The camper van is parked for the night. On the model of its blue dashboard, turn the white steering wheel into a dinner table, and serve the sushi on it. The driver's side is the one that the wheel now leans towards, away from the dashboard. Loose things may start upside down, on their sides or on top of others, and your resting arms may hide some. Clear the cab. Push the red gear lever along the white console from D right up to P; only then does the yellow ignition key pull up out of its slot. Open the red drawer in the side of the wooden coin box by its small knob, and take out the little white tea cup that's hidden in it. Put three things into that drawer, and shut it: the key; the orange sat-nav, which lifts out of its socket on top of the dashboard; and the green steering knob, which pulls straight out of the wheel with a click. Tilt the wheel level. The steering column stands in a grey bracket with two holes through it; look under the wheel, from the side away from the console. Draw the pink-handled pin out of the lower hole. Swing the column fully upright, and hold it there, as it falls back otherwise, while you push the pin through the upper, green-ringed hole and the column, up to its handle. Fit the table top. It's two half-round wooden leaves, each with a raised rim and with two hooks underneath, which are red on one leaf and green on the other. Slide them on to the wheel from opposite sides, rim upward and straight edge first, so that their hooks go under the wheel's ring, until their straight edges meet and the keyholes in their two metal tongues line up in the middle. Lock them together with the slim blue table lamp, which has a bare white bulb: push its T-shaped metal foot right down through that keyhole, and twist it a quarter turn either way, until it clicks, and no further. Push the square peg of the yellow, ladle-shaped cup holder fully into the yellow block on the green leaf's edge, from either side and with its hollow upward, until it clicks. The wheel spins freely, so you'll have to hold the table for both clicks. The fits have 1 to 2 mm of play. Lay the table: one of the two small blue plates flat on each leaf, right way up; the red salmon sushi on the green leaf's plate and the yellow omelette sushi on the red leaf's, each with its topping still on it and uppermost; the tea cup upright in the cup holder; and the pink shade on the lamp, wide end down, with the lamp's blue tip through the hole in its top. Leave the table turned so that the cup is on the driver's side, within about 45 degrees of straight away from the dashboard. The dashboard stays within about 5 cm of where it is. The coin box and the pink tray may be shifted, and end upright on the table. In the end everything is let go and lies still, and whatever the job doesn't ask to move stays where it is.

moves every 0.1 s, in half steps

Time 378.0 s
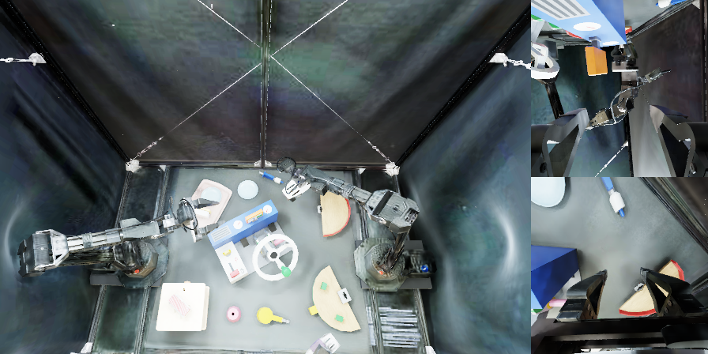C564 R538790371497600509580497560061 L466752338592519535467491594062

R519476496501496503500 L509502471489506507489
R534450494500494504500 L519504443479512511489
R534438496502494507500 L525498435479516511493
R523454485504484517500 L526490443484514509489
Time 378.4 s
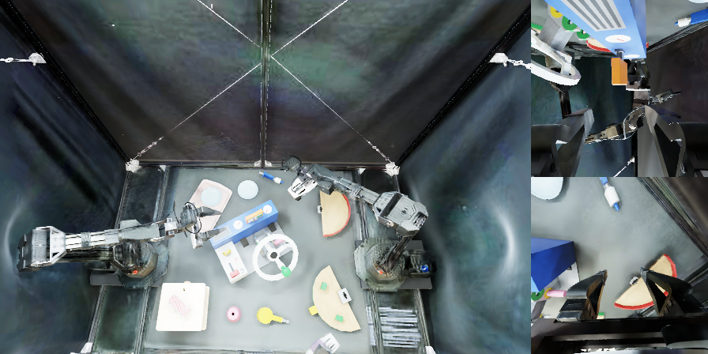C564 R543786371496600508579498562061 L467755331592529528472498596052

R511476470506472524500 L524490454486510510490
R500484461506466528495 L526490454483510511494
R492486459508466531494 L527492452483510511500
R488490457506468530494 L519490467491508507500
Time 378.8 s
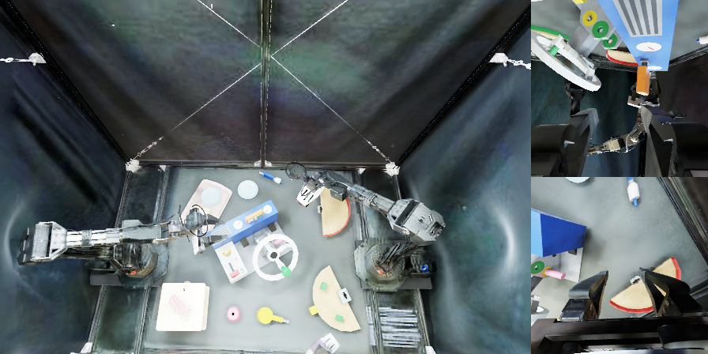C564 R544784364481598508565506576057 L470755323590538519477507597043

R488490459506468530500 L513486483
R483490459506468530500 L515488465490504509490
R483494459506468530500 L522490436480508518490
R487494472504480523500 L519492443488508515494
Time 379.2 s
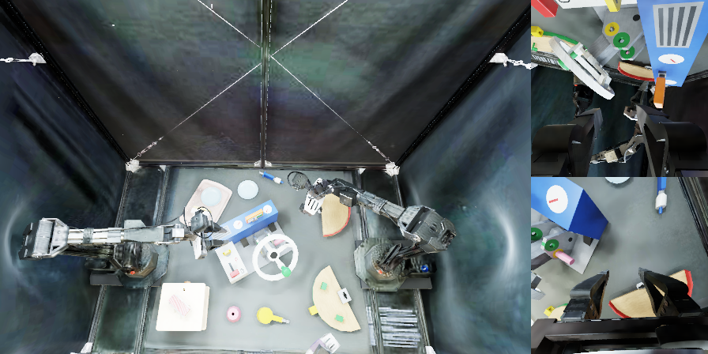C564 R542784357464593505545513588054 L472756317588547512478516596034

R487494473502482522494 L522496442494510521489
R485496466504476523494 L526498437490508526490
R488494474504482519500 L522496446490508520494
R487496473503480520500 L523498438489506524490
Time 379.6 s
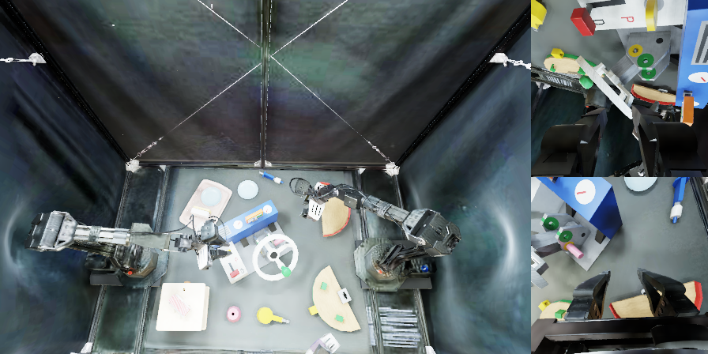C564 R540784351452588501530516594049 L475758306579561504479520596023

R484498468502476522500 L527502433487502529490
R487496473502482518500 L523498445491502522494
R487498472501482520495 L522502442495500526492
R483498466503474525495 L526508437494498532493
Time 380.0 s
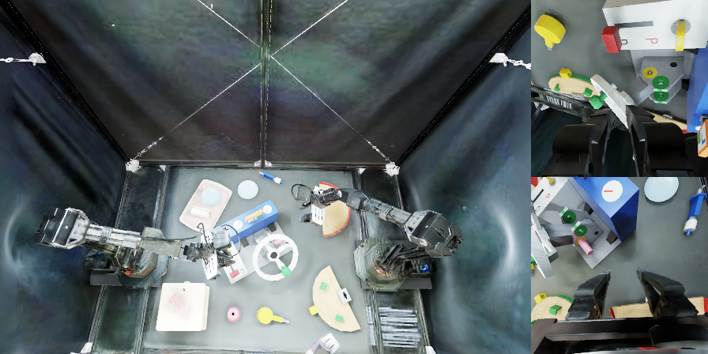C564 R538784346443582494513516598046 L478761297566575501473522594010

R487498473501482520500 L522502448496500522500
R485498473499482519500 L521508446497498525500
R483500466500476522500 L524514443499492530500
R481504461501470526495 L523526434503488537500
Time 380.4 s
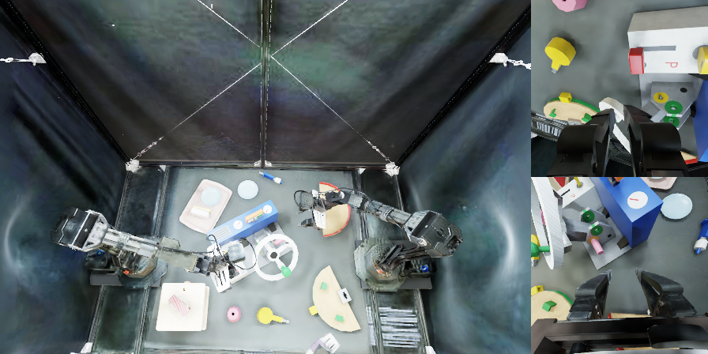C564 R536784341434574487495513599044 L481766287549587502465518592007

R480510456500468528495 L520532437505488538500
R478512457498468527500 L516540457509484538500
R478512457498468527500 L513544471510480536500
R479512464498474523500 L507546488509486523500
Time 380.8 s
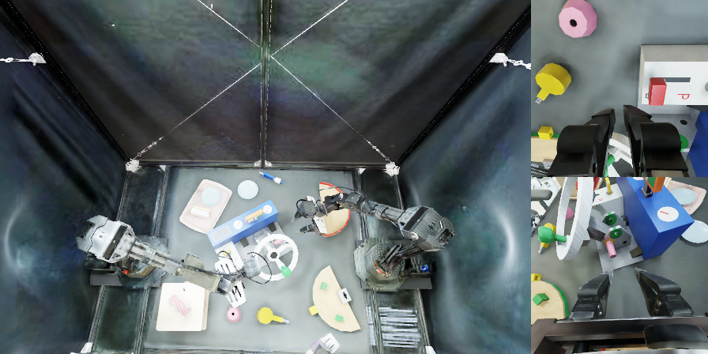C564 R532786334427564474473507596040 L482776280525596510452504588007

R484510475495482518500 L503542499505494510500
R488508481496486511500 L502534505
R489506483496490509500 L499530508
R492504486499490508500 L496524509503500499500
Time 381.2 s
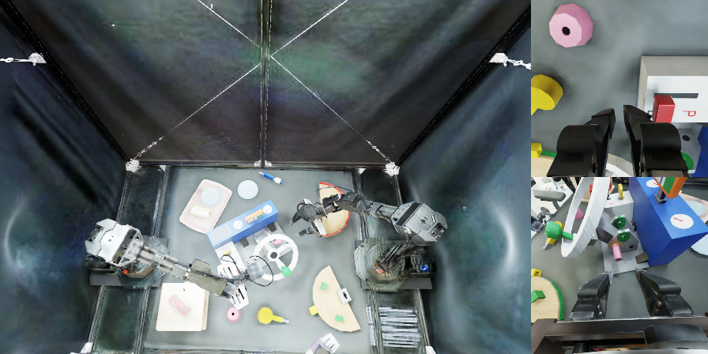C564 R530787331426558468464505593040 L482783280521597511451501587007

R492504486497492507500 L498518510
R495502492498494506500 L500510511
R493504491497492507500 L501500509
R489506489498490510500 L502494507
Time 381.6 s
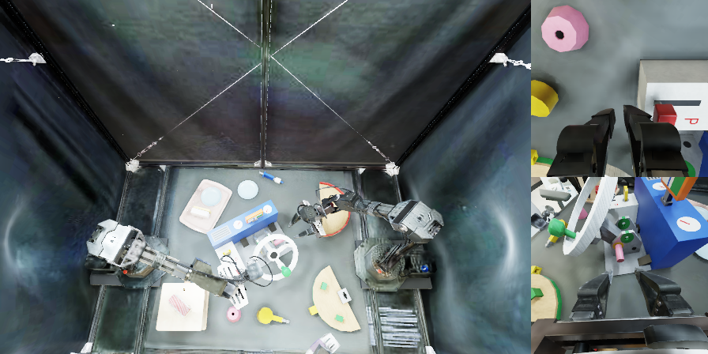C564 R530788329425556464459504591040 L481786280521597511451500587007

R485506488499488513500 L502492507
R485506488499488513500 L502492507
R483504489499486513500 L502492507
R486500492498490510500 L502492507
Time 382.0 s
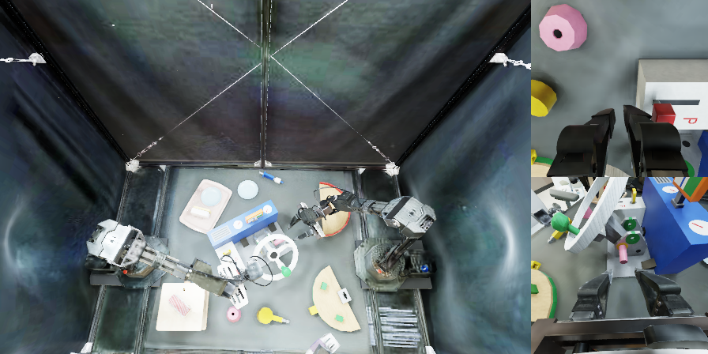C564 R529790327425552459453501588040 L481786281521597512451500587007

R489496496500494506500 L501492503
R489494500 L501494503
R492494499 L500492500
R492494499 L500494500
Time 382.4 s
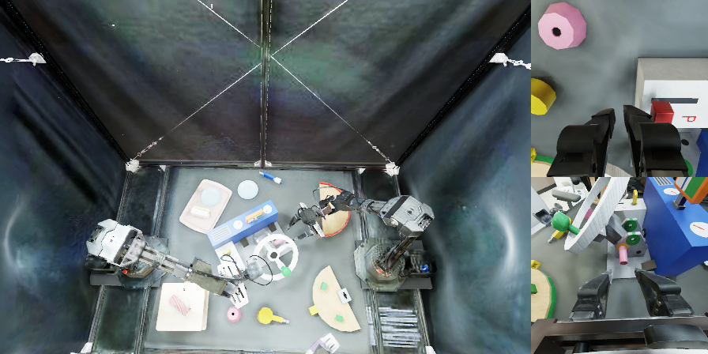C564 R528790327425551458452501588040 L482786281522597512451500587007

R492494499
R494496498
R496498499
R497500497
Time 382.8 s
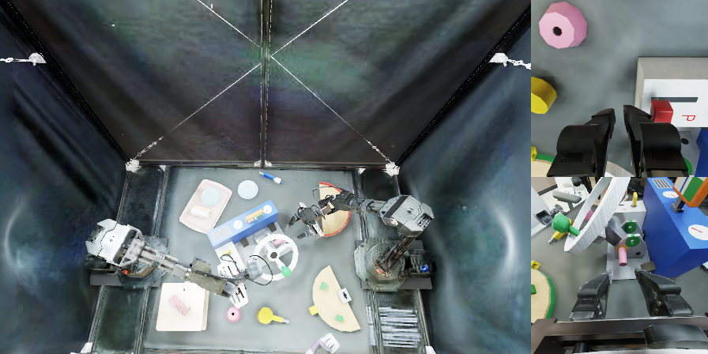C564 R528790327425551458451500587040 L482785281522597512451500587007

hold
hold
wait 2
L490500522
L478500541
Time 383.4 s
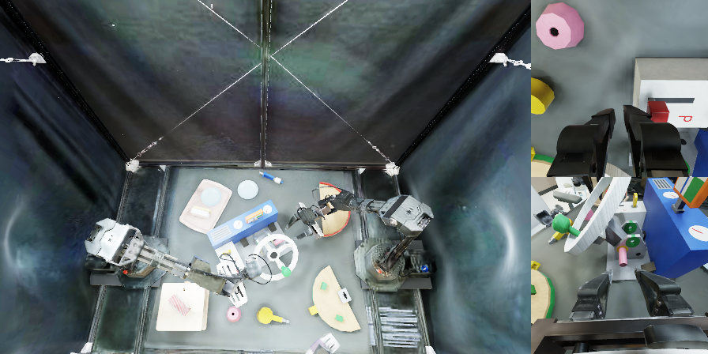C564 R527790327425550458451500587040 L481785282522597512451500587007

L485500535
L483500532
L481504533
L479504537
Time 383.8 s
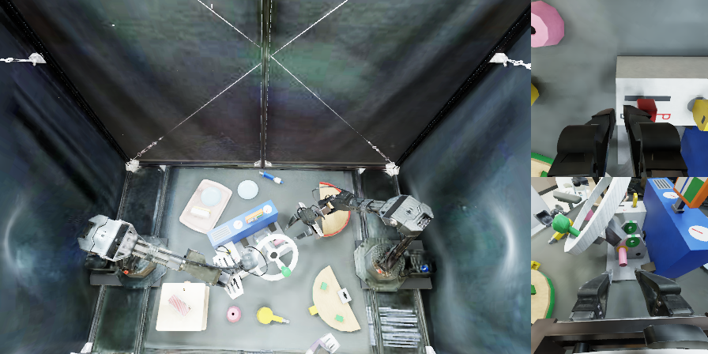C564 R527790327425550458451500587040 L477785289523597512451501587007

L486504527
L490504522
L490504520
L490504522
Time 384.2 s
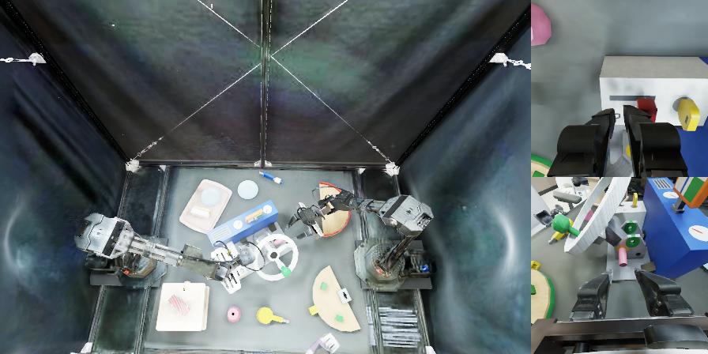C564 R527790327425550458451500587040 L475785292523597512451501587007

L490504520
L492504521
L490504520
L491504518
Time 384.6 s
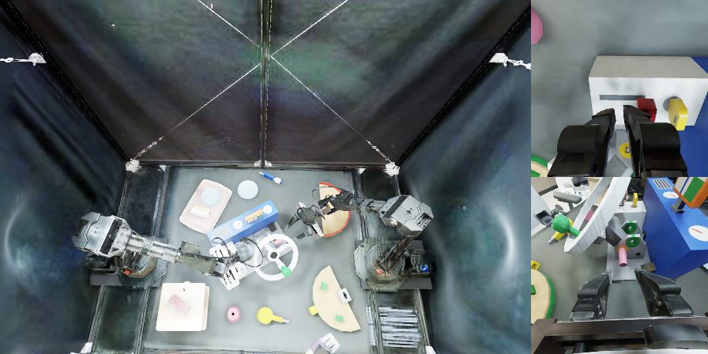C564 R527790327425550458451500587040 L474785294523597511451502587006

L494506515
L495508513
L495508513
L495506513
L495508513502498505500
L495508513502498505500
L495508513
L496506511
L496506511
L496506511
L496508511
L496506511
L496506511
L496468499500504504500
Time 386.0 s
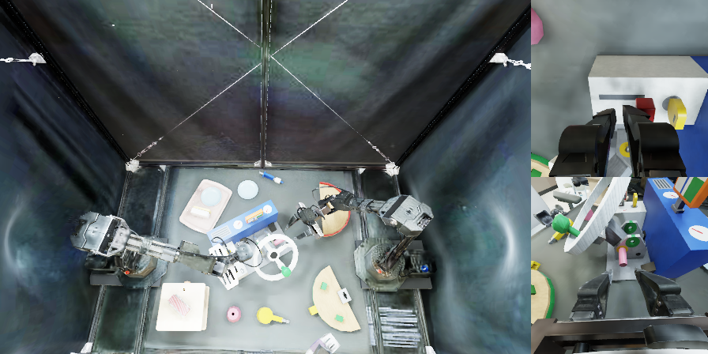C564 R527790327425550458451500587040 L474784295523597511452502588005

L499430487500510504500
L498424489499524502500
L501434487495536496500
L493452489493544495506
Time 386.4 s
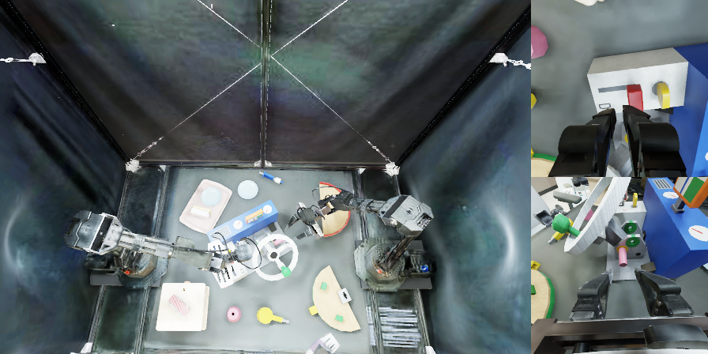C564 R527790327425550458451500587040 L471775295521597508467500594007

L488460491493544497505
L481468493493544497506
L474476495493544497500
L469484497493546497506
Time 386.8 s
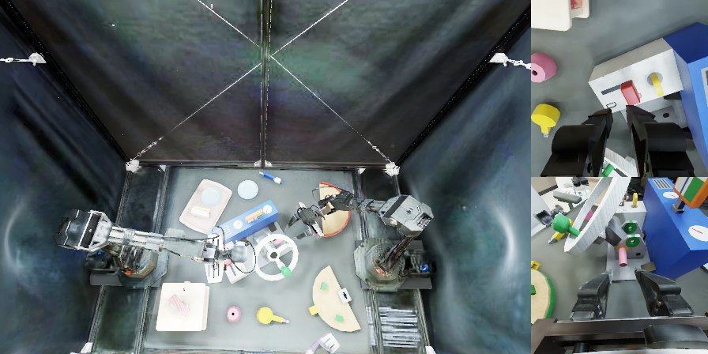C564 R527790327425550458451500587040 L467769297524597498495503600013

L467488496494546498505
L465494495494544498506
L464494495493544497500
L464498495491544495506
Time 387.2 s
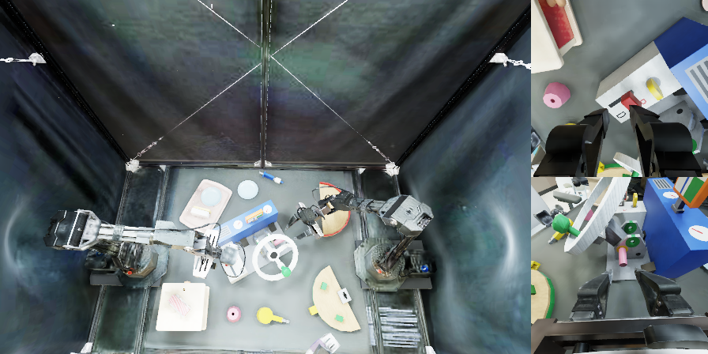C564 R527790327425550458451500587040 L461768299523597490524505597020

L464500495491544495500
L462504492492544493506
L463506490490544492500
L463510490490544492506
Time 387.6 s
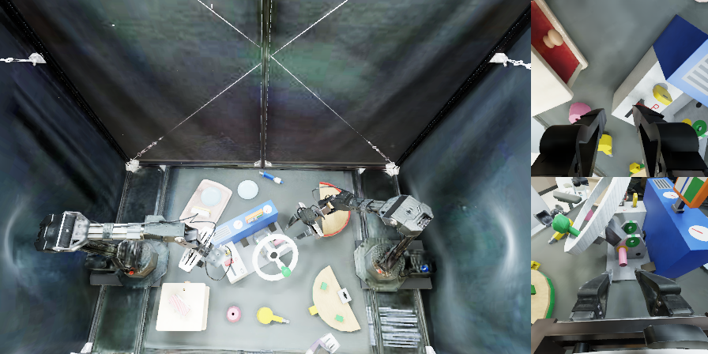C564 R527790327425550458451500587040 L455768300524595481547506588026

L464514488490542492500
L464516487489542489506
L464516487490542488500
L465522485488542487506
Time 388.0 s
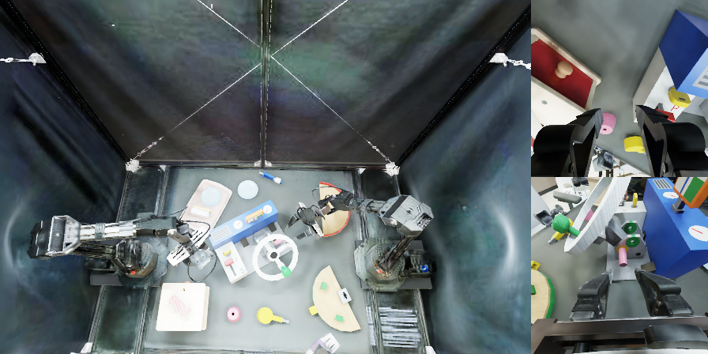C564 R527790327425550458451500587040 L447771301524593470572503569033

L467522481487540484505
L467526479487538484506
L468528477485538484500
L471532474484538481500
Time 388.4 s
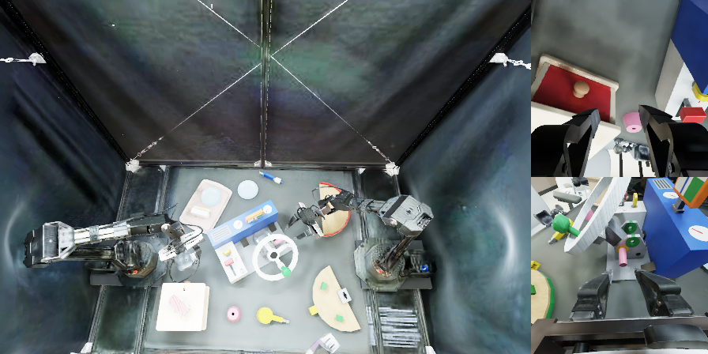C564 R527790327425550458451500587040 L440776299525588460588497548039

L473532470484536481500
L474534467482536480500
L477536465479534481500
L479536464477530483500
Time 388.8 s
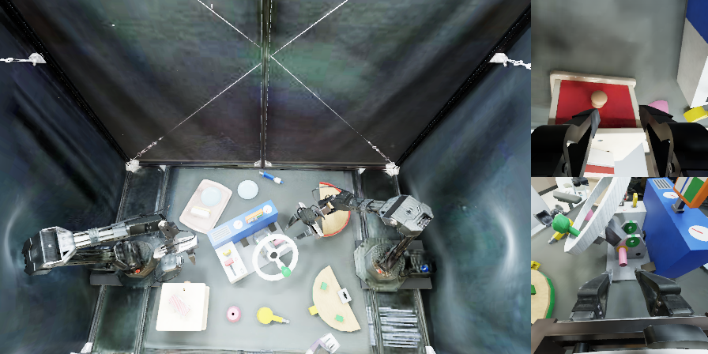C564 R527790327425550458451500587040 L436782296527581448595486526039

L484532468476524484500
L490528470476518489500
L496516477482510495500
L498514478484506498500
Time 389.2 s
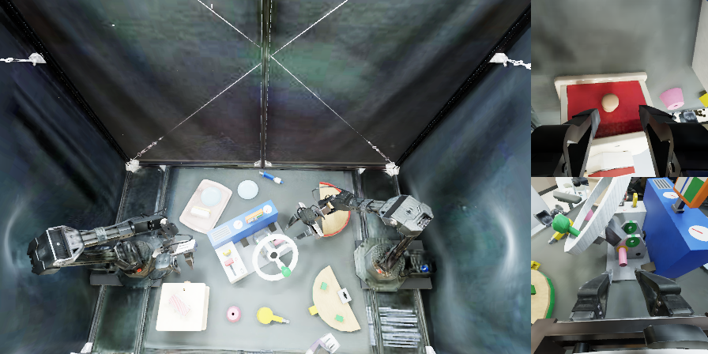C564 R527790327425550458451500587040 L434786293527575439596480517039

L498512478484508496500
L495514479482508495500
L495514479482508497500
L497512480484506498500
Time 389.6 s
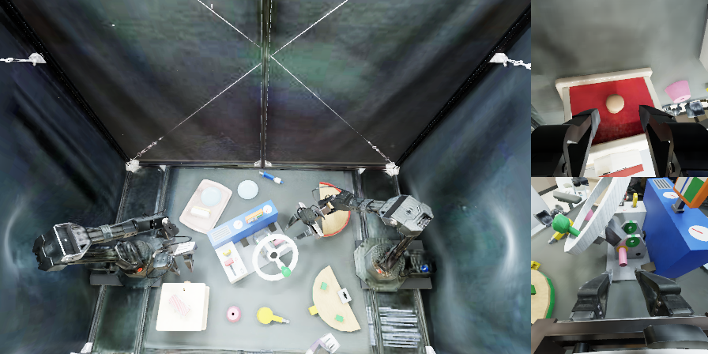C564 R527790327425550458451500587040 L433788291527570433596476513039

L498512478484506498500
L498510482485504499500
L499506485489502502500
L501502487492500503500
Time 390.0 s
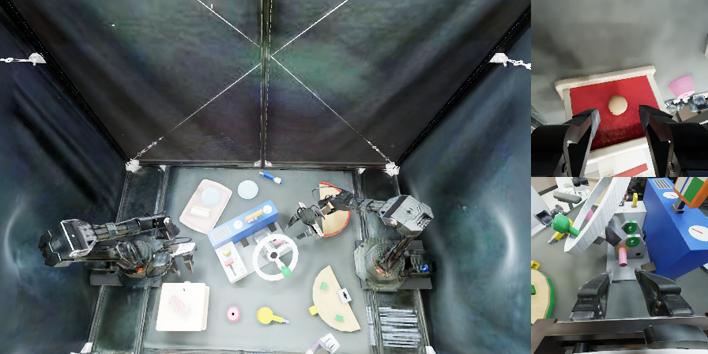C564 R527790327425550458451500587040 L433790290526566430596474511039

L501500487492500503500
L502500490493500502500
L500500489493500502500
L499500491
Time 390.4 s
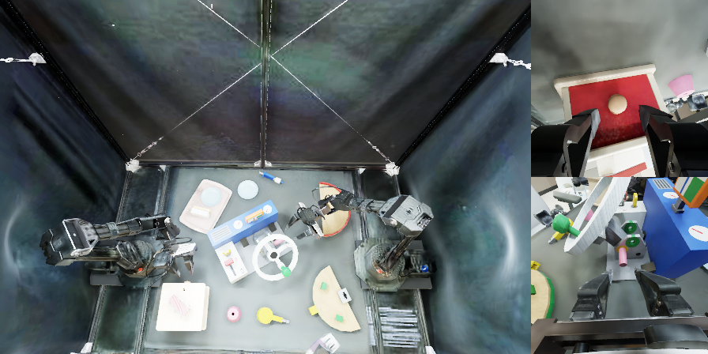C564 R527790327425550458451500587040 L433790289526565428596475513039

L500500494
hold
hold
hold
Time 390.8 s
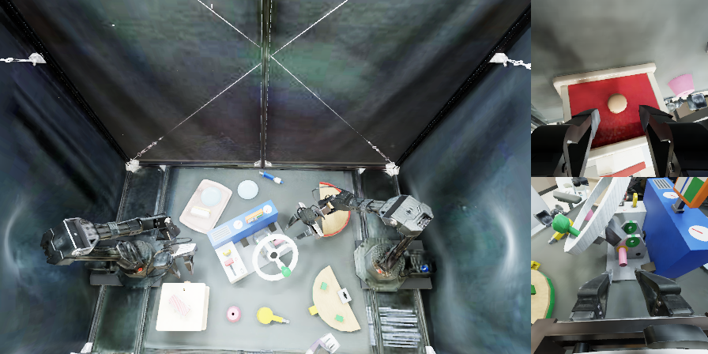C564 R527790327425550458451500587040 L433790289526564428596475513039

hold
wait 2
L502508488
L503516480500502500500
L507520477
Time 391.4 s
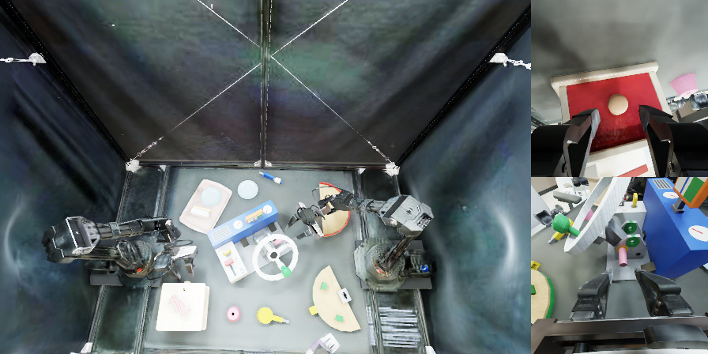C564 R527790327425550458451500587040 L433791287526564427596475512039

L505518481
L505512487502500501500
L504512491
L504512491
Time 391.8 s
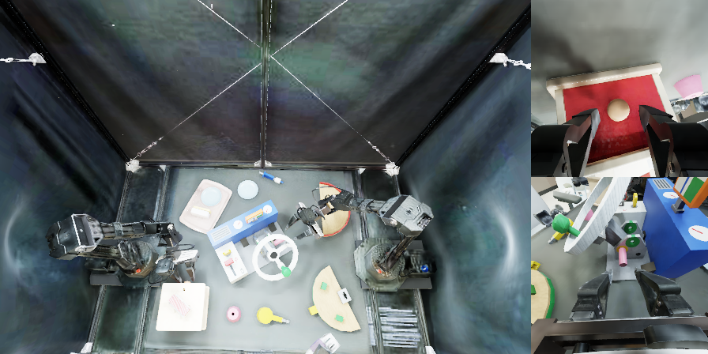C564 R527790327425550458451500587040 L434793284525564427596476511039

L502512488
L504512489
L504510491
L501506496
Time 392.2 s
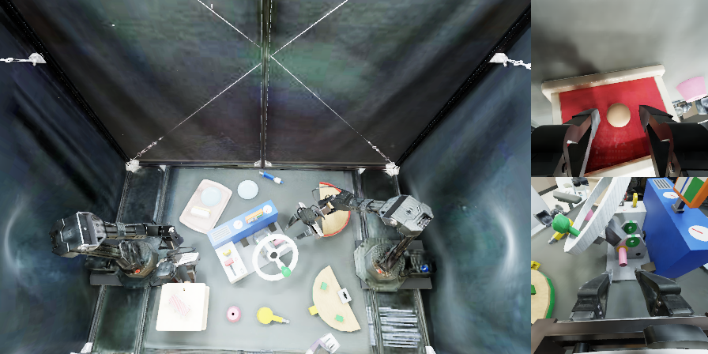C564 R527790327425550458451500587040 L435795282525564427596476511039

hold
hold
hold
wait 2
L500500500500500500473
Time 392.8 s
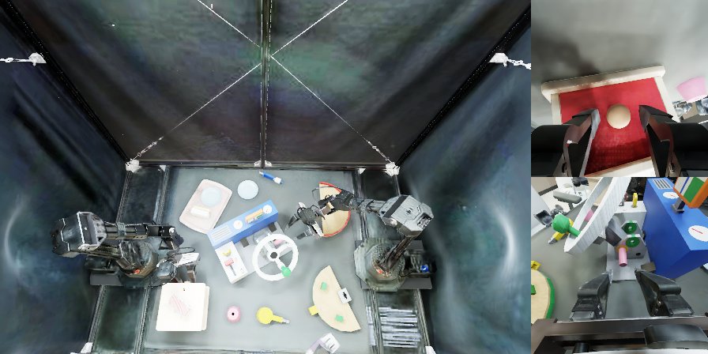C564 R527790327425550458451500587040 L435795282525564428596476511034

L500500500500500500473
L500500500500500500483
L500500500500500500489
L500500500500500500489
L502498501500500500489
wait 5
L498500527
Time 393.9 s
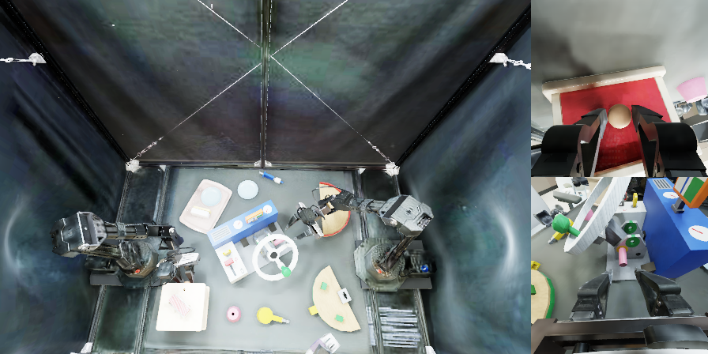C564 R527790327425550458451500587040 L434795282524564427596476511024

L500500556
L501500575
L502500580
L501500554
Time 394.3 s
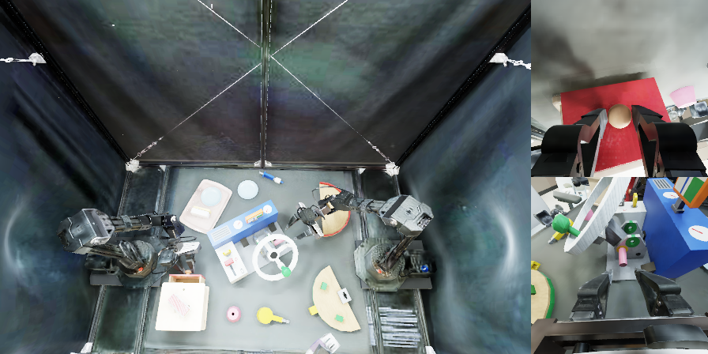C564 R527790327425550458451500587040 L434795292524564427596476511024

L500500549
L503500548
L504500553
L503500537
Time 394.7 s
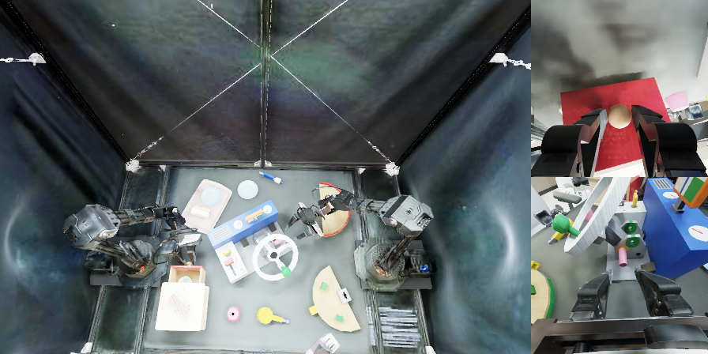C564 R527790327425550458451500587040 L434795300524564427597476511024

L504500534
L503500531
L503500531
L502500529
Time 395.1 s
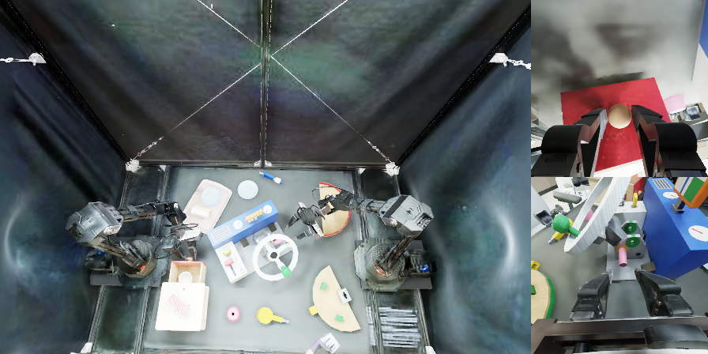C564 R527790327425550458451500587040 L434795304524564427597477511024

L503500527
L503500527
L503500525
L504500523
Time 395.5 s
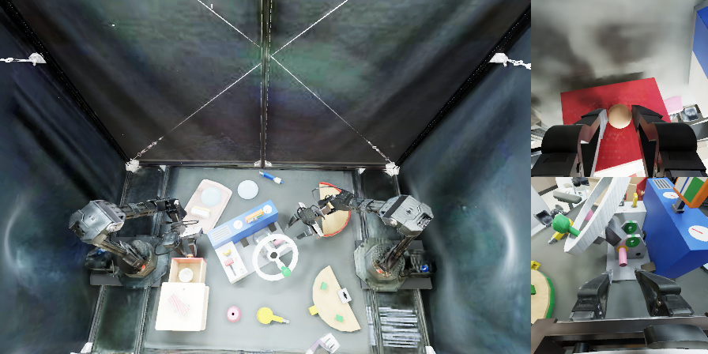C564 R527790327425550458451500587040 L434795307524564427597477511024

L502500518
L503500514
L504500512
L503500510
L503500510
L503500510
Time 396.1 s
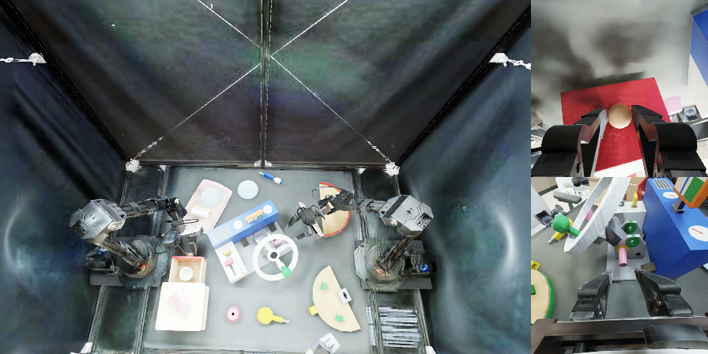C564 R527790327425550458451500587040 L434795308524564427597477511024

L503500508
L502500505
L502500505
L503500503
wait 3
L502498501500500500514
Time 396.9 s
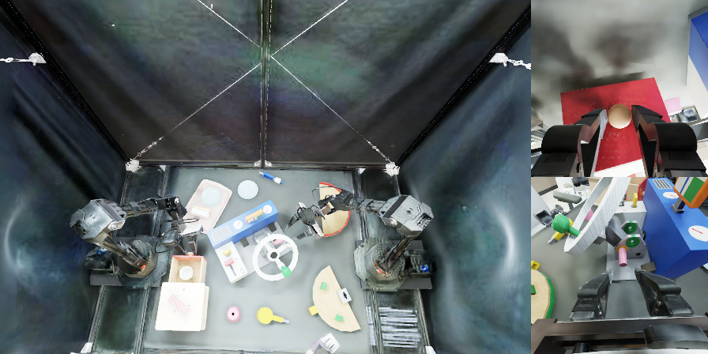C564 R527790327425550458451500587040 L434795308524564427597476511024

L502500501500500500511
L500500500500500500508
L499500497
L498498495
L499500497
L494460511
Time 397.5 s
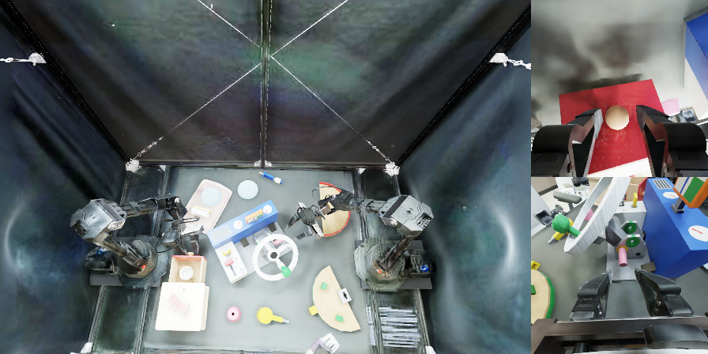C564 R527790327425550458451500587040 L435796309524565428596476511034

L489420524
L490396520514502503495
L495394509528502506495
L502410473538506508490
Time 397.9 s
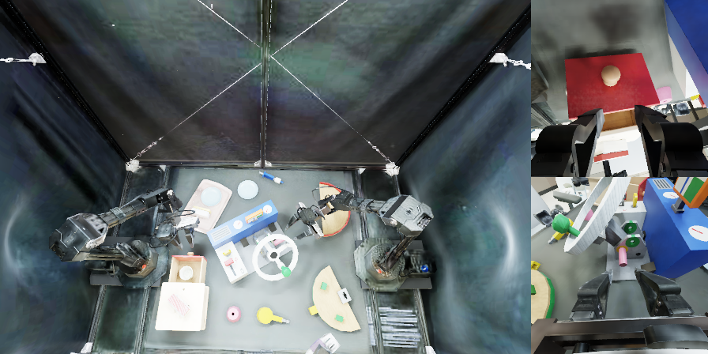C564 R527790327425550458451500587040 L433779312523571433597479511029

L508426445542508507493
L512472434540510507491
L515506439535508505494
L513524449529506502500
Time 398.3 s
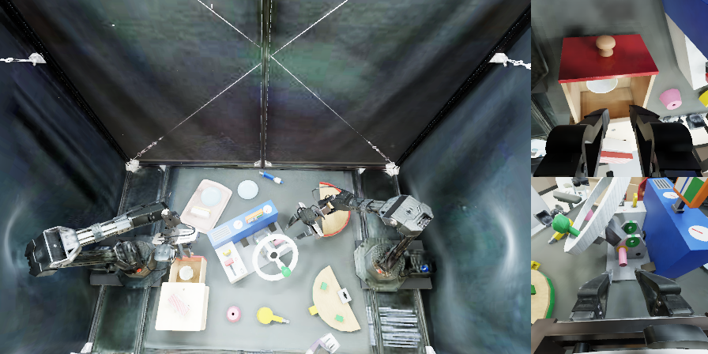C564 R527790327425550458451500587040 L435774301516585450598483503019

L506522468516504502500
L503526482512504502500
L502532490511502504500
L502534488514502503500
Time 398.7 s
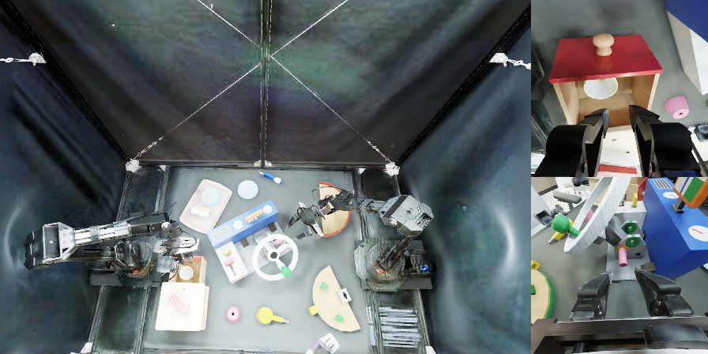C564 R527790327425550458451500587040 L436778298515589457599484501019

L500530489512502502500
L499526491509502504500
L500522494507502503500
L500522494507502503500
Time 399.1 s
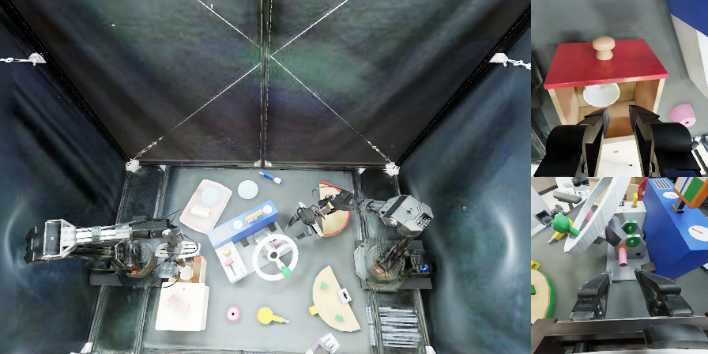C564 R527790327425550458451500587040 L436781297514592462599485499019

L500522494507502503500
L498522493507502503500
L500516494506502502500
L500510496
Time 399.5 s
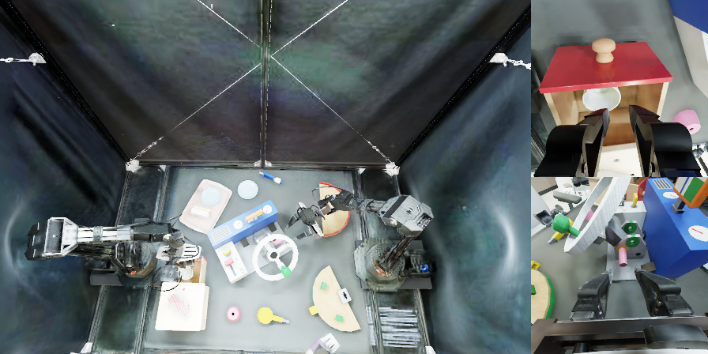C564 R527790327425550458451500587040 L436784296513593465599486498019

L499506497
L498506499
L496506499
L499504497
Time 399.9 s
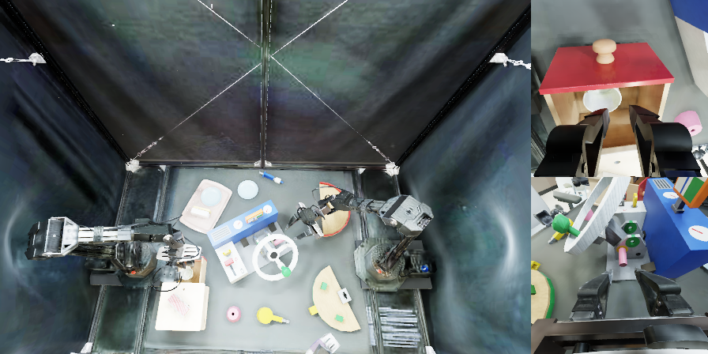C564 R527790327425550458451500587040 L436784296512593465599486498019

hold
hold
hold
hold
L503518493
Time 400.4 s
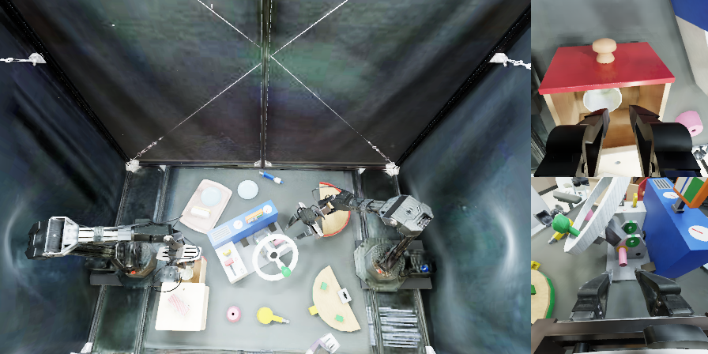C564 R527790327425550458451500587040 L436785296512593466599486498019

L505534487
L508538484
L506534485
L504522491
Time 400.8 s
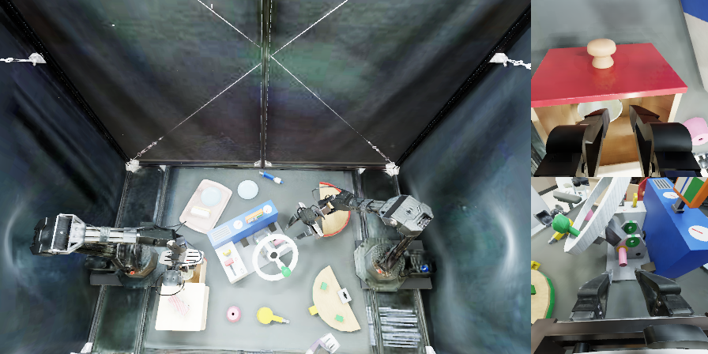C564 R527790327425550458451500587040 L437790294512593466599487498019

L503518493
L505516493
L503516493
L503514493
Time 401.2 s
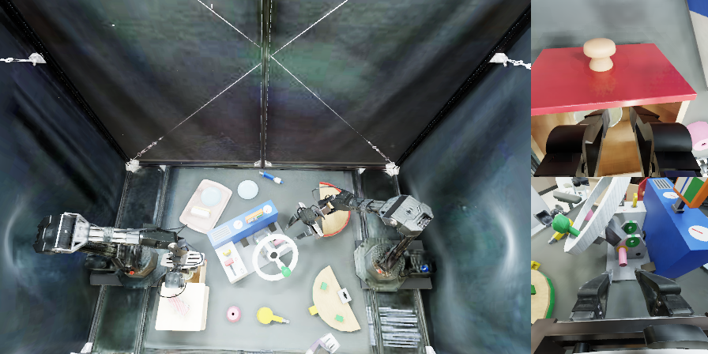C564 R527790327425550458451500587040 L437794292512593466599487499019

L503514493
L503516493
L501510496
L501504498
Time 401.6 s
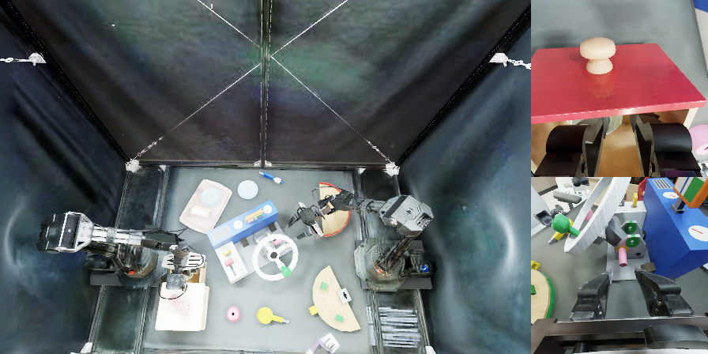C564 R527790327425550458451500587040 L438796292512593466599487499019

hold
hold
hold
hold
hold
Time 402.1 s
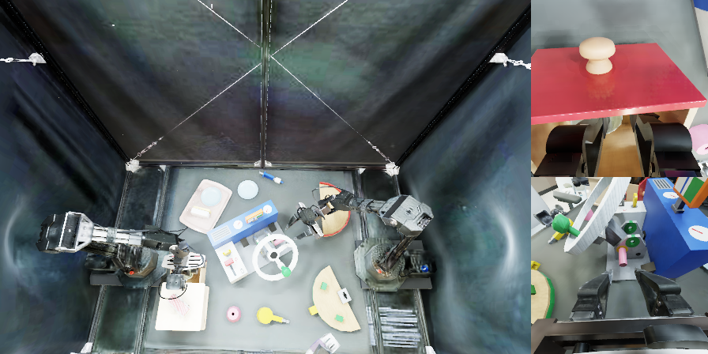C564 R527790327425550458451500587040 L438796292512593466599487498019

hold
hold
L500500500500500500481
L500500500500500500481
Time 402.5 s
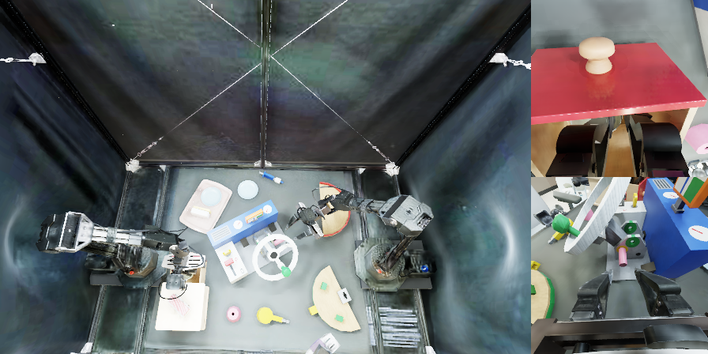C564 R527790327425550458451500587040 L438796291512593466599487498007

L500500500500500500492
L500502500500500500495
hold
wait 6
L502470505
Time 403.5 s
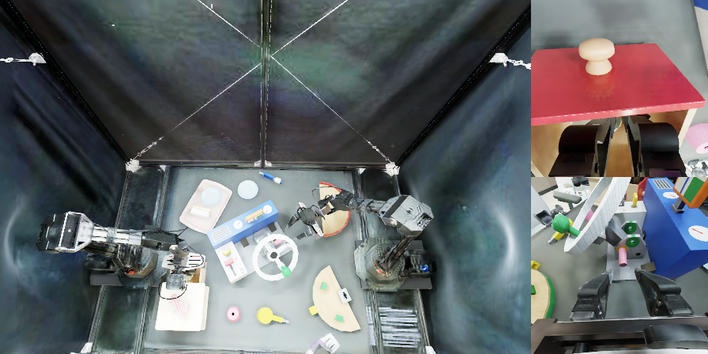C564 R527790327425550458451500587040 L438796291512593465599487498005

L505442510
L507410509
L509392510
L508384507
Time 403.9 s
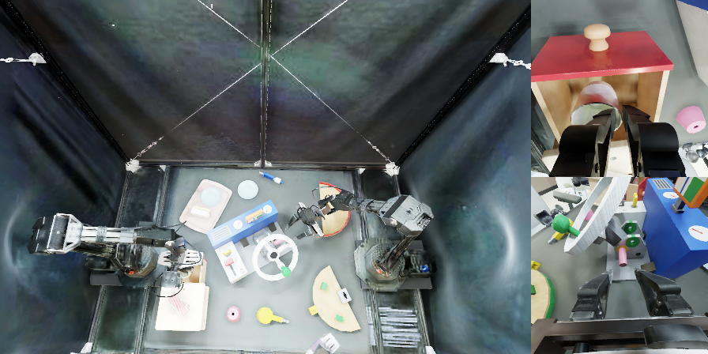C564 R527790327425550458451500587040 L437783292510593465599488497005

L509382505
L516388485501490498496
L526392465501482498496
L543424448501484496496
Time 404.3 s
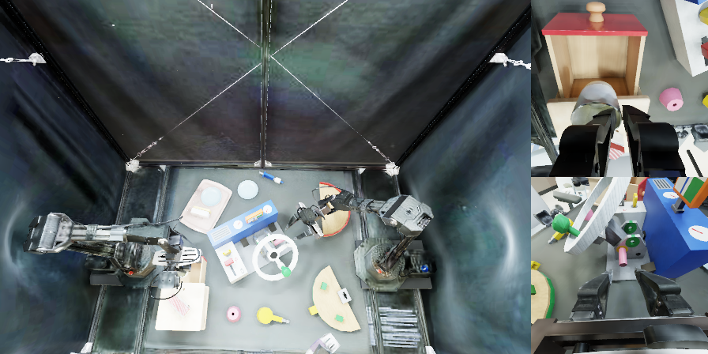C564 R527790327425550458451500587040 L440766289512593466599489505005

L556454442500488496496
L567474442500488496496
L547482462500492496496
L550486463500492496496
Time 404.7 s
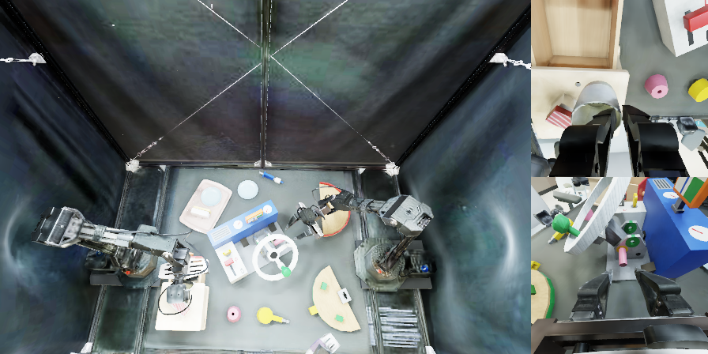C564 R527790327425550458451500587040 L448763280514593467599489511005

L559490458500488496496
L570492445500486496496
L550488459500492496496
L551492462500492496496
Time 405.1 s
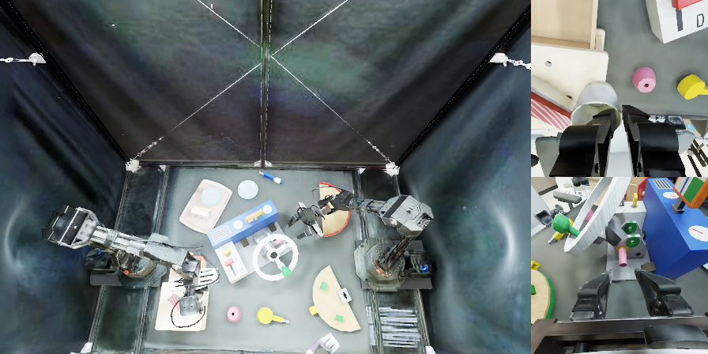C564 R527790327425550458451500587040 L456765273516594469598489517005

L561494457500488496496
L571498448500486496496
L551490462498492493496
L552494464498492493496
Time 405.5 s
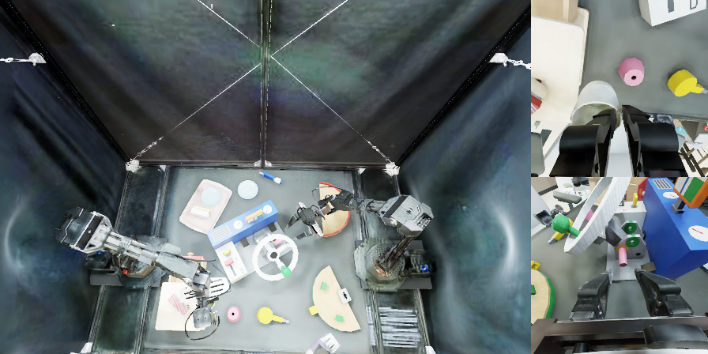C564 R527790327425550458451500587040 L464767267517594470597490522005

L561500459498488493496
L571504448498486493496
L551494462498492493496
L552498464498492493496
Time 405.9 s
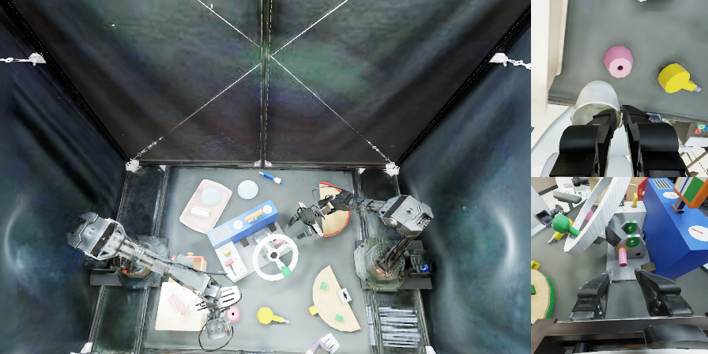C564 R527790327425550458451500587040 L473771261519594472595489528005

L560504461498488495496
L570512452498486495496
L550498465498492493496
L547504466498492493496
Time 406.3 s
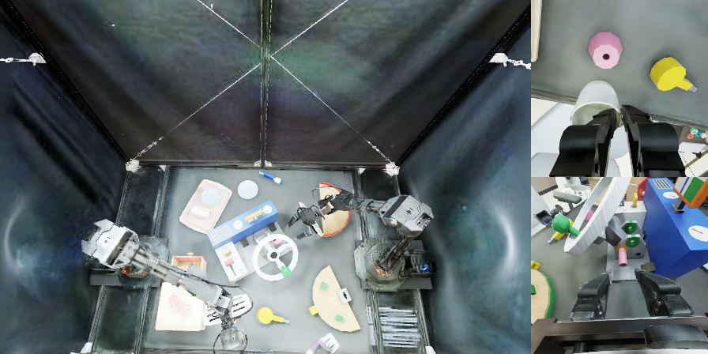C564 R527790327425550458451500587040 L481776254520594474593490535005

L557510464498488493496
L566520457497486492496
L548506469497492492496
L543510471497492492496
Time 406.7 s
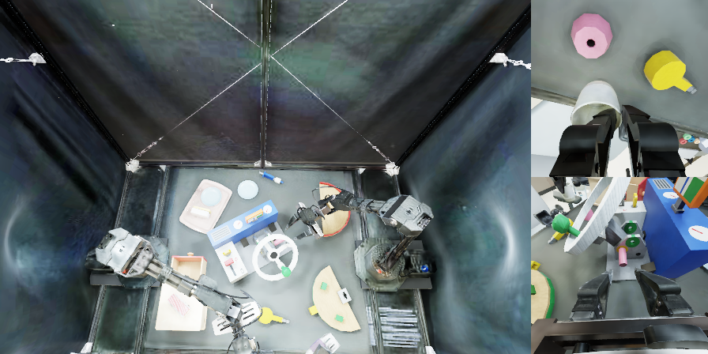C564 R527790327425550458451500587040 L488783250521595475591490540005

L547522473497488492496
L552530470497488492496
L540512474498492493496
L530506484499496491496
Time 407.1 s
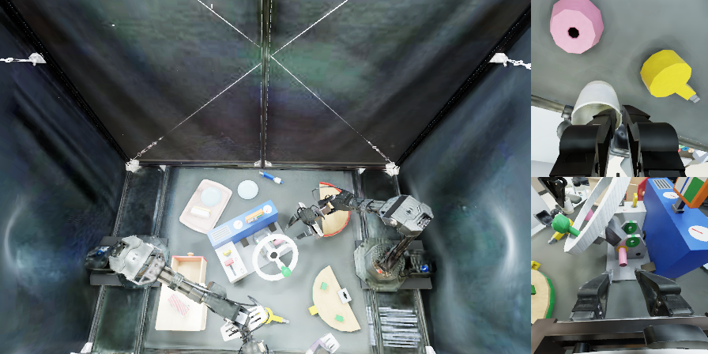C564 R527790327425550458451500587040 L494793247523595477588490546005

L520506486497498492496
L519506490497498492496
L514506492497498492496
L510504495498498495496
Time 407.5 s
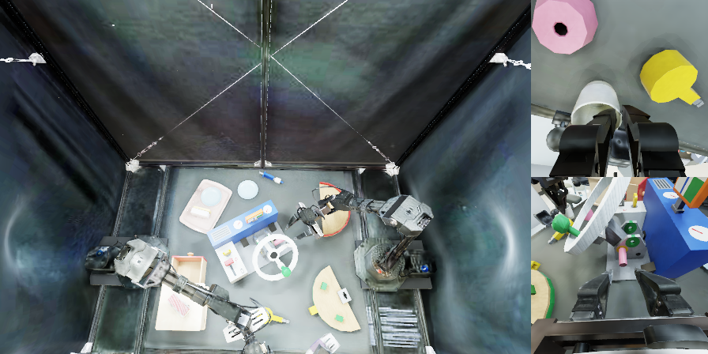C564 R527790327425550458451500587040 L496797246524594477588489547005

L508498495498498495496
L507496494
L506496496
L507494494
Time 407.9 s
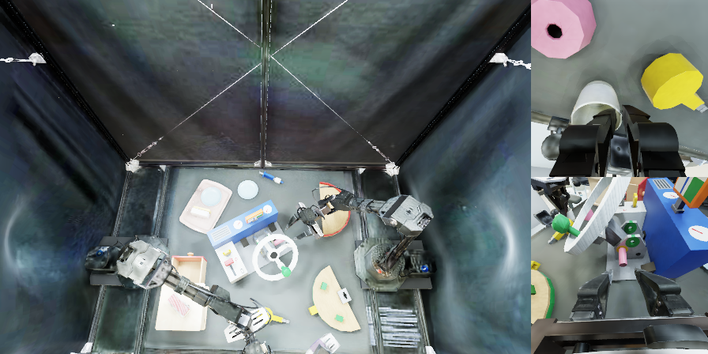C564 R527790327425550458451500587040 L496800245525594477587488547005

L507496494
L503496497
L501496498
L501494498
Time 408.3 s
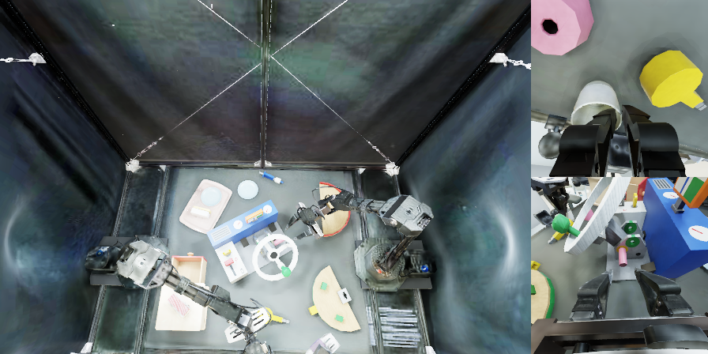C564 R527790327425550458451500587040 L497800245526594476587488548005

L501492498
L501494498
L501492498
L501494498501500498516
L501494498501500498516
L501490498501500498512
L503484497
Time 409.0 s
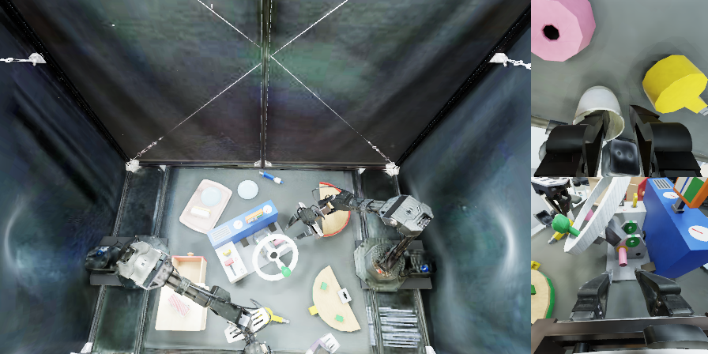C564 R527790327425550458451500587040 L496802245525594477587488547019

L503484497
L505484498
L505486498
L505486498
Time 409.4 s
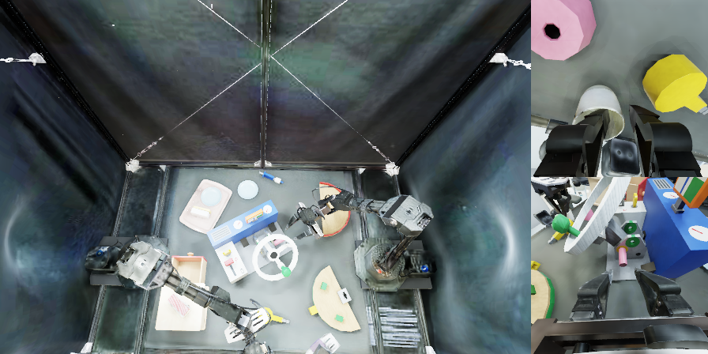C564 R527790327425550458451500587040 L497801245526594477587488547019

L503486497
L503490499
L503494499
hold
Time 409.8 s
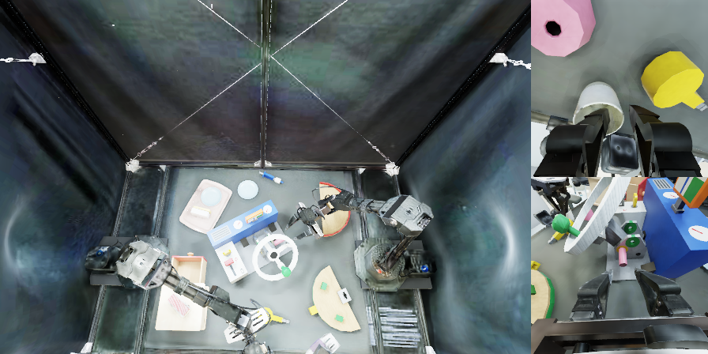C564 R527790327425550458451500587040 L497800245526594477587487547019

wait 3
L491454512498496499500
L479410522497492501500
L479382533499476504500
L483384539500464506500
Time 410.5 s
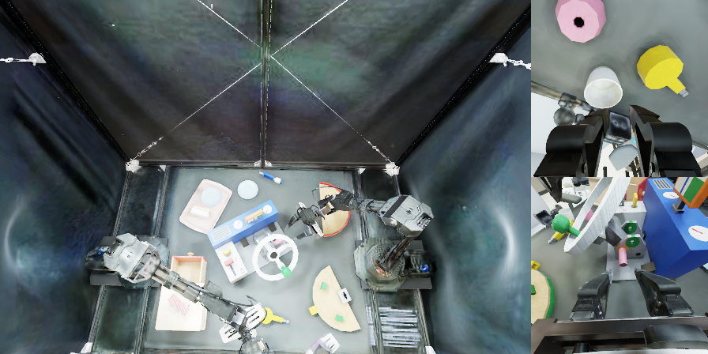C564 R527790327425550458451500587040 L494787247527593477584488553019

L492388550500456506506
L496390561500456506506
L500400579500454506506
L502410595499452508500
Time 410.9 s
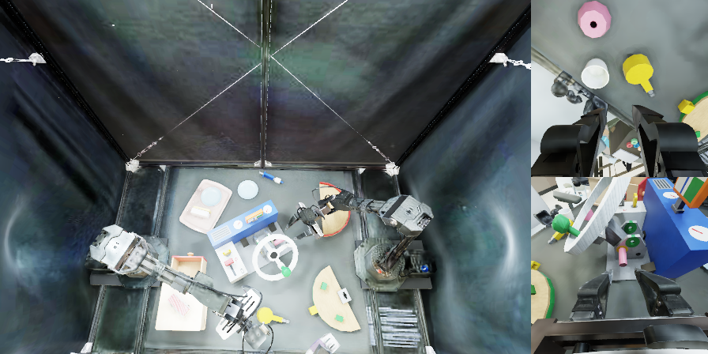C564 R527790327425550458451500587040 L491766256528595484565493576026

L504422608499452508505
L503430615500452506500
L502448608500458506505
L502462597500462506500
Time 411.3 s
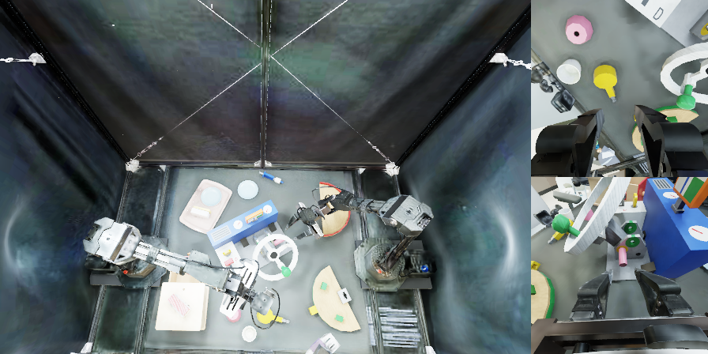C564 R527790327425550458451500587040 L491754273528596491543496590031

L503472589498466506500
L503478589500468506500
L504480591500466504500
L502482591500466504500
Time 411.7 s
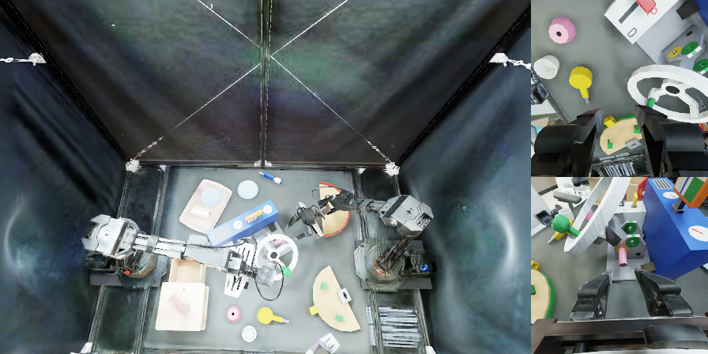C564 R527790327425550458451500587040 L491749285527596495527498596032

L503488593500466506505
L503490593498468506505
L503494593500468506500
L503500593500466506500
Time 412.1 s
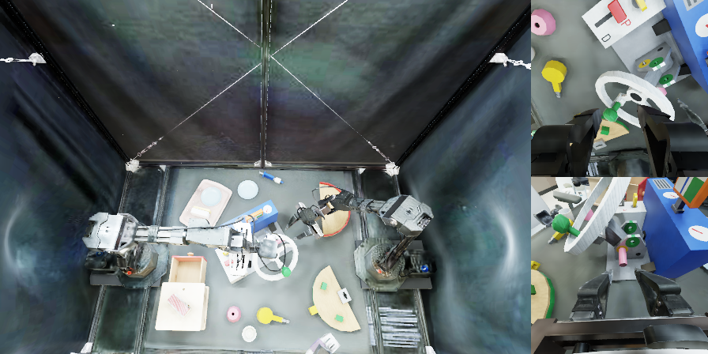C564 R527790327425550458451500587040 L491746299526597499508499600036

L501506592499466508500
L503514593499468508500
L505522594498468510500
L504528596498466510500
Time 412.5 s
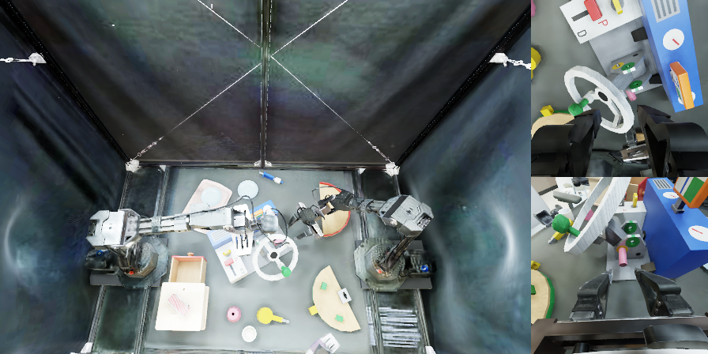C564 R527790327425550458451500587040 L491744315523597503487500599036

L505530594498466510500
L506540592498466510500
L505550588498466510500
L505552583498468510500
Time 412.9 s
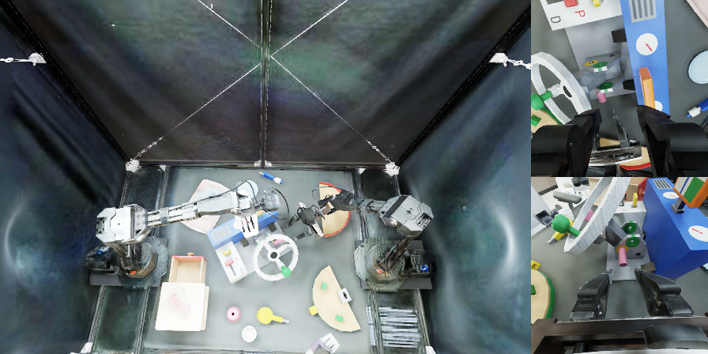C564 R527790327425550458451500587040 L491748329519598506467501595036

L507562565499474508500
L508566548500482506500
L505566536500486506500
L502564529499488508500
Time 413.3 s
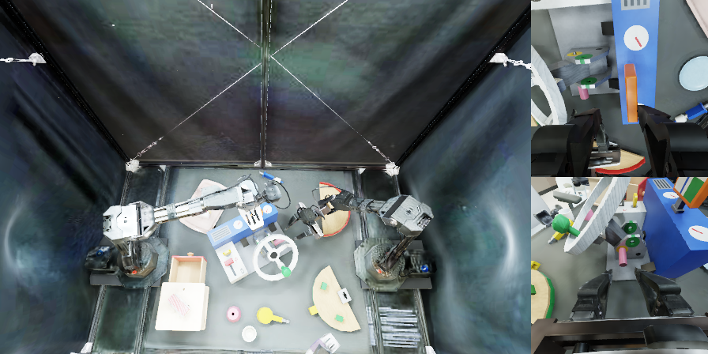C564 R527790327425550458451500587040 L493755335518598507457501590036

L498558527499490508500
L498554523499494508500
L495550518499496508500
L496546516499498508500
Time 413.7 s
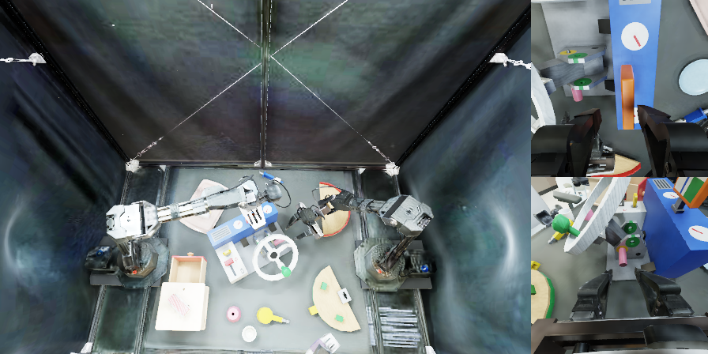C564 R527790327425550458451500587040 L494759337518598508455501589036

L495546513500498506500
L497544514500498506500
L495544513500498506500
L495540513499498508500
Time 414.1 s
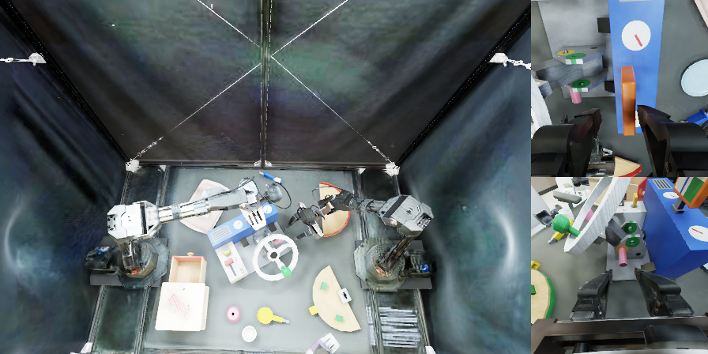C564 R527790327425550458451500587040 L495762337518598508455501589036

L492536514499498508500
L491530514499498508500
L491526514500498506500
L491526512500498506500
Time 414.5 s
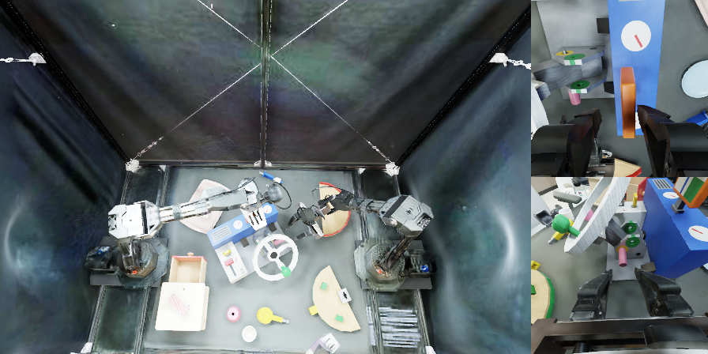C564 R527790327425550458451500587040 L495763337517598508455501589036

L491526512500498506500
L495520509
L496514505
L500506500
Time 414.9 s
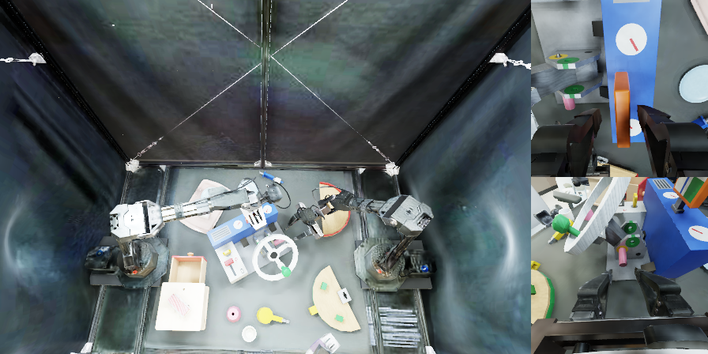C564 R527790327425550458451500587040 L494766338515599508454500589036

L499500502500500500464
L500502500499500502464
L500500500500500500477
L499502502500500500487
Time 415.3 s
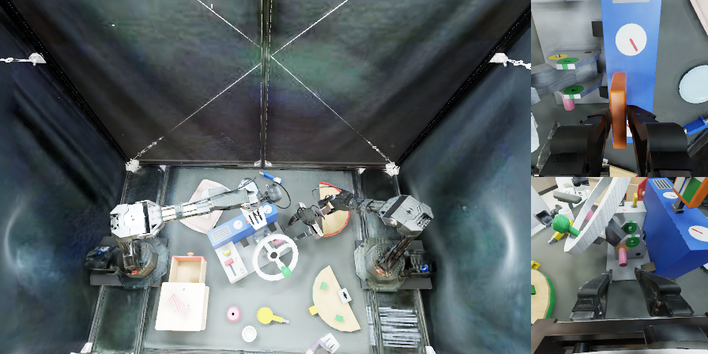C564 R527790327425550458451500587040 L494766339515599508454500589014

L499500502500500500487
L500500500500500500487
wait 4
L500476500
L500450500
L495424496498502499490
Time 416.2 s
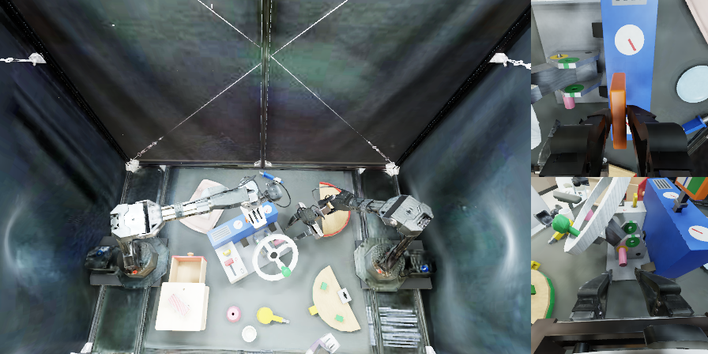C564 R527790327425550458451500587040 L493763339514599507454500589014

L489412489
L468426471494510498490
L452438458491514496490
L441446448487516495490
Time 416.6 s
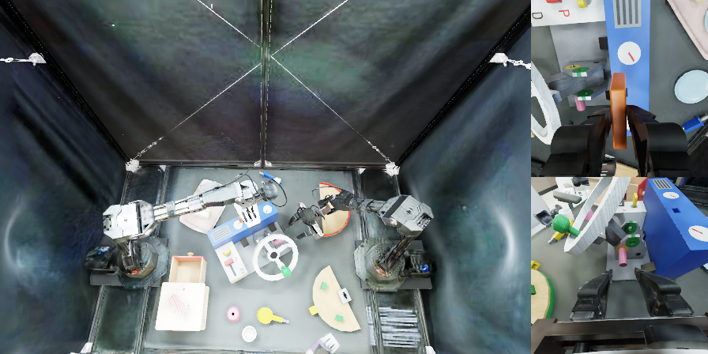C564 R527790327425550458451500587040 L489754336512599503458502591014

L455466460490512498490
L452476458490514498490
L443484453488514498490
L433482447485516499490
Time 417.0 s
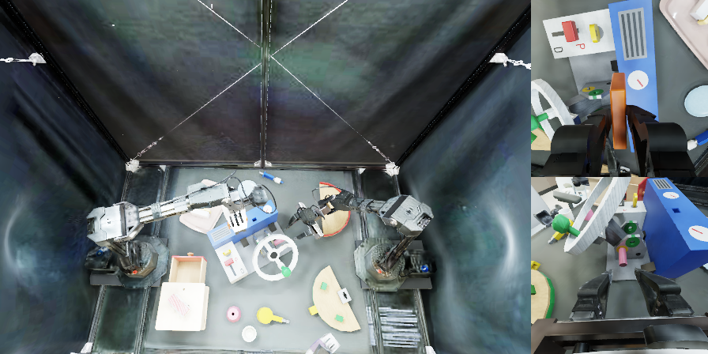C564 R527790327425550458451500587040 L478751328511599494466510593014

L451486460490512498490
L452492458490512498490
L443496453487516499490
L433496445485518499490
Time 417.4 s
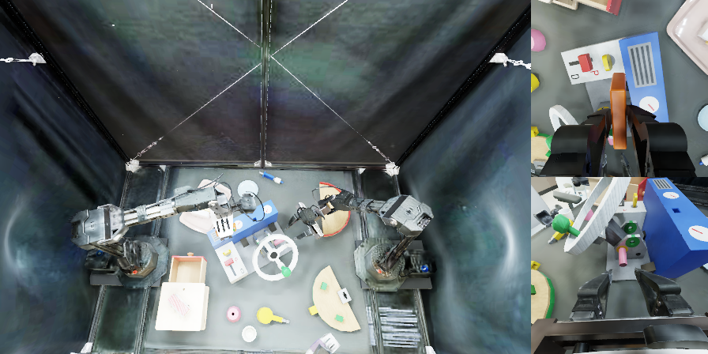C564 R527790327425550458451500587040 L468751321510599486473516595014

L452496458490514498490
L452500456489512500490
L444504451487514501490
L434506443485518501490
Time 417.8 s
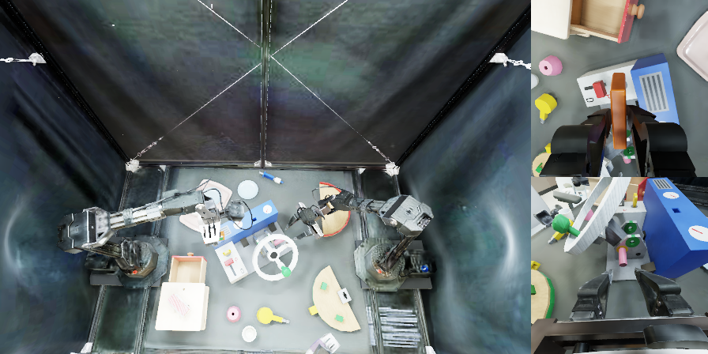C564 R527790327425550458451500587040 L459751314508597479479523595014

L452504456489514500490
L453508454489514500490
L445514447487518501490
L435516439484520503490
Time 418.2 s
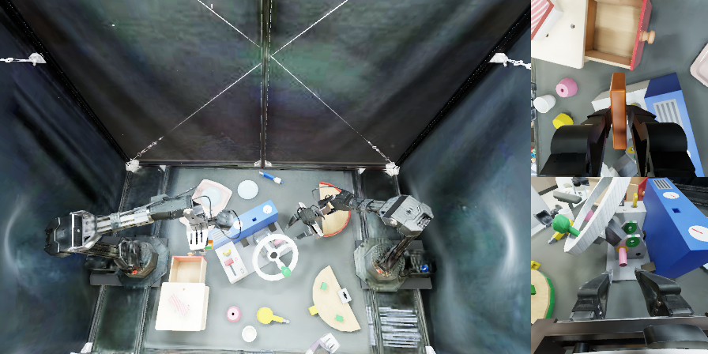C564 R527790327425550458451500587040 L449753308506596472486529595014

L454512453489516502490
L456516453489516502490
L447524448485518501490
L438530442484520503490
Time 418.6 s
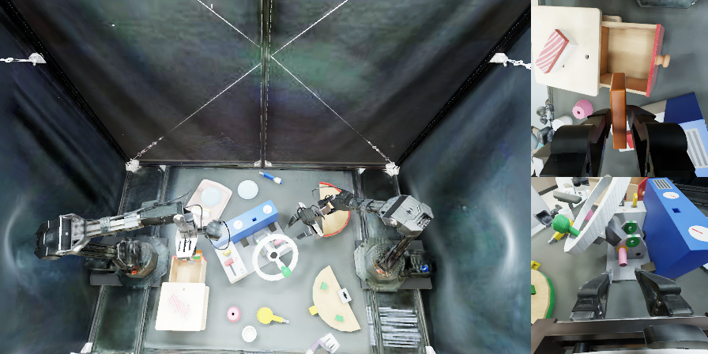C564 R527790327425550458451500587040 L440756300502594465494535593014

L457520456487514501490
L468536460489512502490
L470554461489512500490
L475550465491512501490
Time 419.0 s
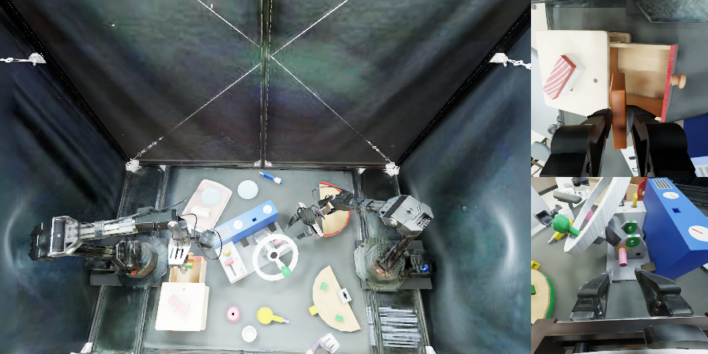C564 R527790327425550458451500587040 L434763295500591459499541591014

L487558472494508500490
L495570479497506501490
L498576482
L496570481
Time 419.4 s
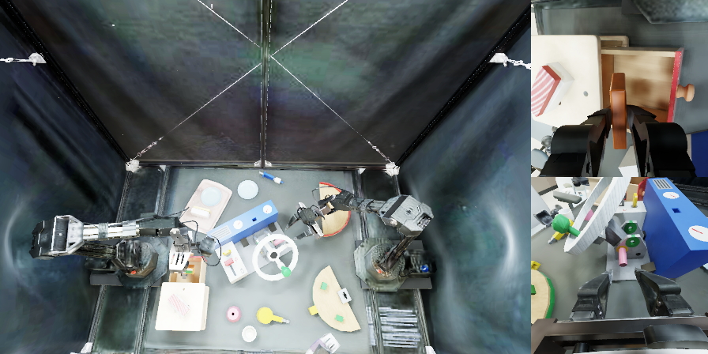C564 R527790327425550458451500587040 L433774293500591459501541591014

L497558484
L499536487
L499532487
L499530487
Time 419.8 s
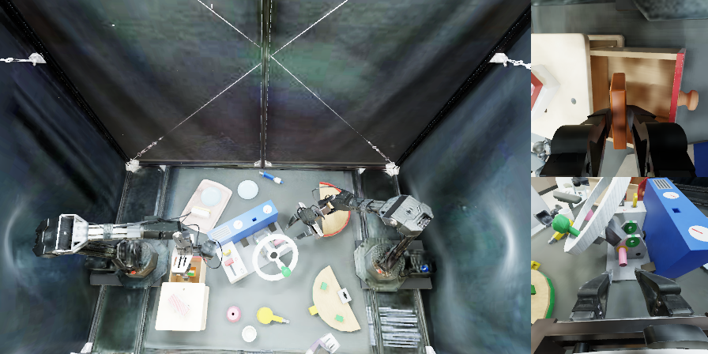C564 R527790327425550458451500587040 L433780292500591459500541591014

L496530488
L498526489
L496522488
L496522488
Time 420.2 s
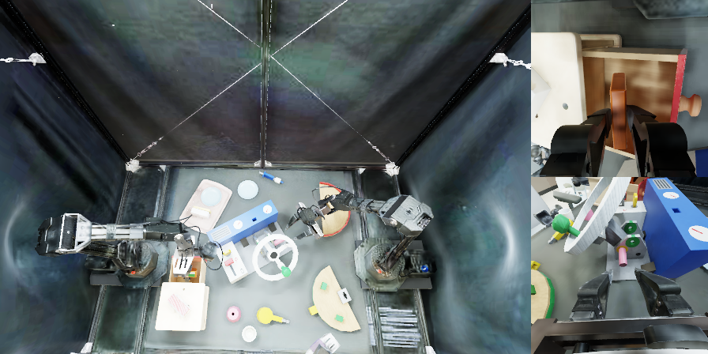C564 R527790327425550458451500587040 L433784291500591459500541591014

L496522488
L496522488
L495516490
L495510490
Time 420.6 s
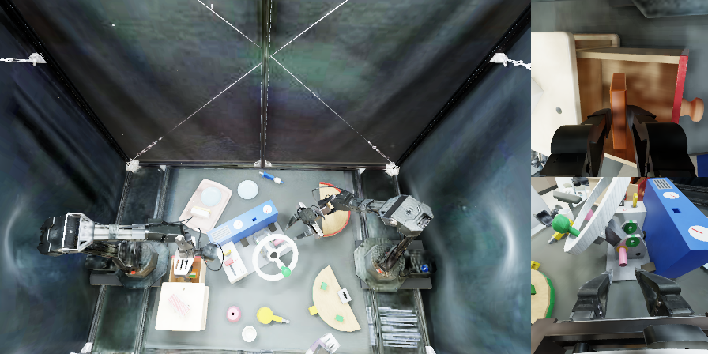C564 R527790327425550458451500587040 L433787291500591459501541591014

L495506490
L497504490
L495504490
L497504492497502501514
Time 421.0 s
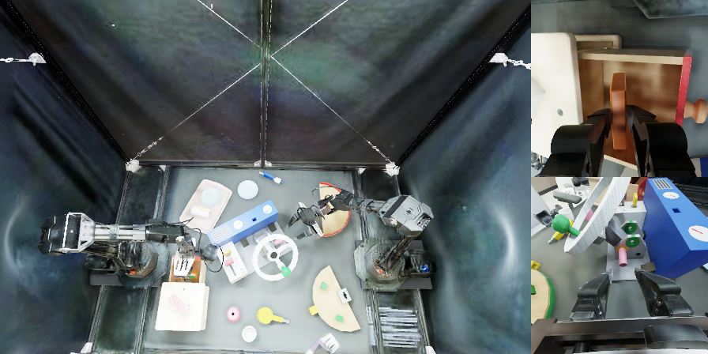C564 R527790327425550458451500587040 L433787290499591458501542591014

L497502497497502501512
L498502499499500502510
hold
hold
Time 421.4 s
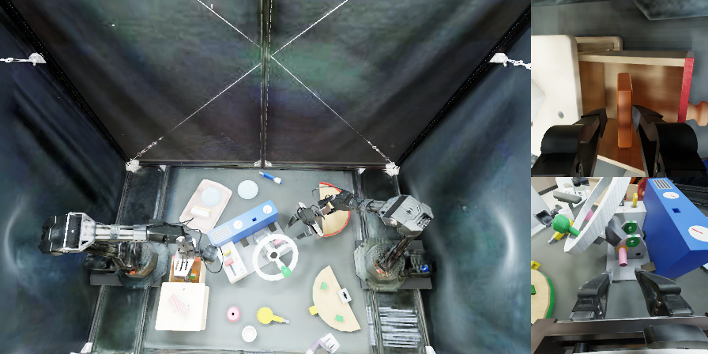C564 R527790327425550458451500587040 L433787290498591458501542591025

hold
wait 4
L501464509
L502426518
L511396528505494498500
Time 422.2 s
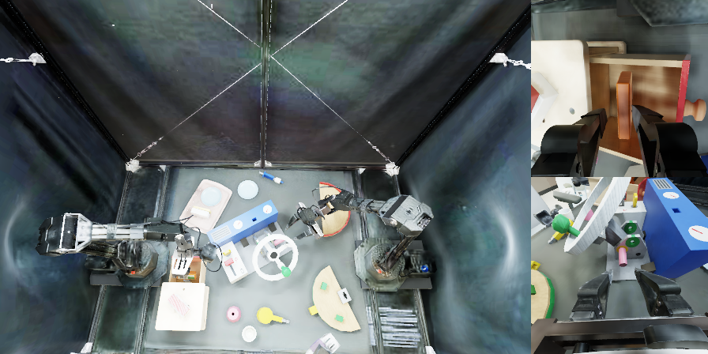C564 R527790327425550458451500587040 L432781291496591458501542591025

L521388534511484498500
L549400540520476499500
L573414545525472501500
L585444545525472501500
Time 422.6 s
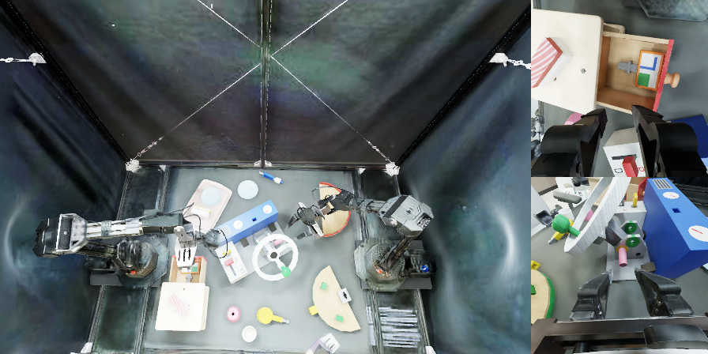C564 R527790327425550458451500587040 L440765298500595468485532594025

L586466539523476500500
L581480535521480501500
L582494533520480499500
L582506533522480500500
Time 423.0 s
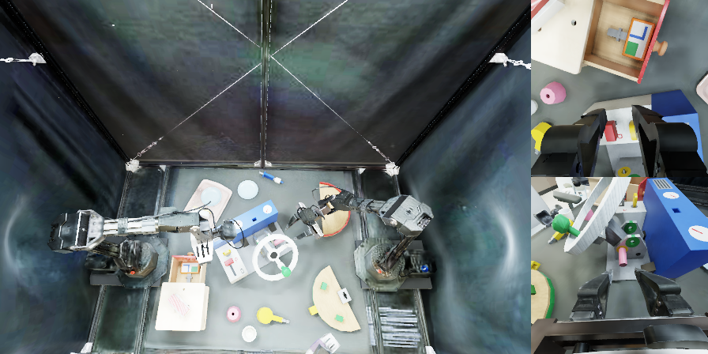C564 R527790327425550458451500587040 L453764303500598480470519594025

L578510532520480499500
L571528527520480499500
L565542525522480500500
L559546520520482499500
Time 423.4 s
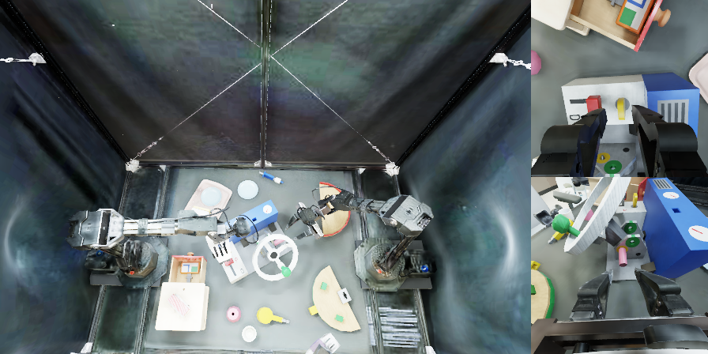C564 R527790327425550458451500587040 L462769307499599490459509591025

L540546513516488497500
L527542508512492496500
L515540506508494497500
L506536502505496498500
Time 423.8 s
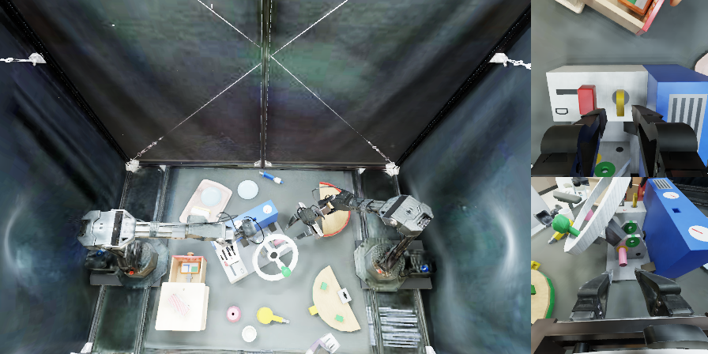C564 R527790327425550458451500587040 L468779309499600497452502588025

L503530503505496498500
L501524503
L502518501
L502514501
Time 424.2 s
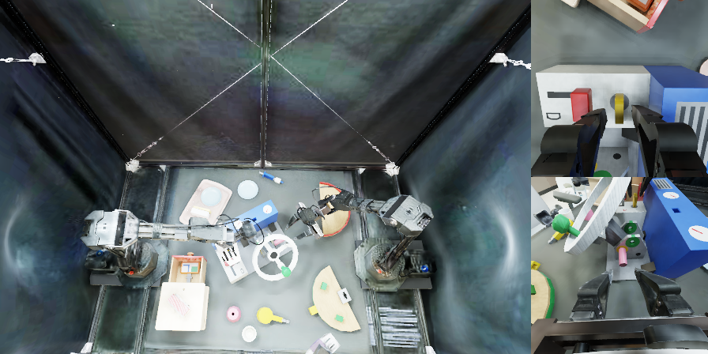C564 R527790327425550458451500587040 L468784309499600498451501587025

L503512499
L502512501
L500514500
L502508501
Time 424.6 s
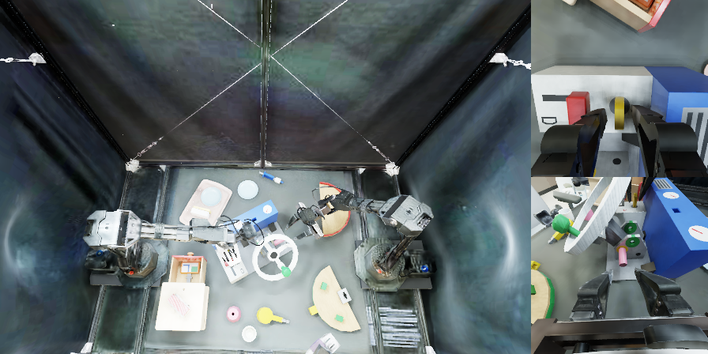C564 R527790327425550458451500587040 L468787309499600499451501587025

hold
hold
hold
hold
hold
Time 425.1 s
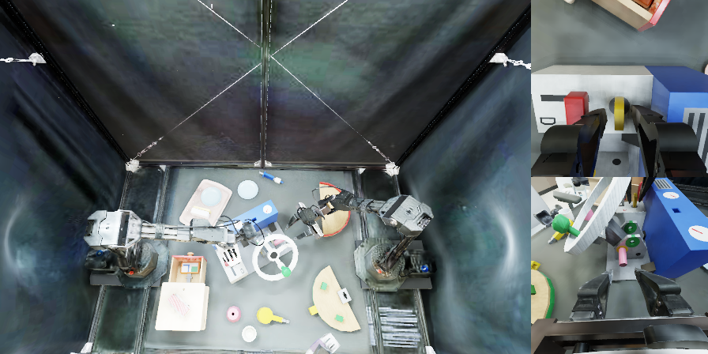C564 R527790327425550458451500587040 L468787309499600499451501587025

L500496500
L500496500
L501496498500500500475
L499496497500500500475
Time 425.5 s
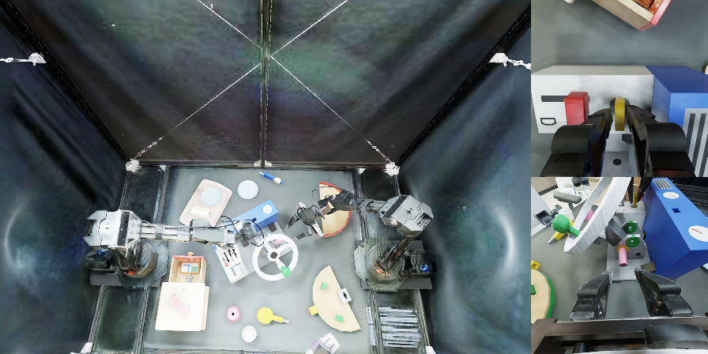C564 R527790327425550458451500587040 L468787309499600499451500587011

L500496500500500500487
L502496501500500500493
L500498500500500500493
L502496501501500498493
L502496501
hold
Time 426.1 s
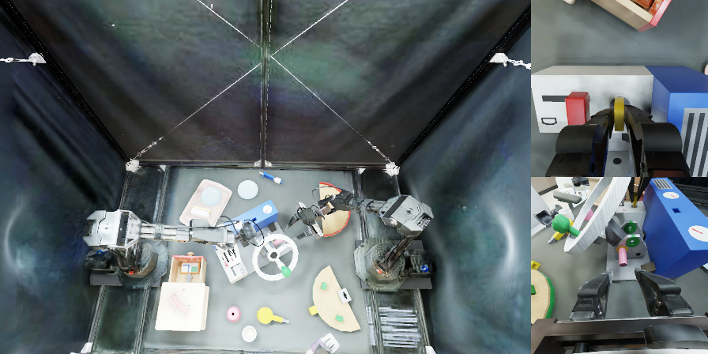C564 R527790327425550458451500587040 L468787309500600499451500587008

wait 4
L500474500
L499448502
L502430501
L502424501
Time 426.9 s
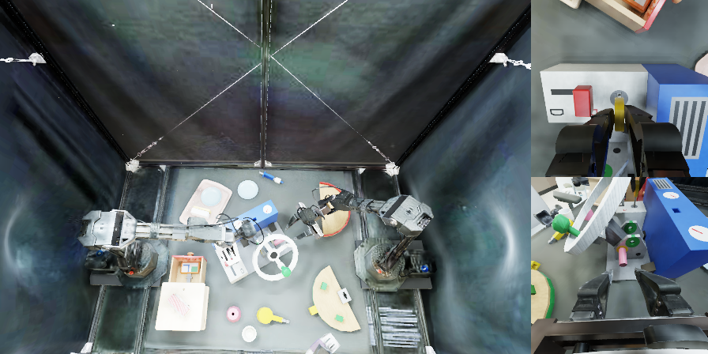C564 R527790327425550458451500587040 L468779309499600500451500587008

L490410492492510499492
L480394484486520497492
L462412475482524495492
L449436470483522494492
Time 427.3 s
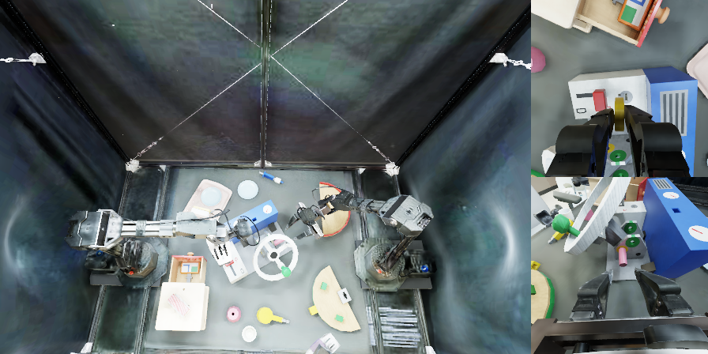C564 R527790327425550458451500587040 L464765306500600494460506592008

L439454468484522496492
L453476478489514500492
L449492476487516499492
L439504470485520501492
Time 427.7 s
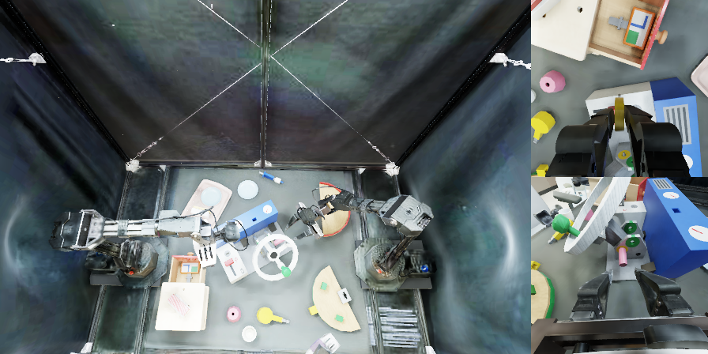C564 R527790327425550458451500587040 L454758301502599485473515595008

L425504465483522500492
L445506475487514501492
L445514477489516502492
L435522473487520501492
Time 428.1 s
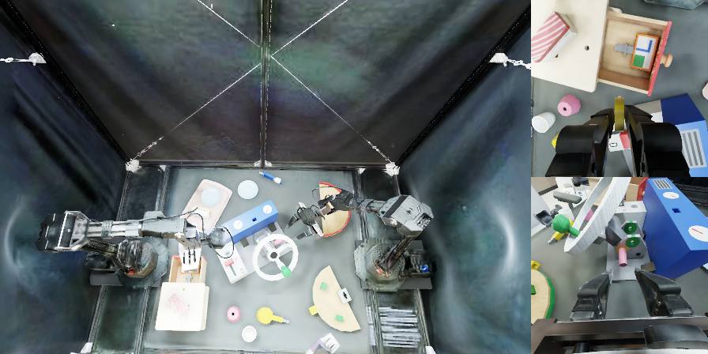C564 R527790327425550458451500587040 L443758297502598478484522596008

L426524470483524500492
L446522478487516501492
L447532482489514502492
L441542486487518501492
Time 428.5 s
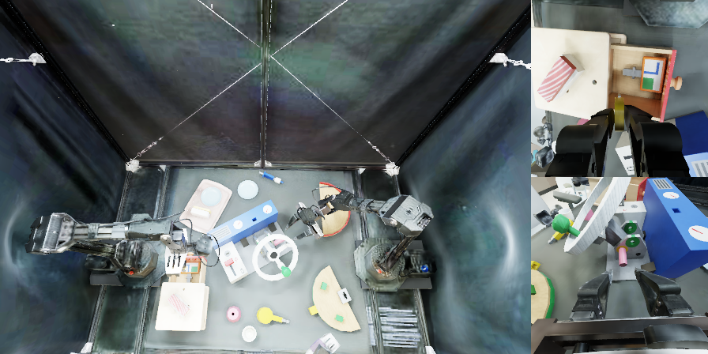C564 R527790327425550458451500587040 L434761293501596472494528596008

L438548487485518501492
L462564488489510502492
L483580487494502504492
L497558492496500505492
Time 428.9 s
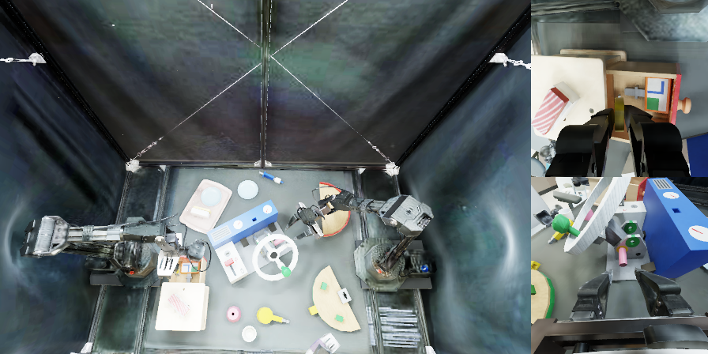C564 R527790327425550458451500587040 L426771291501594467502533594008

L499556491498502506492
L499558491498502506492
L498560489496502505492
L497542492496502505492
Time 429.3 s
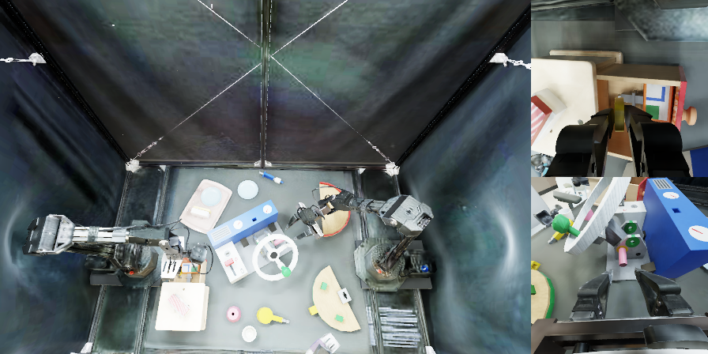C564 R527790327425550458451500587040 L426778290501594467502533594008

L497536492498502506492
L497534492498502506492
L497534492498502506492
L497532492496502505492
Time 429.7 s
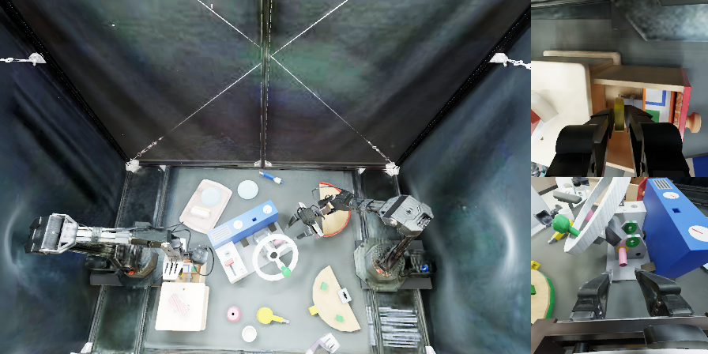C564 R527790327425550458451500587040 L426783290501594467502533594008

L496530494498500506492
L494528493498500506492
L494526493498502506492
L494526493498500506492
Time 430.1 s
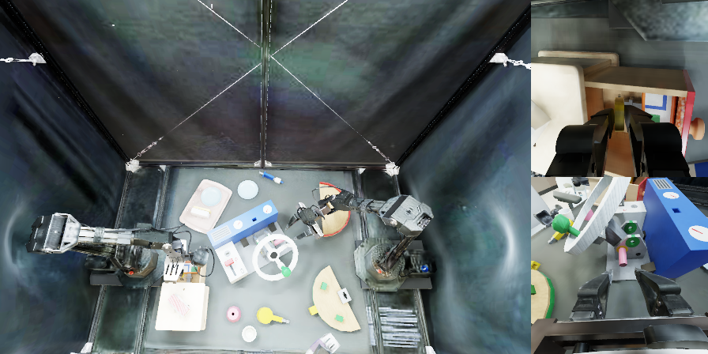C564 R527790327425550458451500587040 L426786289501594467502533594008

L493522495498502506492
L495516496498502506492
L495512496497502507492
L495510496498502506492
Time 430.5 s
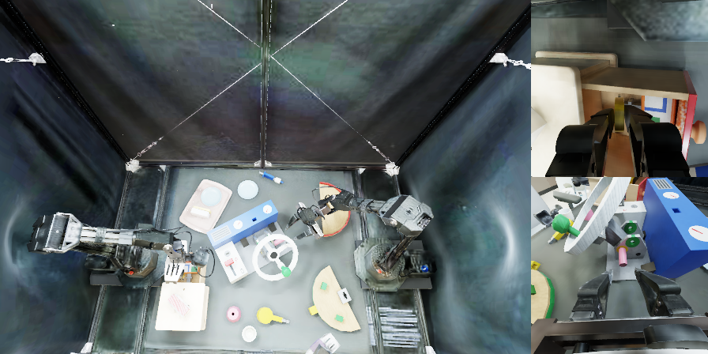C564 R527790327425550458451500587040 L426788289501594467502533594008

L495508496496500505492
L495508496496500505514
L496506499499500504512
L496504499499500504509
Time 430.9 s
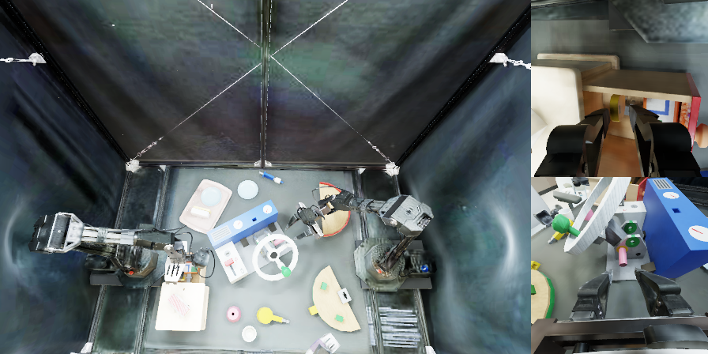C564 R527790327425550458451500587040 L426788289499594466502534594019

L497504501
hold
hold
hold
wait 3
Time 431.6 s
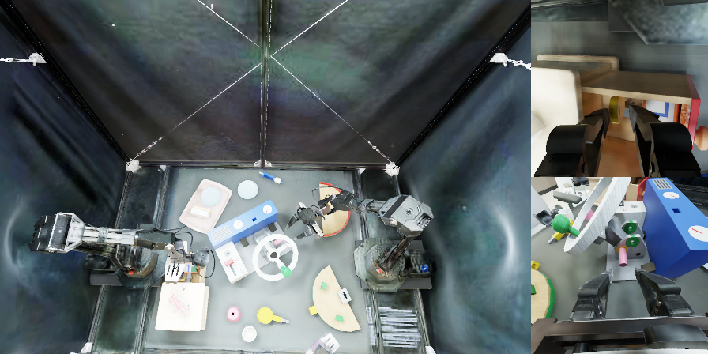C564 R527790327425550458451500587040 L426789289498594465502535594019

L500462506
L501424515
L521394517508502497500
L540386517515502493500
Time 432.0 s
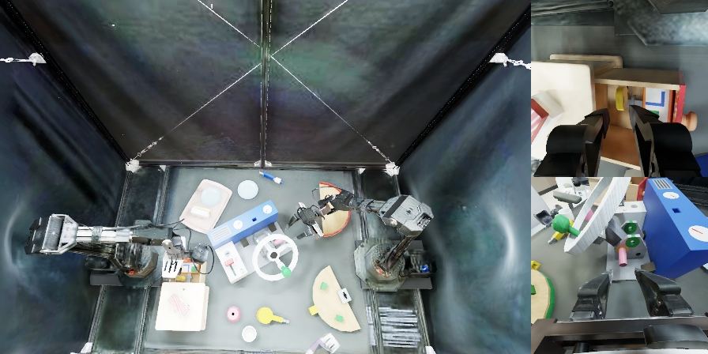C564 R527790327425550458451500587040 L426780290497594466501534594019

L559408508521504491510
L571432499521508489510
L579448494523508490506
L555466495515506493500
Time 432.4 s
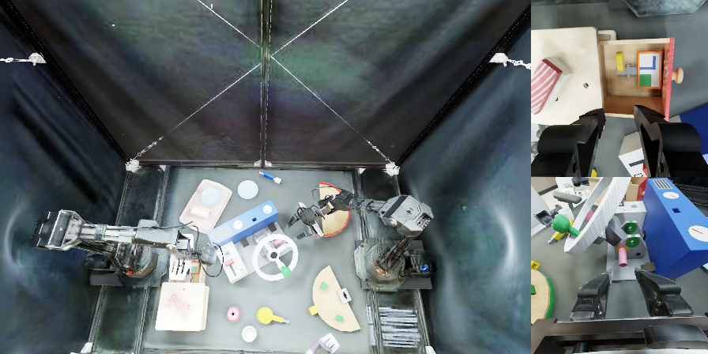C564 R527790327425550458451500587040 L436767292500598478505522597028

L560470495514506490506
L573472494516504491506
L587472490521506489500
L563476492514506490500
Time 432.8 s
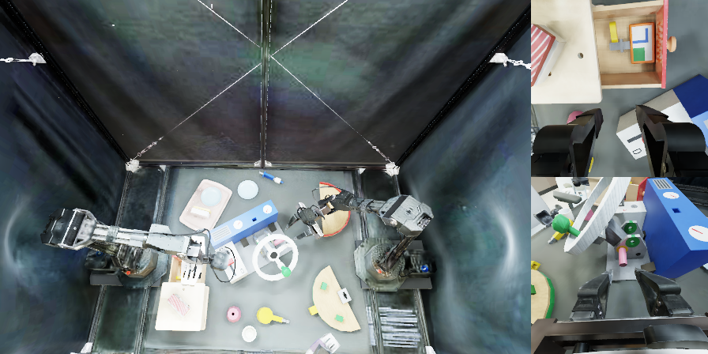C564 R527790327425550458451500587040 L447764291501599487508512599033

L566478491514506490506
L576480492517504489506
L588478488519506488500
L564480490514504490500
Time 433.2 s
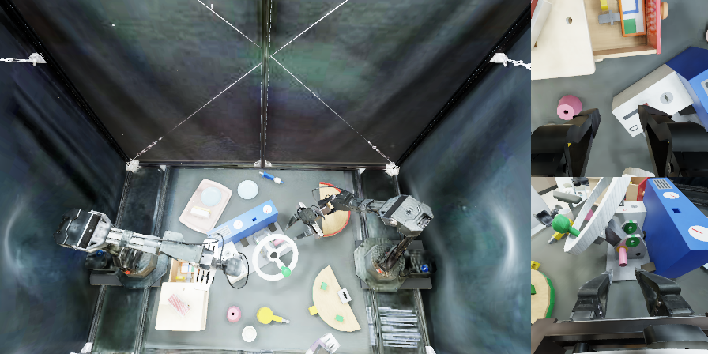C564 R527790327425550458451500587040 L459763290504600498512502599038

L566480491515504489507
L576480490517504489507
L588482488519506488500
L562482489512504490500
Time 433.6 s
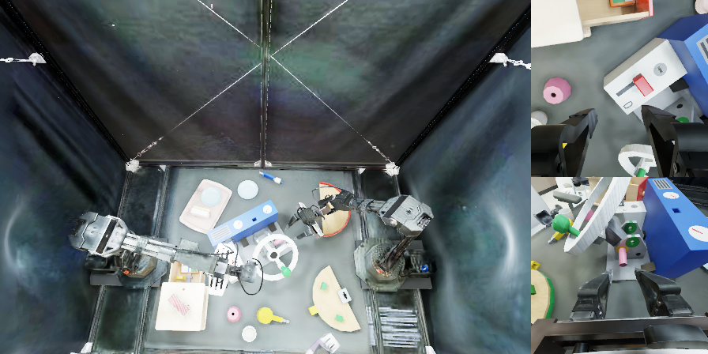C564 R527790327425550458451500587040 L471763290507600507515492599044

L562482489513504488506
L574482490518504487506
L588482488520506486500
L563482487513504488500
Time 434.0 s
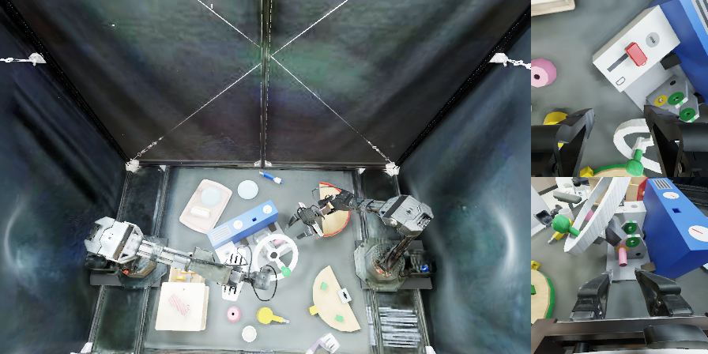C564 R527790327425550458451500587040 L482763289510598517517482597050

L562482489513504488505
L574482490516504487505
L588484488520506486500
L560482489513504488500
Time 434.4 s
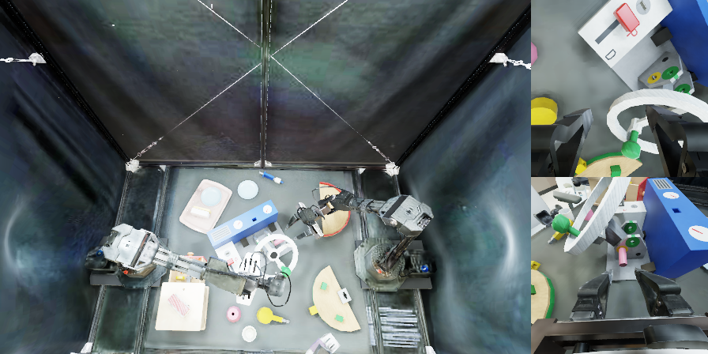C564 R527790327425550458451500587040 L494765289513596525519472594054

L562482489513504488500
L573484489516504487500
L585490490520506486500
L560482489514506486500
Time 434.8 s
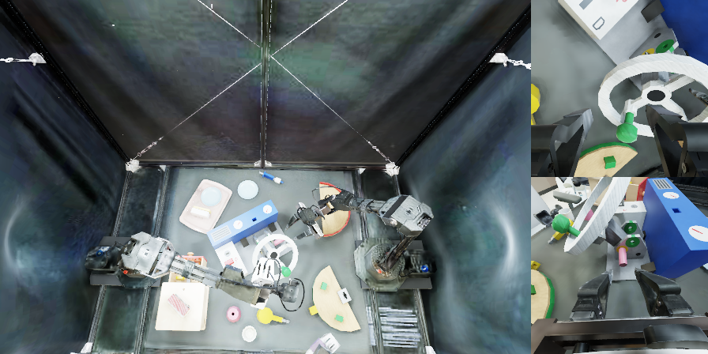C564 R527790327425550458451500587040 L505768288516593534520463591054

L559488492514506486500
L566496495516506485500
L579504496521506484500
L555490491514506486500
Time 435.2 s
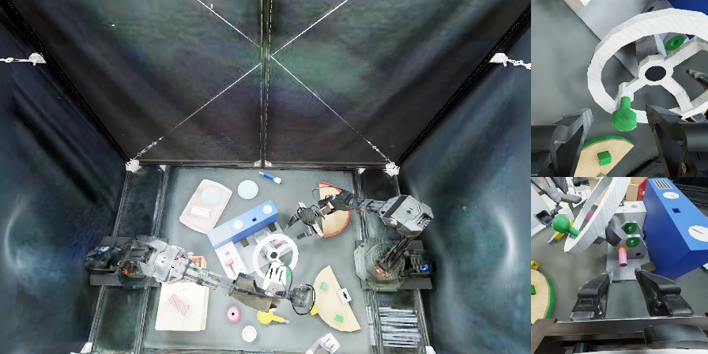C564 R527790327425550458451500587040 L515773289519588543522454586054

L539494498509504486500
L533498504508504486500
L534502506505504487500
L529500507504502489500
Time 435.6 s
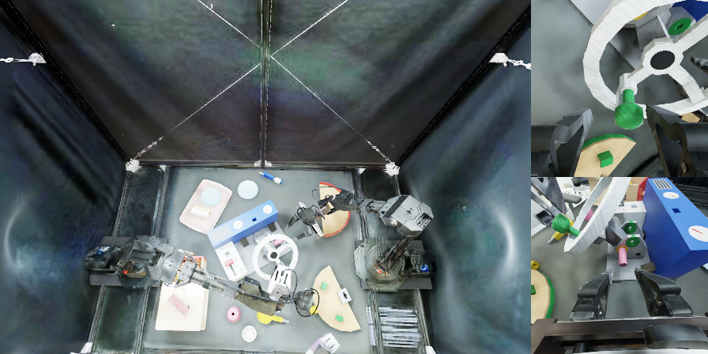C564 R527790327425550458451500587040 L519779290522586546524450583054

L524492509504500489500
L522486510502498488500
L520486510501498487500
L518488509500498489500
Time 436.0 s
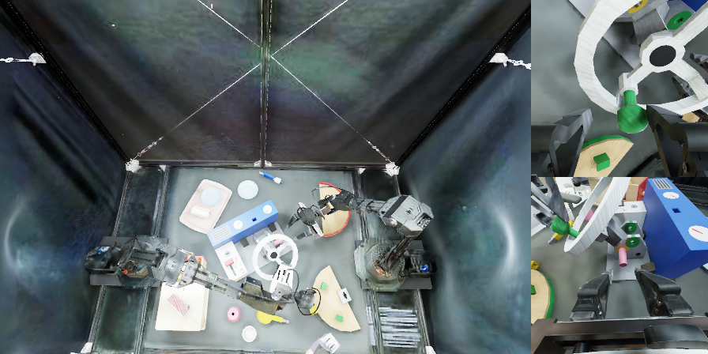C564 R527790327425550458451500587040 L521781291523585548524447582054

L515492506497498490500
L511496504497498492500
L511490504498500493500
L508482507499498491500
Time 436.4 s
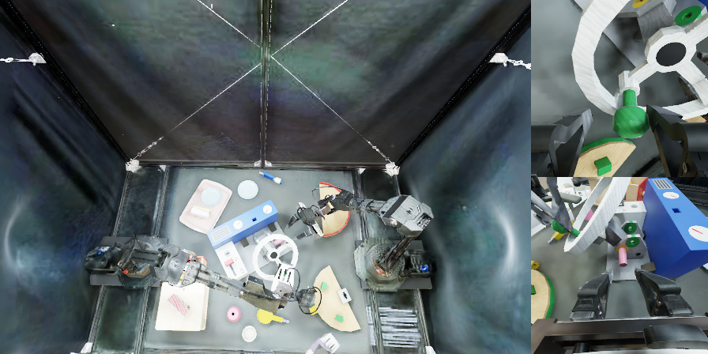C564 R527790327425550458451500587040 L523784292524585547524448582055

L507476505499498491500
L506472502501498492500
L506468502499498491500
L506470502499498491500
L506468502499498491500
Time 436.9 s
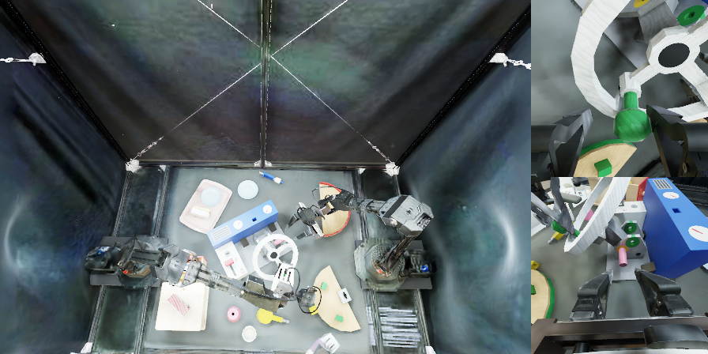C564 R527790327425550458451500587040 L523785293524585547524448582055

L504472501500498494500
L504472501500498494500
L504476500
L503482497500500496460
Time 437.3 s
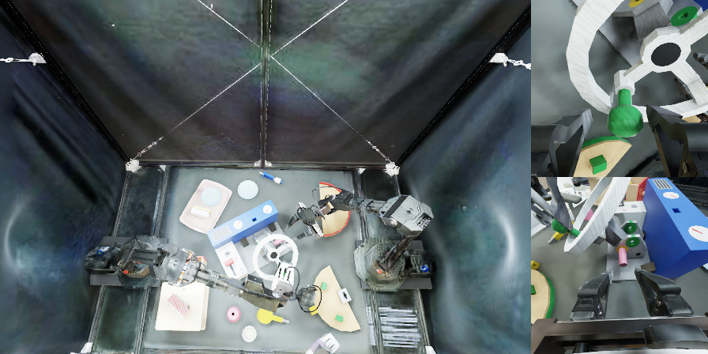C564 R527790327425550458451500587040 L523783293525584548522447582055

L503486497499500497460
L503494497499500497473
L501496496500500500484
L501496496500500500484
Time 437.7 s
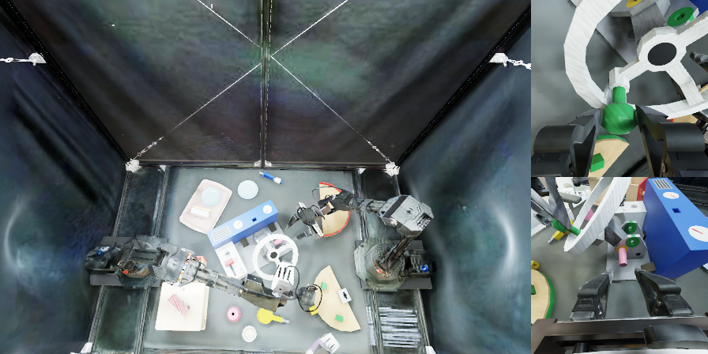C564 R527790327425550458451500587040 L523782294525584548521447582032

L503498499498500499484
L503500497
hold
hold
L501500496
L500502496
L501502496
L501500496
L500502496
L500502494
L500502496
L500502496
L500502496
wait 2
L500502496
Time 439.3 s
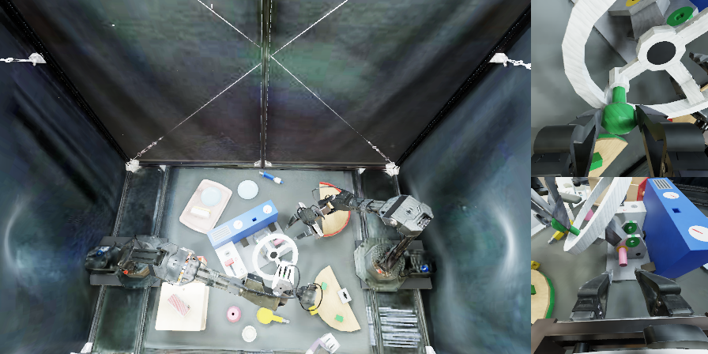C564 R527790327425550458451500587040 L524782294525584547520448583032

hold
hold
hold
hold
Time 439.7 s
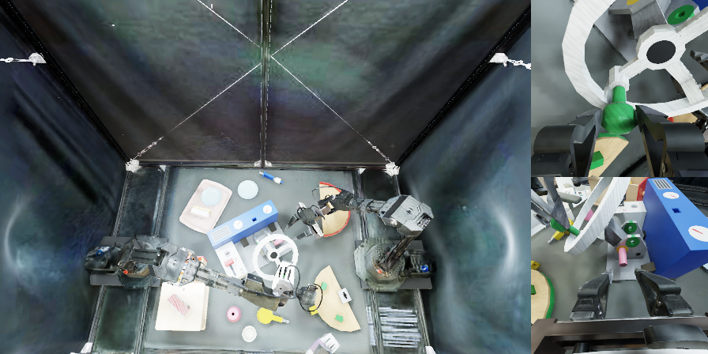C564 R527790327425550458451500587040 L524782293526584547521448583032

hold
L504484489
L511464476
L516456470
L517458477
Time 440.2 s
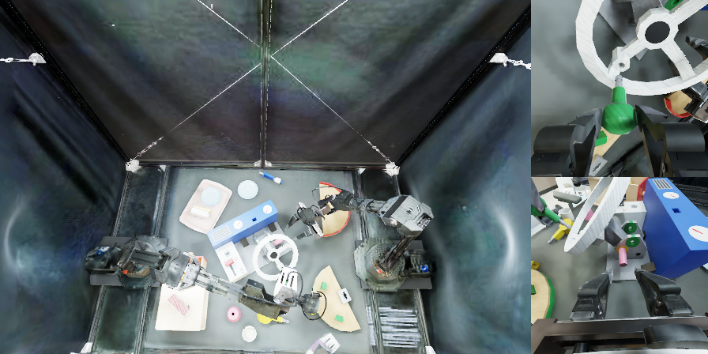C564 R527790327425550458451500587040 L526773287528584546522448583032

L494452487499486504490
L472442494492474503490
L445442505489462502490
L427450513485456501490
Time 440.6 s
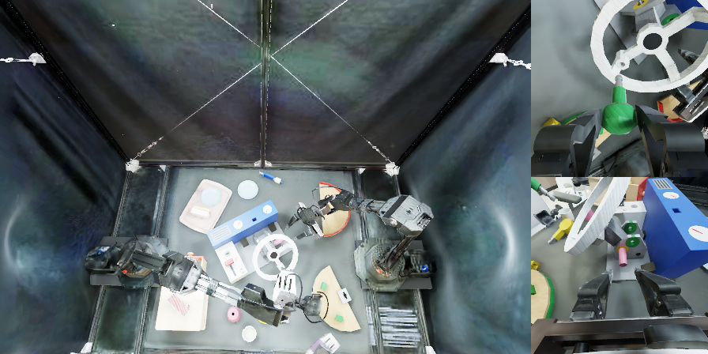C564 R527790327425550458451500587040 L521763283521587545510452587032

L419452521485456501490
L417450526485458499490
L432468526489468502490
L432476526489468502490
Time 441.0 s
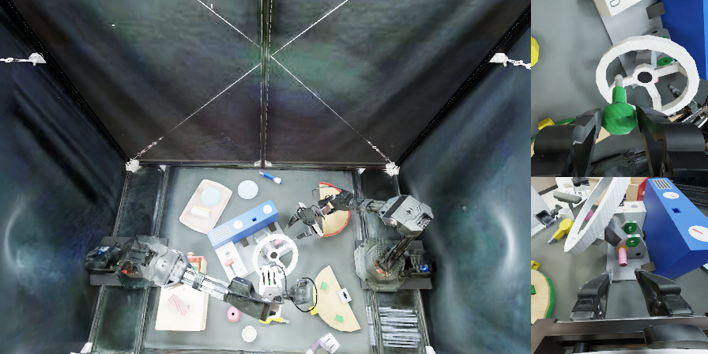C564 R527790327425550458451500587040 L508755283514590541490460591032

L425478527489464502490
L436482529490468503490
L432482532490468503490
L424488531488464504490
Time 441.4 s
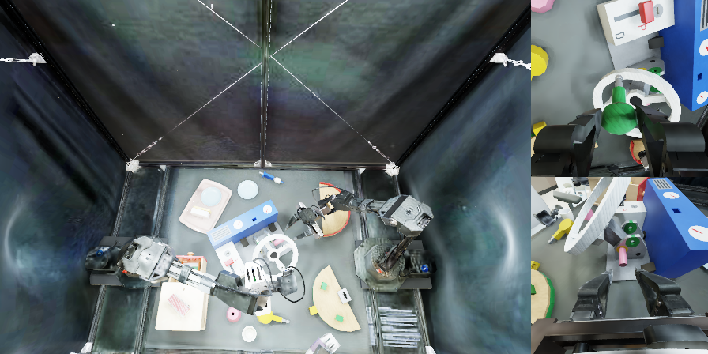C564 R527790327425550458451500587040 L497751283508593536474467591032

L432490532490468503490
L431492536490466503490
L423496535488462504490
L432498532490466505490
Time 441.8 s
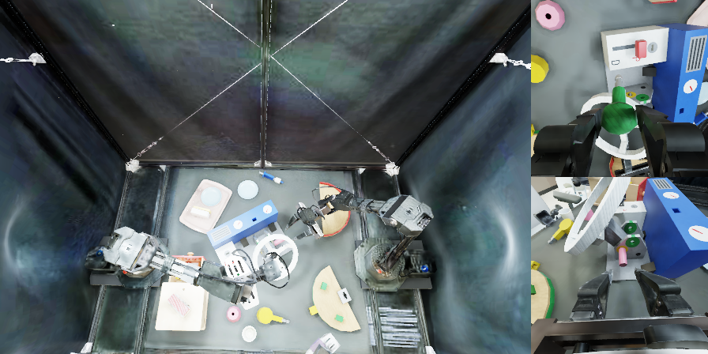C564 R527790327425550458451500587040 L485747285503595530458474587032

L431498536490466505490
L423504533490464505490
L430506531492468505490
L428508531490466505490
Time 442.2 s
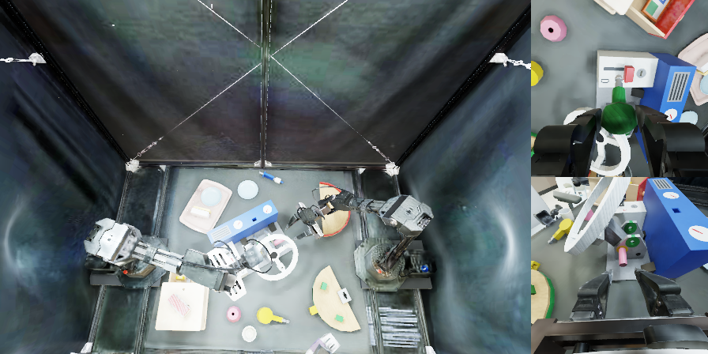C564 R527790327425550458451500587040 L473744287500597523443481580032

L422512530489464507490
L433512530489468507490
L431514529489466507490
L425518529489462507490
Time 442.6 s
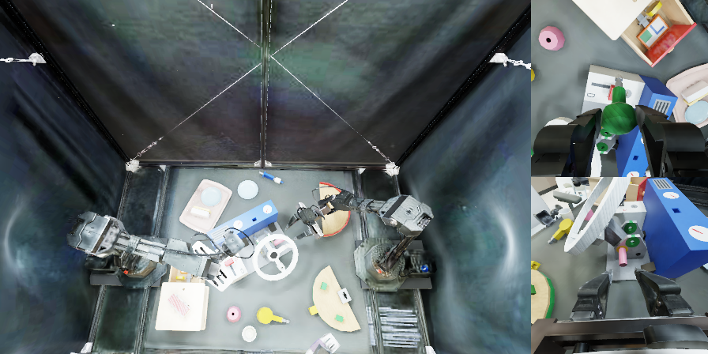C564 R527790327425550458451500587040 L461743289498599515429488570032

L432520528491468507490
L430524527491468507490
L424528527489464507490
L434528526490466509490
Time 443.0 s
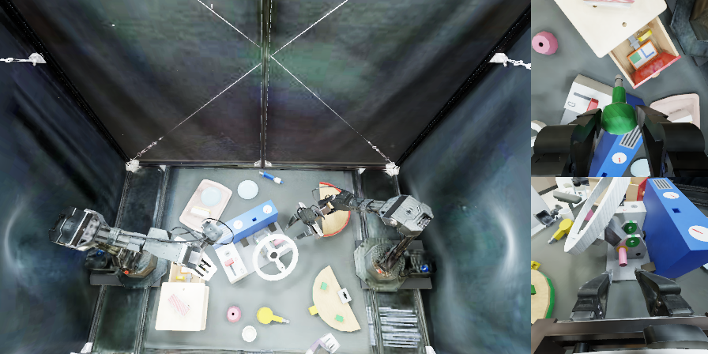C564 R527790327425550458451500587040 L450743291497600508419493559032

L432532526490466509490
L427540524488464508490
L436538521488468508490
L440548522488466508490
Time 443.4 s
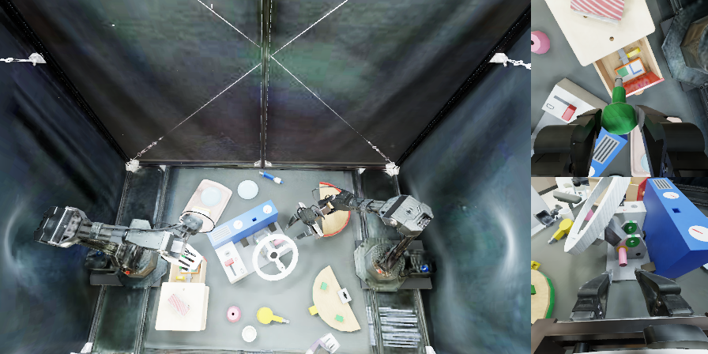C564 R527790327425550458451500587040 L439745294498600500410498544032

L436562521488462510490
L451556518489466511490
L466570515487464512490
L477588510485460511490
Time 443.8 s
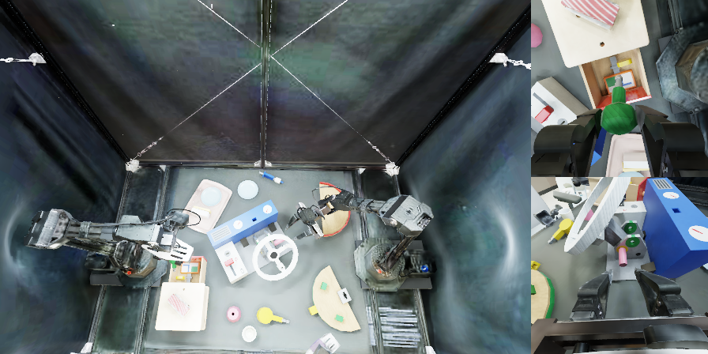C564 R527790327425550458451500587040 L430753295500600491403502525032

L485574511489468511490
L502574505489472511490
L515584501487472512490
L517584500489472513490
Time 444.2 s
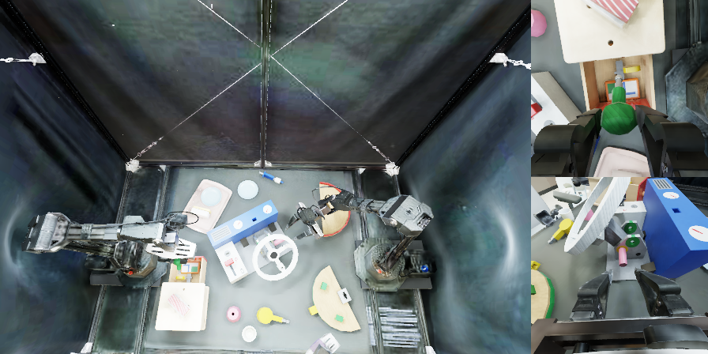C564 R527790327425550458451500587040 L432763295503599485401505510032

L508590501493480512490
L500596500495488513490
L493576502497492514490
L489572500497494514490
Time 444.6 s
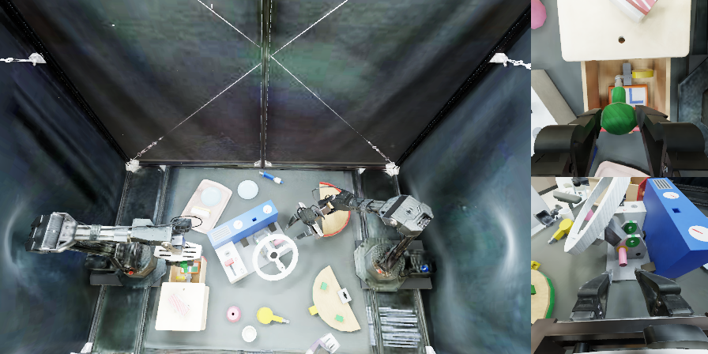C564 R527790327425550458451500587040 L435773295504598483400505505032

L487574501497494514490
L487576501497494514490
L486558503498496512490
L484550503499496513490
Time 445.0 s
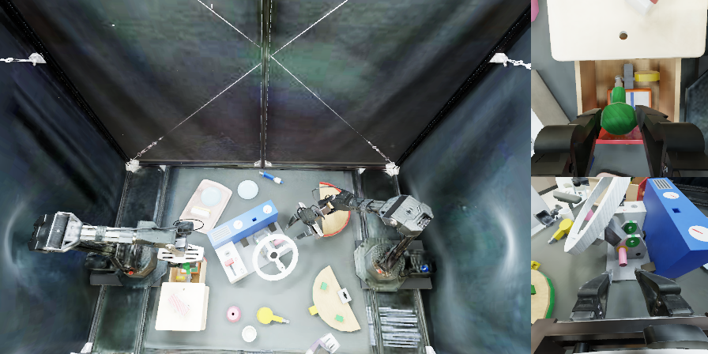C564 R527790327425550458451500587040 L435781294504598483400505503032

L482550502499496513490
L482550502499498515490
L480546501499498515490
L481542499498498512490
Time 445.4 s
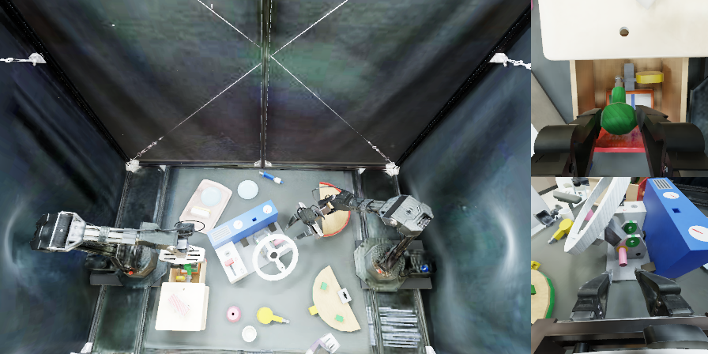C564 R527790327425550458451500587040 L435785294504598483400505503032

L483542500498498512490
L480542501499498515490
L480542501499498515490
L480534501498498512490
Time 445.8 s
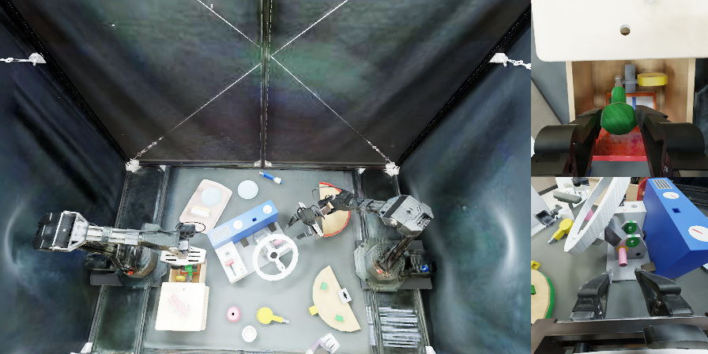C564 R527790327425550458451500587040 L435788294504598483400505503032

L480530503498498512490
L480526503499496515490
L480524503499496515490
L480524503499496515490
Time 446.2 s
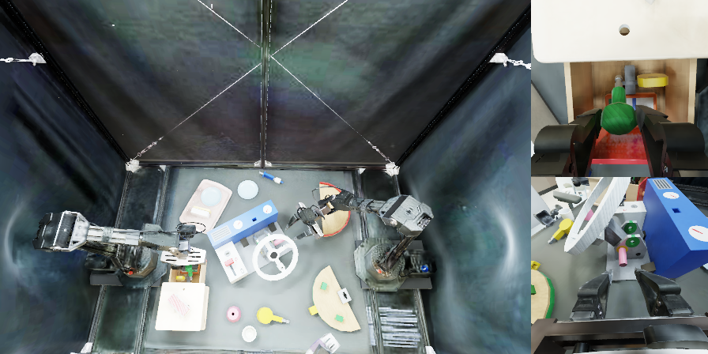C564 R527790327425550458451500587040 L435789294503598483400504504032

L480522503499496513514
L483518504498496510512
L489510502500498506509
L494506504
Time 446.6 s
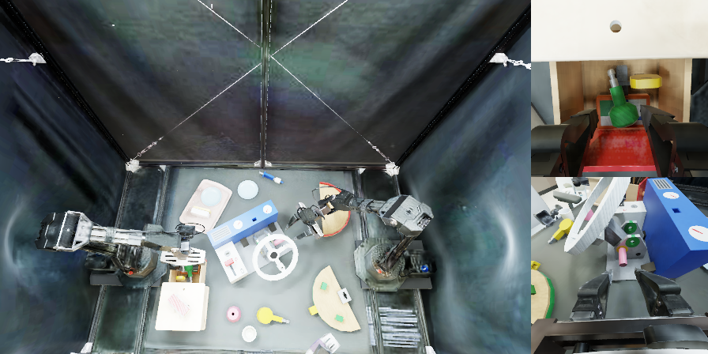C564 R527790327425550458451500587040 L433791294499598482400500503042

L497504503
hold
hold
hold
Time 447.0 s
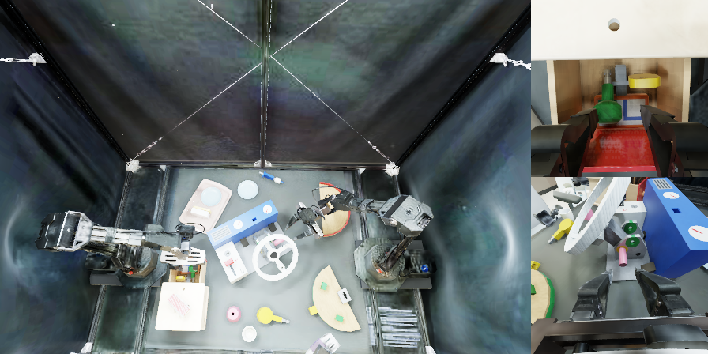C564 R527790327425550458451500587040 L433791294499598482400499503042

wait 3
R483510489 L499470504
R467520481 L500440506
R460526476 L504428506
R464522482 L509420510494498493490
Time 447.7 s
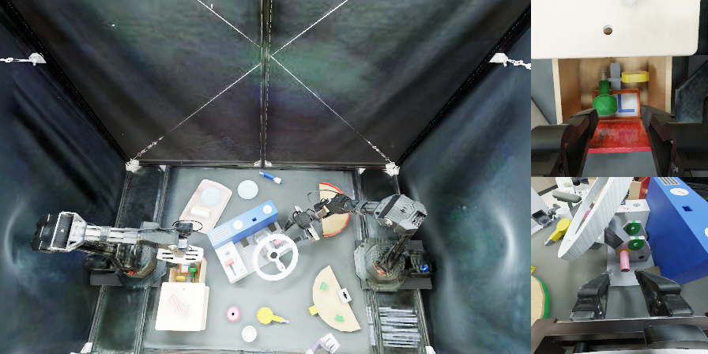C564 R524793324425551457451501587040 L431785294497598482400497503042

R468518488 L510414514491498490490
R471516491 L511410517488500487493
R478508496 L511422534485502484481
R487502499 L512434554484502481482
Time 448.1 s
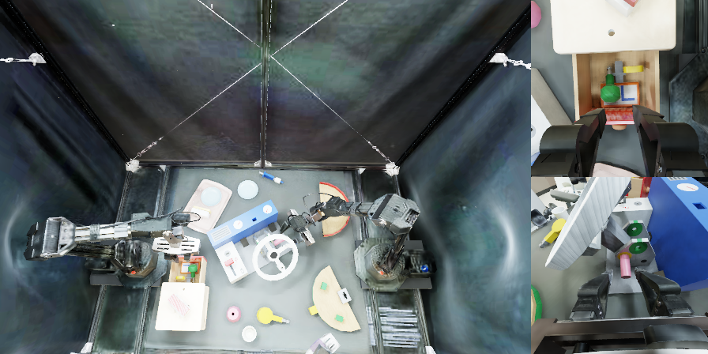C564 R520795322425551457451501587040 L432771299503597474400504504021

R493500502 L510444568481500482489
R495500502 L510480568479500481483
R495498502 L509514566479500481484
R495500502 L511534566479500481495
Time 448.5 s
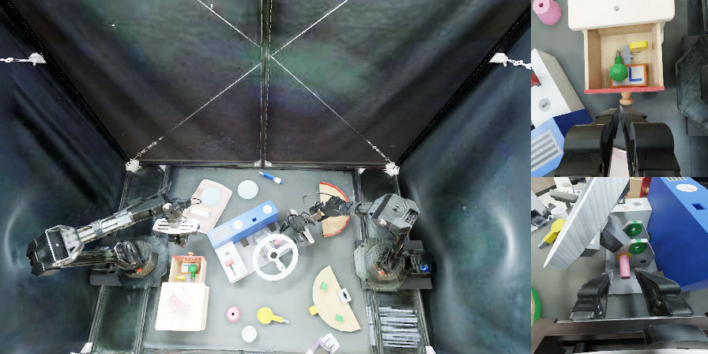C564 R519795322425550458451501587040 L433769311512592463401515505000

L508526541487498489500
L505542521487498489500
L506560507485502488500
L505570508486500486500
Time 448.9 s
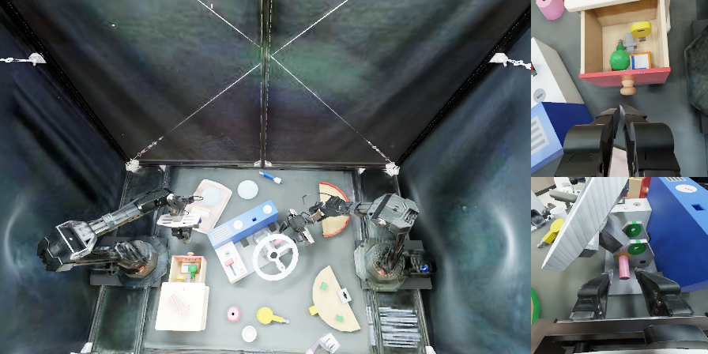C564 R519795323425550458451500587040 L433778316518588455402521504000

L503552508489500489500
L504546500494500493500
L506540496
L507538494
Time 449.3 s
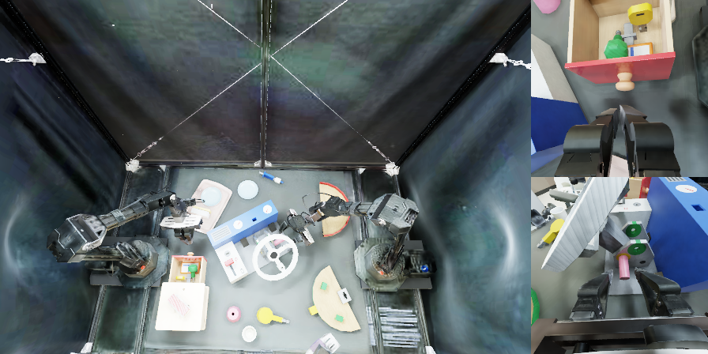C564 R519795322425550458451500587040 L433787316520585452403524502000

L505532493
L505526493
L505520493
L503518493
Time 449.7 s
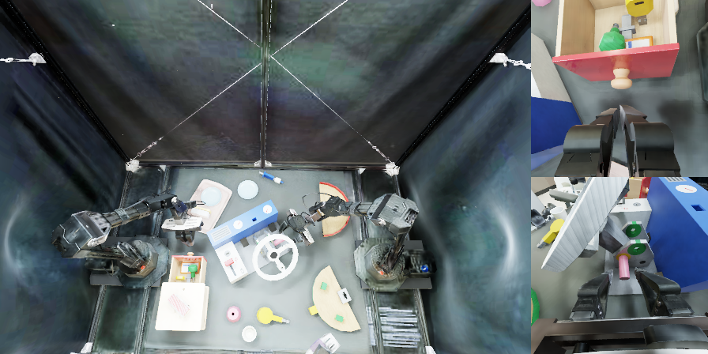C564 R519795323425550458451500587040 L433792316521585452403524501000

L504516491
L505514491
L505514491
L505510493
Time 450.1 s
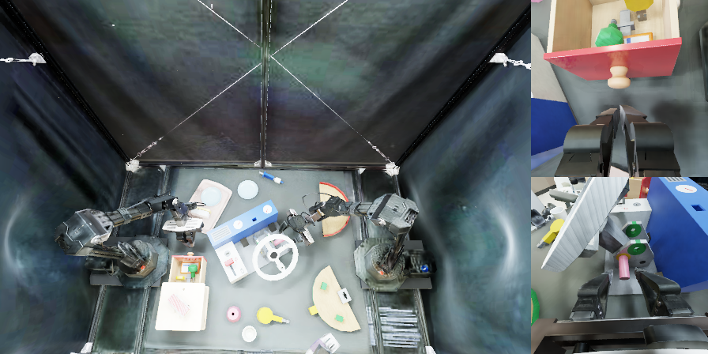C564 R519795323425550458451500587040 L433795316521585452403524501000

R500500500501502498460 L504504495
R500498500500502500460 L505500493
R500498500500500500475 L504498495
R501498498500500500484 L505498493
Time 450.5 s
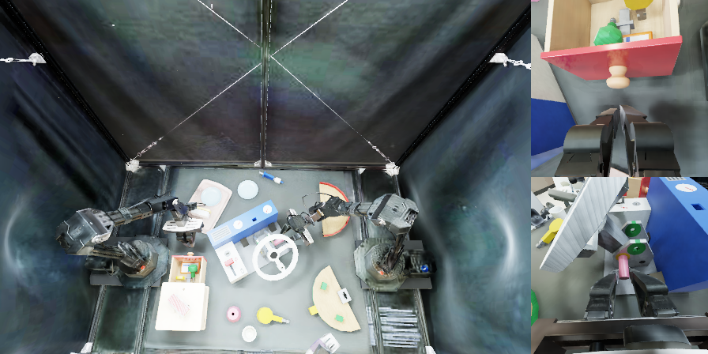C564 R519796323425551458452500587017 L433795316521585452403524501000

R501498498500500500484 L504498495
R500498500500500500484 L504498495
L503498497
hold
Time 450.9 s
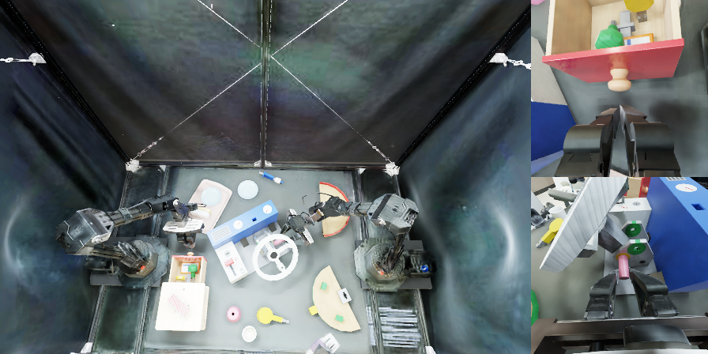C564 R519796323425551458451500587017 L433795315521585452403525502000

hold
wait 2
R520498510 L500498477
R541498522 L500500451
R556500532 L501500434
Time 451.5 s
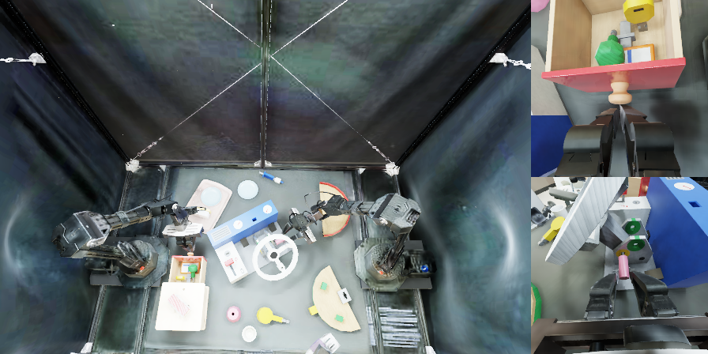C564 R522795324425551458451500587017 L433795310521585452403526503000

R563500532 L500500432
R563502532 L499502429
R563502532 L499502429
R546496532 L499502435
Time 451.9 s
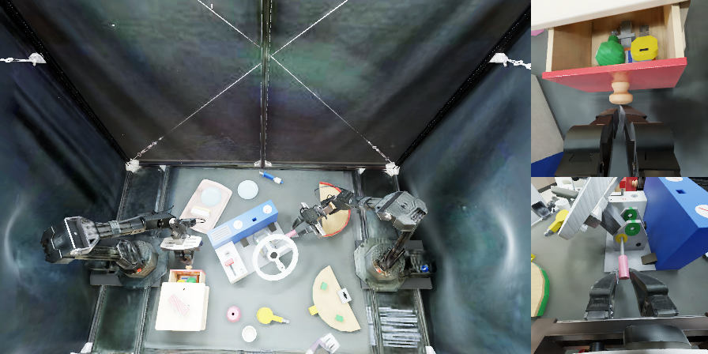C564 R532795330425551458451500587017 L433795298521585452403526503000

R529490526 L500502444500498500500
R517488522 L500502455
R507492515 L500502472
R499490519 L498502478
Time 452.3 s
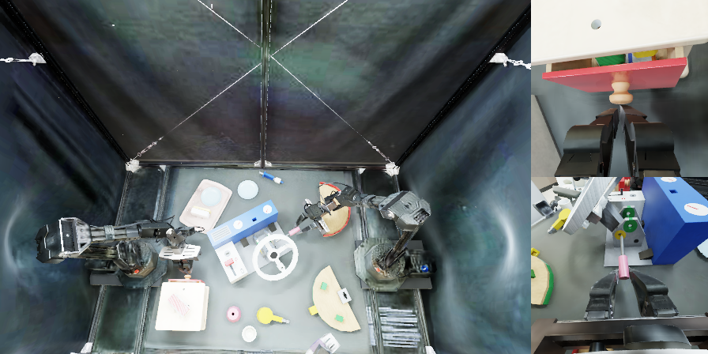C564 R534794333425551458451500587017 L433795291522585453404526503000

R495488519 L499502480
R493484519 L500502478
R494486517 L499502480
R493488519 L498502482
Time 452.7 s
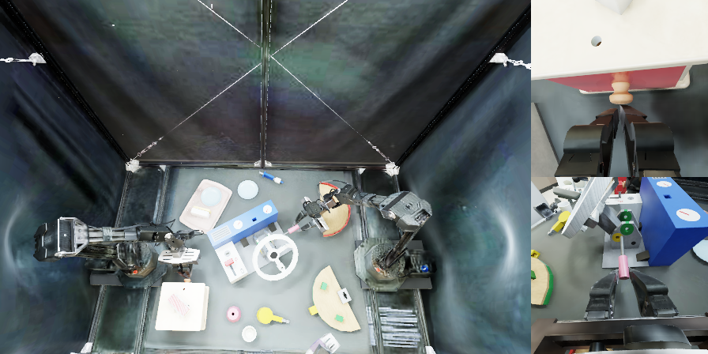C564 R533792334425551457451500587017 L433794287522585453404526503000

R494488517 L498504482
R494488517 L498504482
R496490516 L499504487
R498494512 L500502494
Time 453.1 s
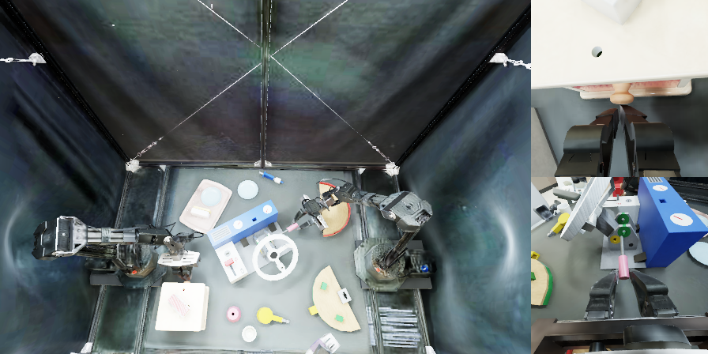C564 R532790335425551457450500587017 L434795285523585453404527502000

R498496510 L498502495
R500496511 L498502495
R501498509 L498502495
R501498509 L498502495
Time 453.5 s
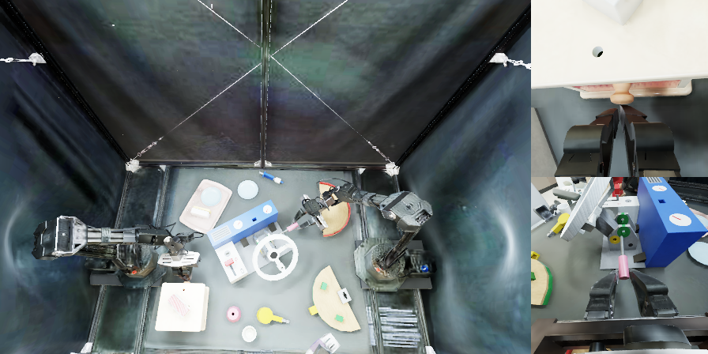C564 R532790336425551458451500587017 L434795285522585453404526502000

R499498508 L497502497
R499500504 L497502497
R499500502
hold
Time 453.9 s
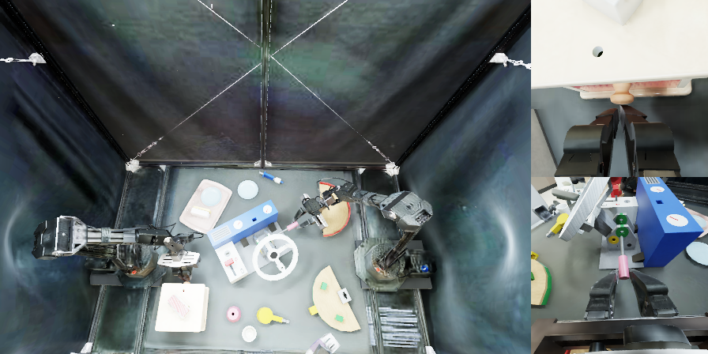C564 R532790337425551458451500587017 L434795285522585453403526502000

hold
hold
L498468533
L502434569504504501500
L515410572515512499514
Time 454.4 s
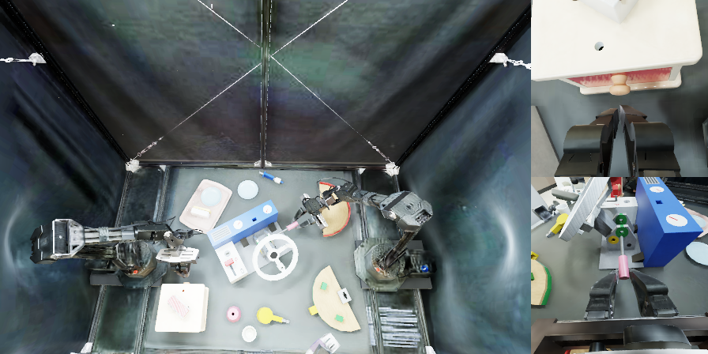C564 R532790337425551458451500587017 L432789289518586452403523505001

L524404556525524497507
L534410530531534497507
L546412520533536498500
L560420510534536496506
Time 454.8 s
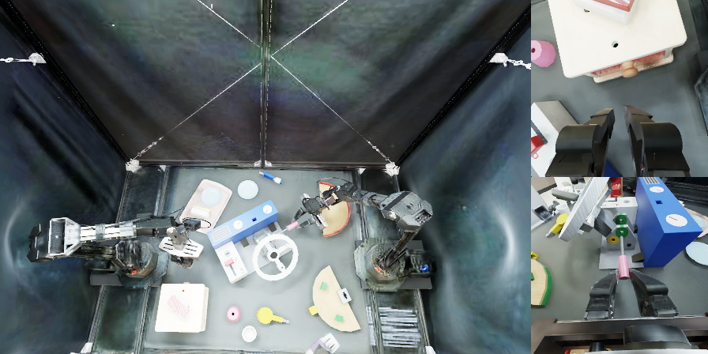C564 R532790337425551458451500587017 L436776293510592462405520524009

L570426507532536495505
L578436504532536495507
L581442501532534495505
L561458504521522495500
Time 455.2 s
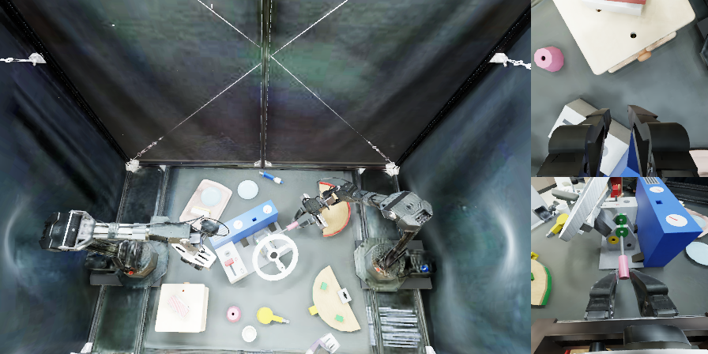C564 R532790337425551458451500587017 L446767292501597477414513549016

L563464503521522495505
L574464502524526494505
L560470499519522494500
L565470497520522493505
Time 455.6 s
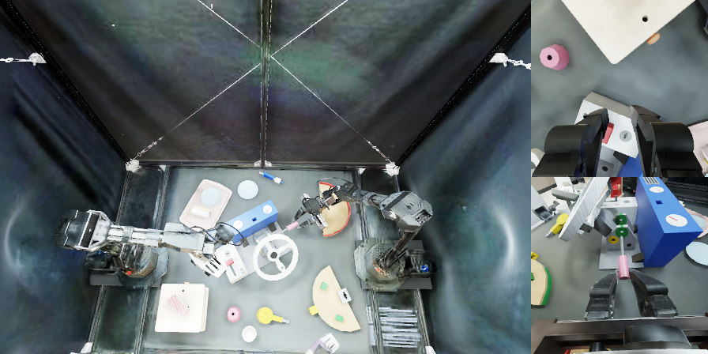C564 R532790337425551458451500587017 L456763291497599489423505563021

L577470499524526492505
L563474498520522493500
L566474495520524493506
L578474498524528494505
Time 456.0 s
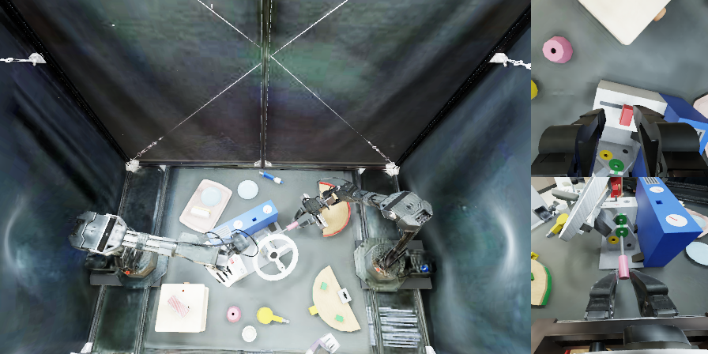C564 R532790337425551458451500587017 L466762289496600502434496575028

L564476501518522492500
L566480500520522493505
L580480498524526492505
L565480499518522492500
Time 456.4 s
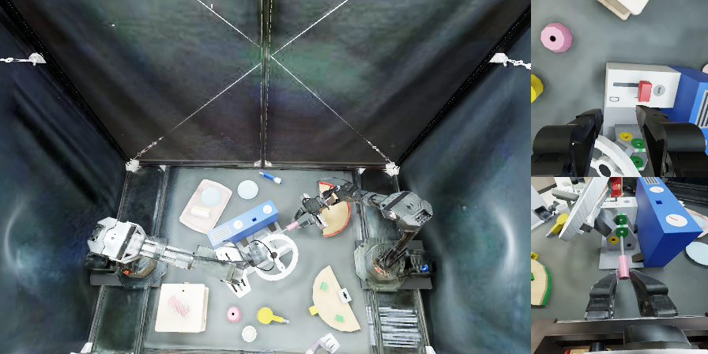C564 R532790337425551458451500587017 L477762287496599514446486583033

L568482496518524492505
L579484500523528491505
L564484501518520492500
L565486499518522492500
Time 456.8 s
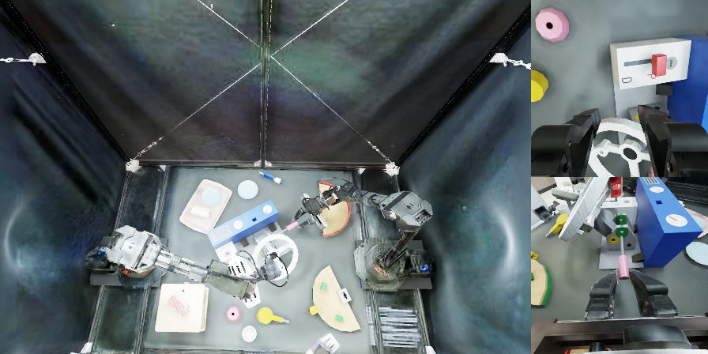C564 R532790337425551458451500587017 L486764284498597525460476589037

L577488499523526491500
L563486503519520490500
L563492503519522490500
L571498504523528491500
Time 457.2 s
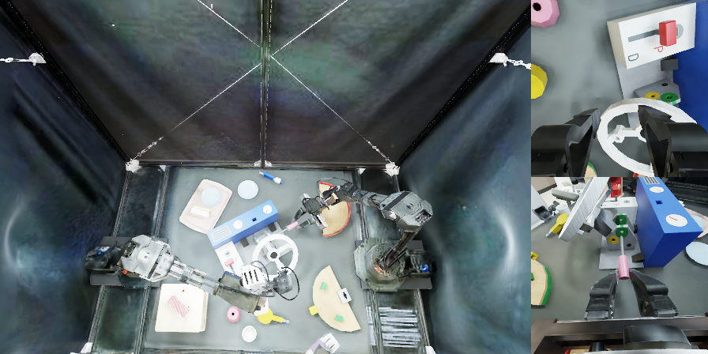C564 R532790337425551458451500587017 L496768283502593536475465590037

L560492506517522489500
L560500506517522489500
L566508506521528489500
L552502509517520489500
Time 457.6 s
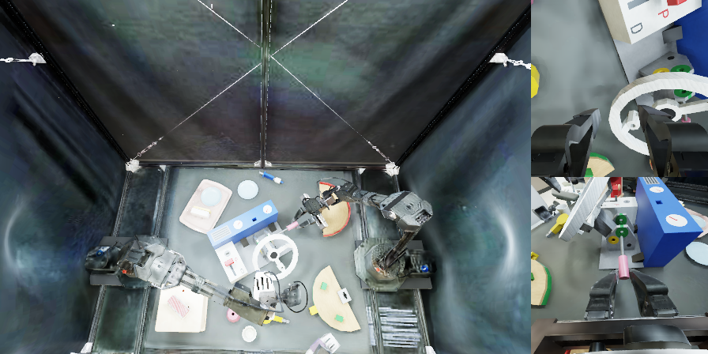C564 R532790337425551458451500587017 L503774282507589545488456589037

L547508511517522489500
L545512517519524488500
L538512519517522489500
L528510521512516492500
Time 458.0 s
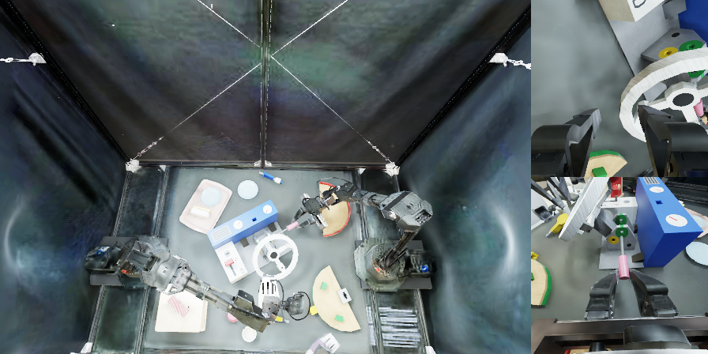C564 R532790337425551458451500587017 L509782283515584553501447584037

L524504526507510492500
L525504531505506491500
L521496529503502493500
L518492532501500492500
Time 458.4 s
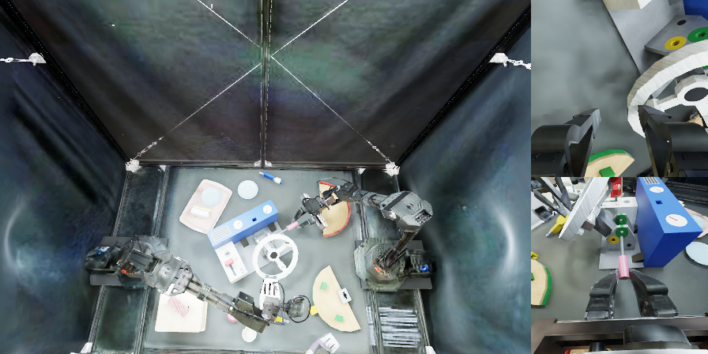C564 R532790337425551458451500587017 L512786283520582554505444583038

L514494535500498494500
L513496539500496496500
L510498542501494496500
L510502547501492498500
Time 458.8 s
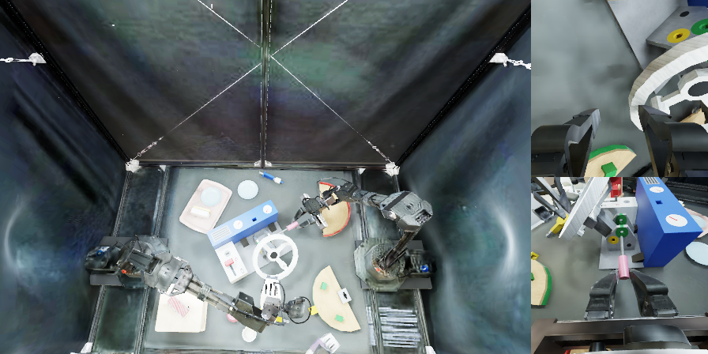C564 R532790337425551458451500587017 L513787283523581553506444583038

L509506550501492498500
L505504549500490500500
L502504550500490500500
L501502548500488500500
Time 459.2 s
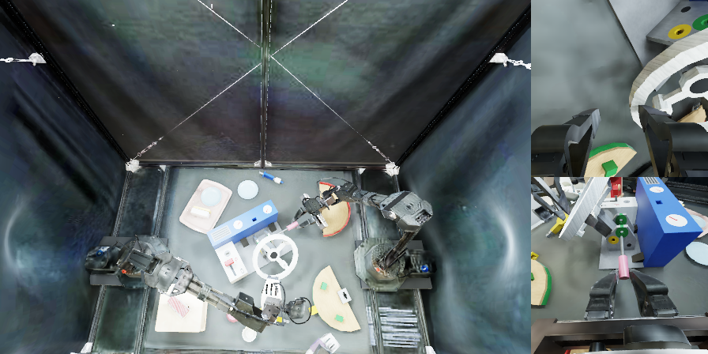C564 R532790337425551458451500587017 L514787283524581553506444582038

L501502548498488499500
L500502549500488500500
L500502549499488502500
L500502549499488502500
L499502549499488502462
L499502549499488502462
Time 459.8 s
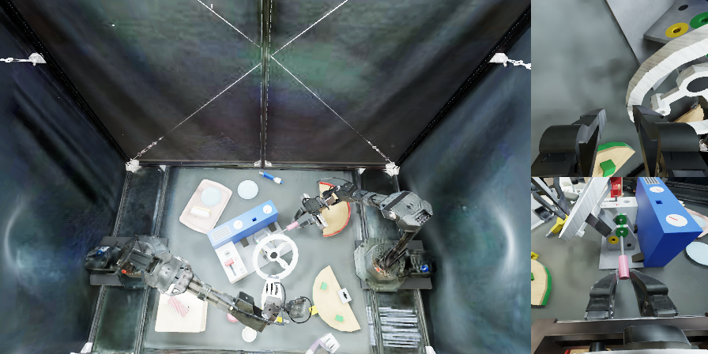C564 R532790337425551458451500587017 L515786284525580554506443582017

L499504542497488501474
L497506535497490501493
L498506538497488503500
L499506536497490501500
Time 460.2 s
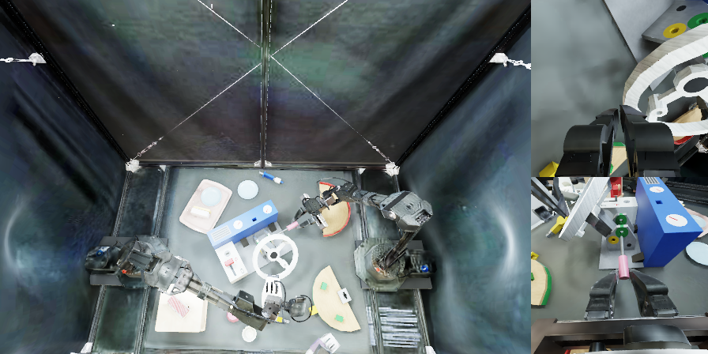C564 R532790337425551458451500587017 L514786284525581554505443582000

L497504535497490501500
L500504534499490502500
L499504536499490502500
L497504537499490502500
L497504535499490502500
L497504535499490502500
L497506535499490502500
L497504535499490502500
L497504535499490502500
L497504535499490502500
L497504535499490502500
L497504535499490502500
L499504536499490502500
L497504535499490502500
L499504536499490502500
L491476518499490502540
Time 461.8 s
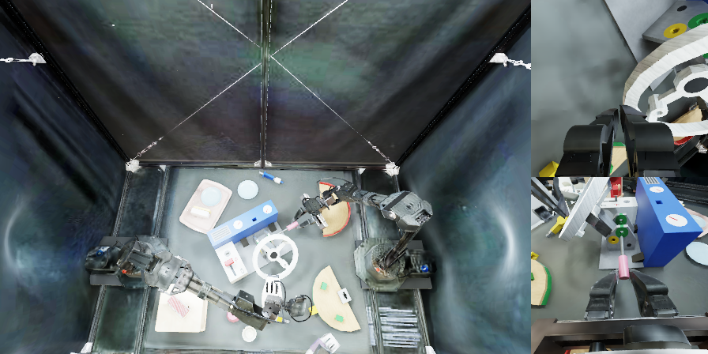C564 R532790337425551458451500587017 L514786284524581553505444583005

L484450498499490502540
L489452507500492500530
L506454517502494494511
L514458518501498492500
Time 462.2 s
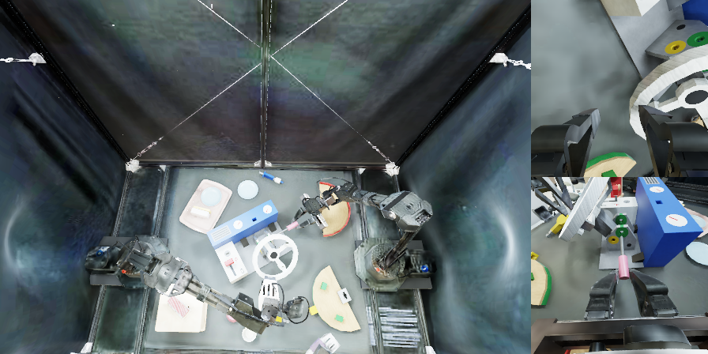C564 R532790337425551458451500587017 L510786282517582554505444583039

L515460516500498489500
L518460515500498489500
L518460515500498489500
L516462515500500489500
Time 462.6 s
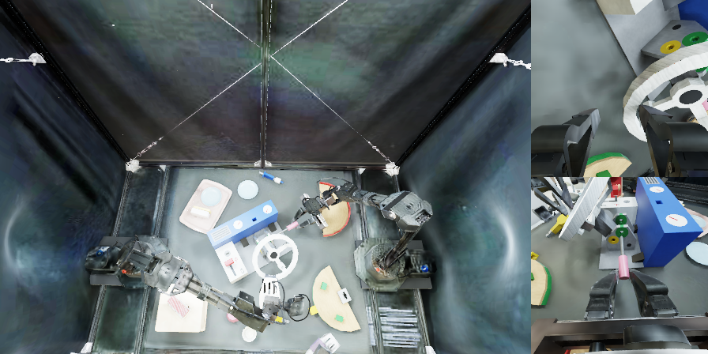C564 R532790337425551458451500587017 L511785285517582555504444583039

L511468504499502491500
L508476495498502493500
L503486493
L500494494
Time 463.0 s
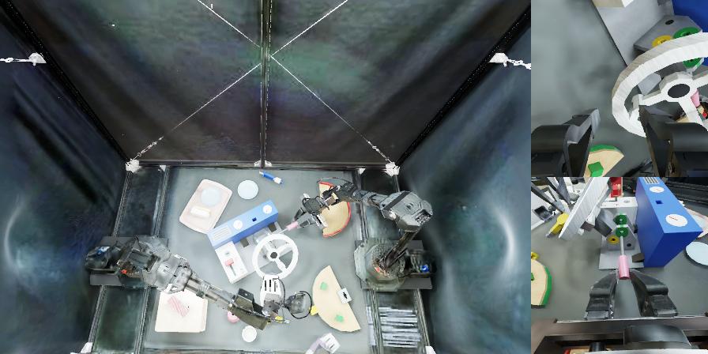C564 R532790337425551458451500587017 L512781285520581555502444583039

L500496496
L500498496
L500500496
L500500496
hold
L500500496
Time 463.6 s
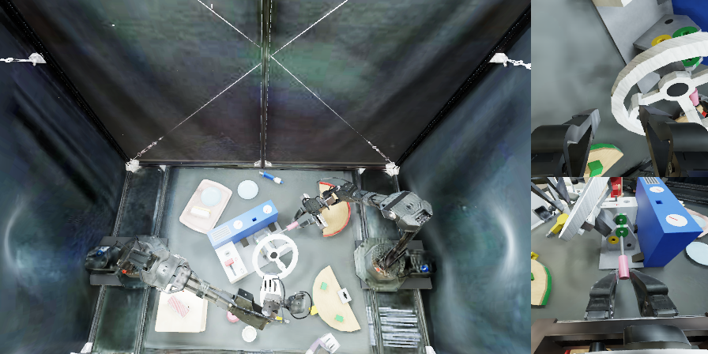C564 R532790337425551458451500587017 L512781285520581555502444583039

hold
hold
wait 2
L502512507
L504522512
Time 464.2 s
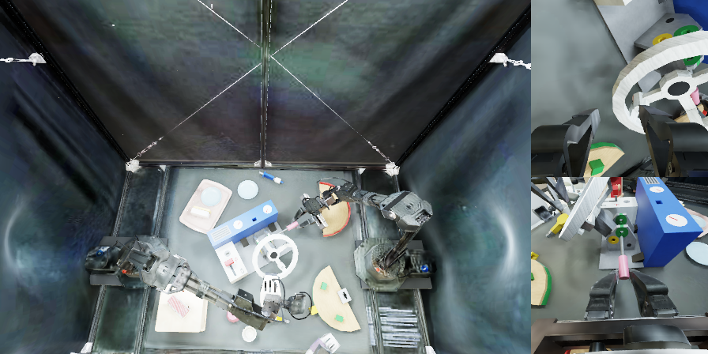C564 R532790337425551458451500587017 L512781285521581554502444583039

L504528517
L502532518
L500534523
L499534525502498505500
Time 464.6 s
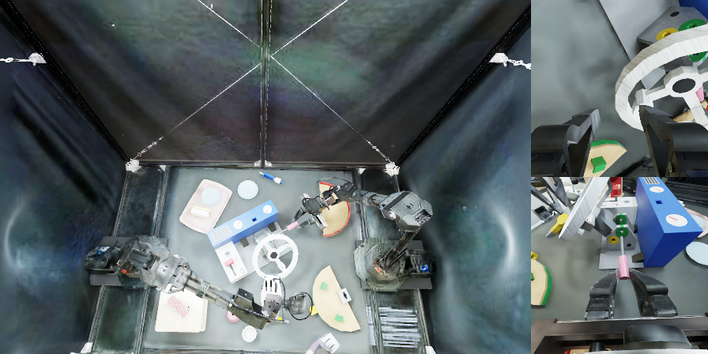C564 R532790337425551458451500587017 L514782285523581553502445583039

L498536527502498505500
L499538525502498505500
L499538525502496505500
L497534520503496508500
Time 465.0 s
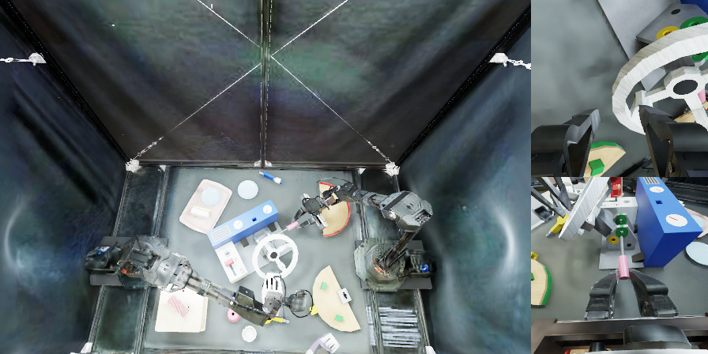C564 R532790337425551458451500587017 L514784287524581553502445584039

L495532518503496508500
L495528513502496505500
L497524514
L497522514
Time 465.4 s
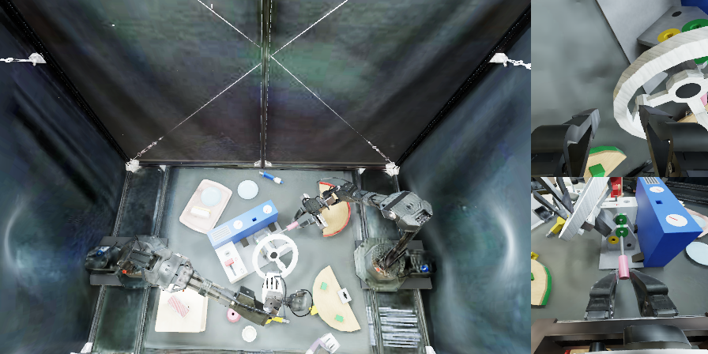C564 R532790337425551458451500587017 L514786287522581554503445583039

L497518514
L496514509501498503461
L496508505501500503461
L497506501502500501474
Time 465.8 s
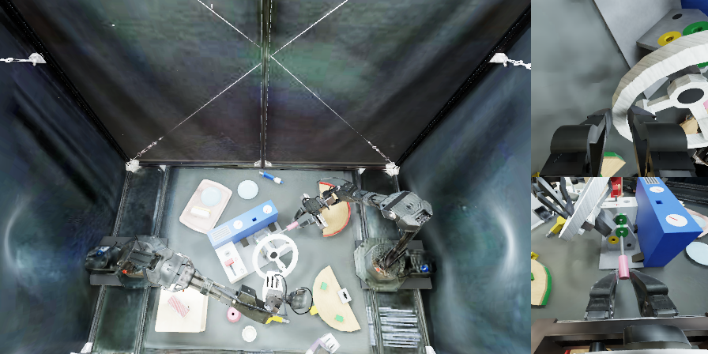C564 R532790337425551458451500587017 L514787289521581554502444583014

L498504499500500500487
L498502499500500500487
L497502497499500502487
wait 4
L495480507486500492490
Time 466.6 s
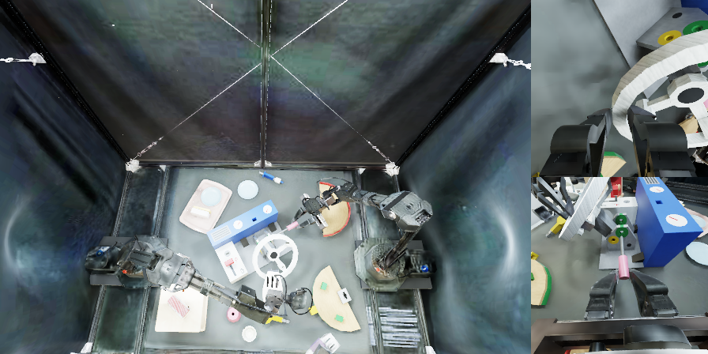C564 R532790337425551458451500587017 L514787289521581554503444583014

L491458514473500486490
L487440523461498479490
L486432527458498475490
L483434534458498475490
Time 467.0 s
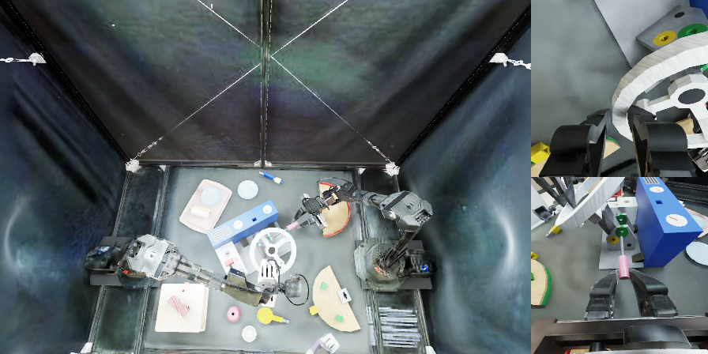C564 R532790337425551458451500587017 L512779292531588536499462593014

L481438538460498476490
L478444541460496476490
L477446543459496478490
L475448544459498478490
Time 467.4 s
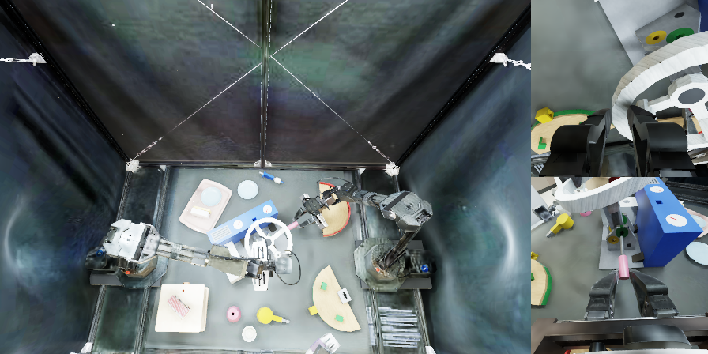C564 R532790337425551458451500587017 L509772297542589518495483598014

L473454548460498476490
L483468534472496483490
L491484518486496492490
L496498505
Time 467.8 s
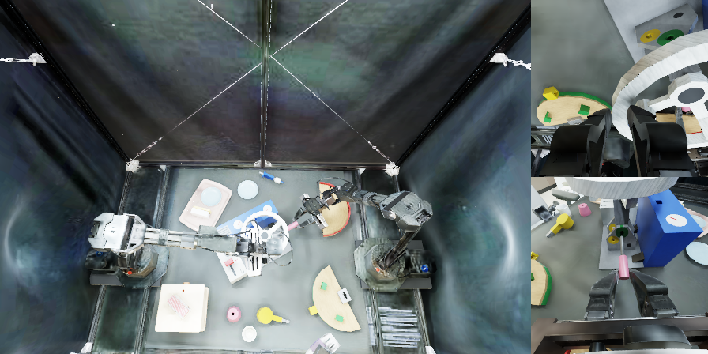C564 R532790337425551458451500587017 L506766303550587503493500600014

hold
hold
hold
hold
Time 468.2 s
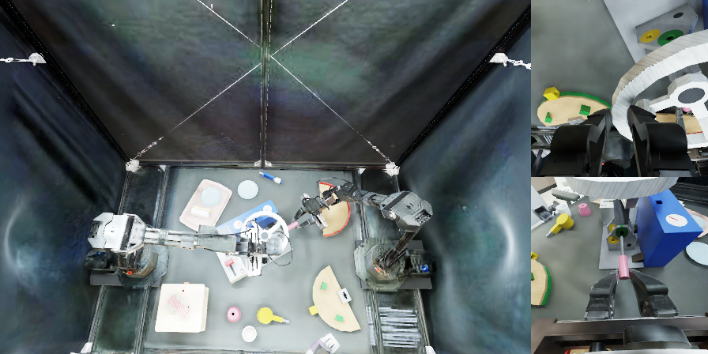C564 R532790337425551458451500587017 L506766303550587503494501600014

hold
hold
R494500498499500504490
R491500496
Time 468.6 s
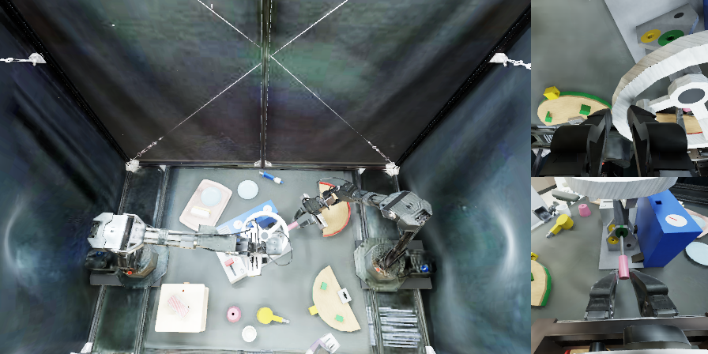C564 R532790337424550458452500587017 L506766303550586502494501600014

R493500497
R494500498
R488498493
R479498488
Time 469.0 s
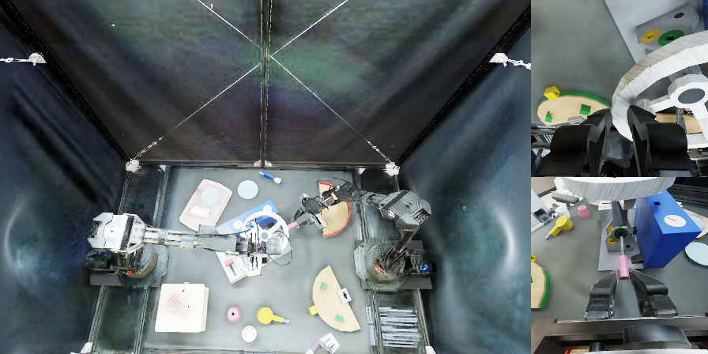C564 R531790336424549458452500588017 L506766303550586502494501600014

R471500480
R468498482
R463498479
R457496477
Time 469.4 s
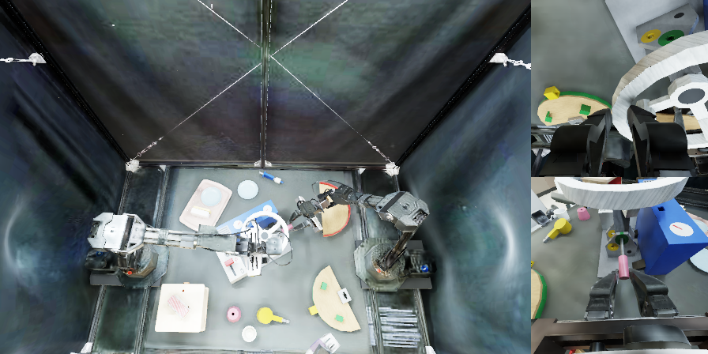C564 R527790334424549458452500588017 L506766303550586502494501600014

R457498477
R460496481
R466496483
R476496489
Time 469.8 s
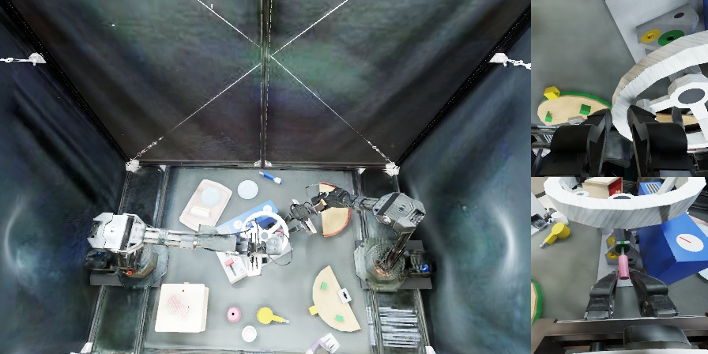C564 R520790330424549458451500587017 L506766303550586502494501600014

R480496490
R482498491
R481498488
R478496490
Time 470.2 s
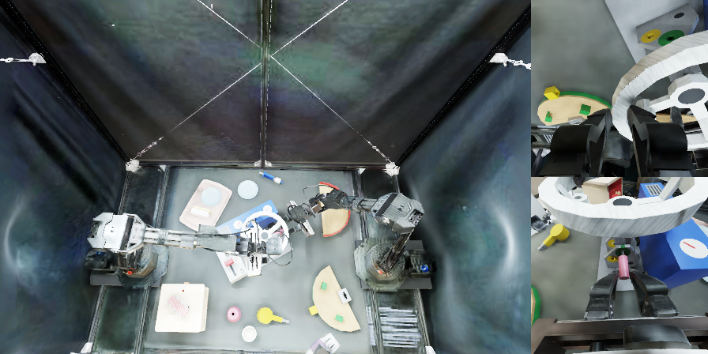C564 R518790329424549458452500587017 L506766303550586502494501600014

R478496490
R482496491
R488496493
R491498496
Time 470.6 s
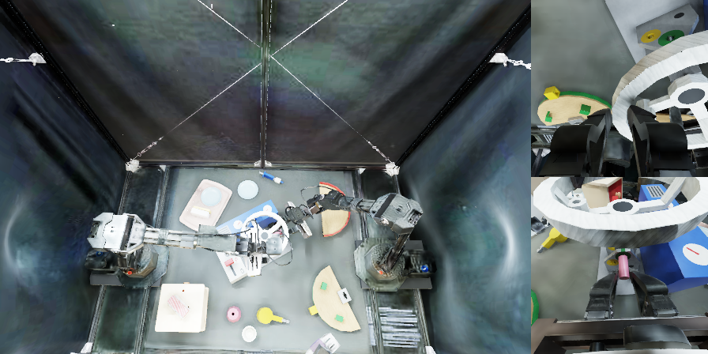C564 R516790328424550458452500587017 L506766303550586502494501600014

R493498497
R494496498
R494496498
R494496498
R494496498
R496498499
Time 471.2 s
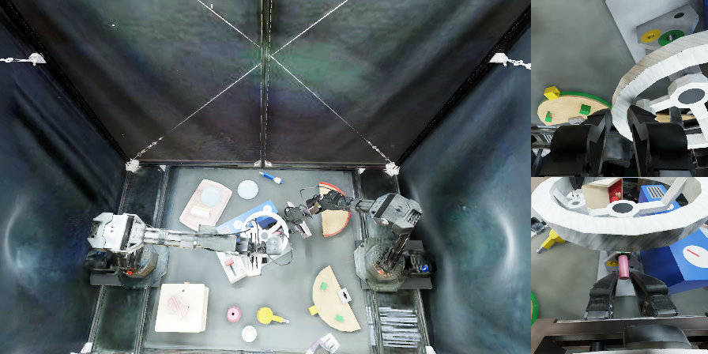C564 R516790328424550458451500587017 L506766303550586502494501600014

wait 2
R497498501499500502520
R498498499499500502520
R500498500499500502516
hold
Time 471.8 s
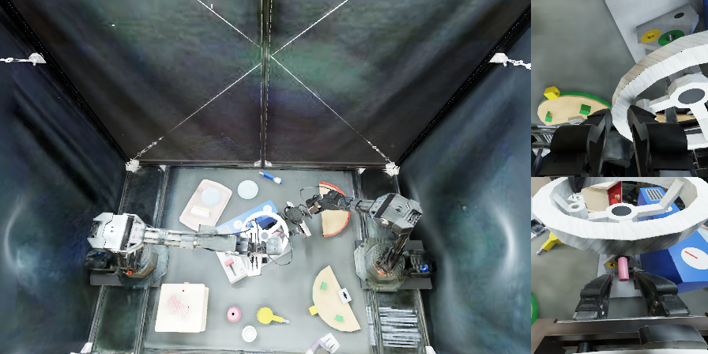C564 R515789328423549458452500588035 L506766303550586502494501600014

hold
hold
hold
R536478518499502497500
R571456538
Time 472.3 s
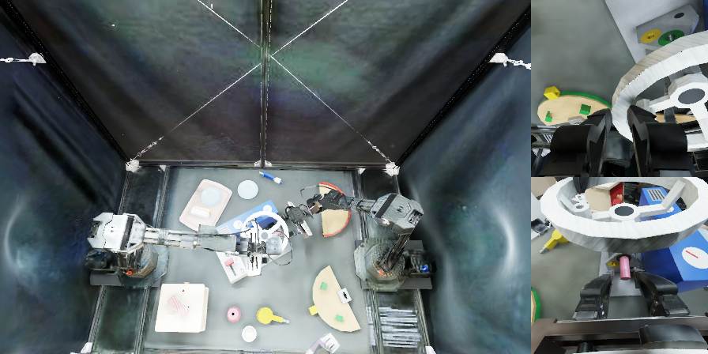C564 R518787329424549457451500587035 L506766303550586502494501600014

R587432535492514486500
R585424519488522476500
R578428487486524469500
R576432473489526468500
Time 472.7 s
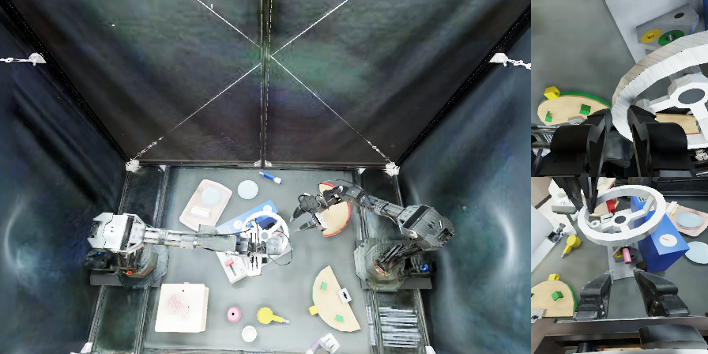C564 R532774331426556463464515592035 L506766303550586502494501600014

R573446466492526471505
R569458460495524474505
R557472462498520478500
R551478455499518480500
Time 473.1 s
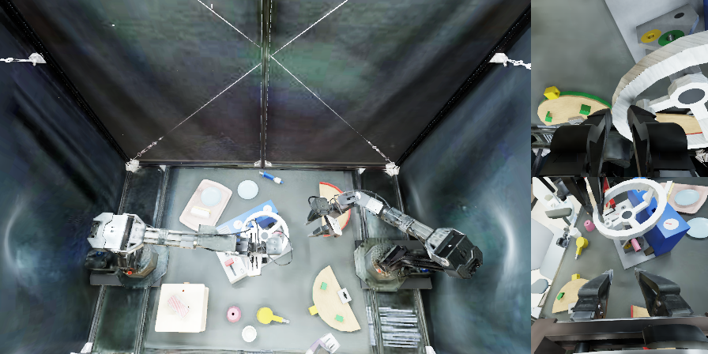C564 R543766325430565471481523596039 L506766303550586502494501600014

R553484445497518480500
R555484440497518480500
R552492436497516480500
R549500433497512480500
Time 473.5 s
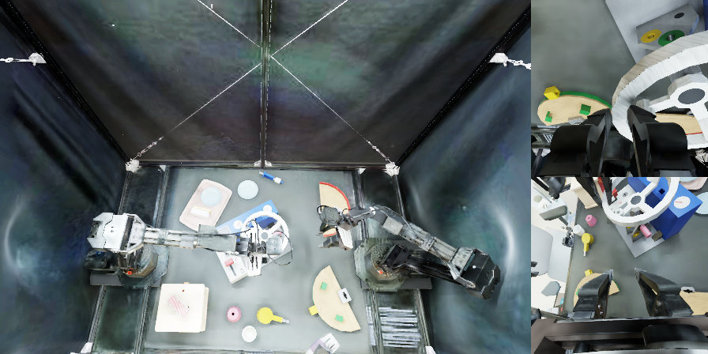C564 R552762314435572476495527596039 L506766303550586502494501600014

R548506430497510480500
R532508454499506487500
R526518454497502484506
R528526449495504479506
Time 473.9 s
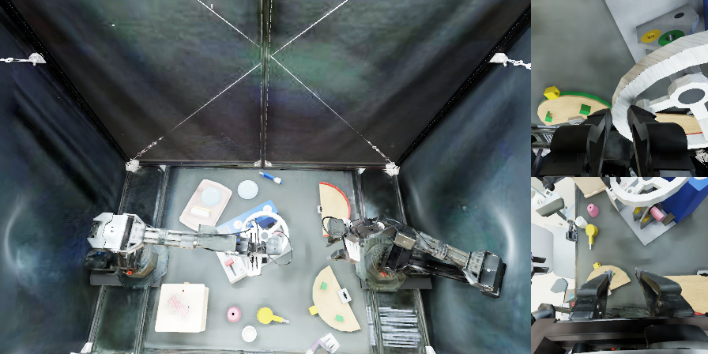C564 R557762305440577477502530595042 L506766303550586502494501600014

R533530431495500474500
R528538432498498467500
R523546434500496461500
R512538457502496471500
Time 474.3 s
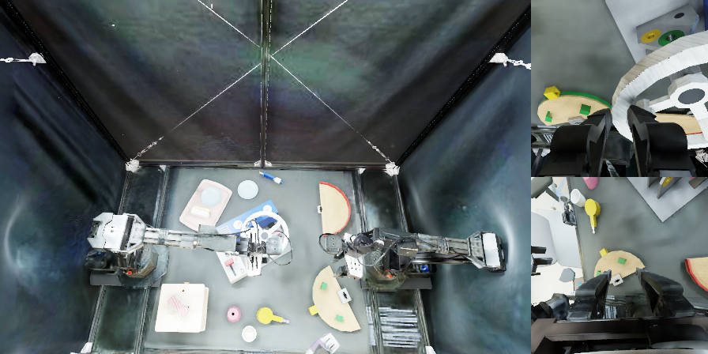C564 R563768292456586473508533594045 L506766303550586502494501600014

R503538465506500472500
R493542467508506467500
R491552462514506463500
R486556469518508464500
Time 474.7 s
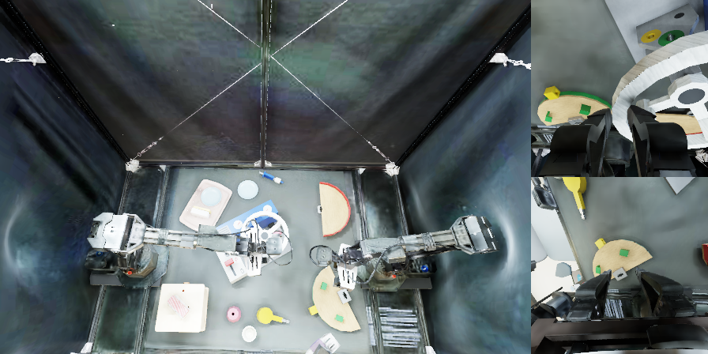C564 R565778285479595478519526595045 L506766303550586502494501600014

R485536484515504478500
R480534490515506484500
R479534494516512485500
R479536492516512485500
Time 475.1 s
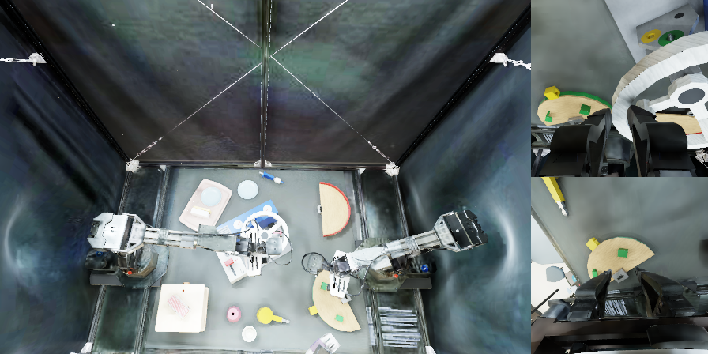C564 R564784283491599487528515595045 L506766303550586502494501600014

R482522495512506492500
R482518497510504495500
R481518499510506495500
R482518497510506497500
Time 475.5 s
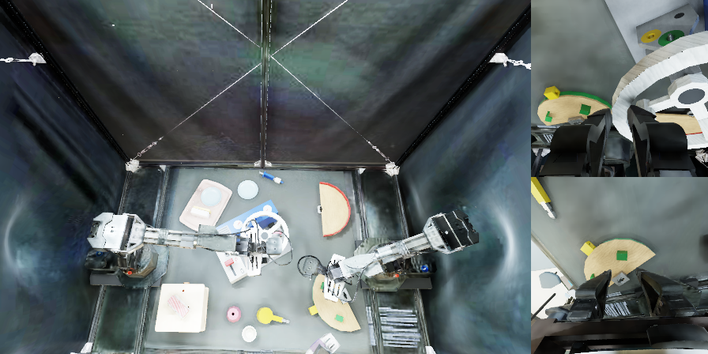C564 R563788282497600493533507594045 L506766303550586502494501600014

R482516497510506497500
R484514498510506497500
R484516498510504497500
R484514498508504497500
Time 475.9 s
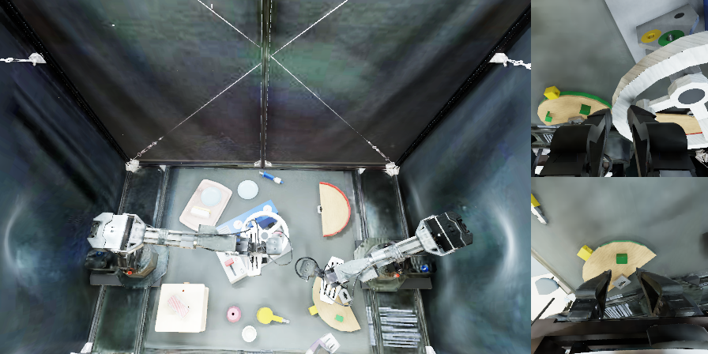C564 R562791282501600498537501593045 L506766303550586502494501600014

R485510499504502500500
R487504499
R487500499
R489500500
R489500500
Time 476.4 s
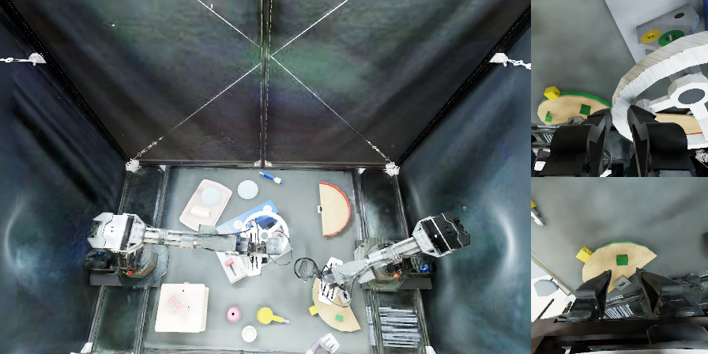C564 R562792282502600499538500593045 L506766303550586502494501600014

R491500501
R492498499
R494500500
hold
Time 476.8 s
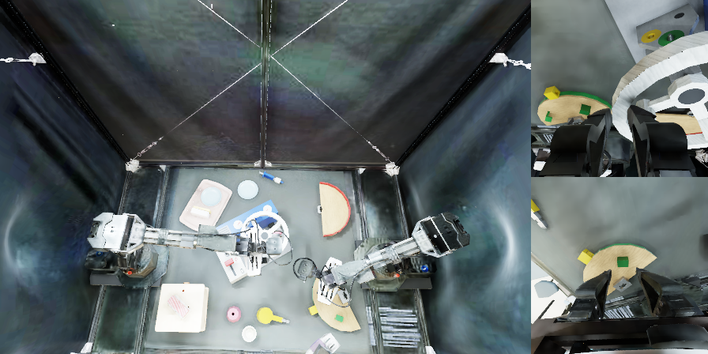C564 R560792282501600499537500593045 L506766303550586502494501600014

hold
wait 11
R502516501
R502530501503500499500
R506536500
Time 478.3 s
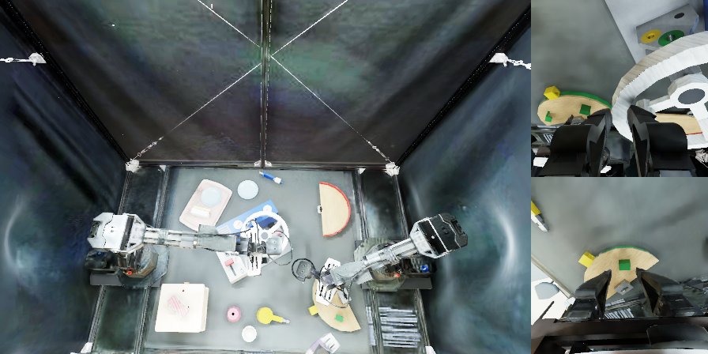C564 R559794281500600500538500593045 L506766303550586502493501600014

R510536502
R511528504
R511524504
R511522504
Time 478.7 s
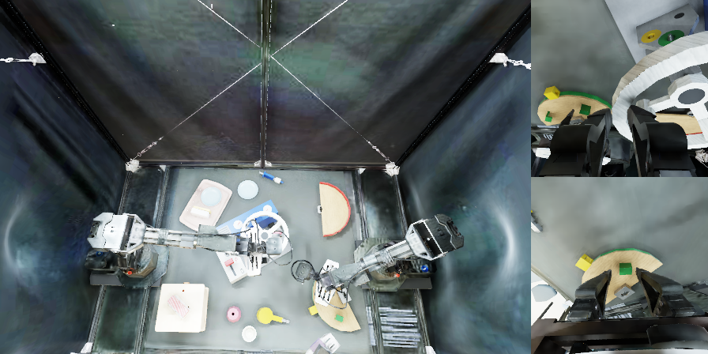C564 R559798281500600500537500593045 L506766303550586502493501600014

R511524504
R511524504
R513524505
R513518505
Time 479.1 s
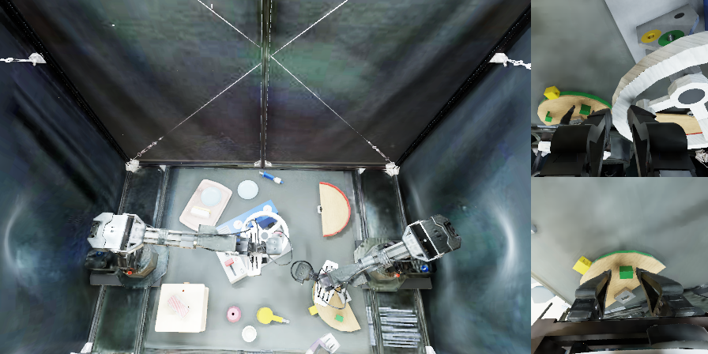C564 R559800281500600500537500593045 L506766303550586502493501600014

R513512505
R513508505
R511506504
R509504504
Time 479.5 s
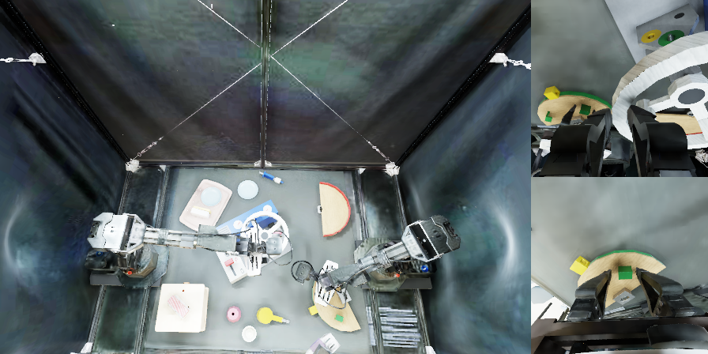C564 R560801281500600500537500593045 L506766303550586502493501600014

R506504502
hold
hold
hold
R500500500500500500460
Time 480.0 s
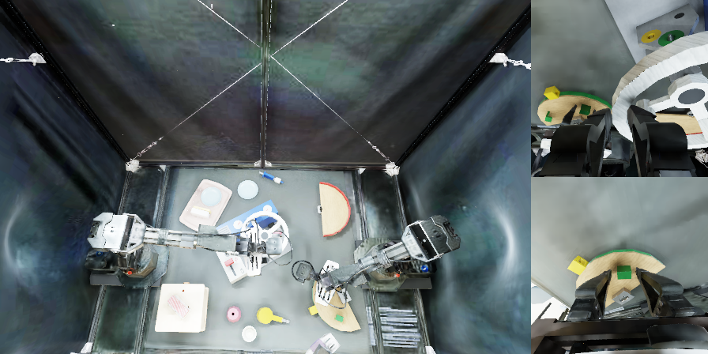C564 R560802282501600501537499593038 L506766303550586502493501600014

R500500500500500500460
R500500500500500500469
R500500500500500500476
R500500500500500500476
R500500500500500500476
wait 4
R500470500
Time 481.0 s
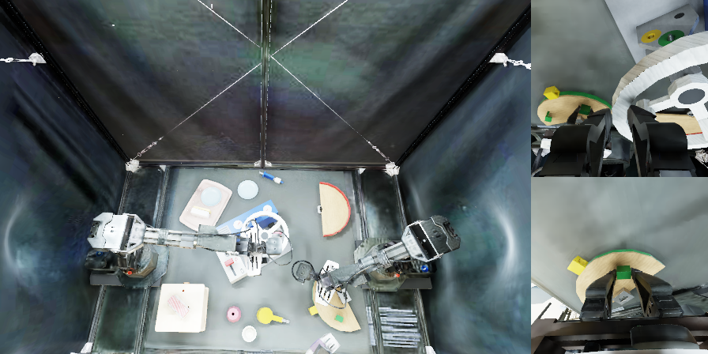C564 R561802282501600501537499593025 L506766303550586502493501600014

R500440500
R494412498
R489404496
R488430493
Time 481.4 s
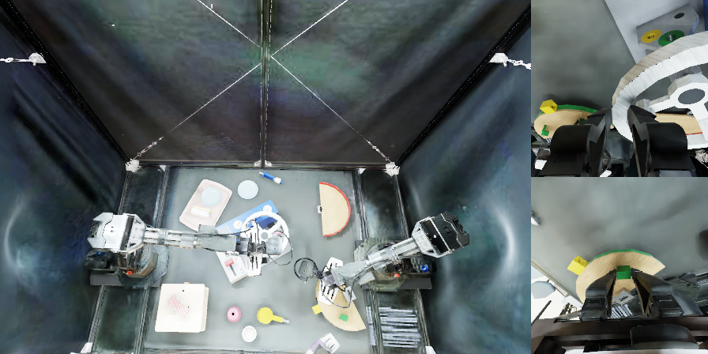C564 R562792282503600502537497593025 L506766303550586502493501600014

R488460493
R489480496
R487484495498500506490
R487484495498500506490
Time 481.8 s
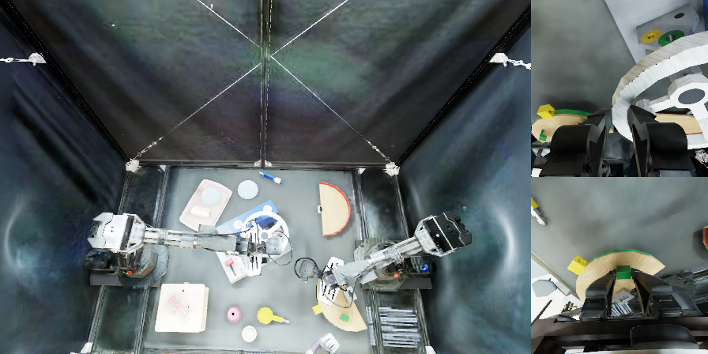C564 R562788282502600501537498593025 L506766303550586502493501600014

R491490496
R494494498
R496496499
hold
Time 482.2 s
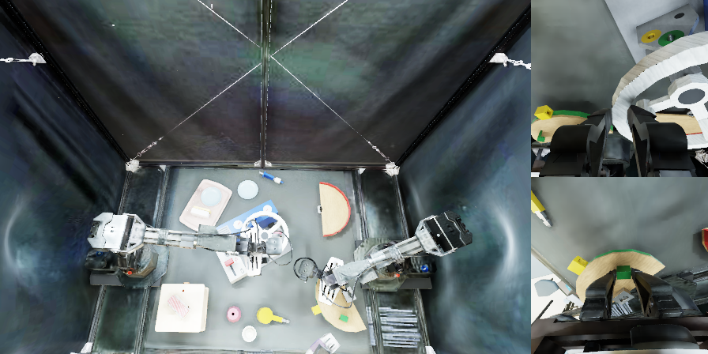C564 R561787282501600501537499593025 L506766303550586502493501600014

hold
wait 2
R509472504507502509490 L499500502500500500521
R519444507514504520490 L500498500501500498521
R521440506516502521490 L502498501503502499516
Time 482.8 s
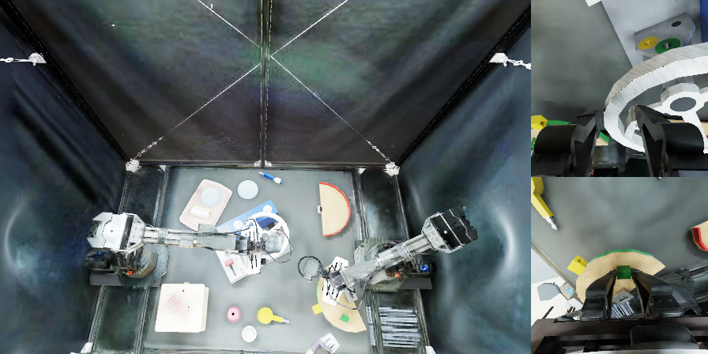C564 R562781282494600505540498592025 L505767304548587502491502600032

R522432509520502525490 L486456491500506494500
R527422514525506529490 L466420487495508490500
R525406514526504533490 L461412483486510482500
R520400514527504536490 L467426481475510476500
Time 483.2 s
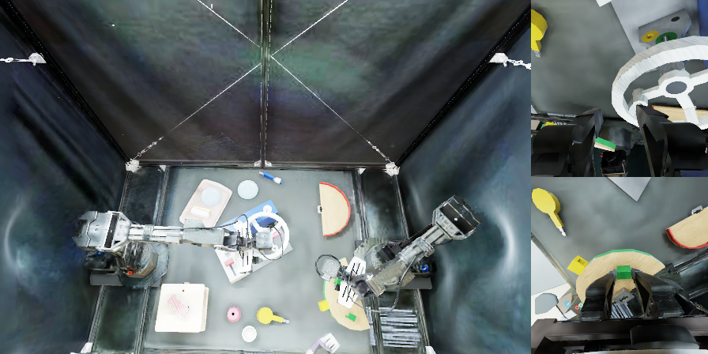C564 R567766284477595519544493589025 L499756303555584496494508599033

R513398516528506534490 L471440480470510472506
R511396517530506535490 L474446479468510471506
R504396519531506535490 L474444477469510469507
R500394517531506537490 L474446477468508471500
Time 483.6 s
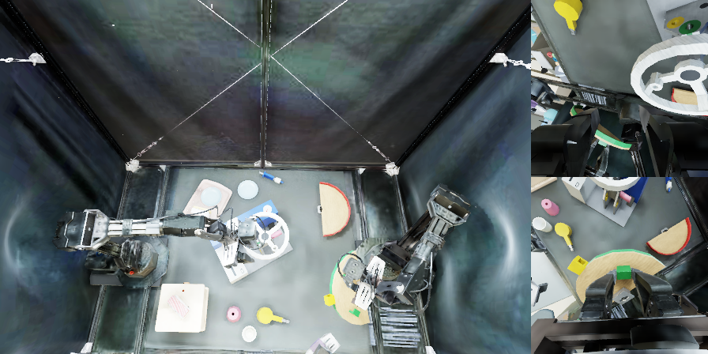C564 R569750286461586533549489587025 L495747300566572480502525597040

R489392517531508537490 L475444476466508470505
R482392519529508537490 L475446476466508472500
R468396518531510537490 L477448476466508472500
R459400517530510539490 L478448474466510472500
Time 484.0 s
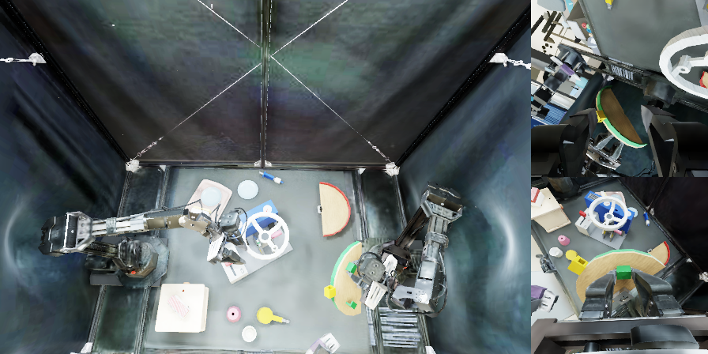C564 R567730289444568548556487582025 L489735296577551463514543589044

R446408514530510539490 L478448473466510472505
R434414511531508537490 L479448471466510472505
R424428510530508535490 L484452470467510475500
R419442510528510534490 L485454471471510476500
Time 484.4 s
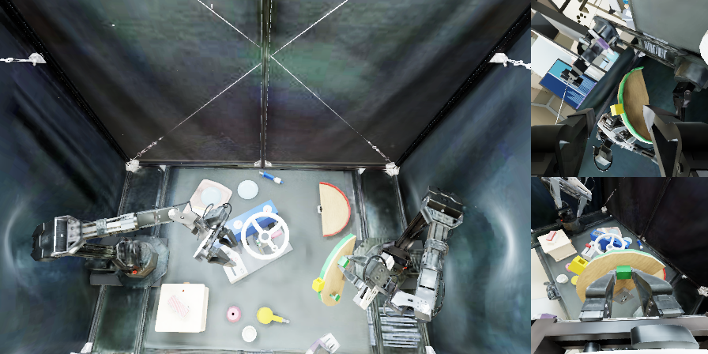C564 R556716291435547560562488577025 L484725292582529451528555579048

R433460507524508526490 L491466477477508483500
R428470503524506526490 L496468477477508483500
R421472500524506528490 L499466474475508482500
R429478501520506525490 L501470475479506483500
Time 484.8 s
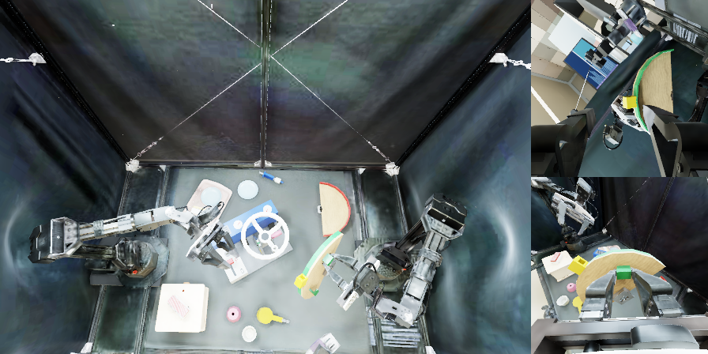C564 R546712291432532566566488574025 L483718289583514446536561571048

R425484499522506526490 L506472472477506483500
R420488497524506528490 L512470464476510480500
R426492498522506526490 L512474462479510483500
R426496498522506526490 L511492472486508492500
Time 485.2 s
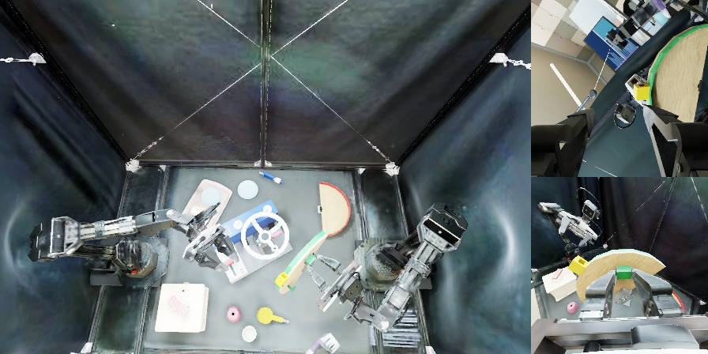C564 R533710291431513571571491570025 L483711285582496443546564561048

R429498496522506526490 L510504485492506499500
R432498493521506523490 L511512489
R456496498515504516490 L510512491
R463496497514502514490 L510514491
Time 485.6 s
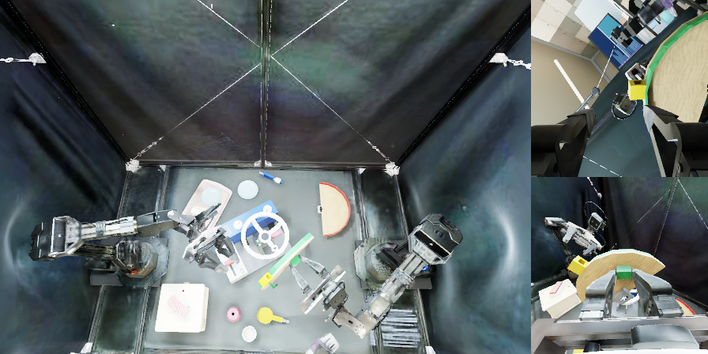C564 R523711290432499573573492568025 L483711284581494442547565559048

R465496495511502515490 L510512491
R465498495511504515490 L507510492
R470496499510504512490 L503504493
R477496500509502510490
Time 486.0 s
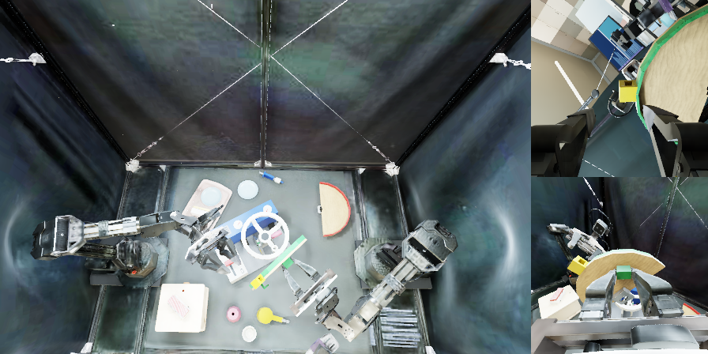C564 R518712289433491574574494567025 L484712284581494441547566559048

R480494501509502510490
R481494499509502510490
R480494501509502510490
R480494501507504509490
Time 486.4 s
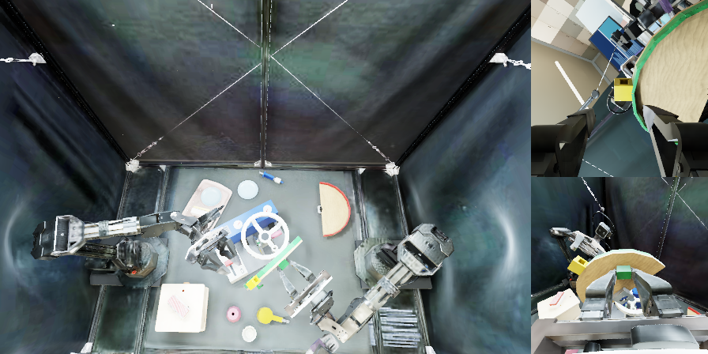C564 R515712288434487574575494566025 L484712283581494441547566558048

R487492501505502508490
R492494503504502506490
R497492503504502506490
R498492506
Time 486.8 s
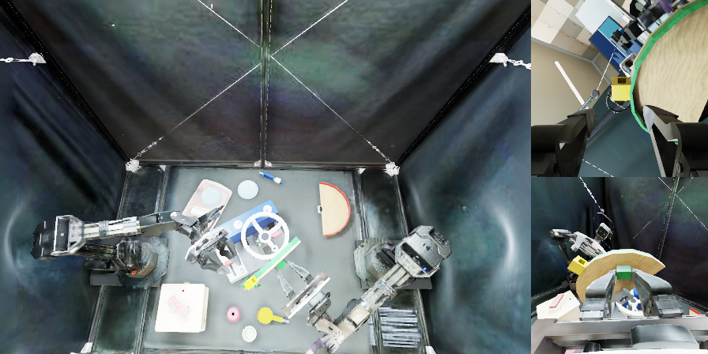C564 R514713288434485574575495566025 L484712283581494441547566559048

R499492504
R499490504
R499494504
hold
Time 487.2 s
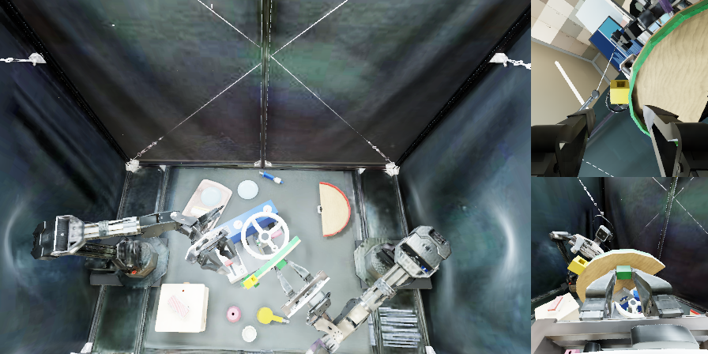C564 R514712288435483574576495565025 L484712283581494441548566559048

hold
hold
hold
L517496489
L531498480
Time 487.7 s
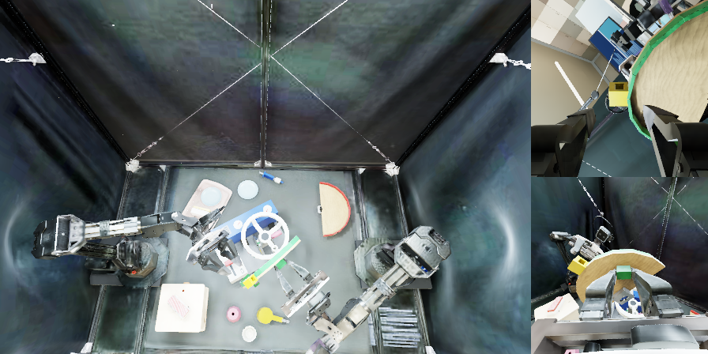C564 R514712288435483574576495565025 L485713282581495441547566559048

L537494476
L532490478502502501500
L524488488
L519490490
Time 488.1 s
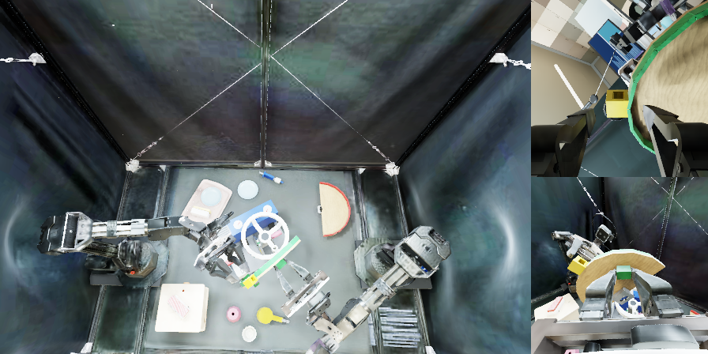C564 R514712288435483574576495565025 L490713279580496440547566559048

L518492492
L517488489
L516490491
L514490490
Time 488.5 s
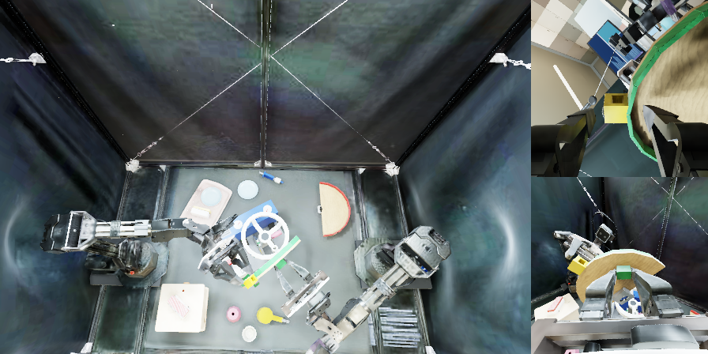C564 R514712288435483574576495565025 L493713277580496440547566559048

L514488490
L511488493
L505490498
L502488501
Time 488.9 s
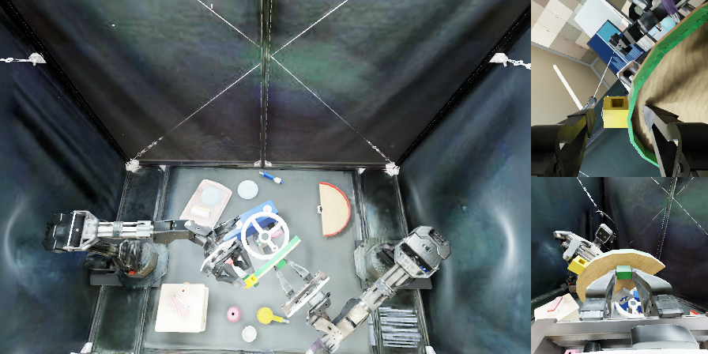C564 R514712288435483574576495565025 L495713276580496440547566558048

L501490503
L501488503
L501490503
L501492503
L502494501
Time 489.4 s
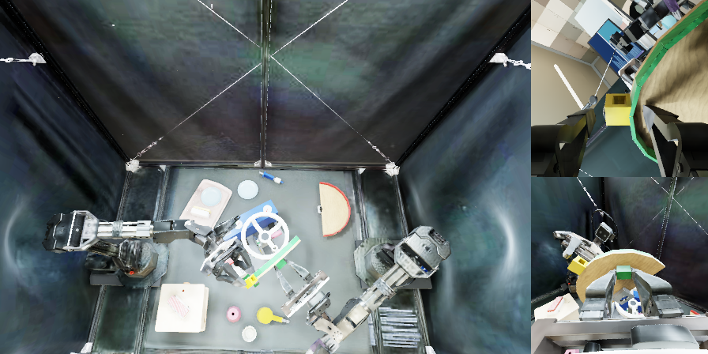C564 R514712288435483574576495565025 L495712276580496440547566559048

hold
L501500503501498498460
L499500502498500499460
L500500500498500499465
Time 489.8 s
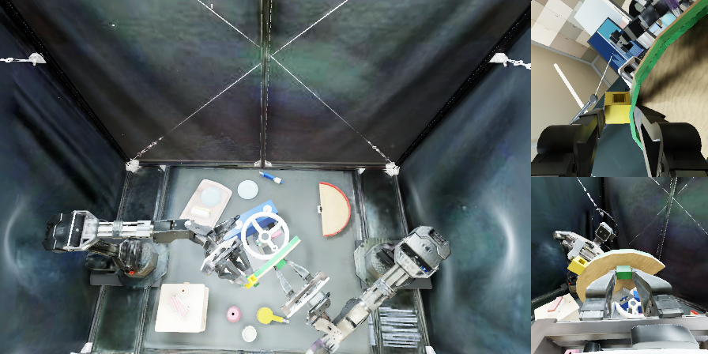C564 R514712288435482574576495565025 L495711276580495441547565559028

L498500499500500500472
L498502499500500500472
L498502499500500500472
hold
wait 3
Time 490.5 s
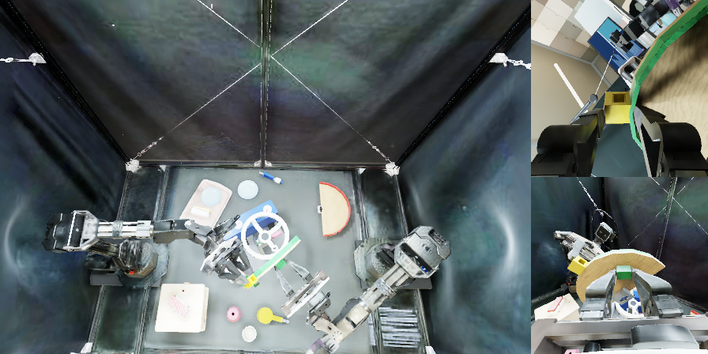C564 R514712288435482574576495565025 L495711276580495441547565559028

R501500503500500500520
R502500501501500498520
R501500503500500500517
hold
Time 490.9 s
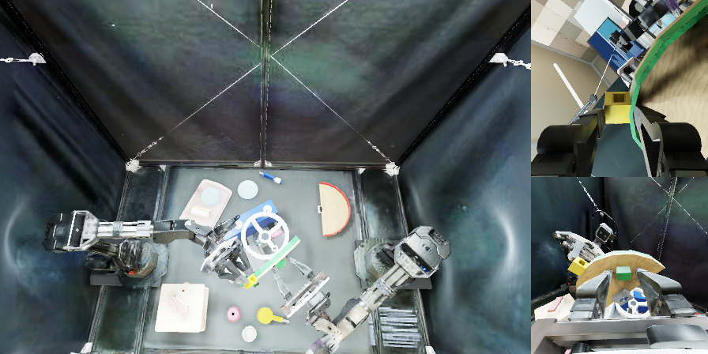C564 R514712288435482574576495565043 L495712276580495441547566559028

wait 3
L500496500
hold
L485494518
L466486534
L452486554504500501490
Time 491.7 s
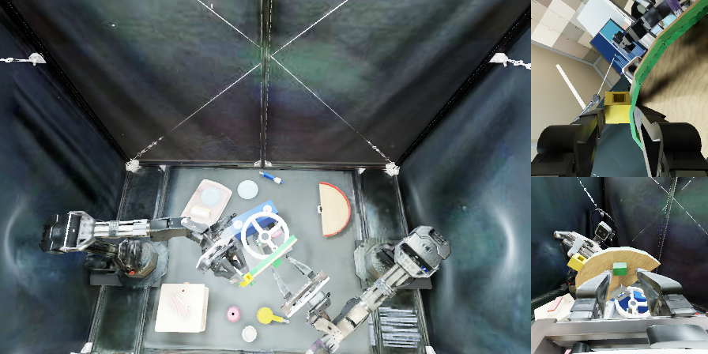C564 R514712288435482574576495565044 L491710278579495439548565558028

L445488565507500505490
R528496511498498495500 L443492549515502510490
R555494523495496492500 L444496534522504515490
R570492529492494488500 L448496525527504514490
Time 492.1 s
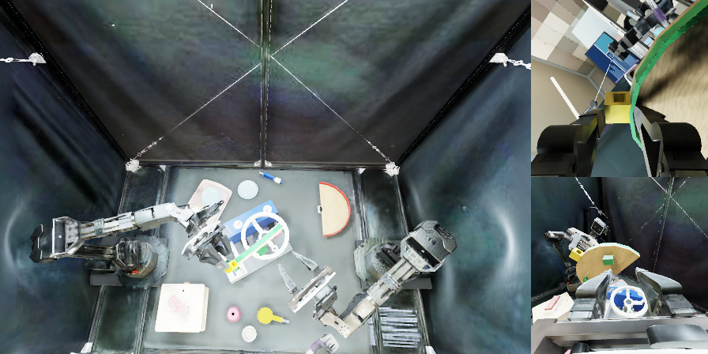C564 R519711292434486574575495566044 L480709286578506438545563563028

R574500524489488483500 L446488524529506513490
R575508522485484477500 L444486528531504514490
R566510517485484477500 L451488526527504514490
R562514522485484477500 L455496522527504514490
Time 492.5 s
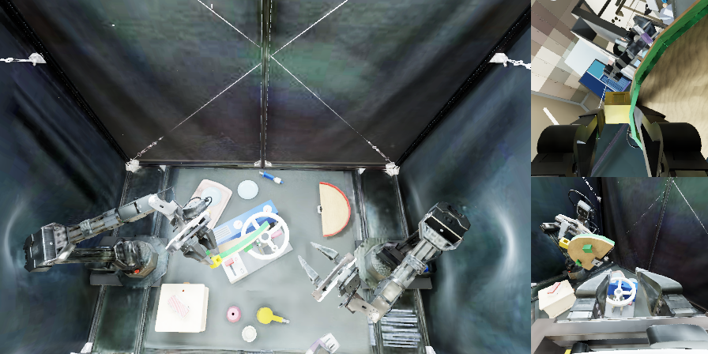C564 R533710298428500570569494572044 L470708288573524436543556571028

R562518528483482478500 L454500519528504515490
R558516528482484480500 L459502517527504514490
R555518529481482482495 L479518509527504514490
R557522530481482482495 L499534504527502514490
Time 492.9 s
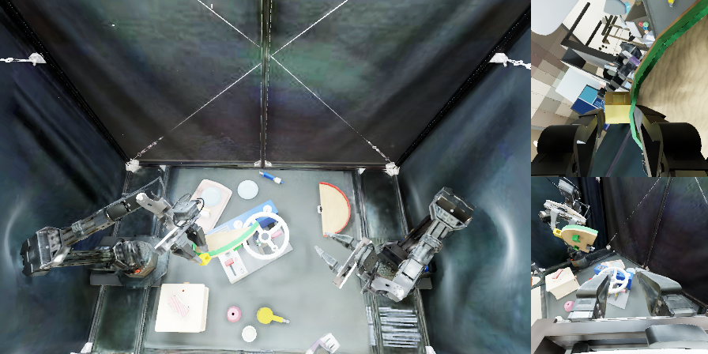C564 R544711305423516562562498578041 L463710290568541440541547578028

R551522528482482485500 L508538497525504514490
R551524530482482487500 L520540493525506514490
R550528532479482488500 L530544494524506516490
R550526536479482488500 L537546493524504516490
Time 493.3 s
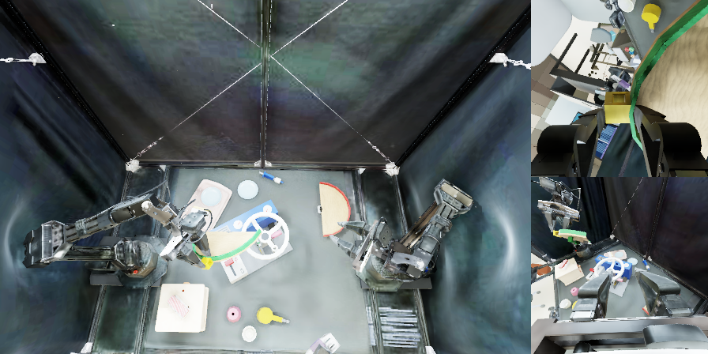C564 R554714313419527552556507583040 L463717289562555444540539583028

R550530538483488489500 L541546492525504514490
R548532542485494490500 L541546492527504514490
R548532542486496491500 L543544495527504514490
R529524524493498491500 L533528498518502509490
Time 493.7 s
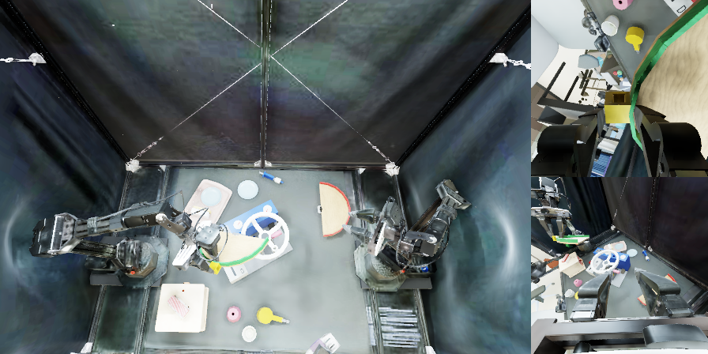C564 R565718323418536544552517584040 L469726287553570452540529587028

R527526525495506490494 L535530498518504509490
R533532532499512485494 L537538497522504510490
R540536541498516482500 L543544495525504514490
R541538545500524478500 L546552492530506516490
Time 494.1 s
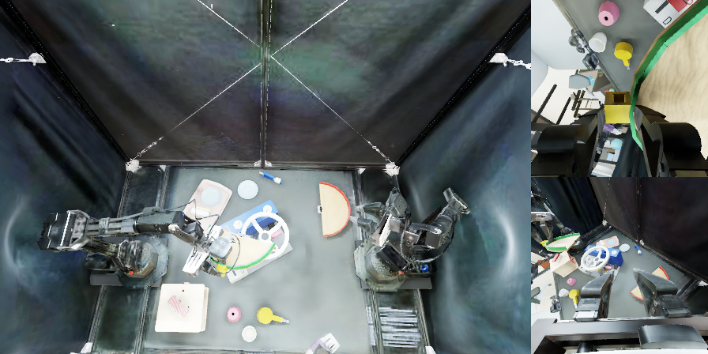C564 R573723330423542548559518578034 L473733286546580461541521589028

R539542549500532477500 L550560493534508517490
R523532530501524481500 L538544495525506512490
R517534528499522480500 L540546496527506513490
R515540527497524475500 L546554496532504517490
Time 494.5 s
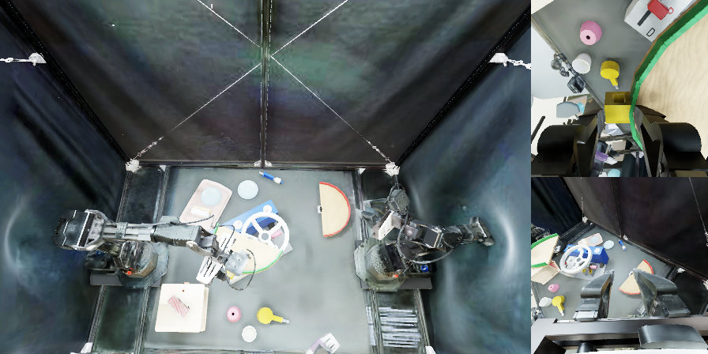C564 R581728337437549560574513566034 L479742285535590474544509590028

R510530525497522480500 L538542495524504511490
R505534521496518477500 L534548494522504510490
R504540523495518474500 L534558500522504510490
R505536526494520476500 L532552499521504508490
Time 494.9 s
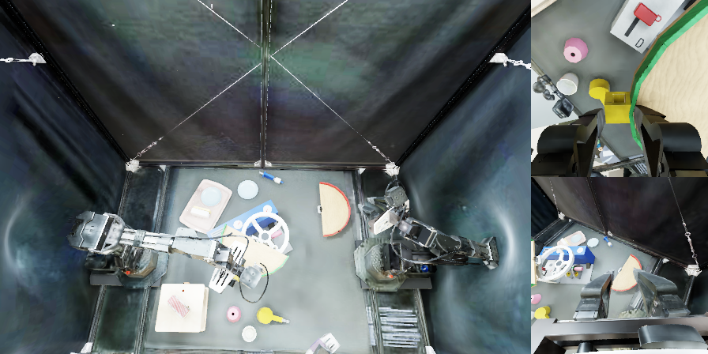C564 R586732342452556568584507554034 L483752285526595485547501589028

R508542529488524474500 L522528498512502502490
R509550533485526471500 L515506499
R516558542482530469495 L513498501
R516560542477530470495 L513496501
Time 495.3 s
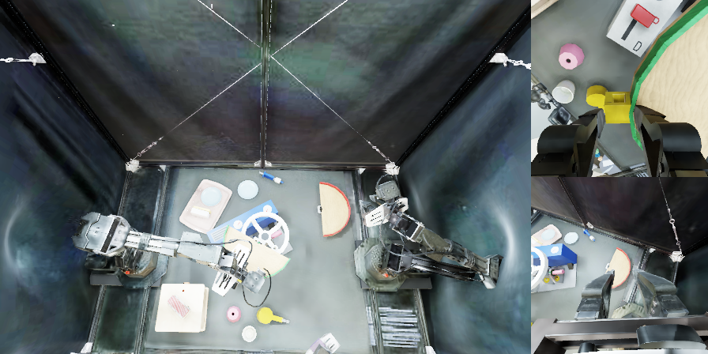C564 R590739348473566570593498538031 L484755284524596488548499588028

R516568542472526472500 L513518501
R512572541468524473500 L511540500
R512576543464524478500 L506538500
R507580539462520481500 L502524501
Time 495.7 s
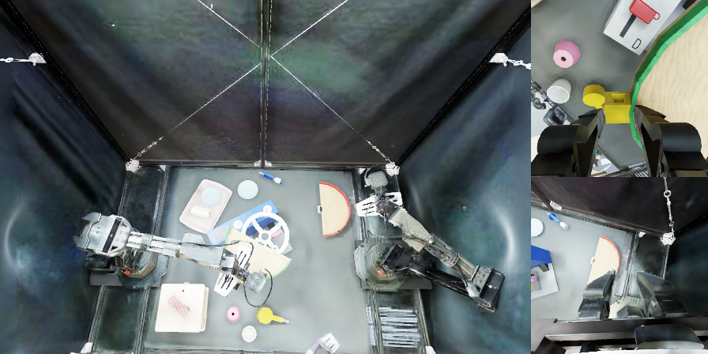C564 R595752354495581559597489523030 L486758284527596488547498588028

R500550528475512488500 L500512500
R496552526473510492500 L499510502
R494562528468508494500 L499510504
R495552526472508496500 L500504500
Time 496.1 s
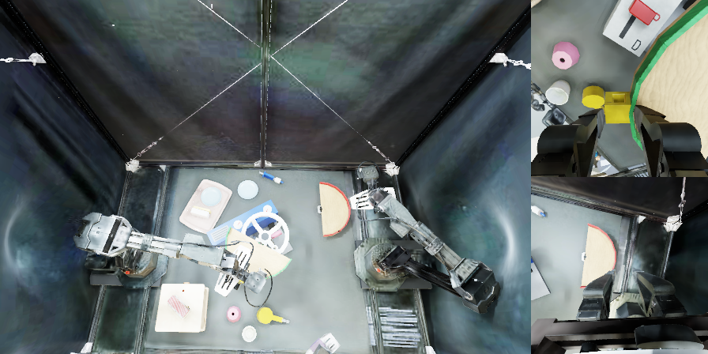C564 R597762358504590544597487518030 L486759284526596488547498588028

R493554525471506498500
R488564525468504501500
R489558524471506502500
R488560521471506504500
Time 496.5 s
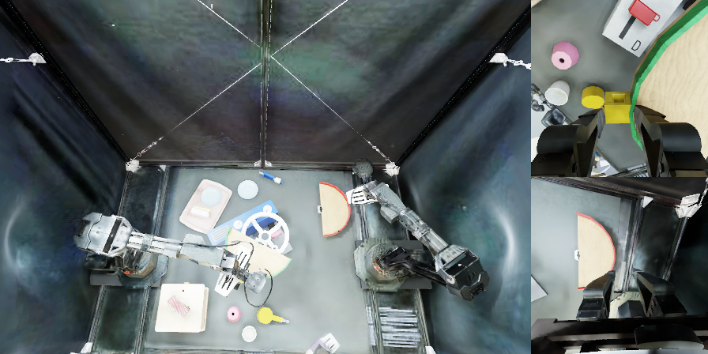C564 R597772361507596528598489516030 L486759284526596488547498588028

R482562519470504506500
R485562518470504506500
R486540514483502506500
R484532513485500505500
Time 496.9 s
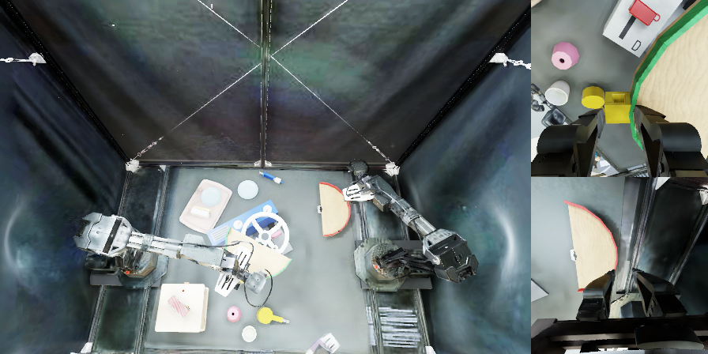C564 R596781362506599514599492515030 L486759284526596488547498588028

R485532511487500506500
R485532511486500508500
R487528512487502506500
R487522512490502505500
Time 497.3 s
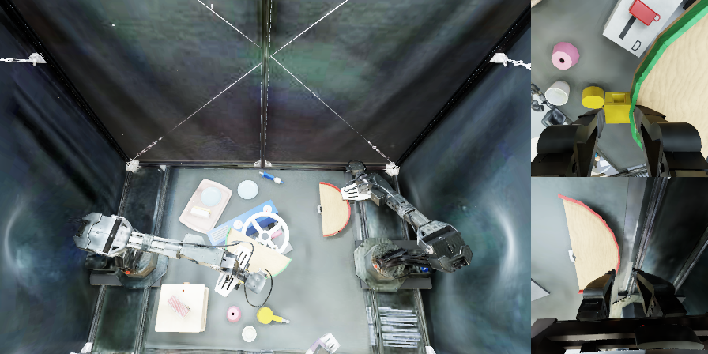C564 R596786362504600506599495515030 L486759284526596488547498588028

R487520512492500505500
R488520510492500505500
R488520510492500505500
R488520510492500505500
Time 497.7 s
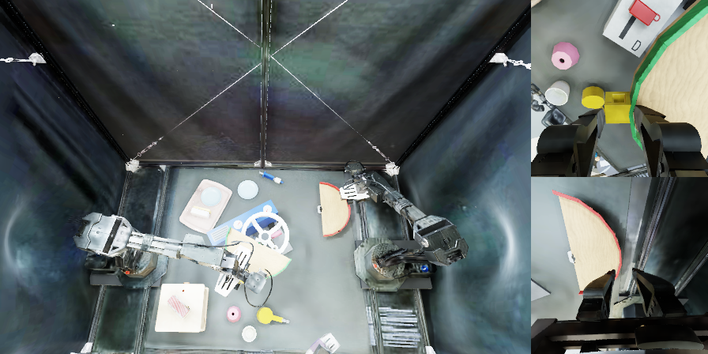C564 R595789363502600501599498515030 L486759284526596488547498588028

R488514510496500505500
R490508509
R490504509
R491502507
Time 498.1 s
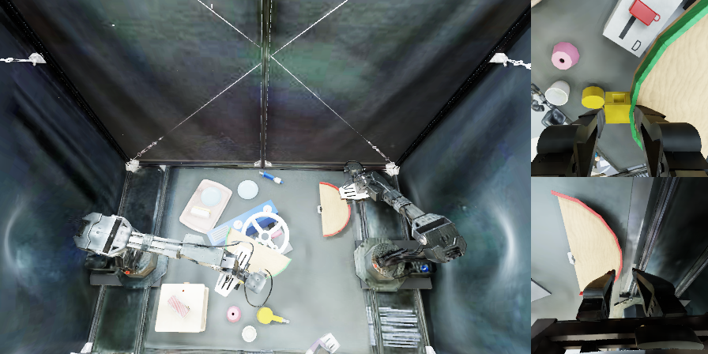C564 R595790363502600500599498515030 L486759284526596488547498588028

R491502507
R491502507
R493502506
R496502505
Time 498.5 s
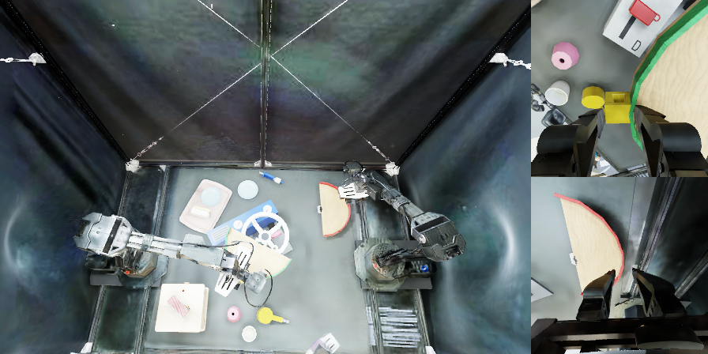C564 R594790364501600500599499515030 L486759284526596488547498588028

hold
hold
hold
hold
R500516500
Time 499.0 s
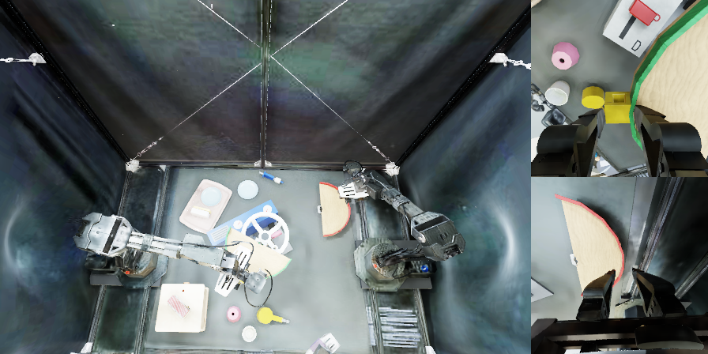C564 R594791364500600500599500515030 L486759284526596488547498588028

R500528500
R501534496
R504536491
R504528489
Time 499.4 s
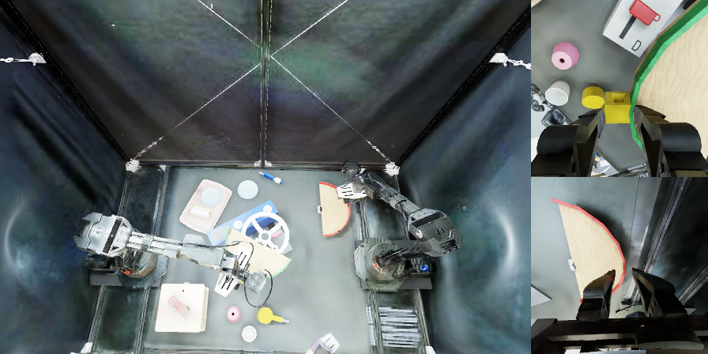C564 R593795366500600501599500515030 L486759284526596488547498588028

R505524487
R504522489
R505524487
R504524489
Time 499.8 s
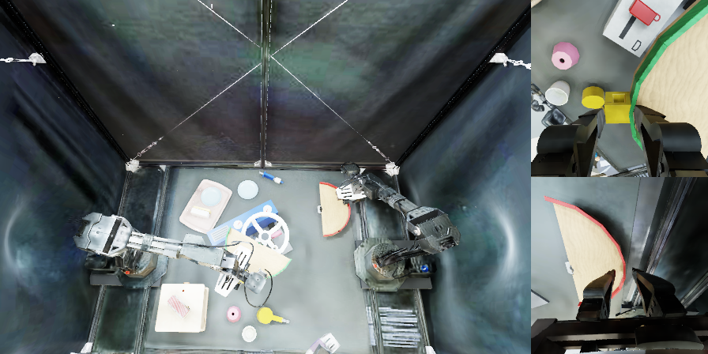C564 R593797366500600502599500515030 L486759284526596488547498588028

R505524487
R505518487
R505512487
R505510487
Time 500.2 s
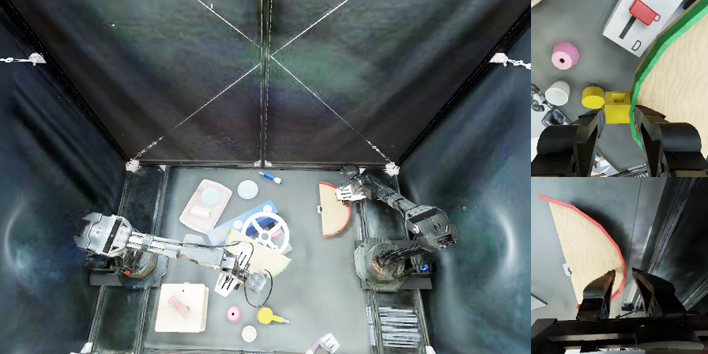C564 R593799366500600502599500515030 L486759284526596488547498588028

R505508487
R505508487
R505508487
R504506491
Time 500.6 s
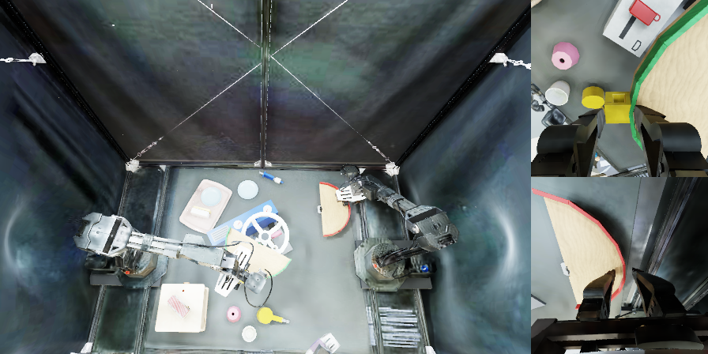C564 R594800365500600501599500515030 L486759284526596488547498588028

R502502494
hold
R501500498498500499470
R500500500498500499470
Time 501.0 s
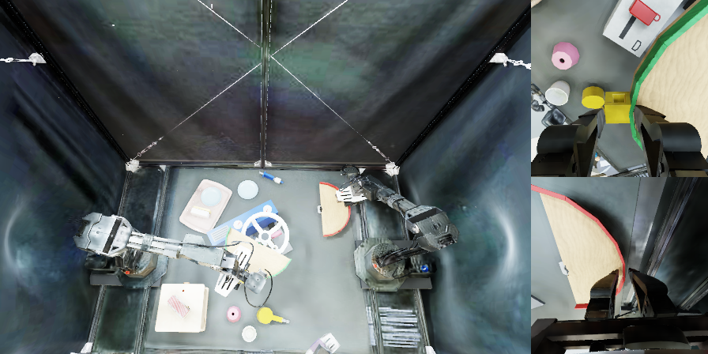C564 R594800364500600500599500515016 L486759284526596488547498588028

R500500500498500499484
hold
hold
hold
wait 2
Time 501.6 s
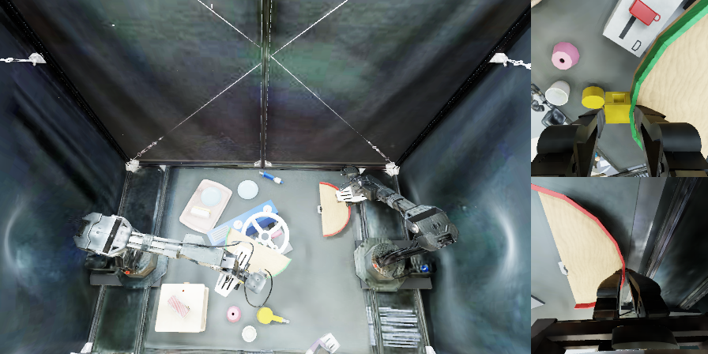C564 R594800364501600499599499515004 L486759284526596488547498588028

hold
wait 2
R497470501
R499440502
R496408505504496501498
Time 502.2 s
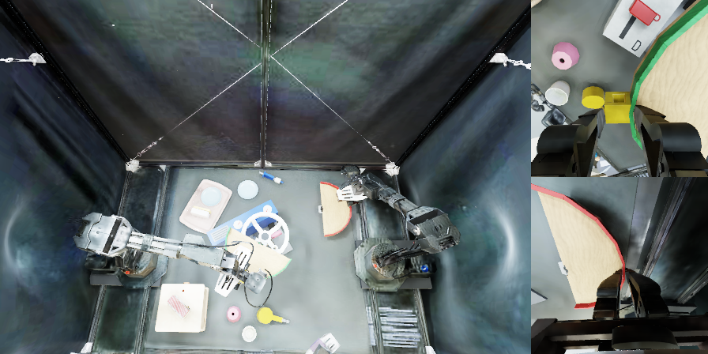C564 R594798363502600497599499515004 L486759284526596488547498588028

R495390507506490502498
R487374506506478502498
R479364505506468502498
R460362500506462502498
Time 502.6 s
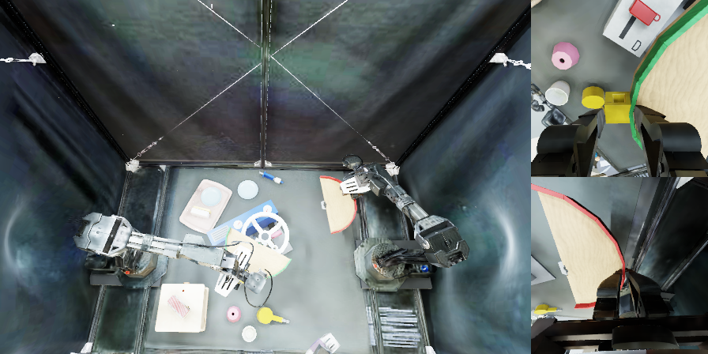C564 R592776364501600498596500528004 L486759284526596488547498588028

R446366496506460502498
R427374494506460502498
R416382490506460502498
R402396488506460502498
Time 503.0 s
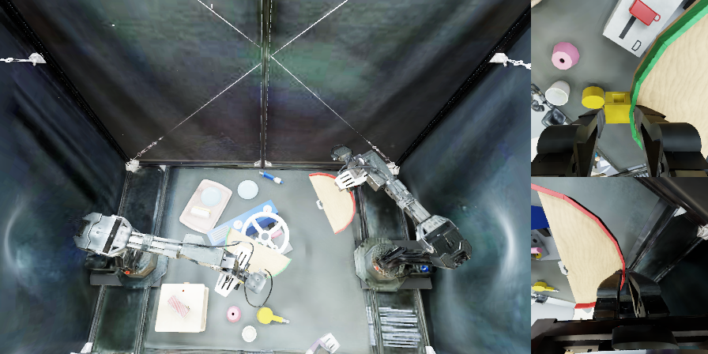C564 R582757363501600499588500547004 L486759284526596488547498588028

R392410487504460501498
R398432487504466501498
R408448489504470501498
R418456490504474501498
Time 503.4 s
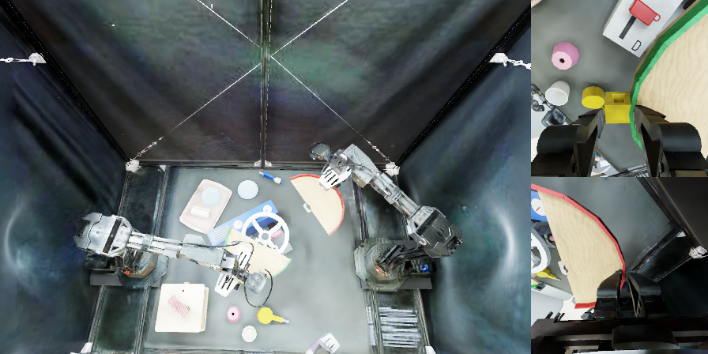C564 R563745361501600500575499566004 L486759284526596488547498588028

R443468493504482501498
R440474490503482503498
R431476491503478503498
R417474488503474503498
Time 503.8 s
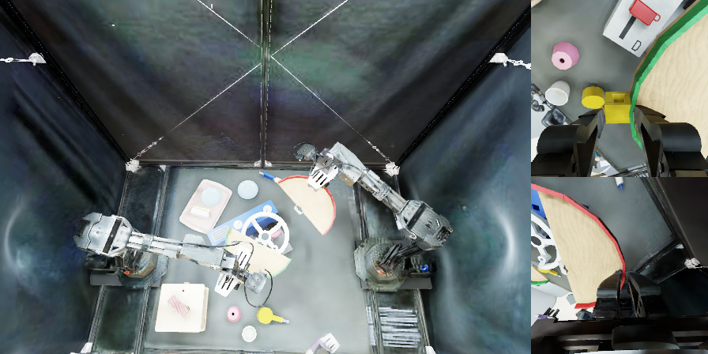C564 R554743360502600500568499573004 L486759284526596488547498588028

R438478487503480503498
R438482487503482503498
R430484488503480503498
R417486488503476503498
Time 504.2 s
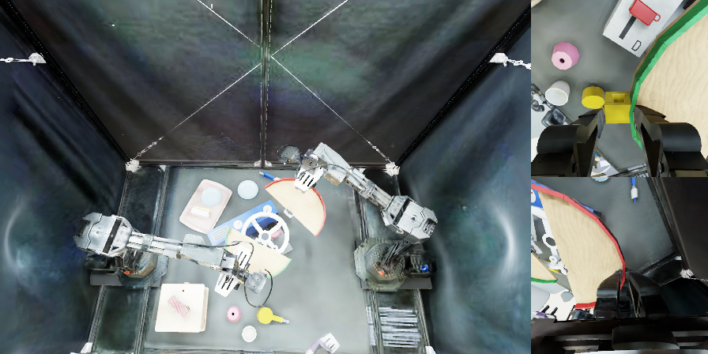C564 R540741359502600500557499582004 L486759284526596488547498588028

R437486487503480503498
R438494487505480504498
R433502490505480504498
R421508487502476505498
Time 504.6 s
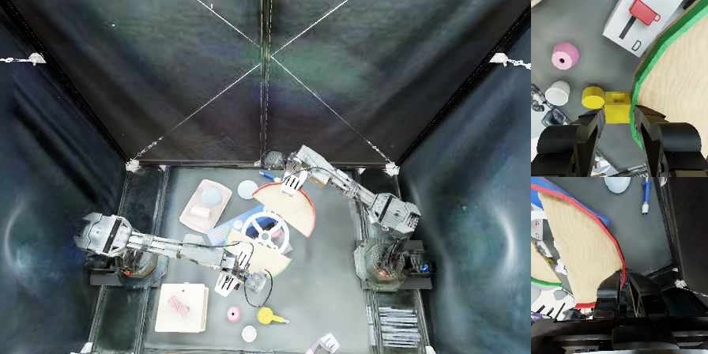C564 R529744357502600501547498588004 L486759284526596488547498588028

R441502486502482505497
R457514488502484505498
R465524491502484505498
R467530492504484506498
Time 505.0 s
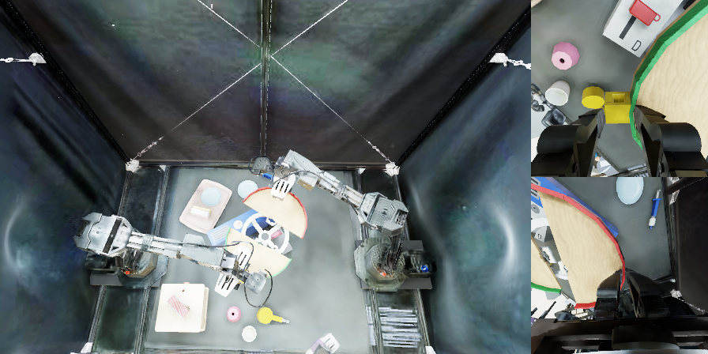C564 R521749357501600501538499593004 L486759284526596488547498588028

R474528490503488503497
R480524490501490503498
R488510491501494503498
R495498492
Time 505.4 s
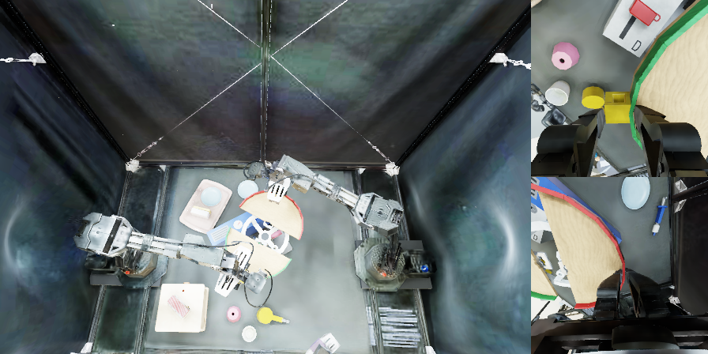C564 R518754356501600501534498594004 L486759284526596488547498588028

R499490491
R499490491
R501498492
R500504494
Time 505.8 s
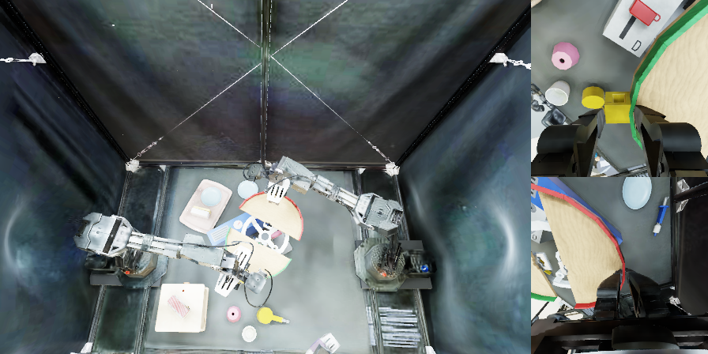C564 R517756356501600501533498594004 L486759284526596488547498588028

R500504496
R501502496
R501500496
R503500497
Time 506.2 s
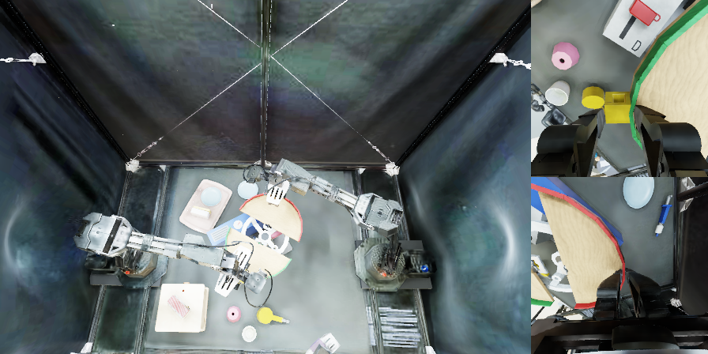C564 R517759356502600501533499594004 L486759284526596488547498588028

R501498496
R501490496
R501482498
R503482497
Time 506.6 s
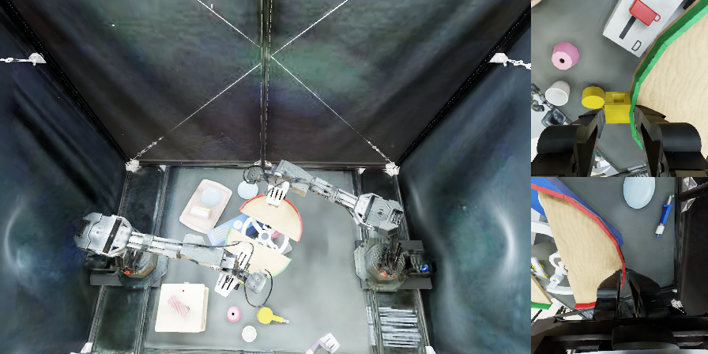C564 R517761356501600501533498594004 L486759284526596488547498588028

R501482496
R501484496
R501482496
R501482498
R501490498
R502496501
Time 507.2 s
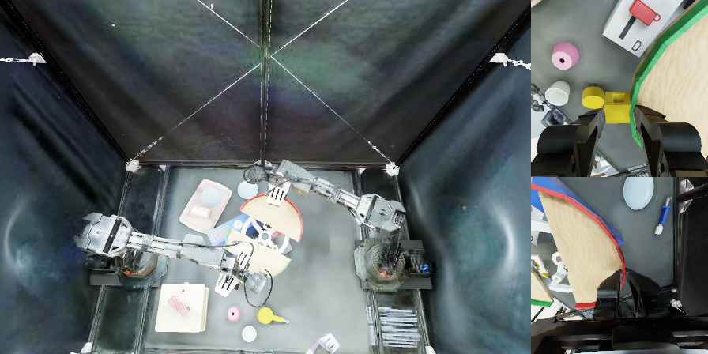C564 R517759355500600502533498594004 L486759284526596488547498588028

R500496500
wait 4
R499508497
R498516493500498500498
R498514495
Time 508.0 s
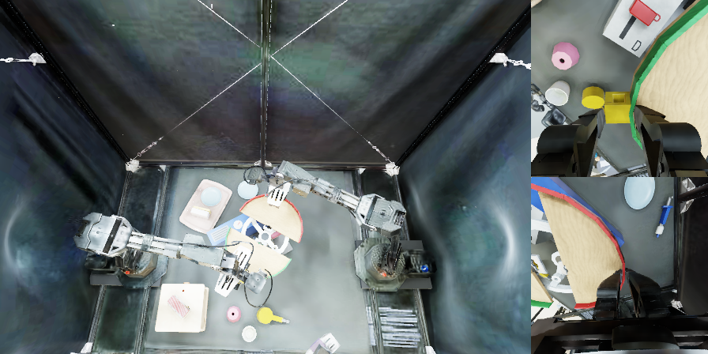C564 R517760355500600502532498595004 L486759284526596488547498588028

R499508497
R497504492
R493502489
R493502485
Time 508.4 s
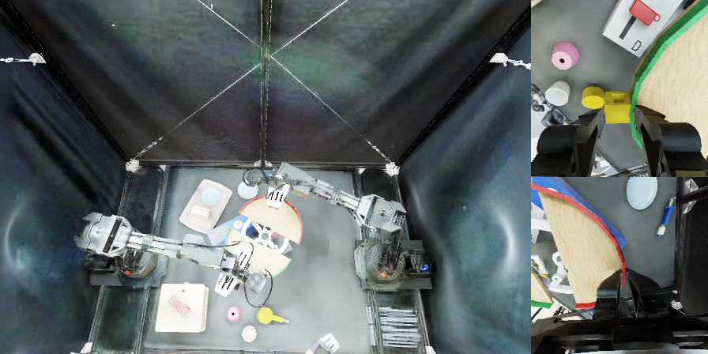C564 R517760353500600502531498595004 L486759284526596488547498588028

R491502484
R489502483
R491502484
R490502486
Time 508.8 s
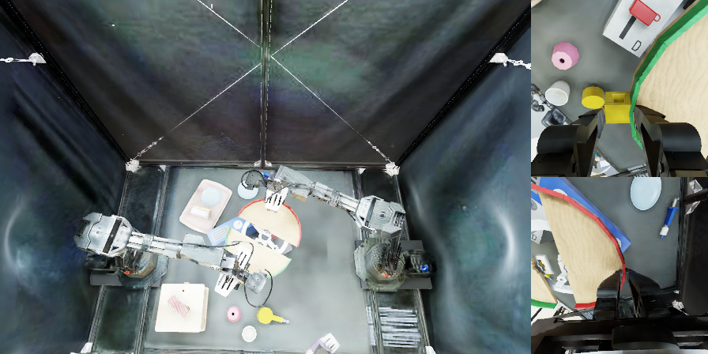C564 R516760351500600502531498595004 L486759284526596488547498588028

R491502484
R490502481
R487502478
R488502481
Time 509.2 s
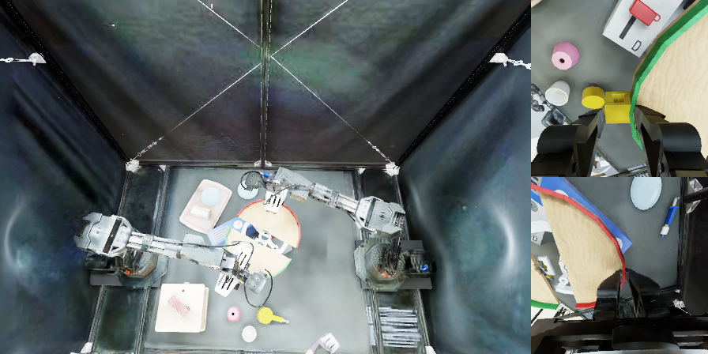C564 R515760350500600503532497595004 L486759284526596488547498588028

R489502483
R492502488
R496504494
R495504496
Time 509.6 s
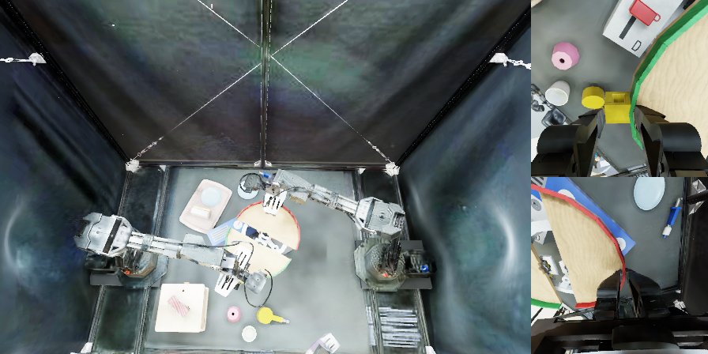C564 R515760348500600503532498595004 L486759284526596488547498588028

R495502496
R497502497
R497502497
R497504497
R497502497
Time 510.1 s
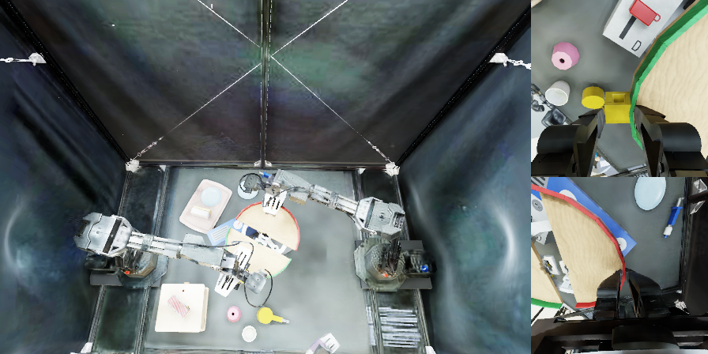C564 R514760348500600502532498595004 L486759284526596488547498588028

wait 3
L500508500
L503512499501500498490
L502512501
L500508500
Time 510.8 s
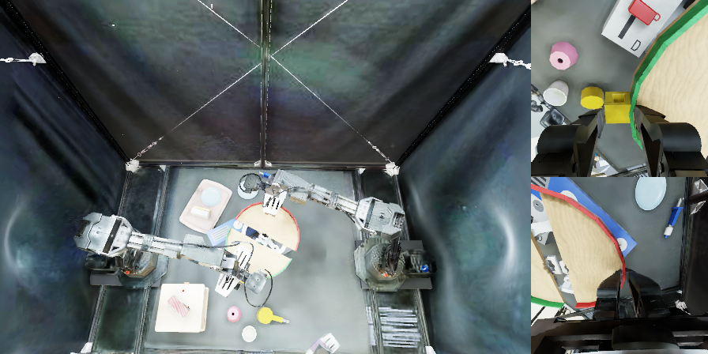C564 R514760348500600502532498595004 L486760284527596489547497588028

L503504508
L509504516
L510504523
L513504528
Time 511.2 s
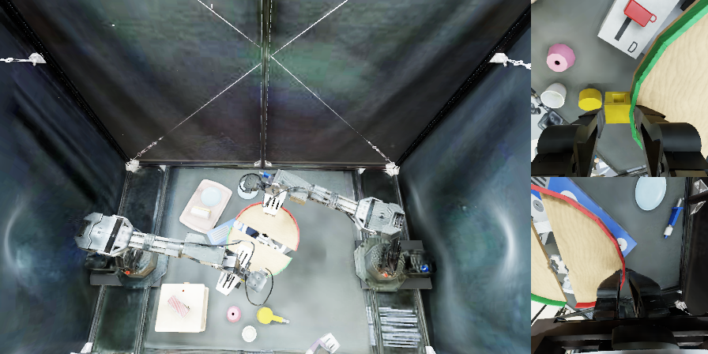C564 R514760348500600502532498595004 L487761286526596489547497588028

L517498528
L517498523
L515498523
L513498522
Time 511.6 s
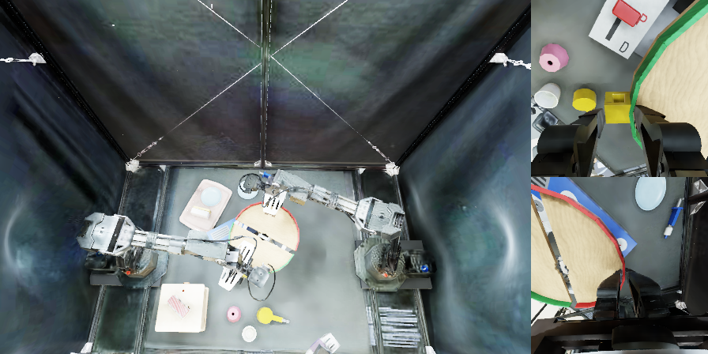C564 R514760348500600502532498595004 L488761289526596489547497588028

L514498525
L512500524
L511498521
L508498514
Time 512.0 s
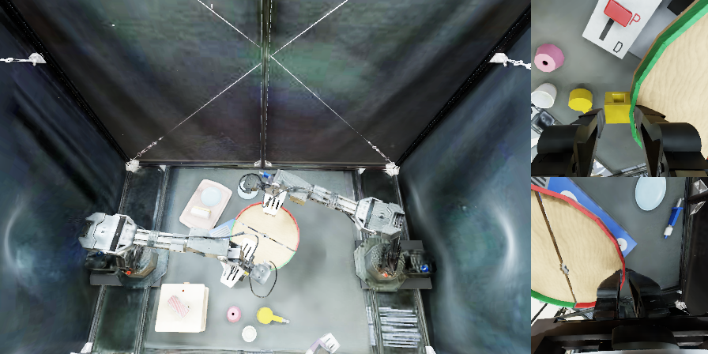C564 R514760348500600502532498595004 L489761291527596489548497588028

L506498513
L507498511
L507498511
L507498511
L503500508
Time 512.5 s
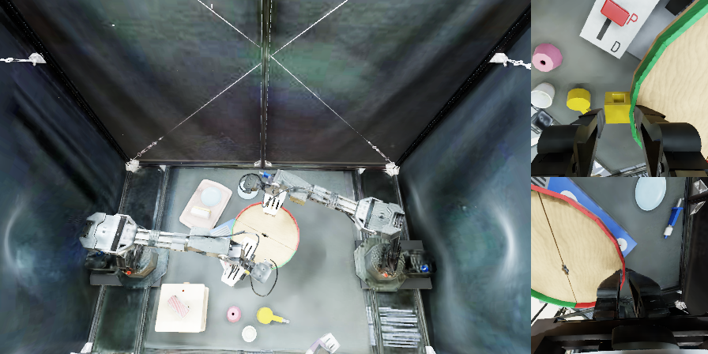C564 R514760348500600502532498595004 L490761292527596489547497588028

L502500505
L502498505
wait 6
R500502500498500499518
R499500502500500500518
R500500500500500500513
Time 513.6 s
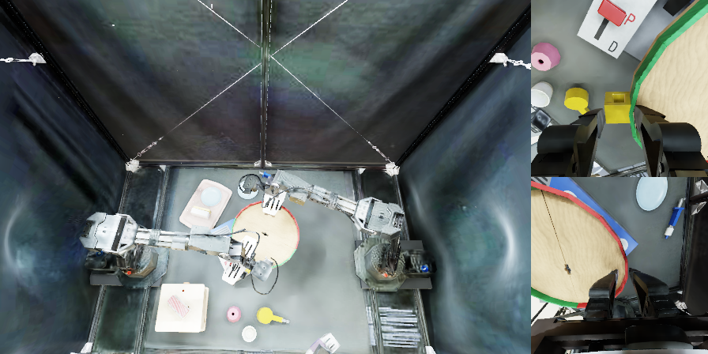C564 R514760347500600502532499595019 L490761293527596489547497588028

R502500505 L500502496
R500498504 L498502495
R502498505 L498502495
R502498505 L500502496
R508458501499508504500 L500500496
R513416499497514507500 L499502497
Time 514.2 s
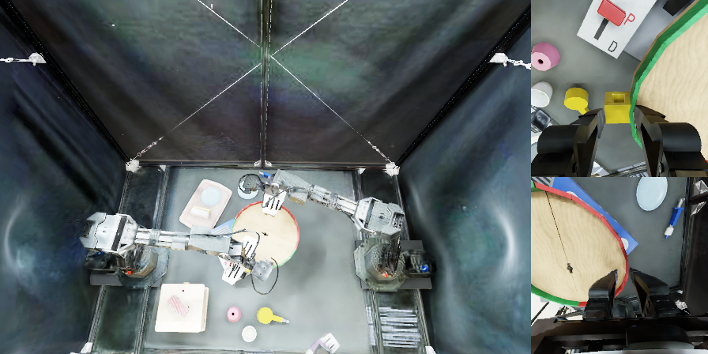C564 R514758347500600501533499594020 L490761293527596489547497588028

R526408493495524518500
R536416490495532526500
R543432488493536529500
R544448491492536527500
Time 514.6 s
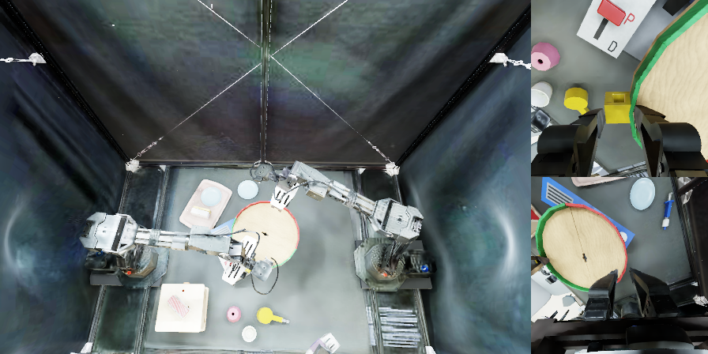C564 R519744345485599499549508587020 L490761293527596489547497588028

R543458495490538526500
R541462499489538524500
R538466506489538524500
R538472512490538522500
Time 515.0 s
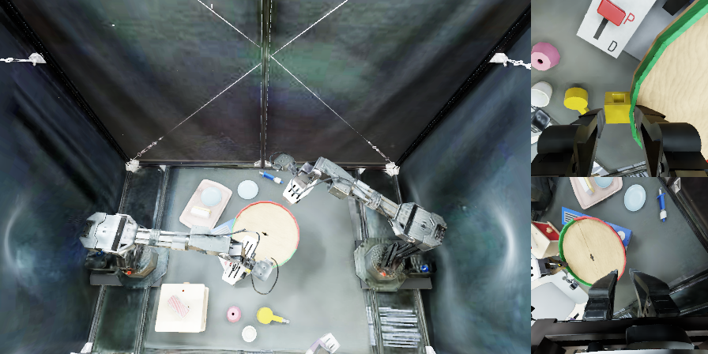C564 R525737345470595499565521573020 L490761293527596489547497588028

R535478520490540522505
R534482524490540522505
R530490528488542519500
R528496532487542517500
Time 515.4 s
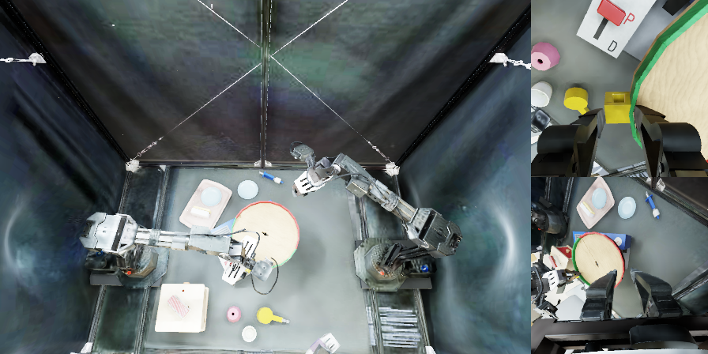C564 R530733350458591502577535553024 L490761293527596489547497588028

R523506536484540515500
R517514541482540514500
R513520544482540514500
R509524544480540514500
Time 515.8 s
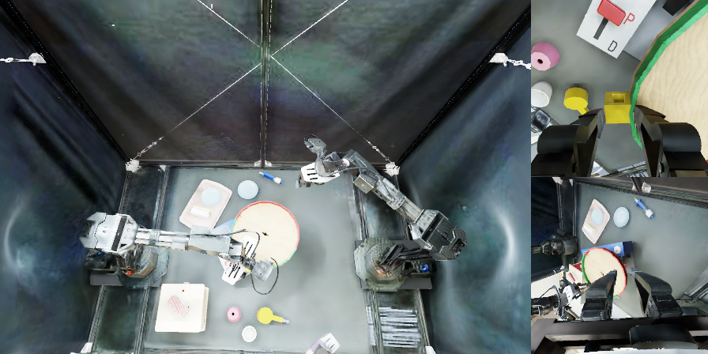C564 R533733356451587505583545533024 L490761293527596489547497588028

R506528541481538512500
R504530534482532508500
R503530527485526507500
R503524516489516502500
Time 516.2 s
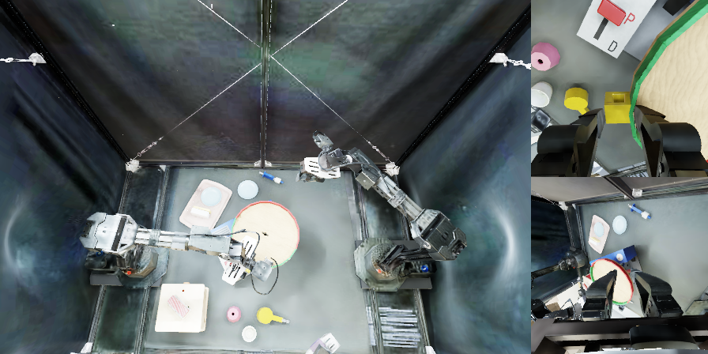C564 R534736363445583508584554510024 L490761293527596489547497588028

R499526513489514502500
R499528513489512500500
R501532515489512502500
R500530517489514502500
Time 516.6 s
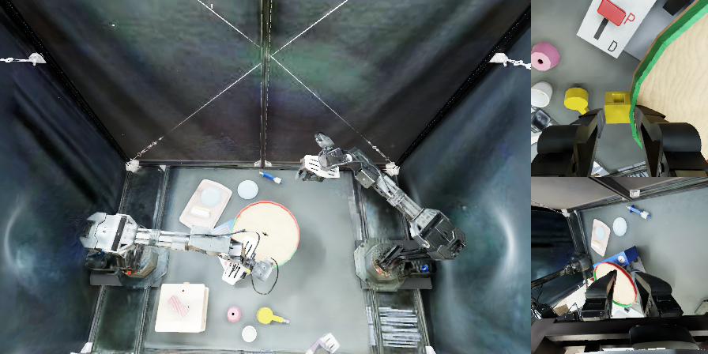C564 R533737365444582508583556502024 L490761293527596489547497588028

R500530517489514502500
R501530515489514500500
R501528509492508499500
R502524505493504497500
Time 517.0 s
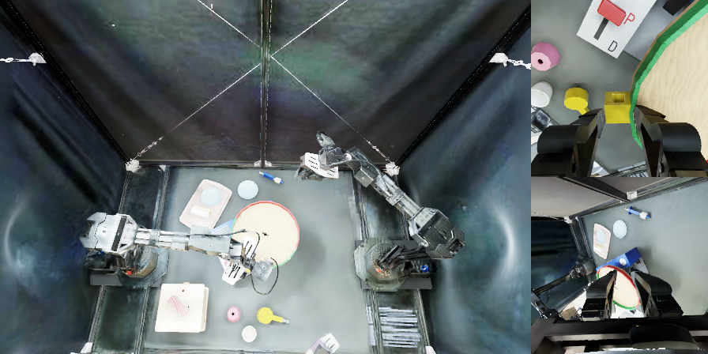C564 R533739366443581509581558495024 L490761293527596489547497588028

R501522503494502498500
R503520503494502498500
R501516503
R502520501495502496500
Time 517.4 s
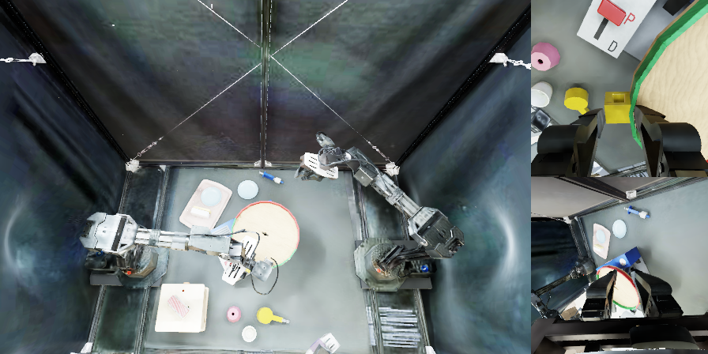C564 R533740367443582508582558494024 L490761293527596489547497588028

R502514501
R502510501
R502504501
hold
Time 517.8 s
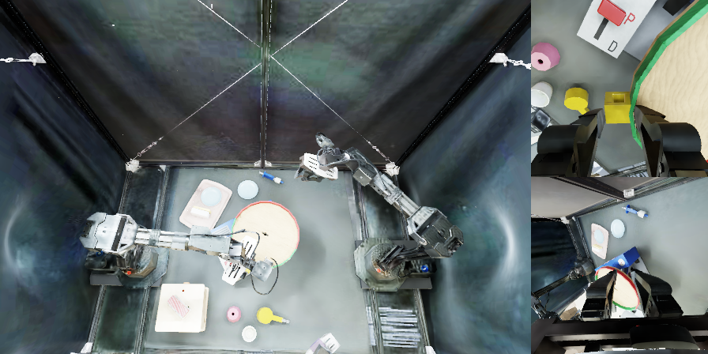C564 R533741367444582507582557493024 L490761293527596489547497588028

hold
R498512512492514503505
R494526528484526509505
R490536537479534511500
R488538536476536512500
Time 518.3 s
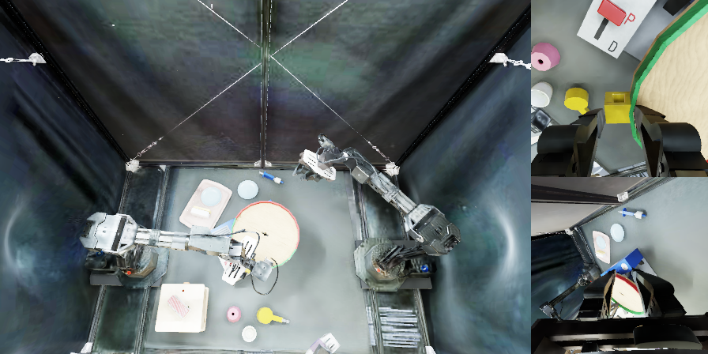C564 R532746371442581508577558475028 L490761293527596489547497588028

R487540534474536512500
R484540530476536512500
R484542530476536512500
R482542530476536512500
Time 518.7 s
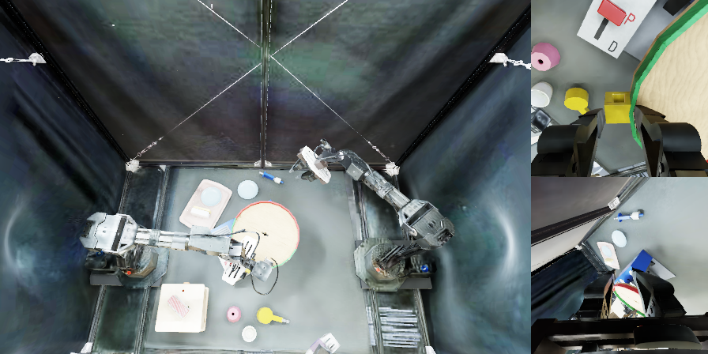C564 R530753376438578509566558452028 L490761293527596489547497588028

R484544530474536512500
R482544530474536512500
R483546528475536510505
R482544525477536510505
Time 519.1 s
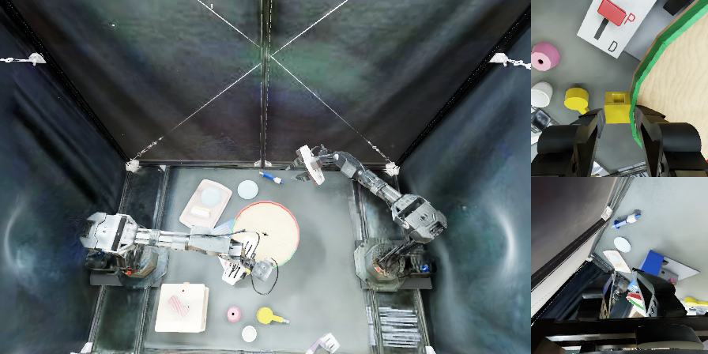C564 R527762382436576511547551428031 L490761293527596489547497588028

R480546524475536510500
R480548524475536510500
R481546523475536510500
R480548520477536510500
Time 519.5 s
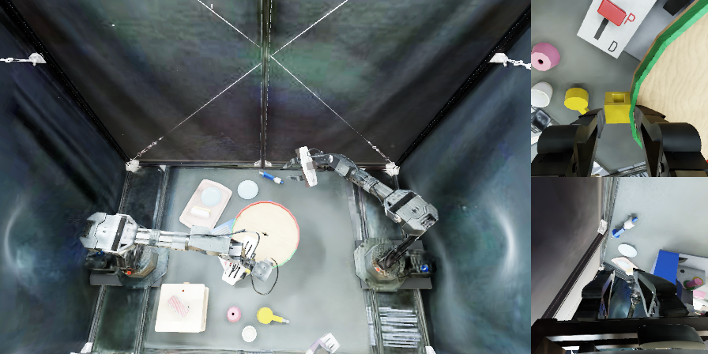C564 R524771387435574515525540412033 L490761293527596489547497588028

R478548519477536510500
R475548516477534510500
R472550511475534510500
R472552511476534508500
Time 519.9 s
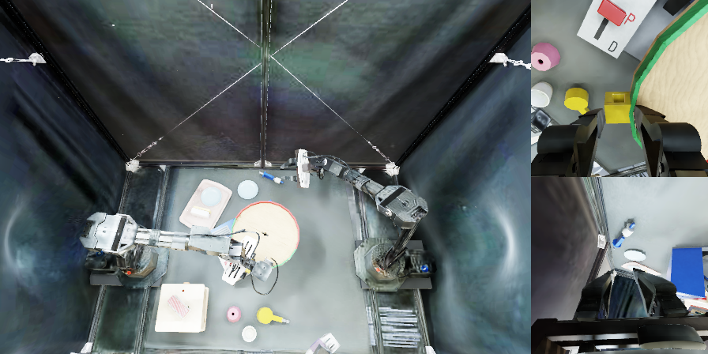C564 R521780391434573519502526404033 L490761293527596489547497588028

R470552510477536509500
R470550510477536509500
R471548508480534507500
R474538507483528506500
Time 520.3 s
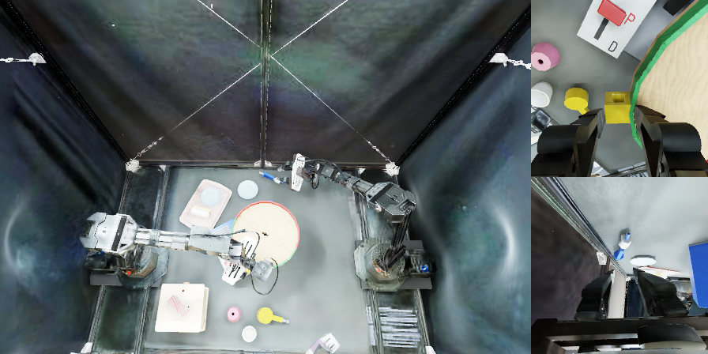C564 R518791393437574523479512403033 L490761293527596489547497588028

R476526508486522508500
R481508506493512506500
R481502506496512505500
R479498505498512506500
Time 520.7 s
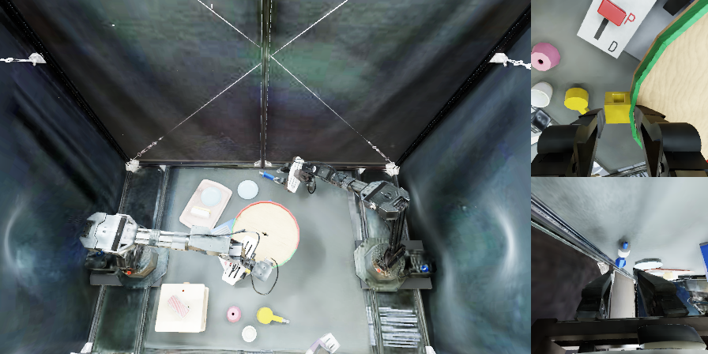C564 R517796394438574525468506405033 L490761293527596489547497588028

R477500504498510506500
R479500505498508506500
R480498503495508507500
R480498503496508505500
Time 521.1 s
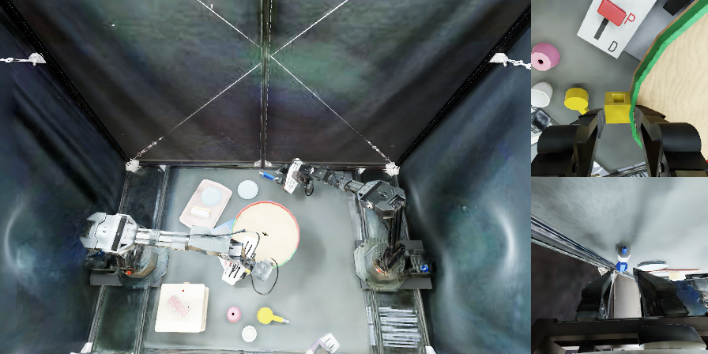C564 R516799395439574527462502407033 L490761293527596489547497588028

R480498503496508505500
R480492503500504504500
R483490500
R485482501
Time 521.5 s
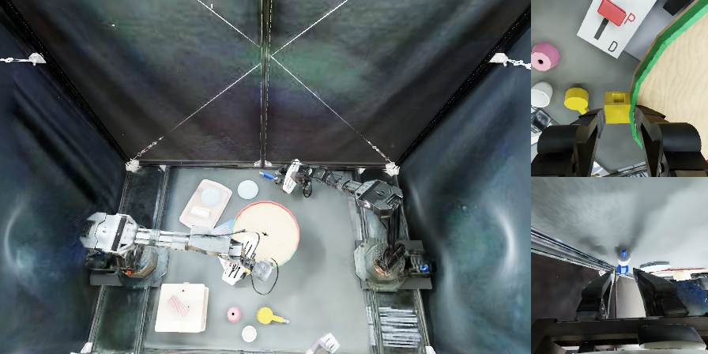C564 R515801396439574527459500409033 L490761293527596489547497588028

R487482499
R487482499
R488484498
R492486499
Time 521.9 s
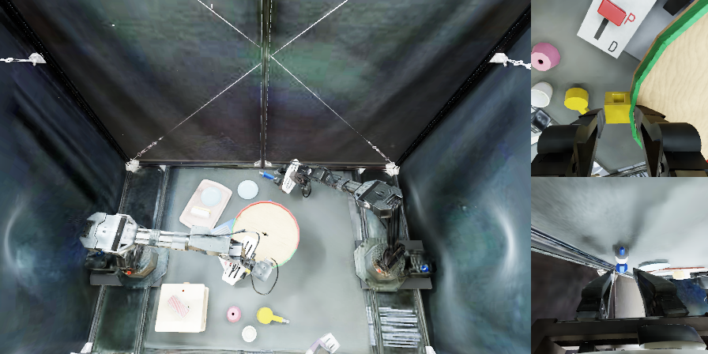C564 R514800395438574527459500409033 L490761293527596489547497588028

R496490500
R499490502
R499490502
R499490502
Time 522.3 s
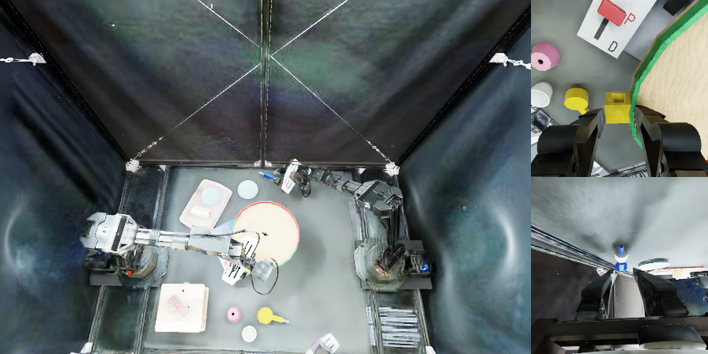C564 R513799395438574527460500409033 L490761293527596489547497588028

R499492502
hold
hold
hold
R491512507
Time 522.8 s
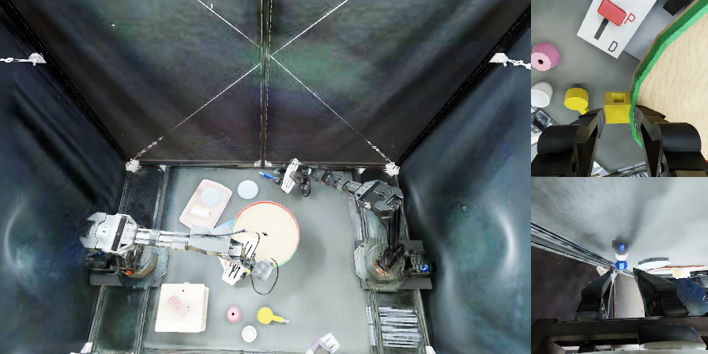C564 R513798396438573528460500409033 L490761293527596489547497588028

R482520513
R479532511
R483540506
R487534501
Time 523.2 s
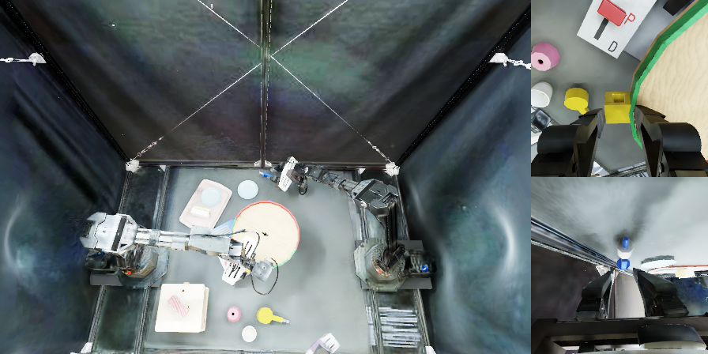C564 R509800398437572529460501408033 L490761293527596489547497588028

R492534499
R492532499
R491534501
R489534500
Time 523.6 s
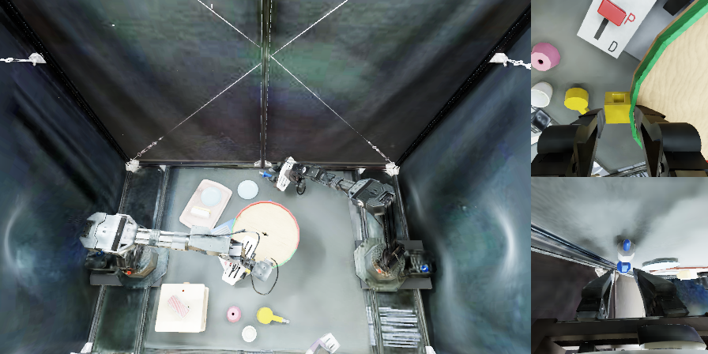C564 R508802399437572529460501408033 L490761293527596489547497588028

R491534501
R496530499
R499524497
R501522496
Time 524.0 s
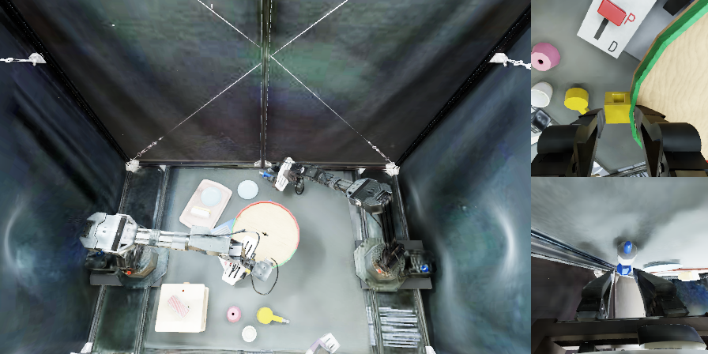C564 R507803400437572529460501408033 L490761293527596489547497588028

R502522494
R504522495
R502522494
R501516496
R501512496
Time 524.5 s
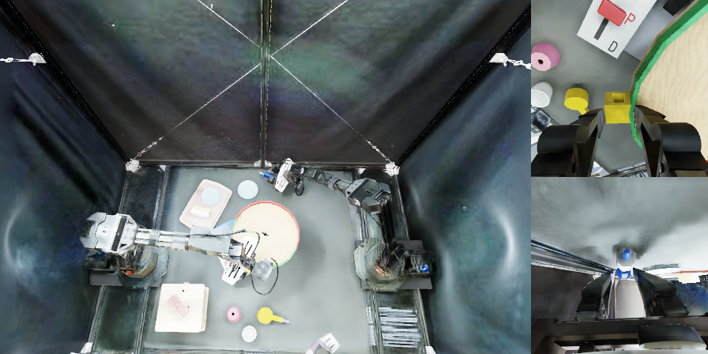C564 R507805399438573528460501408033 L490761293527596489547497588028

R501506498
R500502500500502500467
R502500501500502500467
R501502498500500500481
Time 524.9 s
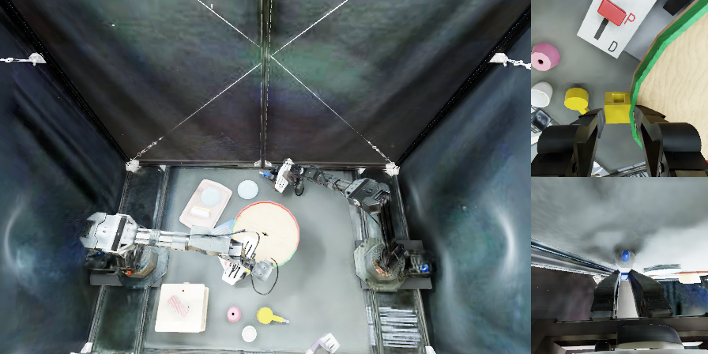C564 R507805399438573528459501409009 L490761293527596489547497588028

R501502498498500499492
R503502499498500499492
R501502498500500500492
hold
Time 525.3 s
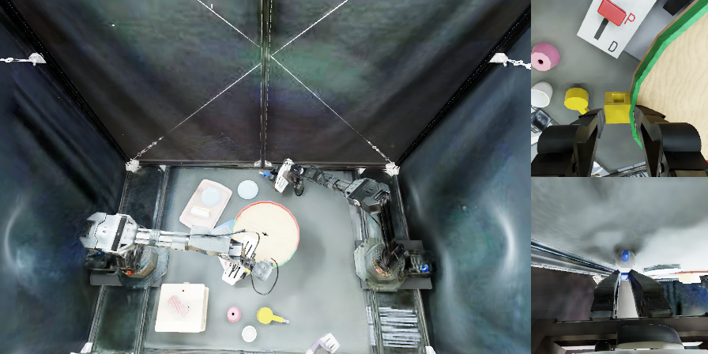C564 R506805399438573528459501409009 L490761293527596489547497588028

hold
hold
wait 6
R502464501500498500492
R503428499503496499492
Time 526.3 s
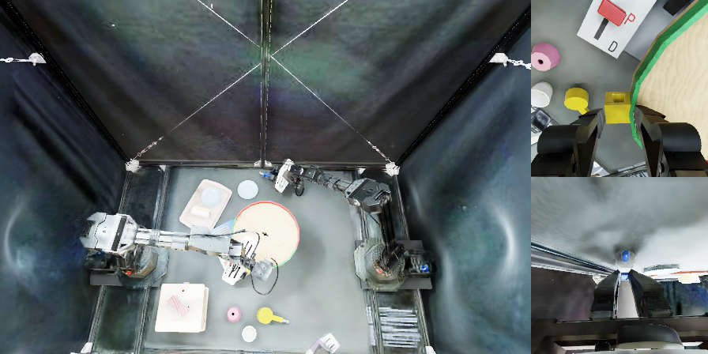C564 R507805398438574527460500409009 L490761293527596489547497588028

R508400497515486495492
R513382499529476492492
R517390494534470489492
R520400493534470489492
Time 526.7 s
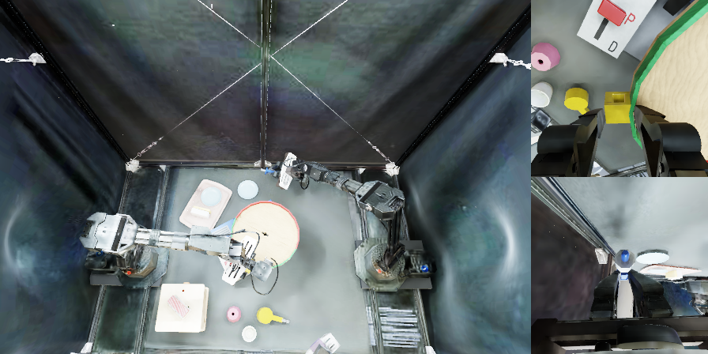C564 R509790396439574528474514405009 L490761293527596489547497588028

R523410490532470489492
R522410487533468487492
R523410485535468488492
R523412483535468488492
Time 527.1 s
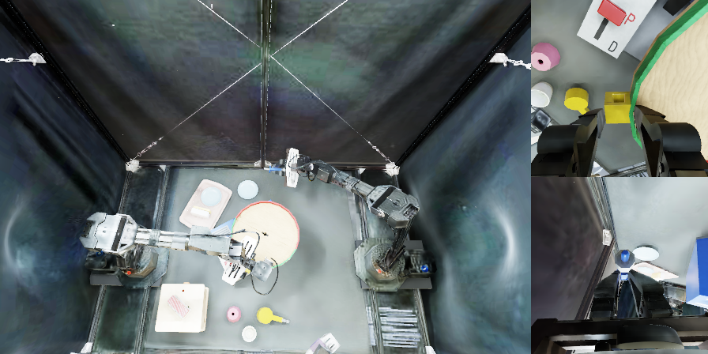C564 R513777393440574530495533406009 L490761293527596489547497588028

R520414480534468489492
R521416478532470489492
R521418474533470487492
R518418468535468488492
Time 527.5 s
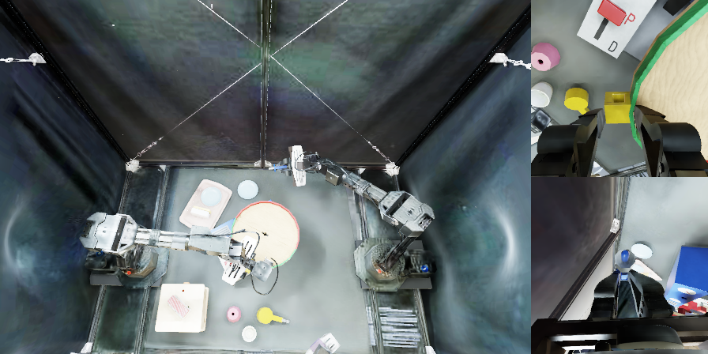C564 R518765389441574532515549414009 L490761293527596489547497588028

R515420465535466488492
R514422463535466488492
R515424461533468487492
R514426458533468487492
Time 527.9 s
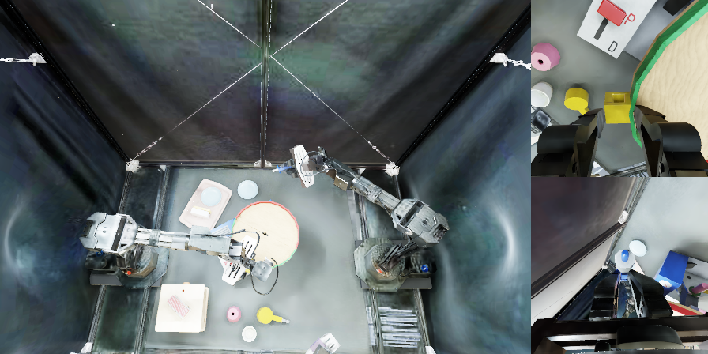C564 R521754383440573534536562430009 L490761293527596489547497588028

R514430456533468487492
R514430456535468488492
R512434451535468488492
R510436450533468487492
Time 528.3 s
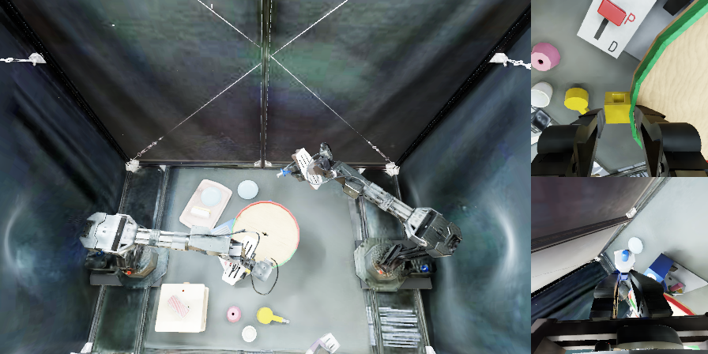C564 R523744375440571536554569452009 L490761293527596489547497588028

R509440448533468487492
R510444446533468487492
R509446443533468487492
R507450443534468485492
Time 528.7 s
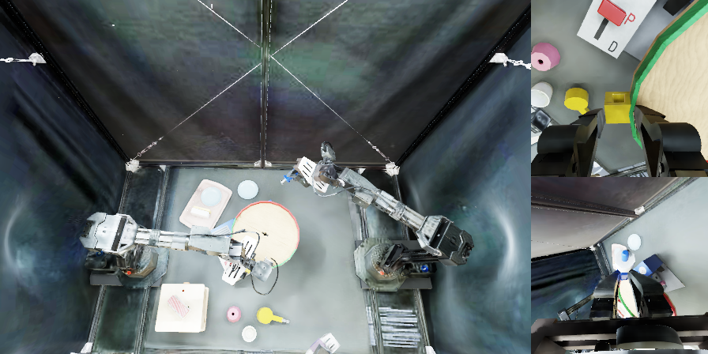C564 R525735365439570537567571477009 L490761293527596489547497588028

R504454439534466485492
R502458439533466487492
R498460437533468487492
R499464435535468488492
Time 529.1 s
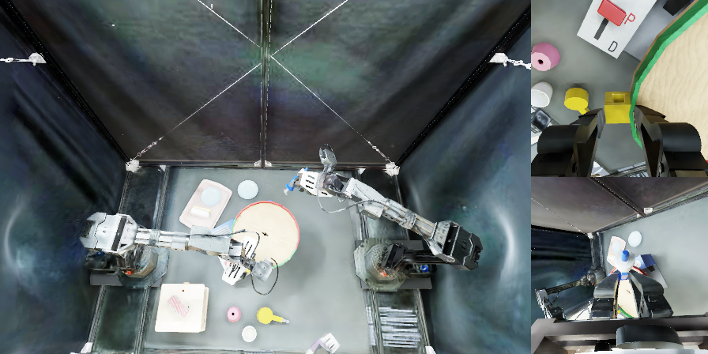C564 R526729355438569537574567501009 L490761293527596489547497588028

R496472432534468485492
R492474431533468487492
R487482433534468485492
R485486432535468486492
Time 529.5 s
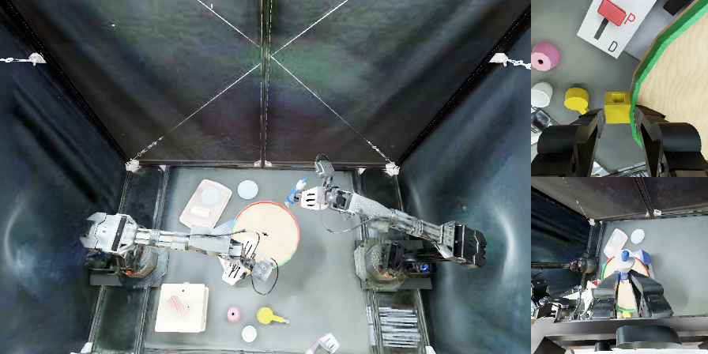C564 R525725342436567538577558527009 L490761293527596489547497588028

R479496432534468485492
R476502433533468487492
R470510439533468487492
R466516442534468485492
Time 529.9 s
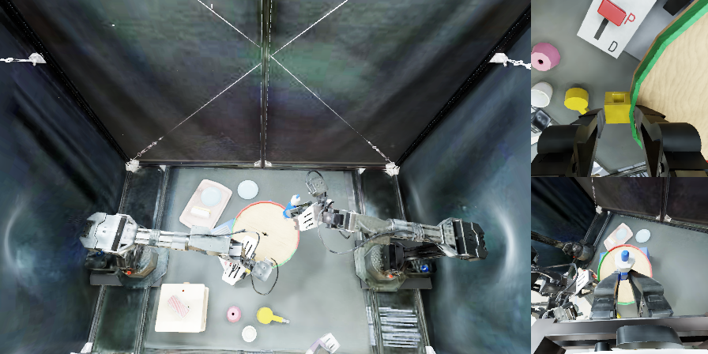C564 R521725329434565538573542555009 L490761293527596489547497588028

R458530452534468483492
R454538459534468483492
R447544469534468485492
R445548477533468487492
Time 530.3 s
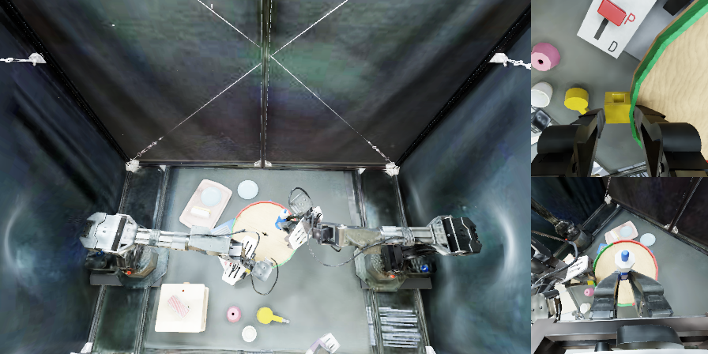C564 R514731322433565537563522575009 L490761293527596489547497588028

R444552489533468487492
R446552496531470486492
R460536500521480491492
R473536503513488494492
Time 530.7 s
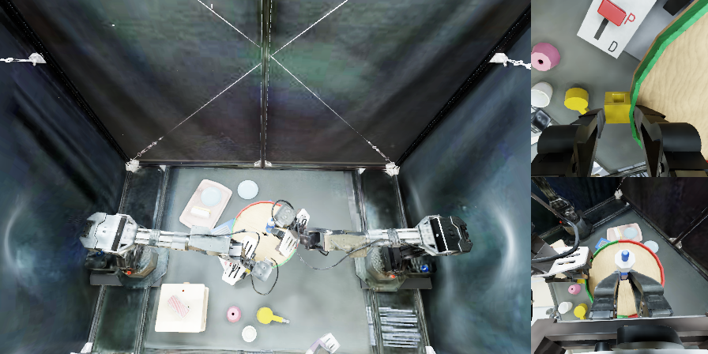C564 R507739321432564536551506586009 L490761293527596489547497588028

R481534504509492499492
R485536505507494498492
R486530508505496498492
R486524508
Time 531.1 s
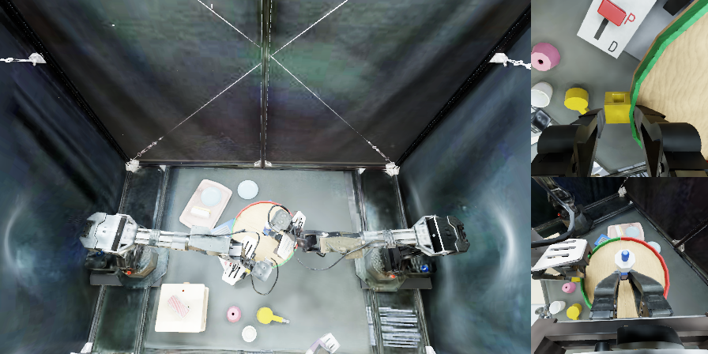C564 R505744321432564535547501588009 L490761293527596489547497588028

R489520507504498501492
R489520507
R489518507502498501492
R489518507503500499492
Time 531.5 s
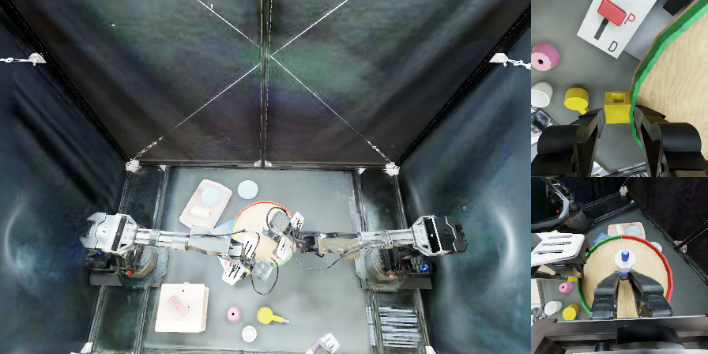C564 R504747321431563535546500589009 L490761293527596489547497588028

R491514507
R493508506
R494504504
R494502504
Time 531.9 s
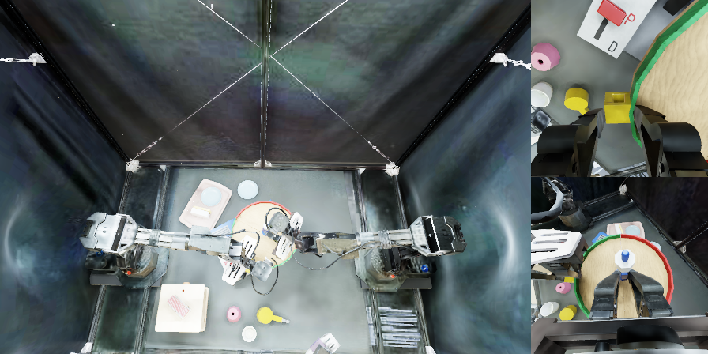C564 R504749321432564536546499589009 L490761293527596489547497588028

R494502504
R494502504
R493500506
R495500502
R495500502
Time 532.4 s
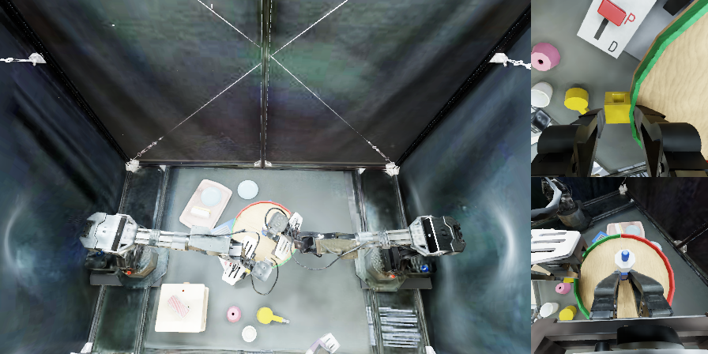C564 R504749321432564536546499589009 L490761293527596489547497588028

R497498503
R497496501
R497494501
R498494499
R498496499
R498496499
R497496501
hold
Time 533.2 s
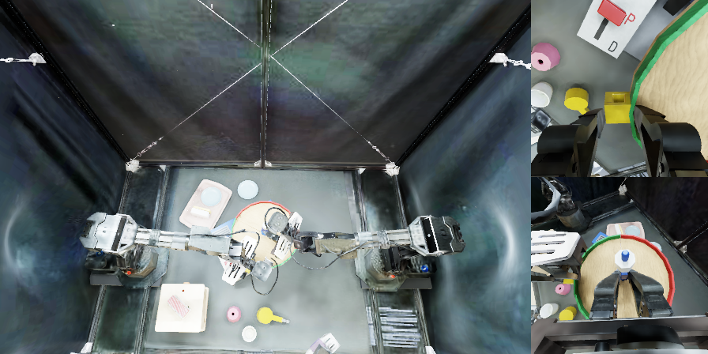C564 R503749322432563536546499589009 L490761293527596489547497588028

hold
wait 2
R501508498
R501514498
R501516498
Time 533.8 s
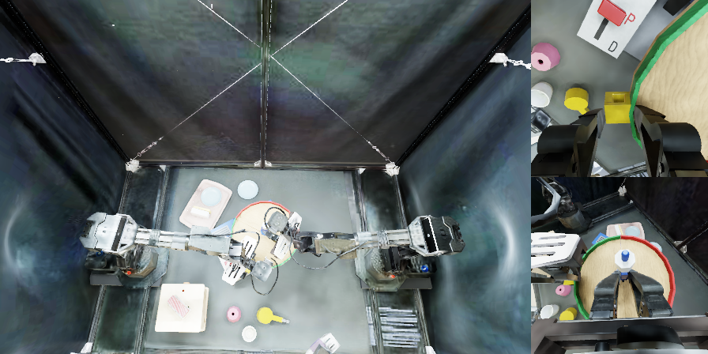C564 R503749322431563537547500588009 L490761293527596489547497588028

R503512499
R507514498
R507512498
R507512498
R505512498
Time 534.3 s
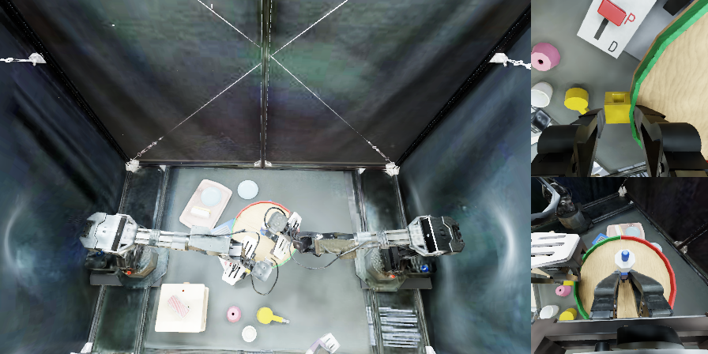C564 R503749322431562537547500588009 L490761293527596489547497588028

R506510500
R503506497
R503504499
hold
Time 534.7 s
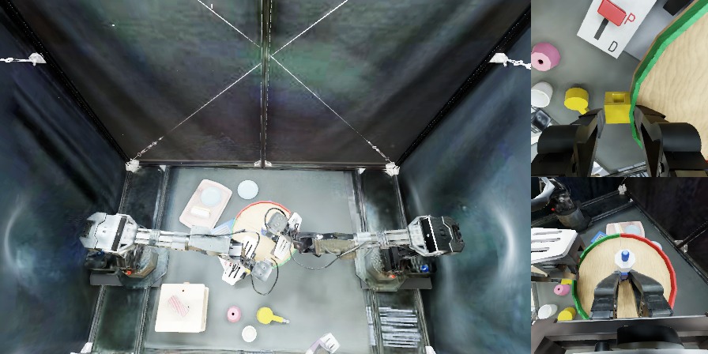C564 R503751322432563537546499589009 L490761293527596489547497588028

hold
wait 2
R501502498
R501504498
R500506496
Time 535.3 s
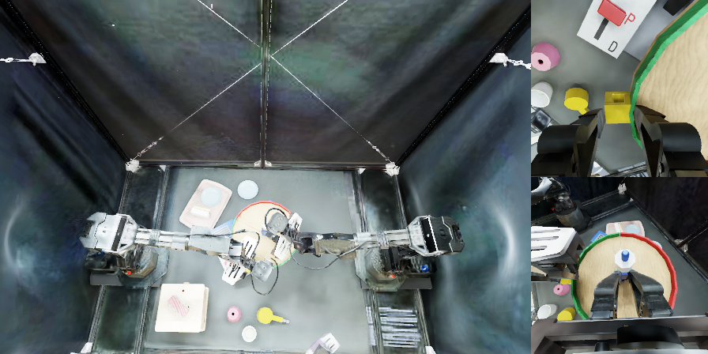C564 R504751322432563537547499588009 L490761293527596489547497588028

R499506497
R499506497
R499510497
R499510497
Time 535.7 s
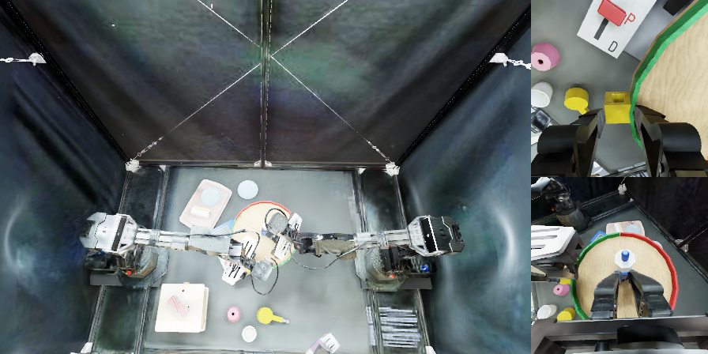C564 R504752322431563537547499588009 L490761293527596489547497588028

R499512497
R499508497
R499506497
R499506497
R499506497
R499506497
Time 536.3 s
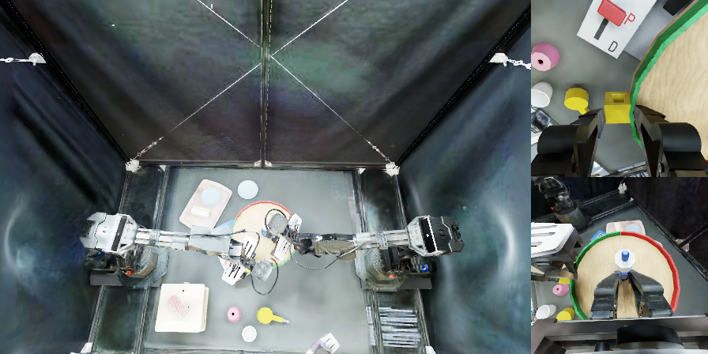C564 R503753322431563537546499589009 L490761293527596489547497588028

R501504498
R501504498
hold
hold
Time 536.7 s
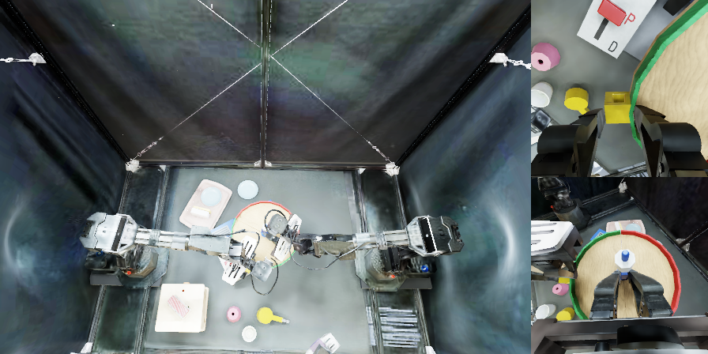C564 R503753321432563536546499589009 L490761293527596489547497588028

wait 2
R501502503
R501504503
R499506502
R499508502
R499508502
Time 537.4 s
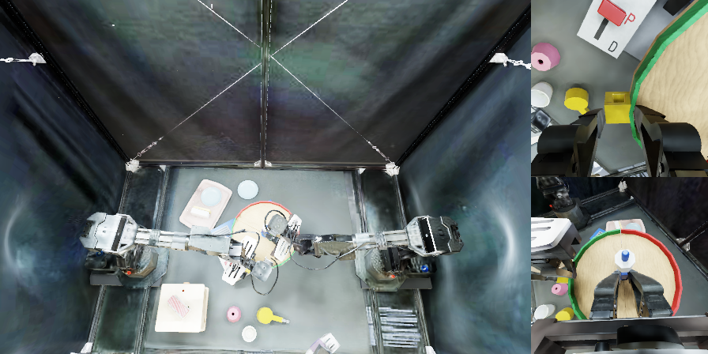C564 R504754321432563536546499589009 L490761293527596489547497588028

R499508502
R499512502
R499514502
R501514503
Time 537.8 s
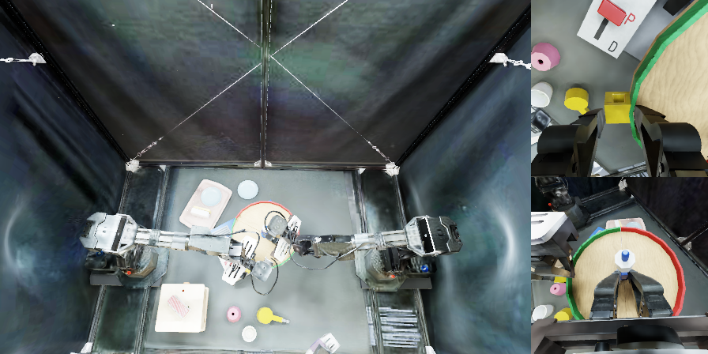C564 R503756321432563536546499589009 L490761293527596489547497588028

R499516502
R499510504
R499506502
hold
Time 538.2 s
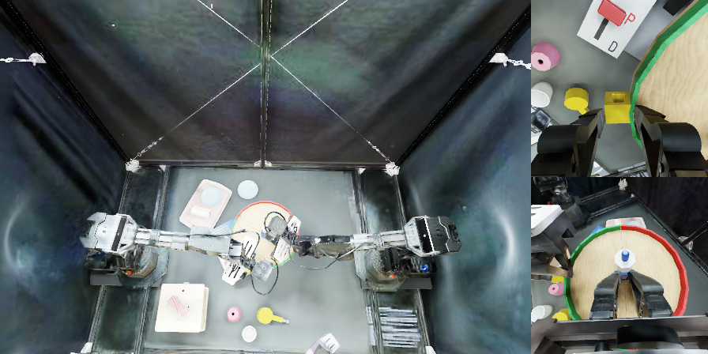C564 R503758321431563536546499589009 L490761293527596489547497588028

hold
R501502503
R501502503
R501502503
hold
hold
R501502503
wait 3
R499502502500484500492
R500500500500468500492
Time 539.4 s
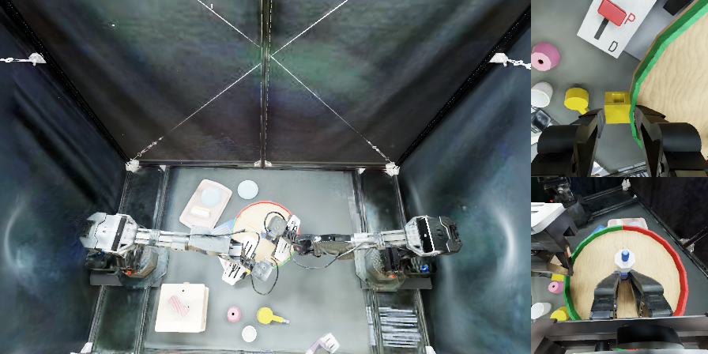C564 R503758321429563532540498592009 L490761293527596489547497588028

R500502500498464499492
R500502500497470501492
R500500500496476500492
R502500501496478500492
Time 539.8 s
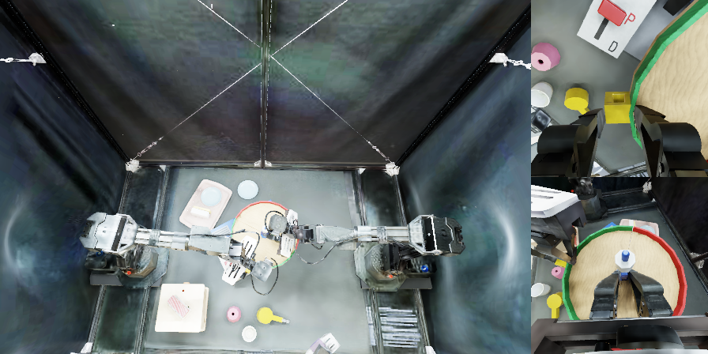C564 R503757321425563519522496598009 L490761293527596489547497588028

R503502499496480500492
R503502499494482500492
R502502501494480500492
R500502500494478500492
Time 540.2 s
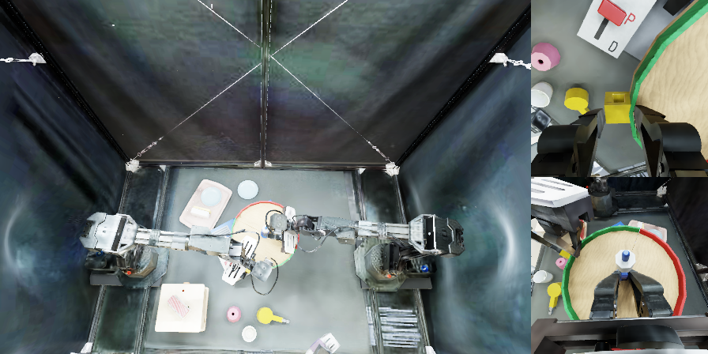C564 R503757321423563506504495600009 L490761293527596489547497588028

R501502498494474500492
R499502497494468498492
R498502499493462497492
R499502497493458497492
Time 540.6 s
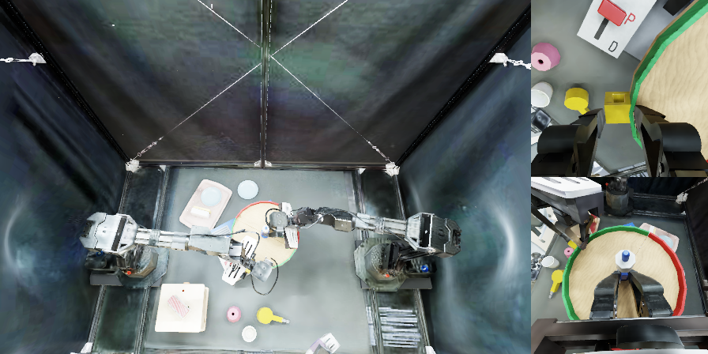C564 R503757320423563489483496598009 L490761293527596489547497588028

R501502498494458498492
R501502498496456499492
R501504498497454497492
R501502498497454497492
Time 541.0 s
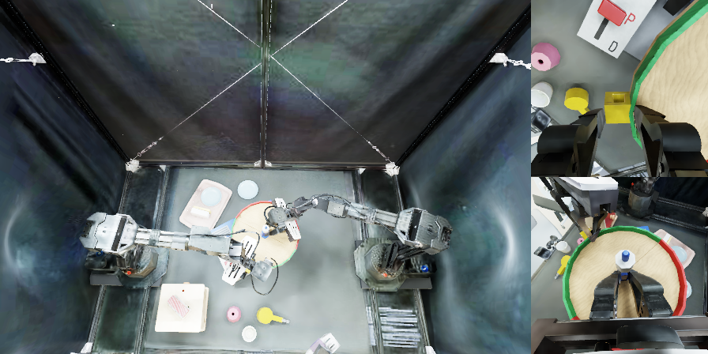C564 R503757320430564468457497590009 L490761293527596489547497588028

R501504498499452497492
R501502498499452497492
R500502500499452497492
R503504499501452498492
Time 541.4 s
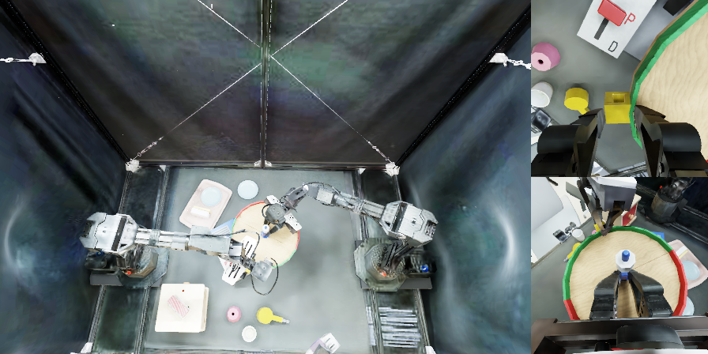C564 R503757320442564450433498574009 L490761293527596489547497588028

R503504499501452498492
R501502498501452498492
R500502500501452498492
R502504501501452498492
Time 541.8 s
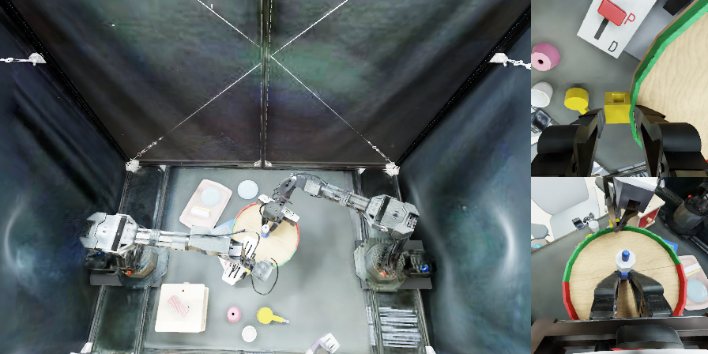C564 R504757319459565435415498552009 L490761293527596489547497588028

R501502498501468498492
R501504498501484498492
hold
hold
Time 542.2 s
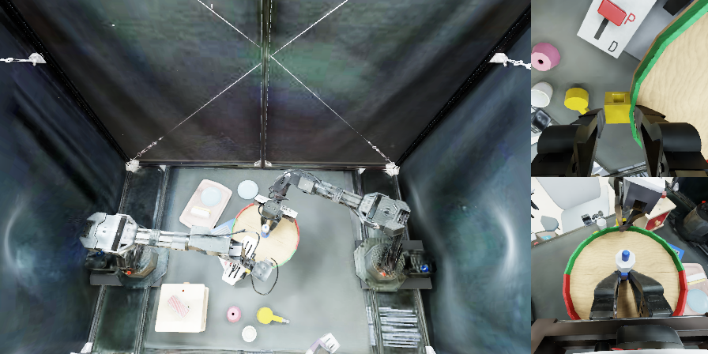C564 R504757319466565432410499544009 L490761293527596489547497588028

hold
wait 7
L500500500500500500515
L500498500500500500514
L487456501500500500512
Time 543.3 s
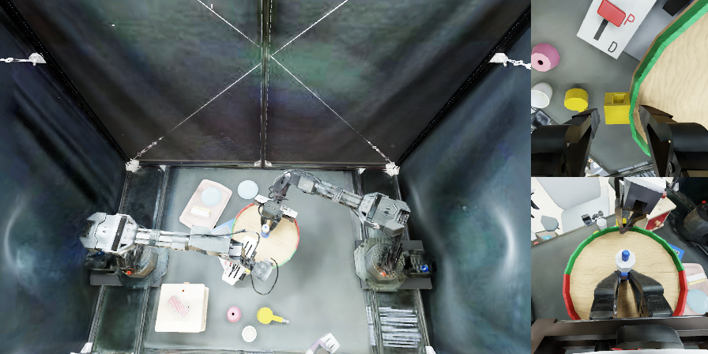C564 R504757319466565432410499544009 L490761293526596489547497588040

L478412502500498500500
L480388469501494498500
L486388437499488497500
L491430411500492500500
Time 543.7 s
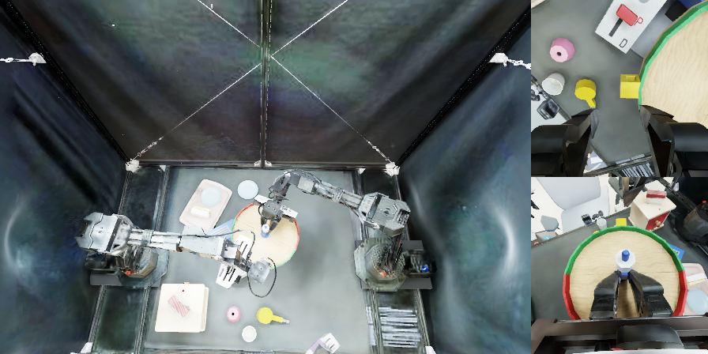C564 R504757319466565432410499544009 L486746287525596491542498591041

L498466405498494499500
L504494410500494500500
L505500442
L505516446500498500500
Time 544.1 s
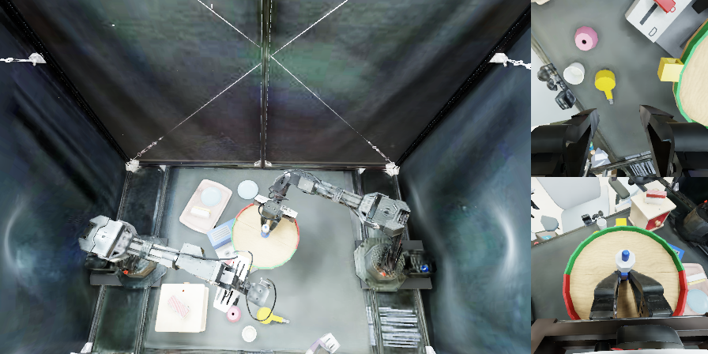C564 R504757319466565432410499544009 L486745274524597492538499592041

L511530444500494500500
L514542430500494500500
L508530445
L508538456500498500496
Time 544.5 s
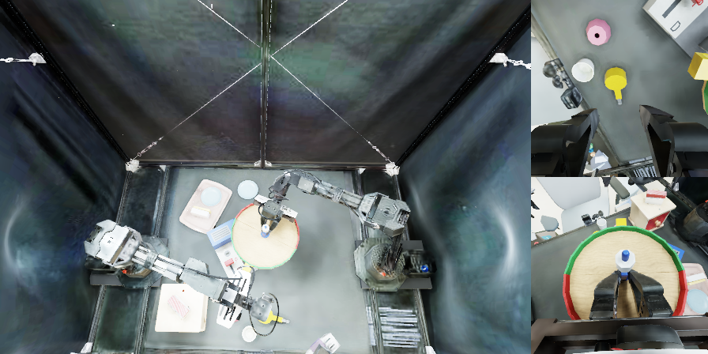C564 R504757319466565432410499544009 L488751265524597492535499594040

L510552461500494500500
L511570455501492503500
L505550464
L504554472501498503500
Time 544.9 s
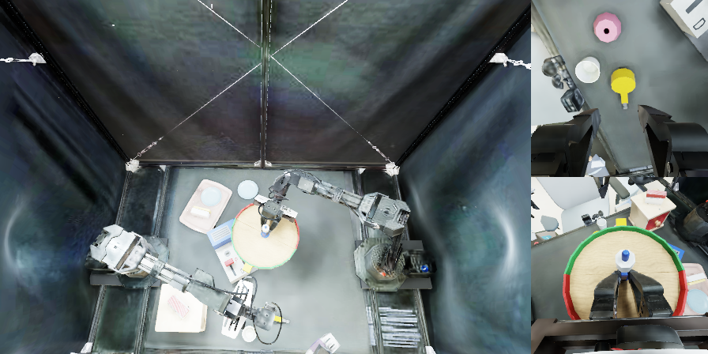C564 R504757319466565432410499544009 L489760259523597493531499595038

L509566478501494503500
L509576476501494503500
L505556481
L503546486499498502500
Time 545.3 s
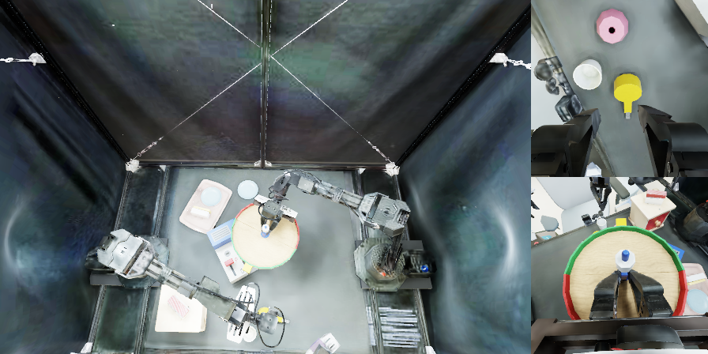C564 R504757319466565432410499544009 L491770256522597495527499596038

L504542491
L503542493499496502500
L502536494
L501530496
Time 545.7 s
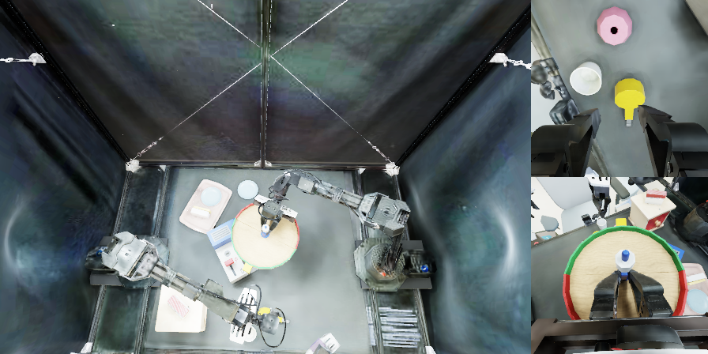C564 R504757319466565432410499544009 L492777256521598495526500597038

L501524496500498500500
L500522496
L501520496
L500518496502498501500
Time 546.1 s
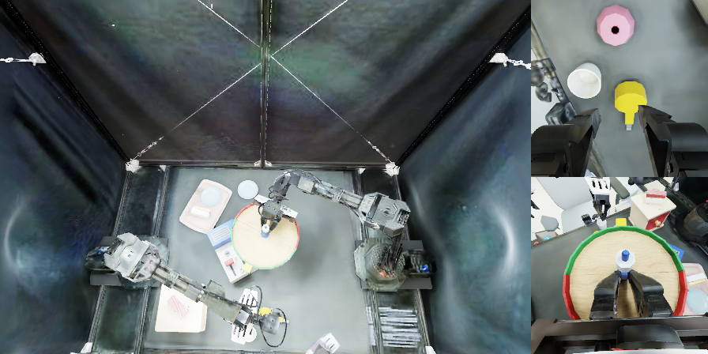C564 R504757319466565432410499544009 L493780255521598495524500597038

L500518496
L500514496
L498508495
L497504497
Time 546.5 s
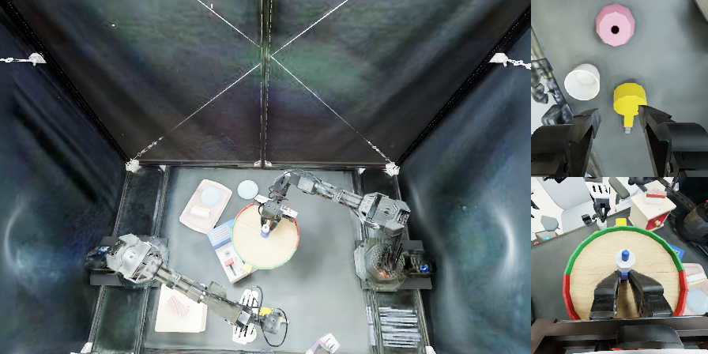C564 R504757319466565432410499544009 L493782255520598496523499597038

R498504499 L495502496
L496502499
L497500497
hold
hold
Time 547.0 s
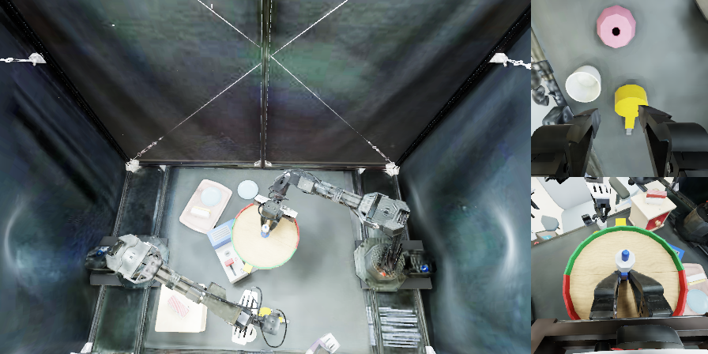C564 R504757319466565432410499544009 L493782255520598496524499597038

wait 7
L527510502
L555520502
L559524501
L568528507
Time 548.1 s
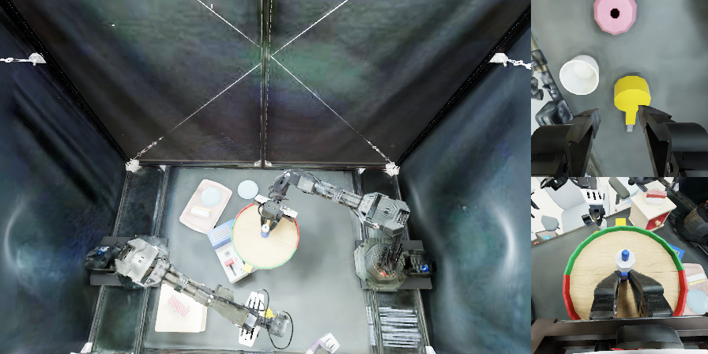C564 R504757319466565432410499544009 L499786254520598496524499597038

L576532508
L567526508
L564534507
L560540506
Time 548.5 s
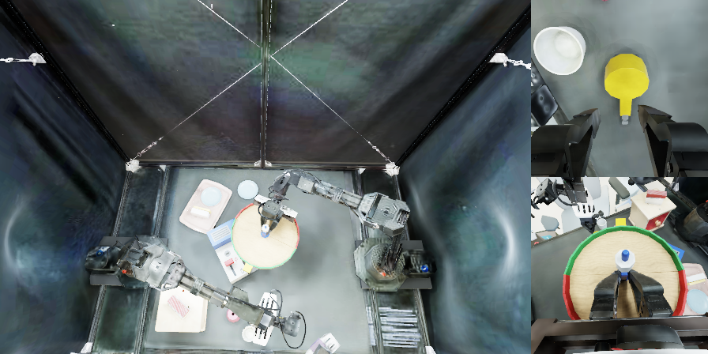C564 R504757319466565432410499544009 L508791254520598496524499597038

L554542505
L536522507
L523504507
L515496506
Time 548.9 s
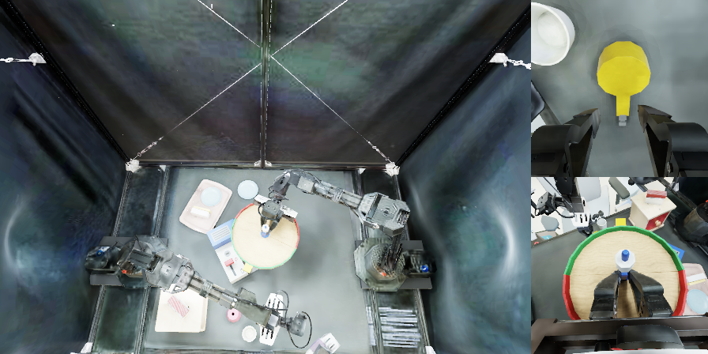C564 R504757319466565432410499544009 L513796254520598496524499597038

L512496507
L515512506
L518524505
L516530504
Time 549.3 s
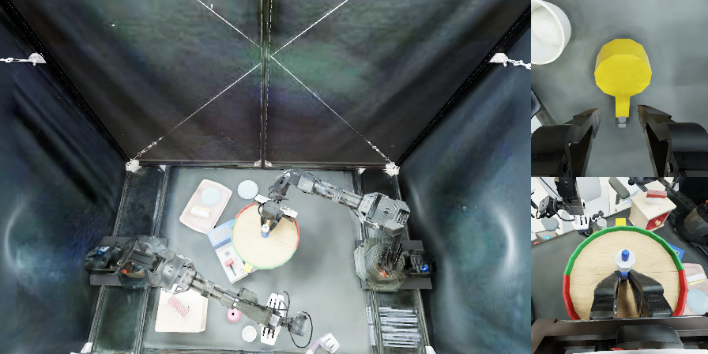C564 R504757319466565432410499544009 L514799254520598496524499597038

L513526505
L512516502
L511512504
L511514504
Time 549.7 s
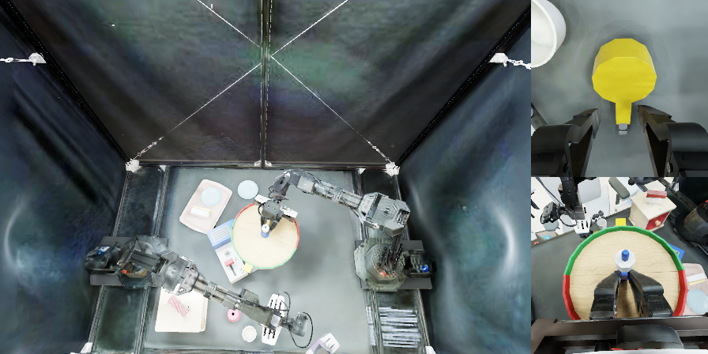C564 R504757319466565432410499544009 L515803254520598496524499597038

L511512504
L513512505
L511514504
L511508504
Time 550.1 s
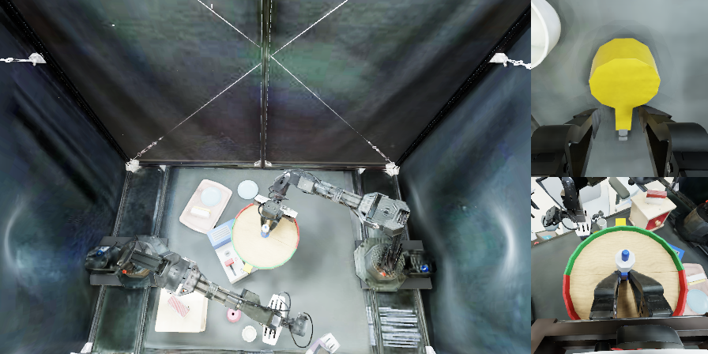C564 R504757319466565432410499544009 L516806253520598496524499597038

L509502505
L507498503
L509496505
L507498505
L509496505
L506496502
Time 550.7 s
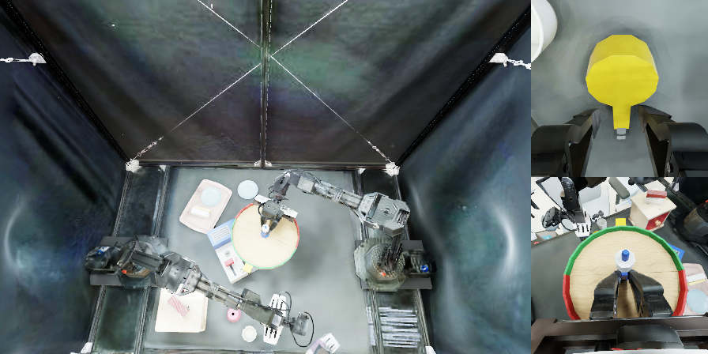C564 R504757319466565432410499544009 L516806254520598496524499597038

hold
hold
L502500501500500500463
L500500500500500500463
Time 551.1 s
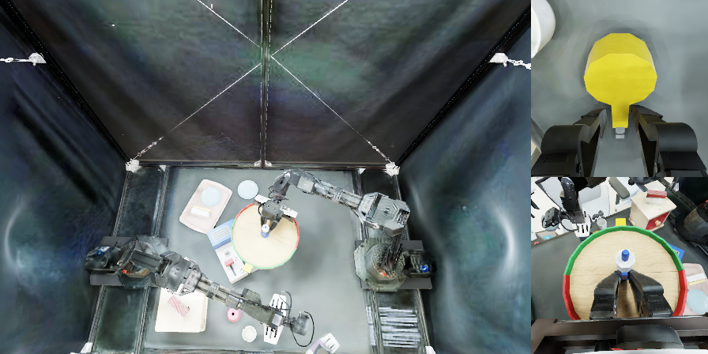C564 R504757319466565432410499544009 L517806254520598496524499597020

L500500500500500500476
L500500500500500500485
L498502499500500500485
L499500502500500500485
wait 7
R500502500502500501536 L497472501
R501502498502498501536 L495442502501498498490
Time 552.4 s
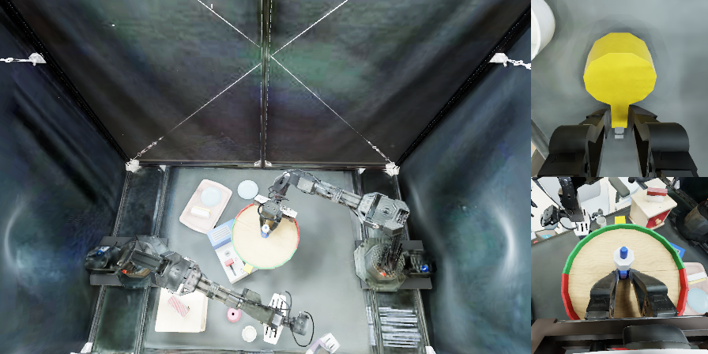C564 R504759320466566432410499544026 L516805254519598496524499597016

R500498496500498500527 L499428502
R514466520499498502508 L493400508502496477490
R526438550 L482386514507492464490
R533408570 L469382520509490454490
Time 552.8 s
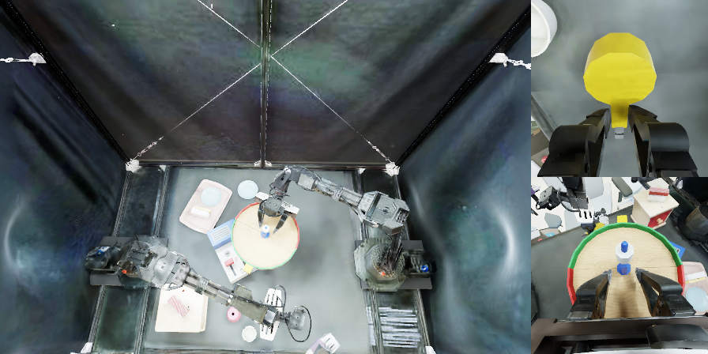C564 R506755324468566431409500542043 L514792259531595501518493598016

R537388578 L460390515511492453490
R552382543 L456398513513494454490
R570384514 L457400518515494454490
R569388471494506515500 L458400520516494453490
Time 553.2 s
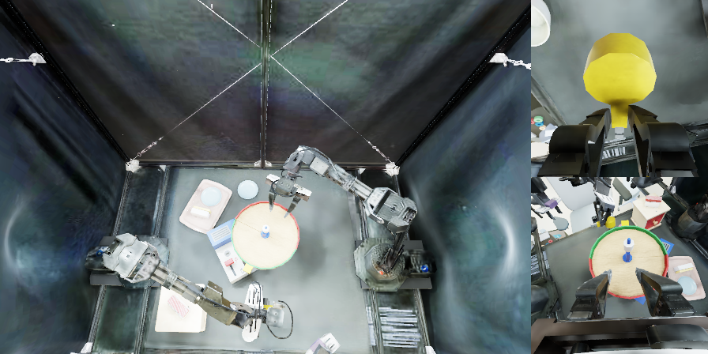C564 R516739331467565431410501543043 L507775263554583511507482598016

R560394444487512523500 L458404520516494453490
R542422424482514525508 L462414520516494459490
R525446417482516525508 L466424515513496464490
R513462420483514523505 L472436513512496468490
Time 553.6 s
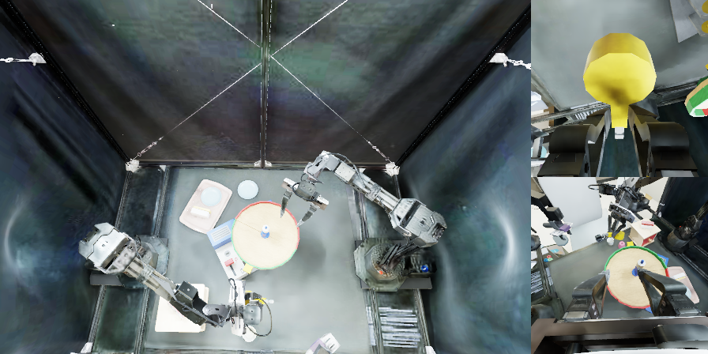C564 R523727320454554429414493551051 L501761268572567521496475597016

R506472417483512523505 L473438513511494470490
R503476413480512524505 L473436513514494469490
R500480415481512523500 L473440513513494471490
R498480414481512523505 L475438514513494471490
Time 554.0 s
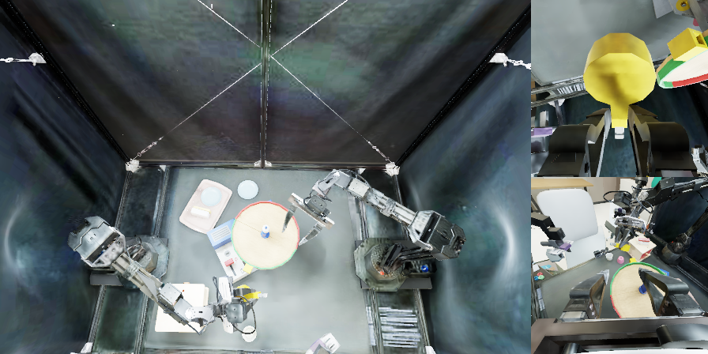C564 R523724305442539428420488558056 L497750271581551528486471595016

R495482412480514524505 L475436514512494468490
R494484419481514523500 L476438512511494470490
R491486417481512523500 L479436511513494471490
R489488417479514522500 L479436511514494469490
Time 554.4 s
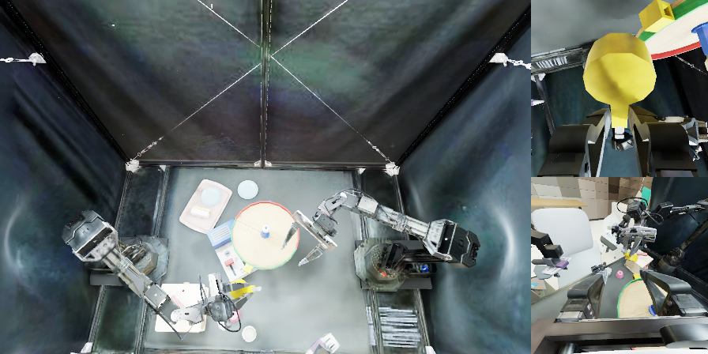C564 R522722291432523430426483566060 L493739275587535535476469592016

R487490420480512520500 L479438509513494471490
R480494422478512519500 L482436508512494468490
R473494424478514519500 L484432509512492468490
R470496427478514517500 L486436508513492471490
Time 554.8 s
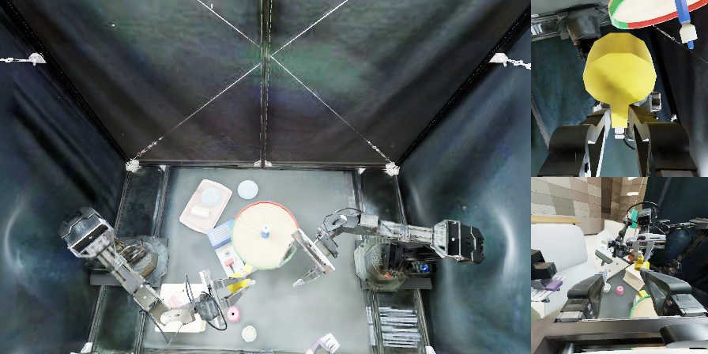C564 R518721278425506434434480573060 L490727278590517541466469588016

R481496454486508510500 L495428502513492466490
R490498481490504503500 L501420498515492461490
R493502502494504500500 L503438493511494470490
R497502503 L521442478512492468490
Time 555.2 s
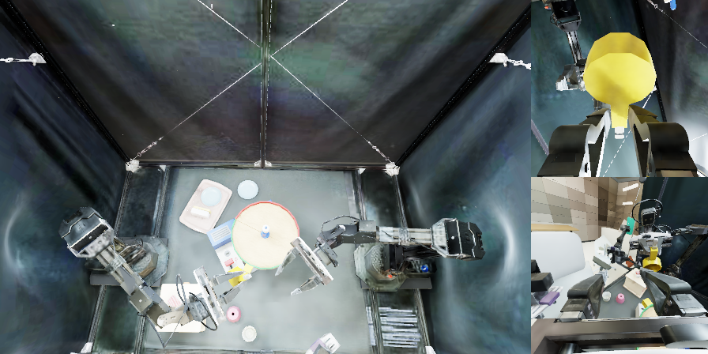C564 R516720274423500436437481575060 L490716280589497546455470584016

R497504501 L539442466514492463490
R498506499 L533456470511494470490
R498504499 L541474464511494472490
L548484463509492471490
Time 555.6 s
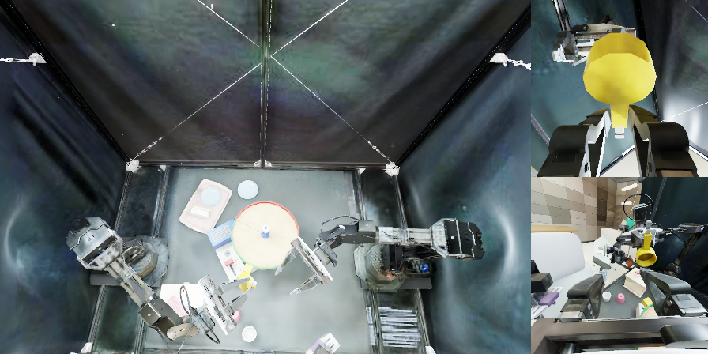C564 R516721274423500436437482576060 L496709275585479549447474581016

L553490462511492470490
L533492474508494479490
L527496480506494483490
L526498478505496482490
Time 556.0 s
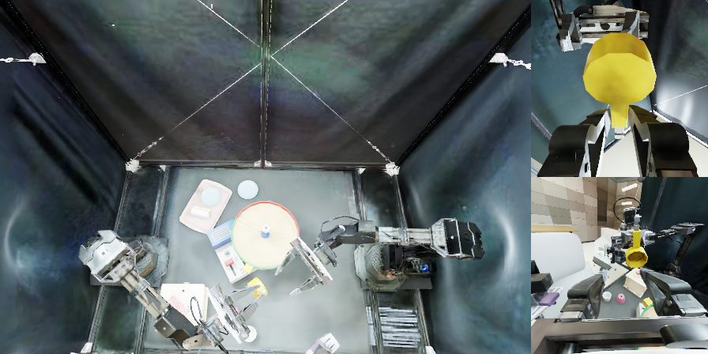C564 R516721274423500436437482576060 L503709271580468550442477578016

L526500478505496482490
L522500481504496484490
L519500484503498486490
L516498485502498488490
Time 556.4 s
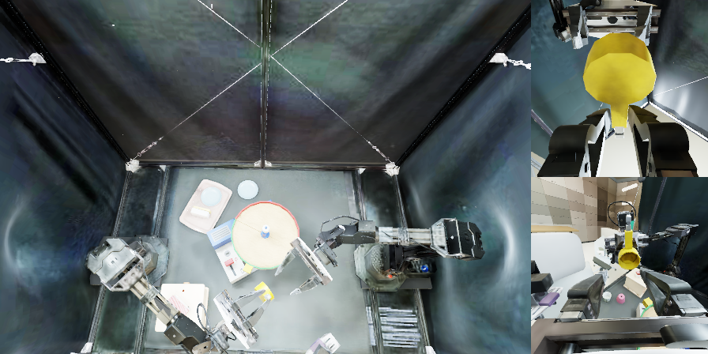C564 R516721274423500436437482576060 L506709268577462551439479576016

L516498487504498489490
L514498486504498489490
L514498486502498488490
L509498488501498492490
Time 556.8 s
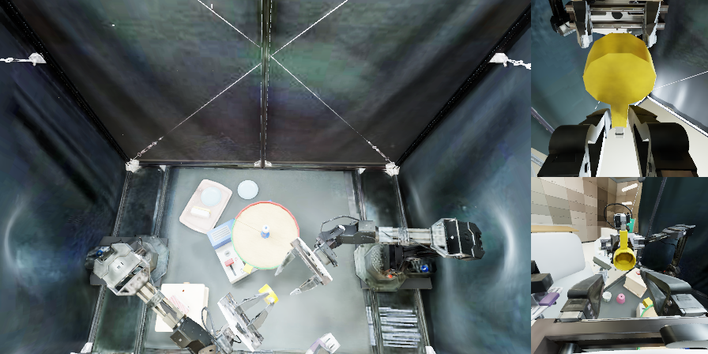C564 R516721274423500436437482576060 L508709266575457551437480575016

L505498493
L501498496
L501498496
hold
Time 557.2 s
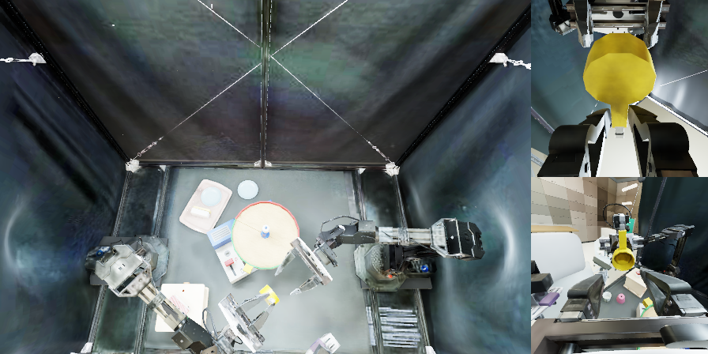C564 R516721274423500436437482576060 L509709266574457552437481575016

hold
hold
hold
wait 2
R484500485
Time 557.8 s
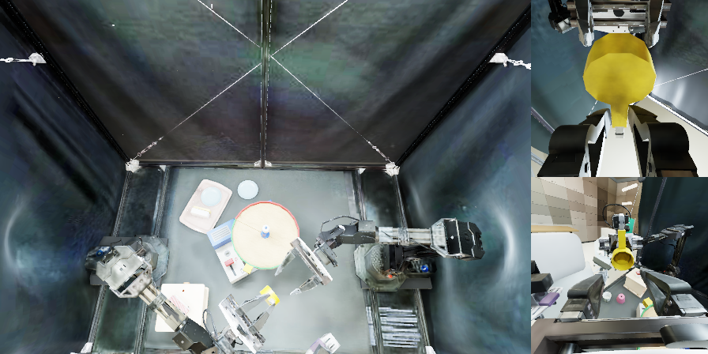C564 R516721273423500436437483576060 L509709266573456552436482575016

R471502476497500501500
R465498469
R468490473
R475488482498500506500
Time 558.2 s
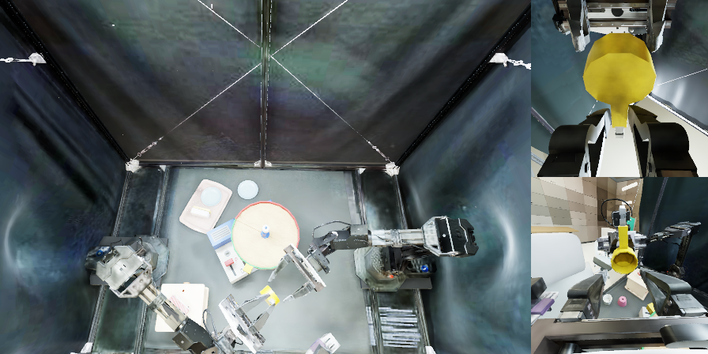C564 R511723269423500436437484576060 L509709266573456552436482575016

R480486484
R481486488
R483484487
R483484487
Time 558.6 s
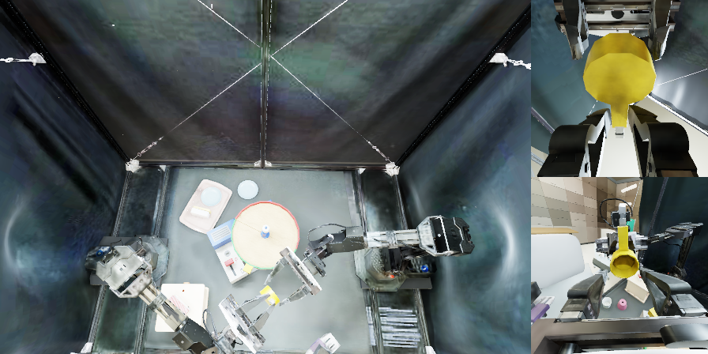C564 R508723267423499436437484576060 L509709266573456552436482575016

R483484487
R483484487
R489484489
R494484493
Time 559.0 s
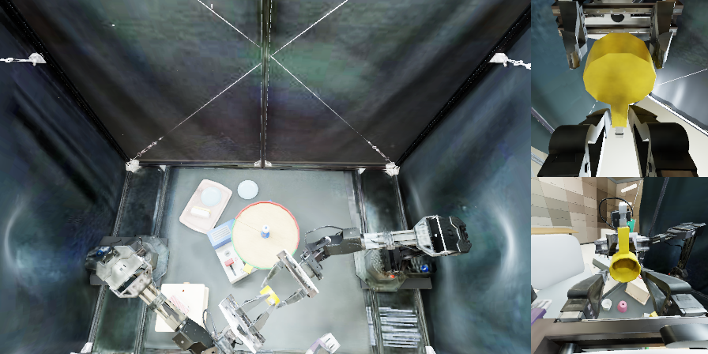C564 R506723265423499436437484576060 L509709266573456552436482575016

R497484497
R497484497
R496482499
R498488499
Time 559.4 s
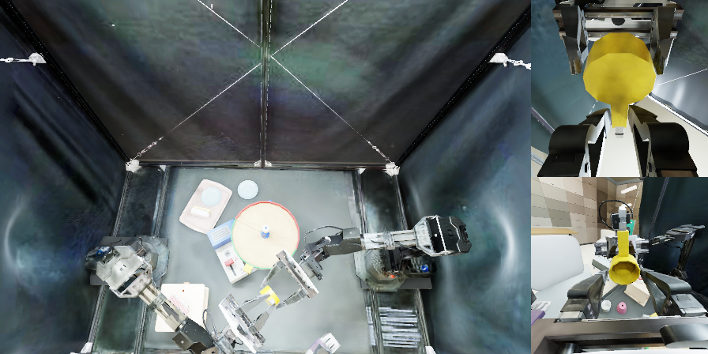C564 R506722265423498436437483576060 L509709266573456552436482575016

R500492500
hold
hold
R500498500502500501476
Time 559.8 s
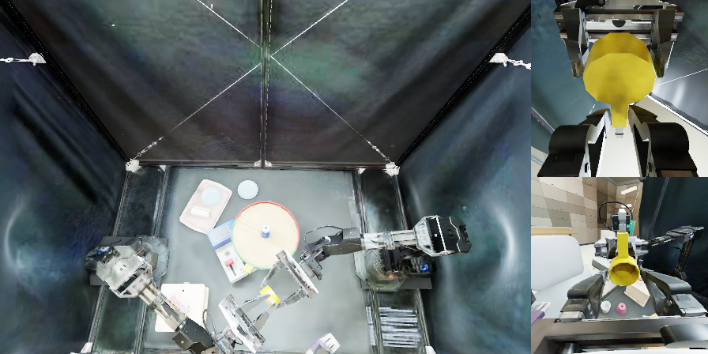C564 R506721265423498436437483576056 L509709266573456552436482575016

R500498500500500500476
R500498500500500500485
R500498500500500500485
R500500500500500500485
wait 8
L500500500500500500521
L499498502500500500521
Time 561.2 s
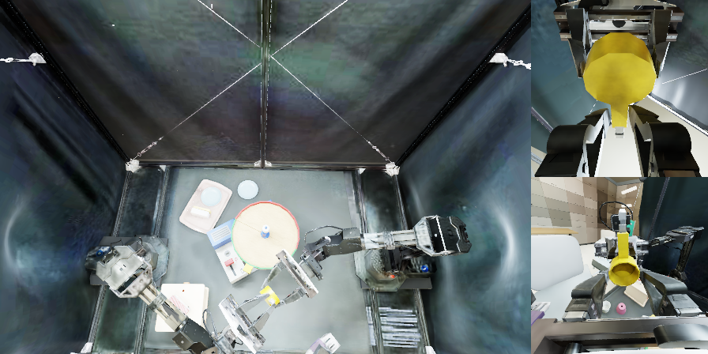C564 R506721265423498436437483576052 L509709266573456552436482575025

L500498500500500500517
hold
R523500519 L484494492
R545500539 L468488482
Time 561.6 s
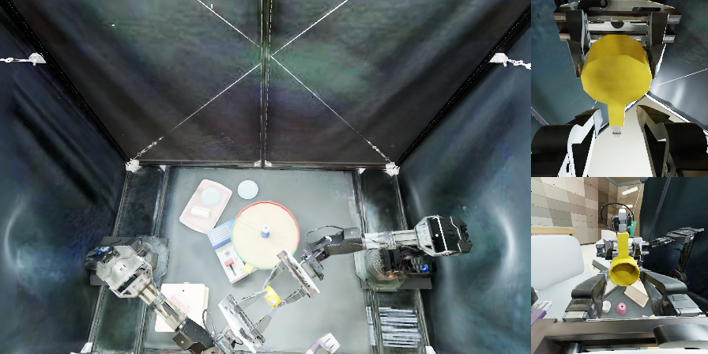C564 R508720266424497435437482575052 L508709266573456552436482575035

R540504536 L472490485
R537510531496496483490 L450490492486498508500
R543516521489488466490 L431490506475492516500
R536514518493492474490 L442488506478494513500
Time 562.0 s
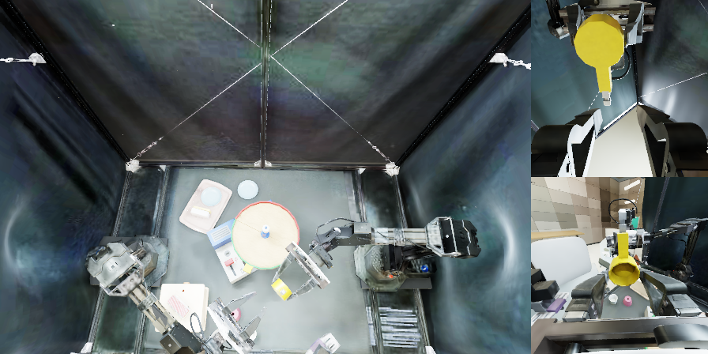C564 R515720270426502433433492574052 L500707265573464558435486575035

R535512522495494473490 L439492509475494514500
R540512517495492464490 L433494524471490519500
R530508516495494473490 L446494518479494516500
R530506518500498472490 L445498522477494515500
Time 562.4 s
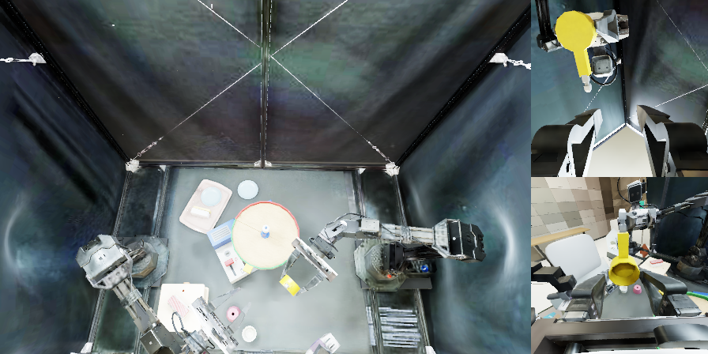C564 R521722273430513429430508571052 L491706268573480565432492573035

R535508515498498465490 L440502533473492520500
R527506514499498474490 L451500526479494516500
R526510516502500473490 L452504531478494517500
R528514515501502464490 L448508540473492520500
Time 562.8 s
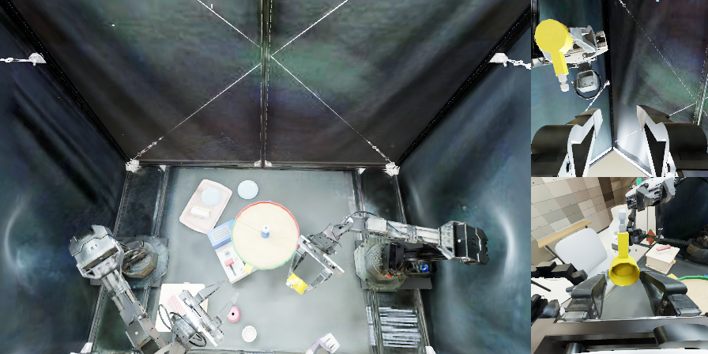C564 R525723274434523428431520569052 L483705272571495570430497571035

R521510512502502473490 L460506532479494516500
R519516512504502472490 L460508538478494517500
R519522512503504463490 L456512548475494520500
R515518510502504471490 L466508538481494516500
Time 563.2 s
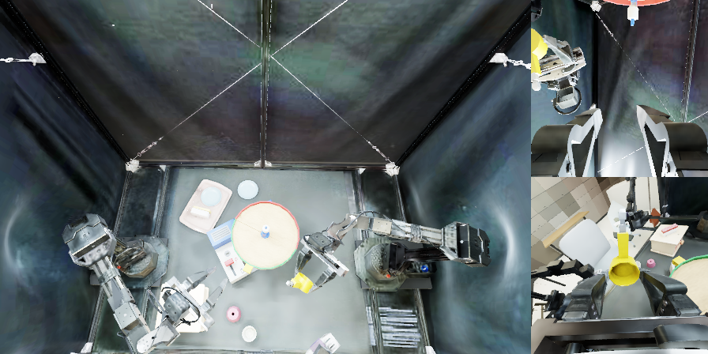C564 R531725275441538429438535570052 L474705281567516572426503568035

R509520510504504472490 L470514544478494517500
R508526507505504465490 L468520556475492520500
R502524505504504472490 L475514548481492516500
R499528502505502470490 L478518554480492518496
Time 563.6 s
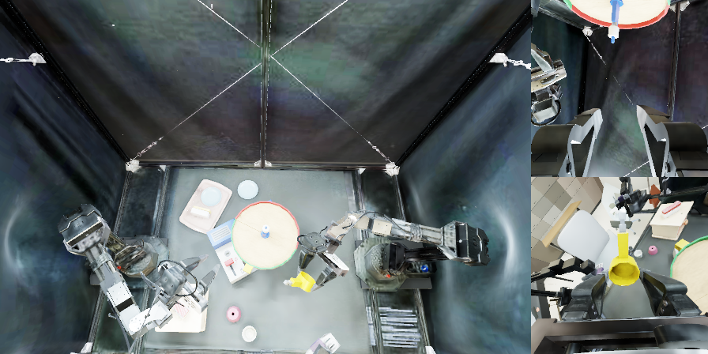C564 R532728276447550431447544572052 L468707289562533571423507564034

R496534499505504464490 L478526558476492523500
R496528500504502472490 L482522547481494516500
R494528500509502471490 L486524553478492517500
R491532501509506465490 L487532557475494520500
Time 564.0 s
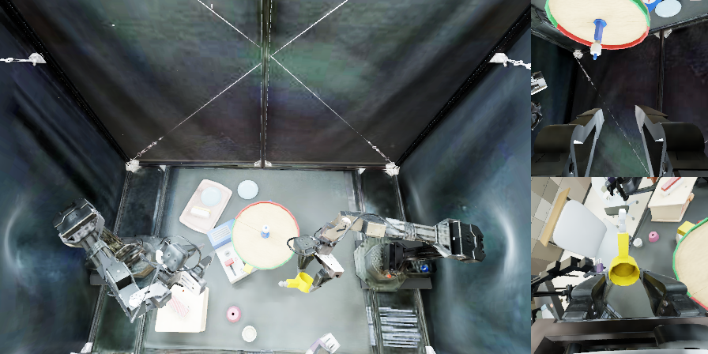C564 R532733276456561434458551575052 L464710298555549567420508559032

R492528499508504473490 L490526548481494516500
R492528499511506472490 L493530551478492517500
R489530500513510466490 L495538554474494522500
R490524498510506474490 L500532545480494518500
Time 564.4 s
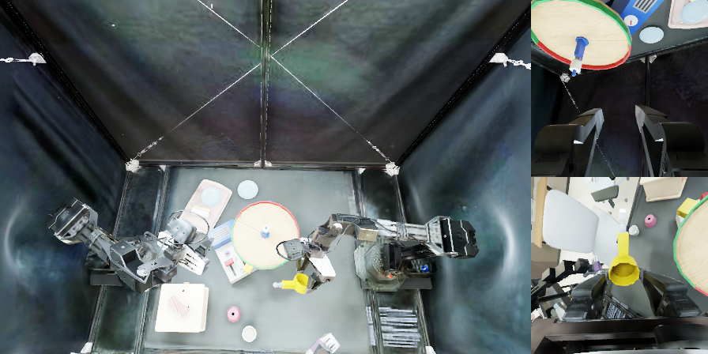C564 R531737275466572440471553580052 L462714308546564561416509553032

R489526500512508475490 L503534548477492517500
R487530501516512470490 L507542550473494520500
R489526500513508477490 L508534541479494516500
R487526499515510478490 L513538544477492515500
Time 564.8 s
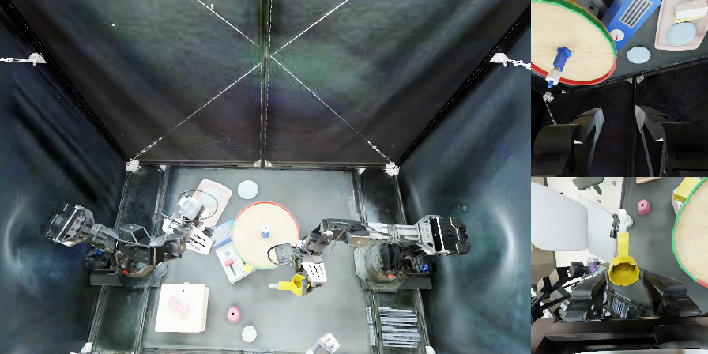C564 R530741275475581447485551585052 L461719316537577553413508548032

R486528503519516473490 L519550541471494519500
R489524500517510479490 L518542537477494515500
R489524500519512479490 L523548536475492516500
R487528501522518476490 L531560531471494519500
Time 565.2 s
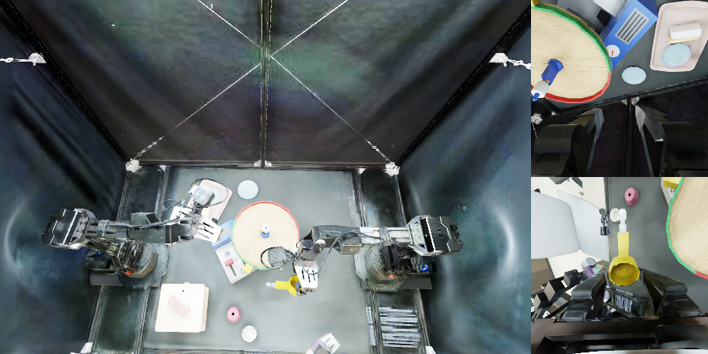C564 R529744275482588456498545589052 L463725321529586543410508544032

R489522502517512483490 L525550529477494515500
R487522501521514484490 L529554526475494516500
R483526504523520483490 L537562521469494518500
R489522502520514486490 L532552518477496515500
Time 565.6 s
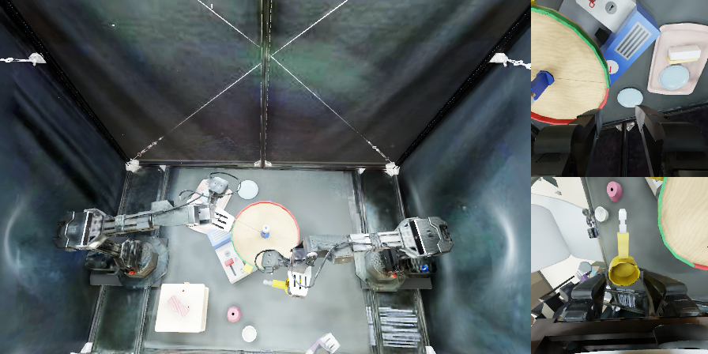C564 R527748275490595470515532594052 L467735326517595528407505537032

R489522502521516489490 L532554518475494516500
R485524505527522487490 L538564512469494518500
R488520504521516491490 L530552511477494515500
R488520504523516491490 L531554508475492516500
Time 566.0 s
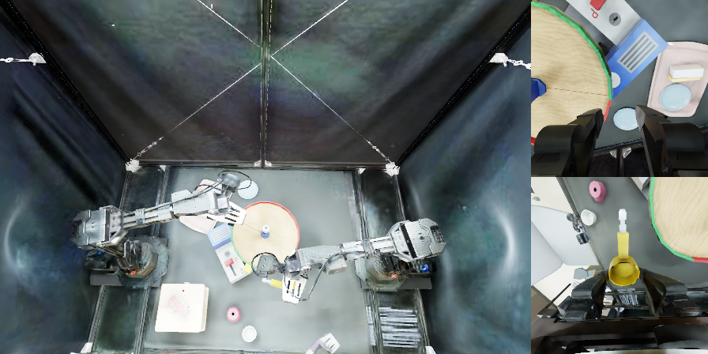C564 R525751275494598481526520595052 L471742328508599515406502533032

R487520506526520493490 L537554503473494515500
R488518504524518494490 L533552502475494514500
R483524506521516495490 L520532503486498508500
R476528512520516497490 L510514502495500502500
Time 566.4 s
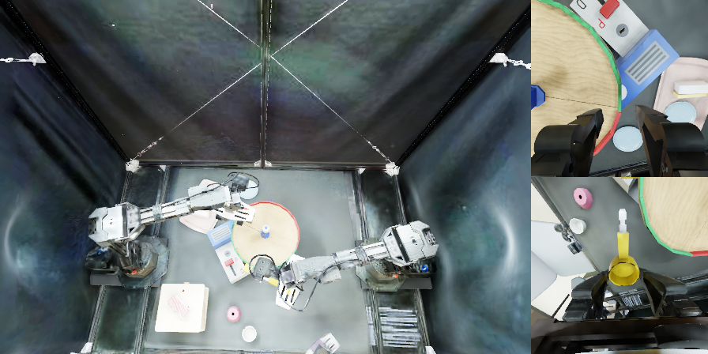C564 R523755275498600495539506592052 L476749328500600503404499529032

R475530514520516497490 L506506500
R483520511513510499490 L506506500
R491510507508504501490 L506504500
R495504507 L506504502
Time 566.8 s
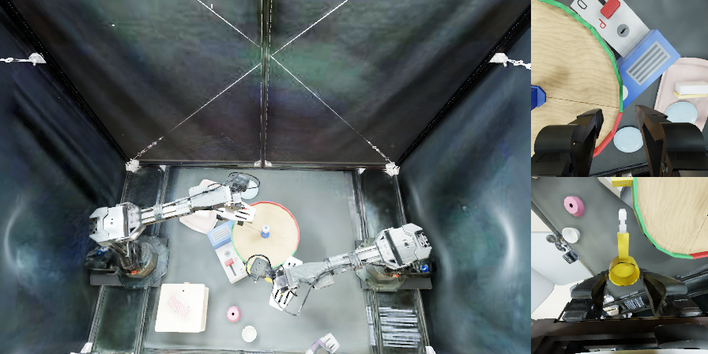C564 R521758276500600501544499590052 L476750328500600502404499529032

R491506507 L504504501
R488512508
R486514510
R484514513
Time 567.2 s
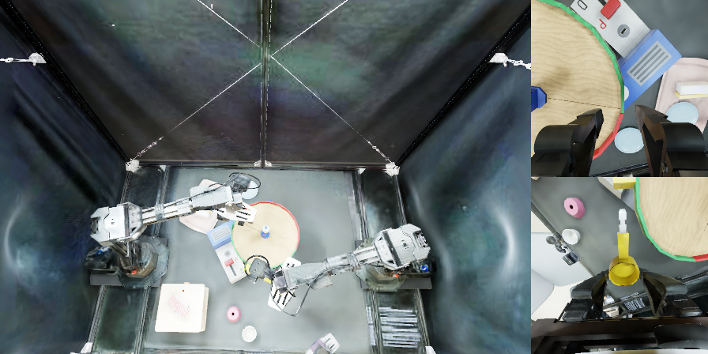C564 R520760276500600501544499590052 L477750328500600502404499530032

R484514515
R483512517
R486510514
R490504515
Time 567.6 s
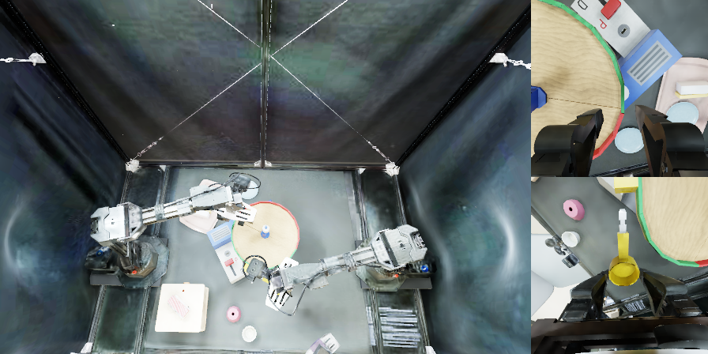C564 R518762277500600501544499590052 L477750328500600502405499530032

R492502514
R493500512
R494500515
R493500512
R496500509
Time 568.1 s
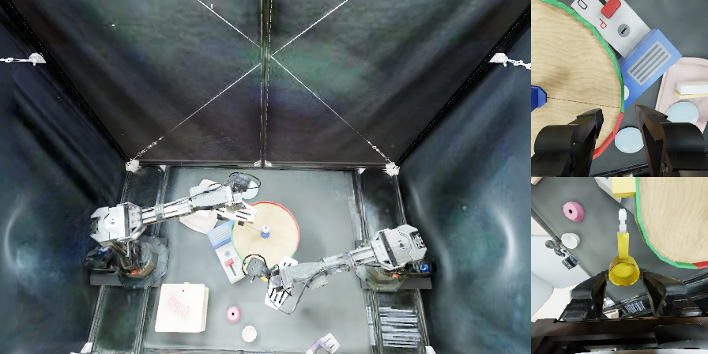C564 R517762278499600502544499590052 L477750328500600502404499530032

R498500506
hold
hold
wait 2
L497516501
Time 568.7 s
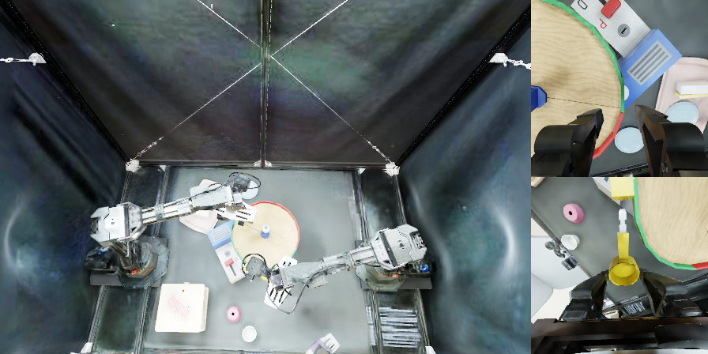C564 R517762278499600503544498590052 L477750328500600502404499530032

L496530500499500502500
L493536502
L489532500500500506500
L491524501
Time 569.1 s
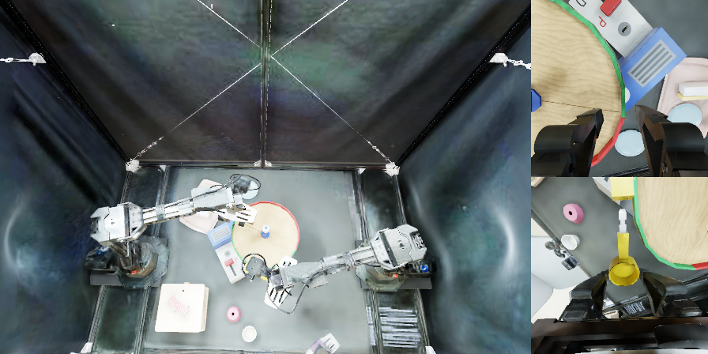C564 R517762278499600503544498590052 L477754329500600502404499529032

L492524499
L492526499
L494526500
L494526500
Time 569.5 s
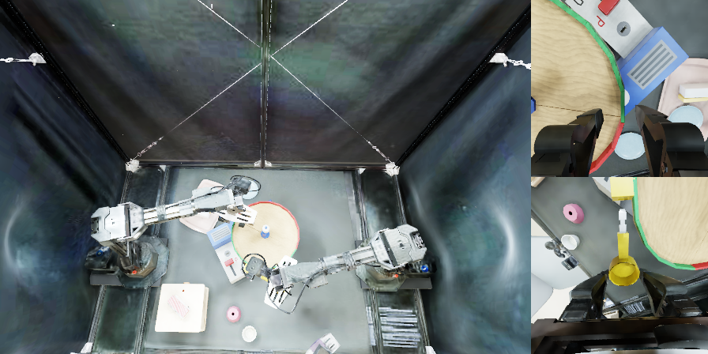C564 R517762278499600503544498590052 L477757329499600502404499530032

L494526500
L492520499
L492514499
L492510499
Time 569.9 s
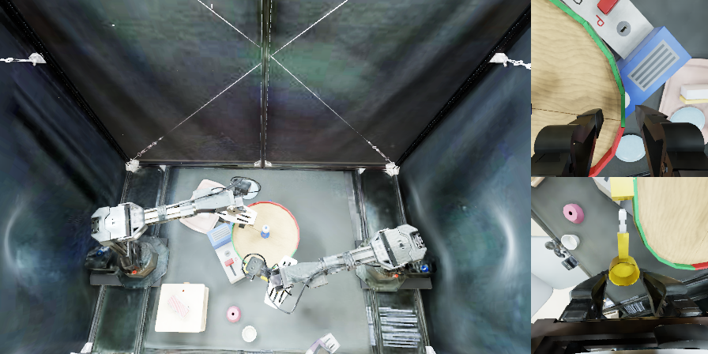C564 R517762278499600503544498590052 L477759329499600502405499530032

L493508502
L492508499
L494506500
hold
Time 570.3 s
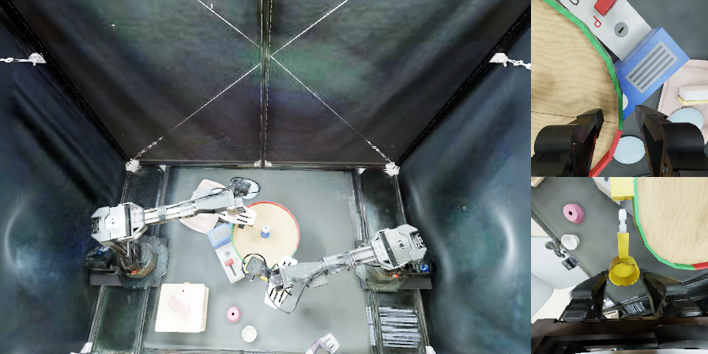C564 R517762278499600503544498590052 L476760329498600502405497530032

hold
L500500500500500500468
L500500500500500500468
L499500502500500500481
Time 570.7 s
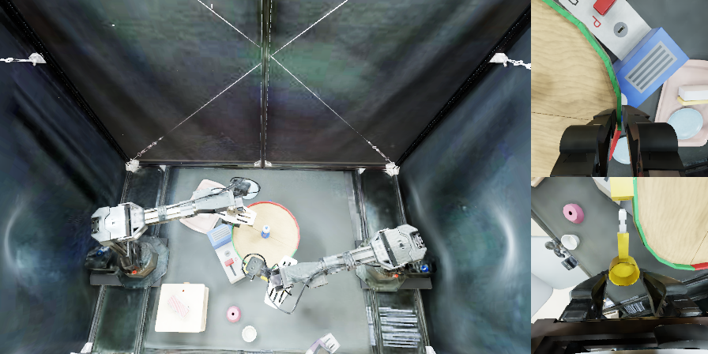C564 R517762278499600503544498590052 L476760329498600502405497530004

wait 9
R497498503
R492496505504500501490
R494498504
R493498502
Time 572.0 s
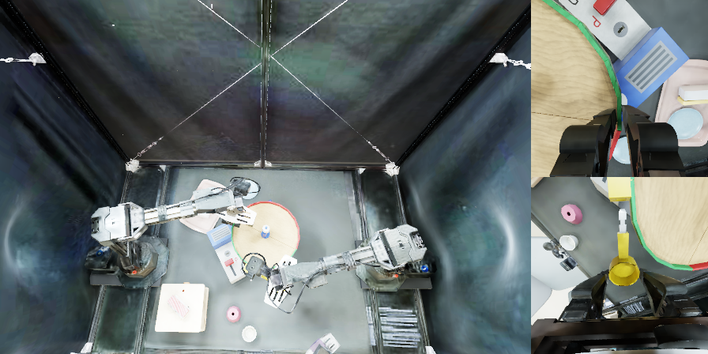C564 R517762279499600504544497590052 L476760329498600502405497530004

R489496502
R483496504
R480496507
R478496507
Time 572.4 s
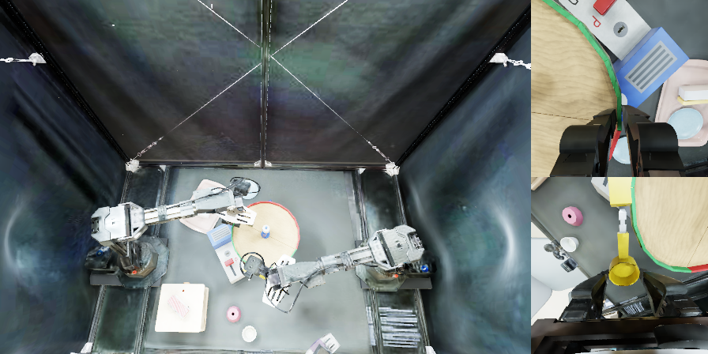C564 R515762280499600504544497590052 L476760329498600502405497530004

R472498511
R470496510
R470496510
R479500511
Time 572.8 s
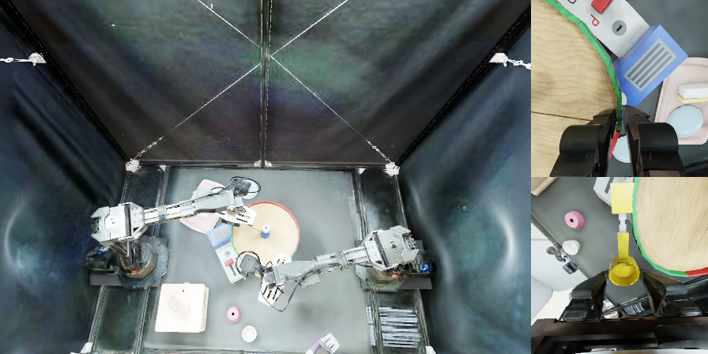C564 R513762280499600504544497590052 L476760329498600503405497531004

R476500512 L502500494
R475500514 L501502496
R473500515
R475498510
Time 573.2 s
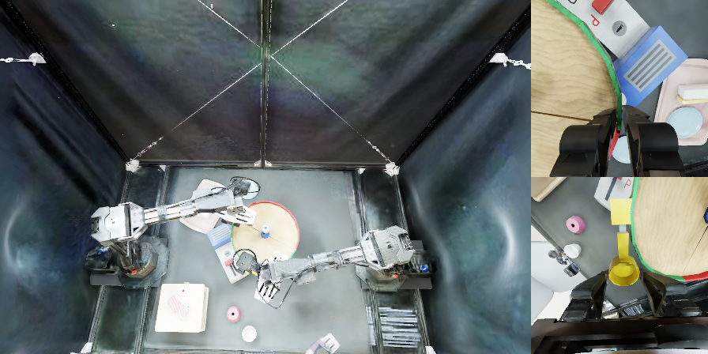C564 R510762282499600504544497590052 L476760329498600502405497530005

R477498510
R484498509
R490500505
R492500503
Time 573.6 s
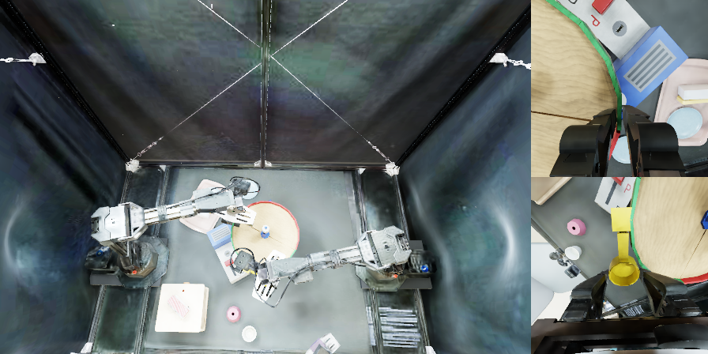C564 R508762283499600504544497590052 L476760329498600502405497530005

R492498503
R492498503
R492498503
R492500503
R495500502
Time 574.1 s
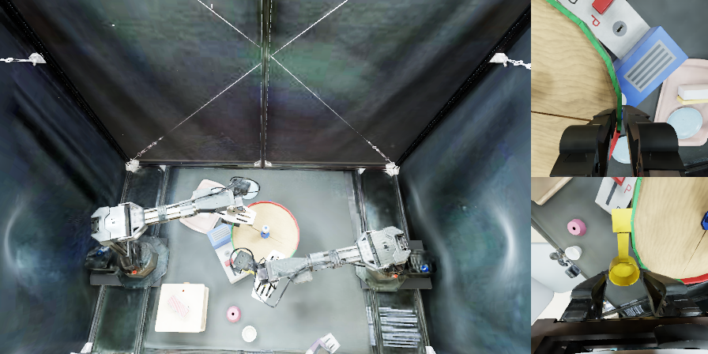C564 R508762283499600504544497590052 L476760329498600502405497530005

R495498502
R495498502
R495500502
R495500502
R495498502
R494500504
R495500502
R497500503
R495498502
R494498504
R490500505
R490500505
R490500503
R492500503
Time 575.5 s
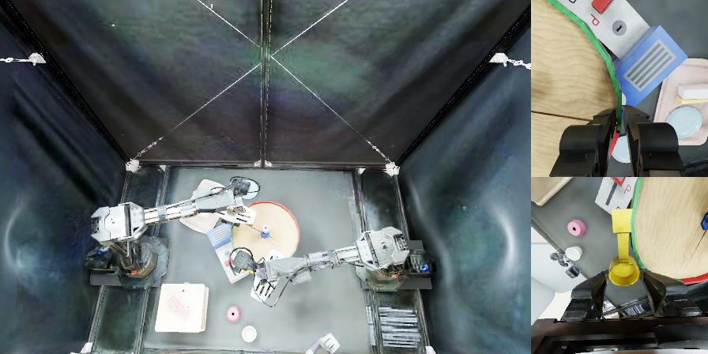C564 R508762283500600504545497589052 L476760329498600503405497530005

R492500503
R492500503
R492500503
R492500503
R492500503
R492500503
R492500503
R494500504
R492500503
R492500503
R489500507
R484502509
R486502510
R486502508
R488502508
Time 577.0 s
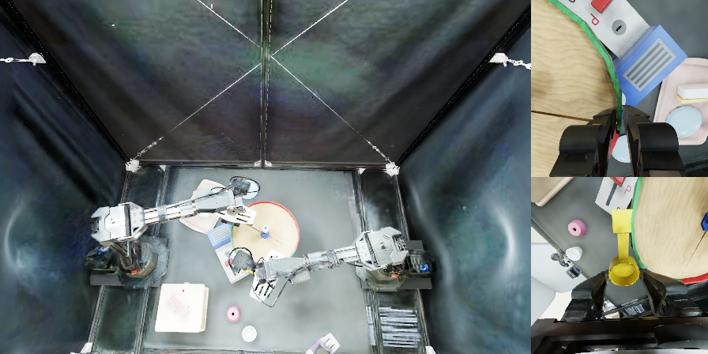C564 R507762283500600504545497589052 L476760330498600503405497530005

R488502508
R488502508
R488502508
R488502508
R488502508
R488502508
R488502508
R490502509
R488502508
R488502508
R493502506
R499502502
R501500503
R504502500
R510502497
R512502496
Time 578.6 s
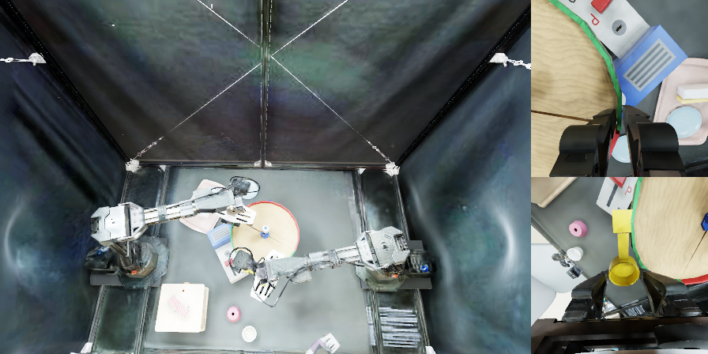C564 R507762283498600503545498589052 L476760329498600503405497530005

R512502496
R510502497
R510500497
R510502497
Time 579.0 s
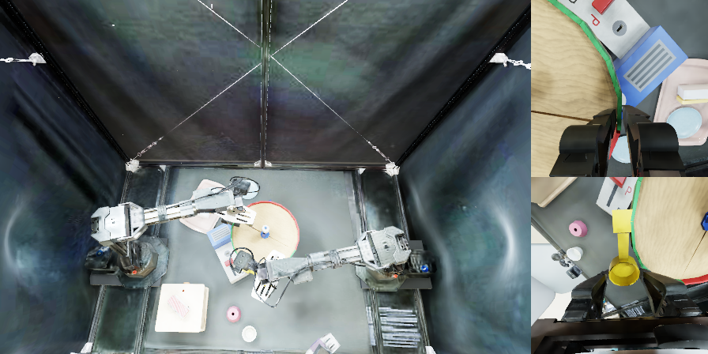C564 R508762283498600504545498589052 L476760329498600503404497529005

R507502498
R505502498
R504500500
hold
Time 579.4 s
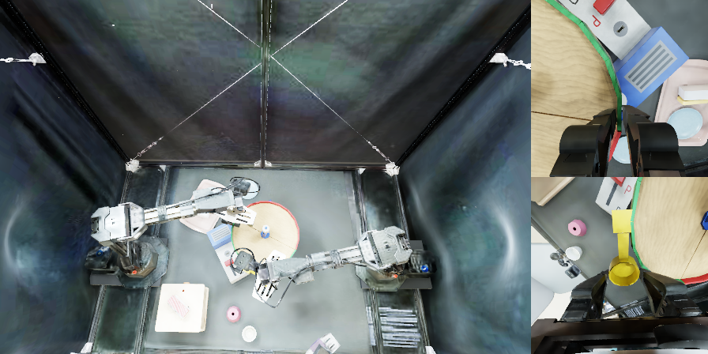C564 R508762283498600504544497590052 L476760329498600502404497529004

hold
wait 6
L497500501500500500516
L499500502500500500516
L497500501500500500513
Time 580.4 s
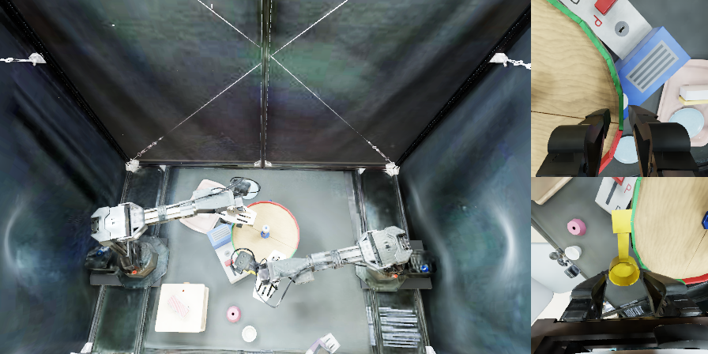C564 R509762283498600504544497590052 L476760329498600502404498530017

hold
L495468502
L495438502
L499442504499500497500
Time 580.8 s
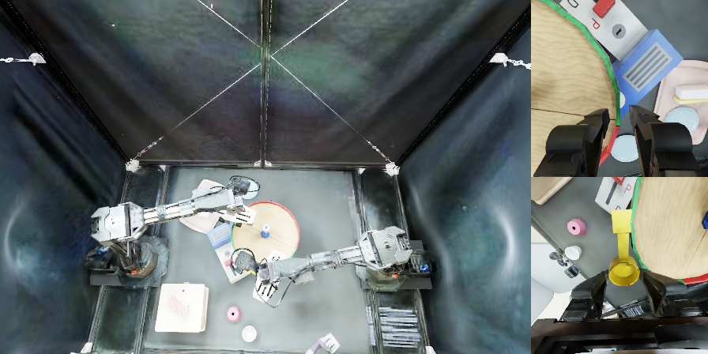C564 R509762283498600504544497590052 L475756329497600501405496530019

R512500502500492500490 L481448521496502483500
R525500503500482500490 L462452539491502473500
R526498504500480500490 L449454549490498470500
R528500506500480500490 L443472555491494473500
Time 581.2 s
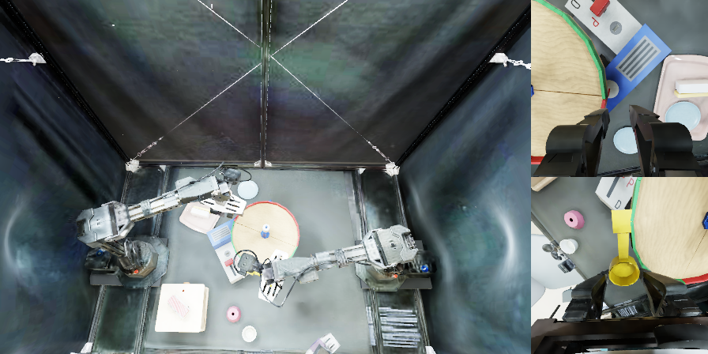C564 R512762283498600504535497594052 L470749334510599496406510531019

R526498505500480500490 L439488554491494473500
R527498508500480500490 L434496554491492473500
R519500505500486500490 L452496542493492480500
R519498507499486502490 L452504542497490480500
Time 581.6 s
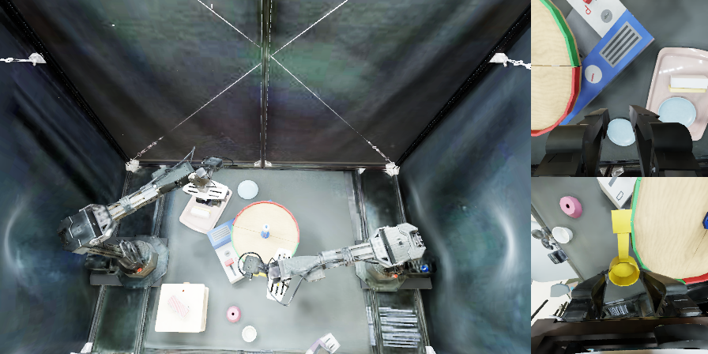C564 R516762284498600504524496597052 L460749342523597492407525527019

R522498509500482500490 L449512543498490478500
R526500510500480500490 L439514554497484473500
R519500507500486500490 L453510544497486480500
R518498509499486502490 L457516541498486482500
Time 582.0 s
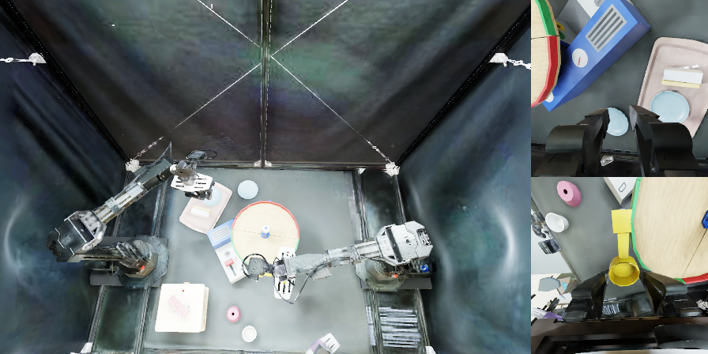C564 R520762285498600504515496599052 L452751349535593493409536521019

R521498512499484502490 L455524541501486481500
R523498513500480500490 L444532551501480479500
R518498509500486500490 L458522542500482483500
R509500504500494500490 L462530539500484483500
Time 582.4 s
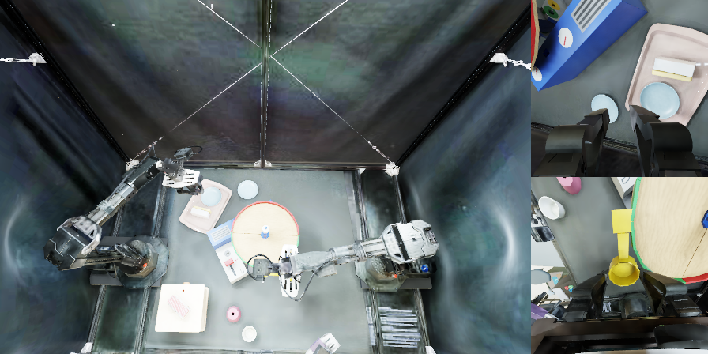C564 R524762287498600504504496600052 L444757356546589496412546513019

L462540539502484484500
L453548546503480482500
L463536535501482487500
L469542531498484489500
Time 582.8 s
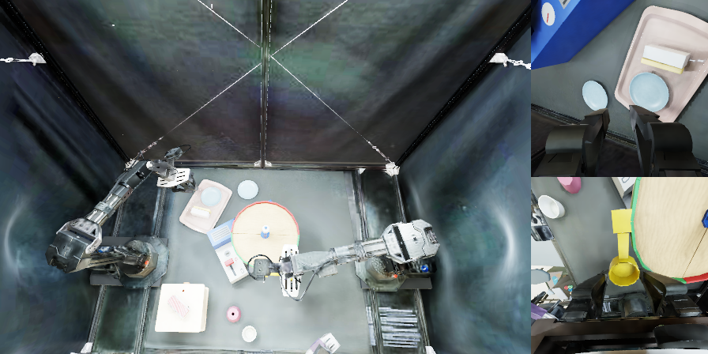C564 R524762287498600504504496600052 L437763362553585502415552506019

L473554532498486489500
L467568537496484488500
L474552529497486490500
L481556523497488492500
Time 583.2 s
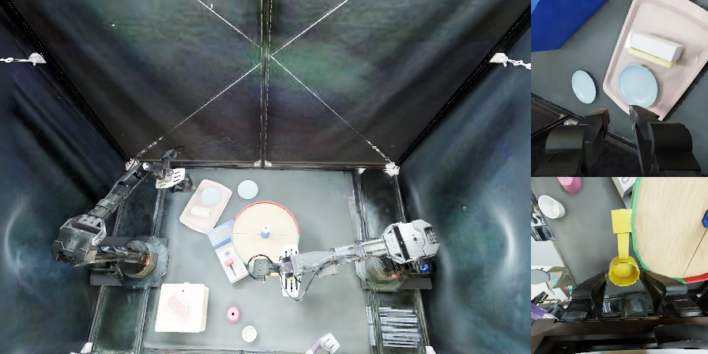C564 R524762287498600504504496600052 L433773367558582505418558500019

L486568520497490492500
L483576521495490492500
L485560518496490494500
L491552512495492496500
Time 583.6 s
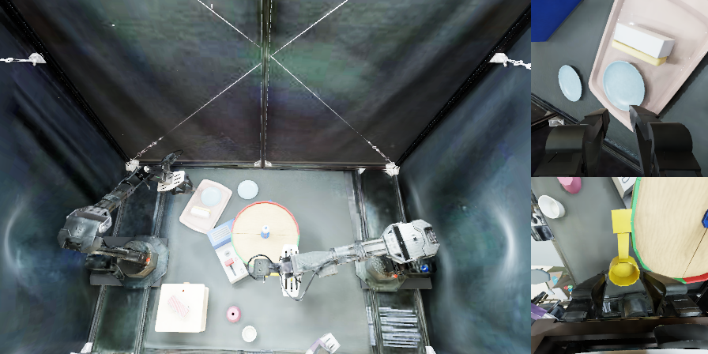C564 R524762287498600504504496600052 L431783369560580506420560496019

L496546509497496497500
L496546505
L496538505
L496532505
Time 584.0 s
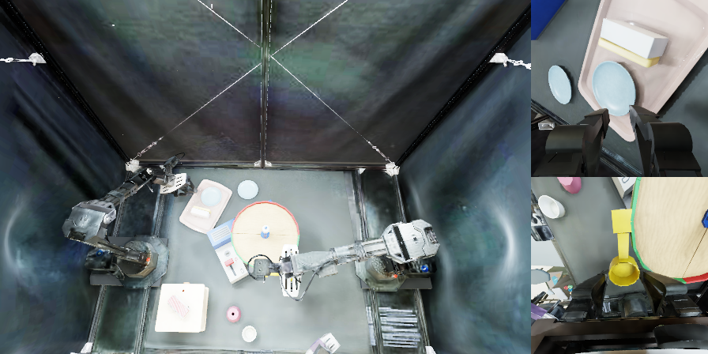C564 R524762287498600504504496600052 L431791370561579506421561495019

L497526503
L495522502496496499500
L497522503
L495522502
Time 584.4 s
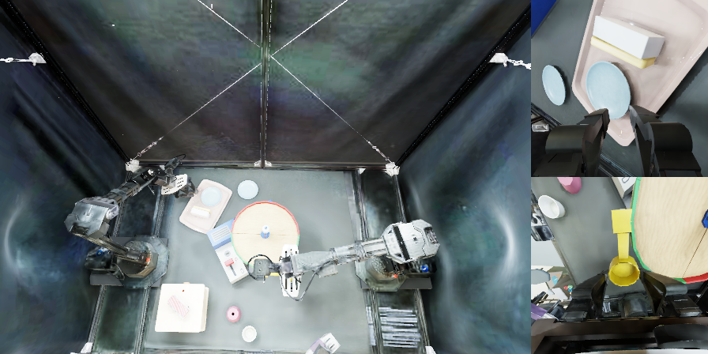C564 R524762287498600504504496600052 L431795371561579506421561494019

L495520502
L495516502
L495510502
L496504500
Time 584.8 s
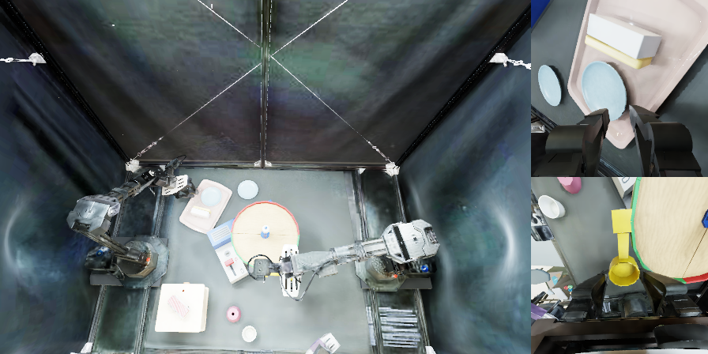C564 R524762287498600504504496600052 L431796371561579506421561494019

L496504500
L496504500
L496504500
L496502500
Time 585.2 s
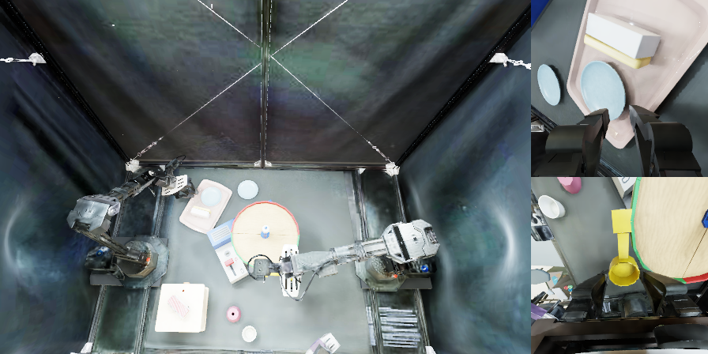C564 R524762287498600504504496600052 L431797371561579506421561493019

hold
hold
hold
hold
R499500502500500500514 L518524503
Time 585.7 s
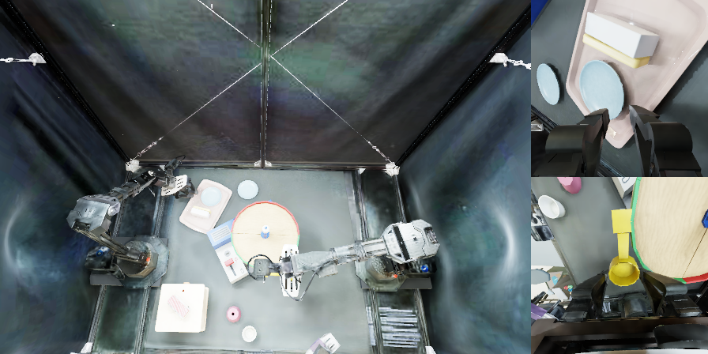C564 R524762287498600504504496600052 L431797371561579506421561493019

R499500502500500500511 L537548503
R498498499499500502508 L532540501
L533532498
L532532501
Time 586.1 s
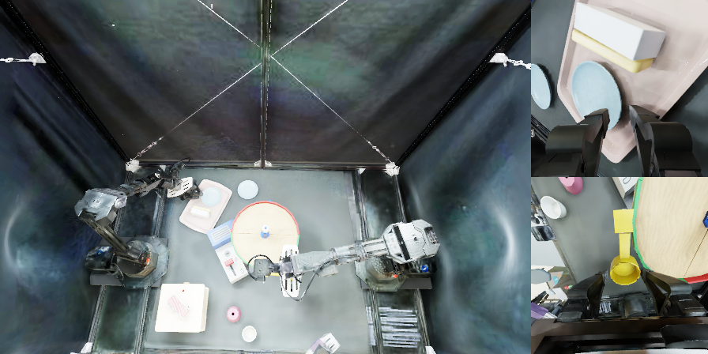C564 R524762287497600503504497600060 L435804372561579507422562491019

L526522499
L517512496
R501470503 L511512493
R502442505 L509512493499506502500
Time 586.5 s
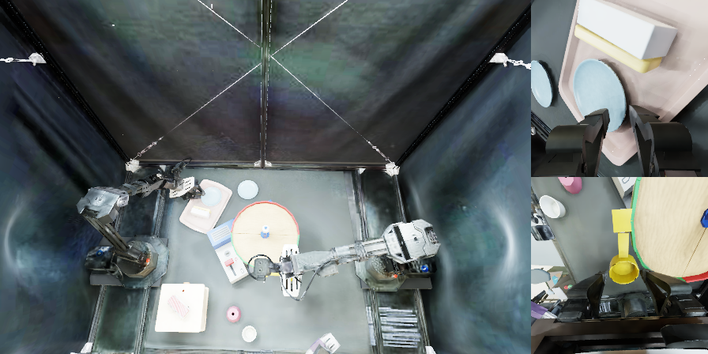C564 R524760288498600504504496600060 L437804373562578508423563490019

R511426521497510503500 L509512493499506504500
R519426535493518508500 L509512493499506504500
R522434543492524510500 L507512492
R525440548491526512493 L507512492
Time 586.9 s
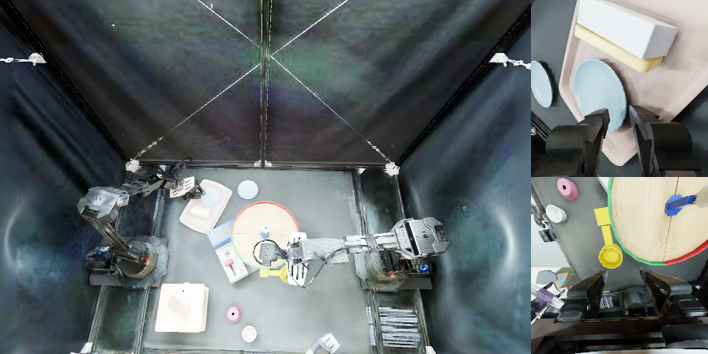C564 R528748294494600502513499599059 L437805373562578508423563491019

R527448553492528510493 L507512492
R530454556490528509495 L507512492
R529464564491530507494 L504514491499504504489
R526468566489528507495 L502516490499504504489
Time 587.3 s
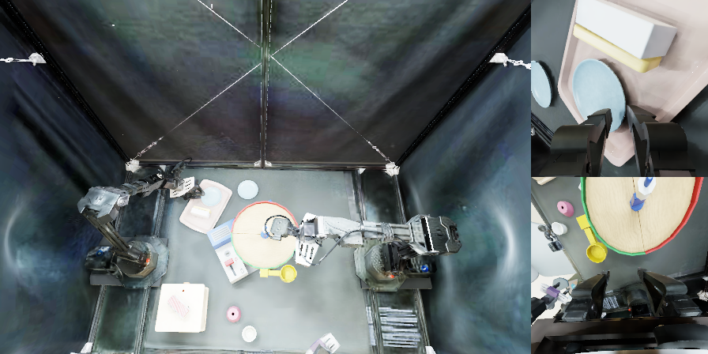C564 R533740306487599499529504596051 L437805373562578508423563491010

R526472568489528507500 L501516492499504502494
R521478568490528509495 L501512492499504502493
R518482571490528509495 L502510490499504502494
R515484572490526509500 L501508492
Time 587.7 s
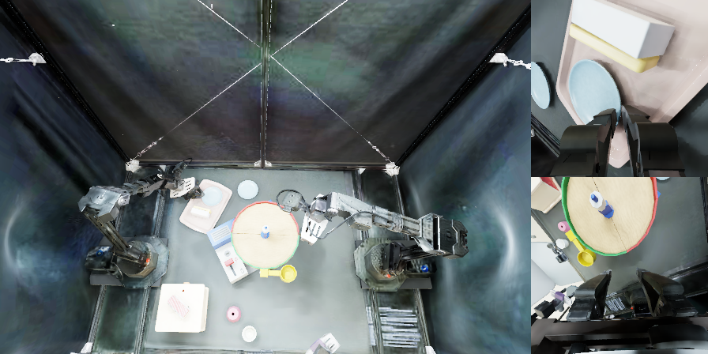C564 R537735319481598498545511588046 L437806373562578508423563492004

R510492574489526507494 L501510492
R507496578489526507495 L501510492
R501498577490526509500 L501508492
R495504580489526511495 L501510492
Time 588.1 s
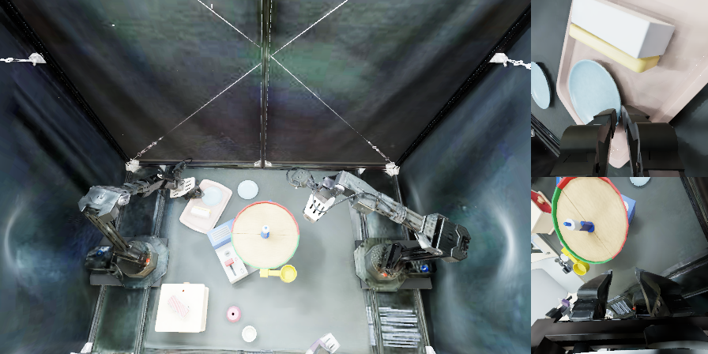C564 R540734331476597497557517580041 L437806373562578508423563492004

R487510579489526511495 L501510492
R485514580490526509500 L501510492
R479522578489526511495 L501508492
R473528577489526511495 L501508492
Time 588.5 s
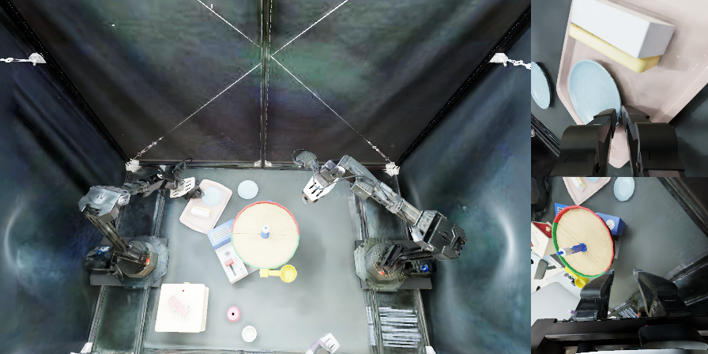C564 R539736345470595497569524569035 L437806373563578508423563492004

R471532577489526511500 L501510492
R467542571489526511495 L501510492
R462546567489528511495 L501508492
R461550562489528511500 L499508491
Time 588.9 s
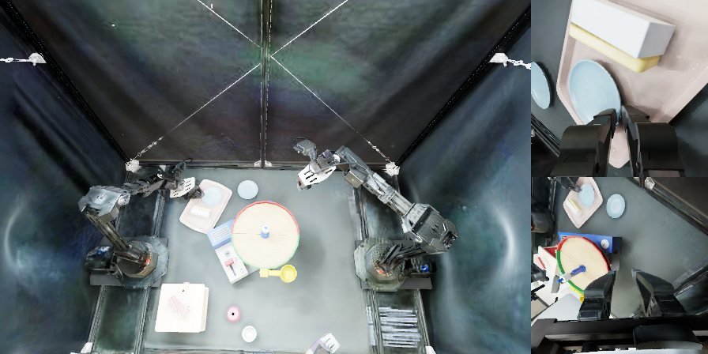C564 R535742360462593499577532555028 L437806373563578508423563492004

R460560555488528510494 L501510492
R457568550488528510495 L501510492
R458572544488528510500 L501510492
R454572536488526510500 L501508492
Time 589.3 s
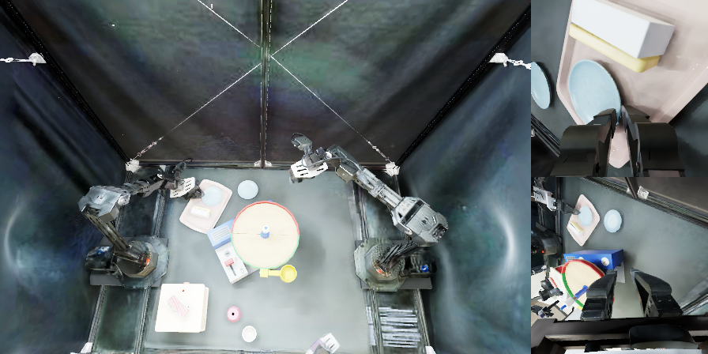C564 R529752369456590502583540540023 L437806373563578508423563492004

R453576534488528510500 L501508492
R453576529488528510500 L501510492
R452578525488528510495 L501510492
R454580521488528510495 L501508492
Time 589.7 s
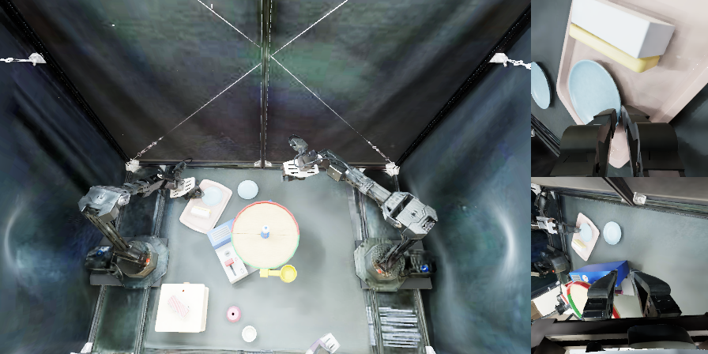C564 R522763375451587505585547523020 L437806373563578508423563492004

R451580518488528510500 L499508491
R448582508488526510500 L501510492
R446580501490526509500 L501510492
R447580499490526509500 L499510491
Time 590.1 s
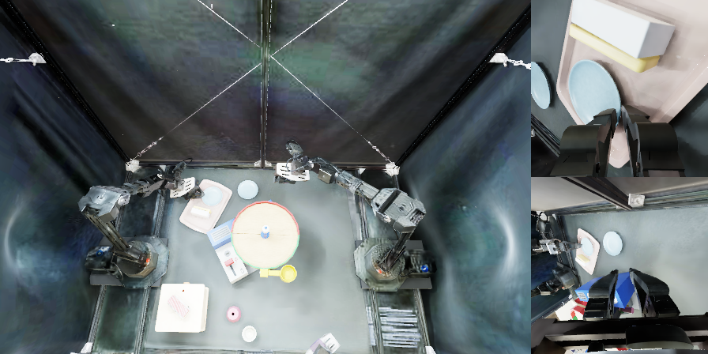C564 R514776379447584510585553506019 L437806373563578508423563492004

R446582496488526510500 L500510489
R448582495488526510500 L499510491
R451576494490524509500 L499510491
R465556491493516506500 L499510491
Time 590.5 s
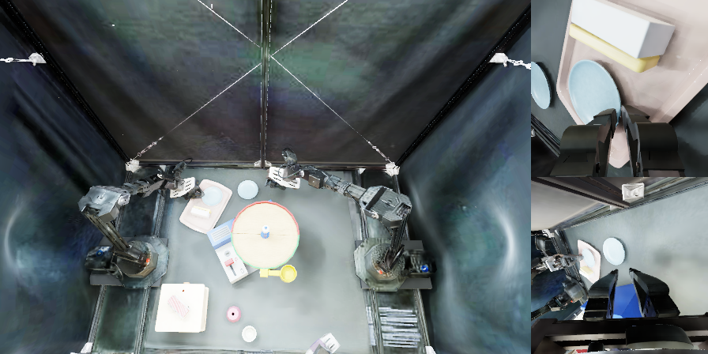C564 R507787380444582514582557492019 L437806373563578508423563492004

R470548489493514506500 L501510492
R472544489492514505500 L499510491
R474544490492514503500 L501510492
R475538486493510502500 L501510492
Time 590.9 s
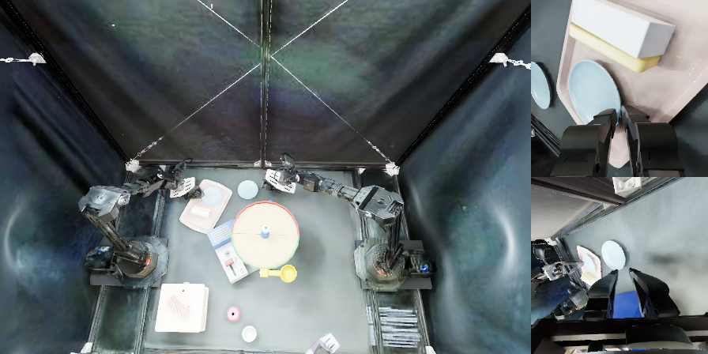C564 R503793380443580517579560484019 L437806373563578508423563492004

R479532488495508502500 L499510491
R482526491497506503500 L501510492
R482522491497506503500 L501510492
R485522490495506502500 L501510492
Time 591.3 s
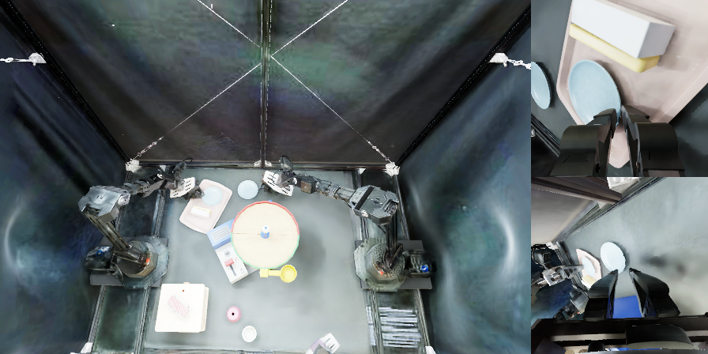C564 R501797380442580519577561479019 L437806373563578508423563492004

R483524487495504502500 L501508492
R483522489497504503500 L499508491
R487516489 L501510492
R491510490 L501510492
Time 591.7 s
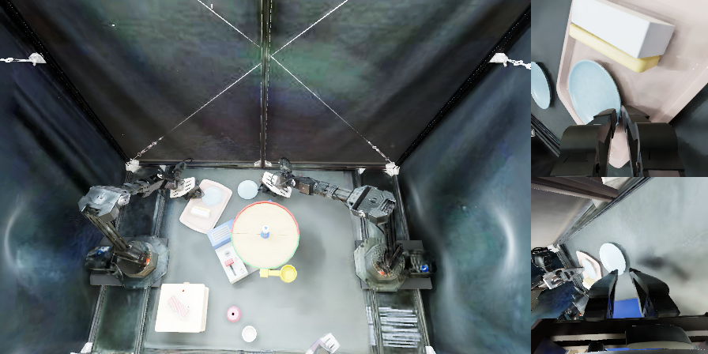C564 R500799380442579520575562476019 L437806373563578508423563492004

R492508488 L500510489
R493510489 L499508491
R493510489 L499510491
R493510489 L499510491
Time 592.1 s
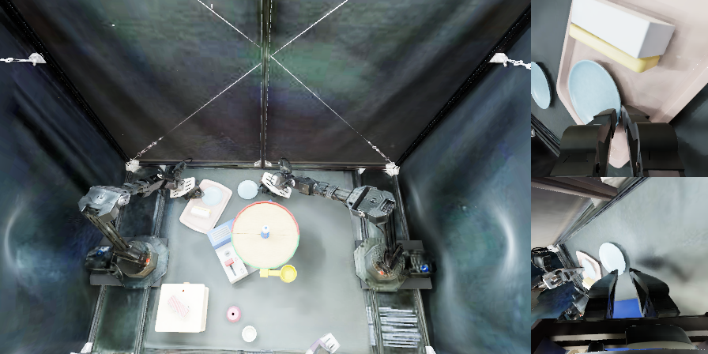C564 R499800379442579519575561476019 L437806373563578508423563492004

R495504492 L499510491
R496502494 L499510491
L501510492
L499510491
L499510491
L499510491
L499510491
R485516505 L501486492
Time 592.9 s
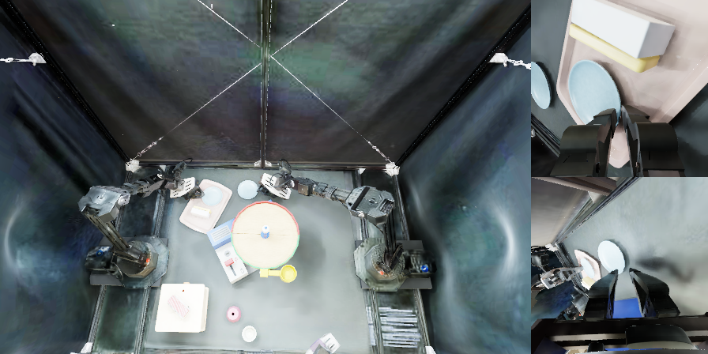C564 R499801378442579519575561476019 L437806373562578508423563492004

R473534509 L501464492
R468536511 L497438490
R469528509 L497418492
R480514507 L497434501
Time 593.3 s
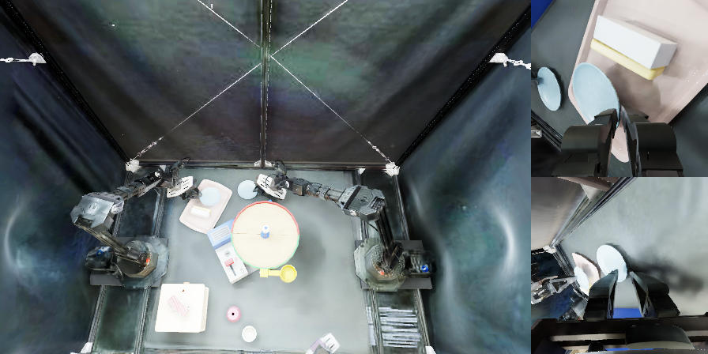C564 R494805380441579519575562475019 L436798370561579505422561490003

R491512501 L494432500506504500498
R499512497 L484426496504504500498
R500512496 L479412494506504500498
R500512496 L479408488506504500498
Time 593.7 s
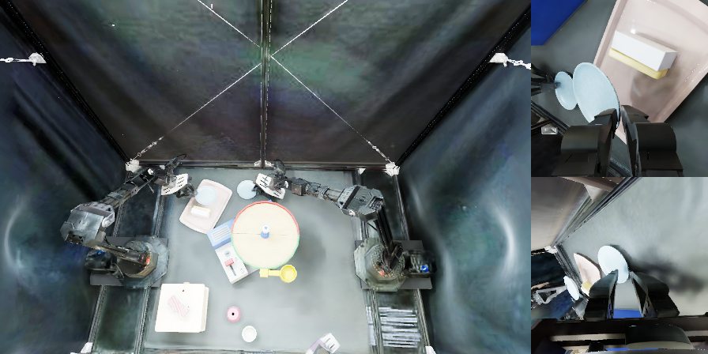C564 R493805381441578520574562476018 L433787367561579503421561492003

R502514494 L483408483506504500498
R502514494 L484410479506504500498
R500512494 L491438490
R502512494 L497440484
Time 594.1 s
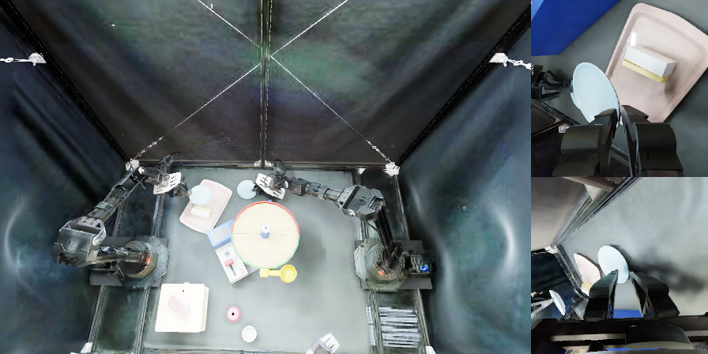C564 R493805381441578520574562476018 L430775362561579502421561494002

R502514494 L499432474
R502512494 L502420467504502500498
R502512494 L504442478504504500498
R502512494 L513446473504506500498
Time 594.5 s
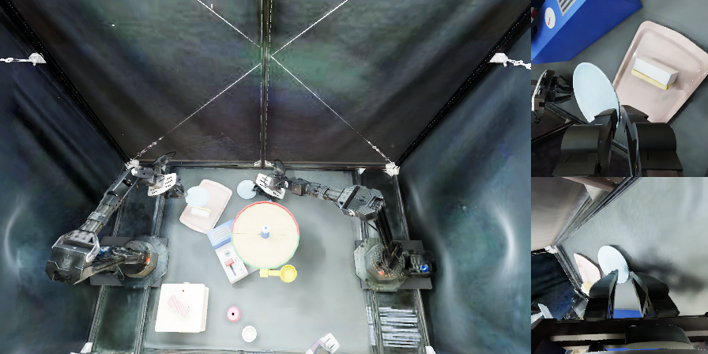C564 R493805381441578520574562476018 L429766357561579502421561494002

R502512494 L517440461504504500498
R502512494 L523428451507506498498
R502512494 L517448468507504498498
R505514493497498497489 L524454466504504500498
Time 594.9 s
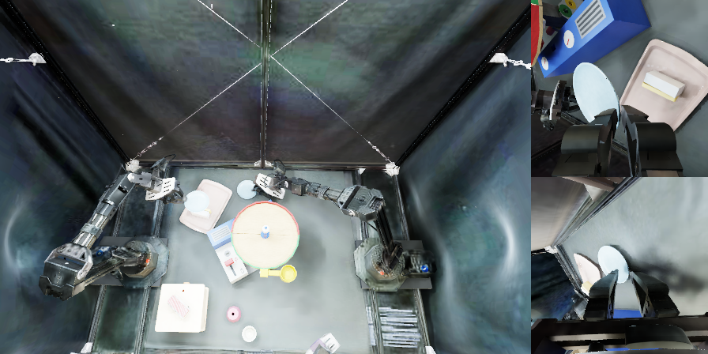C564 R493805381441578519574562476015 L432758349561579502421561496002

R507516492497498497489 L529452458
R507514494499500497495 L538444444505506498498
R508510495 L528458461505506498498
R507510494499500497495 L531462463505506498498
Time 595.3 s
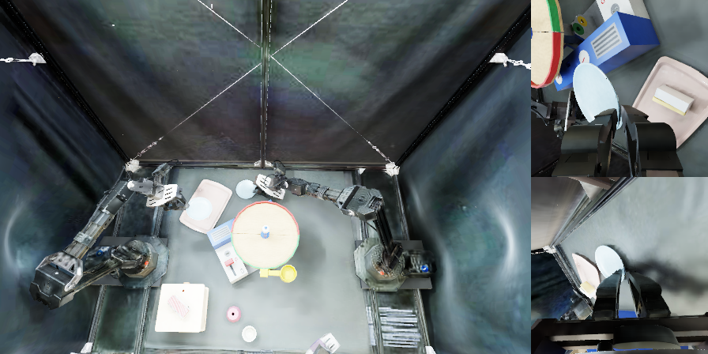C564 R493806380441578519575562476004 L436752340561579501421561497002

R508510495499500497495 L538460457
R507508494 L549456444505506498498
R507508494 L538464461505506498498
R508508497 L539470464505504498498
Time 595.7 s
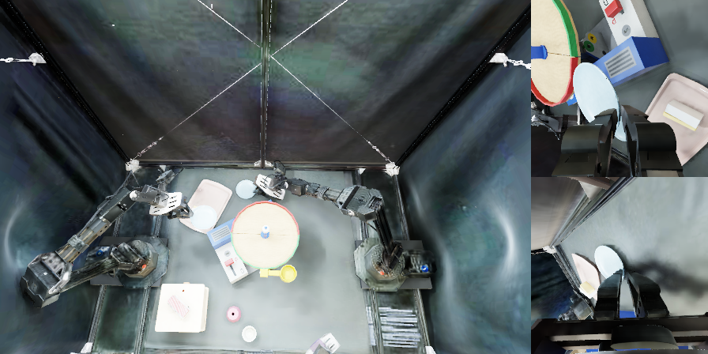C564 R493806380441578520575562476003 L441748331560580499420560499002

R508508497 L547468460505502498498
R507508494 L560464444506506496498
R506506496 L545470461506506496498
R506506496 L548474465506504496498
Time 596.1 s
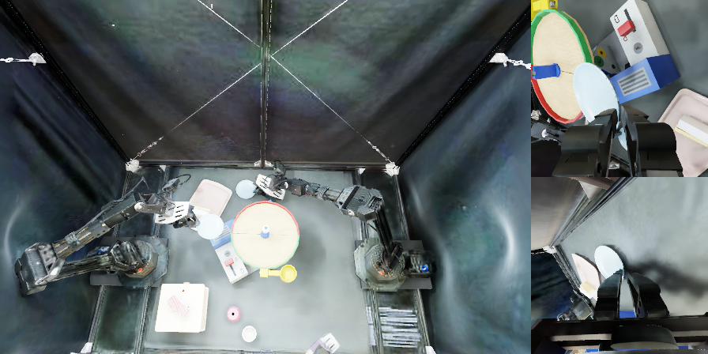C564 R493806380441578520575562476003 L448745323560580499420560500002

R506506496 L555476463505502498498
R505506498 L567474446506506496498
R506506496 L551478462504506495498
R506506496 L553480467504504495498
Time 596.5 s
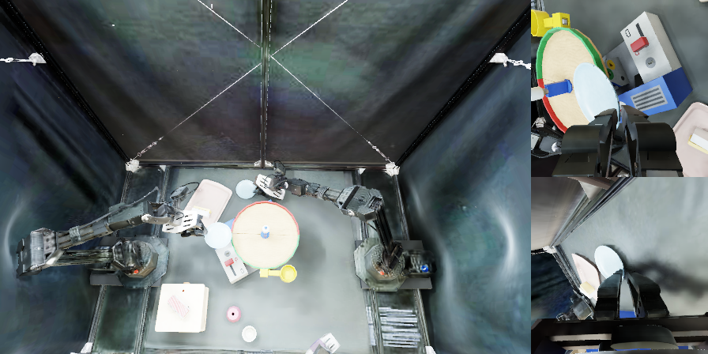C564 R493806380441578520575562476003 L456744315560580498420560502002

R506506496 L563484468504502495498
R506506496 L576482452504506495498
R506506496 L557484464504506495498
R506506496 L559484469504504495498
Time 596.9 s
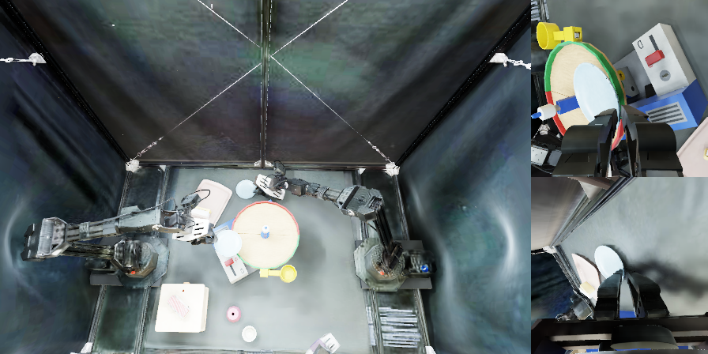C564 R493806380441578520575562476003 L465744309559581497419559503002

R506506496 L571486471504502495498
R506506496 L583488461504504495498
R506506496 L561486470502504494498
R506506496 L564490479502504494498
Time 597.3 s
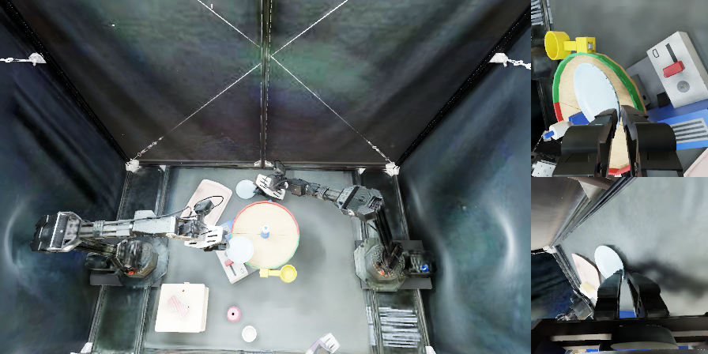C564 R493806380441578520575562476003 L475745304559581497419559505002

R506506496 L577492484503504493498
R506506496 L591494481503504493498
R506506496 L565490482502504494498
R505506498 L556498493502504494498
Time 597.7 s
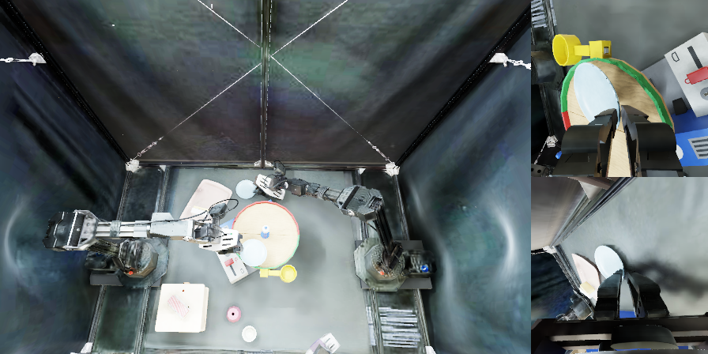C564 R493806380441578520575562476003 L485747303558581497419558506002

R506506496 L554506504502504494498
R506508496 L555510506501502492498
R506506496 L546504509501502492498
R506506496 L532502512503500493498
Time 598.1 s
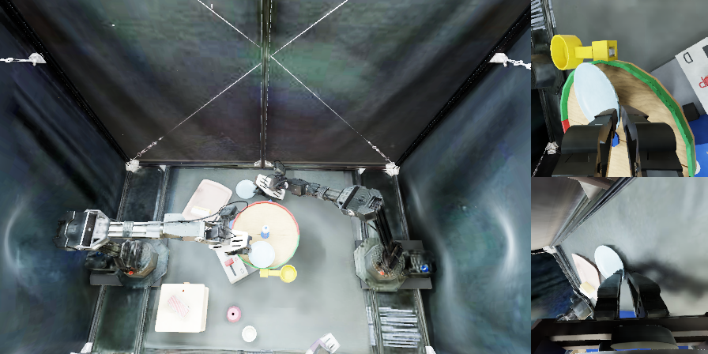C564 R493806380441578520575562476003 L492752303558581495419558508002

R506506496 L519502512502500494498
R506506496 L514504509502500494498
R506506496 L509504510502500494498
R506508496 L507508509
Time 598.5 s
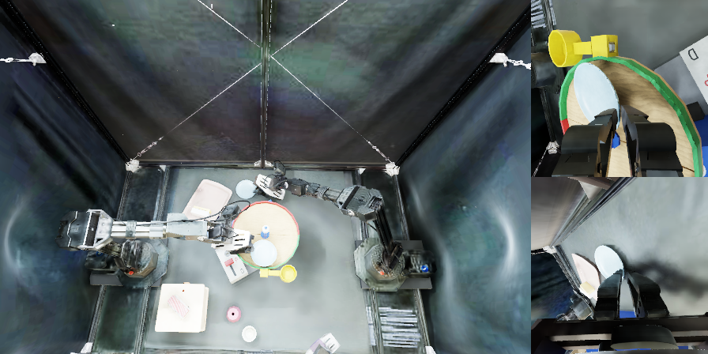C564 R493806380441578520575562476003 L493754304559581496420559508002

R506506496 L507508509
R506506496 L505508508
R506506496 L506508507
R506506496 L507502505
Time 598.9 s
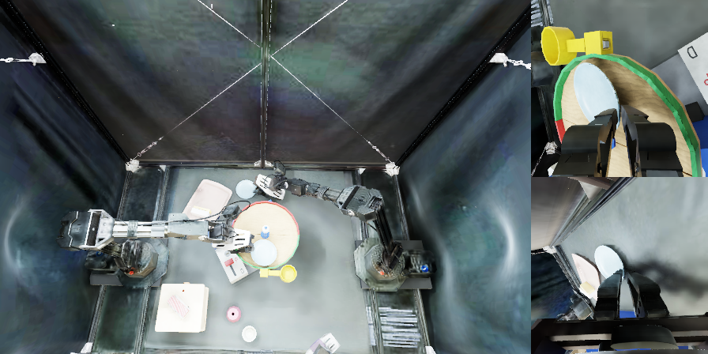C564 R493806380441578520575562476003 L493757305559580496420559508002

R506506496 L505496504
R506506496 L506492502
R506506496 L505492504
R506506496 L505490504
R506506496 L505490504
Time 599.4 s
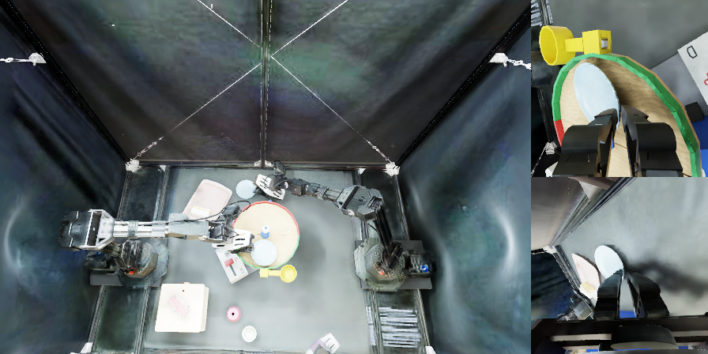C564 R493806380441578520575562476003 L493757305559580496420559508002

R506506496 L506492502
R506506496 L504492501
R506508496 L504492501
R506508496 L503492499
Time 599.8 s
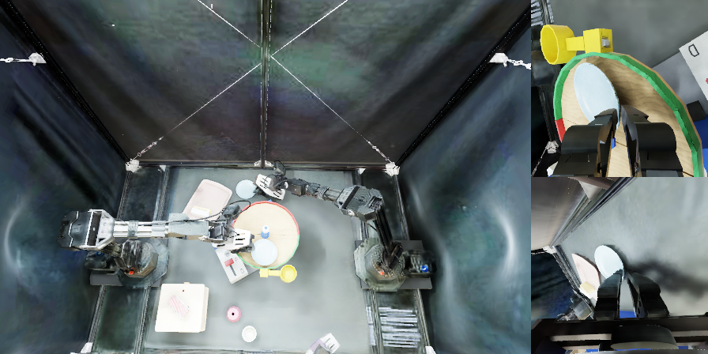C564 R493806380441578520575562476003 L494757305560580496420560508002

R506506496 L503494499
R506506496 L503494499
R506506496 L503494499
R506506496 L502496501
R506508496 L501496498
R506506496
R506506496
R506492496 L502504501
R506478496 L501512496
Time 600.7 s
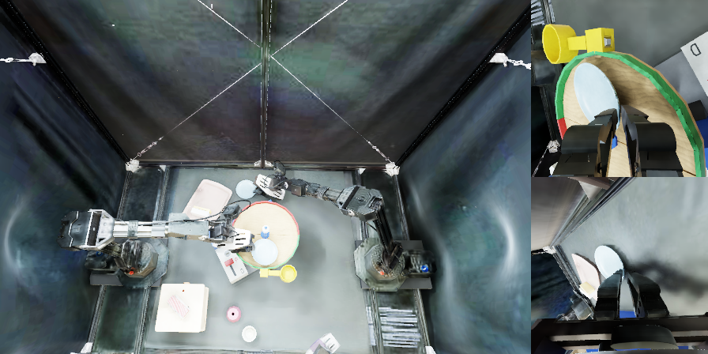C564 R494806380442579520575562475003 L494757305561579496421561508002

R505462498 L501520496
R503452497 L499526497
R499426502501498503498 L494528498
R494402504502496505498 L493524497
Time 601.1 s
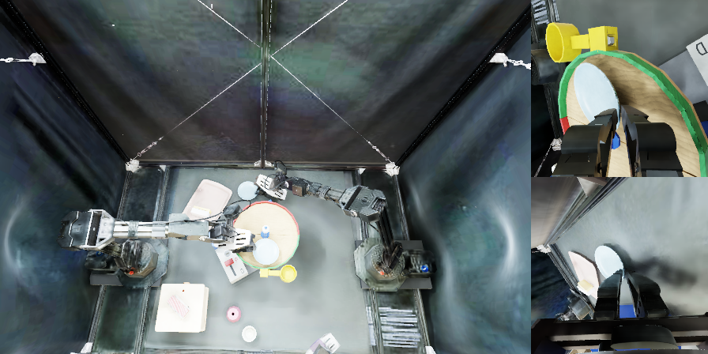C564 R496803378445582516578558475003 L495757306562578497422562508002

R493382508506494507498 L493522497
R491370512507494509498 L493522497
R492368514507494509498 L493520497
R494398515505496508498 L493522497
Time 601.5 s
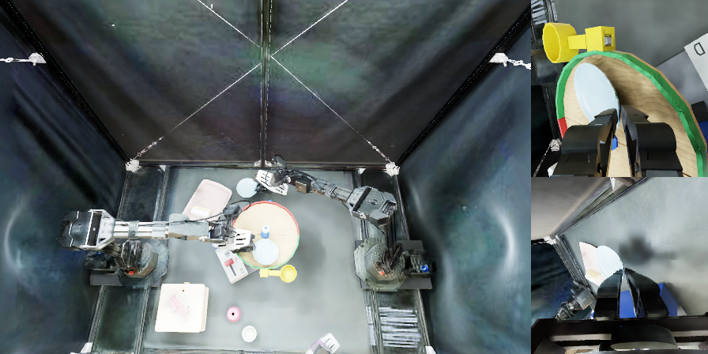C564 R495790376444582513579558480003 L495758306562579497422562508002

R498400516505496508498 L497516497499500504514
R499392513505496508498 L501508496499500502513
R500374511507494511498 L503504497499500502509
R500398511507498511498 L503498497
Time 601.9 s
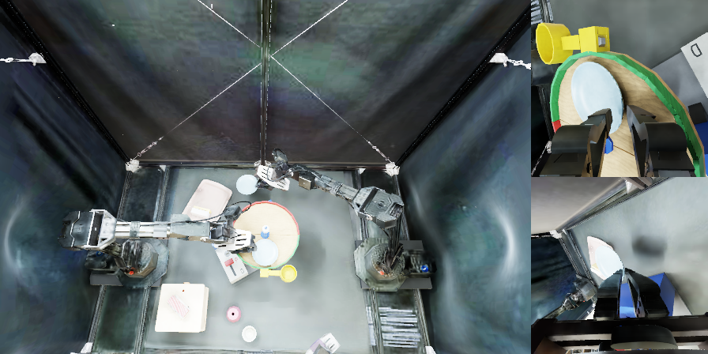C564 R496780376443582511580558483003 L495759306561579497421561508013

R503400508507498511498 L503496497
R508392501505496508498 L503496497
R511376498505494508498 L503494499
R517374489507494509498 L503494497
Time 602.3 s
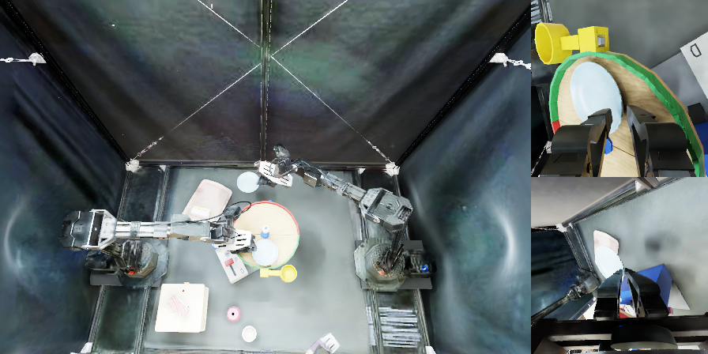C564 R498768373442581508580558487003 L495760306560580497421560508013

R522380483507494511498 L503494497
R526386476505494510498 L503494497
R534398468505492508498 L492484499
R539414455505492508498 L483472500
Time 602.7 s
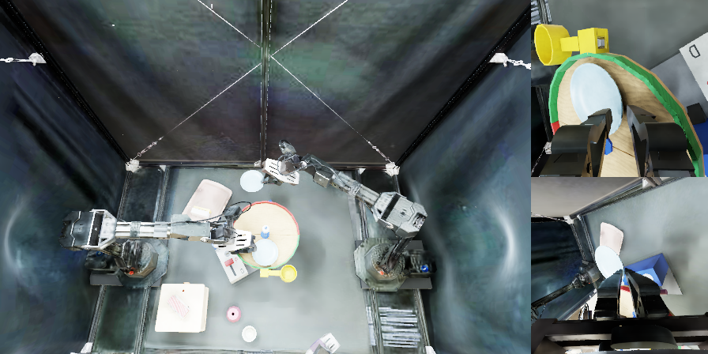C564 R503754368440580507579560492003 L494759305560580496420560508013

R541426447504492506498 L476460502
R542446439504492506498 L471448502503508499500
R542460428504490506498 L470442499506516500500
R542472424502490505498 L471438502508520501500
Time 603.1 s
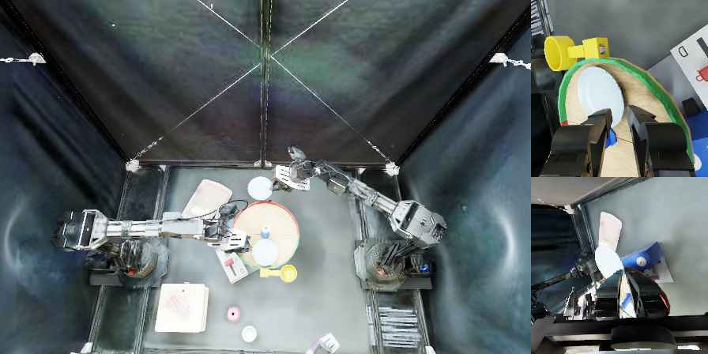C564 R509748359439579505579561496003 L490753304559581494420559513013

R532478422502490507498 L471440502508522501508
R524490419502490505498 L472448500508524501508
R518492424504490506498 L475452499508524501505
R509506442502494505498 L466452494511530504506
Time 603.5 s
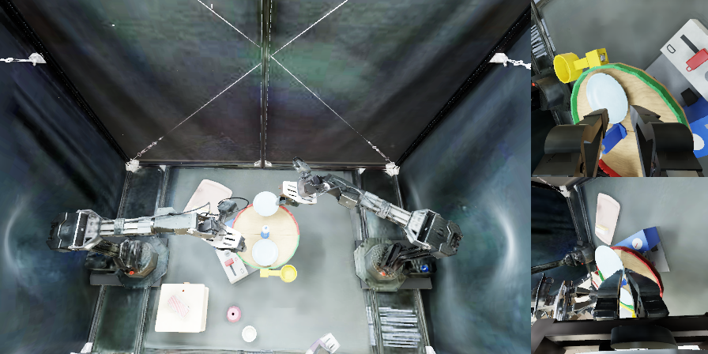C564 R515748343438578501578562503003 L485744302555583489423555532021

R504518461 L456446487513536505505
R501526479 L450448481513540505507
R499526487 L445454475513540505505
R497524490 L442462472513540505508
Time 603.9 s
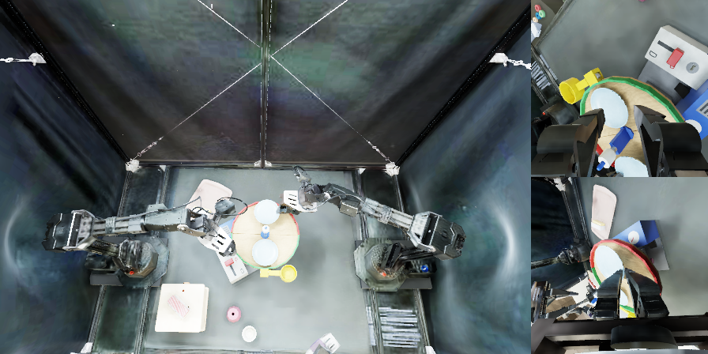C564 R515754339438578501578562503003 L476737299548586484431548554030

R495524490 L440466467513542505506
R496512494 L440472462513542505507
R496500499 L438476459513542505505
R496496500 L438482459513542505507
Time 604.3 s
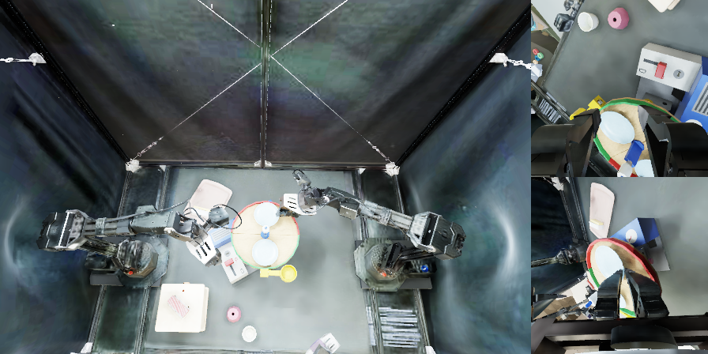C564 R515757338437578501578563502003 L465733293540589479446541574038

R496494500 L438488459515544506505
R497494503 L438492459515544506508
R497494501 L438496459515544506506
R497494501 L438502459515542506508
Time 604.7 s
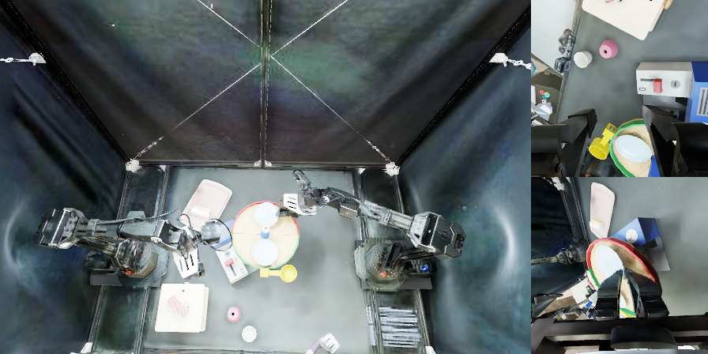C564 R515757338437578501578563502003 L455731286531593478467532589047

R499494502 L438510461515542506505
R497496501 L436518461514544508507
R497496501 L438526461515544510505
R499496502 L438532461515544510507
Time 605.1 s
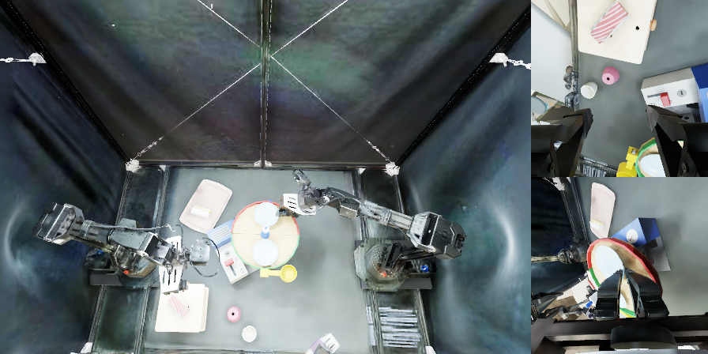C564 R515757338437577501577563502003 L445733279523595479491523597055

R500496500 L440536462515542510505
L443542463515542510505
L447546465515542510500
L450554468517544511500
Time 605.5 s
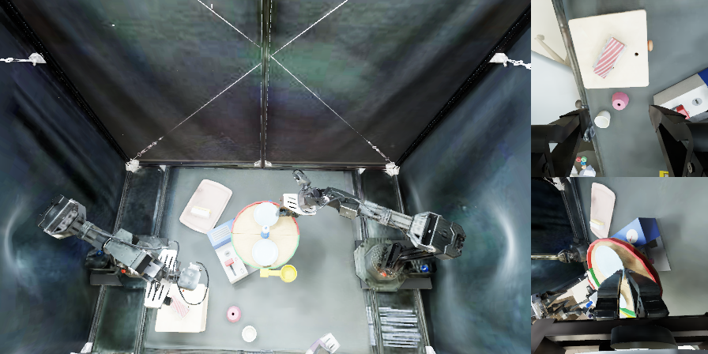C564 R515757338437577501577563502003 L437737273515597482513516598060

L453558471518544509500
L461566474518542509500
L466570476518542509500
L475570482515540510500
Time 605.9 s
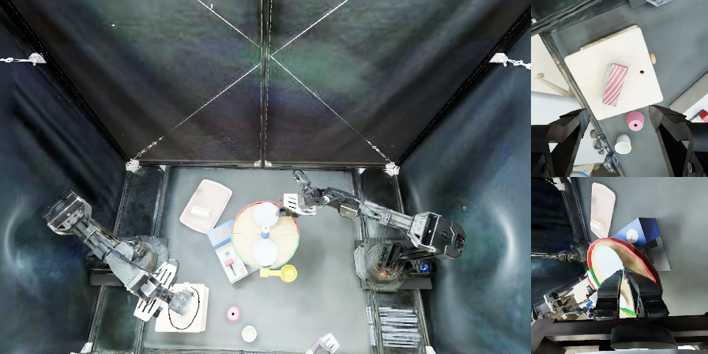C564 R515756338437577501577563502003 L429748268507599490541507591060

L481566488514534509500
L486556492512528509500
L491538496509516505500
L494534500509514505500
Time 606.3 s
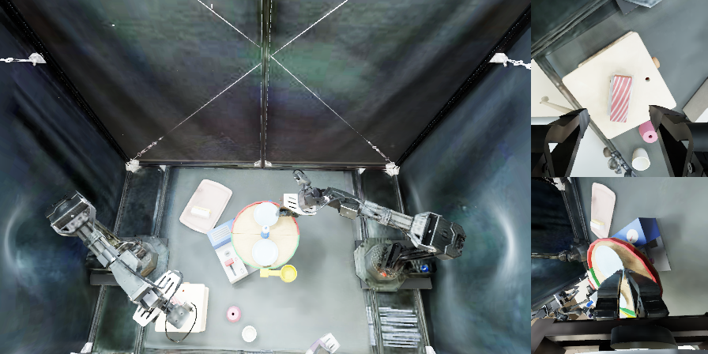C564 R515756338437577501577563502003 L428754266503600494553503584060

L496534500507512505500
L494534500507514505500
L494530500507512505500
L495528502507510505500
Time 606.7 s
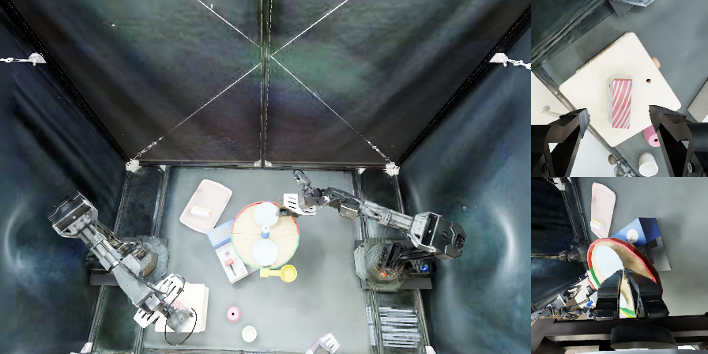C564 R515756338437577501577563502002 L428758266502600497560501580060

L493528502507510505500
L495528502505510504500
L495526502505510504500
L494520504504506506500
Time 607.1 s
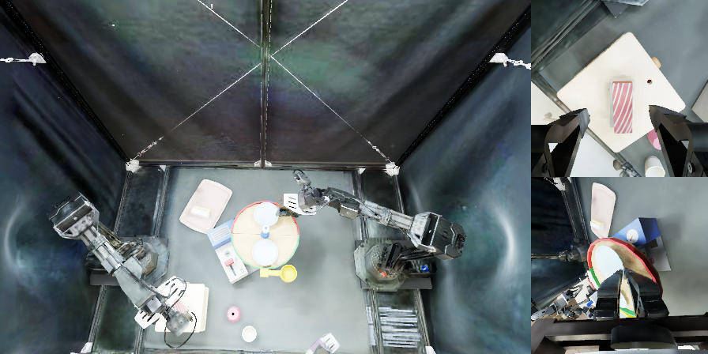C564 R515756338437577502577563502002 L428761266501600499564500577060

L494514504
L494510504
L494510504
L494510504
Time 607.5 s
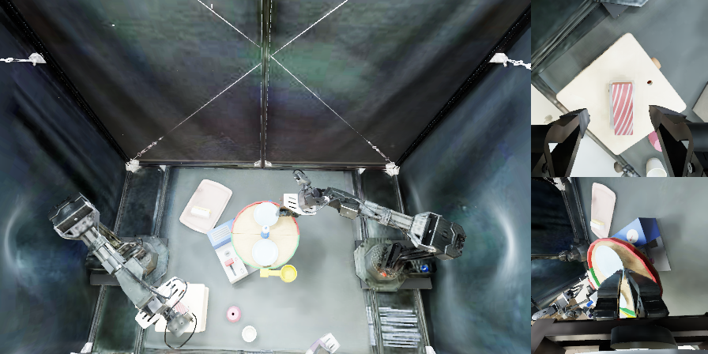C564 R515756338437577502577563502002 L428761266500600500565500576060

L497508503
L497506501
L497504501
hold
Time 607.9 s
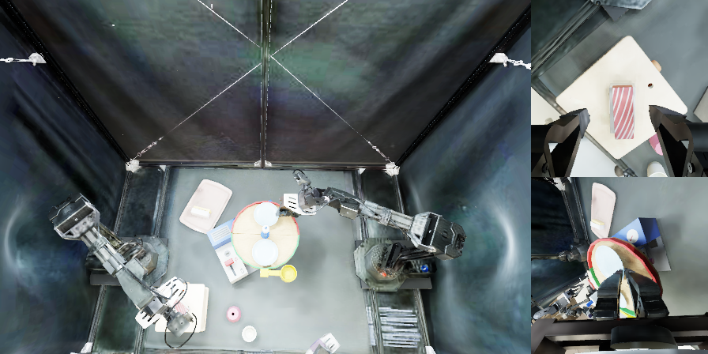C564 R515756338437577502577563502002 L427762266499600500565500576060

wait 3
R497504501 L519520488
R496510500 L538540478
R496512500 L538538478
R496520500 L523520490
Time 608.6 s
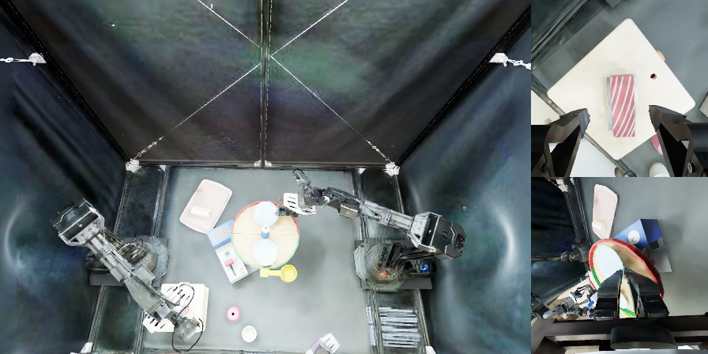C564 R514756338435576502576565503002 L431768263498600501566501575060

R496528499 L510504497
R500526496 L505526498
R500522494 L504554500
R502520494 L504562501
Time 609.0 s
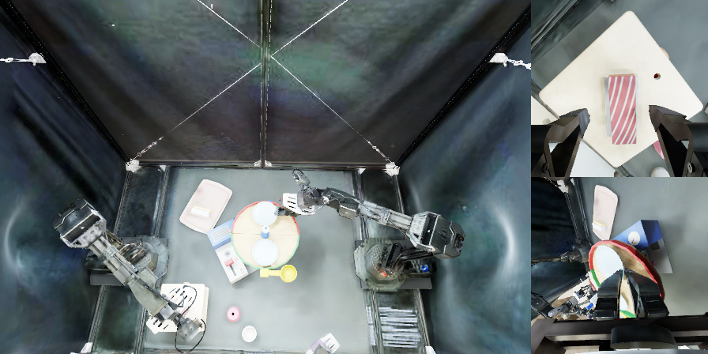C564 R514757339435576503576565503002 L432774263499600500566501576060

R502520494 L504554501
R502520494 L504532501
R501520496 L504514501
R498512495499498497514 L503504503
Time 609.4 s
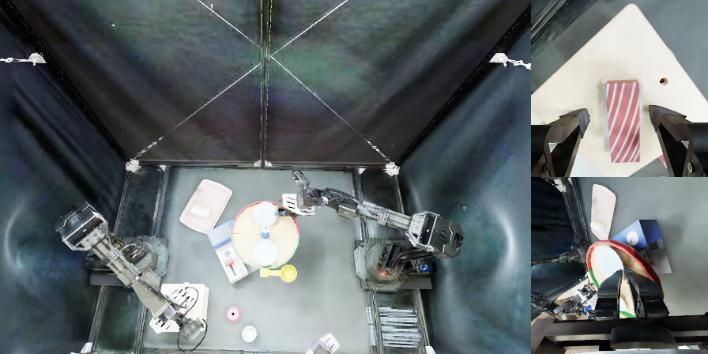C564 R514758339436577502577564502002 L432779262499600500566501576060

R493504495498498499513 L503500503
R495500496500498500509
R495498496
R496496499
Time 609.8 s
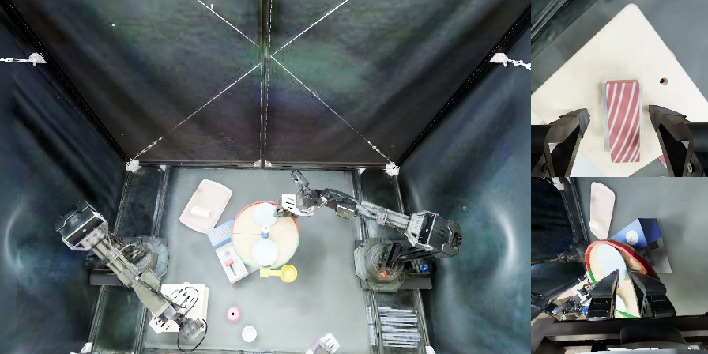C564 R514759338436577501577564502014 L432779262499600500565501576060

R496496499
R513478499 L501502503501498498469
R529460498 L501502503501498498469
R545440489508494497500 L497500497498500499480
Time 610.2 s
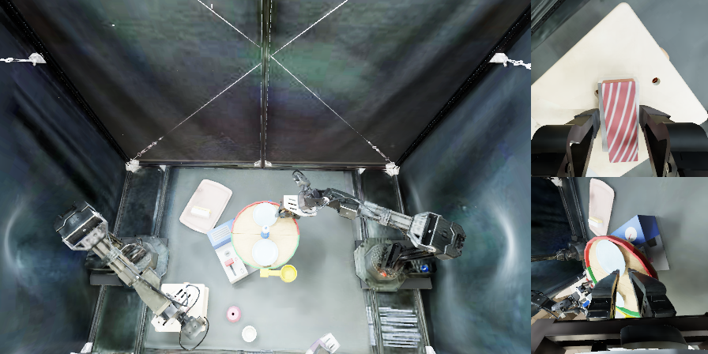C564 R516757337438578500578562504014 L433779264500600501565499576036

R554434486514490492500 L492500493497502501494
R543446488513492494500 L494500493499502502494
R540456473516488491500 L494500493499500502494
R543464454522484487500 L493500495499502502504
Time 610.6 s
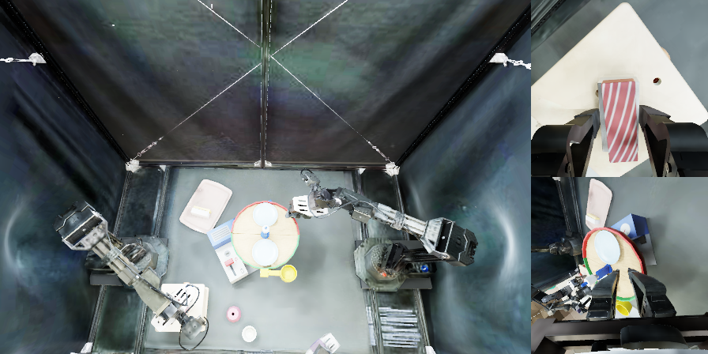C564 R524750334442581502581558513014 L433779264500600500565500576036

R539468453519484488500 L495500496
R540474447522482487500 L495500496
R544478446523482485500 L495500496
R539482448520482486500 L495500496
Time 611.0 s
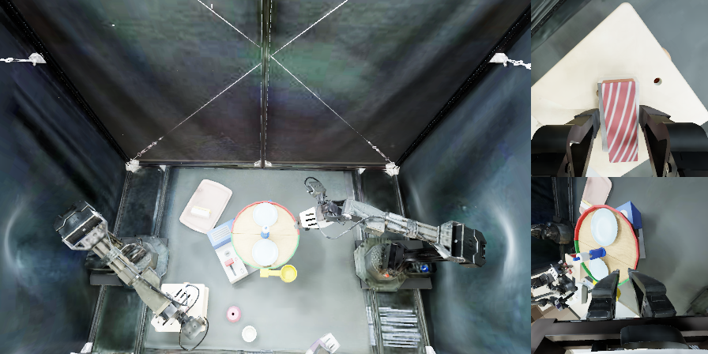C564 R532746323449586507583546531014 L433779264500600500564500576036

R541488447520482486500 L495500496
R546492447523482483500 L495500496
R543496450521484484500 L495500496
R542498445522482483500 L495500496
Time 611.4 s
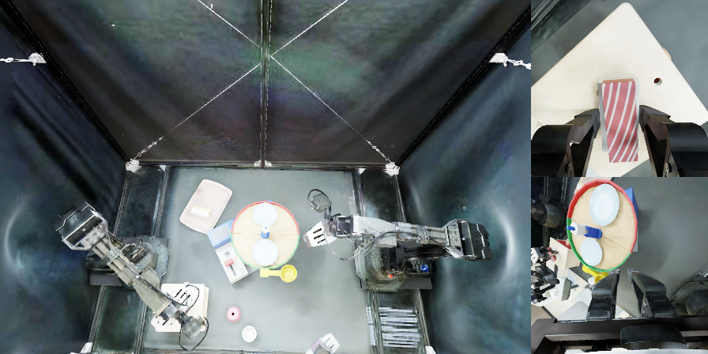C564 R539743313455589512582535546014 L433779264500600500564500576036

R547500445524484481500 L495500496
R541500449521484484500 L495500496
R539498448523484485500 L495500496
R539500453523486485500 L495500496
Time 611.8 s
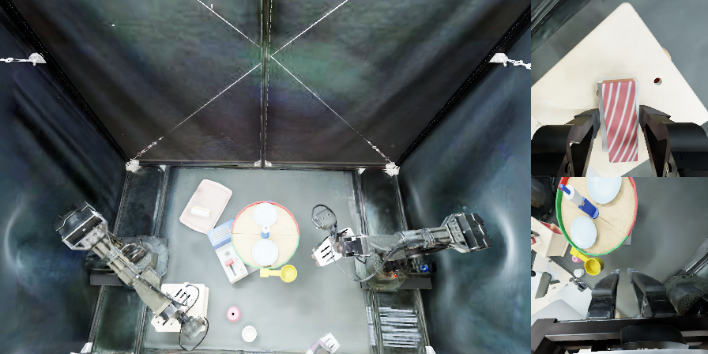C564 R546743303463591519579520558014 L433779264500600500564500576036

R536498451521484484500 L495500496
R521496472514490490500 L495500496
R514494480513494494500 L495500496
R513496482513496494500 L495500496
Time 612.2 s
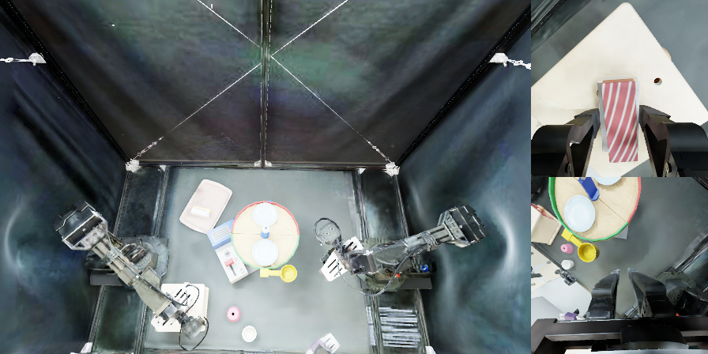C564 R551743297467591524574510566014 L433779264500600500564500576036

R513496477511496493500 L495500496
R510496480510496495500 L495500496
R506496485508498497500 L495500496
R505496487508498497500 L495500496
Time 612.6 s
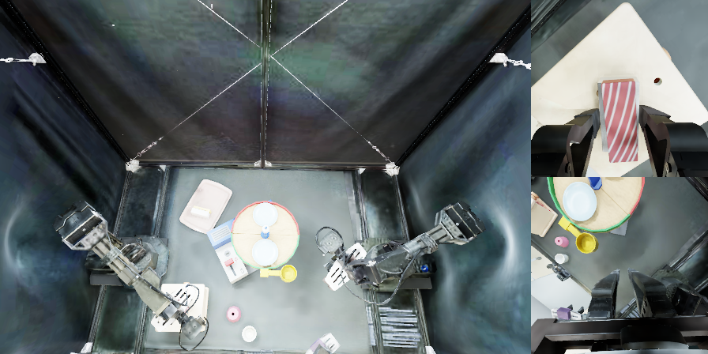C564 R553743293469591527572504570014 L433779264500600500564500576036

R504496489508500497500 L495500496
R504496489507500498500 L495500496
R504496489507498498500 L495500496
R500496494 L495500496
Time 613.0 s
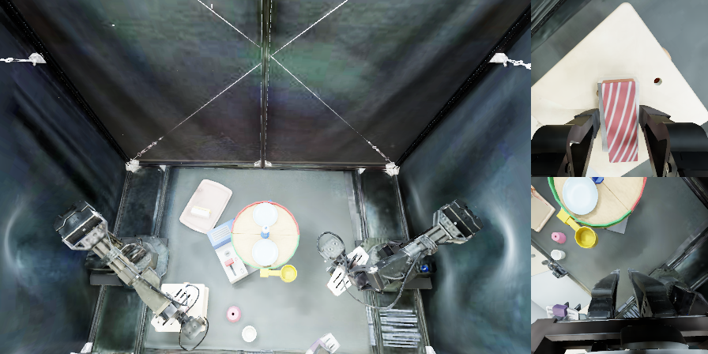C564 R555743291470591528570500572014 L433779264500600500564500576036

R498496499 L495500496
R495496502 L495500496
R495498502 L497500497
R495496502
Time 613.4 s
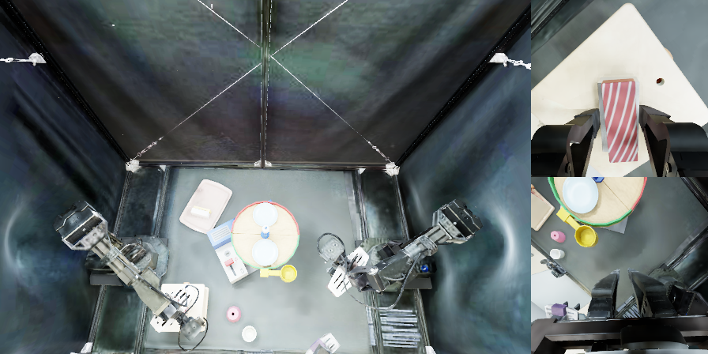C564 R555743290471591529569499572014 L433779263500600500565500576036

R495496502
R497496501
R497498501
hold
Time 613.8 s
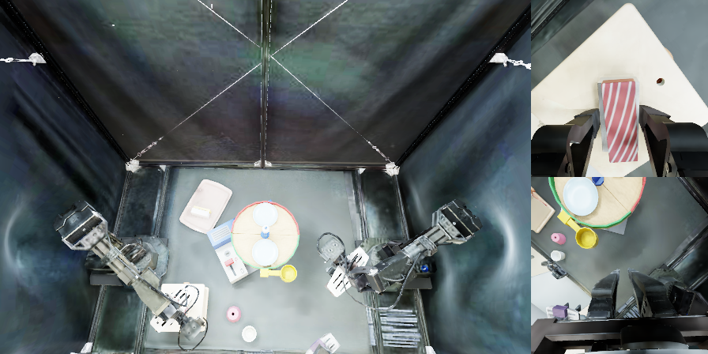C564 R554743291470591530570499571014 L433779263500600500565500576036

hold
L500470500
L499440502
L517418506501486498500
L537410514498472493500
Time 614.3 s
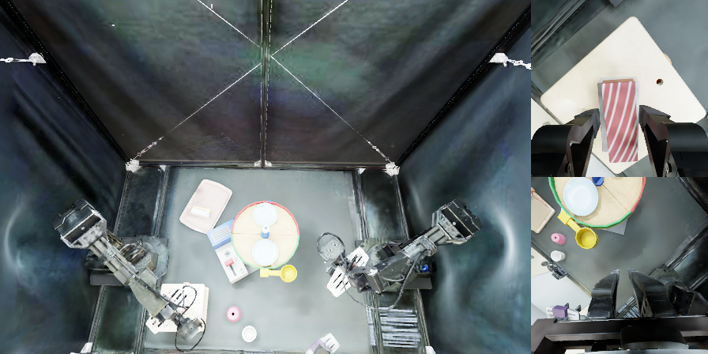C564 R554743291470591530570499571014 L431771263496600501563501578036

L553424524498460493500
L561438532498452493500
L566448536500448494500
L567454536500448494500
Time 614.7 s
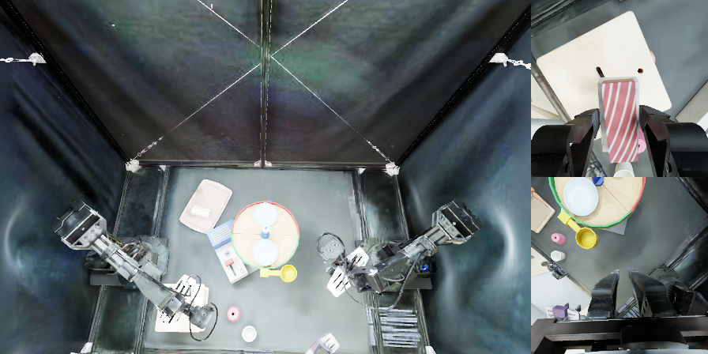C564 R554743291470591530570499571014 L438763266497600501541501591036

L569458539500450494500
L571458540501450492500
L570460541500448494500
L568462541502448494500
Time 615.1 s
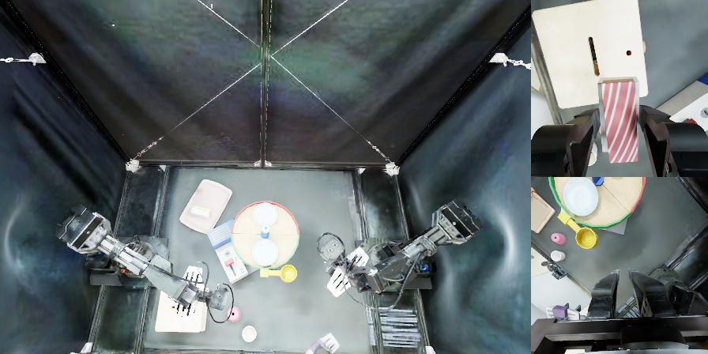C564 R554743291470591530570499571014 L447758271497600500513500599036

L569462543502448494500
L568464545502448494500
L570464546503448493500
L570464548503448493500
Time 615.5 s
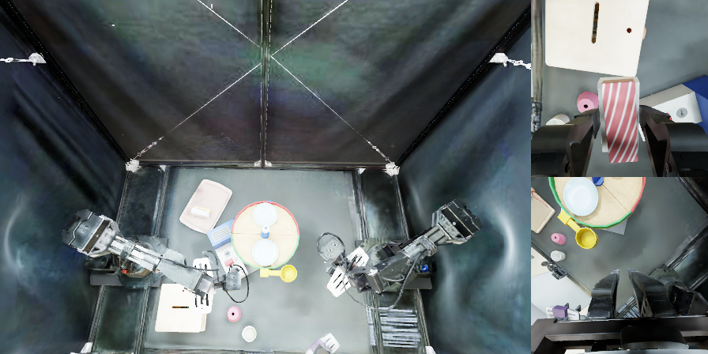C564 R554743291470591530570499571014 L455755275496600500487499599036

L567466549503450493500
L568466552503450493500
L566466551503448493500
L566466551503448493500
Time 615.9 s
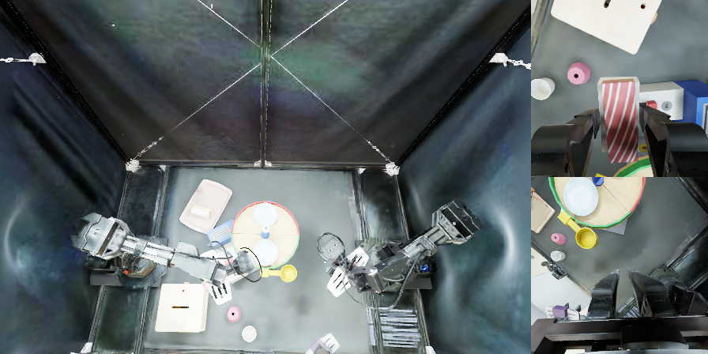C564 R554743291470591530570499571014 L466751280497600500456498590036

L566466553503448493500
L567468553502448494500
L567470555504448495500
L565470555505448493500
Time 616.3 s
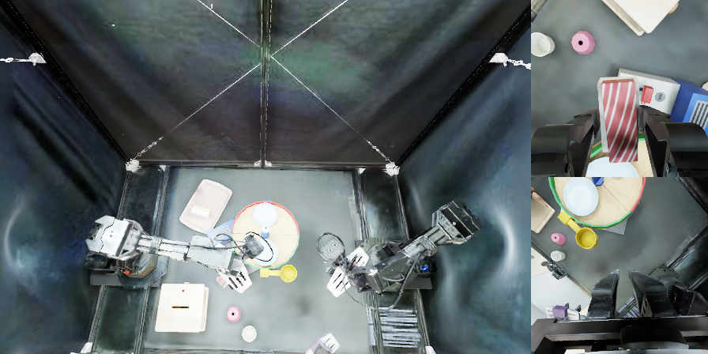C564 R554743291470591530570499571014 L477749285496600500431497573036

L562470556505448493500
L564470556503448493500
L562472556503448493500
L562472558505448493500
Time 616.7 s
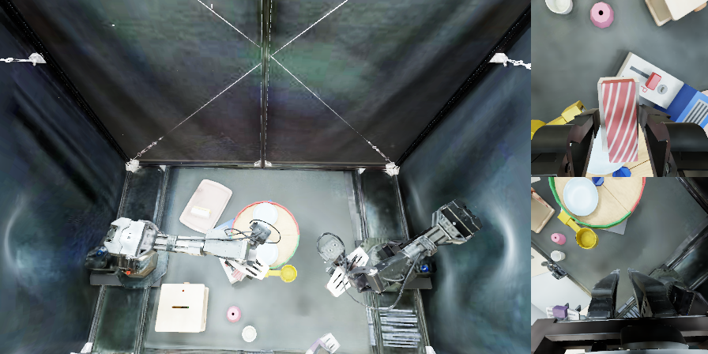C564 R554743291470591530570499571014 L487747290496600500413497550036

L560474555505448493500
L561474559505448493500
L560480561505448493500
L558482561505448493500
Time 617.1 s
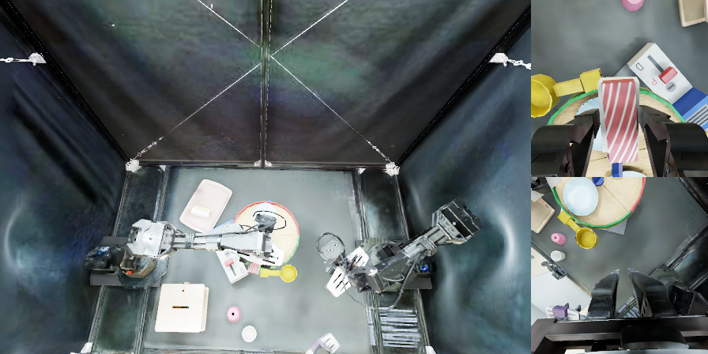C564 R554743291470591530570499571014 L498747295496600500403496523036

L544500558505458493500
L531514554505470493500
L523516552504476491500
L516514547505480493500
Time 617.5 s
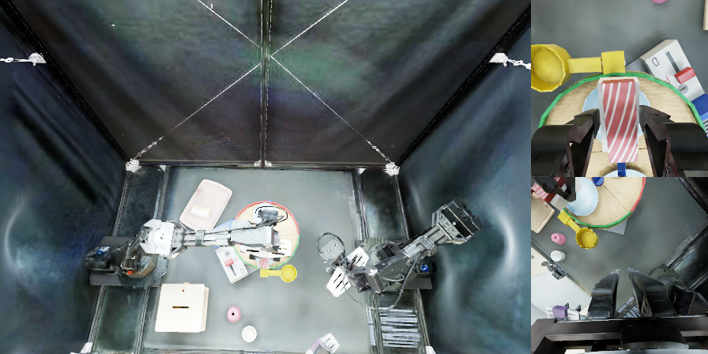C564 R554743291470591530570499571014 L503752299497600500400497508036

L508504540504486495500
L502492533503490497500
L499496530504492495500
L498500529504494495500
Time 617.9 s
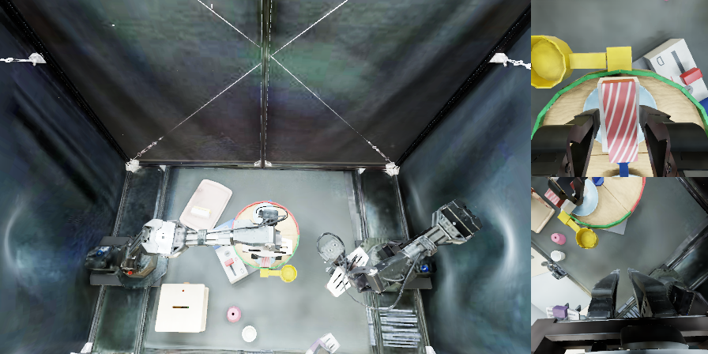C564 R554743291470591530570499571014 L504756300496600500400496505036

L498500529504494495500
L497484531505494493500
L498480529505494493500
L498482529505494493500
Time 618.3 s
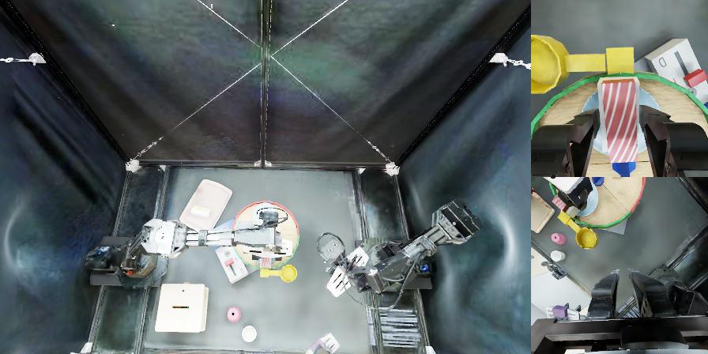C564 R554743291470591530570499571014 L505759300496600500400496505036

L498486529505494493500
L498492529505494493500
L498488529504494495500
L498486529504494495490
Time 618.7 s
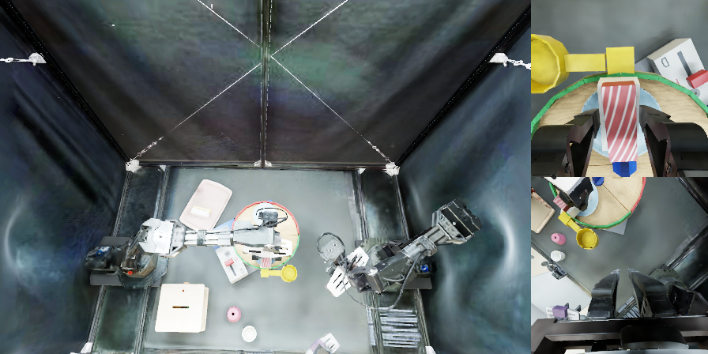C564 R554743291470591530570499571014 L505759300497600499400497505036

L496484528504494495490
L496484528503494497504
L496484528505494498500
L496484528505494498500
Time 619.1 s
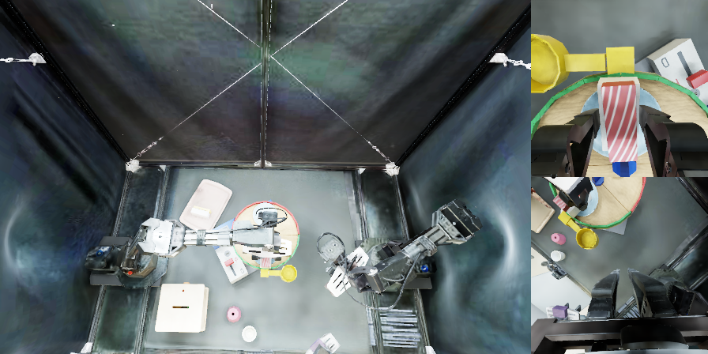C564 R554743291470591530570499571014 L505759300498600500400498505036

L498486529505494498500
L498486523503496497500
L498490516
L499488502
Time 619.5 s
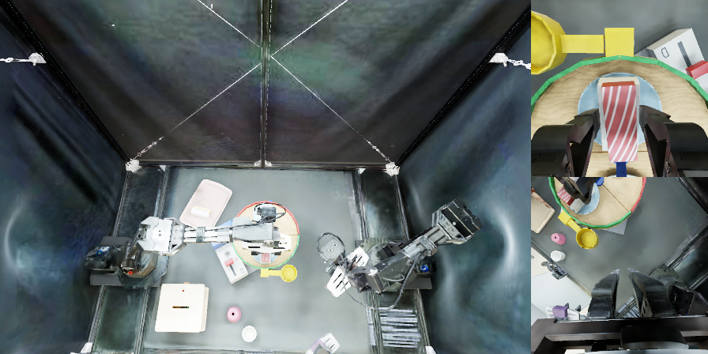C564 R554743291470591530570499571014 L504759304498600502400497502036

L500490494
L502492494
L502496494
L502496494
L501496496
L500498496
hold
L502498494
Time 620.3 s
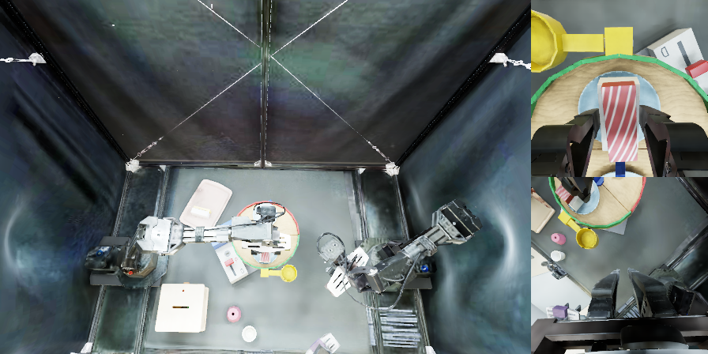C564 R554743291470591530570499571014 L504758304498600502400498502036

L501500496
hold
L501500496
L501500496
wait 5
L500504506
L502506511
L502506511
L500506511
L502506507500500500514
L502506507499498502512
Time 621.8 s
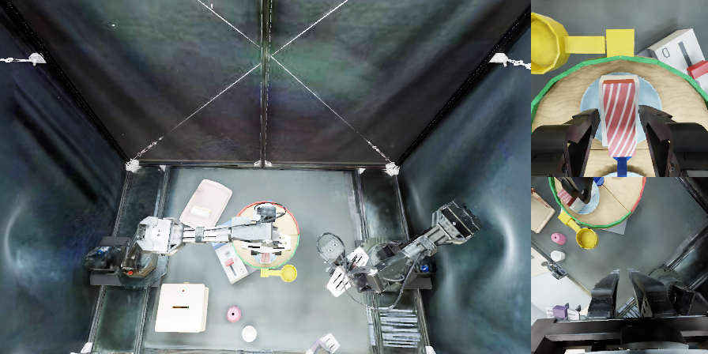C564 R554743291470591530570499571014 L504758304499600501400499503043

L499506508499498502508
L499506508
L499508508
L500506506
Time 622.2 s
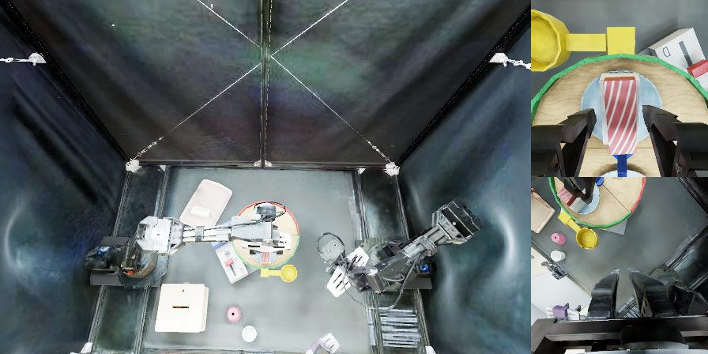C564 R554743291470591530570499571014 L505757305499600501400499502047

L499506504
L499506502
L499506502
L500506500
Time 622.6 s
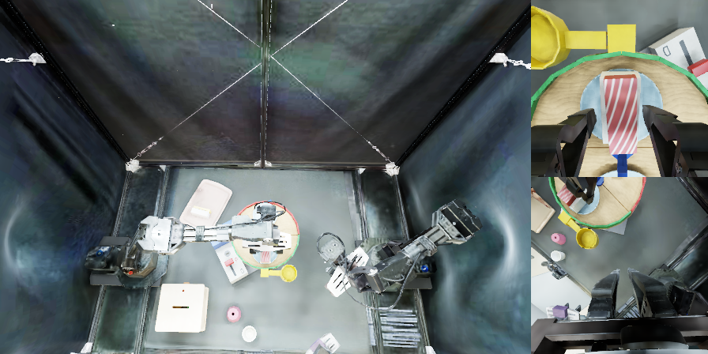C564 R554743291470591530570499571014 L505758305499600501400499502047

L499482497
L498464499
L493436497
L488422493501496498500
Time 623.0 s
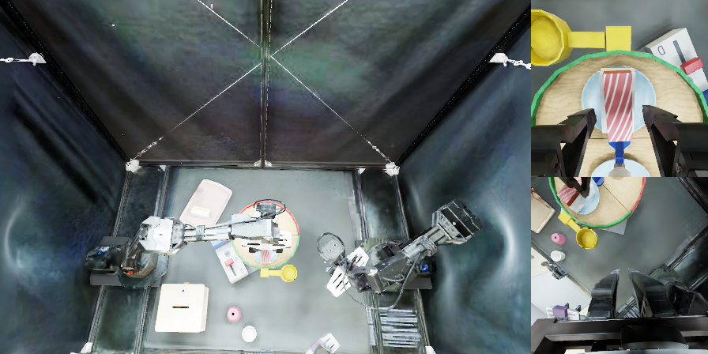C564 R554743291470591530570499571014 L504753305498600501400498502047

L488432493
L465450497501486498500
L444462507501478498500
L426458510501474496500
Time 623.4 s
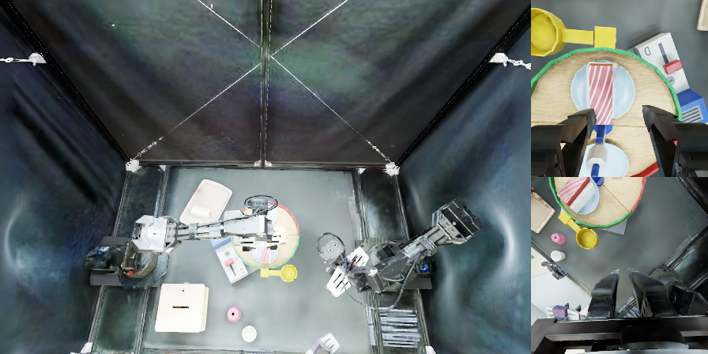C564 R554743291470591530570499571014 L499745305497600501400497495047

L443464508501482496500
R478492485497494497500 L444476519501480496500
R457484473496488494500 L434484526501478498500
R443480463494484493500 L424482535501472498500
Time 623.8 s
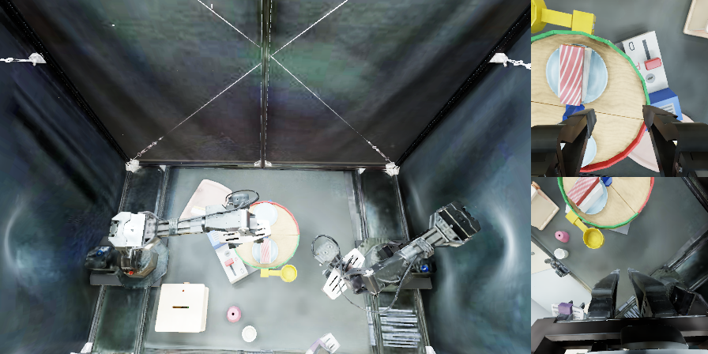C564 R550741288471592527567499574014 L487741308498600501402498480047

R459488474496490494500 L445486526501480498500
R456494470496490494500 L444492528501480498500
R449498466494486493500 L439500532501478498500
R440502460494484493500 L428500543501472498500
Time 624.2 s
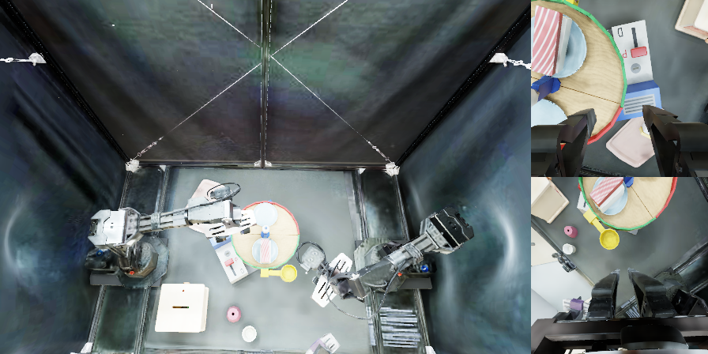C564 R541740282473593523561499579014 L477740314498600501405499468047

R456502470495488496500 L447500533500480500500
R456504470495488496500 L447506533500480500505
R449506466494486493500 L442514536500478500505
R440510460492484493500 L432514545500472500500
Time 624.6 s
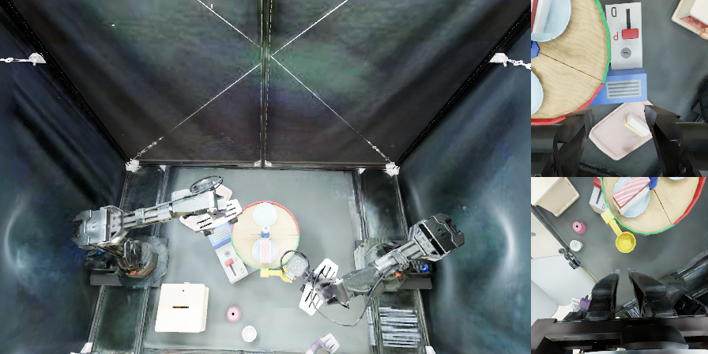C564 R533741277475595518555499584014 L467740320499600501410499456051

R458506471495488496500 L451512533502480501500
R458508469495488496500 L453518534502480501500
R451512464493486495500 L447526538499478502500
R442516461492484493500 L437530549499472502500
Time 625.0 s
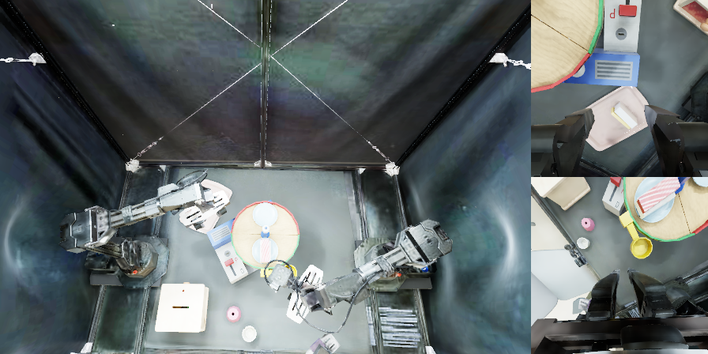C564 R524744271477596513548499588014 L458743327499600501417500445051

R457508473493488495500 L454522536500478500500
R459512472493488495500 L457528533499480502500
R455516466493486495500 L454538536499478502500
R448522461493484495500 L446544546499472502500
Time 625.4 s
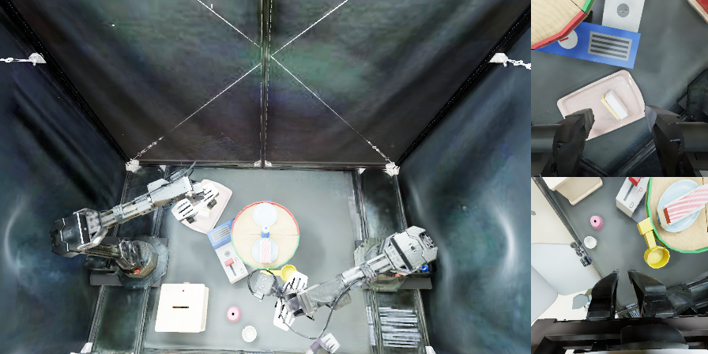C564 R516748266480598509541500591014 L450748334499600501425500434051

R461514472494488498500 L461534534499480502500
R463516473493488497500 L465540531499480502505
R458522471493486495500 L463550535499478502505
R451530464491484495500 L456560543499472502500
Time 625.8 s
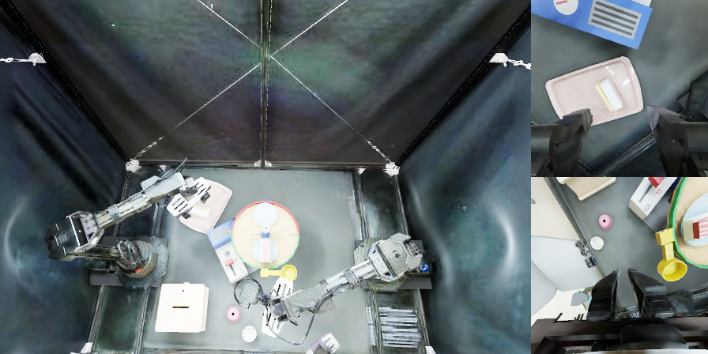C564 R508753261483599505534501594014 L443754340499600501434500425055

R467516475493488497500 L469546531499480502500
R471520476493488497500 L475552527499480502500
R465526474493486497500 L479564528499478502500
R460538470491484495500 L474576535499472502500
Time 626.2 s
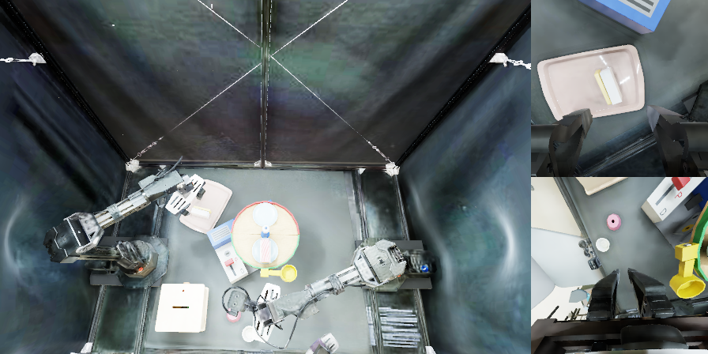C564 R502760257487599501527503596014 L439763346500600501445501416055

R470522478493488497500 L479558526499480502500
R474526479493488497500 L487564518499480504500
R474534477493486497500 L493576519499478504500
R471544474491484496500 L493590523499474504500
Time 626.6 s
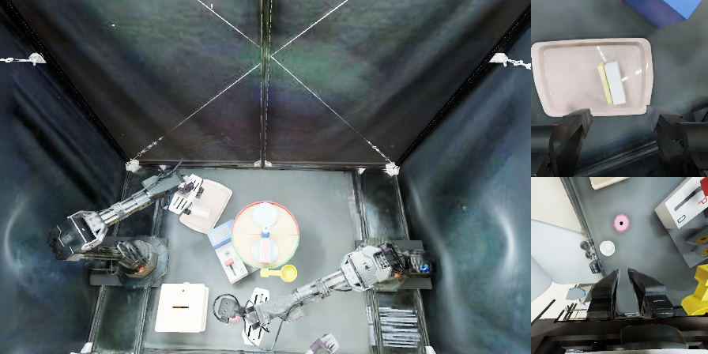C564 R497769253492600497519504598014 L437773350500600502457502410055

R479526481492488499500 L494566517497482503500
R480526484492488499500 L498568510497482503500
R483536483490486498500 L503578508497478503500
R483542483491484496500 L505584508497476503500
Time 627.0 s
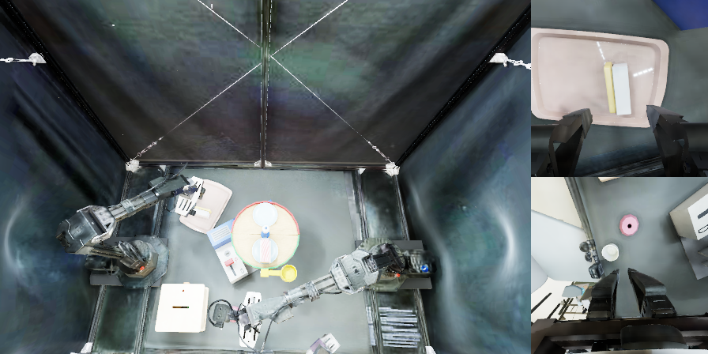C564 R494779251496600493512507599014 L438784353499600502469501405055

R486528486492488499500 L504568506499482504500
R490520488492490499500 L500542500499490504500
R493518489494490500500 L497522497
R493514491493490502500 L496514494
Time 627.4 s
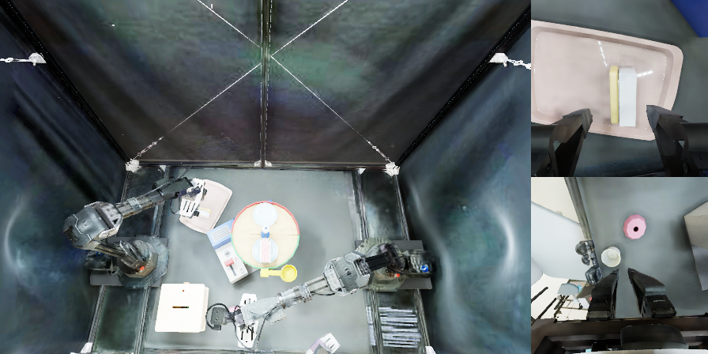C564 R492786250499600491506509599014 L439790355499600502474502403055

R495508492493492502500 L494512493
R496504494493494502500 L497512492
R500502496496494500500 L497512492
R500502496496496500500 L496508494
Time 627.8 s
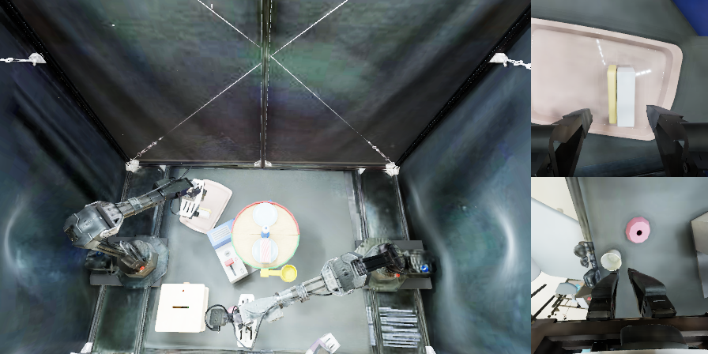C564 R491790249500599489503511599014 L438791354498600501475501403055

R500504494496496500500 L497504497
R500502494496494500500
R500498494496494500500
R501494496
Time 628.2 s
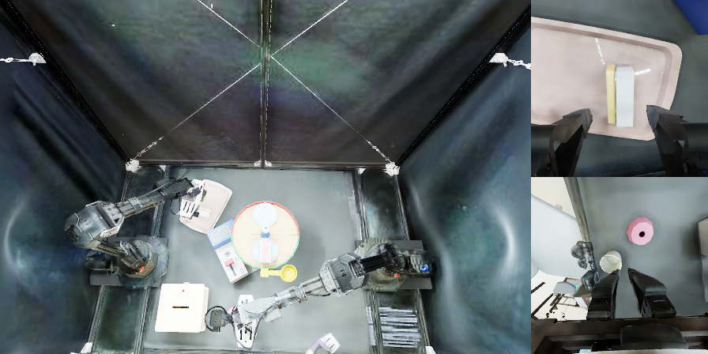C564 R491793249501599489501511599014 L438791354497600501475500403055

R501488498
R500482496
R500484494
R502482494
R501482496
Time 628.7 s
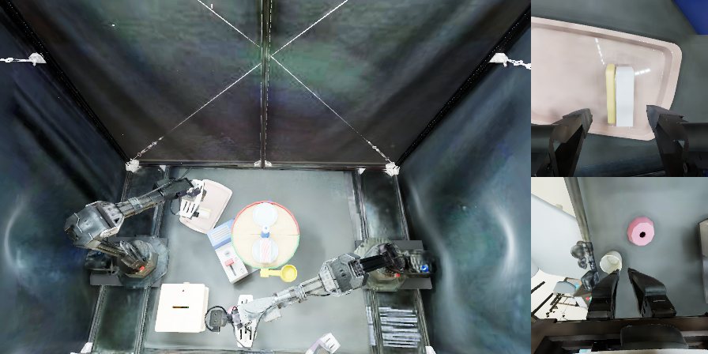C564 R491793249501599488501512599014 L438791354497600501475500403055

R501484496
R501484498
R499484497
R498486499
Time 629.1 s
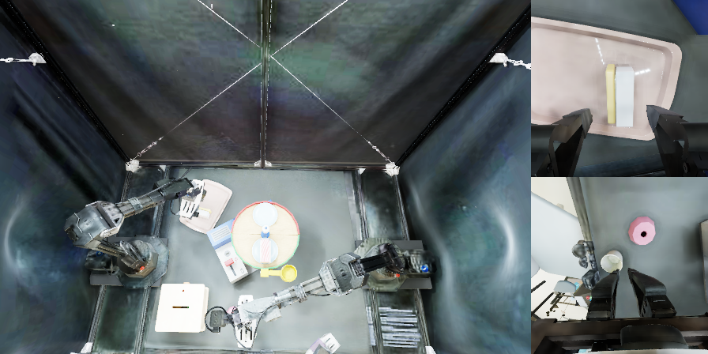C564 R491793248501599487500513599014 L438791354497600501475500403055

R500490500
R500492500
R500496500
hold
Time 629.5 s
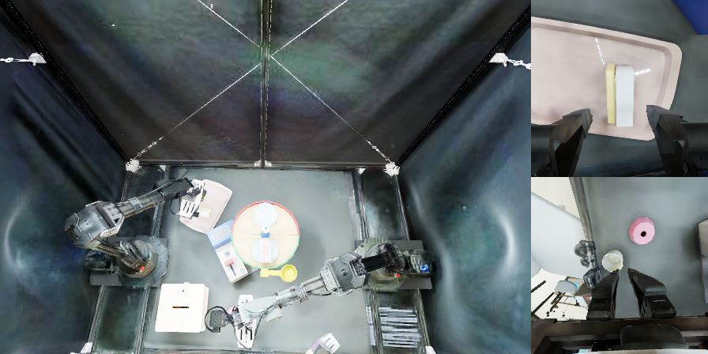C564 R491791248500599487500513599014 L438791354497600501475500403055

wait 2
R501516498 L500516500
R501526496 L500530500
R500532496 L500534500
R501534496 L500530500
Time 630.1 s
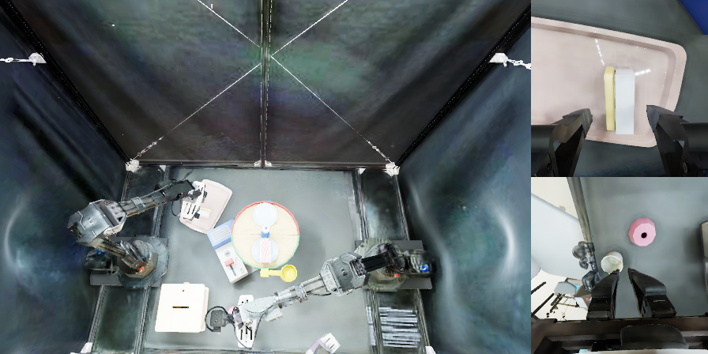C564 R491794248499599487500513599014 L438796354498600501475500403055

R504530495 L500520500
R504530495 L500516500
R505532493 L498516499
R507538494 L498518499
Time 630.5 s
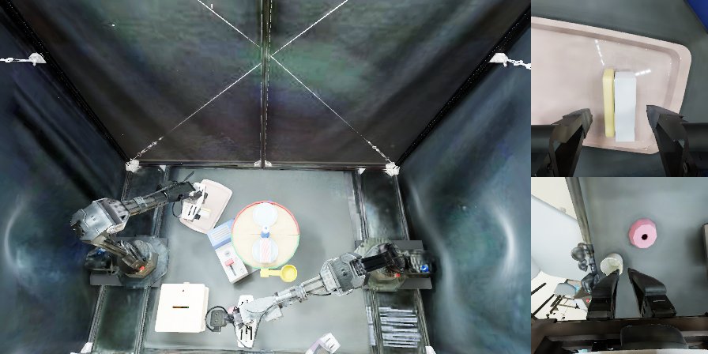C564 R491795248498599486501514599014 L438799354498600501475500403055

R507538494 L498518499
R507542492 L500518500
R507538492500500494500 L499512502
R507534492500498494500 L499506502
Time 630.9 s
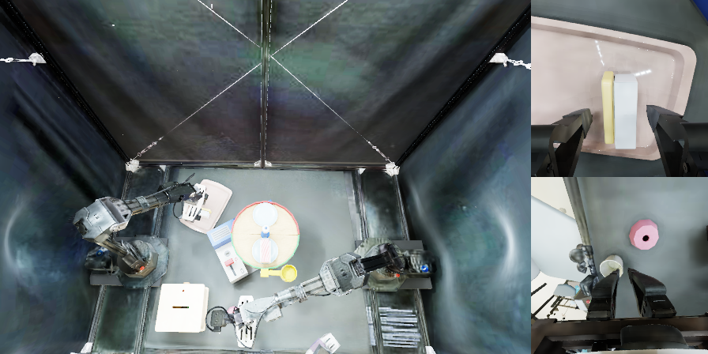C564 R490797248498599486501514599014 L438801354498600501475500403055

R509530493502498494500
R506528496
R507526494
R507526494
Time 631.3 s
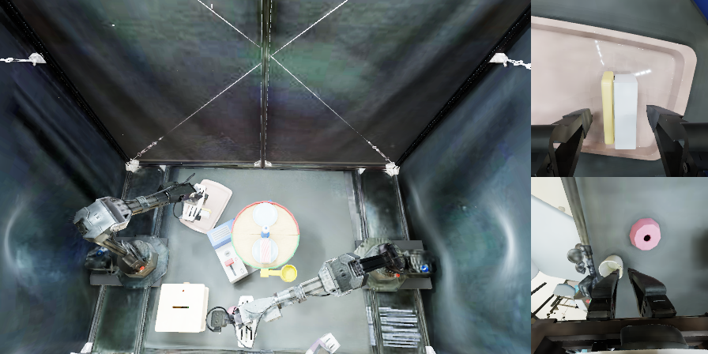C564 R491798248499599486501514599014 L438801354497600501475500403055

R505518493
R504510495
hold
R498500499500500500486 L500500500501500498470
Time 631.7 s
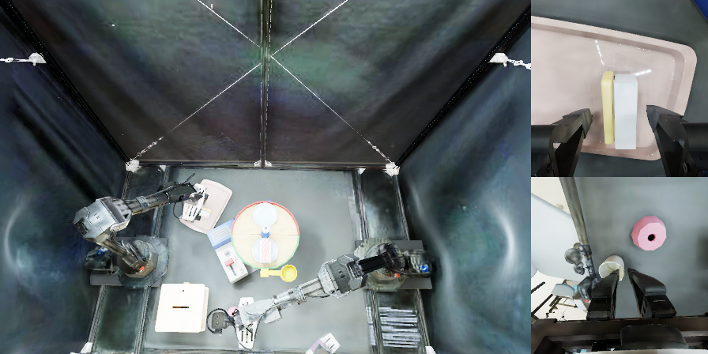C564 R491801247500599487500513599009 L438801354497600501475500403050

R499502502501500498486 L500500500501500498470
L498502499498500499481
L500498500500500500493
L500500500500500500493
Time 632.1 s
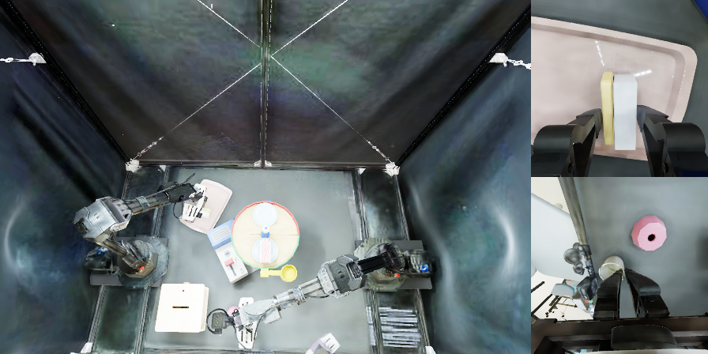C564 R492801247501599487500513599003 L438801354498600501475500403033

L500500500500500500493
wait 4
R500466500 L501482503504506495490
R500432500 L503464508508514490490
R502408505499506502498 L506464513511520487490
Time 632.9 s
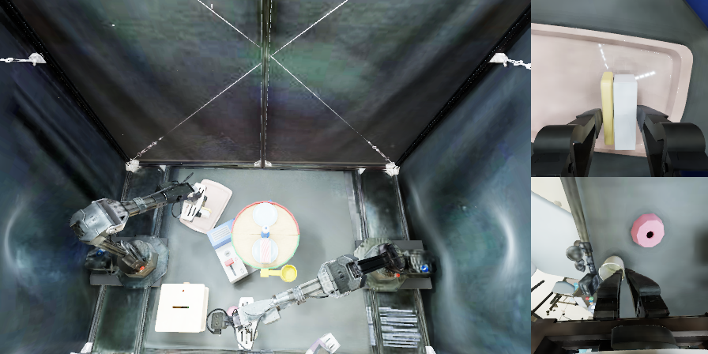C564 R492797247503599488501512599003 L439798354501600503469504405033

R506394507499510504498 L507474515512524485490
R507390505497512507498 L507482515512522485490
R512390509499514508498 L507484515513520483490
R518392513499516508498 L508486514513520483490
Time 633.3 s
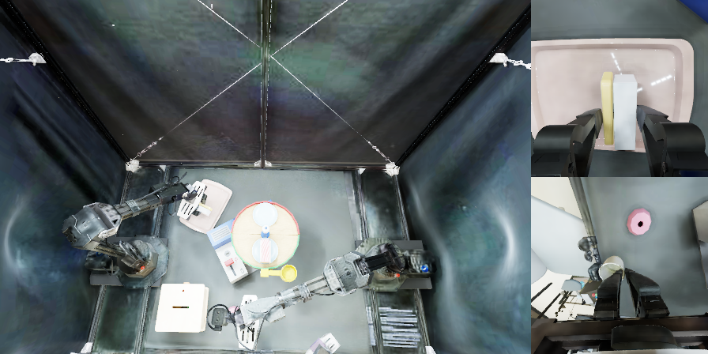C564 R494783248502599488509512599003 L440796356511599509457513411033

R524392516500516506498 L507486515513522483490
R529396520499516504498 L507486515515522484490
R536404524499516502498 L507486515515522484490
R536406529499518504498 L509486516515522484490
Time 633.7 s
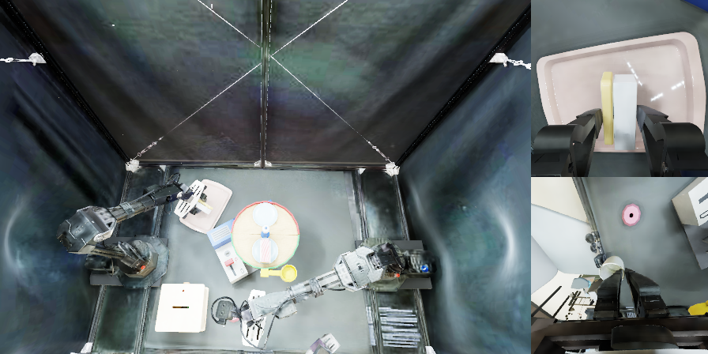C564 R499768250499599488518512598003 L441794358521597514445524420033

R538412536500518504498 L509488516513520483490
R541414539501518503498 L509490516513520483490
R541418543499520502498 L509488516513520483490
R545424549499520502498 L508490518513520483490
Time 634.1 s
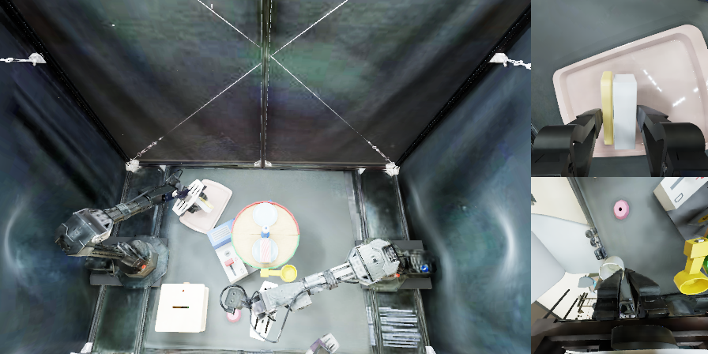C564 R505755256497599488528512595003 L442793359532593516437534430033

R547430552501520503498 L506490517513520483490
R548432555502520501498 L506492517513520483490
R551440558502518501498 L508492518513518483490
R552444560500518500498 L508492518513518483490
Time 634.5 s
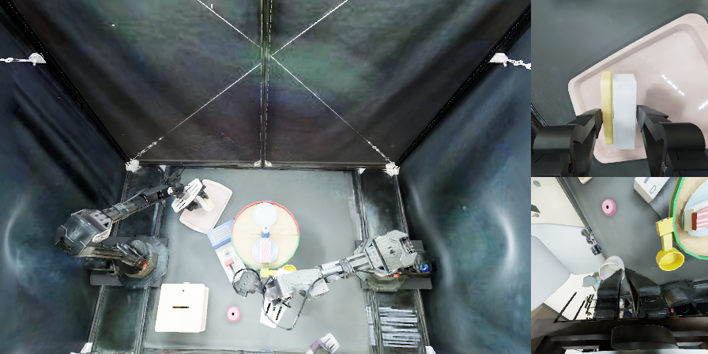C564 R513744264495599489538512592003 L443792361543588517431545443033

R552450565500520500498 L509496516513518483490
R554458567500520500498 L508498518513518483490
R555466568502520501498 L506502517510518485490
R554472567502520501498 L507504515510518485490
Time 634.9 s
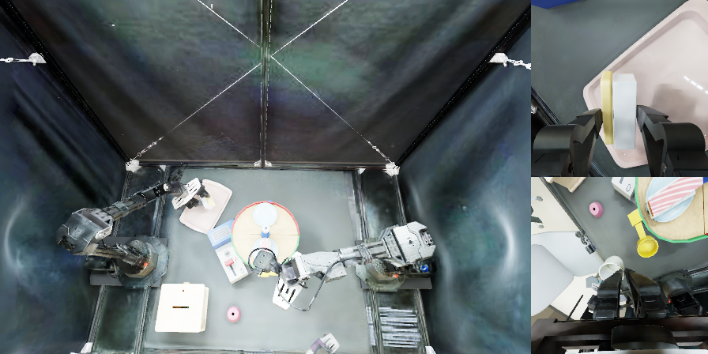C564 R522737274493599490548513587003 L444791364554582517428556458032

R551484573503520499498 L507504515510518485490
R547496580501520498498 L508504514508518484490
R545506579501520498498 L505502515508518484490
R529508554501514498498 L504502512506510489490
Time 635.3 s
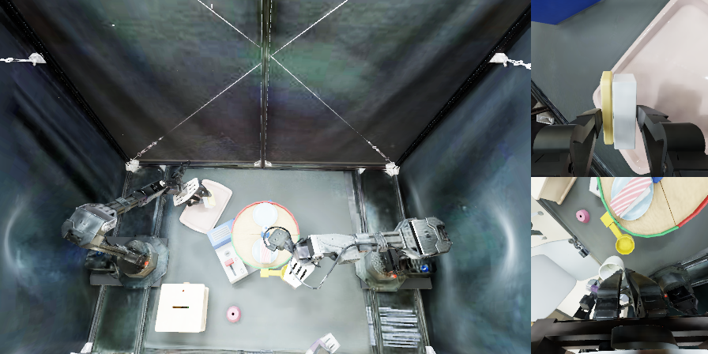C564 R529735286491599491558512580003 L445792365563576515429564471032

R511526534501510498498 L506500513506510489490
R496542522501510498498 L507502511508514490490
R491550522501510498498 L504502512507514488490
R494542521501510498498 L505498515506512489490
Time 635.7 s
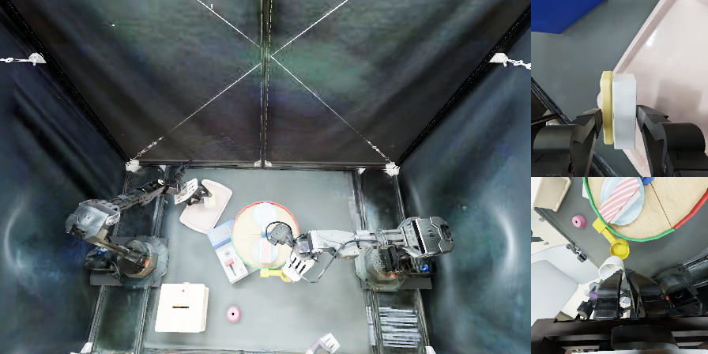C564 R529740289491599491562513577003 L446793366568572512431569479032

R496532516501508498498 L505496515505508491490
R499528513 L507502515507510492490
R503528510 L506506517508510490490
R503526508 L506508517508510490490
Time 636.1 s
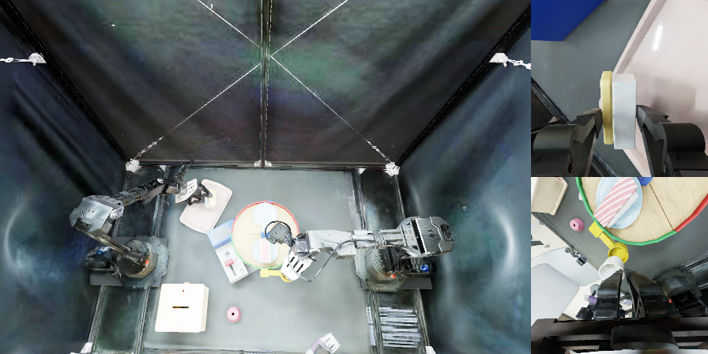C564 R528744290490599491564513576003 L446795366572569509433573486032

R503526508 L506508519508508490490
R504524506 L506508517507508492490
R503524508 L506508517507508492490
R503518508 L507504515507506494490
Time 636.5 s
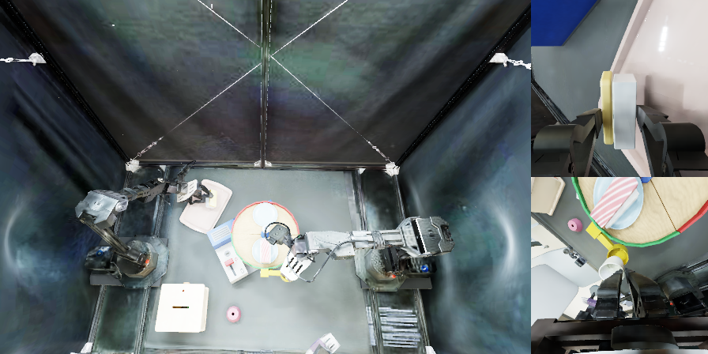C564 R528747290490599491564513576003 L447798367575566506435575492032

R505512508 L504498517506502496490
R503510508 L503494514
R503506508 L502492511
R504506506 L502492511
R504508506 L502492511
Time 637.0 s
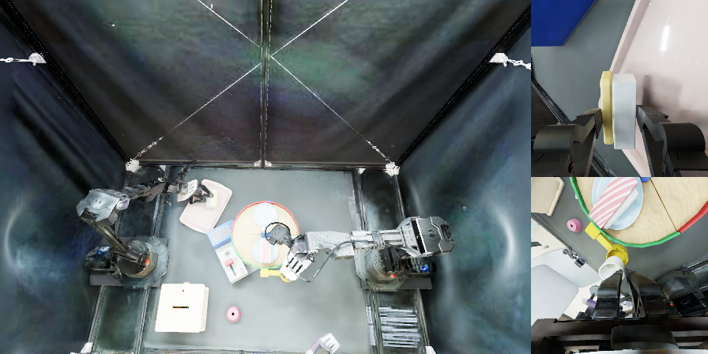C564 R528748291491599492564512576003 L447798368576565507435576493032

R504506506 L503494510
R502502505 L502496507
hold
hold
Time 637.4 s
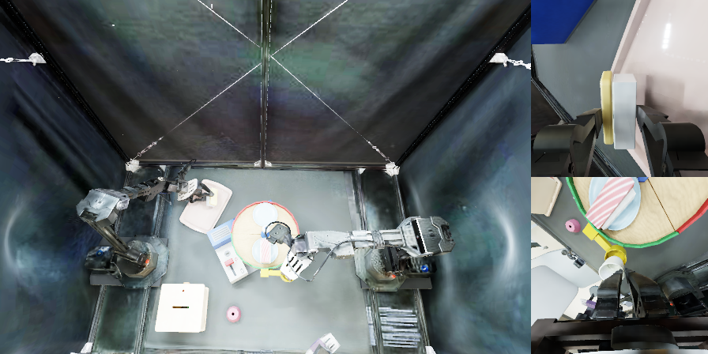C564 R529748291491599492565512575003 L447797369576564507436576494032

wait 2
R498514499 L499506502
R496528500 L500510500
R496530500 L499514502500498500490
R496528500 L500514500
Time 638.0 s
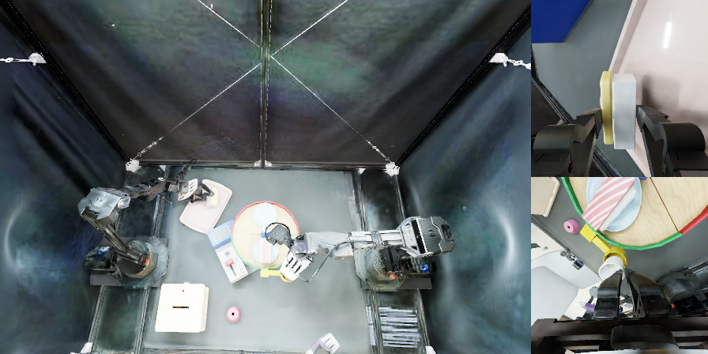C564 R528751291491599492565512575003 L448798369576564508436577494032

R498524499 L500516500500496500490
R500524500 L501516498
R498526499 L498516495
R497524501 L497512490
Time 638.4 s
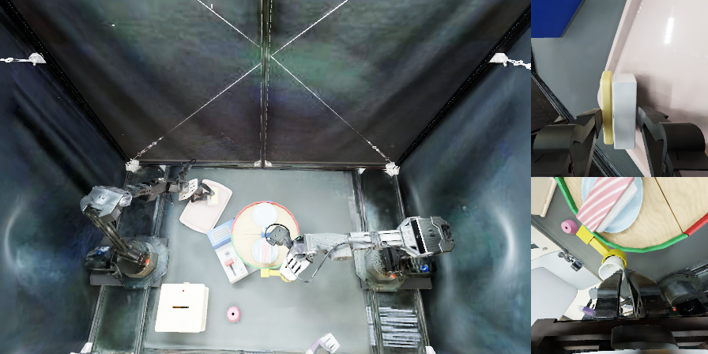C564 R528755292491599492565512575003 L448800371577563510437577494032

R498516499 L498508489
R498512499 L498506489
R498508499 L498508489497500501514
R498506499 L498508489499500502508
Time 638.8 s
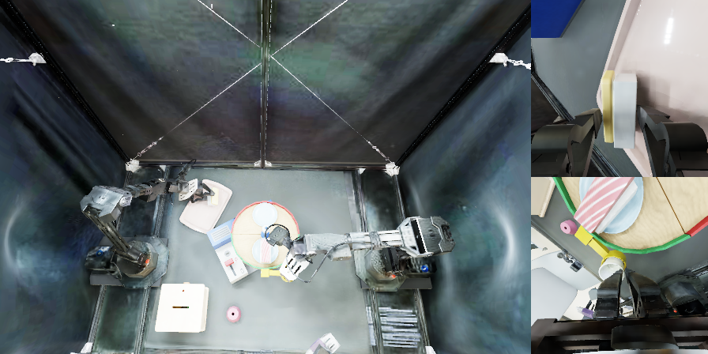C564 R528756292490599492565512575003 L448800370577564510437577494038

R498506499 L499506491499500502505
R498506499 L500504494
R498506499 L501500496
R500506500 L502502494
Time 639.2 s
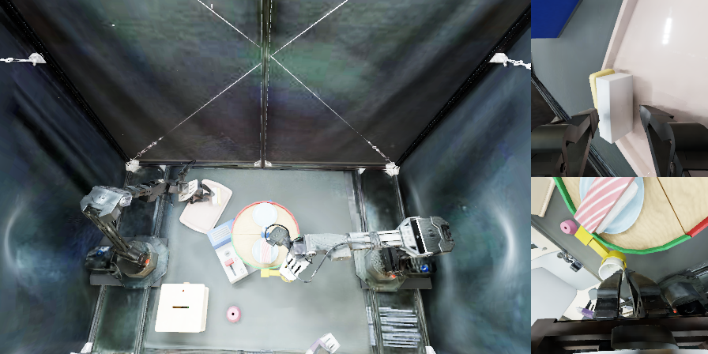C564 R528756292490599492565512575003 L447801370576564510436577493041

R498504499 L501500496500500500508
L503498499500500500508
L502498501500500500506
hold
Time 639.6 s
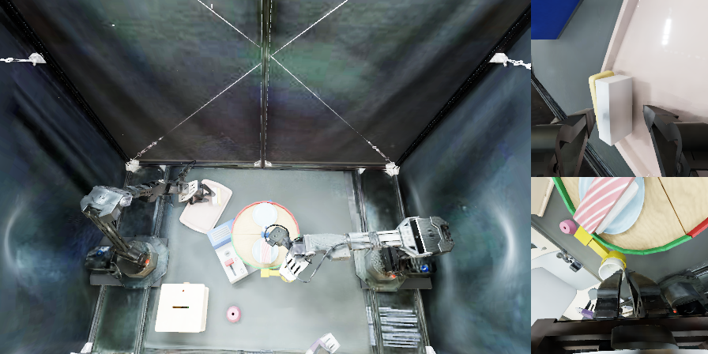C564 R528756292491599492565512575003 L447801369576564510436577493048

hold
hold
hold
hold
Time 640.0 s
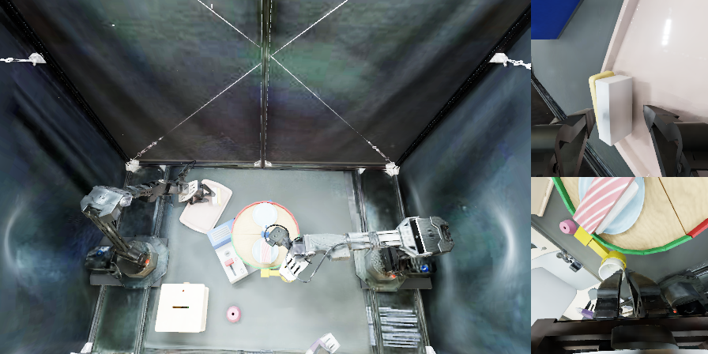C564 R528757292491599492565512575003 L447801369576564510436577493048

L494496500
L485494499
L479492499
L474494501
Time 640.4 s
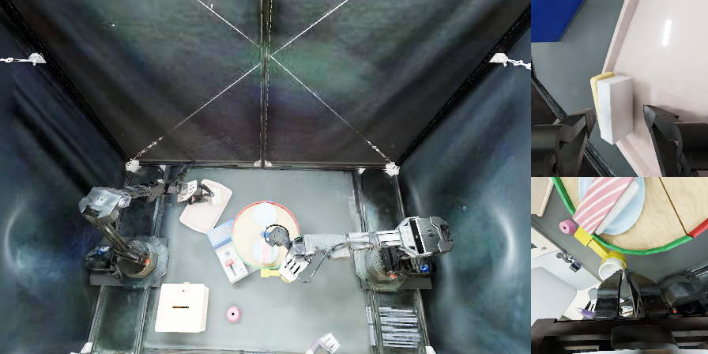C564 R528757292491599492565512575003 L446800369576564509436577494049

L470488501
L470484501
L476488502
L483488500
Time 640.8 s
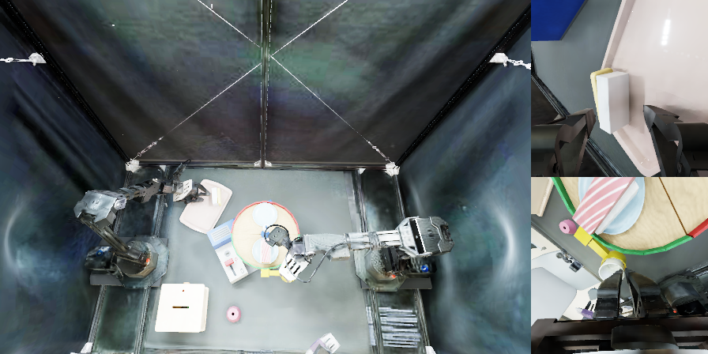C564 R528757292491599492565512575003 L443798369576564510436577494049

L487486499
L487484501
L487486501
L486486503
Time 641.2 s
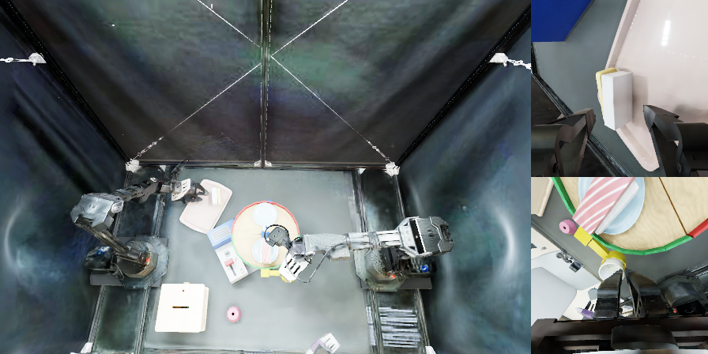C564 R528757292491599492565512575003 L442795368576564509436577494049

L486486503
L488488504
L490494505
L492498505
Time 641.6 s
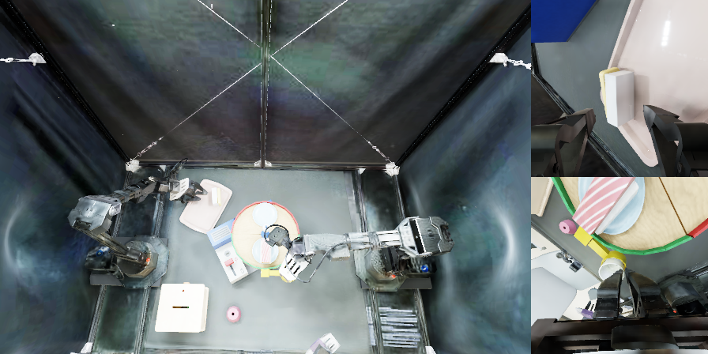C564 R528757292491599492565512575003 L440793368576564509436577494049

L493500506
L493500506
L493500506
L496500505
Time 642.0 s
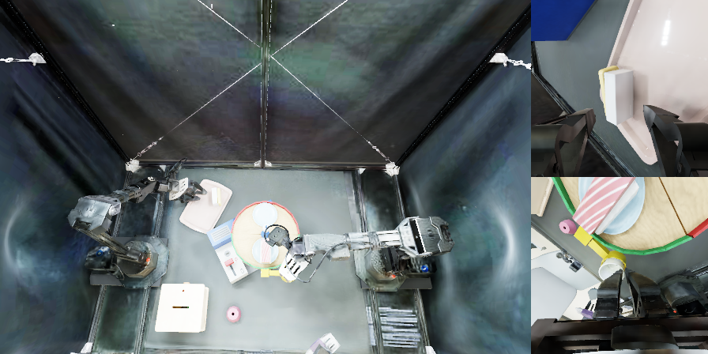C564 R528757292491599492565512575003 L440793368576564510436577494049

hold
hold
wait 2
R500500500500500500514 L501486503498500516500
R500500500500500500514 L504474501495500535500
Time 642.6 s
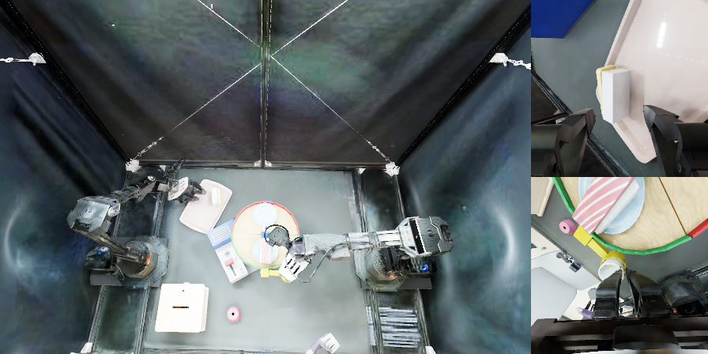C564 R528757292491599492565512575010 L439792368572569509432573488049

R500498500500500500511 L517462506501504543500
L527462508504508546500
L532470512503508548505
L536476513503508548505
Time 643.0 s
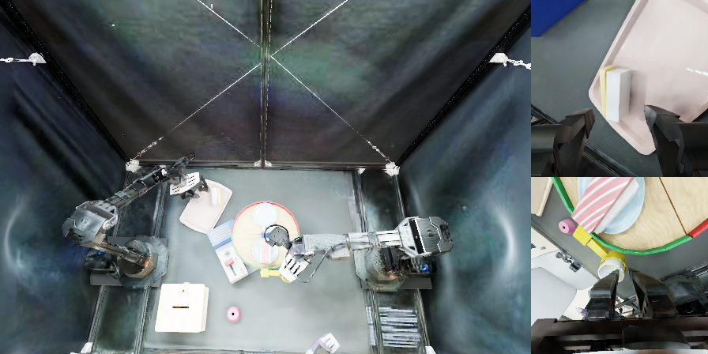C564 R528757292492599492565512575016 L442787369550586505415550485051

R502482501 L539484515502508546505
R505462504 L542496514499508547500
R502438501 L540506513499508547500
R498420499501498503500 L538512512499508547500
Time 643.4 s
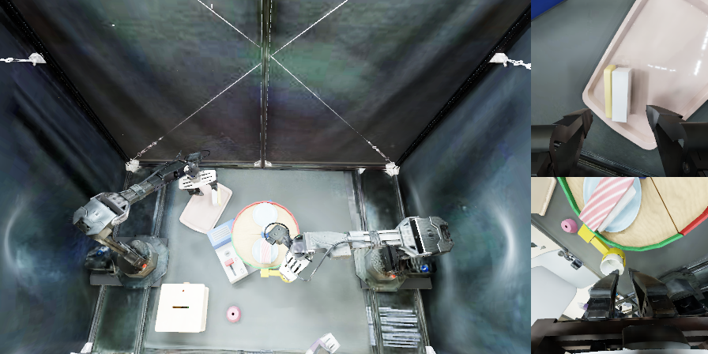C564 R528750292492599492564511576016 L448787370524597501404524485054

R498438499 L528508511501506530500
R482446487503496503508 L520514510500506528500
R466448472505492504508 L514518509499502530500
R462450464505492504500 L517520506500502528500
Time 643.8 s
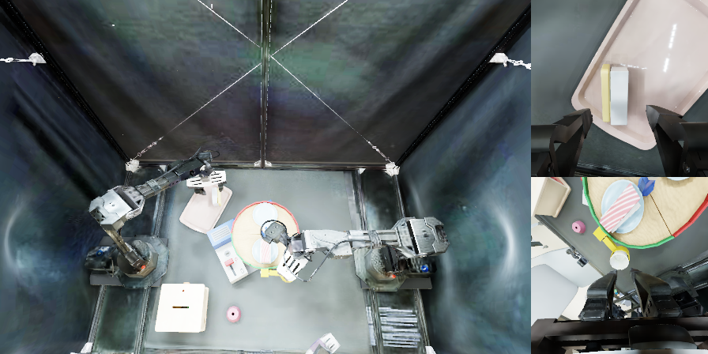C564 R524740290490599494562511578023 L450790371505600498401505485054

R455464455505490504507 L516510502502506518500
R445478449505490504507 L514500503503504508500
R446486452505492504500 L509496505
R445496449505492504507 L509494505
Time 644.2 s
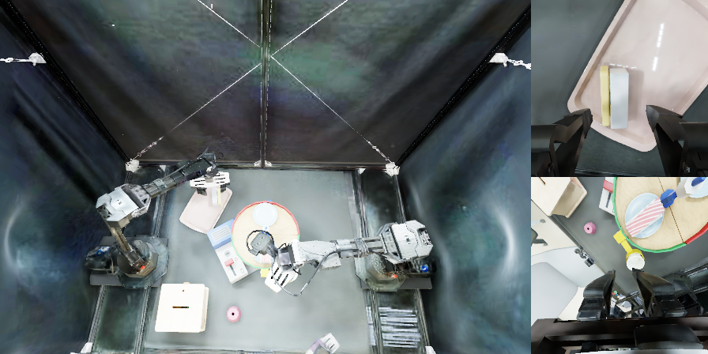C564 R516737284489599495558510581029 L450792371499600498401499486054

R441504448505492504507 L509496504
R444510451505492504500 L511496504
R446518452505492504507 L510496502
R445522449505490504507 L506498502
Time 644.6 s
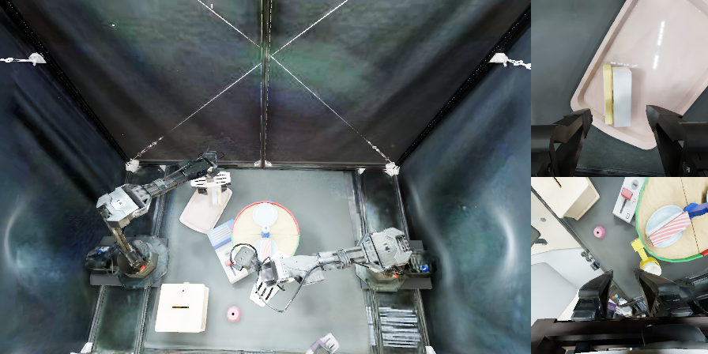C564 R504740275488599498553508584040 L451791371499600499401499487054

R449524453505492504500
R453530454504492506507
R453536454504490506506
R456536458504490506500
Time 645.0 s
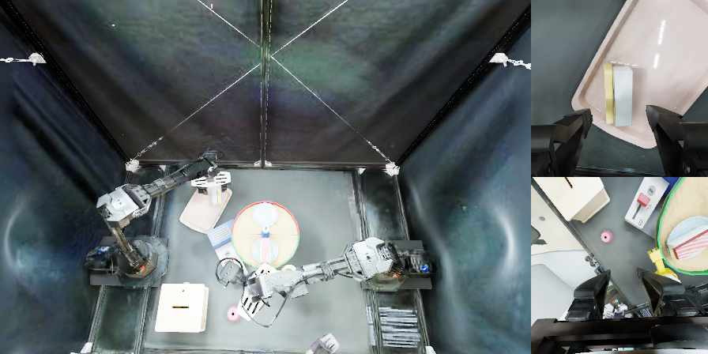C564 R495748269487599500549506587047 L451791371499600499401499487054

R459542461504490506507
R460546464503490508507
R464544465503490508500
R468548466504488506506
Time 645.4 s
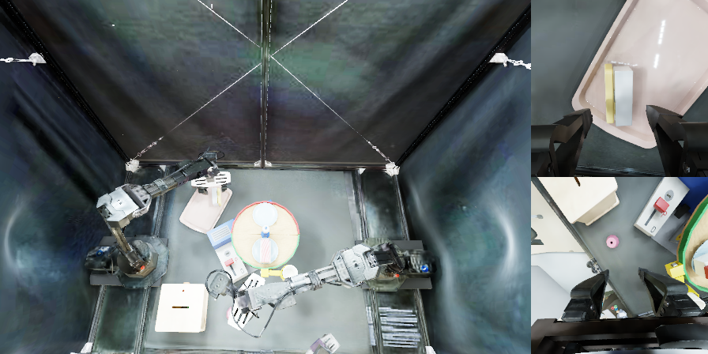C564 R489757264486599502545505589054 L451791371499600499401499487054

R470554467506488507506
R473550470505490508500
R475554476503490508500
R481562478504488506500
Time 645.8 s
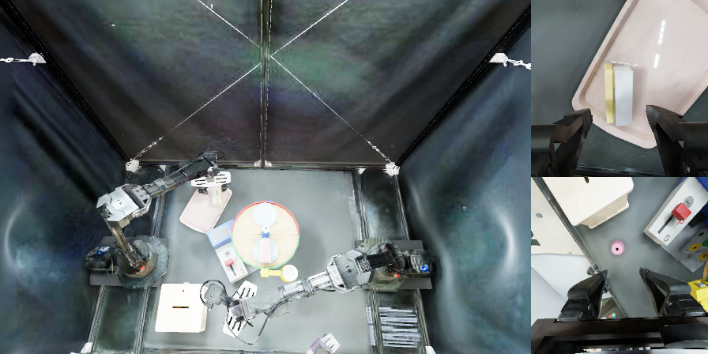C564 R482769260482598504540504592059 L452791371499600499401499487054

R486564482505490504500
R489566483505490504500
R493566485505490504500
R495562485505490504500
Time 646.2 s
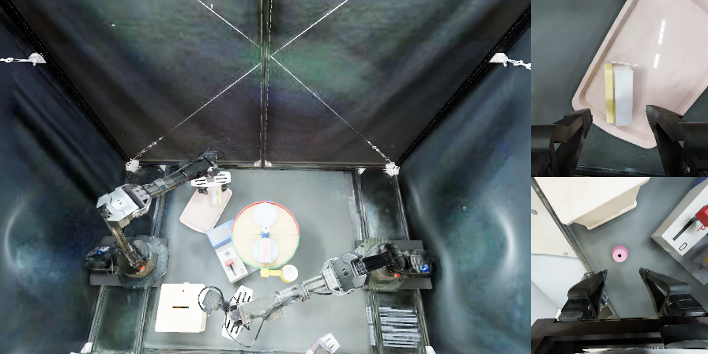C564 R479782258480598505535502594059 L452791371499600499401499487054

R499538487503492503500
R502530490503492503500
R502528490503494503500
R502528490503494503500
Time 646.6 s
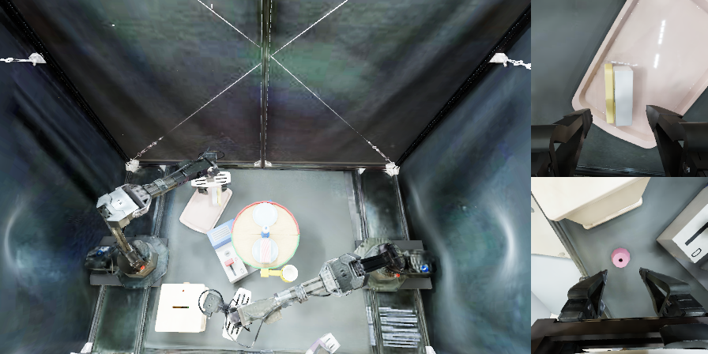C564 R478789258479598506533501595059 L452791371499600499401499487054

R504522491504494501500
R504514491504494501500
R504510491501494503500
R504508491
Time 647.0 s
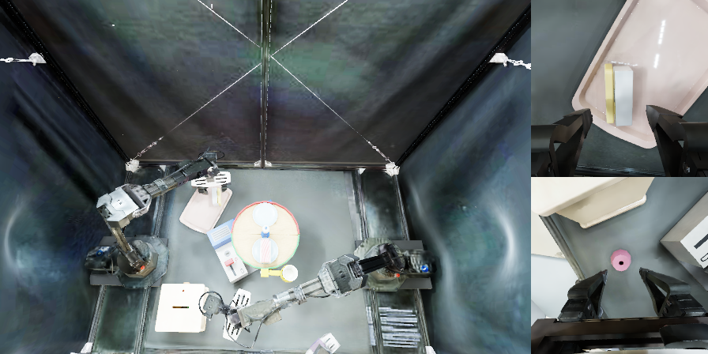C564 R478793258478597507531500595059 L452791371499600499401499487054

R505510491
R504508491501496503500
R505504491
R505498491
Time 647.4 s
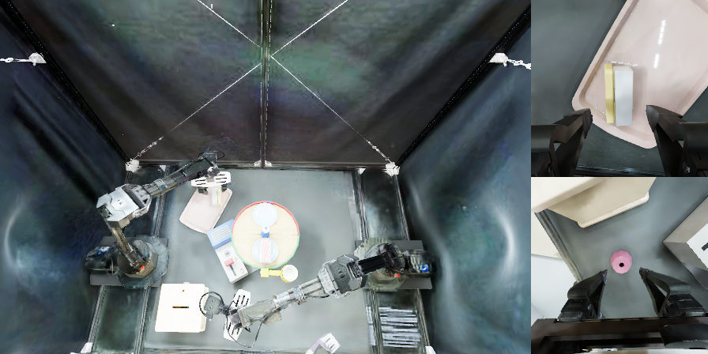C564 R478796258478597507530500595059 L452791371499600499401499487054

R506496489
R506492489
R505492491
R505490491
R505490491
R503488493
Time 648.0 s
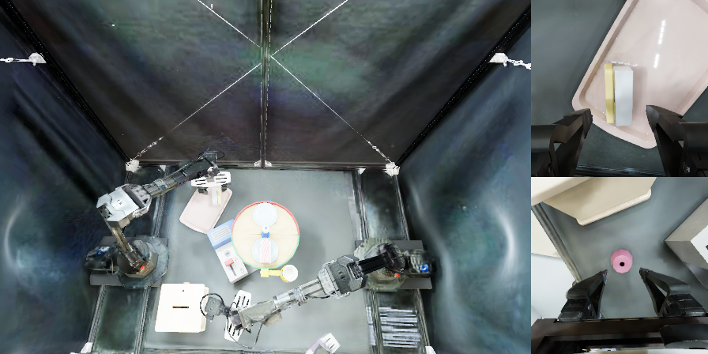C564 R478797257478597507529499596059 L452791371499600499401499487054

R502488494
R498486499
R497488501
R498486499
R498486499
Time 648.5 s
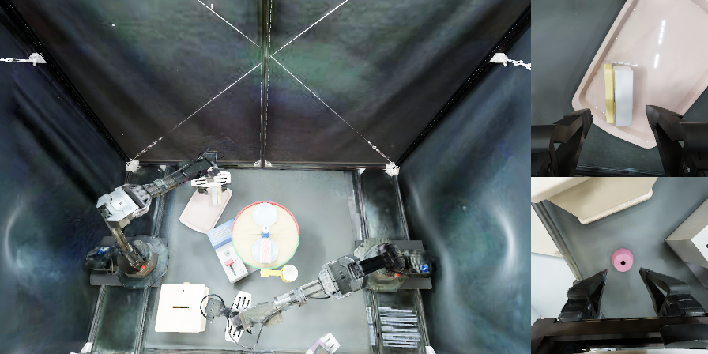C564 R479796257478597507529499596059 L452791371499600499401499487054

R498492499
hold
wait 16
R495518502 L503516499
R492530503 L501528498
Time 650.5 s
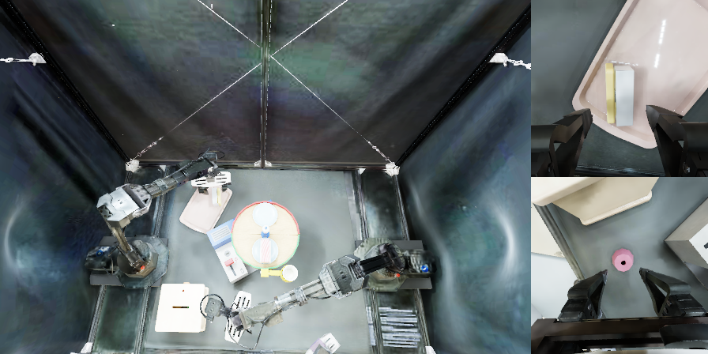C564 R478795257477597507529500596059 L452791372500600500401500487054

R492540505 L501536496
R493548506 L498534493
R496546509 L498526493
R496542509 L497524492
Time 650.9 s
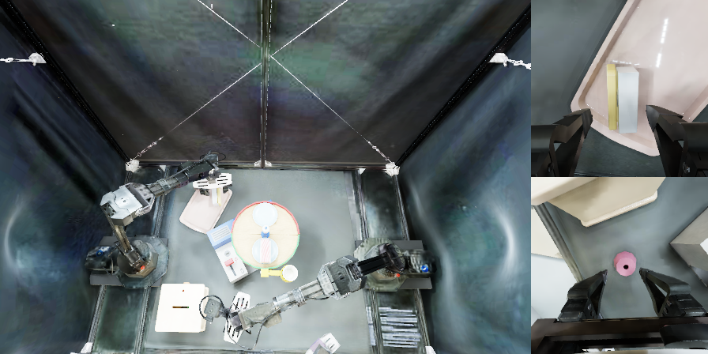C564 R477799256476597506528501596059 L452796372500600500401500487054

R496540509 L498522495
R496540509 L496522494
R496538511 L496524494
R496538511 L496522494
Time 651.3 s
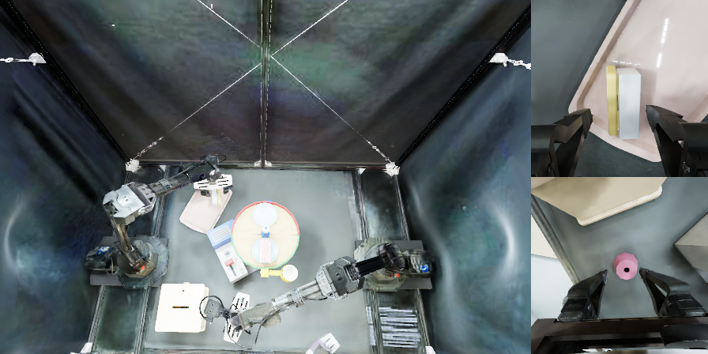C564 R476802256476597506528501596059 L453799372500600500401500487054

R496532511 L495518492
R496526509 L495512492
R498522510 L494510493
R498518510 L496506494
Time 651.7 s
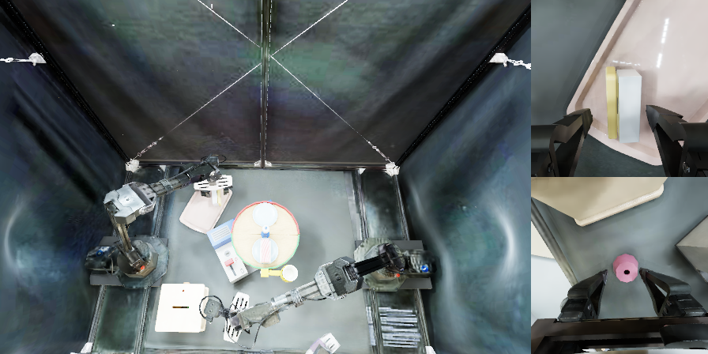C564 R476804256476597506528501596059 L453800372500600500401500487054

R498518510 L496506494
R498518510 L497506492
R499516508 L498504495
R500508504 L497504497
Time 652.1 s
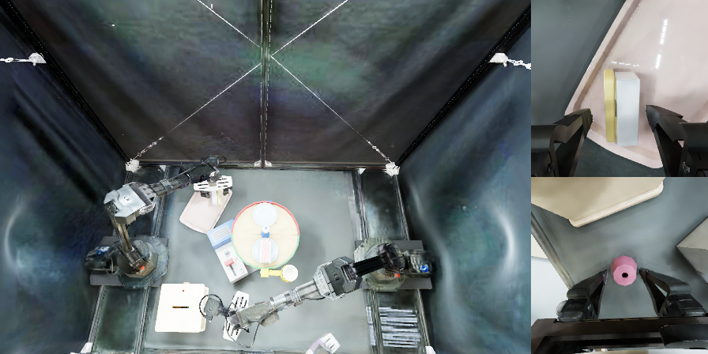C564 R476806257477597507529500596059 L452801371500600500401500487054

hold
R500502500501500498481 L498502499500502500470
R501502498501500498481 L500500500500502500470
R500500500500500500489 L500500500500500500481
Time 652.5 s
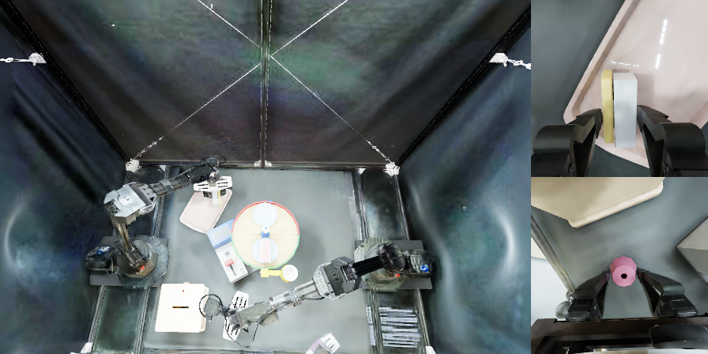C564 R476806257477597507529500596047 L452801371500600500401500487033

R502500501500500500494 L500500500500500500493
R502500501502500501494 L500500500500502500493
R502500501500500500494 L500500500500502500493
R503500499500500500504
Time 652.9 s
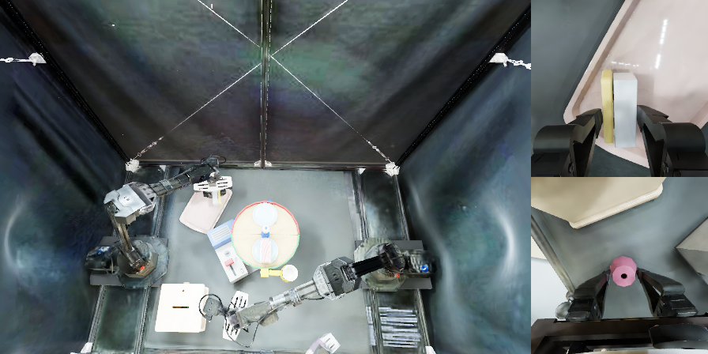C564 R475806257477597507529500596047 L452801371500600500401500487033

hold
R504502500
hold
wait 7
L498482499502500490490
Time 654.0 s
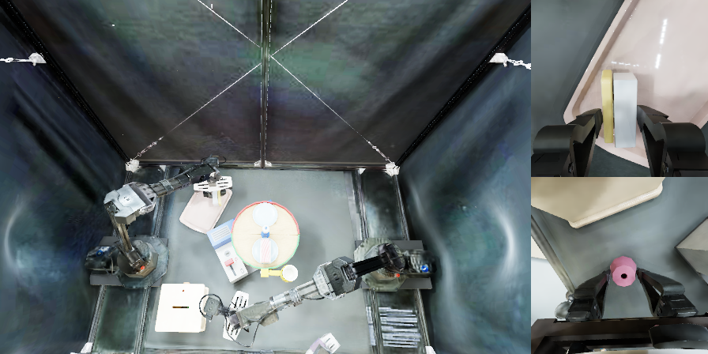C564 R476806258477597507529500596047 L452801371500600500401500488033

L496464500503500482490
L493458502504498467490
L488460508507496458490
L486468510507492453490
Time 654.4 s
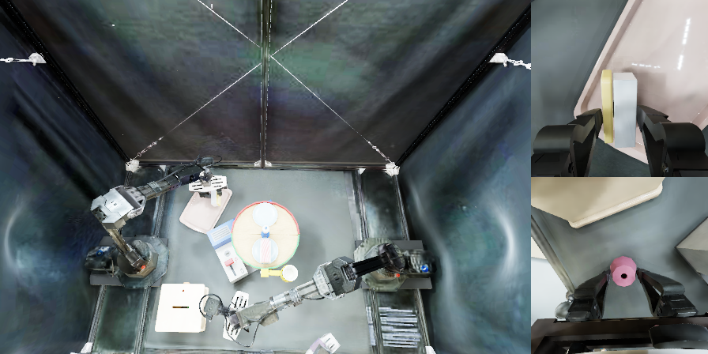C564 R476806258477597507529500596047 L451797370518598501402518491032

L486470508507492453490
L489472507507492453490
L487476506505492453490
L487478506505492453490
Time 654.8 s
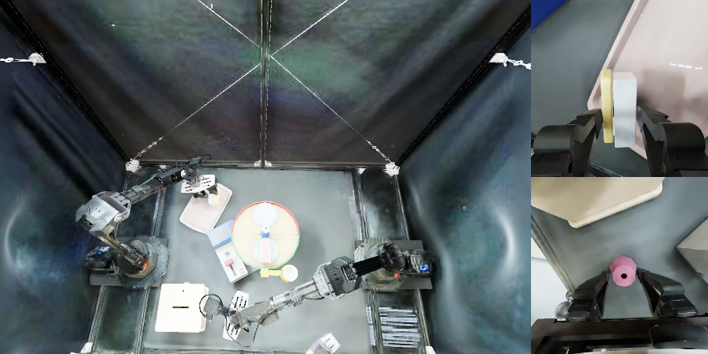C564 R476806258477597507529500596047 L449794369544590503411544493032

L488480508505490453490
L489486507505490453490
L489490507503490452490
L486492508503490454490
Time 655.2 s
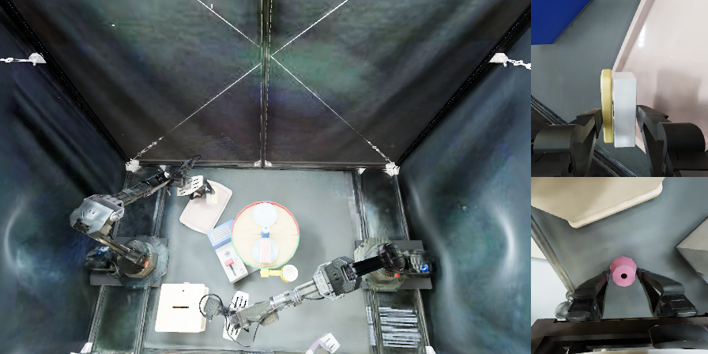C564 R476806258477597507529500596047 L448792369567574507426567495032

L487494506501490453490
L490506505497492463490
L492512505497492473490
L496514505497494480490
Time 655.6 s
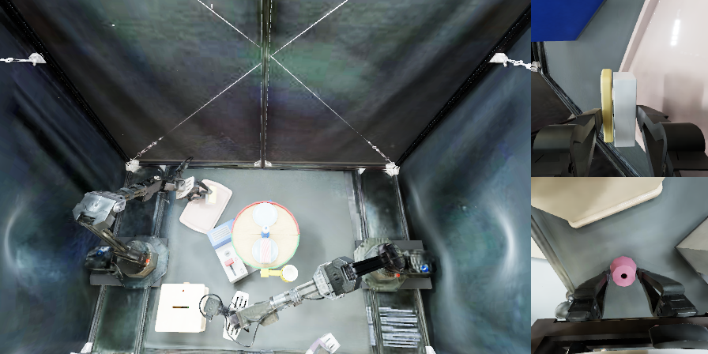C564 R476806258477597507529500596047 L447793370580560509440580495032

L497516503497496484490
L494514504499496485490
L492514505499494485490
L492510503498494489490
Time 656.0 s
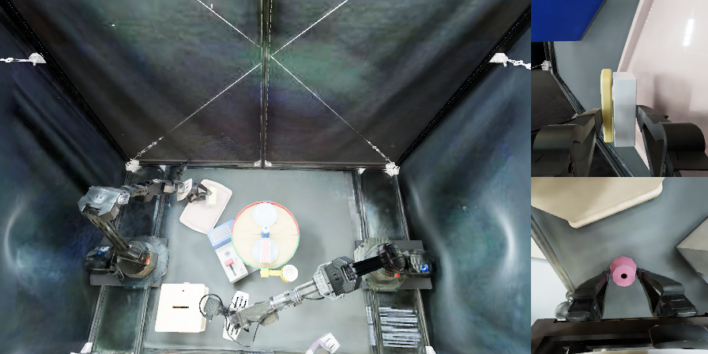C564 R476806258477597507529500596047 L446796370584553510447585496032

L494504504497496492490
L496502505
L496500505
L496498505
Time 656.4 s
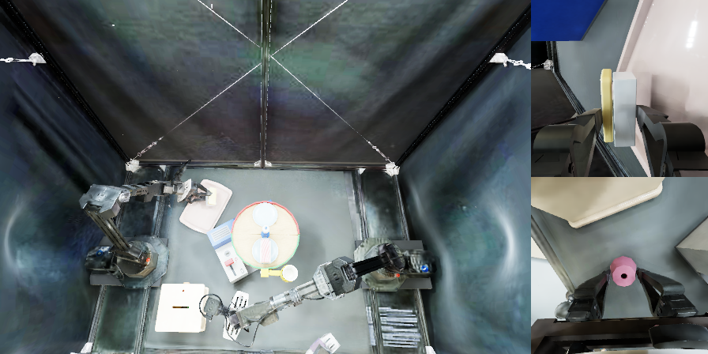C564 R476806258477597507529500596047 L446797369585552509448585494032

L497496507
L498498506
hold
hold
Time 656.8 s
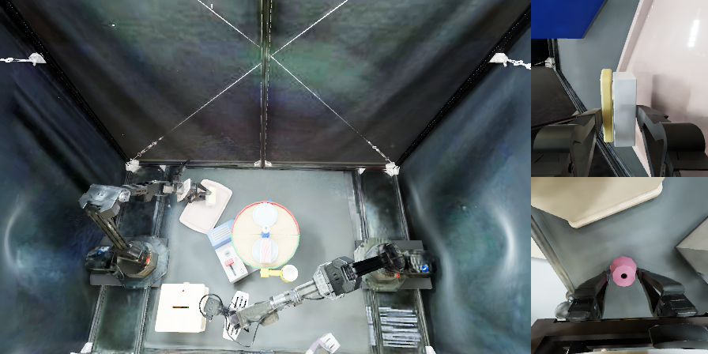C564 R476806258477597507529500596047 L446796370585551510449586494032

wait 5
L499506502
L500514500
L500520500
L500520500
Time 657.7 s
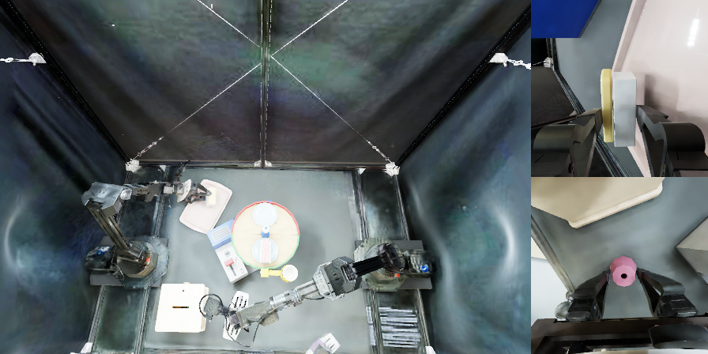C564 R476806258477597507529500596047 L446798370585551510449586494032

L500522500
L500518500
L501512498
L501504498
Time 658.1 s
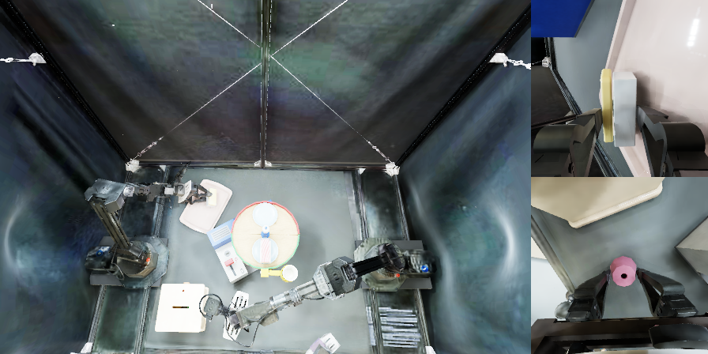C564 R476806258477597507529500596047 L446801370585551511449586494032

hold
L499504497
L499504497
hold
L499502497499500502514
L499502497499500502507
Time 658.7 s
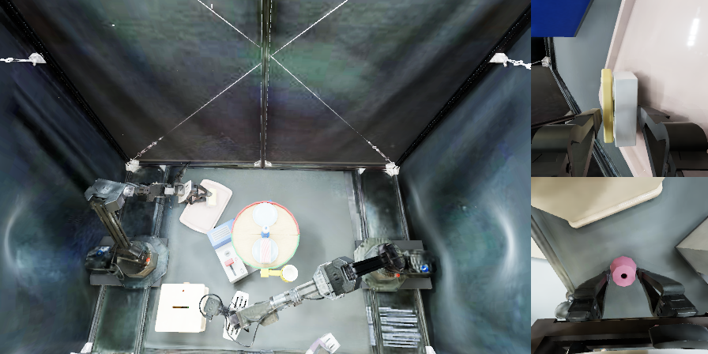C564 R476806258477597507529500596047 L446801370585551511449586494038

hold
L501502496
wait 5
L494498498
L488498498
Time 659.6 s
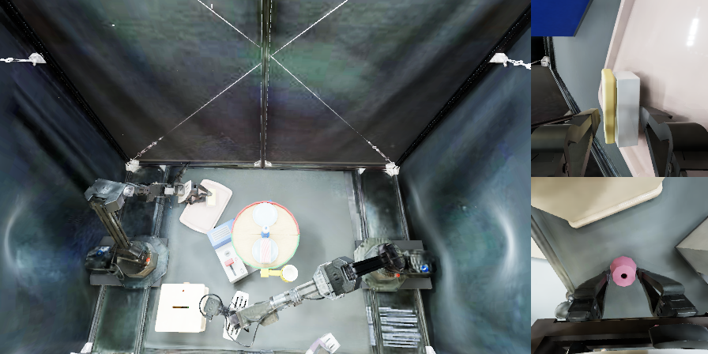C564 R476806258477597507529500596047 L446802370585551511449586494039

L484496498
L480494497
L477494500
L478492500
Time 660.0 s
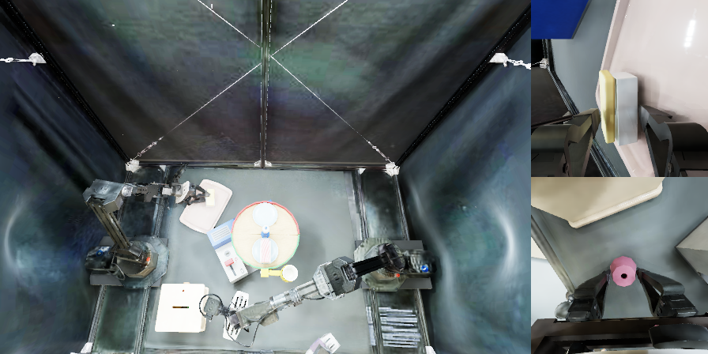C564 R476806258477597507529500596047 L443802370585552510448585494038

L485492501
L485490501
L485488501
L487490501
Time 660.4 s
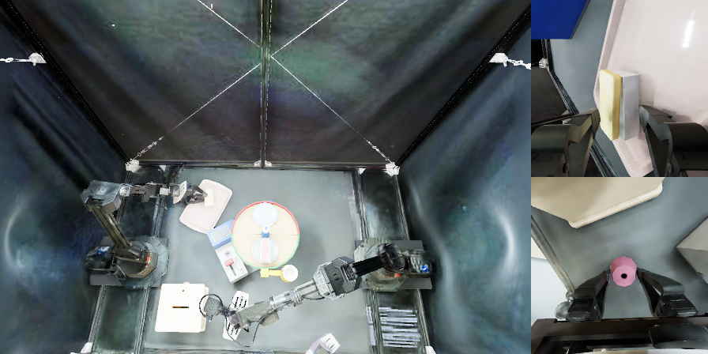C564 R476806258477597507529500596047 L441801369585553510448585494038

L492490503
L497490501
L497492501
L497492501
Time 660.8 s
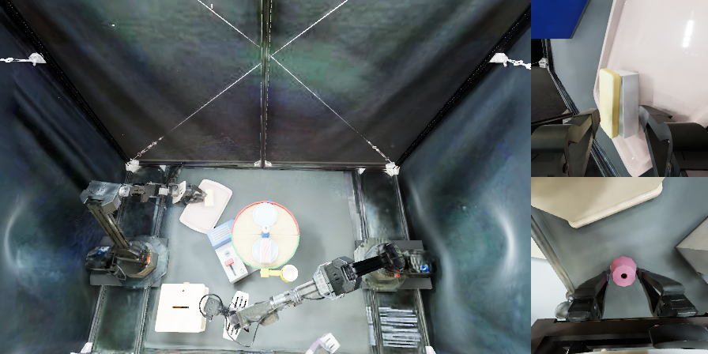C564 R476806258477597507529500596047 L440801369585552510448585494038

L497492501
L499494504
L499496504
hold
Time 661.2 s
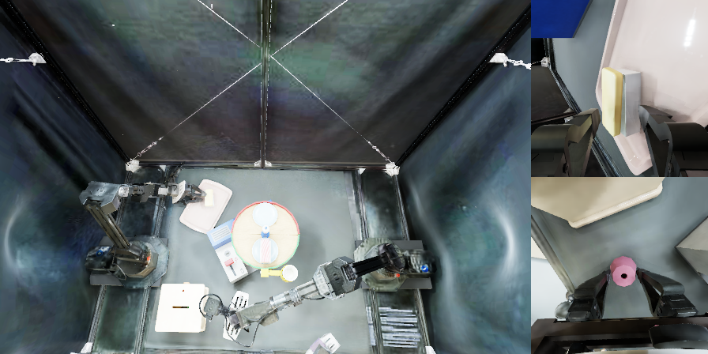C564 R476806258477597507529500596047 L440800369585552510449586494038

hold
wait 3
L494474500500498504500
L490448498500498511500
L492450499499500525507
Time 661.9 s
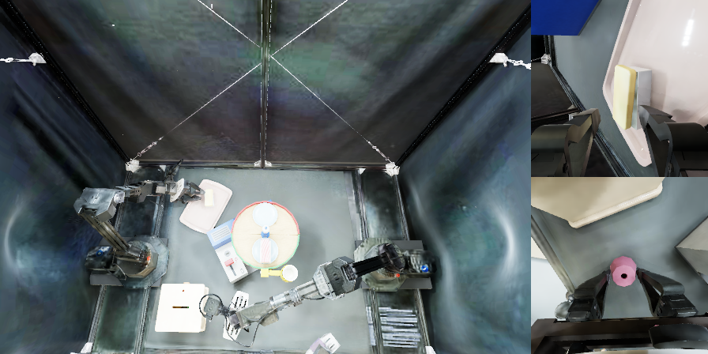C564 R476806258477597507529500596047 L439795369583555511446584491039

L500468500498502538507
L510484502500504545510
L514486508501506548507
L515488510501506548509
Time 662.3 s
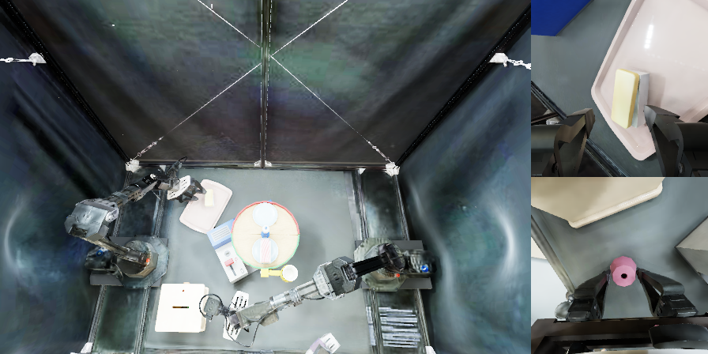C564 R476806258477597507529500596047 L439792368566575507427566485051

L514490514504506546506
L517492513504506546506
L516494515504506546500
L518496515502506546500
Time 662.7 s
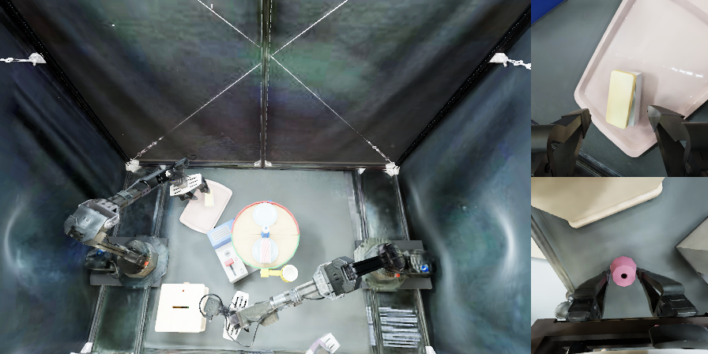C564 R476806258477597507529500596047 L440791368543590504411543482057

L518500515502506546500
L517506513500506545500
L517506513500508545500
L517506513497506546500
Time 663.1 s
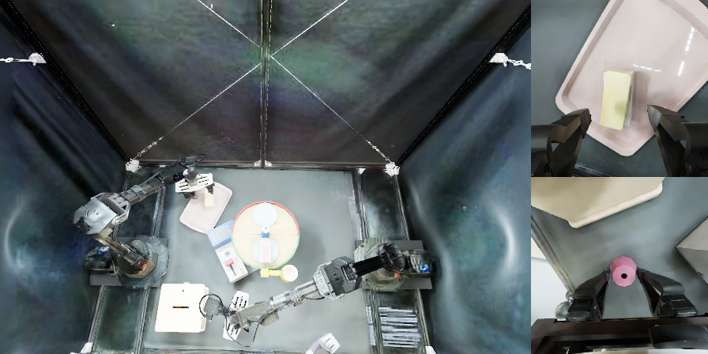C564 R476806258477597507529500596047 L441792368520598501404520482057

L519506512497504546500
L517504511501506530500
L514500509503506514500
L510498512506504502500
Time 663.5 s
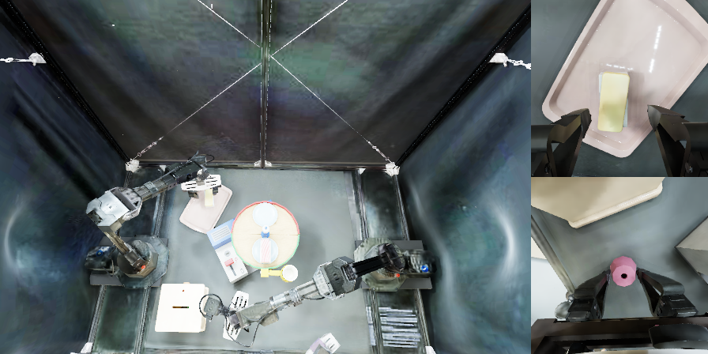C564 R476806258477597507529500596047 L442793368500600498401499483057

L510498512
L513498511
L512498509
L510498508
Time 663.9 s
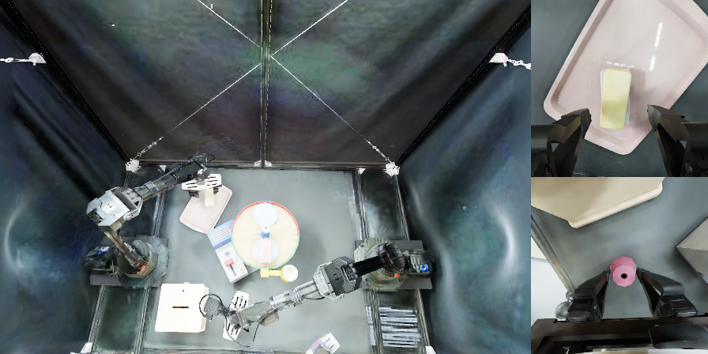C564 R476806258477597507529500596047 L443793369500600499401500484057

L507498505
L504500501
hold
hold
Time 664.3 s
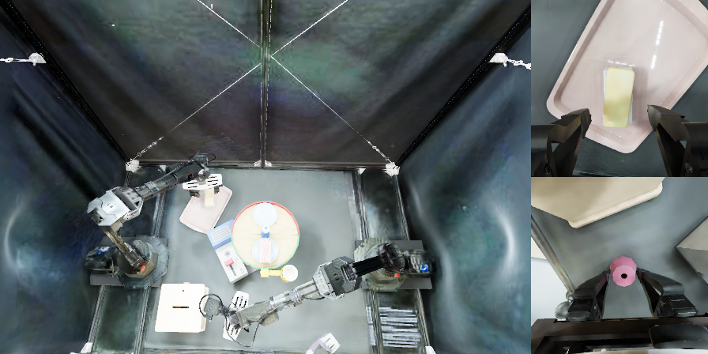C564 R476806258477597507529500596047 L444793370500600500401500484057

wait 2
L502520501
L502536501
L501544498
L494544493
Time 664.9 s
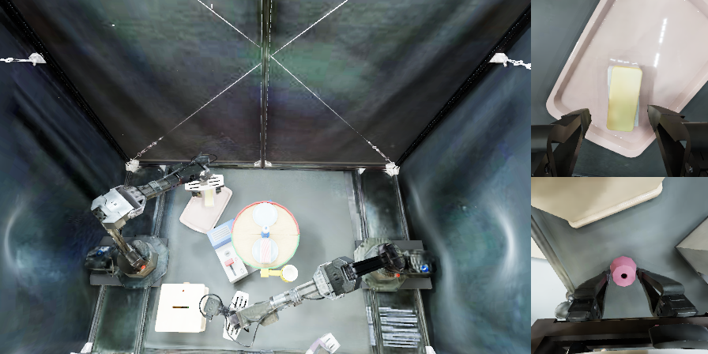C564 R476806258477597507529500596047 L445797371501600501401501484057

L493536491
L492530493
L492526493
L490526492
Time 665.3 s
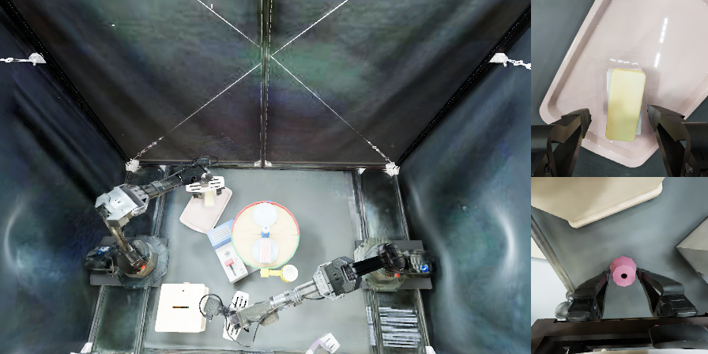C564 R476806258477597507529500596047 L445801371501600501401501484057

L492524493
L491524490
L491524490
L491518490
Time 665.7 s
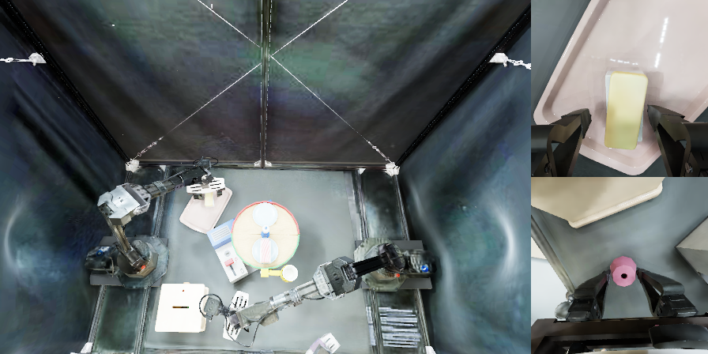C564 R476806258477597507529500596047 L445804371501600501401501484057

L490512492
L491508490
L490506492
L490506492
L491508490
L493506491
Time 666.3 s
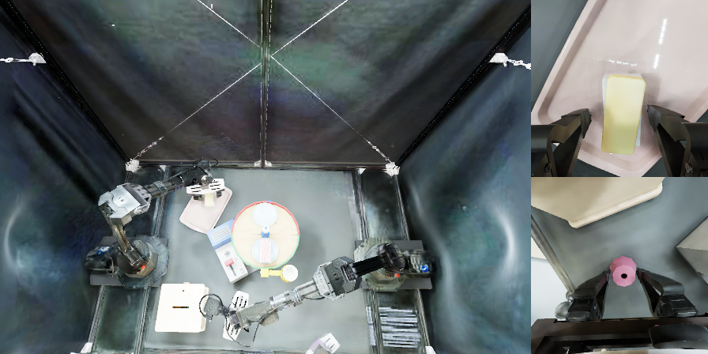C564 R476806258477597507529500596047 L444805370500600501401501484057

L497504497
L498500499497500501472
L498500499497500501472
L499500502500500500482
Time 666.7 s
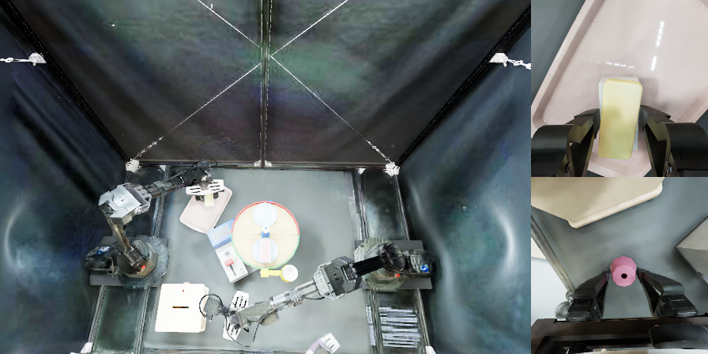C564 R476806258477597507529500596047 L444806369499600499401499484036

L503498503501500498494
L501498503500500500494
L501498503500500500494
L501498503500500500504
L500498504
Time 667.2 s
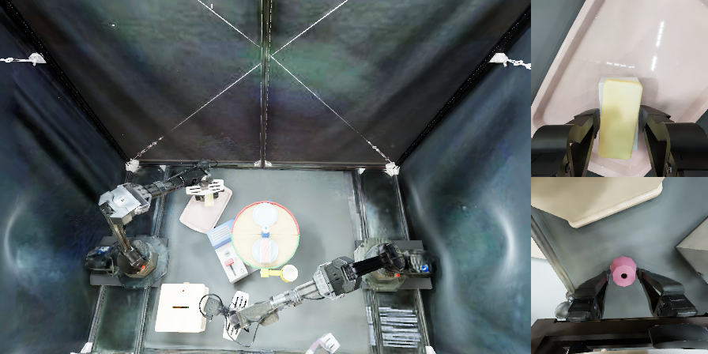C564 R476806258477597507529500596047 L444806369499600499401499484036

hold
L503498503
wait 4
R500464500 L500472500
R500430500 L498444499
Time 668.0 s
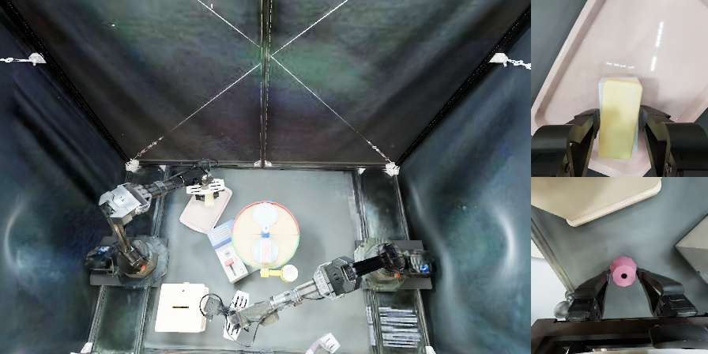C564 R476806258478597508529499596047 L444805370499600499401499484036

R503398499 L500412500
R499370497497498507500 L506392502504502495500
R501360498496498509500 L511376498505504493500
R506366500497500507500 L517368496503504493500
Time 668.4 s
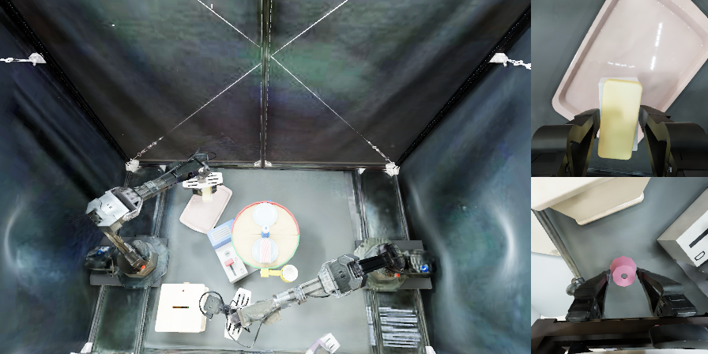C564 R480790259481598509529497596047 L444787369500600499401500485036

R511368500497500507500 L528366487504506491500
R513370501497498507500 L538370480503508493500
R516370502496498509500 L554376471504508491500
R518370503496498509500 L562380466504506491500
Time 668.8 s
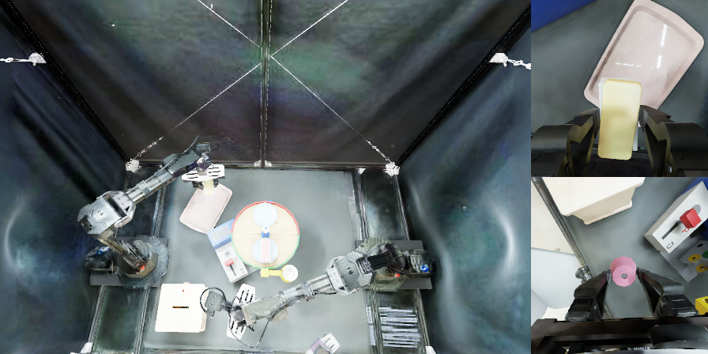C564 R483773261481598509529497596047 L451766367504600499401504489036

R522370504496498509500 L573392459503506493500
R525374507497500507500 L582398454503506493500
R523386507497500507500 L581420456503506493500
R521400506497498507500 L573442459500504494500
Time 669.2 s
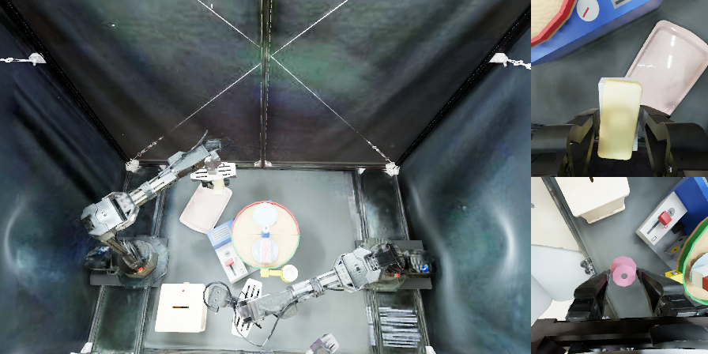C564 R488757262481598509530497595047 L464750360508600500401508493036

R521408508497498507500 L570454462500504494500
R522408509497498507500 L570460462502504494500
R524414511497500507500 L572466461501504496500
R524414511497500507500 L575468460501504496500
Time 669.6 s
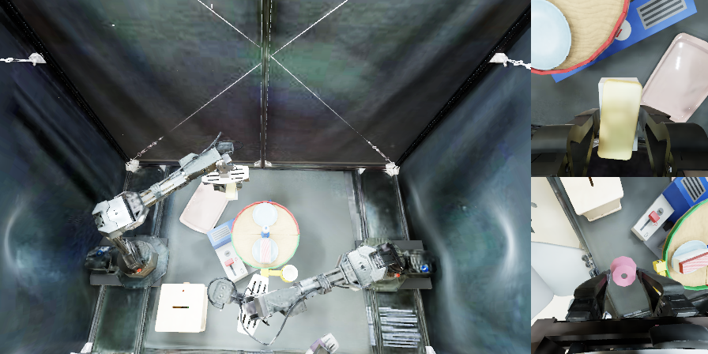C564 R492747264481598509529497596047 L474745355511599501401511495036

R528416515497498507500 L575474460502504494500
R532420518497498507500 L576478458502504494500
R533424521497500507500 L578482459502504494500
R516454521 L578490457502504494500
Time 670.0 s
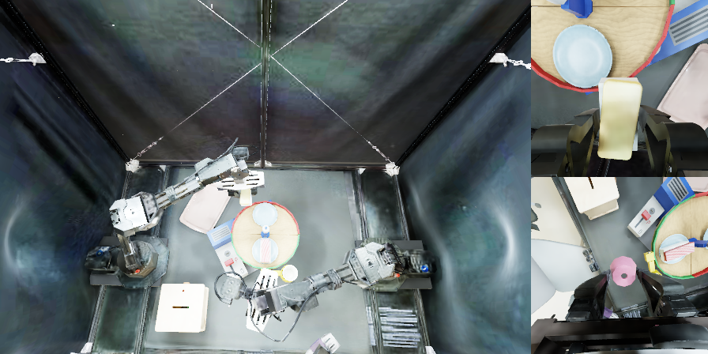C564 R498735266479597508529499596047 L489741347513599501401513497036

R499486519 L576496458502504494500
R489506517 L571502461501504496500
R488506515 L549500472
R494496511 L535508477
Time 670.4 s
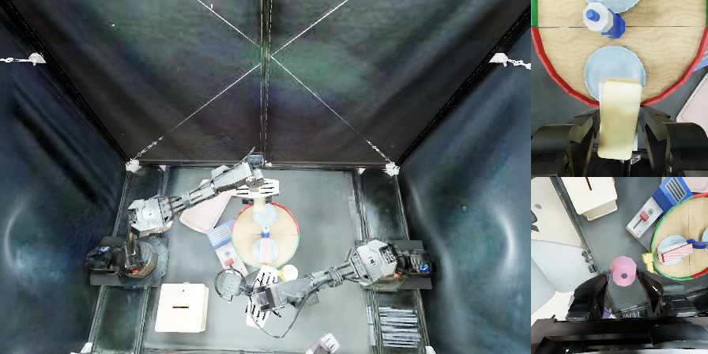C564 R497737268479597508529499596047 L499742342515599501401515500036

R497488507 L527516480502500501500
R498488506 L525520480
R499488504 L522518481501502503500
R496488505 L516508487
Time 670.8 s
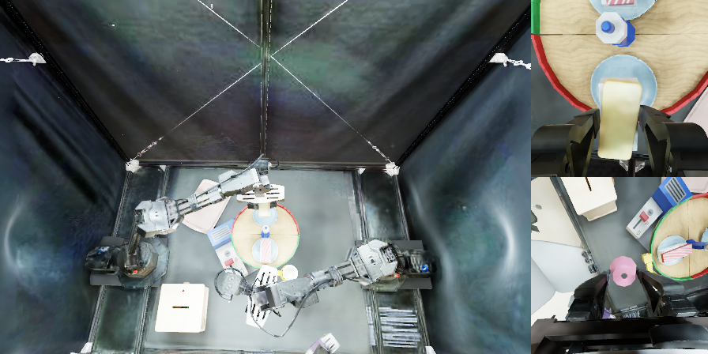C564 R497737268479597508529499596047 L504747339513599500401513501036

R499490504 L508506490
R497492503 L504506491502500501500
R497494501 L502510490500500504500
L498514489500500506500
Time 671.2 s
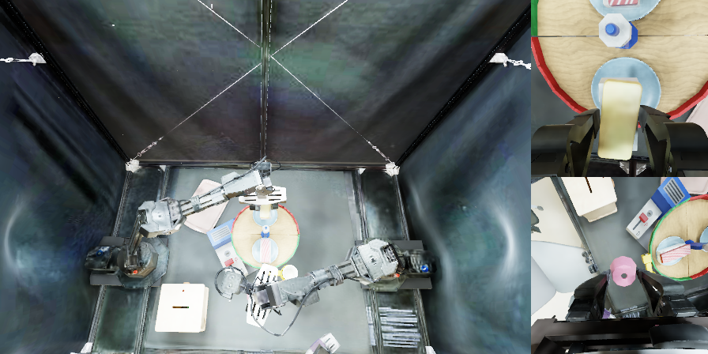C564 R497736269478597507529499596047 L504749339511599500401511501036

L499516487500500506500
L500512489502498505500
L498508493
L498502493
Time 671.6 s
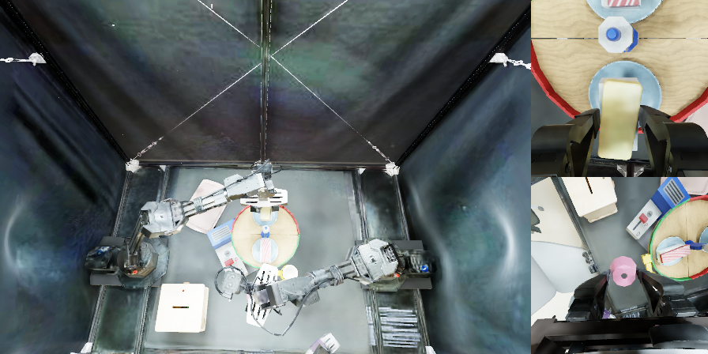C564 R497736269477597507529500596047 L505751338508600501400508500036

L498500493
L498500495
L498498495
L498498495
L498498493
L497498497
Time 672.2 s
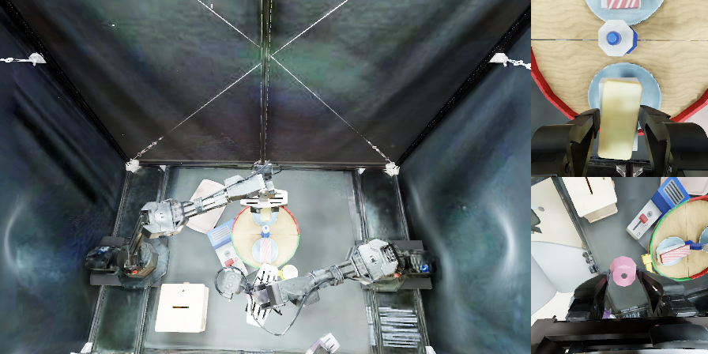C564 R497735269477597507529500596047 L505752338508600501400508500036

hold
L498494499
L500492500
L500494500
L500492500
L500492500
L500492500
L500494500
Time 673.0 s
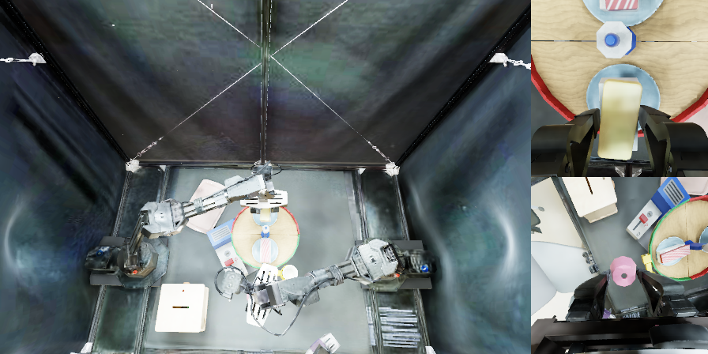C564 R497735269477597507529500596047 L504752337507600501400507500036

L501494498
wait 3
L500506500499500502500
L500514500499500504500
L501524498499502508500
L501530498498500510500
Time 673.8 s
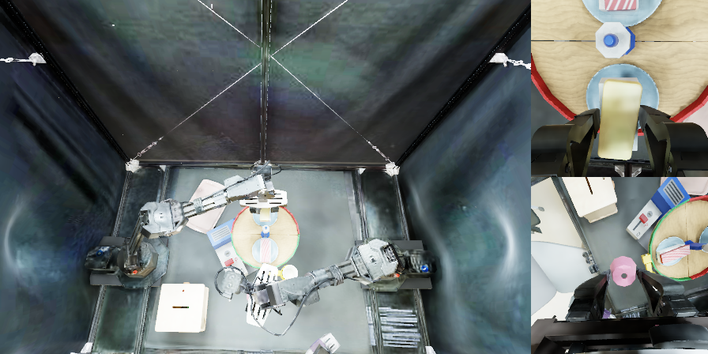C564 R497735269477597507529500596047 L504752337507600501400507500036

L501538498498500512500
L501542498499500515500
L503532499498500510500
L503524499499500508500
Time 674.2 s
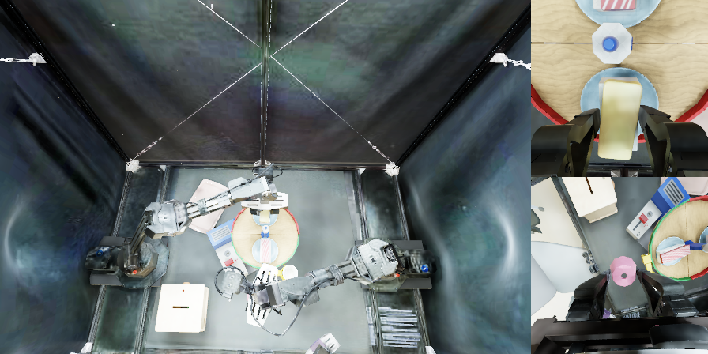C564 R497735269477597507529500596047 L504755337502600501400502500036

L504520501
L502518501
L504518501499500504514
L502518501499500504512
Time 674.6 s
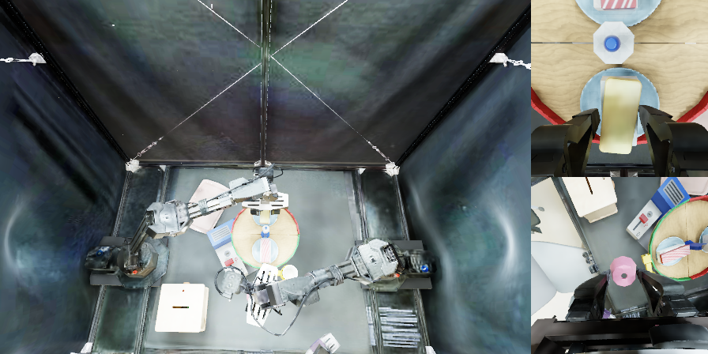C564 R497735269477597507529500596047 L504756337501600501400501500043

L502514501499500502508
L500508500
L500506500
L498508499
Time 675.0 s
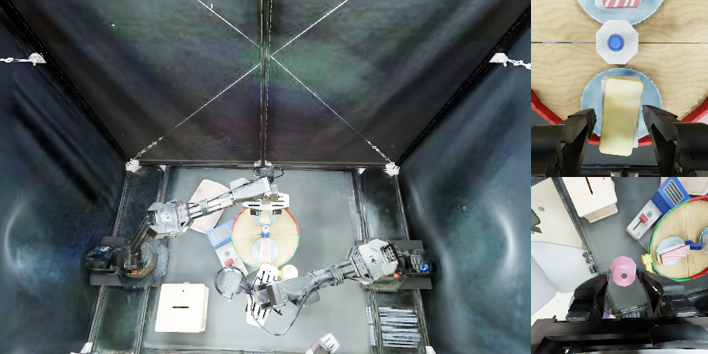C564 R497735269477597507529500596047 L504756337501600501400501500047

L498504499
hold
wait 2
L500484500500500496500
L500464500500500489500
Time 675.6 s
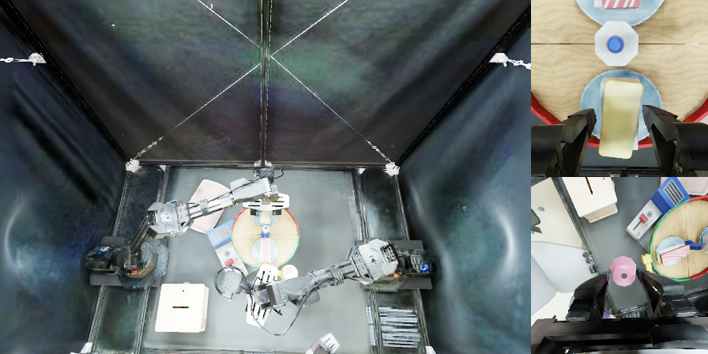C564 R497735269477597507529500596047 L504757337501600500400501500047

L500436504501500479500
L499410513502500471500
L497420514501500475500
L469442525502500484500
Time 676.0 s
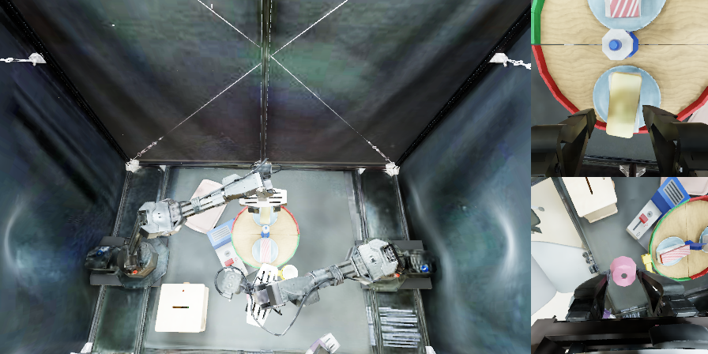C564 R497735269477597507529500596047 L505748336511599500401511501047

L441456531502500490500
L432458532502500490500
L424468531501498492508
L419478527502498494508
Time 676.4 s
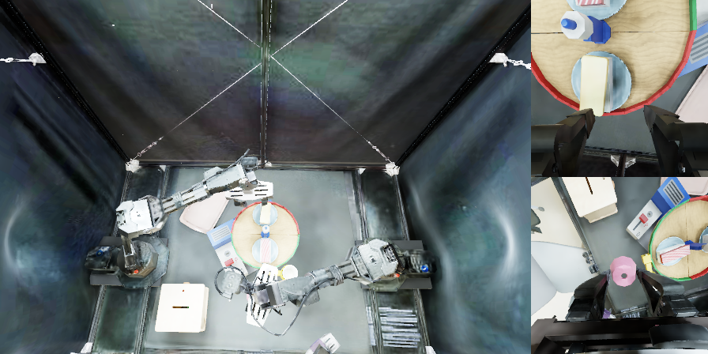C564 R497735269477597507529500596047 L493743341515599500401515501051

L419482523501500496505
R504490529502504501500 L421484521501500496505
R508484557502506501500 L421490521501498498505
R513476580502508501500 L421490521
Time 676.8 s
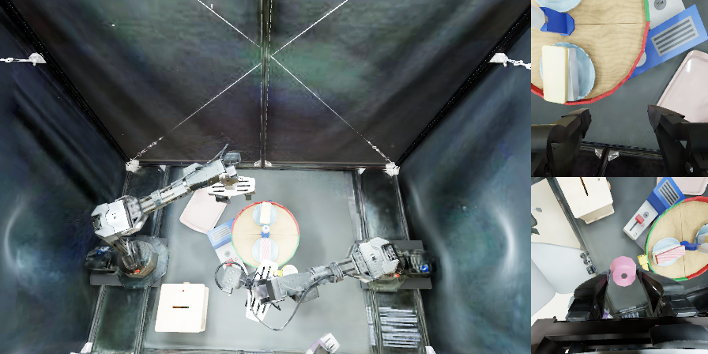C564 R497735274478597508531499595047 L479742344516599500401516501058

R514472565501508503500 L445492515
R514472563501506503500 L444492517
R517472562501504503500 L436496516
R517470575501506503500 L425496518
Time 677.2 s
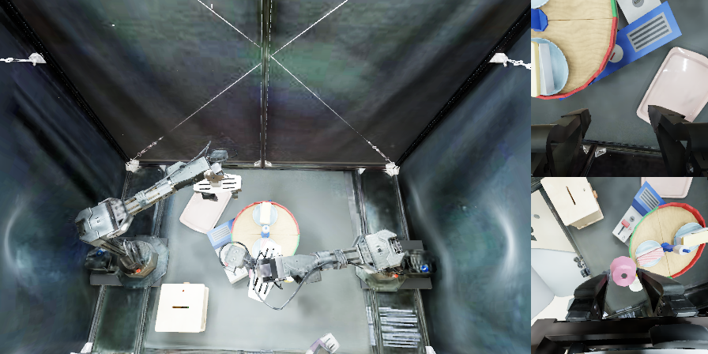C564 R499731285477597510535498594047 L469741345516599500401516501058

R514476559501506503500 L444496517
R514480559501506503500 L445496515
R515480561501506503500 L439498515
R517476575501508503500 L426498519
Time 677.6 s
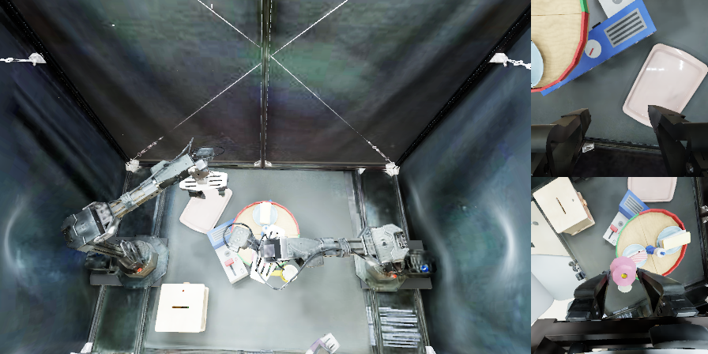C564 R500728297476596512539498592047 L458741347516599500401516501058

R513480561499508502500 L445500515
R515486561499506502500 L472500511
R516492564502506501500 L492502505
R518490571501506503500 L499502504
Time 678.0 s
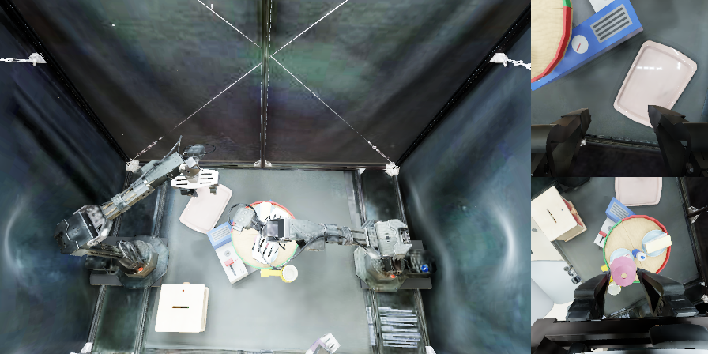C564 R502726308476596513543498590047 L453741348517599500401517500058

R514492559 L500502504
R513504545499504502500 L500500506
R509516533500504500500 L500500504
R508520529 L500500504
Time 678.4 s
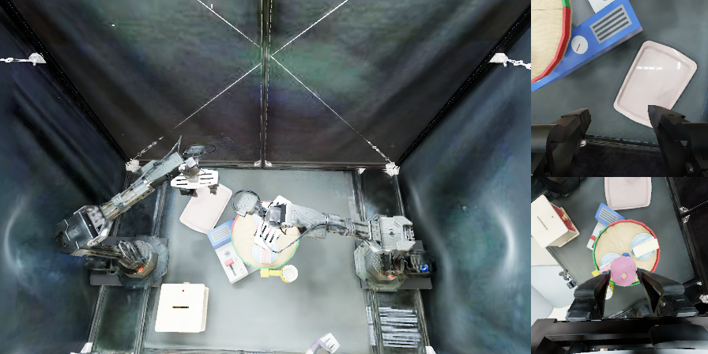C564 R503727317476596515547498588047 L453741348517599500401517500058

R509518523 L499502504
R507512520501502503500
R508506512
R507508505
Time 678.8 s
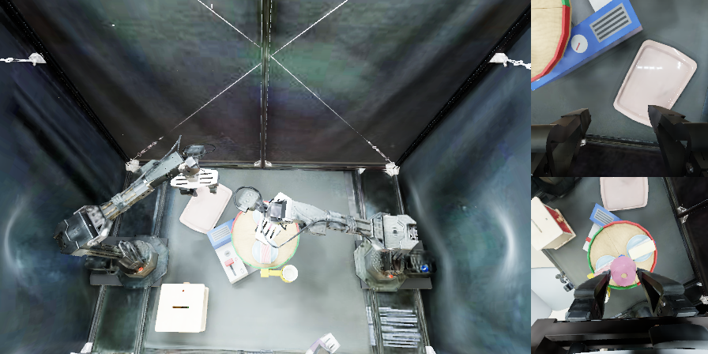C564 R504730320475596515548498588047 L452741349517599500401517500058

R506510502
R504514501
R504516500
R504514500
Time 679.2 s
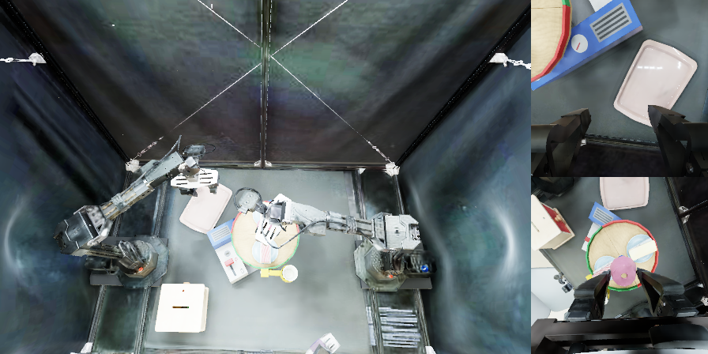C564 R504733320475596515547498588047 L453741349517599500401517500058

R506506500
R505500498
R506498500
R506498500
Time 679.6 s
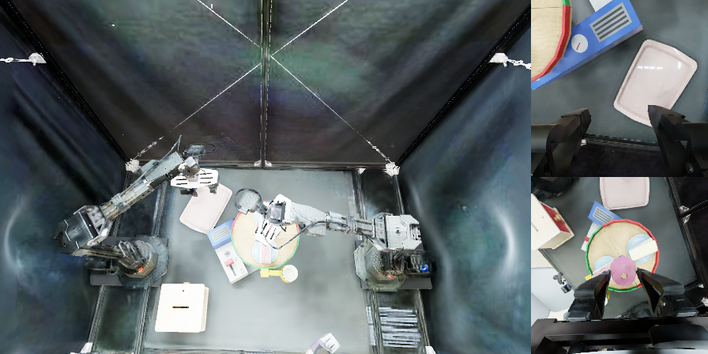C564 R504733320475596515547498588047 L453741349517599500401517500058

R505498498
R504498500
hold
hold
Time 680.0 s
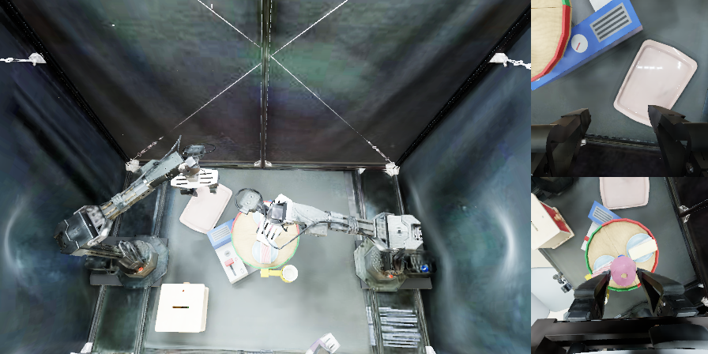C564 R504733320475596515547498588047 L453741349517599500401517500058

hold
hold
R500518500
R499534502
R497542501
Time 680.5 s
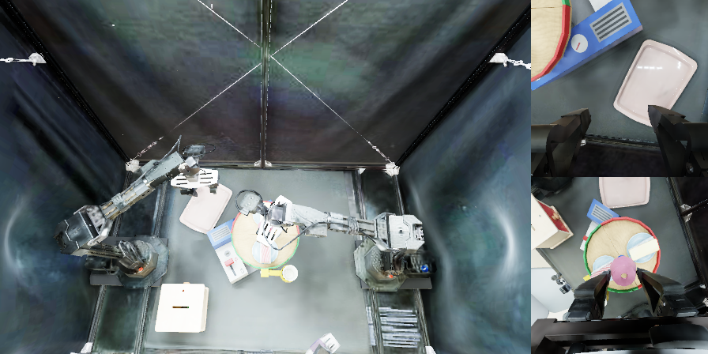C564 R504737320475596515547498588047 L453741349517599500401517500058

R497540501
R498530499
R500524500
R499520502
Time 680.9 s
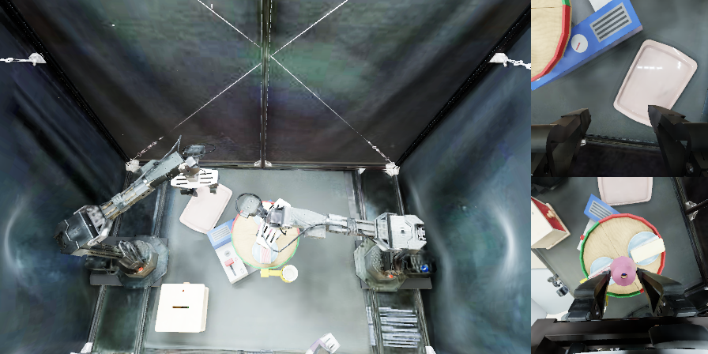C564 R504742320475596515547498588047 L453741349517599500401517500058

R500512500
R499510502
R500514500
R500510500
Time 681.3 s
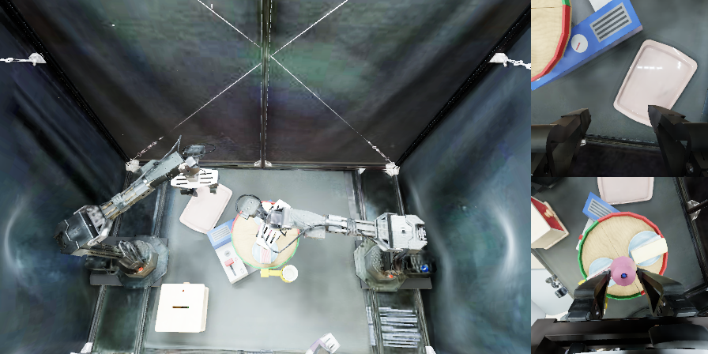C564 R504745320475596515547498588047 L453741349517599500401517500058

R499512502
R499512502
R499512502
R499506502
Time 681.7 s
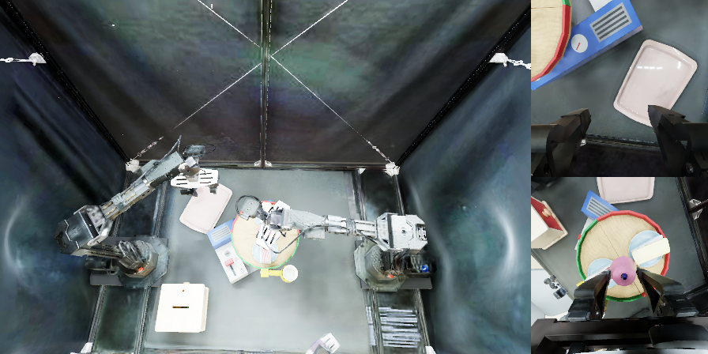C564 R504746321475596515547498588047 L453741349517599500401517500058

hold
hold
hold
hold
R500500500498500499515
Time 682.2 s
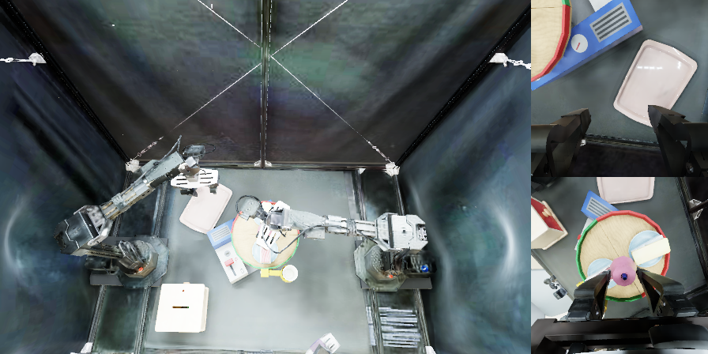C564 R504747321475596515547498588049 L453741349517599500401517500058

R500500500501500498515
R500500500500500500511
hold
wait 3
R501478496
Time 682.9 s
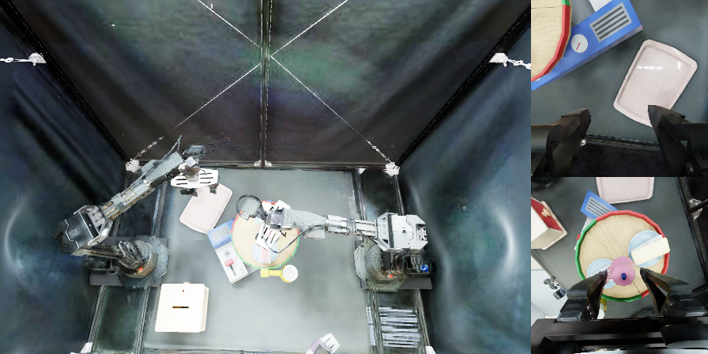C564 R504747321475596515547498588060 L453741349517599500401517500058

R506454496
R513436494
R517428489499496502500
R539438487501486509500
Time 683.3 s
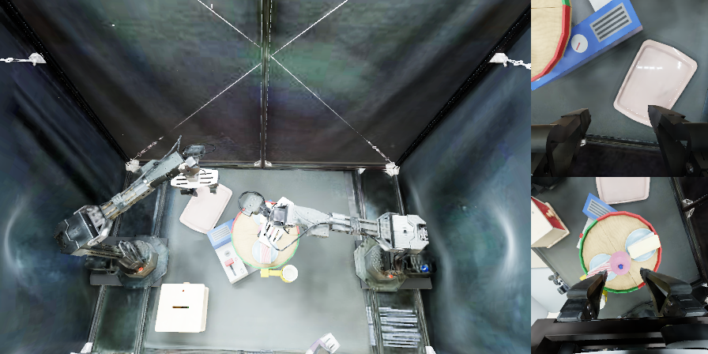C564 R507738320475596515547498588060 L453741349517599500401517500058

R560452484503478514500
R574464481503474516500
R579488483503474514500
R580506486503474514500
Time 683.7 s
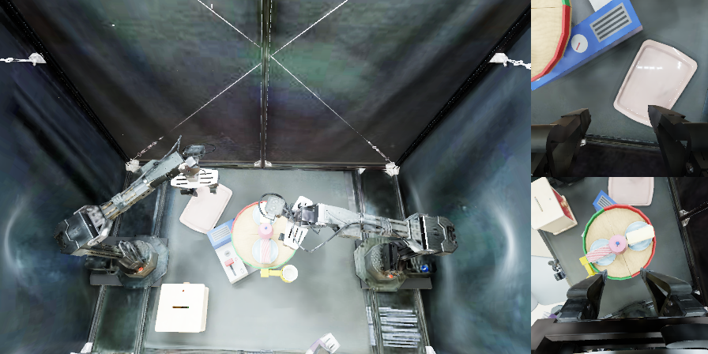C564 R520731317464592513533500594060 L453741349517599500401517500058

R581514490503474514500
R580520492503476514500
R578526491502476511500
R573528489502476511500
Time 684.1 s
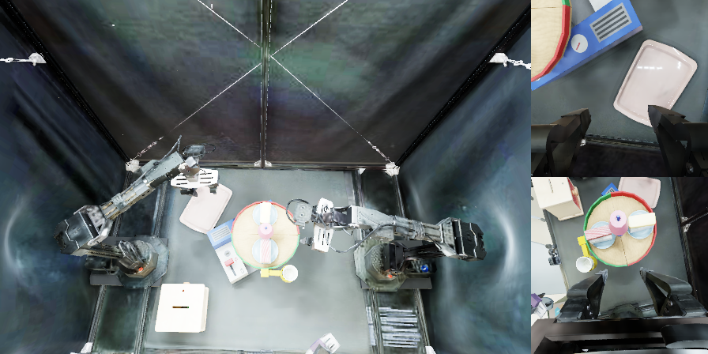C564 R535732316453588509518500598060 L453741349517599500401517500058

R548524492500484506500
R539524493500488504500
R533526493499488502500
R532524495499488502500
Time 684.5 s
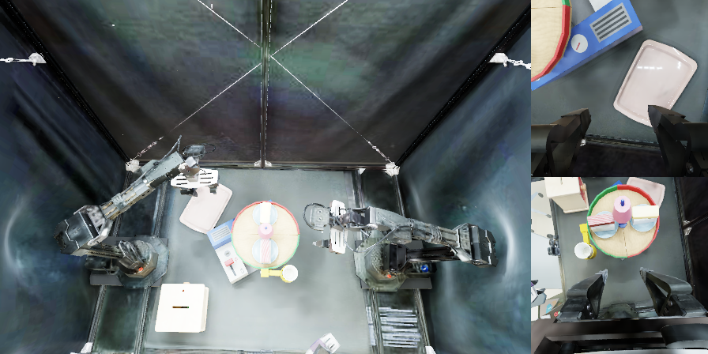C564 R543734315447585506510500599060 L453741349517599500401517500058

R525524497500490500500
R519524494500492500500
R515522495499492497500
R512520496499494497500
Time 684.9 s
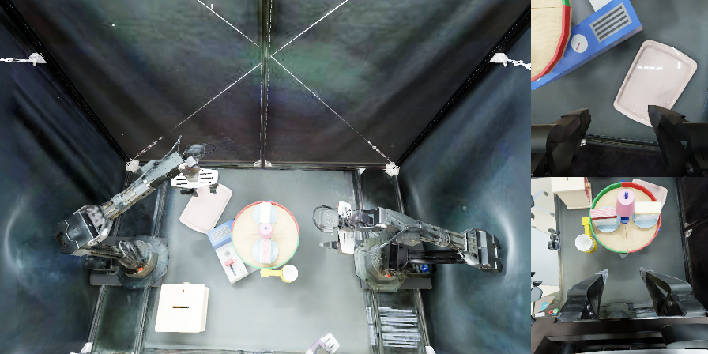C564 R547734314444583504506499600060 L453741349517599500401517500058

R511522498499494497500
R510522495497494497500
R510520497497494497500
R503518499497496497500
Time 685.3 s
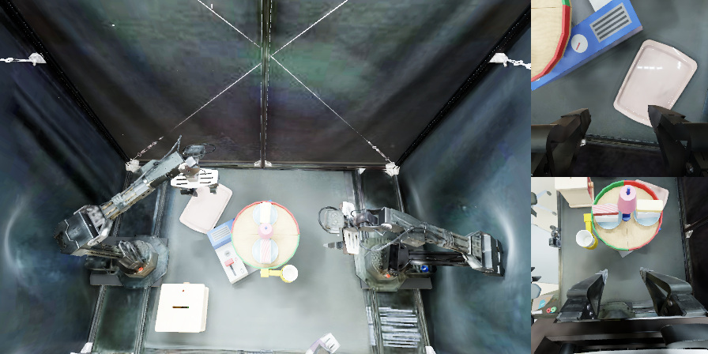C564 R550735314443582503503498600060 L453741349517599500401517500058

R498520499498498495500
R494518498498498495500
R494518498498498493500
R494518500498498495500
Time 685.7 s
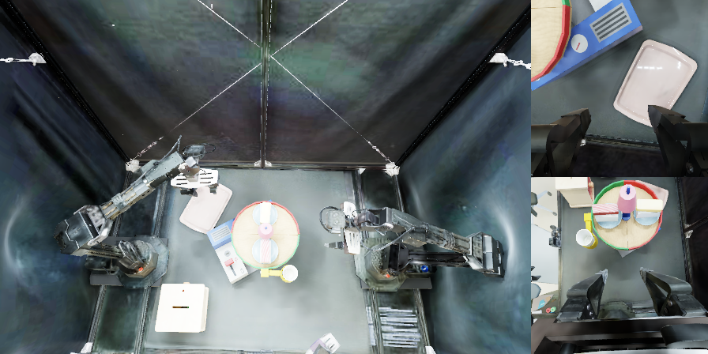C564 R551735314442582503503498600060 L453741349517599500401517500058

R492518499498498495500
R494514500
R496510500
R498506499
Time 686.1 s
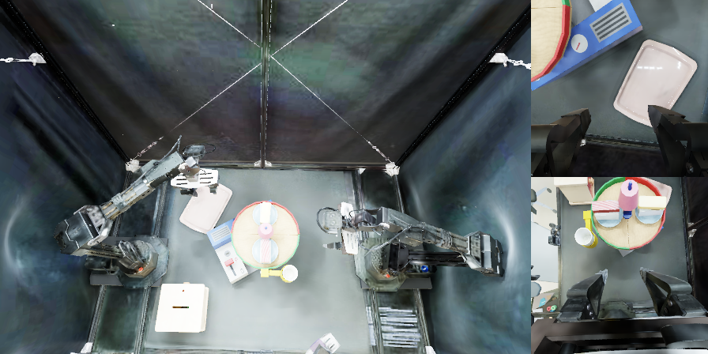C564 R550737314444583502502499600060 L453741349517599500401517500058

hold
hold
hold
hold
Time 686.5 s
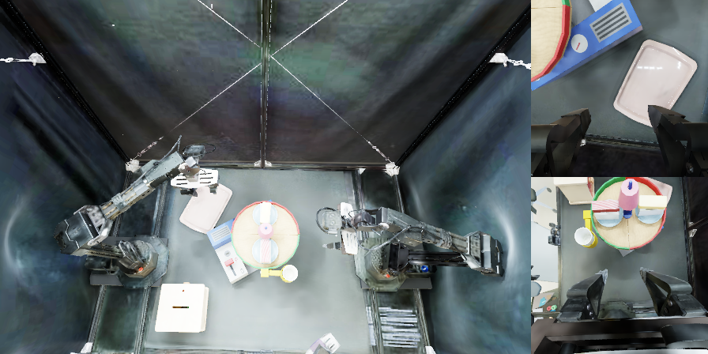C564 R550737314444583502502499600060 L453741349517599500401517500058

hold
hold
hold
hold
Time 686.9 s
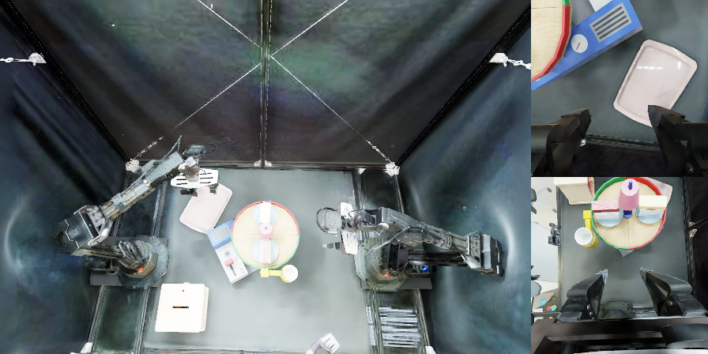C564 R550737314444583501502499600060 L453741349517599500401517500058

hold
hold
hold
hold
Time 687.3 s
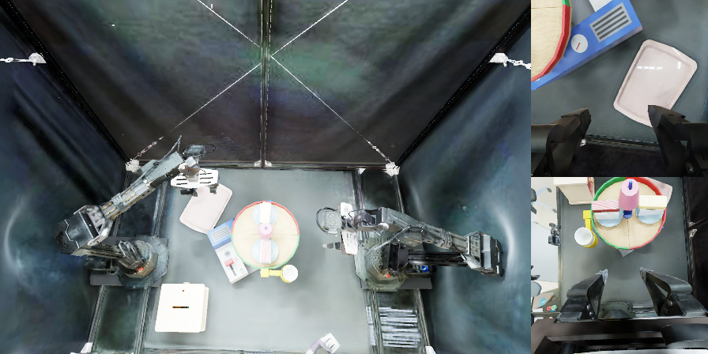C564 R550737314444583501502499600060 L453741349517599500401517500058

done
